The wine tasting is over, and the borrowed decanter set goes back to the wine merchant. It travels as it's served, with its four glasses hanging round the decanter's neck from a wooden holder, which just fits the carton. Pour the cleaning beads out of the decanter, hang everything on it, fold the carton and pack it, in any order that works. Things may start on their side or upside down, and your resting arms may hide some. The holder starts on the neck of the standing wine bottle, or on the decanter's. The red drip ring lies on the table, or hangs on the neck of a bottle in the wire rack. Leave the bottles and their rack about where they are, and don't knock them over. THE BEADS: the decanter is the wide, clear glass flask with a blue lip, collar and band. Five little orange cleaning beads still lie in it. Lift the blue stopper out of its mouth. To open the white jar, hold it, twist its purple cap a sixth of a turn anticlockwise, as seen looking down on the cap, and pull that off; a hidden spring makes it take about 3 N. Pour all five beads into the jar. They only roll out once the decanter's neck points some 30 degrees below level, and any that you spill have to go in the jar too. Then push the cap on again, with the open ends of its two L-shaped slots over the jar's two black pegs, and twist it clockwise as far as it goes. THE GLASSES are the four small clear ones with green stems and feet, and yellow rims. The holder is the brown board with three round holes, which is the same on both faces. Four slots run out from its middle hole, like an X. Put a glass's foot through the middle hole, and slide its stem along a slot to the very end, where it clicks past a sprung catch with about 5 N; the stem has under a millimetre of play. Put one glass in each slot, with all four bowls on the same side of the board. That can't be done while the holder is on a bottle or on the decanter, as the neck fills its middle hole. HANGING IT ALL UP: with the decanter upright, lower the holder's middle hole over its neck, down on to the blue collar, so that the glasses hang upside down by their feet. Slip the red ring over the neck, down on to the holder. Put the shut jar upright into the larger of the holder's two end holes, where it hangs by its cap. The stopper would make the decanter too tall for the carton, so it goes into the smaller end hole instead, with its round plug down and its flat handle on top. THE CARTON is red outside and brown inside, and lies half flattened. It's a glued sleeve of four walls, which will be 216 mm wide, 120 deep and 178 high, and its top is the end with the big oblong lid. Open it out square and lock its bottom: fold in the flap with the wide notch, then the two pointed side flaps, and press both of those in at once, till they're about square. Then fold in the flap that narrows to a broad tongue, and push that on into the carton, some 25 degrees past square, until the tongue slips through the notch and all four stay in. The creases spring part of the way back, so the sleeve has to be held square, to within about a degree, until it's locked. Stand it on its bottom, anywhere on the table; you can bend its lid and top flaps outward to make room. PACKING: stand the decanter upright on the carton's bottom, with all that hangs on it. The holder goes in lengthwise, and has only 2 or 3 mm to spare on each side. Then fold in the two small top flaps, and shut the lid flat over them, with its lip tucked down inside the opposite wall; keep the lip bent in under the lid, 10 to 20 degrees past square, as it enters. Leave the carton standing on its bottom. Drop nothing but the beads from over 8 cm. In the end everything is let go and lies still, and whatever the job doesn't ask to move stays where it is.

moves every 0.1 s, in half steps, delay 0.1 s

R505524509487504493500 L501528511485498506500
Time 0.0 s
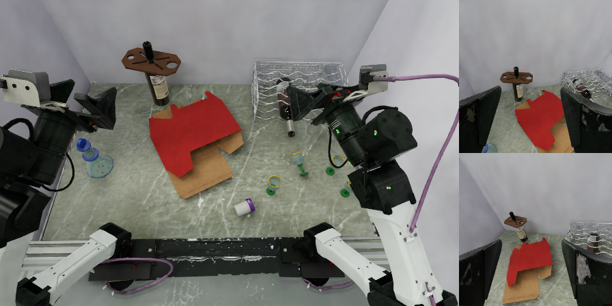C558 R545605359462482591587526542087 L437596346520477595598497479086

R508550516474506484500 L501558524472496510500
R508548516475506486500 L501556524472496510500
R513554511470508482500 L500568525465496511500
R523554506467510479500 L494572519461496511500
R531558499462512475500 L489578510455496510500
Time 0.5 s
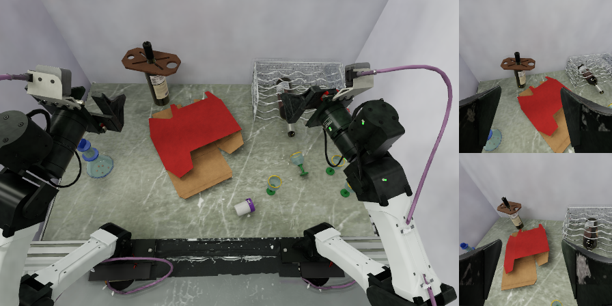C558 R544615362462499592589526537087 L437606351519494598598500481086

R536562495461514473500 L489586506451496510500
R537574489457512470500 L490592498448498509500
R540580481455512470500 L489596492446496508500
R544572472455510470500 L484592483447496507500
R546568467455510470500 L483586475446494505500
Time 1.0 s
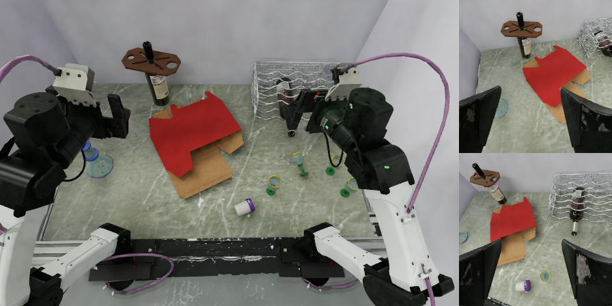C558 R549630362470532590595519525087 L435625353513530595599503486086

R547566460453508470500 L479582468447494503500
R549562452453508470500 L480576461447492503500
R540540459468506478500 L487552466463494499500
R537536458471504479500 L489544463465496498500
R535530459472504481500 L488536464470494498500
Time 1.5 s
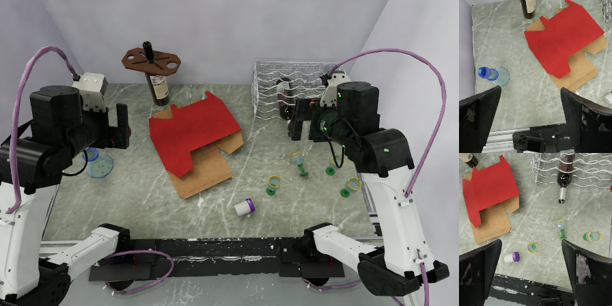C558 R554641358479557579598511517087 L432638350507556583599504489086

R536524461473504483500 L486532464471494497500
R528514472481504485500 L491518471480496497500
R525512471485502488500 L493514474482496496500
R522506473487502489500 L496508475485496497500
R521500475490502489500 L495508478487496496500
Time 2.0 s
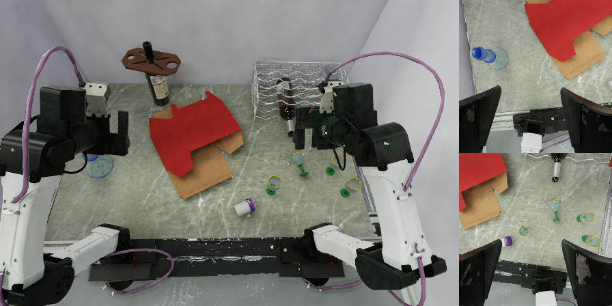C558 R558647353486570570599506515087 L430645346504569572600503491086

R520498478490502489500 L495508478487496496500
R520500478490502489500 L493506479488496495500
R520500478491502491500 L494506480489496497500
R520500478491502491500 L497506481489496497500
R518498484494502492500 L499502485494496497500
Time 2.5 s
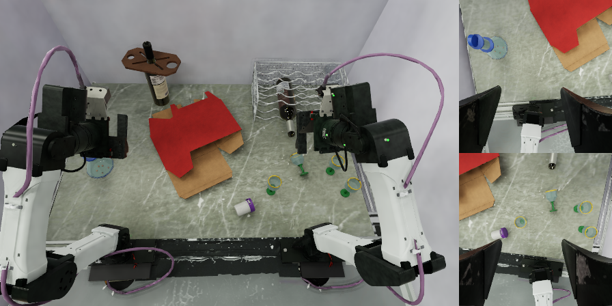C558 R560649349489576564599502514087 L428648343503576565600502493086

R514494488497502495500 L499496489495498496500
R512492494 L501492493
R511488494 L500490496
R510488497 L500490496
R510488497 L500490496
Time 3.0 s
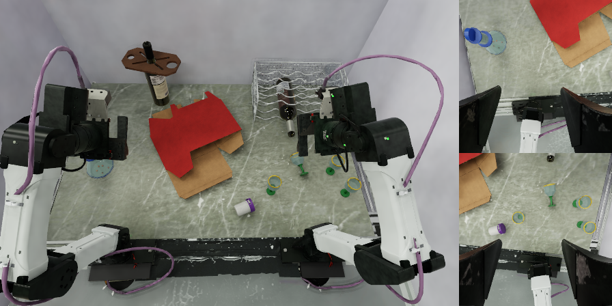C558 R561649348491579561599501514087 L428649342502578562600502494086

R508488498 L501490497
R506494499 L502494499
R502496499
hold
hold
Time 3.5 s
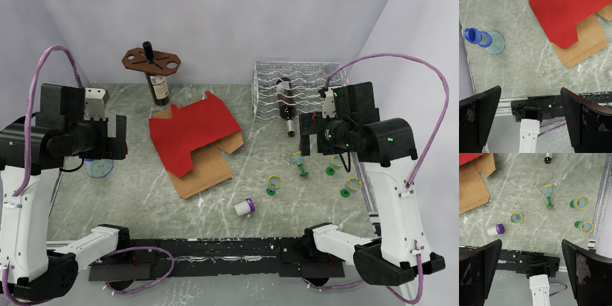C558 R562648348492578562599500513087 L428647341503577563600500494086

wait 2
R487520500495508503500 L479514516495500503500
R475538500488516504500 L459526533491502505500
R465556498483524507500 L441540551486504507500
R470552500485522506500 L461536543488512506500
R471556501485530506500 L462540549488520506500
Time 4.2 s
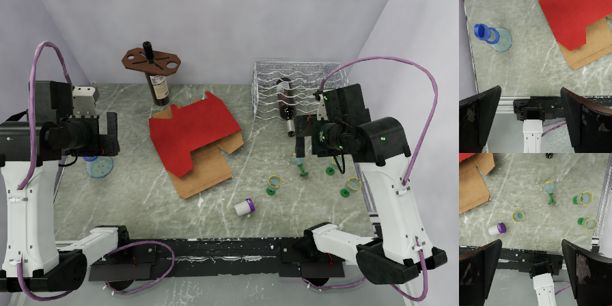C558 R559652347494580559600500510087 L421650344499580560600500501086

R467558501488534506500 L456538546489522506500
R457570500484536508500 L438538546492520506500
R468556503488530506500 L454532538496518505500
R466556504490534507500 L456536541496522505460
R461558503492536506500 L451538539496522505460
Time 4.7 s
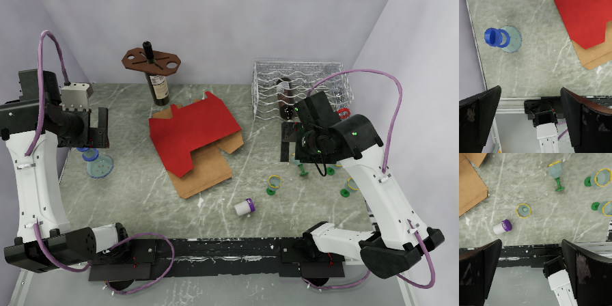C558 R553661345500586551600502496087 L411656351500585552600502497082

R451572496489538506500 L436544545493520504463
R462560500491532505500 L451538537493518504491
R463560499491536505500 L452542538494520501494
R461562495494538505500 L452540538496522502500
R451576489490540503500 L438544541496520500500
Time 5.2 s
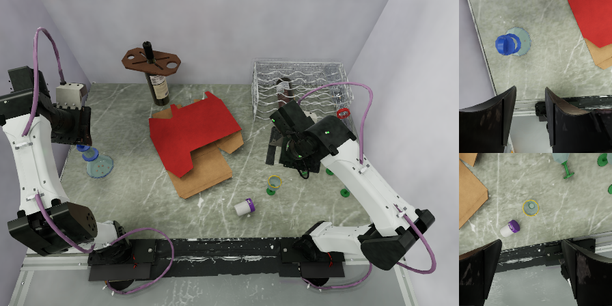C558 R546672344507589544598503479087 L400663356503588547600502492040

R464564492492532502500 L453538536496518502500
R464564492492534502483 L456538541498518501500
R464564487495536503483 L455536544501520502500
R456576480491540500487 L445544549498520501500
R467564484493532499500 L456536541498516501500
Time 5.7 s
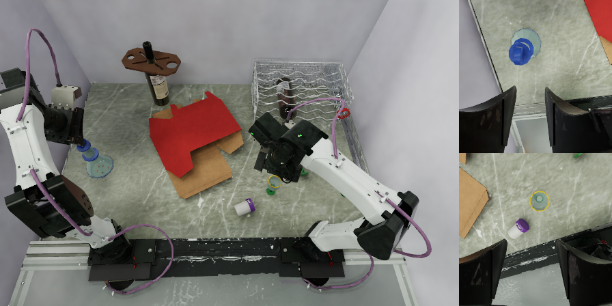C558 R537683341512592537593502464070 L389672362506591541599500487040

R467566484493536499500 L477522530503514501500
R467568479496538500500 L496502518505512502500
R458580472492538497500 L504490512508510503500
R456590467489540497500 L504492507507508501500
R455588465490544498500 L504492507507508501500
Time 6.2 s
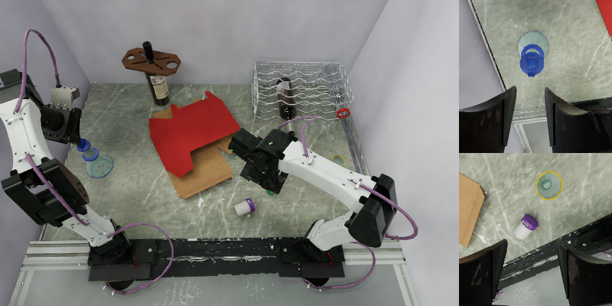C558 R529695338519594529586499448070 L386676365507592539599499484040

R456582464491544500500 L504492507505508502500
R469562467492536502500 L502494504504506500500
R475556470491532500500 L501494502
R482550471493528499500 L501494502
R484550470492524497500 L500496500
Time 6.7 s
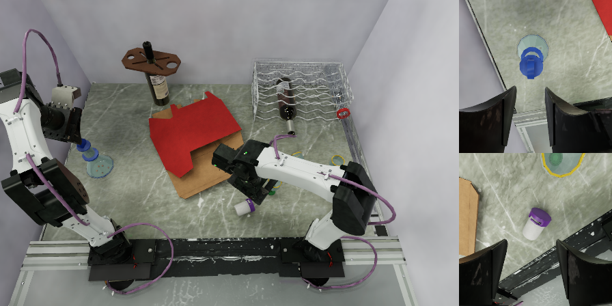C558 R521704335522595524576499435070 L387675366509591541598499480040

R488548468491520496500
R493542470491518496500
R499536471491516496500
R503532471491514496500
R505532470491514496500
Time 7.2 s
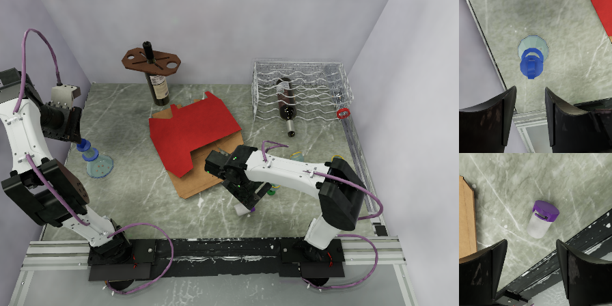C558 R517710334522595521569499428070 L386675366509591541598500480040

R506532472492512493500
R506532472492512493500
R508528473492510493500
R514522475492508493500
R517518477492506493500
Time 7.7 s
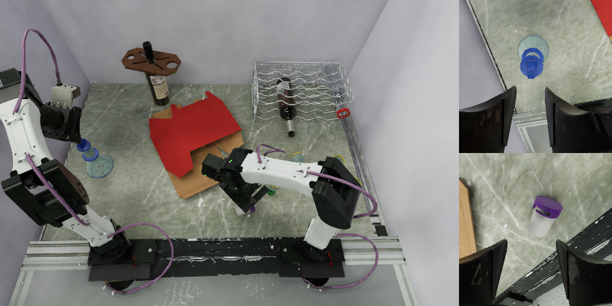C558 R515712333522596519566499425070 L386675366509591541598500480040

R519518476494504492500
R519518476493504490500
R519518476493504490500
R517514480494504492500
R515508485495502494500
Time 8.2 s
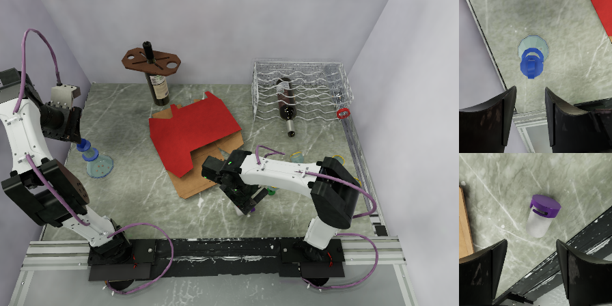C558 R515713331524596518565498424070 L386675366509591541598500480040

R513502491495502496500
R511500494
R507498496
R506498499
hold
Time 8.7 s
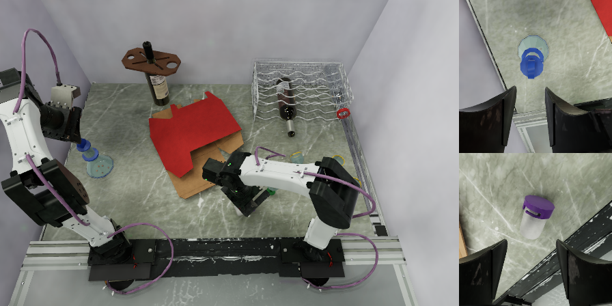C558 R517714330526595515564495424070 L386675366509591541598500480040

hold
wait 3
R498516501502502499500 L502514504
R500534500500504500500 L502528508
R500546500500508500500 L502538512498502501500
R494550505502510504500 L499538516
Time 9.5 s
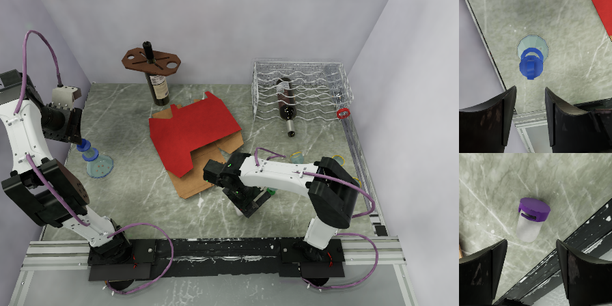C558 R519716329528595514564492423070 L387677366509591541598499480040

R484542508504508507500 L499530521502504504500
R481528510505506509500 L498520517
R481522510505506509500 L499520516
R482522509504506507500 L501518515
R486524507505506506500 L503522514
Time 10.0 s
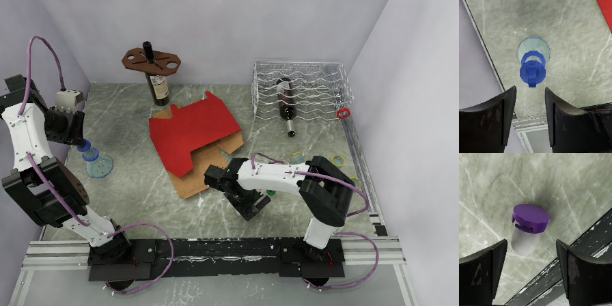C558 R519722328529595513561492422070 L386681367509591542598500480040

R488526506503506505500 L505522513500504500500
R488526506503506505500 L505522513
R487522509503506505500 L505520513
R486516507503504505500 L505516513
R486510507503504505500 L506514511
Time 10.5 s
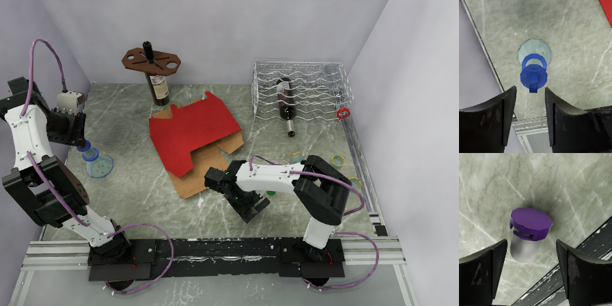C558 R519726328530595512560492420070 L386683368509590542598500479040

R488506506503504505500 L507512510
R488506506503504505500 L507512510
R488506506503502505500 L506512508
R489506506 L505512506
R493504504 L503512505
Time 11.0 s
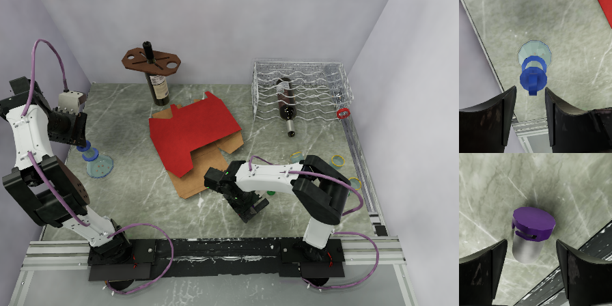C558 R518727329528595513559493420070 L386683369509590542598501478040

R496502502 L501510502
L501508502
hold
hold
R502500499500500500460 L500500500498500501460
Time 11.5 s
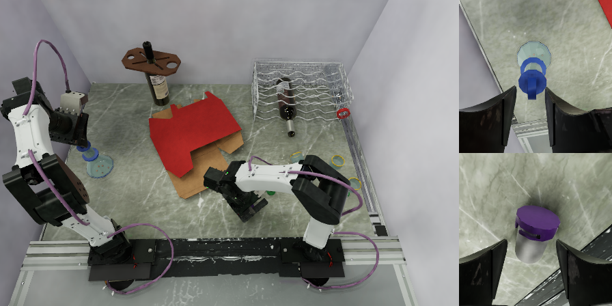C558 R517727329527595513559495419070 L386685369510590541598500478040

R502500499500500500460 L500500500498500501460
R503500501500500500460 L500500500498500501472
R503500501500500500460 L497498499501500502490
R502500499500500500460 L497498499501500502490
R502500499500500500460 L497498499501500502490
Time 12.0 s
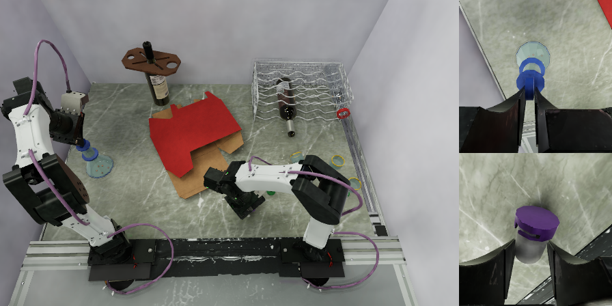C558 R517727329527595513559494419044 L387685369510591541597500478010

R502500499
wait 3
R502472504502490499490 L497482499
R503442505504482498490 L497466499
R505432522509468495490 L499450498
R506422542518458495490 L498434501
R503432562526450493490 L508424494500504500490
R508444572530448489490 L518420486497508499490
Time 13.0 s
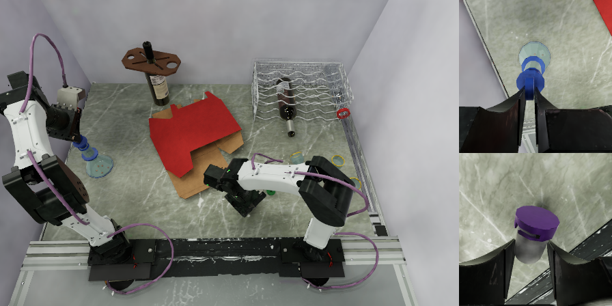C558 R518721331526595519569496428044 L386677370508590543597502478010

R508452575532448488490 L548446471495520498490
R498454578535450489490 L576474456493532499490
R488456572533458494490 L582500450491536500490
R486456573534460496490 L588506445494542501490
R486456573533460494490 L585504447499544503490
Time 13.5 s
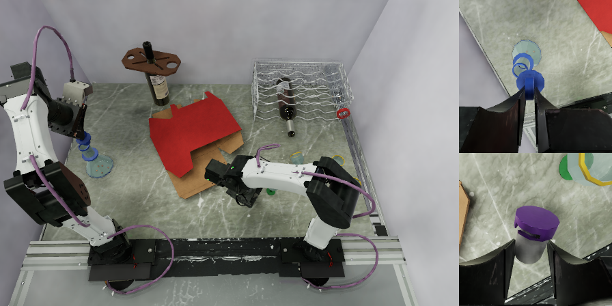C558 R520718339526590535584496445044 L394672367513591540594501466010

R486458568531464495490 L572506456501540502490
R489458569533462494490 L574514457500544500490
R489458569534460491490 L576520460502546499490
R490460564532466492490 L568520467501542497490
R485454566534466491490 L573522466503544496490
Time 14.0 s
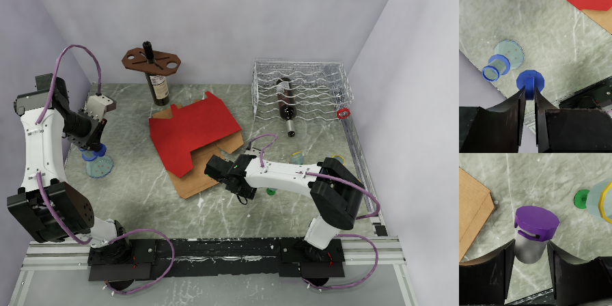C558 R519716347521584550594497466044 L409677358521592532582502443010

R482452570537464489490 L573522471505546497490
R484454565534468491490 L565522473504540498490
R483450567536468490490 L569526473504544495490
R481446571537466489490 L568528474504544495490
R480448565536472490490 L560528477504540495490
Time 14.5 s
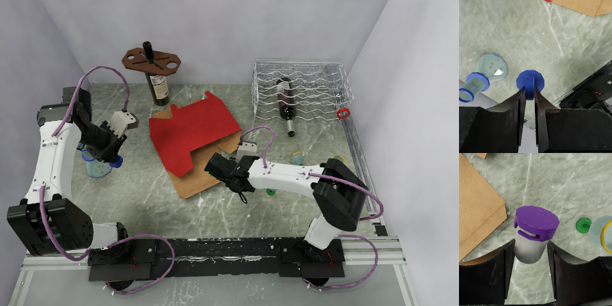C558 R518714354515577562598493484044 L420683352527593525567501425010

R479444567537470489490 L567530472503544494490
R477438568539468489490 L568532474505546493490
R479442563536474490490 L558528477505540493490
R478436566539472489490 L564530471503542492490
R474432568542472489490 L564532471503544492490
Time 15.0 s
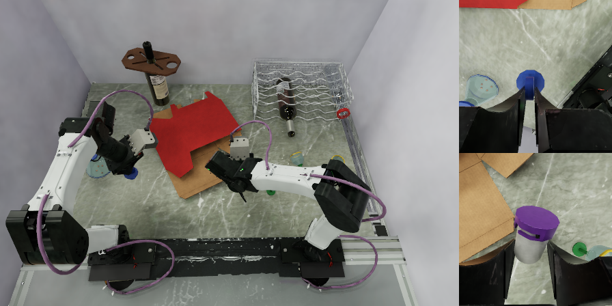C558 R516712359509569572599486500044 L430690346532593517548500412010

R478436561538476491490 L556528473503538492490
R476428562540474490490 L561532466503542492490
R471422565542474489490 L563534465503544492490
R474426559539478493490 L554528470503538492490
R474422559541476492490 L557532463502542490490
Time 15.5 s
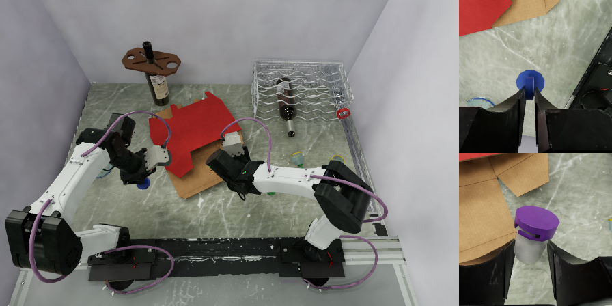C558 R514709366502559581596475516044 L439698340535593508526499403010

R473418561543476491490 L559534462502544490490
R476420553539480493490 L550528467502538490490
R472414555541478492490 L557528459502542490490
R471412556545476490490 L557530459501544488490
R476418549540482495490 L549524463502536490490
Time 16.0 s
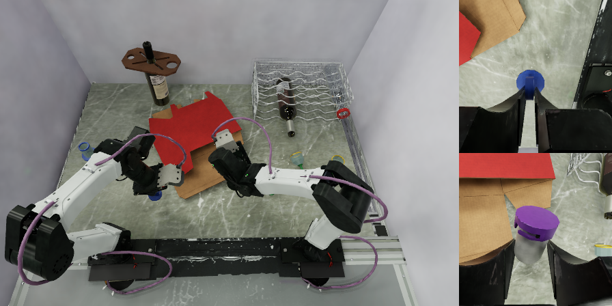C558 R511705371494549587589463527044 L448705334537593499502498400010

R474416550542478494490 L553528454499542489490
R470412550544474493490 L555528453501544488490
R472420542537480497490 L545522461501536488490
R468416542540476495490 L542528460499534489490
R465414541540474495490 L536530470501526488490
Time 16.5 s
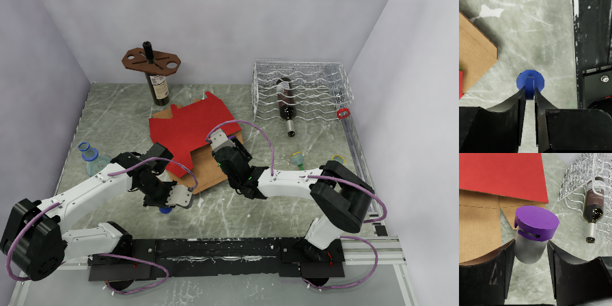C558 R510701377486537592579449533044 L456712326536593490477498403010

R469424536537478497490 L530526475501522488490
R468424537539476493490 L523530479499518489490
R464422535542474494490 L517526493499510489490
R467432531536476495490 L513522495498506492490
R470434529537476494490 L512514494496506493490
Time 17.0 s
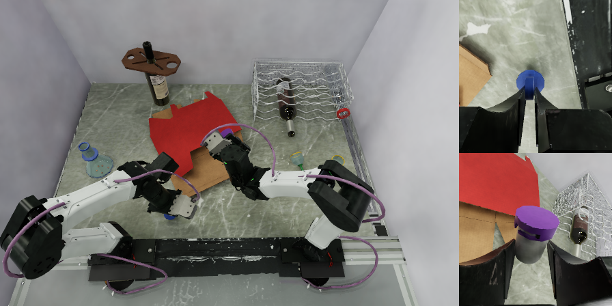C558 R507695381476525594569437535044 L458718323537592488468500405010

R469430527537478497490 L512504494496506493490
R470430525537478497490 L510500493496504493490
R473436521532482501490 L508500489495504494490
R473436518532482501490 L507500487493504495490
R473436518534482500490 L507500487494504497490
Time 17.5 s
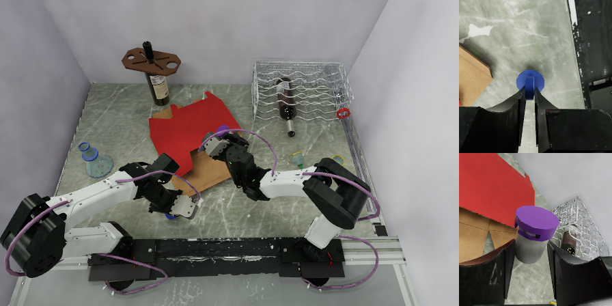C558 R505692383467517593559427535044 L459720324538592489468502405010

R473436518536482499490 L505500488494504497490
R475436517534482500490 L502500490495504498490
R479438516530486505490 L499500494
R481440512524490508490 L497500495
R485444510521494509490 L497500495
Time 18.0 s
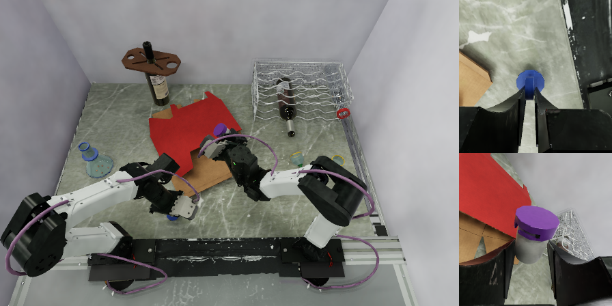C558 R503690385460511591551421533044 L460720323540591486466500406010

R486450507517496511490 L496500497
R489452508515498512490
R489454508515498512490
R489456508513498511490
R490462507512498510490
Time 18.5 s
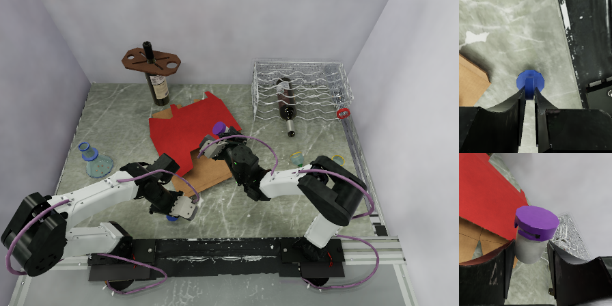C558 R502687385458507590551420530044 L460720322540591485466499406010

R492468506509498509490
R494474505506500508490
R496482505504500507490
R497490504
hold
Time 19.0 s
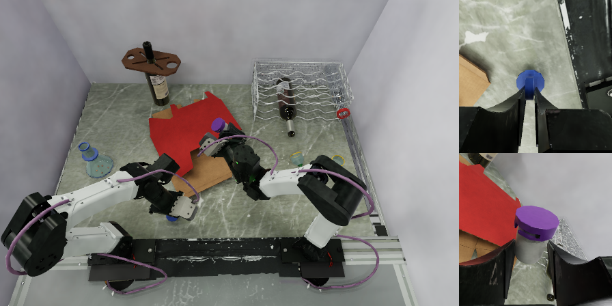C558 R501683386457501590554421527044 L460720322540591485466499406010

hold
R500504500
R500504500
R500504500
R500504500
R500504500
R499504498
R499506498
R500506500
R500504500
R500504500
hold
L501498502502500499525
L501498502502500499525
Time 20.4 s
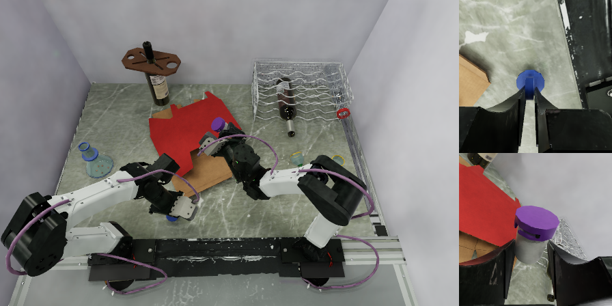C558 R501683386457502590555421527044 L460720322540591485466499406011

L501498502502500499523
hold
hold
hold
hold
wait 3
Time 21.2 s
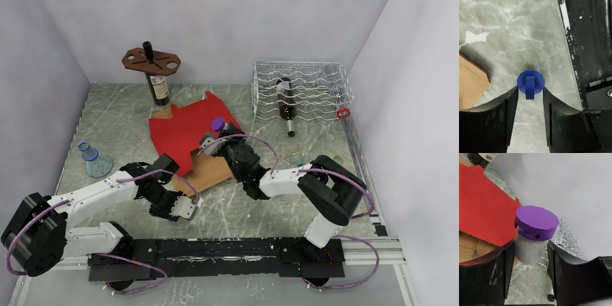C558 R501683386457502590555421528044 L460719322540591485466500406034

hold
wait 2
L492466502
L486430503
L477412512496490502500
L466414513490482503500
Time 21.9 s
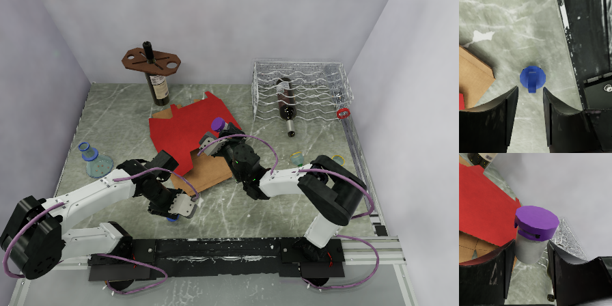C558 R501683386457502590555421528044 L460713324541590487466502406034

L460456510479470507500
L460490505470462507500
L470510507466458504500
L479512511464452501500
L491502521468448494500
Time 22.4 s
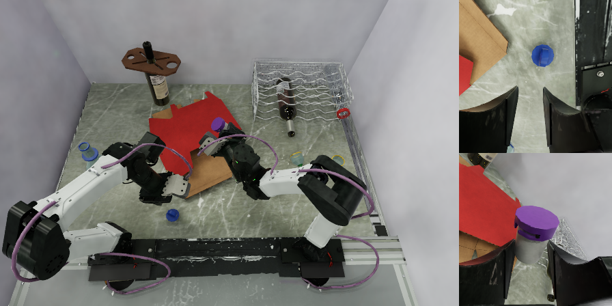C558 R501683386457502590555421528044 L453706329540591489486495401034

L498496526469446492500
L503490528469444492540
L507486530468444490540
L510482533468444490530
L511478535467444488500
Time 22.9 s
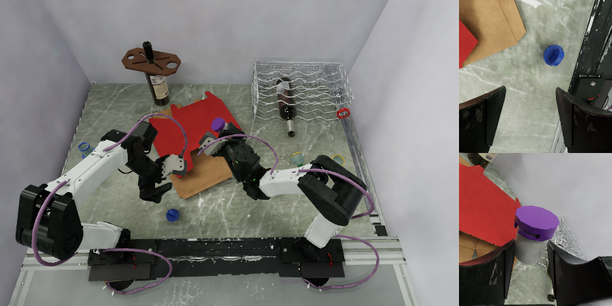C558 R501683386457502590555421528044 L451704338545589491520480404074

L515474537467444488500
L518472538466442486500
L522466543464442487500
L526464545464442487500
L532460549461442486500
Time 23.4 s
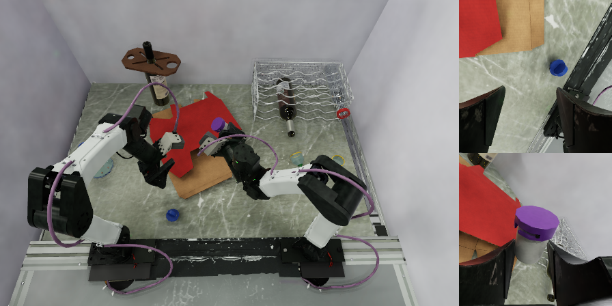C558 R501683386457502590555421528044 L453699347551586494544468416074

L535458549461442486500
L539454549460442485500
L543450552459442486500
L548448554459442486500
L555446557457442486500
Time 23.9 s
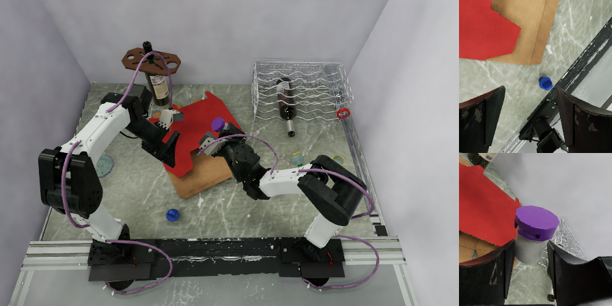C558 R501683386457502590555421528044 L459690360556583498567453442074

L563446555457442486500
L571446553455444487500
L576448546457446486500
L582450541457450486500
L570464526462458488500
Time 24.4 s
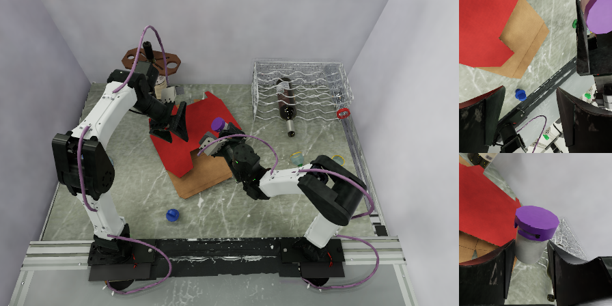C558 R501683386457502590555421528044 L468680372560580502577443471074

L572466526463460490500
L571470524464462492500
L572470526466464491500
L553482515474472493500
L543488509477476494500
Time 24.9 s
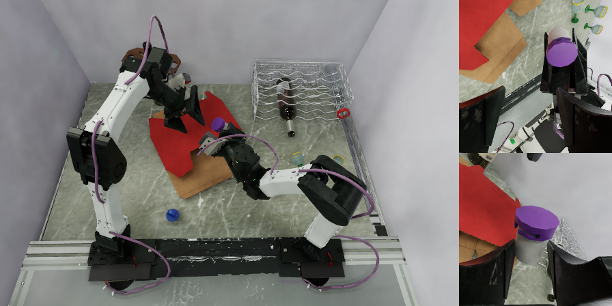C558 R501683386457502590555421528044 L480673379562578504578438496074

L538492507478478496500
L540490513482480496500
L540494513484482495500
L534500509485484497500
L528500510486486498500
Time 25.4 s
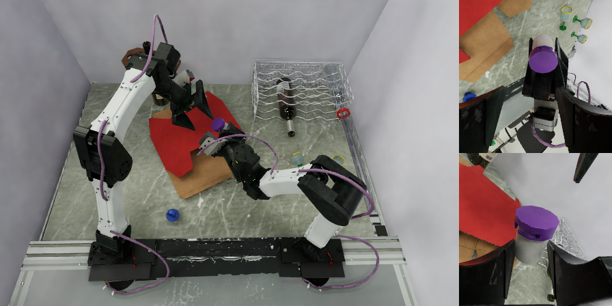C558 R501683386457502590555421528044 L486669380563577505577437510074

L527500513490488498500
L527502513490490498500
L525504509488490499500
L521506509491492500500
L515510508491492500500
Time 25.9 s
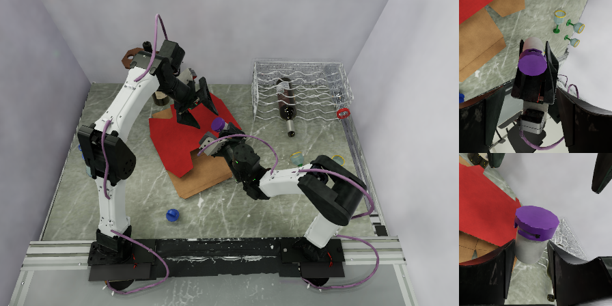C558 R501683386457502590555421528044 L489667381564577505575436516074

L509512504494494501500
L507512505494496501500
L507512505
L507512505
L506512503
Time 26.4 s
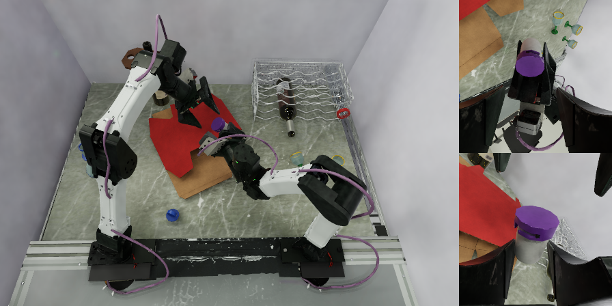C558 R501683386457502590555421528044 L490667382564577505575436520074

L505508502
L504502503
hold
hold
hold
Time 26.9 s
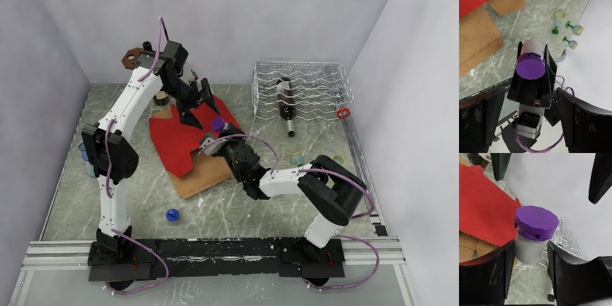C558 R501683386457502590555421528044 L491669382563577504575437521074

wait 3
L508508503
L515518503
L515518503
L517524498
L515524499
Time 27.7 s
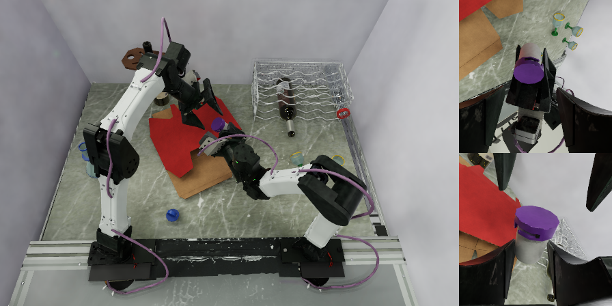C558 R501683386457502590555421528044 L493670382564577505575437520074

L515526499
L511520499
L511516499
L508518498
L510524497
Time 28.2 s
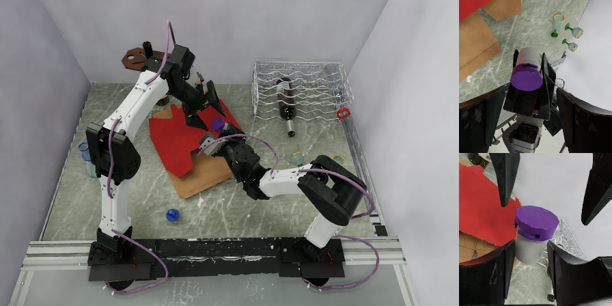C558 R501683386457502590555421528044 L495672383564577505575436520074

L512524496
L510516497
L505512497
L501510497
L498512496
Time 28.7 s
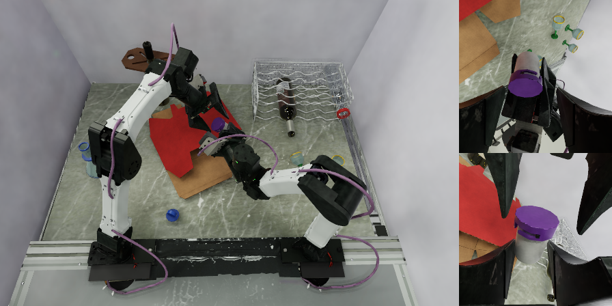C558 R501683386457502590555421528044 L497674383564577505575436520074

L497510495
L497510495
L497508495
hold
L499494498
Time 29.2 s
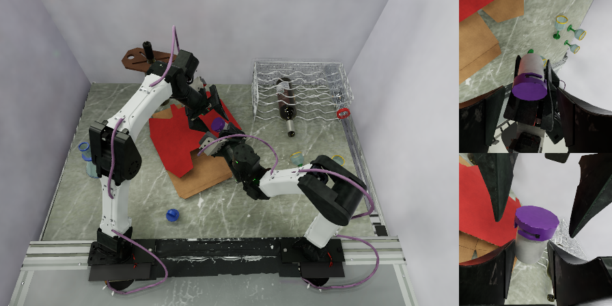C558 R501683386457502590555421528044 L497676382563577504575437521074

L499492498
L499492498
L499494498
L499494498
L499494498
L499494498
L499494498
L499494498
L499494498
L500494500
L500496500
hold
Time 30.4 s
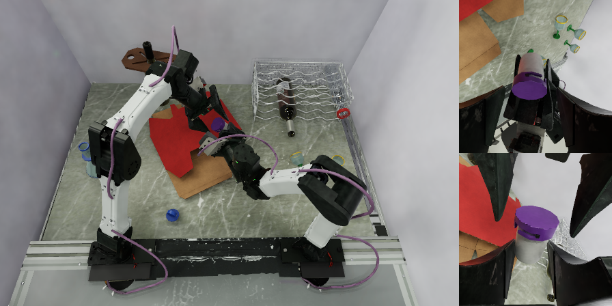C558 R501683386457502590555421528044 L497676382563577504575437521074

L500500500502502499460
L500500500500502500460
L500500500500500500460
L500498500500500500460
L500498500500500500460
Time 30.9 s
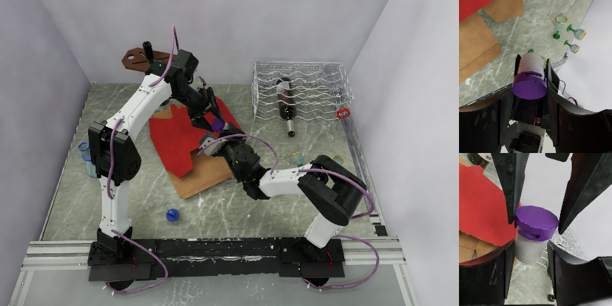C558 R501683386457502590555421527044 L497676382563577504575437521047

L500498500500500500460
hold
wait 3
R499500498499500498514
R499500498499500498511
R500502500499500498511
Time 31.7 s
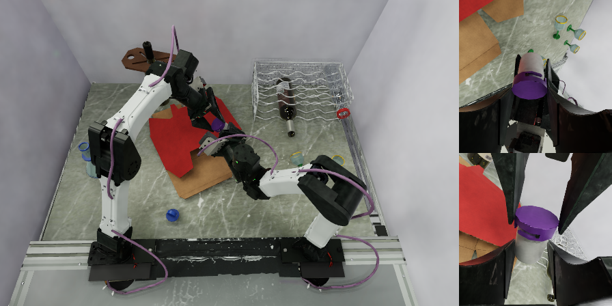C558 R501683386457502590555421527049 L497676382563577504575437521047

hold
hold
hold
hold
hold
hold
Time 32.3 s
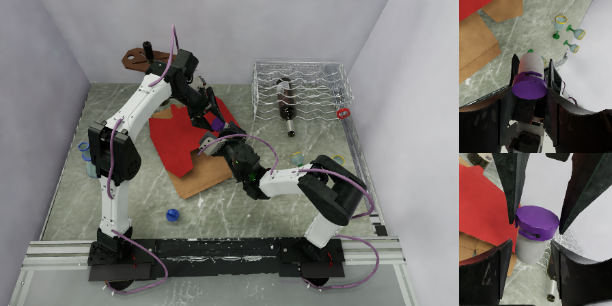C558 R501683386457502590555421527055 L497676382563577504575437521047

hold
hold
hold
R499498498496504513500
R499498498492506529500
R499496498488510542500
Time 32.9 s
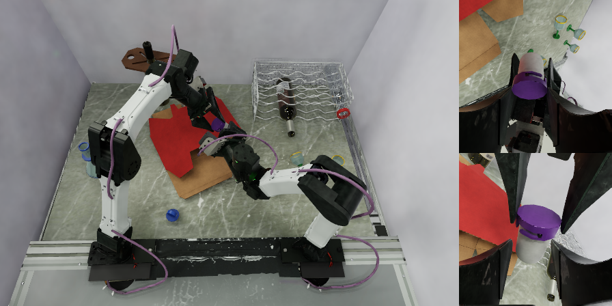C558 R501683386457502590555421528055 L497676382563577504575437521047

R502498499486512550500
R502496499490510541500
R500496500493508531500
R499496498498506522500
R497496499499504516500
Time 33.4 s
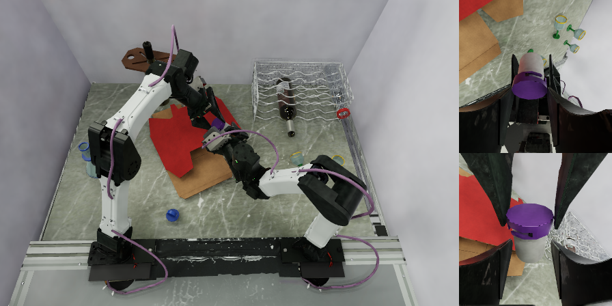C558 R502684386461501592569434530055 L497676382563577504575437521047

R497496499499502512500
R496498497501502511500
R496498497500502509500
hold
R498506501
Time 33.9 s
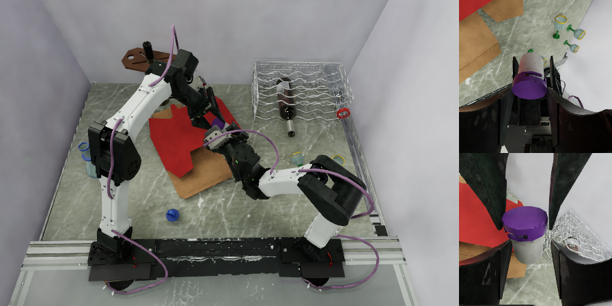C558 R501682386462499593573438529055 L497676382563577504575437521047

R501506502
R501506502
hold
R501502502501500497460
R500500500501500497460
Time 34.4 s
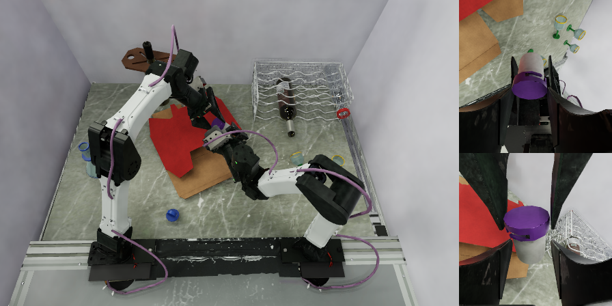C558 R501683386463498593574439529050 L497676382563577504575437521047

R500502500501500497460
R500502500501500497462
R500500500501500497462
R500500500501500497462
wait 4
L500502500490490498490
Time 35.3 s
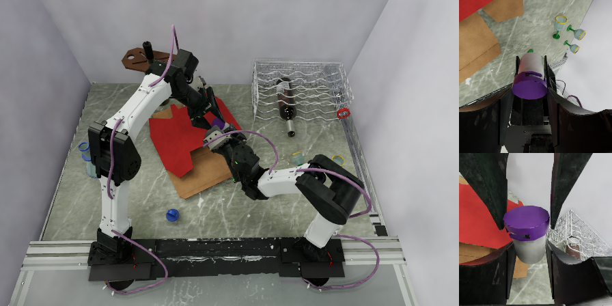C558 R501683386463498593574439528039 L497676382563577504575437521047

L500502500480478497490
L500502500471466497490
L501502497464458496490
L502502495460456496490
L500502496458454497490
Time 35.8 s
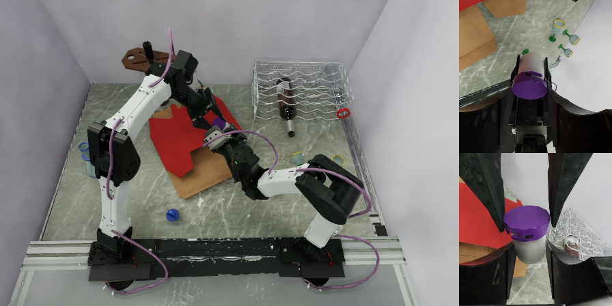C558 R502683387464498593574438527039 L498676382563577505570440539047

L500502496457452495490
L500502496457450495490
L500502496457450495490
L500502496455450496490
L499502494455452496490
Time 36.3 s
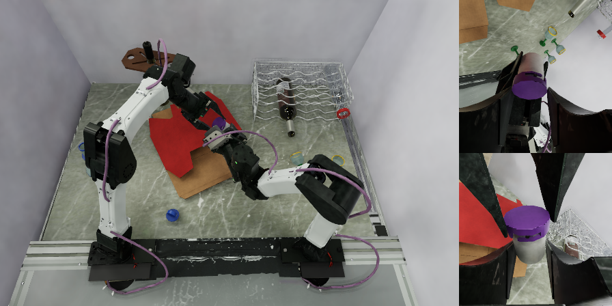C558 R502683387464498593574438527039 L498676382563578505557450565047

L499502494455452496490
L497502495457450495490
L499502494457450495490
L498502496457450495490
L498502496455452496490
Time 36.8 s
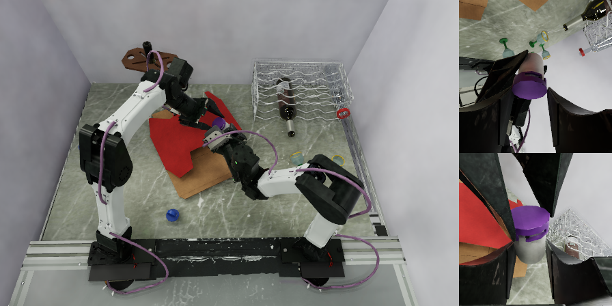C558 R502683386464498593573438528039 L497676382563578505536466587047

L498502496467464497490
L498502496478476496490
L491494496487486498490
L485484497492492497490
L478476496495496498490
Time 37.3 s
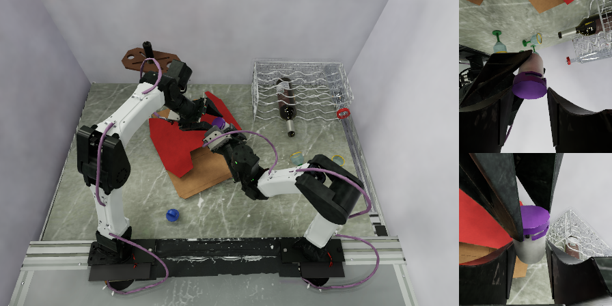C558 R501683386463498593573438528039 L497676382562578504521479595047

L473468492
L469460492
R509506500 L467458493498500496490
R512508501 L473464492
R512508501 L480474492
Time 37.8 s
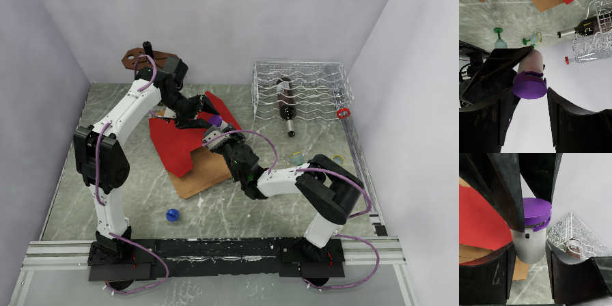C558 R500682386462498592573438529039 L494672383562579504519480596047

R511506499 L487486489
R509506500 L492490489
R509506500 L494492492
R506504499 L492490493
R504502500 L493492495
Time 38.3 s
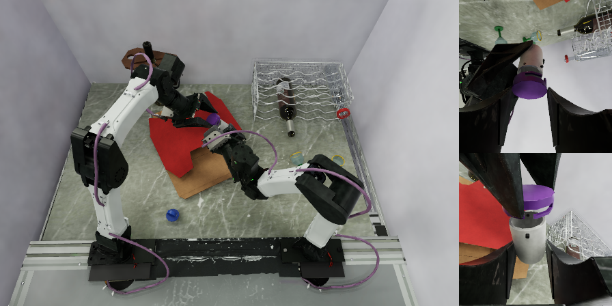C558 R501683386462499593573438529039 L493670382562578503519481596047

L494492497
L496494497
hold
hold
L501504502
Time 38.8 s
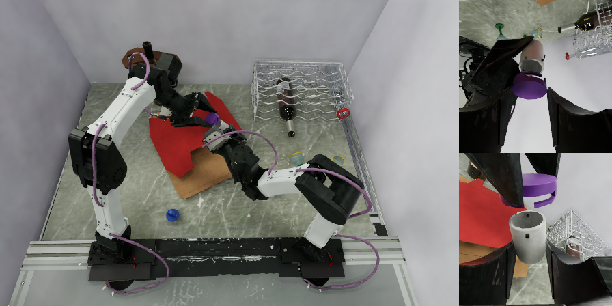C558 R501683386463499593573438529039 L492669381563577503520480596047

L501504502
hold
hold
hold
L501504502
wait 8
L474494493502500504490
L448486487502500508490
L427500473503502514490
L414516457503504519490
L418532443503506523490
L425552438500510527490
L429564442501510529490
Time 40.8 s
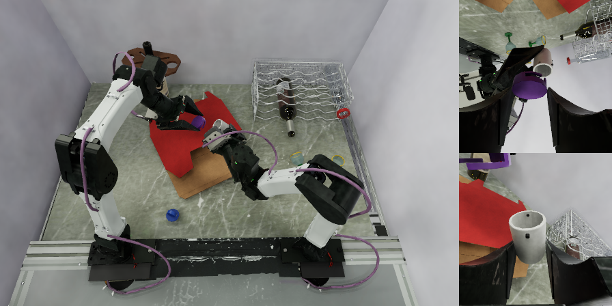C558 R501683386463499593573438528039 L481670377559581504521480596047

L429570447502512530490
L430576448502512530490
L431572455505512531490
L435574457507512530490
L434576460507512530490
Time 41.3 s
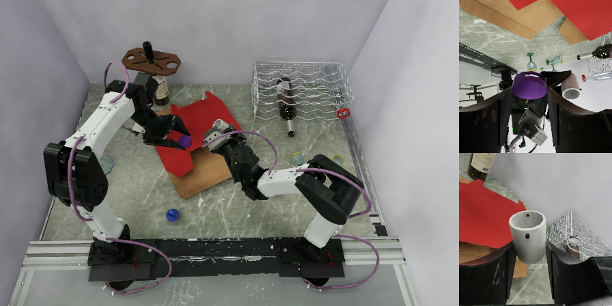C558 R501683386463499593573438528039 L469682366546589500529485595047

L435578462507512530490
L437578465507512530490
L437578465508512532490
L435580466508514532490
L434578465508514532490
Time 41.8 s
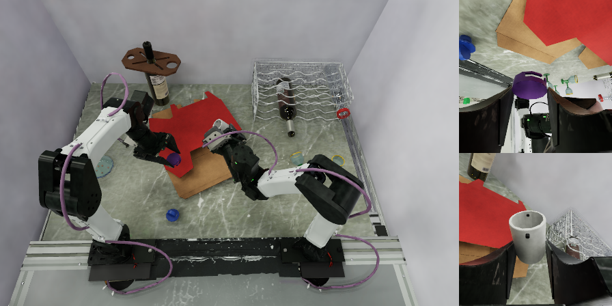C558 R501683386463499593573438528039 L460695358533594498536489593047

L432578465508514532490
L431578464508514532490
L430576465508512532490
L427574464506512533490
L428570466506512533490
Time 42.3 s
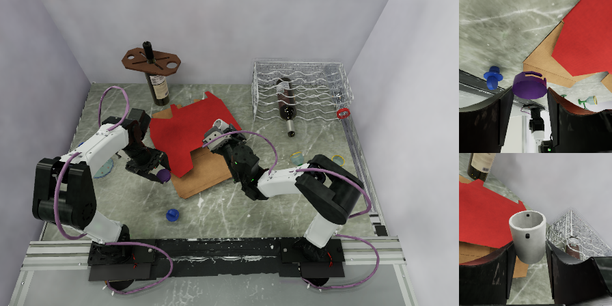C558 R501683386463499593573438528039 L450709350518598498544493590047

L433564467505512531490
L443552473505510527490
L452546482505508522490
L460542487504508521490
L465540489502506517490
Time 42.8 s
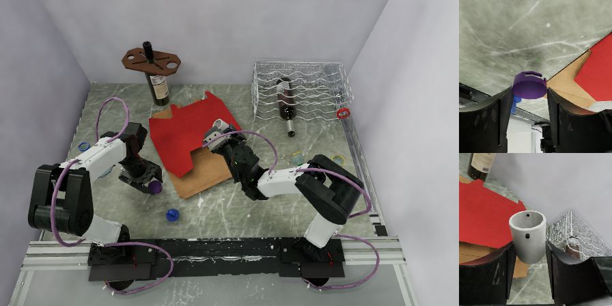C558 R501683386463499593573438528039 L442718345507600500549497587047

L468538487501506515490
L471532488500504513490
L477532490499502512490
L480530492498502510490
L482530491498502510490
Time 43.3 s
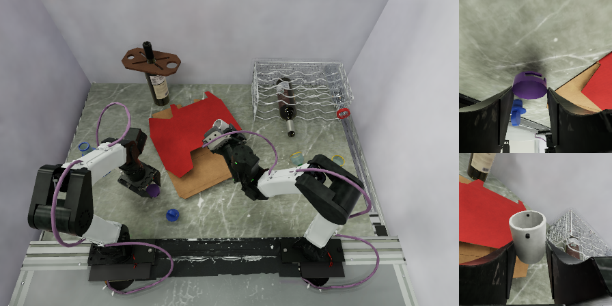C558 R501683386463499593573438528039 L440723344504600502550496586047

L482532491496502509490
L483530489496502509490
L483526489494502510490
L482522487494502510490
L482518487494502510490
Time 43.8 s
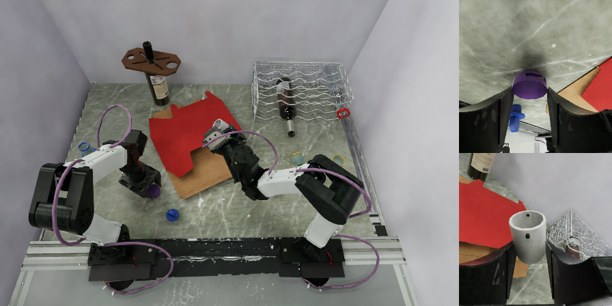C558 R501683386463499593573438528039 L440725345504600504551495586047

L483518484493502508490
L483518484493500508490
L484516483493500508490
L490510489495500507490
L494502497
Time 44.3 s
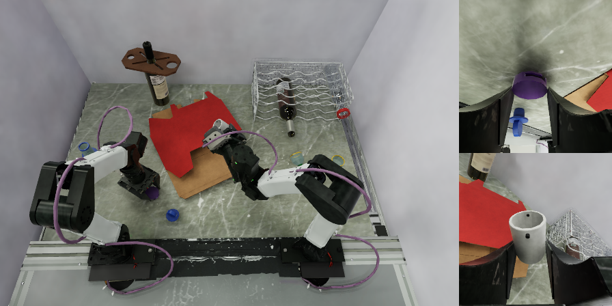C558 R501683386463499593573438528039 L438727343501600501551499586047

hold
hold
hold
hold
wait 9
L503498501501500497521
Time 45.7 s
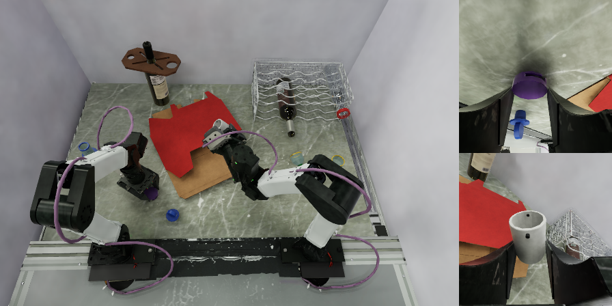C558 R501683386463499593573438528039 L437727343499600501551500586047

L502500499499500498521
L502500499499500498520
hold
hold
hold
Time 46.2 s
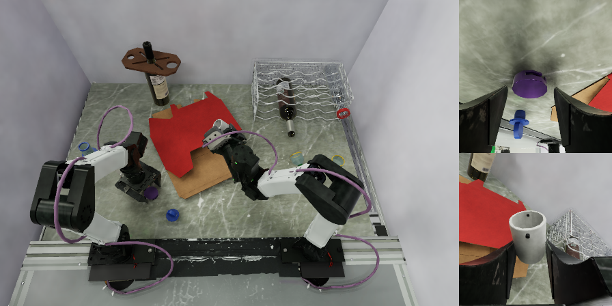C558 R501683386463499593573438528039 L437727343499600501551500586067

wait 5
R488510490491488505490 L496472500504500503500
R476518481484476508490 L491442505505500504500
R475522479482474509490 L491436505505500506500
R467534472474466511490 L472438515516502517500
R463548468467462510490 L449454515521504527500
R457558461461456511490 L429470515525504539500
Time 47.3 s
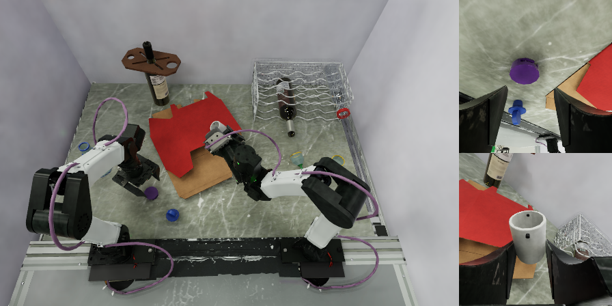C558 R497683383451502587572445542039 L436718346496600507552496585067

R454560456457454513490 L418474525531504547500
R453560450455452512490 L413478528533502550500
R454562447453452513490 L411486524532502553500
R456558442450452513490 L411492524533500555513
R457554439450452513490 L412492526533500555513
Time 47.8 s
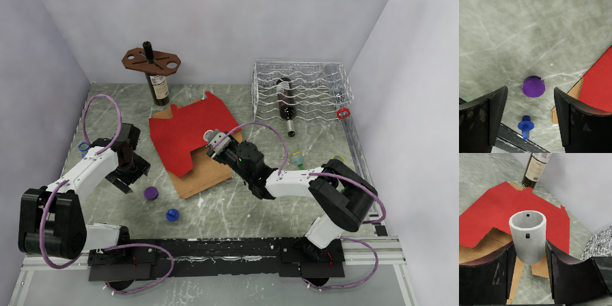C558 R491689377433512573564460566039 L426714348476595521556496583068

R459552435450452513490 L415488531536498556510
R459544435450452513490 L419484535539498557500
R461538435450454513490 L423480538540498558500
R462534432450454513490 L426476541541498557500
R460530433450454513490 L430470543541498557500
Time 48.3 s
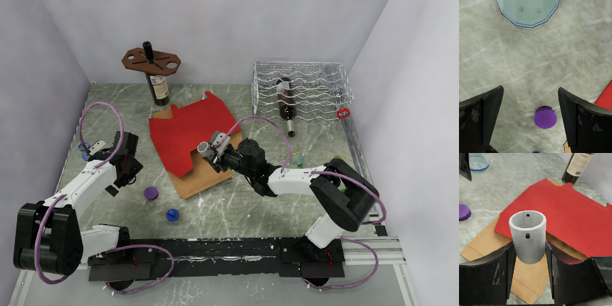C558 R485695367416521550547483587039 L413714351451580535558499582079

R461526435447454512490 L434464546543498556500
R463524438447452512490 L438456546543496556500
R463522438447452510490 L443448546546496557500
R468520438448452509490 L447438546548492556500
R470516434447452507490 L449430545549490555500
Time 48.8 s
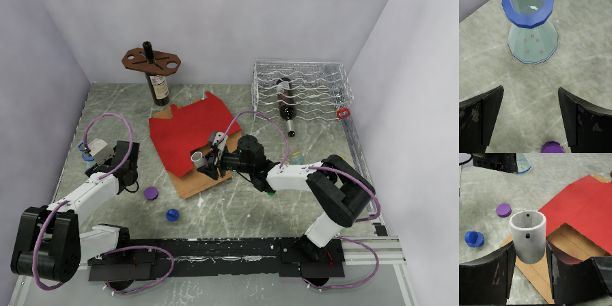C558 R480697357405522522525508597039 L403712356432556548559503580079

R476514436449454506490 L452418543547488552500
R479512443453456504490 L459416537546486548500
R487512453458464502490 L466422529538486539500
R488510456460464501490 L478438518530488527500
R490510460462466500490 L487454509524490517500
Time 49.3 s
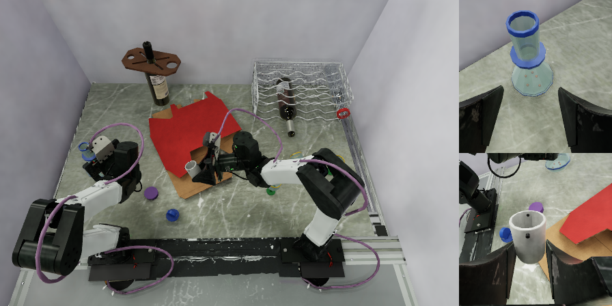C558 R476697347402519494500531595039 L396703363420525554557504582079

R492510463463468499490 L491470500518492509500
R494512471470474498490 L495484494514494506500
R498512474472478499490 L496492493509496504500
R498510479474478498490 L497494490508496503500
R496510479474476498490 L497492495508496503500
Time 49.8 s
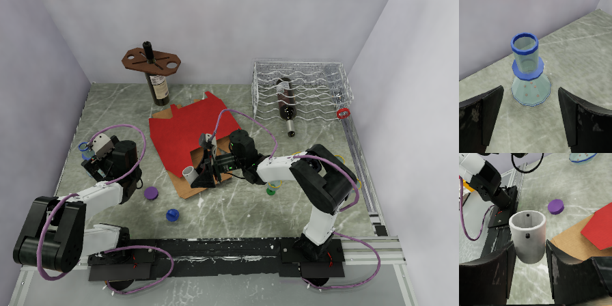C558 R475698342403516479488543589039 L395700364418520554556502583079

R494508480474476498490 L499492498507498501500
R495506482477478499490 L500494500506498499500
R499508485480484497490
R499508489486488498490
R500508496490490498490
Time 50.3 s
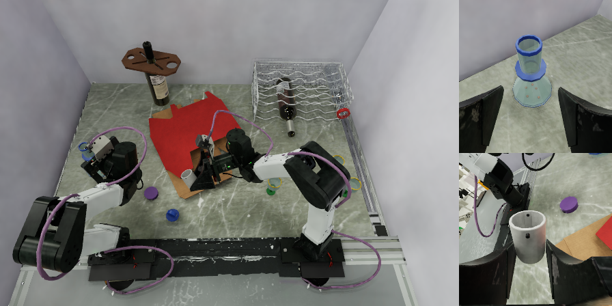C558 R474698339406514469480551583039 L395699363417517553554501584079

R499508498492492497490
R499510498492494497490
R498512501491494496490
R500512500491496496490
R500510500494496497490
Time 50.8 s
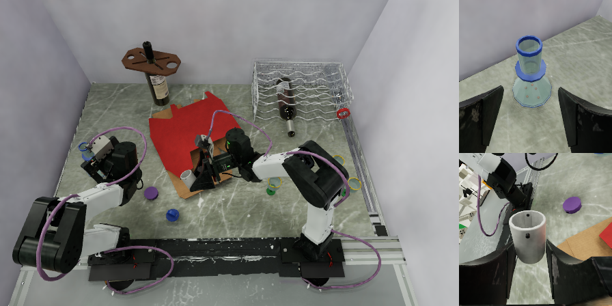C558 R473698339407513467478552582039 L395699363417517553554500584079

R504506498494498497490
R502502499
R503504501
hold
hold
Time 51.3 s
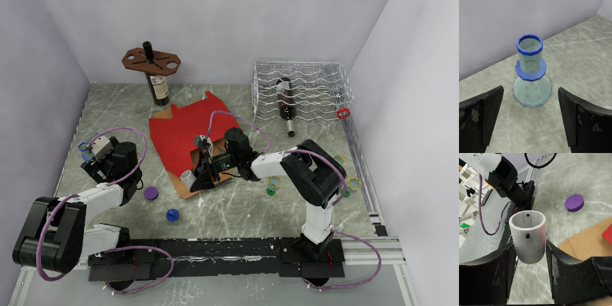C558 R474698339407513465477555580039 L395699363417518553554500584079

hold
hold
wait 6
L488502511
L473506518
L473508518
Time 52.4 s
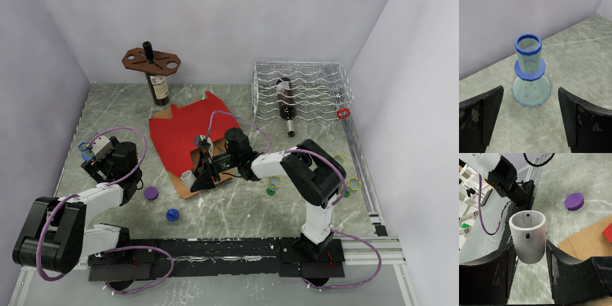C558 R474699339407513465478555580039 L395699364418518554555499584079

L467508519
L473504521
L471504522
L477502517
L479498516
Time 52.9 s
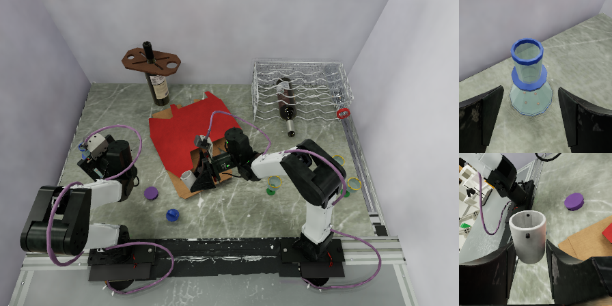C558 R474699339407513465478556580039 L390702366418519553554500584079

L481494515
L478496514
L478500514
L477502512
L479500511
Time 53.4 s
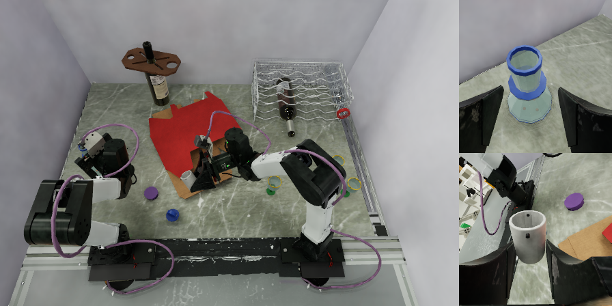C558 R474699339407513465478556580039 L387703369418519554555499584079

L484498508
L488496506
L491496505
L490496503
L489498501
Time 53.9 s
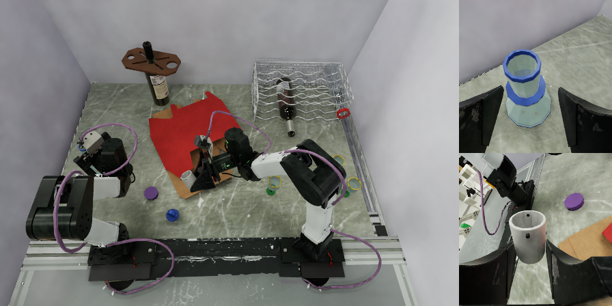C558 R474699339407513465478556580039 L387703370418519555555499583079

L488498499
L490498498
L496498500
hold
hold
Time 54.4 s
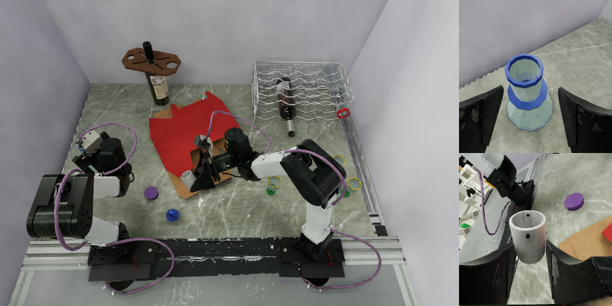C558 R474699339407513465478556580039 L385703370418518554555499584079

L500502500499500503460
L501502497498500501460
L501502497498500501460
L501502497500500500460
L502502499500500500460
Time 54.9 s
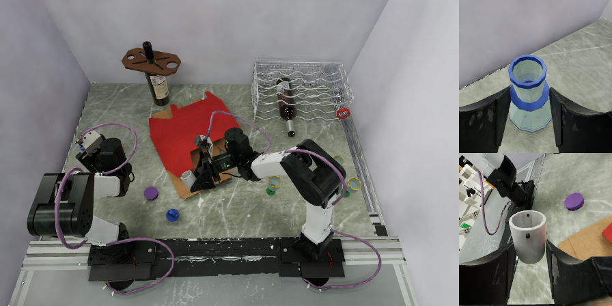C558 R474699339407513465478556580039 L385702370417517553554500584053

L502502499500500500460
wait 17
L502472499496502502490
L504444500496504502490
L522426507487514509490
L536408522483526516490
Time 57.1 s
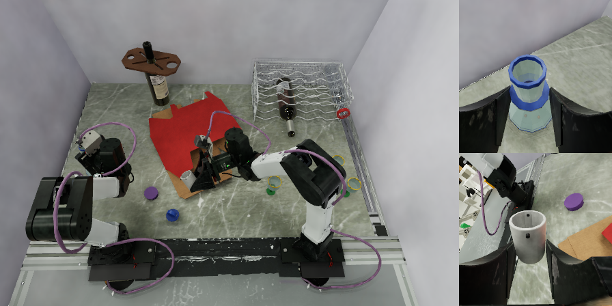C558 R474699339407513465478555580039 L385700368417519553555503584053

L550410535479536520490
L554420535474540523490
L555430528471540526490
L555432523472542528490
L557430522475542529490
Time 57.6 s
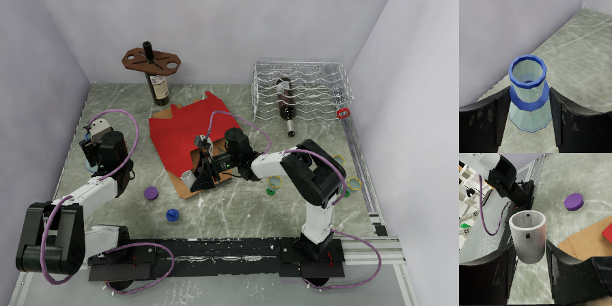C558 R474699339407513465478555580039 L394691371427520566569521570053

L556426520477542530490
L555426519480542531490
L557426518482544530490
L555430514482544530490
L557430513483544532490
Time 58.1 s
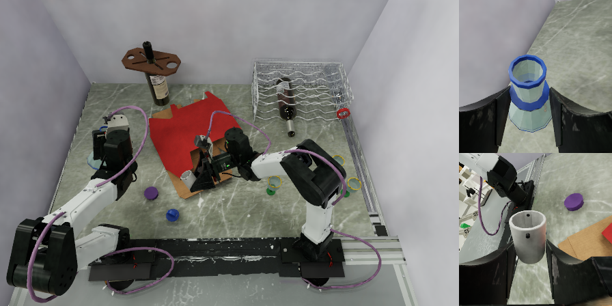C558 R474699339407513465478555580039 L404686373442522578578543545053

L557432511484544531490
L558436508485544532490
L559438505487544532490
L559438505487546532490
L558440503489546531490
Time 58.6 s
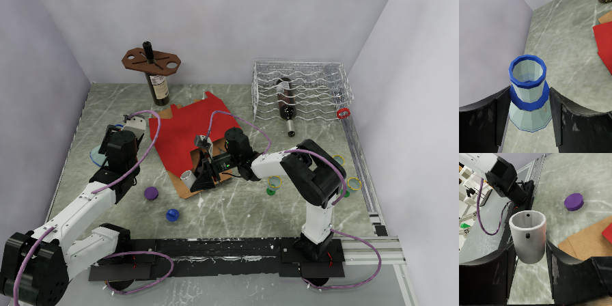C558 R474699339407513465478555580039 L414682372460527587577561517053

L559440501490546532490
L558442499492546531490
L560444498492546531490
L559446496492546531490
L559446496493546531490
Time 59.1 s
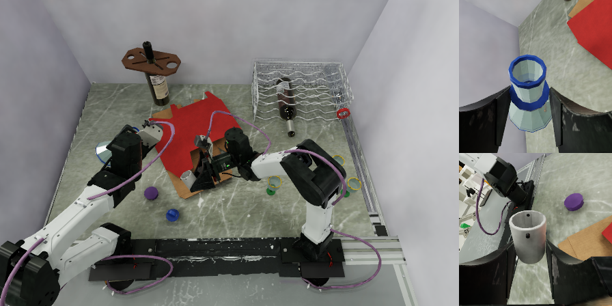C558 R474699339407513465478555580039 L424681371478534592566575488053

L560450494494546532490
L557452493496546531490
L559454492496546531490
L558454490497546529490
L558454490497548529490
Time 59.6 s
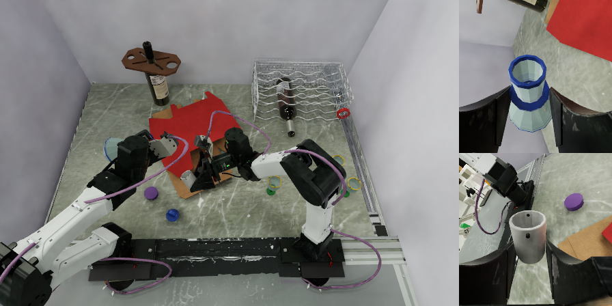C558 R474699339407513465478555580039 L434682368496542590544582463053

L559454487497548529490
L559458487499548528490
L560460485499548528490
L560464485499548528490
L557464484499548528490
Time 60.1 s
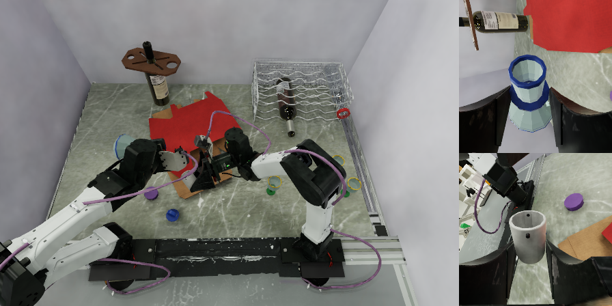C558 R474699339407513465478555580039 L443683364512552585517583447053

L557466484499548528490
L557470484499550528490
L556474482500548527490
L550474483500544522490
L545470488503536519490
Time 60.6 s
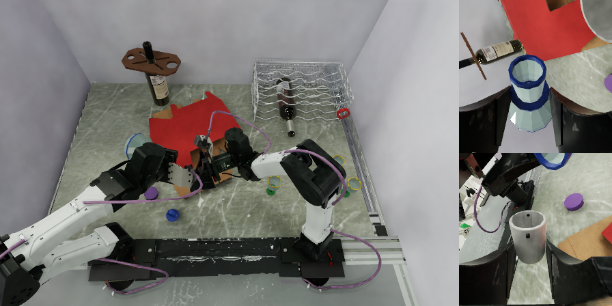C558 R474699339407513465478555580039 L452685359524562575487578440053

L532464497506526511490
L529462499508522507490
L525462500507520505490
L527460500507520505490
L529462499507520505490
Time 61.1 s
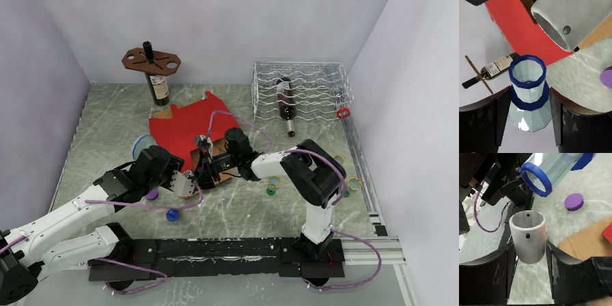C558 R474699339407513465478555580039 L456688356528567569471574439053

L531462499506520503490
L530462500508520503490
L524458503509514500490
L519456506510510497490
L516454510511508494490
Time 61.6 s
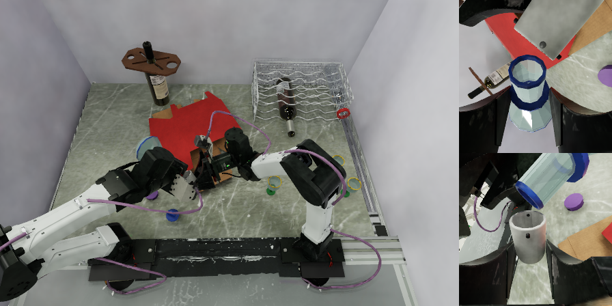C558 R474699339407513465478555580039 L458689355530570564462571440053

L515454510511506494490
L515454510511506494490
L515454510511506494490
L513458511511504494490
L508472507507502496490
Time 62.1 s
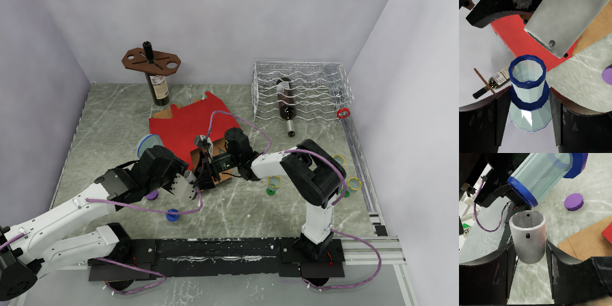C558 R474699339407513465478555580039 L459686355532569565461572443053

L504488503
L503494501
L501496502
L500496500
L501496502
hold
L501496502
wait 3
L498502501509498509490
L497506499517498520490
L497506499524498528490
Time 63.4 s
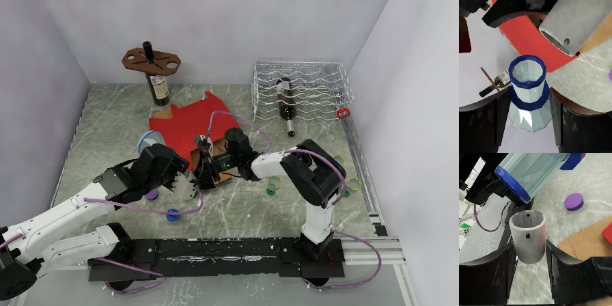C558 R474699339407513465478555580039 L461683355532567567460574446053

L493512499527496534490
L485518501525494539490
L481518503524492542490
L481516503523490540490
L479512504523490540490
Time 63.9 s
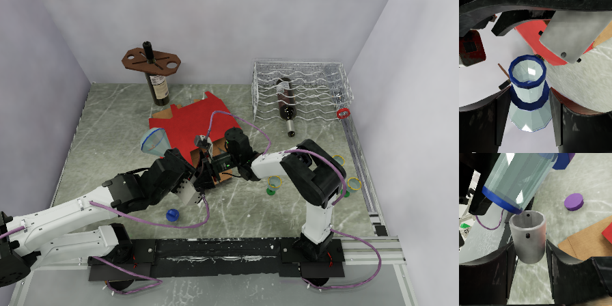C558 R474699339407513465478555580039 L464680354525559577447575460053

L479514502519490537490
L476514501519490535490
L477516499516492535490
L477516499516492535490
L478518498516492535490
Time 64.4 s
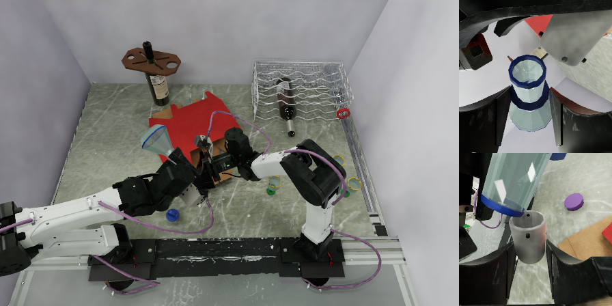C558 R474699339407513465478555580039 L465678354517552584439572467053

L478518498517492536490
L478518498515492537490
L478516496515492537490
L476516497517490536490
L478514496517490536490
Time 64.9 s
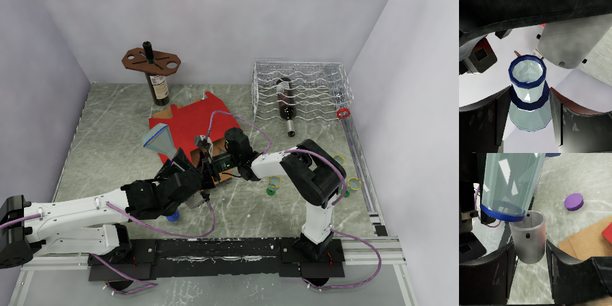C558 R474699339407513465478555580039 L466677354512547587432568473053

L476516497517490536490
L476514497517492536490
L474516498512492532490
L472518499510492528490
L474520498506492524490
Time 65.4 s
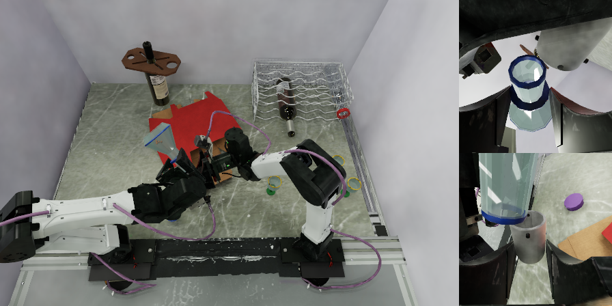C558 R474699339407513465478555580039 L467676353508541591426564478053

L474522498503492523490
L474524498502492521490
L474524498502492521490
L476524497501494520490
L480516497499496516490
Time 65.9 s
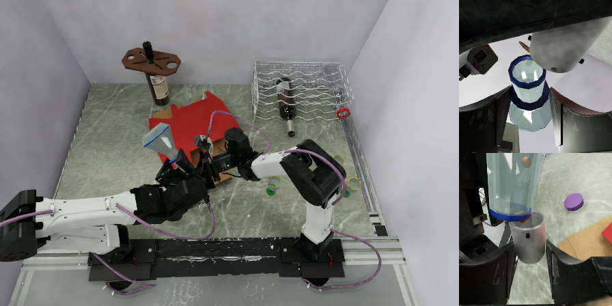C558 R474699339407513465478555580039 L465677353504539592424561477053

L487508498498498510490
L495502498
hold
hold
hold
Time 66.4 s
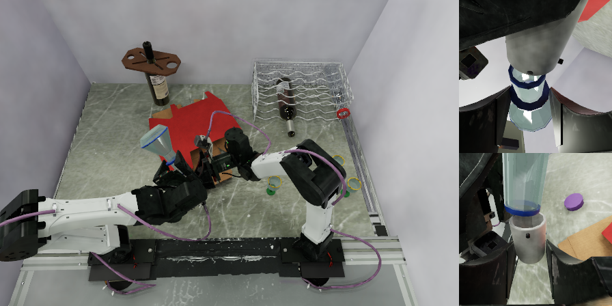C558 R474699339407513465478555580039 L463679353500539592421556476053

hold
hold
hold
L503498501
hold
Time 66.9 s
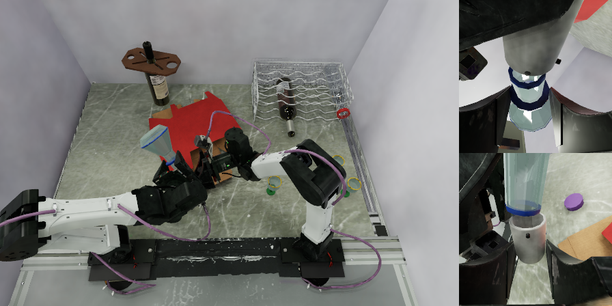C558 R474699339407513465478555580039 L463679353500539592420556476053

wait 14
L497502504493500486490
L495506507482500473490
L491510509473502462490
L485512510467502459490
L485516506464502458490
L492520502461506460490
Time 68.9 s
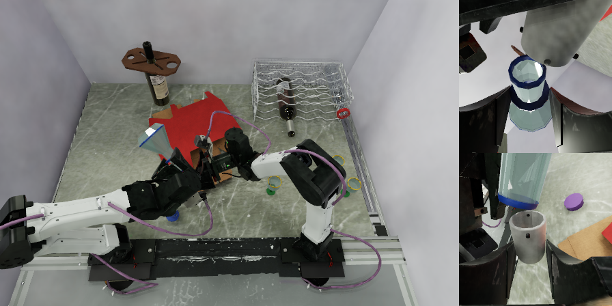C558 R474699339407513465478555580039 L462678355507547588432567470053

L497520499460506458490
L498518496460508458490
R509482522505508502490 L494512489465506459490
R521466545509514504490 L492504484469504462490
R531452567514522506490 L492498480474502464490
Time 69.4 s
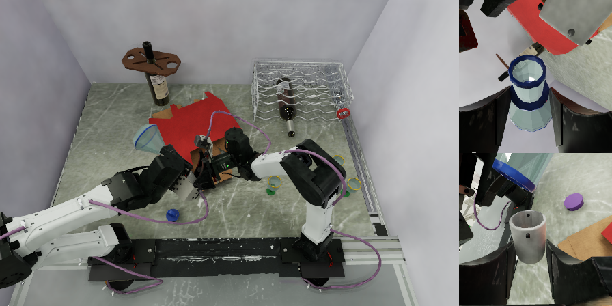C558 R474699340407513466478555580039 L459679356519559578450574456053

R526450559514518506490 L498498483482502473490
R528438558519520506490 L495494478486500473490
R530434557522520507490 L493492474490496472490
R539430565522524507490 L487484471490492467490
R531442556519520506490 L489484479492492472490
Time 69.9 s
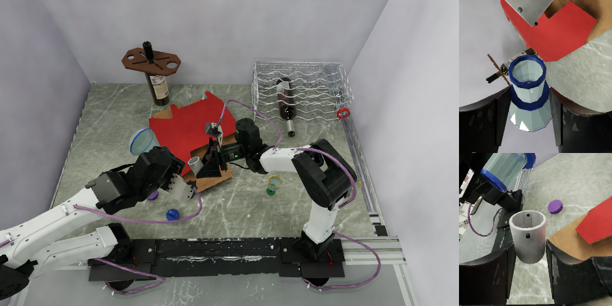C558 R480693350403513478488551585039 L456677353528562574463578449053

R534442557522524504490 L494486480493490470490
R535442554523526501490 L501490481494488467490
R539442554523526501490 L503494480494488467490
R547438564530534500490 L513492477495486460490
R549440567533538499490 L522492477495484455490
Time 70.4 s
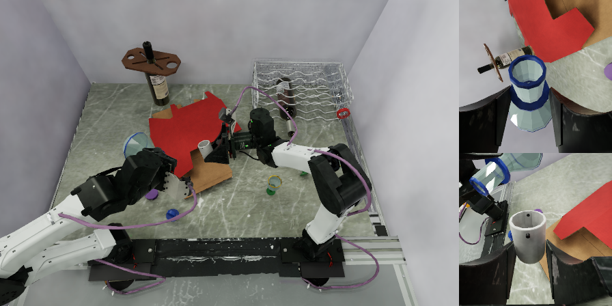C558 R487684363401513497502540592039 L454673349533557576484582445053

R545450564538540496490 L532496479494482449490
R544456563539544493490 L539500484494480445490
R537472557540544490490 L547502487494478442490
R531488551538544487490 L553506490495478439490
R527508542539544484490 L560514489494480440490
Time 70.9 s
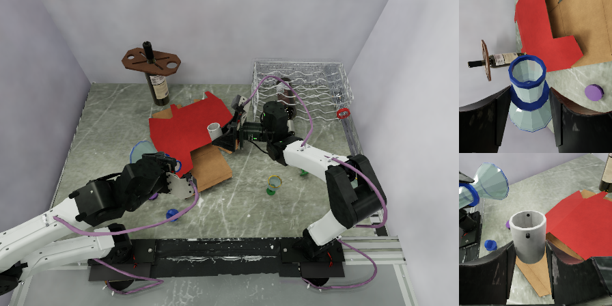C558 R493677373403513520523522595039 L460672345540550577509581442053

R519518537538544482490 L562516490493478438490
R514522531539544480490 L566518488491478439490
R504514525544542481490 L569518484490480438490
R500506522549542481490 L569520482489480436490
R503502523553542481490 L569522480489480436490
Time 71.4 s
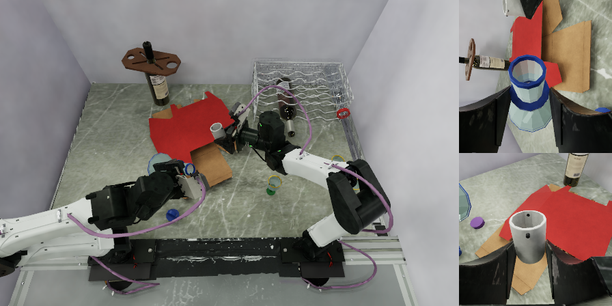C558 R495684378412520544545502589039 L471675342546541579538571441053

R504496521553544481490 L567524476487478437490
R508494520553544481490 L564526476486478435490
R512492519551544480490 L559528476486478435490
R516496518550546479490 L554532474484478434490
R523496522548548479490 L550534474485478436490
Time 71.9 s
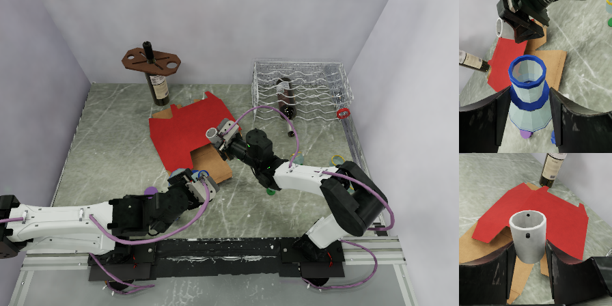C558 R493688378425517564559473576039 L483680336549531581563551442053

R527494522545548479490 L547536473484478434490
R537482528543550480490 L540540477484476434490
R543468534543550482490 L532544479482476435490
R552456543542552485490 L522550486484474439490
R555450548538550487490 L513550491486474442490
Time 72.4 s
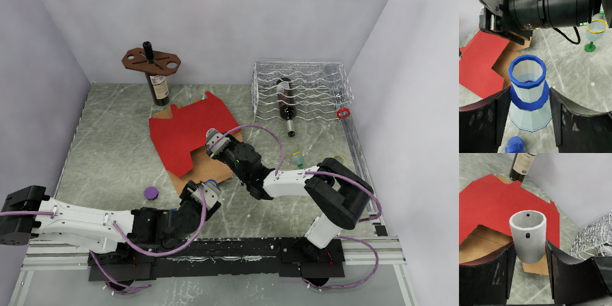C558 R495689381445510583568449552039 L491688331548523585581525447053

R544450540531540490490 L507540496488478452490
R527450526523528497490 L502534499492484463490
R513454516517516502490 L500528500494490471490
R506462508513510504490 L499530498496494479490
R500470504509506504490 L496534497497498486490
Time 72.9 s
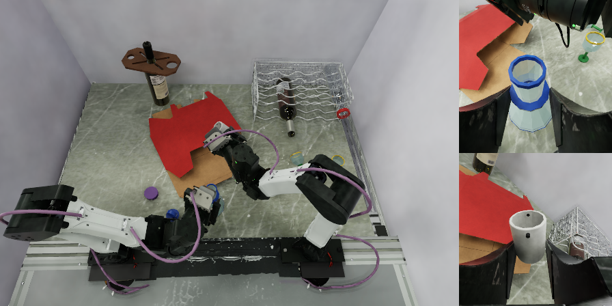C558 R502687386461504592571438533039 L493695331543518589590505456053

R499474503509504504490 L496526497497500490490
R496474502507502505490 L496522497498500492490
R496478502507500505490 L496522497498500492490
R496484500505500504490 L494528497
R497492499 L492534497
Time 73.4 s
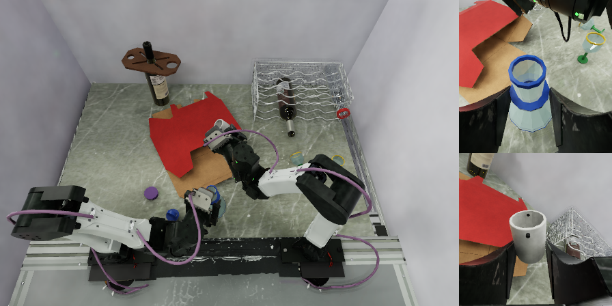C558 R502684387463500593573438529039 L493698331542517589590502457053

L492530497
L495522496
L494516497
L494512497
L491514496
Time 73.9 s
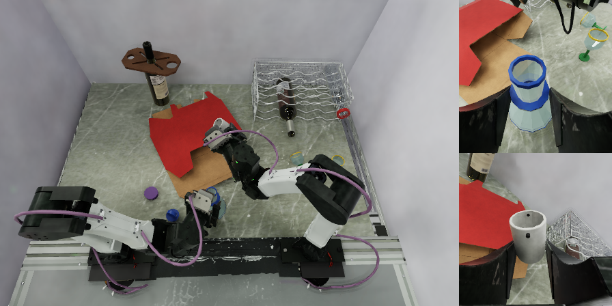C558 R501683387463498593573438528039 L493701331542517589590501457053

L491514496
L491516496
L492514497
L496508497
hold
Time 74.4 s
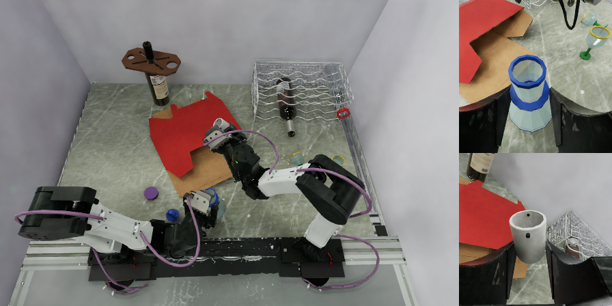C558 R501683387463498593573438528039 L492702331542517589590500457053

hold
L502500499500502500527
L500502500499502503527
L500502500499502503526
L497506499
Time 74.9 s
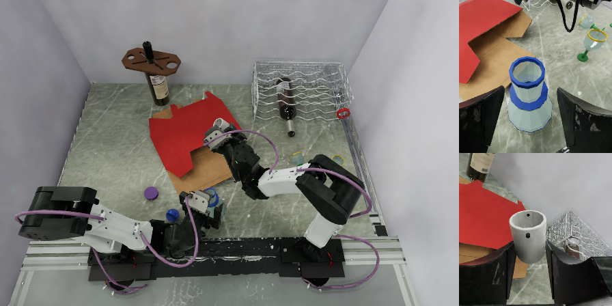C558 R501683387463498593573438528039 L493701330543516589590498457077

L497506499499502507500
L497506499501502506500
L497506499
L498506501
L500504500
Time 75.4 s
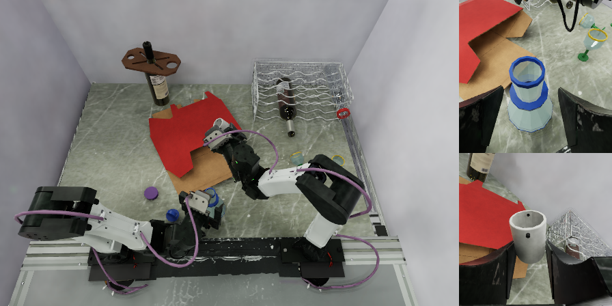C558 R501683387463498593573438528039 L493702330543516589590498457079

L499504498
L499504498
L499504498
hold
hold
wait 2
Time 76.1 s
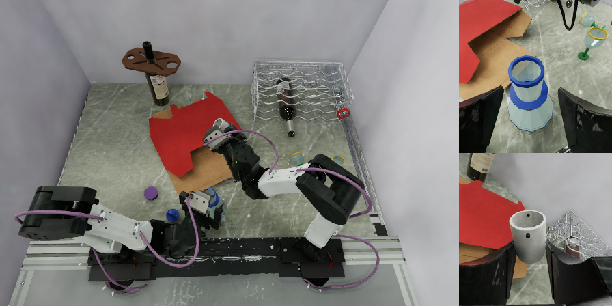C558 R501683387463498593573438528039 L493702330543516589590499456079

L487492475
L474482450
L470478446
L462460450489496492500
L457450457478494489500
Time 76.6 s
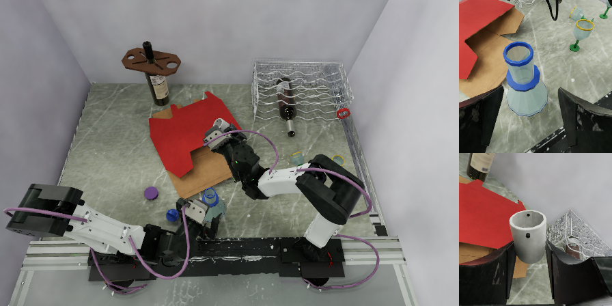C558 R501683387463499593573438529039 L491700322549517585587500450079

L454444472465496485500
L447448485458500484500
L432480508453494493500
L430502516448492500500
L432516517445486504500
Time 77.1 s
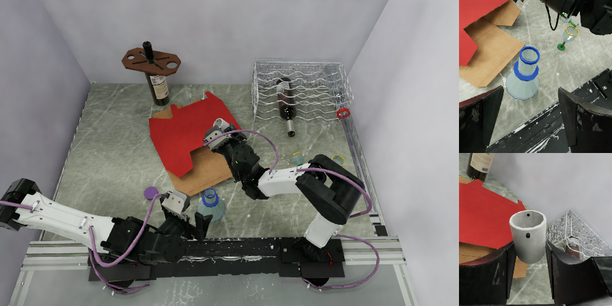C558 R501683387463499593573438529039 L483689318552531579585477453079

L434522516443484503500
L437526513445480502490
L440526511445476502490
L447524507446472501492
L454522506448468500500
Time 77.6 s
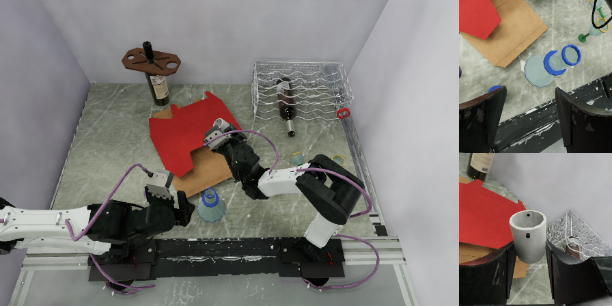C558 R501683387463499593573438529039 L471693323542553574591468471070

L458522506452466498500
L461522507453464497500
L466518509454462495500
L470516511456462494500
L475512513458460493500
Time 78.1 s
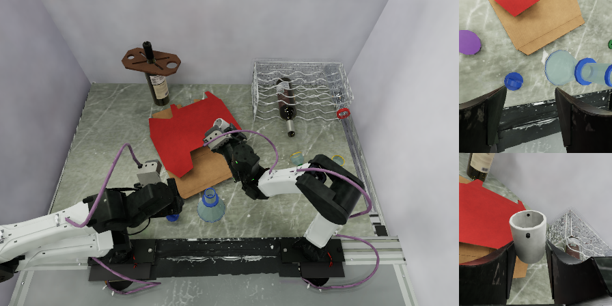C558 R501683387463499593573438529039 L461699326524573564595468502070

L479512516460460492500
L481510519461458491500
L480510522463458490500
L480510526465458489500
L481510528465458489500
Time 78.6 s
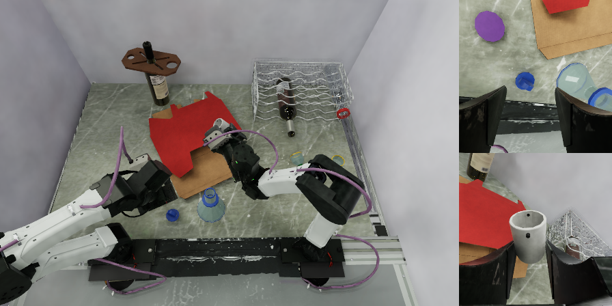C558 R501683387463499593573438529039 L454705330507589546589474537070

L480512531466456491500
L479512533468456490500
L474516536468456490500
L470520538469456489500
L468522537470458491500
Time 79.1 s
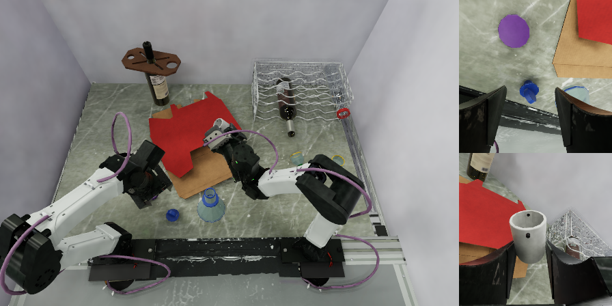C558 R501683387463499593573438529039 L447711335498597524574485565070

L471520535475462491500
L477512534480468492500
L480508531486474491500
L484506529490480494500
L486504525493484495500
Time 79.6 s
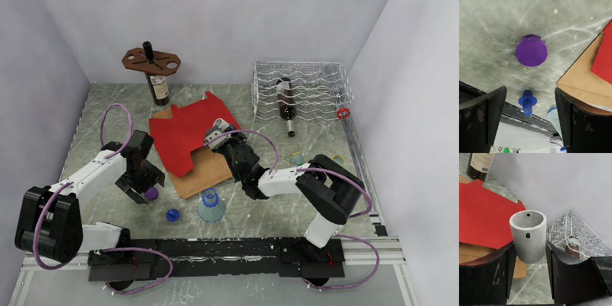C558 R501683387463499593573438529039 L441716339497600508560495579070

L488504524494488497500
L490500523495488496500
L488500524496488497500
L488500524496488497500
L489502522496490497500
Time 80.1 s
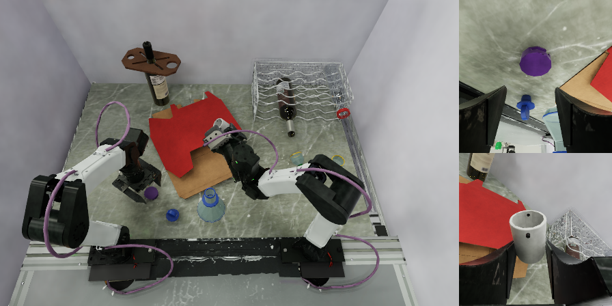C558 R501683387463499593573438529039 L439718340498600502554500584070

L492498520499492498500
L496494518
L498492517
L498490517
L499492516
L499492516
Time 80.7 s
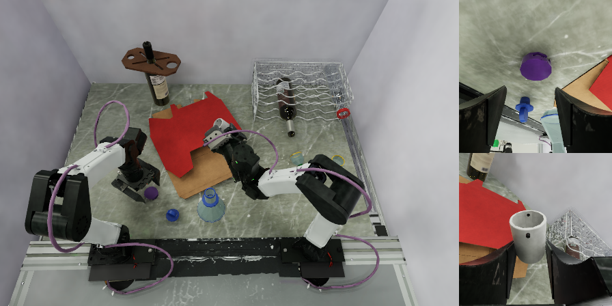C558 R501683387463499593573438529039 L438719341498600500552501585070

L498492514
L499496507
hold
hold
hold
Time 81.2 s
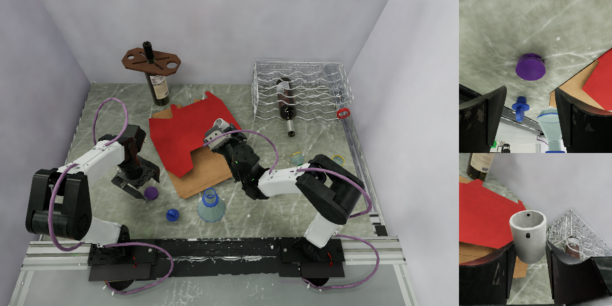C558 R502683387463499593573438529039 L438718343498600501551500586070

L500512500
L500524500
L499524498
L498530496
L498532492
L497534490
L497528490
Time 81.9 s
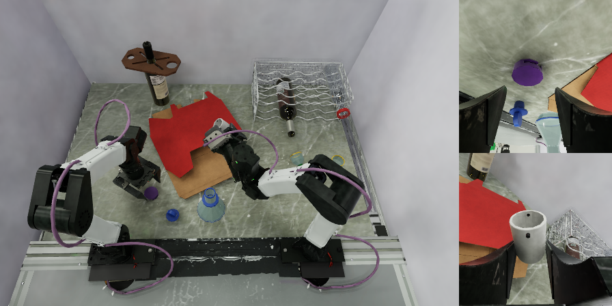C558 R502683387463499593573438529039 L438722344499600501551500586070

L497526490
L497524490
L498528488
L498530488
L498524488
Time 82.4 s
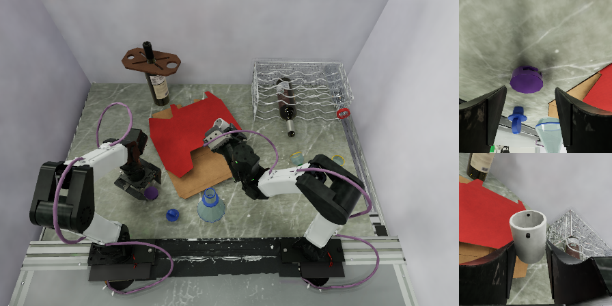C558 R502683387463499593573438529039 L438725344499600502551499586070

L498518488
L498512488
L498510488
L497510486
L497510486
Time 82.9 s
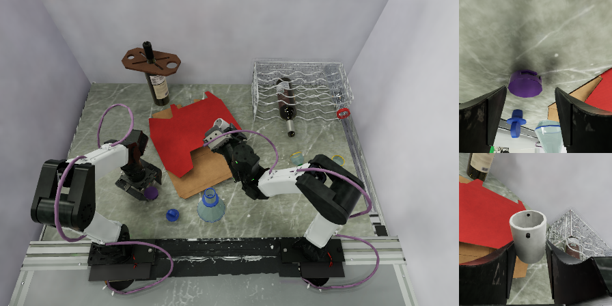C558 R502683387463499593573438529039 L438726345499600502551499586070

L497510486
L498506492
hold
hold
L500500500500500500460
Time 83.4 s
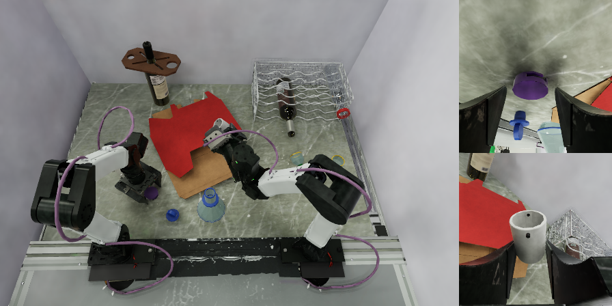C558 R502683387463499593573438529039 L437728343498600501551500586070

L500500500499500498460
L500500500499500498460
L500500500500500500460
L502500499500502500460
L502500499500502500460
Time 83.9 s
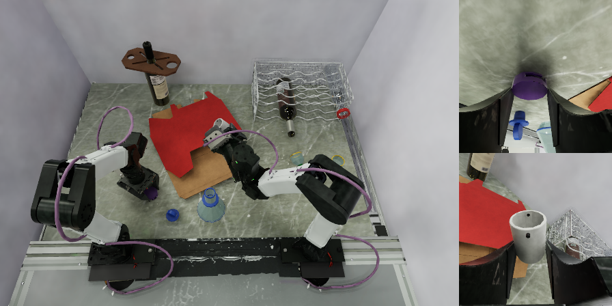C558 R502683387463499593573438529039 L437728343499600501550500587047

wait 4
L503470501
L504442503503504501490
L517416523513516500490
L527396542526526498490
L537396549533536499490
L541404544533540499490
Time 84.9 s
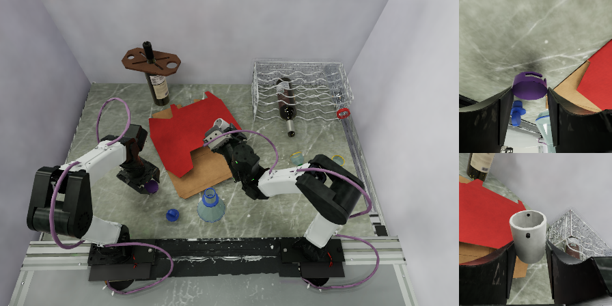C558 R502683387463499593573438529039 L440718347500600508556493582047

L541410540532542501490
L542408541534542500490
L543404543537542501490
L542400546541542501490
L545398547543540500490
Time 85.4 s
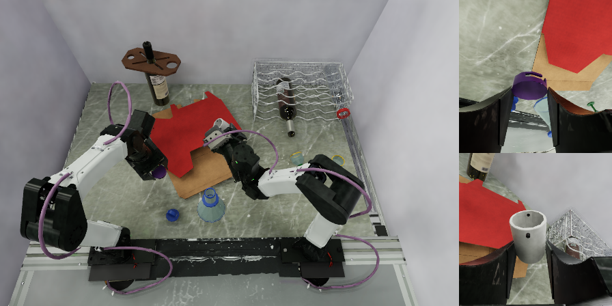C558 R502683387463499593573438529039 L448704354506597525575479563047

L545398547544540502490
L546396548544540502490
L547392552547540503490
L550388553550540501490
L551384555552540500490
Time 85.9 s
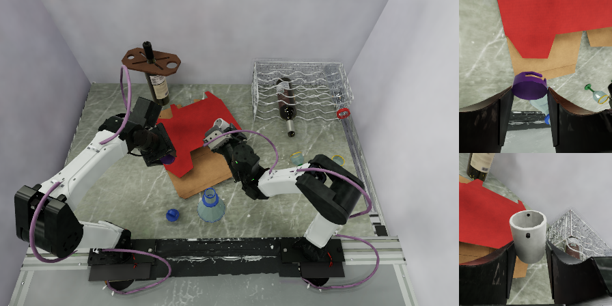C558 R502683387463499593573438529039 L457689360515590541588469536047

L556382554554540499490
L558378555554540499490
L563376555555540498490
L564378554555540498490
L548408545542528498490
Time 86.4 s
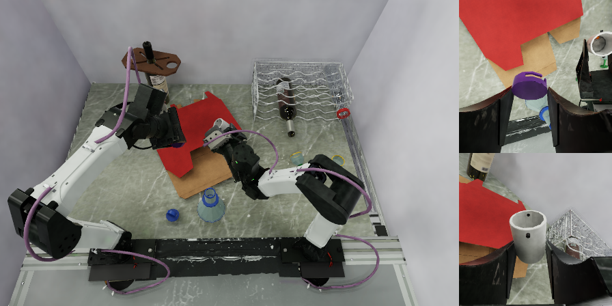C558 R502683387463499593573438529039 L467673367527578556593464505047

L532436535530516498490
L517458525521506496490
L513466520516502496490
L512464519515502494490
L512464519515502494490
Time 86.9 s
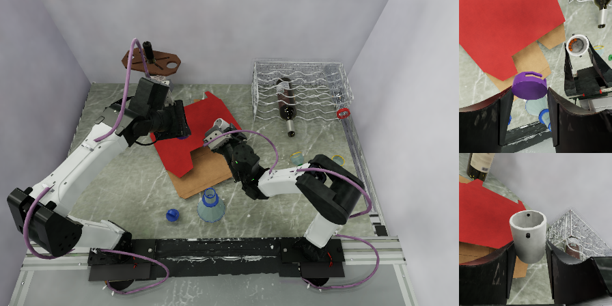C558 R502683387463499593573438529039 L470668369532573561593465493047

L511466517512502494490
L507472514511500494490
L505484509507500496490
L502496504
hold
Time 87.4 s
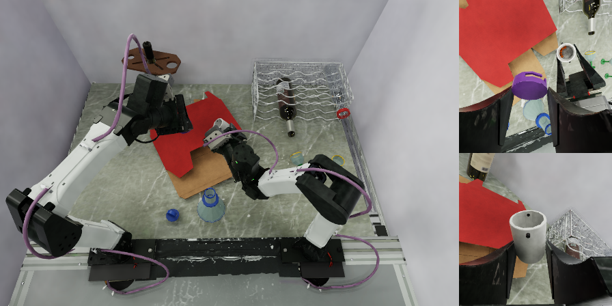C558 R502683387463499593573438529039 L472663372534568565592463490047

L498504496
L498504496
L498504496
L498504496
L498504496
L498504496
L498504496
L498504496
L498504496
L496504497
L496504497
L496504497
L496504497
hold
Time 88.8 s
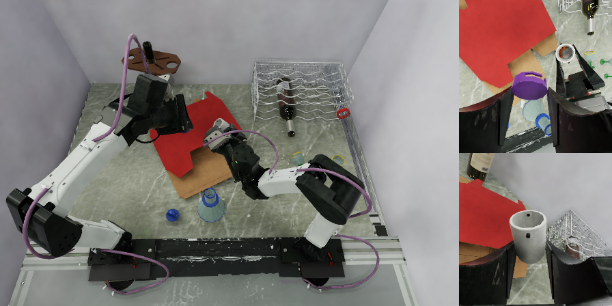C558 R502683387463499593573438529039 L472664372534568565592463490047

hold
hold
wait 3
L505504502486494494490
L510506506474490484490
L516508510461484477490
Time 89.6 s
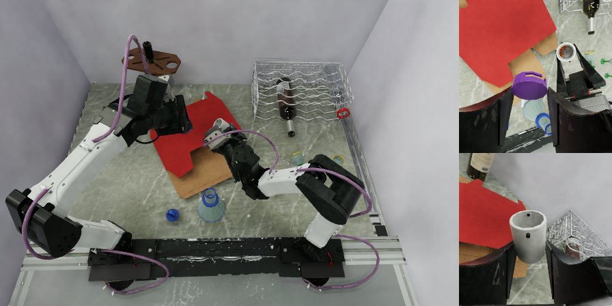C558 R502683387463499593573438529039 L472664371534569564592463491047

L520506517456482471490
L521508514452480469490
L522508507449480468490
L524506503448480466490
L524504503448480466490
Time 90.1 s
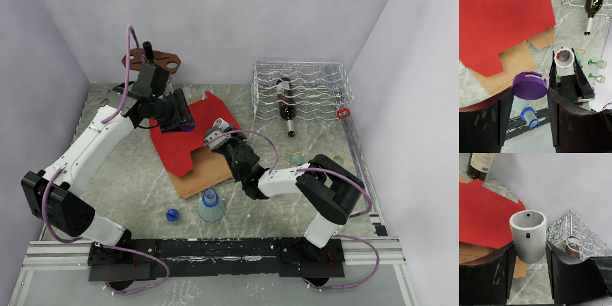C558 R502683387463499593573438529039 L474666375537578551587452510047

L524504503447478464490
L524506503447478464490
L526504502446478465490
L527502504446480465490
L527500504446480465490
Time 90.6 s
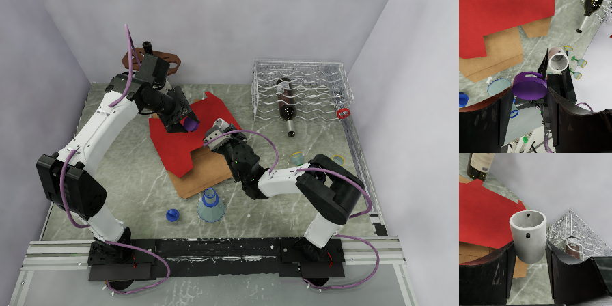C558 R502683387463499593573438529039 L477668377545582535576444534047

L524502503445480463490
L523500501445478463490
L524498503445478463490
L525496505445478463490
L528494506445480463490
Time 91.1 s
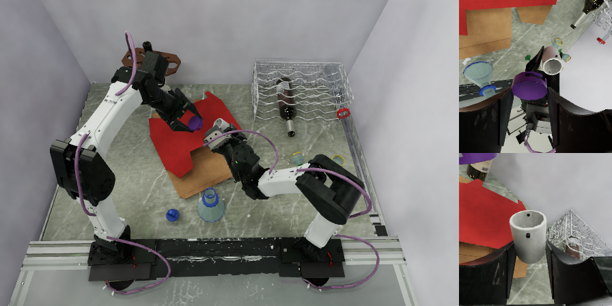C558 R502683387463499593573438529039 L480670378555581519561445557047

L526494507445478463490
L524494508445478463490
L524492508445478463490
L523490509442478463490
L523492510442478463490
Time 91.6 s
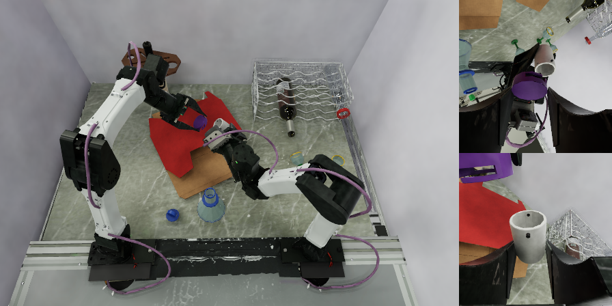C558 R502683387463499593573438529039 L484671380568574505543455578047

L523492510441478461490
L523492510441478461490
L523494510441478461490
L517498511452484469490
L516500510463488477490
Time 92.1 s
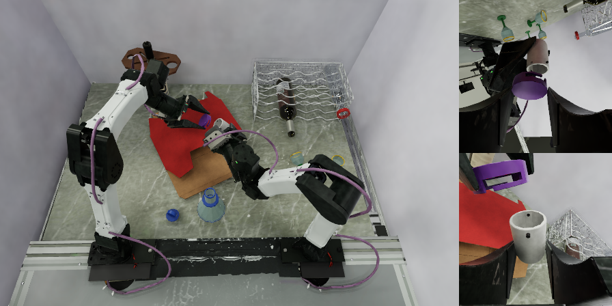C558 R502683387463499593573438529039 L488671382578562495527472592047

L516500510473492483490
L517504507478494484490
L520508503479496486490
L521510501479496486490
L518506500482498487490
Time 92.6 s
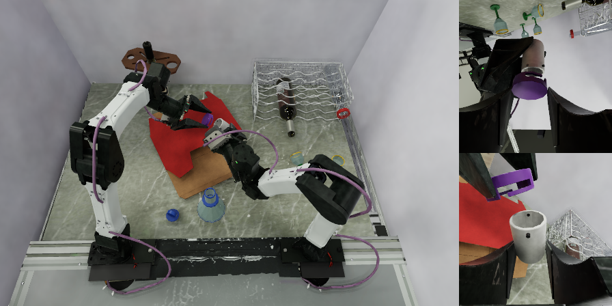C558 R502683387463499593573438529039 L489672383581559495523476594047

L513504500483498489490
L512500498485500490490
L512500496485502490490
L511500494485502490490
L512500494485502490490
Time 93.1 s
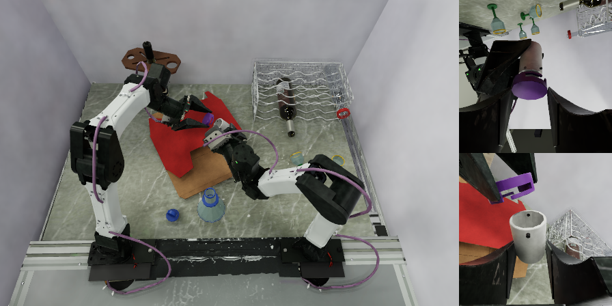C558 R502683387463499593573438529039 L489673384582557496521477595047

L511500494486502491490
L506500495490500494490
L503498496494500497490
hold
hold
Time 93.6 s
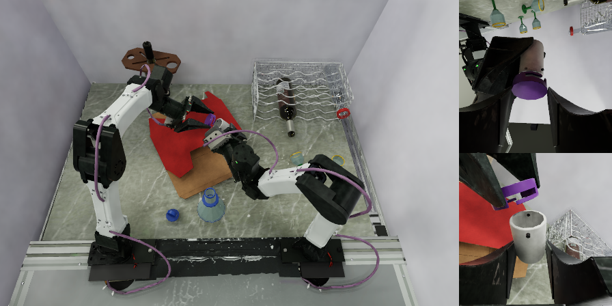C558 R502683387463499593573438529039 L491673383584554492521482596047

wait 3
L503506501
L509510500
L513514502
L517516502
L516516505
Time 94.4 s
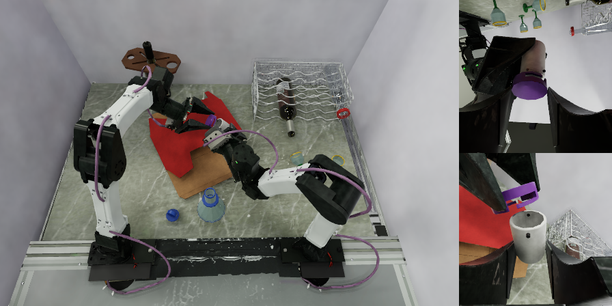C558 R502683387463499593573438529039 L492673383584553491521484596047

L515518508
L515516508
L515510508
L514508506
L516506505
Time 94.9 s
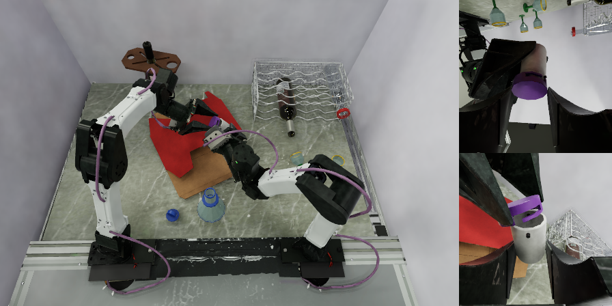C558 R502683387463499593573438529039 L494674382584553491521484596047

L512508505
L509508504
L506508503
R496498500 L505506504
R496498500 L505506504506500503490
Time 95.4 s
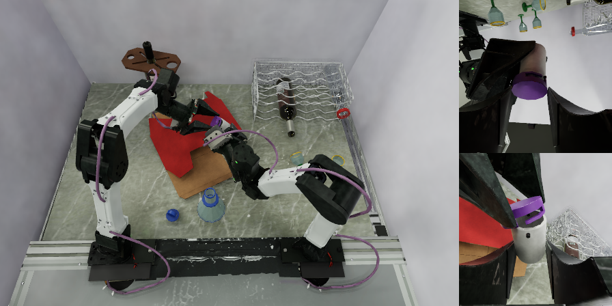C558 R502683387464499593573438528039 L495675383585552491520484597047

R496498500 L505506504506500503490
R495498498 L504506503506500503490
R495498498 L504506503
R495498498 L503506501
R495496498 L501504502
R494494497
R492494497
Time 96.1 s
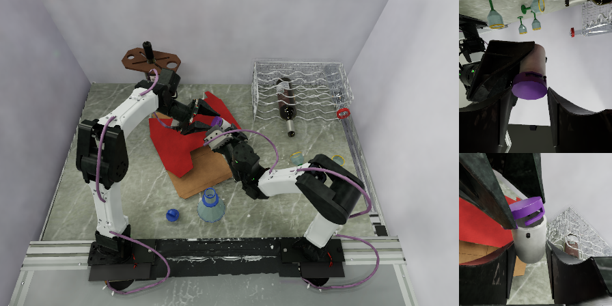C558 R503684387465500594573438528039 L496675383584553492521482596047

R492494497
R492492497
R493492499
R495492498
R495492498 L505498502
R495492498 L509498504
R495492498 L509498504
R495492498 L509498504
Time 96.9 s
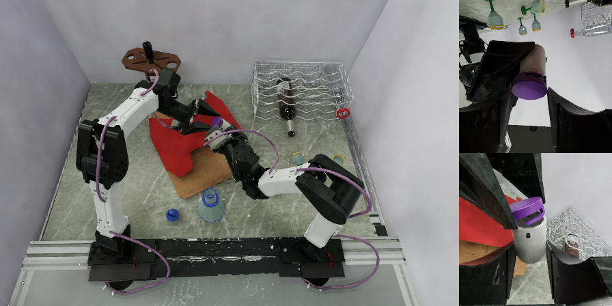C558 R503684387465500594573438528039 L496676383584554492520482596047

R495492498 L507498505
R495492498 L507498505
R495492498 L507498505
R495492498 L507498505
R495492498 L507498505
R495494498 L507498505
R495494498 L513498507
R495494498 L516500510
R495494498 L516500510
R495494498 L515498508
R495494498 L514498509
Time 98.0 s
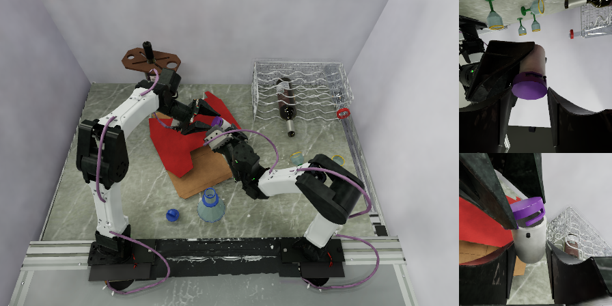C558 R503684387465500594573437528039 L496676383584554492520483597047

R494494497 L514498509
R494494497 L514500509
R494494497 L513500507
R494494497 L513500507
R494494497 L513500507
R494494497 L514500506503500505490
R494494497 L514500506505498513490
R494494497 L516502505507496521490
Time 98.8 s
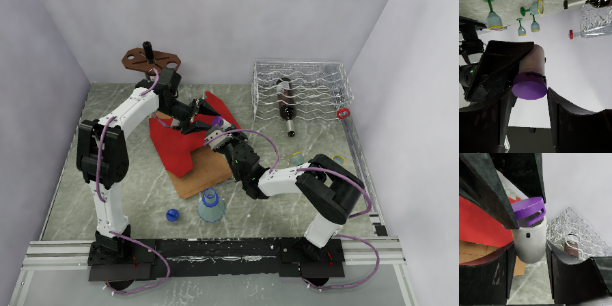C558 R503684387464500593573438528039 L497676384583555493520482596047

R497496499 L515502503507494526490
R497496499 L515502503508492528490
R496496497 L514502502510490531490
R495494498 L514502502510490531490
R494494497 L513504502507490530490
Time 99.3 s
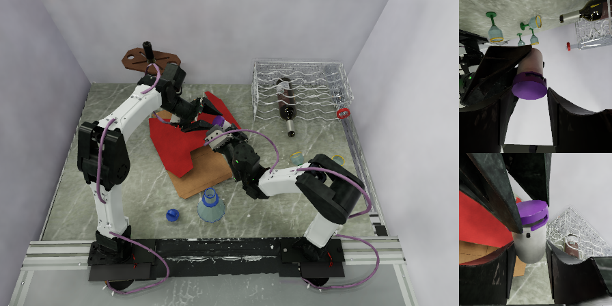C558 R503684387464500593573438528039 L498676384574567498520481596047

R496496497 L507502505506492524490
R496494497 L510506506507494519490
R496494497 L510506506508500511490
R496494497 L510504506510504506490
R497492499 L512506505511508503490
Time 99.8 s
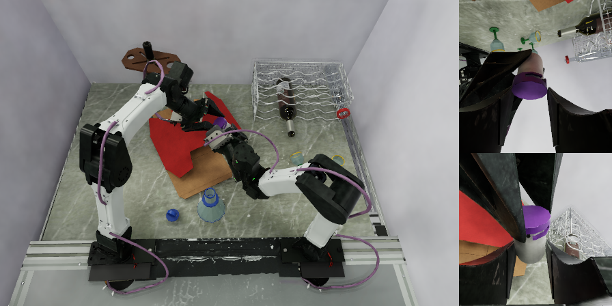C558 R503684387464500593573438528039 L499677384565576503519480596047

R496492497 L513506507513512502490
R496494497 L513506507513512502490
R496494497 L513506507512510501490
R496494497 L513508507509508500490
R496494497 L513508507507508501490
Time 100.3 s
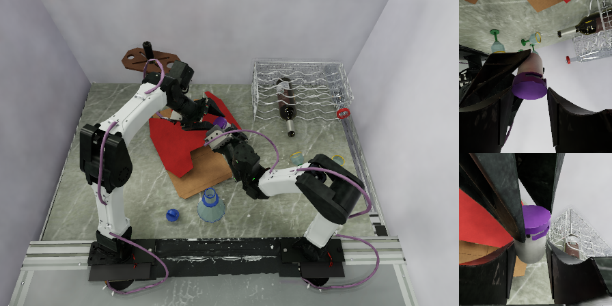C558 R503684387464500593573438528039 L499677384564577504521478595047

R496494497 L513508507507508501490
R496494497 L513508507507508501490
R496494497 L513508507506508499490
R497494499 L513508507506508499490
R497494499 L513508507506508499490
R496494497 L513508507506508499490
R497494499 L513508507516520501490
R497494499 L513506507528532501490
R497494499 L511506508537542501490
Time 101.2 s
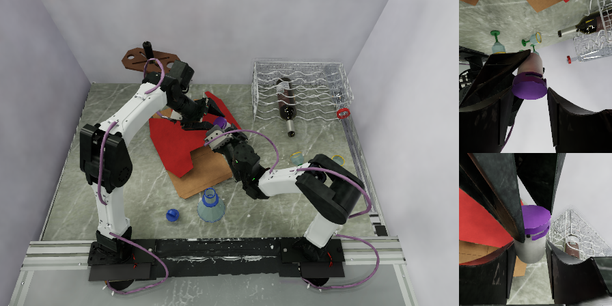C558 R503684387464500593573438528039 L499677383563577504524476594047

R497496499 L511506508541548501490
R497498499 L511508508543550500490
L509508509544552502490
L509506509546552501490
R497498499 L507504510546554501490
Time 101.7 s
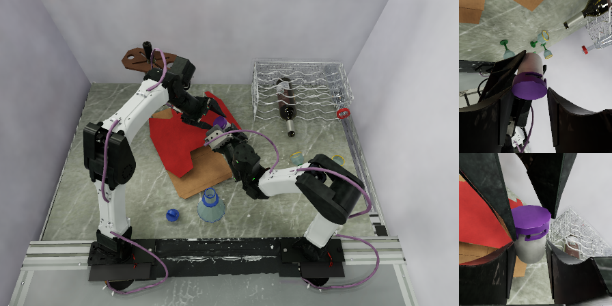C558 R503683387464499593574438528039 L499676383563578504545459580047

L507504510546554501490
L507504510546554501490
L506504511545550499490
L506504511545548499490
L506504511540546499490
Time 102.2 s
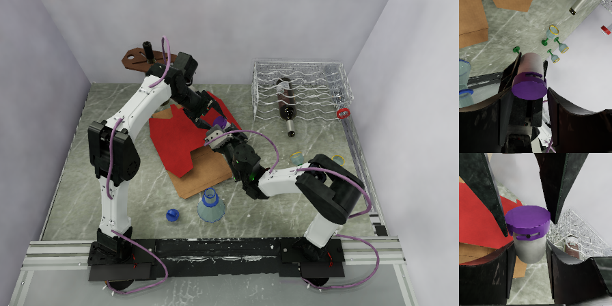C558 R502683387464498593574438528039 L498676383563578504564446554047

L509502513538544498490
L509502513537542497490
L509502513537540497490
L510502515537538497490
L510502515537538497490
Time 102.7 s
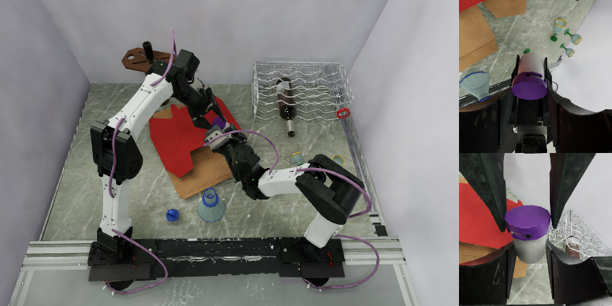C558 R502683387463498593574438528039 L498676383562578504575439527047

R504502503 L512502514537538497490
R503504501 L512502514535540498490
R503504501 L500500500500500500490
R503504501 L500500500500500500490
R503506501
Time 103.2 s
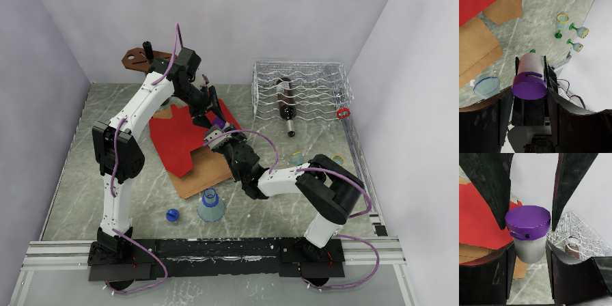C558 R502683387463499593573438529039 L498676383562579503577439517047

L502496499
R504498503 L503494501
R504498503 L503494501
R504498503500502500528 L503494501
R503498501501502502528 L503494501
R503498501501502502527 L503494501
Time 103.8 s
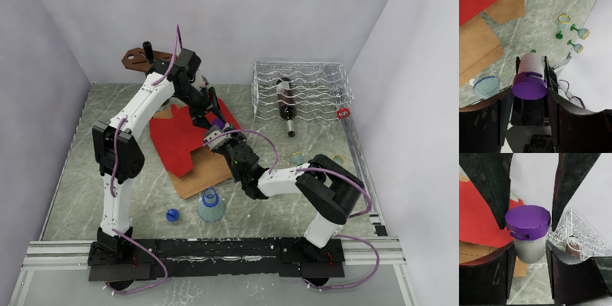C558 R501683387462499592573438530051 L498677383562579503577439518047

R516506505499506498500 L498492501
R527516508497512495500 L493492504
R527518508495512496500 L493492504
R523518506495510496500 L494492501
R521518505495508496500 L496492500
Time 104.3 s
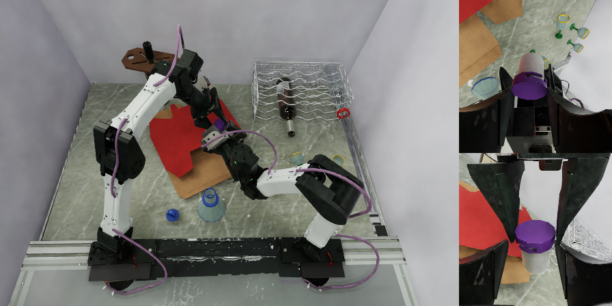C558 R498681386459497591573439530066 L499677382562579503577439517047

R518518504497506495500 L496492500
R515516503497506495500 L496492500
R512516501497504495500 L497492499
R506512499 L497494499
R502510499 L497494499
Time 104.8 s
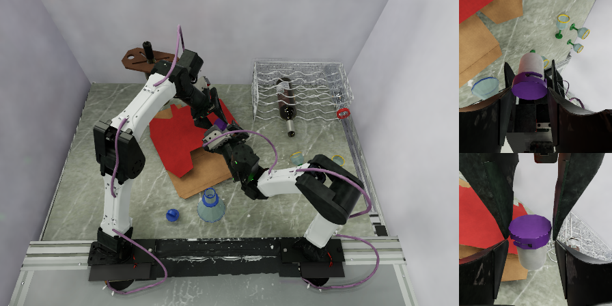C558 R501682386462497593574439528066 L499677382562579503577439517047

R499506498 L497494499
R500504500 L499494498
R497504499 L501494497
L501496497
L501496497
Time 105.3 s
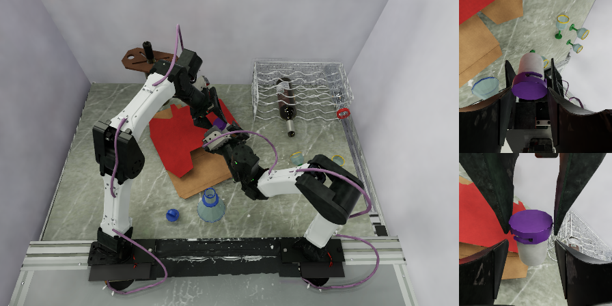C558 R501683386462498593573438529066 L498676383562578504577438518047

hold
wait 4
R510502472
R520502444
R524502438
R538466460503504505500
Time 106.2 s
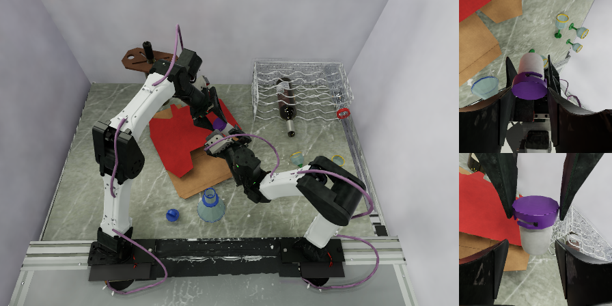C558 R504687381463502593571436530066 L498676382562578503577438518047

R552442491506508508500
R567438524505512506500
R571444544505514502500
R564456557503512496500
R541466544501506497500 L498504496
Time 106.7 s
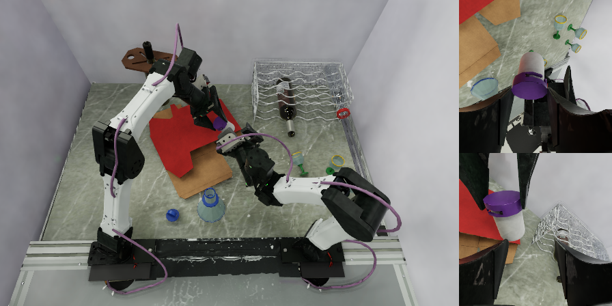C558 R514678383468498595574438524067 L499675383563578504576437517047

R536448542504504500500 L497506495
R532434540505500502500 L499506498
R543426548508502503500 L500504500
R536436538508502503500 L501504502
R535440533507500501500 L501504502
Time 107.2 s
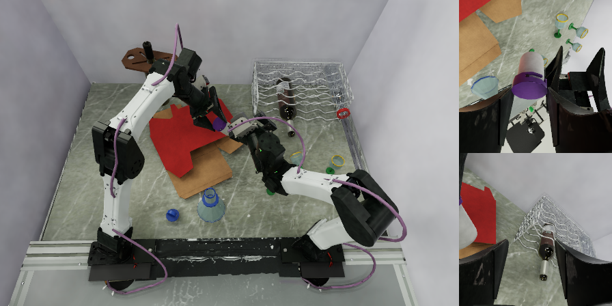C558 R525673392476499597575436517067 L498675382562578503577438517047

R536442531504498500500 L501504502
R552430538506500499500 L501504502
R544432531507502501500 L501504502
R540434524507500501514 L512518485500504509490
R540440520506498499514 L523534470501508520490
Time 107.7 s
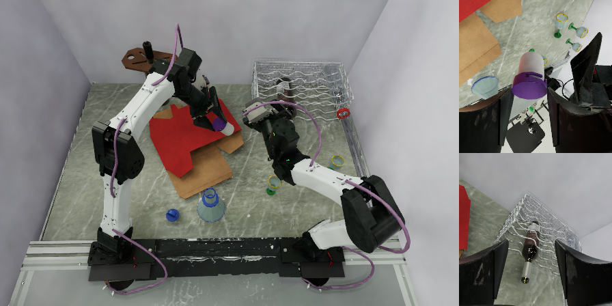C558 R537665399482498598575435512069 L498675382562578503577438517047

R558434524505500497511 L531548456501512529490
R550436521507502501500 L527546461500510527490
R547430516507500501500 L524552456500510530490
R544434511506498499500 L518560457500508534490
R561430513505500497500 L517568450500508538490
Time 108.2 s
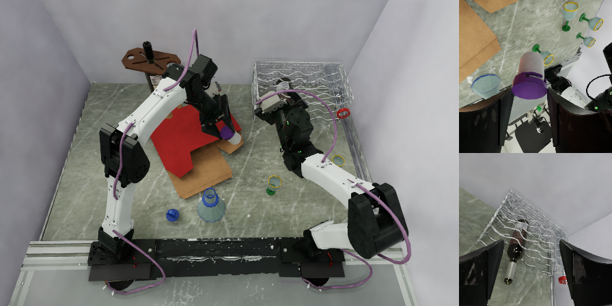C558 R547660403486499599574434510080 L505679375554584501584446509047

R550436510506500499500 L511560460500506534490
R547434505507500496500 L514562454500508534490
R545438499505498497500 L513566455499506537490
R563432499504500495500 L515576447499508541490
R553436497505502497500 L509570461498504535490
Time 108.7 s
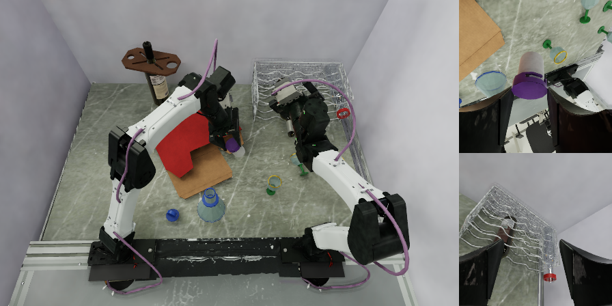C558 R559653404491499600573432506080 L510684366543590499590457500047

R548432493507500496500 L511578456497504538490
R545438488504498495500 L507586458499502541490
R561436486502500495500 L507594453501502545490
R552440487 L502582465500500538490
R546436480504500495500 L502586461501502540490
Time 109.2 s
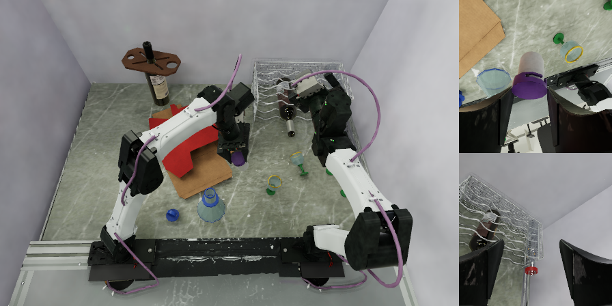C558 R574646404497499600572431502080 L514691356530596499595470491047

R543442475503498496500 L498590465503500541490
R558438472502500495500 L497598463505502545490
R549442477 L491588473503498539490
R541442470502498495500 L491586478502498535490
R538448464500496496500 L485584488503496532490
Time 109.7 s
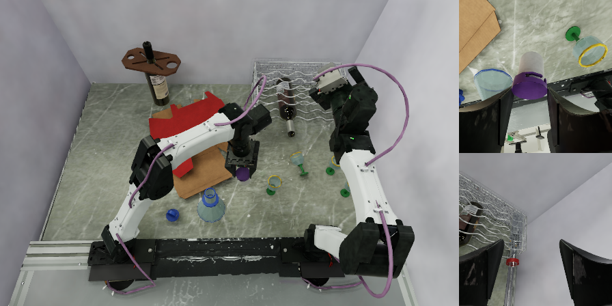C558 R586639400503500600571429498080 L518700348516599499597485483047

R554444456497500495500 L482586491505496531490
R543446462 L486576498505494527490
R534448457500498496500 L489572501504494521490
R529456451495496496500 L492564502504494516490
R542454442493498495500 L493562504505494513490
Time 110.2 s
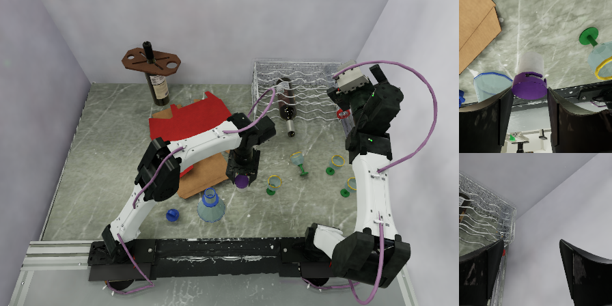C558 R597633393507503600569428497080 L517708346507600499598493482047

R533456451 L491554505505494513490
R521460446494498497500 L494546505504494512490
R514472441488496499500 L494538505504494512490
R525474426485498501500 L493536504504494512490
R519474441491498500500 L489536501503494514490
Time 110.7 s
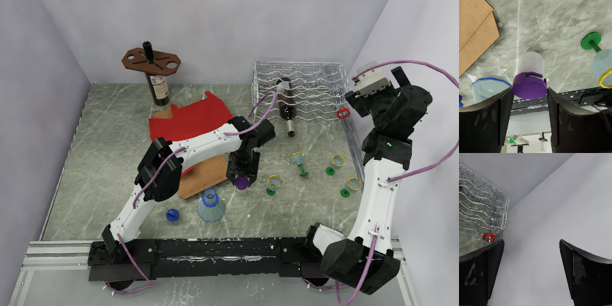C558 R608627382513509599568427498080 L517711347507600500598493482047

R505492436482494505500 L489536501503494514490
R493512434473490509500 L488534499502494512490
R493516436472490510500 L490526498500496509490
R488536447465488516500 L494512501
R471562466459480521500
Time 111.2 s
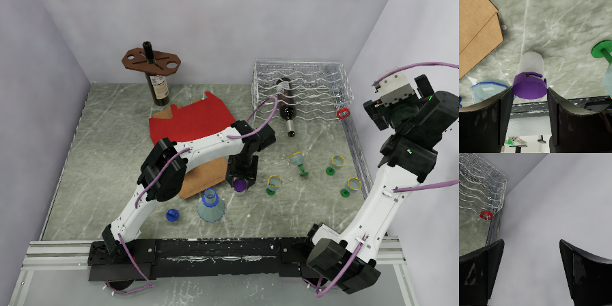C558 R613627370516520597570429503080 L516716346501600501599499485047

R462586488453474527500 L504494503
R463602503451474528500 L504494503
R462608513452474525500 L504494503
R457602518454472520500 L504494503
R459570517466476513500 L503494501
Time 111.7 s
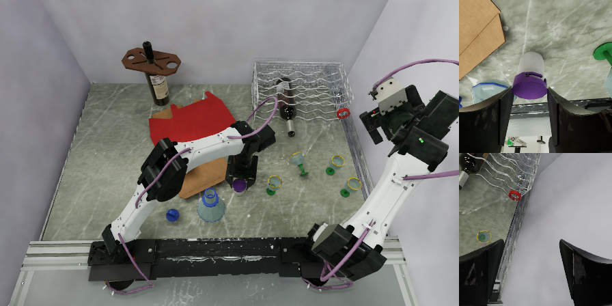C558 R610643368502547588577443528080 L515716347501600501599499485047

R460564519469476510500 L503494501
R465564519470478507500 L503494501
R471554518473480505500 L503494501
R472564519470480502500 L503496501
R471568518467478501500 L503496501
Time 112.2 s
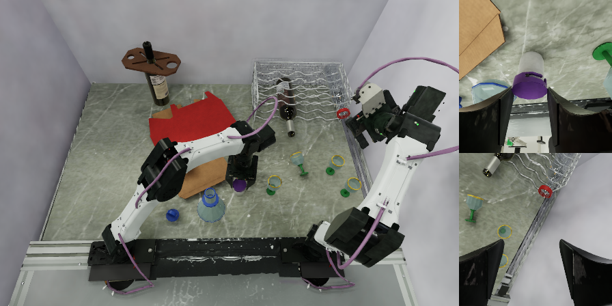C558 R604657372487564576575457549080 L516716347501600502599499485047

R472558515472480499500
R471566513470478498500
R472570512469478496500
R475562509471480497500
R474574507467480497500
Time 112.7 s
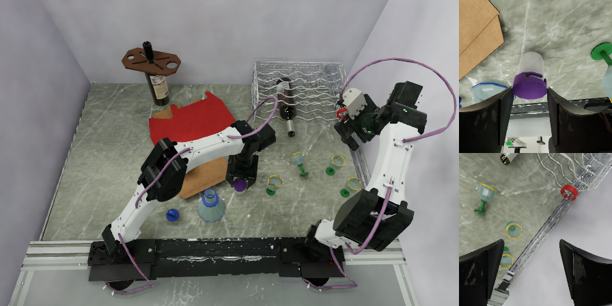C558 R598671376479578559567468567080 L516716347501600502599499485047

R476580501463478494500
R477568499470480495500
R478578493465478493500
R485584488462476493500
R485572485468480494500
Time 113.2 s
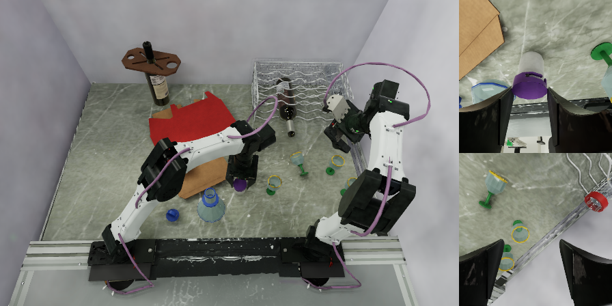C558 R596683377477588543557477579080 L516716347501600502599499485047

R495584478463480494500
R507580469462480493500
R509572470465482493500
R517562468469486496500
R523546466474492498500
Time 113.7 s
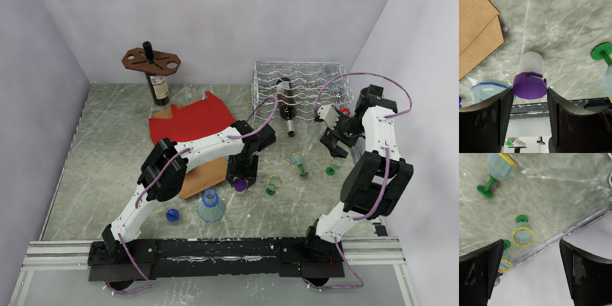C558 R598696376479595525548488587080 L516716347501600502599499485047

R526532464479496499500
R524526465480498501500
R523524466481498503500
R515522468482498505500
R510520472484498504500
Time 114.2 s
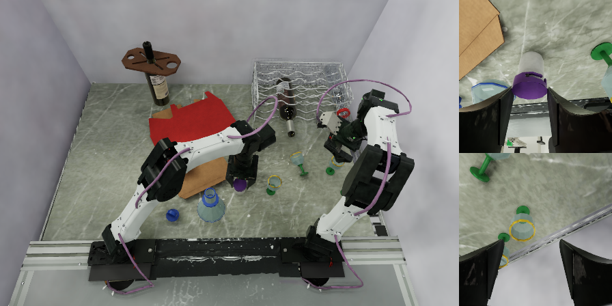C558 R603700373481596519547492588080 L516716347501600502599499485047

R509516475487498505500
R508516476487498505500
R508516476485500506500
R503514476487500505500
R498512479488500506500
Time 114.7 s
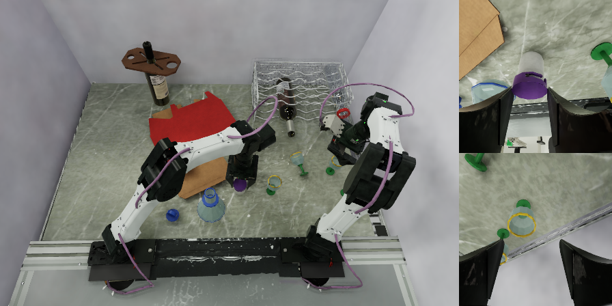C558 R606702372482597516547494588080 L516716347501600502599499485047

R495506482489500506500
R493506483489500506500
R493506483489500506500
R493506483489500506500
R494504488492500506500
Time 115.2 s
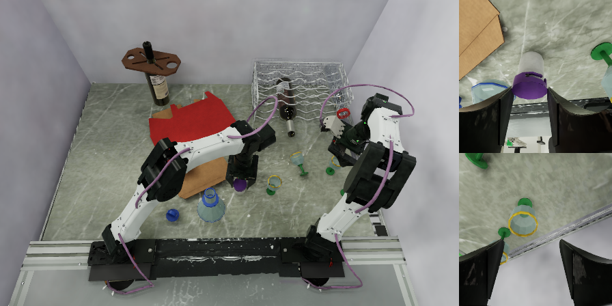C558 R606702371481597514547496588080 L516716347501600502599499485047

R496502493
R499496498
R499494503
R498496505
R497498504
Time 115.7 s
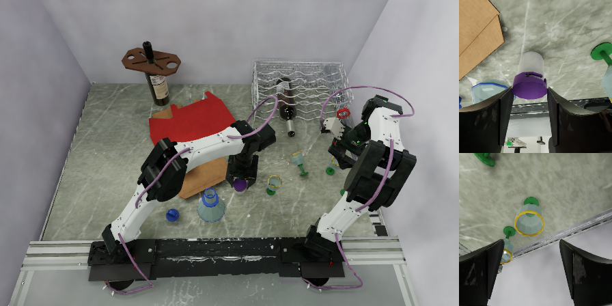C558 R606703369480597510547500588080 L516716347501600502599499485047

R497500504
R497500504
R497500504
R497500504
hold
L500500500500500500521
L500500500500500500521
L500500500500500500520
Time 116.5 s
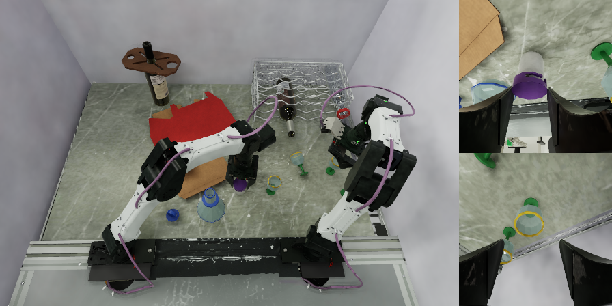C558 R606703369479597511547500588080 L516716347501600502599499485055

hold
hold
hold
hold
hold
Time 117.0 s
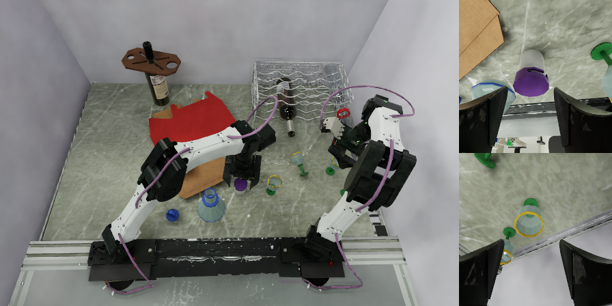C558 R606703369479597511547500588080 L516716347501600502599499485067

hold
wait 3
L497466504
L495434507502498499500
L483428532506492490500
L464440548507486487500
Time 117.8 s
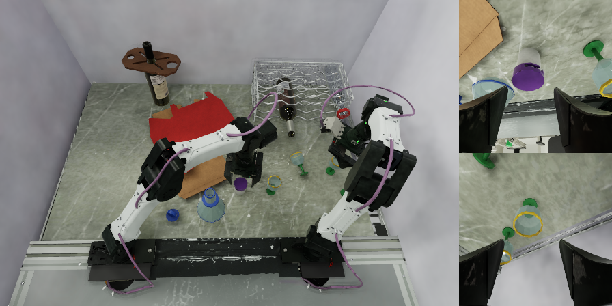C558 R606703369479597512547500588080 L518711348505600504599496485067

L447460559506482486500
L443464577509476479500
L451468584513476473500
L466476572515480472500
L471476574516480471500
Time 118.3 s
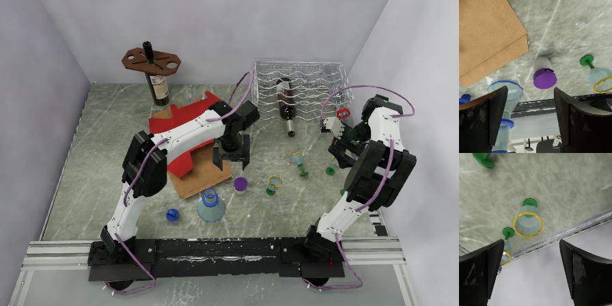C558 R606703369479597512547500588080 L508704360512599509599488498067

L470476577519478467500
L476478567516482471500
L469476575519478467500
L470470581523476466500
L476476567518480470500
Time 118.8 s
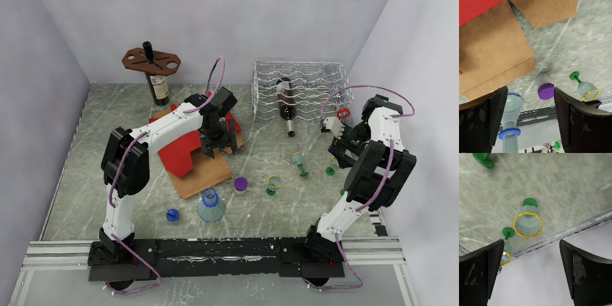C558 R606703369479597512547500588080 L501701371523595519596474510067

L470472572521478467467
L470470577523476466467
L475476560518480470475
L469470570521476467500
L467464576523474463500
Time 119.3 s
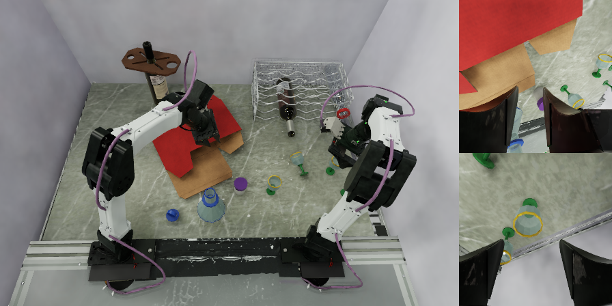C558 R606703369479597512547500588080 L493699383533589532590460519034

L472472560521478467500
L465466568523476466500
L464460573526474464500
L472464560524480467500
L462460565525476466500
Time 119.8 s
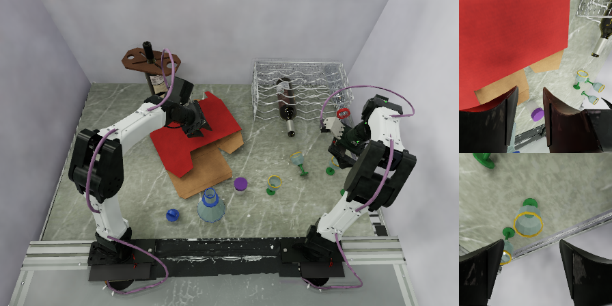C558 R606703369479597511547500588080 L484697393540580545580445526034

L457454570529476465500
L467458558526480468500
L456454563528478467500
L453450565531478464500
L461454554526482468500
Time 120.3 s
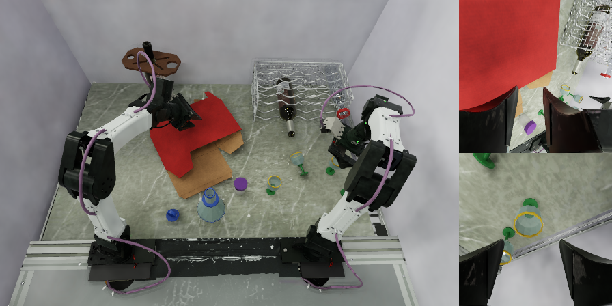C558 R606703369479597511547500588080 L475694403543567560566431530034

L451450557530480466500
L447442559532478465500
L456446550529482469500
L445444551531480468500
L442438553534480466500
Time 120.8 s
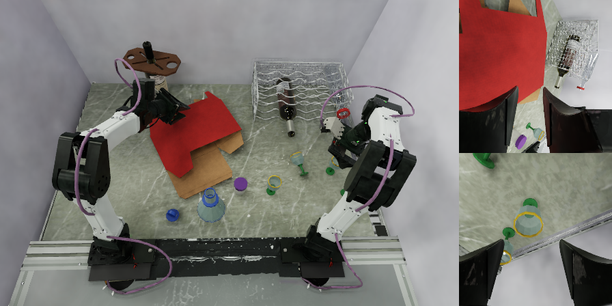C558 R606703369479597511547500588080 L465691411543556571552420531034

L451446544532484470500
L441444547533482469500
L437440549535480468500
L447450541530484471500
L436456542530482471500
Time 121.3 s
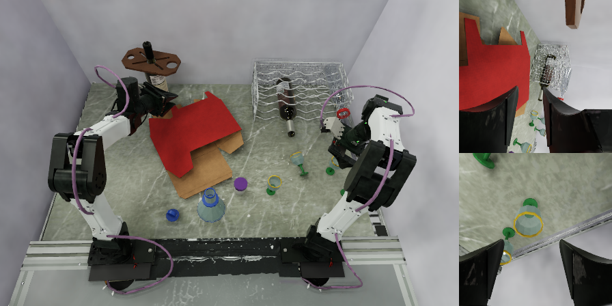C558 R606703369479597511547500588080 L454684419540538583536410524034

L432462542529482469500
L440476536525484471500
L434482534525484471500
L440478532525484471500
L443474530526486473500
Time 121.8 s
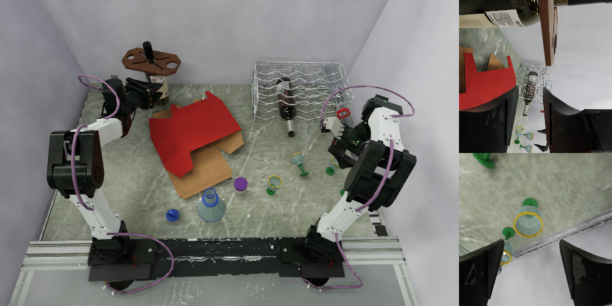C558 R606703369479597511547500588080 L441679427532520592518403515034

L455478521521490480500
L460480514519492481500
L465482511518492484500
L465486511517494484500
L467492510515494485500
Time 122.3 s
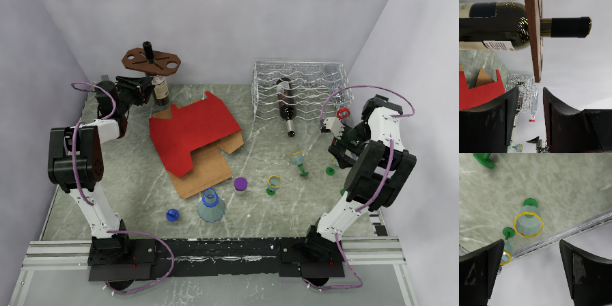C558 R606703369479597511547500588080 L435675431528510595509401508034

L468496508513494486500
L472494508511494487500
L474490507512494489500
L473490505512494489500
L473492505511494492500
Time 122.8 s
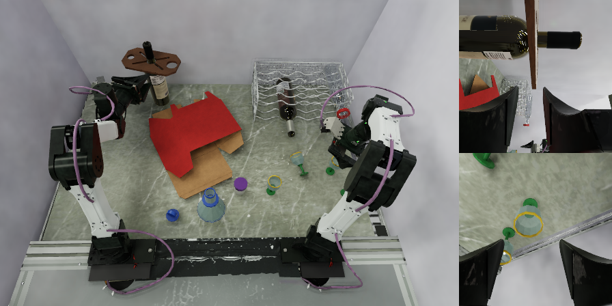C558 R606703369479597511547500588080 L431675433525504597502400504034

L476494506510496493500
L481496503508496494500
L486496503509496495500
L488496502507498496500
L488496502508498498500
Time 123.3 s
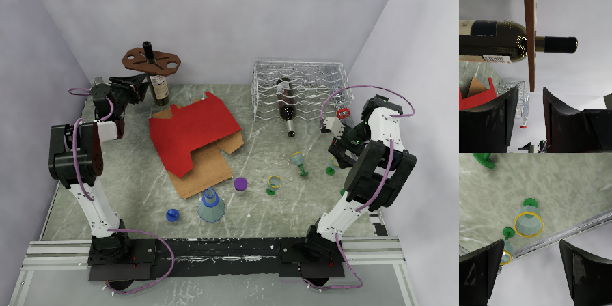C558 R606703369479597511547500588080 L430674433524503597500400503034

L488498502507498496500
L489498501505498497500
L493498499
L496496497
hold
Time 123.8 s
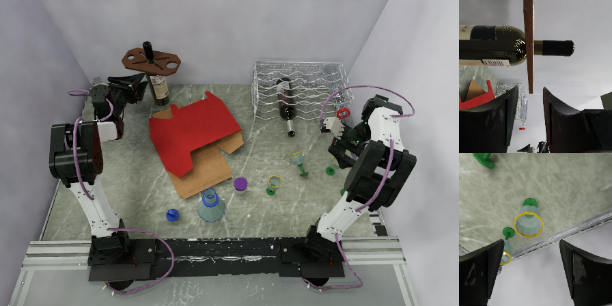C558 R606703369479597511547500588080 L428674434523500597499400500034

L501504497
L501506497
L501508497
L501506497
L502504499
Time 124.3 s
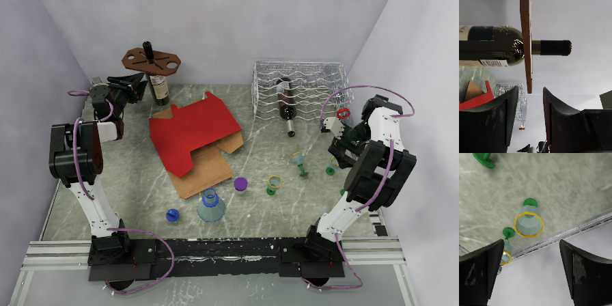C558 R606703369479597511547500588080 L428674434523499597499400499034

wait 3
L505500513
L507500526
L510500540
L513498550500498500500
L515494551
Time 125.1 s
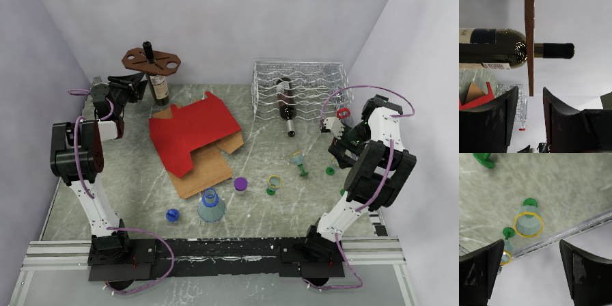C558 R606703369479597511547500588080 L428675436523500597499400500034

L516494544
L519492537
L517494527
L516494526
L514494527
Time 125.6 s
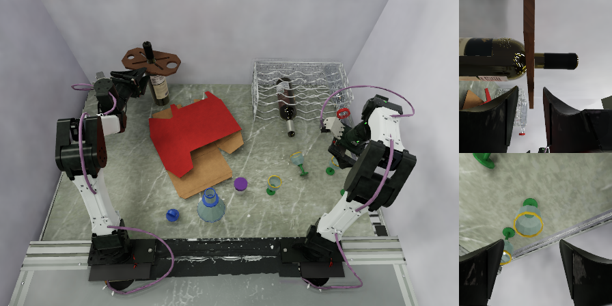C558 R606703369479597511547500588080 L428675442523500597499400500034

L515492528
L518492529
L517494525
L515494519
L515494515
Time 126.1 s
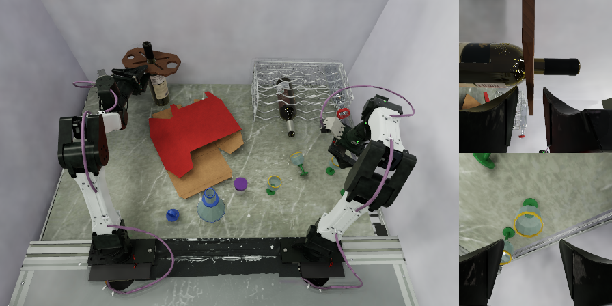C558 R606703369479597511547500588080 L429675445522500597499400500034

L513494511
L513492511
L513492511
L513492511
L512492510
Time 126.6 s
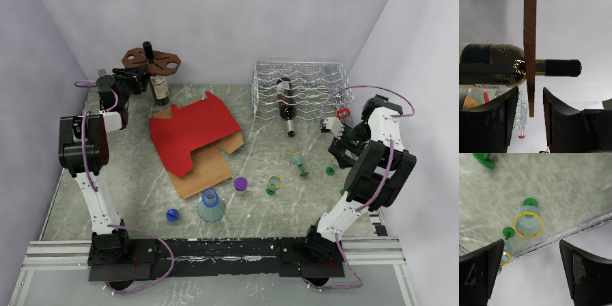C558 R606703369479597511547500588080 L429675446522500598499400500034

L507496505
hold
hold
L498502501500498500465
L498500501502498499465
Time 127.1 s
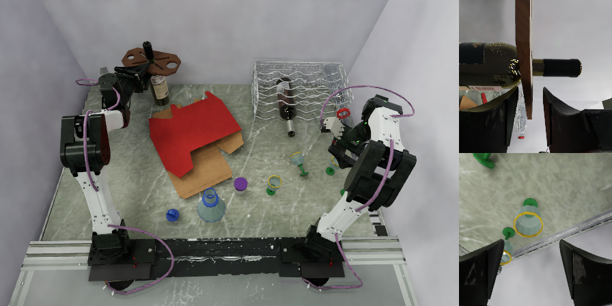C558 R606703369479597511547500588080 L431674447522500597499400500029

L500498500502498499477
L500496500503500501491
L500496500503500501491
L500498500503500501491
hold
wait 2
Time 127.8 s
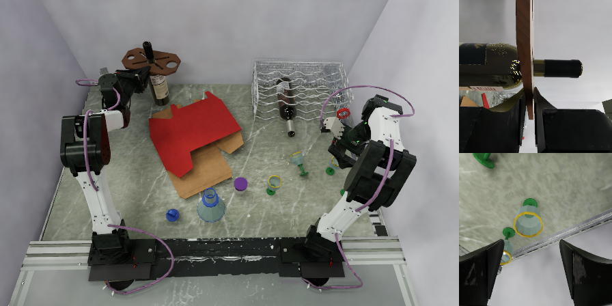C558 R606703369479597511547500588080 L431674447522500598499400500009

hold
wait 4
R497514499 L499472498
R494530501 L499448498
R492546502 L499422498
R493550508 L498398496
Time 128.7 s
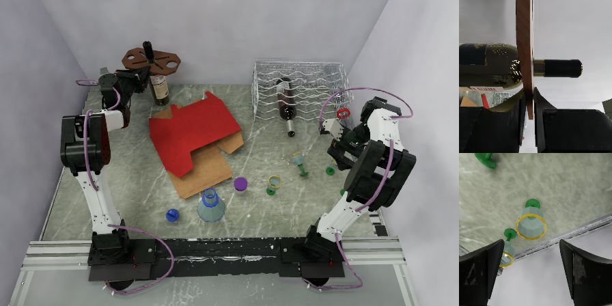C558 R605705368478597510547502588080 L430674447522500598499400500009

R496550513505500497500 L500376491
R496550518505500497500 L500358487507500501491
R496536518505500497500 L499348485510500502491
R500522518505502497500 L499344485510500502491
R501512515 L510350477511502503491
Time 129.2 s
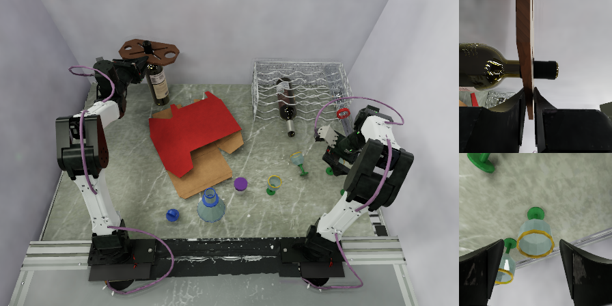C558 R604713367478597510546501589080 L430663449522503598498400503009

R501510511 L523360470512506505491
R499510507 L549392452515512510491
R498510505 L573420441517516516491
R498508505 L588444431519520519491
R497508504 L569462442517518516491
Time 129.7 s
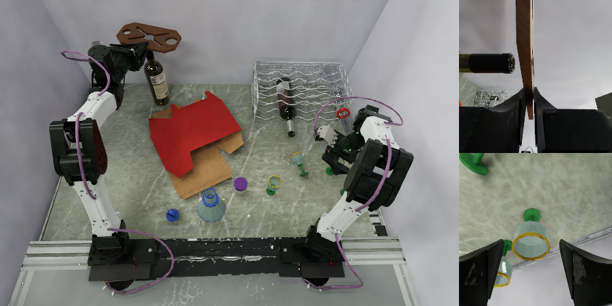C558 R604714369479597512547499588080 L438648445526499596503400498009

R499506503 L564470442520518517491
R500506500 L562472438523518517491
R501506497 L571474429526520520491
L560460437524518517491
L567454433529522516491
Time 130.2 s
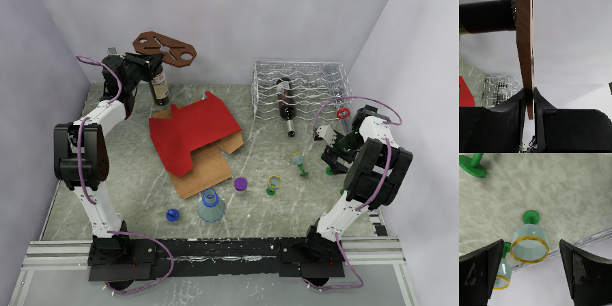C558 R604714369479597512547499588080 L449655438534500594511401497009

L564460433529522516491
L568476424529522516491
L554472436525518514491
L558476434525520514491
L555476433525520514491
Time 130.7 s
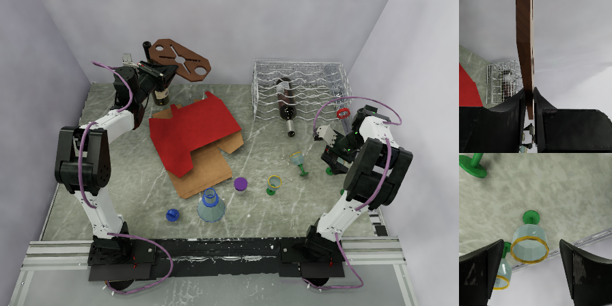C558 R604714369479597512547499588080 L461659430545498589518402489009

L559484424526522516491
L550478436524518512491
L551482433524520512491
L548486432524520512491
L552496423524520512491
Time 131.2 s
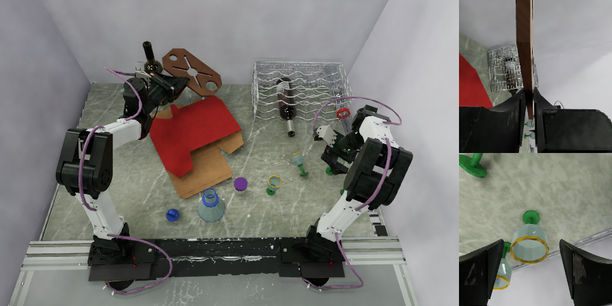C558 R604714369479597512547499588080 L470665421553497585523404482009

L543486435523518509491
L543488432523520509491
L541488431523520509491
L547498421523522510491
L538492435521518509491
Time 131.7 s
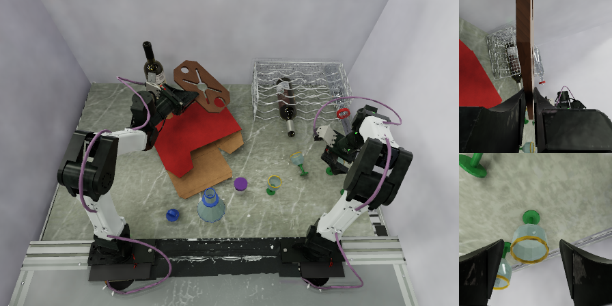C558 R604714369479597512547499588080 L478672412561498579527407476009

L541492431523520509491
L538492430523520509491
L541502420523520509491
L535496432520518508491
L534494431522520507491
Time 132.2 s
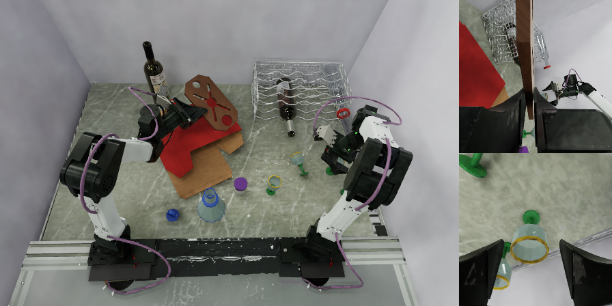C558 R604714369479597512547499588080 L486680401569500572531409471009

L531492430522520507491
L533500422522520507491
L529498431519518506491
L527492436518518504491
L517484446519516501491
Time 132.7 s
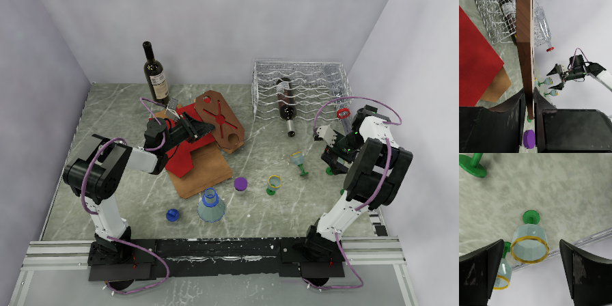C558 R604714369479597512547499588080 L492687390576502565533412465009

L514486450517514502491
L513488452515514503491
L514486457514514502491
L510482463513512500491
L507482465513510500491
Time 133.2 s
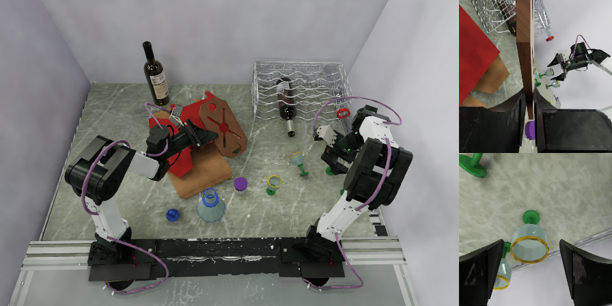C558 R604714369479597512547499588080 L495690384579502561533414460009

L507484467513510500491
L507486467512510501491
L508486469512510501491
L506484472509508500491
L504482478508508498491
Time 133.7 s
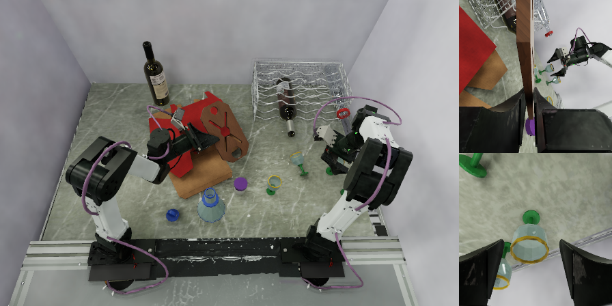C558 R604714369479597512547499588080 L496691381581501559533416457009

L501480481508508498491
L501480484508506498491
L501480484508506498491
L499480485508506498491
L500480487508506498491
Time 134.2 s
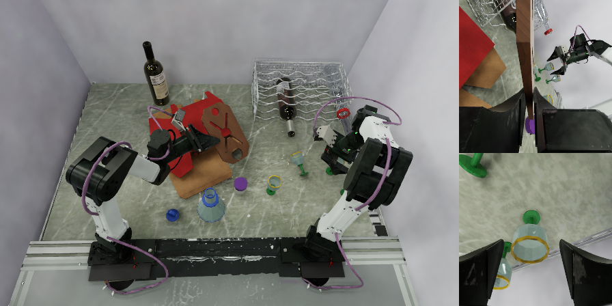C558 R604714369479597512547499588080 L497691380582501558532416456009

L501480488506504499491
L500484496
L499494498
L500504500
L498510501
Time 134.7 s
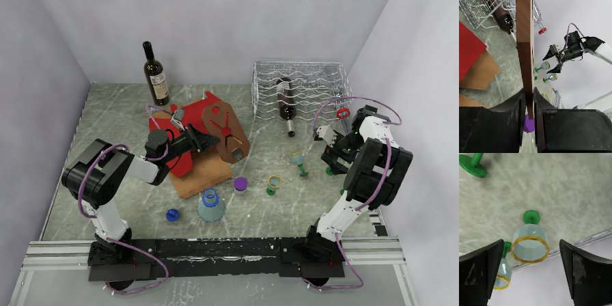C558 R604714369479597512547499588080 L497687378583498556530418452009

L499510503
L499508503
L499508503
L499508503
L499508503
L501508502
L501508502
L501506502
L499506503
L499506503
L501506502
L501506502
L501504502
L500502500
R500500500500500500460
R500500500500500500460
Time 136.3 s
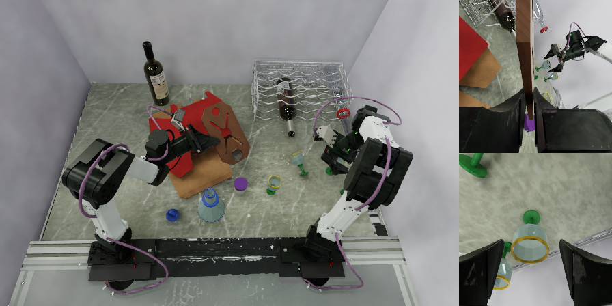C558 R604714369479597512547499588076 L497689378583499556531417453009

R500500500500500500460
R500500500500500500460
R500500500500500500460
R500500500500500500460
hold
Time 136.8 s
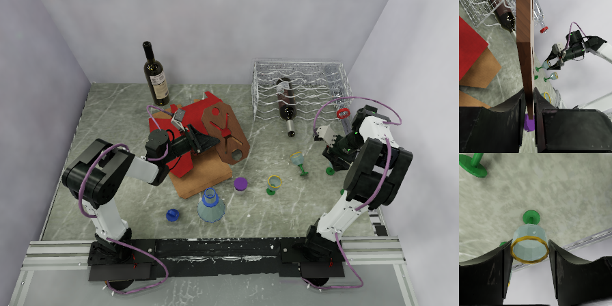C558 R604714369479597512547499588047 L497689378583499556531417453009

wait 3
R495470503
R490440503503496501490
R456416512509484504490
R423398525520470508490
R398402526523464510490
R392406523527462513490
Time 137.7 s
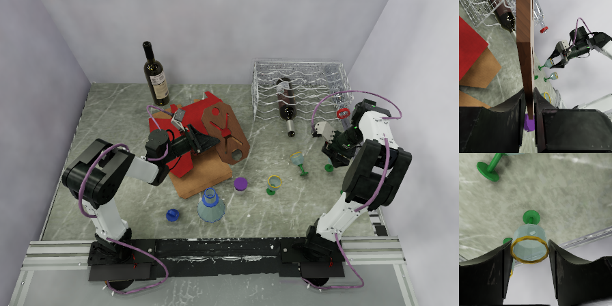C558 R599707370478597510540500592047 L497689378583499556531417453009

R403416521526468516490
R408424519526468516490
R405426518527468517490
R407426517527468517490
R405424516527468517490
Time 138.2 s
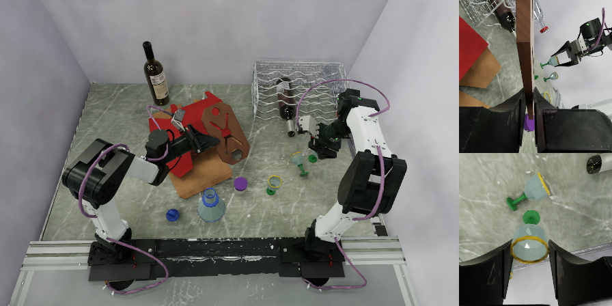C558 R582697372469594513520493598047 L497689378583499556531417453009

R405424516530466518490
R408428514528468519490
R404428512528468519490
R402426511529466521490
R406428511529468521490
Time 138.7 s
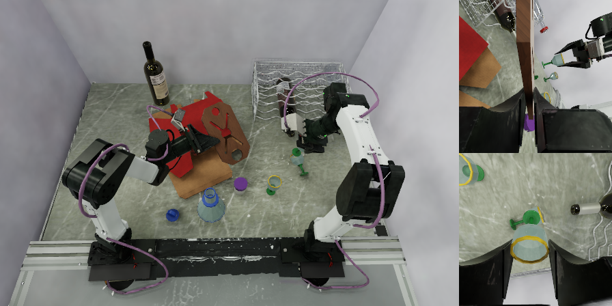C558 R565689373459590515499483599047 L497689378583499556531417453009

R403428508529466521490
R403428508530466523490
R407430508529468521490
R403430508530468523490
R401428509531466524490
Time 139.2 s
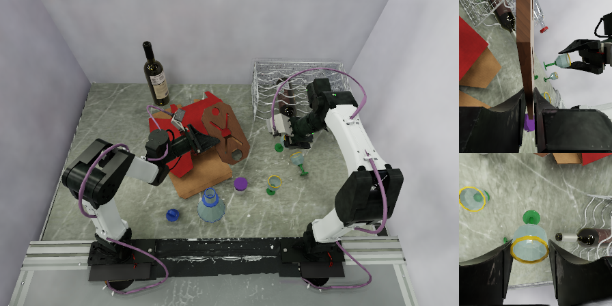C558 R552684373451586513483476595047 L497689378583499556531417453009

R406428511531468524490
R401426513532466526490
R397426515534466527490
R401430513533468528490
R396432514533466528490
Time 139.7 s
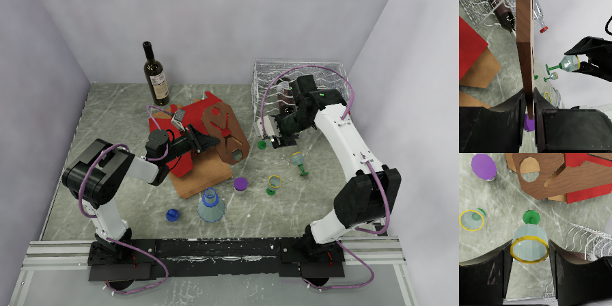C558 R537679371443581509467466588047 L497689378583499556531417453009

R396432514533466528490
R400432516533468528490
R419442518526476525490
R430456521521480523490
R436464524520482521490
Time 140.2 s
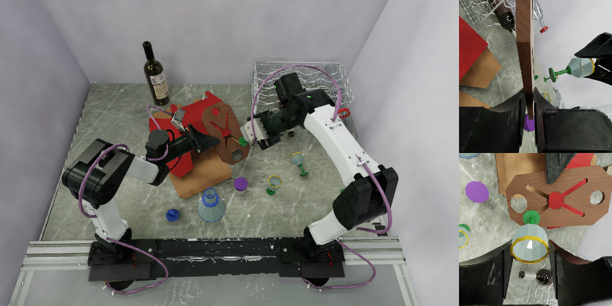C558 R523674371435575507455454577047 L497689378583499556531417453009

R434468525520482521490
R437466522520482521490
R448464521517486520490
R459468521514490518490
R465474523513492516490
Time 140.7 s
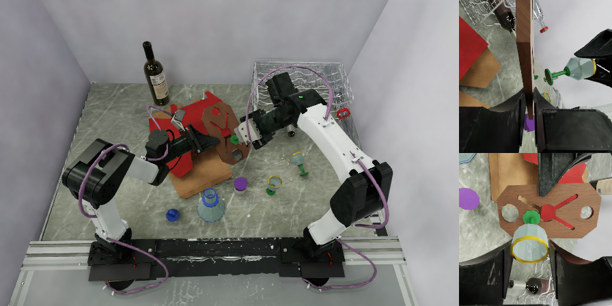C558 R517675372432573505452450572047 L497689378583499556531417453009

R468478526513494516490
R468478526513494516490
R470480525513494516490
R473482521510494515490
R475482517507494514490
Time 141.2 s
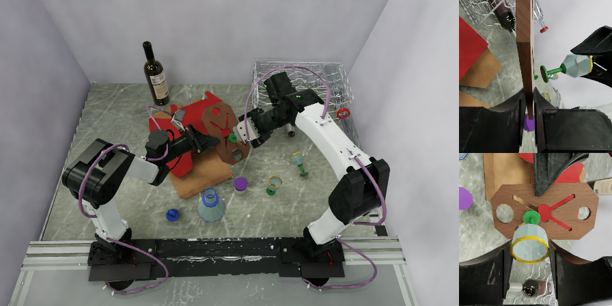C558 R516675374431573506452449571047 L497689378583499556531417453009

R475480513507494514490
R477478512507494514490
R478476509507494514490
R479476511509496513490
R481478510508496511490
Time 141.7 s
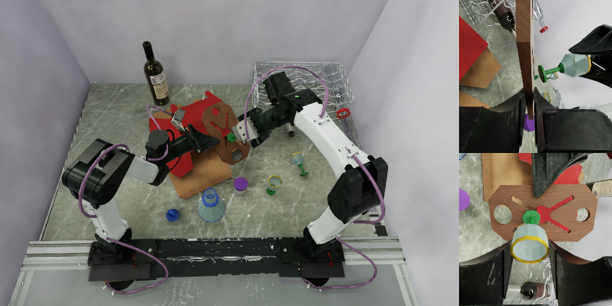C558 R515675375430571506452447570047 L497689378583499556531417453009

R486482507506498508490
R491488505503498505490
R496492502
R498494501
R500496500
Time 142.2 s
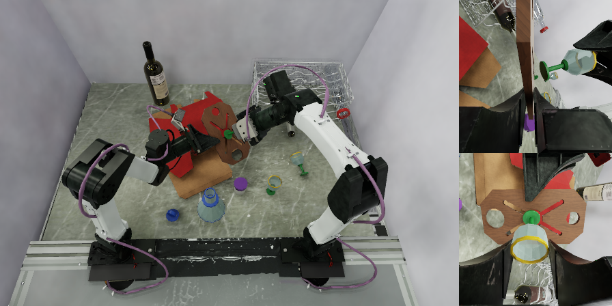C558 R513674376427568506453444568047 L497689378583499556531417453009

hold
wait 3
R499506503
R497510504498504496490
R496514505
R495516507
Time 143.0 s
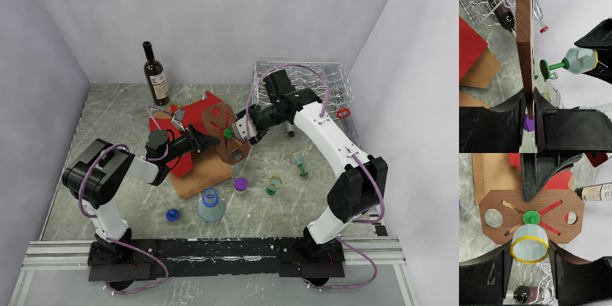C558 R512673376427568506453443568047 L497689378583499556531417453009

R495518512
R498524514498506496490
R498526514498506496490
R499526512498506496490
R501528511498504496490
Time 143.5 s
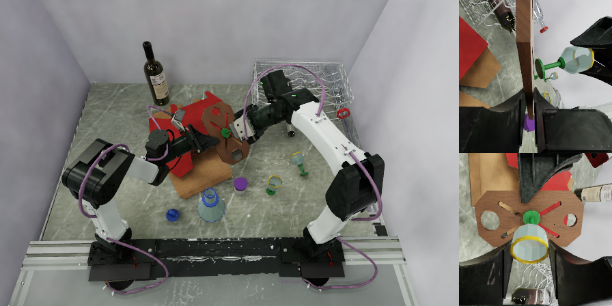C558 R511675378426567506453443567047 L497689378583499556531417453009

R506530511497504495490
R507532510495504496490
R510532511495504496490
R509530509497504495490
R508526507497504495490
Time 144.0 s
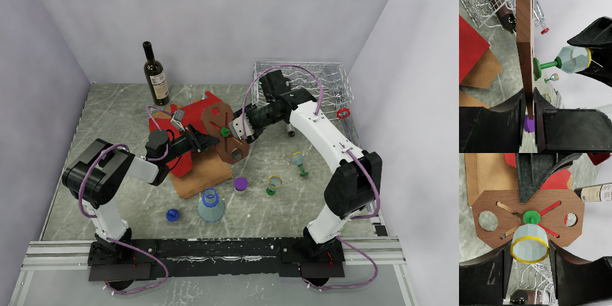C558 R510676379426567506454442567047 L496689379582499557532417454009

R506524503497502495490
R507524505497504495490
R507524505497504495490
R507522505 L503500496
R502524504504512487490
R494524501511518478490
R488518499517524473490
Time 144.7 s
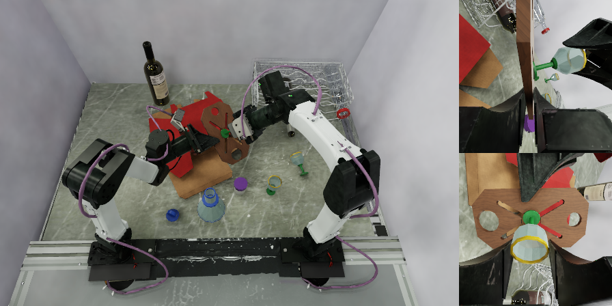C558 R510679380428569507453444568047 L497689378582500557532417454009

R487502496520526474490 L501496502
R494484501522528477490 L498500505
R503472505524530481490 L497502506
R505470504524530481490 L497502506
R503472501524528481490 L498502505
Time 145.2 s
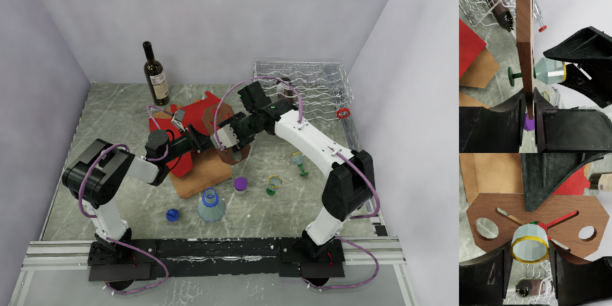C558 R506684378442579518450447569047 L497688377583498555530418452009

R506472499519524485490 L498502505
R511472503516520492490 L498504505
R513470504511514499490 L498502505
R513470504510510502490 L499502503
R510470502508508503490
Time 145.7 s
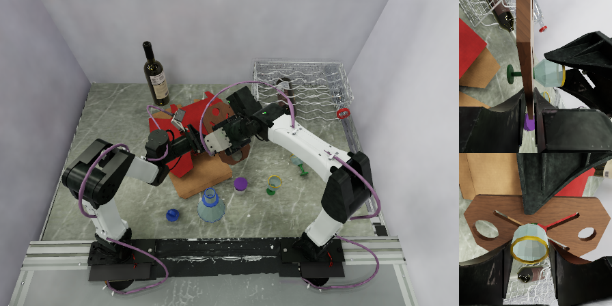C558 R505685378451583528451448570047 L497688378583499555530417452009

R509470500509506504490
R507472501509506504490
R504476500506504503490
R500488500
hold
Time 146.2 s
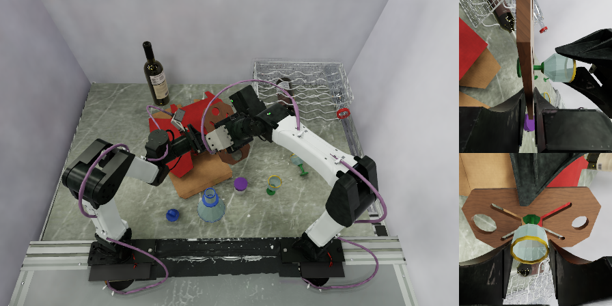C558 R506681378451581533454444569047 L497688378583499556531417453009

R496504500
R497504499
R498504501
R498504501
R498504501
R498504501
R498504501
R498504501
R498504501
hold
R498504501
hold
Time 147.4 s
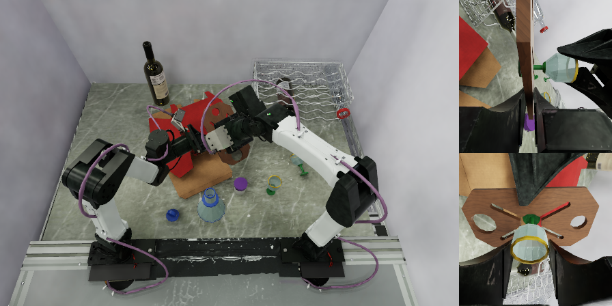C558 R506681378451581533454444569047 L497689378583499556531417453009

hold
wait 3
R502492508501498502490
R507488517
R506484524
R505482522502496504490
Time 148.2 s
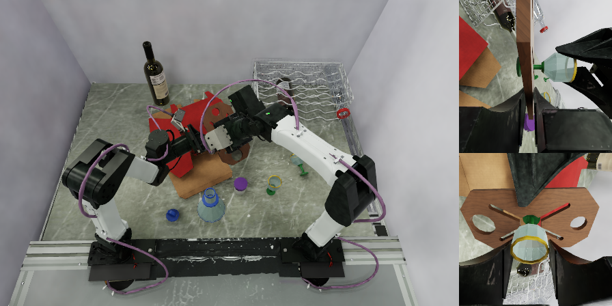C558 R505680380451580533454443569047 L497689378583499556531417453009

R506486520
R505490513
R498488514
R497486515
R499482521
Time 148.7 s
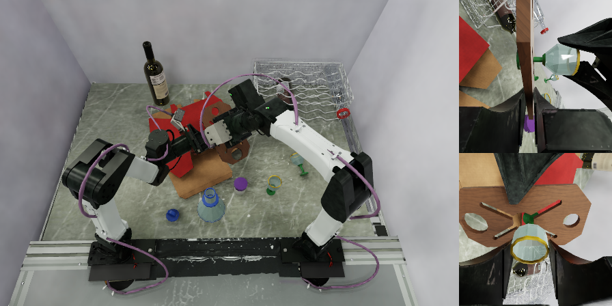C558 R505679382451581533454444569047 L497689378582499557531417453009

R505478527
R506470542 L503502496
R509462556505498502490 L502502495
R509452570508498503490 L501504493
R510446580513500502490 L502506490
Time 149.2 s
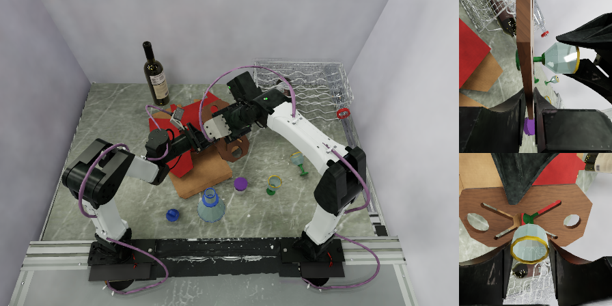C558 R504678384451583527453449571047 L496688380581498559532418453009

R513440590518500504490 L506508486498508501491
R516432600522502504490 L509510482498510501491
R518436595527504504490 L509512479496510502491
R520442586531506504490 L511516474496512502491
R522450581536508504490 L513522468493514504491
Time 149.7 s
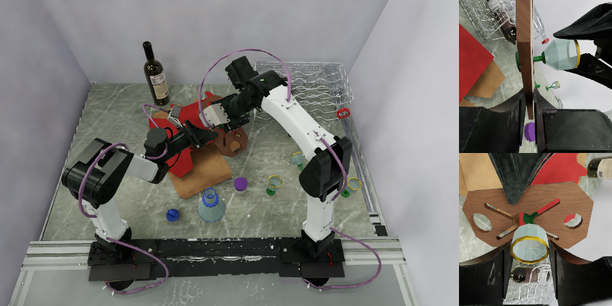C558 R503675388450585516450456575047 L495686383578496562533418453009

R524450580538508503490 L515522468493516504491
R518458565537508506490 L513524468493514504491
R510478524522502504490 L504518487495504503491
R501492502515500503490 L496514497
R501484502515500503490 L497510499
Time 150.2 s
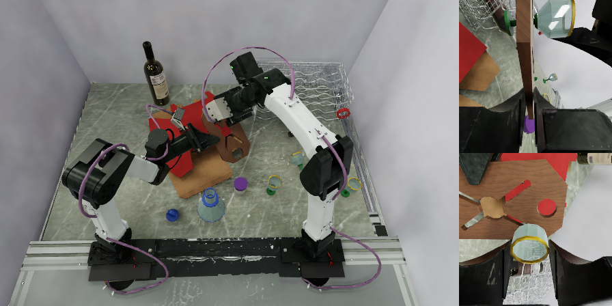C558 R505674395451583526453449572047 L497688378583498556530418452009

R502478499515500503490
R502478495515502503490
R502482490513500504490
R502484487513502502490
R504488487510502502490 L500498504
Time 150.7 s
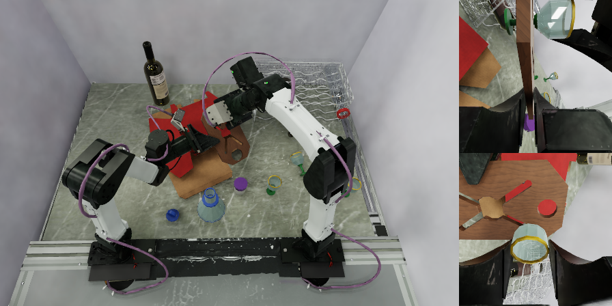C558 R505675394450582529453446570047 L497689378583499556531417453009

R505488488508502503490 L498498505
R505488488505502502490 L498498505
R505486488 L498498505
R505484488 L498498505
R505484488 L498498505
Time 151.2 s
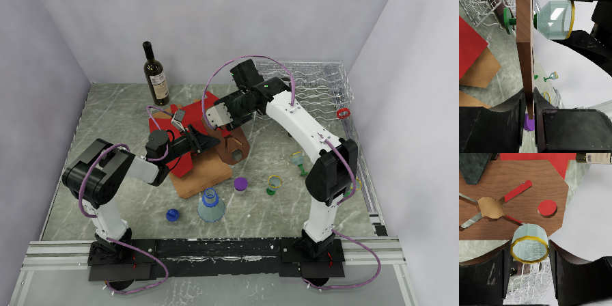C558 R505675394451581531453445569047 L497689378583499556531417453009

R505484488 L498496505
R505486488 L497496504
R504488491 L497496504
R502494495 L497498504
L499498503
R499506498
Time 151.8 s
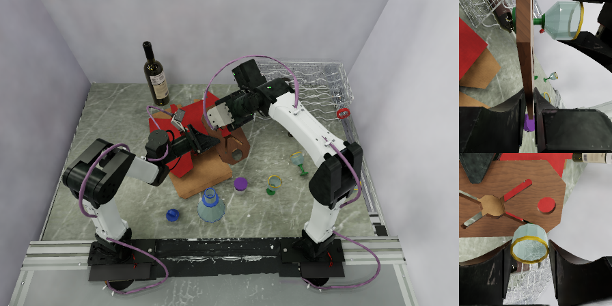C558 R506673393450580533454443568047 L497688378583498556530417453009

R499506498
R499506498
R499504498
R499504498
R499504498
R499504498
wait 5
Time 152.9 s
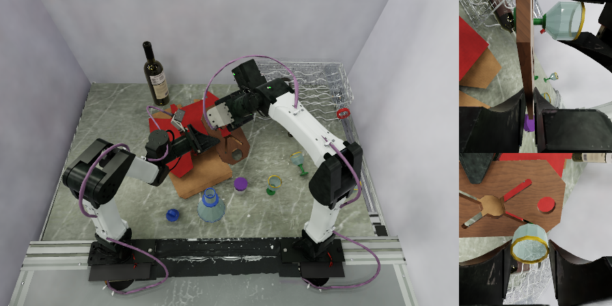C558 R506673393450580533454443568047 L497689378583499556531417453009

hold
hold
R500502500500500500516
R500504500500500500516
R500504500500500500516
L500496500
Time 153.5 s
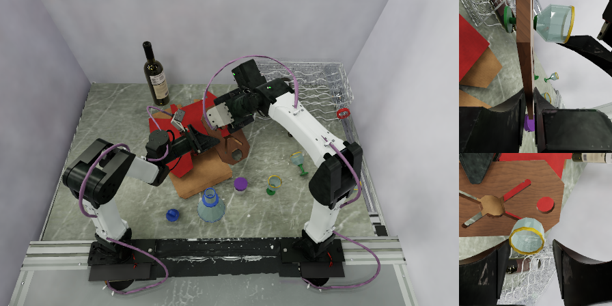C558 R506673393450580533454443568062 L497690378582500557532417454009

L498492501
L500492500
L500492500
L500492500
L500492500
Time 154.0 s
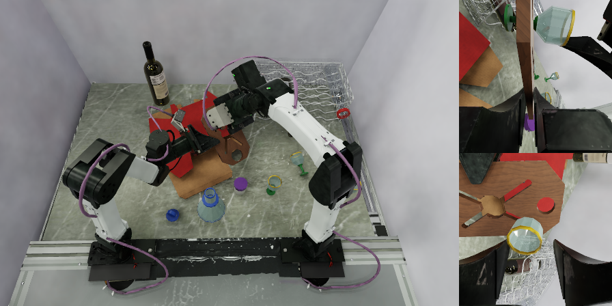C558 R506674393450580533454443568062 L497690378582500557532417454009

L500492500
L500492500
L500492500
L500494500
L500496500
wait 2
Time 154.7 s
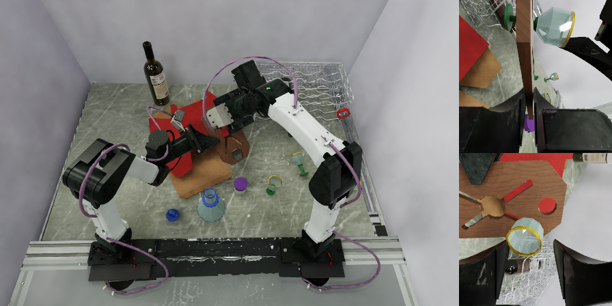C558 R506674393450580533454443568062 L497689378582499557531417453009

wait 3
R507480487
R515460476
R523442466
R528430458
R529422456
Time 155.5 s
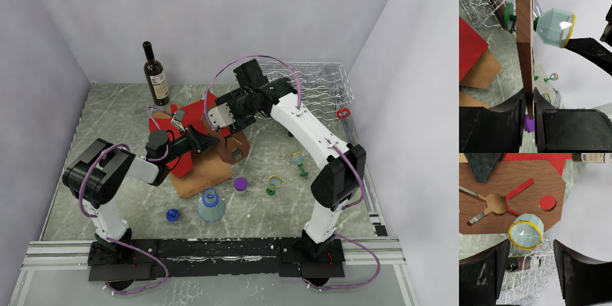C558 R507670391450580534454443568062 L497689378582499557531417453009

R529426456
R522454464
R516478474494500497500
R540506477485510497500
R563518478478522498500
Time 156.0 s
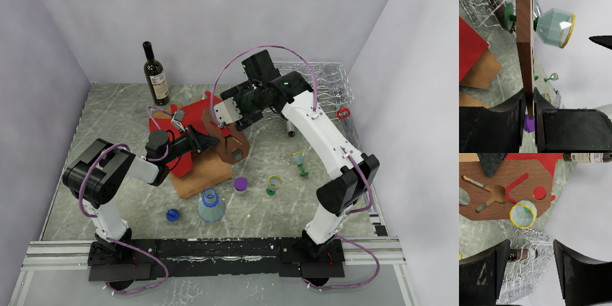C558 R511659386449579534455441567062 L497689378582499557531417453009

R570520479478524500500
R585526473476532501500
R590530473472534503500
R574532473474530502500
R576532474472532503500
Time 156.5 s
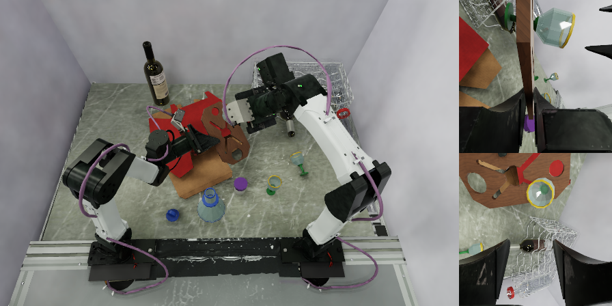C558 R523661383454581536467447578062 L497689378582499557531417453009

R577536471471534504500
R568534471473530505500
R574534468473534505500
R575534466474534507500
R562530468476530506500
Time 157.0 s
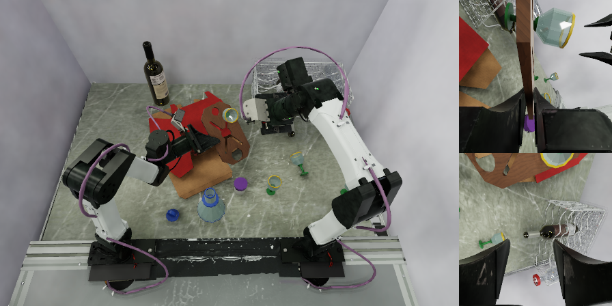C558 R539666380461585536486456589062 L497689378583499556531417453009

R571532467476534506518
R570534466474536507518
R560534468476530506514
R566534466476534506500
R567536465477536508500
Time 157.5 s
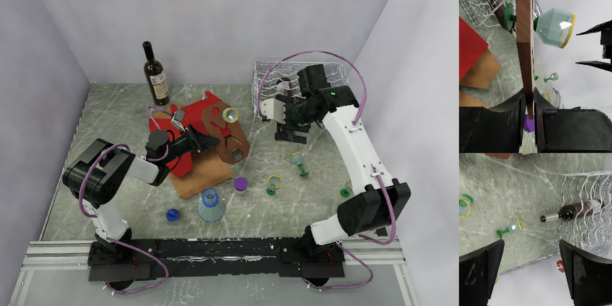C558 R552670376467587536507464593080 L497689378583499556531417453009

R557534466479530507500
R563534465477534508500
R563534465477536508500
R552532466479532507500
R559538462477536508500
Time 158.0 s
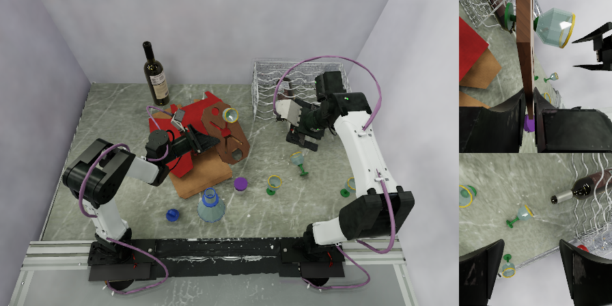C558 R566675372473589536529472591080 L497689378583499556531417453009

R561538461479538507500
R554532465481532507500
R560534464481536507500
R562536463481536507500
R550534467483530507500
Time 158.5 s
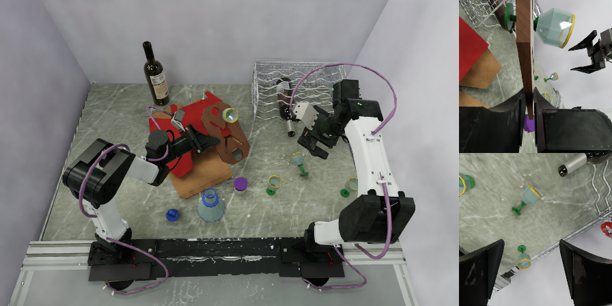C558 R576679368478591535546478586080 L497689378583499556531417453009

R557536466483534507500
R558536465483536507500
R550532470485532506500
R558534469485536506500
R560538468485538506500
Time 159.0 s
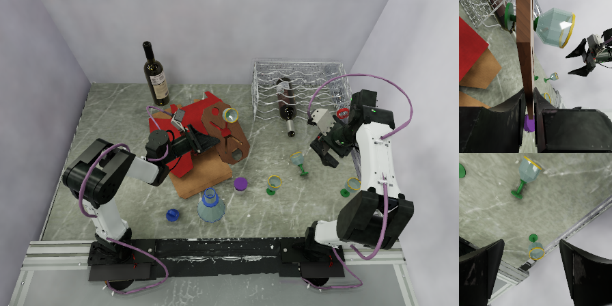C558 R588685362483593532566487574080 L497689378583499556531417453009

R553534472487532505500
R561540466486538503500
R561542466484536504500
R556540469486532503500
R562544463484536504500
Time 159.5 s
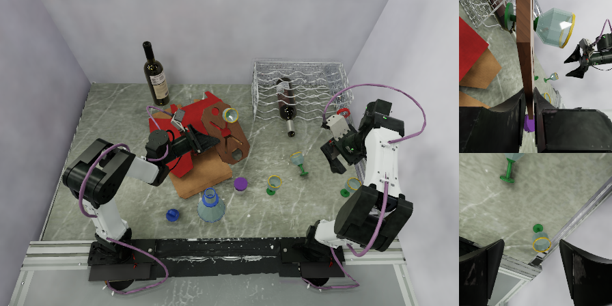C558 R597690357488594531580491560080 L497689378583499556531417453009

R557546466485534506500
R555550462483534507500
R549548465483530507500
R539542471485524506500
R530538475488518506500
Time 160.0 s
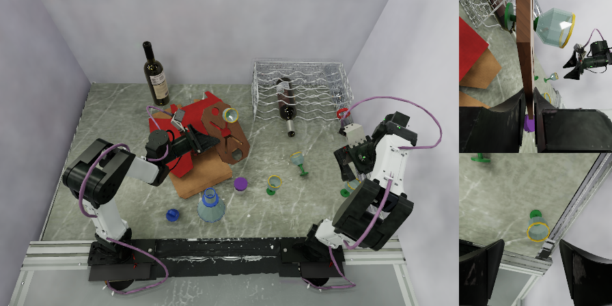C558 R608696351493596529590494543080 L497689378583499556531417453009

R526534477488516506500
R521532480488514506500
R518530482488512506500
R515528481488510506500
R517528480488512506500
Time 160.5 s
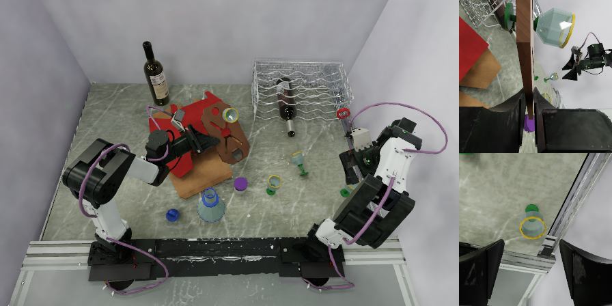C558 R612699348495596527594495535080 L497689378583499556531417453009

R516528478488512506500
R511526483489510508500
R505524484489506508500
R502522487490504507500
R501520488490502507500
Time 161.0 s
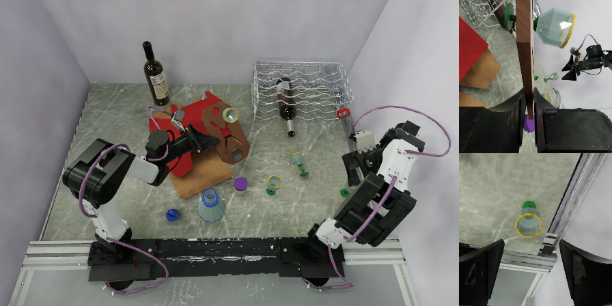C558 R614700347496596527595496531080 L497689378583499556531417453009

R501518488490502507500
R501518488490502507500
R499516489490502507500
R498508492493500504500
R496502493
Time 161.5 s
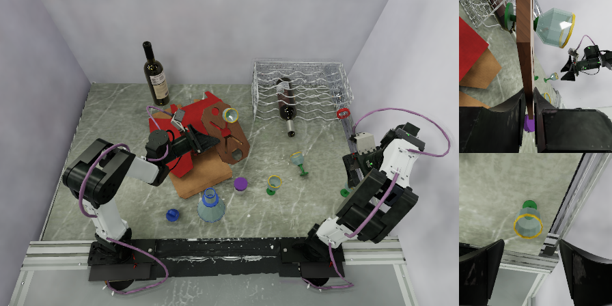C558 R615703347494597524595499530080 L497689378583499556531417453009

R497498495
R498498496
R496498497
hold
hold
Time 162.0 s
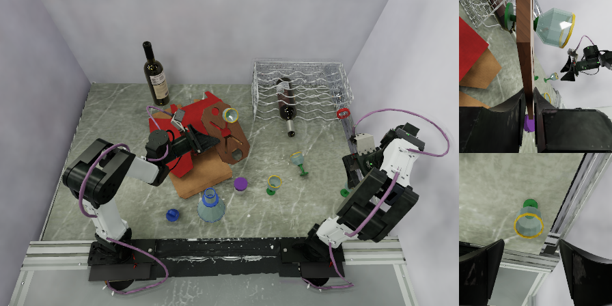C558 R615703346494597523595499530080 L497689378583499556531417453009

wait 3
R500514504
R498530505
R498528505
R499534507
R506532515
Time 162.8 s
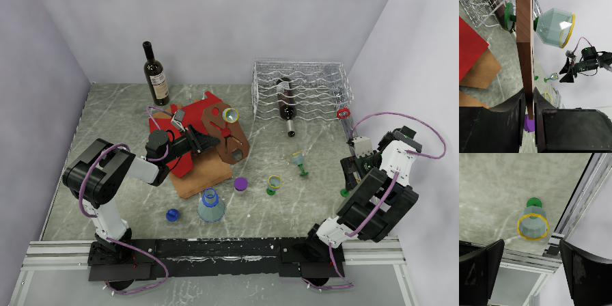C558 R613706345492598521595501530080 L497689378583499556531417453009

R504536516
R504528516
R504526516
R504524516
R502528512
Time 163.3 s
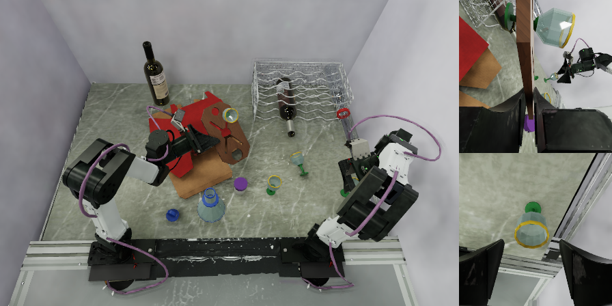C558 R614709345493597522595500530080 L497689378583499556531417453009

R499530512500502500500
R499530512
R500526513
R502520512
R503514510
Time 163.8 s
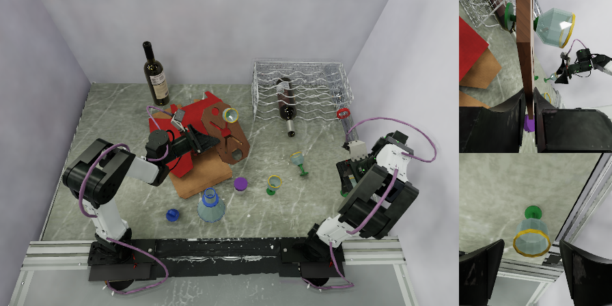C558 R613713346493597521595501530080 L497689378583499556531417453009

R502510508
R499510507
R499510507
R501510506
R500506504
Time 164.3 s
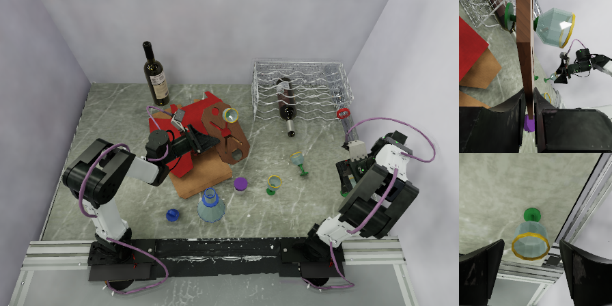C558 R613714346493597522595500530080 L497689378583499556531417453009

R502502504
hold
R500500500500500500460
R500500500500500500460
R499500498500500500460
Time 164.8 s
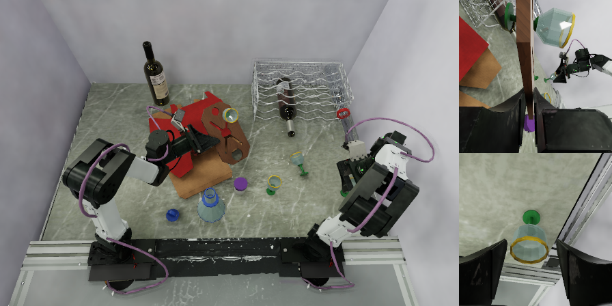C558 R614714347493597522596500529047 L497689378583499556531417453009

R499500498500500500460
R499500498500500500460
R499500498500500500460
R499500498
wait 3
R496472500
R492442502500496500490
R465424519503482494490
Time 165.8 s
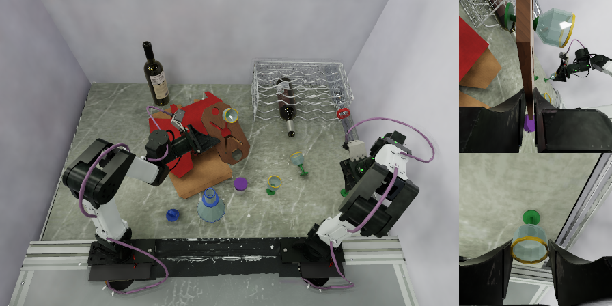C558 R613714347493597522596500529047 L497689378583499556531417453009

R441410538508468489490
R424414544512460485490
R419424540512460485490
R446442526509472486490
R448446525509474486490
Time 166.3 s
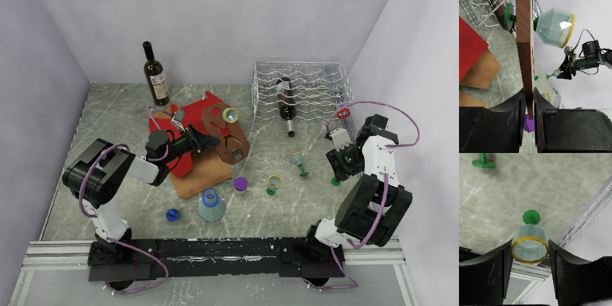C558 R601704354493597524586493550047 L497689378583499556531417453009

R447444528510472485490
R456448528511476487490
R446442530516470487490
R446440530516470487490
R457446525514476488490
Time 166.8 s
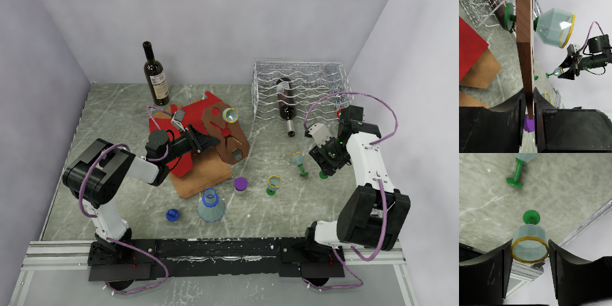C558 R589699357494597525573487567047 L497689378583499556531417453009

R445444529516470487490
R444444527518470486490
R456448523514476488490
R446442526517470489490
R444440527519470488490
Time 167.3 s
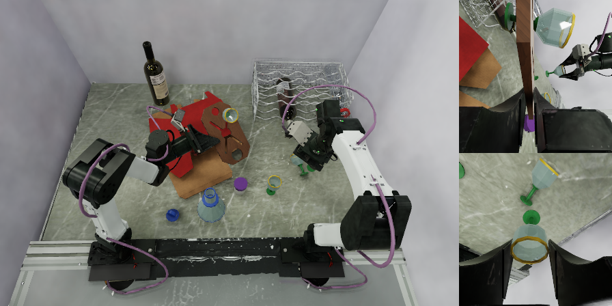C558 R575694361494596528555479581047 L497689378583499556531417453009

R454446524517474489490
R443446525519470490490
R441444526519468488490
R454448524518474491490
R440444527519468490490
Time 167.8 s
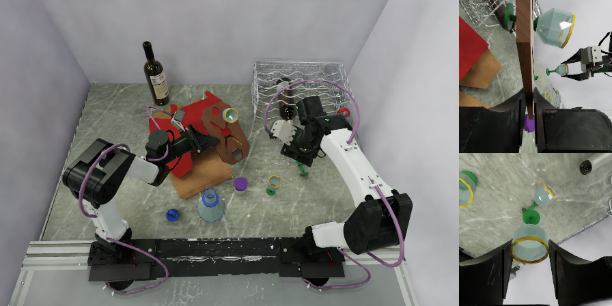C558 R565690364494594533539472588047 L497689378583499556531417453009

R437448526519466488490
R448454525517470489490
R437452526517466489490
R435452527518466486490
R444454527517470489490
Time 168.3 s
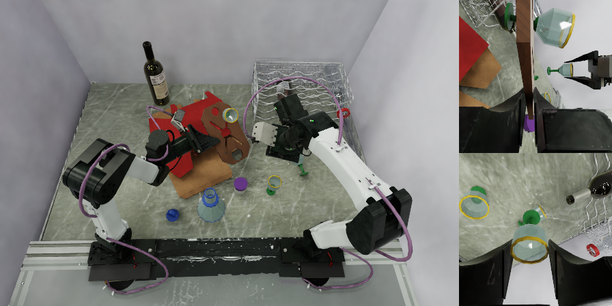C558 R552685365491592538519465592047 L497689378583499556531417453009

R433452524519466488490
R431452523519466488490
R441454524519470490490
R429452524521468489490
R428452522521466489490
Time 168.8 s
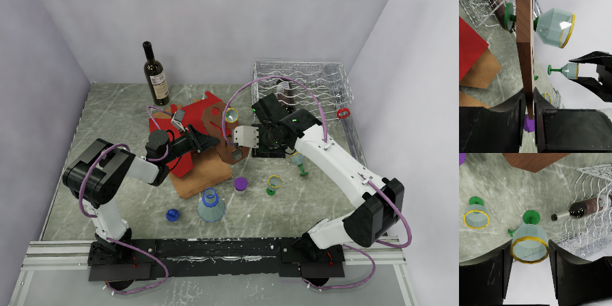C558 R539681367488590541497458591047 L497689378583499556531417453009

R433450524522470491490
R422448523524468490490
R423448525524468490490
R430450525524470490490
R422450523525468491490
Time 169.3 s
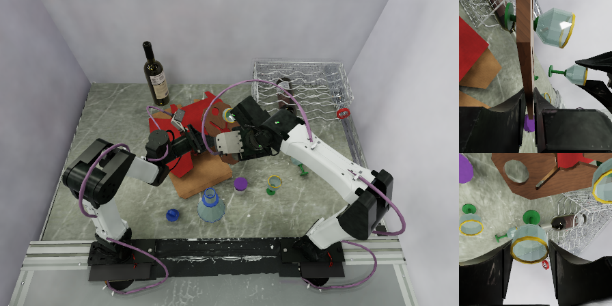C558 R525677367486588545476453585047 L497689378583499556531417453009

R428450522525470491490
R424448524526470493490
R444452522523478497490
R453462527521484498490
R459466526520488499490
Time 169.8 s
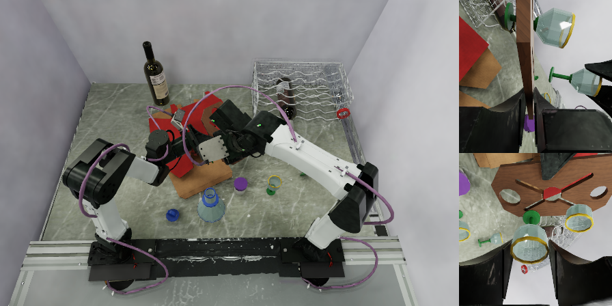C558 R514674367483586548459450576047 L497689378583499556531417453009

R454468529518488500490
R453470527517488502490
R466468525515492503490
R473470526516494505490
R475474526514496506490
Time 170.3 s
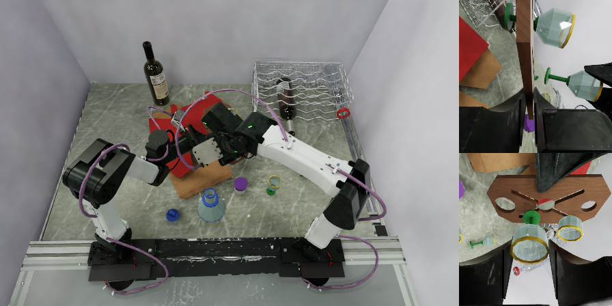C558 R509675368483585549453449572047 L497689378583499556531417453009

R474478527514496506490
R473484526512498505490
R475488525511498503490
R478486523511498503490
R482480521512498505490
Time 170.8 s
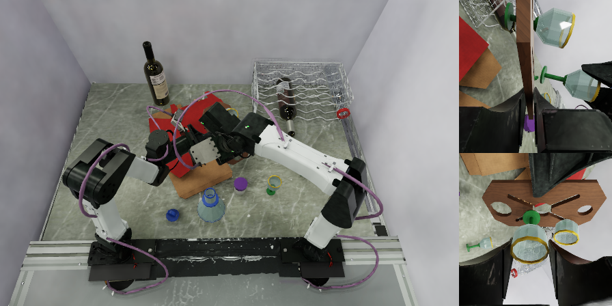C558 R507676369483585550452448571047 L497689378583499556531417453009

R485476519512498505490
R486476516512498505490
R488478515511498503490
R490478515511498503490
R491480514508498503490
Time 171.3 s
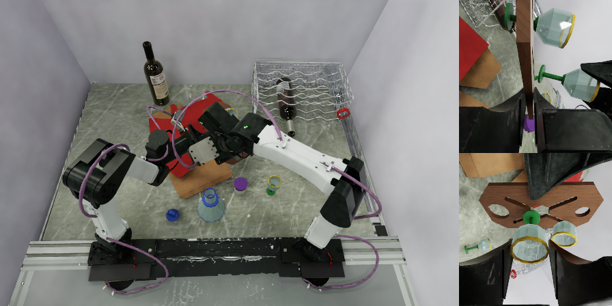C558 R506676370482584551453447570047 L497689378583499556531417453009

R492482511506500503490
R493484508
R494488505
R497494504
hold
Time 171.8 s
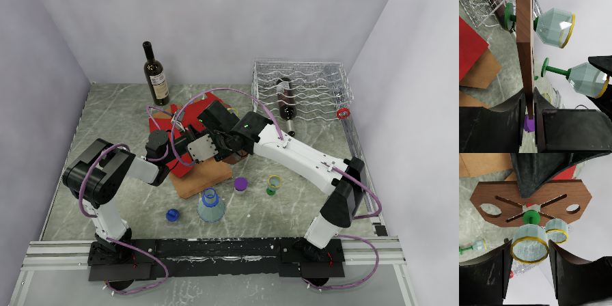C558 R505673372480582554453443568047 L497689378583499556531417453009

R502504499
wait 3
R501506502
R502510504
R501516506
R499520507
R497524506
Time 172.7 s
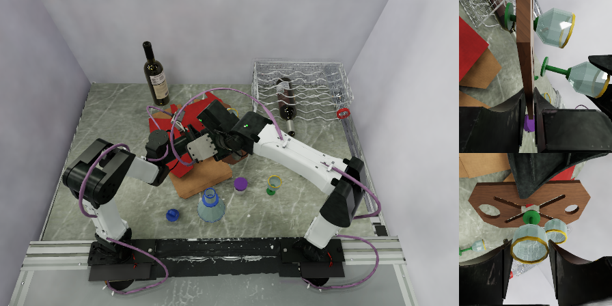C558 R504673372480581555454443568047 L497689378583499556531417453009

R497530506
R498534505
R498536505
R497536504
R497534504
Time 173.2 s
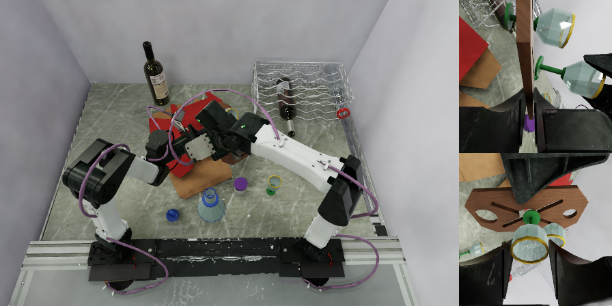C558 R503675373479581555454442567047 L497689378583499556531417453009

R496532502
R494532501
R494532501 L500494500
R496528500 L502494499
R498528501 L501492497
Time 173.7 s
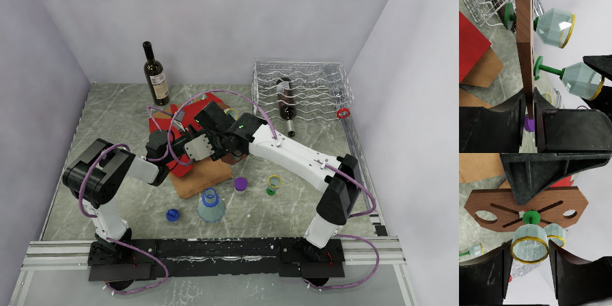C558 R502676374480581555453442567047 L496690378582500557532417455009

R498528501 L503492496
R498528501 L501492497
R498526501 L503492496
R502526504493494504490 L503492496
R505526506488486511490 L504490495504504498491
R509522509483482516490 L506488495504504495491
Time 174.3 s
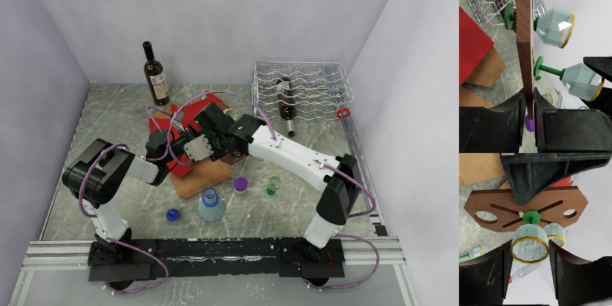C558 R502677375479580556454442567047 L496691379581502558534417456009

R514516509478478523490 L508478494508506494491
R515510508479478525490 L507472492510506493491
R515510508481476524490 L507470492510506493491
R512510505484480517490 L507472492510506493491
R511512508484480517490 L507472492510506493491
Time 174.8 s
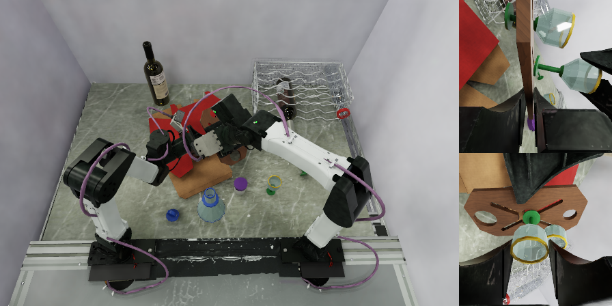C558 R504679377461581543454442568047 L495693379581504559535416458009

R511514508484480517490 L507474492510506493491
R513516507485482515490 L509476491508506494491
R510516502489486510490 L511476490508506494491
R505516497493490504490 L511476490508506494491
R505514497496494500490 L510476488508506494491
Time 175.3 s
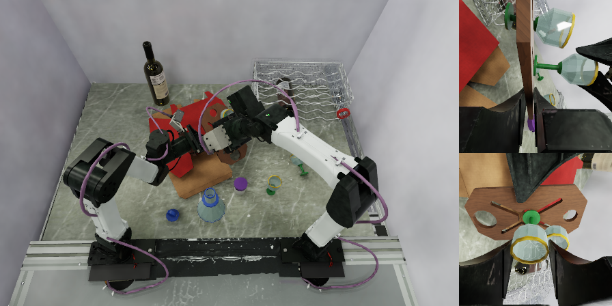C558 R505679378451580535454442567047 L495692380580504559535416458009

R505514497495496498490 L510476488509508495491
R505514497495498498490 L510476488508508494491
R505514497 L510476488508508494491
R505514497 L510476488508508494491
R505514497495498498490 L510476488508508494491
R505506488500506491490 L510476488508508494491
R503496480506516481490 L510476488508508494491
R504488473512524471490 L510476488508508494491
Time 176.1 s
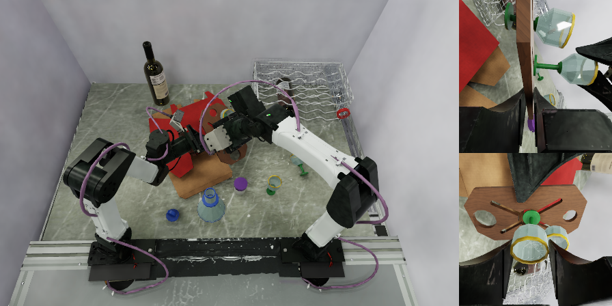C558 R505679378452580536453441566047 L495692380580503559535416458009

R511480469516532467490 L510476488508508494491
R515476468515534465490 L511480490506506495491
R517478468515536465490 L508490494
R517488477508528473490 L504498498
R522494486502522483490 L501506502
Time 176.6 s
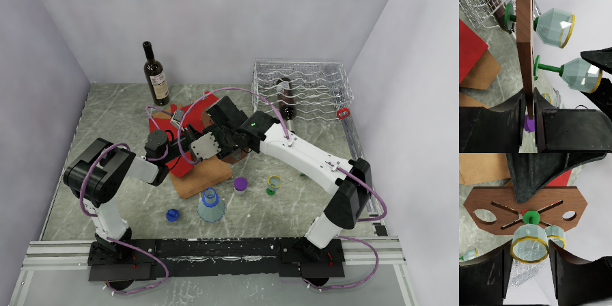C558 R503674373474581553451441565047 L497688378583497555529418451009

R521498493498514492490 L498508505495496503491
R517498493495510496490 L496508509495494503491
R515500494496508497490 L494508510495494503491
R514498493496506497490 L494508510495494503491
R514500493496506497490 L494508510496494502491
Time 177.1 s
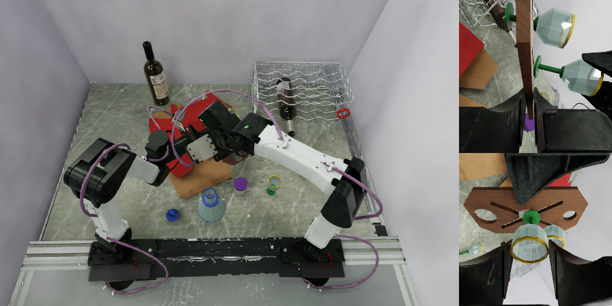C558 R504674373477581554452442566047 L497688377584497555529418451009

R512498494498504496490 L494508510497494504491
R509496495 L492508511497494504491
R502488499 L491514514496492505491
R502488499 L490518516494492505491
R502488499 L491518514493494504491
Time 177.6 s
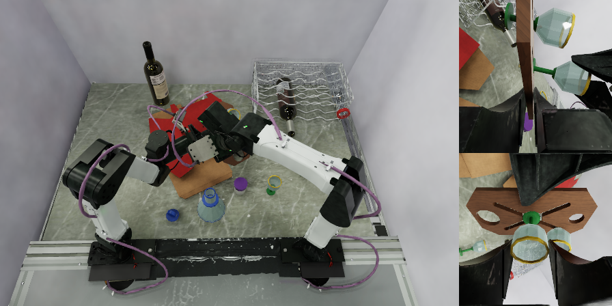C558 R505675372481582553453444568047 L498687376585496553527418450009

R502490499 L492518511494494505491
R500490500 L493516508496494505491
R500490500 L493514508497496504491
R498490501 L496508505
R496488502 L496506502
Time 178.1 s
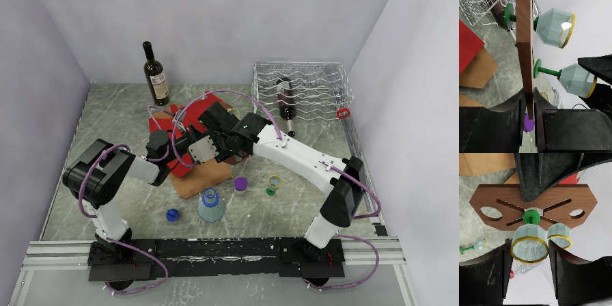C558 R506676372482583553452445569047 L498688377583498555530417453009

R496488502 L498504501
R496490502 L498504501
R496490502
R496492502
R495496503
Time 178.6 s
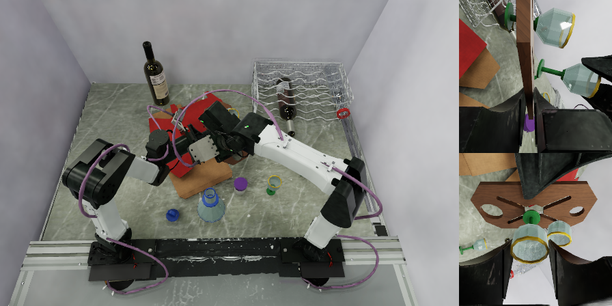C558 R506675372481582554453444568047 L497688378583499556530417452009

R495498503
R495500503
R496500502
hold
hold
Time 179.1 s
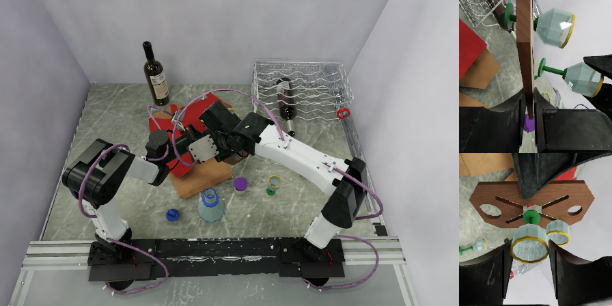C558 R506674372480582554453443568047 L497688378583499556531418452009

hold
hold
hold
hold
hold
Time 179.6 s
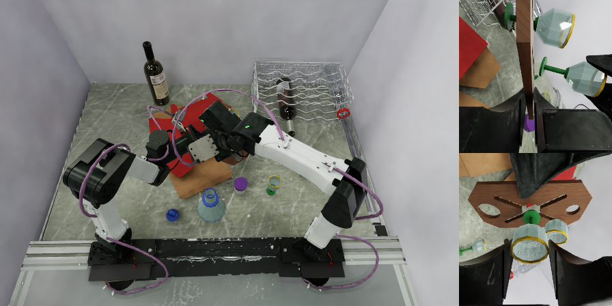C558 R505674372480581554453443568047 L497689378583499556531417453009

hold
R499508503
R499512503499502498490
R497518506
R495522507
R494528510
R494534510
R493538508495502496490
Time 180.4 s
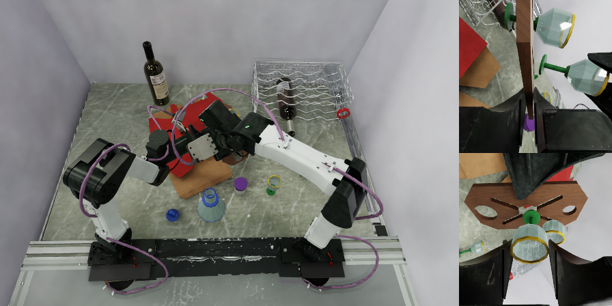C558 R504673373478580556455441567047 L497689378583499555531417453009

R493544508495502494490
R492550506494502492490
R489552506494502492490
R493548504494502492490
R496544502494502492490
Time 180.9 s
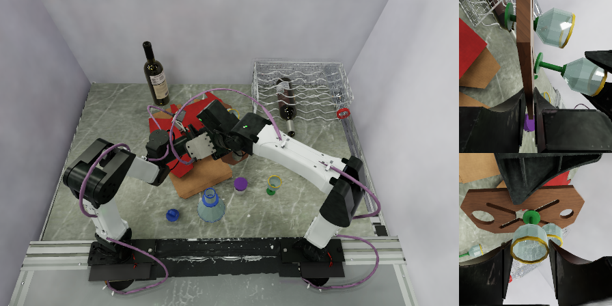C558 R503674374477580556455440567047 L497689378583499556531417453009

R501542502494502492490
R501542502494502492490
R500542500494502492490
R500542500494502492490
R504542503490496498490
R508538507485490506490 L503494496
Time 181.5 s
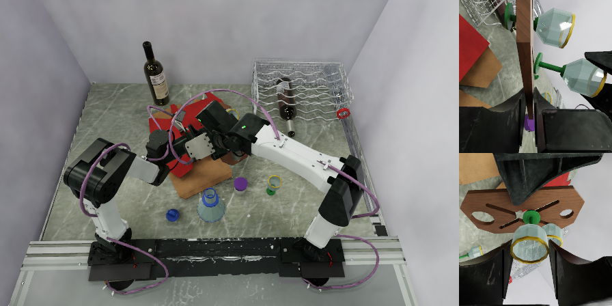C558 R502676375478580556455440567047 L497690378583500556532417454009

R511530508481484512490 L504486495
R516520510478478518490 L503476494509502495491
R519514506479476520490 L507468492512504494491
R522514502479476520490 L506468490512504494491
R518516500482480514490 L506468490512506494491
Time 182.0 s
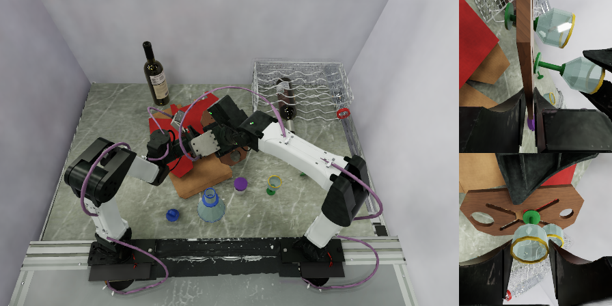C558 R503679377465581548456441568047 L496693379581505558535416458009

R516518501482480514490 L506470490511506494491
R517522502482480514490 L506472490511504494491
R517524502483480511490 L504476491509504495491
R515524499486486507490 L504476491509504495491
R509522495489490501490 L504476491507504496491
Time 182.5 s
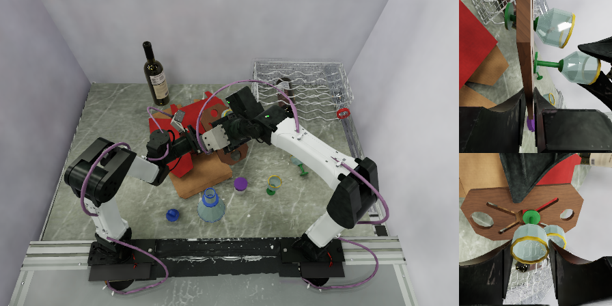C558 R505678379451579538457441568047 L496692379581503558534416457009

R508522494492494497490 L504476491507504496491
R511520494494496497490 L505476493509504495491
R511520494495496496490 L506478495506504495491
R512522496493498495490 L506478495506506495491
R512524496493498495490 L506478495506506495491
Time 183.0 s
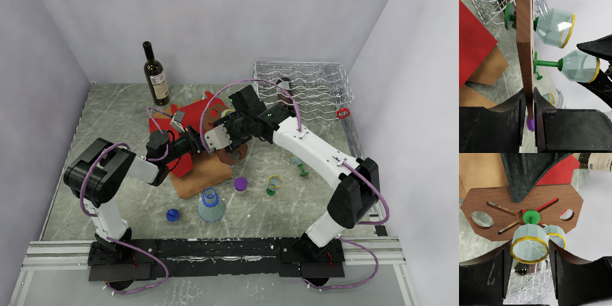C558 R505678379449578536456441567047 L496692379581503559534416457009

R512524496493498495490 L506480495507504496491
R510514488500506487490 L506480495507504496491
R509506479506514477490 L506480495507504496491
R508498471510522468490 L506480495507504496491
R513490468514532461490 L504482495507504496491
R519486467514536461490 L505486497505504497491
R520488469514538461490 L504496503
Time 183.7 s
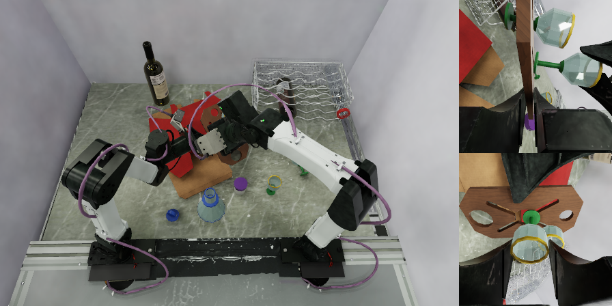C558 R504674375464579549454439565047 L496688378583499556531418453009

R522502477507530469490 L501506506
R525508487501522479490 L498512513496494500491
R526510493496514488490 L494514514494492501491
R521510493494508492490 L493514517496492500491
R520510494493506490490 L493514517496492500491
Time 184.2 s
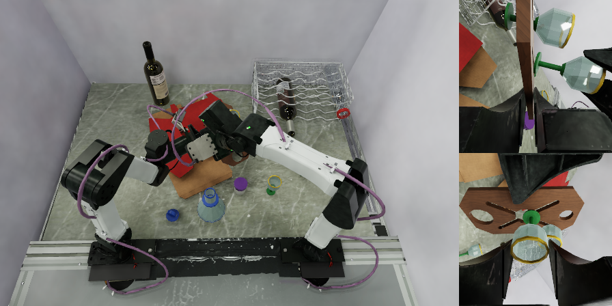C558 R503673373475579556454440565047 L497687376584498553529418451009

R520512494493506490490 L493514517496492502491
R520512494493506490490 L493514517496492502491
R519514493494504492490 L492516515495492503491
R514510493495502494490 L493516513495492503491
R505500497 L491524509491494505491
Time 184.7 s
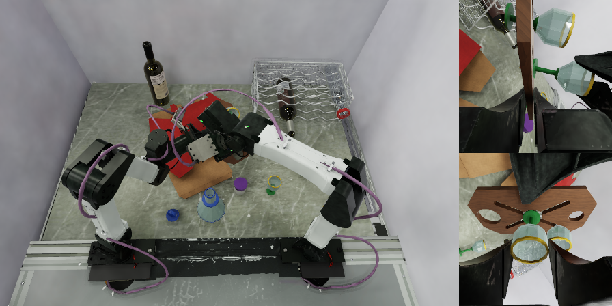C558 R505674372480581555454443568047 L498686377584495554528418449009

R504498498 L491522509493494504491
L493522508493494504491
L496522505493496504491
L496518505493496504491
R496496500 L495516503493496504491
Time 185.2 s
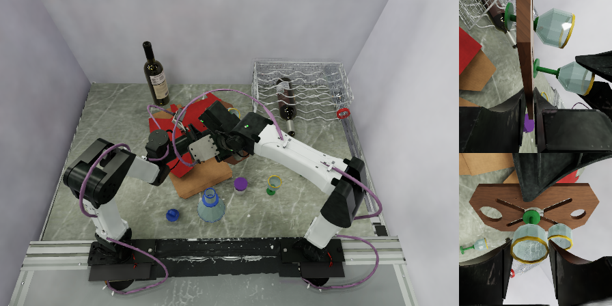C558 R506675372482582554453445569047 L498687377584496554528418450009

R491492500 L496514500493498504491
R488490504503498505490 L498514496495500503491
R488490504505498506490 L498514496495502503491
R488490504505498506490 L500514496495502503491
R489490506505498504490 L500514496495502503491
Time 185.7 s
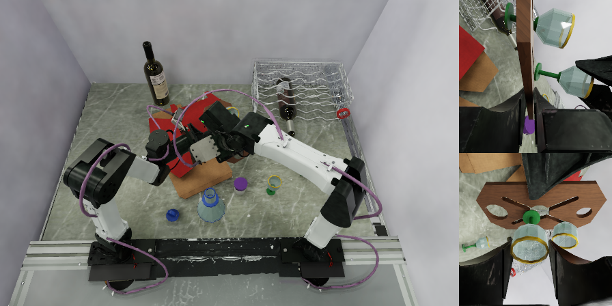C558 R507675371483583553453446570047 L497687378583496556529418451009

R490492503505498504490 L500512496495502503491
R492492502 L498510496
R494494501 L498506496
R498496501 L498504496
hold
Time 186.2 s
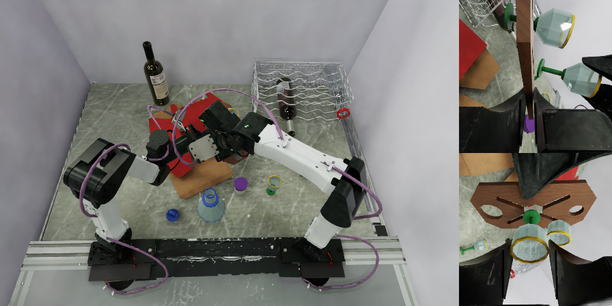C558 R506675372481582554454444569047 L497688378583498556530417453009

hold
hold
hold
hold
hold
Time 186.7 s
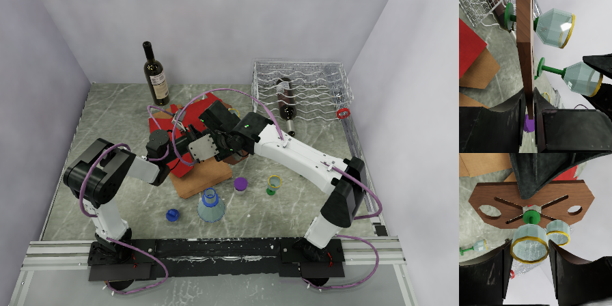C558 R506675372481582554454444569047 L497689378583499556530417453009

hold
R501496497
R501496497
hold
hold
hold
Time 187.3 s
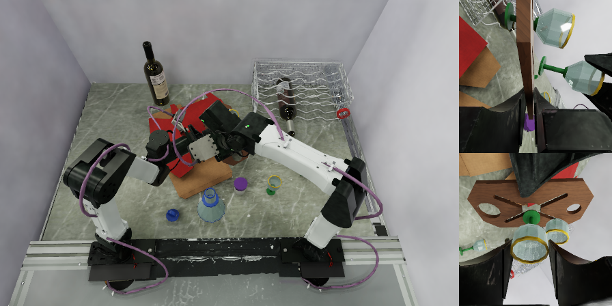C558 R506674372480582554454444569047 L497689378583499556530417453009

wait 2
R498506501
R496512502
R493516504
R492520506
R488520511
R487522514
R484522513
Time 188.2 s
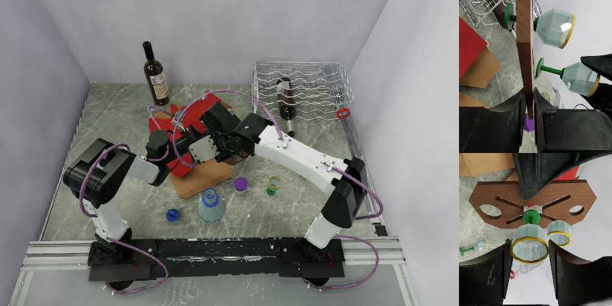C558 R506676372481582554454444569047 L497689378583499556530417453009

R481526512
R481528510
R479532511
R482532509
R484530508
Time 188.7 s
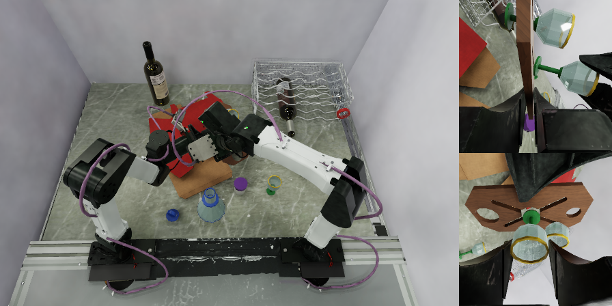C558 R505676373479581555455442568047 L497689378583499556530417453009

R488526506
R489524506
R489524506
R489524506
R493524508492494502490
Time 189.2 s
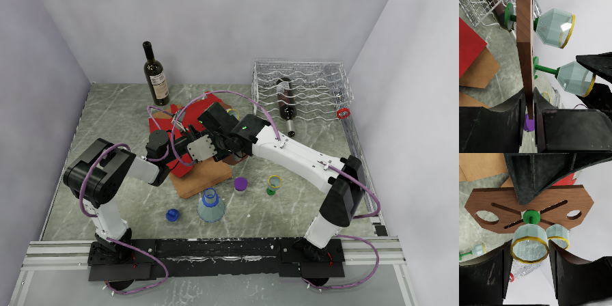C558 R504677374480581555455443568047 L497689378583499556530417453009

R498520510489488510490
R505510513487484518490
R510502515485480524490
R513486516487480527490
R508474511489478531490
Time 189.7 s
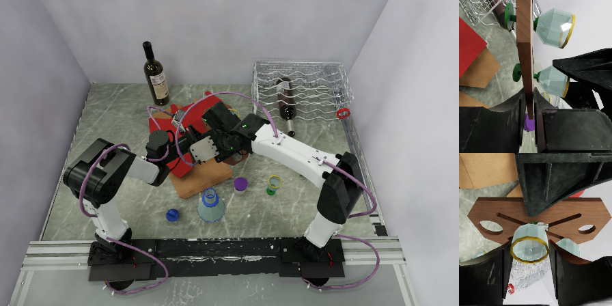C558 R505685376473585545453448571047 L497689378583499556530417453009

R500468504492478529490
R499472503492478529490
R501476502492476527490
R503478501492478527490
R499474498495484521490
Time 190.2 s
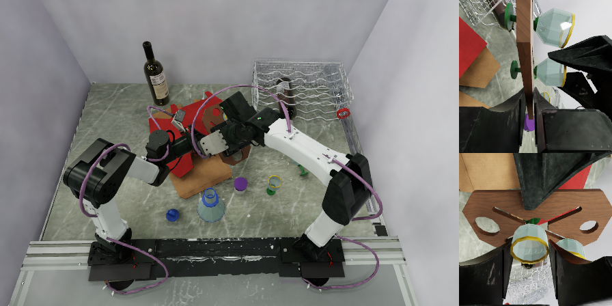C558 R507685379459584535453448571047 L497689378583499556530417453009

R495470494499488516490
R491470491502490512490
R494468492504492512490
R495470496505494509490
R498472496505496509490
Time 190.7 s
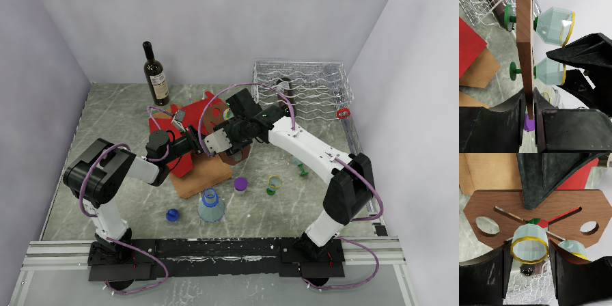C558 R507684378454583532452447570047 L497689378583499556530417453009

R500482500503498505490
R501492502
R502502504
R502504504
R502502504
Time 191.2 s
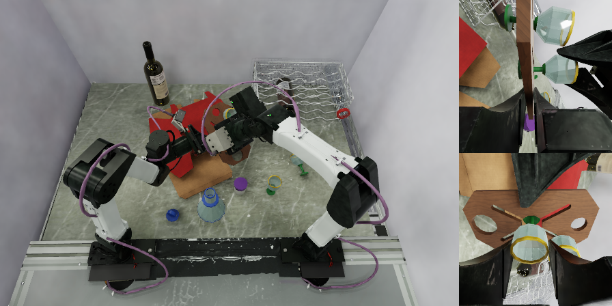C558 R506681378451581533453444568047 L497689378583499556530417453009

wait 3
R510506502501504497490
R517510502
R525514500
R529518496
R524514490
R515506485
R514506484
R514508484
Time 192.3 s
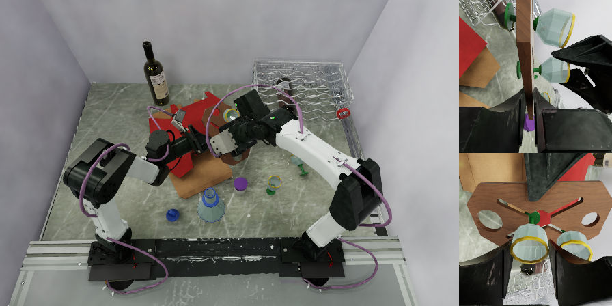C558 R510684377452581533454445569047 L497689377583499555530417453009

R520510487
R527514486
R541522483
R549526481
R552528479
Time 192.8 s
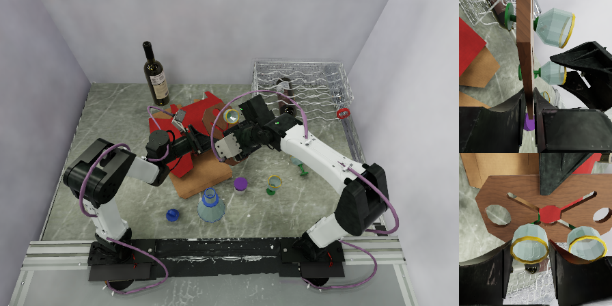C558 R514687375453582533454445570047 L497689377583499555530417453009

R551526478
R547526478
R556532478
R552532482498504492490
R538526487497504490490 L500498504
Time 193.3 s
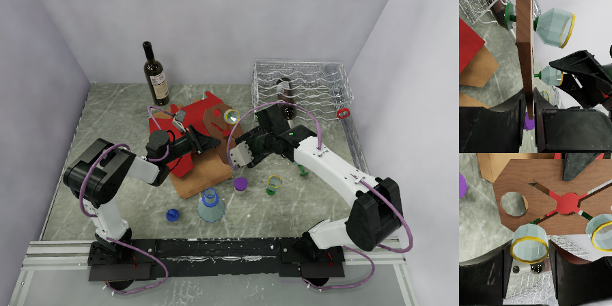C558 R521689372447577534455440566047 L498689377584499554529417453009

R536526490495508487490 L497498506
R536526490494508488490 L497500506
R536526490494510488490 L497500506
R524522494494510488490 L498500505
R515518499494510488490 L498498505
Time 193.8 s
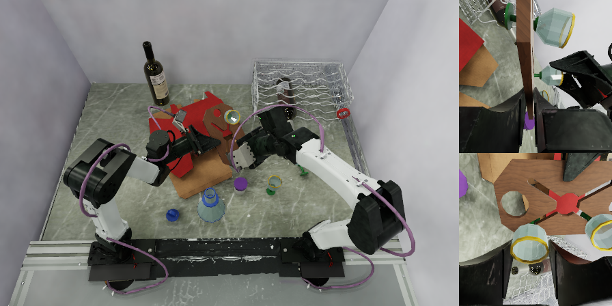C558 R521689371446577534454439565047 L498689377584499554529417453009

R508514503494510488490 L498498505
R510514502493510486490 L498498505
R505512504492510489490 L498498505
R500510504492510489490 L497500504
R496508505493510490490
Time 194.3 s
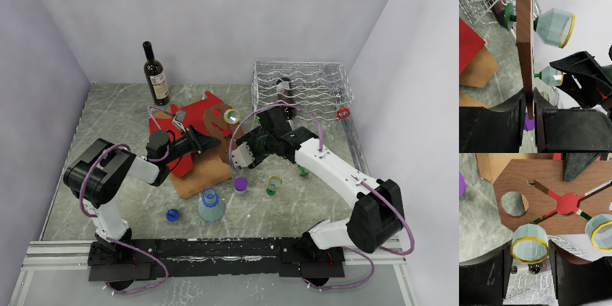C558 R521689372447578535454440565047 L498689377584499555530417453009

R493506504493508490490
R488504504492508493490
R490504503493506495490
R491504500493506495490 L503500496
R493504499494504497490 L504500495
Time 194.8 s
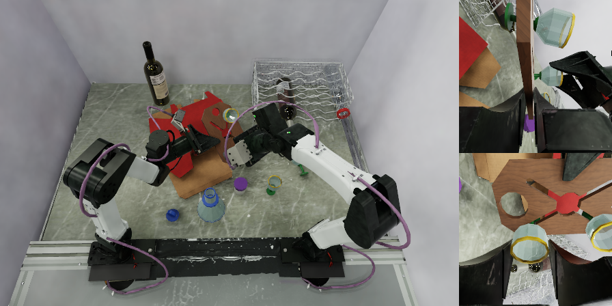C558 R520689373450579535454441567047 L497689378583499556530417453009

R493504499495504496490 L504500495
R493504499495504496490 L504500495
R495504498495504496490 L504498495
R496504500496504497490 L503498496
hold
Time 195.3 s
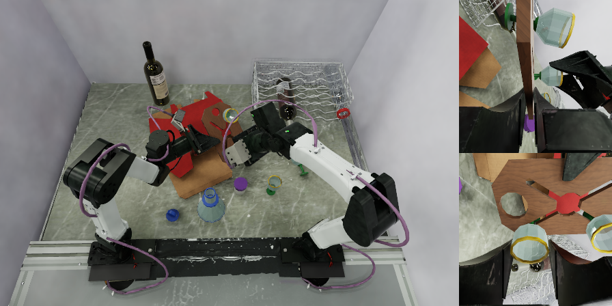C558 R520690373452581534454443568047 L497689378583499556531417453009

L504498498
L504496498
L502496499
L502496499
L501496497
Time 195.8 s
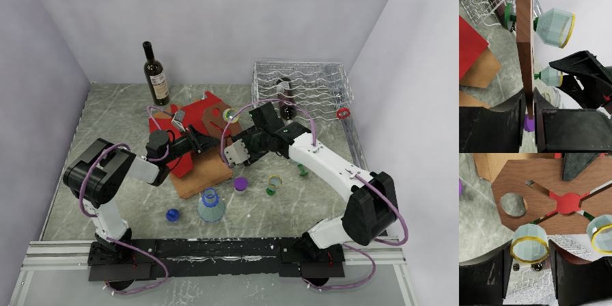C558 R520690373453581535455444569047 L497689378583499556531417453009

L501496497
L501498497
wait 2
R497500499500498500516
R497500499500498500516
R499500498500498500516
R496496500
R496494500
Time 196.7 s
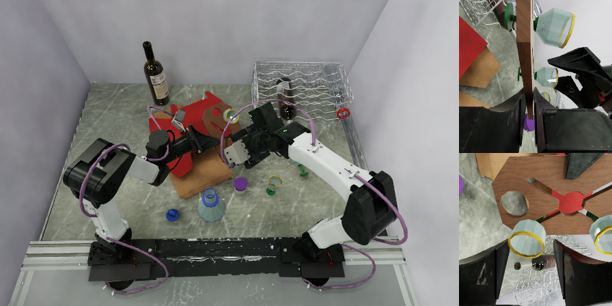C558 R520690373454582534454445570062 L497689378583499555530417453009

R494494501
R494494501
R494494501
R496494500
R496494502
R496494500
R496494500
R496494500
R496494502
R496496502
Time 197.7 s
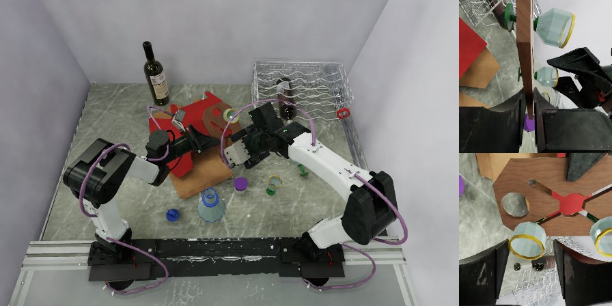C558 R520690373453582534454445569062 L497689378583499555530417453009

R498496501
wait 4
R506478490
R514460479
R522442468
R528434458
R533440451
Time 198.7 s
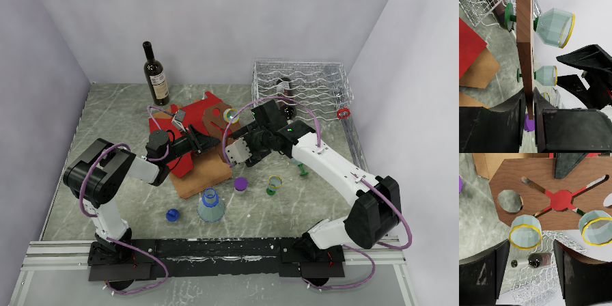C558 R520684372451579537455441567062 L497689378583499555530417453009

R534450448491500496500
R530476457487502493500
R522498468487502493500
R539522457480502488500
R559538444476502483500
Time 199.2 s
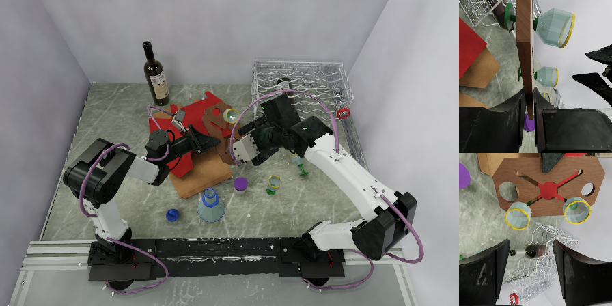C558 R523673368451578537455440567062 L497689378583499555530417453009

R571540433473502483500
R578554430467502479500
R579576427457502475500
R566584436457500475500
R561598439452500473518
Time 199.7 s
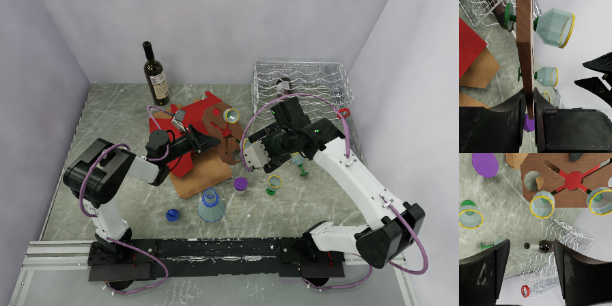C558 R533676360456585530453450573062 L497689378583499555530417453009

R555604442449498472518
R547594451456500476514
R543594453456500476500
R538584455459500478500
R537580458459500478500
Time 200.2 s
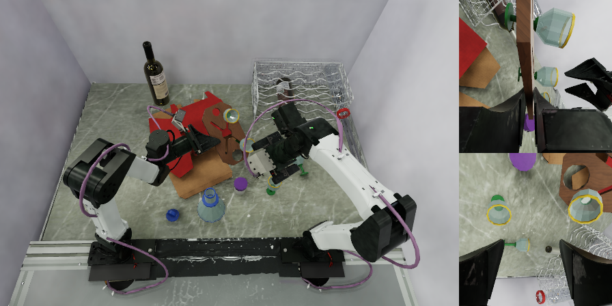C558 R540688355467593513448470580080 L497689378583499555530417453009

R534570462463500481500
R532564463466500482500
R531556461467500484500
R531554459467500484500
R531552459468502483500
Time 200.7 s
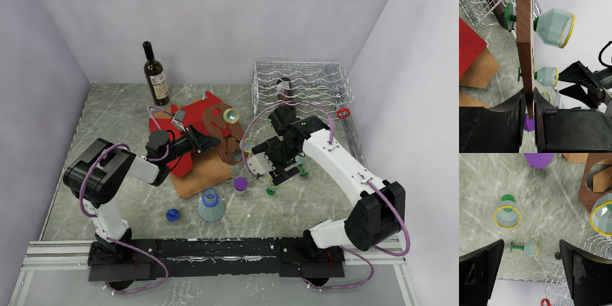C558 R542695355472596503447482583080 L497689378583499555530417453009

R531550459469502484500
R531548459469502484500
R532548458468502483500
R531544459471502484500
R528538458475502486500
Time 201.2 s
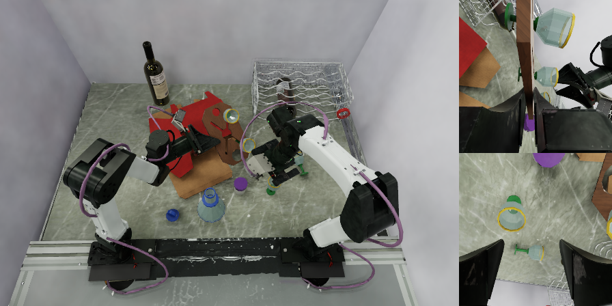C558 R543699354475597498447488584080 L497689378583499555530417453009

R527530461477502487500
R527528461477500487500
R526526464480502488500
R526526464480502488500
R525522466481502490500
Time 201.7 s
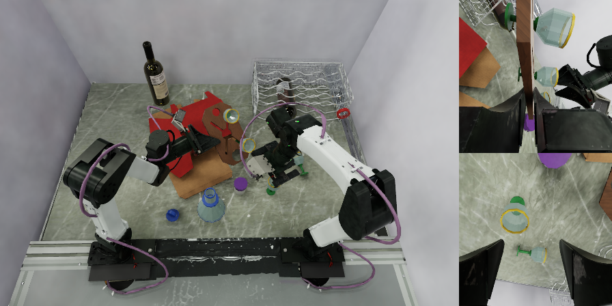C558 R544701353476597494446492584080 L497689378583499555530417453009

R518514475486500491500
R511506487493500495500
R506502495
hold
hold
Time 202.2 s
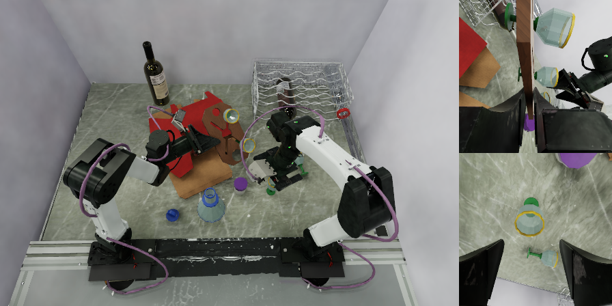C558 R547703349480597487447501585080 L497689378583499555530417453009

hold
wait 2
R496516500
R492530497
R491528500
R486528507
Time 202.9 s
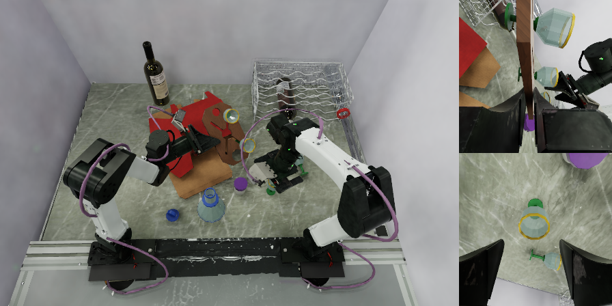C558 R548706347482597485447503585080 L497689378583499555530417453009

R484524513506500503500
R483530511506502503500
R484522508505502502500
R481518510506502503500
R481514512506502503500
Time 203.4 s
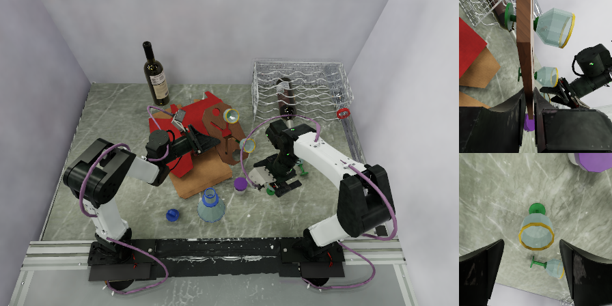C558 R547711347482597485446503584080 L497689378583499555530417453009

R482518509506502503500
R483520507
R483520507
R484516508
R485510510
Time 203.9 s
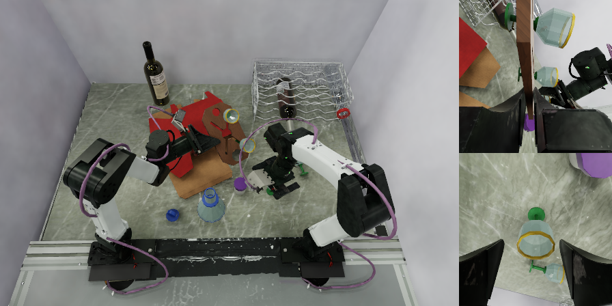C558 R547714346481597486446502584080 L497689378583499555530417453009

R485504510
R487502509
R486500507
R489500506
R493500504
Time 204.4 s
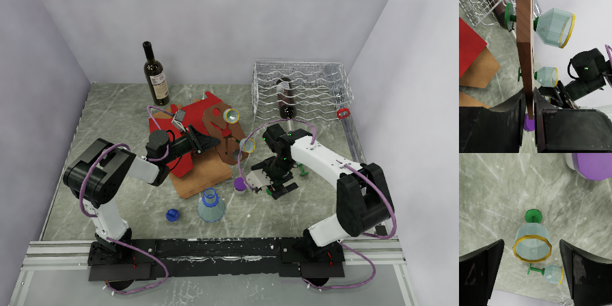C558 R546715347481597487446501584080 L497689378583499555530417453009

R496500505
R498500501
hold
R499498498498500501460
R499498498498500501460
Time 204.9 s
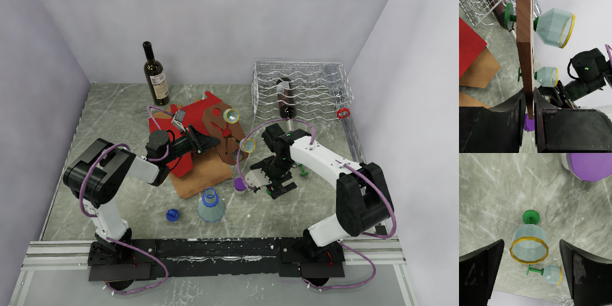C558 R545715348480597488447500585071 L497689378583499555530417453009

R499498498498500501460
R499498498498500501460
R499498498498500501460
R499498498498500501460
hold
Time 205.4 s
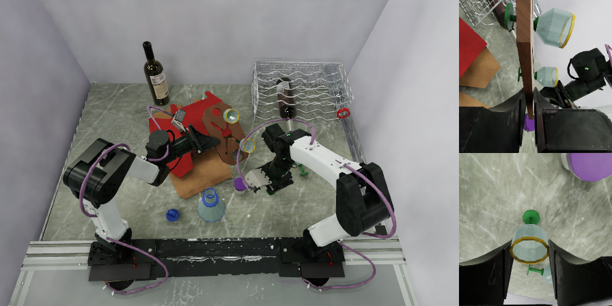C558 R545715348480597488447500585046 L497689378583499555530417453009

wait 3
R497470499
R496440497499498503490
R474402498503494514490
R453376495507490526490
R429366490511486537490
R413362485514482544490
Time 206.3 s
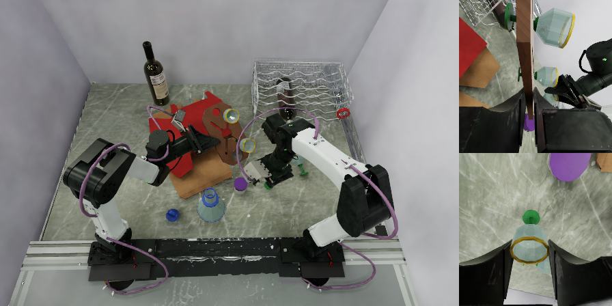C558 R540700350473596489446494584046 L497689378583499555530417453009

R401372493516480548490
R393382502516480552490
R392390531521484552490
R393396554524486555490
R413414575525492548490
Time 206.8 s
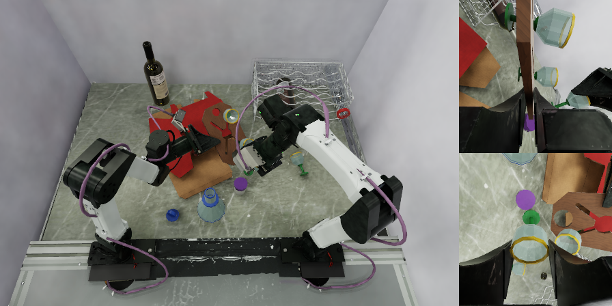C558 R524681351451587493442473577046 L497689378583499555530417453009

R429432589525496543490
R449442592527500538490
R463448580526500532490
R473456577526500527490
R477462568525500523490
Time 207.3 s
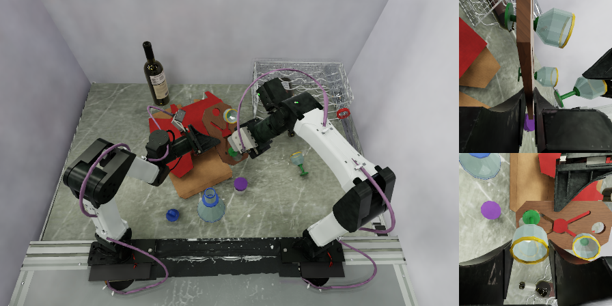C558 R515674362436577499449458575046 L497689378583499555530417453009

R481468567524500519490
R485470562523500517490
R486470555522498516490
R487474548521498514490
R487478540520498512490
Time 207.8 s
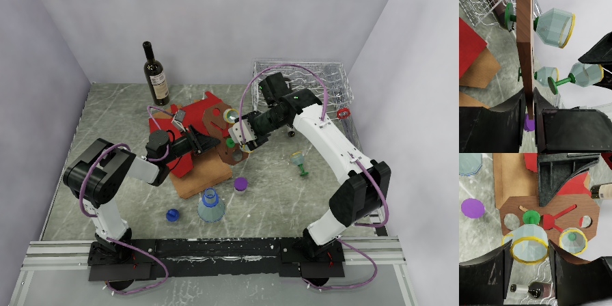C558 R514674369432574503452453574046 L497689378583499555530417453009

R485482537517498511490
R487486536517498511490
R490492537516498510490
R491490534516498510490
R492490527514498509490
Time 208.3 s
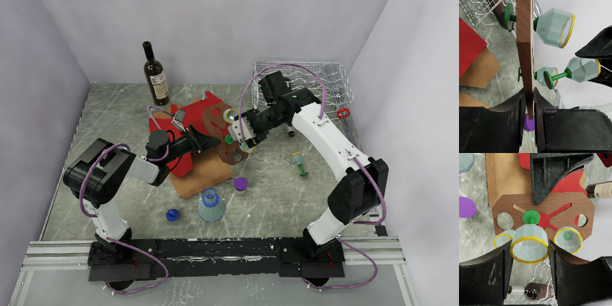C558 R513674372431572505453451573046 L497689378583499555530417453009

R491490523513496507490
R492488520513496507490
R494488519513498507490
R494486519511498508490
R495486516511498508490
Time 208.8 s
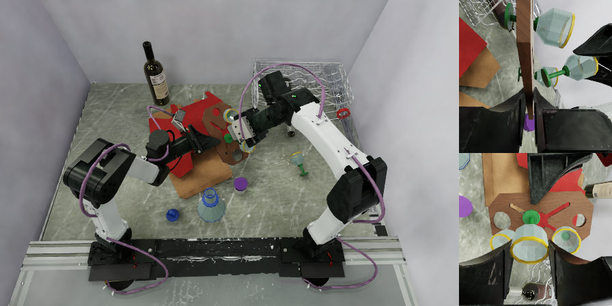C558 R512674374430572506453449572046 L497689378583499555530417453009

R497490511507498505490
R498494505506498503490
hold
hold
R501498497
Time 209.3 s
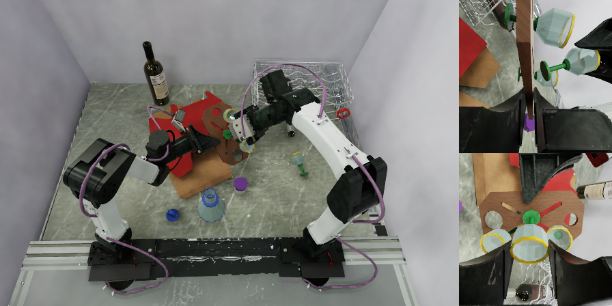C558 R512673376429570507453445569046 L497689378583499555530417453009

R501494497
R501496497
R501494497
R501494497
R501496497
R501496497
R501496497
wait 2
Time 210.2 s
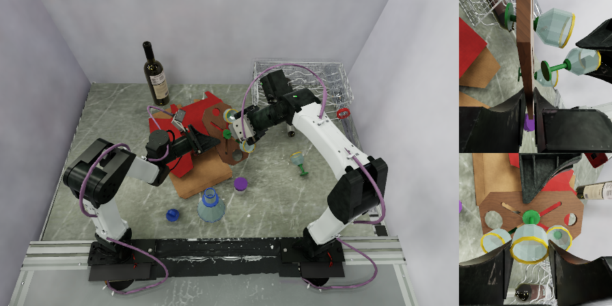C558 R512673376428569508454444569046 L497689378583499555530417453009

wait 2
R501506502
R500512504499502498490
R501516506
R500520509502504499490
R498520514
R498520517
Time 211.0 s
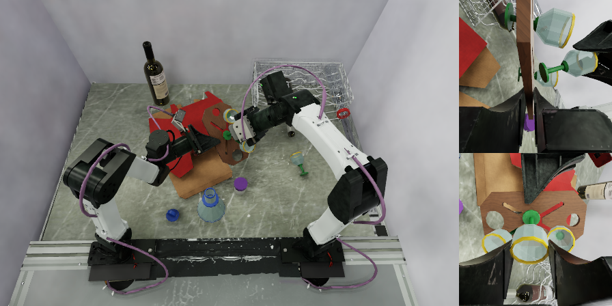C558 R512675375429570507453445569046 L497689378583499555530417453009

R497514520
R497516520
R499518521
R499520521
R502522521
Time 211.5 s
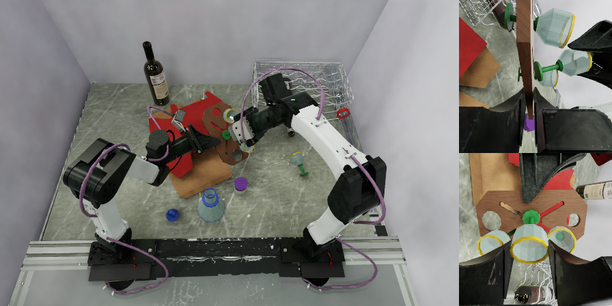C558 R511676377428569509454443568046 L497689378583499555530417453009

R505528522
R505528522496504497490
R505528518495504496490
R502526517495502496490
R501526515
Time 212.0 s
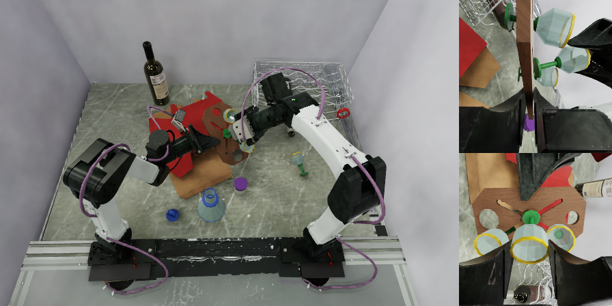C558 R511676378428568510455442568046 L497689378583499555530417453009

R501524515
R500522513
R495520512503510489490
R489516508512516480490
R484512504517524473490 L502494499
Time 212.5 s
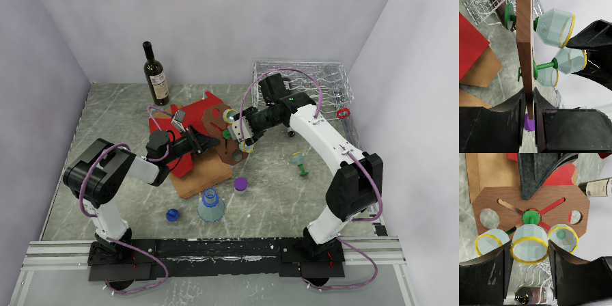C558 R511679380430570511455444569046 L497690378582500557532417455009

R484512499518526470490 L503492496
R490506498517528473490 L506488495505504497491
R495502498517528476490 L506484495507506496491
R495502498517526477490 L507484496507504496491
R494500497517526477490 L505484497507504496491
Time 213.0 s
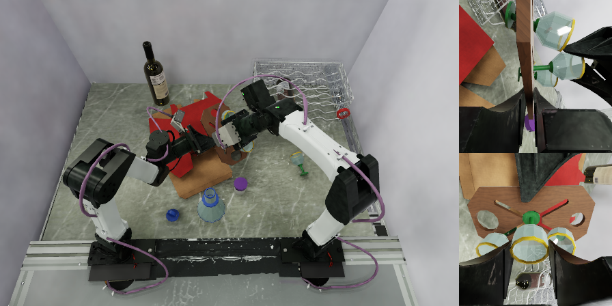C558 R507681379444579524453445569046 L496691379581501558533416456009

R496500497516522483490 L505486497505504497491
R504496503512518489490 L504492498
R507496505508514494490 L504496498
R506494503505510497490 L504496498
R506494503506508499490 L502496499
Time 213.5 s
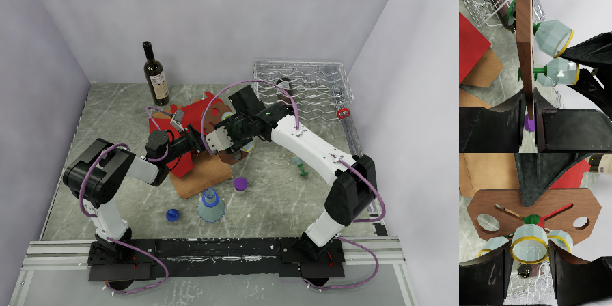C558 R506682378451582531453446569046 L496690378582500557532417454009

R505494504506508499490 L502496499
R505494504506506499490 L502496499
R505494504504506500490 L502496499
R504494503 L503496501
R502494504 L503496501
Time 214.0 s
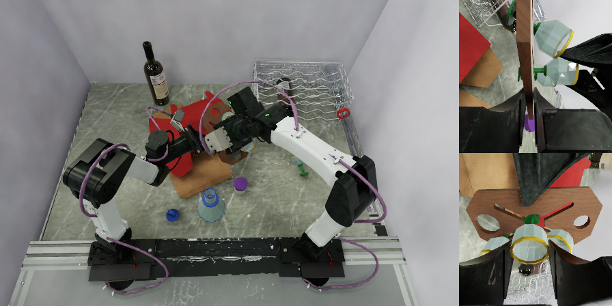C558 R506682378452582533454445570046 L496689378582499557531417454009

R501494502
R499496503
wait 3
R493506495501494502490
R487510489502492504490
R489514483502492504490
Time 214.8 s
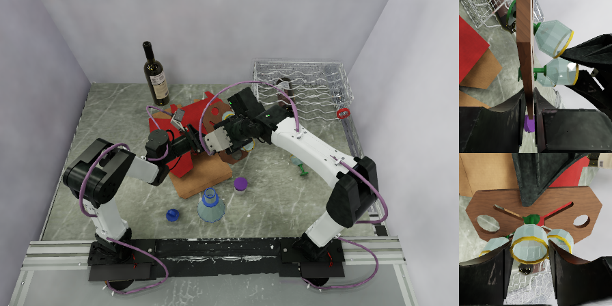C558 R506681378452581535455444569046 L496689378582499557531417453009

R492518480501494502490
R498520479498494501490
R501522477497494499490
R503524476495494498490
R501524472492494497490
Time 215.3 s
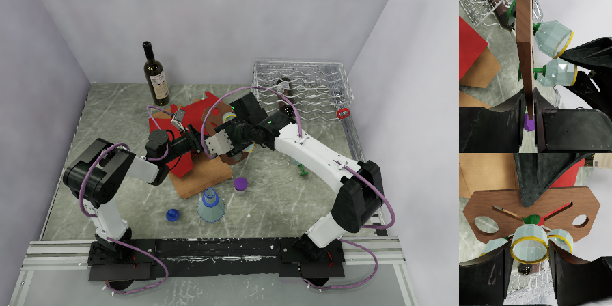C558 R507682377450578538456440567046 L497689378583499555530417453009

R500528466492494497490 L498500505
R497532459491494496490 L498500505
R495538444491494496490 L498500505
R492536437492494497490 L497502506
R492544425488494499490 L495500507
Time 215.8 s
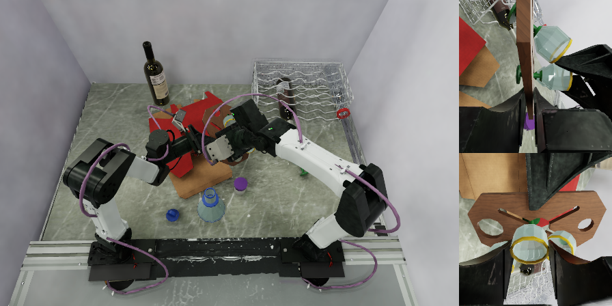C558 R507684374451577540456438565046 L498689377585499553529417452009

R491552414486494498490 L494500510500494500491
R496550419486496498490 L492502511500492500491
R500532435492500502490 L491508509498494501491
R501520450492500502490 L492510506496494502491
R499518460491498500490 L492510506496494502491
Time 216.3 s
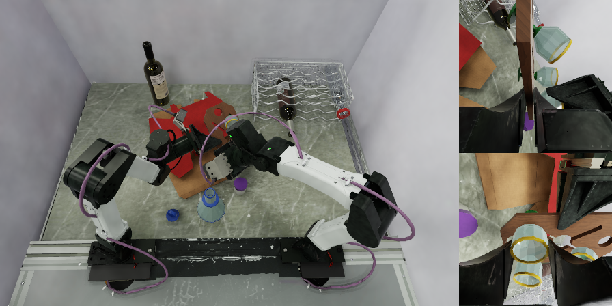C558 R506691364451578538455439565046 L498688376585498553528417451009

R498518465486496498490 L491510509499494503491
R498520465486494498490 L491510509499494503491
R498520465486492498490 L491510509499494503491
R497514477485492497490 L491510509499494503491
R497510486485492497490 L490510507499494503491
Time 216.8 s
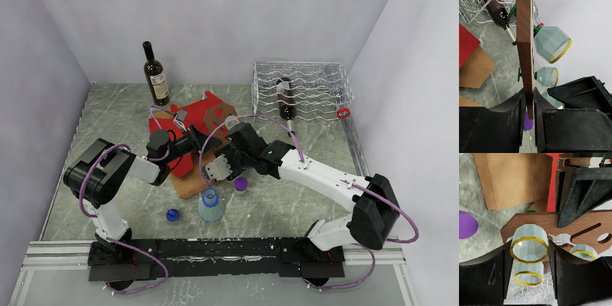C558 R506691363451577541457438565046 L499688376585498553528417451009

R497506495485492497490 L492510506499494503491
R497506495485492497490 L492508506499494503491
R496506500487492498490 L494506505
R494506501489492497490 L496506502
R497504506489492497490 L497504499
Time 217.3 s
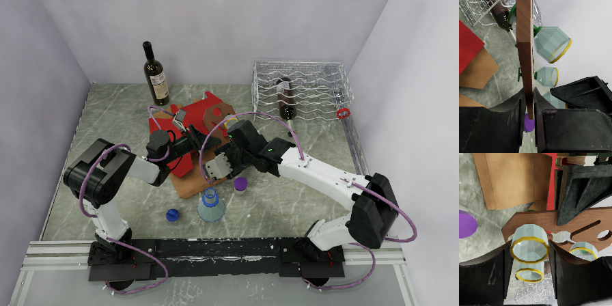C558 R506690364450577539457439566046 L498688377583498555530417453009

R496502509489492497490 L499504498
R497500511489492497490 L503504496
R497500508492492497490 L503502494
R498500505494492497490 L505502493
R497502504495492498490 L506502490498506501491
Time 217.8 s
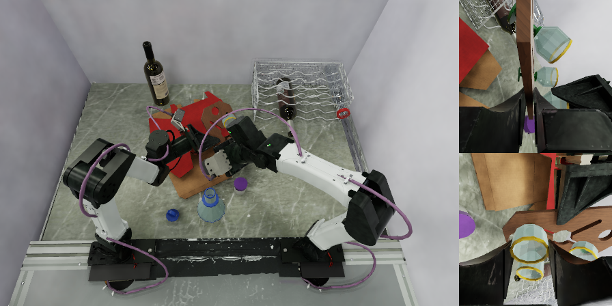C558 R506690365450579537456441568046 L497689378582498557531418453009

R497500504496494497490 L506502490498506501491
R497500504496494497490 L506500490
R497500504496494497490 L505500493
R498500505497496499490 L505498493
R498498505 L505496493
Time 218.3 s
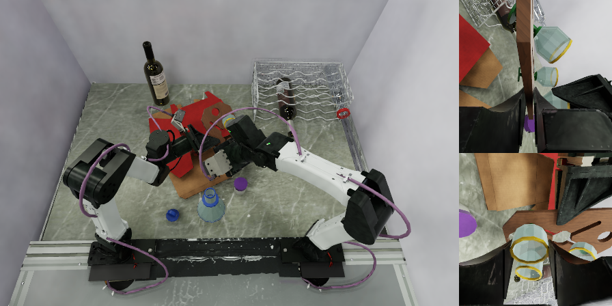C558 R506690365450580534454443568046 L497689378582500557532417454009

R497498504 L505496493
R497496504 L504494495
R498496505 L504494495
R498496505 L503494496
R498496505 L503494496
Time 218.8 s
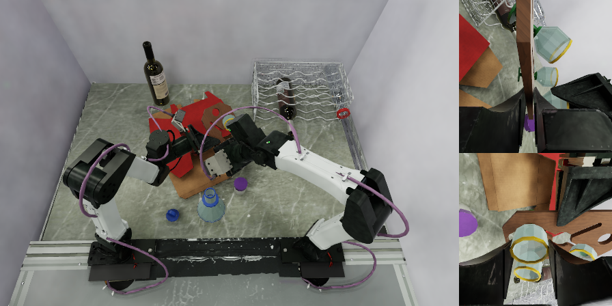C558 R506691365450580533453444568046 L497689378583500556532417453009

R498496505 L504496498
R498496505
R498496505
R498496505
R498496505
R498496505
R498496505
R498496505
R498496505
R500496504
R500496504
R499496503
R499496503
R499496503
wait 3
R500498500500500500518
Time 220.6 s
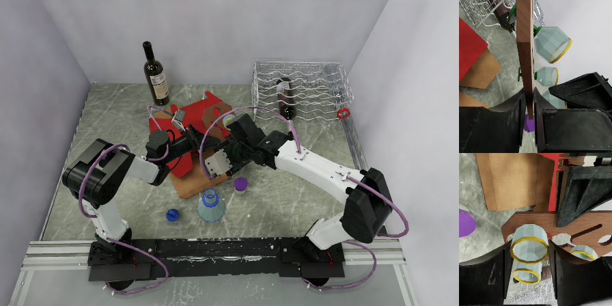C558 R505690365450580533453443568046 L497689378583499556531418453009

R500498500500500500518
R500498500500500500517
R503502496
R506510495
R506510495
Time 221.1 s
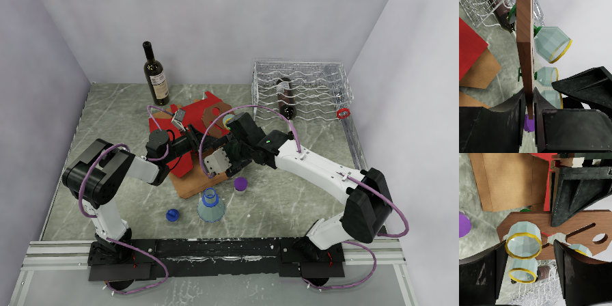C558 R505689366449579535454441567063 L497689378583499556531418453009

R505510493
R506510495
R506510495
R506510495
R506508495
R506508495
R504506495
R503504496
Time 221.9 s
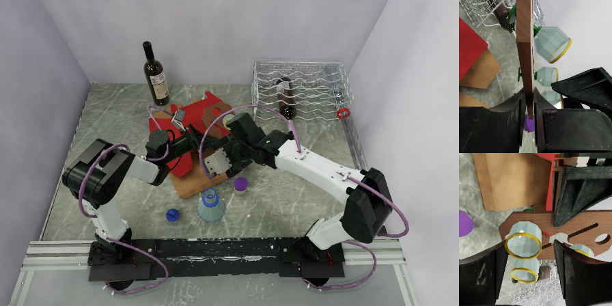C558 R505689366450579534454442567063 L497689378583499556531418453009

R502504499
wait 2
R507484487
R515464476
R521446467
R525424462
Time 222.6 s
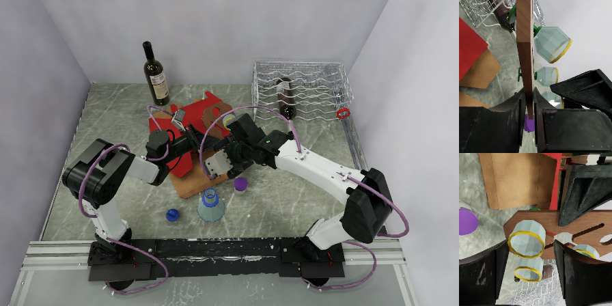C558 R507690364452581532452445569063 L497689378583499556531418453009

R523408461505500506500
R522408457503500505500
R515436465
R512462476
R529478499495518503500
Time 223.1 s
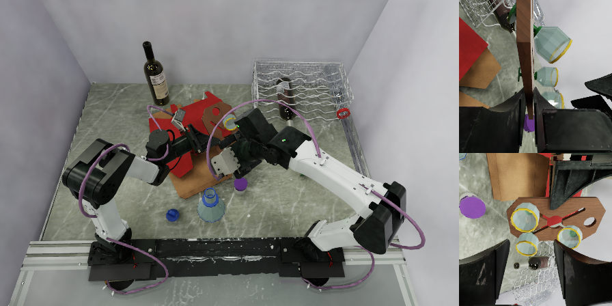C558 R511678359451580534453443567063 L497689378583499556531418453009

R547480516489532506500
R563476530487546509500
R572474539488554511500
R575482535485556510500
R571492528482556509500
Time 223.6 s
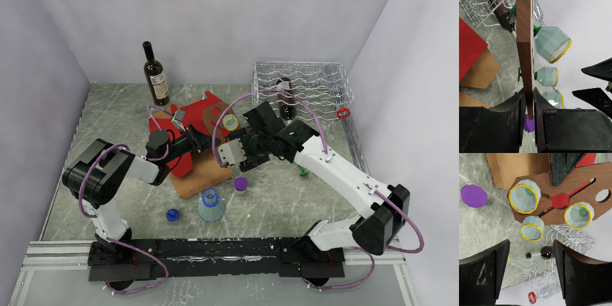C558 R520677363457582537468448579063 L497689378583499556531418453009

R570498526481556507516
R568504526481556507516
R567514524480556506512
R566518522478556505500
R563520521478556505500
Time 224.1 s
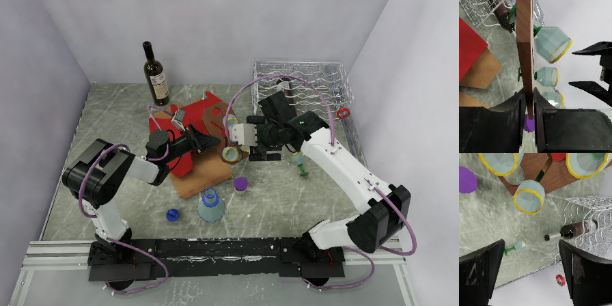C558 R533678368468586540497457590078 L497689378583499556531418453009

R562520519479556504500
R560522516479556504500
R561524513479556504500
R559526514479556504500
R558530515479556504500
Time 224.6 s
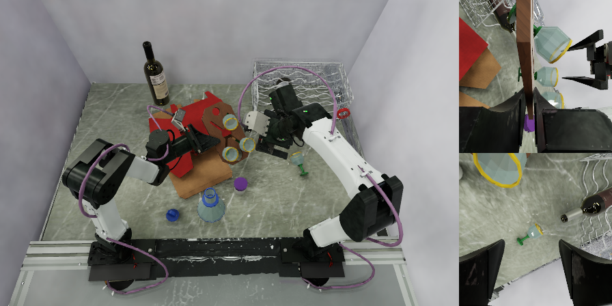C558 R545684372480591536527469591078 L497689378583499556531418453009

R556532512479556504500
R553534511481556503500
R553534511480556501500
R550536510480558501500
R550540510480558501500
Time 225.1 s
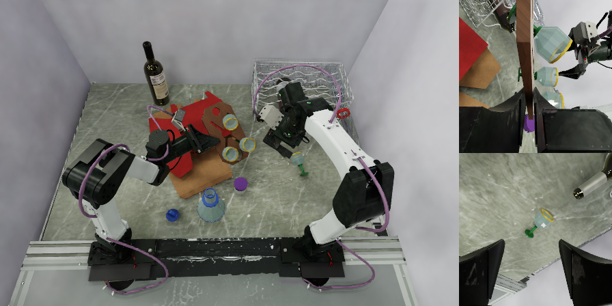C558 R557694375492596527558482580078 L497689378583499556531418453009

R549542508480558501500
R548544509481556499500
R544544511481556499500
R539544509481554499500
R533540507484550499500
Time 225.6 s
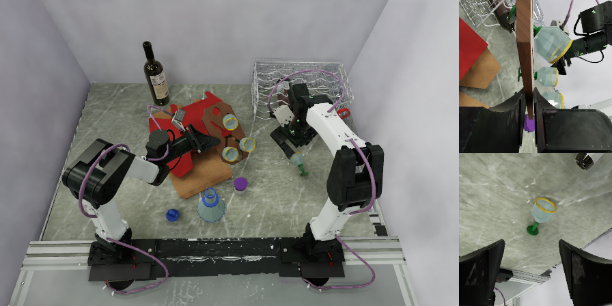C558 R565703376499599516579491561078 L497689378583499556531418453009

R528534506487544498500
R522526507490536498500
R518520509495530498500
R515514510496524497500
R514512509496522497500
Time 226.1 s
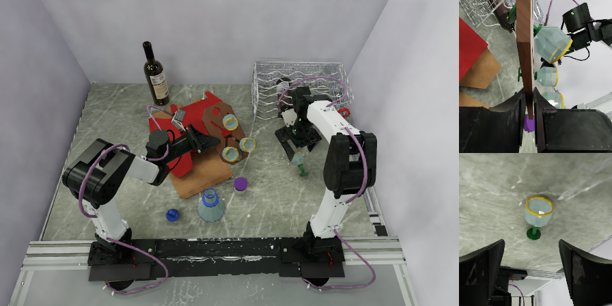C558 R570711377502600507590495543078 L497689378583499556531418453009

R512510510496520497500
R512512510496518497500
R514512509496518497500
R511508508499514498500
R508502507501512497500
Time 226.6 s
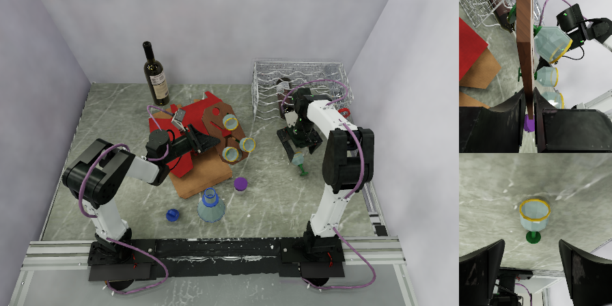C558 R571714377504600503594495535078 L497689378583499556531418453009

R506496508502508499500
R504496507502506499500
R504496507
R504496507
R504496507
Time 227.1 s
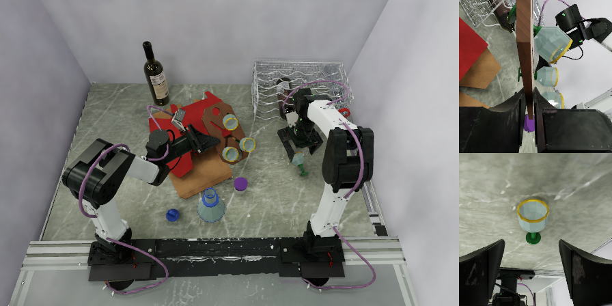C558 R572714378504600503595495532078 L497689378583499556531418453009

R505498504
hold
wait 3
R501516497
R501532497
R501532497
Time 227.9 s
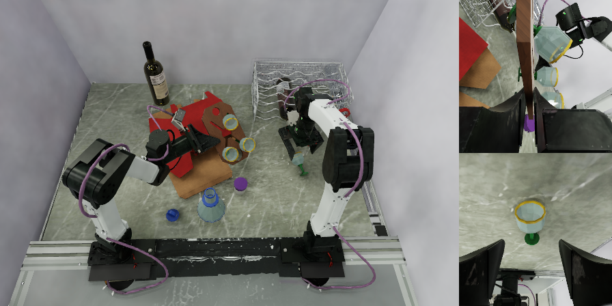C558 R572714379504600504595495531078 L497689378583499556531418453009

R503542494
R504544491497502499500
R504544491
R503536492
R501530493
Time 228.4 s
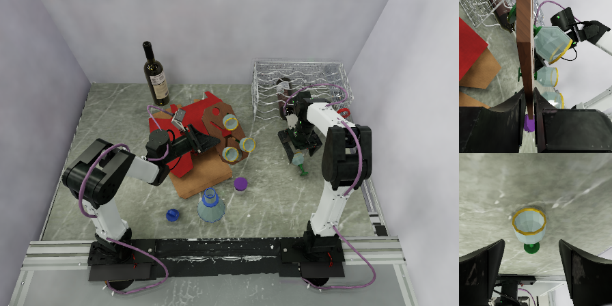C558 R573720378505600503595495530078 L497689378583499556531418453009

R502528495
R502530490
R502532487
R502532487
R503528489
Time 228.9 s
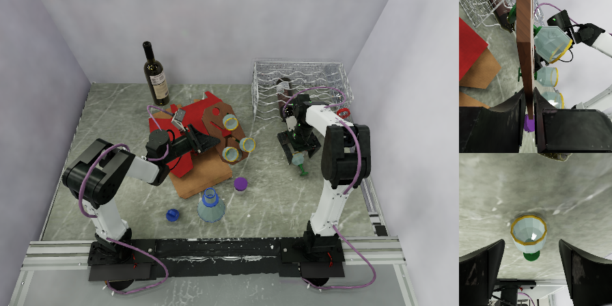C558 R573723379505600504595494530078 L497689378583499556531418453009

R502522490
R502518490
R501514488
R502514486
R502514486
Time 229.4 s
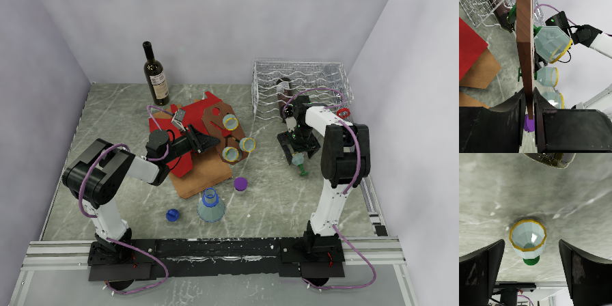C558 R573724379505600505595494530078 L497689378583499556531418453009

R501512484
R502510486
R501504493
hold
hold
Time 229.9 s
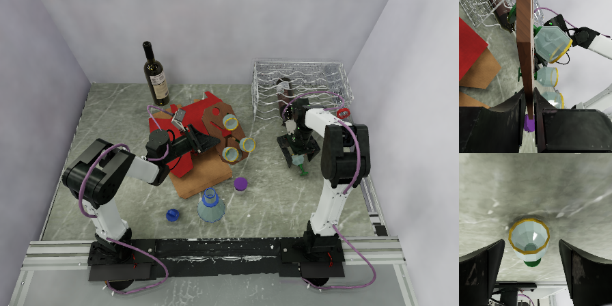C558 R573726377505600503595495530078 L497689378583499556531418453009

hold
R500498500500500500460
R500498500500500500460
R500498500500500500460
R500498500500500500460
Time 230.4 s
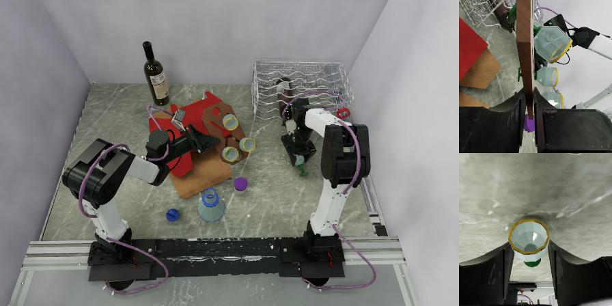C558 R573726377505600503595495530046 L497689378583499556531418453009

R500498500500500500460
R500498500500500500460
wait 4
R499470503505500502490
R498440505509498504490
R495422512523496513490
R490406516534492523490
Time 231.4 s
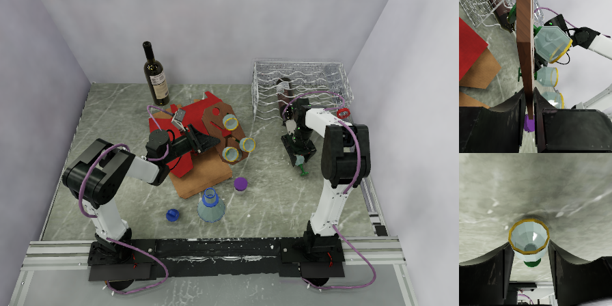C558 R574724377504600504595495529046 L497689378583499556531418453009

R486412525547488530490
R481432524549486533490
R474458527548484536490
R470468538551482537490
R470468550555482537490
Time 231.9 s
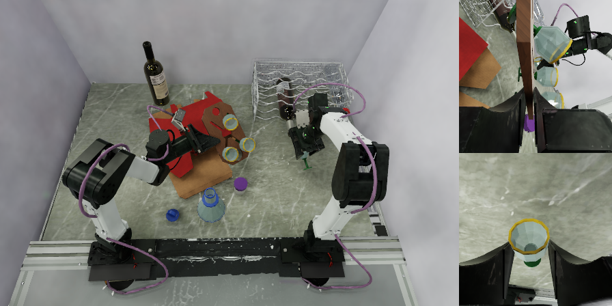C558 R574713378491596525595501530046 L497689378583499556531418453009

R470462559560480536490
R471458565564480536490
R472456567566480535490
R473454566568478535490
R476450567569478534490
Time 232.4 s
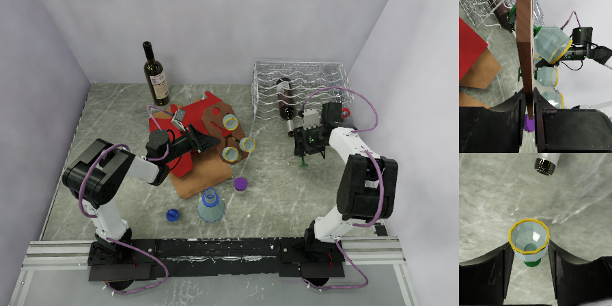C558 R572713383471582549593512536046 L497689378583499556531418453009

R478446566571476533490
R479442563573474532490
R482438557574472529490
R484436551576470528490
R486436543576468525490
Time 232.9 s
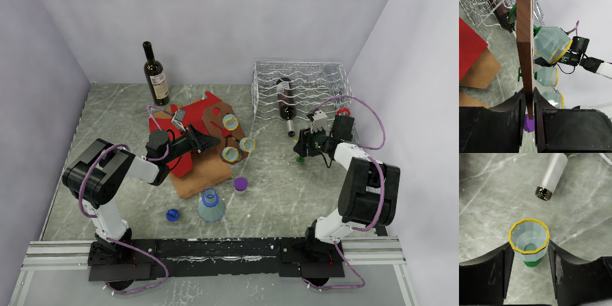C558 R572712388456561566588516544046 L497689378583499556531418453009

R488440533576466524490
R491452521573464523490
R493462508570462522490
R494474501565462516490
R492476497559464510490
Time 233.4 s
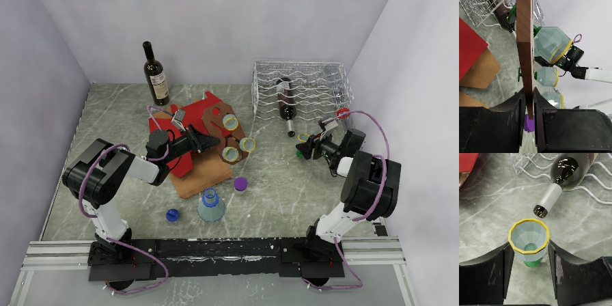C558 R575711391442530576581513557046 L497689378583499556531418453009

R487474496549468504490
R485474497538474500490
R483478498529480499490
R485488497521484498490
R486500494513488500490
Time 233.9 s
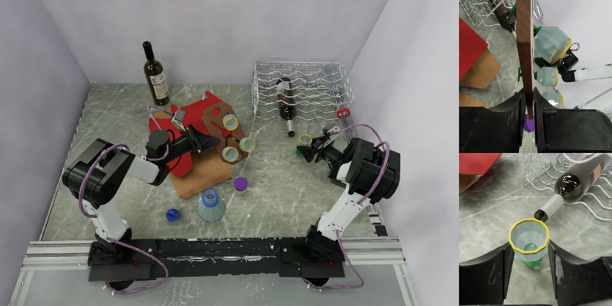C558 R575712391434513574575503566046 L497689378583499556531418453009

R487504493509488500490
R487506493509490500490
R488506495507490501490
R490502494509492500490
R490498494507492501490
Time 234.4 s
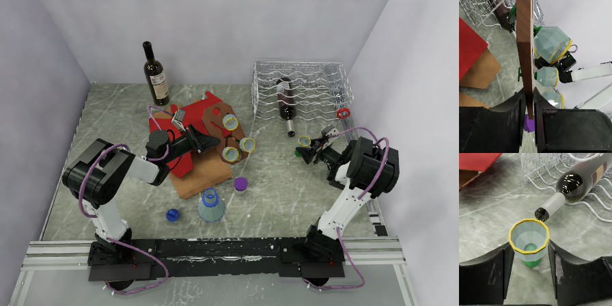C558 R575715391433512573574501567046 L497689378583499556531418453009

R489494492505492502490
R489494492504492500490
R489494492503492501490
R489494492503492501490
R490496494503492501490
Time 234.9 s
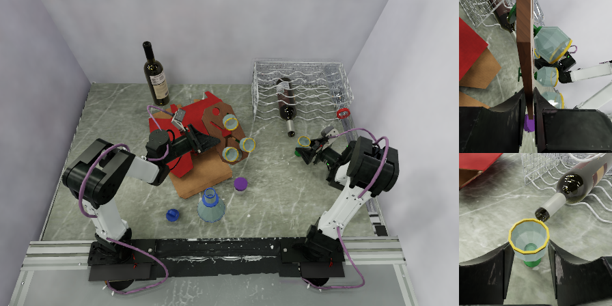C558 R574714391433511573574501568046 L497689378583499556531418453009

R493496495503494501490
R495496498
hold
hold
hold
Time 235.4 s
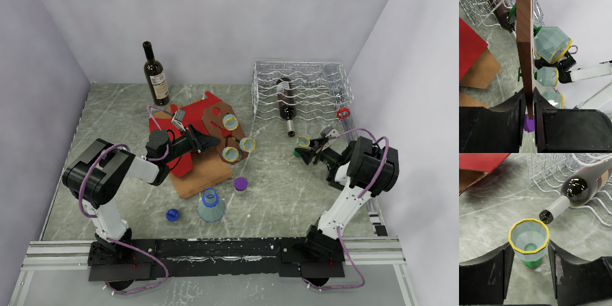C558 R573714391430509571571500570046 L497689378583499556531418453009

R500502500500500500535
R500502500500500500535
R500502500500500500534
R500504500498502501505
R500504500
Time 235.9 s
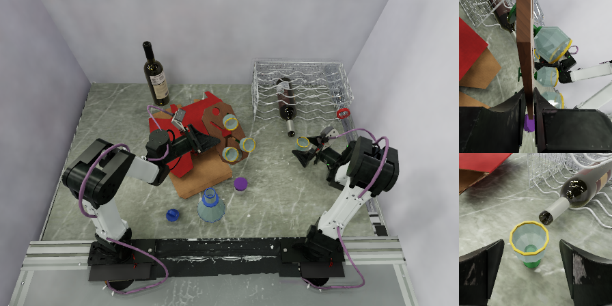C558 R573713391430509571571499570080 L497689378583499556531418453009

R500504500
hold
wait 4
R503498501489502488500
R504494503477502478500
R504486503469502467500
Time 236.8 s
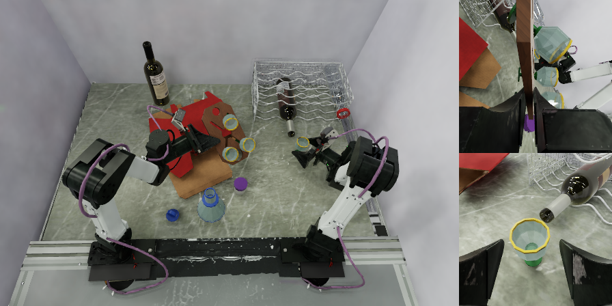C558 R573715390431512571572502569080 L497689378583499556531418453009

R504476507467500459500
R500494496458498459500
R497516481450500461500
R498522474446500461500
R500516473449500459500
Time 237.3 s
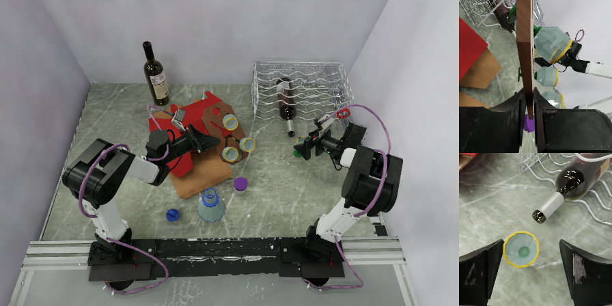C558 R574711393437539567573499569080 L497689378583499556531418453009

R501502477453498457500
R505494479456498455500
R507492478457498457500
R509494477457500457500
R509500475454500456500
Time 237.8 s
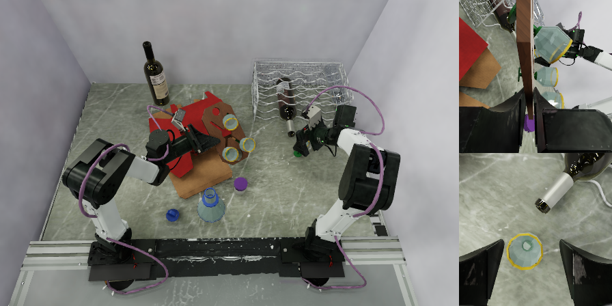C558 R574712393450568554573499569080 L497689378583499556531418453009

R511506474451500458500
R513506473451500458500
R515502472453500457500
R514498470453500457500
R511496469453500457500
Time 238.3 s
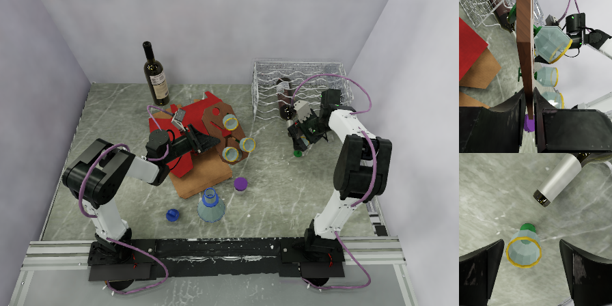C558 R574713393471590532572498569080 L497689378583499556531418453009

R512494471464502469500
R511492469474502480500
R511490469483502489500
R508486480490502494500
R506484490494502497500
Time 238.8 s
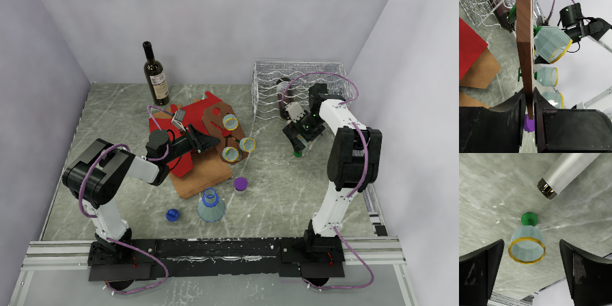C558 R575714390484597518572499570080 L497689378583499556531418453009

R502484495
R501486497
R500494496
R499498494
hold
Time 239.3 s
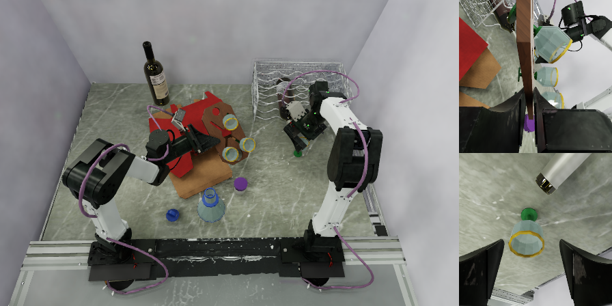C558 R576712389485597517572499569080 L497689378583499556531418453009

hold
hold
R498500505
R500500504
R499500503
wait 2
R496506502
R495512503501498502500
R493518504
R493522504
R492520502
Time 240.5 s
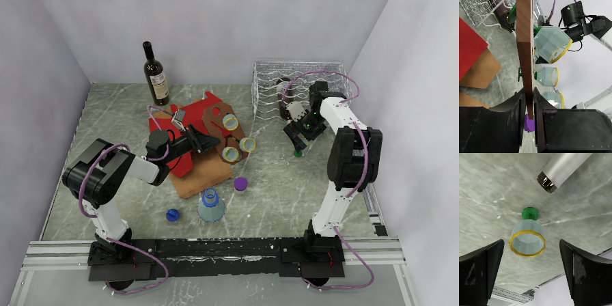C558 R576712390485597517572499569080 L497689378583499556531418453009

R493518499
R493516495
R493516495
R493516495
R493516495
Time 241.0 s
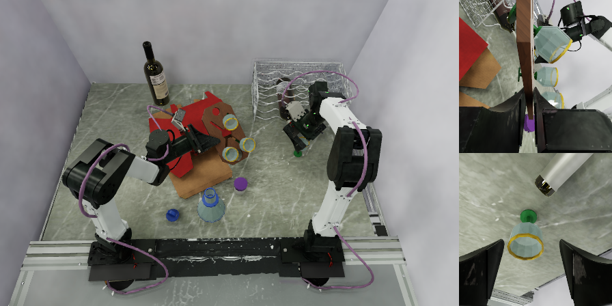C558 R576713390485597518572499569080 L497689378583499556531418453009

R493512495
R495508498
hold
hold
hold
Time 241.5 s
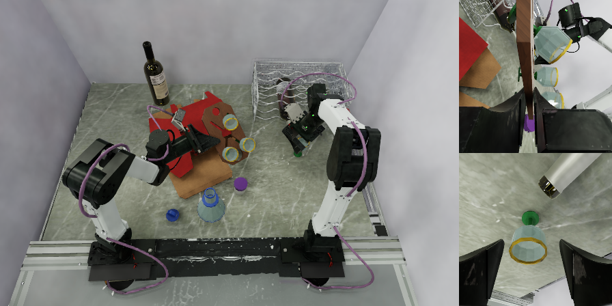C558 R575715390485597517572499569080 L497689378583499556531418453009

R499500498499500503460
R499500498498500501460
R499500498500500500460
R501500497500500500460
R501500497500500500460
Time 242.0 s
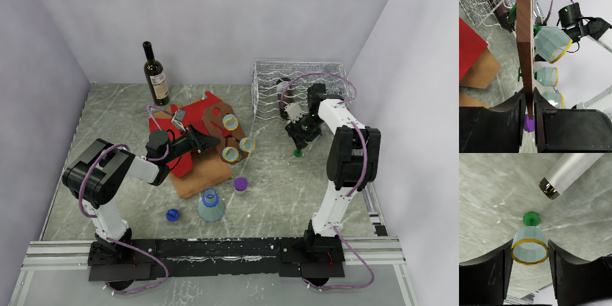C558 R575715390484597517572500570046 L497689378583499556531418453009

R501500497500500500460
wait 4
R500470496500498500490
R497440495
R484416486507482505490
R471392484516470510490
R455380478527458513490
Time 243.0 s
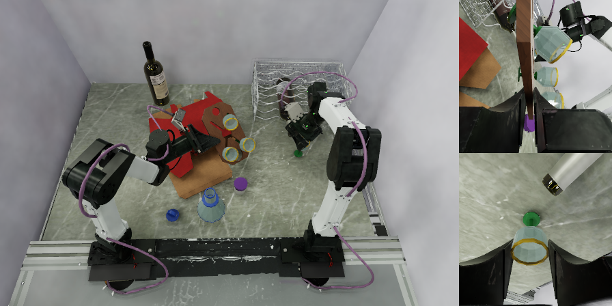C558 R574712388483597515571502571046 L497689378583499556531418453009

R442370476532450515490
R434372473535446515490
R431382468534444514490
R431388464532446515490
R430388460532446515490
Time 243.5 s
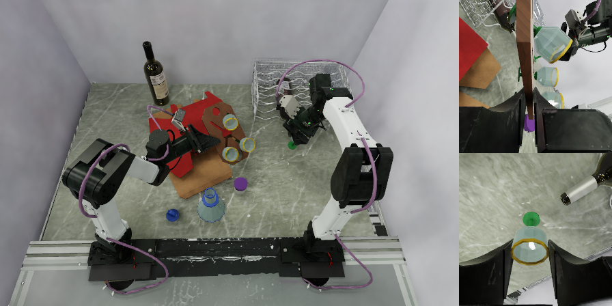C558 R563692383468591525548493588046 L497689378583499556531418453009

R428388457533446516490
R428386457535446515490
R426386458538446516490
R426384458540446515490
R426386458540446515490
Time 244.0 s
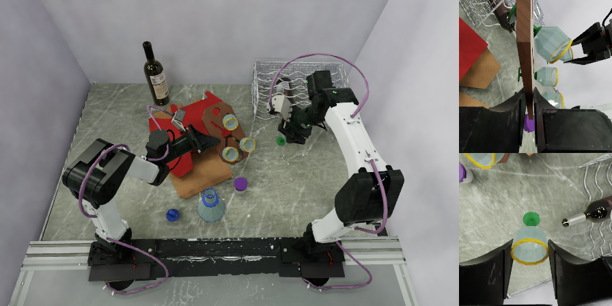C558 R551678376453584527522482596046 L497689378583499556531418453009

R426390458540446515490
R427398459540446515490
R427406459538444516490
R425416465537444515490
R423422473539444514490
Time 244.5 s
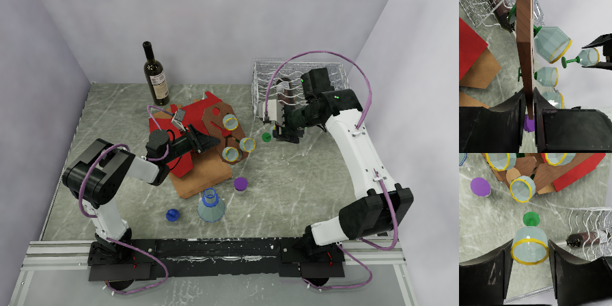C558 R538666369439576523495467594046 L497689378583499556531418453009

R417436484539444514490
R415448493539442514490
R413468511538446512490
R414488529537450510490
R418500541533456507490
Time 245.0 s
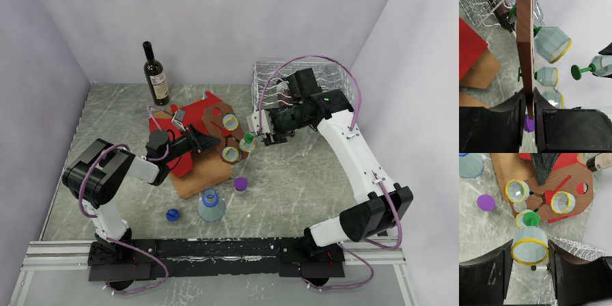C558 R524664366430571512468454583046 L497689378583499556531418453009

R435510543528466506490
R449510540523474506490
R461506534520482508490
R467504528517484507490
R471502522514486506490
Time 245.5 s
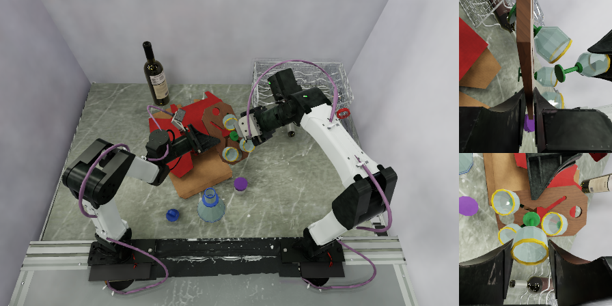C558 R516670372429570508457449574046 L497689378583499556531418453009

R475498522513488507490
R481498519510492506490
R484498517508492507490
R484498517508494507490
R487500518508494507490
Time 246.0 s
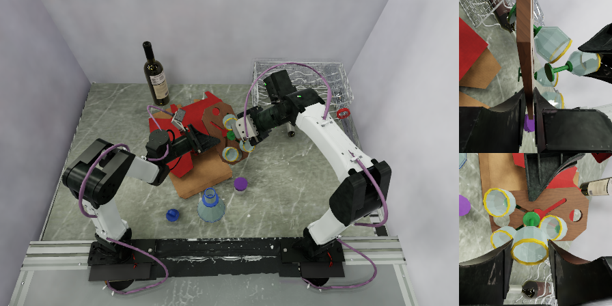C558 R514673374429570507455447572046 L497689378583499556531418453009

R489496517508494507490
R490492515508494507490
R490486512508494507490
R489484508507496505490
R490484507507496505490
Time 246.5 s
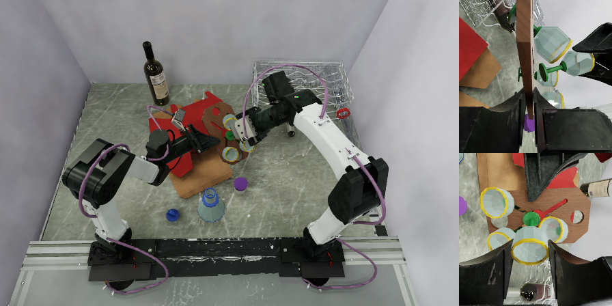C558 R513674375429570507455447572046 L497689378583499556531418453009

R490484507507496505490
R493486508507496505490
R495486507505498504490
R496488505
R497490504
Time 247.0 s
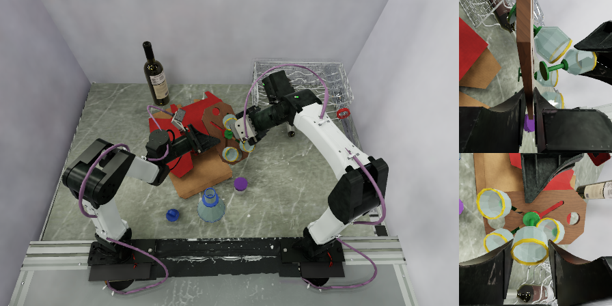C558 R512674376427568507455445570046 L497689378583499556531418453009

R497490504
R499490503
R499492503
hold
hold
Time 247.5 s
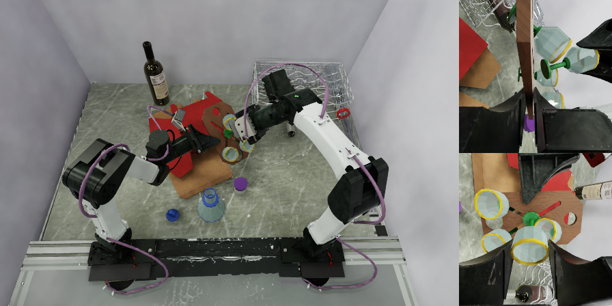C558 R512673376427568507455444569046 L497689378583499556531418453009

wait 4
R500506500
R498512501501500497490
R497516504
R497522506
R497526511
R497530511
R497532511
R497534511
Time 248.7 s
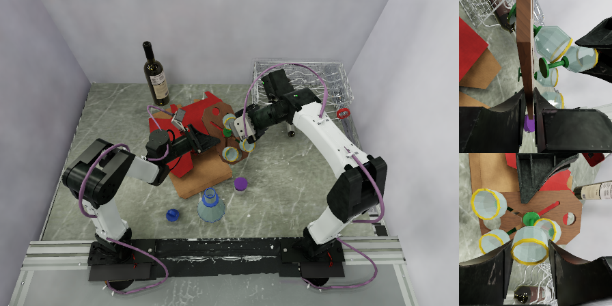C558 R511673377427567508455443569046 L497689378583499556531418453009

R498534513503502496490
R500532513
R503530514
R504530516
R505528513
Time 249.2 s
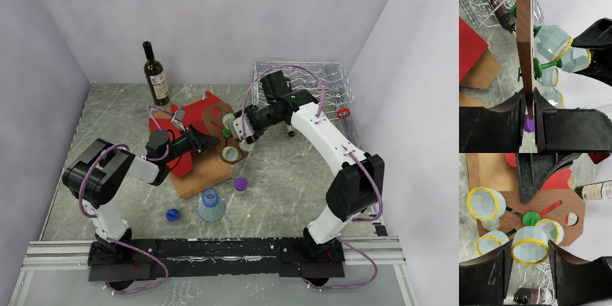C558 R511676378427567508455443569046 L497689378583499556531418453009

R504526512
R504522507
R504522507
R504522507
R504522507
R497522506507508487490
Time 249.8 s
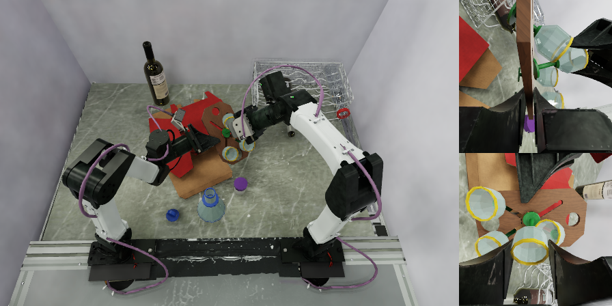C558 R511677379427567507455443569046 L497689378582499557532417453009

R488518504513516477490
R487516505518524470490 L501496497
R488508502518528470490 L501490497
R495502498517530476490 L506484495507504496491
R496498497516528478490 L508480494507504496491
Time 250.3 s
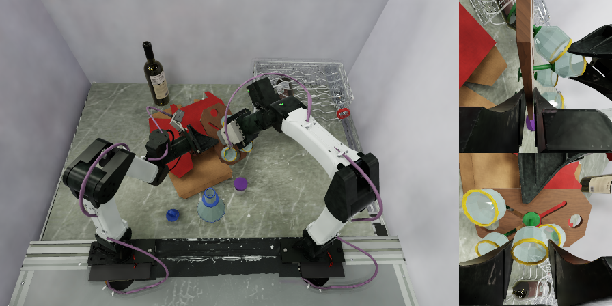C558 R507681379436575517452444567046 L496691379581503558534416457009

R496498497515528481490 L506480495507504496491
R495498498515528481490 L506482495507504496491
R497496499512524485490 L506482495507504496491
R504492503511520490490 L506486495505504497491
R513488511509518495490 L503498496
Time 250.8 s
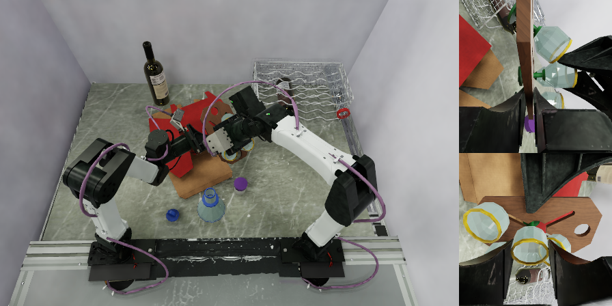C558 R504682376449581529451445567046 L496689379582499557532418453009

R512488510506514499490 L503500496
R510488511504512500490
R510488511504510500490
R509488509504508500490
R506488508504506500490
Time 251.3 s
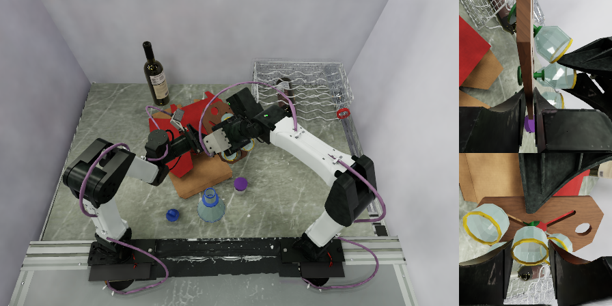C558 R504682376450581530453446569046 L496689379582499557532418453009

R506488508506504499490
R505488509507502501490
R504488507
R503488505
R501490506 L501504497
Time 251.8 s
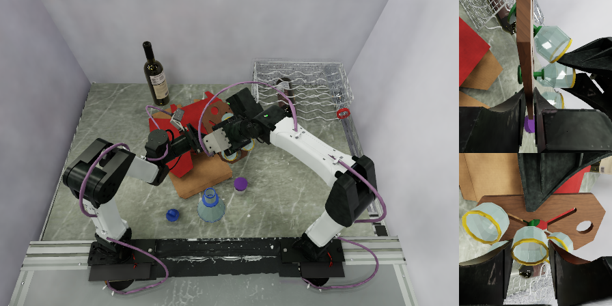C558 R505682377451581532454445570046 L496688379582498557531418452009

R501494506 L501506497
R498496505 L499508498
R498498505 L500508500
R498498505 L500508500
R498496505 L500508500
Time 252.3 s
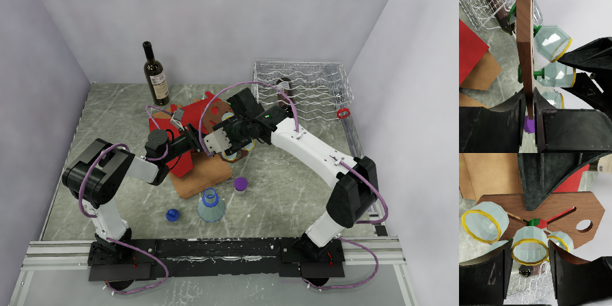C558 R505681377451581533454445569046 L496688379582498557531418452009

R498496505 L500506500
R497496504 L500506500
R497496504 L500504500
R497496504
R497496504
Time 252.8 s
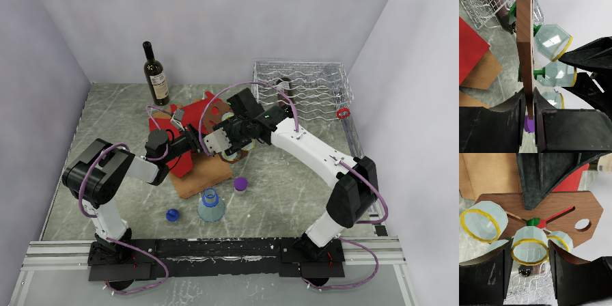C558 R505681377451581533454444569046 L496689379582499557531417453009

R496496502
R496498502
R496498502
R496498502
R489494506
R482490509500496504490
R475486513500496504490
R469482514500494504490
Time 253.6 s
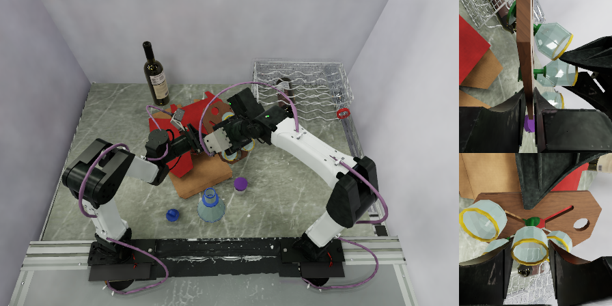C558 R505681377451581533454444569046 L496689379582499557532417454009

R468484517
R471496513
R474504511493496499490
R478502514495498498490 L504502495
R475500513 L505502493
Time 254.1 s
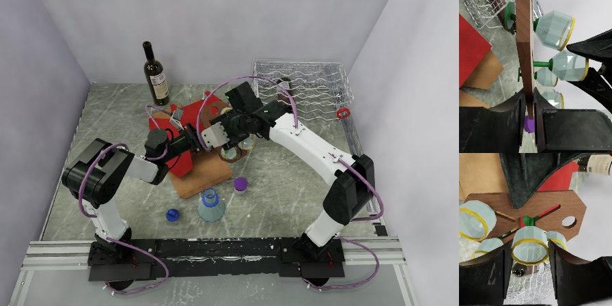C558 R503677380450580534454442567046 L496689380582499558531417455009

R472496512 L505502493
R462492513 L507502492
R453488513 L506502490
R440480515498496505490 L508502489505504502491
R428472517499496507490 L509504486505506502491
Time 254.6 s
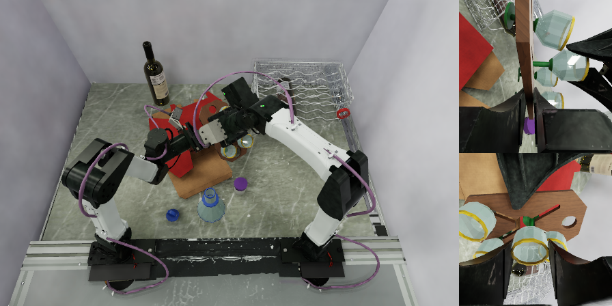C558 R502677381452581533453445569046 L495688381580499559532416456009

R420464519502496508490 L512504485505506502491
R415458522505496509490 L515506481506510503491
R407456521506494511490 L517510476505512506491
R402452520506492515490 L521514471505514506491
R405456513507490517490 L524518467505516509491
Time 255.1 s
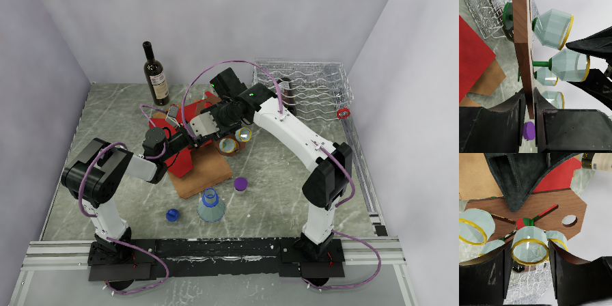C558 R497674385459585531453450573046 L493686384577496564531415458009

R414462509508488520490 L528522463504518512491
R420466503509486522490 L531526459504520512491
R420468503510486524490 L530528457505520513491
R420468503510486524490 L530528457503520514491
R430476500510486524490 L530528457503520514491
R438482498512486523490 L530528457503520514491
R444486496512486523490 L530528457503520514491
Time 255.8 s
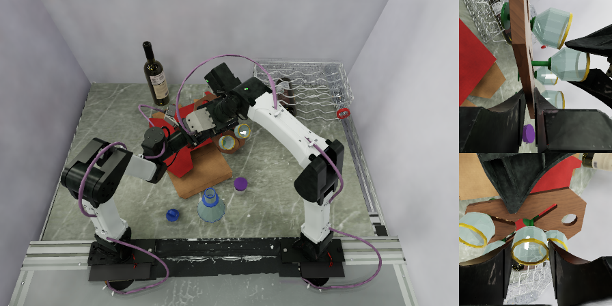C558 R496673386460586531453451574046 L492685384576495565531415458009

R444484496510486524490 L530526457504520512491
R448482496509486522490 L530522457506520511491
R450484495508486520490 L530520457505520509491
R456488494507486519490 L530518457505520509491
R460490492507486519490 L530518457502520508491
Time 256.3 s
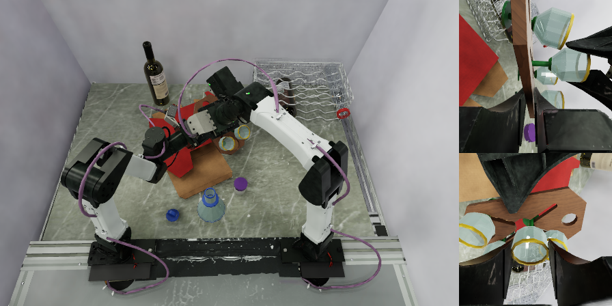C558 R497674386458584533454449572046 L492686384576497565532415457009

R462494493505486518490 L530518457502520508491
R460494492504486516490 L531518459502520508491
R455492492504484516490 L529516460504518507491
R453490493503484514490 L527516461503518505491
R453490493503484514490 L527514461503518505491
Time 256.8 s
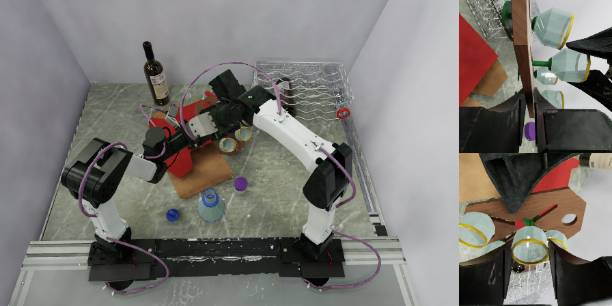C558 R497675385457584534455447572046 L493687384577497564533416457009

R453490493503484514490 L526514464503518505491
R453488493503484514490 L527514461503518505491
R453488493503484514490 L527514461503518505491
R453488493503484514490 L527514461503518505491
R453488493503484514490 L527514461503518505491
R467496488503484514490 L526514464503518505491
R480504483503484514490 L527514461503518505491
R492510477503484514490 L527514461503518505491
R500514475500486513490 L524512465503516505491
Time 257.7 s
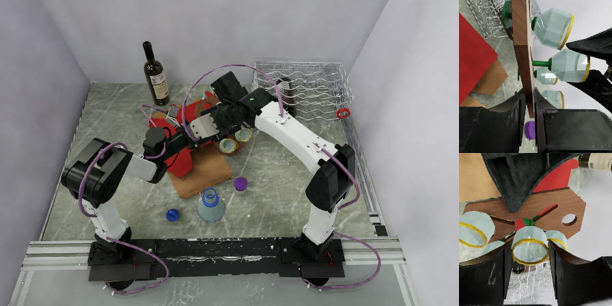C558 R499676384455582535454445570046 L494688382579498562532416457009

R504518478499488512490 L521510471505514504491
R503520480498490510490 L515510476505510504491
R504520482497492506490 L510508481504508503491
R500520487496494505490 L506506486504506503491
R499520489495494503490 L503504489
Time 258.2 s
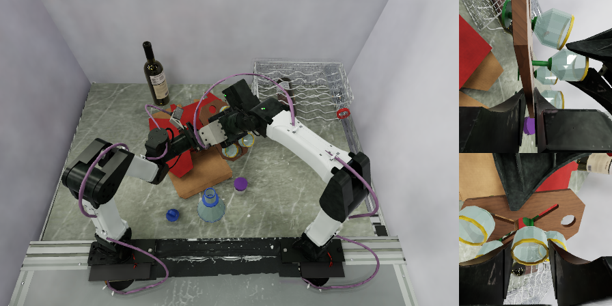C558 R502677381451580535454442567046 L496688380581499558531416455009

R502524487494494501490 L502504490
R506526486494496501490 L502504490
R510526485493496499490 L503502492
R514528484493498499490 L501502493
R513528486492498497490 L500502496
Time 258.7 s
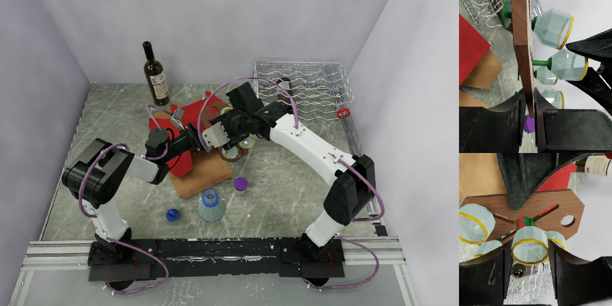C558 R503677380448578535454440566046 L496689379582500557531416455009

R510526488492498497490
R506524490491500496490
R504524491491500496490
R504524491491500496490
R506524490491500496490
R506524490491500496490
R506524490491500496490
R504524491491500496490
R507524492491502496490
R510522493491502496490
R511522494491502496490
R510522493491502496490
R510522493493502495490 L498496501
R510522493493502495490
R510522493493502495490 L498496501
R510522493493502495490
R510522493493502495490
R510522493493502495490 L498496501
R510522493491502496490 L498496501
R510522493491502496490
R508522494491502496490 L498496501
R508522494491502496490 L498496501
R508522494491502496490 L498496501
R508522494493502495490 L498496501
R508522494493502495490 L498496501
R508522494491502496490 L498496501
R508522494491502496490 L498496501
R508522494491502496490 L498496501
R508522494491502496490 L498496501
R508522494491502496490 L498496501
R508522494491502496490 L498496501
R508522494491502496490 L498496501
R510522493491502496490 L498496501
R508522494491502496490 L498496501
R508522494491502496490 L498496501
R508522494491502496490
R508522494491502496490 L498496501
R508522494491502496490 L498496501
R510522493491502496490 L498496501
R508522494491502496490 L498496501
R508522494491502496490 L498496501
R508522494491502496490 L498496501
R508522494491502496490
R510522493491502496490 L498496501
R510522493491502496490 L498496501
R508522494491502496490 L498496501
R508522494491502496490 L498496501
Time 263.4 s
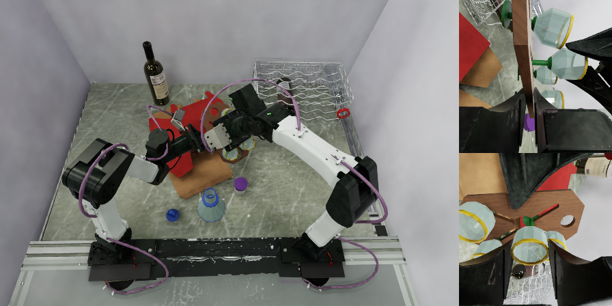C558 R504678380447578534454440565046 L497689378583500556531416455009

R510522493491502496490 L498496501
R508522494491502496490 L498496501
R508522494491502496490 L498496501
R508522494491502496490 L498496501
R508522494491502496490 L498496501
R508522494491502496490 L498496501
R508522494491502496490 L498496501
R508522494491502496490 L498496501
R508522494491502496490 L498496501
R508522494491502496490 L498496501
R508522494491502496490 L498496501
R508522494493502495490 L498496501
R508522494493502495490 L498496501
R508522494493502495490 L498496501
R508522494493502495490 L498496501
R508522494493502495490 L498496501
R508522494493502495490 L498496501
R508522494493502495490 L498496501
R508522494493502495490 L498496501
R508522494493502495490 L498496501
R508524494493502495490 L498496501
R508522494493502495490 L498496501
R508522494493502495490 L498496501
R508522494493502495490 L498496501
R508522494493502495490 L498496501
R508522494493502495490 L498496501
R508522494493502495490 L498496501
R508522494493502495490 L498496501
R508522494493502495490 L498496501
R508522494493502495490 L498496501
R508522494493502495490 L498496501
R506516495489502492490 L498496501
R504508498486502491490 L498496501
R504504498483502489490 L498496501
R501502497480502488490
R505514493482502491490 L496504502
R510522488485502492490 L496506502
R511526487488502495490 L498508501
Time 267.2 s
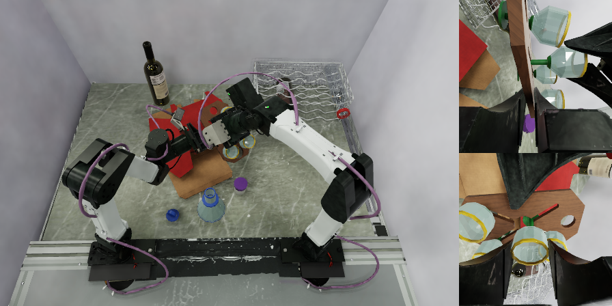C558 R503676380449580532453443567046 L497688378583498556530417453010

R511528487492492489490 L496508502
R511530487496482484490 L496508502
R510532488500472478490 L496508502
R509534491502466474490 L496508502
R507536492503462471490 L496508502
R505536493502458470490 L496508502
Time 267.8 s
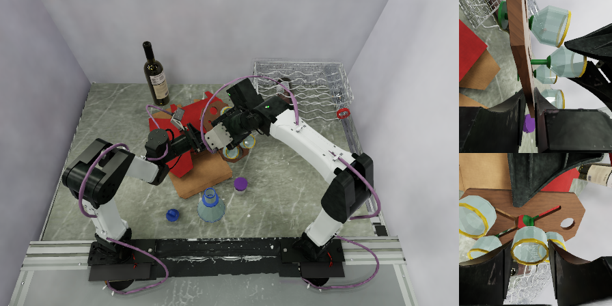C558 R504676380451582530442443559046 L497688378583498556530417453010

R503538494504458469490 L496508502
R500536496504458469490 L499506503
R501534497500468475490 L500502504
R502532495494480480490 L500500504
R500522491492488489490 L497504511495494498491
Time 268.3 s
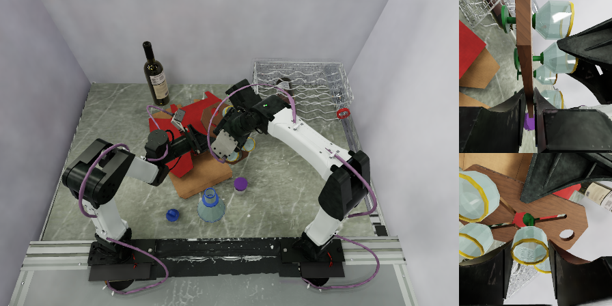C558 R505679381456586527424449541046 L497688377584498554530418450009

R498512488492492493490 L492506515493490499491
R493512483488494495490 L490506519493488499491
R492516477487494496490 L489506522493488499491
R492516477487496496490 L491506521493488499491
R494516476487496498490 L491506518495490498491
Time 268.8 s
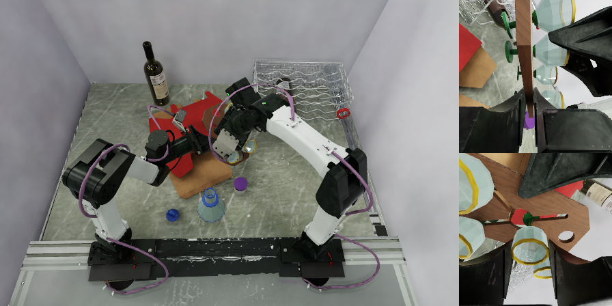C558 R505679383458586528422450538046 L498688376585497553529419449009

R499516476487496498490 L490506516496490500491
R500516478487498498490 L492506515496492500491
R500514478490498498490 L493506513496492500491
R500512482492498497490 L496504509
R502510486 L497500506
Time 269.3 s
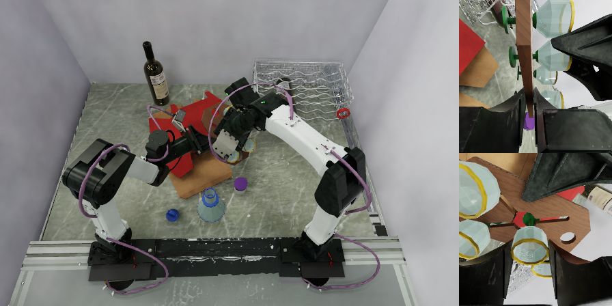C558 R505680382458587524421452539046 L497689377584499555530417452009

R505508493 L497498504
R508506498
R507504501
R505504502
R505504502
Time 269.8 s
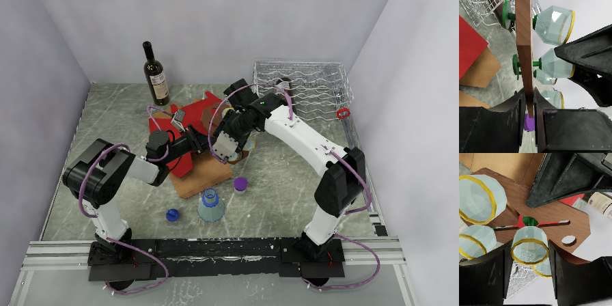C558 R505681380458588522421453539046 L497689378583499556531417453009

R505504502
R505504502
R505504502
R505504502
R505504502
R505502502
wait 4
R493494495504500503490
R485488490506498503490
R480482492508498503490
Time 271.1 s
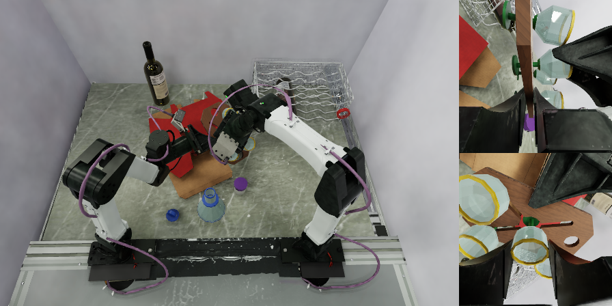C558 R505683379460589522420455539046 L497689378583499556531417453009

R473470496510498506490
R473462505511498508490
R476458515509500509490
R477456521509500509490
R479456525509500509490
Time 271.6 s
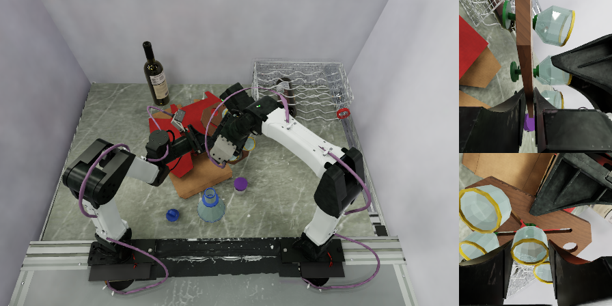C558 R503680379459588523420453537046 L497689378583499556531417453009

R478472518505500504490
R480484513
R477482512
R480482508
R483482507
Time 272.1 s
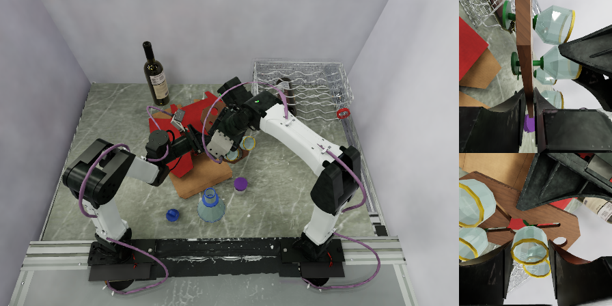C558 R501679381459588524420452536046 L497689378582499557531417453009

R488484506
R489486506
R489486506
R489486506
R489486506
R492490506
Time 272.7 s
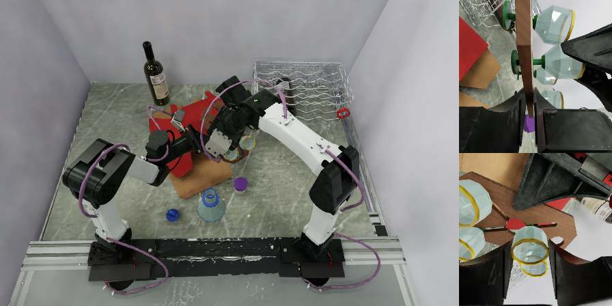C558 R499677381458587524420452536046 L497689378582499557531417453009

R496494505
R498498505
R500498504
R500498504
R499498503
R499498503
R499498503
R499498503
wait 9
R488492506
R475486509
R464480512
R458476515
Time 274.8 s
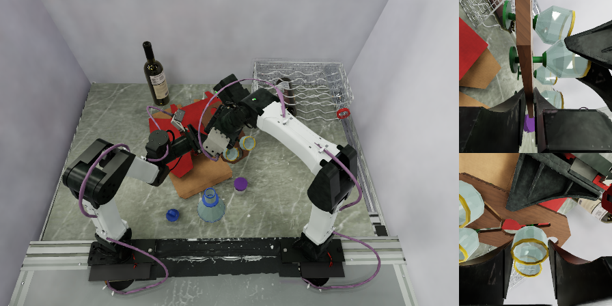C558 R497676382457587525421450535046 L497688378583498556531417453009

R464478512
R468478512
R460470514
R454464515 L505502497
R458466511505498506490 L506502495
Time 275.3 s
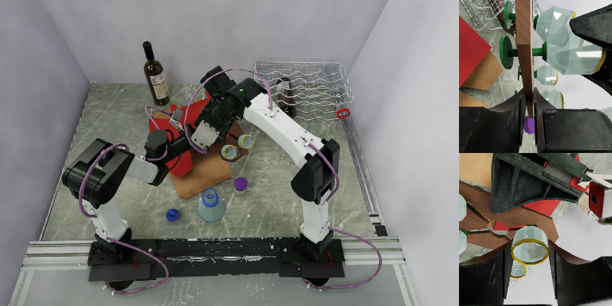C558 R491673385460589524420454538046 L496688379581498558532417453009

R471472506505498506490 L507504492
R475474504507496510490 L508504489498506501491
R473474505507496510490 L508504489498506501491
R473474505507494510490 L508504489498506501491
R483482502507494510490 L508506489498506501491
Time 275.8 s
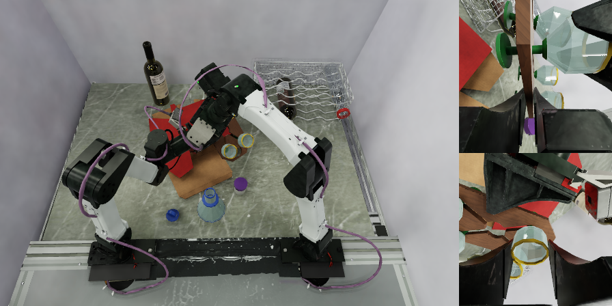C558 R489673385462590523420456540046 L495688380581498559532417453009

R491488500509494509490 L507506492498506501491
R496494497510494511490 L507506492
R496492497510494511490 L507504492
R500486496508494511490 L504500495
R501482497507494510490 L502496499
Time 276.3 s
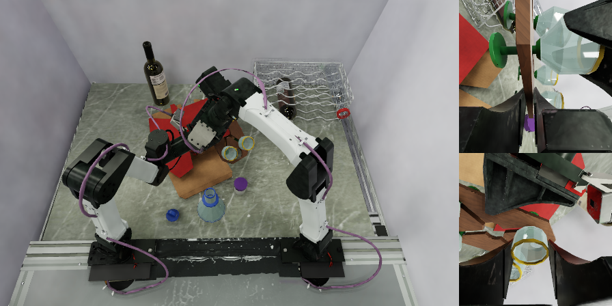C558 R490675385462590524420456540046 L496689378582499557531417454009

R504486495507494510490 L501496502
R509488495506494508490 L499496503
R511492494505494509490 L499496503
R509490495504494507490 L498494505
R504488495504494507490 L497494506
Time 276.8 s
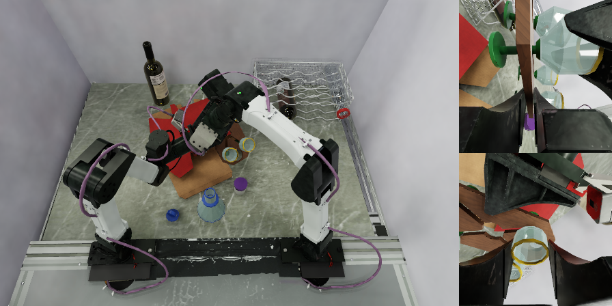C558 R491676384461589525420454539046 L497689378583500556531417454009

R503488494503492505490 L497492506
R503488494503492505490 L497494506
R503488494503494505490 L497494506
R503488494501494506490 L497494506
R502488495501494506490 L497494506
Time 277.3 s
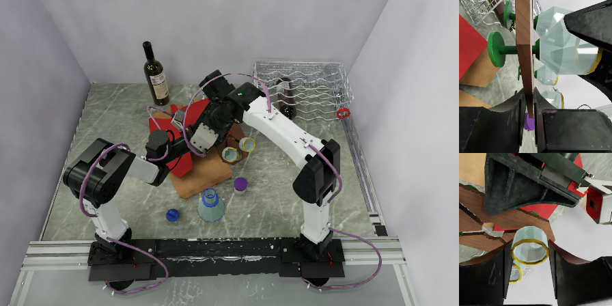C558 R491675384460588526420452537046 L497689378583499555530417453009

R502492495500496504490 L498498505
R502496495 L498502505
R502500495 L497504504
R502500495 L496506505
R500500496 L496506505
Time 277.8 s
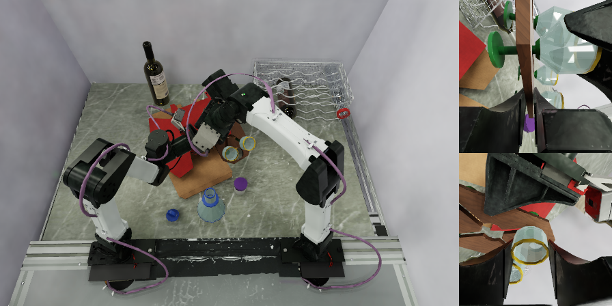C558 R491674384457587526421450535046 L497688378583497555530418452009

R500502496 L497506504
R500502496 L497506504
R500500496 L497506504
R500500496 L497506504
R502500495 L497506504
R503500496 L497506504
L497506504
L497504504
R503502496
hold
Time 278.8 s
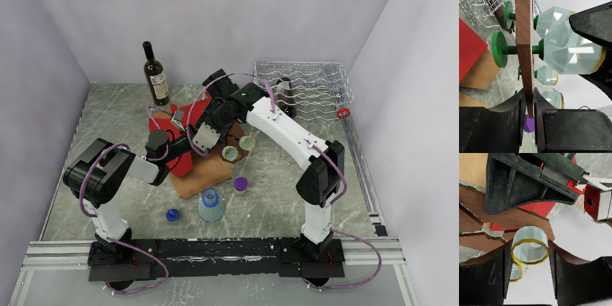C558 R491674384457586526421450535046 L497689378583498556530417453009

hold
hold
hold
hold
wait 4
R501502502499500498517
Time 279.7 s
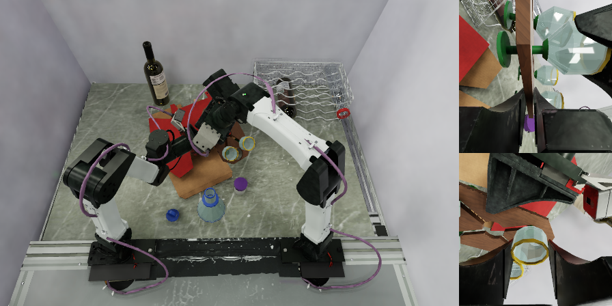C558 R491674384457587526421450535046 L497689378583499556531417454009

R500502500499500498517
R500502500499500498517
R504502500 L500492500
R507506501 L501488502506498499491
R505506502 L501488502506498499491
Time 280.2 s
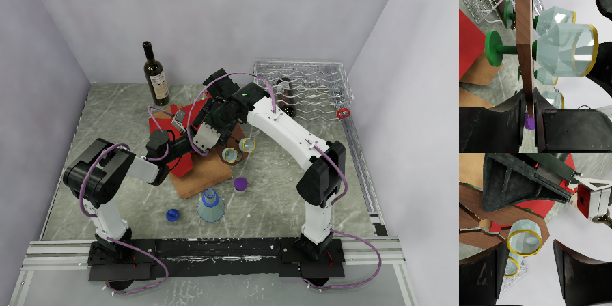C558 R491673384456586526421449535062 L497690378583501556531416455009

R504504500 L499488503506498499491
R504506500 L499488503505498497491
R505506502 L499488503505498497491
R507508501 L499488503505498497491
R504508500 L499490503
R503508501 L498492501
R503508501 L500494500
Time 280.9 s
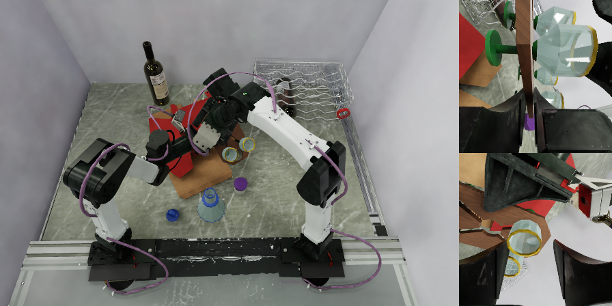C558 R491673384456586526421449535062 L497689378583500556531417454009

R502508504
R501508502
R498508501
R498508501
R498508501
R499506503
R498506501
R498506501
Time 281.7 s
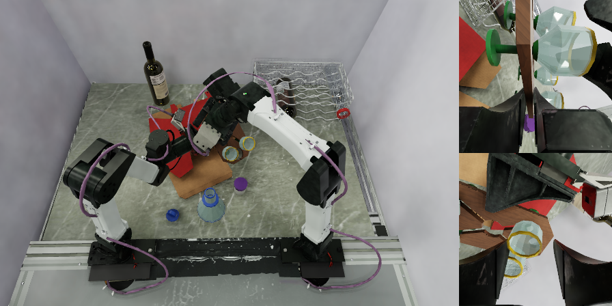C558 R492673384457586526421450535062 L497689378583499556531417453009

R498504501
hold
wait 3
R508480489
R515460476
R522444468
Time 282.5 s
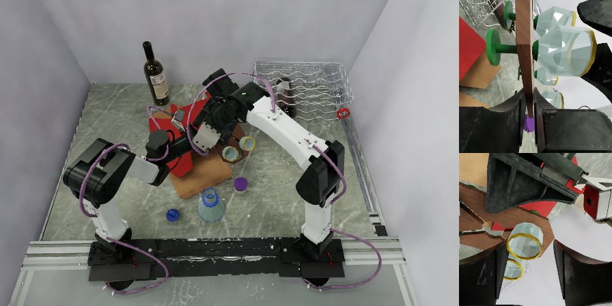C558 R492673384458587525420451536062 L497689378583499556530417453009

R529430460
R532422454
R536414447
R529428456
R523448466
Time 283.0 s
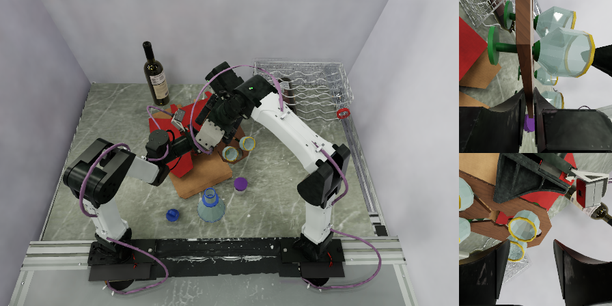C558 R495663379458587525420451535062 L497689378583499556530417453009

R520468465497512504500 L478492518509498504491
R516476462492522506500 L455484539516494510491
R514472459492530511500 L438476557525490514491
R515470463494526510500 L446476553523492513491
R517470464495530512500 L446468556528492515491
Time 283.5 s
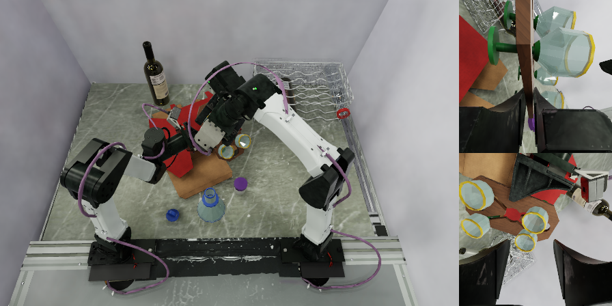C558 R495662375459588525423452542062 L492688382581498559534420450009

R519474463493536513500 L445468549529496516491
R518480461490538512500 L440468549531496520491
R517482455490542515500 L428464556536494522491
R519484454488546515500 L425460555539494527491
R520488460489542513500 L441466542534498523491
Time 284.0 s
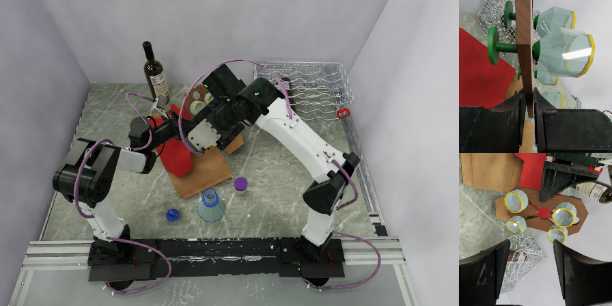C558 R496659369460587529436450558062 L479682392578494563544434439009

R519484459489546517500 L441466538536498526491
R520488456487550518500 L442466535538500530491
R519490450485556519508 L441464533543500534491
R516488449486558521508 L441460533545500535491
R514490450487560523506 L452460529548502536491
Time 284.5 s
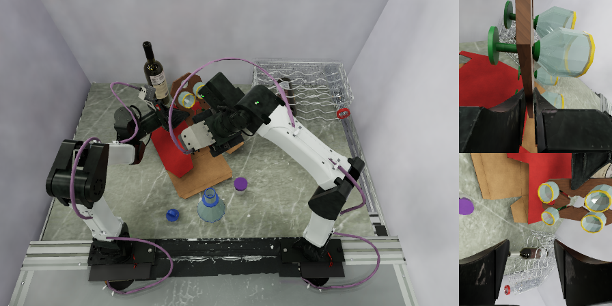C558 R497658363461586532454451574067 L470676398578491563553454428009

R517496450485562524500 L465466523548504536491
R515498451485562524500 L478472518546506537491
R513496455486562525500 L485476515546508537491
R511496456489564526500 L493476513545508535491
R509500457489564526500 L498476513547508534491
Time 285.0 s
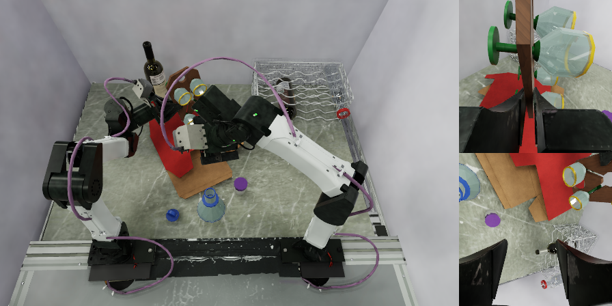C558 R497659354464586536483456588070 L466670400582489556555487417009

R506502456489564526500 L506480511546508532491
R504502460490564528500 L515484508548508531491
R502504461491564530500 L526488507548510531491
R503506462491564530500 L534492505548510531491
R498506462493564531500 L544496502549512529491
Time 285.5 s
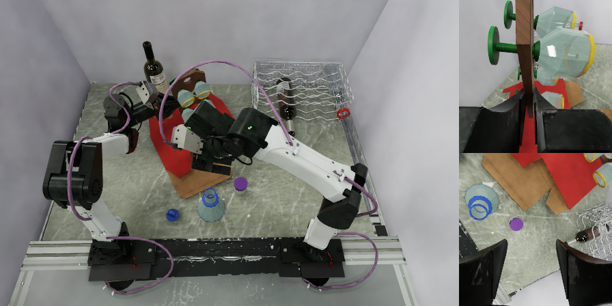C558 R497663345470586541520464591070 L469666401588488546548524416009

R497506463493564531500 L547502503549512529491
R493510465494564532500 L545508504548510527491
R494514467494564532500 L546512505550508526491
R493516470496564531500 L545518508550508526491
R491516471496564531500 L546526510549506524491
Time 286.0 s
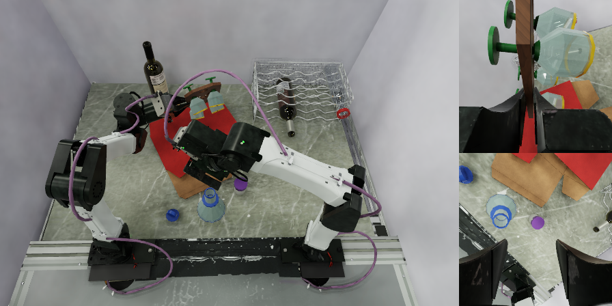C558 R496667338474586544549472583070 L477664398593488536536552423009

R490516472497564533500 L543532514549506524491
R491520473497564533500 L541536514551504523491
R491526475499564532500 L537536515553504524491
R491526475499566532500 L534532514555502523491
R491528475501566531500 L530532514555500523491
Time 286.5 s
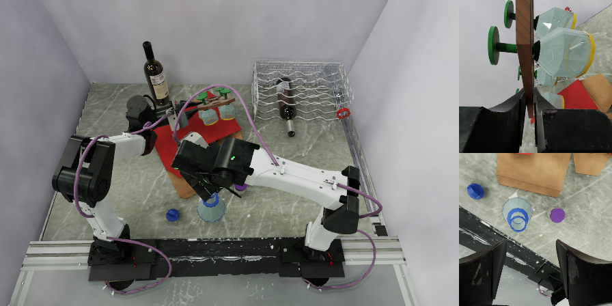C558 R494673331480586548575483563070 L486667396596491527524576440009

R491530478501566531500 L525534514557500522491
R493534481501562529500 L520540517552498522491
R495534487504556525500 L512544519547498521491
R497532490505550522500 L507544519539496518491
R499520498507536517500 L504538516525496514491
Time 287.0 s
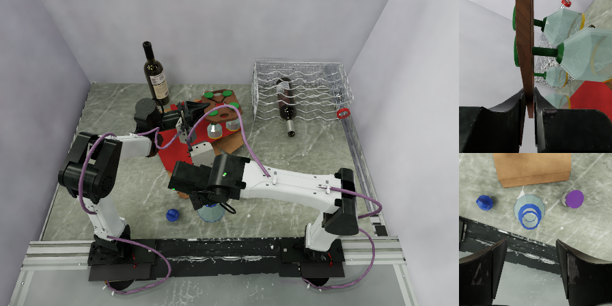C558 R492680325485585551593494537070 L490669396597493523515593466009

R500510504506526512500 L504540516528496515491
R501504511506516508500 L502544517528496515491
R503502510507510505500 L500550518526496516491
R503502510508508503500 L498554517526496516491
R506502511508506503500 L495550516526494516491
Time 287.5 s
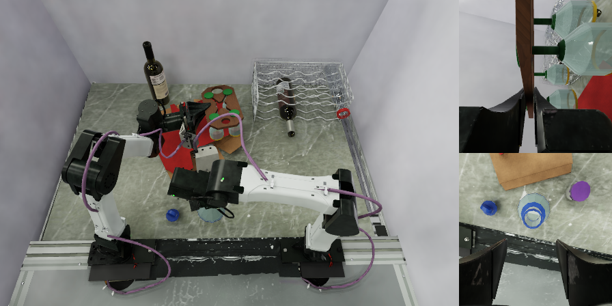C558 R492682324486584552596499526070 L491671397597494522509598485009

R505502509507506501500 L492550515526494516491
R505500504 L492550515522494516491
R501494502 L493550513514496513491
R502494499 L495548512505496509491
R502496499 L494546510497496508491
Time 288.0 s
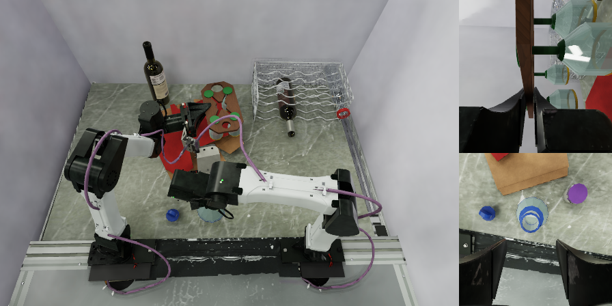C558 R492683325488582555597498523070 L491672398597496522504600502009

R502496499 L496546509495498507491
L496546509494498505491
R502496499 L496544509492498506491
L496542509491498505491
L496528505493498504491
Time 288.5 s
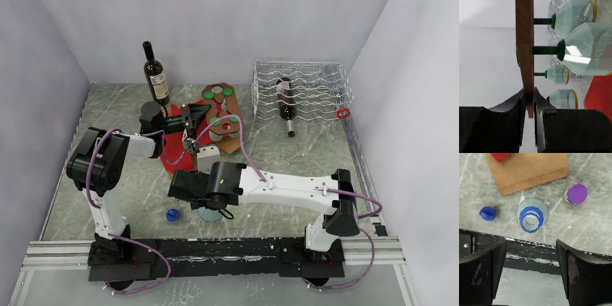C558 R492682325488582556597499523070 L491675398597497523502600503009

L496514505
L495506503
L496502505
L496500502
L496498502
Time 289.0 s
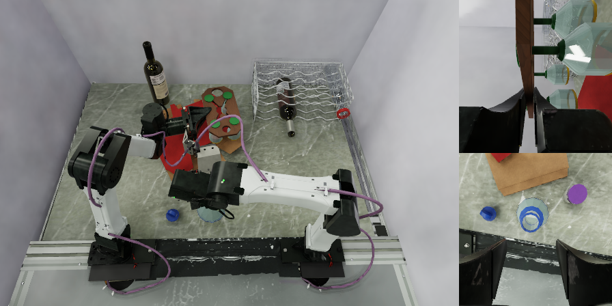C558 R492682325488582556597499523070 L491678398597499523501600500009

hold
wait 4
R499516507
R496530513
R496530513
R490532516
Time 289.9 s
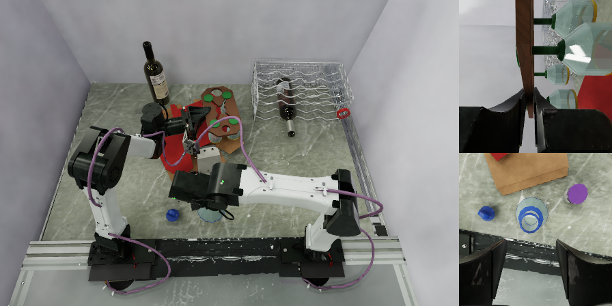C558 R493685326489582556597497524070 L490678399597499523501600500009

R488528520
R488530520
R490524515
R488520511
R489520510
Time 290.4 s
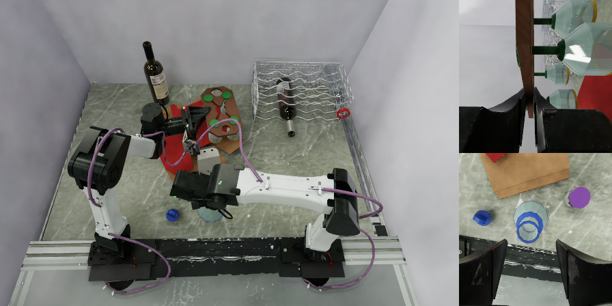C558 R492688328488582556597498524070 L490678399597499523501600500009

R490524512497498504500
R493526513
R491524514
R490518512
R489510510
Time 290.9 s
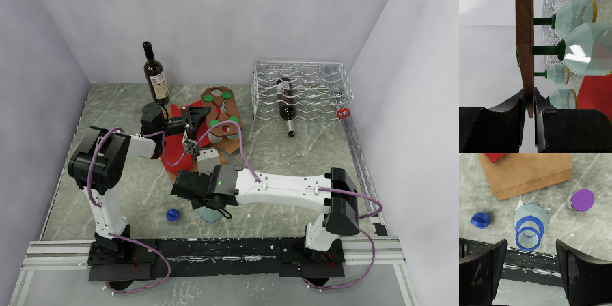C558 R492692329488582556597498524070 L490678399597499523501600500009

R492508506
R495508503
R497508504
R497508504
R497506504
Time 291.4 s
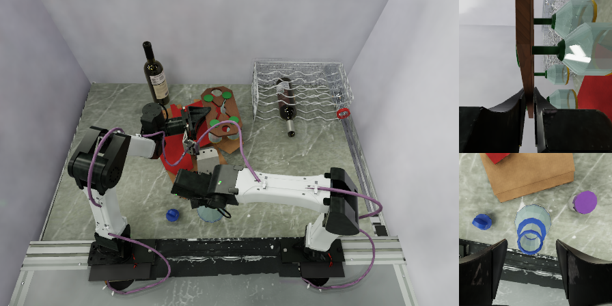C558 R491693330486582556597500524070 L490678399597499523501600500009

R496504502
hold
hold
hold
hold
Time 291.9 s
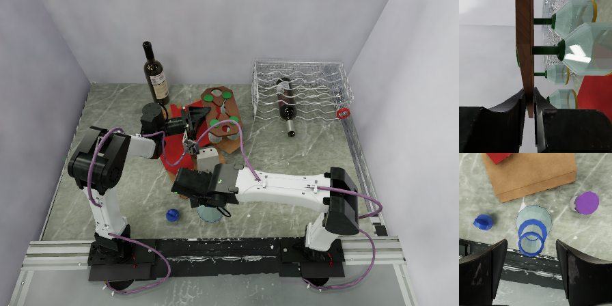C558 R490693330486582555597501524070 L490678399597499523501600500009

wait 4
R502502499501500497460
R502502499501500497460
R502502499501500497460
R500502500501500497466
R500502500501500497466
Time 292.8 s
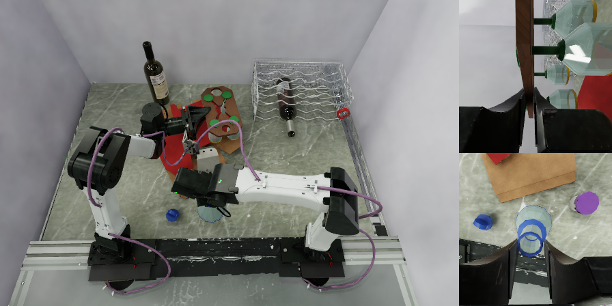C558 R490693330486582555597501525035 L490678399597499523501600500009

R500502500501500497466
hold
hold
hold
hold
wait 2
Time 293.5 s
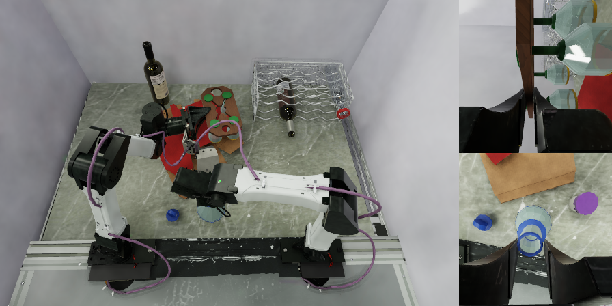C558 R490693331486582555597500524035 L490678399597499523501600500009

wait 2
R501472497499500503490
R500444496
R492408477498490517490
R483376459495482534490
R483356446494476548490
R489338436492470558490
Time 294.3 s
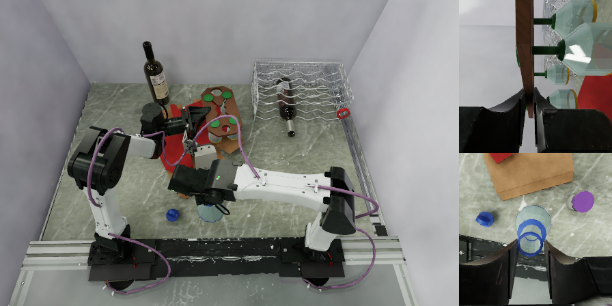C558 R490686328483583553596502528035 L490678399597499523501600500009

R493360452496476552490
R510358468497476554490
R524356476497476556490
R540368499499482550490
R553376520504488547490
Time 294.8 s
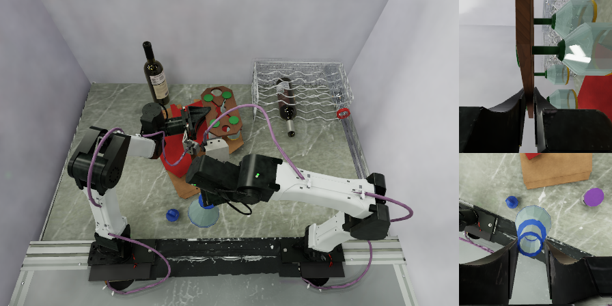C558 R492669321461580546590522539035 L490678399597499523501600500009

R562396540507494539490
R540428529507494530490
R539454531507498521490
R539468536507500517490
R551470550508506516490
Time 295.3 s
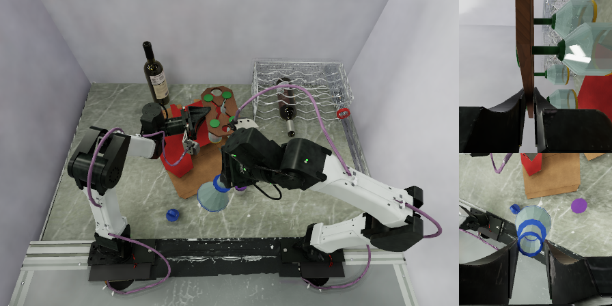C558 R503658329453574548587531538035 L490678399597499523501600500009

R542464541509506518490
R543464539511506517490
R542468537512504514490
R551478550510510511490
R540476542513508511490
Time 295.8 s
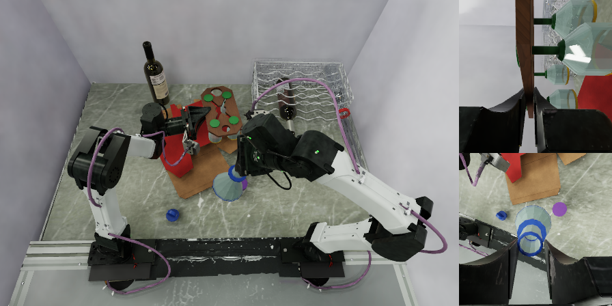C558 R514660339461576552592527530035 L490678399597499523501600500009

R541478540513508511490
R544482536512506510490
R555484546512512510490
R544478540515510510490
R541482535514508509490
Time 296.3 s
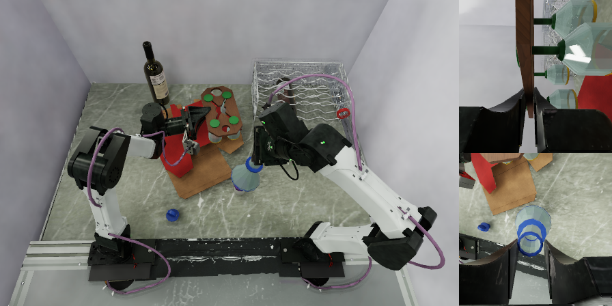C558 R527665348473579555596521518035 L490678399597499523501600500009

R543484534513508507490
R556490543512512505490
R546484537514510506490
R544486533514508506490
R545488530514508506490
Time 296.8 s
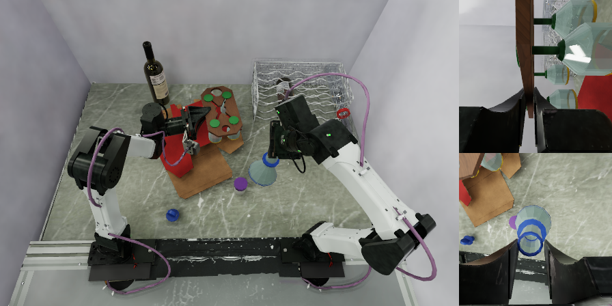C558 R540669354485582556599514506035 L490678399597499523501600500009

R560494536513514504490
R547486534516512505490
R546486532516508505490
R549488533516508505490
R562496537515512503490
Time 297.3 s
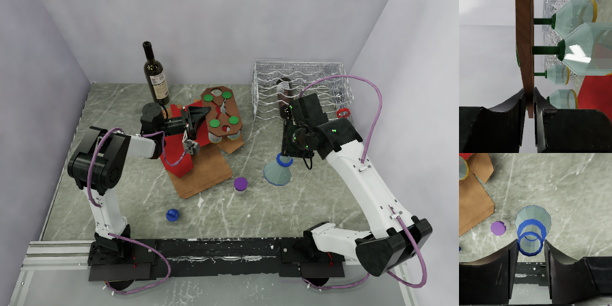C558 R552674358495585553599509495035 L490678399597499523501600500009

R551490532517510502490
R545490530517506502490
R550494530517506502490
R567500533516512501490
R555496532516510501490
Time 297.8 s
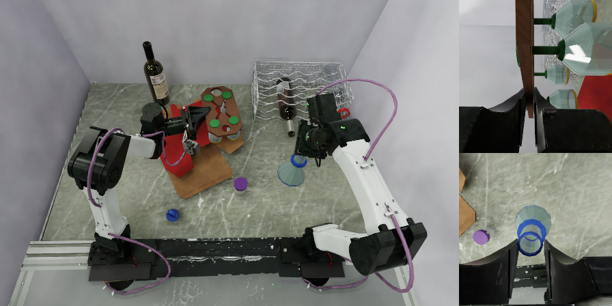C558 R567679360505587549598504482035 L490678399597499523501600500009

R552494529518506500490
R554498530518506500490
R570506531515510499490
R560500528515508499490
R556498529519504497490
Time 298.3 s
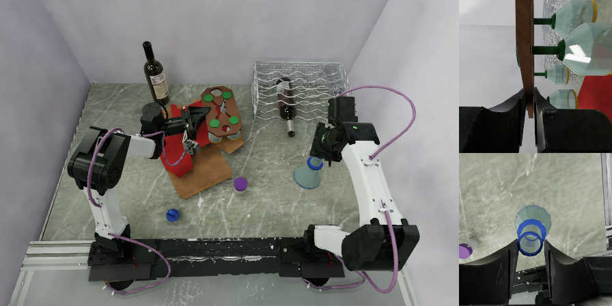C558 R579683360513588546596501472035 L490678399597499523501600500009

R559498530521502496490
R568500530521504496490
R563494530521504496490
R549496533522498495490
R535498536525494496490
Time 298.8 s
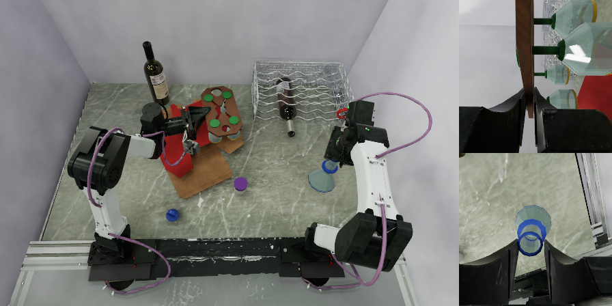C558 R592688360519588543593497464035 L490678399597499523501600500009

R529498534525494496490
R527494535525494496490
R524486537528494497490
R515482537526494498490
R509484534524494499490
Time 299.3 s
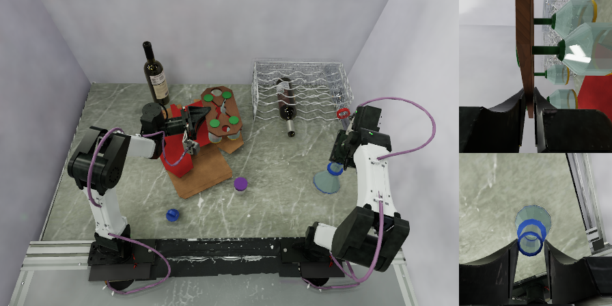C558 R597692360520587544593497464035 L490678399597499524501600500009

R503490532523492497490
R501494529521494498490
R500500527520494499490
R499504523518496500490
R499504523516496501490
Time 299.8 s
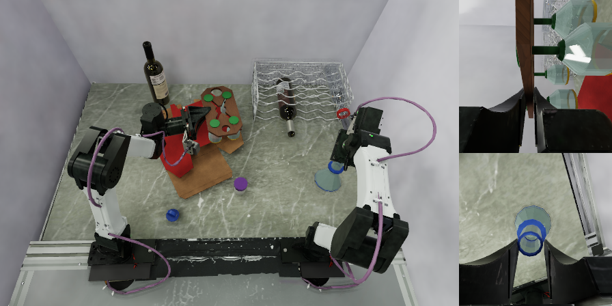C558 R598692362521585548593496465035 L490678399597499524501600500009

R497502520514496502490
R498502517513496502490
R497504515511496503490
R497502515511496503490
R497502515511496503490
R497502515511496503490
R497502515511496503490
R497502515511496503490
R497502515511496503490
R497502515511496503529
R497502515511496503529
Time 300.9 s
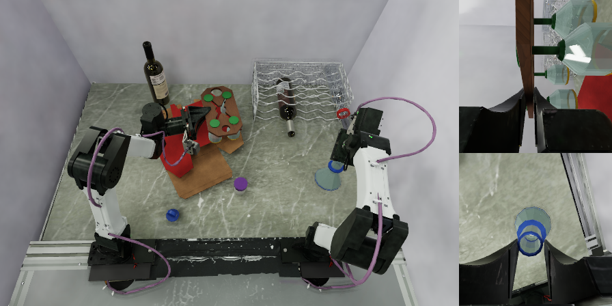C558 R598692362522584549593497465035 L490678399597499524501600500009

R497502515511496503528
R497494515512496501500
R499486516511496499500
R499486512509498500500
R497488504506498499500
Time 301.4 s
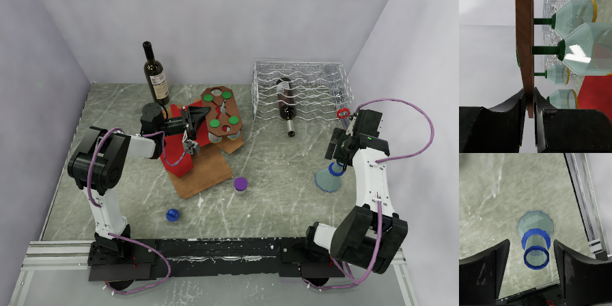C558 R598694364520583552594499466063 L490678399597499524501600500009

R500490500
R501492497
R501496497
hold
hold
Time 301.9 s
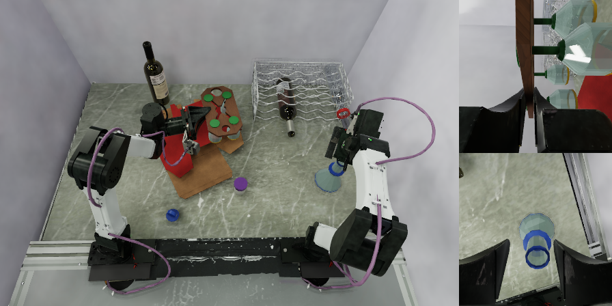C558 R598692365519582554594500467063 L490678399597499524501600500009

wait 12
R498468488
R493434479
R499408489505496497500
R508388507514494493500
R521426536521488489500
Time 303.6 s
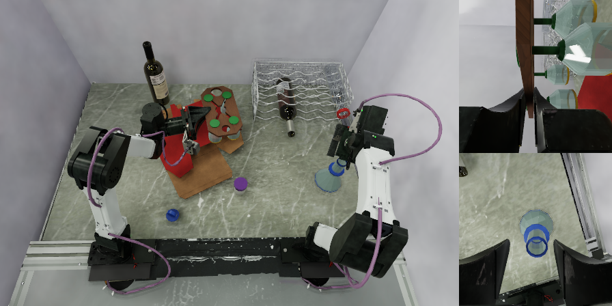C558 R598685363520581555594499467063 L490678399597499524501600500009

R526468559523482488500
R526496572525478487500
R530508592529476487500
R531518603531474486500
R532514609536474486500
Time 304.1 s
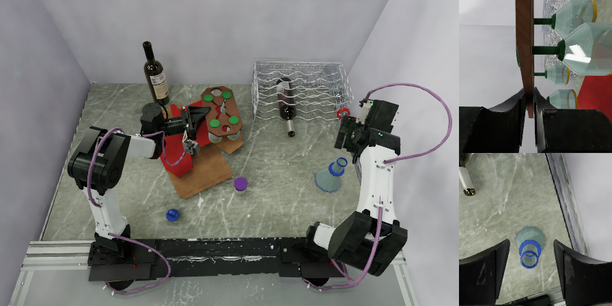C558 R603681371521573565596496473063 L490678399597499524501600500009

R531514615539472484508
R530512618542470485508
R528508614544470484506
R528508614545470483500
R525504609544470481500
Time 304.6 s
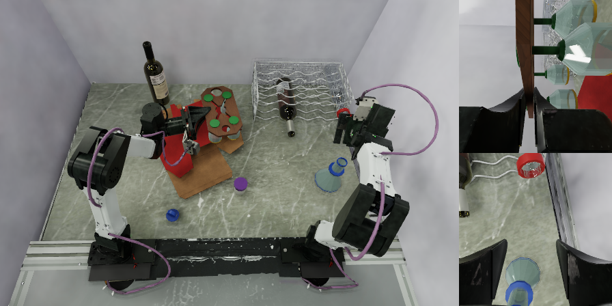C558 R609690386516562577599494485070 L490678399597499524501600500009

R520500603543472482500
R513488581537476485500
R511484569534480487500
R508480559532482488500
R509486556528484488500
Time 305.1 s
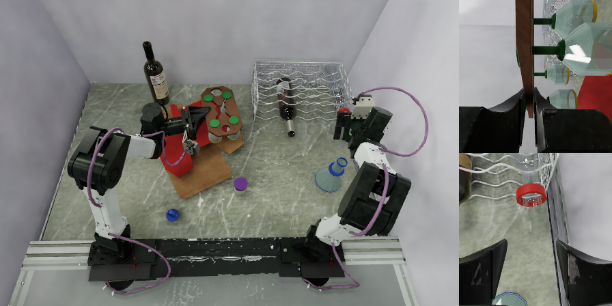C558 R613694399510548587599489494070 L490678399597499524501600500009

R504494547522484491500
R503494541519486493500
R503492537519488493500
R501492533517488493500
R501496531517488493500
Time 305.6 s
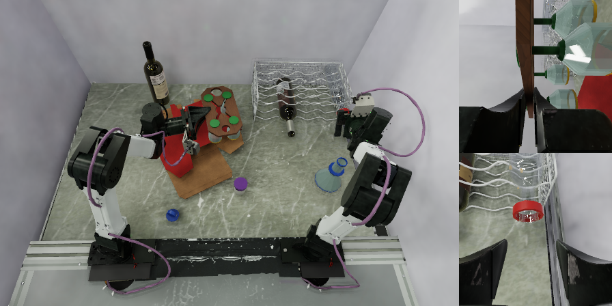C558 R615695405508539592599485498070 L490678399597499524501600500009

R501498529515488494500
R500498525512490496500
R499496519510492497500
R495492516507494496500
R496490513507494496500
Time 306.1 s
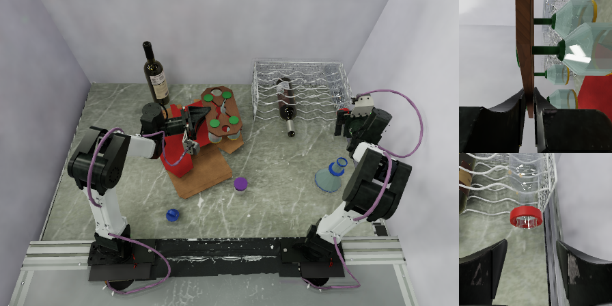C558 R616696407506535593599483500070 L490678399597499524501600500009

R495494512505494497500
R495494512506494499500
R495494512504494500500
R496496509
R497496506
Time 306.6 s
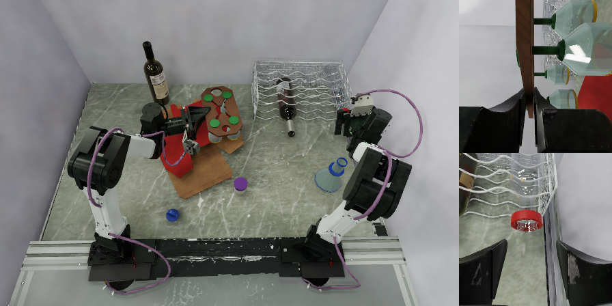C558 R615696408505534594598483501070 L490678399597499524501600500009

R500494504
R502492504
R502494504
R502494504
R502494504
R504494503
R501496502
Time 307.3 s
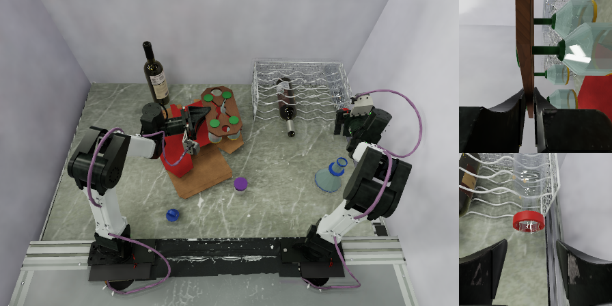C558 R615695408503533594598483503070 L490678399597499524501600500009

R500498500
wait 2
R500504509
R499506519
R497508524
R500506518
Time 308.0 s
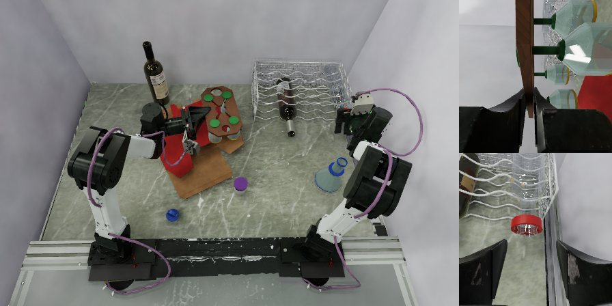C558 R615695410503533594598483503070 L490678399597499524501600500009

R497504515
R496500518
R495500521
R496502522499502498500
R497502520
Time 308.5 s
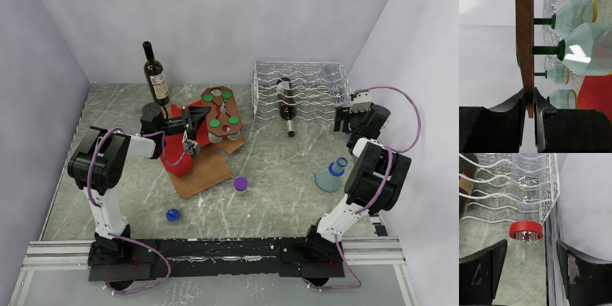C558 R615696413503533594598483503070 L490678399597499524501600500009

R498500514
R499502507
R497502504
R496502502
R496502502
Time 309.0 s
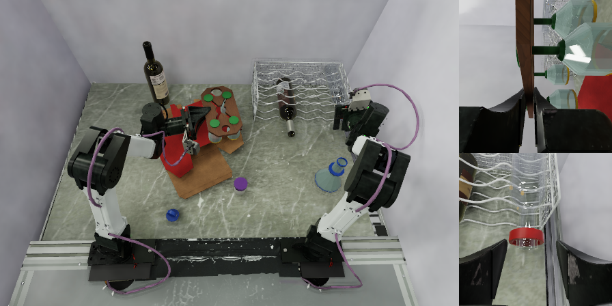C558 R615696415503533594598482503070 L490678399597499524501600500009

hold
hold
R502502499501500502460
R500502500501500502460
R500502500501500502460
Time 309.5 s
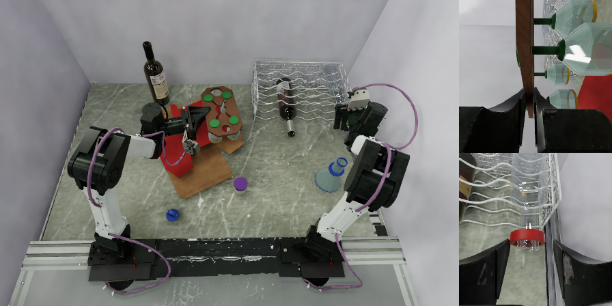C558 R615696415504534594598481502054 L490678399597499524501600500009

R500500500501500502460
R500500500501500502460
R500500500501498502460
hold
hold
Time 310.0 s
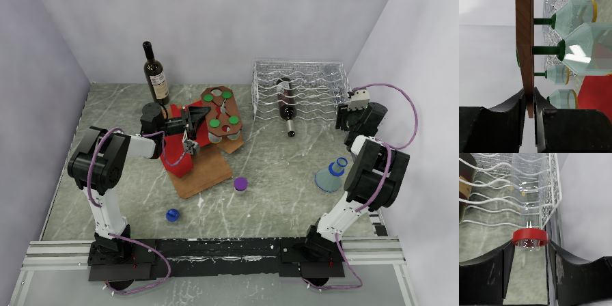C558 R615697415504533594598482502047 L490678399597499524501600500009

hold
hold
hold
hold
hold
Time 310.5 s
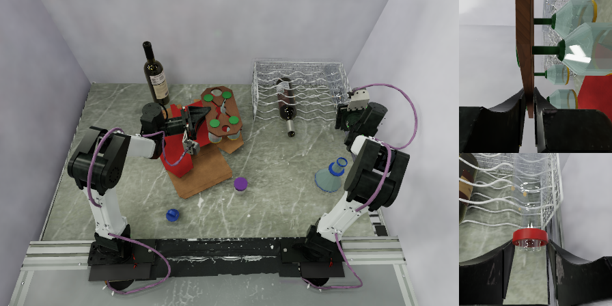C558 R614697415503533594598482503047 L490678399597499524501600500009

hold
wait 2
R501496488
R501494477
R500496457
R502496438
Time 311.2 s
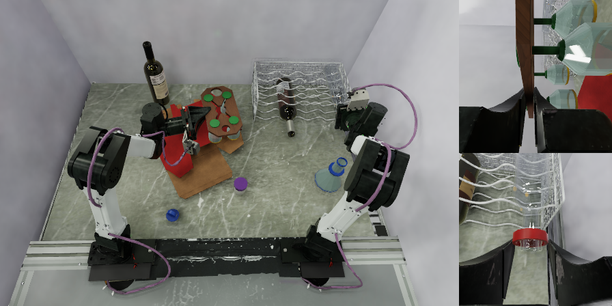C558 R614697415502533594598483504047 L490678399597499524501600500009

R503480428
R503466428
R492436437495504503490
R479420439490508507490
R459424434481516519490
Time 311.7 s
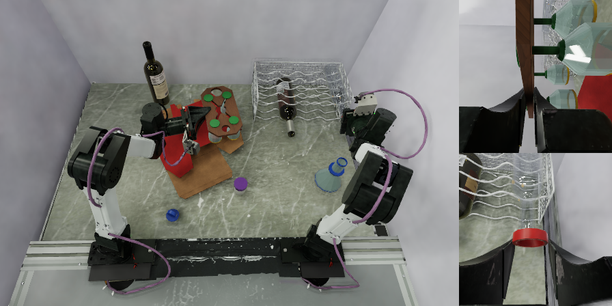C558 R615690406503532595599484502047 L490678399597499524501600500009

R449428432475526529490
R441438427469534536490
R433452420465538541490
R437462409463542542490
R439466401461546543490
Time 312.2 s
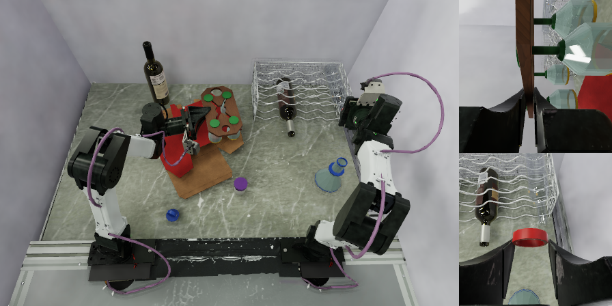C558 R603671396509542591600500490047 L490678399597499524501600500009

R439466392461546543490
R437464388462548540490
R442468388463546537490
R447474390466544534490
R461486399468540530490
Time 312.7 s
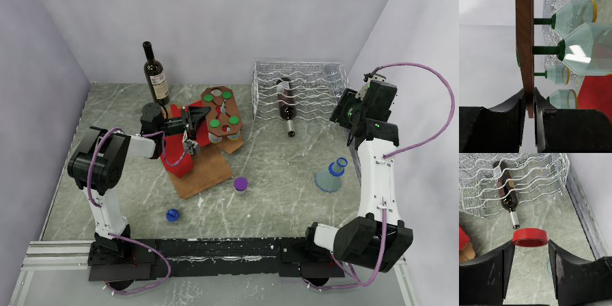C558 R590659383514557581593521470047 L490678399597499524501600500009

R465488399469538527490
R464486401472536524490
R464480406475534522490
R477488422481528515490
R486492426481526512490
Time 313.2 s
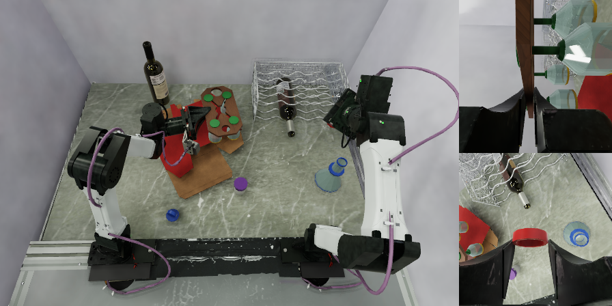C558 R581654372515567573584530455047 L490678399597499524501600500009

R493498434481524507490
R491494439483522507490
R492494446487518505490
R499498451486518503490
R502502456487516500490
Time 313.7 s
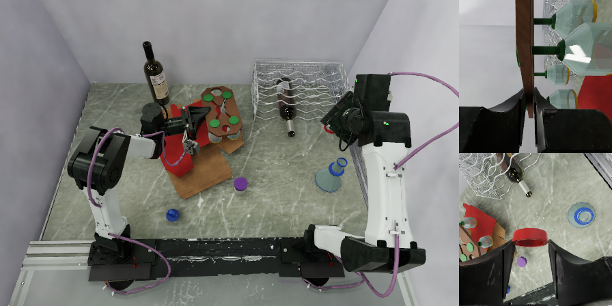C558 R577651365515572567577534446047 L490678399597499524501600500009

R503500458487514500490
R503502462488512499490
R503502462488512499490
R503506467487510498490
R506506472489508497490
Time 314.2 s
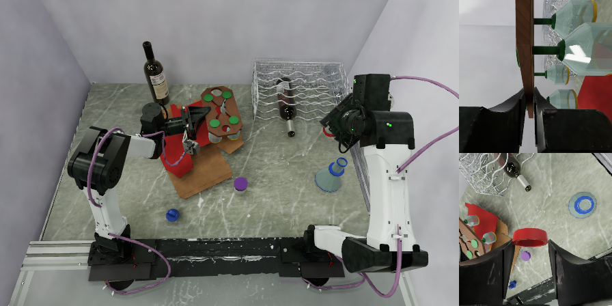C558 R575649361515575565572536441047 L490678399597499524501600500009

R511508478490508494490
R513510482492506493490
R513510482491506491490
R513508482491504491490
R512508485492504493490
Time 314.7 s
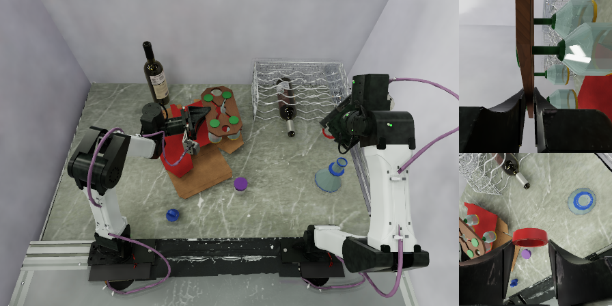C558 R575649360516576563571535439047 L490678399597499524501600500009

R508504489495504496490
R506504495
hold
hold
hold
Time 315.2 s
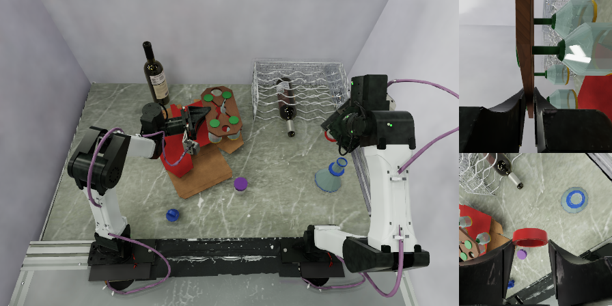C558 R576650358520577560571531437047 L490678399597499524501600500009

hold
L528500490500506500491
L557498479498512501491
L583496468497518499491
L574494473497516499491
L578496473496516500491
L576502476493514499491
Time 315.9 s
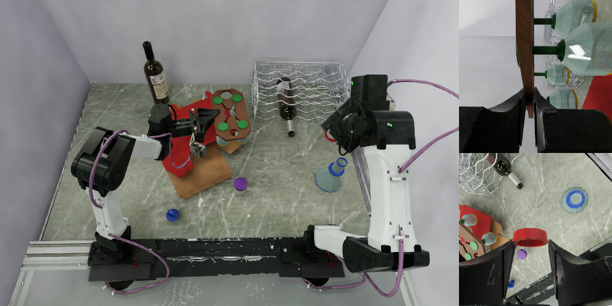C558 R576650358520577560571531437047 L499676394599498516502600501009

L585506476491514500491
L570510484489510501491
L577516478488512502491
L577520478486510503491
L586518475486512503491
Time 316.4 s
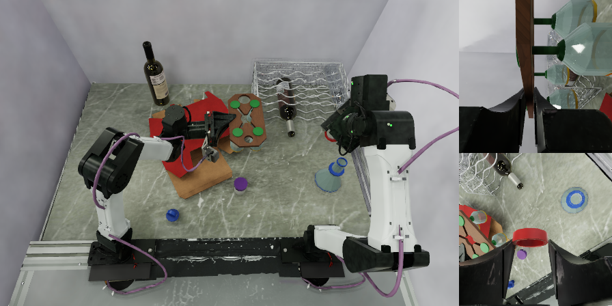C558 R576650358520577560571531437047 L513674387600497506503600501009

L569518484488508504491
L574518477488508504491
L576518476487508505491
L587516472487508505491
L571516481488506504491
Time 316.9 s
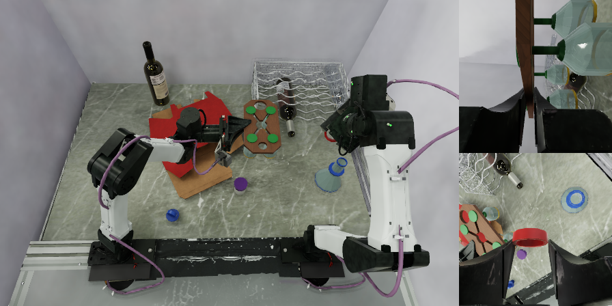C558 R576650358520577560571531437047 L525674382600497500503600498009

L576518476488506504491
L577520475486504503491
L590518473486504503491
L571516481488502504491
L575514474488502504491
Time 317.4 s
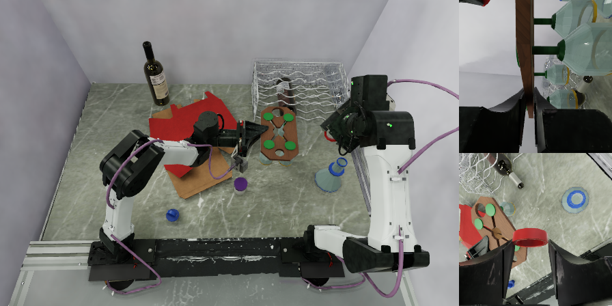C558 R576650358519577561571532437047 L540674374600497494502600494009

L577514475488502504491
L591514475488500502491
L573516484488498504491
L577518478486496503491
L579516479486496503491
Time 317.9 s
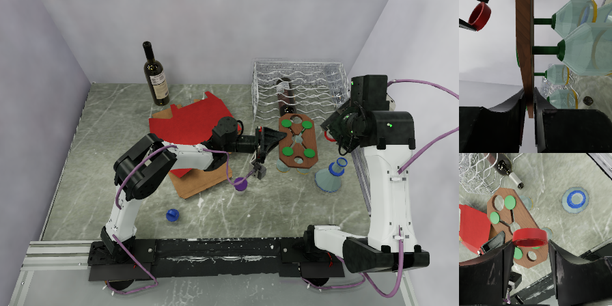C558 R576650358519577561571532437047 L552674369600497492502600491009

L593510479488494502491
L576510485489492501491
L577512483489490501491
L580512485487486500491
L596508488486484498491
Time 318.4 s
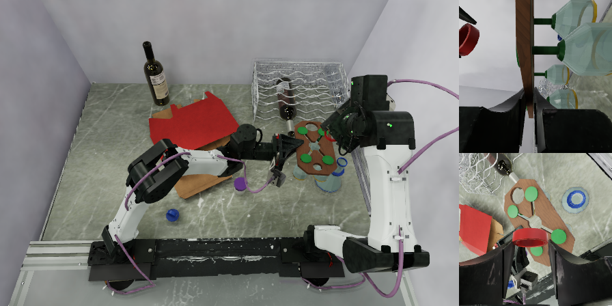C558 R576650358519577561571532437047 L566675364600498495501599486009

L576506494488486499491
L578504489487482498491
L574500491487478496491
L581494491487476493491
L572494496487476493491
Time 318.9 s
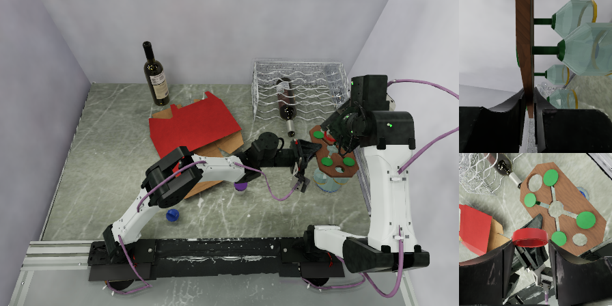C558 R576650358519577561571532437047 L579676361600497503504598481009

L549498495491484496491
L535508498491486496491
L527516500493488495491
L527516500495490494491
L522512500496492493491
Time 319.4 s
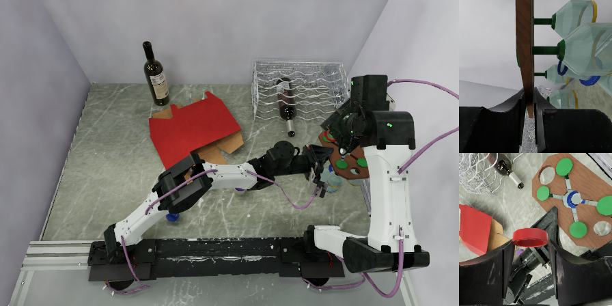C558 R576650358519577561571532437047 L587678359599497512506597477009

L516506496498496492491
L517496489500498491491
L515490485502500490491
L515492485501502488491
L515496485502502487491
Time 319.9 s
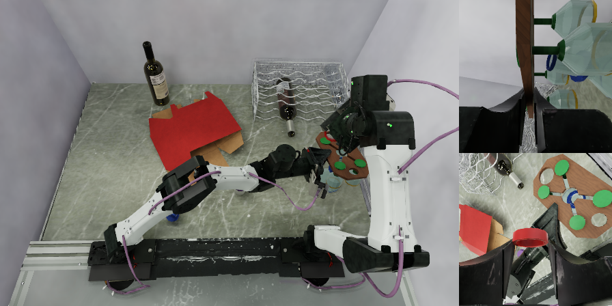C558 R576650358519577561571532437047 L588683361599499515505597475009

L513494486502502487491
L513488486502502487491
L511482487502502487491
L511476487502502487491
L511476487502502487491
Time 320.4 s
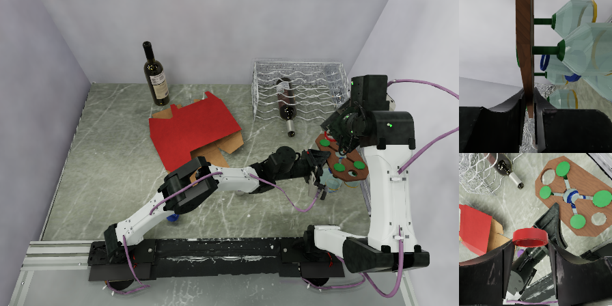C558 R576650358519577561571532437047 L588686361599500515504597475009

L511476487502502487491
L511478487503502489491
L509480491502502490491
L504482495502500495491
L501486502
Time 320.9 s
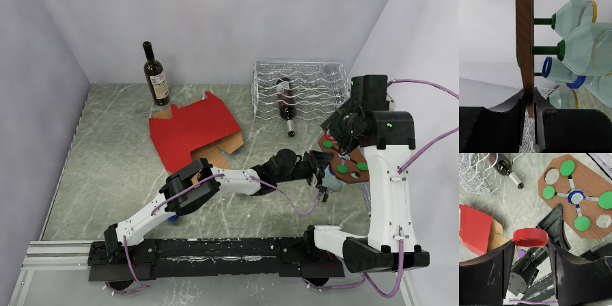C558 R576650358519577561571532437047 L590684358599495514508597476009

L498492505
L498498505
L498500505
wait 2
L498508501
L499514503
L499516503
L497522504500502500491
L496526502
L498530501
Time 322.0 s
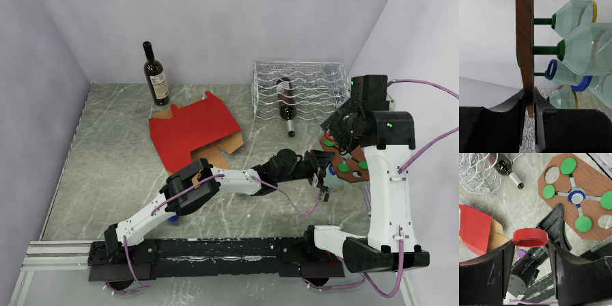C558 R576650358519577561571532437047 L590683358599493514510597476009

L496534502
L498536501
L498536501
L497538499
L497534499
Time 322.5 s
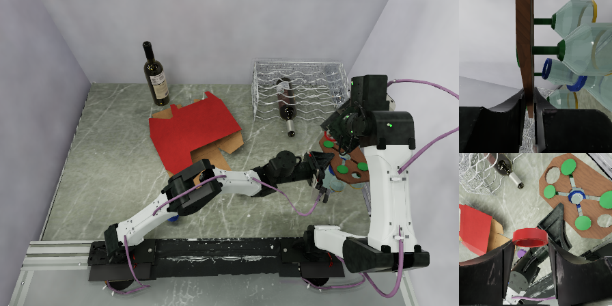C558 R576650358519577561571532437047 L590685359599493514510597477009

L496528500
L497524495
L498522492
L499522489
L500526487
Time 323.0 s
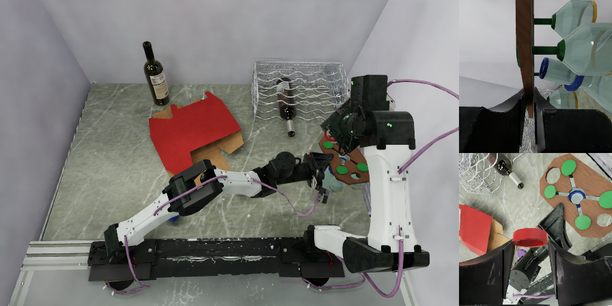C558 R576650358519577561571532437047 L590686359599492514511597477009

L502526486
L501526484
L502532486504502507491
L499538489511502508491
L497544495518500513491
L496548497525500514491
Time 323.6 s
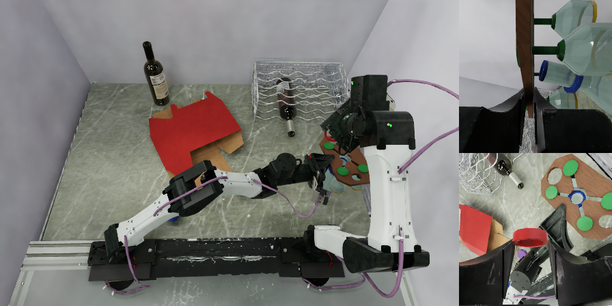C558 R576650358519577561571532437047 L591686358599492514511597478009

L496552500532500517491
L496556500537500519491
L495554498533500519491
L495554496525500518491
L497554495519502515491
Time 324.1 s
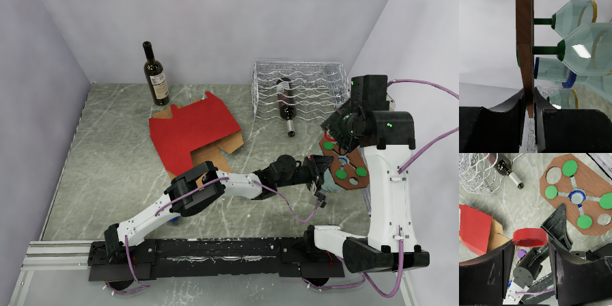C558 R576650358519577561571532437047 L591688358599494514507600494009

L497556495512502514491
L497562495507502514491
L496568493505502513491
L496570493502502512491
L497574495500502513491
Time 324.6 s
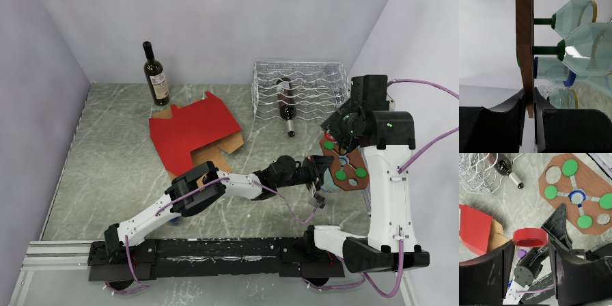C558 R576650358519577561571532437047 L591688358599493514507600500009

L497580495501502515491
L497582495499502516491
L497588495499502519491
L498594496497502520491
L498594496497502520491
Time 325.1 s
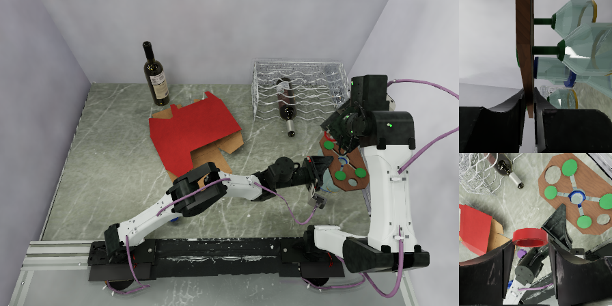C558 R576650358519577561571532437047 L591688358599490514509600502009

L498594496497502520491
L498594496496502522491
L500594496495502525491
L500594496495502525491
L500594496495502525491
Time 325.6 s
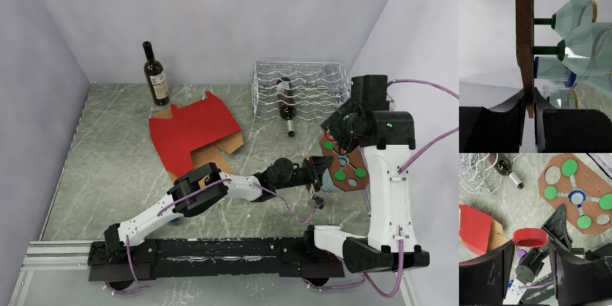C558 R576650358519577561571532437047 L591688358598488514511599503009

L500592496494502523491
L500590496492502524491
L500588496491502525491
L501588497489502526491
L500500500500500500491
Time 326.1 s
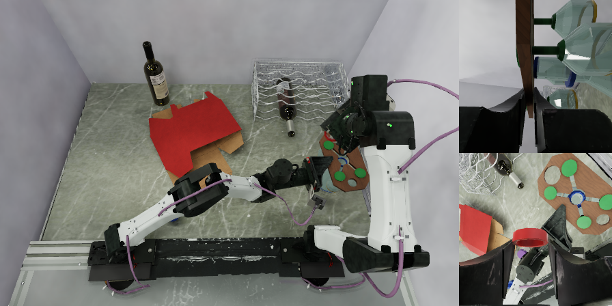C558 R576650358519577561571532437047 L591688358598487514512599506009

hold
hold
hold
L501486502
L501470502
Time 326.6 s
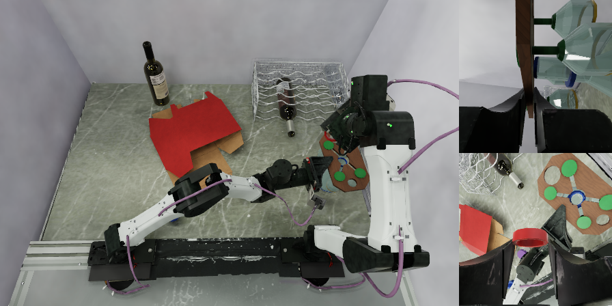C558 R576650358519577561571532437047 L590688358598486514513599506009

L501460502496500502491
L500450500493500504491
L499456503479502504491
L497462504469504505491
L494468505465504502491
L494472505460504501491
L492478506456504503491
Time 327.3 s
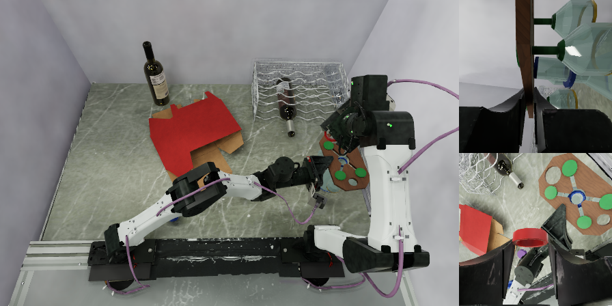C558 R576650358519577561571532437047 L591688358599491514509599495009

L490482507454506504491
L490482507463504503491
L492482506472504503491
L494478505482502500491
L494478505488500502491
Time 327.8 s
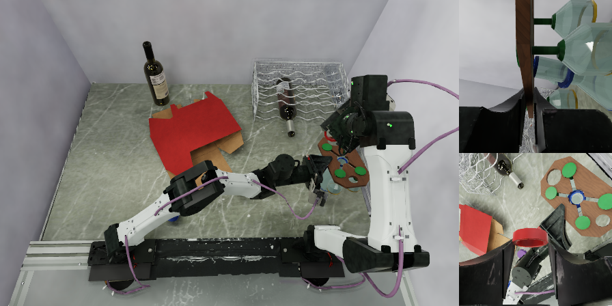C558 R576650358519577561571532437047 L590689358599494513509598481009

L494478505489500501491
L494476505490500503491
L494476505492500502491
L495474507
L494470510502498495491
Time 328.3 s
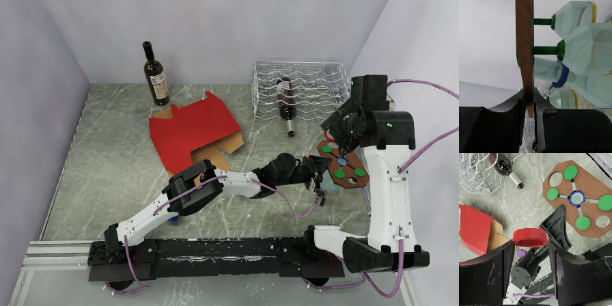C558 R576650358519577561571532437047 L590690357599499512504597475009

L496468509501498493491
L497470508503496492491
L497470506503496492491
L498472505503498492491
L498472505503498492491
L499472503503498492491
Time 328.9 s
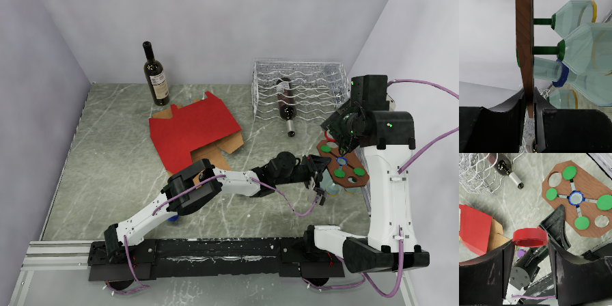C558 R576650358519577561571532437047 L590690358599500512504596474009

L499472503504498491491
L499474503504498491491
L499474503504498491491
L499474503505498493491
L499476503505498493491
L500476500505500493491
L500476500505500493491
L500476500505500493491
L500476500503500494491
L500478500503500494491
L498464505503498494491
L497452511503498494491
L496440513503498494491
L495430516505498493491
L496436513505498493491
L497444508504498491491
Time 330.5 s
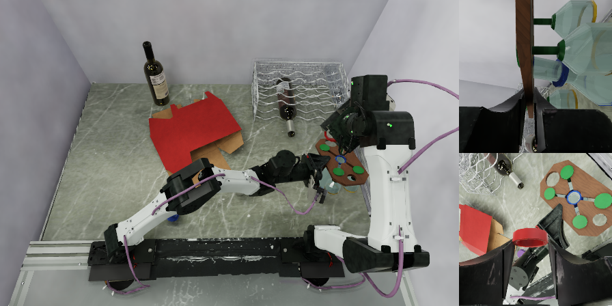C558 R576650358519577561571532437047 L589690360599501514503596473009

L503450501506500490491
L504454495506502490491
L503452494506502490491
L505452493506502490491
L505452493506502490491
L505452493506502490491
L505452493506502490491
L503454494506502490491
L503454494506502490491
L503454494506502490491
L503456494506502490491
L504466495507502492491
L503474496509502495491
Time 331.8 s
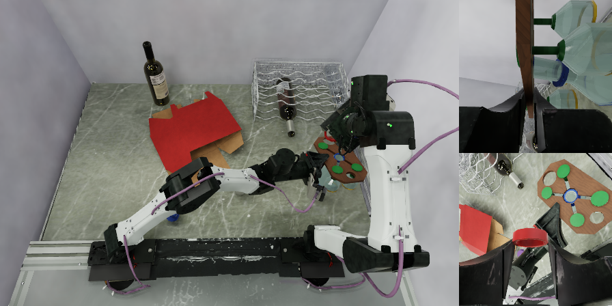C558 R576650358519577561571532437047 L588690361599501515503596473009

L503484496508502498491
L502494499509500500491
L502502499510500502491
L500510500511500503491
L502514499516500505491
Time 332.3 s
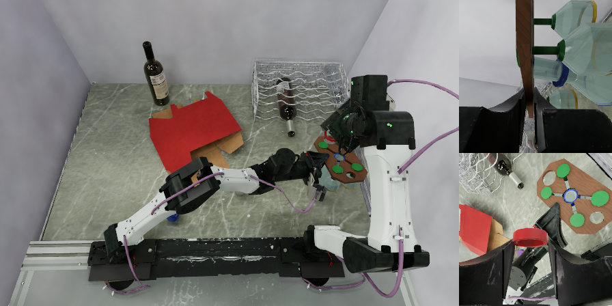C558 R576650358519577561571532437047 L588689361599501515503597474009

L502516499521500505491
L502520499523500506491
L502524499526500507491
L502528499528500506491
L501534497529500508491
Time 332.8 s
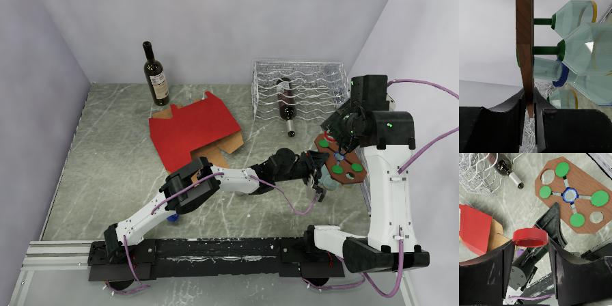C558 R576650358519577561571532437047 L588688361599501516502599484009

L501544497523500506491
L502564495517502511491
L504576495509502513491
L504592495507502517491
L504604495503502519491
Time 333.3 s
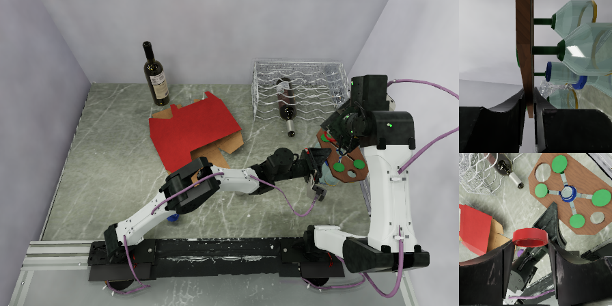C558 R576650358519577561571532437047 L588683362598494517507600498009

L504608495501502520491
L504610495499502521491
L504614495498502522491
L505616497496502522491
L505618497496502522491
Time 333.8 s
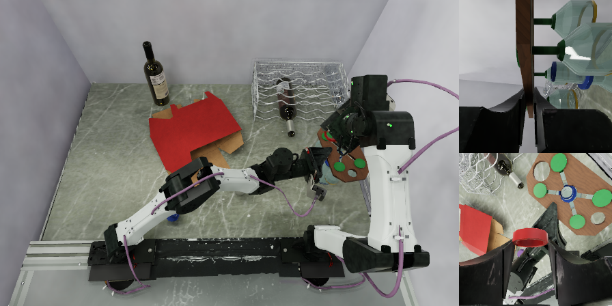C558 R576650358519577561571532437047 L588681362598492517508600501009

L505618497494502523491
L504616495493502522491
L504612495493502522491
L503594496493502517491
L502562495495502512491
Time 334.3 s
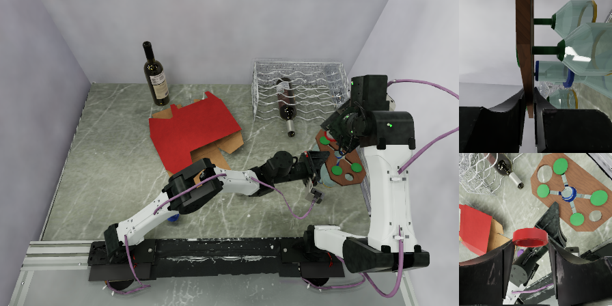C558 R576650358519577561571532437047 L588688362598495517504600502009

L500554496491502514491
L500554496491502514491
L500552496491502514491
L501552497491502514491
L501550497491502514491
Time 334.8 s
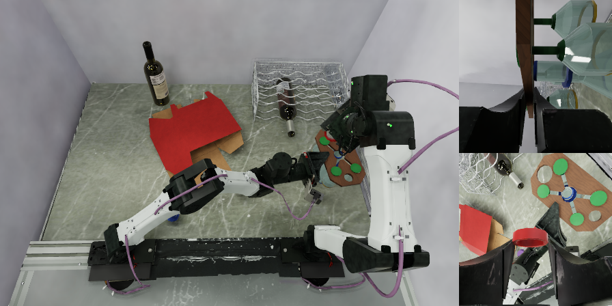C558 R576650358519577561571532437047 L588688362598494517505600504009

L501550497491502514491
L501550497491502514491
L501548497491502514491
L501548497491502514491
L501546497491502514491
L501542497493502513491
L501532497490502512491
L501520497490502512491
L501510497489502513491
L501500497488502511491
L501490497486502512491
L501480497485502510491
L500476504481502507491
L500472509480502506491
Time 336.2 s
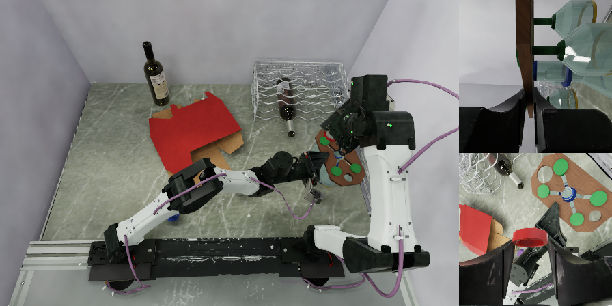C558 R576650358519577561571532437047 L588688362599497517503600501009

L500472513479502502491
L500470518478502500491
L499470519478500500491
L499470516482500500491
L498472514485498501491
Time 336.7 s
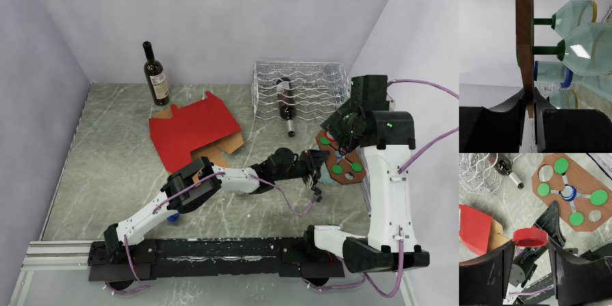C558 R576650358519577561571532437047 L588688363599499515502600494009

L498472513488498499491
L498472510489498501491
L498472510489498501491
L498472510491498500491
L498472510491498500491
L497472508491498500491
L497472508491498500491
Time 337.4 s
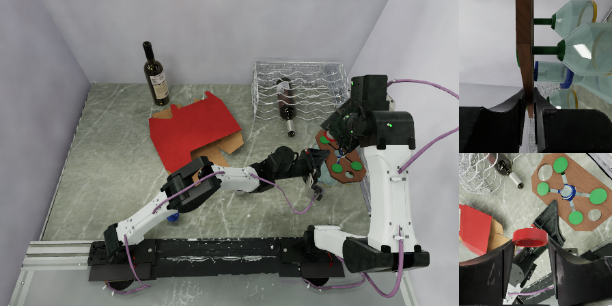C558 R576650358519577561571532437047 L589688363599499515502600492009

L497474508491498500491
L497474508493498499491
L497474508
L498476505
L498478505
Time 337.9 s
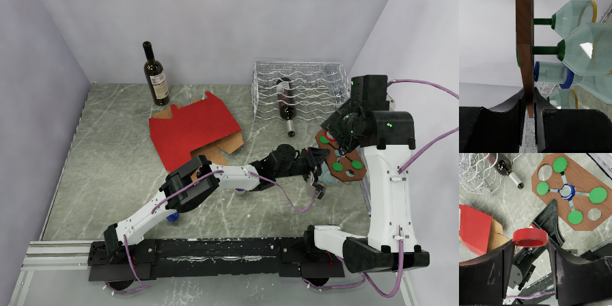C558 R576650358519577561571532437047 L588687364599502515500599487009

L498480505504498495491
L498482505504498495491
L498482505504498495491
L498484505504498495491
L497484504504498495491
L497484504504498495491
L497484504504498495491
L497484504504498495491
L499484503504498495491
L499486503504498495491
L499486503504500495491
L499486503504500495491
L500486500
L499480503504500495491
L499472503504500495491
L500466500
L500460500
L499460503
L499462503
L500462500504500495491
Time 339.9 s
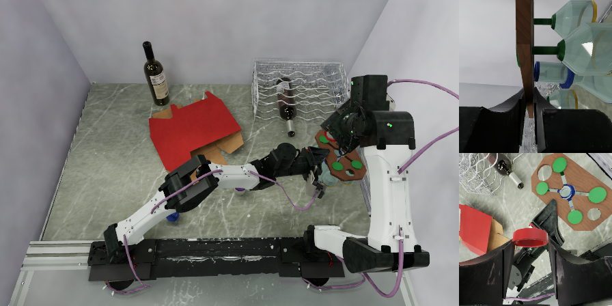C558 R576650358519577561571532437047 L588687364599504515498599486009

L500462500504500495491
L498464505504500495491
L499466507503500494491
L499470512503500494491
L498474514503500494491
L498476517503500494491
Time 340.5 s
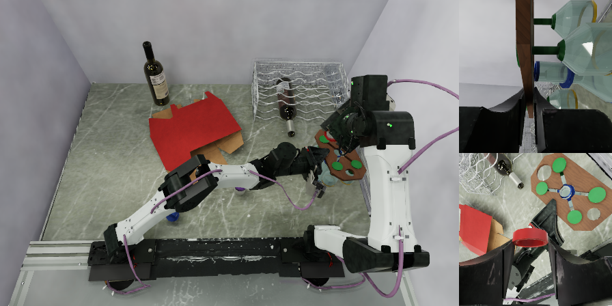C558 R576650358519577561571532437047 L588687364599505515498599486009

L498478517505498493491
L498478514505498493491
L501476511505498493491
L502478508505500493491
L502478508505500493491
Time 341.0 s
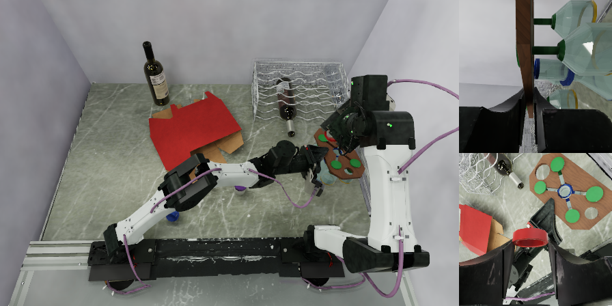C558 R576650358519577561571532437047 L587688366599506515496599485009

L503468505505500488491
L505458502508500485491
L507458501508500485491
L505458502508500485491
L504460500508500485491
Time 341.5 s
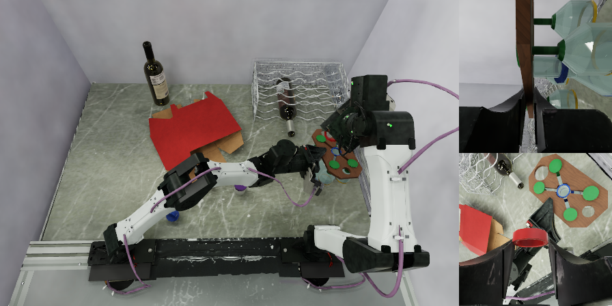C558 R576650358519577561571532437047 L587689367598508516494599484009

L504468498507500487491
L502480499504500491491
L502492499
hold
L501508497
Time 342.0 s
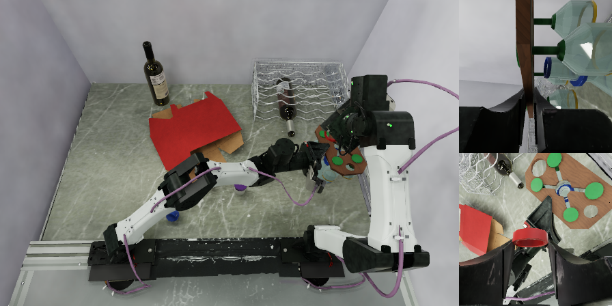C558 R576650358519577561571532437047 L588683367599500516502599488009

L501510497
L501508497
L501506497
L501506497
L501506497
L501506497
L501506497
L501506497
L499506498
L501506497
L501506497
L499504498
hold
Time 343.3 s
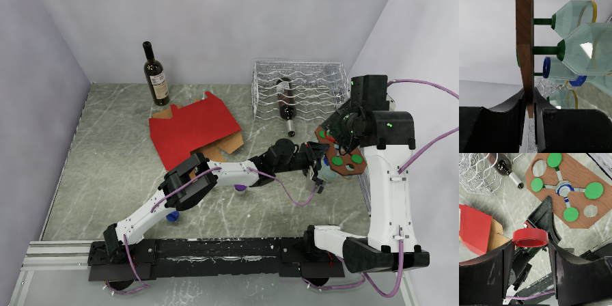C558 R576650358519577561571532437047 L588684367599501516501599488009

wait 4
L500504496
L500510496
L499514494
L497518495
L497518495
L496514497
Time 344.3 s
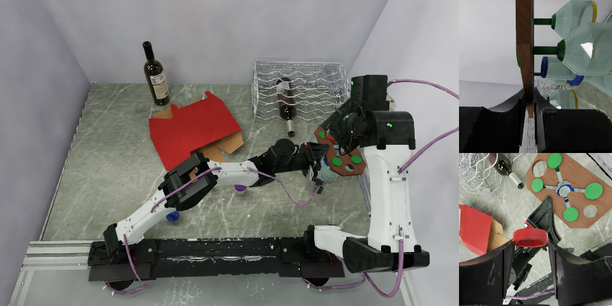C558 R576650358519577561571532437047 L588685367599502516500599487009

L496510497
L497506499
L497506499
L497504499
L497504499
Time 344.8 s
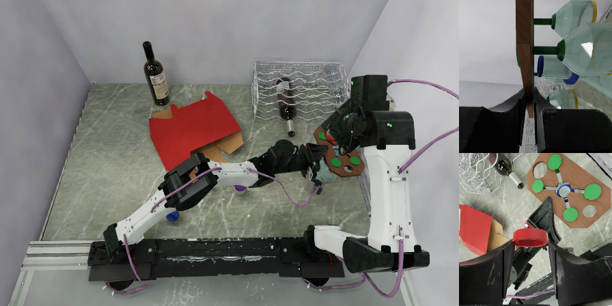C558 R576650358519577561571532437047 L587686367599502516500599487009

hold
hold
hold
hold
L500504500
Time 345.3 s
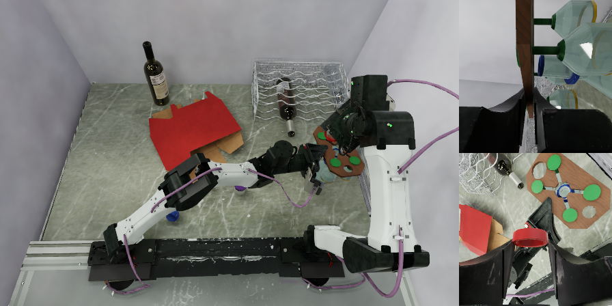C558 R576650358519577561571532437047 L587686367599501516501599488009

L502506499
L500506500
hold
hold
hold
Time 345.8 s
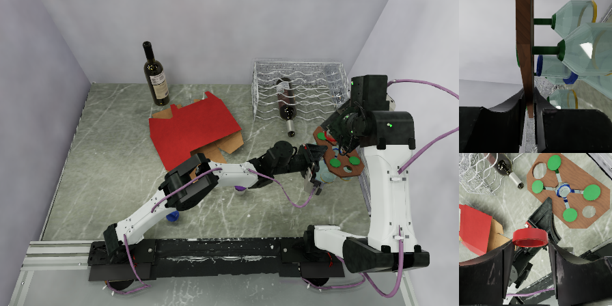C558 R576650358519577561571532437047 L587687367599501516501599488009

hold
L503504496
L503508492
L503508492
L503506492
L503504494
L503500494
L503498496
L503498496
L503498496
L503498496
L501498497
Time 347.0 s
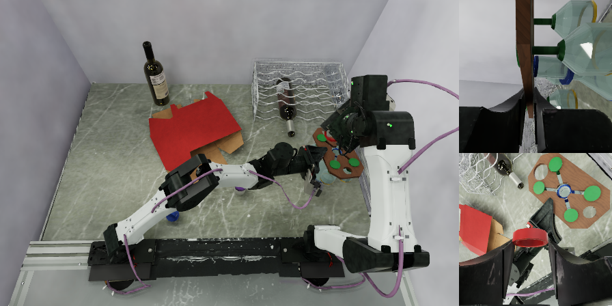C558 R576650358519577561571532437047 L587688366599502516500599487009

L502496499
L500494500
L499496503
L501496502
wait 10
L500496500
L500496500
L500496500
L500496500
L500500500504500500491
L500504500507500501491
L500508500513500502491
L500512500515500503491
L500514500517500502491
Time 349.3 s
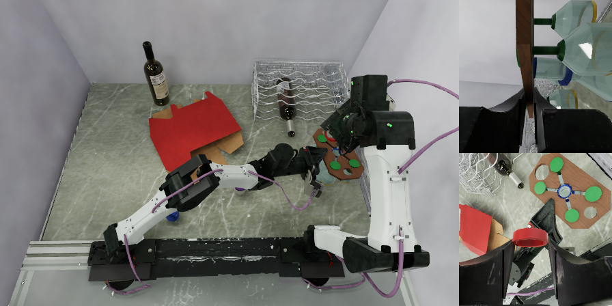C558 R576650358519577561571532437047 L587689366599502516500599489009

L500516500519500501491
L498510501516500501491
L497512499513500500491
L497516499512500501491
L499516498509500500491
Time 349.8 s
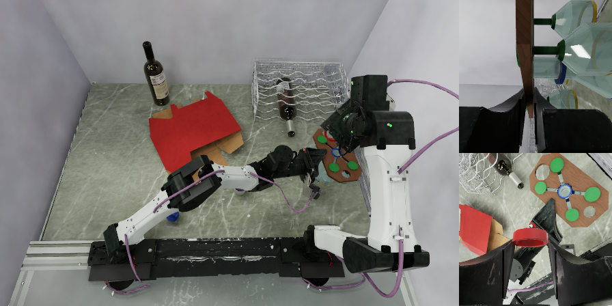C558 R576650358519577561571532437047 L588691366599502516499600496009

L499522498507500501491
L496526497
L497524499
L496524497
L496528497
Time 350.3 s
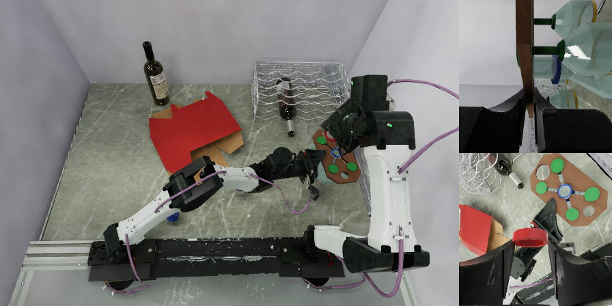C558 R576650358519577561571532437047 L588693366599501516500600498009

L496528497
L496532497
L496534497
L496532497
L496534497
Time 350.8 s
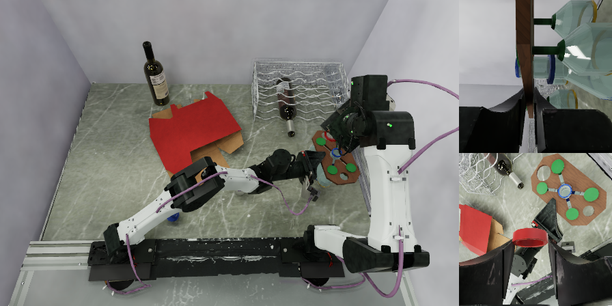C558 R576650358519577561571532437047 L588695366599500516500600498009

L496534497
L496530497
L495526498
L495520498
L496516497
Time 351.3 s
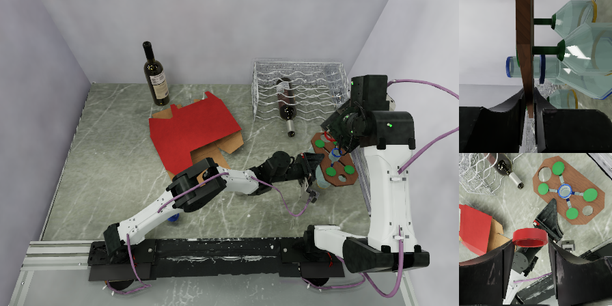C558 R576650358519577561571532437047 L588698366599501516500600498009

L496514497
L495514496
L495514498
L496514497
L496514497
L497510499
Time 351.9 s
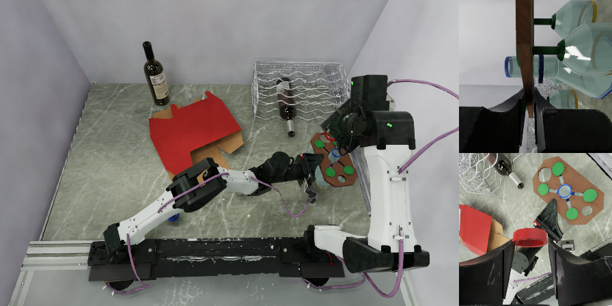C558 R576650358519577561571532437047 L588699366599501516499600499009

L497506499
hold
hold
hold
L500504500
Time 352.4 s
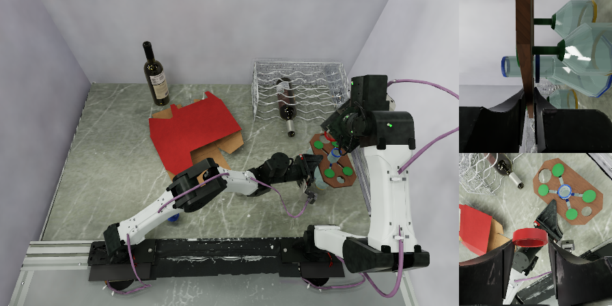C558 R576650358519577561571532437047 L587700366599501516499600500009

L500506500
L500506500
L500506500
L500506500498500501517
L500506500498500501517
L500506500498500501515
L501516502497500506500
L501520502497500506500
L502520499497500506500
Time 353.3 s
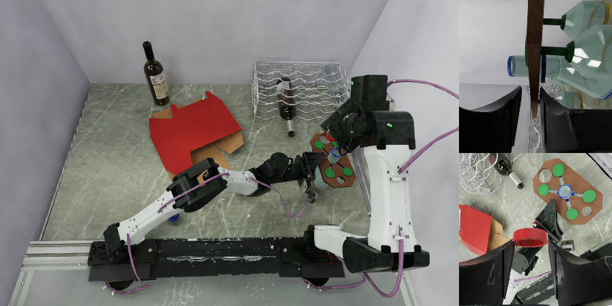C558 R576650358519577561571532437047 L587698366599498516502600501025

L502520499497500506500
L502520499497500506500
L501518502497500506500
L500516500497500506500
L500512500
L500512500
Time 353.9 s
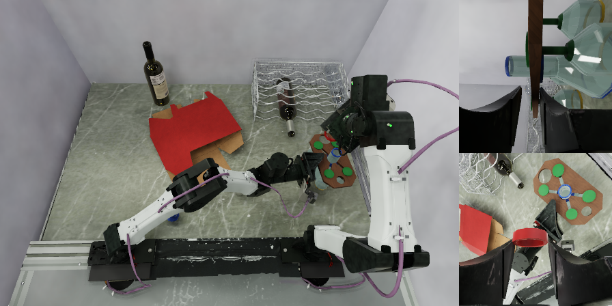C558 R576650358519577561571532437047 L587699366599499516501600500025

L500512500
L500512500
L500510500
L500506500
L500504500
hold
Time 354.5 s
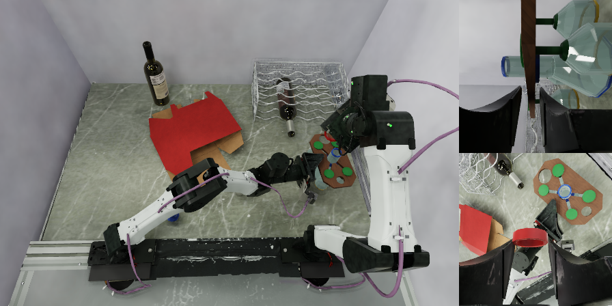C558 R576650358519577561571532437047 L587700366599501516499600499025

hold
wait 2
R501506502494486492490 L476500497
R502512504490472485490 L451500492
R503518505484458479490 L426500487
R501522506482450478490 L415482484
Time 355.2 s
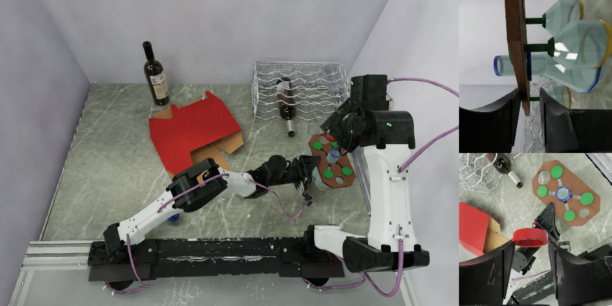C558 R576651358519578560575528440047 L584703364599502516498600500025

R504522507482450478490 L410470495493496499500
R504520507483452480490 L405456509487492498500
R503516505486458482490 L414444518484488495500
R505516504485456481490 L422408527478482489500
R506518503485454481490 L426386532472474485500
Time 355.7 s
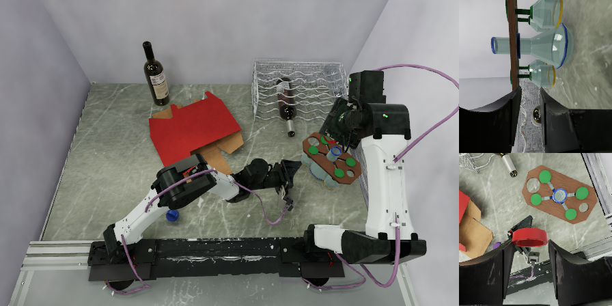C558 R577655359513582556591512461047 L567704362598510519491599492025

R505514502487462484490 L442400528476478488500
R508516503485460485490 L434414530469474492500
R510518502484458483490 L427434534463472494500
R507516501485464485490 L431466527464474501500
R506518499485462485490 L424460528462472500500
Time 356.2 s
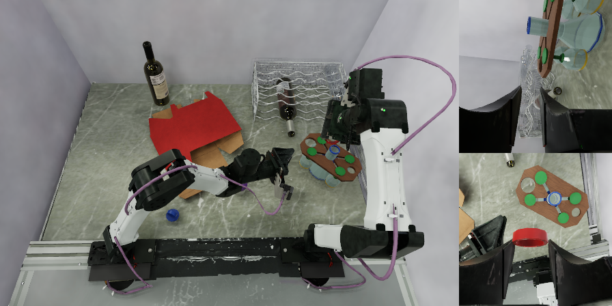C558 R579658360510585552598500481047 L557689365595510531498597477025

R508518498483458484490 L419452527460470496500
R507516496486464487490 L426462523465474498500
R510520497484460486490 L417456523463472494504
R510520497484458486490 L413458523461470495500
R508520498485462488490 L421476517464474496500
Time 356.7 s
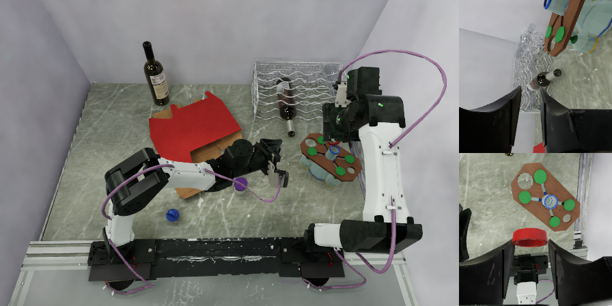C558 R580660360508587549600491499047 L547681368590514541503592462026

R510522497482460487490 L414470516463472494500
R510524497482458487490 L410468513461470494500
R509522495483464489490 L418480511464474496500
R512522496483462489490 L411474511463472494500
R512524496480458488490 L405476509462470493500
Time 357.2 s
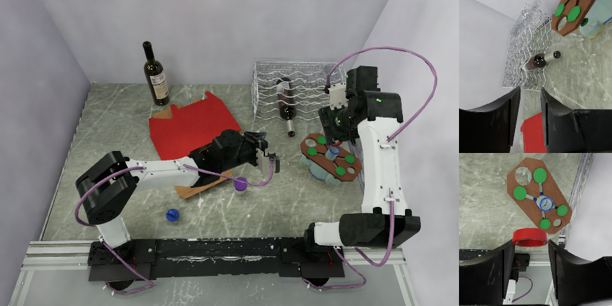C558 R583662361507590544596482522047 L533673370583521551513583445028

R511524494482462491490 L413488507464472496500
R511526494481460490490 L408484505463470494500
R511526494481458490490 L404482503463470494500
R508524494482462491490 L413486502465472493500
R511528494479460491490 L406478502467470493500
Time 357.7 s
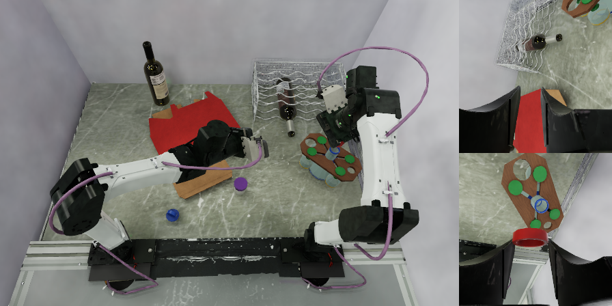C558 R585664362506592540588476541047 L520669371576529558523572435028

R511530494479460491490 L405476500466468491500
R510530493479462491490 L413478498469472492500
R510530493477462491490 L409468498469470489500
R511530492477460491490 L407462495470468486500
R511528492477462491490 L413464494473470487500
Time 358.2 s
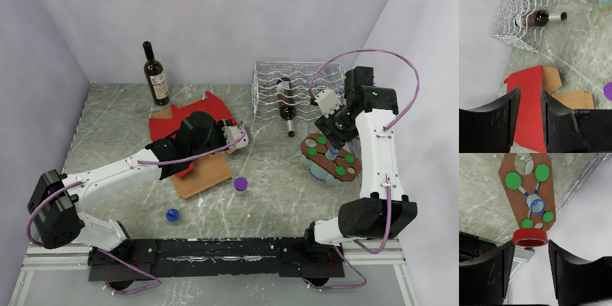C558 R587667363506594534576474560047 L505666371567538564535560428028

R514528493479462491490 L409462489473468487500
R513528491477460491490 L406464488470466486500
R513528491477462491490 L410470488471468488500
R516528492477462490490 L406470484471466488500
R516530492477460490490 L405472478471466488500
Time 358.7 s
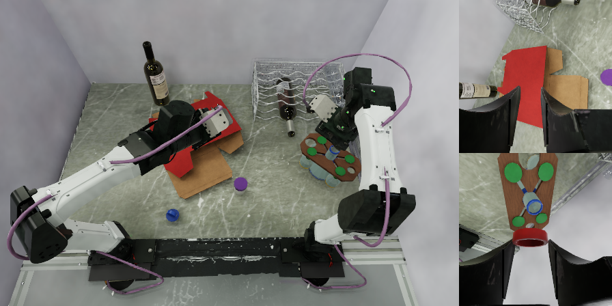C558 R590670364506596528558474577047 L488660369556545570553545428028

R517528489477462490490 L411478477474468489500
R519528488477462490490 L406476472474466489500
R521528489476460488490 L403478470474466489500
R519526488477462490490 L410478470475468491500
R519528488474462489490 L408478467474466489500
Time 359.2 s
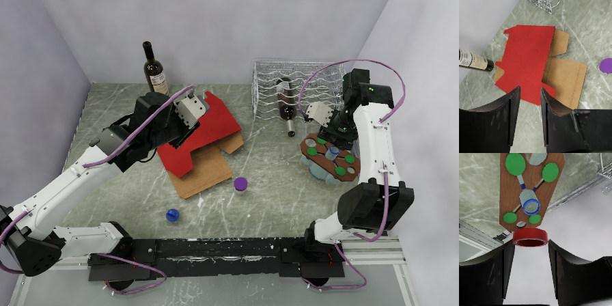C558 R593672365507597523540476588047 L474656366546552572566534433028

R520528487474460489490 L410480461474464489500
R519528488474464489490 L417486462477468490500
R520528487474462489490 L413486455475466491500
R521526489474460489490 L413486451474464489500
R519526488475464491490 L424486454477468490500
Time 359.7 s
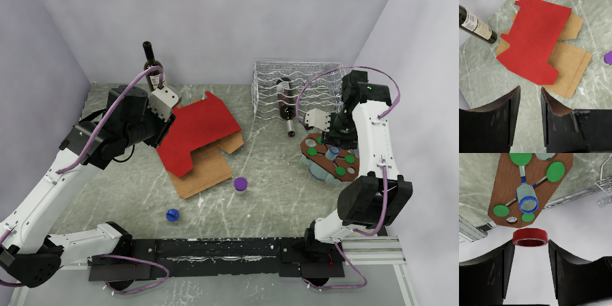C558 R596675367510598517517481597047 L457651361532560573581522446028

R518534486475466491490 L423488448476466488500
R513540486475468491490 L424490441474464489500
R511540487477472494490 L434492447477468490500
R506542490482480496490 L439490444478468489500
R503540494487488498490 L444496446478470489500
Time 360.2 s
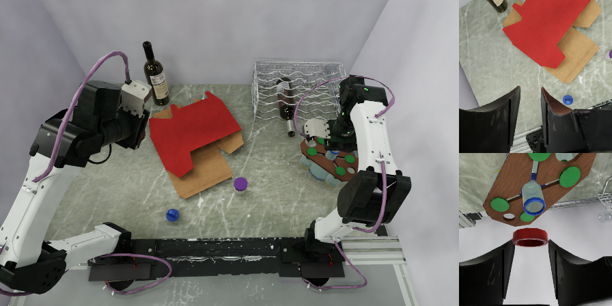C558 R598679366513599511500489599047 L444648354521566572591514461028

R501542493490494498490 L448496448478472489500
R500530496493496499490 L462496457484478490500
R500520496496498500490 L471498461485482490500
R499512494 L479500464486484491500
R500510491494498501490 L478496466488484490500
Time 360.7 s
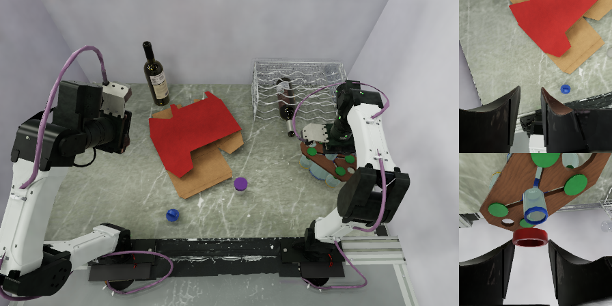C558 R599684367514599509498491600047 L436647348512572568596508474028

R499508489494498501490 L482494471491486491500
R498508488492498502490 L484496474492486493500
R498508488492498502490 L486498478492488493500
R497508490494498501490 L486498478492488493500
R498506492 L483496480492486493500
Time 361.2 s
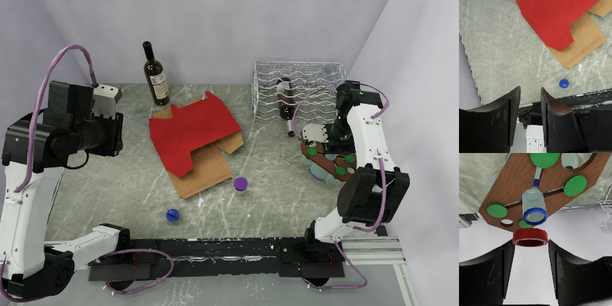C558 R599684367514599509497491600047 L432646344509575565598505481028

R498506492 L490498485495490494500
R500502496 L496500488495494494500
R500502496 L501502493495496496500
R500500496 L502500495497496495500
L503500496497496495500
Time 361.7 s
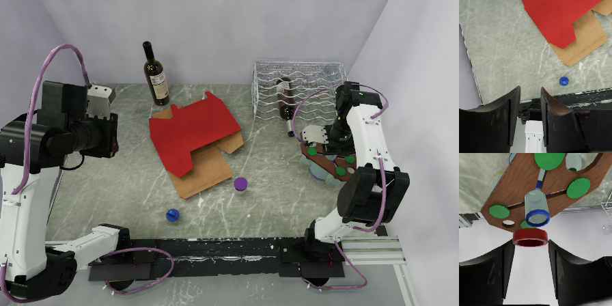C558 R598685366513599508496493600047 L430646342507577564599504485028

L501498497
hold
hold
hold
hold
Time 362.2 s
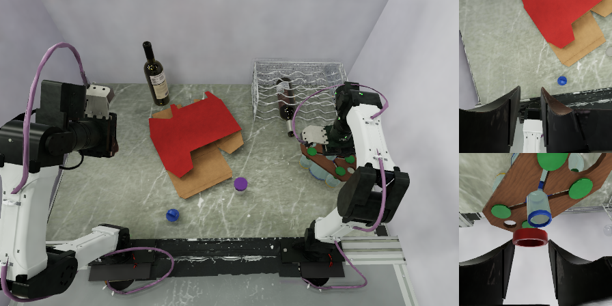C558 R598685366513599507496494600047 L430646342507577563599501487028

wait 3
R500490513
R499480523501500497490
R499486523
R496494518
R496504505
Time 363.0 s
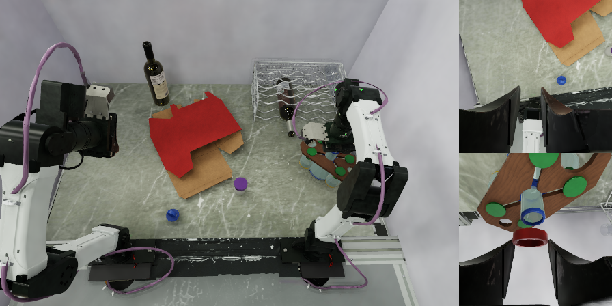C558 R599684368514599506496495600047 L430646342508577563599501487028

R496508505
R496508505
R494506505
R495502507
R495502507
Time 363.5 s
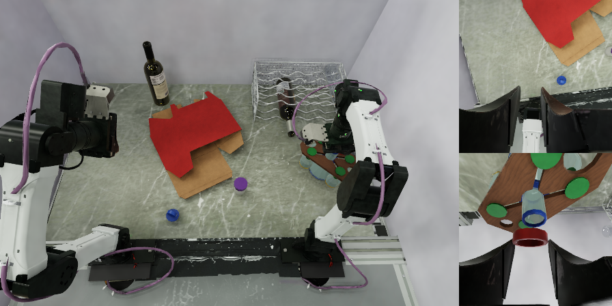C558 R599685368514599505496496600047 L430646342508577563599501487028

R495502507
R495502507
R497500506
R498498505
R501496502
R500496500
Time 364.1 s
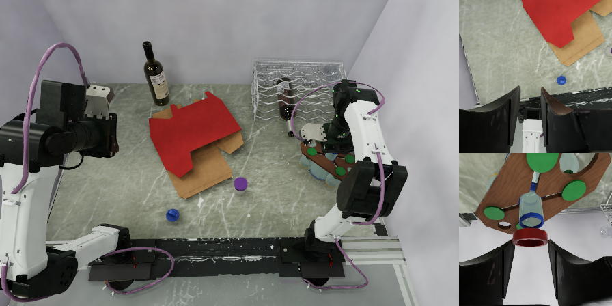C558 R598686369514599506496494600047 L430646342508577563599501487028

hold
hold
hold
hold
hold
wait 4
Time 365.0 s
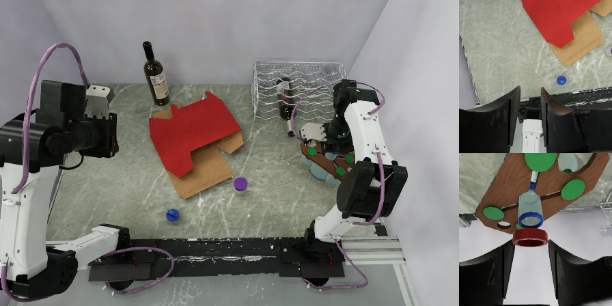C558 R598685369514599507497494600047 L430646342508577563599501487028

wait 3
R497506499
R496512500
R496512500
R496510505
R497510506
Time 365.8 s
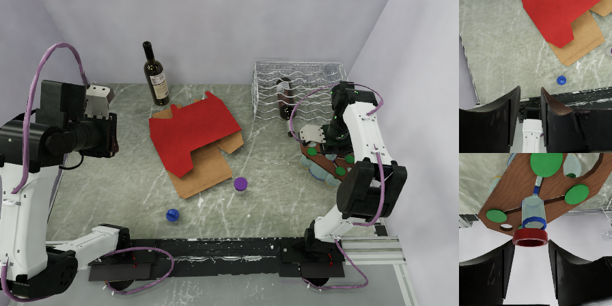C558 R597687368514599505496495600047 L430646342508577563599501487028

R498508505
R500504504
R497500508
R493498508
R489500510
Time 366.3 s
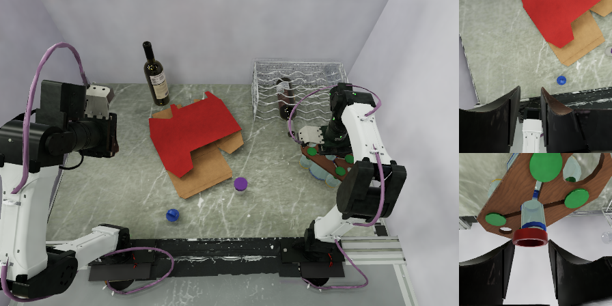C558 R597688368514599506496495600047 L430646342508577563599501487028

R487500509
R493504508503502496490
R498510505502504495490
R502516504501504493490
R504520503499504494490
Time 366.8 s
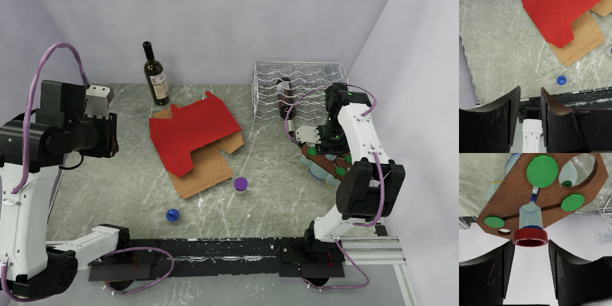C558 R595689369517598506496494600047 L430646342508577563599501487028

R502520504498502488490
R503520501494502480490
R503518501494502480490
R504520500493504479490
R506524499491504478490
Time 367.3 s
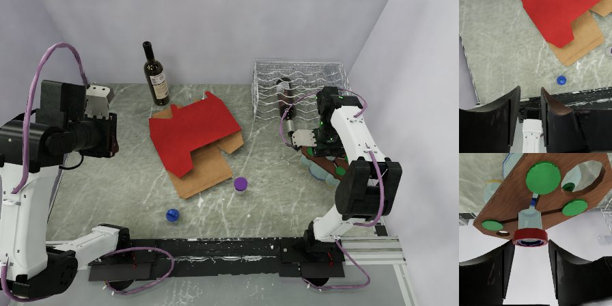C558 R595691369525597506495495600047 L430646342508577563599501487028

R504526500490504481490
R504530500489504488490
R504532500492504493490
R504530500494504497490
R503524501495504498490
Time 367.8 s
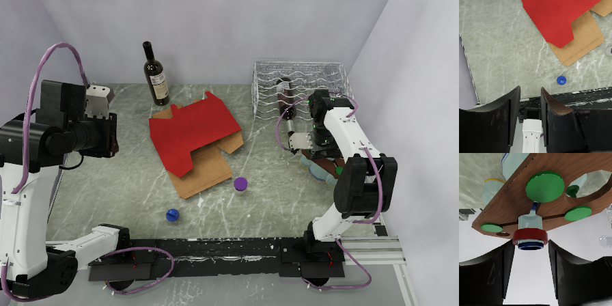C558 R595694369533594504495497600047 L430646342508577563599501487028

R503518501495504498490
R503516501493502499490
R503516501493502499490
R503516501493502499490
R502512499495502498490
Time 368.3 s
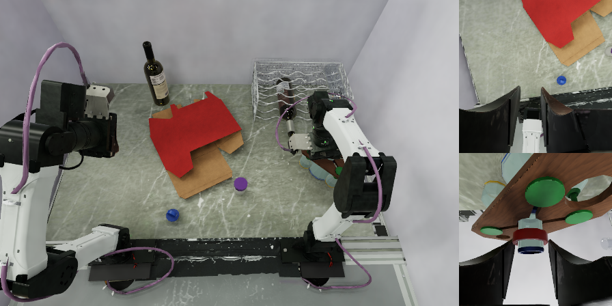C558 R595695369533594503496498600047 L430646342508577563599501487028

R502506499
hold
hold
hold
R502498499500500500514
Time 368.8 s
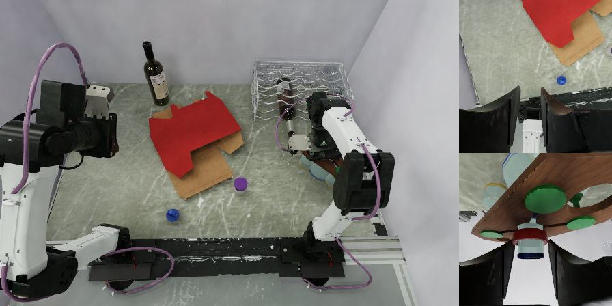C558 R595696369534594501496500600047 L430646342508577563599501487028

R502500499500500500512
R502500499500500500512
hold
hold
hold
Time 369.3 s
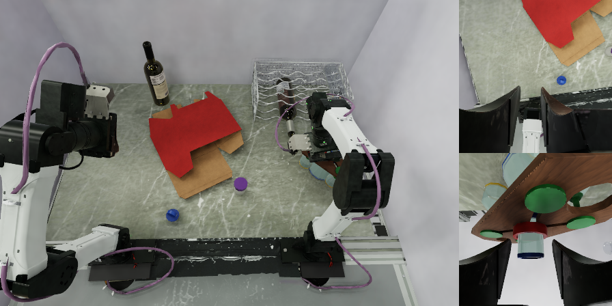C558 R596696369534594501496500600059 L430646342508577563599501487028

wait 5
R496470500
R492440497
R476418497
R461404495501502502500
R434434485498504505500
R419466475496506509500
R407494469494510510500
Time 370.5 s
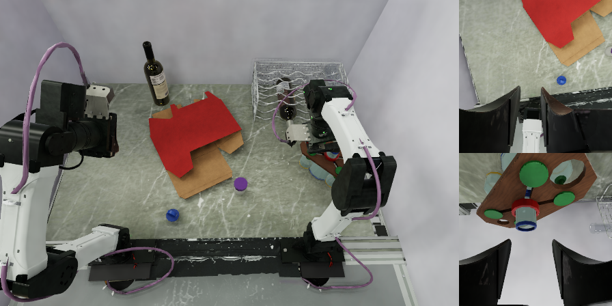C558 R590684371534594505495496600059 L430646342508577563599501487028

R428502474494510510500
R425502481498512510500
R423502482500514513500
R407502481503514514500
R422500484502512512500
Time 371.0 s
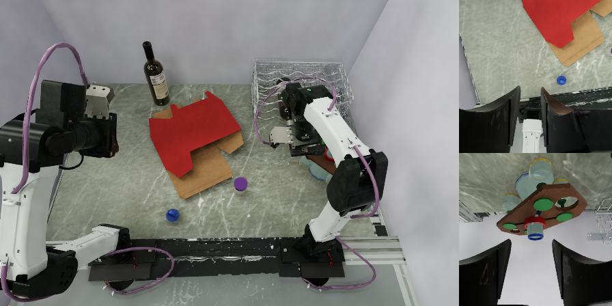C558 R576684367531595503497498600059 L430646342508577563599501487028

R421502483500514513500
R420504481500516513500
R407506477500516513500
R421504478499512512500
R420504476498514514484
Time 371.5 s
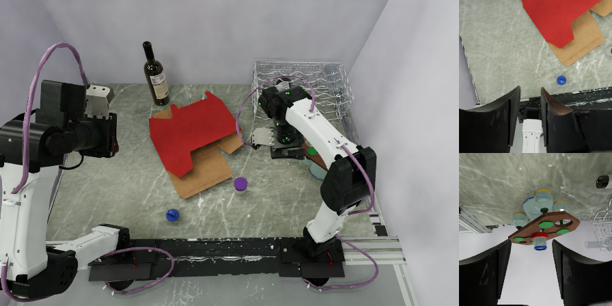C558 R560686364526596504501496600059 L430646342508577563599501487028

R422504475498516514484
R409506473498516514487
R423506477498512513500
R419508475498514513500
R421508474498516514500
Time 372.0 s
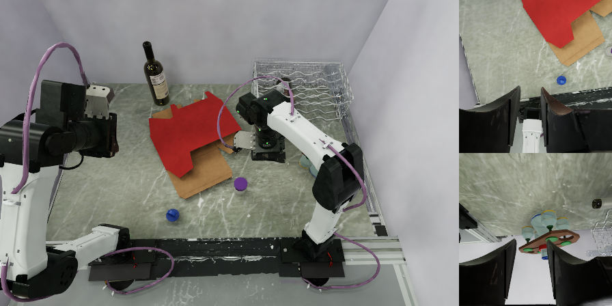C558 R545689360522598503504496600043 L430646342508577563599501487028

R408510471499516516500
R421508474498512514500
R416510474499512516500
R413510476499514516500
R398514474502516517500
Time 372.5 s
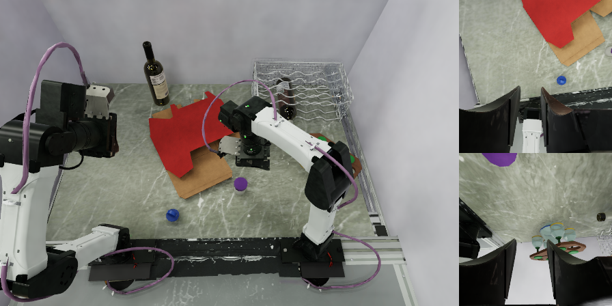C558 R534691355519598501509497600043 L430646342508577563599501487028

R413510480502512517500
R411514477500512518500
R411512477500514518500
R398514472501516520500
R411512477500512518500
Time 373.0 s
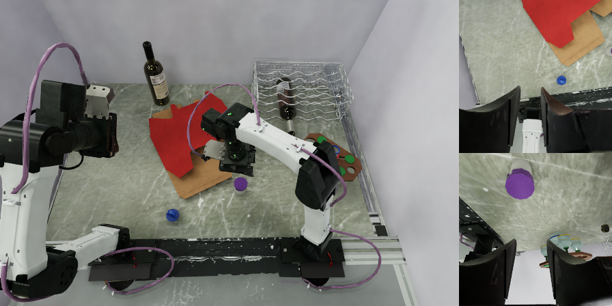C558 R521694351514599501514497599043 L430646342508577563599501487028

R410514470500512518500
R410512470500514518500
R397514468501514520500
R412512474500510518500
R411514468499510519500
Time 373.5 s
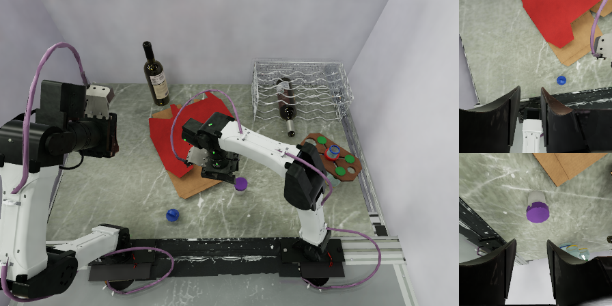C558 R507698345509600502519496598043 L430646342508577563599501487028

R411514468499512519500
R397516463499514521500
R412514469499510519500
R409514464499510519500
R409512464499512519500
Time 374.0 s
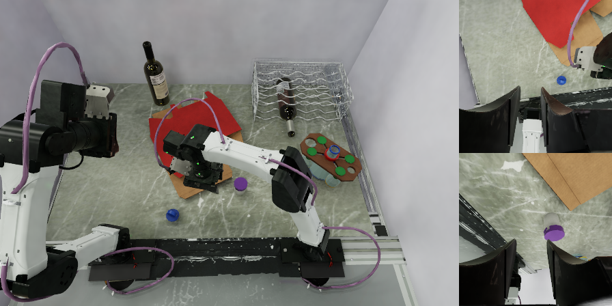C558 R495702339505600502522497597043 L430646342508577563599501487028

R396514462500512522500
R413512467499510519500
R413514462499510519500
R408512462499512521500
R400514460500512522500
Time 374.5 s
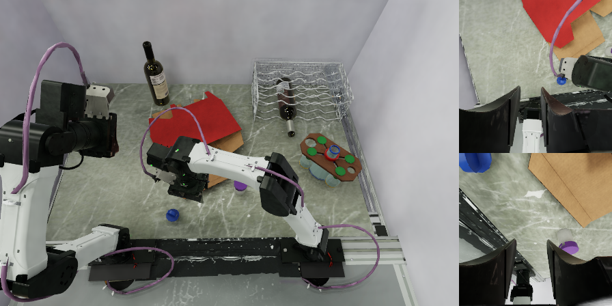C558 R482706333499600503527497596043 L430646342508577563599501487028

R412512465499510521500
R419510466499510521500
R430506474500510518500
R432502477500510518500
R435502480500508518500
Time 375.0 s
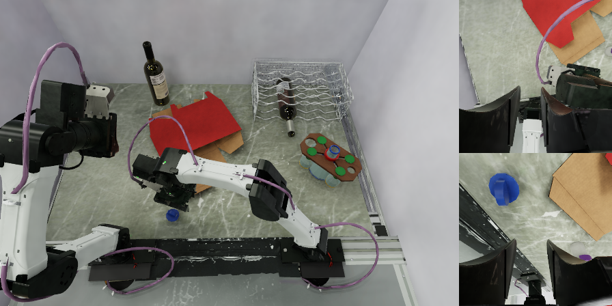C558 R471709327493600505531497595043 L430646342508577563599501487028

R442502480499506516500
R451500485500504513500
R453498488500504513500
R454498490500504513500
R457498486500504513500
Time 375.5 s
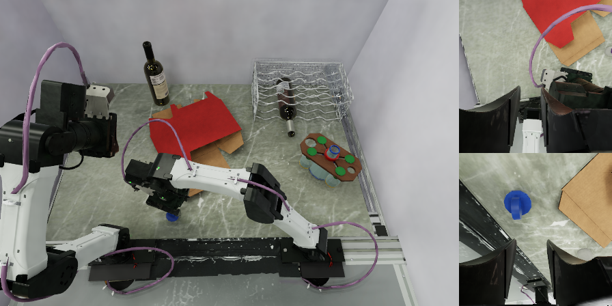C558 R466711325491599505533498594043 L430646342508577563599501487028

R457498486500504513500
R460496489500502513500
R464494492500502513500
R469494496501502511500
R471494497501502511500
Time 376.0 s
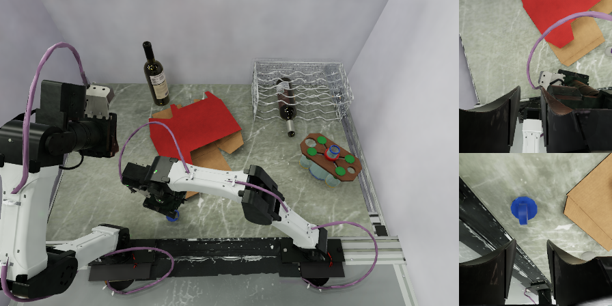C558 R464711323489599506535498594043 L430646342508577563599501487028

R473494496501500511500
R473494496500500509500
R476494497500500509500
R482494496499500507500
R493498499
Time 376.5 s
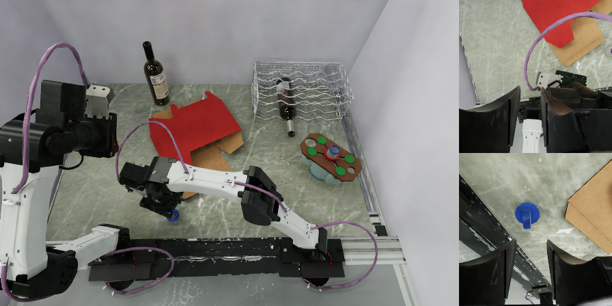C558 R461711323486599506535499594043 L430646342508577563599501487028

hold
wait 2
R499514498
R497526499500502500500
R497526499
R501536497
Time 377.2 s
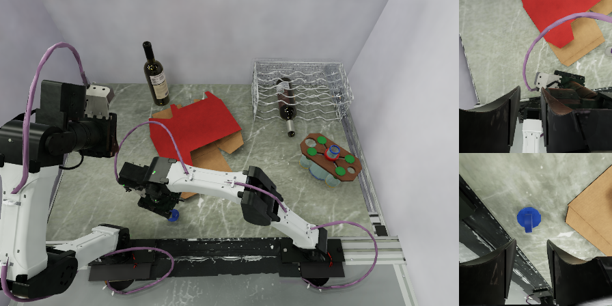C558 R459711323483598507535499594043 L430646342508577563599501487028

R501536497498502496500
R503540496
R504534495
R504532495498502496500
R504530495
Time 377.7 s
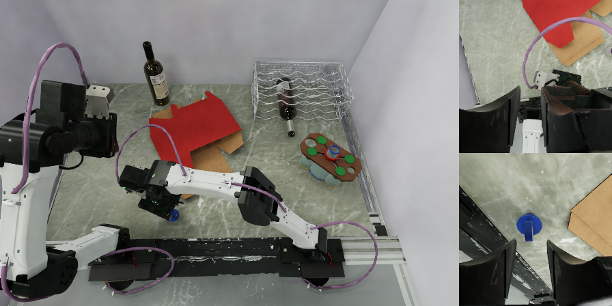C558 R458715323483598507536500593043 L430646342508577563599501487028

R504532495
R504534495
R504530495498502496500
R504526495
R506522495
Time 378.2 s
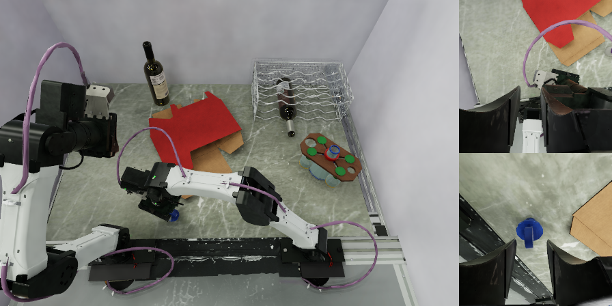C558 R458718323482598507538500593043 L430646342508577563599501487028

R508520494
R508516494
R509516495
R511514494
R509512495
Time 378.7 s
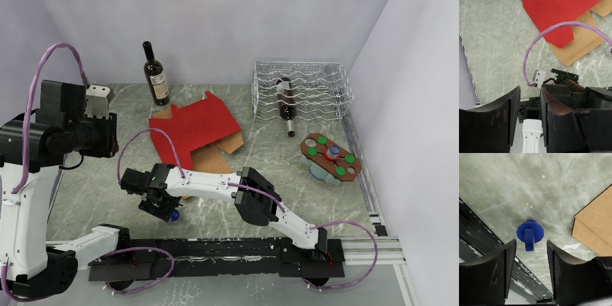C558 R458720323483598507538500592043 L430646342508577563599501487028

R504506498
hold
hold
R498496501
R498496501
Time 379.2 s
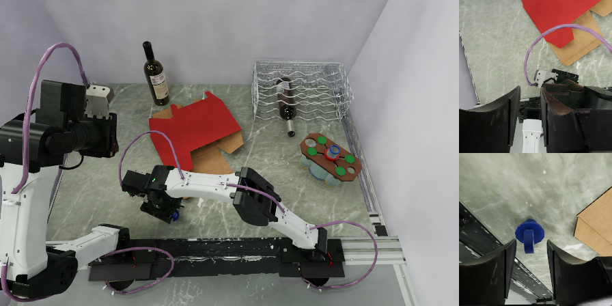C558 R459721323485599506538500593043 L430646342508577563599501487028

R498496501
R498496501
R498496501
R498496501
R498496501
R498496501
R498496501
R498496501
R498496501
R498496501
R498496501
R498496501
R498496501
R498496501
R498496501
R498496501501500502460
R498496501500500500460
R498496501500500500470
R498496501500500500491
R503500501500500500491
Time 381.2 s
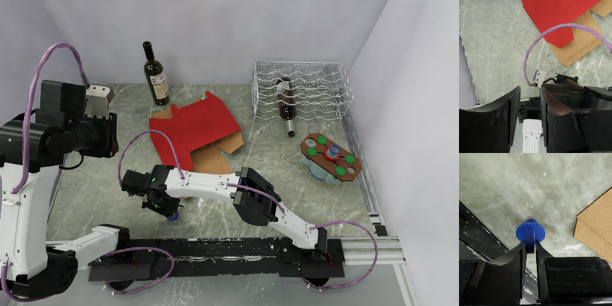C558 R458721323484598507538500593010 L430646342508577563599501487028

R506504499501500497491
R506504499
R506504499
R506504499
R506504499
R506504499
R506504499
R506504499
R506504499
R504500498
hold
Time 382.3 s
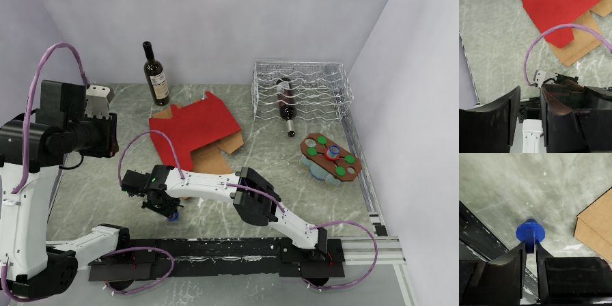C558 R459721323485599506538500593010 L430646342508577563599501487028

R498496501
hold
R498496501
R498496501
R498496501
hold
R498496501
hold
R498496501
R498496501
R498496501
R498496501
R498496501
R498496501
R498496501
R504468503500502500490
R509440504
R532428515498510496490
R560434525496516493490
R586444530494522489490
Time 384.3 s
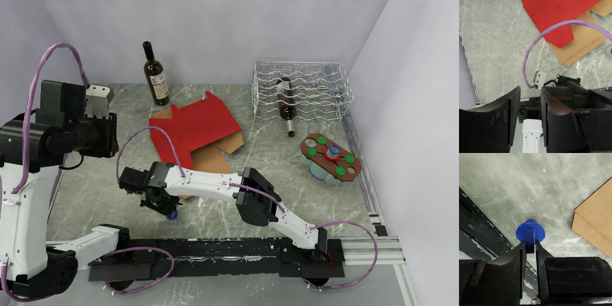C558 R460714322485599506539500592011 L430646342508577563599501487028

R577460530495520491490
R579466535496522488490
R581474534496522488490
R590476534495524487490
R580480528496520488490
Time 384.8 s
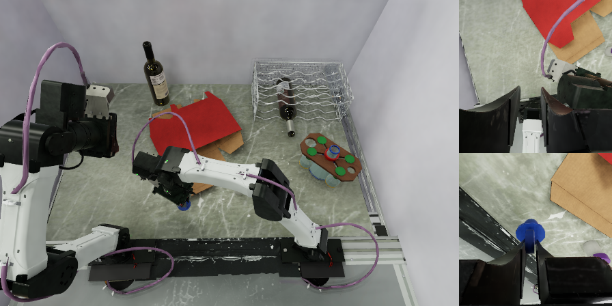C558 R471707327489599506549500587011 L430646342508577563599501487028

R578472533498520492490
R580472533498520492490
R593474535498522488490
R579480531499520489490
R581480530499520489490
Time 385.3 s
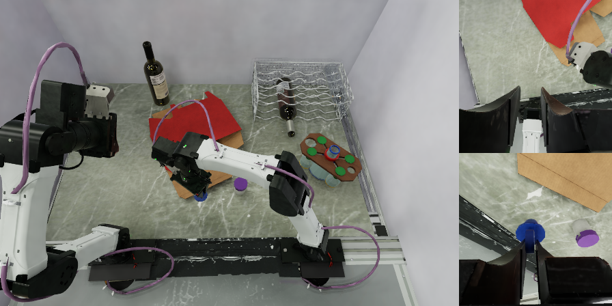C558 R484701334494600506559499581011 L430646342508577563599501487028

R586480527499520489490
R596478529496522488490
R581480525497518490490
R584480526499518489490
R585484521498518488490
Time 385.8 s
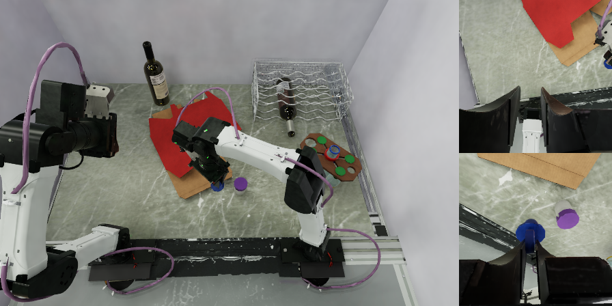C558 R497696340497600507568497573011 L430646342508577563599501487028

R599484521497520486490
R584486519496518488490
R589484519496518488490
R590484516496518488490
R603484516495518487490
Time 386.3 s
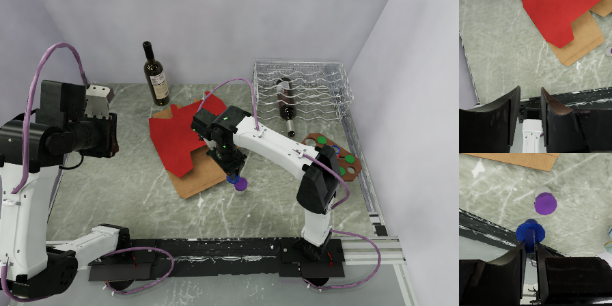C558 R510691345501600507576495564011 L430646342508577563599501487028

R588488513496514488490
R589486510498514488490
R590488507496514488490
R601488508495516487490
R588492508496514488490
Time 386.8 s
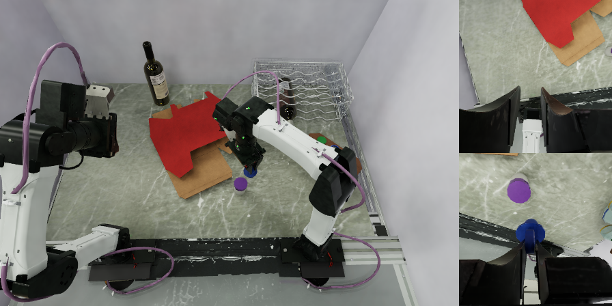C558 R524687348505600508584492554011 L430646342508577563599501487028

R590490505496514488490
R590490500494512488490
R602490501494516488490
R589494501494514488491
R589494497494514488490
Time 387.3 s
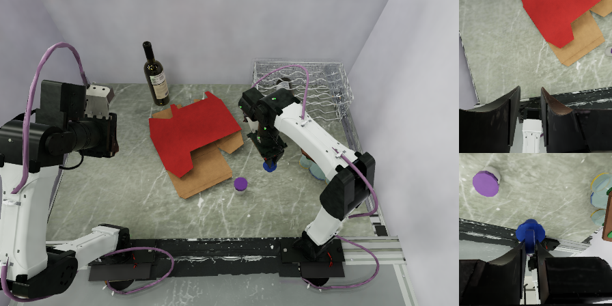C558 R539683352508599508590489541011 L430646342508577563599501487028

R589494494494512488490
R603494494494516488490
R588496492494514489490
R587496490494514489490
R587498490493514490490
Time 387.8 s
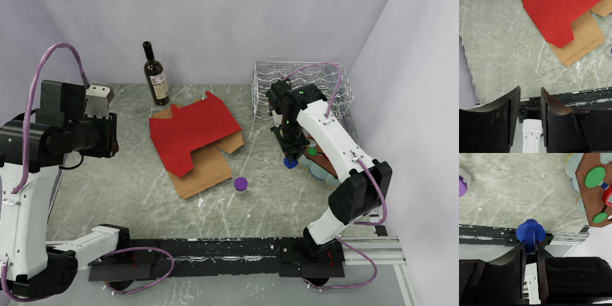C558 R555679353512599508595486528011 L430646342508577563599501487028

R600500493492518489490
R586502491493516490491
R583502490493514490490
R585504490493514490490
R597504492494518492490
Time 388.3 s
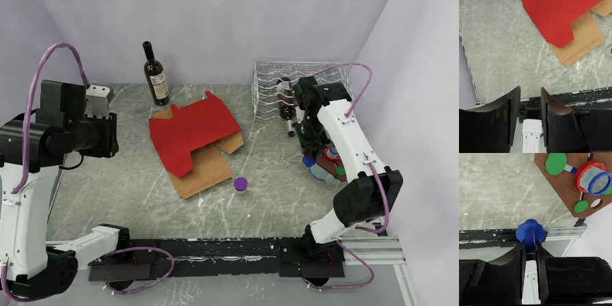C558 R568678354516598507597483515011 L430646342508577563599501487028

R583506490494516492490
R582508493495514491491
R581512496495514491490
R595514500498518492490
R581514500496514493490
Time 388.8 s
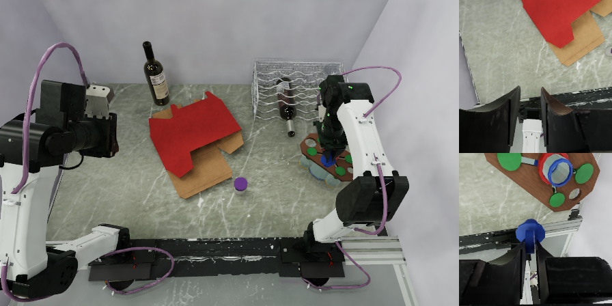C558 R585677353520598504598480498011 L430646342508577563599501487028

R580518506498512492490
R581522512499510494490
R587526515501514493490
R582526514499514494491
R567536517497508495491
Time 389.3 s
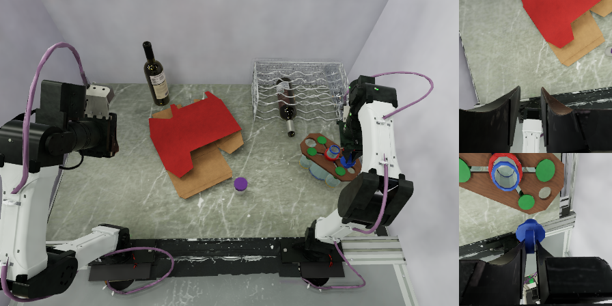C558 R598677353523597504596477486011 L430646342508577563599501487028

R553540520497504495490
R550542519495504496490
R546544514495504496490
R538540512495502498490
R525542509495500498490
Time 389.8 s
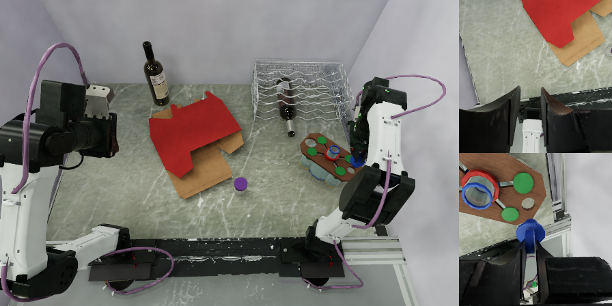C558 R607680355526596505595476480011 L430646342508577563599501487028

R518540509493498499490
R513544507493498499490
R511544508493498499490
R510544506493498499490
R510538506493498499490
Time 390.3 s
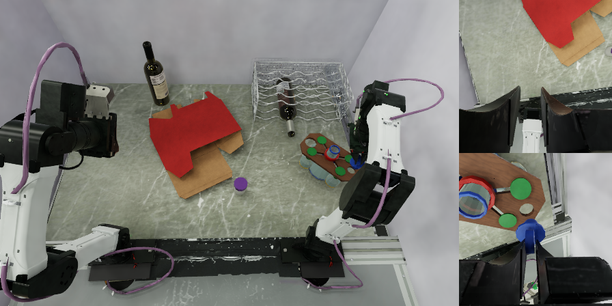C558 R607684355526596505595475479011 L430646342508577563599501487028

R510532506495498498490
R510528506495498498490
R509526504493498499490
R511524503493498499490
R510524502494498501490
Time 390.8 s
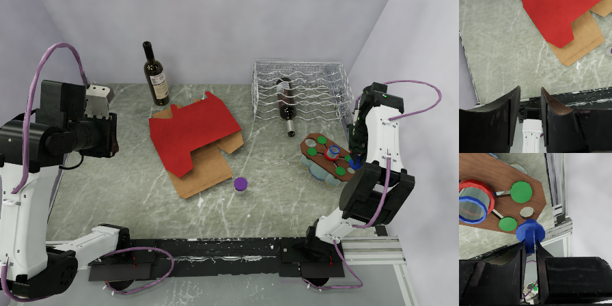C558 R608685356526596505595475479011 L430646342508577563599501487028

R508522503494498501490
R505516502
R505506502
R504500498
R503498496
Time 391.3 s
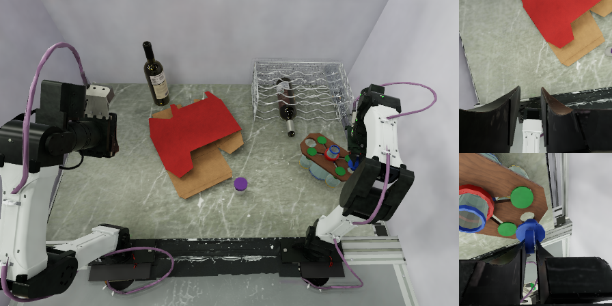C558 R608688356526597503595475481011 L430646342508577563599501487028

R501498497
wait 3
R501504497
R504510498502500499490
R504512498
R503514501
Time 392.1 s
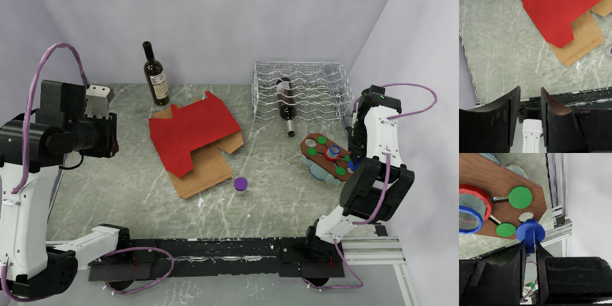C558 R609689356526597502595475481011 L430646342508577563599501487028

R501510506506500499490
R501504506508500498490
R501500506508500498490
R497496508506500499490
R493494508506500499490
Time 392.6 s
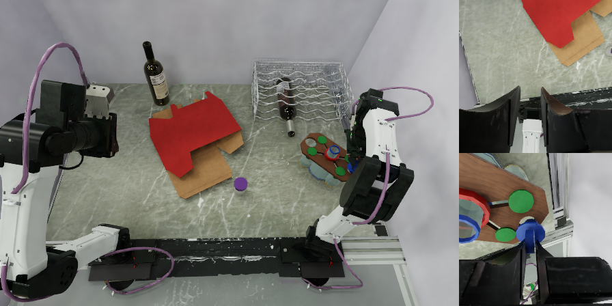C558 R609692356526597502595475481011 L430646342508577563599501487028

R489494508
R483494511
R489500508507500501490
R490504507509500504490
R494510505512502510490
R496510505514500513490
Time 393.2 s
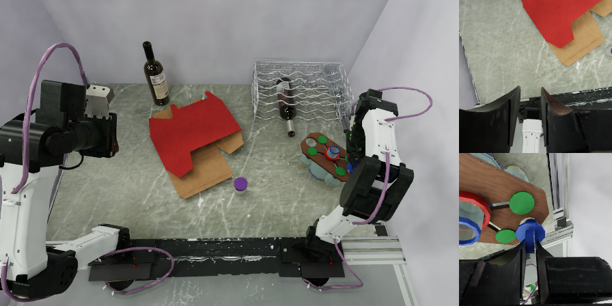C558 R609693356526597502595475482011 L430646342508577563599501487028

R497508504520500521490
R499508503525498530491
R496506505522498529491
R491508509522494529491
R489510513522492529491
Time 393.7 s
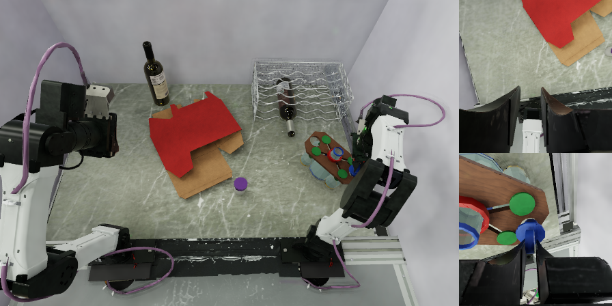C558 R611695354516598508596486477010 L430646342508577563599501487028

R485508515519492524490
R486502512516494517491
R486496512511494508491
R487496509509496504491
R492494506506496503491
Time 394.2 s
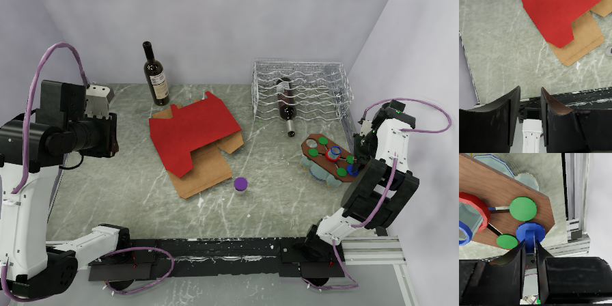C558 R610697355505599515598498478011 L430646342508577563599501487028

R493494504505496502490
R495492503
R496494502
R496494502
R496496502
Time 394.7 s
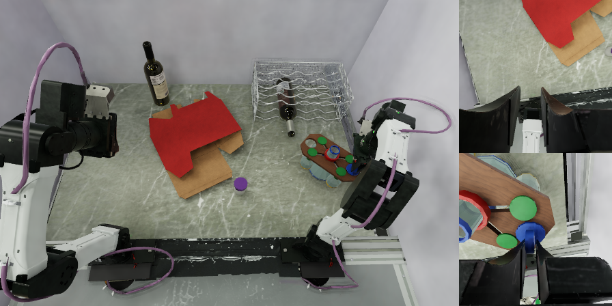C558 R610696355505599516598498479011 L430646342508577563599501487028

R496498502
hold
hold
R498500501501502502517
R498500501501502502517
R498500501500502500515
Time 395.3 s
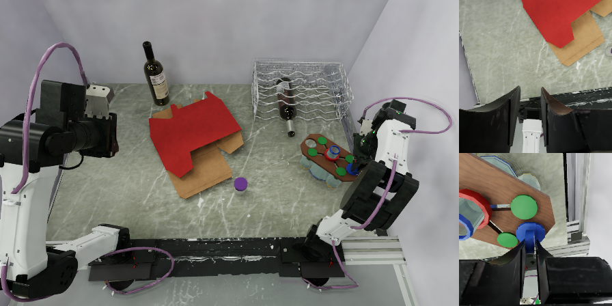C558 R610696356505598517598499480025 L430646342508577563599501487028

hold
hold
hold
hold
hold
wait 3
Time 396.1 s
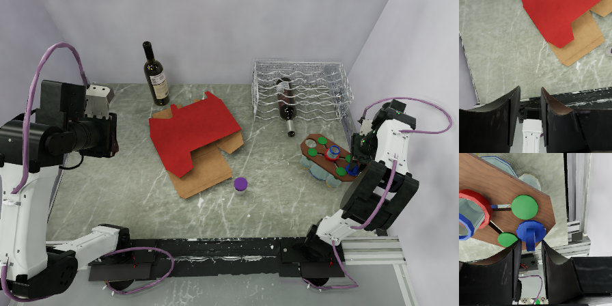C558 R610696356505598517598499479027 L430646342508577563599501487028

R501470497
R500440496
R488414495500494500500
R478398493502488499500
R447424485501474502500
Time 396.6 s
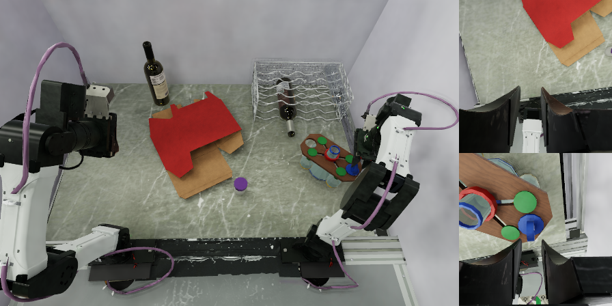C558 R610688357506598519598498479027 L430646342508577563599501487028

R418450477499458503500
R428474479497462504500
R425486483497456504500
R427502486496454505500
R416512490495444507500
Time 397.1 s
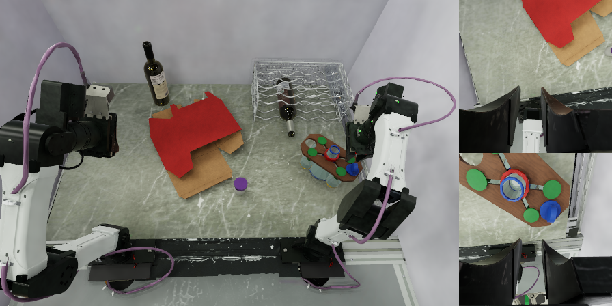C558 R599679355503597523600497496027 L430646342508577563599501487028

R405514495497438508500
R409516498500438509540
R412520501502440508540
R412524505502440508539
R413526511505438509510
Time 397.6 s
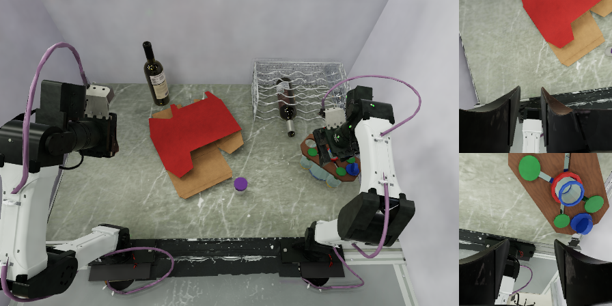C558 R582682353492597521595501530066 L430646342508577563599501487028

R414528516506438508506
R414532516507438510500
R412534517507438510500
R411534515508438511500
R408534514508438511500
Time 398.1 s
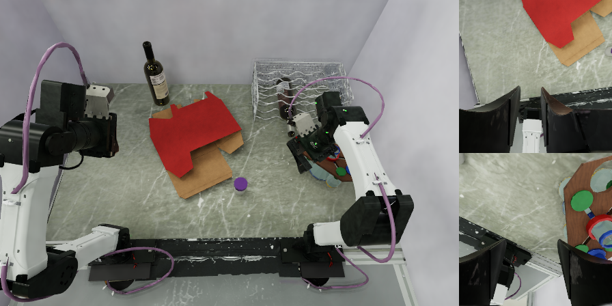C558 R566688353482597517579504561074 L430646342508577563599501487028

R407536512506440512500
R404540510506440512500
R403544508505438513500
R403548505504438512500
R403550504504438512500
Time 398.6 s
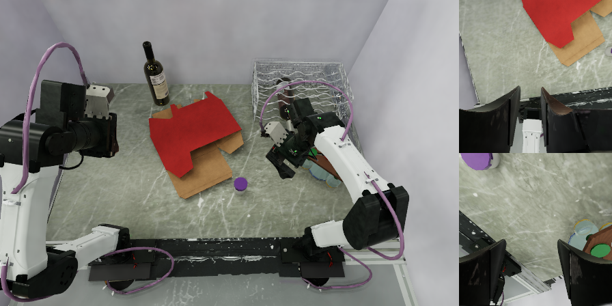C558 R550694353471595512553505585074 L430646342508577563599501487028

R401548500504438512500
R402546497505438513500
R426534500503454510500
R434532499505458509500
R438528498505462509500
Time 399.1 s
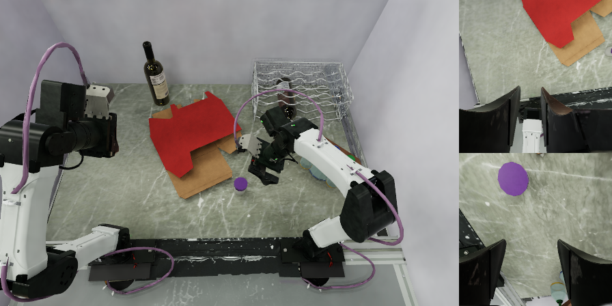C558 R535700351465593504523504597074 L430646342508577563599501487028

R436530495505460509500
R449526493499468507500
R457524495501472506500
R462522497501474506500
R461522495501474506500
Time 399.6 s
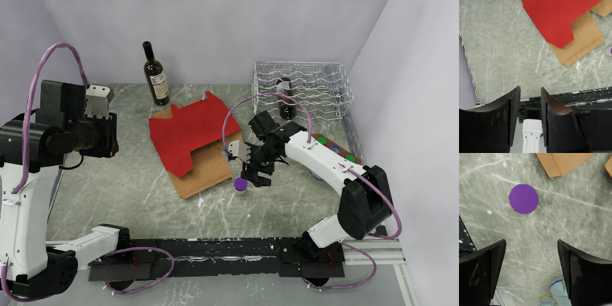C558 R527703350462592502507501600074 L430646342508577563599501487028

R462522493498476505500
R465522493497478504500
R467520493497478504500
R469520493497480504500
R469518493498480505500
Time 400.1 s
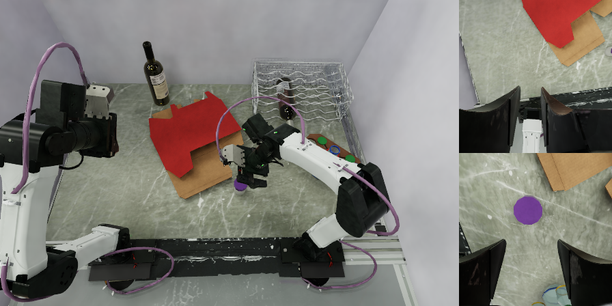C558 R523704349460592500498500600074 L430646342508577563599501487028

R475516495497484504500
R480514497497486504500
R485516497496488502500
R487514496496490502500
R487514496496490502500
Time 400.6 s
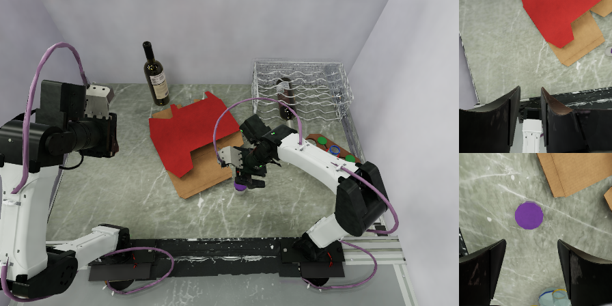C558 R521705349460591499494498600074 L430646342508577563599501487028

R487514496496490502500
R489514497496492502500
R492508497496494502500
R496502497
hold
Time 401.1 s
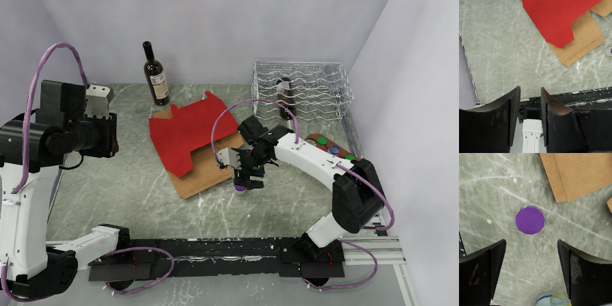C558 R520707349459591496490500599074 L430646342508577563599501487028

hold
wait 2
R496512500
R491524500
R491524500
R490528498
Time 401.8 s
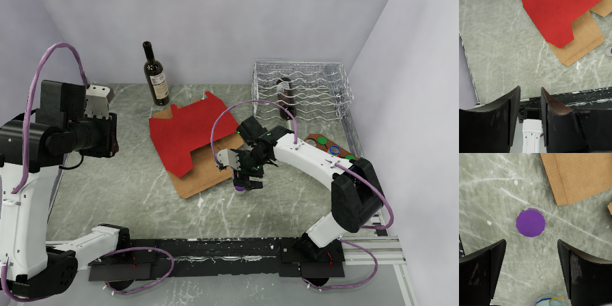C558 R519708348459591495488500599074 L430646342508577563599501487028

R489524501
R488524502
R490520503
R493518504
R493516504500506500500
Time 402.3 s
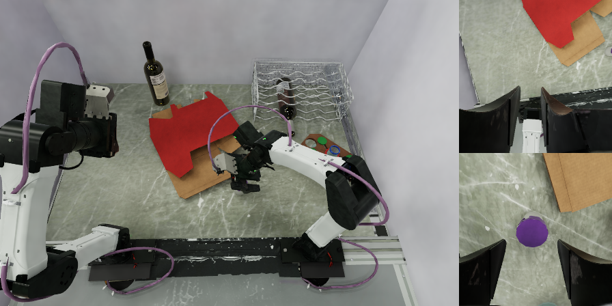C558 R517712348459591494487500599074 L430646342508577563599501487028

R495520503500506500500
R494522501
R494520501499506498500
R495512503499506498500
R497506504500506500500
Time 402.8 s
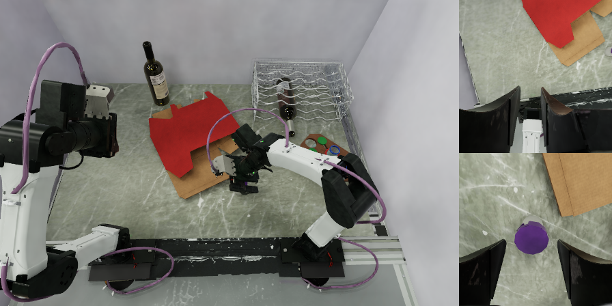C558 R516715348458591494486500599074 L430646342508577563599501487028

R500504504500506500500
R502502504500506500500
R502502504499506498500
R503502501499506498500
hold
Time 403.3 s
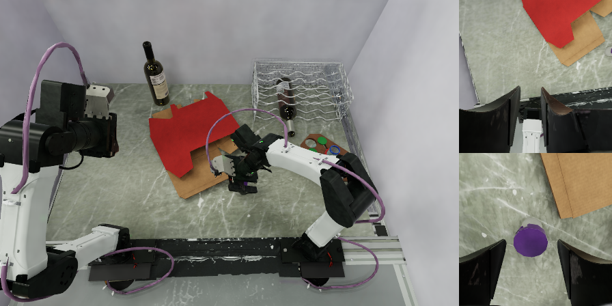C558 R515716348458591494487500599074 L430646342508577563599501487028

hold
R504502503
R504502503
hold
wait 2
R503500501502500499460
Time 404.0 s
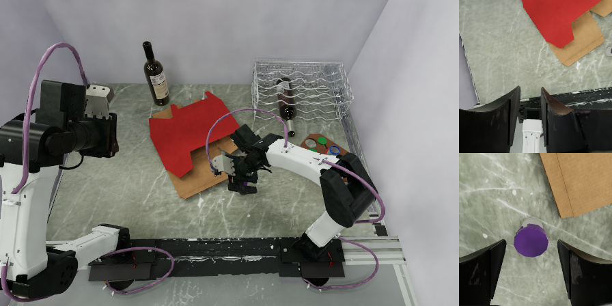C558 R515716348458591495489501599074 L430646342508577563599501487028

R501500502502500499460
R500500500502500499460
R500500500500500500460
R500500500500500500460
R500498500500500500460
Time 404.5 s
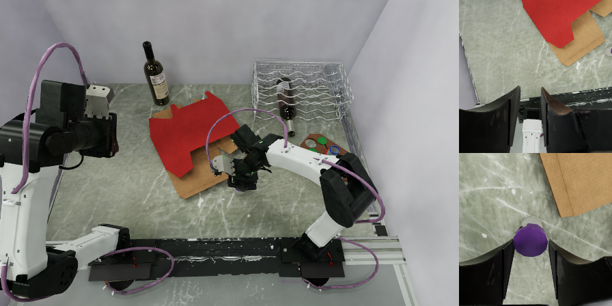C558 R515716348458591495489500599047 L430646342508577563599501487028

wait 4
R504472503
R506446503500502500490
R534420525498514501490
R555398548499526503490
R582388566498538505490
R597386564499542507490
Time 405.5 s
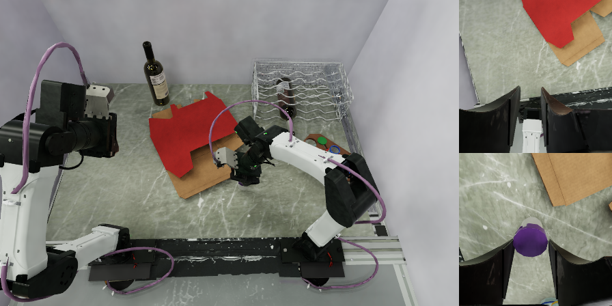C558 R520708353459591497497502600047 L430646342508577563599501487028

R598390550497540508490
R596392540497538511490
R594392537498538513490
R593392535498538517490
R585406528499532516490
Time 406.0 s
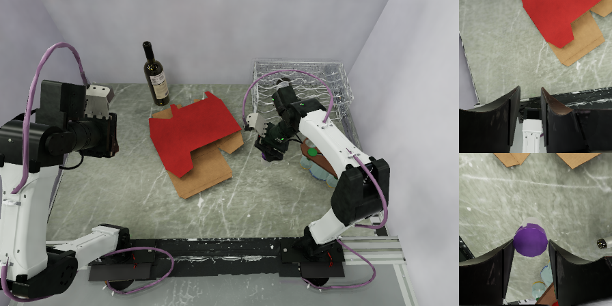C558 R540692368459590511529501596047 L430646342508577563599501487028

R576420521498528517490
R565436516497522515490
R561450518495520516490
R564458523495520516490
R565464525497520515490
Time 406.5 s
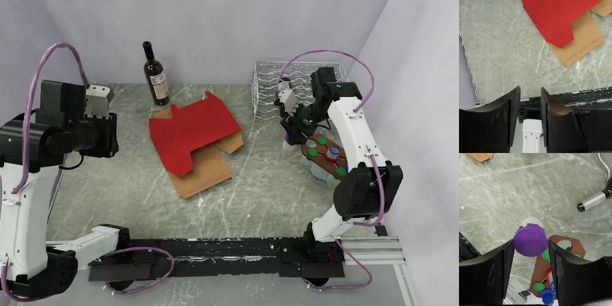C558 R559679376458588523552503585047 L430646342508577563599501487028

R568472527498520517490
R566476527499516516490
R558482524499514516490
R541484519500508513490
R527492513500504513490
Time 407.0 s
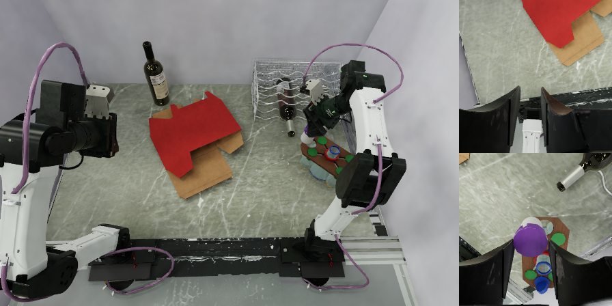C558 R575678382459587527565507575047 L430646342508577563599501487028

R516498510502500512490
R514502509502500512490
R512502510504498512490
R503498505504496512490
R497502504505496509490
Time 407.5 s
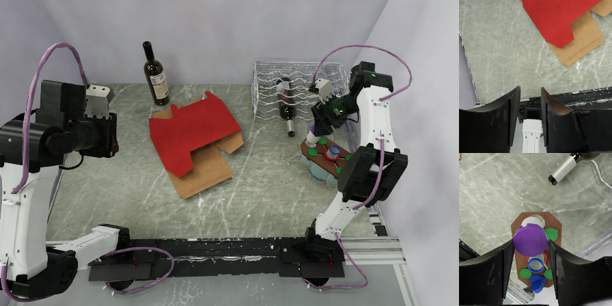C558 R579680383458586528568510573047 L430646342508577563599501487028

R495504503505496509490
R493510504505496509490
R496510505506494508490
R497508506506494508490
R497500506508496507490
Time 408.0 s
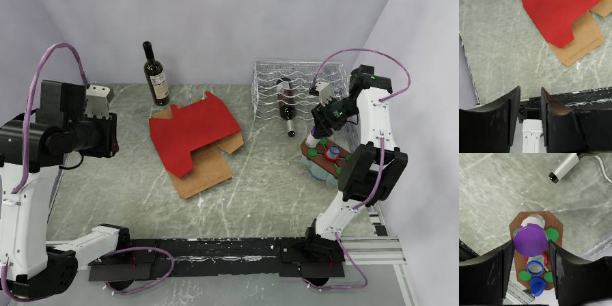C558 R579683383457587526568511573047 L430646342508577563599501487028

R494496505508496507490
R494494505508496507490
R493490504508496507490
R493488504508496507490
R493488504506496508490
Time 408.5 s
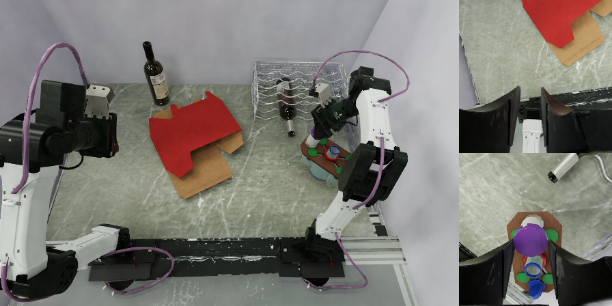C558 R580684383457586527567511573047 L430646342508577563599501487028

R492488502506496508490
R494488501505498506490
R496490500
R497492499
R499494498
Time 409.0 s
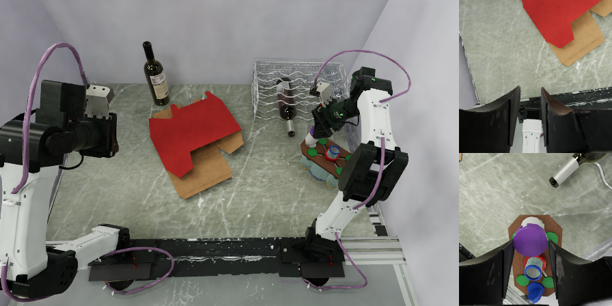C558 R579683384454584528566512574047 L430646342508577563599501487028

R500494500
R502494499
R502496499
hold
hold
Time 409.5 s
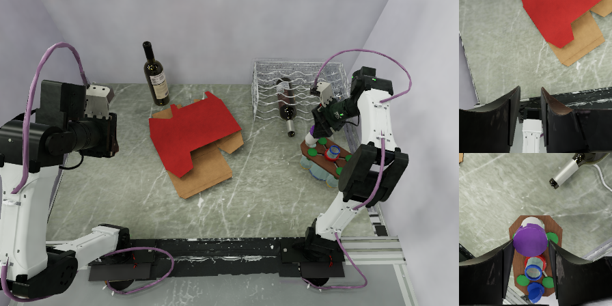C558 R579683383453584528566511574047 L430646342508577563599501487028

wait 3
R502506499
R503512496
R504516495
R504520495
R504520500
R504514503
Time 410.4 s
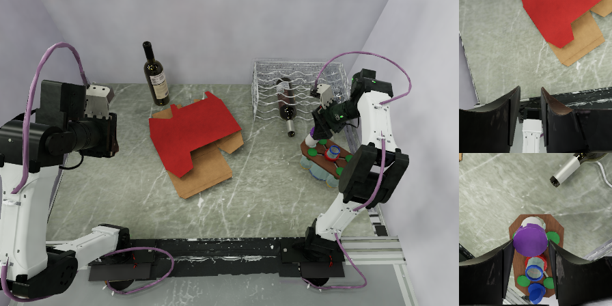C558 R579685383453584528566512574047 L430646342508577563599501487028

R502510504
R501504502
R507506501501498497490
R511506499
R514506497
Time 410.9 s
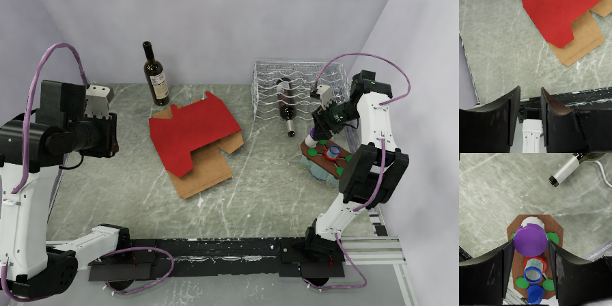C558 R580685383454584529566511574047 L430646342508577563599501487028

R517506498
R508510498498498492490
R499514498496498488490
R495518498495498482490
R495522498495500478490
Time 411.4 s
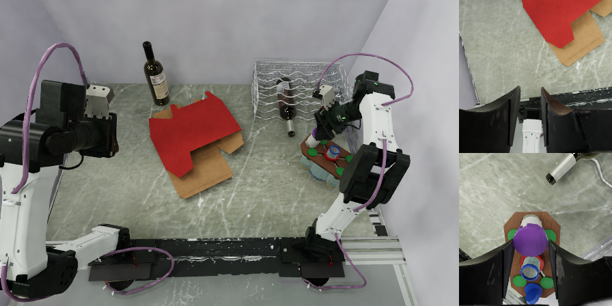C558 R581685383454584530566510574047 L430646342508577563599501487028

R495526498495502473490
R496526500495504473490
R500520500495504478490
R501520502495506482490
R503522501496506484490
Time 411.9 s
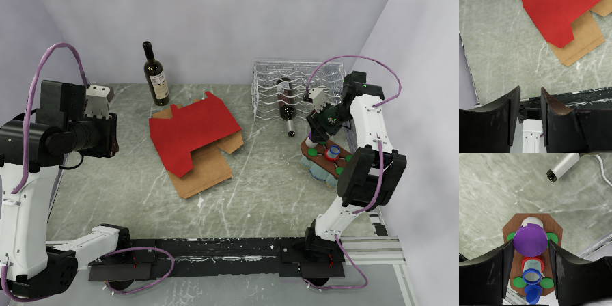C558 R579688383463589528565503576048 L430646342508577563599501487028

R503520501497506486490
R503520501496504488490
R504520500497504490490
R504520500498504492490
R504524500498504492490
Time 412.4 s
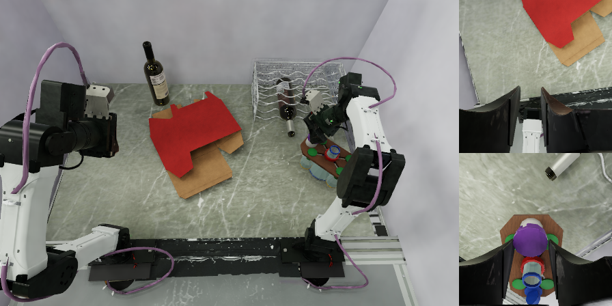C558 R579691383466590528566501575048 L430646342508577563599501487028

R504524500496504493490
R504522500496502493490
R504524498496502493490
R504528498496502493490
R504526498496502493490
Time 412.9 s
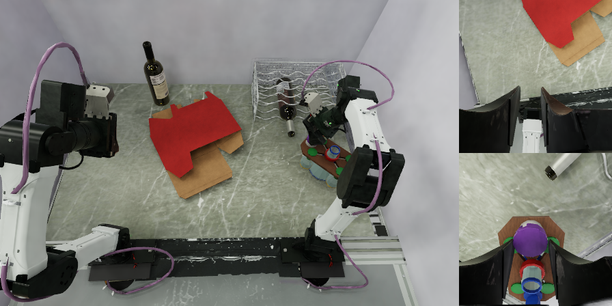C558 R579693383467590529566501575048 L430646342508577563599501487028

R504520498496502493490
R504512498496502493490
R504512498496502493490
R504510498496502493490
R504510498496502493490
R504510498496502493490
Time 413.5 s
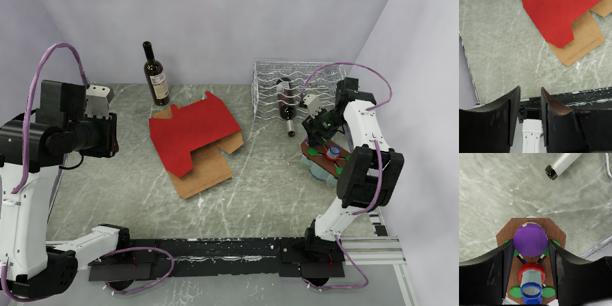C558 R579695383468590528566500575048 L430646342508577563599501487028

R504508498497502495490
R504506498
R504504498
R503504496
R503504496
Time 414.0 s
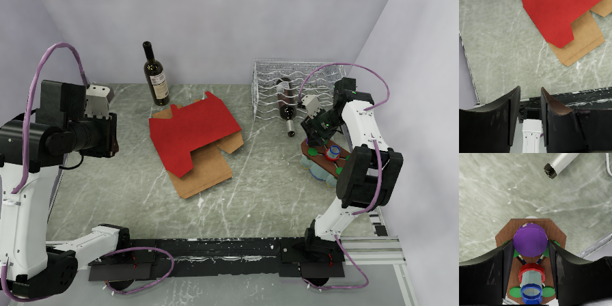C558 R579696383470591528567499574048 L430646342508577563599501487028

R502502495
R500502496
R500502496
R500502496
R500502496
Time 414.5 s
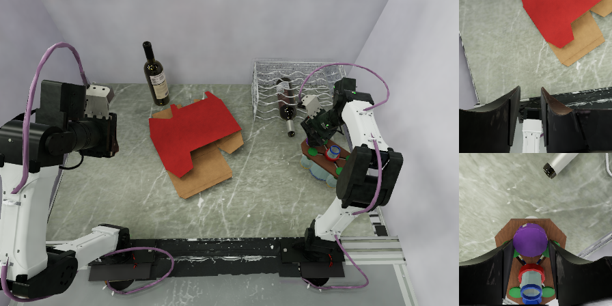C558 R579696383470591529567499574048 L430646342508577563599501487028

R500502496
R500502496
hold
R499500498498500501514
R499500498498500501513
R499500498498500501513
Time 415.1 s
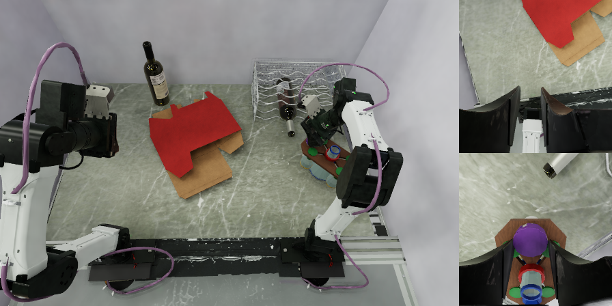C558 R579696383470591528567499574053 L430646342508577563599501487028

hold
R496498505
R497498506
R497498506
R497498506
R497498506
R497498506
R497498506
R497498506
R497498506
R498498505
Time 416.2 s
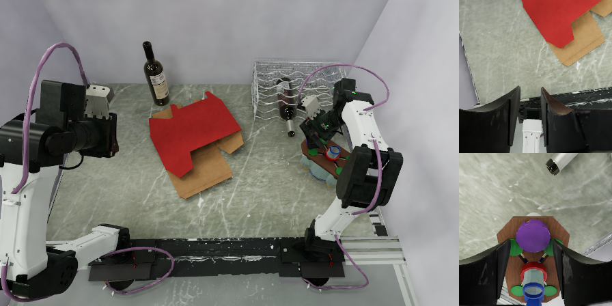C558 R579696382470592527567500574060 L430646342508577563599501487028

R498498505
R500500504
R500500504
R500498504
R502498504
R502498504
hold
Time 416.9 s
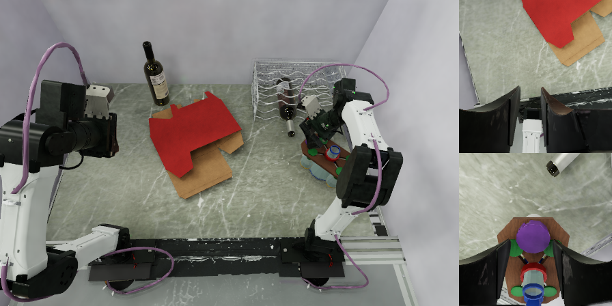C558 R579696382470591527567500574060 L430646342508577563599501487028

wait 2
R504472498
R507446496
R504422491502504504500
R499416476498506505500
R481440460493516517500
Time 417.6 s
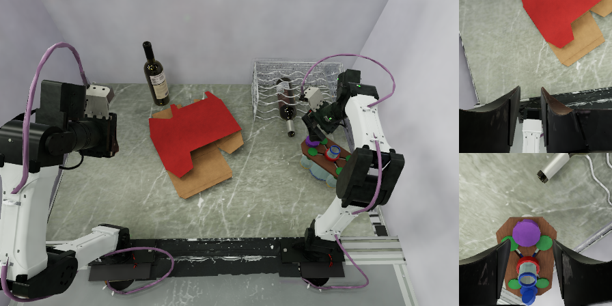C558 R579687386470590532567496574060 L430646342508577563599501487028

R463456451492528529500
R442472449492534536500
R429474451494540541500
R415486459494540544500
R406496470494540544500
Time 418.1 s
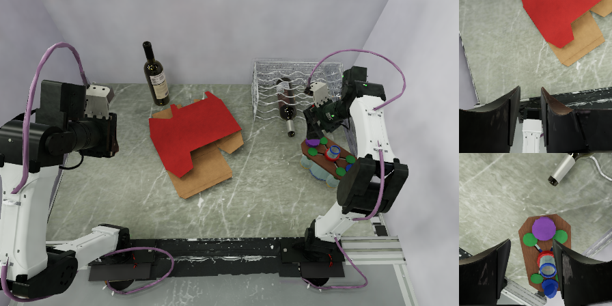C558 R573681381462586535578508563060 L430646342508577563599501487028

R395510480492536545500
R394516488491534543500
R418512493495528534500
R423516500496528531470
R423520500496528531470
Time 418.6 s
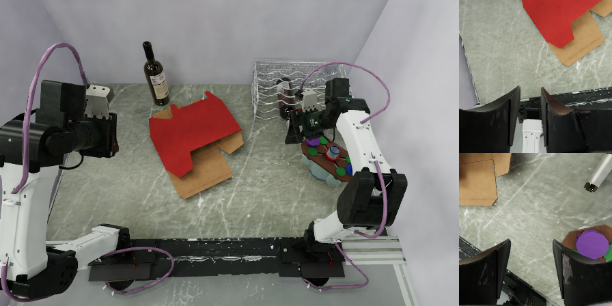C558 R556685377451579537583530546057 L430646342508577563599501487028

R422524498495526530477
R419530500493526531500
R420530506495526530500
R422534507496526531500
R422538507498528530500
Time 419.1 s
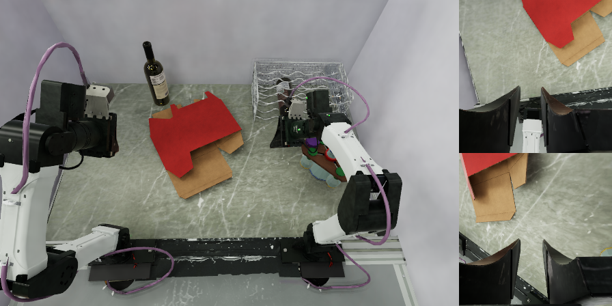C558 R542693375444574538583546531030 L430646342508577563599501487028

R422538511499528532500
R429532515502528530500
R432534524503532532500
R435542532502536535500
R451536532503532528500
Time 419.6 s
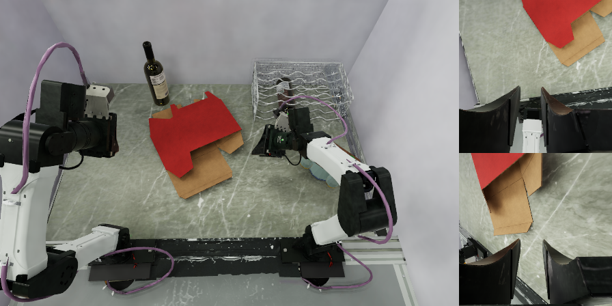C558 R527703374437565542575564516030 L430646342508577563599501487028

R460540539504534529500
R469534548508538532500
R478522543511532526500
R488520547511532526500
R494506553516532526500
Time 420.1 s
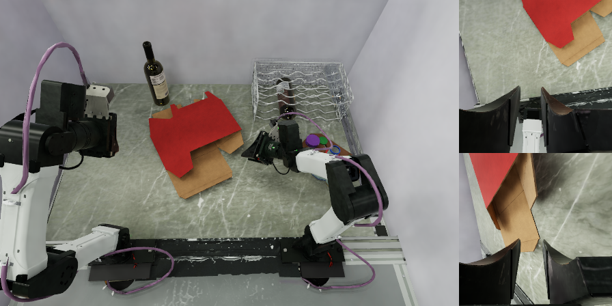C558 R521713377435557549567574503030 L430646342508577563599501487028

R500504552517532525500
R510508545514528522500
R514498540516526517500
R518490538516522514500
R520492535515522512500
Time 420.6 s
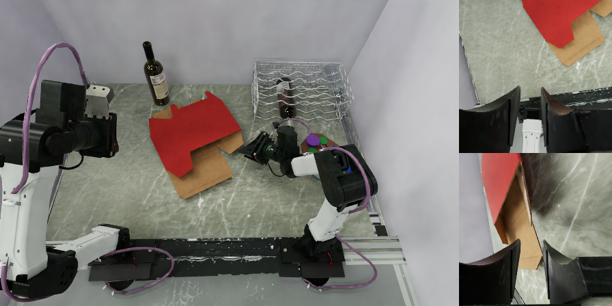C558 R519715384434546560556583498030 L430646342508577563599501487028

R523496531512520510500
R526502527511520508500
R525502525509520509500
R524500519510518506500
R522500516506514503500
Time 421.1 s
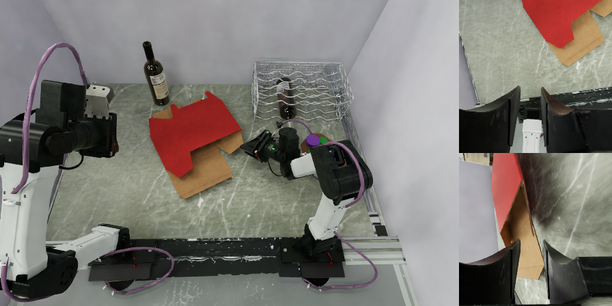C558 R520715387435540565551586498030 L430646342508577563599501487028

R519498510507512501500
R518498509506510499500
R517500507506510499500
R516502505504510498500
R513502504504510498500
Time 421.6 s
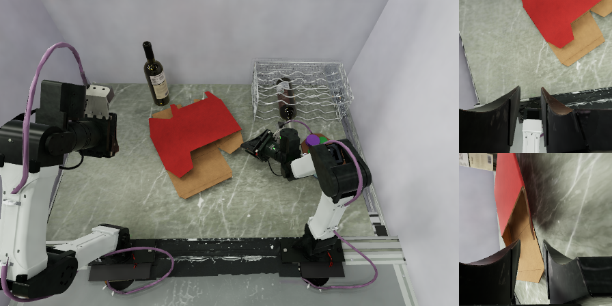C558 R521715389437538568550587498030 L430646342508577563599501487028

R509502504502506499500
R506498503
hold
hold
hold
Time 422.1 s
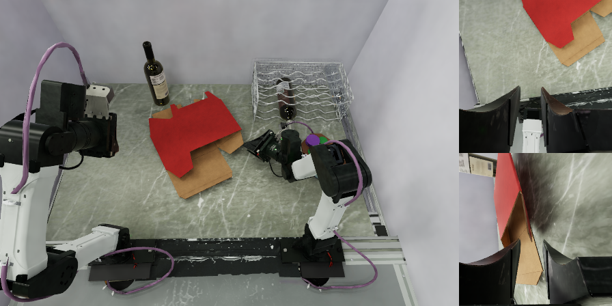C558 R523715389439537570550586498030 L430646342508577563599501487028

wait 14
R489504508
R478506518499500498500
R470508529
R465508541501502497500
R463508542
R469508539503504496500
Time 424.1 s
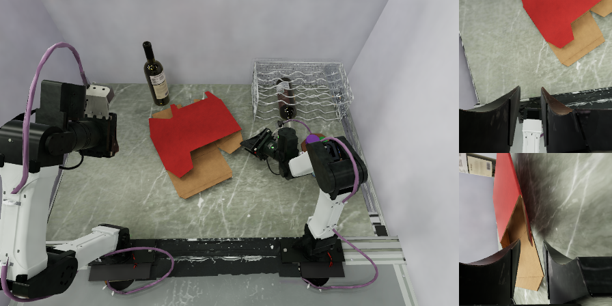C558 R519716393438538569551586498030 L430646342508577563599501487028

R476508535
R484504529
R484502526
R483504524
R482504525
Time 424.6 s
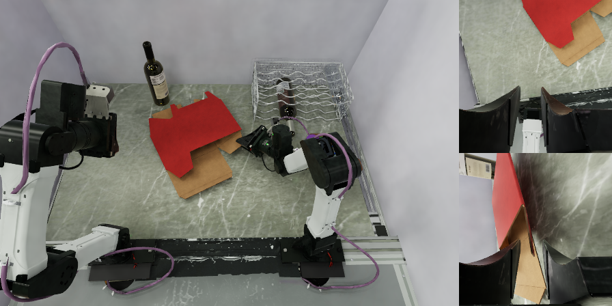C558 R517717396439538570551586499030 L430646342508577563599501487028

R480506526501502497500
R482504525
R485504524
R489504517
R491504514
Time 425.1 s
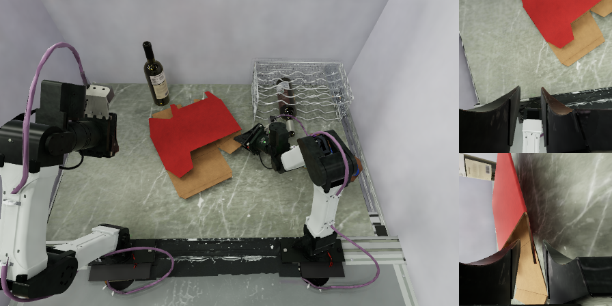C558 R515718398439538570552586499030 L430646342508577563599501487028

R493504513
R493502513
R491502514
R492502511
R495502507
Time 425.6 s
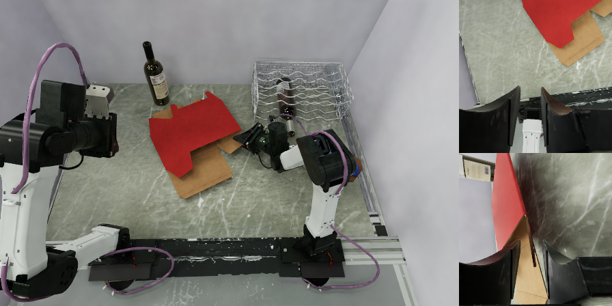C558 R514718399440538570552585499030 L430646342508577563599501487028

hold
hold
hold
R500498500502500499470
R500498500500500500470
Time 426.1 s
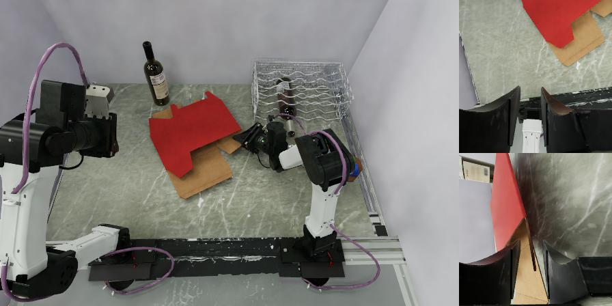C558 R514718400440538571553585498025 L430646342508577563599501487028

R500498500500500500480
R501502497
hold
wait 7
R497494495507500487499
R492488493515498476499
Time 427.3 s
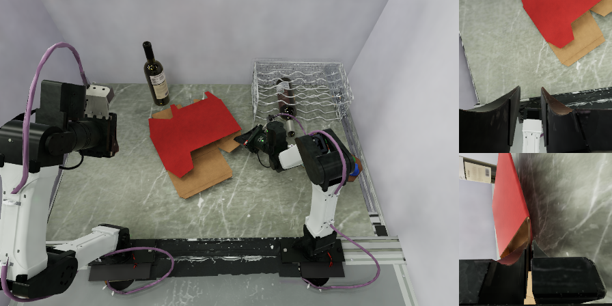C558 R513718400440538571552585498002 L430646342508577563599501487028

R485480490523498466499
R485476488527498461499
R485476490528496458499
R490478489529498456499
R491480491529498456499
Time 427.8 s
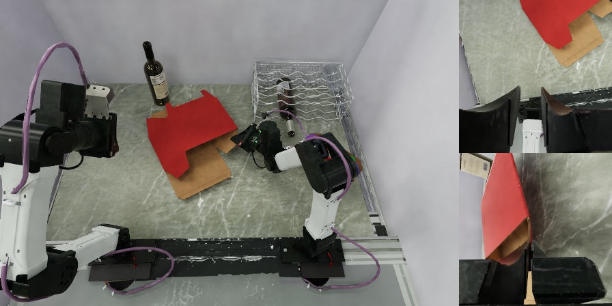C558 R510714398446539574565575508002 L430646342508577563599501487028

R489480492529498456499
R488482490528496454499
R488484490528496454499
R488486490528498454499
R488488490526498455499
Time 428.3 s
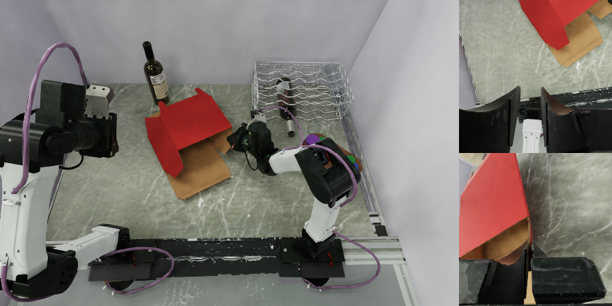C558 R505711396452538579580556522002 L430646342508577563599501487028

R487490489525498453499
R487492489525498453499
R487494489524498451499
R490496489525498453499
R489498488522498452499
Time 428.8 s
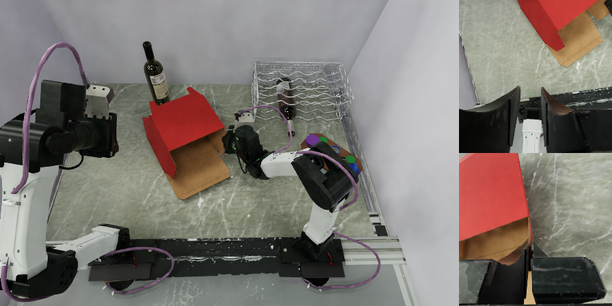C558 R500708393458536583590531531002 L430646342508577563599501487028

R490502489522498452499
R488504490522500452499
R487506493524500451499
R487510493524500451499
R488512495524500451499
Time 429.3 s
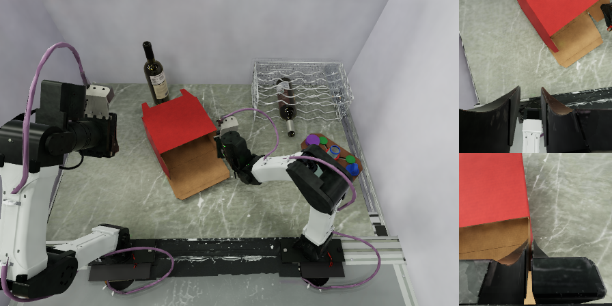C558 R495707390464534587593504537002 L430646342508577563599501487028

R488514495522500452499
R489514497523500454499
R489516497523502454499
R491518496524502451499
R491520496524504451499
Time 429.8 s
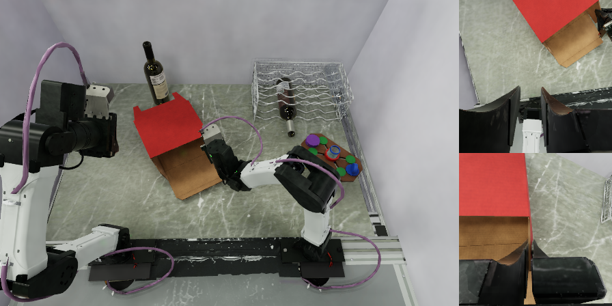C558 R490708387469531590589476539002 L430646342508577563599501487028

R493522495524504451499
R494524497525506453499
R495524496523506454499
R503520501517508464499
R511516503510508477499
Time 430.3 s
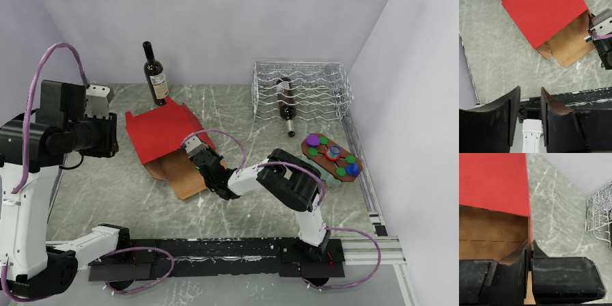C558 R485710384474525593579449535002 L430646342508577563599501487028

R517512507506508486499
R517510507504506491499
R522506511497506504499
R528502515490506516499
R532498515484506526499
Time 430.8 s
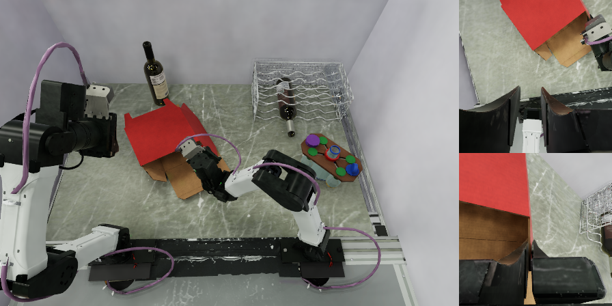C558 R485711384476524594575444534002 L430646342508577563599501487028

R536494517480504535499
R540492515477502542499
R539492514475502543499
R531494508475500543499
R525496505476500540499
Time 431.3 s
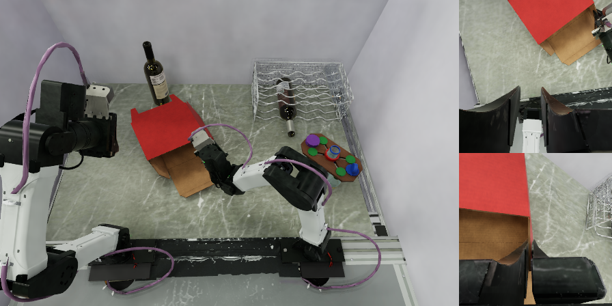C558 R490709388473528592585462537002 L430646342508577563599501487028

R522500502478498536499
R519500501479498533499
R519502501481498533499
R521502501479498533499
R515502499483498527499
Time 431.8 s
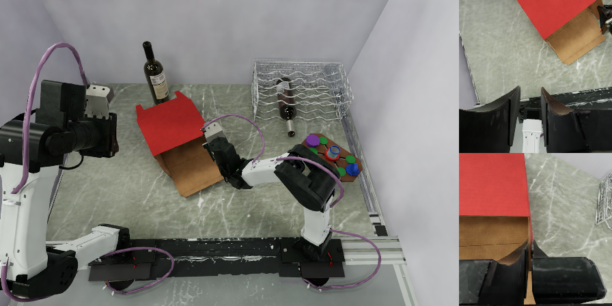C558 R493708390469531590590479539002 L430646342508577563599501487028

R511504494486500521499
R507504492491500514499
R506504490492500511499
R506504490492500511499
R506506490492500511499
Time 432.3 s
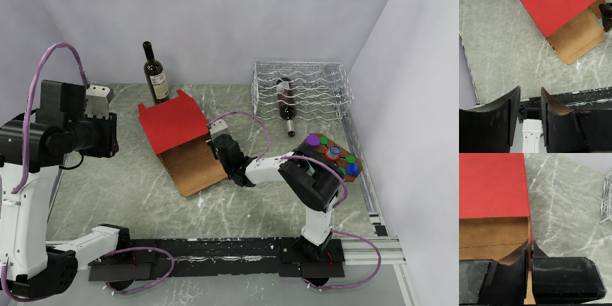C558 R494707391467532589591484539002 L430646342508577563599501487028

R504506491493498508499
R501506493496498505499
R497506495
R495506496
R495506496
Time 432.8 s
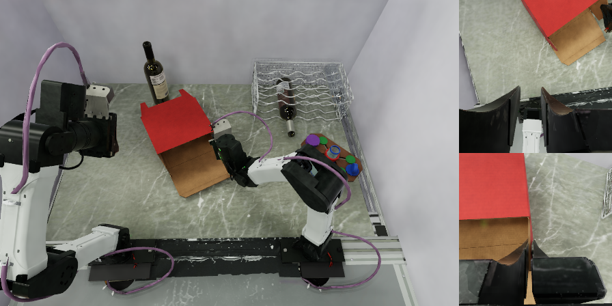C558 R495707390467532589592489538002 L430646342508577563599501487028

R495506496
R495506496
R498506496
R499506498
R499506498
R499504498
R498504496
R499504498
R499504498
R499504498
R499504498
R499504498
R499504498
R499504498497498499539
R500504500497498499539
R501502502500500500533
R499480512507506505500
R498474514510508506500
R499474516510508506500
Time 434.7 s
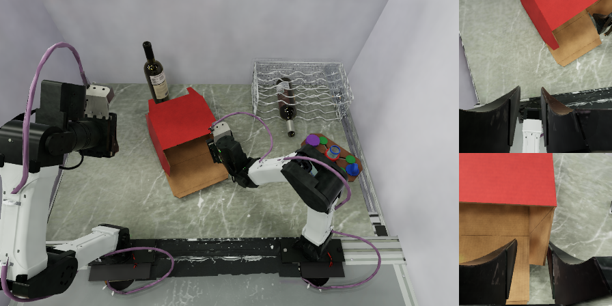C558 R495711388464538585590489543041 L430646342508577563599501487028

R499474516510506506500
R499476516510506506500
R498478513507504505500
R496484509506502503500
R497490506
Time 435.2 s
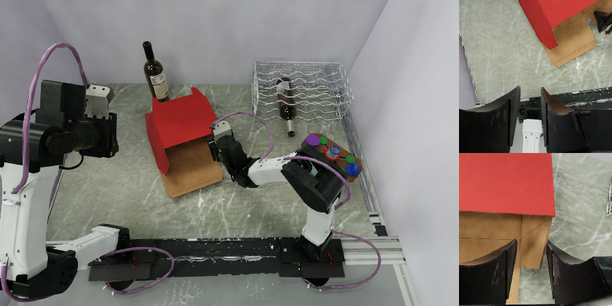C558 R495709389465535587591489540041 L430646342508577563599501487028

R496492505
R497496504
hold
hold
hold
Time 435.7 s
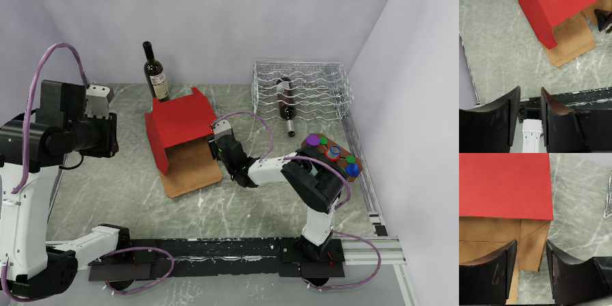C558 R495708390465533588591490540041 L430646342508577563599501487028

hold
R499504498
R499504498
R499504498
R499504498
R499504498
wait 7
R509496482
R514490466
R520488456
R521486458
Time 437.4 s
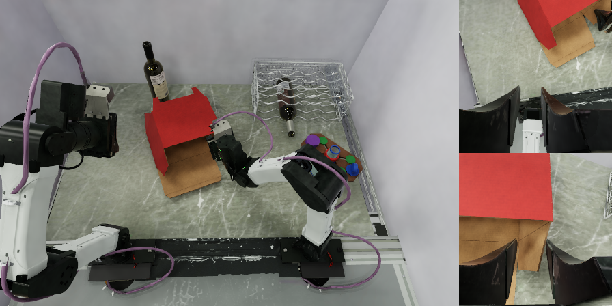C558 R496708388465533588591489540041 L430646342508577563599501487028

R520480460
R521482467
R524488465
R523490466
R522490468
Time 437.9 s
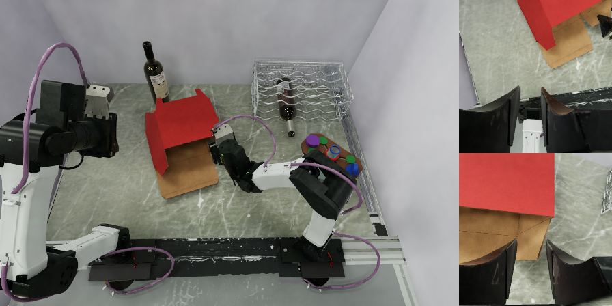C558 R497706384464533587590488541041 L430646342508577563599501487028

R522490468496506502500
R522490468496506502500
R521492471496506502500
R520496478
R520502483
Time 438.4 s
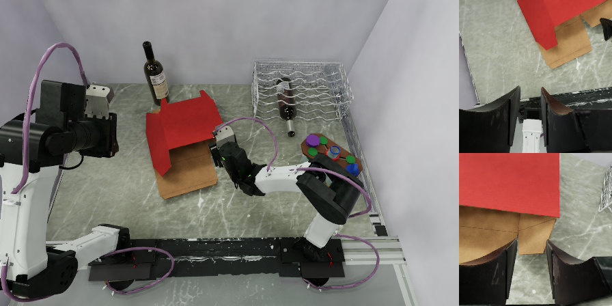C558 R497703380464533588590488541041 L430646342508577563599501487028

R519504485
R519504485
R518502486
R515500490
R508498494
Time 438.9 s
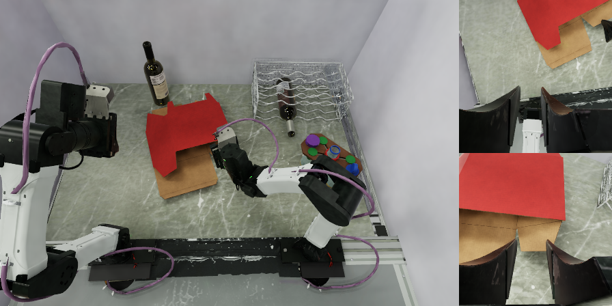C558 R499704379466534588591489540041 L430646342508577563599501487028

R505500497
hold
hold
hold
hold
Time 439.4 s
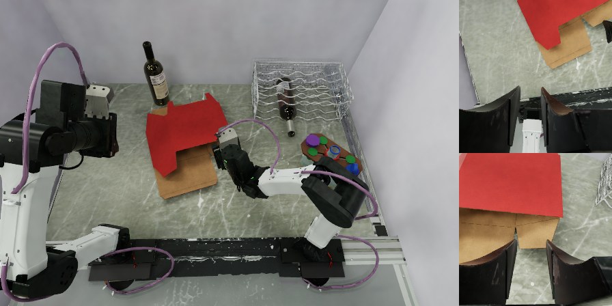C558 R500704378467534588592489539041 L430646342508577563599501487028

hold
R504504498494498514479
R510508497487498527479
R513512495480498540484
R511506499479498550500
R508500503480498556500
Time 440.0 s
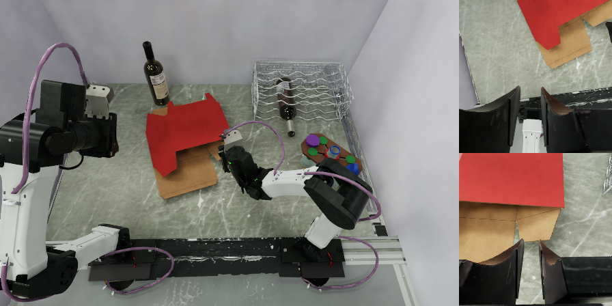C558 R503707377464538585593502538020 L430646342508577563599501487028

R502500499480498558500
R497498499480496558500
R496494500481496559500
R496492505481496559500
R496490505482494561500
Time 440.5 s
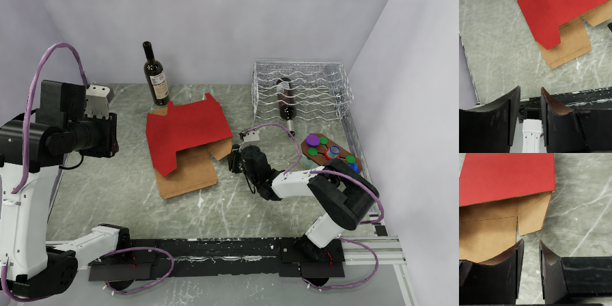C558 R508712376456539581589533532020 L430646342508577563599501487028

R495490507482494561500
R494494505481494559500
R496502505480492556500
R494506501481492550500
R494500501485492544500
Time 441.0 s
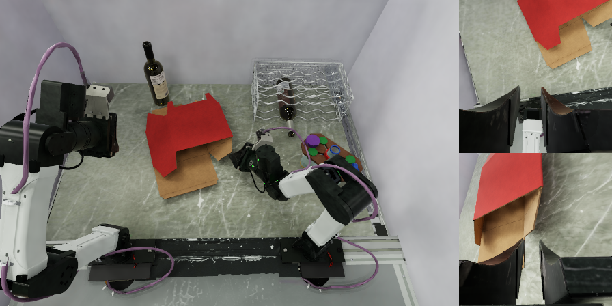C558 R510713377447534578574562524020 L430646342508577563599501487028

R494498501488492542500
R495496503488492542500
R497498504488494538500
R496496502492494529500
R491490500499494519500
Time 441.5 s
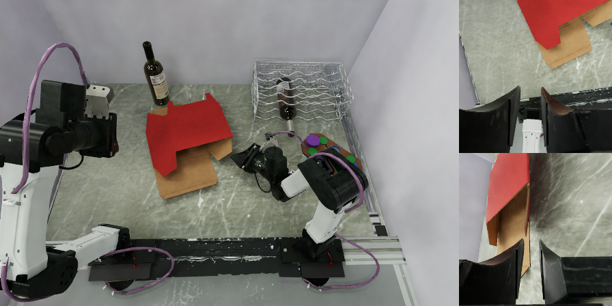C558 R511715377441531575561577517020 L430646342508577563599501487028

R491490500502494512500
R494496501504494507500
R496500500502494504500
R498504501502494504500
hold
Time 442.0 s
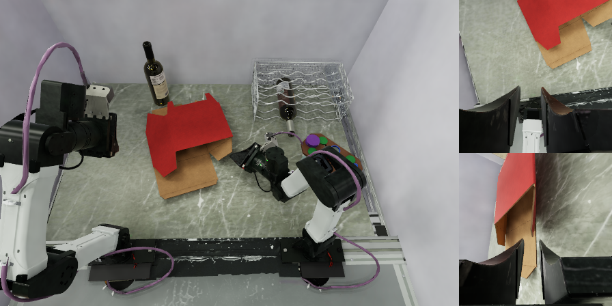C558 R510713377438527574556581517020 L430646342508577563599501487028

hold
hold
R498496501
hold
hold
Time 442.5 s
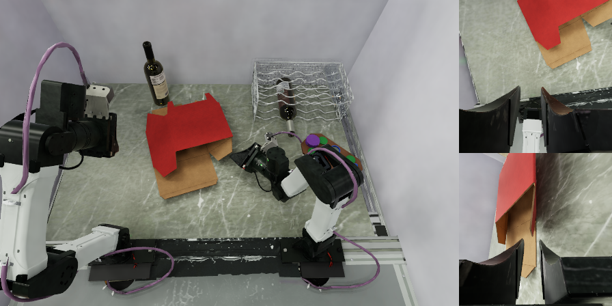C558 R510713377437526573555582519020 L430646342508577563599501487028

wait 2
R493506513
R483512524
R474514536
R466506547
R463498551
R463498551505502502500
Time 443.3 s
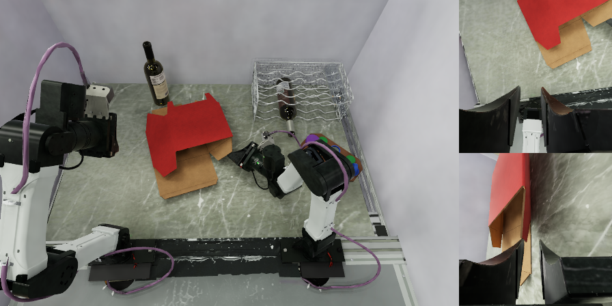C558 R507717382437528572556581517020 L430646342508577563599501487028

R463500551
R461502547
R469500532
R472502528
R475502525
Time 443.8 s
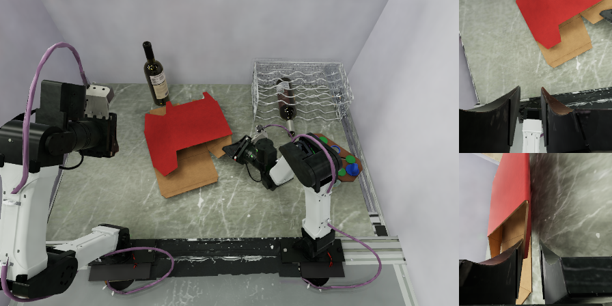C558 R503719389436526573555581519020 L430646342508577563599501487028

R473504530
R475504522
R478504518
R481506515
R480506517
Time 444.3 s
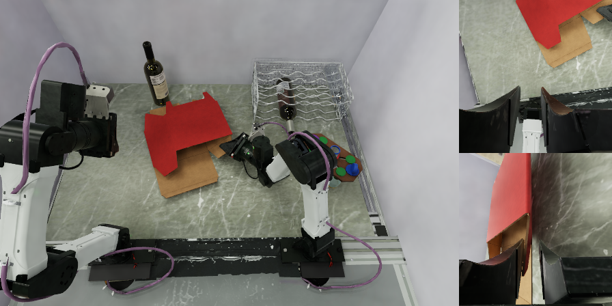C558 R500719392436525573554581520020 L430646342508577563599501487028

R479508520
R478508518
R481508515
R484506508
R488504506
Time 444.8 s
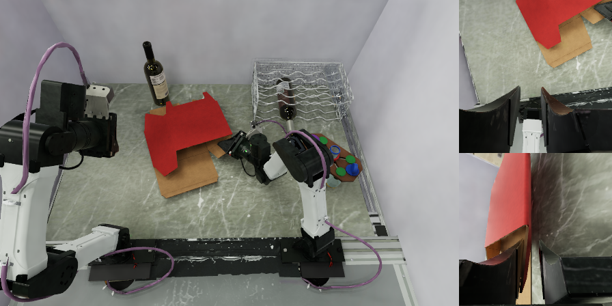C558 R498720395436525573554581520020 L430646342508577563599501487028

R489502506
R488502504
R489502506
R490502503
R495502503
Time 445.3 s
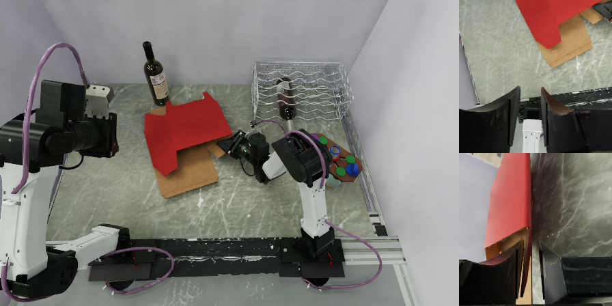C558 R497720395437525573555581520020 L430646342508577563599501487028

hold
hold
hold
hold
R498498501501500502481
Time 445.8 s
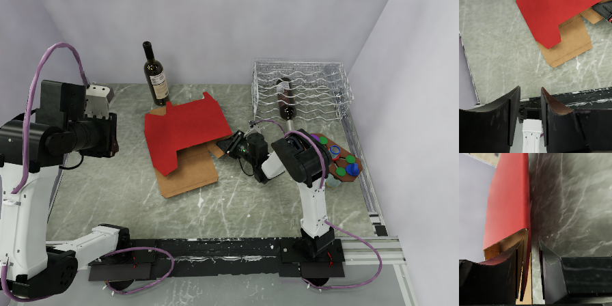C558 R497721396437526573556581518020 L430646342508577563599501487028

R498498501501500502481
R498498501501500502488
hold
hold
hold
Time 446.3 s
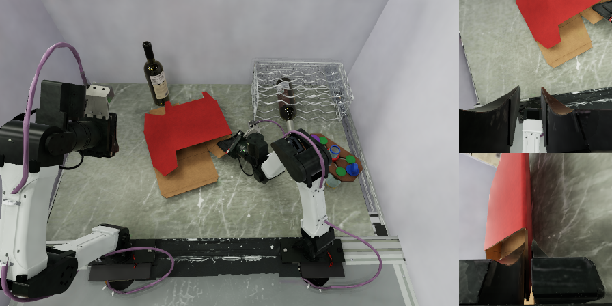C558 R497721396437526573554582517002 L430646342508577563599501487028

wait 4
R502500499502500499514
R502500499502500499510
R502500499502500499508
hold
R499496498
R499496498
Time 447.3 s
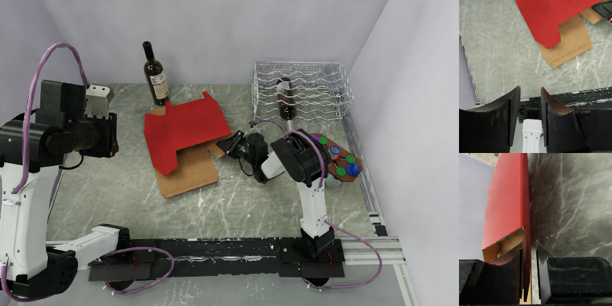C558 R497721396437526574556581518011 L430646342508577563599501487028

R499496498
R499496498
hold
hold
hold
hold
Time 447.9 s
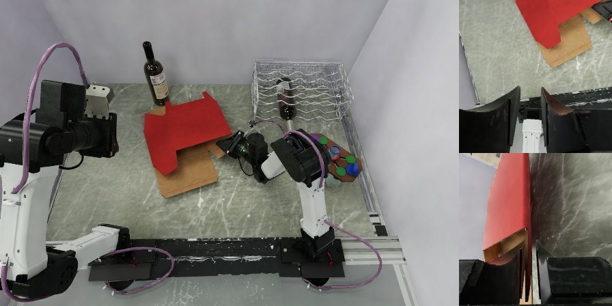C558 R497721396437525574555581519011 L430646342508577563599501487028

hold
R499502503496498502500
R498500510497494504500
R497500511497494504500
R495500516497492504500
R493498522498490505500
R494494523500492504500
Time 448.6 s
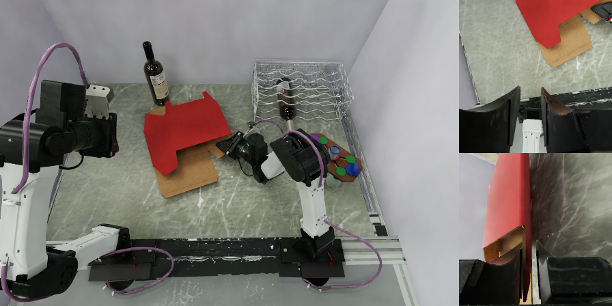C558 R496721395435526572554582519011 L430646342508577563599501487028

R499498521499494503500
R499498512
R499498512
R499498512
R500498513
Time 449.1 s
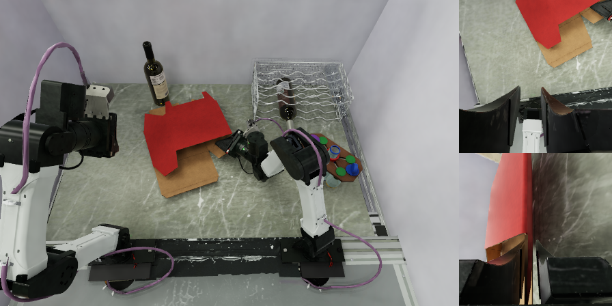C558 R495721397433525570552583520011 L430646342508577563599501487028

R501500511
R501502506
R500506500
R499506498
hold
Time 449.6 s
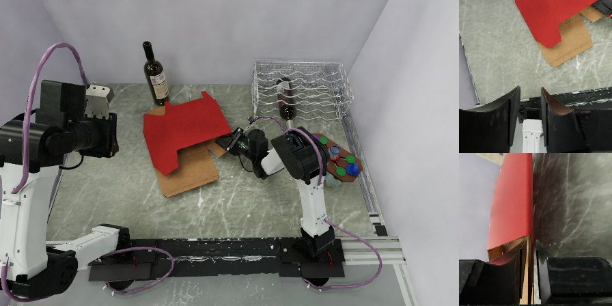C558 R495721398433524570552583521011 L430646342508577563599501487028

hold
hold
hold
R500498500501500502489
R500498500501500502489
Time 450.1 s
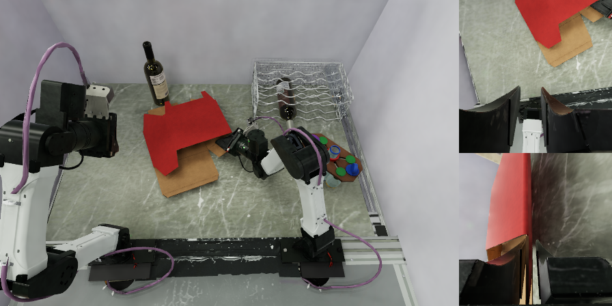C558 R495721398433525570552583520009 L430646342508577563599501487028

R500498500501500502494
hold
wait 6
R497494499506500486499
R494488497511500474499
R489484497516502462499
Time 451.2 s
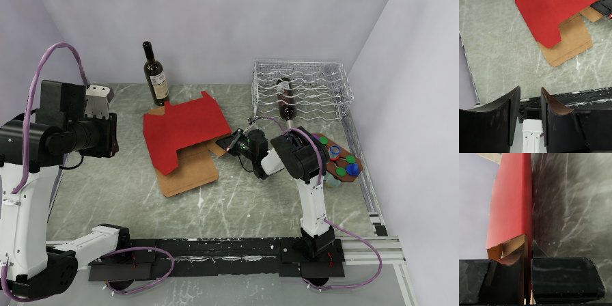C558 R495721398432525569551583520002 L430646342508577563599501487028

R491482496518502452499
R488480495520504447499
R488480495521502446499
R488482495521502446499
R490484494522502443499
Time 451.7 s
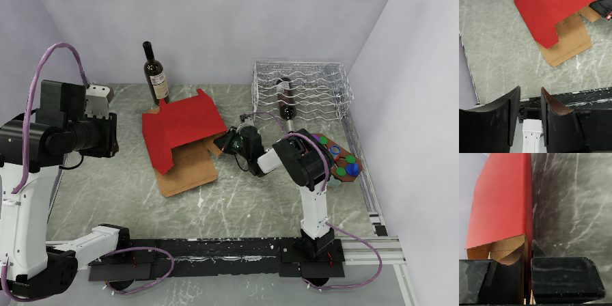C558 R492719397438532572567569527002 L430646342508577563599501487028

R491484491522504443499
R493486490522504443499
R494488489521504441499
R496490488520504442499
R496490488519506441499
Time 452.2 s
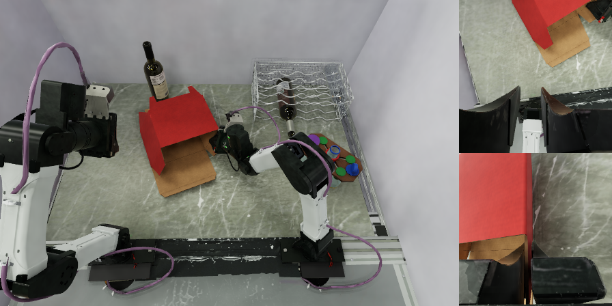C558 R488716397447537576582546535002 L430646342508577563599501487028

R500492487519506441499
R507492487518504443499 L517502525498514501500
R514492488517500446499 L535506549496528502500
R519494490514500457499 L538504555496532502500
R529492491513494460499 L550504569498540501500
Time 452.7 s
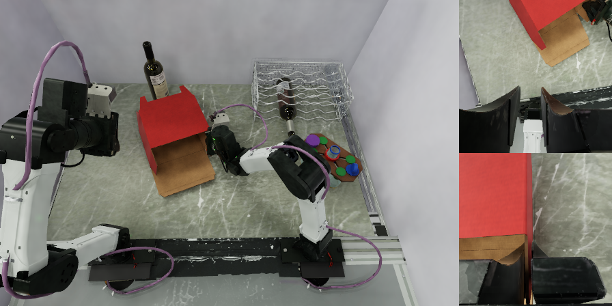C558 R484715395456541580590521539002 L431647344509578561599501483028

R537490492513490460499 L558500571502546499500
R539490493510490463499 L555492557507542496500
R548490493508482469499 L560492563509546495500
R557488493506476477499 L564498566509548495500
R560492494503476480499 L559498562507544496500
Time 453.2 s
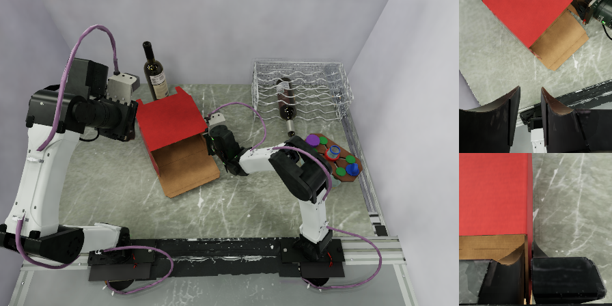C558 R486714395456541580589507545002 L439650356520582554593501464028

R558490494503472485499 L566504565507546496500
R548488493505468488499 L568506566509548495500
R539486489506468490499 L564502557511546494500
R539488489504466491499 L567506560510548493471
R536486486505464493499 L570510560510548493471
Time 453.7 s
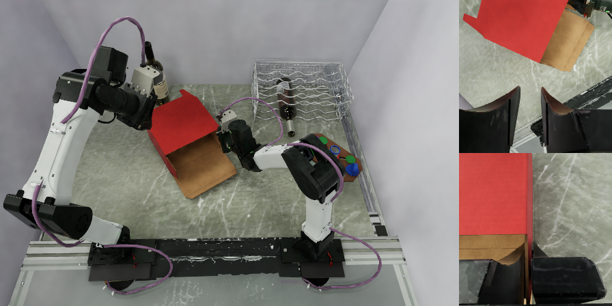C558 R497715398449543574583503556002 L448655368532582547583500444024

R530488484503466494499 L569506554511546490480
R531488482503464494499 L574514556511548490500
R529486482504462495499 L576518555511548490500
R526486480504464495499 L573512550511546490500
R528486481503462496499 L579518551511548487500
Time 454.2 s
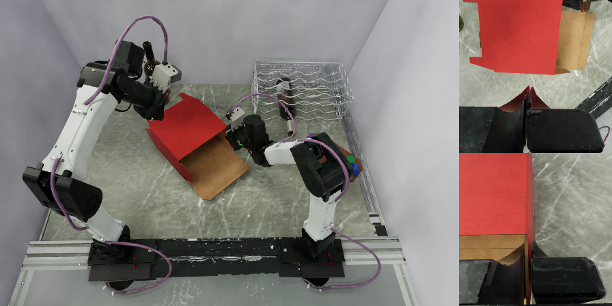C558 R504715399437543565572502569002 L459661379545581538566498425000

R527488479502462495499 L580522549511548487500
R522486477503462496499 L577520543511546487500
R523486479502464495499 L580524541510546485500
R522486482502462495499 L584528540512548485500
R521486484502464495499 L579526535511546483500
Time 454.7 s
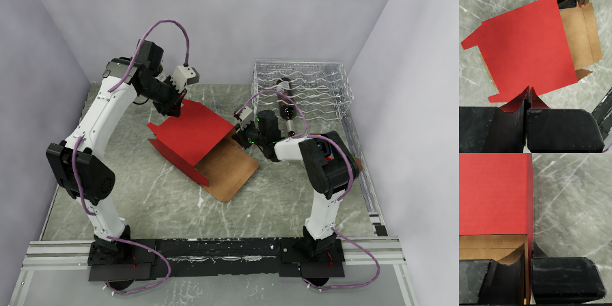C558 R510715399427543554560501580002 L469669388555579528548497412000

R523486483503464496499 L583532533511546483500
R520488483503464496499 L586534532510548481500
R515490481501464497499 L585534528510546481500
R513490482501464497499 L586536523510546481500
R510496481499464498499 L581536516510542481500
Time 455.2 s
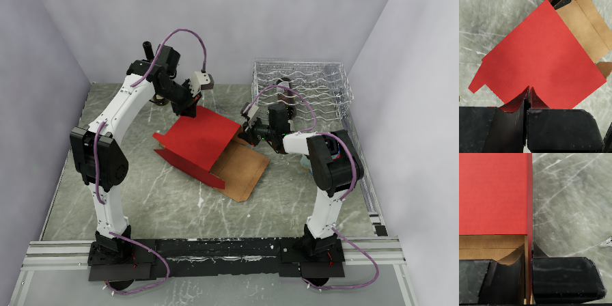C558 R515713400421543544549500587002 L479679394563575517530497405000

R509502479497466499499 L575528510510540481500
R507506478497470499499 L567520508509536482500
R503504476497476499499 L554506503507528483500
R506502477497470499499 L540494499506520486500
R513502477497464499499 L529486494504514487500
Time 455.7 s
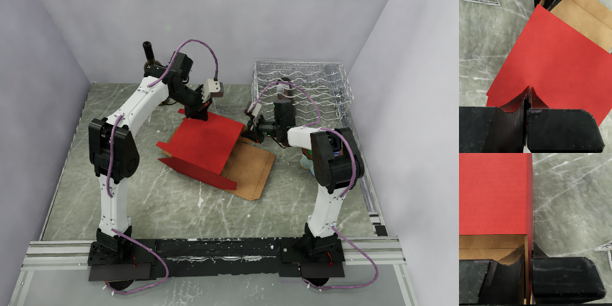C558 R518713400417544534537498593002 L488687397569572509514499401000

R512502480496468500499 L525484491503512489500
R516506474494468501499 L522484491502510490500
R513508468494466501499 L521486489500510491500
R510508468494466501499 L519486490500508491500
R512510467491466500499 L514490493499506494500
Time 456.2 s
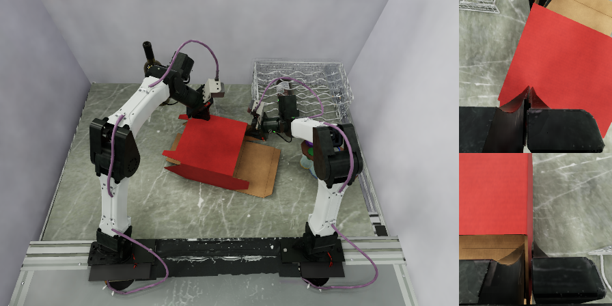C558 R521713402413544522523497597002 L490686397572569507510500401000

R512514462491466500499 L506498495
R511514460491466500499
R508512460490472503499 L497504499
R503508458490480503499 L497506499
R500502462490486503499 L497506499
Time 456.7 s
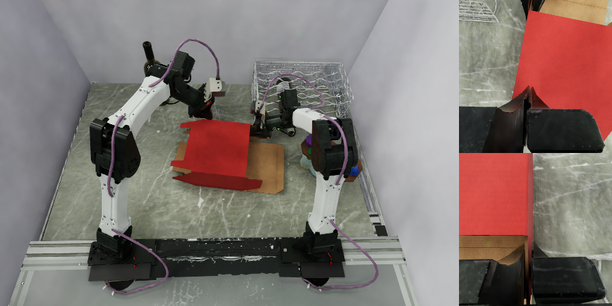C558 R523715401411545509508496600002 L492684397574567506508500400000

R498500465490490503499 L497506499
R497500468490492503499 L496504497
R496500471488494504499 L496502497
R498500474490496503499
R498500479490498503499
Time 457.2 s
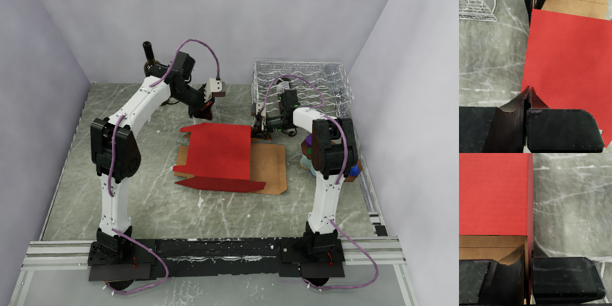C558 R524715399411544506504495600002 L492685397574567505508499400000

R498500483490498503499
R497500486492500502499
R499500489494500501499
R499500494
R500500496
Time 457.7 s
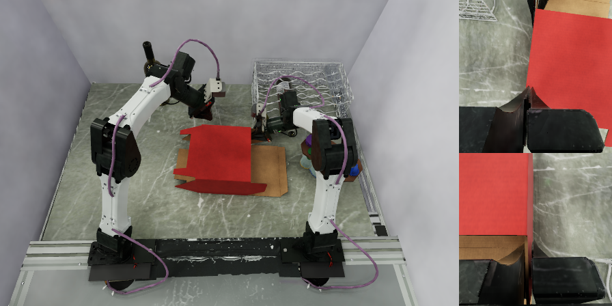C558 R523715398410544504503498600002 L492685396574568505508499400000

hold
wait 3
L498520501
L500534500501502502500
L500536500
L503532505
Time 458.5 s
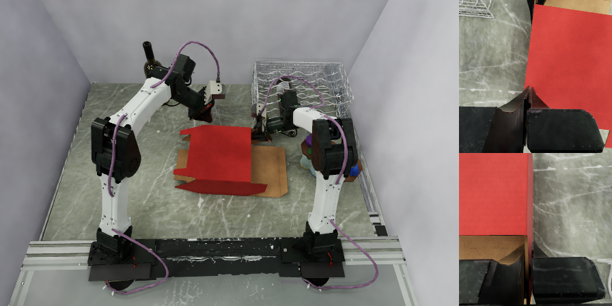C558 R523715397410544503503499600002 L491688396573568503508497400000

L506524511508502498500
L507524510508504498500
L506522508508504498500
L506516511508504498500
L506516508508502498500
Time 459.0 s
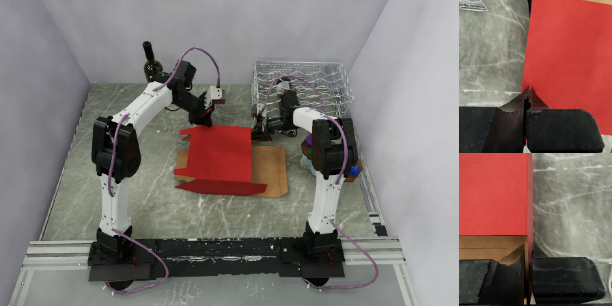C558 R523715397410543503503499600002 L491693395573569503508496400000

L505516506508502498500
L504520507506502499500
L505516504506502499500
L505516504
L502516504
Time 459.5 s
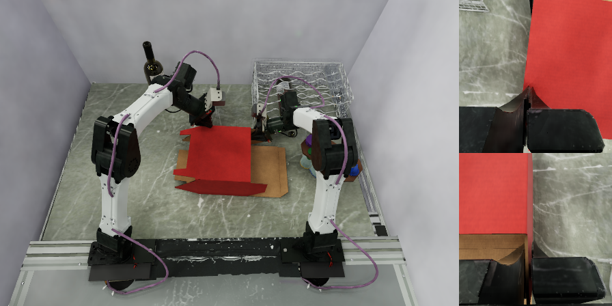C558 R523715397410543503503500600002 L492695396573568504507498400000

L501516502
L501516502
L501516502
L501516502
L501516502
L501516502
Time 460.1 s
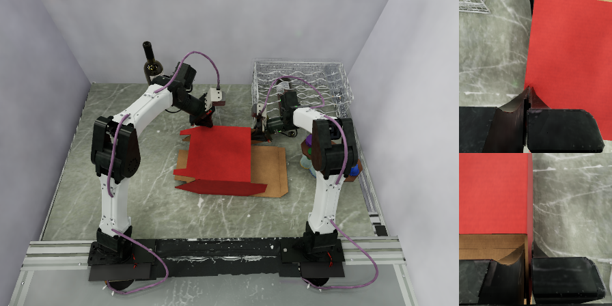C558 R523715397410543503503500600002 L492695396574567505507499400000

R500500500499500498514 L500516500
R500500500499500498511 L500516500
R501500502499500498509 L500516500
R501496506 L496516493
R499494507 L497516490495502503500
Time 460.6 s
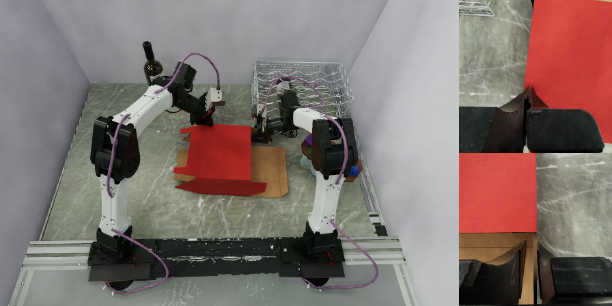C558 R524715396410544503504501600013 L492695398574567507507502400000

R498494505 L497516490495502503500
R498494505 L497514490495502503500
R499494507 L497516490493502504500
R498494505 L497516490493502504500
R498494505 L497514490493500504500
R498494505 L496514488493500504500
R499494507 L496516488493500504500
R498496505 L496514488493500504500
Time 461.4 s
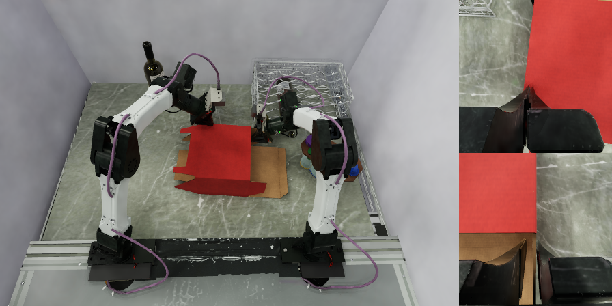C558 R524715396410544503504501600013 L492695398574567507506503400000

R497498504 L497514490493500504500
L497514490493500504500
L497514490493500504500
R494500501502502508500 L497514490493500504500
R488500502503502514500 L497514490493500504500
R485500501504502516500 L498514492495500503500
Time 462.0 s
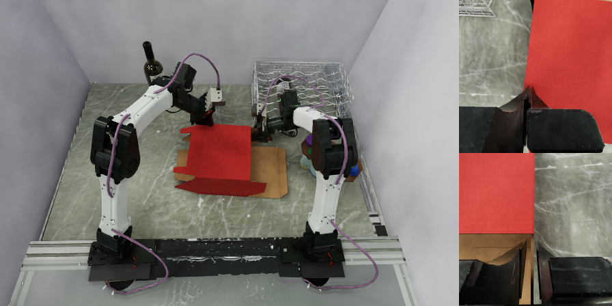C558 R524715397410544504504500600013 L492695398574567507506503400000

R487500496500502513500 L498514492495500503500
R489498492498500510500 L498514492493500504500
R490498489497500508500 L497514490493500504500
R490498489497498506500 L496514488493500504500
R490498489497498506500 L497514490493500504500
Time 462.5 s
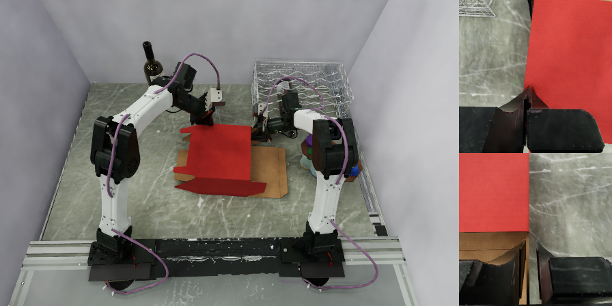C558 R523715399409540506506498600012 L492695398574567507506503400000

R492498489497498506500 L497514490493500504500
R493498490 L497514490493500504500
R493500490 L497514490493500504500
R493500490 L497514490493500504500
R493500490 L497514490493500504500
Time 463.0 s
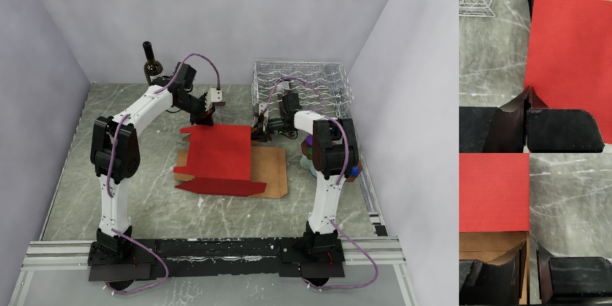C558 R523715399408538507506498600012 L492695398574567507506503400000

R494502489496498502488 L497514490492500502500
R495502491498498501488 L497514490492500502500
R495502494497498499493 L497512490492500502500
R496502500 L496514497496498505500
R497502499 L496514497496498505500
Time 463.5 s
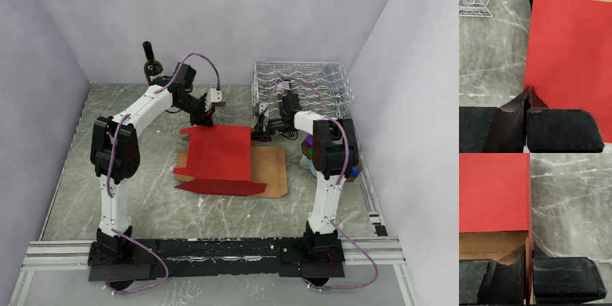C558 R523714397407537506506501600003 L492695397574567505506501400000

R496502500 L496514497
R497502499 L496514497
L496514497
L496514497
L496514497
L496514497
L496514497
L496514497
L496514497
L486490494496500502500
L474466489
L445468486496502502500
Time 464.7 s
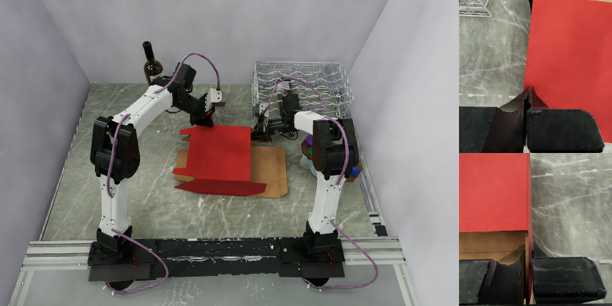C558 R523714397407537505506501600002 L492695396574567504505500400000

L420470485499504498500
R505502506 L420472490
R511502508 L404474489503502496500
R512502510 L398476486504502495500
R512502510 L414476486505504497500
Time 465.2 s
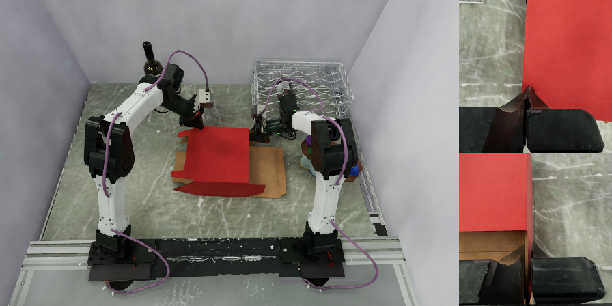C558 R521714396407537503503500600002 L482695394574567500502498400000

R511502508 L416484485506504495500
R508502507 L424488488509506491500
R505502506 L451500492510506485500
R505502506 L470508498512504480500
R505502506 L500512504514502475500
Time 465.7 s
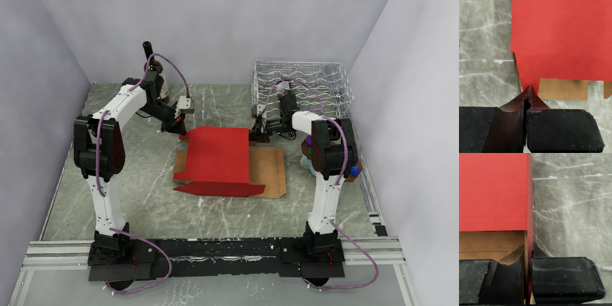C558 R521714396407537503503500600002 L467702390574567496501493400000

R505502504 L521510514517502468500
R505502504 L537504523520500465500
R505502504 L546500532523498463500
R503502505 L560492536523498461500
R503502505 L570488538520498460500
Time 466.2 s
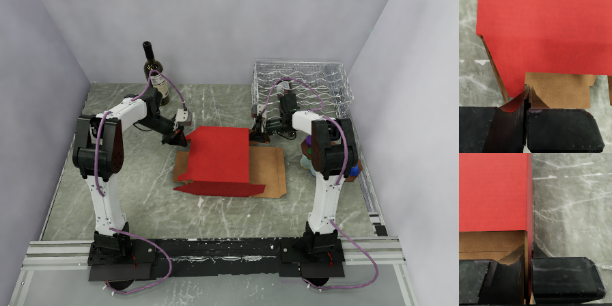C558 R521714396407538503504500600002 L469714386580559495500491400000

R502502504 L570474540519498463500
L567466537518498466500
R496502500 L561460536516498467500
R495504498 L558454537517498468500
R495502498 L548452536519500472500
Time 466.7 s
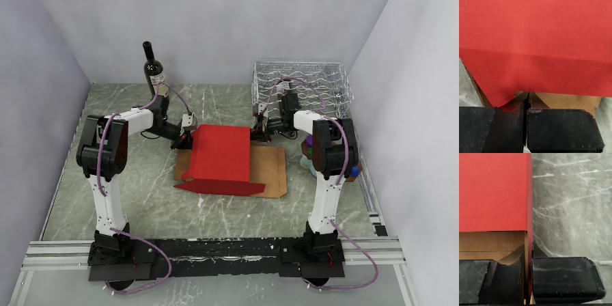C558 R523714397408538505506501600002 L477718386586551497501492400000

R495502498 L536450535518500475500
R495502498 L502446530517502480500
R494502497 L474444527517502484500
R494502497 L449440524518502486500
R494502497 L431438520517502489500
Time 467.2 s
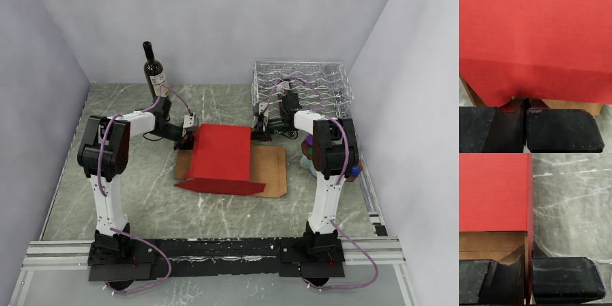C558 R523714398408538505506500600002 L477718386587549497501493400000

R498502496 L421442526516500487500
R500502496 L428448526516502487500
R500502496 L441452526515502485500
R500504496 L455462526512502485500
R500502496 L465468523510502484500
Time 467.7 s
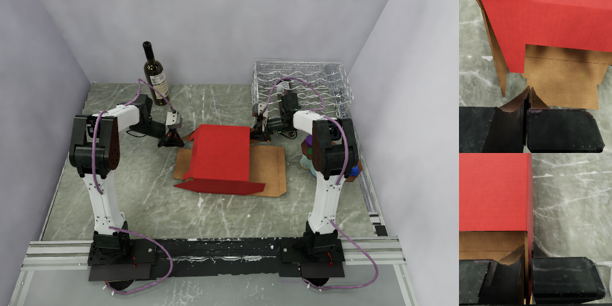C558 R522714398408538505505499600002 L463716388587549499502496400000

R501502497 L472466528510500484500
R501502497 L477462530511500483500
R501502497 L479458529512498485500
R501502497 L482458530512498485500
R501502497 L482458530512496485500
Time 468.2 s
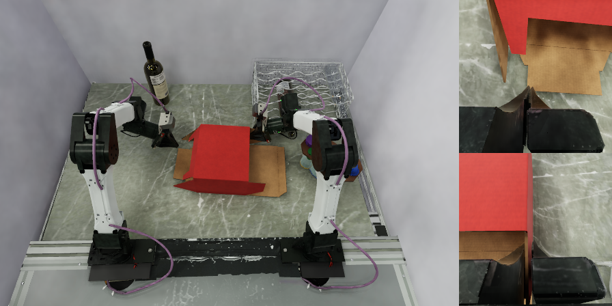C558 R522714398408538505505499600002 L458718389588548497500494400000

R501502497 L483460532512496485500
R501502497 L484460531512496485500
R501502497 L488458529512496485500
R501502497 L492456529512496485500
R501502497 L496454527510496485500
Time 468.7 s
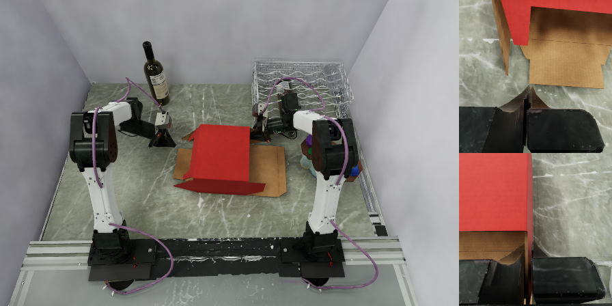C558 R522714398408538505505499600002 L456719390588547497500495400000

R501502497 L499454528511494487500
R501502497 L497456529511494487500
R500502496 L498456526511494487500
L498458526511494487500
L498464522509496491500
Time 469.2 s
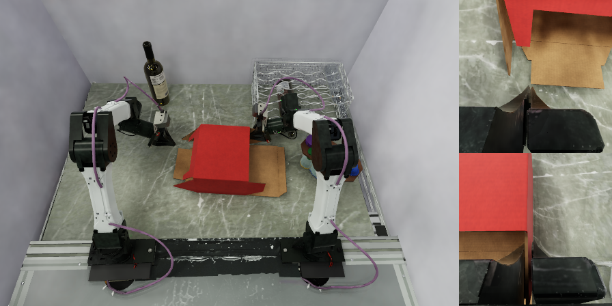C558 R522714398408538505505499600002 L455717392590544499501497400000

L502474512506498495500
L503482505
L502490499
L502492499
L501494497
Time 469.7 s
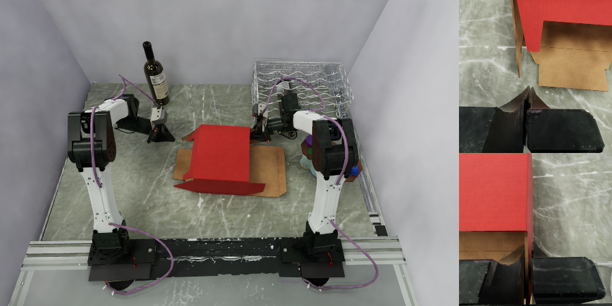C558 R522714398408538505505499600002 L455714394591541501502499400000

L501496497
hold
L501504497
L501506497
L501506497
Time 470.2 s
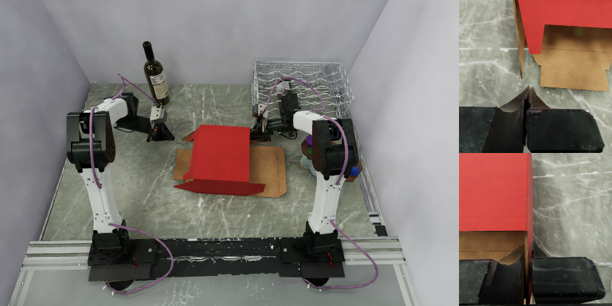C558 R522714397408538505505499600002 L455713394591541502502500400000

L501506497
L501506497
L501506497
L499506498
L499506498
L499506498
L499506498
L523490497498498505500
L546476496499498512500
L565460495499496516500
L580446501503496519500
L572464508506490511500
L557494511504486503500
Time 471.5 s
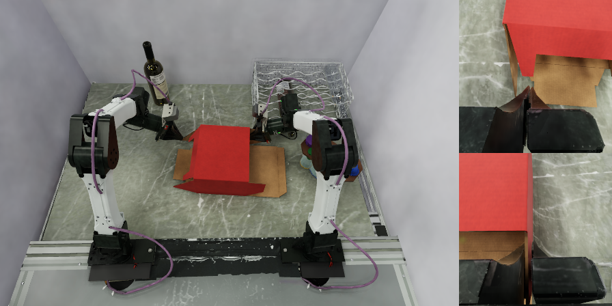C558 R522714397408538505505499600002 L465707391589546500501498400000

L547526512503482492500
L544534520506480486500
L549522524512480480500
L554498530519484476500
L552476534522488477500
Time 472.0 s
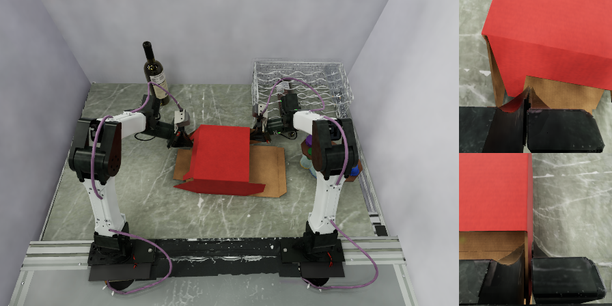C558 R522714397408538505505499600002 L474715388589544505511490401000

L546462537525490478500
L542458537525492478500
L538456534526494480500
L535456532527496483500
L534456530527498483500
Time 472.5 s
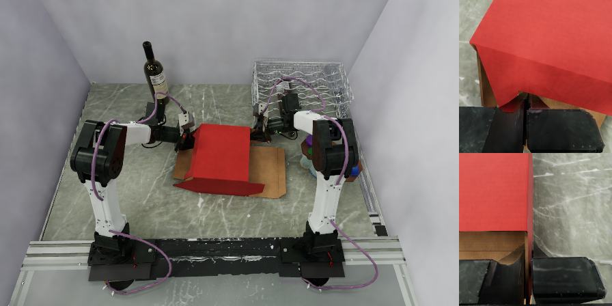C558 R523714397408538505506501600002 L480716388592537513518488402000

R496500500 L536454526528498485500
R496500500 L540454524528500485500
R496500500 L542452523528500485500
R495500498 L540452524529502487500
R493500499 L534452523530504489500
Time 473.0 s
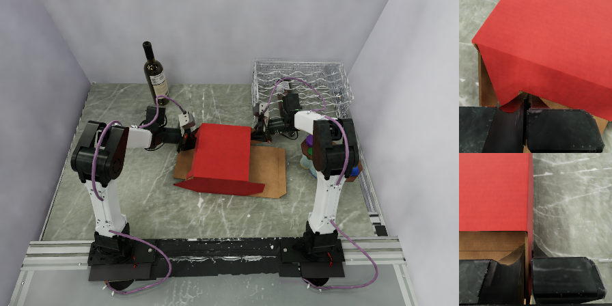C558 R523714398408538506507501600002 L481716389593534517522488403000

R493500499 L532450522528506490500
R493500499 L531452520528508490500
R492500497 L531452520529508491500
R492500497 L531452520529508491500
R493500499 L531452520529508491500
R493500499 L531452520529508491500
R493500499 L531452520529508491500
R491500500 L531452520529508491500
R491500500 L514462513521506493500
R491500500 L494470505514504497500
R491500500 L476478497506502499500
R493500499 L457486491498500501500
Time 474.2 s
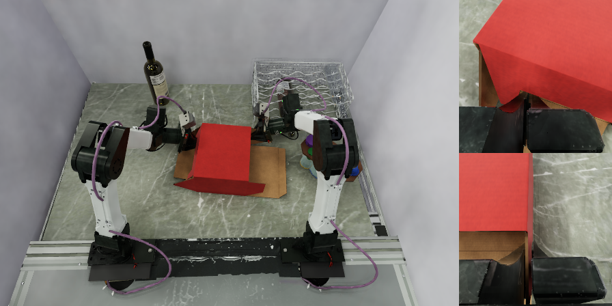C558 R523714397408538505506501600002 L481716389592534517523486404000

R493500499 L442478488
L426474489
R504500503 L425466494510506502500
R505500504 L431460498513512504500
R505500504 L455458510518520509500
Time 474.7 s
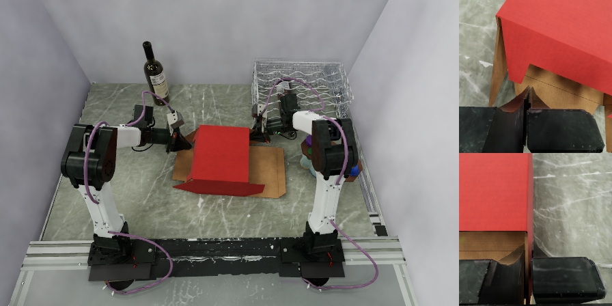C558 R522714397408538504504500600002 L470714387591537518526482405000

R505500504 L475458517521526514500
R505500504 L489466517518528518500
R505500504 L492480515512528519500
R505500504 L491500514507526521500
R505500504 L490510512504526525500
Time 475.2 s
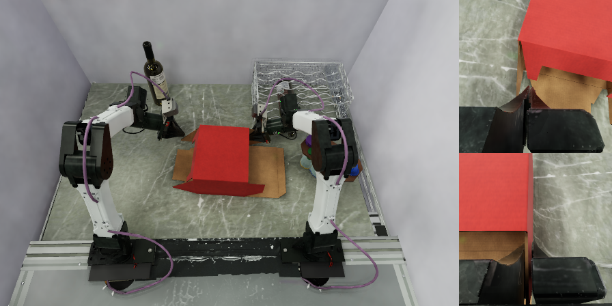C558 R522714397408538504504500600002 L466702393590543510513495401000

R504500503 L489508513507526526500
L490504515508528528500
L493508504507522521500
L495518496503516514500
L495526487498510510500
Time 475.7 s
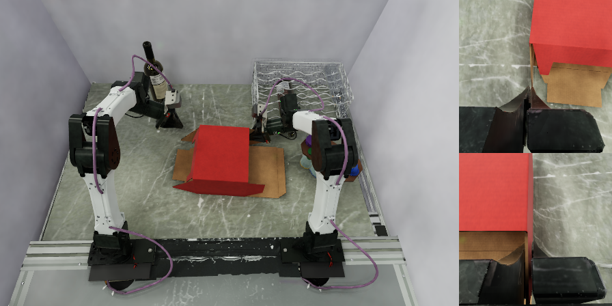C558 R522714397408538504504500600002 L464700397585552502502501400000

L496524493499506507500
L497522499500506504500
L499520503502504504500
L500518504
L501510506
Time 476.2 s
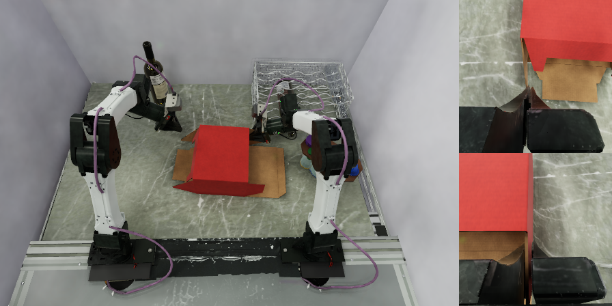C558 R522714397408538504504500600002 L463702396584554499500499400000

L501502506
L501498506
L501498506
L500498504
L500498504
hold
L510508497502500495500
L520518492503498492500
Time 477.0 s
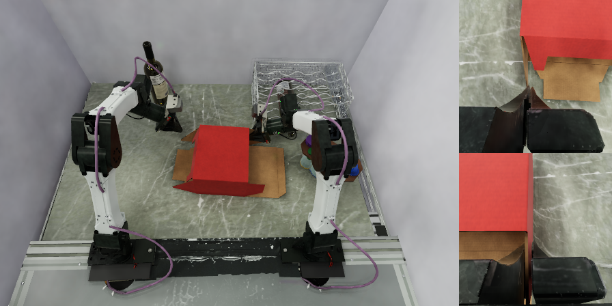C558 R522714397408538504504500600002 L464703396584555499499500400000

L530528484501498488500
L539528475499496485500
L543508482502496483500
L543490491505494484500
L545474499508496485500
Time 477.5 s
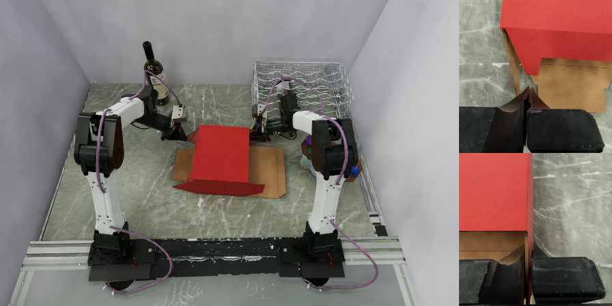C558 R522714397408538504504500600002 L468713393584554498500498400000

L544468502507496487500
L545468499504498487500
L543474496502498487500
L539476493501498488500
L543476491502498487500
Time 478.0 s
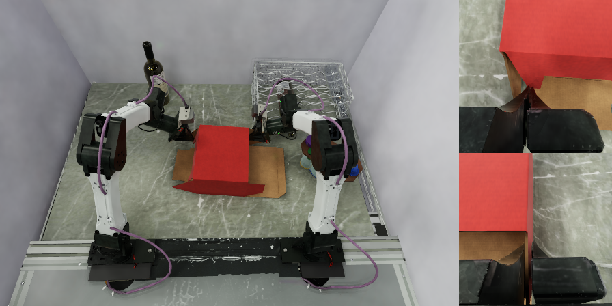C558 R522714397408538504504500600002 L474714393586552501501500400000

L543474491502500487500
L543474491502500487500
L534472491503500489500
L525472491503500489500
L492468493503500489500
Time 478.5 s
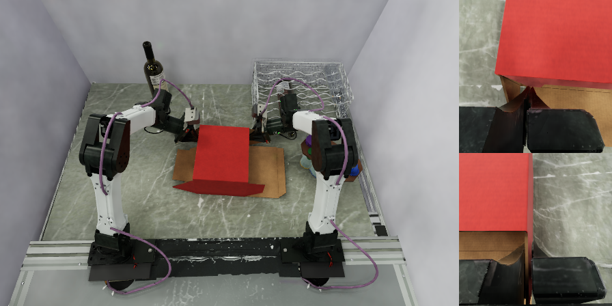C558 R522714397408538504504500600002 L479715393586550501502500400000

L460464492502502490500
L433460492503502489500
L415458493502502487500
L409466503502500487500
L421476501502502487500
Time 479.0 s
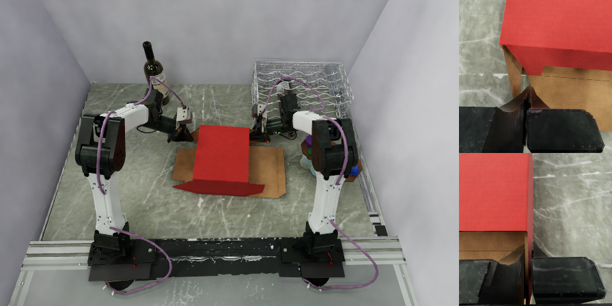C558 R522714397408538504504500600002 L469713394587549503503501400000

L439488496500504487500
L464500487496504488500
L472506485494504488500
L476500488494502489500
L473496496496500488500
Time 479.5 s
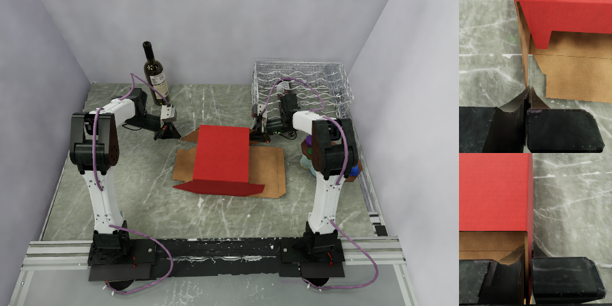C558 R522714397408538504504500600002 L460713396588547503501503400000

L471496497496498488500
L475496495496498488500
L479496495496498488500
L481494494494498489500
L482494496494498489500
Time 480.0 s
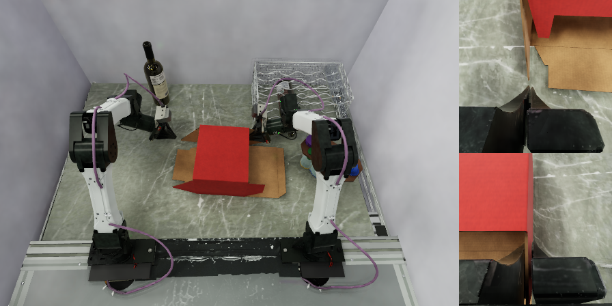C558 R522714397408538504504500600002 L456715397589546503501503400000

L484492495494498489500
L487490493494498489500
L493490490494498489500
L498488492494498489500
L498488492494496489500
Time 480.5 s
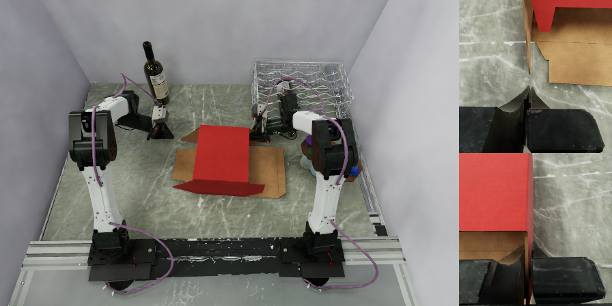C558 R522714397408538504504500600002 L454715397589546502501503400000

L499488494495496491500
L499488494495496491500
L496490493495496491500
L498494492495498494500
L498496492495498496500
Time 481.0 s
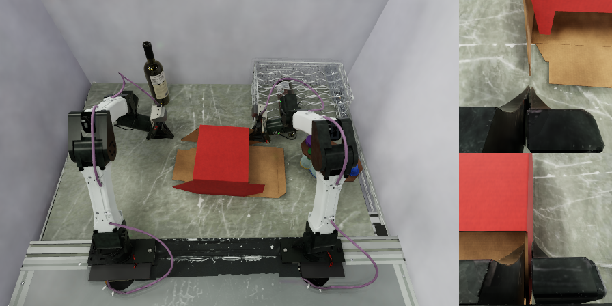C558 R522714397408538504504500600002 L453714397590542503502502400000

L501500493
L503502496
L503502496
L501502497
hold
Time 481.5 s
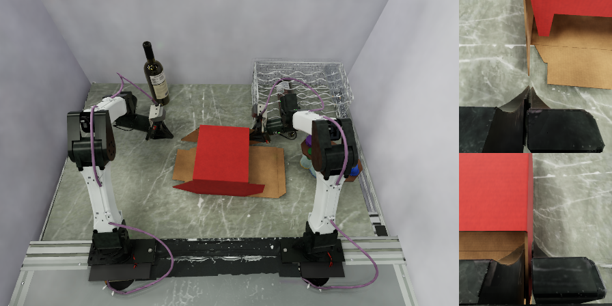C558 R522714397408538504504500600002 L453714397591541503503501400000

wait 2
L501512524501494502500
L500526547498488501500
L501538572498484501500
L500548586498480501500
L502534573501484502500
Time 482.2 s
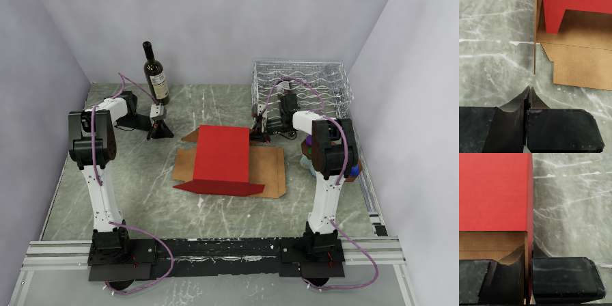C558 R522714397408538504504500600002 L453717400591542506507499400000

L502512555505490502500
L525496534508500503500
L548496522508510503500
L569498511505516502500
L583502504505520502500
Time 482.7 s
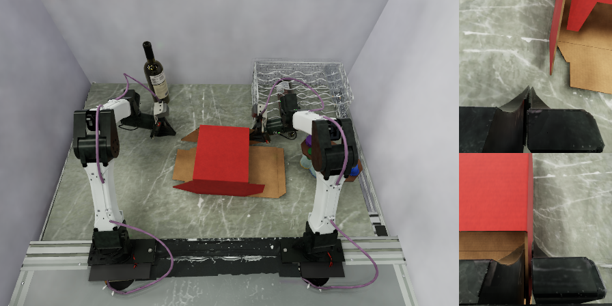C558 R522714397408538504504500600002 L455720405591541508510498401000

L564504485504516503500
L540504468501510502500
L517504450
L505498441
L516480449513500502500
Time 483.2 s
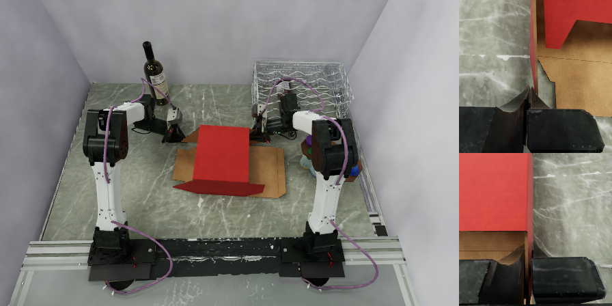C558 R522714397408538504504500600002 L466725397591541498501492400000

L528470458519500501500
L547474469519500501500
L561482470514500502500
L572488478508500503500
L572490492508500503500
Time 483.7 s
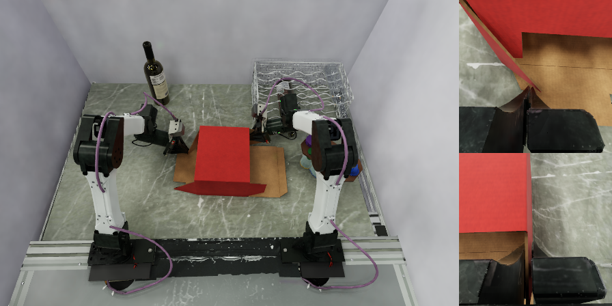C558 R522714397408538504505500600002 L471723385591541498500496400000

L565486511510496502500
L564486519510496502500
L546482523513496502500
L530478527514496502500
L488476529514496502500
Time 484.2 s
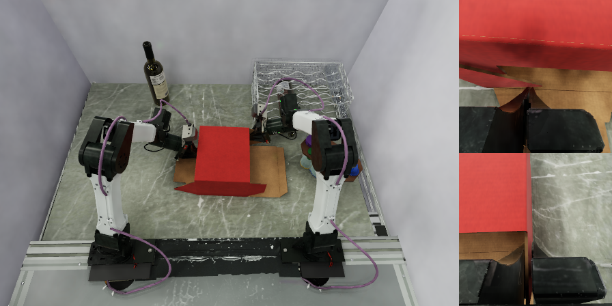C558 R522714397408538504505500600002 L480725381591542497500492400000

L454474529516498501500
L440474527516498501500
L421472521514498502500
L413474514514498502500
L425474508514500502500
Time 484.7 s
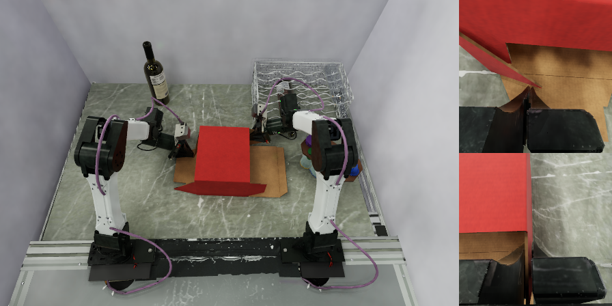C558 R522714397408538504505500600002 L472724383591542499502493400000

L434474482513500500500
L444474462513498500500
L456474455513498500500
L455476444512496501500
L457478452513496500500
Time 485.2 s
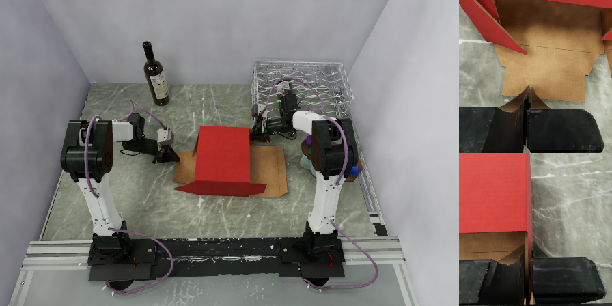C558 R522714397408538504505500600002 L460723376590543503506494400000

L459484452511496499500
L471484470509496500500
L480486474509498500500
L486486478509498500500
L485488476509498500500
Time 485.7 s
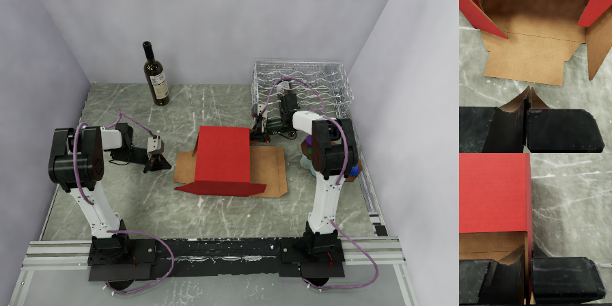C558 R522714397408538504505500600002 L453722366590543506509496401000

L484488482509498500500
L486488487509498500500
L489488488509500500500
L489490488507498501500
L490488489507498501500
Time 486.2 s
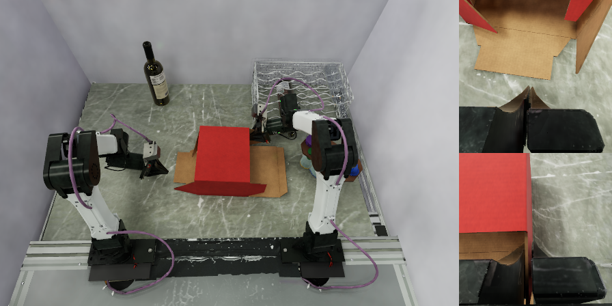C558 R522714397408538504505500600002 L451721362590542508510496401000

L490490489507498501500
L493490495507500501500
L494492501507500501500
L496492505
L496492505
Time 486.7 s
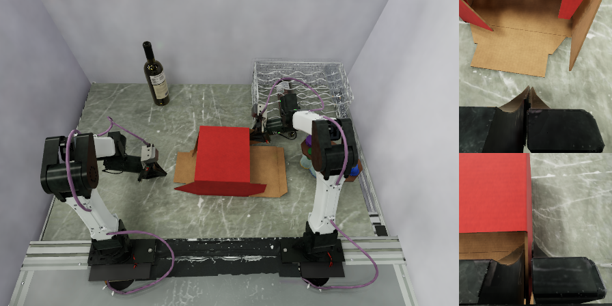C558 R522714397408538504505500600002 L450721360590542509511497401000

L496492505
L497492504
L497492504
L499496503
hold
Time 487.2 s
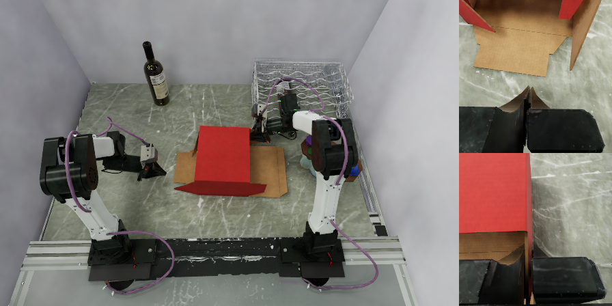C558 R522714397408538504505500600002 L450720361590542510511500401000

hold
L498500470499498498500
L496500441499496498500
L496500441
L497496438501496502500
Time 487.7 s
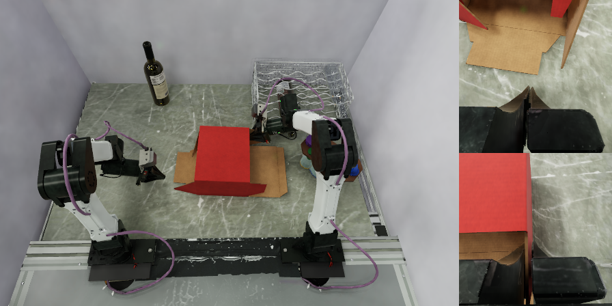C558 R522714397408538504505500600002 L449720355590542511513499401000

L500496435503496501500
L499500442
L500500435500494500500
L499500433
L500504439498496501500
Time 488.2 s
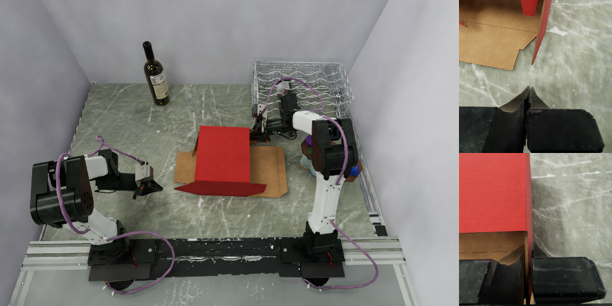C558 R522714397408538504505500600002 L449719342589542516517501401000

L500502462
L502502486
L525506496496506500500
L549508499496512500500
L570508504496516500500
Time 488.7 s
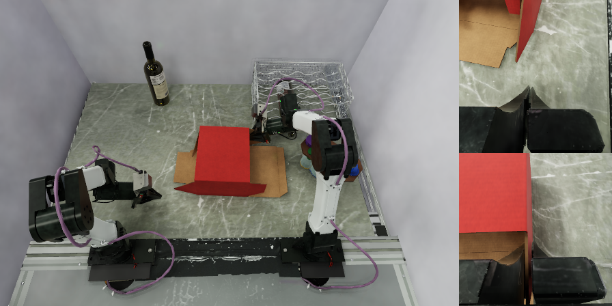C558 R522714397408538504505500600002 L450719337589542516517502401000

L579504513497516499500
L557502540497506499500
L540500563497500499500
L523500583
L517500597
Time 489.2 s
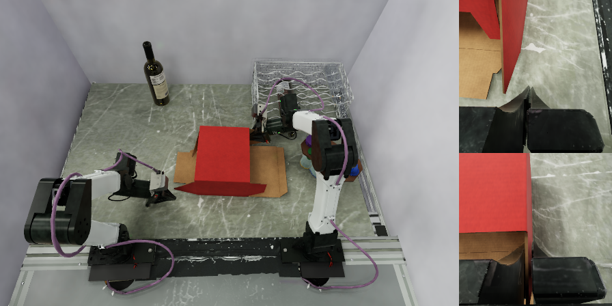C558 R522714397408538504504500600002 L461720339591542505507498400000

L526500597
L538502591
L554504578
L562504576505498502500
L567502567506496503500
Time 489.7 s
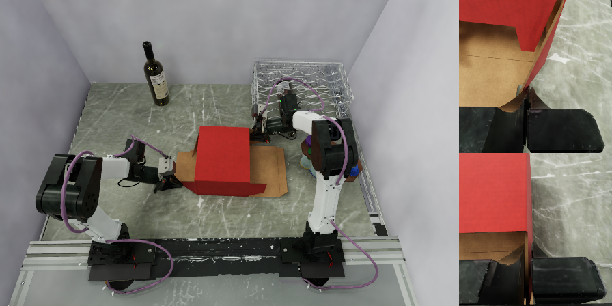C558 R522714397408538504504500600002 L468721350591541503505496400000

L568500561509494504500
L565496552509492504500
L564494545511490503500
L546494541508490503500
L533496537509492500500
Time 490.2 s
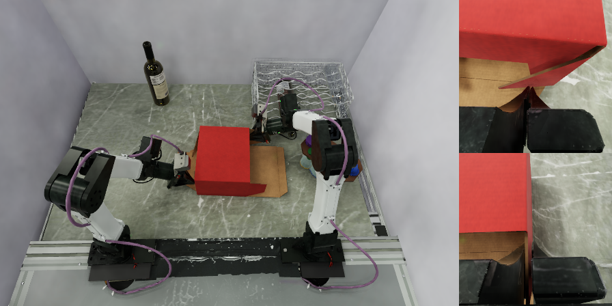C558 R522714397408538504504499600002 L477722353590543502505495400000

L490494537511492499500
L457494538511494499500
L449494536511496499500
L433494533509500500500
L433490528509506500500
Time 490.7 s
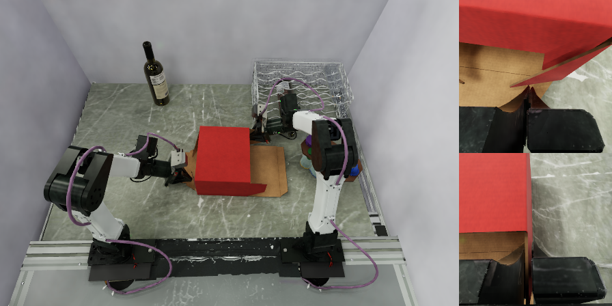C558 R522714397408538504504499600002 L471722357590543508510496401000

L443492521506508499500
L458500527503514501540
L475508526498520501540
L485508532498522501540
L490506523500516500540
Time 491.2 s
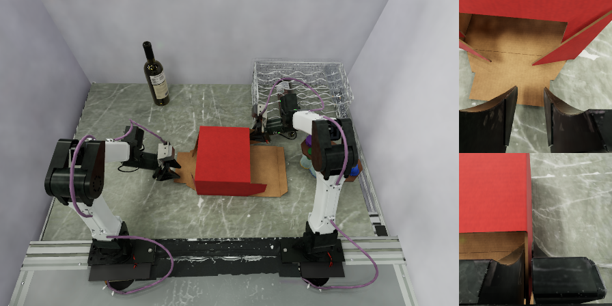C558 R522714397408538504504499600002 L463720364590543505506500400038

L494504514499514498540
L497504511497512499534
L498504522497510499510
L497504524497508499505
L497504520497508499500
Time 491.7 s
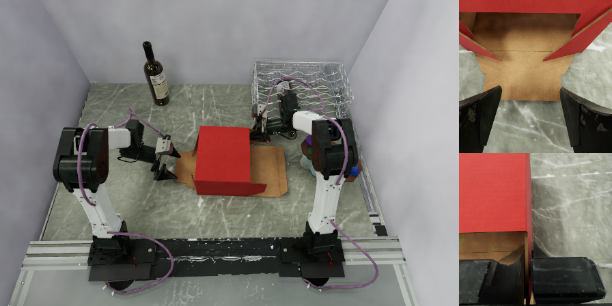C558 R522714397408538504504499600002 L461720368590543499498500400085

L496506518497508499500
L497506520497508499500
L497506515497506499500
L498506510
L500506504
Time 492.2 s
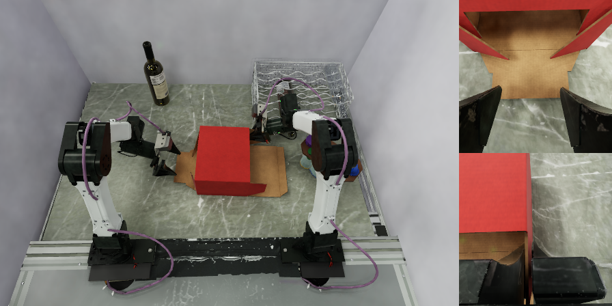C558 R522714397408538504504499600002 L460720371590542495494501400085

L500506504
L501508506
L501506506
L500504504
hold
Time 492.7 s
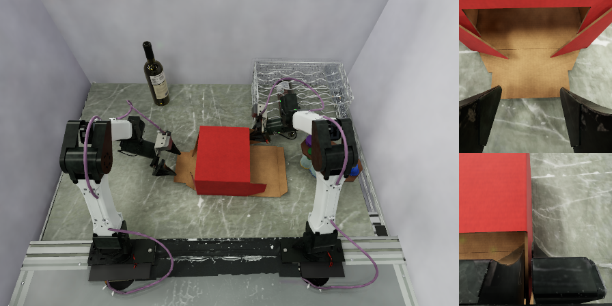C558 R522714397408538504504499600002 L460721371590542494494499400085

hold
hold
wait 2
L521502498500498500500
L544504497501494497500
L561506495501494497500
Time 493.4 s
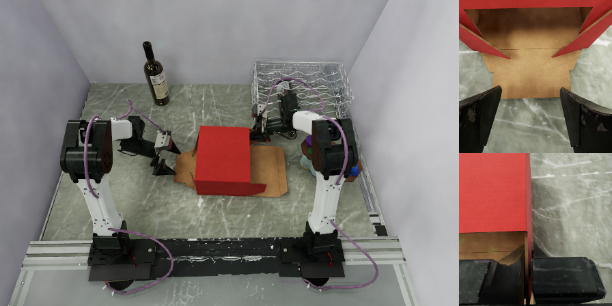C558 R522714397408538504504499600002 L461722372591542495495499400085

L569500493502494499500
L561486509508494498500
L550480517508494498500
L542484516508494498500
L542486512506496499500
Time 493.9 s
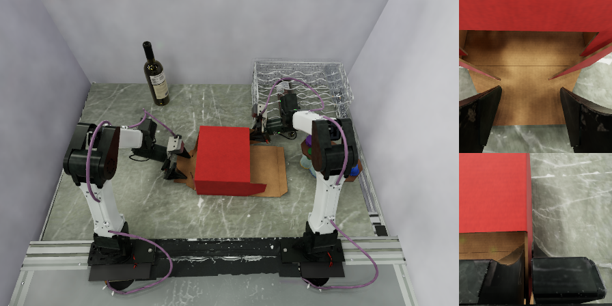C558 R522714397408538504504499600002 L470724370591541495496497400085

L544488506506496499500
L543486505507498501500
L544484506507498501500
L548482506510498502500
L552480504509500500500
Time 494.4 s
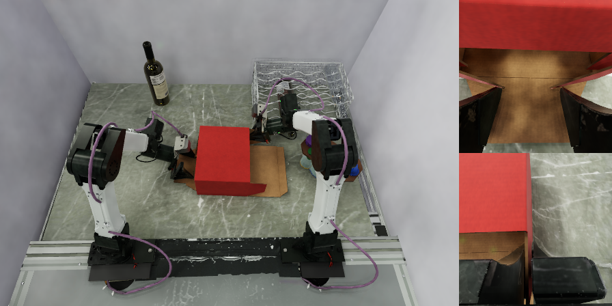C558 R522714397408538504504499600002 L476724370591541496498495400085

L552480504509500500500
L541480506509500500500
L530480505508498498500
L492480506510498497500
L458480506510498497500
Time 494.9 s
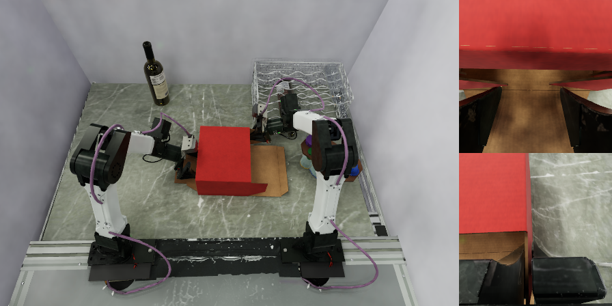C558 R522714397408538505505499600002 L481724370590542496498495400085

L446480505510500497500
L429478506508498498460
L421478508509498500460
L432478504511500499460
L431480511510492497460
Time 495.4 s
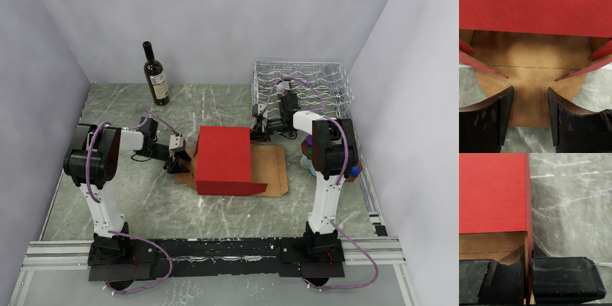C558 R522714397408538505505499600002 L469723372591541499501496400045

L437484513508486494460
L439486518505482493470
L460486514506486495494
L469488510506488495500
L477490508504490495500
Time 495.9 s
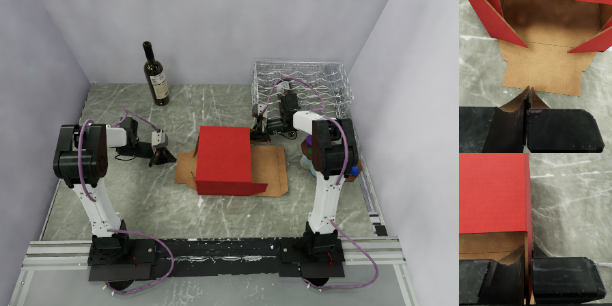C558 R522714397408538505505499600002 L457722376592539510511498401000

L473490509504488495500
L473490509505488497500
L480492508505488497500
L483492507505490497500
L484490508505490497500
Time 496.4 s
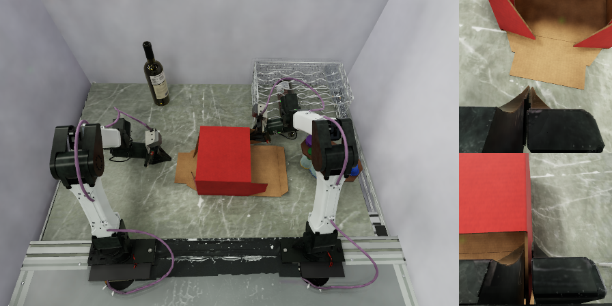C558 R522714397408538505505499600002 L452722377592537516518497402000

L483486511505490497500
L483486511505490497500
L489488506504494498500
L495488503504496500500
L500488500
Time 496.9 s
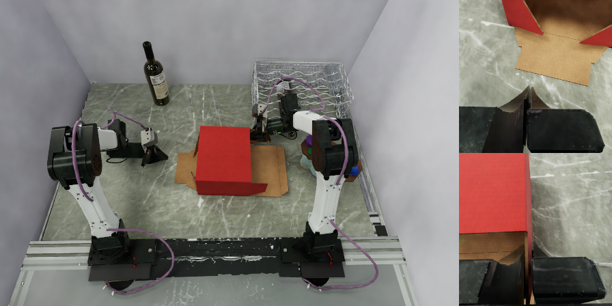C558 R522714397408538505505499600002 L449722378591535520522498403000

L500488500
L500488500
L500488500
L500490500
L501492502
L499496503
hold
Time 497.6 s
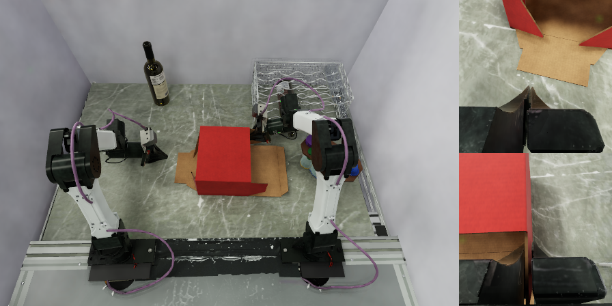C558 R522714397408538505505499600002 L449720379591535521523500403000

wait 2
R503500501500500504499 L504508498
R503500501498500510499 L508514498
R504498500498500510499 L508516498
R502498499498498514499 L511518499500498500500
R504498500499498516499 L511520499
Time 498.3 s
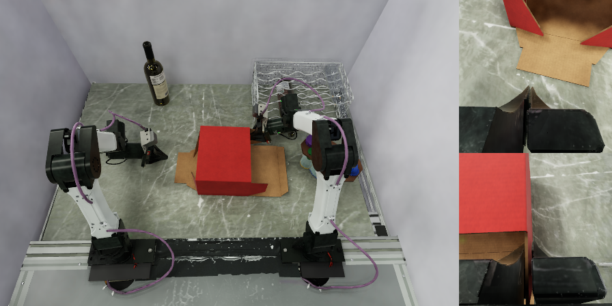C558 R522714397407537505505499600002 L449721378591535522524500403000

R504498498500498518499 L512520498
R504498498500498518499 L511514503
R505498497500498518499 L513512504
R504500498499500516499 L513512502
R502500499500500513499 L511512499
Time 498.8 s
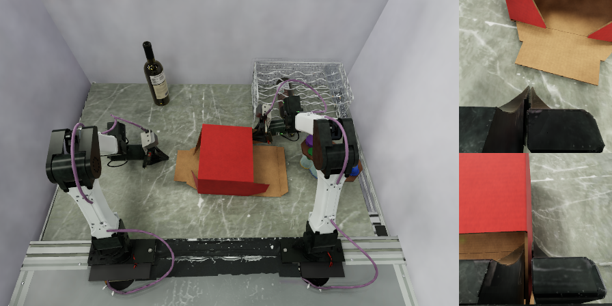C558 R523714397405530504505500600002 L450723379591534524526501403000

R500500500498500510499 L508510498
R499500498499498507499 L507512496
L507512496
L505512497
L503512496
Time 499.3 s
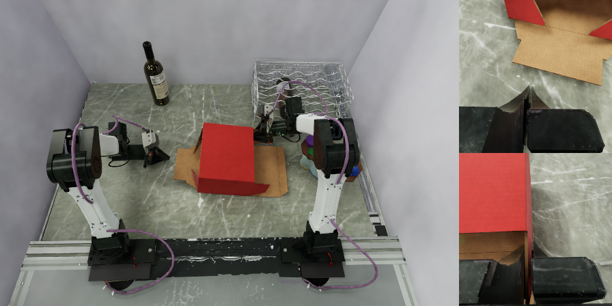C558 R524714397404528505505500600002 L451722379591534524525501403000

L501510497
L499510498
L498506501
L498504501
hold
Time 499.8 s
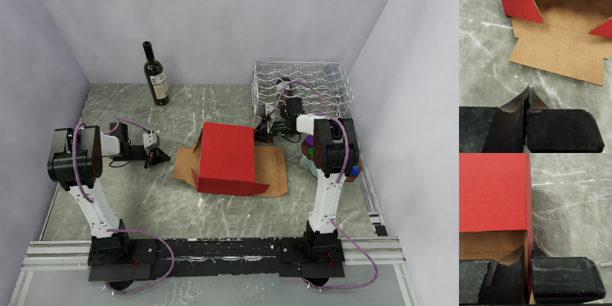C558 R524714397403526504504501600002 L451724378591534523525500403000

hold
hold
hold
hold
hold
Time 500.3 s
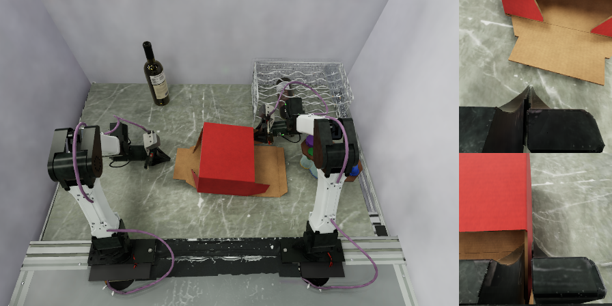C558 R524714397403526504504501600002 L451724378591535523525500403000

L514500502
L530500500
L543500500500502500500
L547498503
L529488512
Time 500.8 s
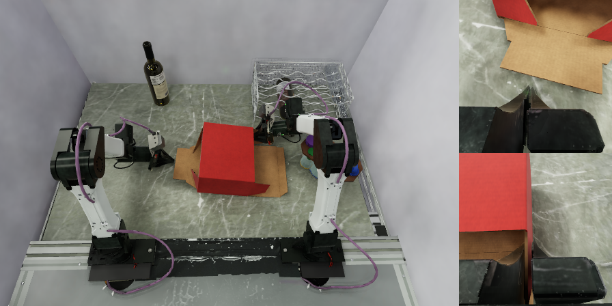C558 R524714397403526504504501600002 L456725377591536521523498403000

L514484513
L501480511
L500478509
L504460507
L508444507506500499500
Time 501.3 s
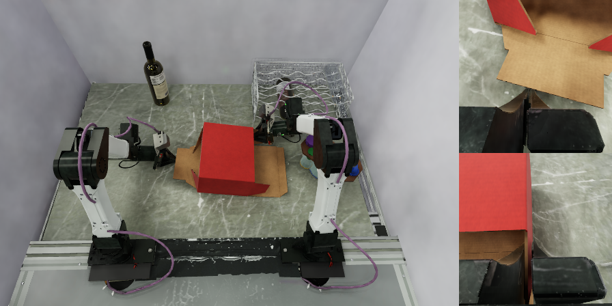C558 R524714397403526504504501600002 L459725378591536521523497403000

L520428508506500499500
L530420505505500497500
R498500501501500493499 L537430506
R494500501501500488499 L541442506
R493500504501502484499 L542456507
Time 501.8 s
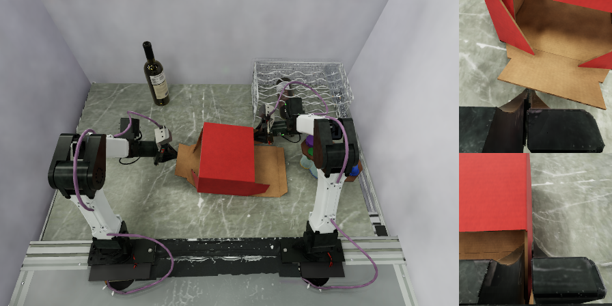C558 R524714397403526504504501600002 L462717378591536522524498403000

R493500504501502479499 L541466510
R491500505501502477499 L540470511508498498500
R491500505500502475499 L538470512510498497500
R491500505501502477499 L548464509512502496500
R491500505501502479499 L555456510513504495500
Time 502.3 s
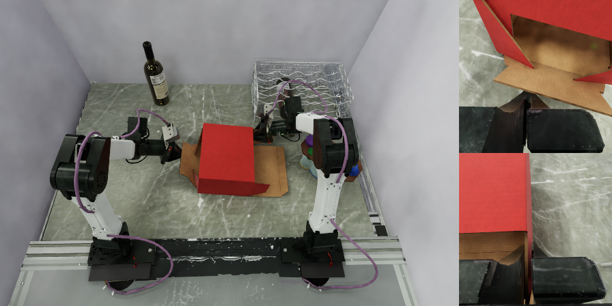C558 R523714397405530504504501600002 L468716378590538522525495403000

R493500504502502483499 L557456509513502495500
R496500505503502485499 L557456509511500494500
R496500505502502487499 L550460510511500494500
R495500503502502487499 L550466510511500494500
R495500503502502487499 L551466512512502494500
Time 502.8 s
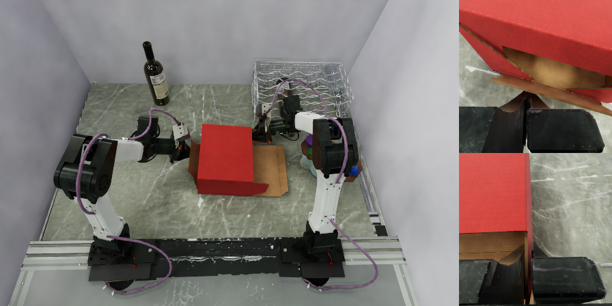C558 R523714397405532504504501600002 L476715378590539522526495403000

R495500503502502487499 L557466513514504493500
R495500503502502487499 L558470515514504493500
R495500503502502487499 L558472515513506491500
R496500505502502487499 L558472517515506490500
R493500504503502489499 L559470519515508490500
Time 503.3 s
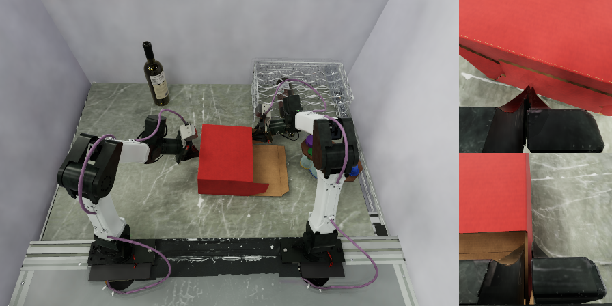C558 R523714397406533504505501600002 L481716379588541523528494404000

R490500503502500490499 L563464517517510489500
R489498501503500492499 L566458518519512488500
R486498498501498493498 L567454517520512487500
R483498498501498493498 L572454517520512487500
R480498497501498493498 L566452515521514484500
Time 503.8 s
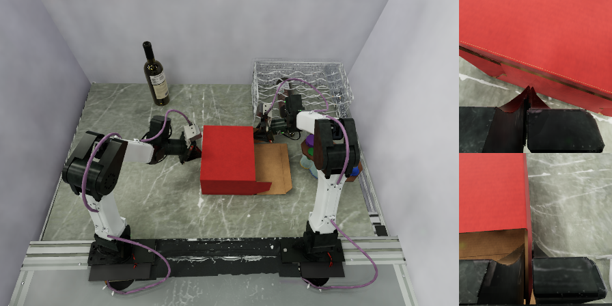C558 R525714398406535506507500600003 L483718379587543525531493405000

R478498493501496493498 L563452512521514484500
R476498492499496494498 L558450512521516484500
R473498492499496494498 L556450512521516484500
R472498490499496494498 L526448507522516486500
R473498492499496494498 L496446502522516486500
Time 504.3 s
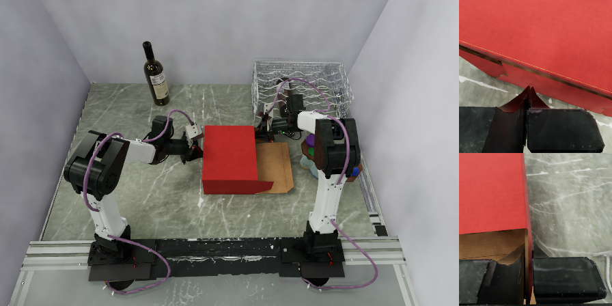C558 R526714399407535507508499600003 L484718380587543526532492405000

R473498492499496494498 L491446500522516486500
R472498490499496494498 L465450493519516485500
R475498491499496494498 L443456487519516488500
R481498494499498494498 L429462485517514489500
R490498498499500494498 L421468483516512492500
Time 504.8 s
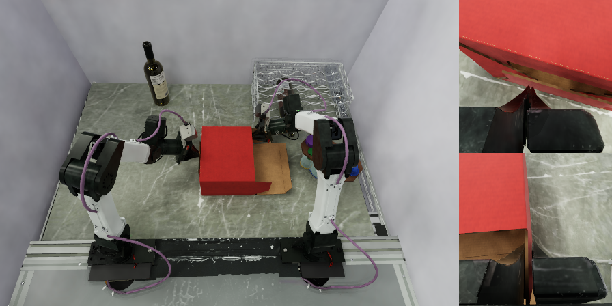C558 R523714398406535505505499600003 L479716379589540524528494404000

L427474477514512493500
R505498506500504496498 L435478475512512494500
R505498506500504496498 L447480476511512494500
R505498506 L458480479509510495500
R505498506 L465478485509510495500
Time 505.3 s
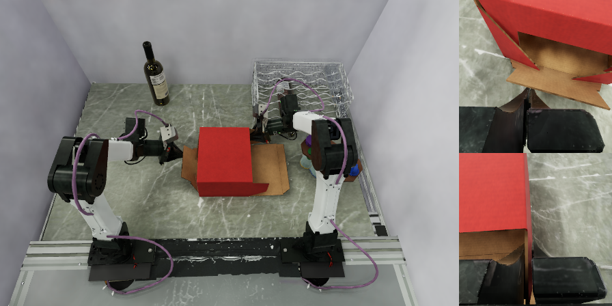C558 R522714397407535504504500600003 L465716377589538523527496404000

R505498506 L469474493511508494500
R505498506 L473470500512506494500
R505498506 L476466506512506494500
R505498504 L480468506512506494500
R505498506 L480468508512506494500
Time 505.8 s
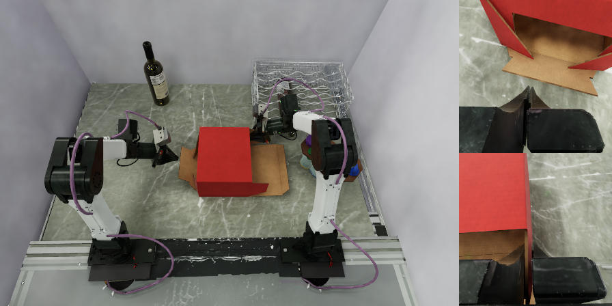C558 R521714397407536504505501600003 L459716375590539522525495403000

R505498506 L480472506511504494500
R505498506 L485474506510504493500
R505498504 L491476505508504494500
R505498504 L496476505508504494500
R505498504 L497476506508504494500
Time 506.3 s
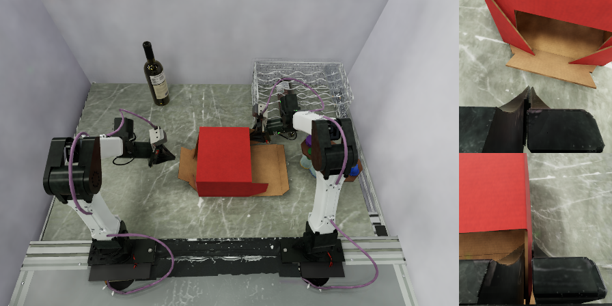C558 R521714397407536504505502600003 L457716375590538521524496403000

R503500505 L497476508508502494500
R503500505 L497476508508502494500
R503500505 L496478509508502494500
R502500504 L498482505506502495500
L499488503
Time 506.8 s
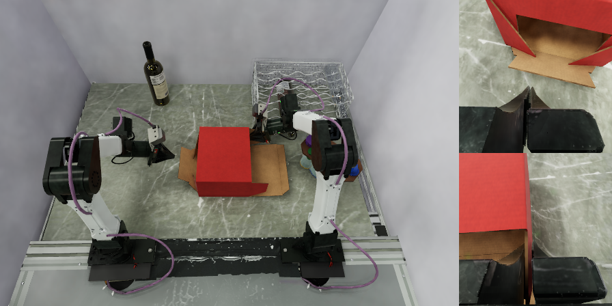C558 R522714397407537504505502600003 L457714376591536521524498403000

L502494499
hold
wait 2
R501502502504498498498 L507514501501498502500
R500504500506498499498 L514530502501494502500
R500504500506498499498 L523546501501494502500
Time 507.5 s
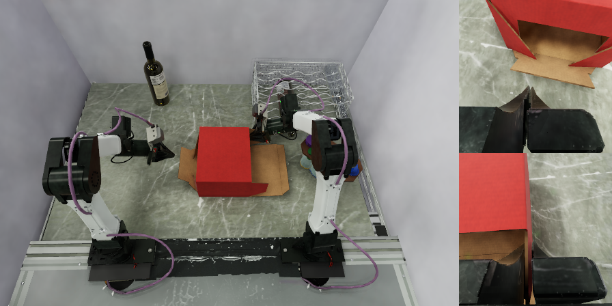C558 R522714397407537504505501600003 L457713376592534522523500403000

R501506502 L527558500498492501500
R501506502 L532544506498492501500
R501506502 L530532509497492504500
R501506502 L534506509496492505500
R501506502 L541486510496492505500
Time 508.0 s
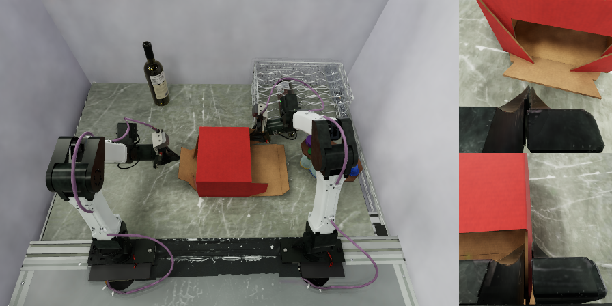C558 R522714397407537504505501600002 L462717376592532523524501403000

R501504502 L548478506496492505500
R500504500 L558466503497494504500
R500504500 L563468503
R500504500 L560478502
R500504500 L556488504
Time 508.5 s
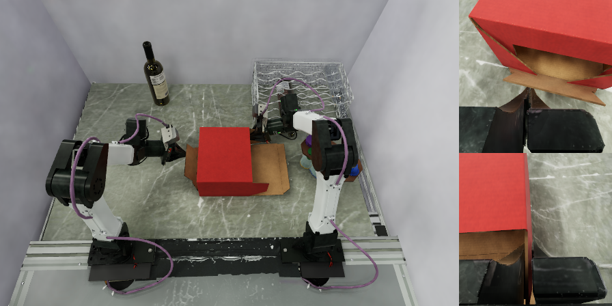C558 R522714397407537504504499600003 L470712377591534524525501403000

R500504500 L556492504
R500504500 L556494507
R502504499 L556496507
L554498512
L553500520
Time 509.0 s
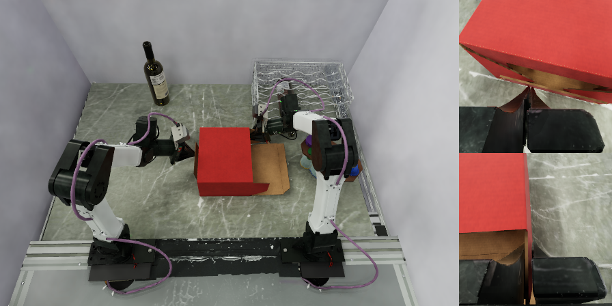C558 R522714397407537504504498600003 L478711376590535524526499403000

L552502522
R499504498 L552504527
R498504496 L551506528
R495502494 L551506525
R490502489 L546502519506498499500
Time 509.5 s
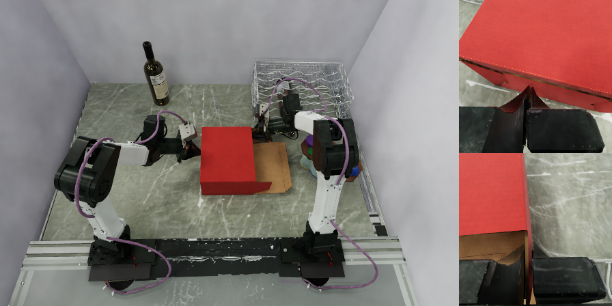C558 R524715399408538507506496600003 L483711378590536524527497404000

R486502487493498504498 L548500518508500498500
R483502484493496504498 L549498515508500498500
R482502482491496505498 L550500514507502496500
R481502481491496505498 L553498515507502496500
R478502480489494506498 L555498514507502496500
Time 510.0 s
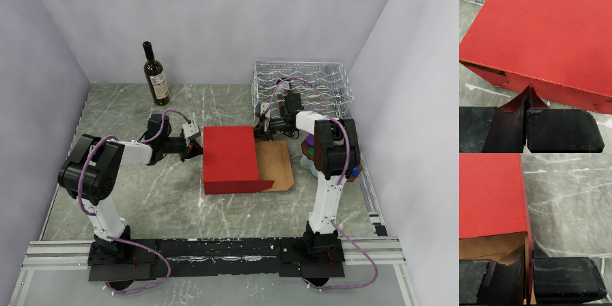C558 R525715400408539509508494600003 L485712380590536525528497404000

R476502476489494506498 L557498513508502498500
R474502475488492506498 L551496512510502497500
R473502474488492506498 L546496510510502497500
R469502471486492507498 L543496509509502495500
R469502471487490509498 L543498509509502495500
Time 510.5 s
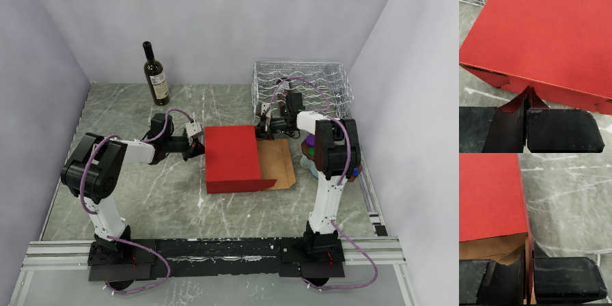C558 R526715401409540511509493599003 L487712380589537526529497404000

R469502471487490509498 L542498507510502497500
R469502471487490509498 L542496507510504497500
R468502469487490509498 L542496507510504497500
R468502469487490509498 L540496508510504497500
R468502469487490509498 L542498507510504497500
R468502469487490509498 L542496507510504497500
R465502468484490508498 L545496508510504497500
R461502469482490509498 L545496508510504497500
R458502468482490509498 L547496507510504497500
R454502468480490508498 L549496508510504497500
R452502469478490509498 L551496507510504497500
R448500466476490510498 L551496507510504497500
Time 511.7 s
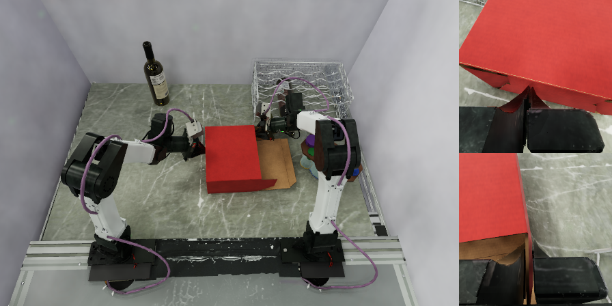C558 R526715401409540512509493599003 L487712381589537526529496404000

R445500463473490509498 L551496507510504497500
R439502462473488509498 L551496507509504495500
R440502459474488511498 L548496506509504495500
R441502456474486511498 L547496505509504495500
R439502453473484514498 L546496505509504495500
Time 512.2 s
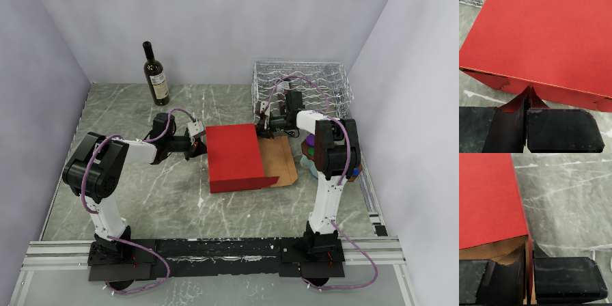C558 R527715403411543514512493599004 L489712381589537526529497404000

R441502452473484514497 L545496504509504495500
R441502452474484516497 L543496505509504495500
R440502450474484516497 L543496505509504495500
R440502450474484516497 L543496505509504495500
R440502450474484516497 L543496505510504497500
R440502450474484516497 L543496505510504497500
R440502450474482516497 L543496505510504497500
R437502445473482517497 L543496505511504494500
R434502439472480519497 L544496506510504493500
R433502436470478520497 L544496506511504490500
R430502431470476520497 L542496507512504489500
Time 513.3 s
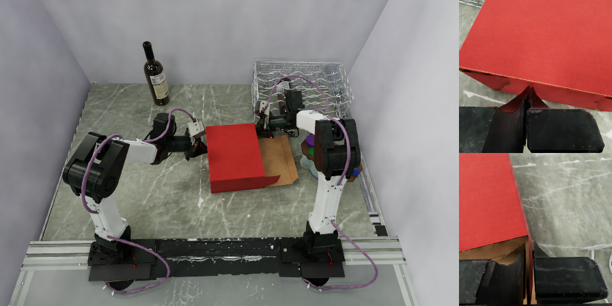C558 R527715404411543515513493599004 L489712381589537526530496405000

R428502427469476523497 L542496507514504488500
R424502424467474524497 L539496506514504488500
R422502419466472527497 L538496507516504487500
R420502416465472527497 L536496508516502487500
R420502416465472527497 L533496507515502490500
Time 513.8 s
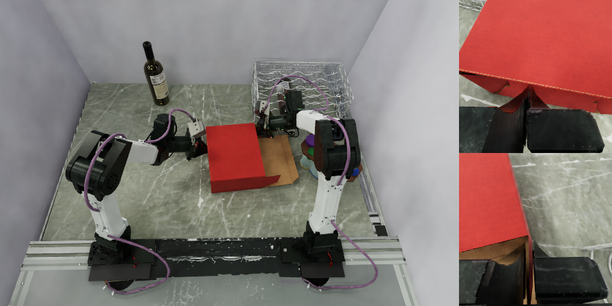C558 R527715404411543515513492599004 L490712381591533525529495404000

R420502416465472527497 L533494507513502491500
R420502416465472527497 L531494507512502494500
R420502416465472527497 L531494507512502494500
R420502416465472527497 L531494507512502494500
R420502416465472527497 L531494507512502494500
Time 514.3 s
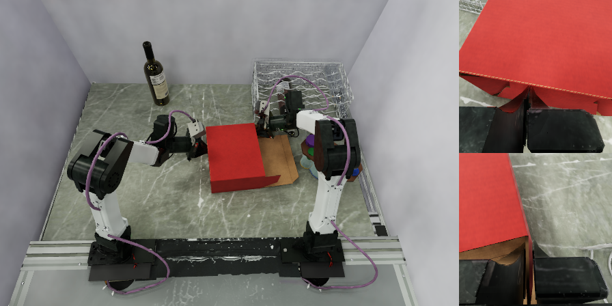C558 R527715404411543515513492599004 L491712381592531525528495404000

R420502416465472527497 L531494507513502495500
R420502416465472527497 L531494507513502495500
R420502416465472527497 L531494507513502495500
R420502416465472527497 L529494508512502494500
R420504416460474528497 L531494507512502494500
R420504416456476528497 L532494506512502494500
R420504416451476528497 L533494507513502495500
R420504416450478529497 L533494507513500495500
R420504416445480529497 L536494508513500495500
R420504416441482529497 L536494508513500495500
R420504416436484529497 L536494508513500495500
R422504415434484530497 L539494509513502495500
R421504413436482529497 L538496507513502495500
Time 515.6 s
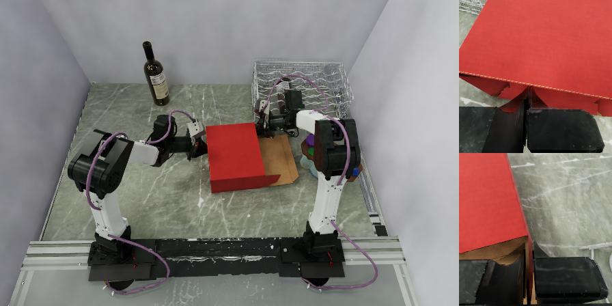C558 R527715404411544516515495599004 L491712381592531525528495404000

R421504413439480530497 L536496508512500496500
R420504411442480531497 L536494508512500496500
R421504410443478530497 L534494509512500496500
R421504408443478530497 L533494507512500496500
R421504408444478531497 L534494509512500496500
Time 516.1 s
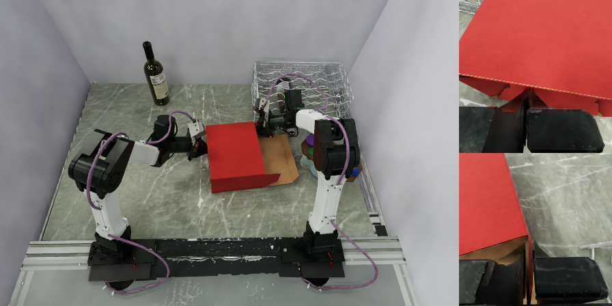C558 R527715405412544516516497599004 L491712381592531525528495404000

R421504408444478531497 L534494509512500496500
R421504408443478530497 L533494507512500496500
R421504408444478531497 L533494507512500496500
R421504408444478531497 L534494509512500496500
R421504408442478531497 L536496508512500496500
R421504408437478531497 L536498508512500496500
R422504407434478530497 L538500507512500496500
R422504407431480532497 L539502509512500496500
R423504405431480532497 L537502510512500496500
R423504405431480532497 L537504510512500496500
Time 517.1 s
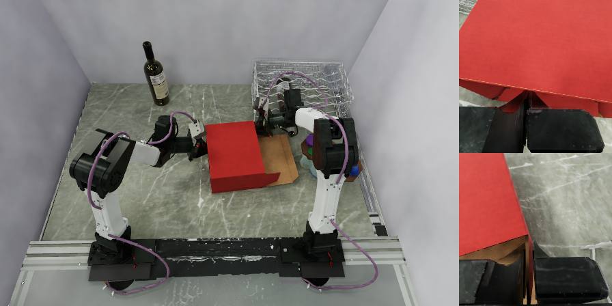C558 R526715405412545515517501599004 L492713381592530525527496404000

R425504404428480531497 L537504510510500497500
R424504402426480532497 L536506508510498497500
R426504401431480532497 L534506509510498497500
R425504399433480533497 L531506508508498498500
R425504399433480533497 L531506508508498498500
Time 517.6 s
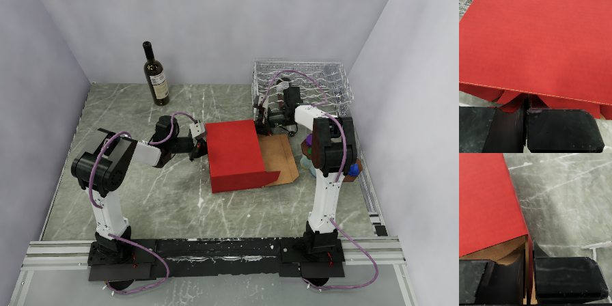C558 R526715406412545513517505598004 L493713382592529525527497404000

R425504399433480533497 L531506508508498498500
R425504399433480533497 L531506507508498498500
R424504398436480533497 L531506507508498498500
R424504398436480533497 L531506507508498498500
R426504397436480533497 L531506507508498498500
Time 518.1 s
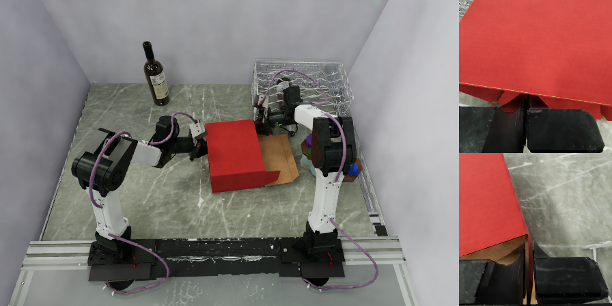C558 R526715406412546513517506598004 L493713382592529525527497404000

R426504397436480533497 L531506507509498500500
R426504397436480533497 L531506507509498500500
R430504401444480531497 L516506505507498501500
R434506404452478529497 L503506501507498501500
R440504407463478528497 L487506498507498501500
R445504412472476528497 L471506492505500502500
R450504418482478525497 L451506487506500503500
R458504425486478521497 L434504485505498504500
R465502433490480519497 L418506482504498507500
R468502440491480518497 L414508477502498508500
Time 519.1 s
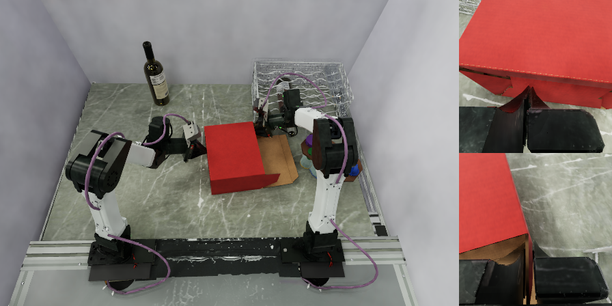C558 R525715404411543512513500599004 L486712380593529525526498404000

R472502447492484515497 L430510478501500506500
R476502454494484514497 L427514473499502507500
R478502457494486514497 L428518470497504506500
R479502464496486513497 L424518467495502507500
R479502464494486514497 L444518471497502506500
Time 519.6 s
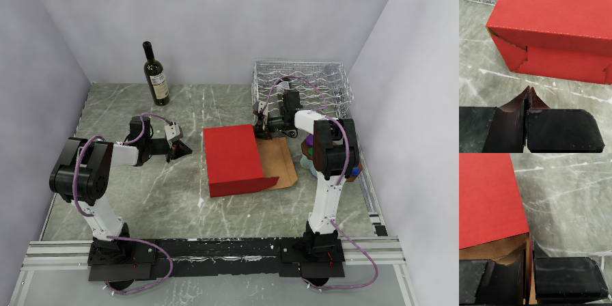C558 R525715401410542511510497599004 L471711379592530526528500404000

R478502466493488513497 L455516470497504506500
R478502466491488514497 L465516471496506505500
R478502466491488514497 L463516477496504505500
R478502466491488514497 L465510485
R478502466490488512497 L474504489
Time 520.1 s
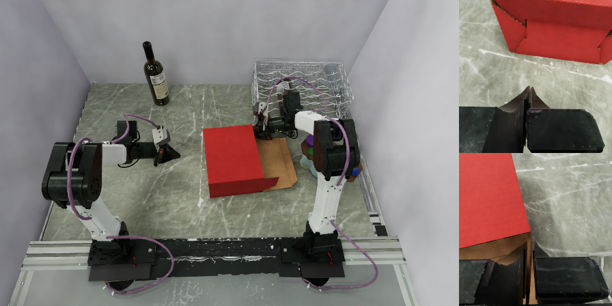C558 R525715401410542511510496599004 L462713375591533525527499404000

R478502466490488512497 L479500491
R478502466490488512497 L480500492
R478502466490488512497 L481500494
R478502466490488512497 L482500496
R478502466490488512497 L484500495
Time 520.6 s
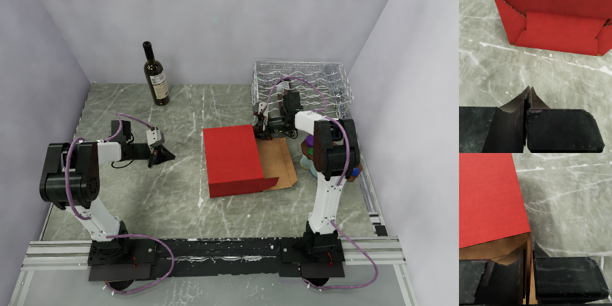C558 R525715401410542511510496599004 L457713374591534525527499404000

R478502466489488513497 L491502496
R478502466489488513497 L496502497
R479502468490488512497
R478502466490488512497
R478502466489488513497
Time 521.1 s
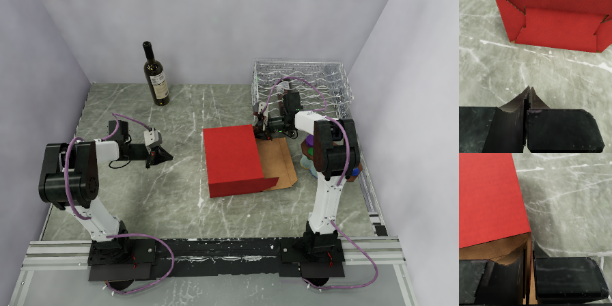C558 R525715401410542511510496599004 L456713373591534524526499403000

R478502466489488513497
R478502466489488513497
R479502468489488513497
R478502466489488513497
R478502466489488513497
R478502466489488513497
R478498466489488513497 L484476495
R478494466489488513497 L470450491
R478490466489488513497 L457426486
R478490466489488513497 L455412478497496504500
R479490468489488513497 L462414466489494506500
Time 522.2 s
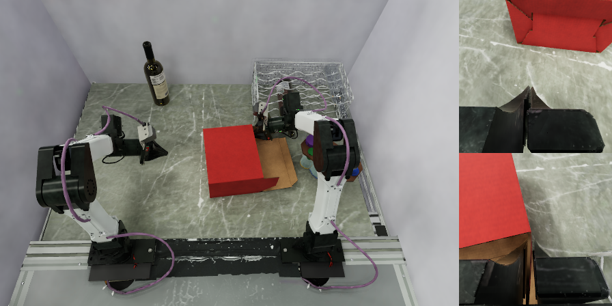C558 R525715401410542511510495599004 L449703375590534527528503404000

R479490468491488514497 L466422457483492507500
R479490468491488514497 L469426453476482510500
R479490468491488514497 L466430452472472515500
R479490468490488512497 L475454457472474515500
R458490472490492512497 L473454462469466518500
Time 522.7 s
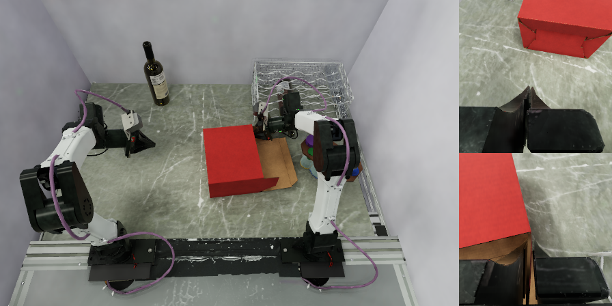C558 R525715401410542511510495599004 L445687371587537532534502406000

R440490475489494510497 L472458467465460520500
R421490478489496508497 L468456465462452522500
R409490486489498508497 L467446463463446524500
R410492493489502508497 L470446459464444521524
R418492498489504508497 L472452458464442521524
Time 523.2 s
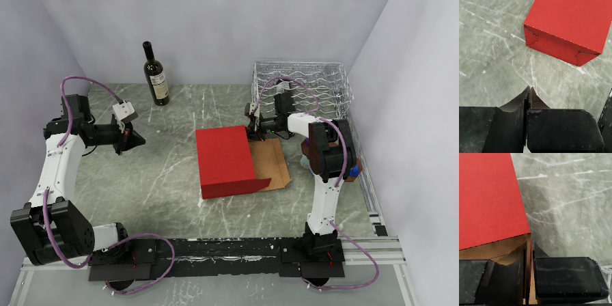C558 R516715400411544511510496599004 L441673365574550545553498415001

R430498500491504509497 L475460457465440519521
R439502500491502509497 L472460456465438519500
R454502499492500511497 L470460455468436517500
R470502498493498513497 L467458454471434518500
R478502496493494513497 L466462452473432517500
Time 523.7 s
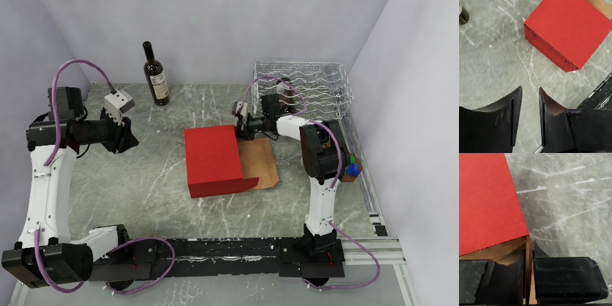C558 R508715400412546515516498599004 L439660357554562556575495434023

R478502493495492512497 L463462451474432516500
R480502492495492512497 L465480467480444513500
R480502492495490512497 L462484470481446512500
R480502492495490512497 L463490472484450513500
R481502490495490512497 L466484475486452512500
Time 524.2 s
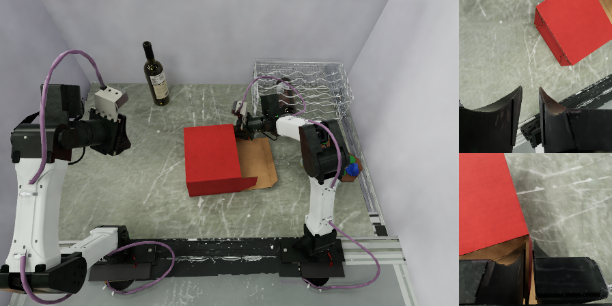C558 R507715401412545516517498598004 L436652349534571561590494456023

R484502490496490509497 L469486484492460511500
R485500490495492507497 L469490489494462510500
R490500489494494505497 L470494491494466510500
R490502489494494505497 L473490492496468509500
R490502489494494505497 L475486495498470510500
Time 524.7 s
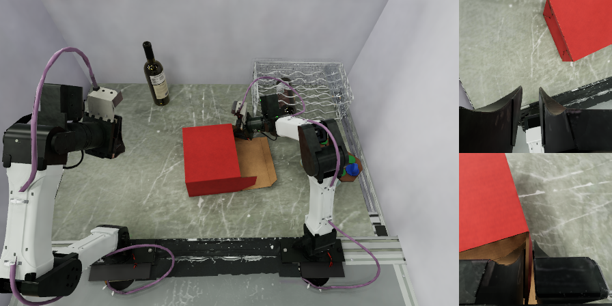C558 R506715401411542515516498599004 L434648343521575562596496471023

R492502489495494503497 L476488497498472510500
R494500488495496503497 L477490499498472510500
R494502488495496503497 L475492500498472510500
R494502488495496503497 L478496505499476507500
R494502489495496503497 L480498508499480507500
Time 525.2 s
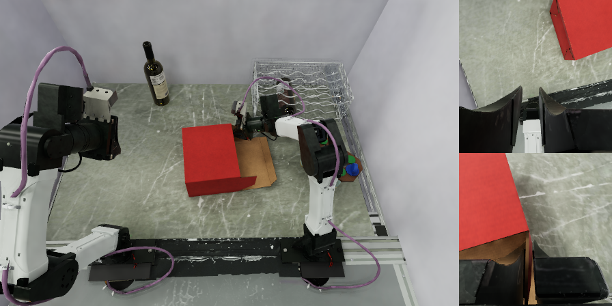C558 R506715401410542515515498599004 L433646340515577563598498479023

R494502489494496501497 L482500514501484506500
R494500489494496501497 L483500516501486506500
R497500490494498501497 L486498516503486505500
R499502489 L486498516503488505500
R499502489 L488498515503488505500
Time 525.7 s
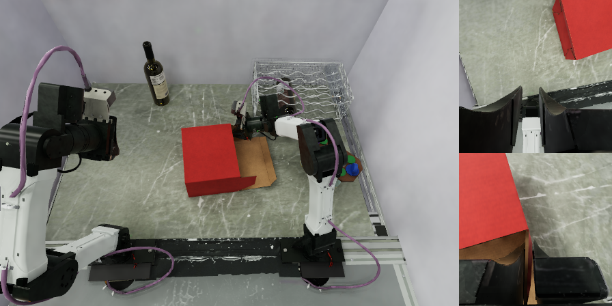C558 R505715401410541513514499599004 L432646340512578562598499483023

R499502489 L491496514505492504500
R499502489 L496496509504496503500
R499502489 L497494508
R499502489 L501494506
R499502489 L501496506
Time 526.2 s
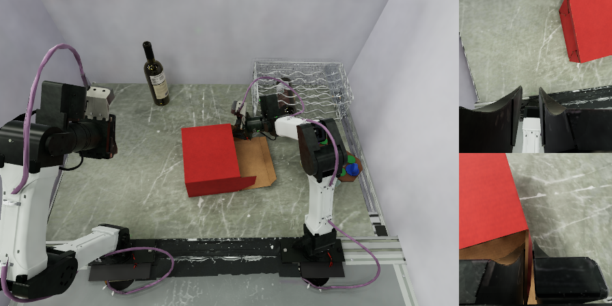C558 R505715401410541513514499599004 L430646341508578563599501487023

R499502489 L502498504
R500502491
R500502491
R500502491497498499525
R499500494497498499525
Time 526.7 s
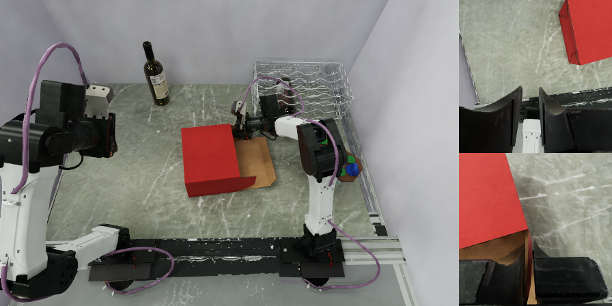C558 R505715401410541513514499599005 L430646342508577563599501487023

R500500496498500501523
R504492507
R507490514506502503500
R507490514508502503500
R505488513508502503500
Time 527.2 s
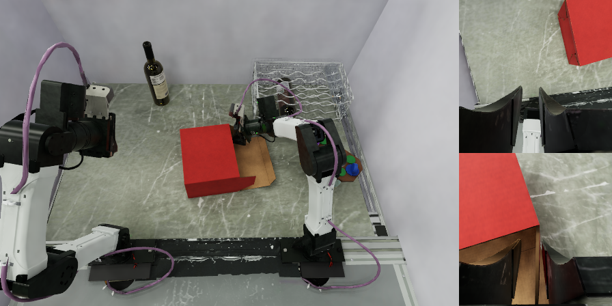C558 R504717398410543510512504599028 L430646342508577563599501487023

R502488512508500503500
R501488511505500502500
R502490508
R502490508
R502492508
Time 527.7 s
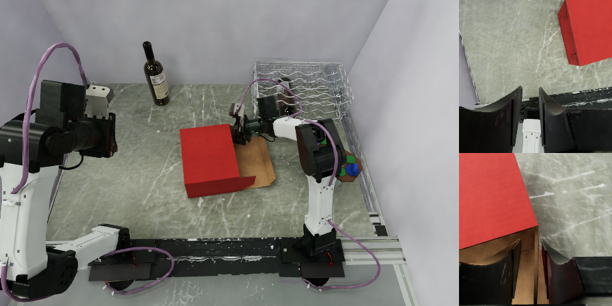C558 R504717398410542510512502599028 L430646342508577563599501487023

R501492506
R498492505
R497492504
R497492504
R497492504
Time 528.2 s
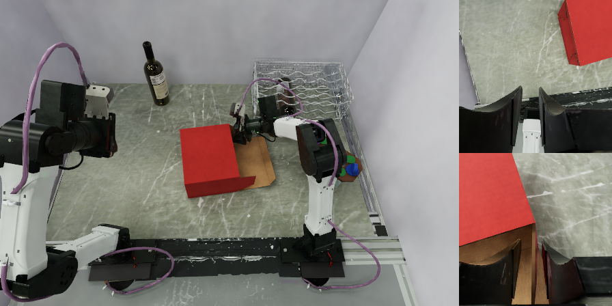C558 R504716399410542511513502599028 L430646342508577563599501487023

R498494501
hold
hold
hold
R510472497
R520444494
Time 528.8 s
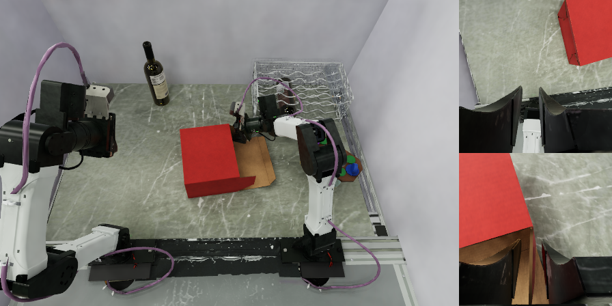C558 R504715400410542511513501599028 L430646342508577563599501487023

R529416494
R533392494
R534380491
R532388483
R530420450496494500500
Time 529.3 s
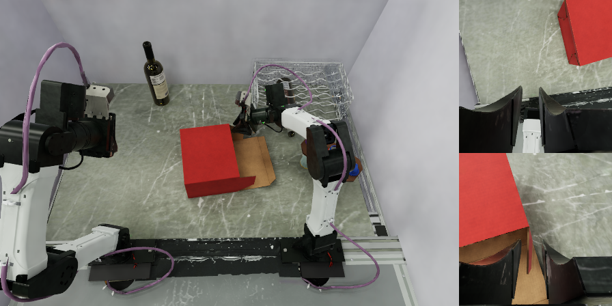C558 R509699401409541513513498599028 L430646342508577563599501486023

R529448422494490501500
R524474420493490499500
R521492406492486502500
R521506401492484502500
R521514394492484502500
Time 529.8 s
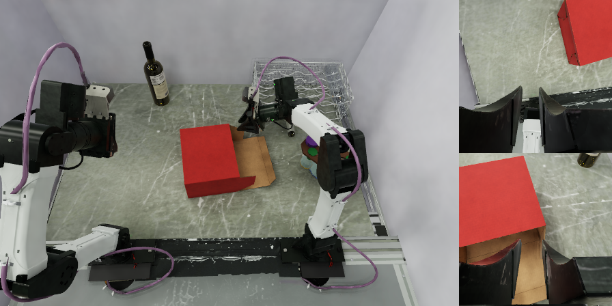C558 R513690392409540508508497600028 L430646342508577563599501486023

R521512390492482502500
R519508389495482503500
R519510391496482505500
R520518388495482503500
R521520390495482503500
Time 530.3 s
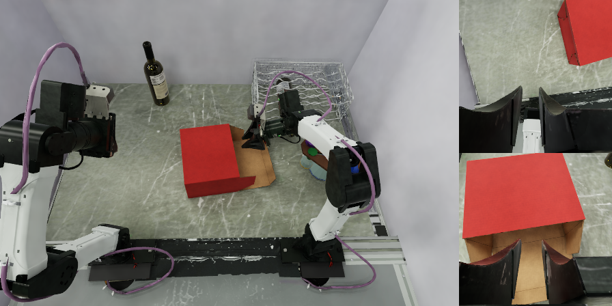C558 R516691374408539499498498600028 L430646342508577563599501486023

R518522396495484503500
R516518417493488504500
R514518427493488504500
R511516435493490504500
R511518435492490502500
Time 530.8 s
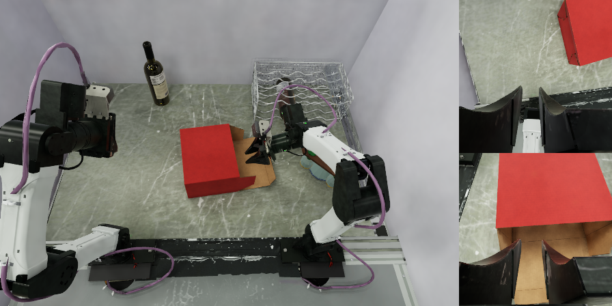C558 R519693361407537491489496599028 L430646342508577563599501486023

R511518438490492503500
R508512446490494503500
R508514451490494503500
R507514453489496501500
R508512455489496501500
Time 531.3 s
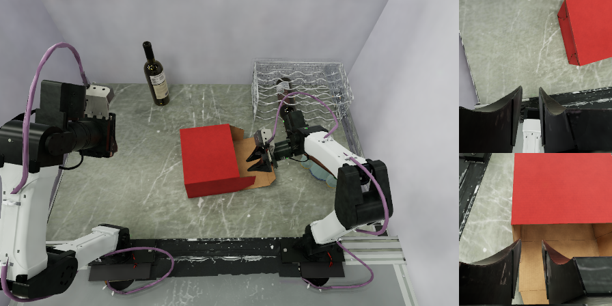C558 R520695355408536488485495599028 L430646342508577563599501486023

R508512455489496501500
R507510458489496501500
R506510463489498501500
R506510468489498501500
R504508473488500499500
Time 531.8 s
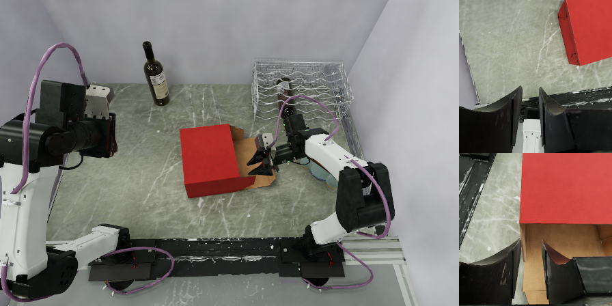C558 R520695352408536487483494598028 L430646342508577563599501486023

R505508475488500499500
R503508476487500500500
R503508476487500500500
R504508478489500501500
R503504485491500500500
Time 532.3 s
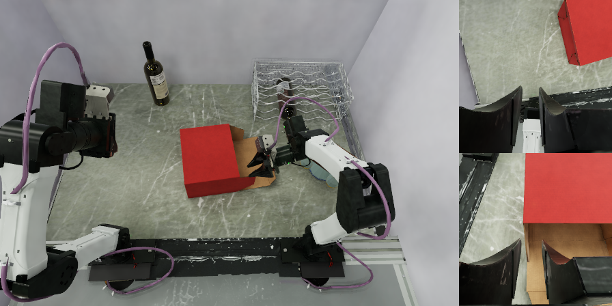C558 R521696350408536485483497599028 L430646342508577563599501486023

R503500492
hold
hold
hold
R498498505
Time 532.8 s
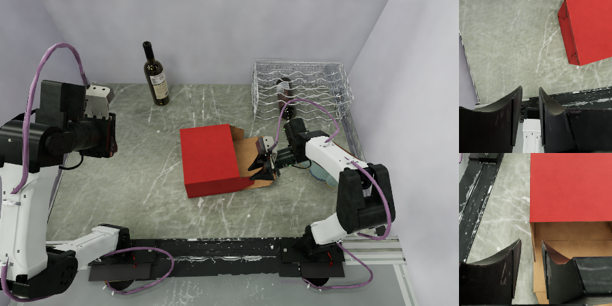C558 R521696348408535484483501599028 L430646342508577563599501486023

R498500505
R499500503
R499500503
R497500504
R499500503
R499500503
R499500503
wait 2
R492518502
R485538501
R478556498
R477570494
R472568494
R472564499
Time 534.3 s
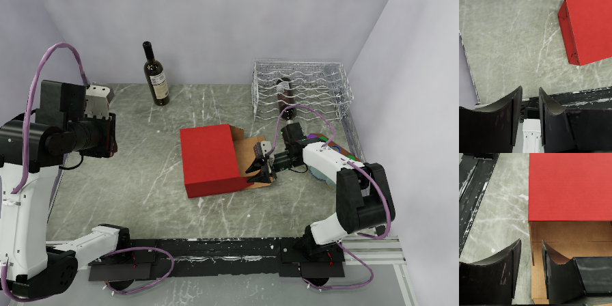C558 R519702348407534485483498599028 L430646342508577563599501486023

R479550502
R479542502
R482536500
R482538496497502495500
R489534497496504493500
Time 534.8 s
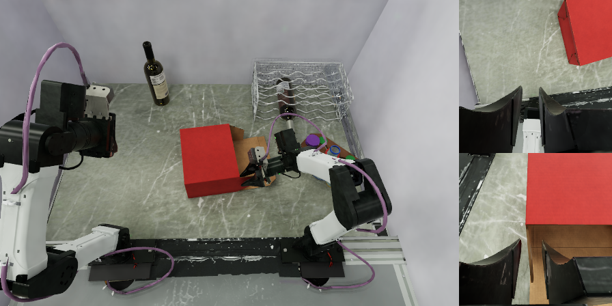C558 R515708348407533485483497598028 L430646342508577563599501486023

R490534498496504493500
R490534498495504491500
R489536497495504491500
R488540495493504490500
R494536497493504490500
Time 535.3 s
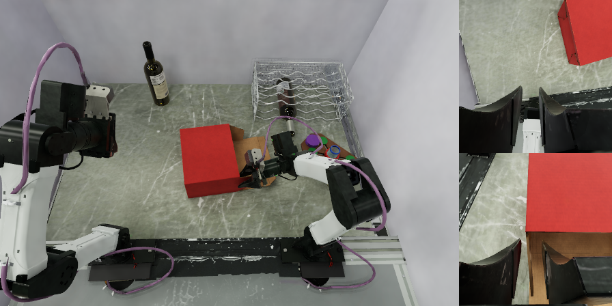C558 R512710347406532484482496598028 L430646342508577563599501486023

R497532499494506489500
R500528500495506491500
R502526499495504491500
R503526496495504491500
R503526496495504491500
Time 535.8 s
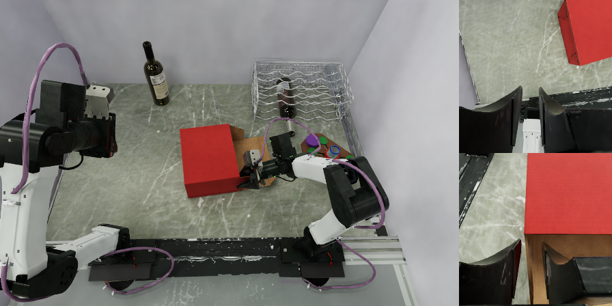C558 R511711347406532485483497598028 L430646342508577563599501486023

R503524496495504491500
R501518497496502493500
R501508502
hold
hold
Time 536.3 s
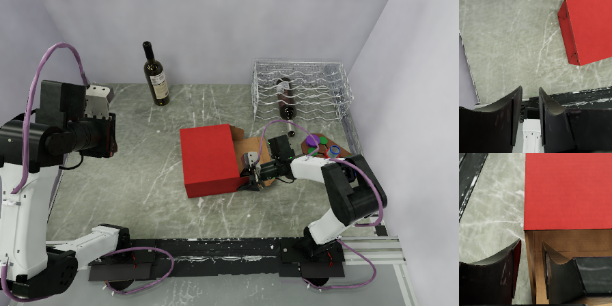C558 R512714347408535485484500599028 L430646342508577563599501486023

hold
hold
hold
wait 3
R498496501
R498496501
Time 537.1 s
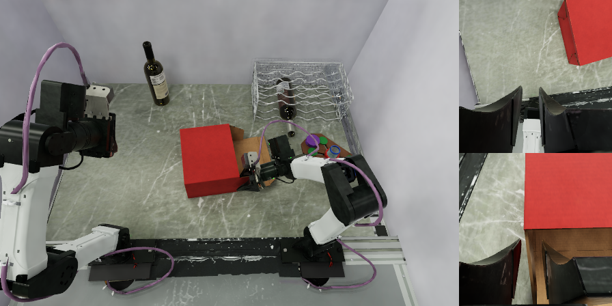C558 R512714347408536485484500599028 L430646342508577563599501486023

R499496503
R498496501
hold
hold
R500498500501500502472
R500498500501500502472
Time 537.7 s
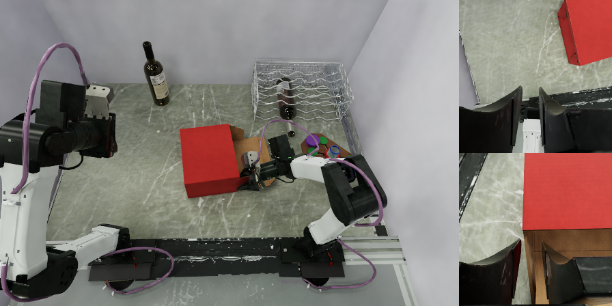C558 R512714347408536485484500599024 L430646342508577563599501486023

R500498500501500502481
hold
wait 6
R499476498
R497454499502500499499
R490430503511496490499
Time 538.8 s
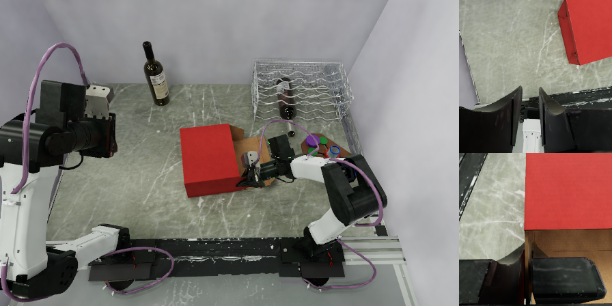C558 R512714347408536485484500599002 L430646342508577563599501486023

R482410509519494481499
R480410513529492469499
R488428506531492461499
R504448498532494454499
R515460499533496451499
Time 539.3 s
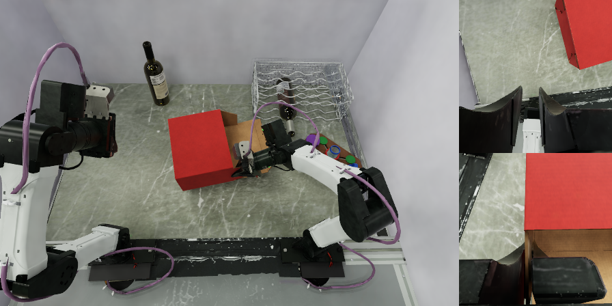C558 R507698348412546486479490597002 L430646342508577563599501486023

R524460499537494449499
R530456500539494450499
R536454504541492449499
R542456503543492448499
R547458505542492446499
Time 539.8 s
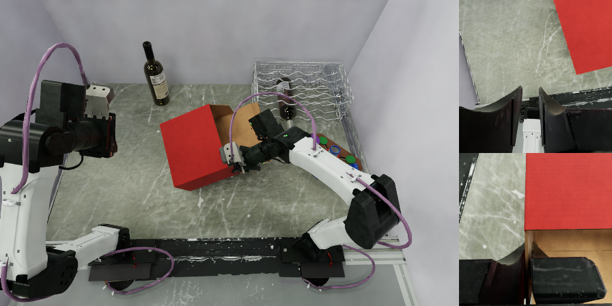C558 R507689347427568492470479593002 L430646342508577563599501486023

R552458504542492446499
R557458509540490447499
R560458511540490447499
R561462513539490446499
R560466516538488444499
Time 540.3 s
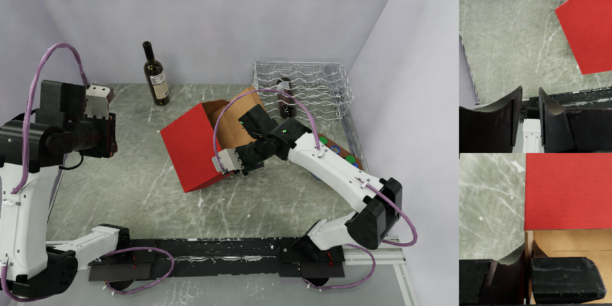C558 R512682347447585503457471585002 L430646342508577563599501486023

R558472517535488441499
R558476524534488439499
R555484528531486439499
R553486529530486437499
R547488530527484436499
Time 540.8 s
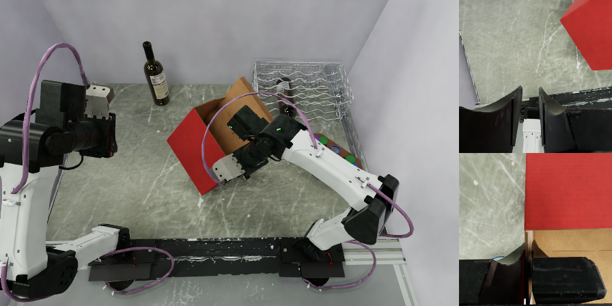C558 R518678347472595514442472576002 L430646342508577563599501486023

R544488531526484437499
R537494532523482436499
R535498533523482436499
R531510533520482435499
R526514532518482439499
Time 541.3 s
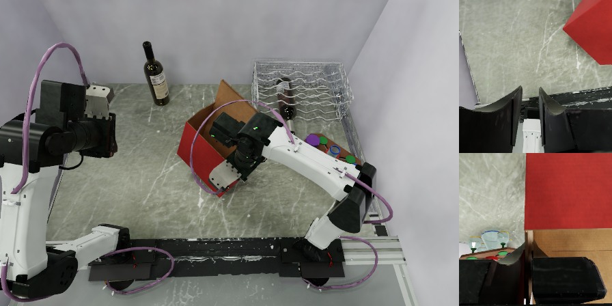C558 R521680350499598520428486568002 L430646342508577563599501486023

R524508528515486451499
R522502525514488466499
R522496520513492477499
R521498518512492480499
R520506517510494481499
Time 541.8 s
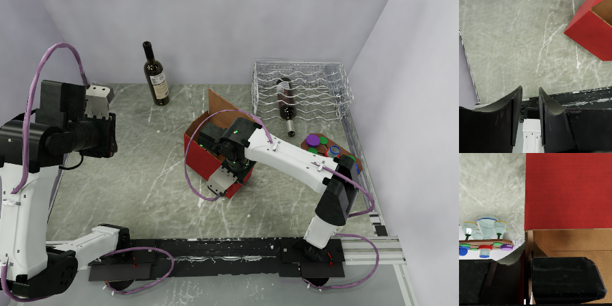C558 R521684353515596523423497563002 L430646342508577563599501486023

R519506515510494481499
R518506513510494484499
R516508514510494485499
R516514514510494485499
R516512514510496485499
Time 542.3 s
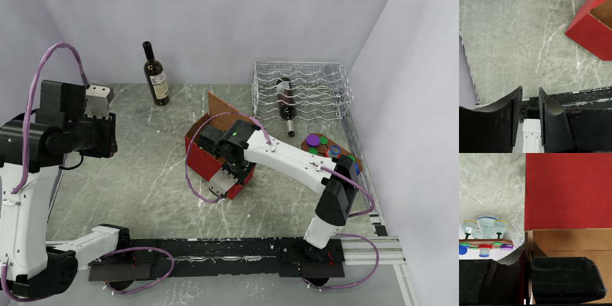C558 R522686352517596524422498562002 L430646342508577563599501486023

R515512515509496486499
R514512518506498486499
R514512518506498486499
R514510518506498486499
R514510518506498486499
R514512518506498486499
R514512518506498486499
R514510518506498486499
R511502517507498487499 L523502517494494485500
R508494516507500487499 L545504535488488472500
R508494516507500487499 L569504550483482459500
R508494516507500487499 L582500561481476451500
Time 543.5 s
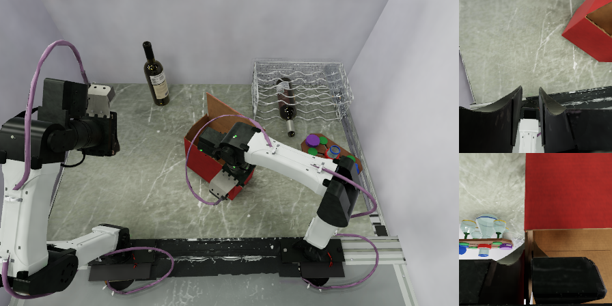C558 R522686352517595525421498562002 L433647343510579561599496489023

R508494516507500487499 L589494562482474448500
R510494515507500487499 L591484558485470445500
R510494515508498489499 L569474541496478457500
R510494511507498492499 L570474543494476458500
R510492506505500493499 L574474547491476457500
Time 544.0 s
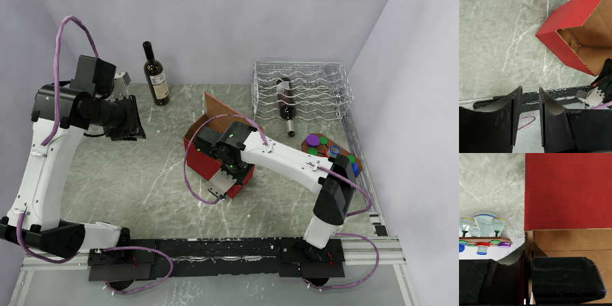C558 R521686354520594527421499561002 L447650354523584549595471506023

R508494503 L564474541494480463500
R506500499 L571478549490480460500
R505504497 L575478549489478458500
R503504496 L564474541492482463500
R503508496 L572474548490480460500
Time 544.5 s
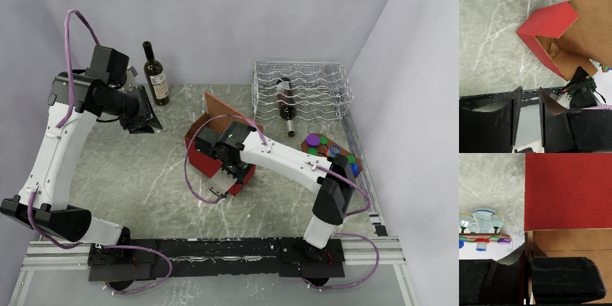C558 R522686355521593529421499561002 L457649361532583545588456519023

R503512496 L576472551489478458500
R503512496 L565470543492482463500
R503512496 L572470548490482460500
R503510496 L574468551487480457500
R501510497 L565466543490482464500
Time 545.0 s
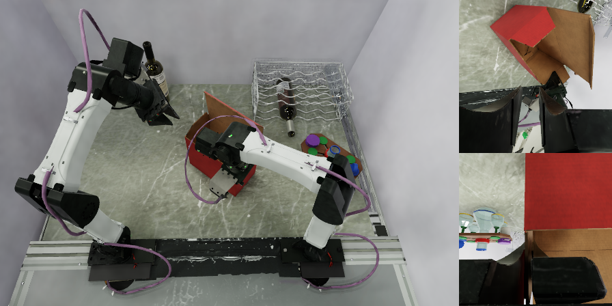C558 R522686354522593529421500561002 L469649369543580541574443535023

R501510497 L569466545489482463500
R501510497 L565468543490484464500
R501508497 L562464542490484464500
R499504498 L549468533494488471500
R499504498 L544468529495490473500
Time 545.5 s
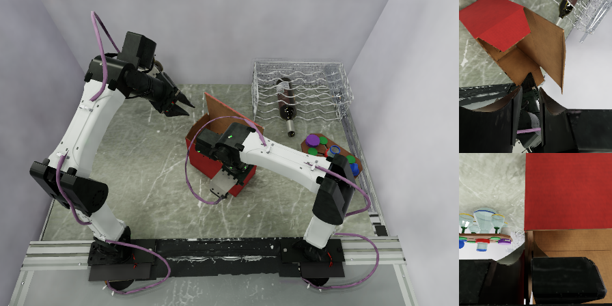C558 R522687354522593529421500561002 L478648376551577539561436547023

R501504497 L538468525496492475500
R500504496 L538468525497492477500
R500502496 L535470524498494479500
R500502496 L533474519498494483500
R500502496 L530472518500496482500
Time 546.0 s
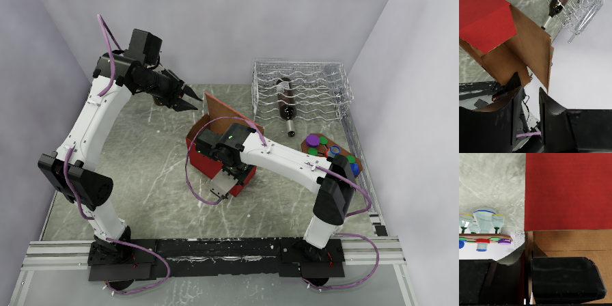C558 R522687354522593529421500561002 L483647380556574537552434554023

R498502496 L529472516501496484500
R498502496 L527472517501496484500
R498502496 L524474515502498486500
L520476512502498487500
L515476508503500489500
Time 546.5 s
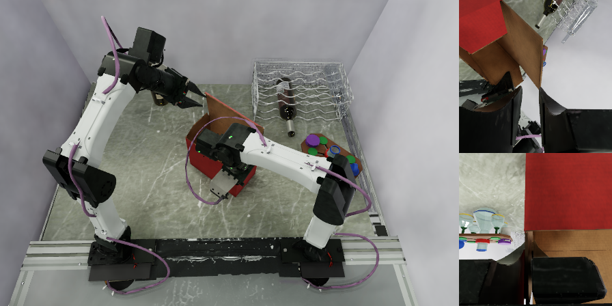C558 R522687354522593529421500561002 L486646382558572537547433557023

L513476504504500491500
L513478504505502493500
L512478505505502493500
L511482503505502493500
L506488503
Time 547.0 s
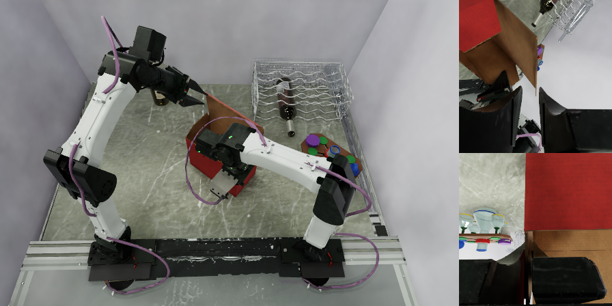C558 R522687354522593529421500561002 L487644383560570538545431557023

L503496501
hold
hold
hold
hold
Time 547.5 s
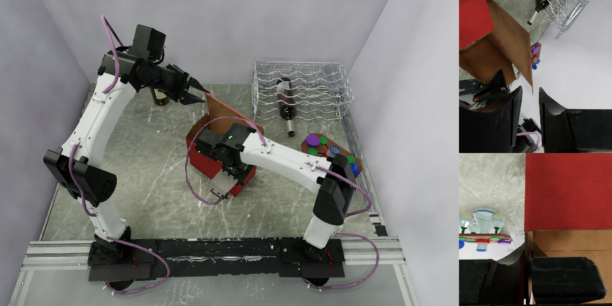C558 R522687354522593529421500561002 L488643383562568538543429556023

hold
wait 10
L507506505499500503500
L515514510
L522520516497500504500
L528528524
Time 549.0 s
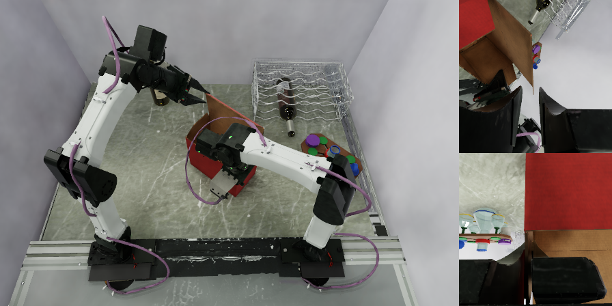C558 R523687354522593529421500561002 L488644383562569538544430556023

L520524526
L519520528497498504500
L516514526
L517512525
L512510519
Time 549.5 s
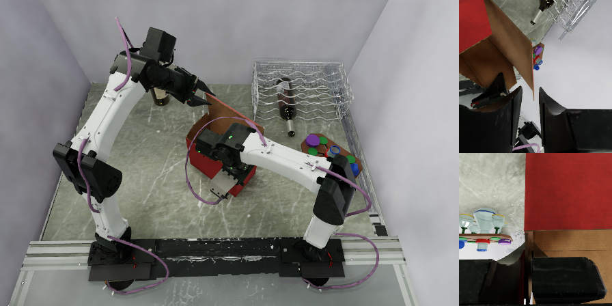C558 R523687354522593529421500562002 L492648385562571535546432557023

L513508520
L512508523502498504500
L515512524
L517512525
L512510519
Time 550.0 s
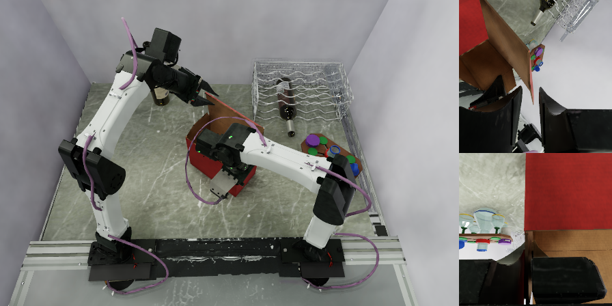C558 R523687354522593529421500562002 L494650386561571534547433557023

L507504517
L504500516
L504498516
L504498516
L503498514
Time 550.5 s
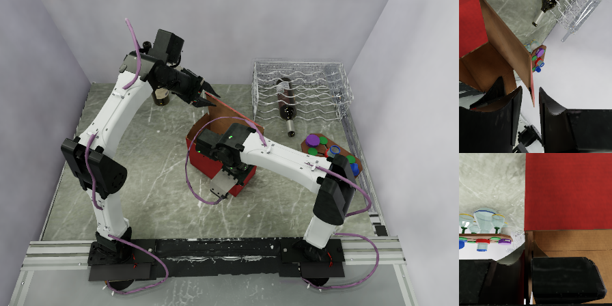C558 R523687354522593529421500562002 L495651387561572533547433557023

L503498514
L502500508
L502500504
hold
hold
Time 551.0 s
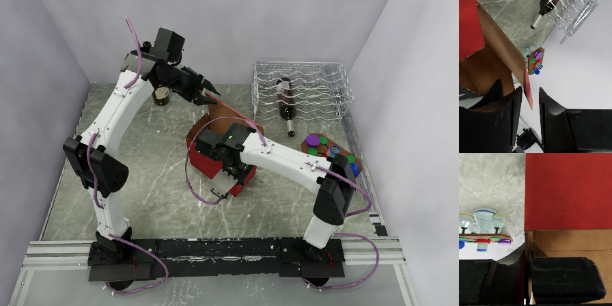C558 R523687354522593529421500562002 L495651388560572535547433557023

L500500500498500501476
L500500500498500501476
L500500500498500501484
hold
hold
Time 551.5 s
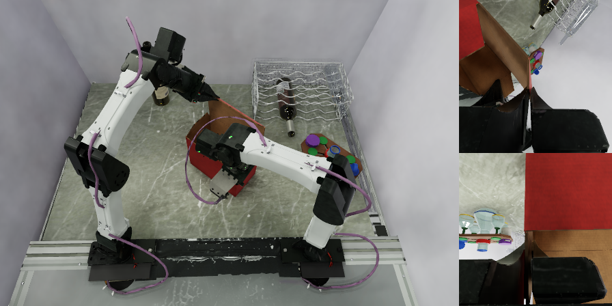C558 R522687354522593529421499562002 L496651389560572535547433558002

hold
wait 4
L514502518509500491498
L528502537520500483498
L539506549528500476498
L540510551530500475498
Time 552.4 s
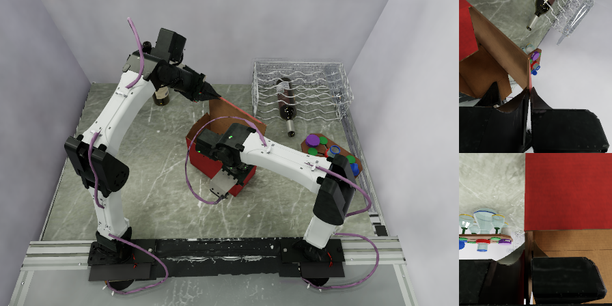C558 R522687354522593529421499562002 L497651391562568538544429555002

L538510546527500479498
L528508533519500485498
L520508526516500487498
L517508520514500488498
L517508520514500488498
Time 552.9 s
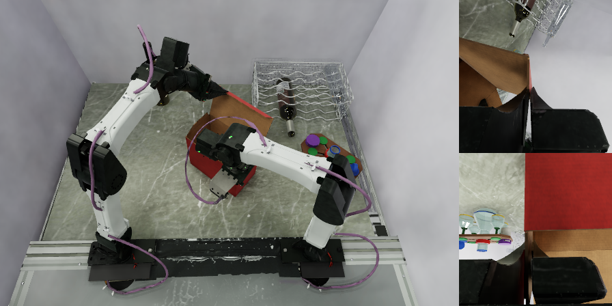C558 R522687354522593529421499562002 L503653398569556546536419546002

L514508518513500491498
L512506514513500491498
L512506514513500491498
L513506516513500491498
L510502511510500493498
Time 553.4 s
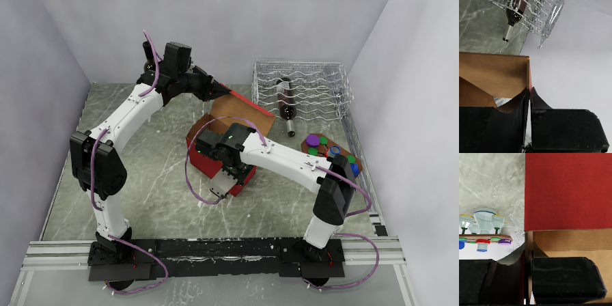C558 R522687354522593529421499562002 L505655401571550549533415541002

L505500506508500494498
L505498504506500495498
L505498504506500495498
L504498503506500495498
L504498503504500495498
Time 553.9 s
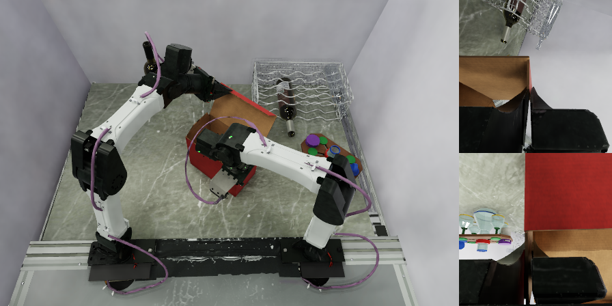C558 R522687354522593529421499562002 L506656402572548550531413539002

L503496501
L499494498
L499494498
L498492496
L498492496
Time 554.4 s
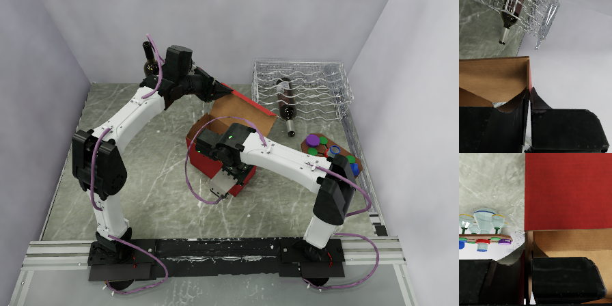C558 R522687354522593529421499562002 L506657403573547550530412538002

L498492496
L498492496
L498492496
L498494496
L498494496
L498494496
L498494496
L498494496
L499494498
L501496497
L502496499
hold
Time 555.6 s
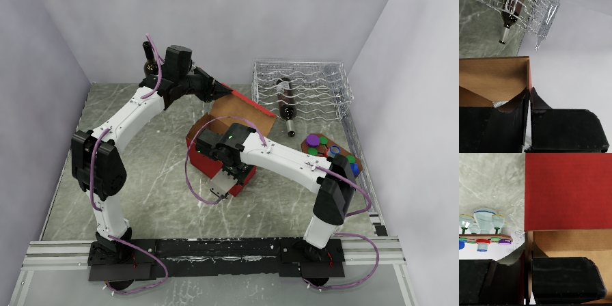C558 R522687354522593529421499562002 L506656402573547550530413538002

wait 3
L500496500502500499540
L500496500502500499540
L500498500502500499540
L501504502501500502511
L502510504501500502507
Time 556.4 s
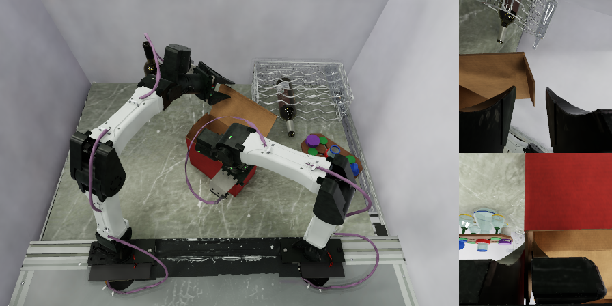C558 R522687354522593529421499562002 L506654402573546551529412537044

L502512504
L500512504
L500512504
L501514502
L501514502
L501512502
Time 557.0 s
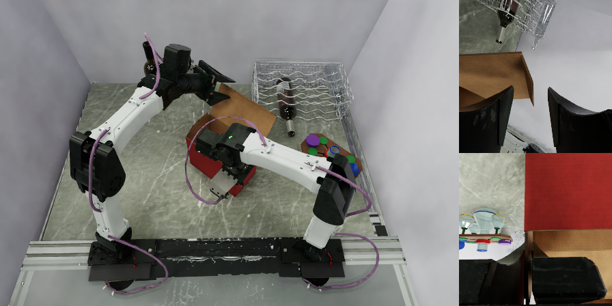C558 R522687354522593529421499562002 L506654402573545551529412537048

L501512502
L499510503
L499510503
L499510503
L499508503
L501506502
L501506502
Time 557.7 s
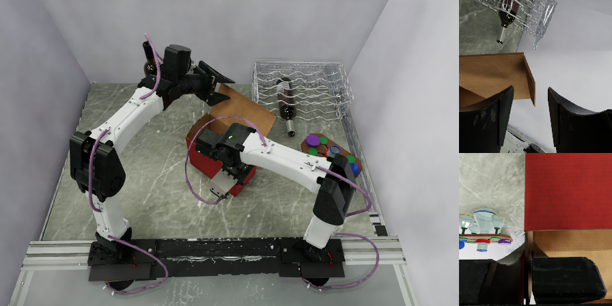C558 R522687354522593529421499562002 L506655402573545551529412537048

L501506502
L501506502
L501506502
L501506502
hold
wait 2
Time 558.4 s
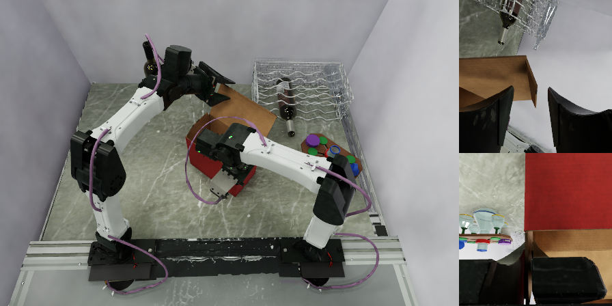C558 R522687354522593529421499562002 L506656402573546551530412537048

hold
L480486483
L458474468
L443468455505504506500
L435446444515508512500
L439448448526512520500
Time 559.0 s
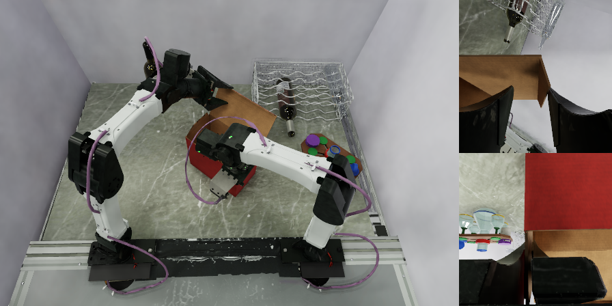C558 R522687354522593529421499562002 L503657399572549550533413538049

L451470453531516529500
L464496460532518535500
L467514467532518540500
L470516468533516541500
L469510467536516542500
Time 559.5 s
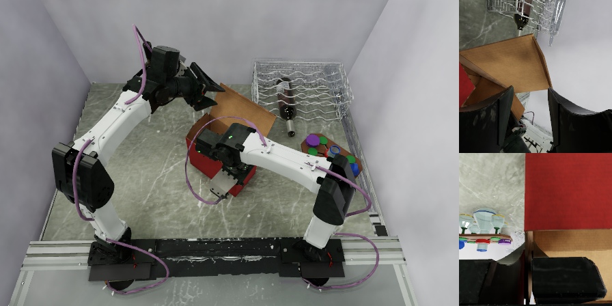C558 R522687354522593529421499562002 L497655394568551552549415518049

L470500464540516542460
L472494463542518541460
L471496466542518541460
L469498471540518542489
L470500473539516540495
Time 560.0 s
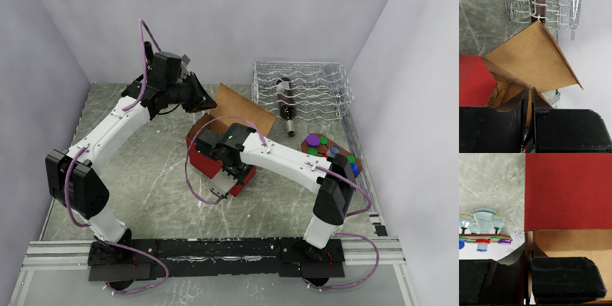C558 R522687354522593529421499562002 L493659389561555557571430492000

L470500473539516540500
L470500473539516540500
L471494475542516541500
L471490479544516540500
L472490481545516538500
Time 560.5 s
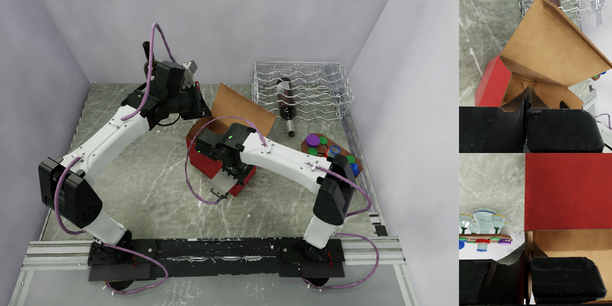C558 R522687354522593529421499562002 L490664385555558560583450473000

L472488485546516537500
L473486487546516537500
L476484488546516537500
L476482488548516536500
L481496499544512531500
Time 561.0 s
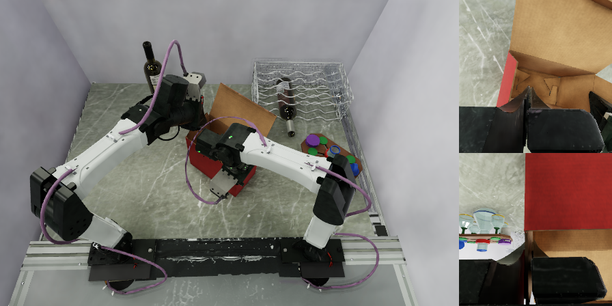C558 R522687354522593529421499562002 L487668380549557566586482452000

L485508510539510527500
L493520531529506516500
L501530545522502507500
L490504550516500501500
L479482550511498499500
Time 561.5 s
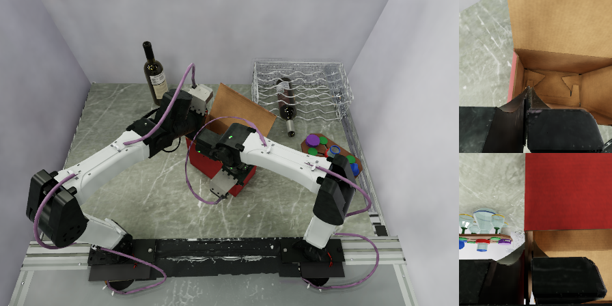C558 R522687354522593529421499562002 L486675381546554570584499445000

L461468550509498495500
L452458550509498495500
L452466550508500494500
L453472549506500495500
L469476536506502495500
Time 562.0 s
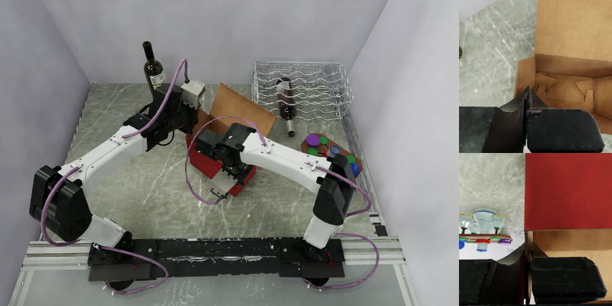C558 R522687354522593529421499562002 L479675388545554571584501446000

L481474528507500496500
L481448507510498497500
L477424491510496497500
L475402477508496498500
L472384463507496496500
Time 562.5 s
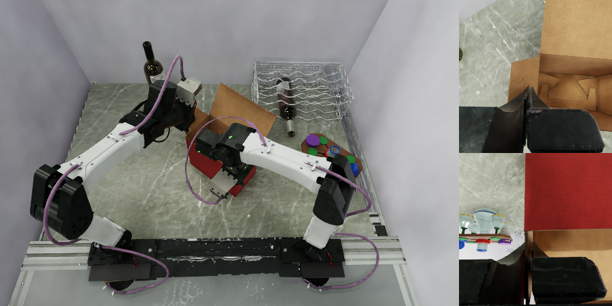C558 R522687354522593529421499562002 L477675389547554570583500445000

L469378453507496496500
L470388446505496497500
L475426457
L482456469
L485480481
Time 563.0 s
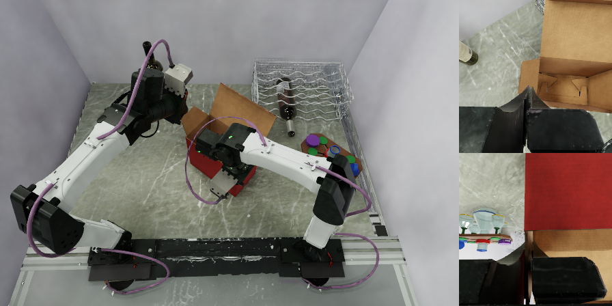C558 R522687354522593529421499562002 L473657384547549573584502446000

L488486486
L493480490
L494478492
L495476494
L495476496
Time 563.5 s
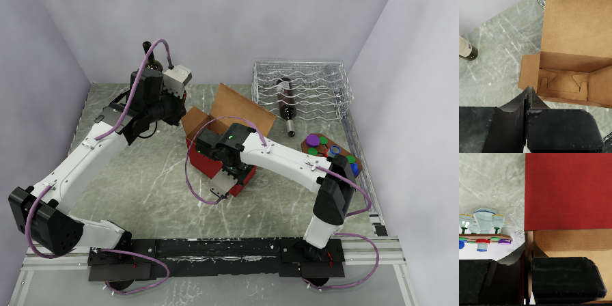C558 R522687354522593529421499562002 L472657382545552572584502446000

L496482497
L499490498
hold
L503504501
L501504502
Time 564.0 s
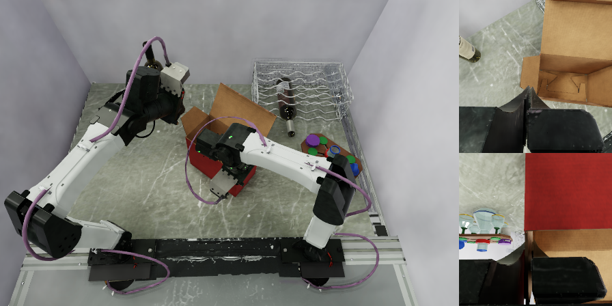C558 R522687354522593529421499562002 L472654382546550574584502446000

L501504502
L501504502
L501504502
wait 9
R500500500500500500514
R500500500500500500508
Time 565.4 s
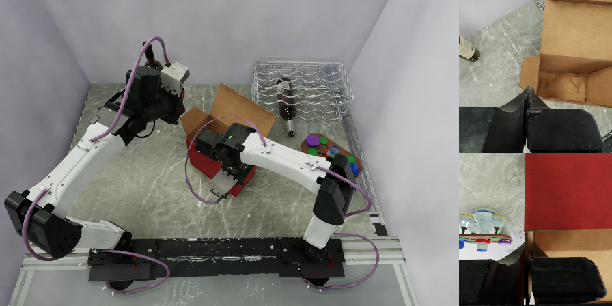C558 R522687354522593529421499562002 L472655382546550573585501447000

R501500502500500500507
R505498504
R505496506
R505496506
R505496506
R505496506
R505496506
R505496506
R505496506
R505498506
R505496506
R505496506
R505496506
R505484506
R505472506
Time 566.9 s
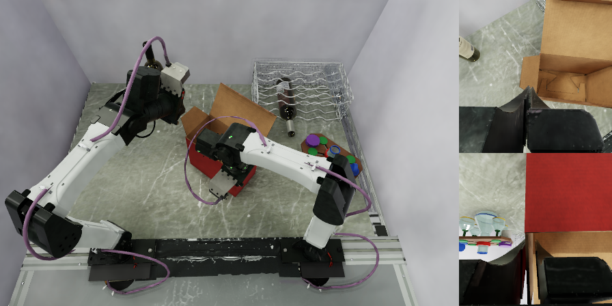C558 R522687353520594527421500562010 L472655382546550573585501447000

R505460506
R509446509507498496500
R513450511511498494500
R517462511511498494500
R519474510520498503500
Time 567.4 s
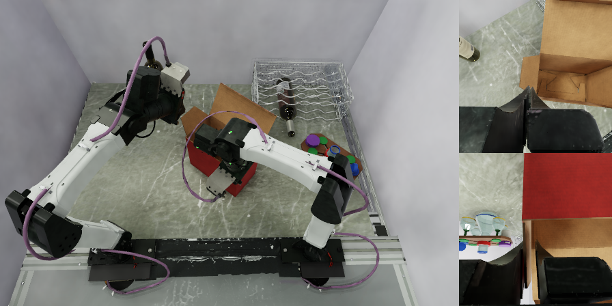C558 R520684353518595524421499562010 L472655382546550573585501447000

R517478511529500516500
R515478512540500529500
R512466519548502540500
R503460523554502546500
R497462529556504547500
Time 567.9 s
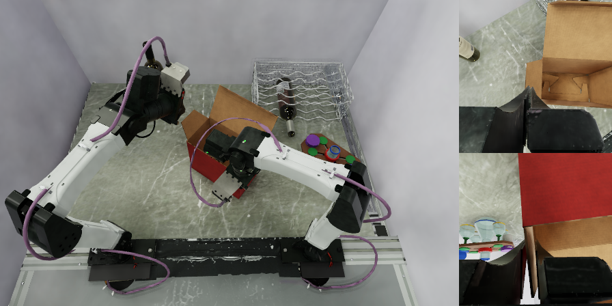C558 R523686351508595530422487561010 L472655382546550573585501447000

R493466531555506546500
R492466531556508547500
R492464531555508550500
R493460531556510552500
R493456531546510541500
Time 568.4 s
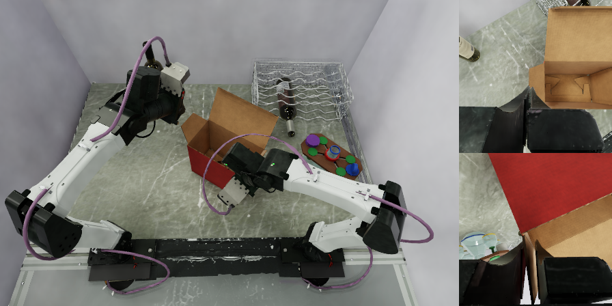C558 R524687350486586548428458555010 L472655382546550573585501447000

R492452531537512528500
R493454531530512518500
R497458529525512514500
R502462526520512508526
R503464523517512502526
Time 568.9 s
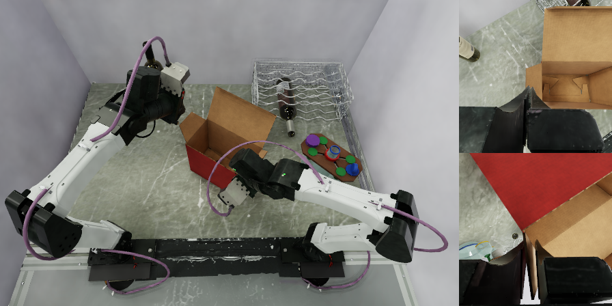C558 R522686352476580556433445550013 L472655382546550573585501447000

R506466520512512496519
R505470518507510492500
R506472515503508489500
R512480510499506485500
R515484508500506487500
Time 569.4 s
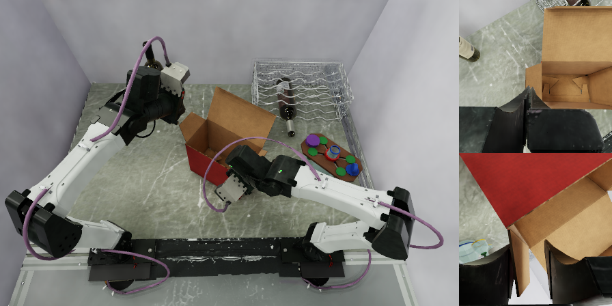C558 R521683353478579557434445551035 L472655382546550573585501447000

R517484507502506490500
R516486505503506494500
R514486506504506495500
R513484507504506495500
R511486508505506497500
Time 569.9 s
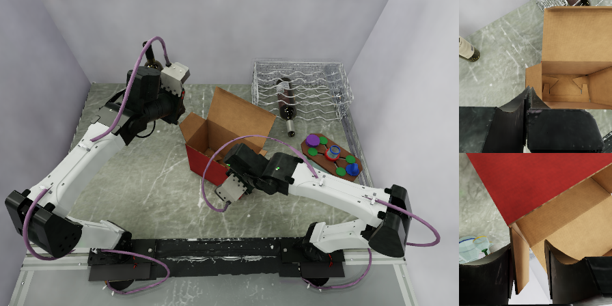C558 R522683353481581556432448552035 L472655382546550573584501447000

R508488507505504497500
R506496503
R504500503
hold
hold
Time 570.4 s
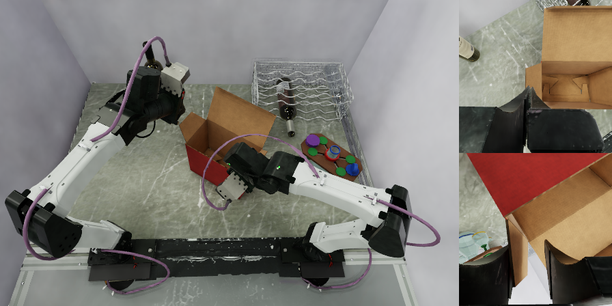C558 R523681354483580558432448552035 L472655382546550573584501447000

hold
hold
R502476483497500499500 L491502482498504488500
R507452467495500496500 L481504465498508474500
R511446465495502496500 L479502459499510471500
R528442467491508500500 L474484450502510461500
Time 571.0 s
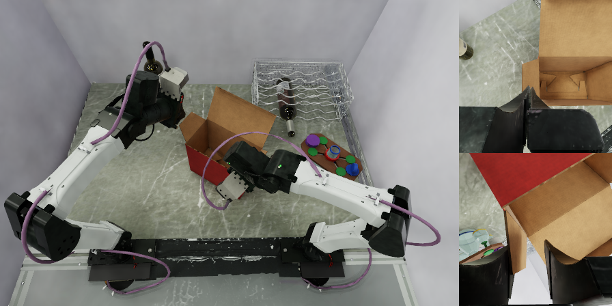C558 R523677352483580558432448552035 L471659379549551571583496445000

R551450476483514502500 L480468445506514452500
R570456495480524513500 L479478434503518446500
R579464508476528524500 L480484427503518444500
R586482514475532529500 L485480424503522442500
R582486509475530534500 L490478420503524442500
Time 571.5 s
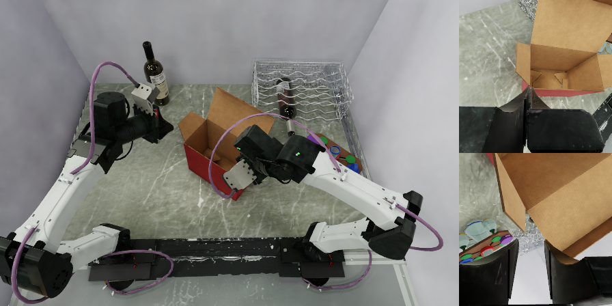C558 R534666354486583554446448566035 L463661367565534568576472441000

R569488507475526538500 L487476414502526443500
R562490506477526542500 L486476408502526443500
R558494503479524542525 L495474430501524459500
R553496502479522542525 L507476453502520474500
R548498502481522541519 L515474476502516486500
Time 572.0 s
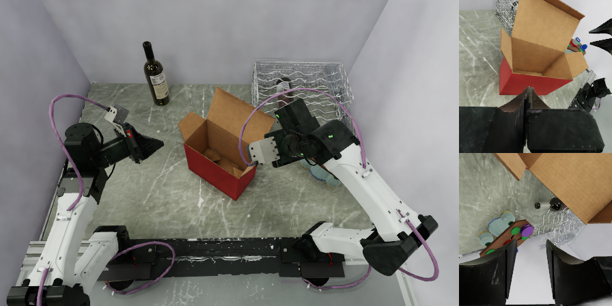C558 R549665358484586549474448582050 L458660355576513563561454436000

R546500505481522541500 L509488491498510492500
R542504507483520541500 L504496495495504496500
R540510508484520542500
R538516512484518542500
R536520513482518543500
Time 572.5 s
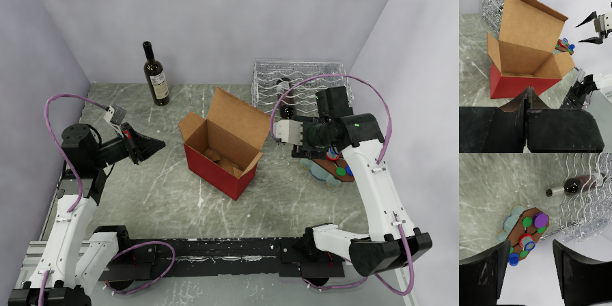C558 R564666361478586546507455589060 L460657353580509559555452432000

R537522515485518544500
R537520515486518546500
R537520515488520547500
R537520515491520548500
R537522515494520548500
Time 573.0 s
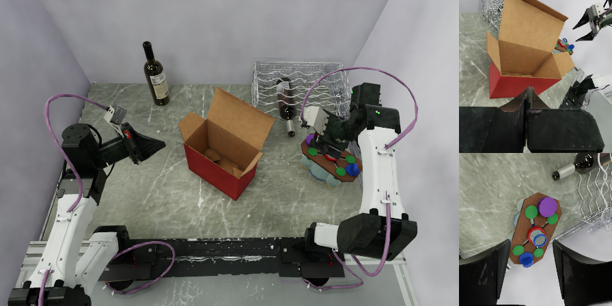C558 R579672364470586542537470588060 L460657353580509559555451432000

R539524514495520550500
R535522511497518547500
R528520510498514544500
R516512510503510539500 L498496501
R500502509505504531500 L498496501
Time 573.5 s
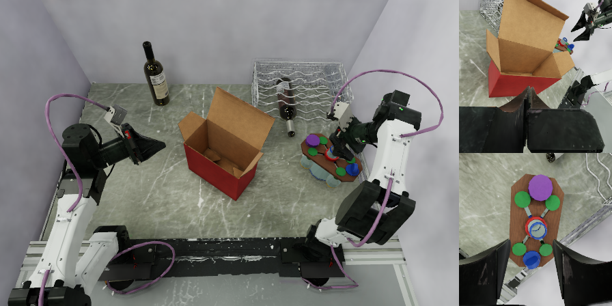C558 R592679366460581543560488579060 L460658353580510559555450433000

R496498509508502528500 L498496501
R495496507509500525500 L498496501
R498498505508502523500
R498500505506502524500
R496498505507502521500
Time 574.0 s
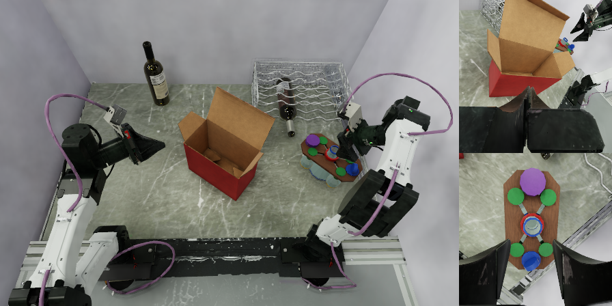C558 R596681367457578545566493575060 L460658353580510559555450434000

R494496505507500521500
R496496505507502521500
R494496505507500521500
R489494506507498519500
R485490506508496516500
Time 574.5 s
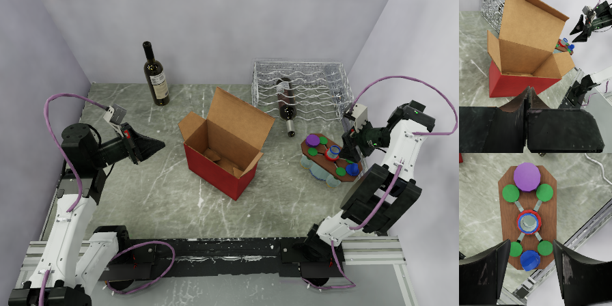C558 R599683367454576546569498572060 L460657353580510559555450433000

R482486505509496513500
R482486505509496513500
R481486503508496511500
R481486503508496511500
R484488504508496511500
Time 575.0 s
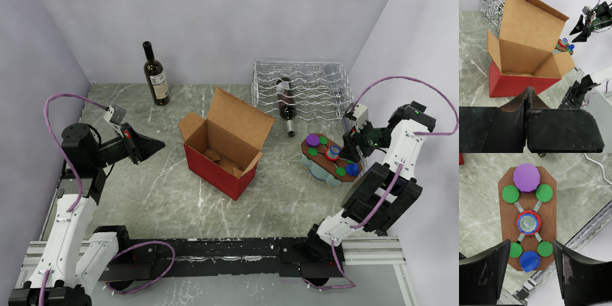C558 R598683367453575546569499572060 L460657353580510559555450433000

R488490502507496510500
R492492502505498506500
R494496501
R496498502
hold
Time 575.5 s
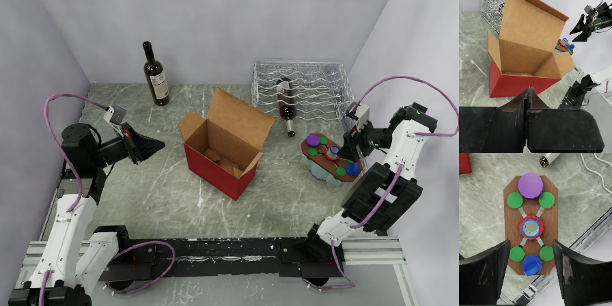C558 R597682368449571548568499573060 L460657353580510559555450433000

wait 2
R497514504
R493528508
R489540510
R489546510
R490540512
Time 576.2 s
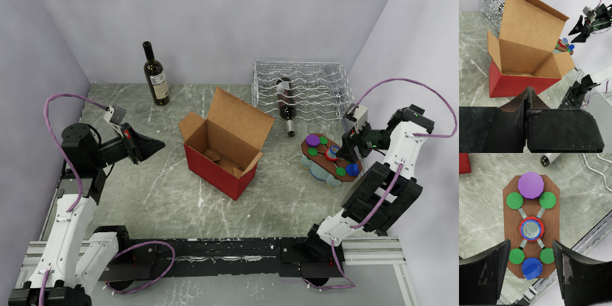C558 R596685368448571548568500574060 L460657353580510559555450433000

R497524511
R497522508
R497520506
R491526505
R491526505
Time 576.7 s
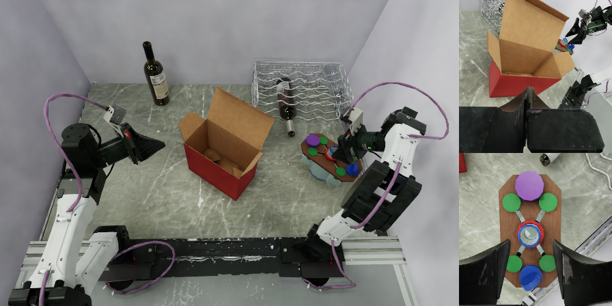C558 R595689369448571548568500574060 L460657353580510559555450433000

R492526506
R496518505
R496514502
R498510501
R497510499
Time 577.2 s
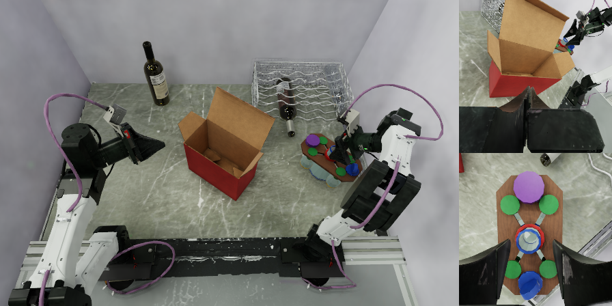C558 R594691370448570548568500574060 L460657353580510559555450433000

R496508497
R496508497
R498506496
hold
hold
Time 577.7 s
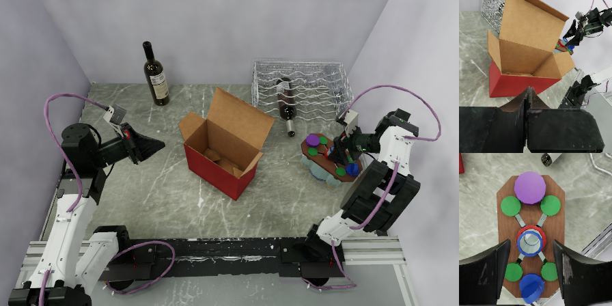C558 R593692370448570548568500573060 L460657353580510559555450433000

R504502498
R504504498
R501504497
hold
hold
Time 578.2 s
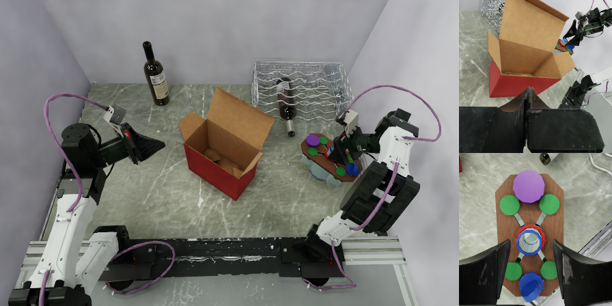C558 R594692370449571549569500573060 L460657353580510559555450433000

hold
R500498500500500500460
R500498500500500500460
R500498500500500500460
R500498500500500500468
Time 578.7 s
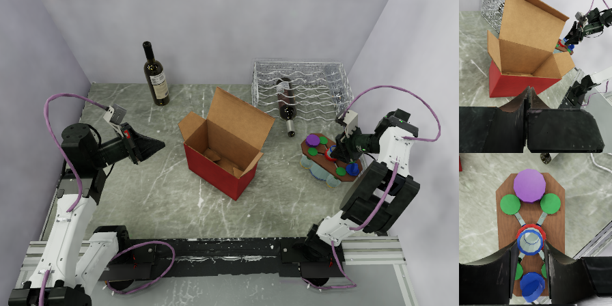C558 R594692370449571548569500573033 L460657353580510559555450433000

R500498500500500500467
R500498500500500500467
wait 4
R499484503
R499468503
R496436500502506499490
R492406497503514501490
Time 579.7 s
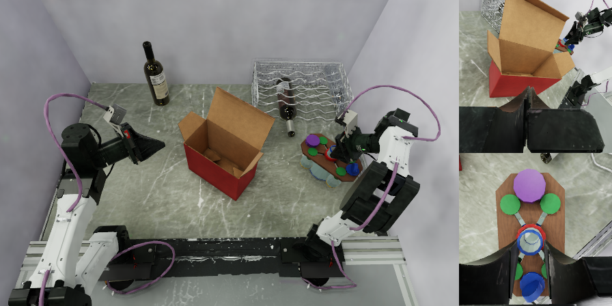C558 R594692370450573547569500573034 L460657353580510559555450433000

R486370498508522503490
R477346499513528502490
R465336489515530503490
R458340479514532506490
R447354467514530509490
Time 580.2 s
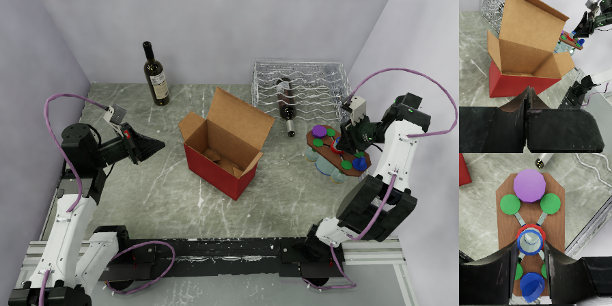C558 R592674368458574552578499563034 L460657353580510559555450433000

R443364460512530510490
R439370457512526510490
R438370458515524508490
R437380461518520509490
R437390461520518508490
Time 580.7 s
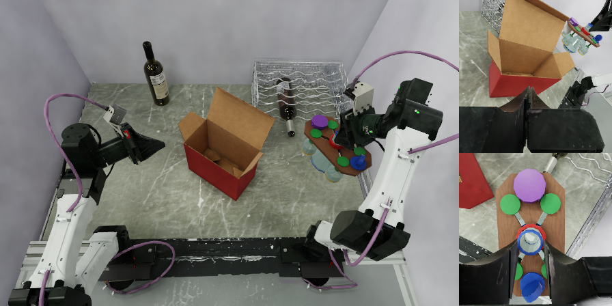C558 R580652357466573559587501549034 L460657353580510559555450433000

R435400462520514508490
R434404465522512507490
R434406469523508506490
R434410473524506508490
R436416481524504508490
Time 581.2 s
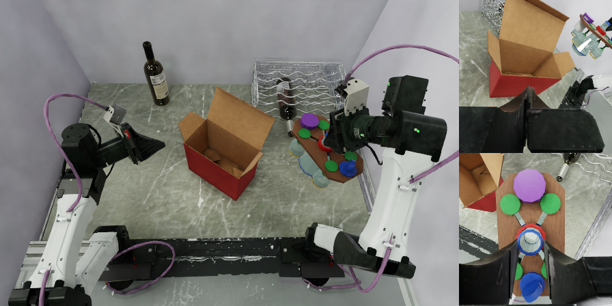C558 R567641347465571561588502547034 L460657353580510559555450433000

R436422490524502508490
R436426498524500508490
R436426502527500508490
R431426511528498510490
R427426520529498512490
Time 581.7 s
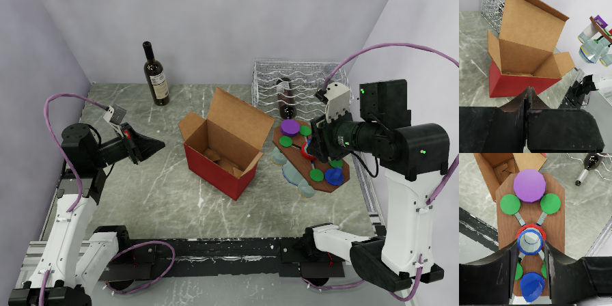C558 R553635337459571557583502556034 L460657353580510559555450433000

R418428538527494513490
R408430553526492516490
R428438560524498517490
R421440569524496517490
R413436575526492520490
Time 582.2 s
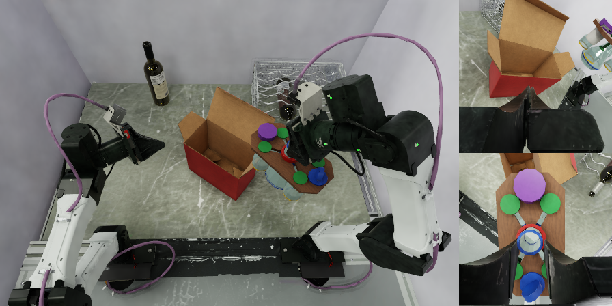C558 R540632335454573550575501567034 L460657353580510559555450433000

R412432573529490521490
R400436581527486522490
R396438586527484522490
R399436587528484524490
R392440591528482524490
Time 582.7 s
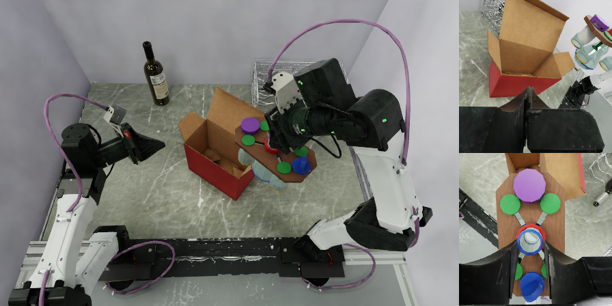C558 R528632343453575546570501571034 L460657353580510559555450433000

R389446590528480524490
R398444585528482524490
R396452586528482524490
R396458586527482522490
R411458576528484524490
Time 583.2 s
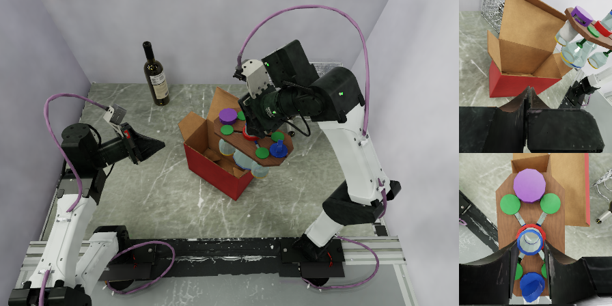C558 R516634352450577541565502576034 L460657353580510559555450433000

R410468574525484521490
R413482575524486519490
R415494574523488517490
R415504574522490516490
R429492562524492519490
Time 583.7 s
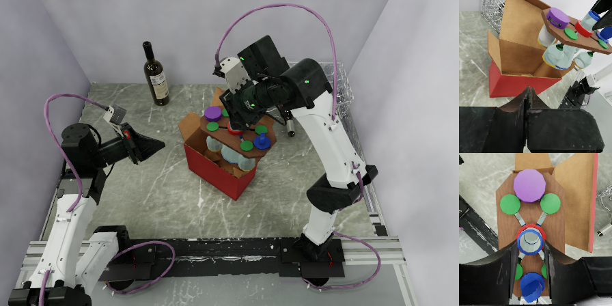C558 R507641359450579537561502579034 L460657353580510559555450433000

R439494557524494519490
R449494554524494519490
R455480548525496521490
R463466542529496525490
R467454540531496529490
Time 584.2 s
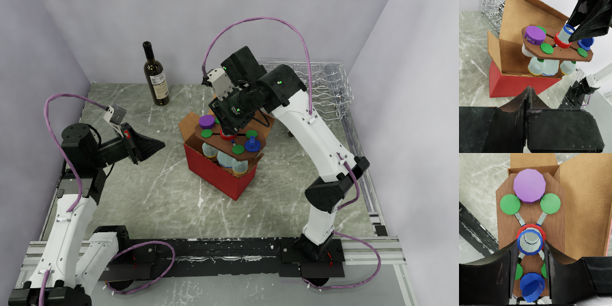C558 R502652363454583532561503580034 L460657353580510559555450433000

R470456538530496527490
R473446534530496527490
R472442533530494527490
R475448529529494525490
R476452528529496525490
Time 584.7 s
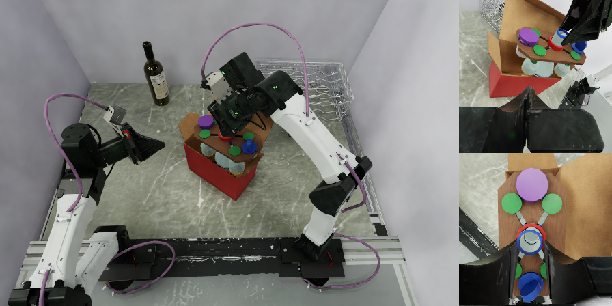C558 R501657364453582533560503580034 L460657353580510559555450433000

R476450528529496525490
R475446529530496527490
R475438529529496525490
R476436528529496525490
R477432530527496526490
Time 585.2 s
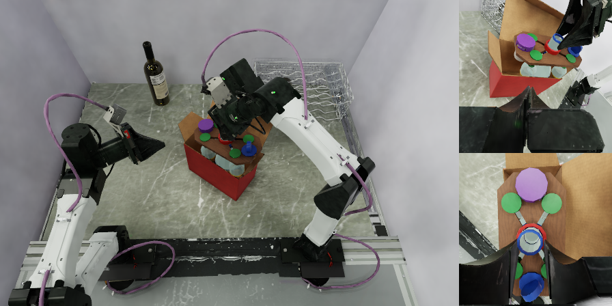C558 R501660364453582533560502580034 L460657353580510559555450433000

R477434530526496525490
R477432530526496525490
R475432526526496525490
R475434526526496525490
R475440525525498523490
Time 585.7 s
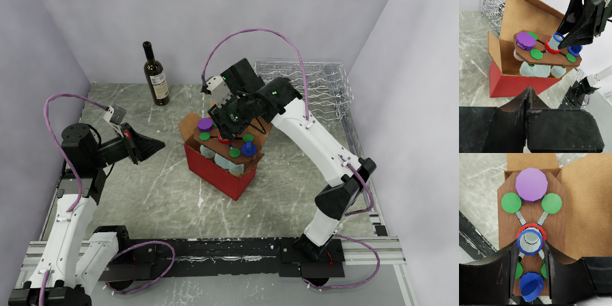C558 R501658364450579535559502581034 L460657353580510559555450433000

R477452525521498518490
R479468525514500513490
R482486521509500509490
R484492517505500506490
R488496515
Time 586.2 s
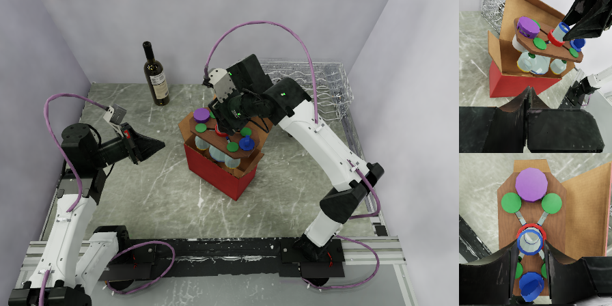C558 R499652366444573540558500582034 L460657353580510559555450433000

R492498511
R495502507
R498506505
R500506504
R500506504
R500506504
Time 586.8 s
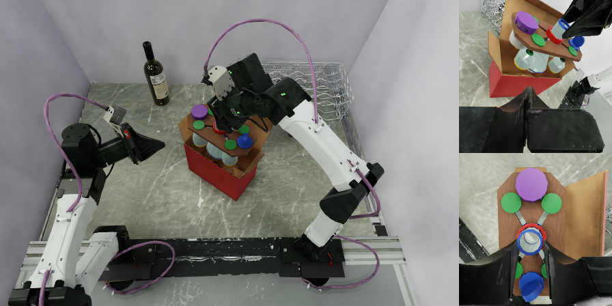C558 R498651367443571541558499582034 L460657353580510559555450433000

R499506503
hold
hold
hold
hold
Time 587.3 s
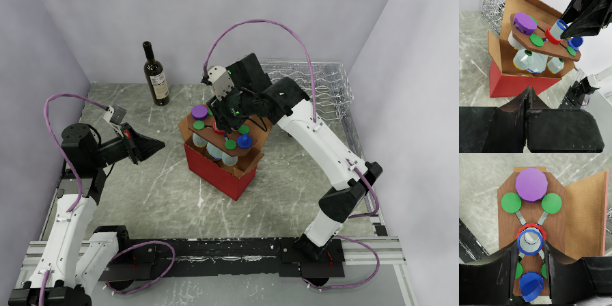C558 R498652367443571541558500581034 L460657353580510559555450433000

hold
hold
hold
hold
hold
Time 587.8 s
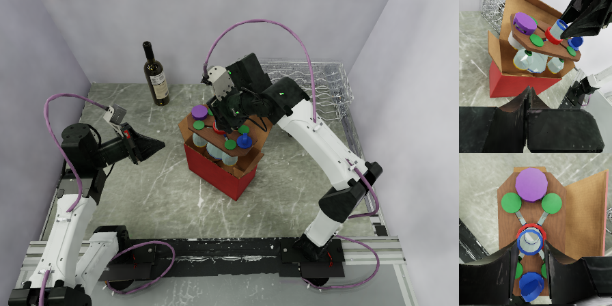C558 R498652367443571541558500581034 L460657353580510559555450433000

hold
hold
hold
hold
hold
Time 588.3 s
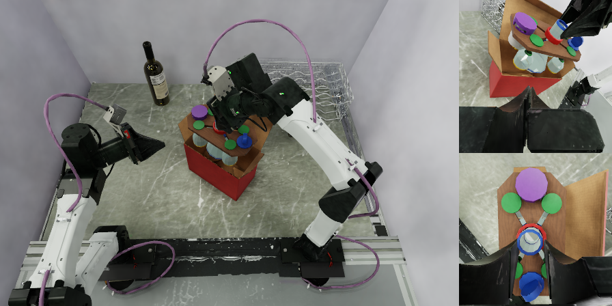C558 R498652367443571541558500581034 L460657353580510559555450433000

R504504500500498500490
R509508500500494500490
R509508500
R508508498
R509514495
R505518493
R505520493
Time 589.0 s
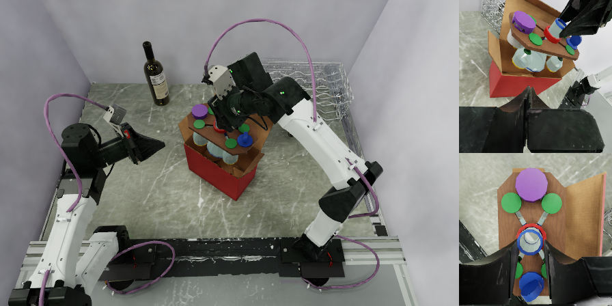C558 R498653368442571540557499582034 L460657353580510559555450433000

R509518491
R509514491
R509510491
R510506488
R511504487
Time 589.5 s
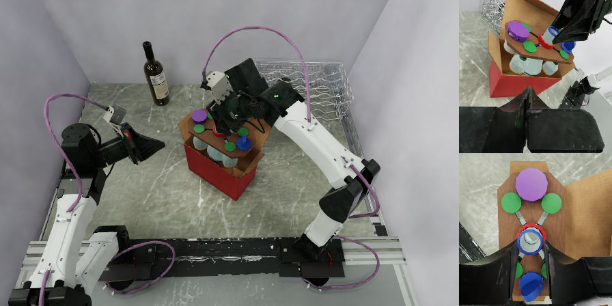C558 R497658369443573539556500583034 L460657353580510559555450433000

R512502489
R512504489
R511506490
R511504490
R511506490
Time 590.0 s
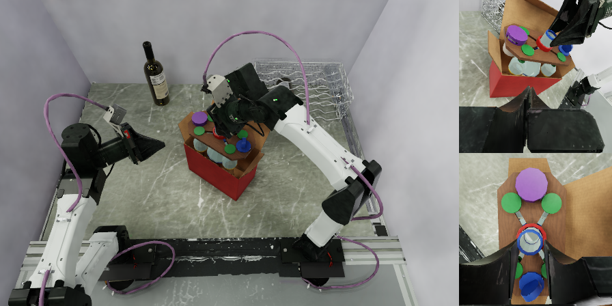C558 R497661369443572539556500583034 L460657353580510559555450433000

R512506489
R512504489
R511506487
R511506490
R511504490
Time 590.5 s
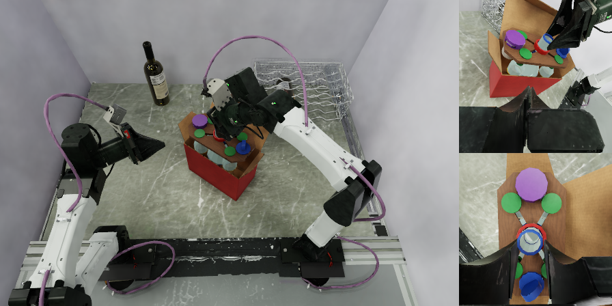C558 R497664369443572539556500583034 L460657353580510559555450433000

R512506489
R512506489
R512504489
R512506489
R511506490
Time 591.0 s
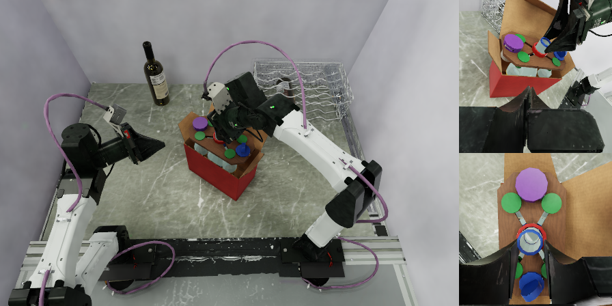C558 R498667369443572539556500583034 L460657353580510559555450433000

R511506490
R511506490
R511506490
R511504490
R512506489
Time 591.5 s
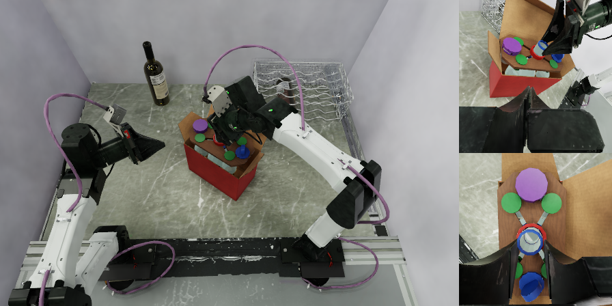C558 R498670369443572539556500583034 L460657353580510559555450433000

R512506489
R512506489
R511500490
R511496490
R511492490
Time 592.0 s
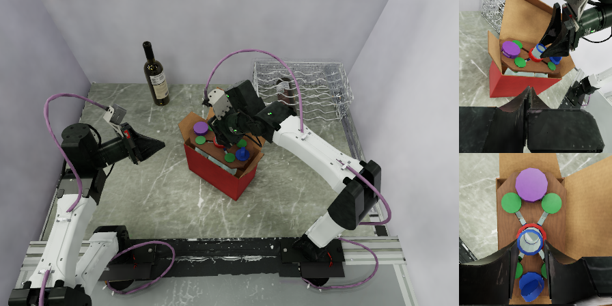C558 R498673368443572539556500583034 L460657353580510559555450433000

R511492490
R512492489
R512492489
R511492490
R508496494
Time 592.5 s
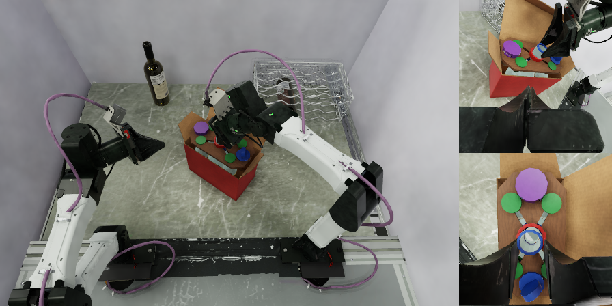C558 R499671368442571540556499583034 L460657353580510559555450433000

R503502496
R501508497
R500508500
R500506500
R498504501
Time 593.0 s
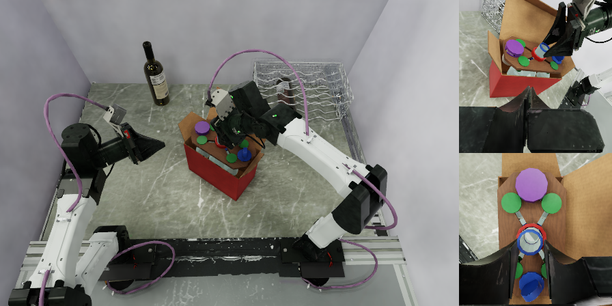C558 R499671367442571540556499583034 L460657353580510559555450433000

R498504501
R498508501
R496512500501502497490
R496512500
R496510500
R496512502
R496514505
R496516505
R497518504
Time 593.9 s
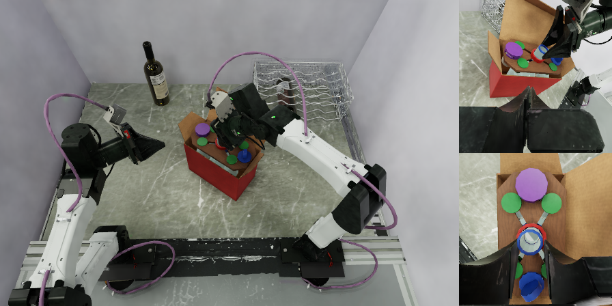C558 R499673367442572539556500583034 L460657353580510559555450433000

R496516505
R497512506
R497512504
R499514503
R498512501
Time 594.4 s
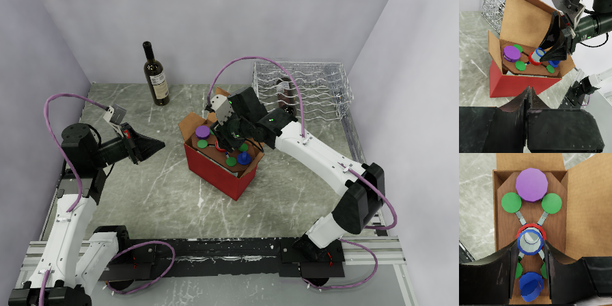C558 R499677367443572539556500583034 L460657353580510559555450433000

R498512501
R496508502
R497506504
R497506504
R497506504
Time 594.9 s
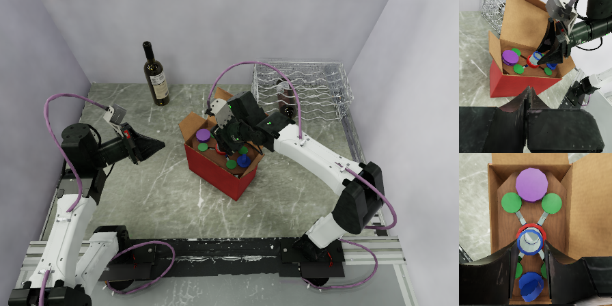C558 R499681367443573538556500583034 L460657353580510559555450433000

R497506504
R499506503
R499506503
R497504504
R496506502
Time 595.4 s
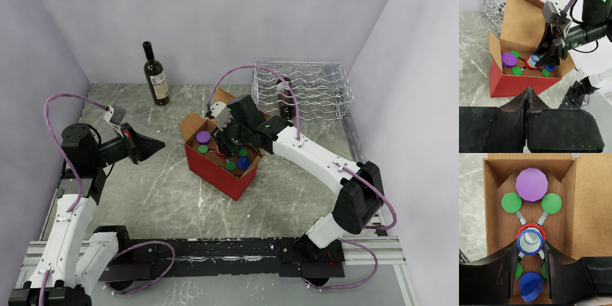C558 R499685367443573538556500583034 L460657353580510559555450433000

R496504502
R497504504
R499504503
R497506504
R497504504
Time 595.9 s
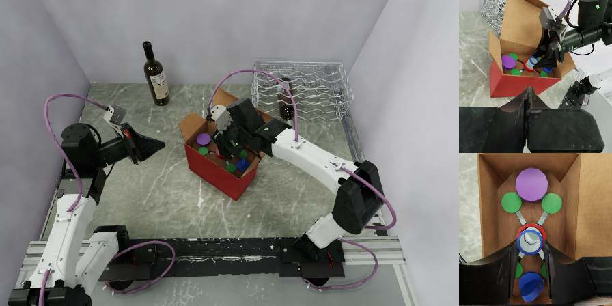C558 R499687367443573538556500583034 L460657353580510559555450433000

R497504504
R497506504
R497504504
R498508501
R500512500
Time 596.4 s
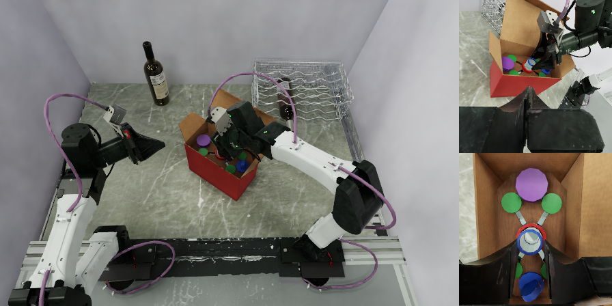C558 R499689367442572539556500583034 L460657353580510559555450433000

R500514500
R501514502
R499514503
R500514500
R500514500
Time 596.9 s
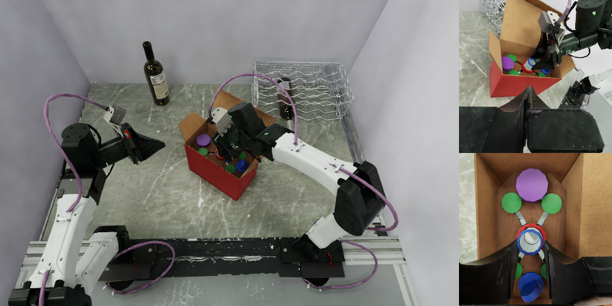C558 R499689367441570540556499583034 L460657353580510559555450433000

R500514500
R500514500
R500514500
R502514499
R502514499
R504514498
R505514497495500496490
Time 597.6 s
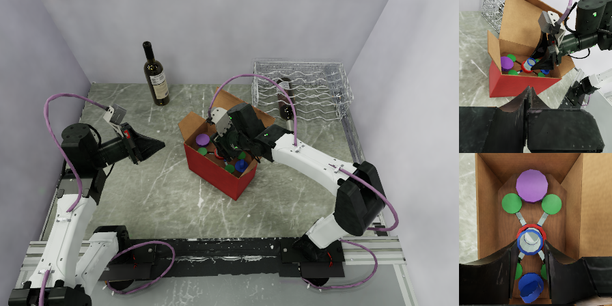C558 R498689368441569541556499583034 L460657353580510559555450433000

R505512497495500496490
R505512497495500496490
R505512497
R505512497
R505512497
R505512497
R504512498
R504512498
R504512498
R504510498
R504510498
R500500500500500500490
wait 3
R500500500500500500515
R500500500500500500515
R500500500500500500515
hold
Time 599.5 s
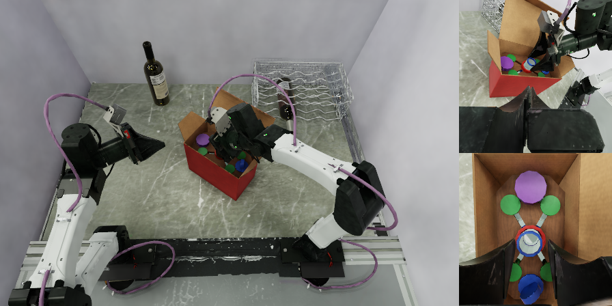C558 R498690368442569542557498582047 L460657353580510559555450433000

R502498495
R502498495
R502498495
R502498495
R502498495
R502498495
R503498496
R502498495
R502498495
R502498495
R503498496
R501496497
R501496497
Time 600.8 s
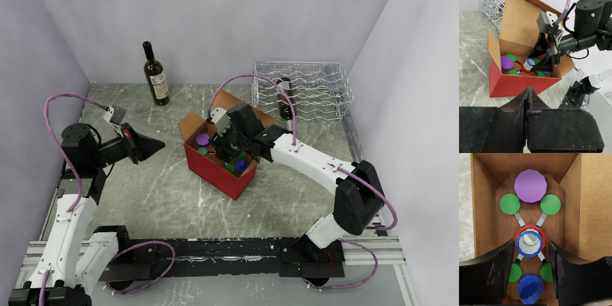C558 R498690368442570542557498582048 L460657353580510559555450433000

R499496498
R500496500
hold
hold
hold
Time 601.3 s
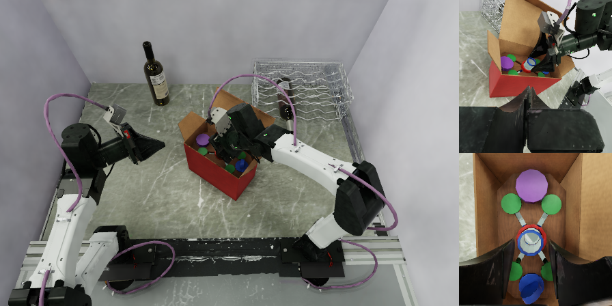C558 R498690368442570542557498582048 L460657353580510559555450433000

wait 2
R506474495 L500502530505502513500
R513450491 L498506560509502525500
R515446490 L497502563509502527500
R515428490 L496512574510502533500
R518428486 L494518571511502537500
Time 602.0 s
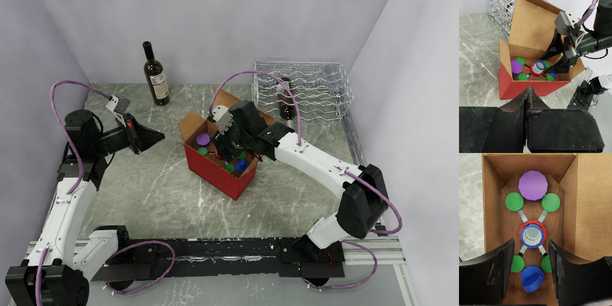C558 R499684367441569542556498583048 L459658361579516559559455433000

R518446486 L497502558516504535500
R530444480500500500500 L498510564514504536500
R544444472501502502500 L498524562511504537500
R550446471502502504500 L499524559510506536500
R559444467505504506500 L503528557510506536500
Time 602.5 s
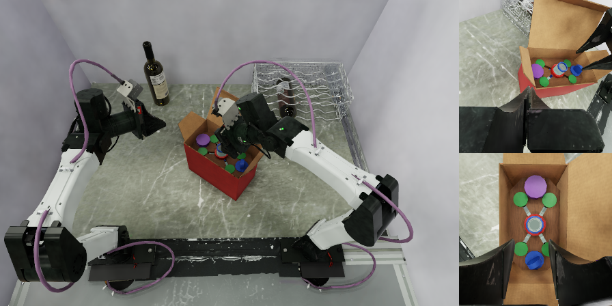C558 R503673363440568542556499583048 L458661374576528559565470430000

R562450463505504506500 L505532552508508537500
R567460456503504505500 L511532551508510537500
R552486466 L510522536506508529500
R556506460495504498500 L514530531505510527500
R557518454493504495500 L520534526503512528500
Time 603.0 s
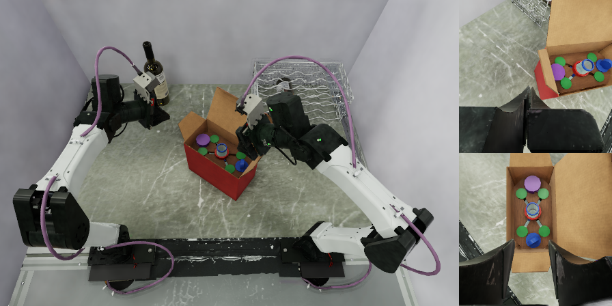C558 R514659356436559549559497581048 L459667385572541556566484427000

R568522444493506495500 L528538533504514529500
R553514459494504497500 L523530526503512523500
R552528461495504498460 L526536520501512524500
R551550464492506497460 L532536517502514526500
R556570460488506495462 L541536519503518528500
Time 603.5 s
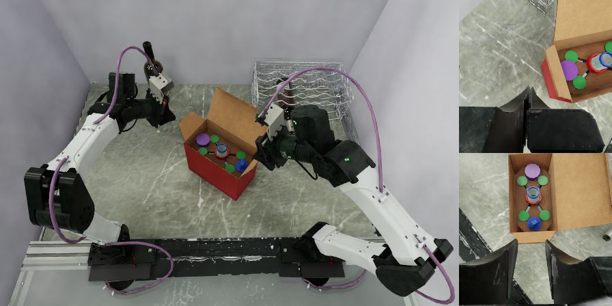C558 R525658347436557551561498579023 L462675390569551551563493422000

R542550469491506496493 L535530511502516521500
R520546492495504498500 L517518502501508515500
R503554510 L504504498502504508500
R497564520495502498500 L504492498505502504500
R495552525 L504490500
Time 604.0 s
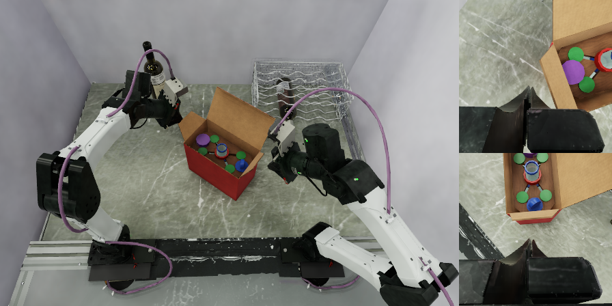C558 R532669341438561550564501577000 L467680392567558546558498418000

R493532526505502502500 L506490499
R491520525506502503500 L506490499
R491518525506502503500 L504490498
R492520524505502502500 L504490498
R494522523 L505492497
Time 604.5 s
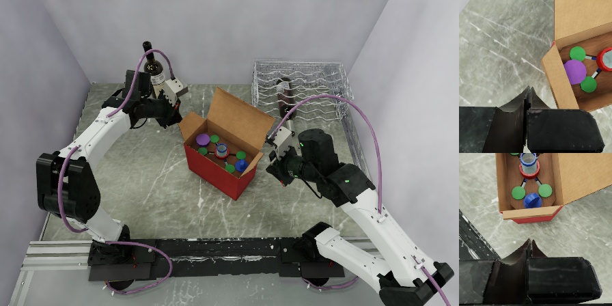C558 R532673342438559551564501577000 L467680392566559547558500418000

R496522522 L504492498
R495516521 L504494498
R496510518 L499494498
R495506516 L499496498
R497506515 L499496498
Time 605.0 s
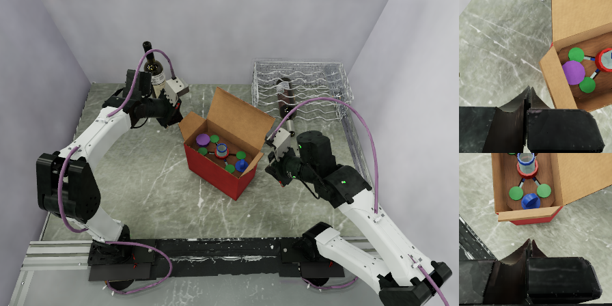C558 R532676343438559552564500576000 L467680392567558546557500418000

R496508513
R498508513
R498508513
R498508510
R498506505
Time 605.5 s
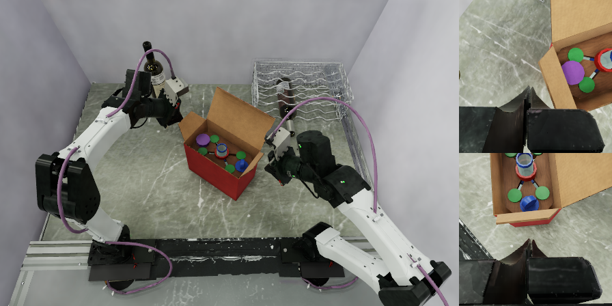C558 R531676345438558553565500576000 L467679392567558547557500418000

R498504501
hold
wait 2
R484490508 L513492491
R470480520 L527480482
R455470530 L540468472
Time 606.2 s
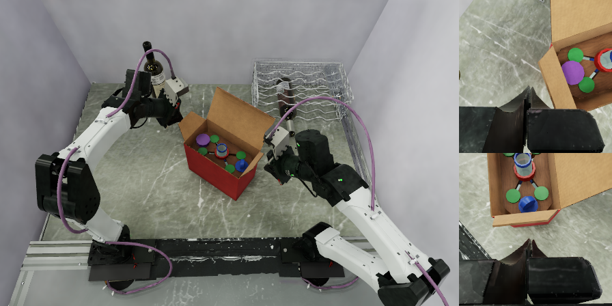C558 R531677345438559553565500576000 L468679391567558547557501418000

R449456540504504503500 L544460468
R447454546505506506500 L544460468
R447460546506508508500 L544468468496494497500
R446472548507508510500 L548484466494494497500
R445486547508508507500 L549496465492494497500
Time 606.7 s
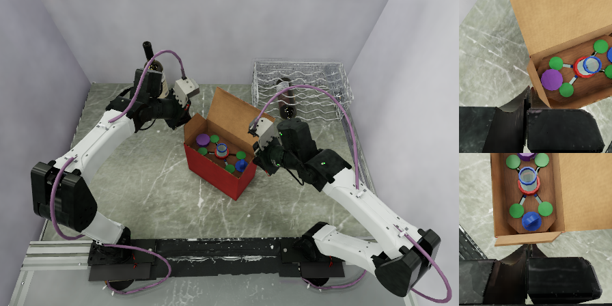C558 R522676351438562549563500578000 L476672385567558546555503416000

R451502544508508507500 L548512466494494497500
R456512541508508507500 L546524467494494497500
R464520535507508510500 L540544472494494497500
R473534526506508508500 L535556477494494497500
R485532515503508505500 L527564486494494497500
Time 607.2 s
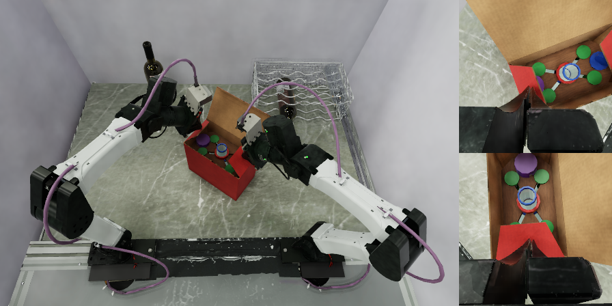C558 R514680357438559551563499578000 L485674379567558546555503416000

R491520509501506502500 L519566493495494496500
R510488493498506501500 L510550497496494497500
R528464476497506499500 L504536500496494497500
R534456471496506497500 L503522501496494497500
R552430461495506503500 L489490492495494498500
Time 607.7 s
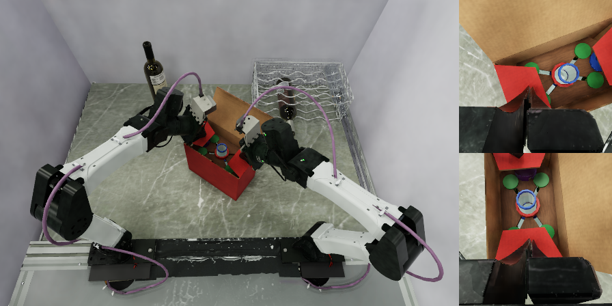C558 R514681358437557553563499577000 L487680377567558546555502417000

R560414460494506505500 L474460484496496500500
R567424476491506518500 L462436475496494500500
R564440489490504528500 L459416469
R545470492489500526500 L466434477
R532486492487496527500 L481468456495488498500
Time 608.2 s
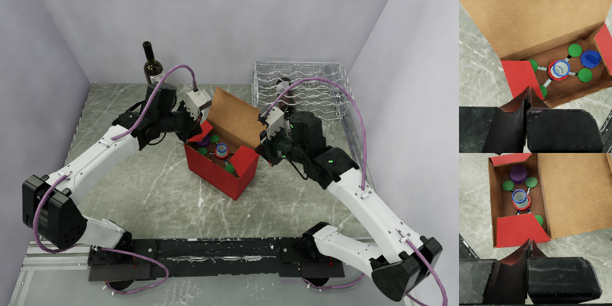C558 R525668357435551557568505573000 L484670374567556548556503417000

R524498490487492532500 L499502433493482499500
R523500492487492532500 L508518424490478498500
R530492500490496537532 L515524416492472497500
R521480501494494539532 L514524427494464497500
R518480500495494539528 L512532437492460497500
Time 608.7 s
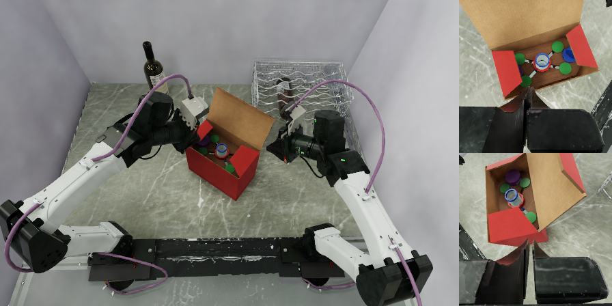C558 R535668359428542556568523570030 L485665358565555553562503421000

R520478503495492539500 L513530439494456497500
R514476506495490539500 L510524450497454495500
R513476507496490536500 L505526457497456495500
R507482505493490531500 L499524469498460496500
R502484508492490529500 L492522493496466497500
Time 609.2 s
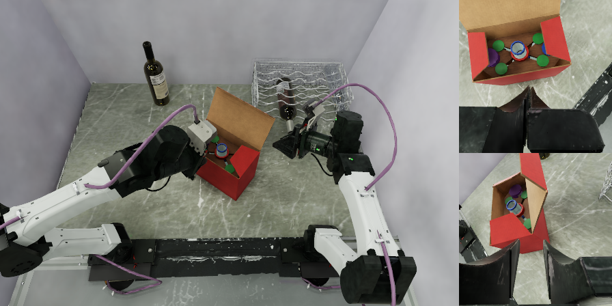C558 R540666363423529556563535569032 L490666344560553560570501428000

R502484512492490524500 L488522506497472499500
R502488517491490523500 L487524514496478502500
R503492514492492520500 L490524512496484502500
R501490511493492517500 L493524508497488504500
R502488508495494516500 L495524507497490504500
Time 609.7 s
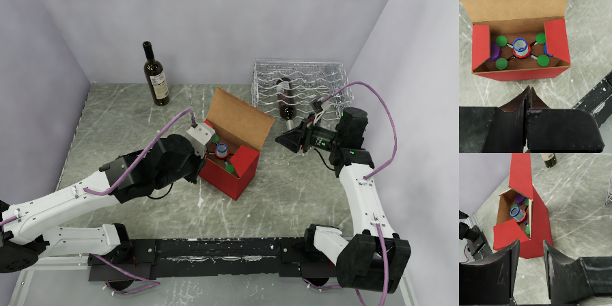C558 R542665367417521553556544570032 L489666343554552566577500436000

R502492508492494515500 L497522506497492504500
R503494510492496515500 L498514505496494502500
R501496506490496512500 L502508504
R498496501491496509500 L504506503
R498498496492498506500
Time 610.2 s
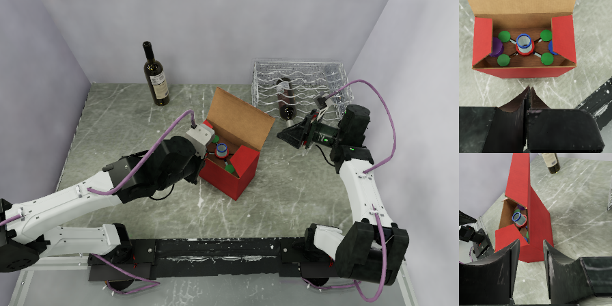C558 R543664369416516551552548571032 L488669344551554567580500439000

R497496495494498505500
R500496496494498505500
R500498496493498504500
R500498496493500504500
R498500496495500503500
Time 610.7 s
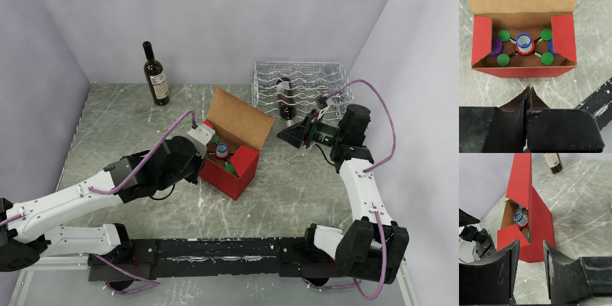C558 R543664369415515550550549571032 L488669344551554567580500439000

hold
hold
hold
hold
hold
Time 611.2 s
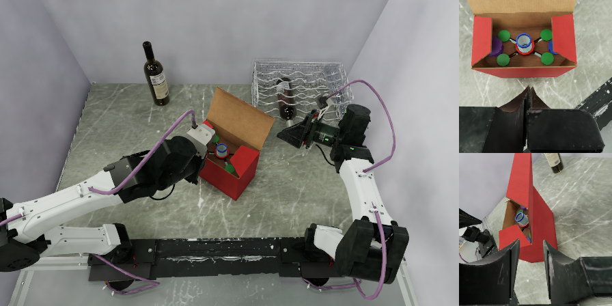C558 R543664369415515550550551570032 L488669344551554567580500439000

hold
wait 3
R489498508
R475498517
R478498518
R475498526
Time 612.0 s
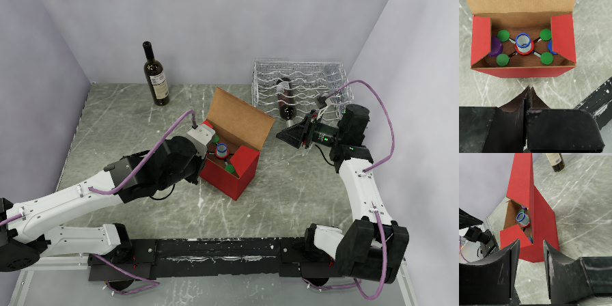C558 R542664369414516549549553569032 L489669344551554567579500439000

R481498533504506498500
R479496533505506497500
R485494528506506499500
R490492528508506498500
R490488528508506498500
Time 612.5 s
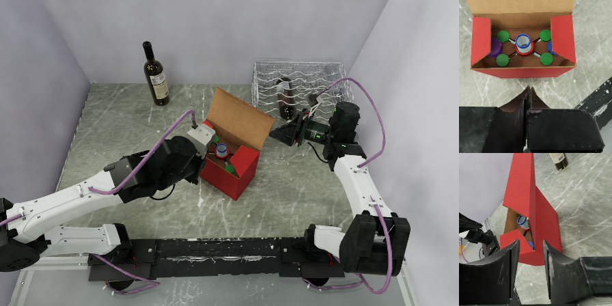C558 R537665371414516548548554569032 L489669344551554567579500439000

R485492528508506498500
R484492529506506499500
R486488530508506498500
R492486527508506498500
R495486525508506498500
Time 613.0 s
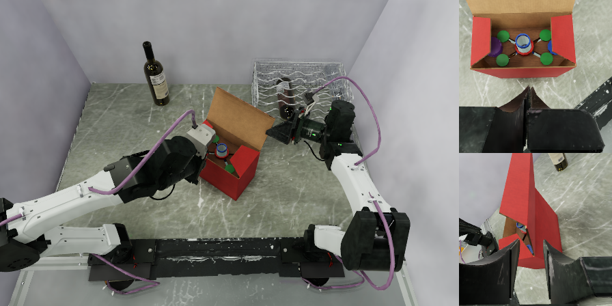C558 R535666373414517548549555568032 L489669344551554567579500439000

R498482522511506499500
R499482519511504499500
R499484519511504499500
R498486517510504497500
R498486514508504498500
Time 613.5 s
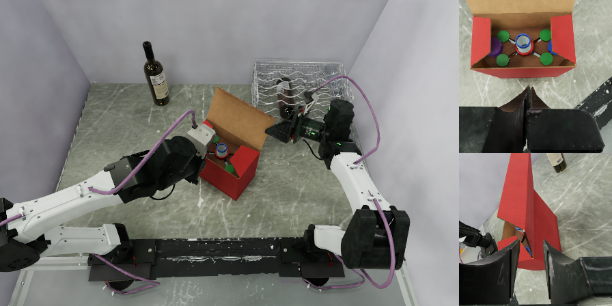C558 R535665374414517549549554568032 L489669344551554567579500439000

R498490510506502499500
R501494506
hold
hold
hold
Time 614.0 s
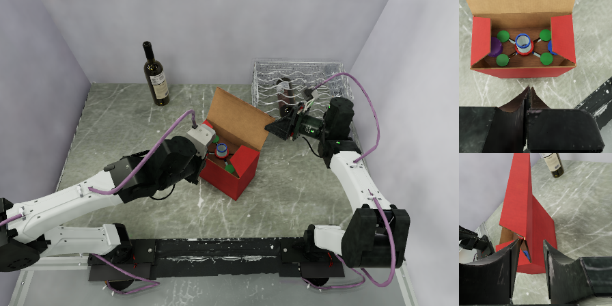C558 R534664376415515550550551569032 L489669344551554567579500439000

R501500497500500500468
R501500497500500500468
R502500499500500500478
R502502499
hold
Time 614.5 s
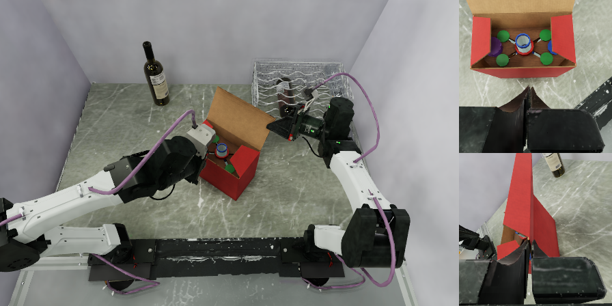C558 R534664376415515550550553569002 L489669344551554567579500439000

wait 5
R493498490515500490499
R486492482526500480499
R482488473538502473499
R480488470542502469499
R480492470542502469499
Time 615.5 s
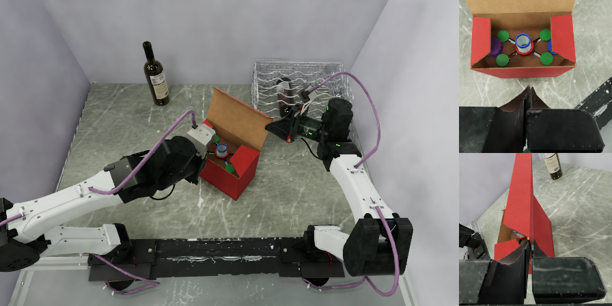C558 R532662373416516552554539575002 L489669344551554567579500439000

R480496470542502469499
R482500469542502469499
R482502469542504469499
R482504469541504470499
R480506470541504470499
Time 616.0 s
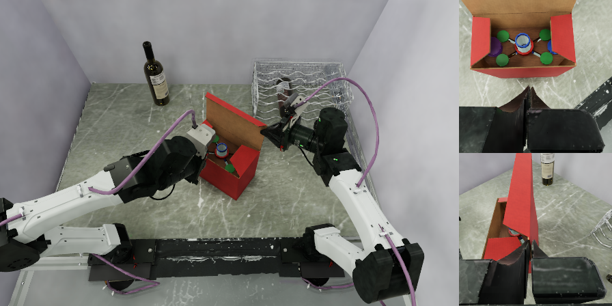C558 R528660367419518556558505581002 L489669344551554567579500439000

R481510472542504472499
R482512473542504472499
R482514473542504472499
R483516475542504472499
R483518477542504472499
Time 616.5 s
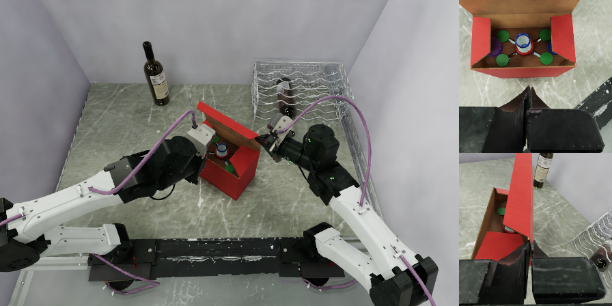C558 R523661360423517561556472578002 L489669344551554567579500439000

R483522477542504472499
R484524479542504472499
R484526479543504471499
R485528481543504471499
R486530482542504469499
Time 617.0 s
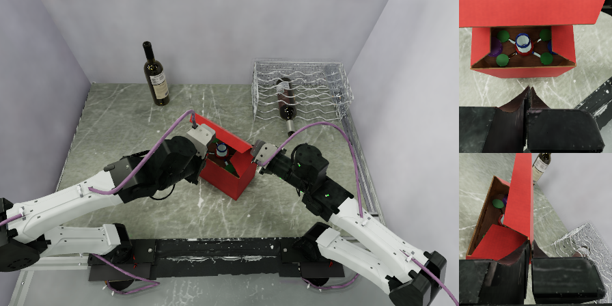C558 R519665355426514565547442567002 L489669344551554567579500439000

R487532484543504471499
R488532486543504471499
R492534489542504472499
R494530492536504474499
R495528496532504479499
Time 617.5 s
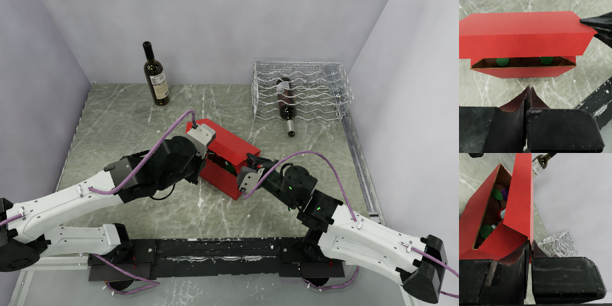C558 R516670350428510569533418547002 L489669344551554567579500439000

R497518499521504484499
R497516499520504487499
R497514499520502487499
R496518497524502485499
R496518497524502485499
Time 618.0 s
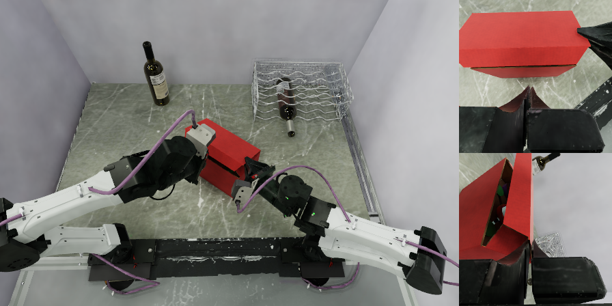C558 R515673349429508569526411537002 L489669344551554567579500439000

R499514498519502490499
R500506500514502493499
R501502502508502498499
R501502502505502497499
R501504502
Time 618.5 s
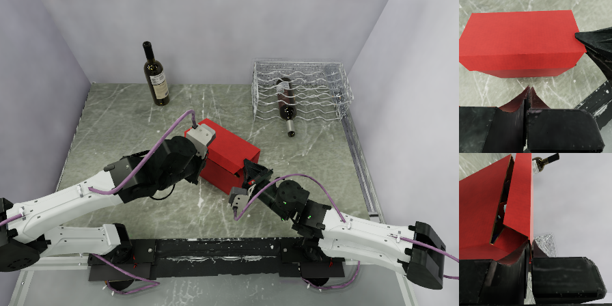C558 R515675349429507570520407530002 L489669344551554567579500439000

R501504502
R501504502
hold
hold
hold
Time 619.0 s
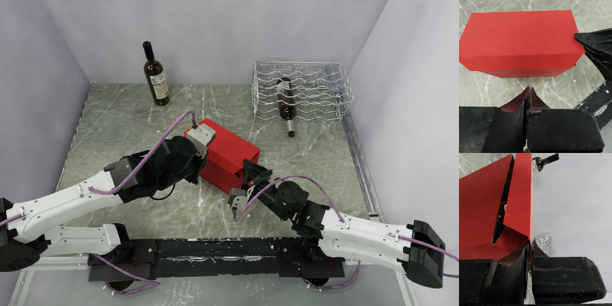C558 R515676349429506570519406528002 L489669344551554567579500439000

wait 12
L507504510
L513508520499500503500
L520512530
L524512537496500502500
L523502540
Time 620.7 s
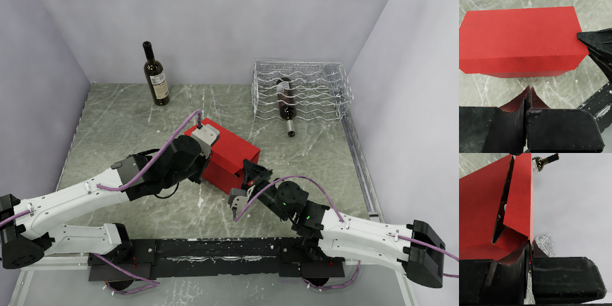C558 R515676349429506570519406528002 L491673346549558566579502439000

L524494537498500496500
L520490530
L519492524503502494500
L516492521509502491500
L511492517509500491500
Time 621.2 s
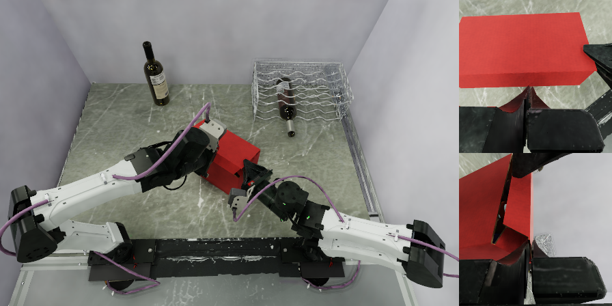C558 R515676349429506570519406528002 L494674351549558565579501439000

L508498516512500489500
L503508514512500489500
L499510512518498486500
L498502510522498482500
L498502510525498483500
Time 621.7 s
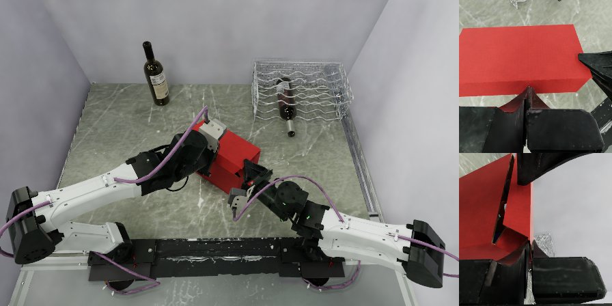C558 R515676349430507571519406528002 L496674352554550568579500438000

L499502512527496482500
L499504512527496483500
R496498497 L498504513527496482500
R495498496 L498504513527496482500
R495498496 L498504513527496482500
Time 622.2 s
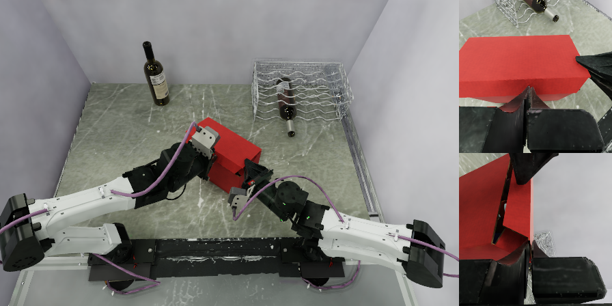C558 R516676349431507572520406527002 L496674353559533573578499437000

R494498497 L498504510527494482500
R493498495 L497506511527494483500
R492498493 L496504509527494482500
R492498493 L496504509525496483500
R493498495 L496504509519496488500
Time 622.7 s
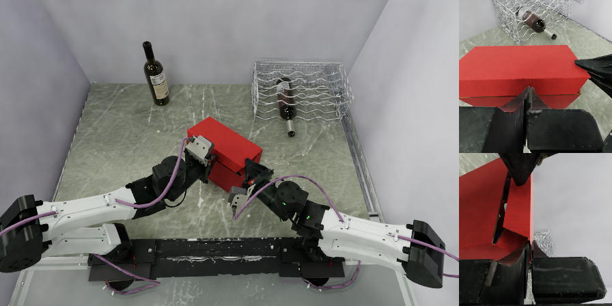C558 R516676350432507573520406527002 L497674353562514577578500437000

R493498495 L496504509512496494500
R493498495 L496504509505496497500
R492498493 L495504507
R492498493 L494504505
R492498493 L494506505
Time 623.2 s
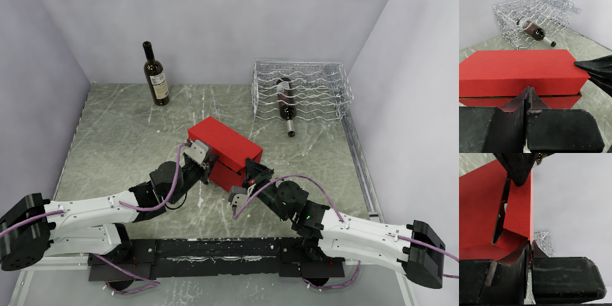C558 R516676350432507573520406527002 L497674353563507578578500437000

R492498493 L494506505
R492498493 L494506505
R492498493 L496506509
R492498493 L500508513
R492498493 L502508517
R492498493 L503510519
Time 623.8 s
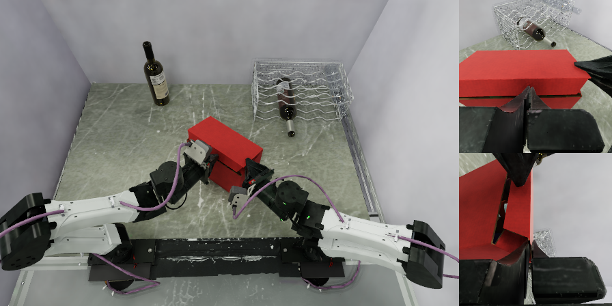C558 R516676350432507573520406527002 L497674354562507578578500438000

R492498493 L501508515
R492498493 L498506514
R492498493 L497506511
R492498493 L497506511
R492498493 L497506511
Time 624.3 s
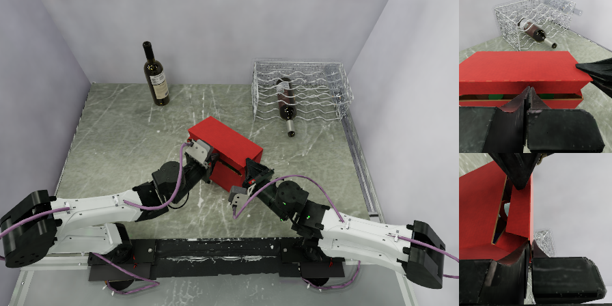C558 R517676350432507573520406527002 L498675355562506578579500438000

R492498493 L497506511
R492498493 L497506511
R492498493 L497506511
R489502492504494498499 L494512510502498499500
R489506492507494496499 L493516508504498498500
R488510490511494494499 L493520508507498496500
R488512490513494491499 L492524506507496496500
R487512489515496490499 L492526506509496495500
R487512489515496490499 L491524505509496495500
R487514489515496490499 L491526505509498495500
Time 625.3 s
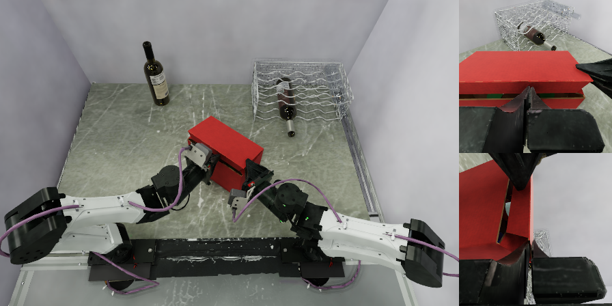C558 R517677350432505574517404522002 L498677355562500578578500438000

R487514489515496490499 L492526502507498496500
R487514489515494490499 L492526502507498496500
R487514489515494490499 L492526502507498496500
R488510490510494493499 L492520502
R488506490506494495499 L493516504
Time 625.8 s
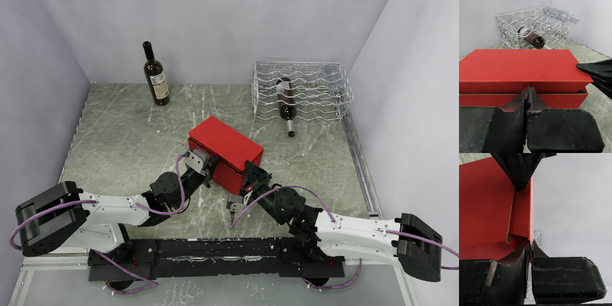C558 R516679350433503574511402514002 L498680355562493578578499438000

R488506490506496495499 L489510497
R488510490508494494499 L484508490
R488510490508496494499 L477508483
R491508491506494495499 L472508476
R491506491504496495499 L466504470
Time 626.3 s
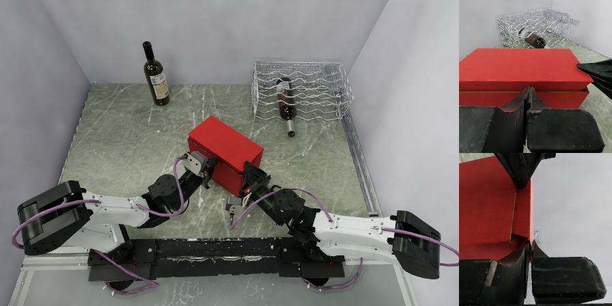C558 R516680349432502574509401511002 L497680354562492578579499438000

R495506494 L469502467
R495508496 L471508470497498506500
R498508496 L475514475496498509500
R500508500 L477522483495498512500
R503508501 L480524483495498512500
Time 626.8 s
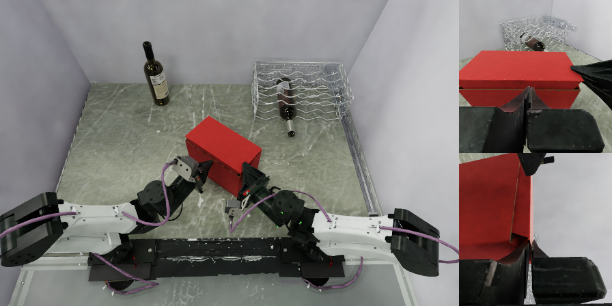C558 R514680348431501572507401509002 L492675349560489579579498439000

R503508501 L480524483495498512500
R503508501 L482522482496498509500
R503508501 L482522482496500509500
R503508501 L484524486496500509500
R503508501 L488526490497500511500
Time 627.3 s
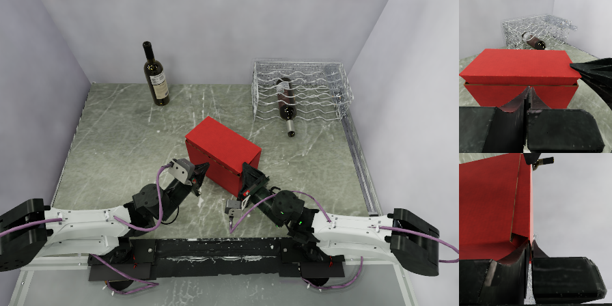C558 R514680348431501572508401509002 L490674347560489579579498439000

R503508501 L492526493497500511500
R503508501 L495528494497500511500
R503508501 L495526496496500509500
R503506501 L495524496497500508500
R503506501 L494520497497500506500
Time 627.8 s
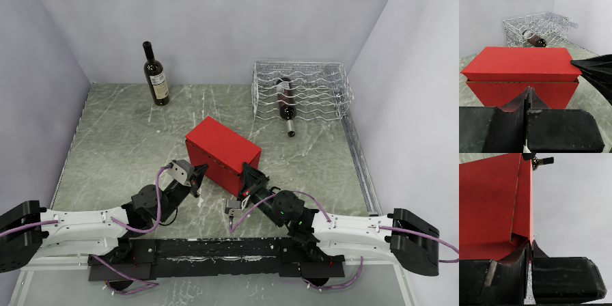C558 R514680348431501572508401509002 L489676346560491579580499440000

R503506501 L496512497
R503506501 L497504499
R503506501
R503506501
R503506501
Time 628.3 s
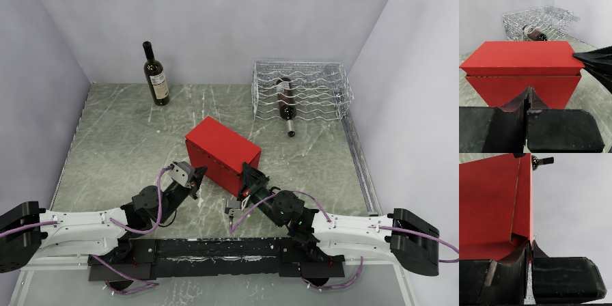C558 R514680348431501572508401509002 L489678345561494579580501439000

R503506501
R503506501 L505492509489500508500
R503506501 L510486519477498517500
R501506502 L515478528466498525500
R501506502 L519472533459500526500
R501506502 L515494528453500531500
R501506502 L513518525448502539500
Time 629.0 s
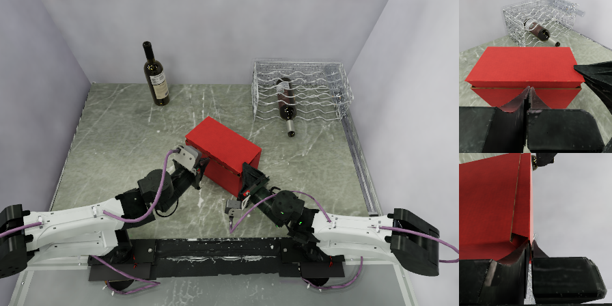C558 R514680348431501572508401509002 L491670351559510580581501441000

R501506502 L513526520444502540500
R501506502 L508520520445502538500
R501506502 L507510517446502535500
R501506502 L504508516448500534500
R501506502 L503506514448500534500
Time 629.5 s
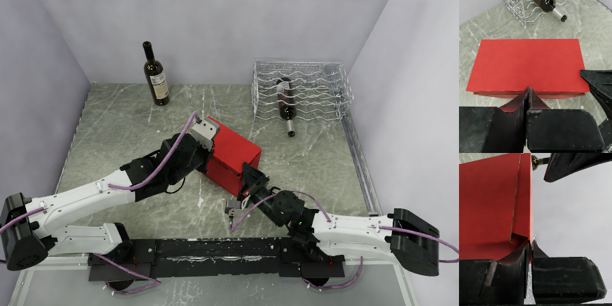C558 R514680348431501572508401509002 L495669356553541574580503441000

R501506502 L502504512448500534500
R501506502 L498506514447498532500
R501506502 L498508513447498532500
R501506502 L494524505458498524500
R501506502 L490536498469498518500
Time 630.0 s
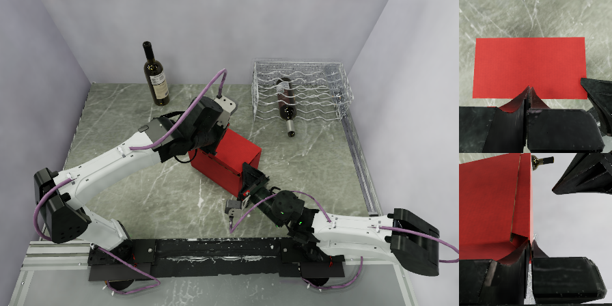C558 R514680348431501572508401509002 L498667362543568560580503440000

R501506502 L486542491479498511500
R501506502 L493528499487496505500
R501506502 L499522507491496500500
R501506502 L500518509493496499500
R501506502 L500520509495496498500
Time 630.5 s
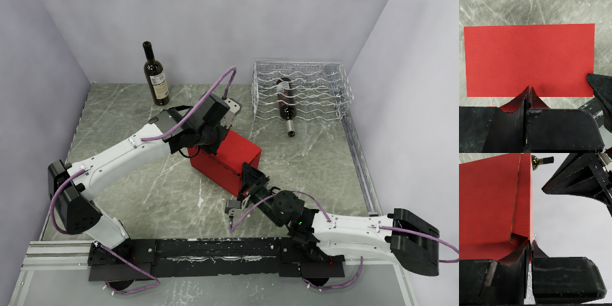C558 R514680348431501572508401509002 L497672361538576553579503439000

R501506502 L499524507495496498500
R501506502 L500528509496496497500
R501506502 L501518511498494496500
R501506502 L505508513499494494500
R501506502 L506498515501494493500
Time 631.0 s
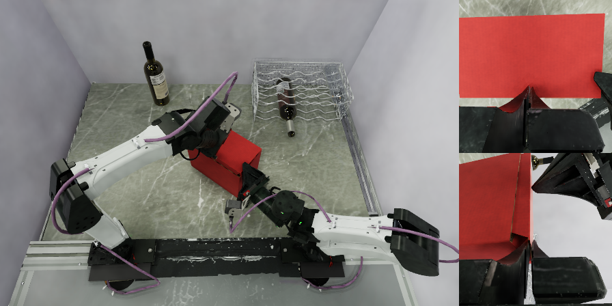C558 R514680348431501572508401509002 L496677360536579551579503439000

R501506502 L505498513501494493500
R501506502 L505498513501494493500
R500504500 L505498513499494494500
R500504500 L504498512499496494500
R500504500 L504500507
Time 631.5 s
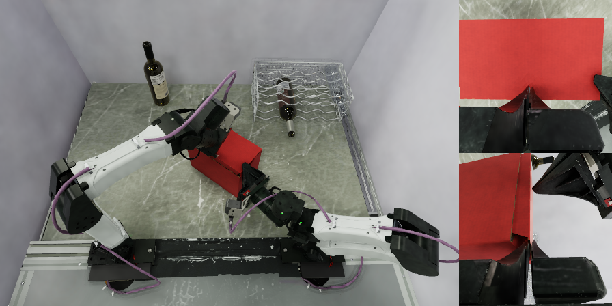C558 R515680348431501572508401509002 L497676362536578552580502441000

R500504500 L505500504
R500504500 L504502500
R500506500
R500504500
R500504500
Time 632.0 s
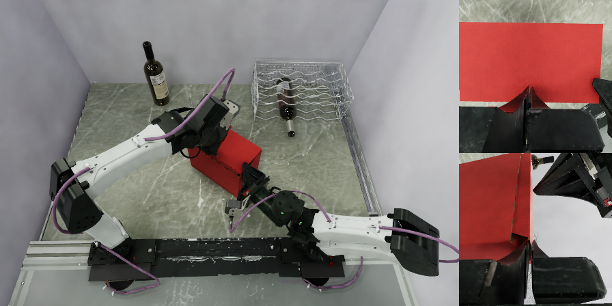C558 R515680348431501572508401509002 L497676362537577552581500441000

R500504500499500498514
R500504500499500498512
R500504500499500498510
hold
hold
hold
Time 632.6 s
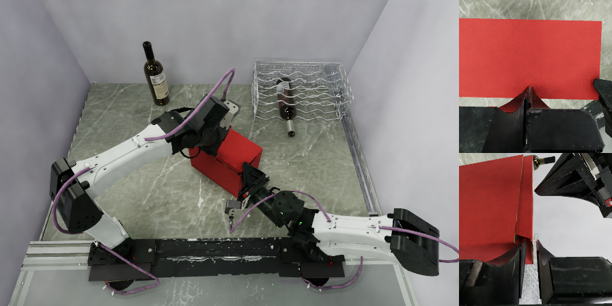C558 R514681348431502572508401510013 L497676362538577552581500441000

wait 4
R512500489
R525498478
R535498468
R545498465
R547494473501508502500
R545494479501510502500
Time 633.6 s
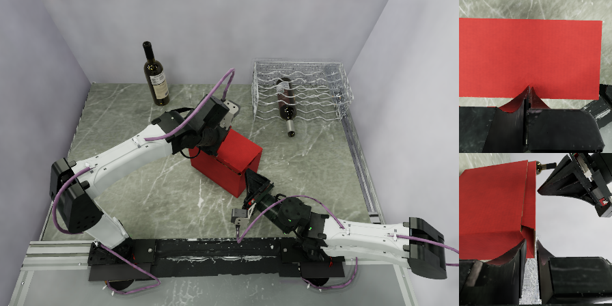C558 R517681342427503569505401511012 L497676362537577551581500441000

R541490488502512504500
R532490497502512504500
R523488506500512504500
R516486510501512506500 L500504500
R514478509503510510500 L500508500
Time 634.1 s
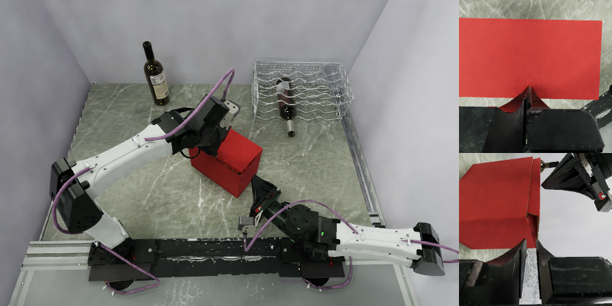C558 R522683338428506569502401511012 L497676362537577551581500441000

R512470510504510516500 L500512500
R511468508504508516500 L501512502
R508468507504506516500 L500516500
R505468504504504516500 L497518499
R502472504503504514500 L499516498
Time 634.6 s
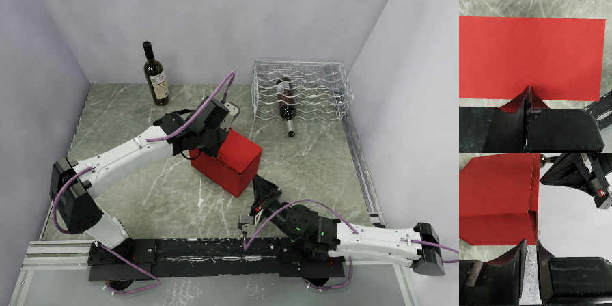C558 R523683339430506571503401511012 L497679362537577551581500441000

R501478502503502510500 L499516498
R501488502 L499508498
R497496499
hold
hold
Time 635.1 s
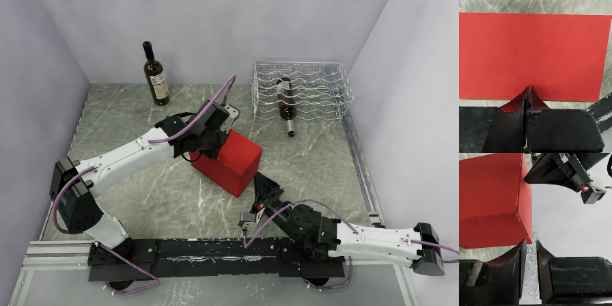C558 R524679339431501573509401509012 L497681362537578551581501441000

hold
hold
hold
hold
hold
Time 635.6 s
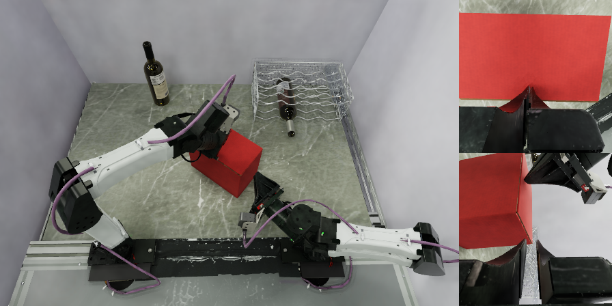C558 R523680339431501573509401510012 L497681362537577551581500441000

R504464495 L492468489
R508430494 L484436479
R513396491 L476406467
R518384491 L474376464
R518430495499502494500 L476382467
R511480499498502488500 L479408468
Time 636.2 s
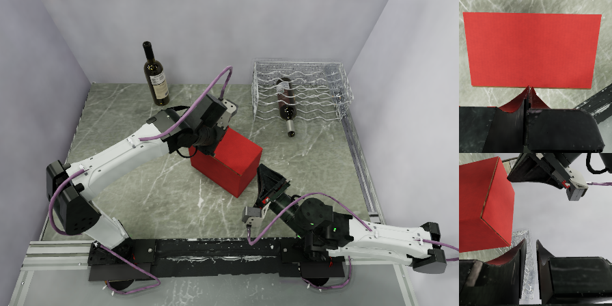C558 R524662338430497571514401509012 L495671360537578551581500441000

R505516502497502486500 L481442472
R504520503498502488500 L485462476
R504512503498502492500 L488464481
R504508503499502494500 L493462486
R504506503 L494460489
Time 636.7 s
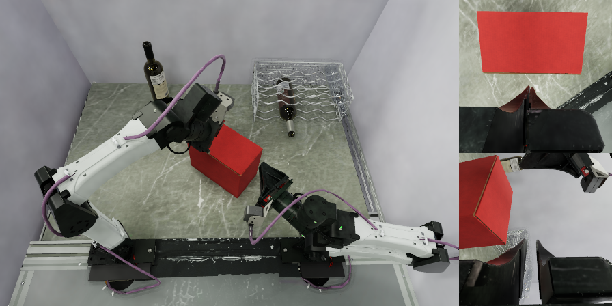C558 R525662337430500571509401509012 L492663356537578550580500440000

R504502503 L495458491
L496460493
R502496499 L499468494
R502494499 L500476496
R502494499 L501480497
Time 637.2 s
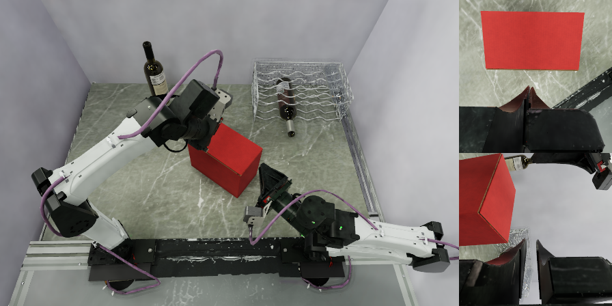C558 R525663337430502572507401510012 L491659355537578550580500440000

R503494501 L502480499
R502494499 L502480499
R500494500 L504482500
R500494500 L503492501
R500496500
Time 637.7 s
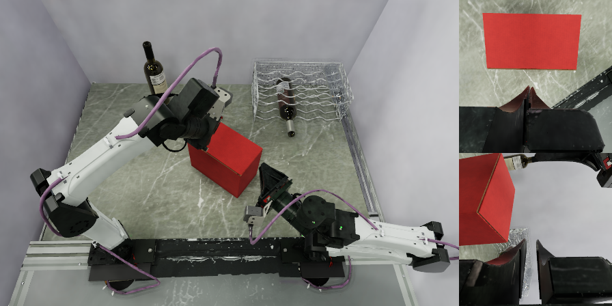C558 R525663338431502572507401510012 L491657355538577551580500441000

hold
hold
hold
hold
R500500500500500500540 L501502502500500500540
R500500500500500500540 L500500500500500500540
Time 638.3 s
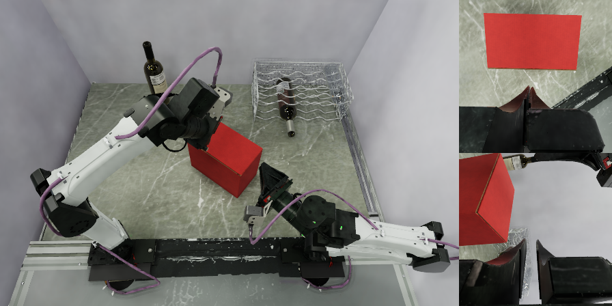C558 R525662337431502572508401510022 L491657355537577551581500441005

R500500500500500500540 L500500500500500500540
R500500500500500500536 L500500500500500500540
R500500500500500500532 L500500500500500500540
R500500500500500500519 L500500500500500500533
L500500500500500500511
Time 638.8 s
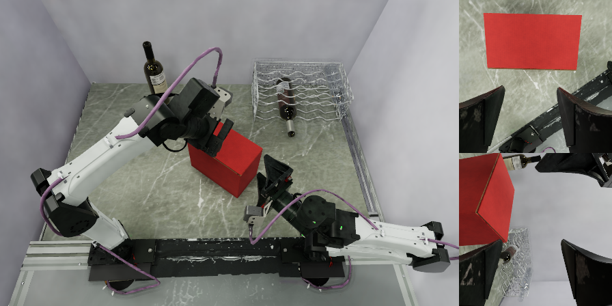C558 R525662337431502572508401510086 L491657355537577551581500441078

L500500500500500500505
hold
hold
hold
hold
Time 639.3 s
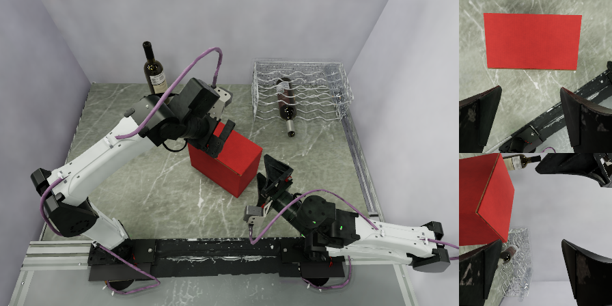C558 R525662337431502572508401510086 L491657355537577551581500441085

hold
hold
hold
hold
hold
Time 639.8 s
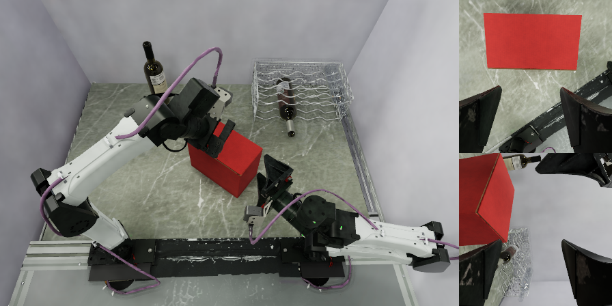C558 R525662337431502572508401510086 L491657355537577551581500441085

hold
hold
hold
hold
hold
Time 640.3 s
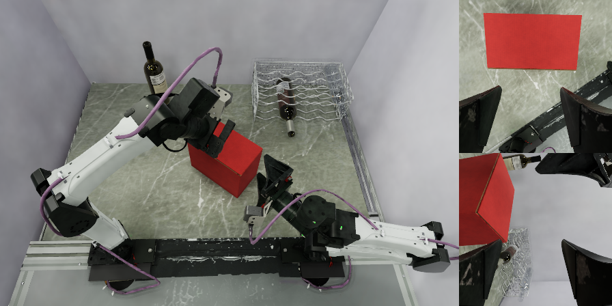C558 R525662337431502572508401510086 L491657355537577551581500441085

done
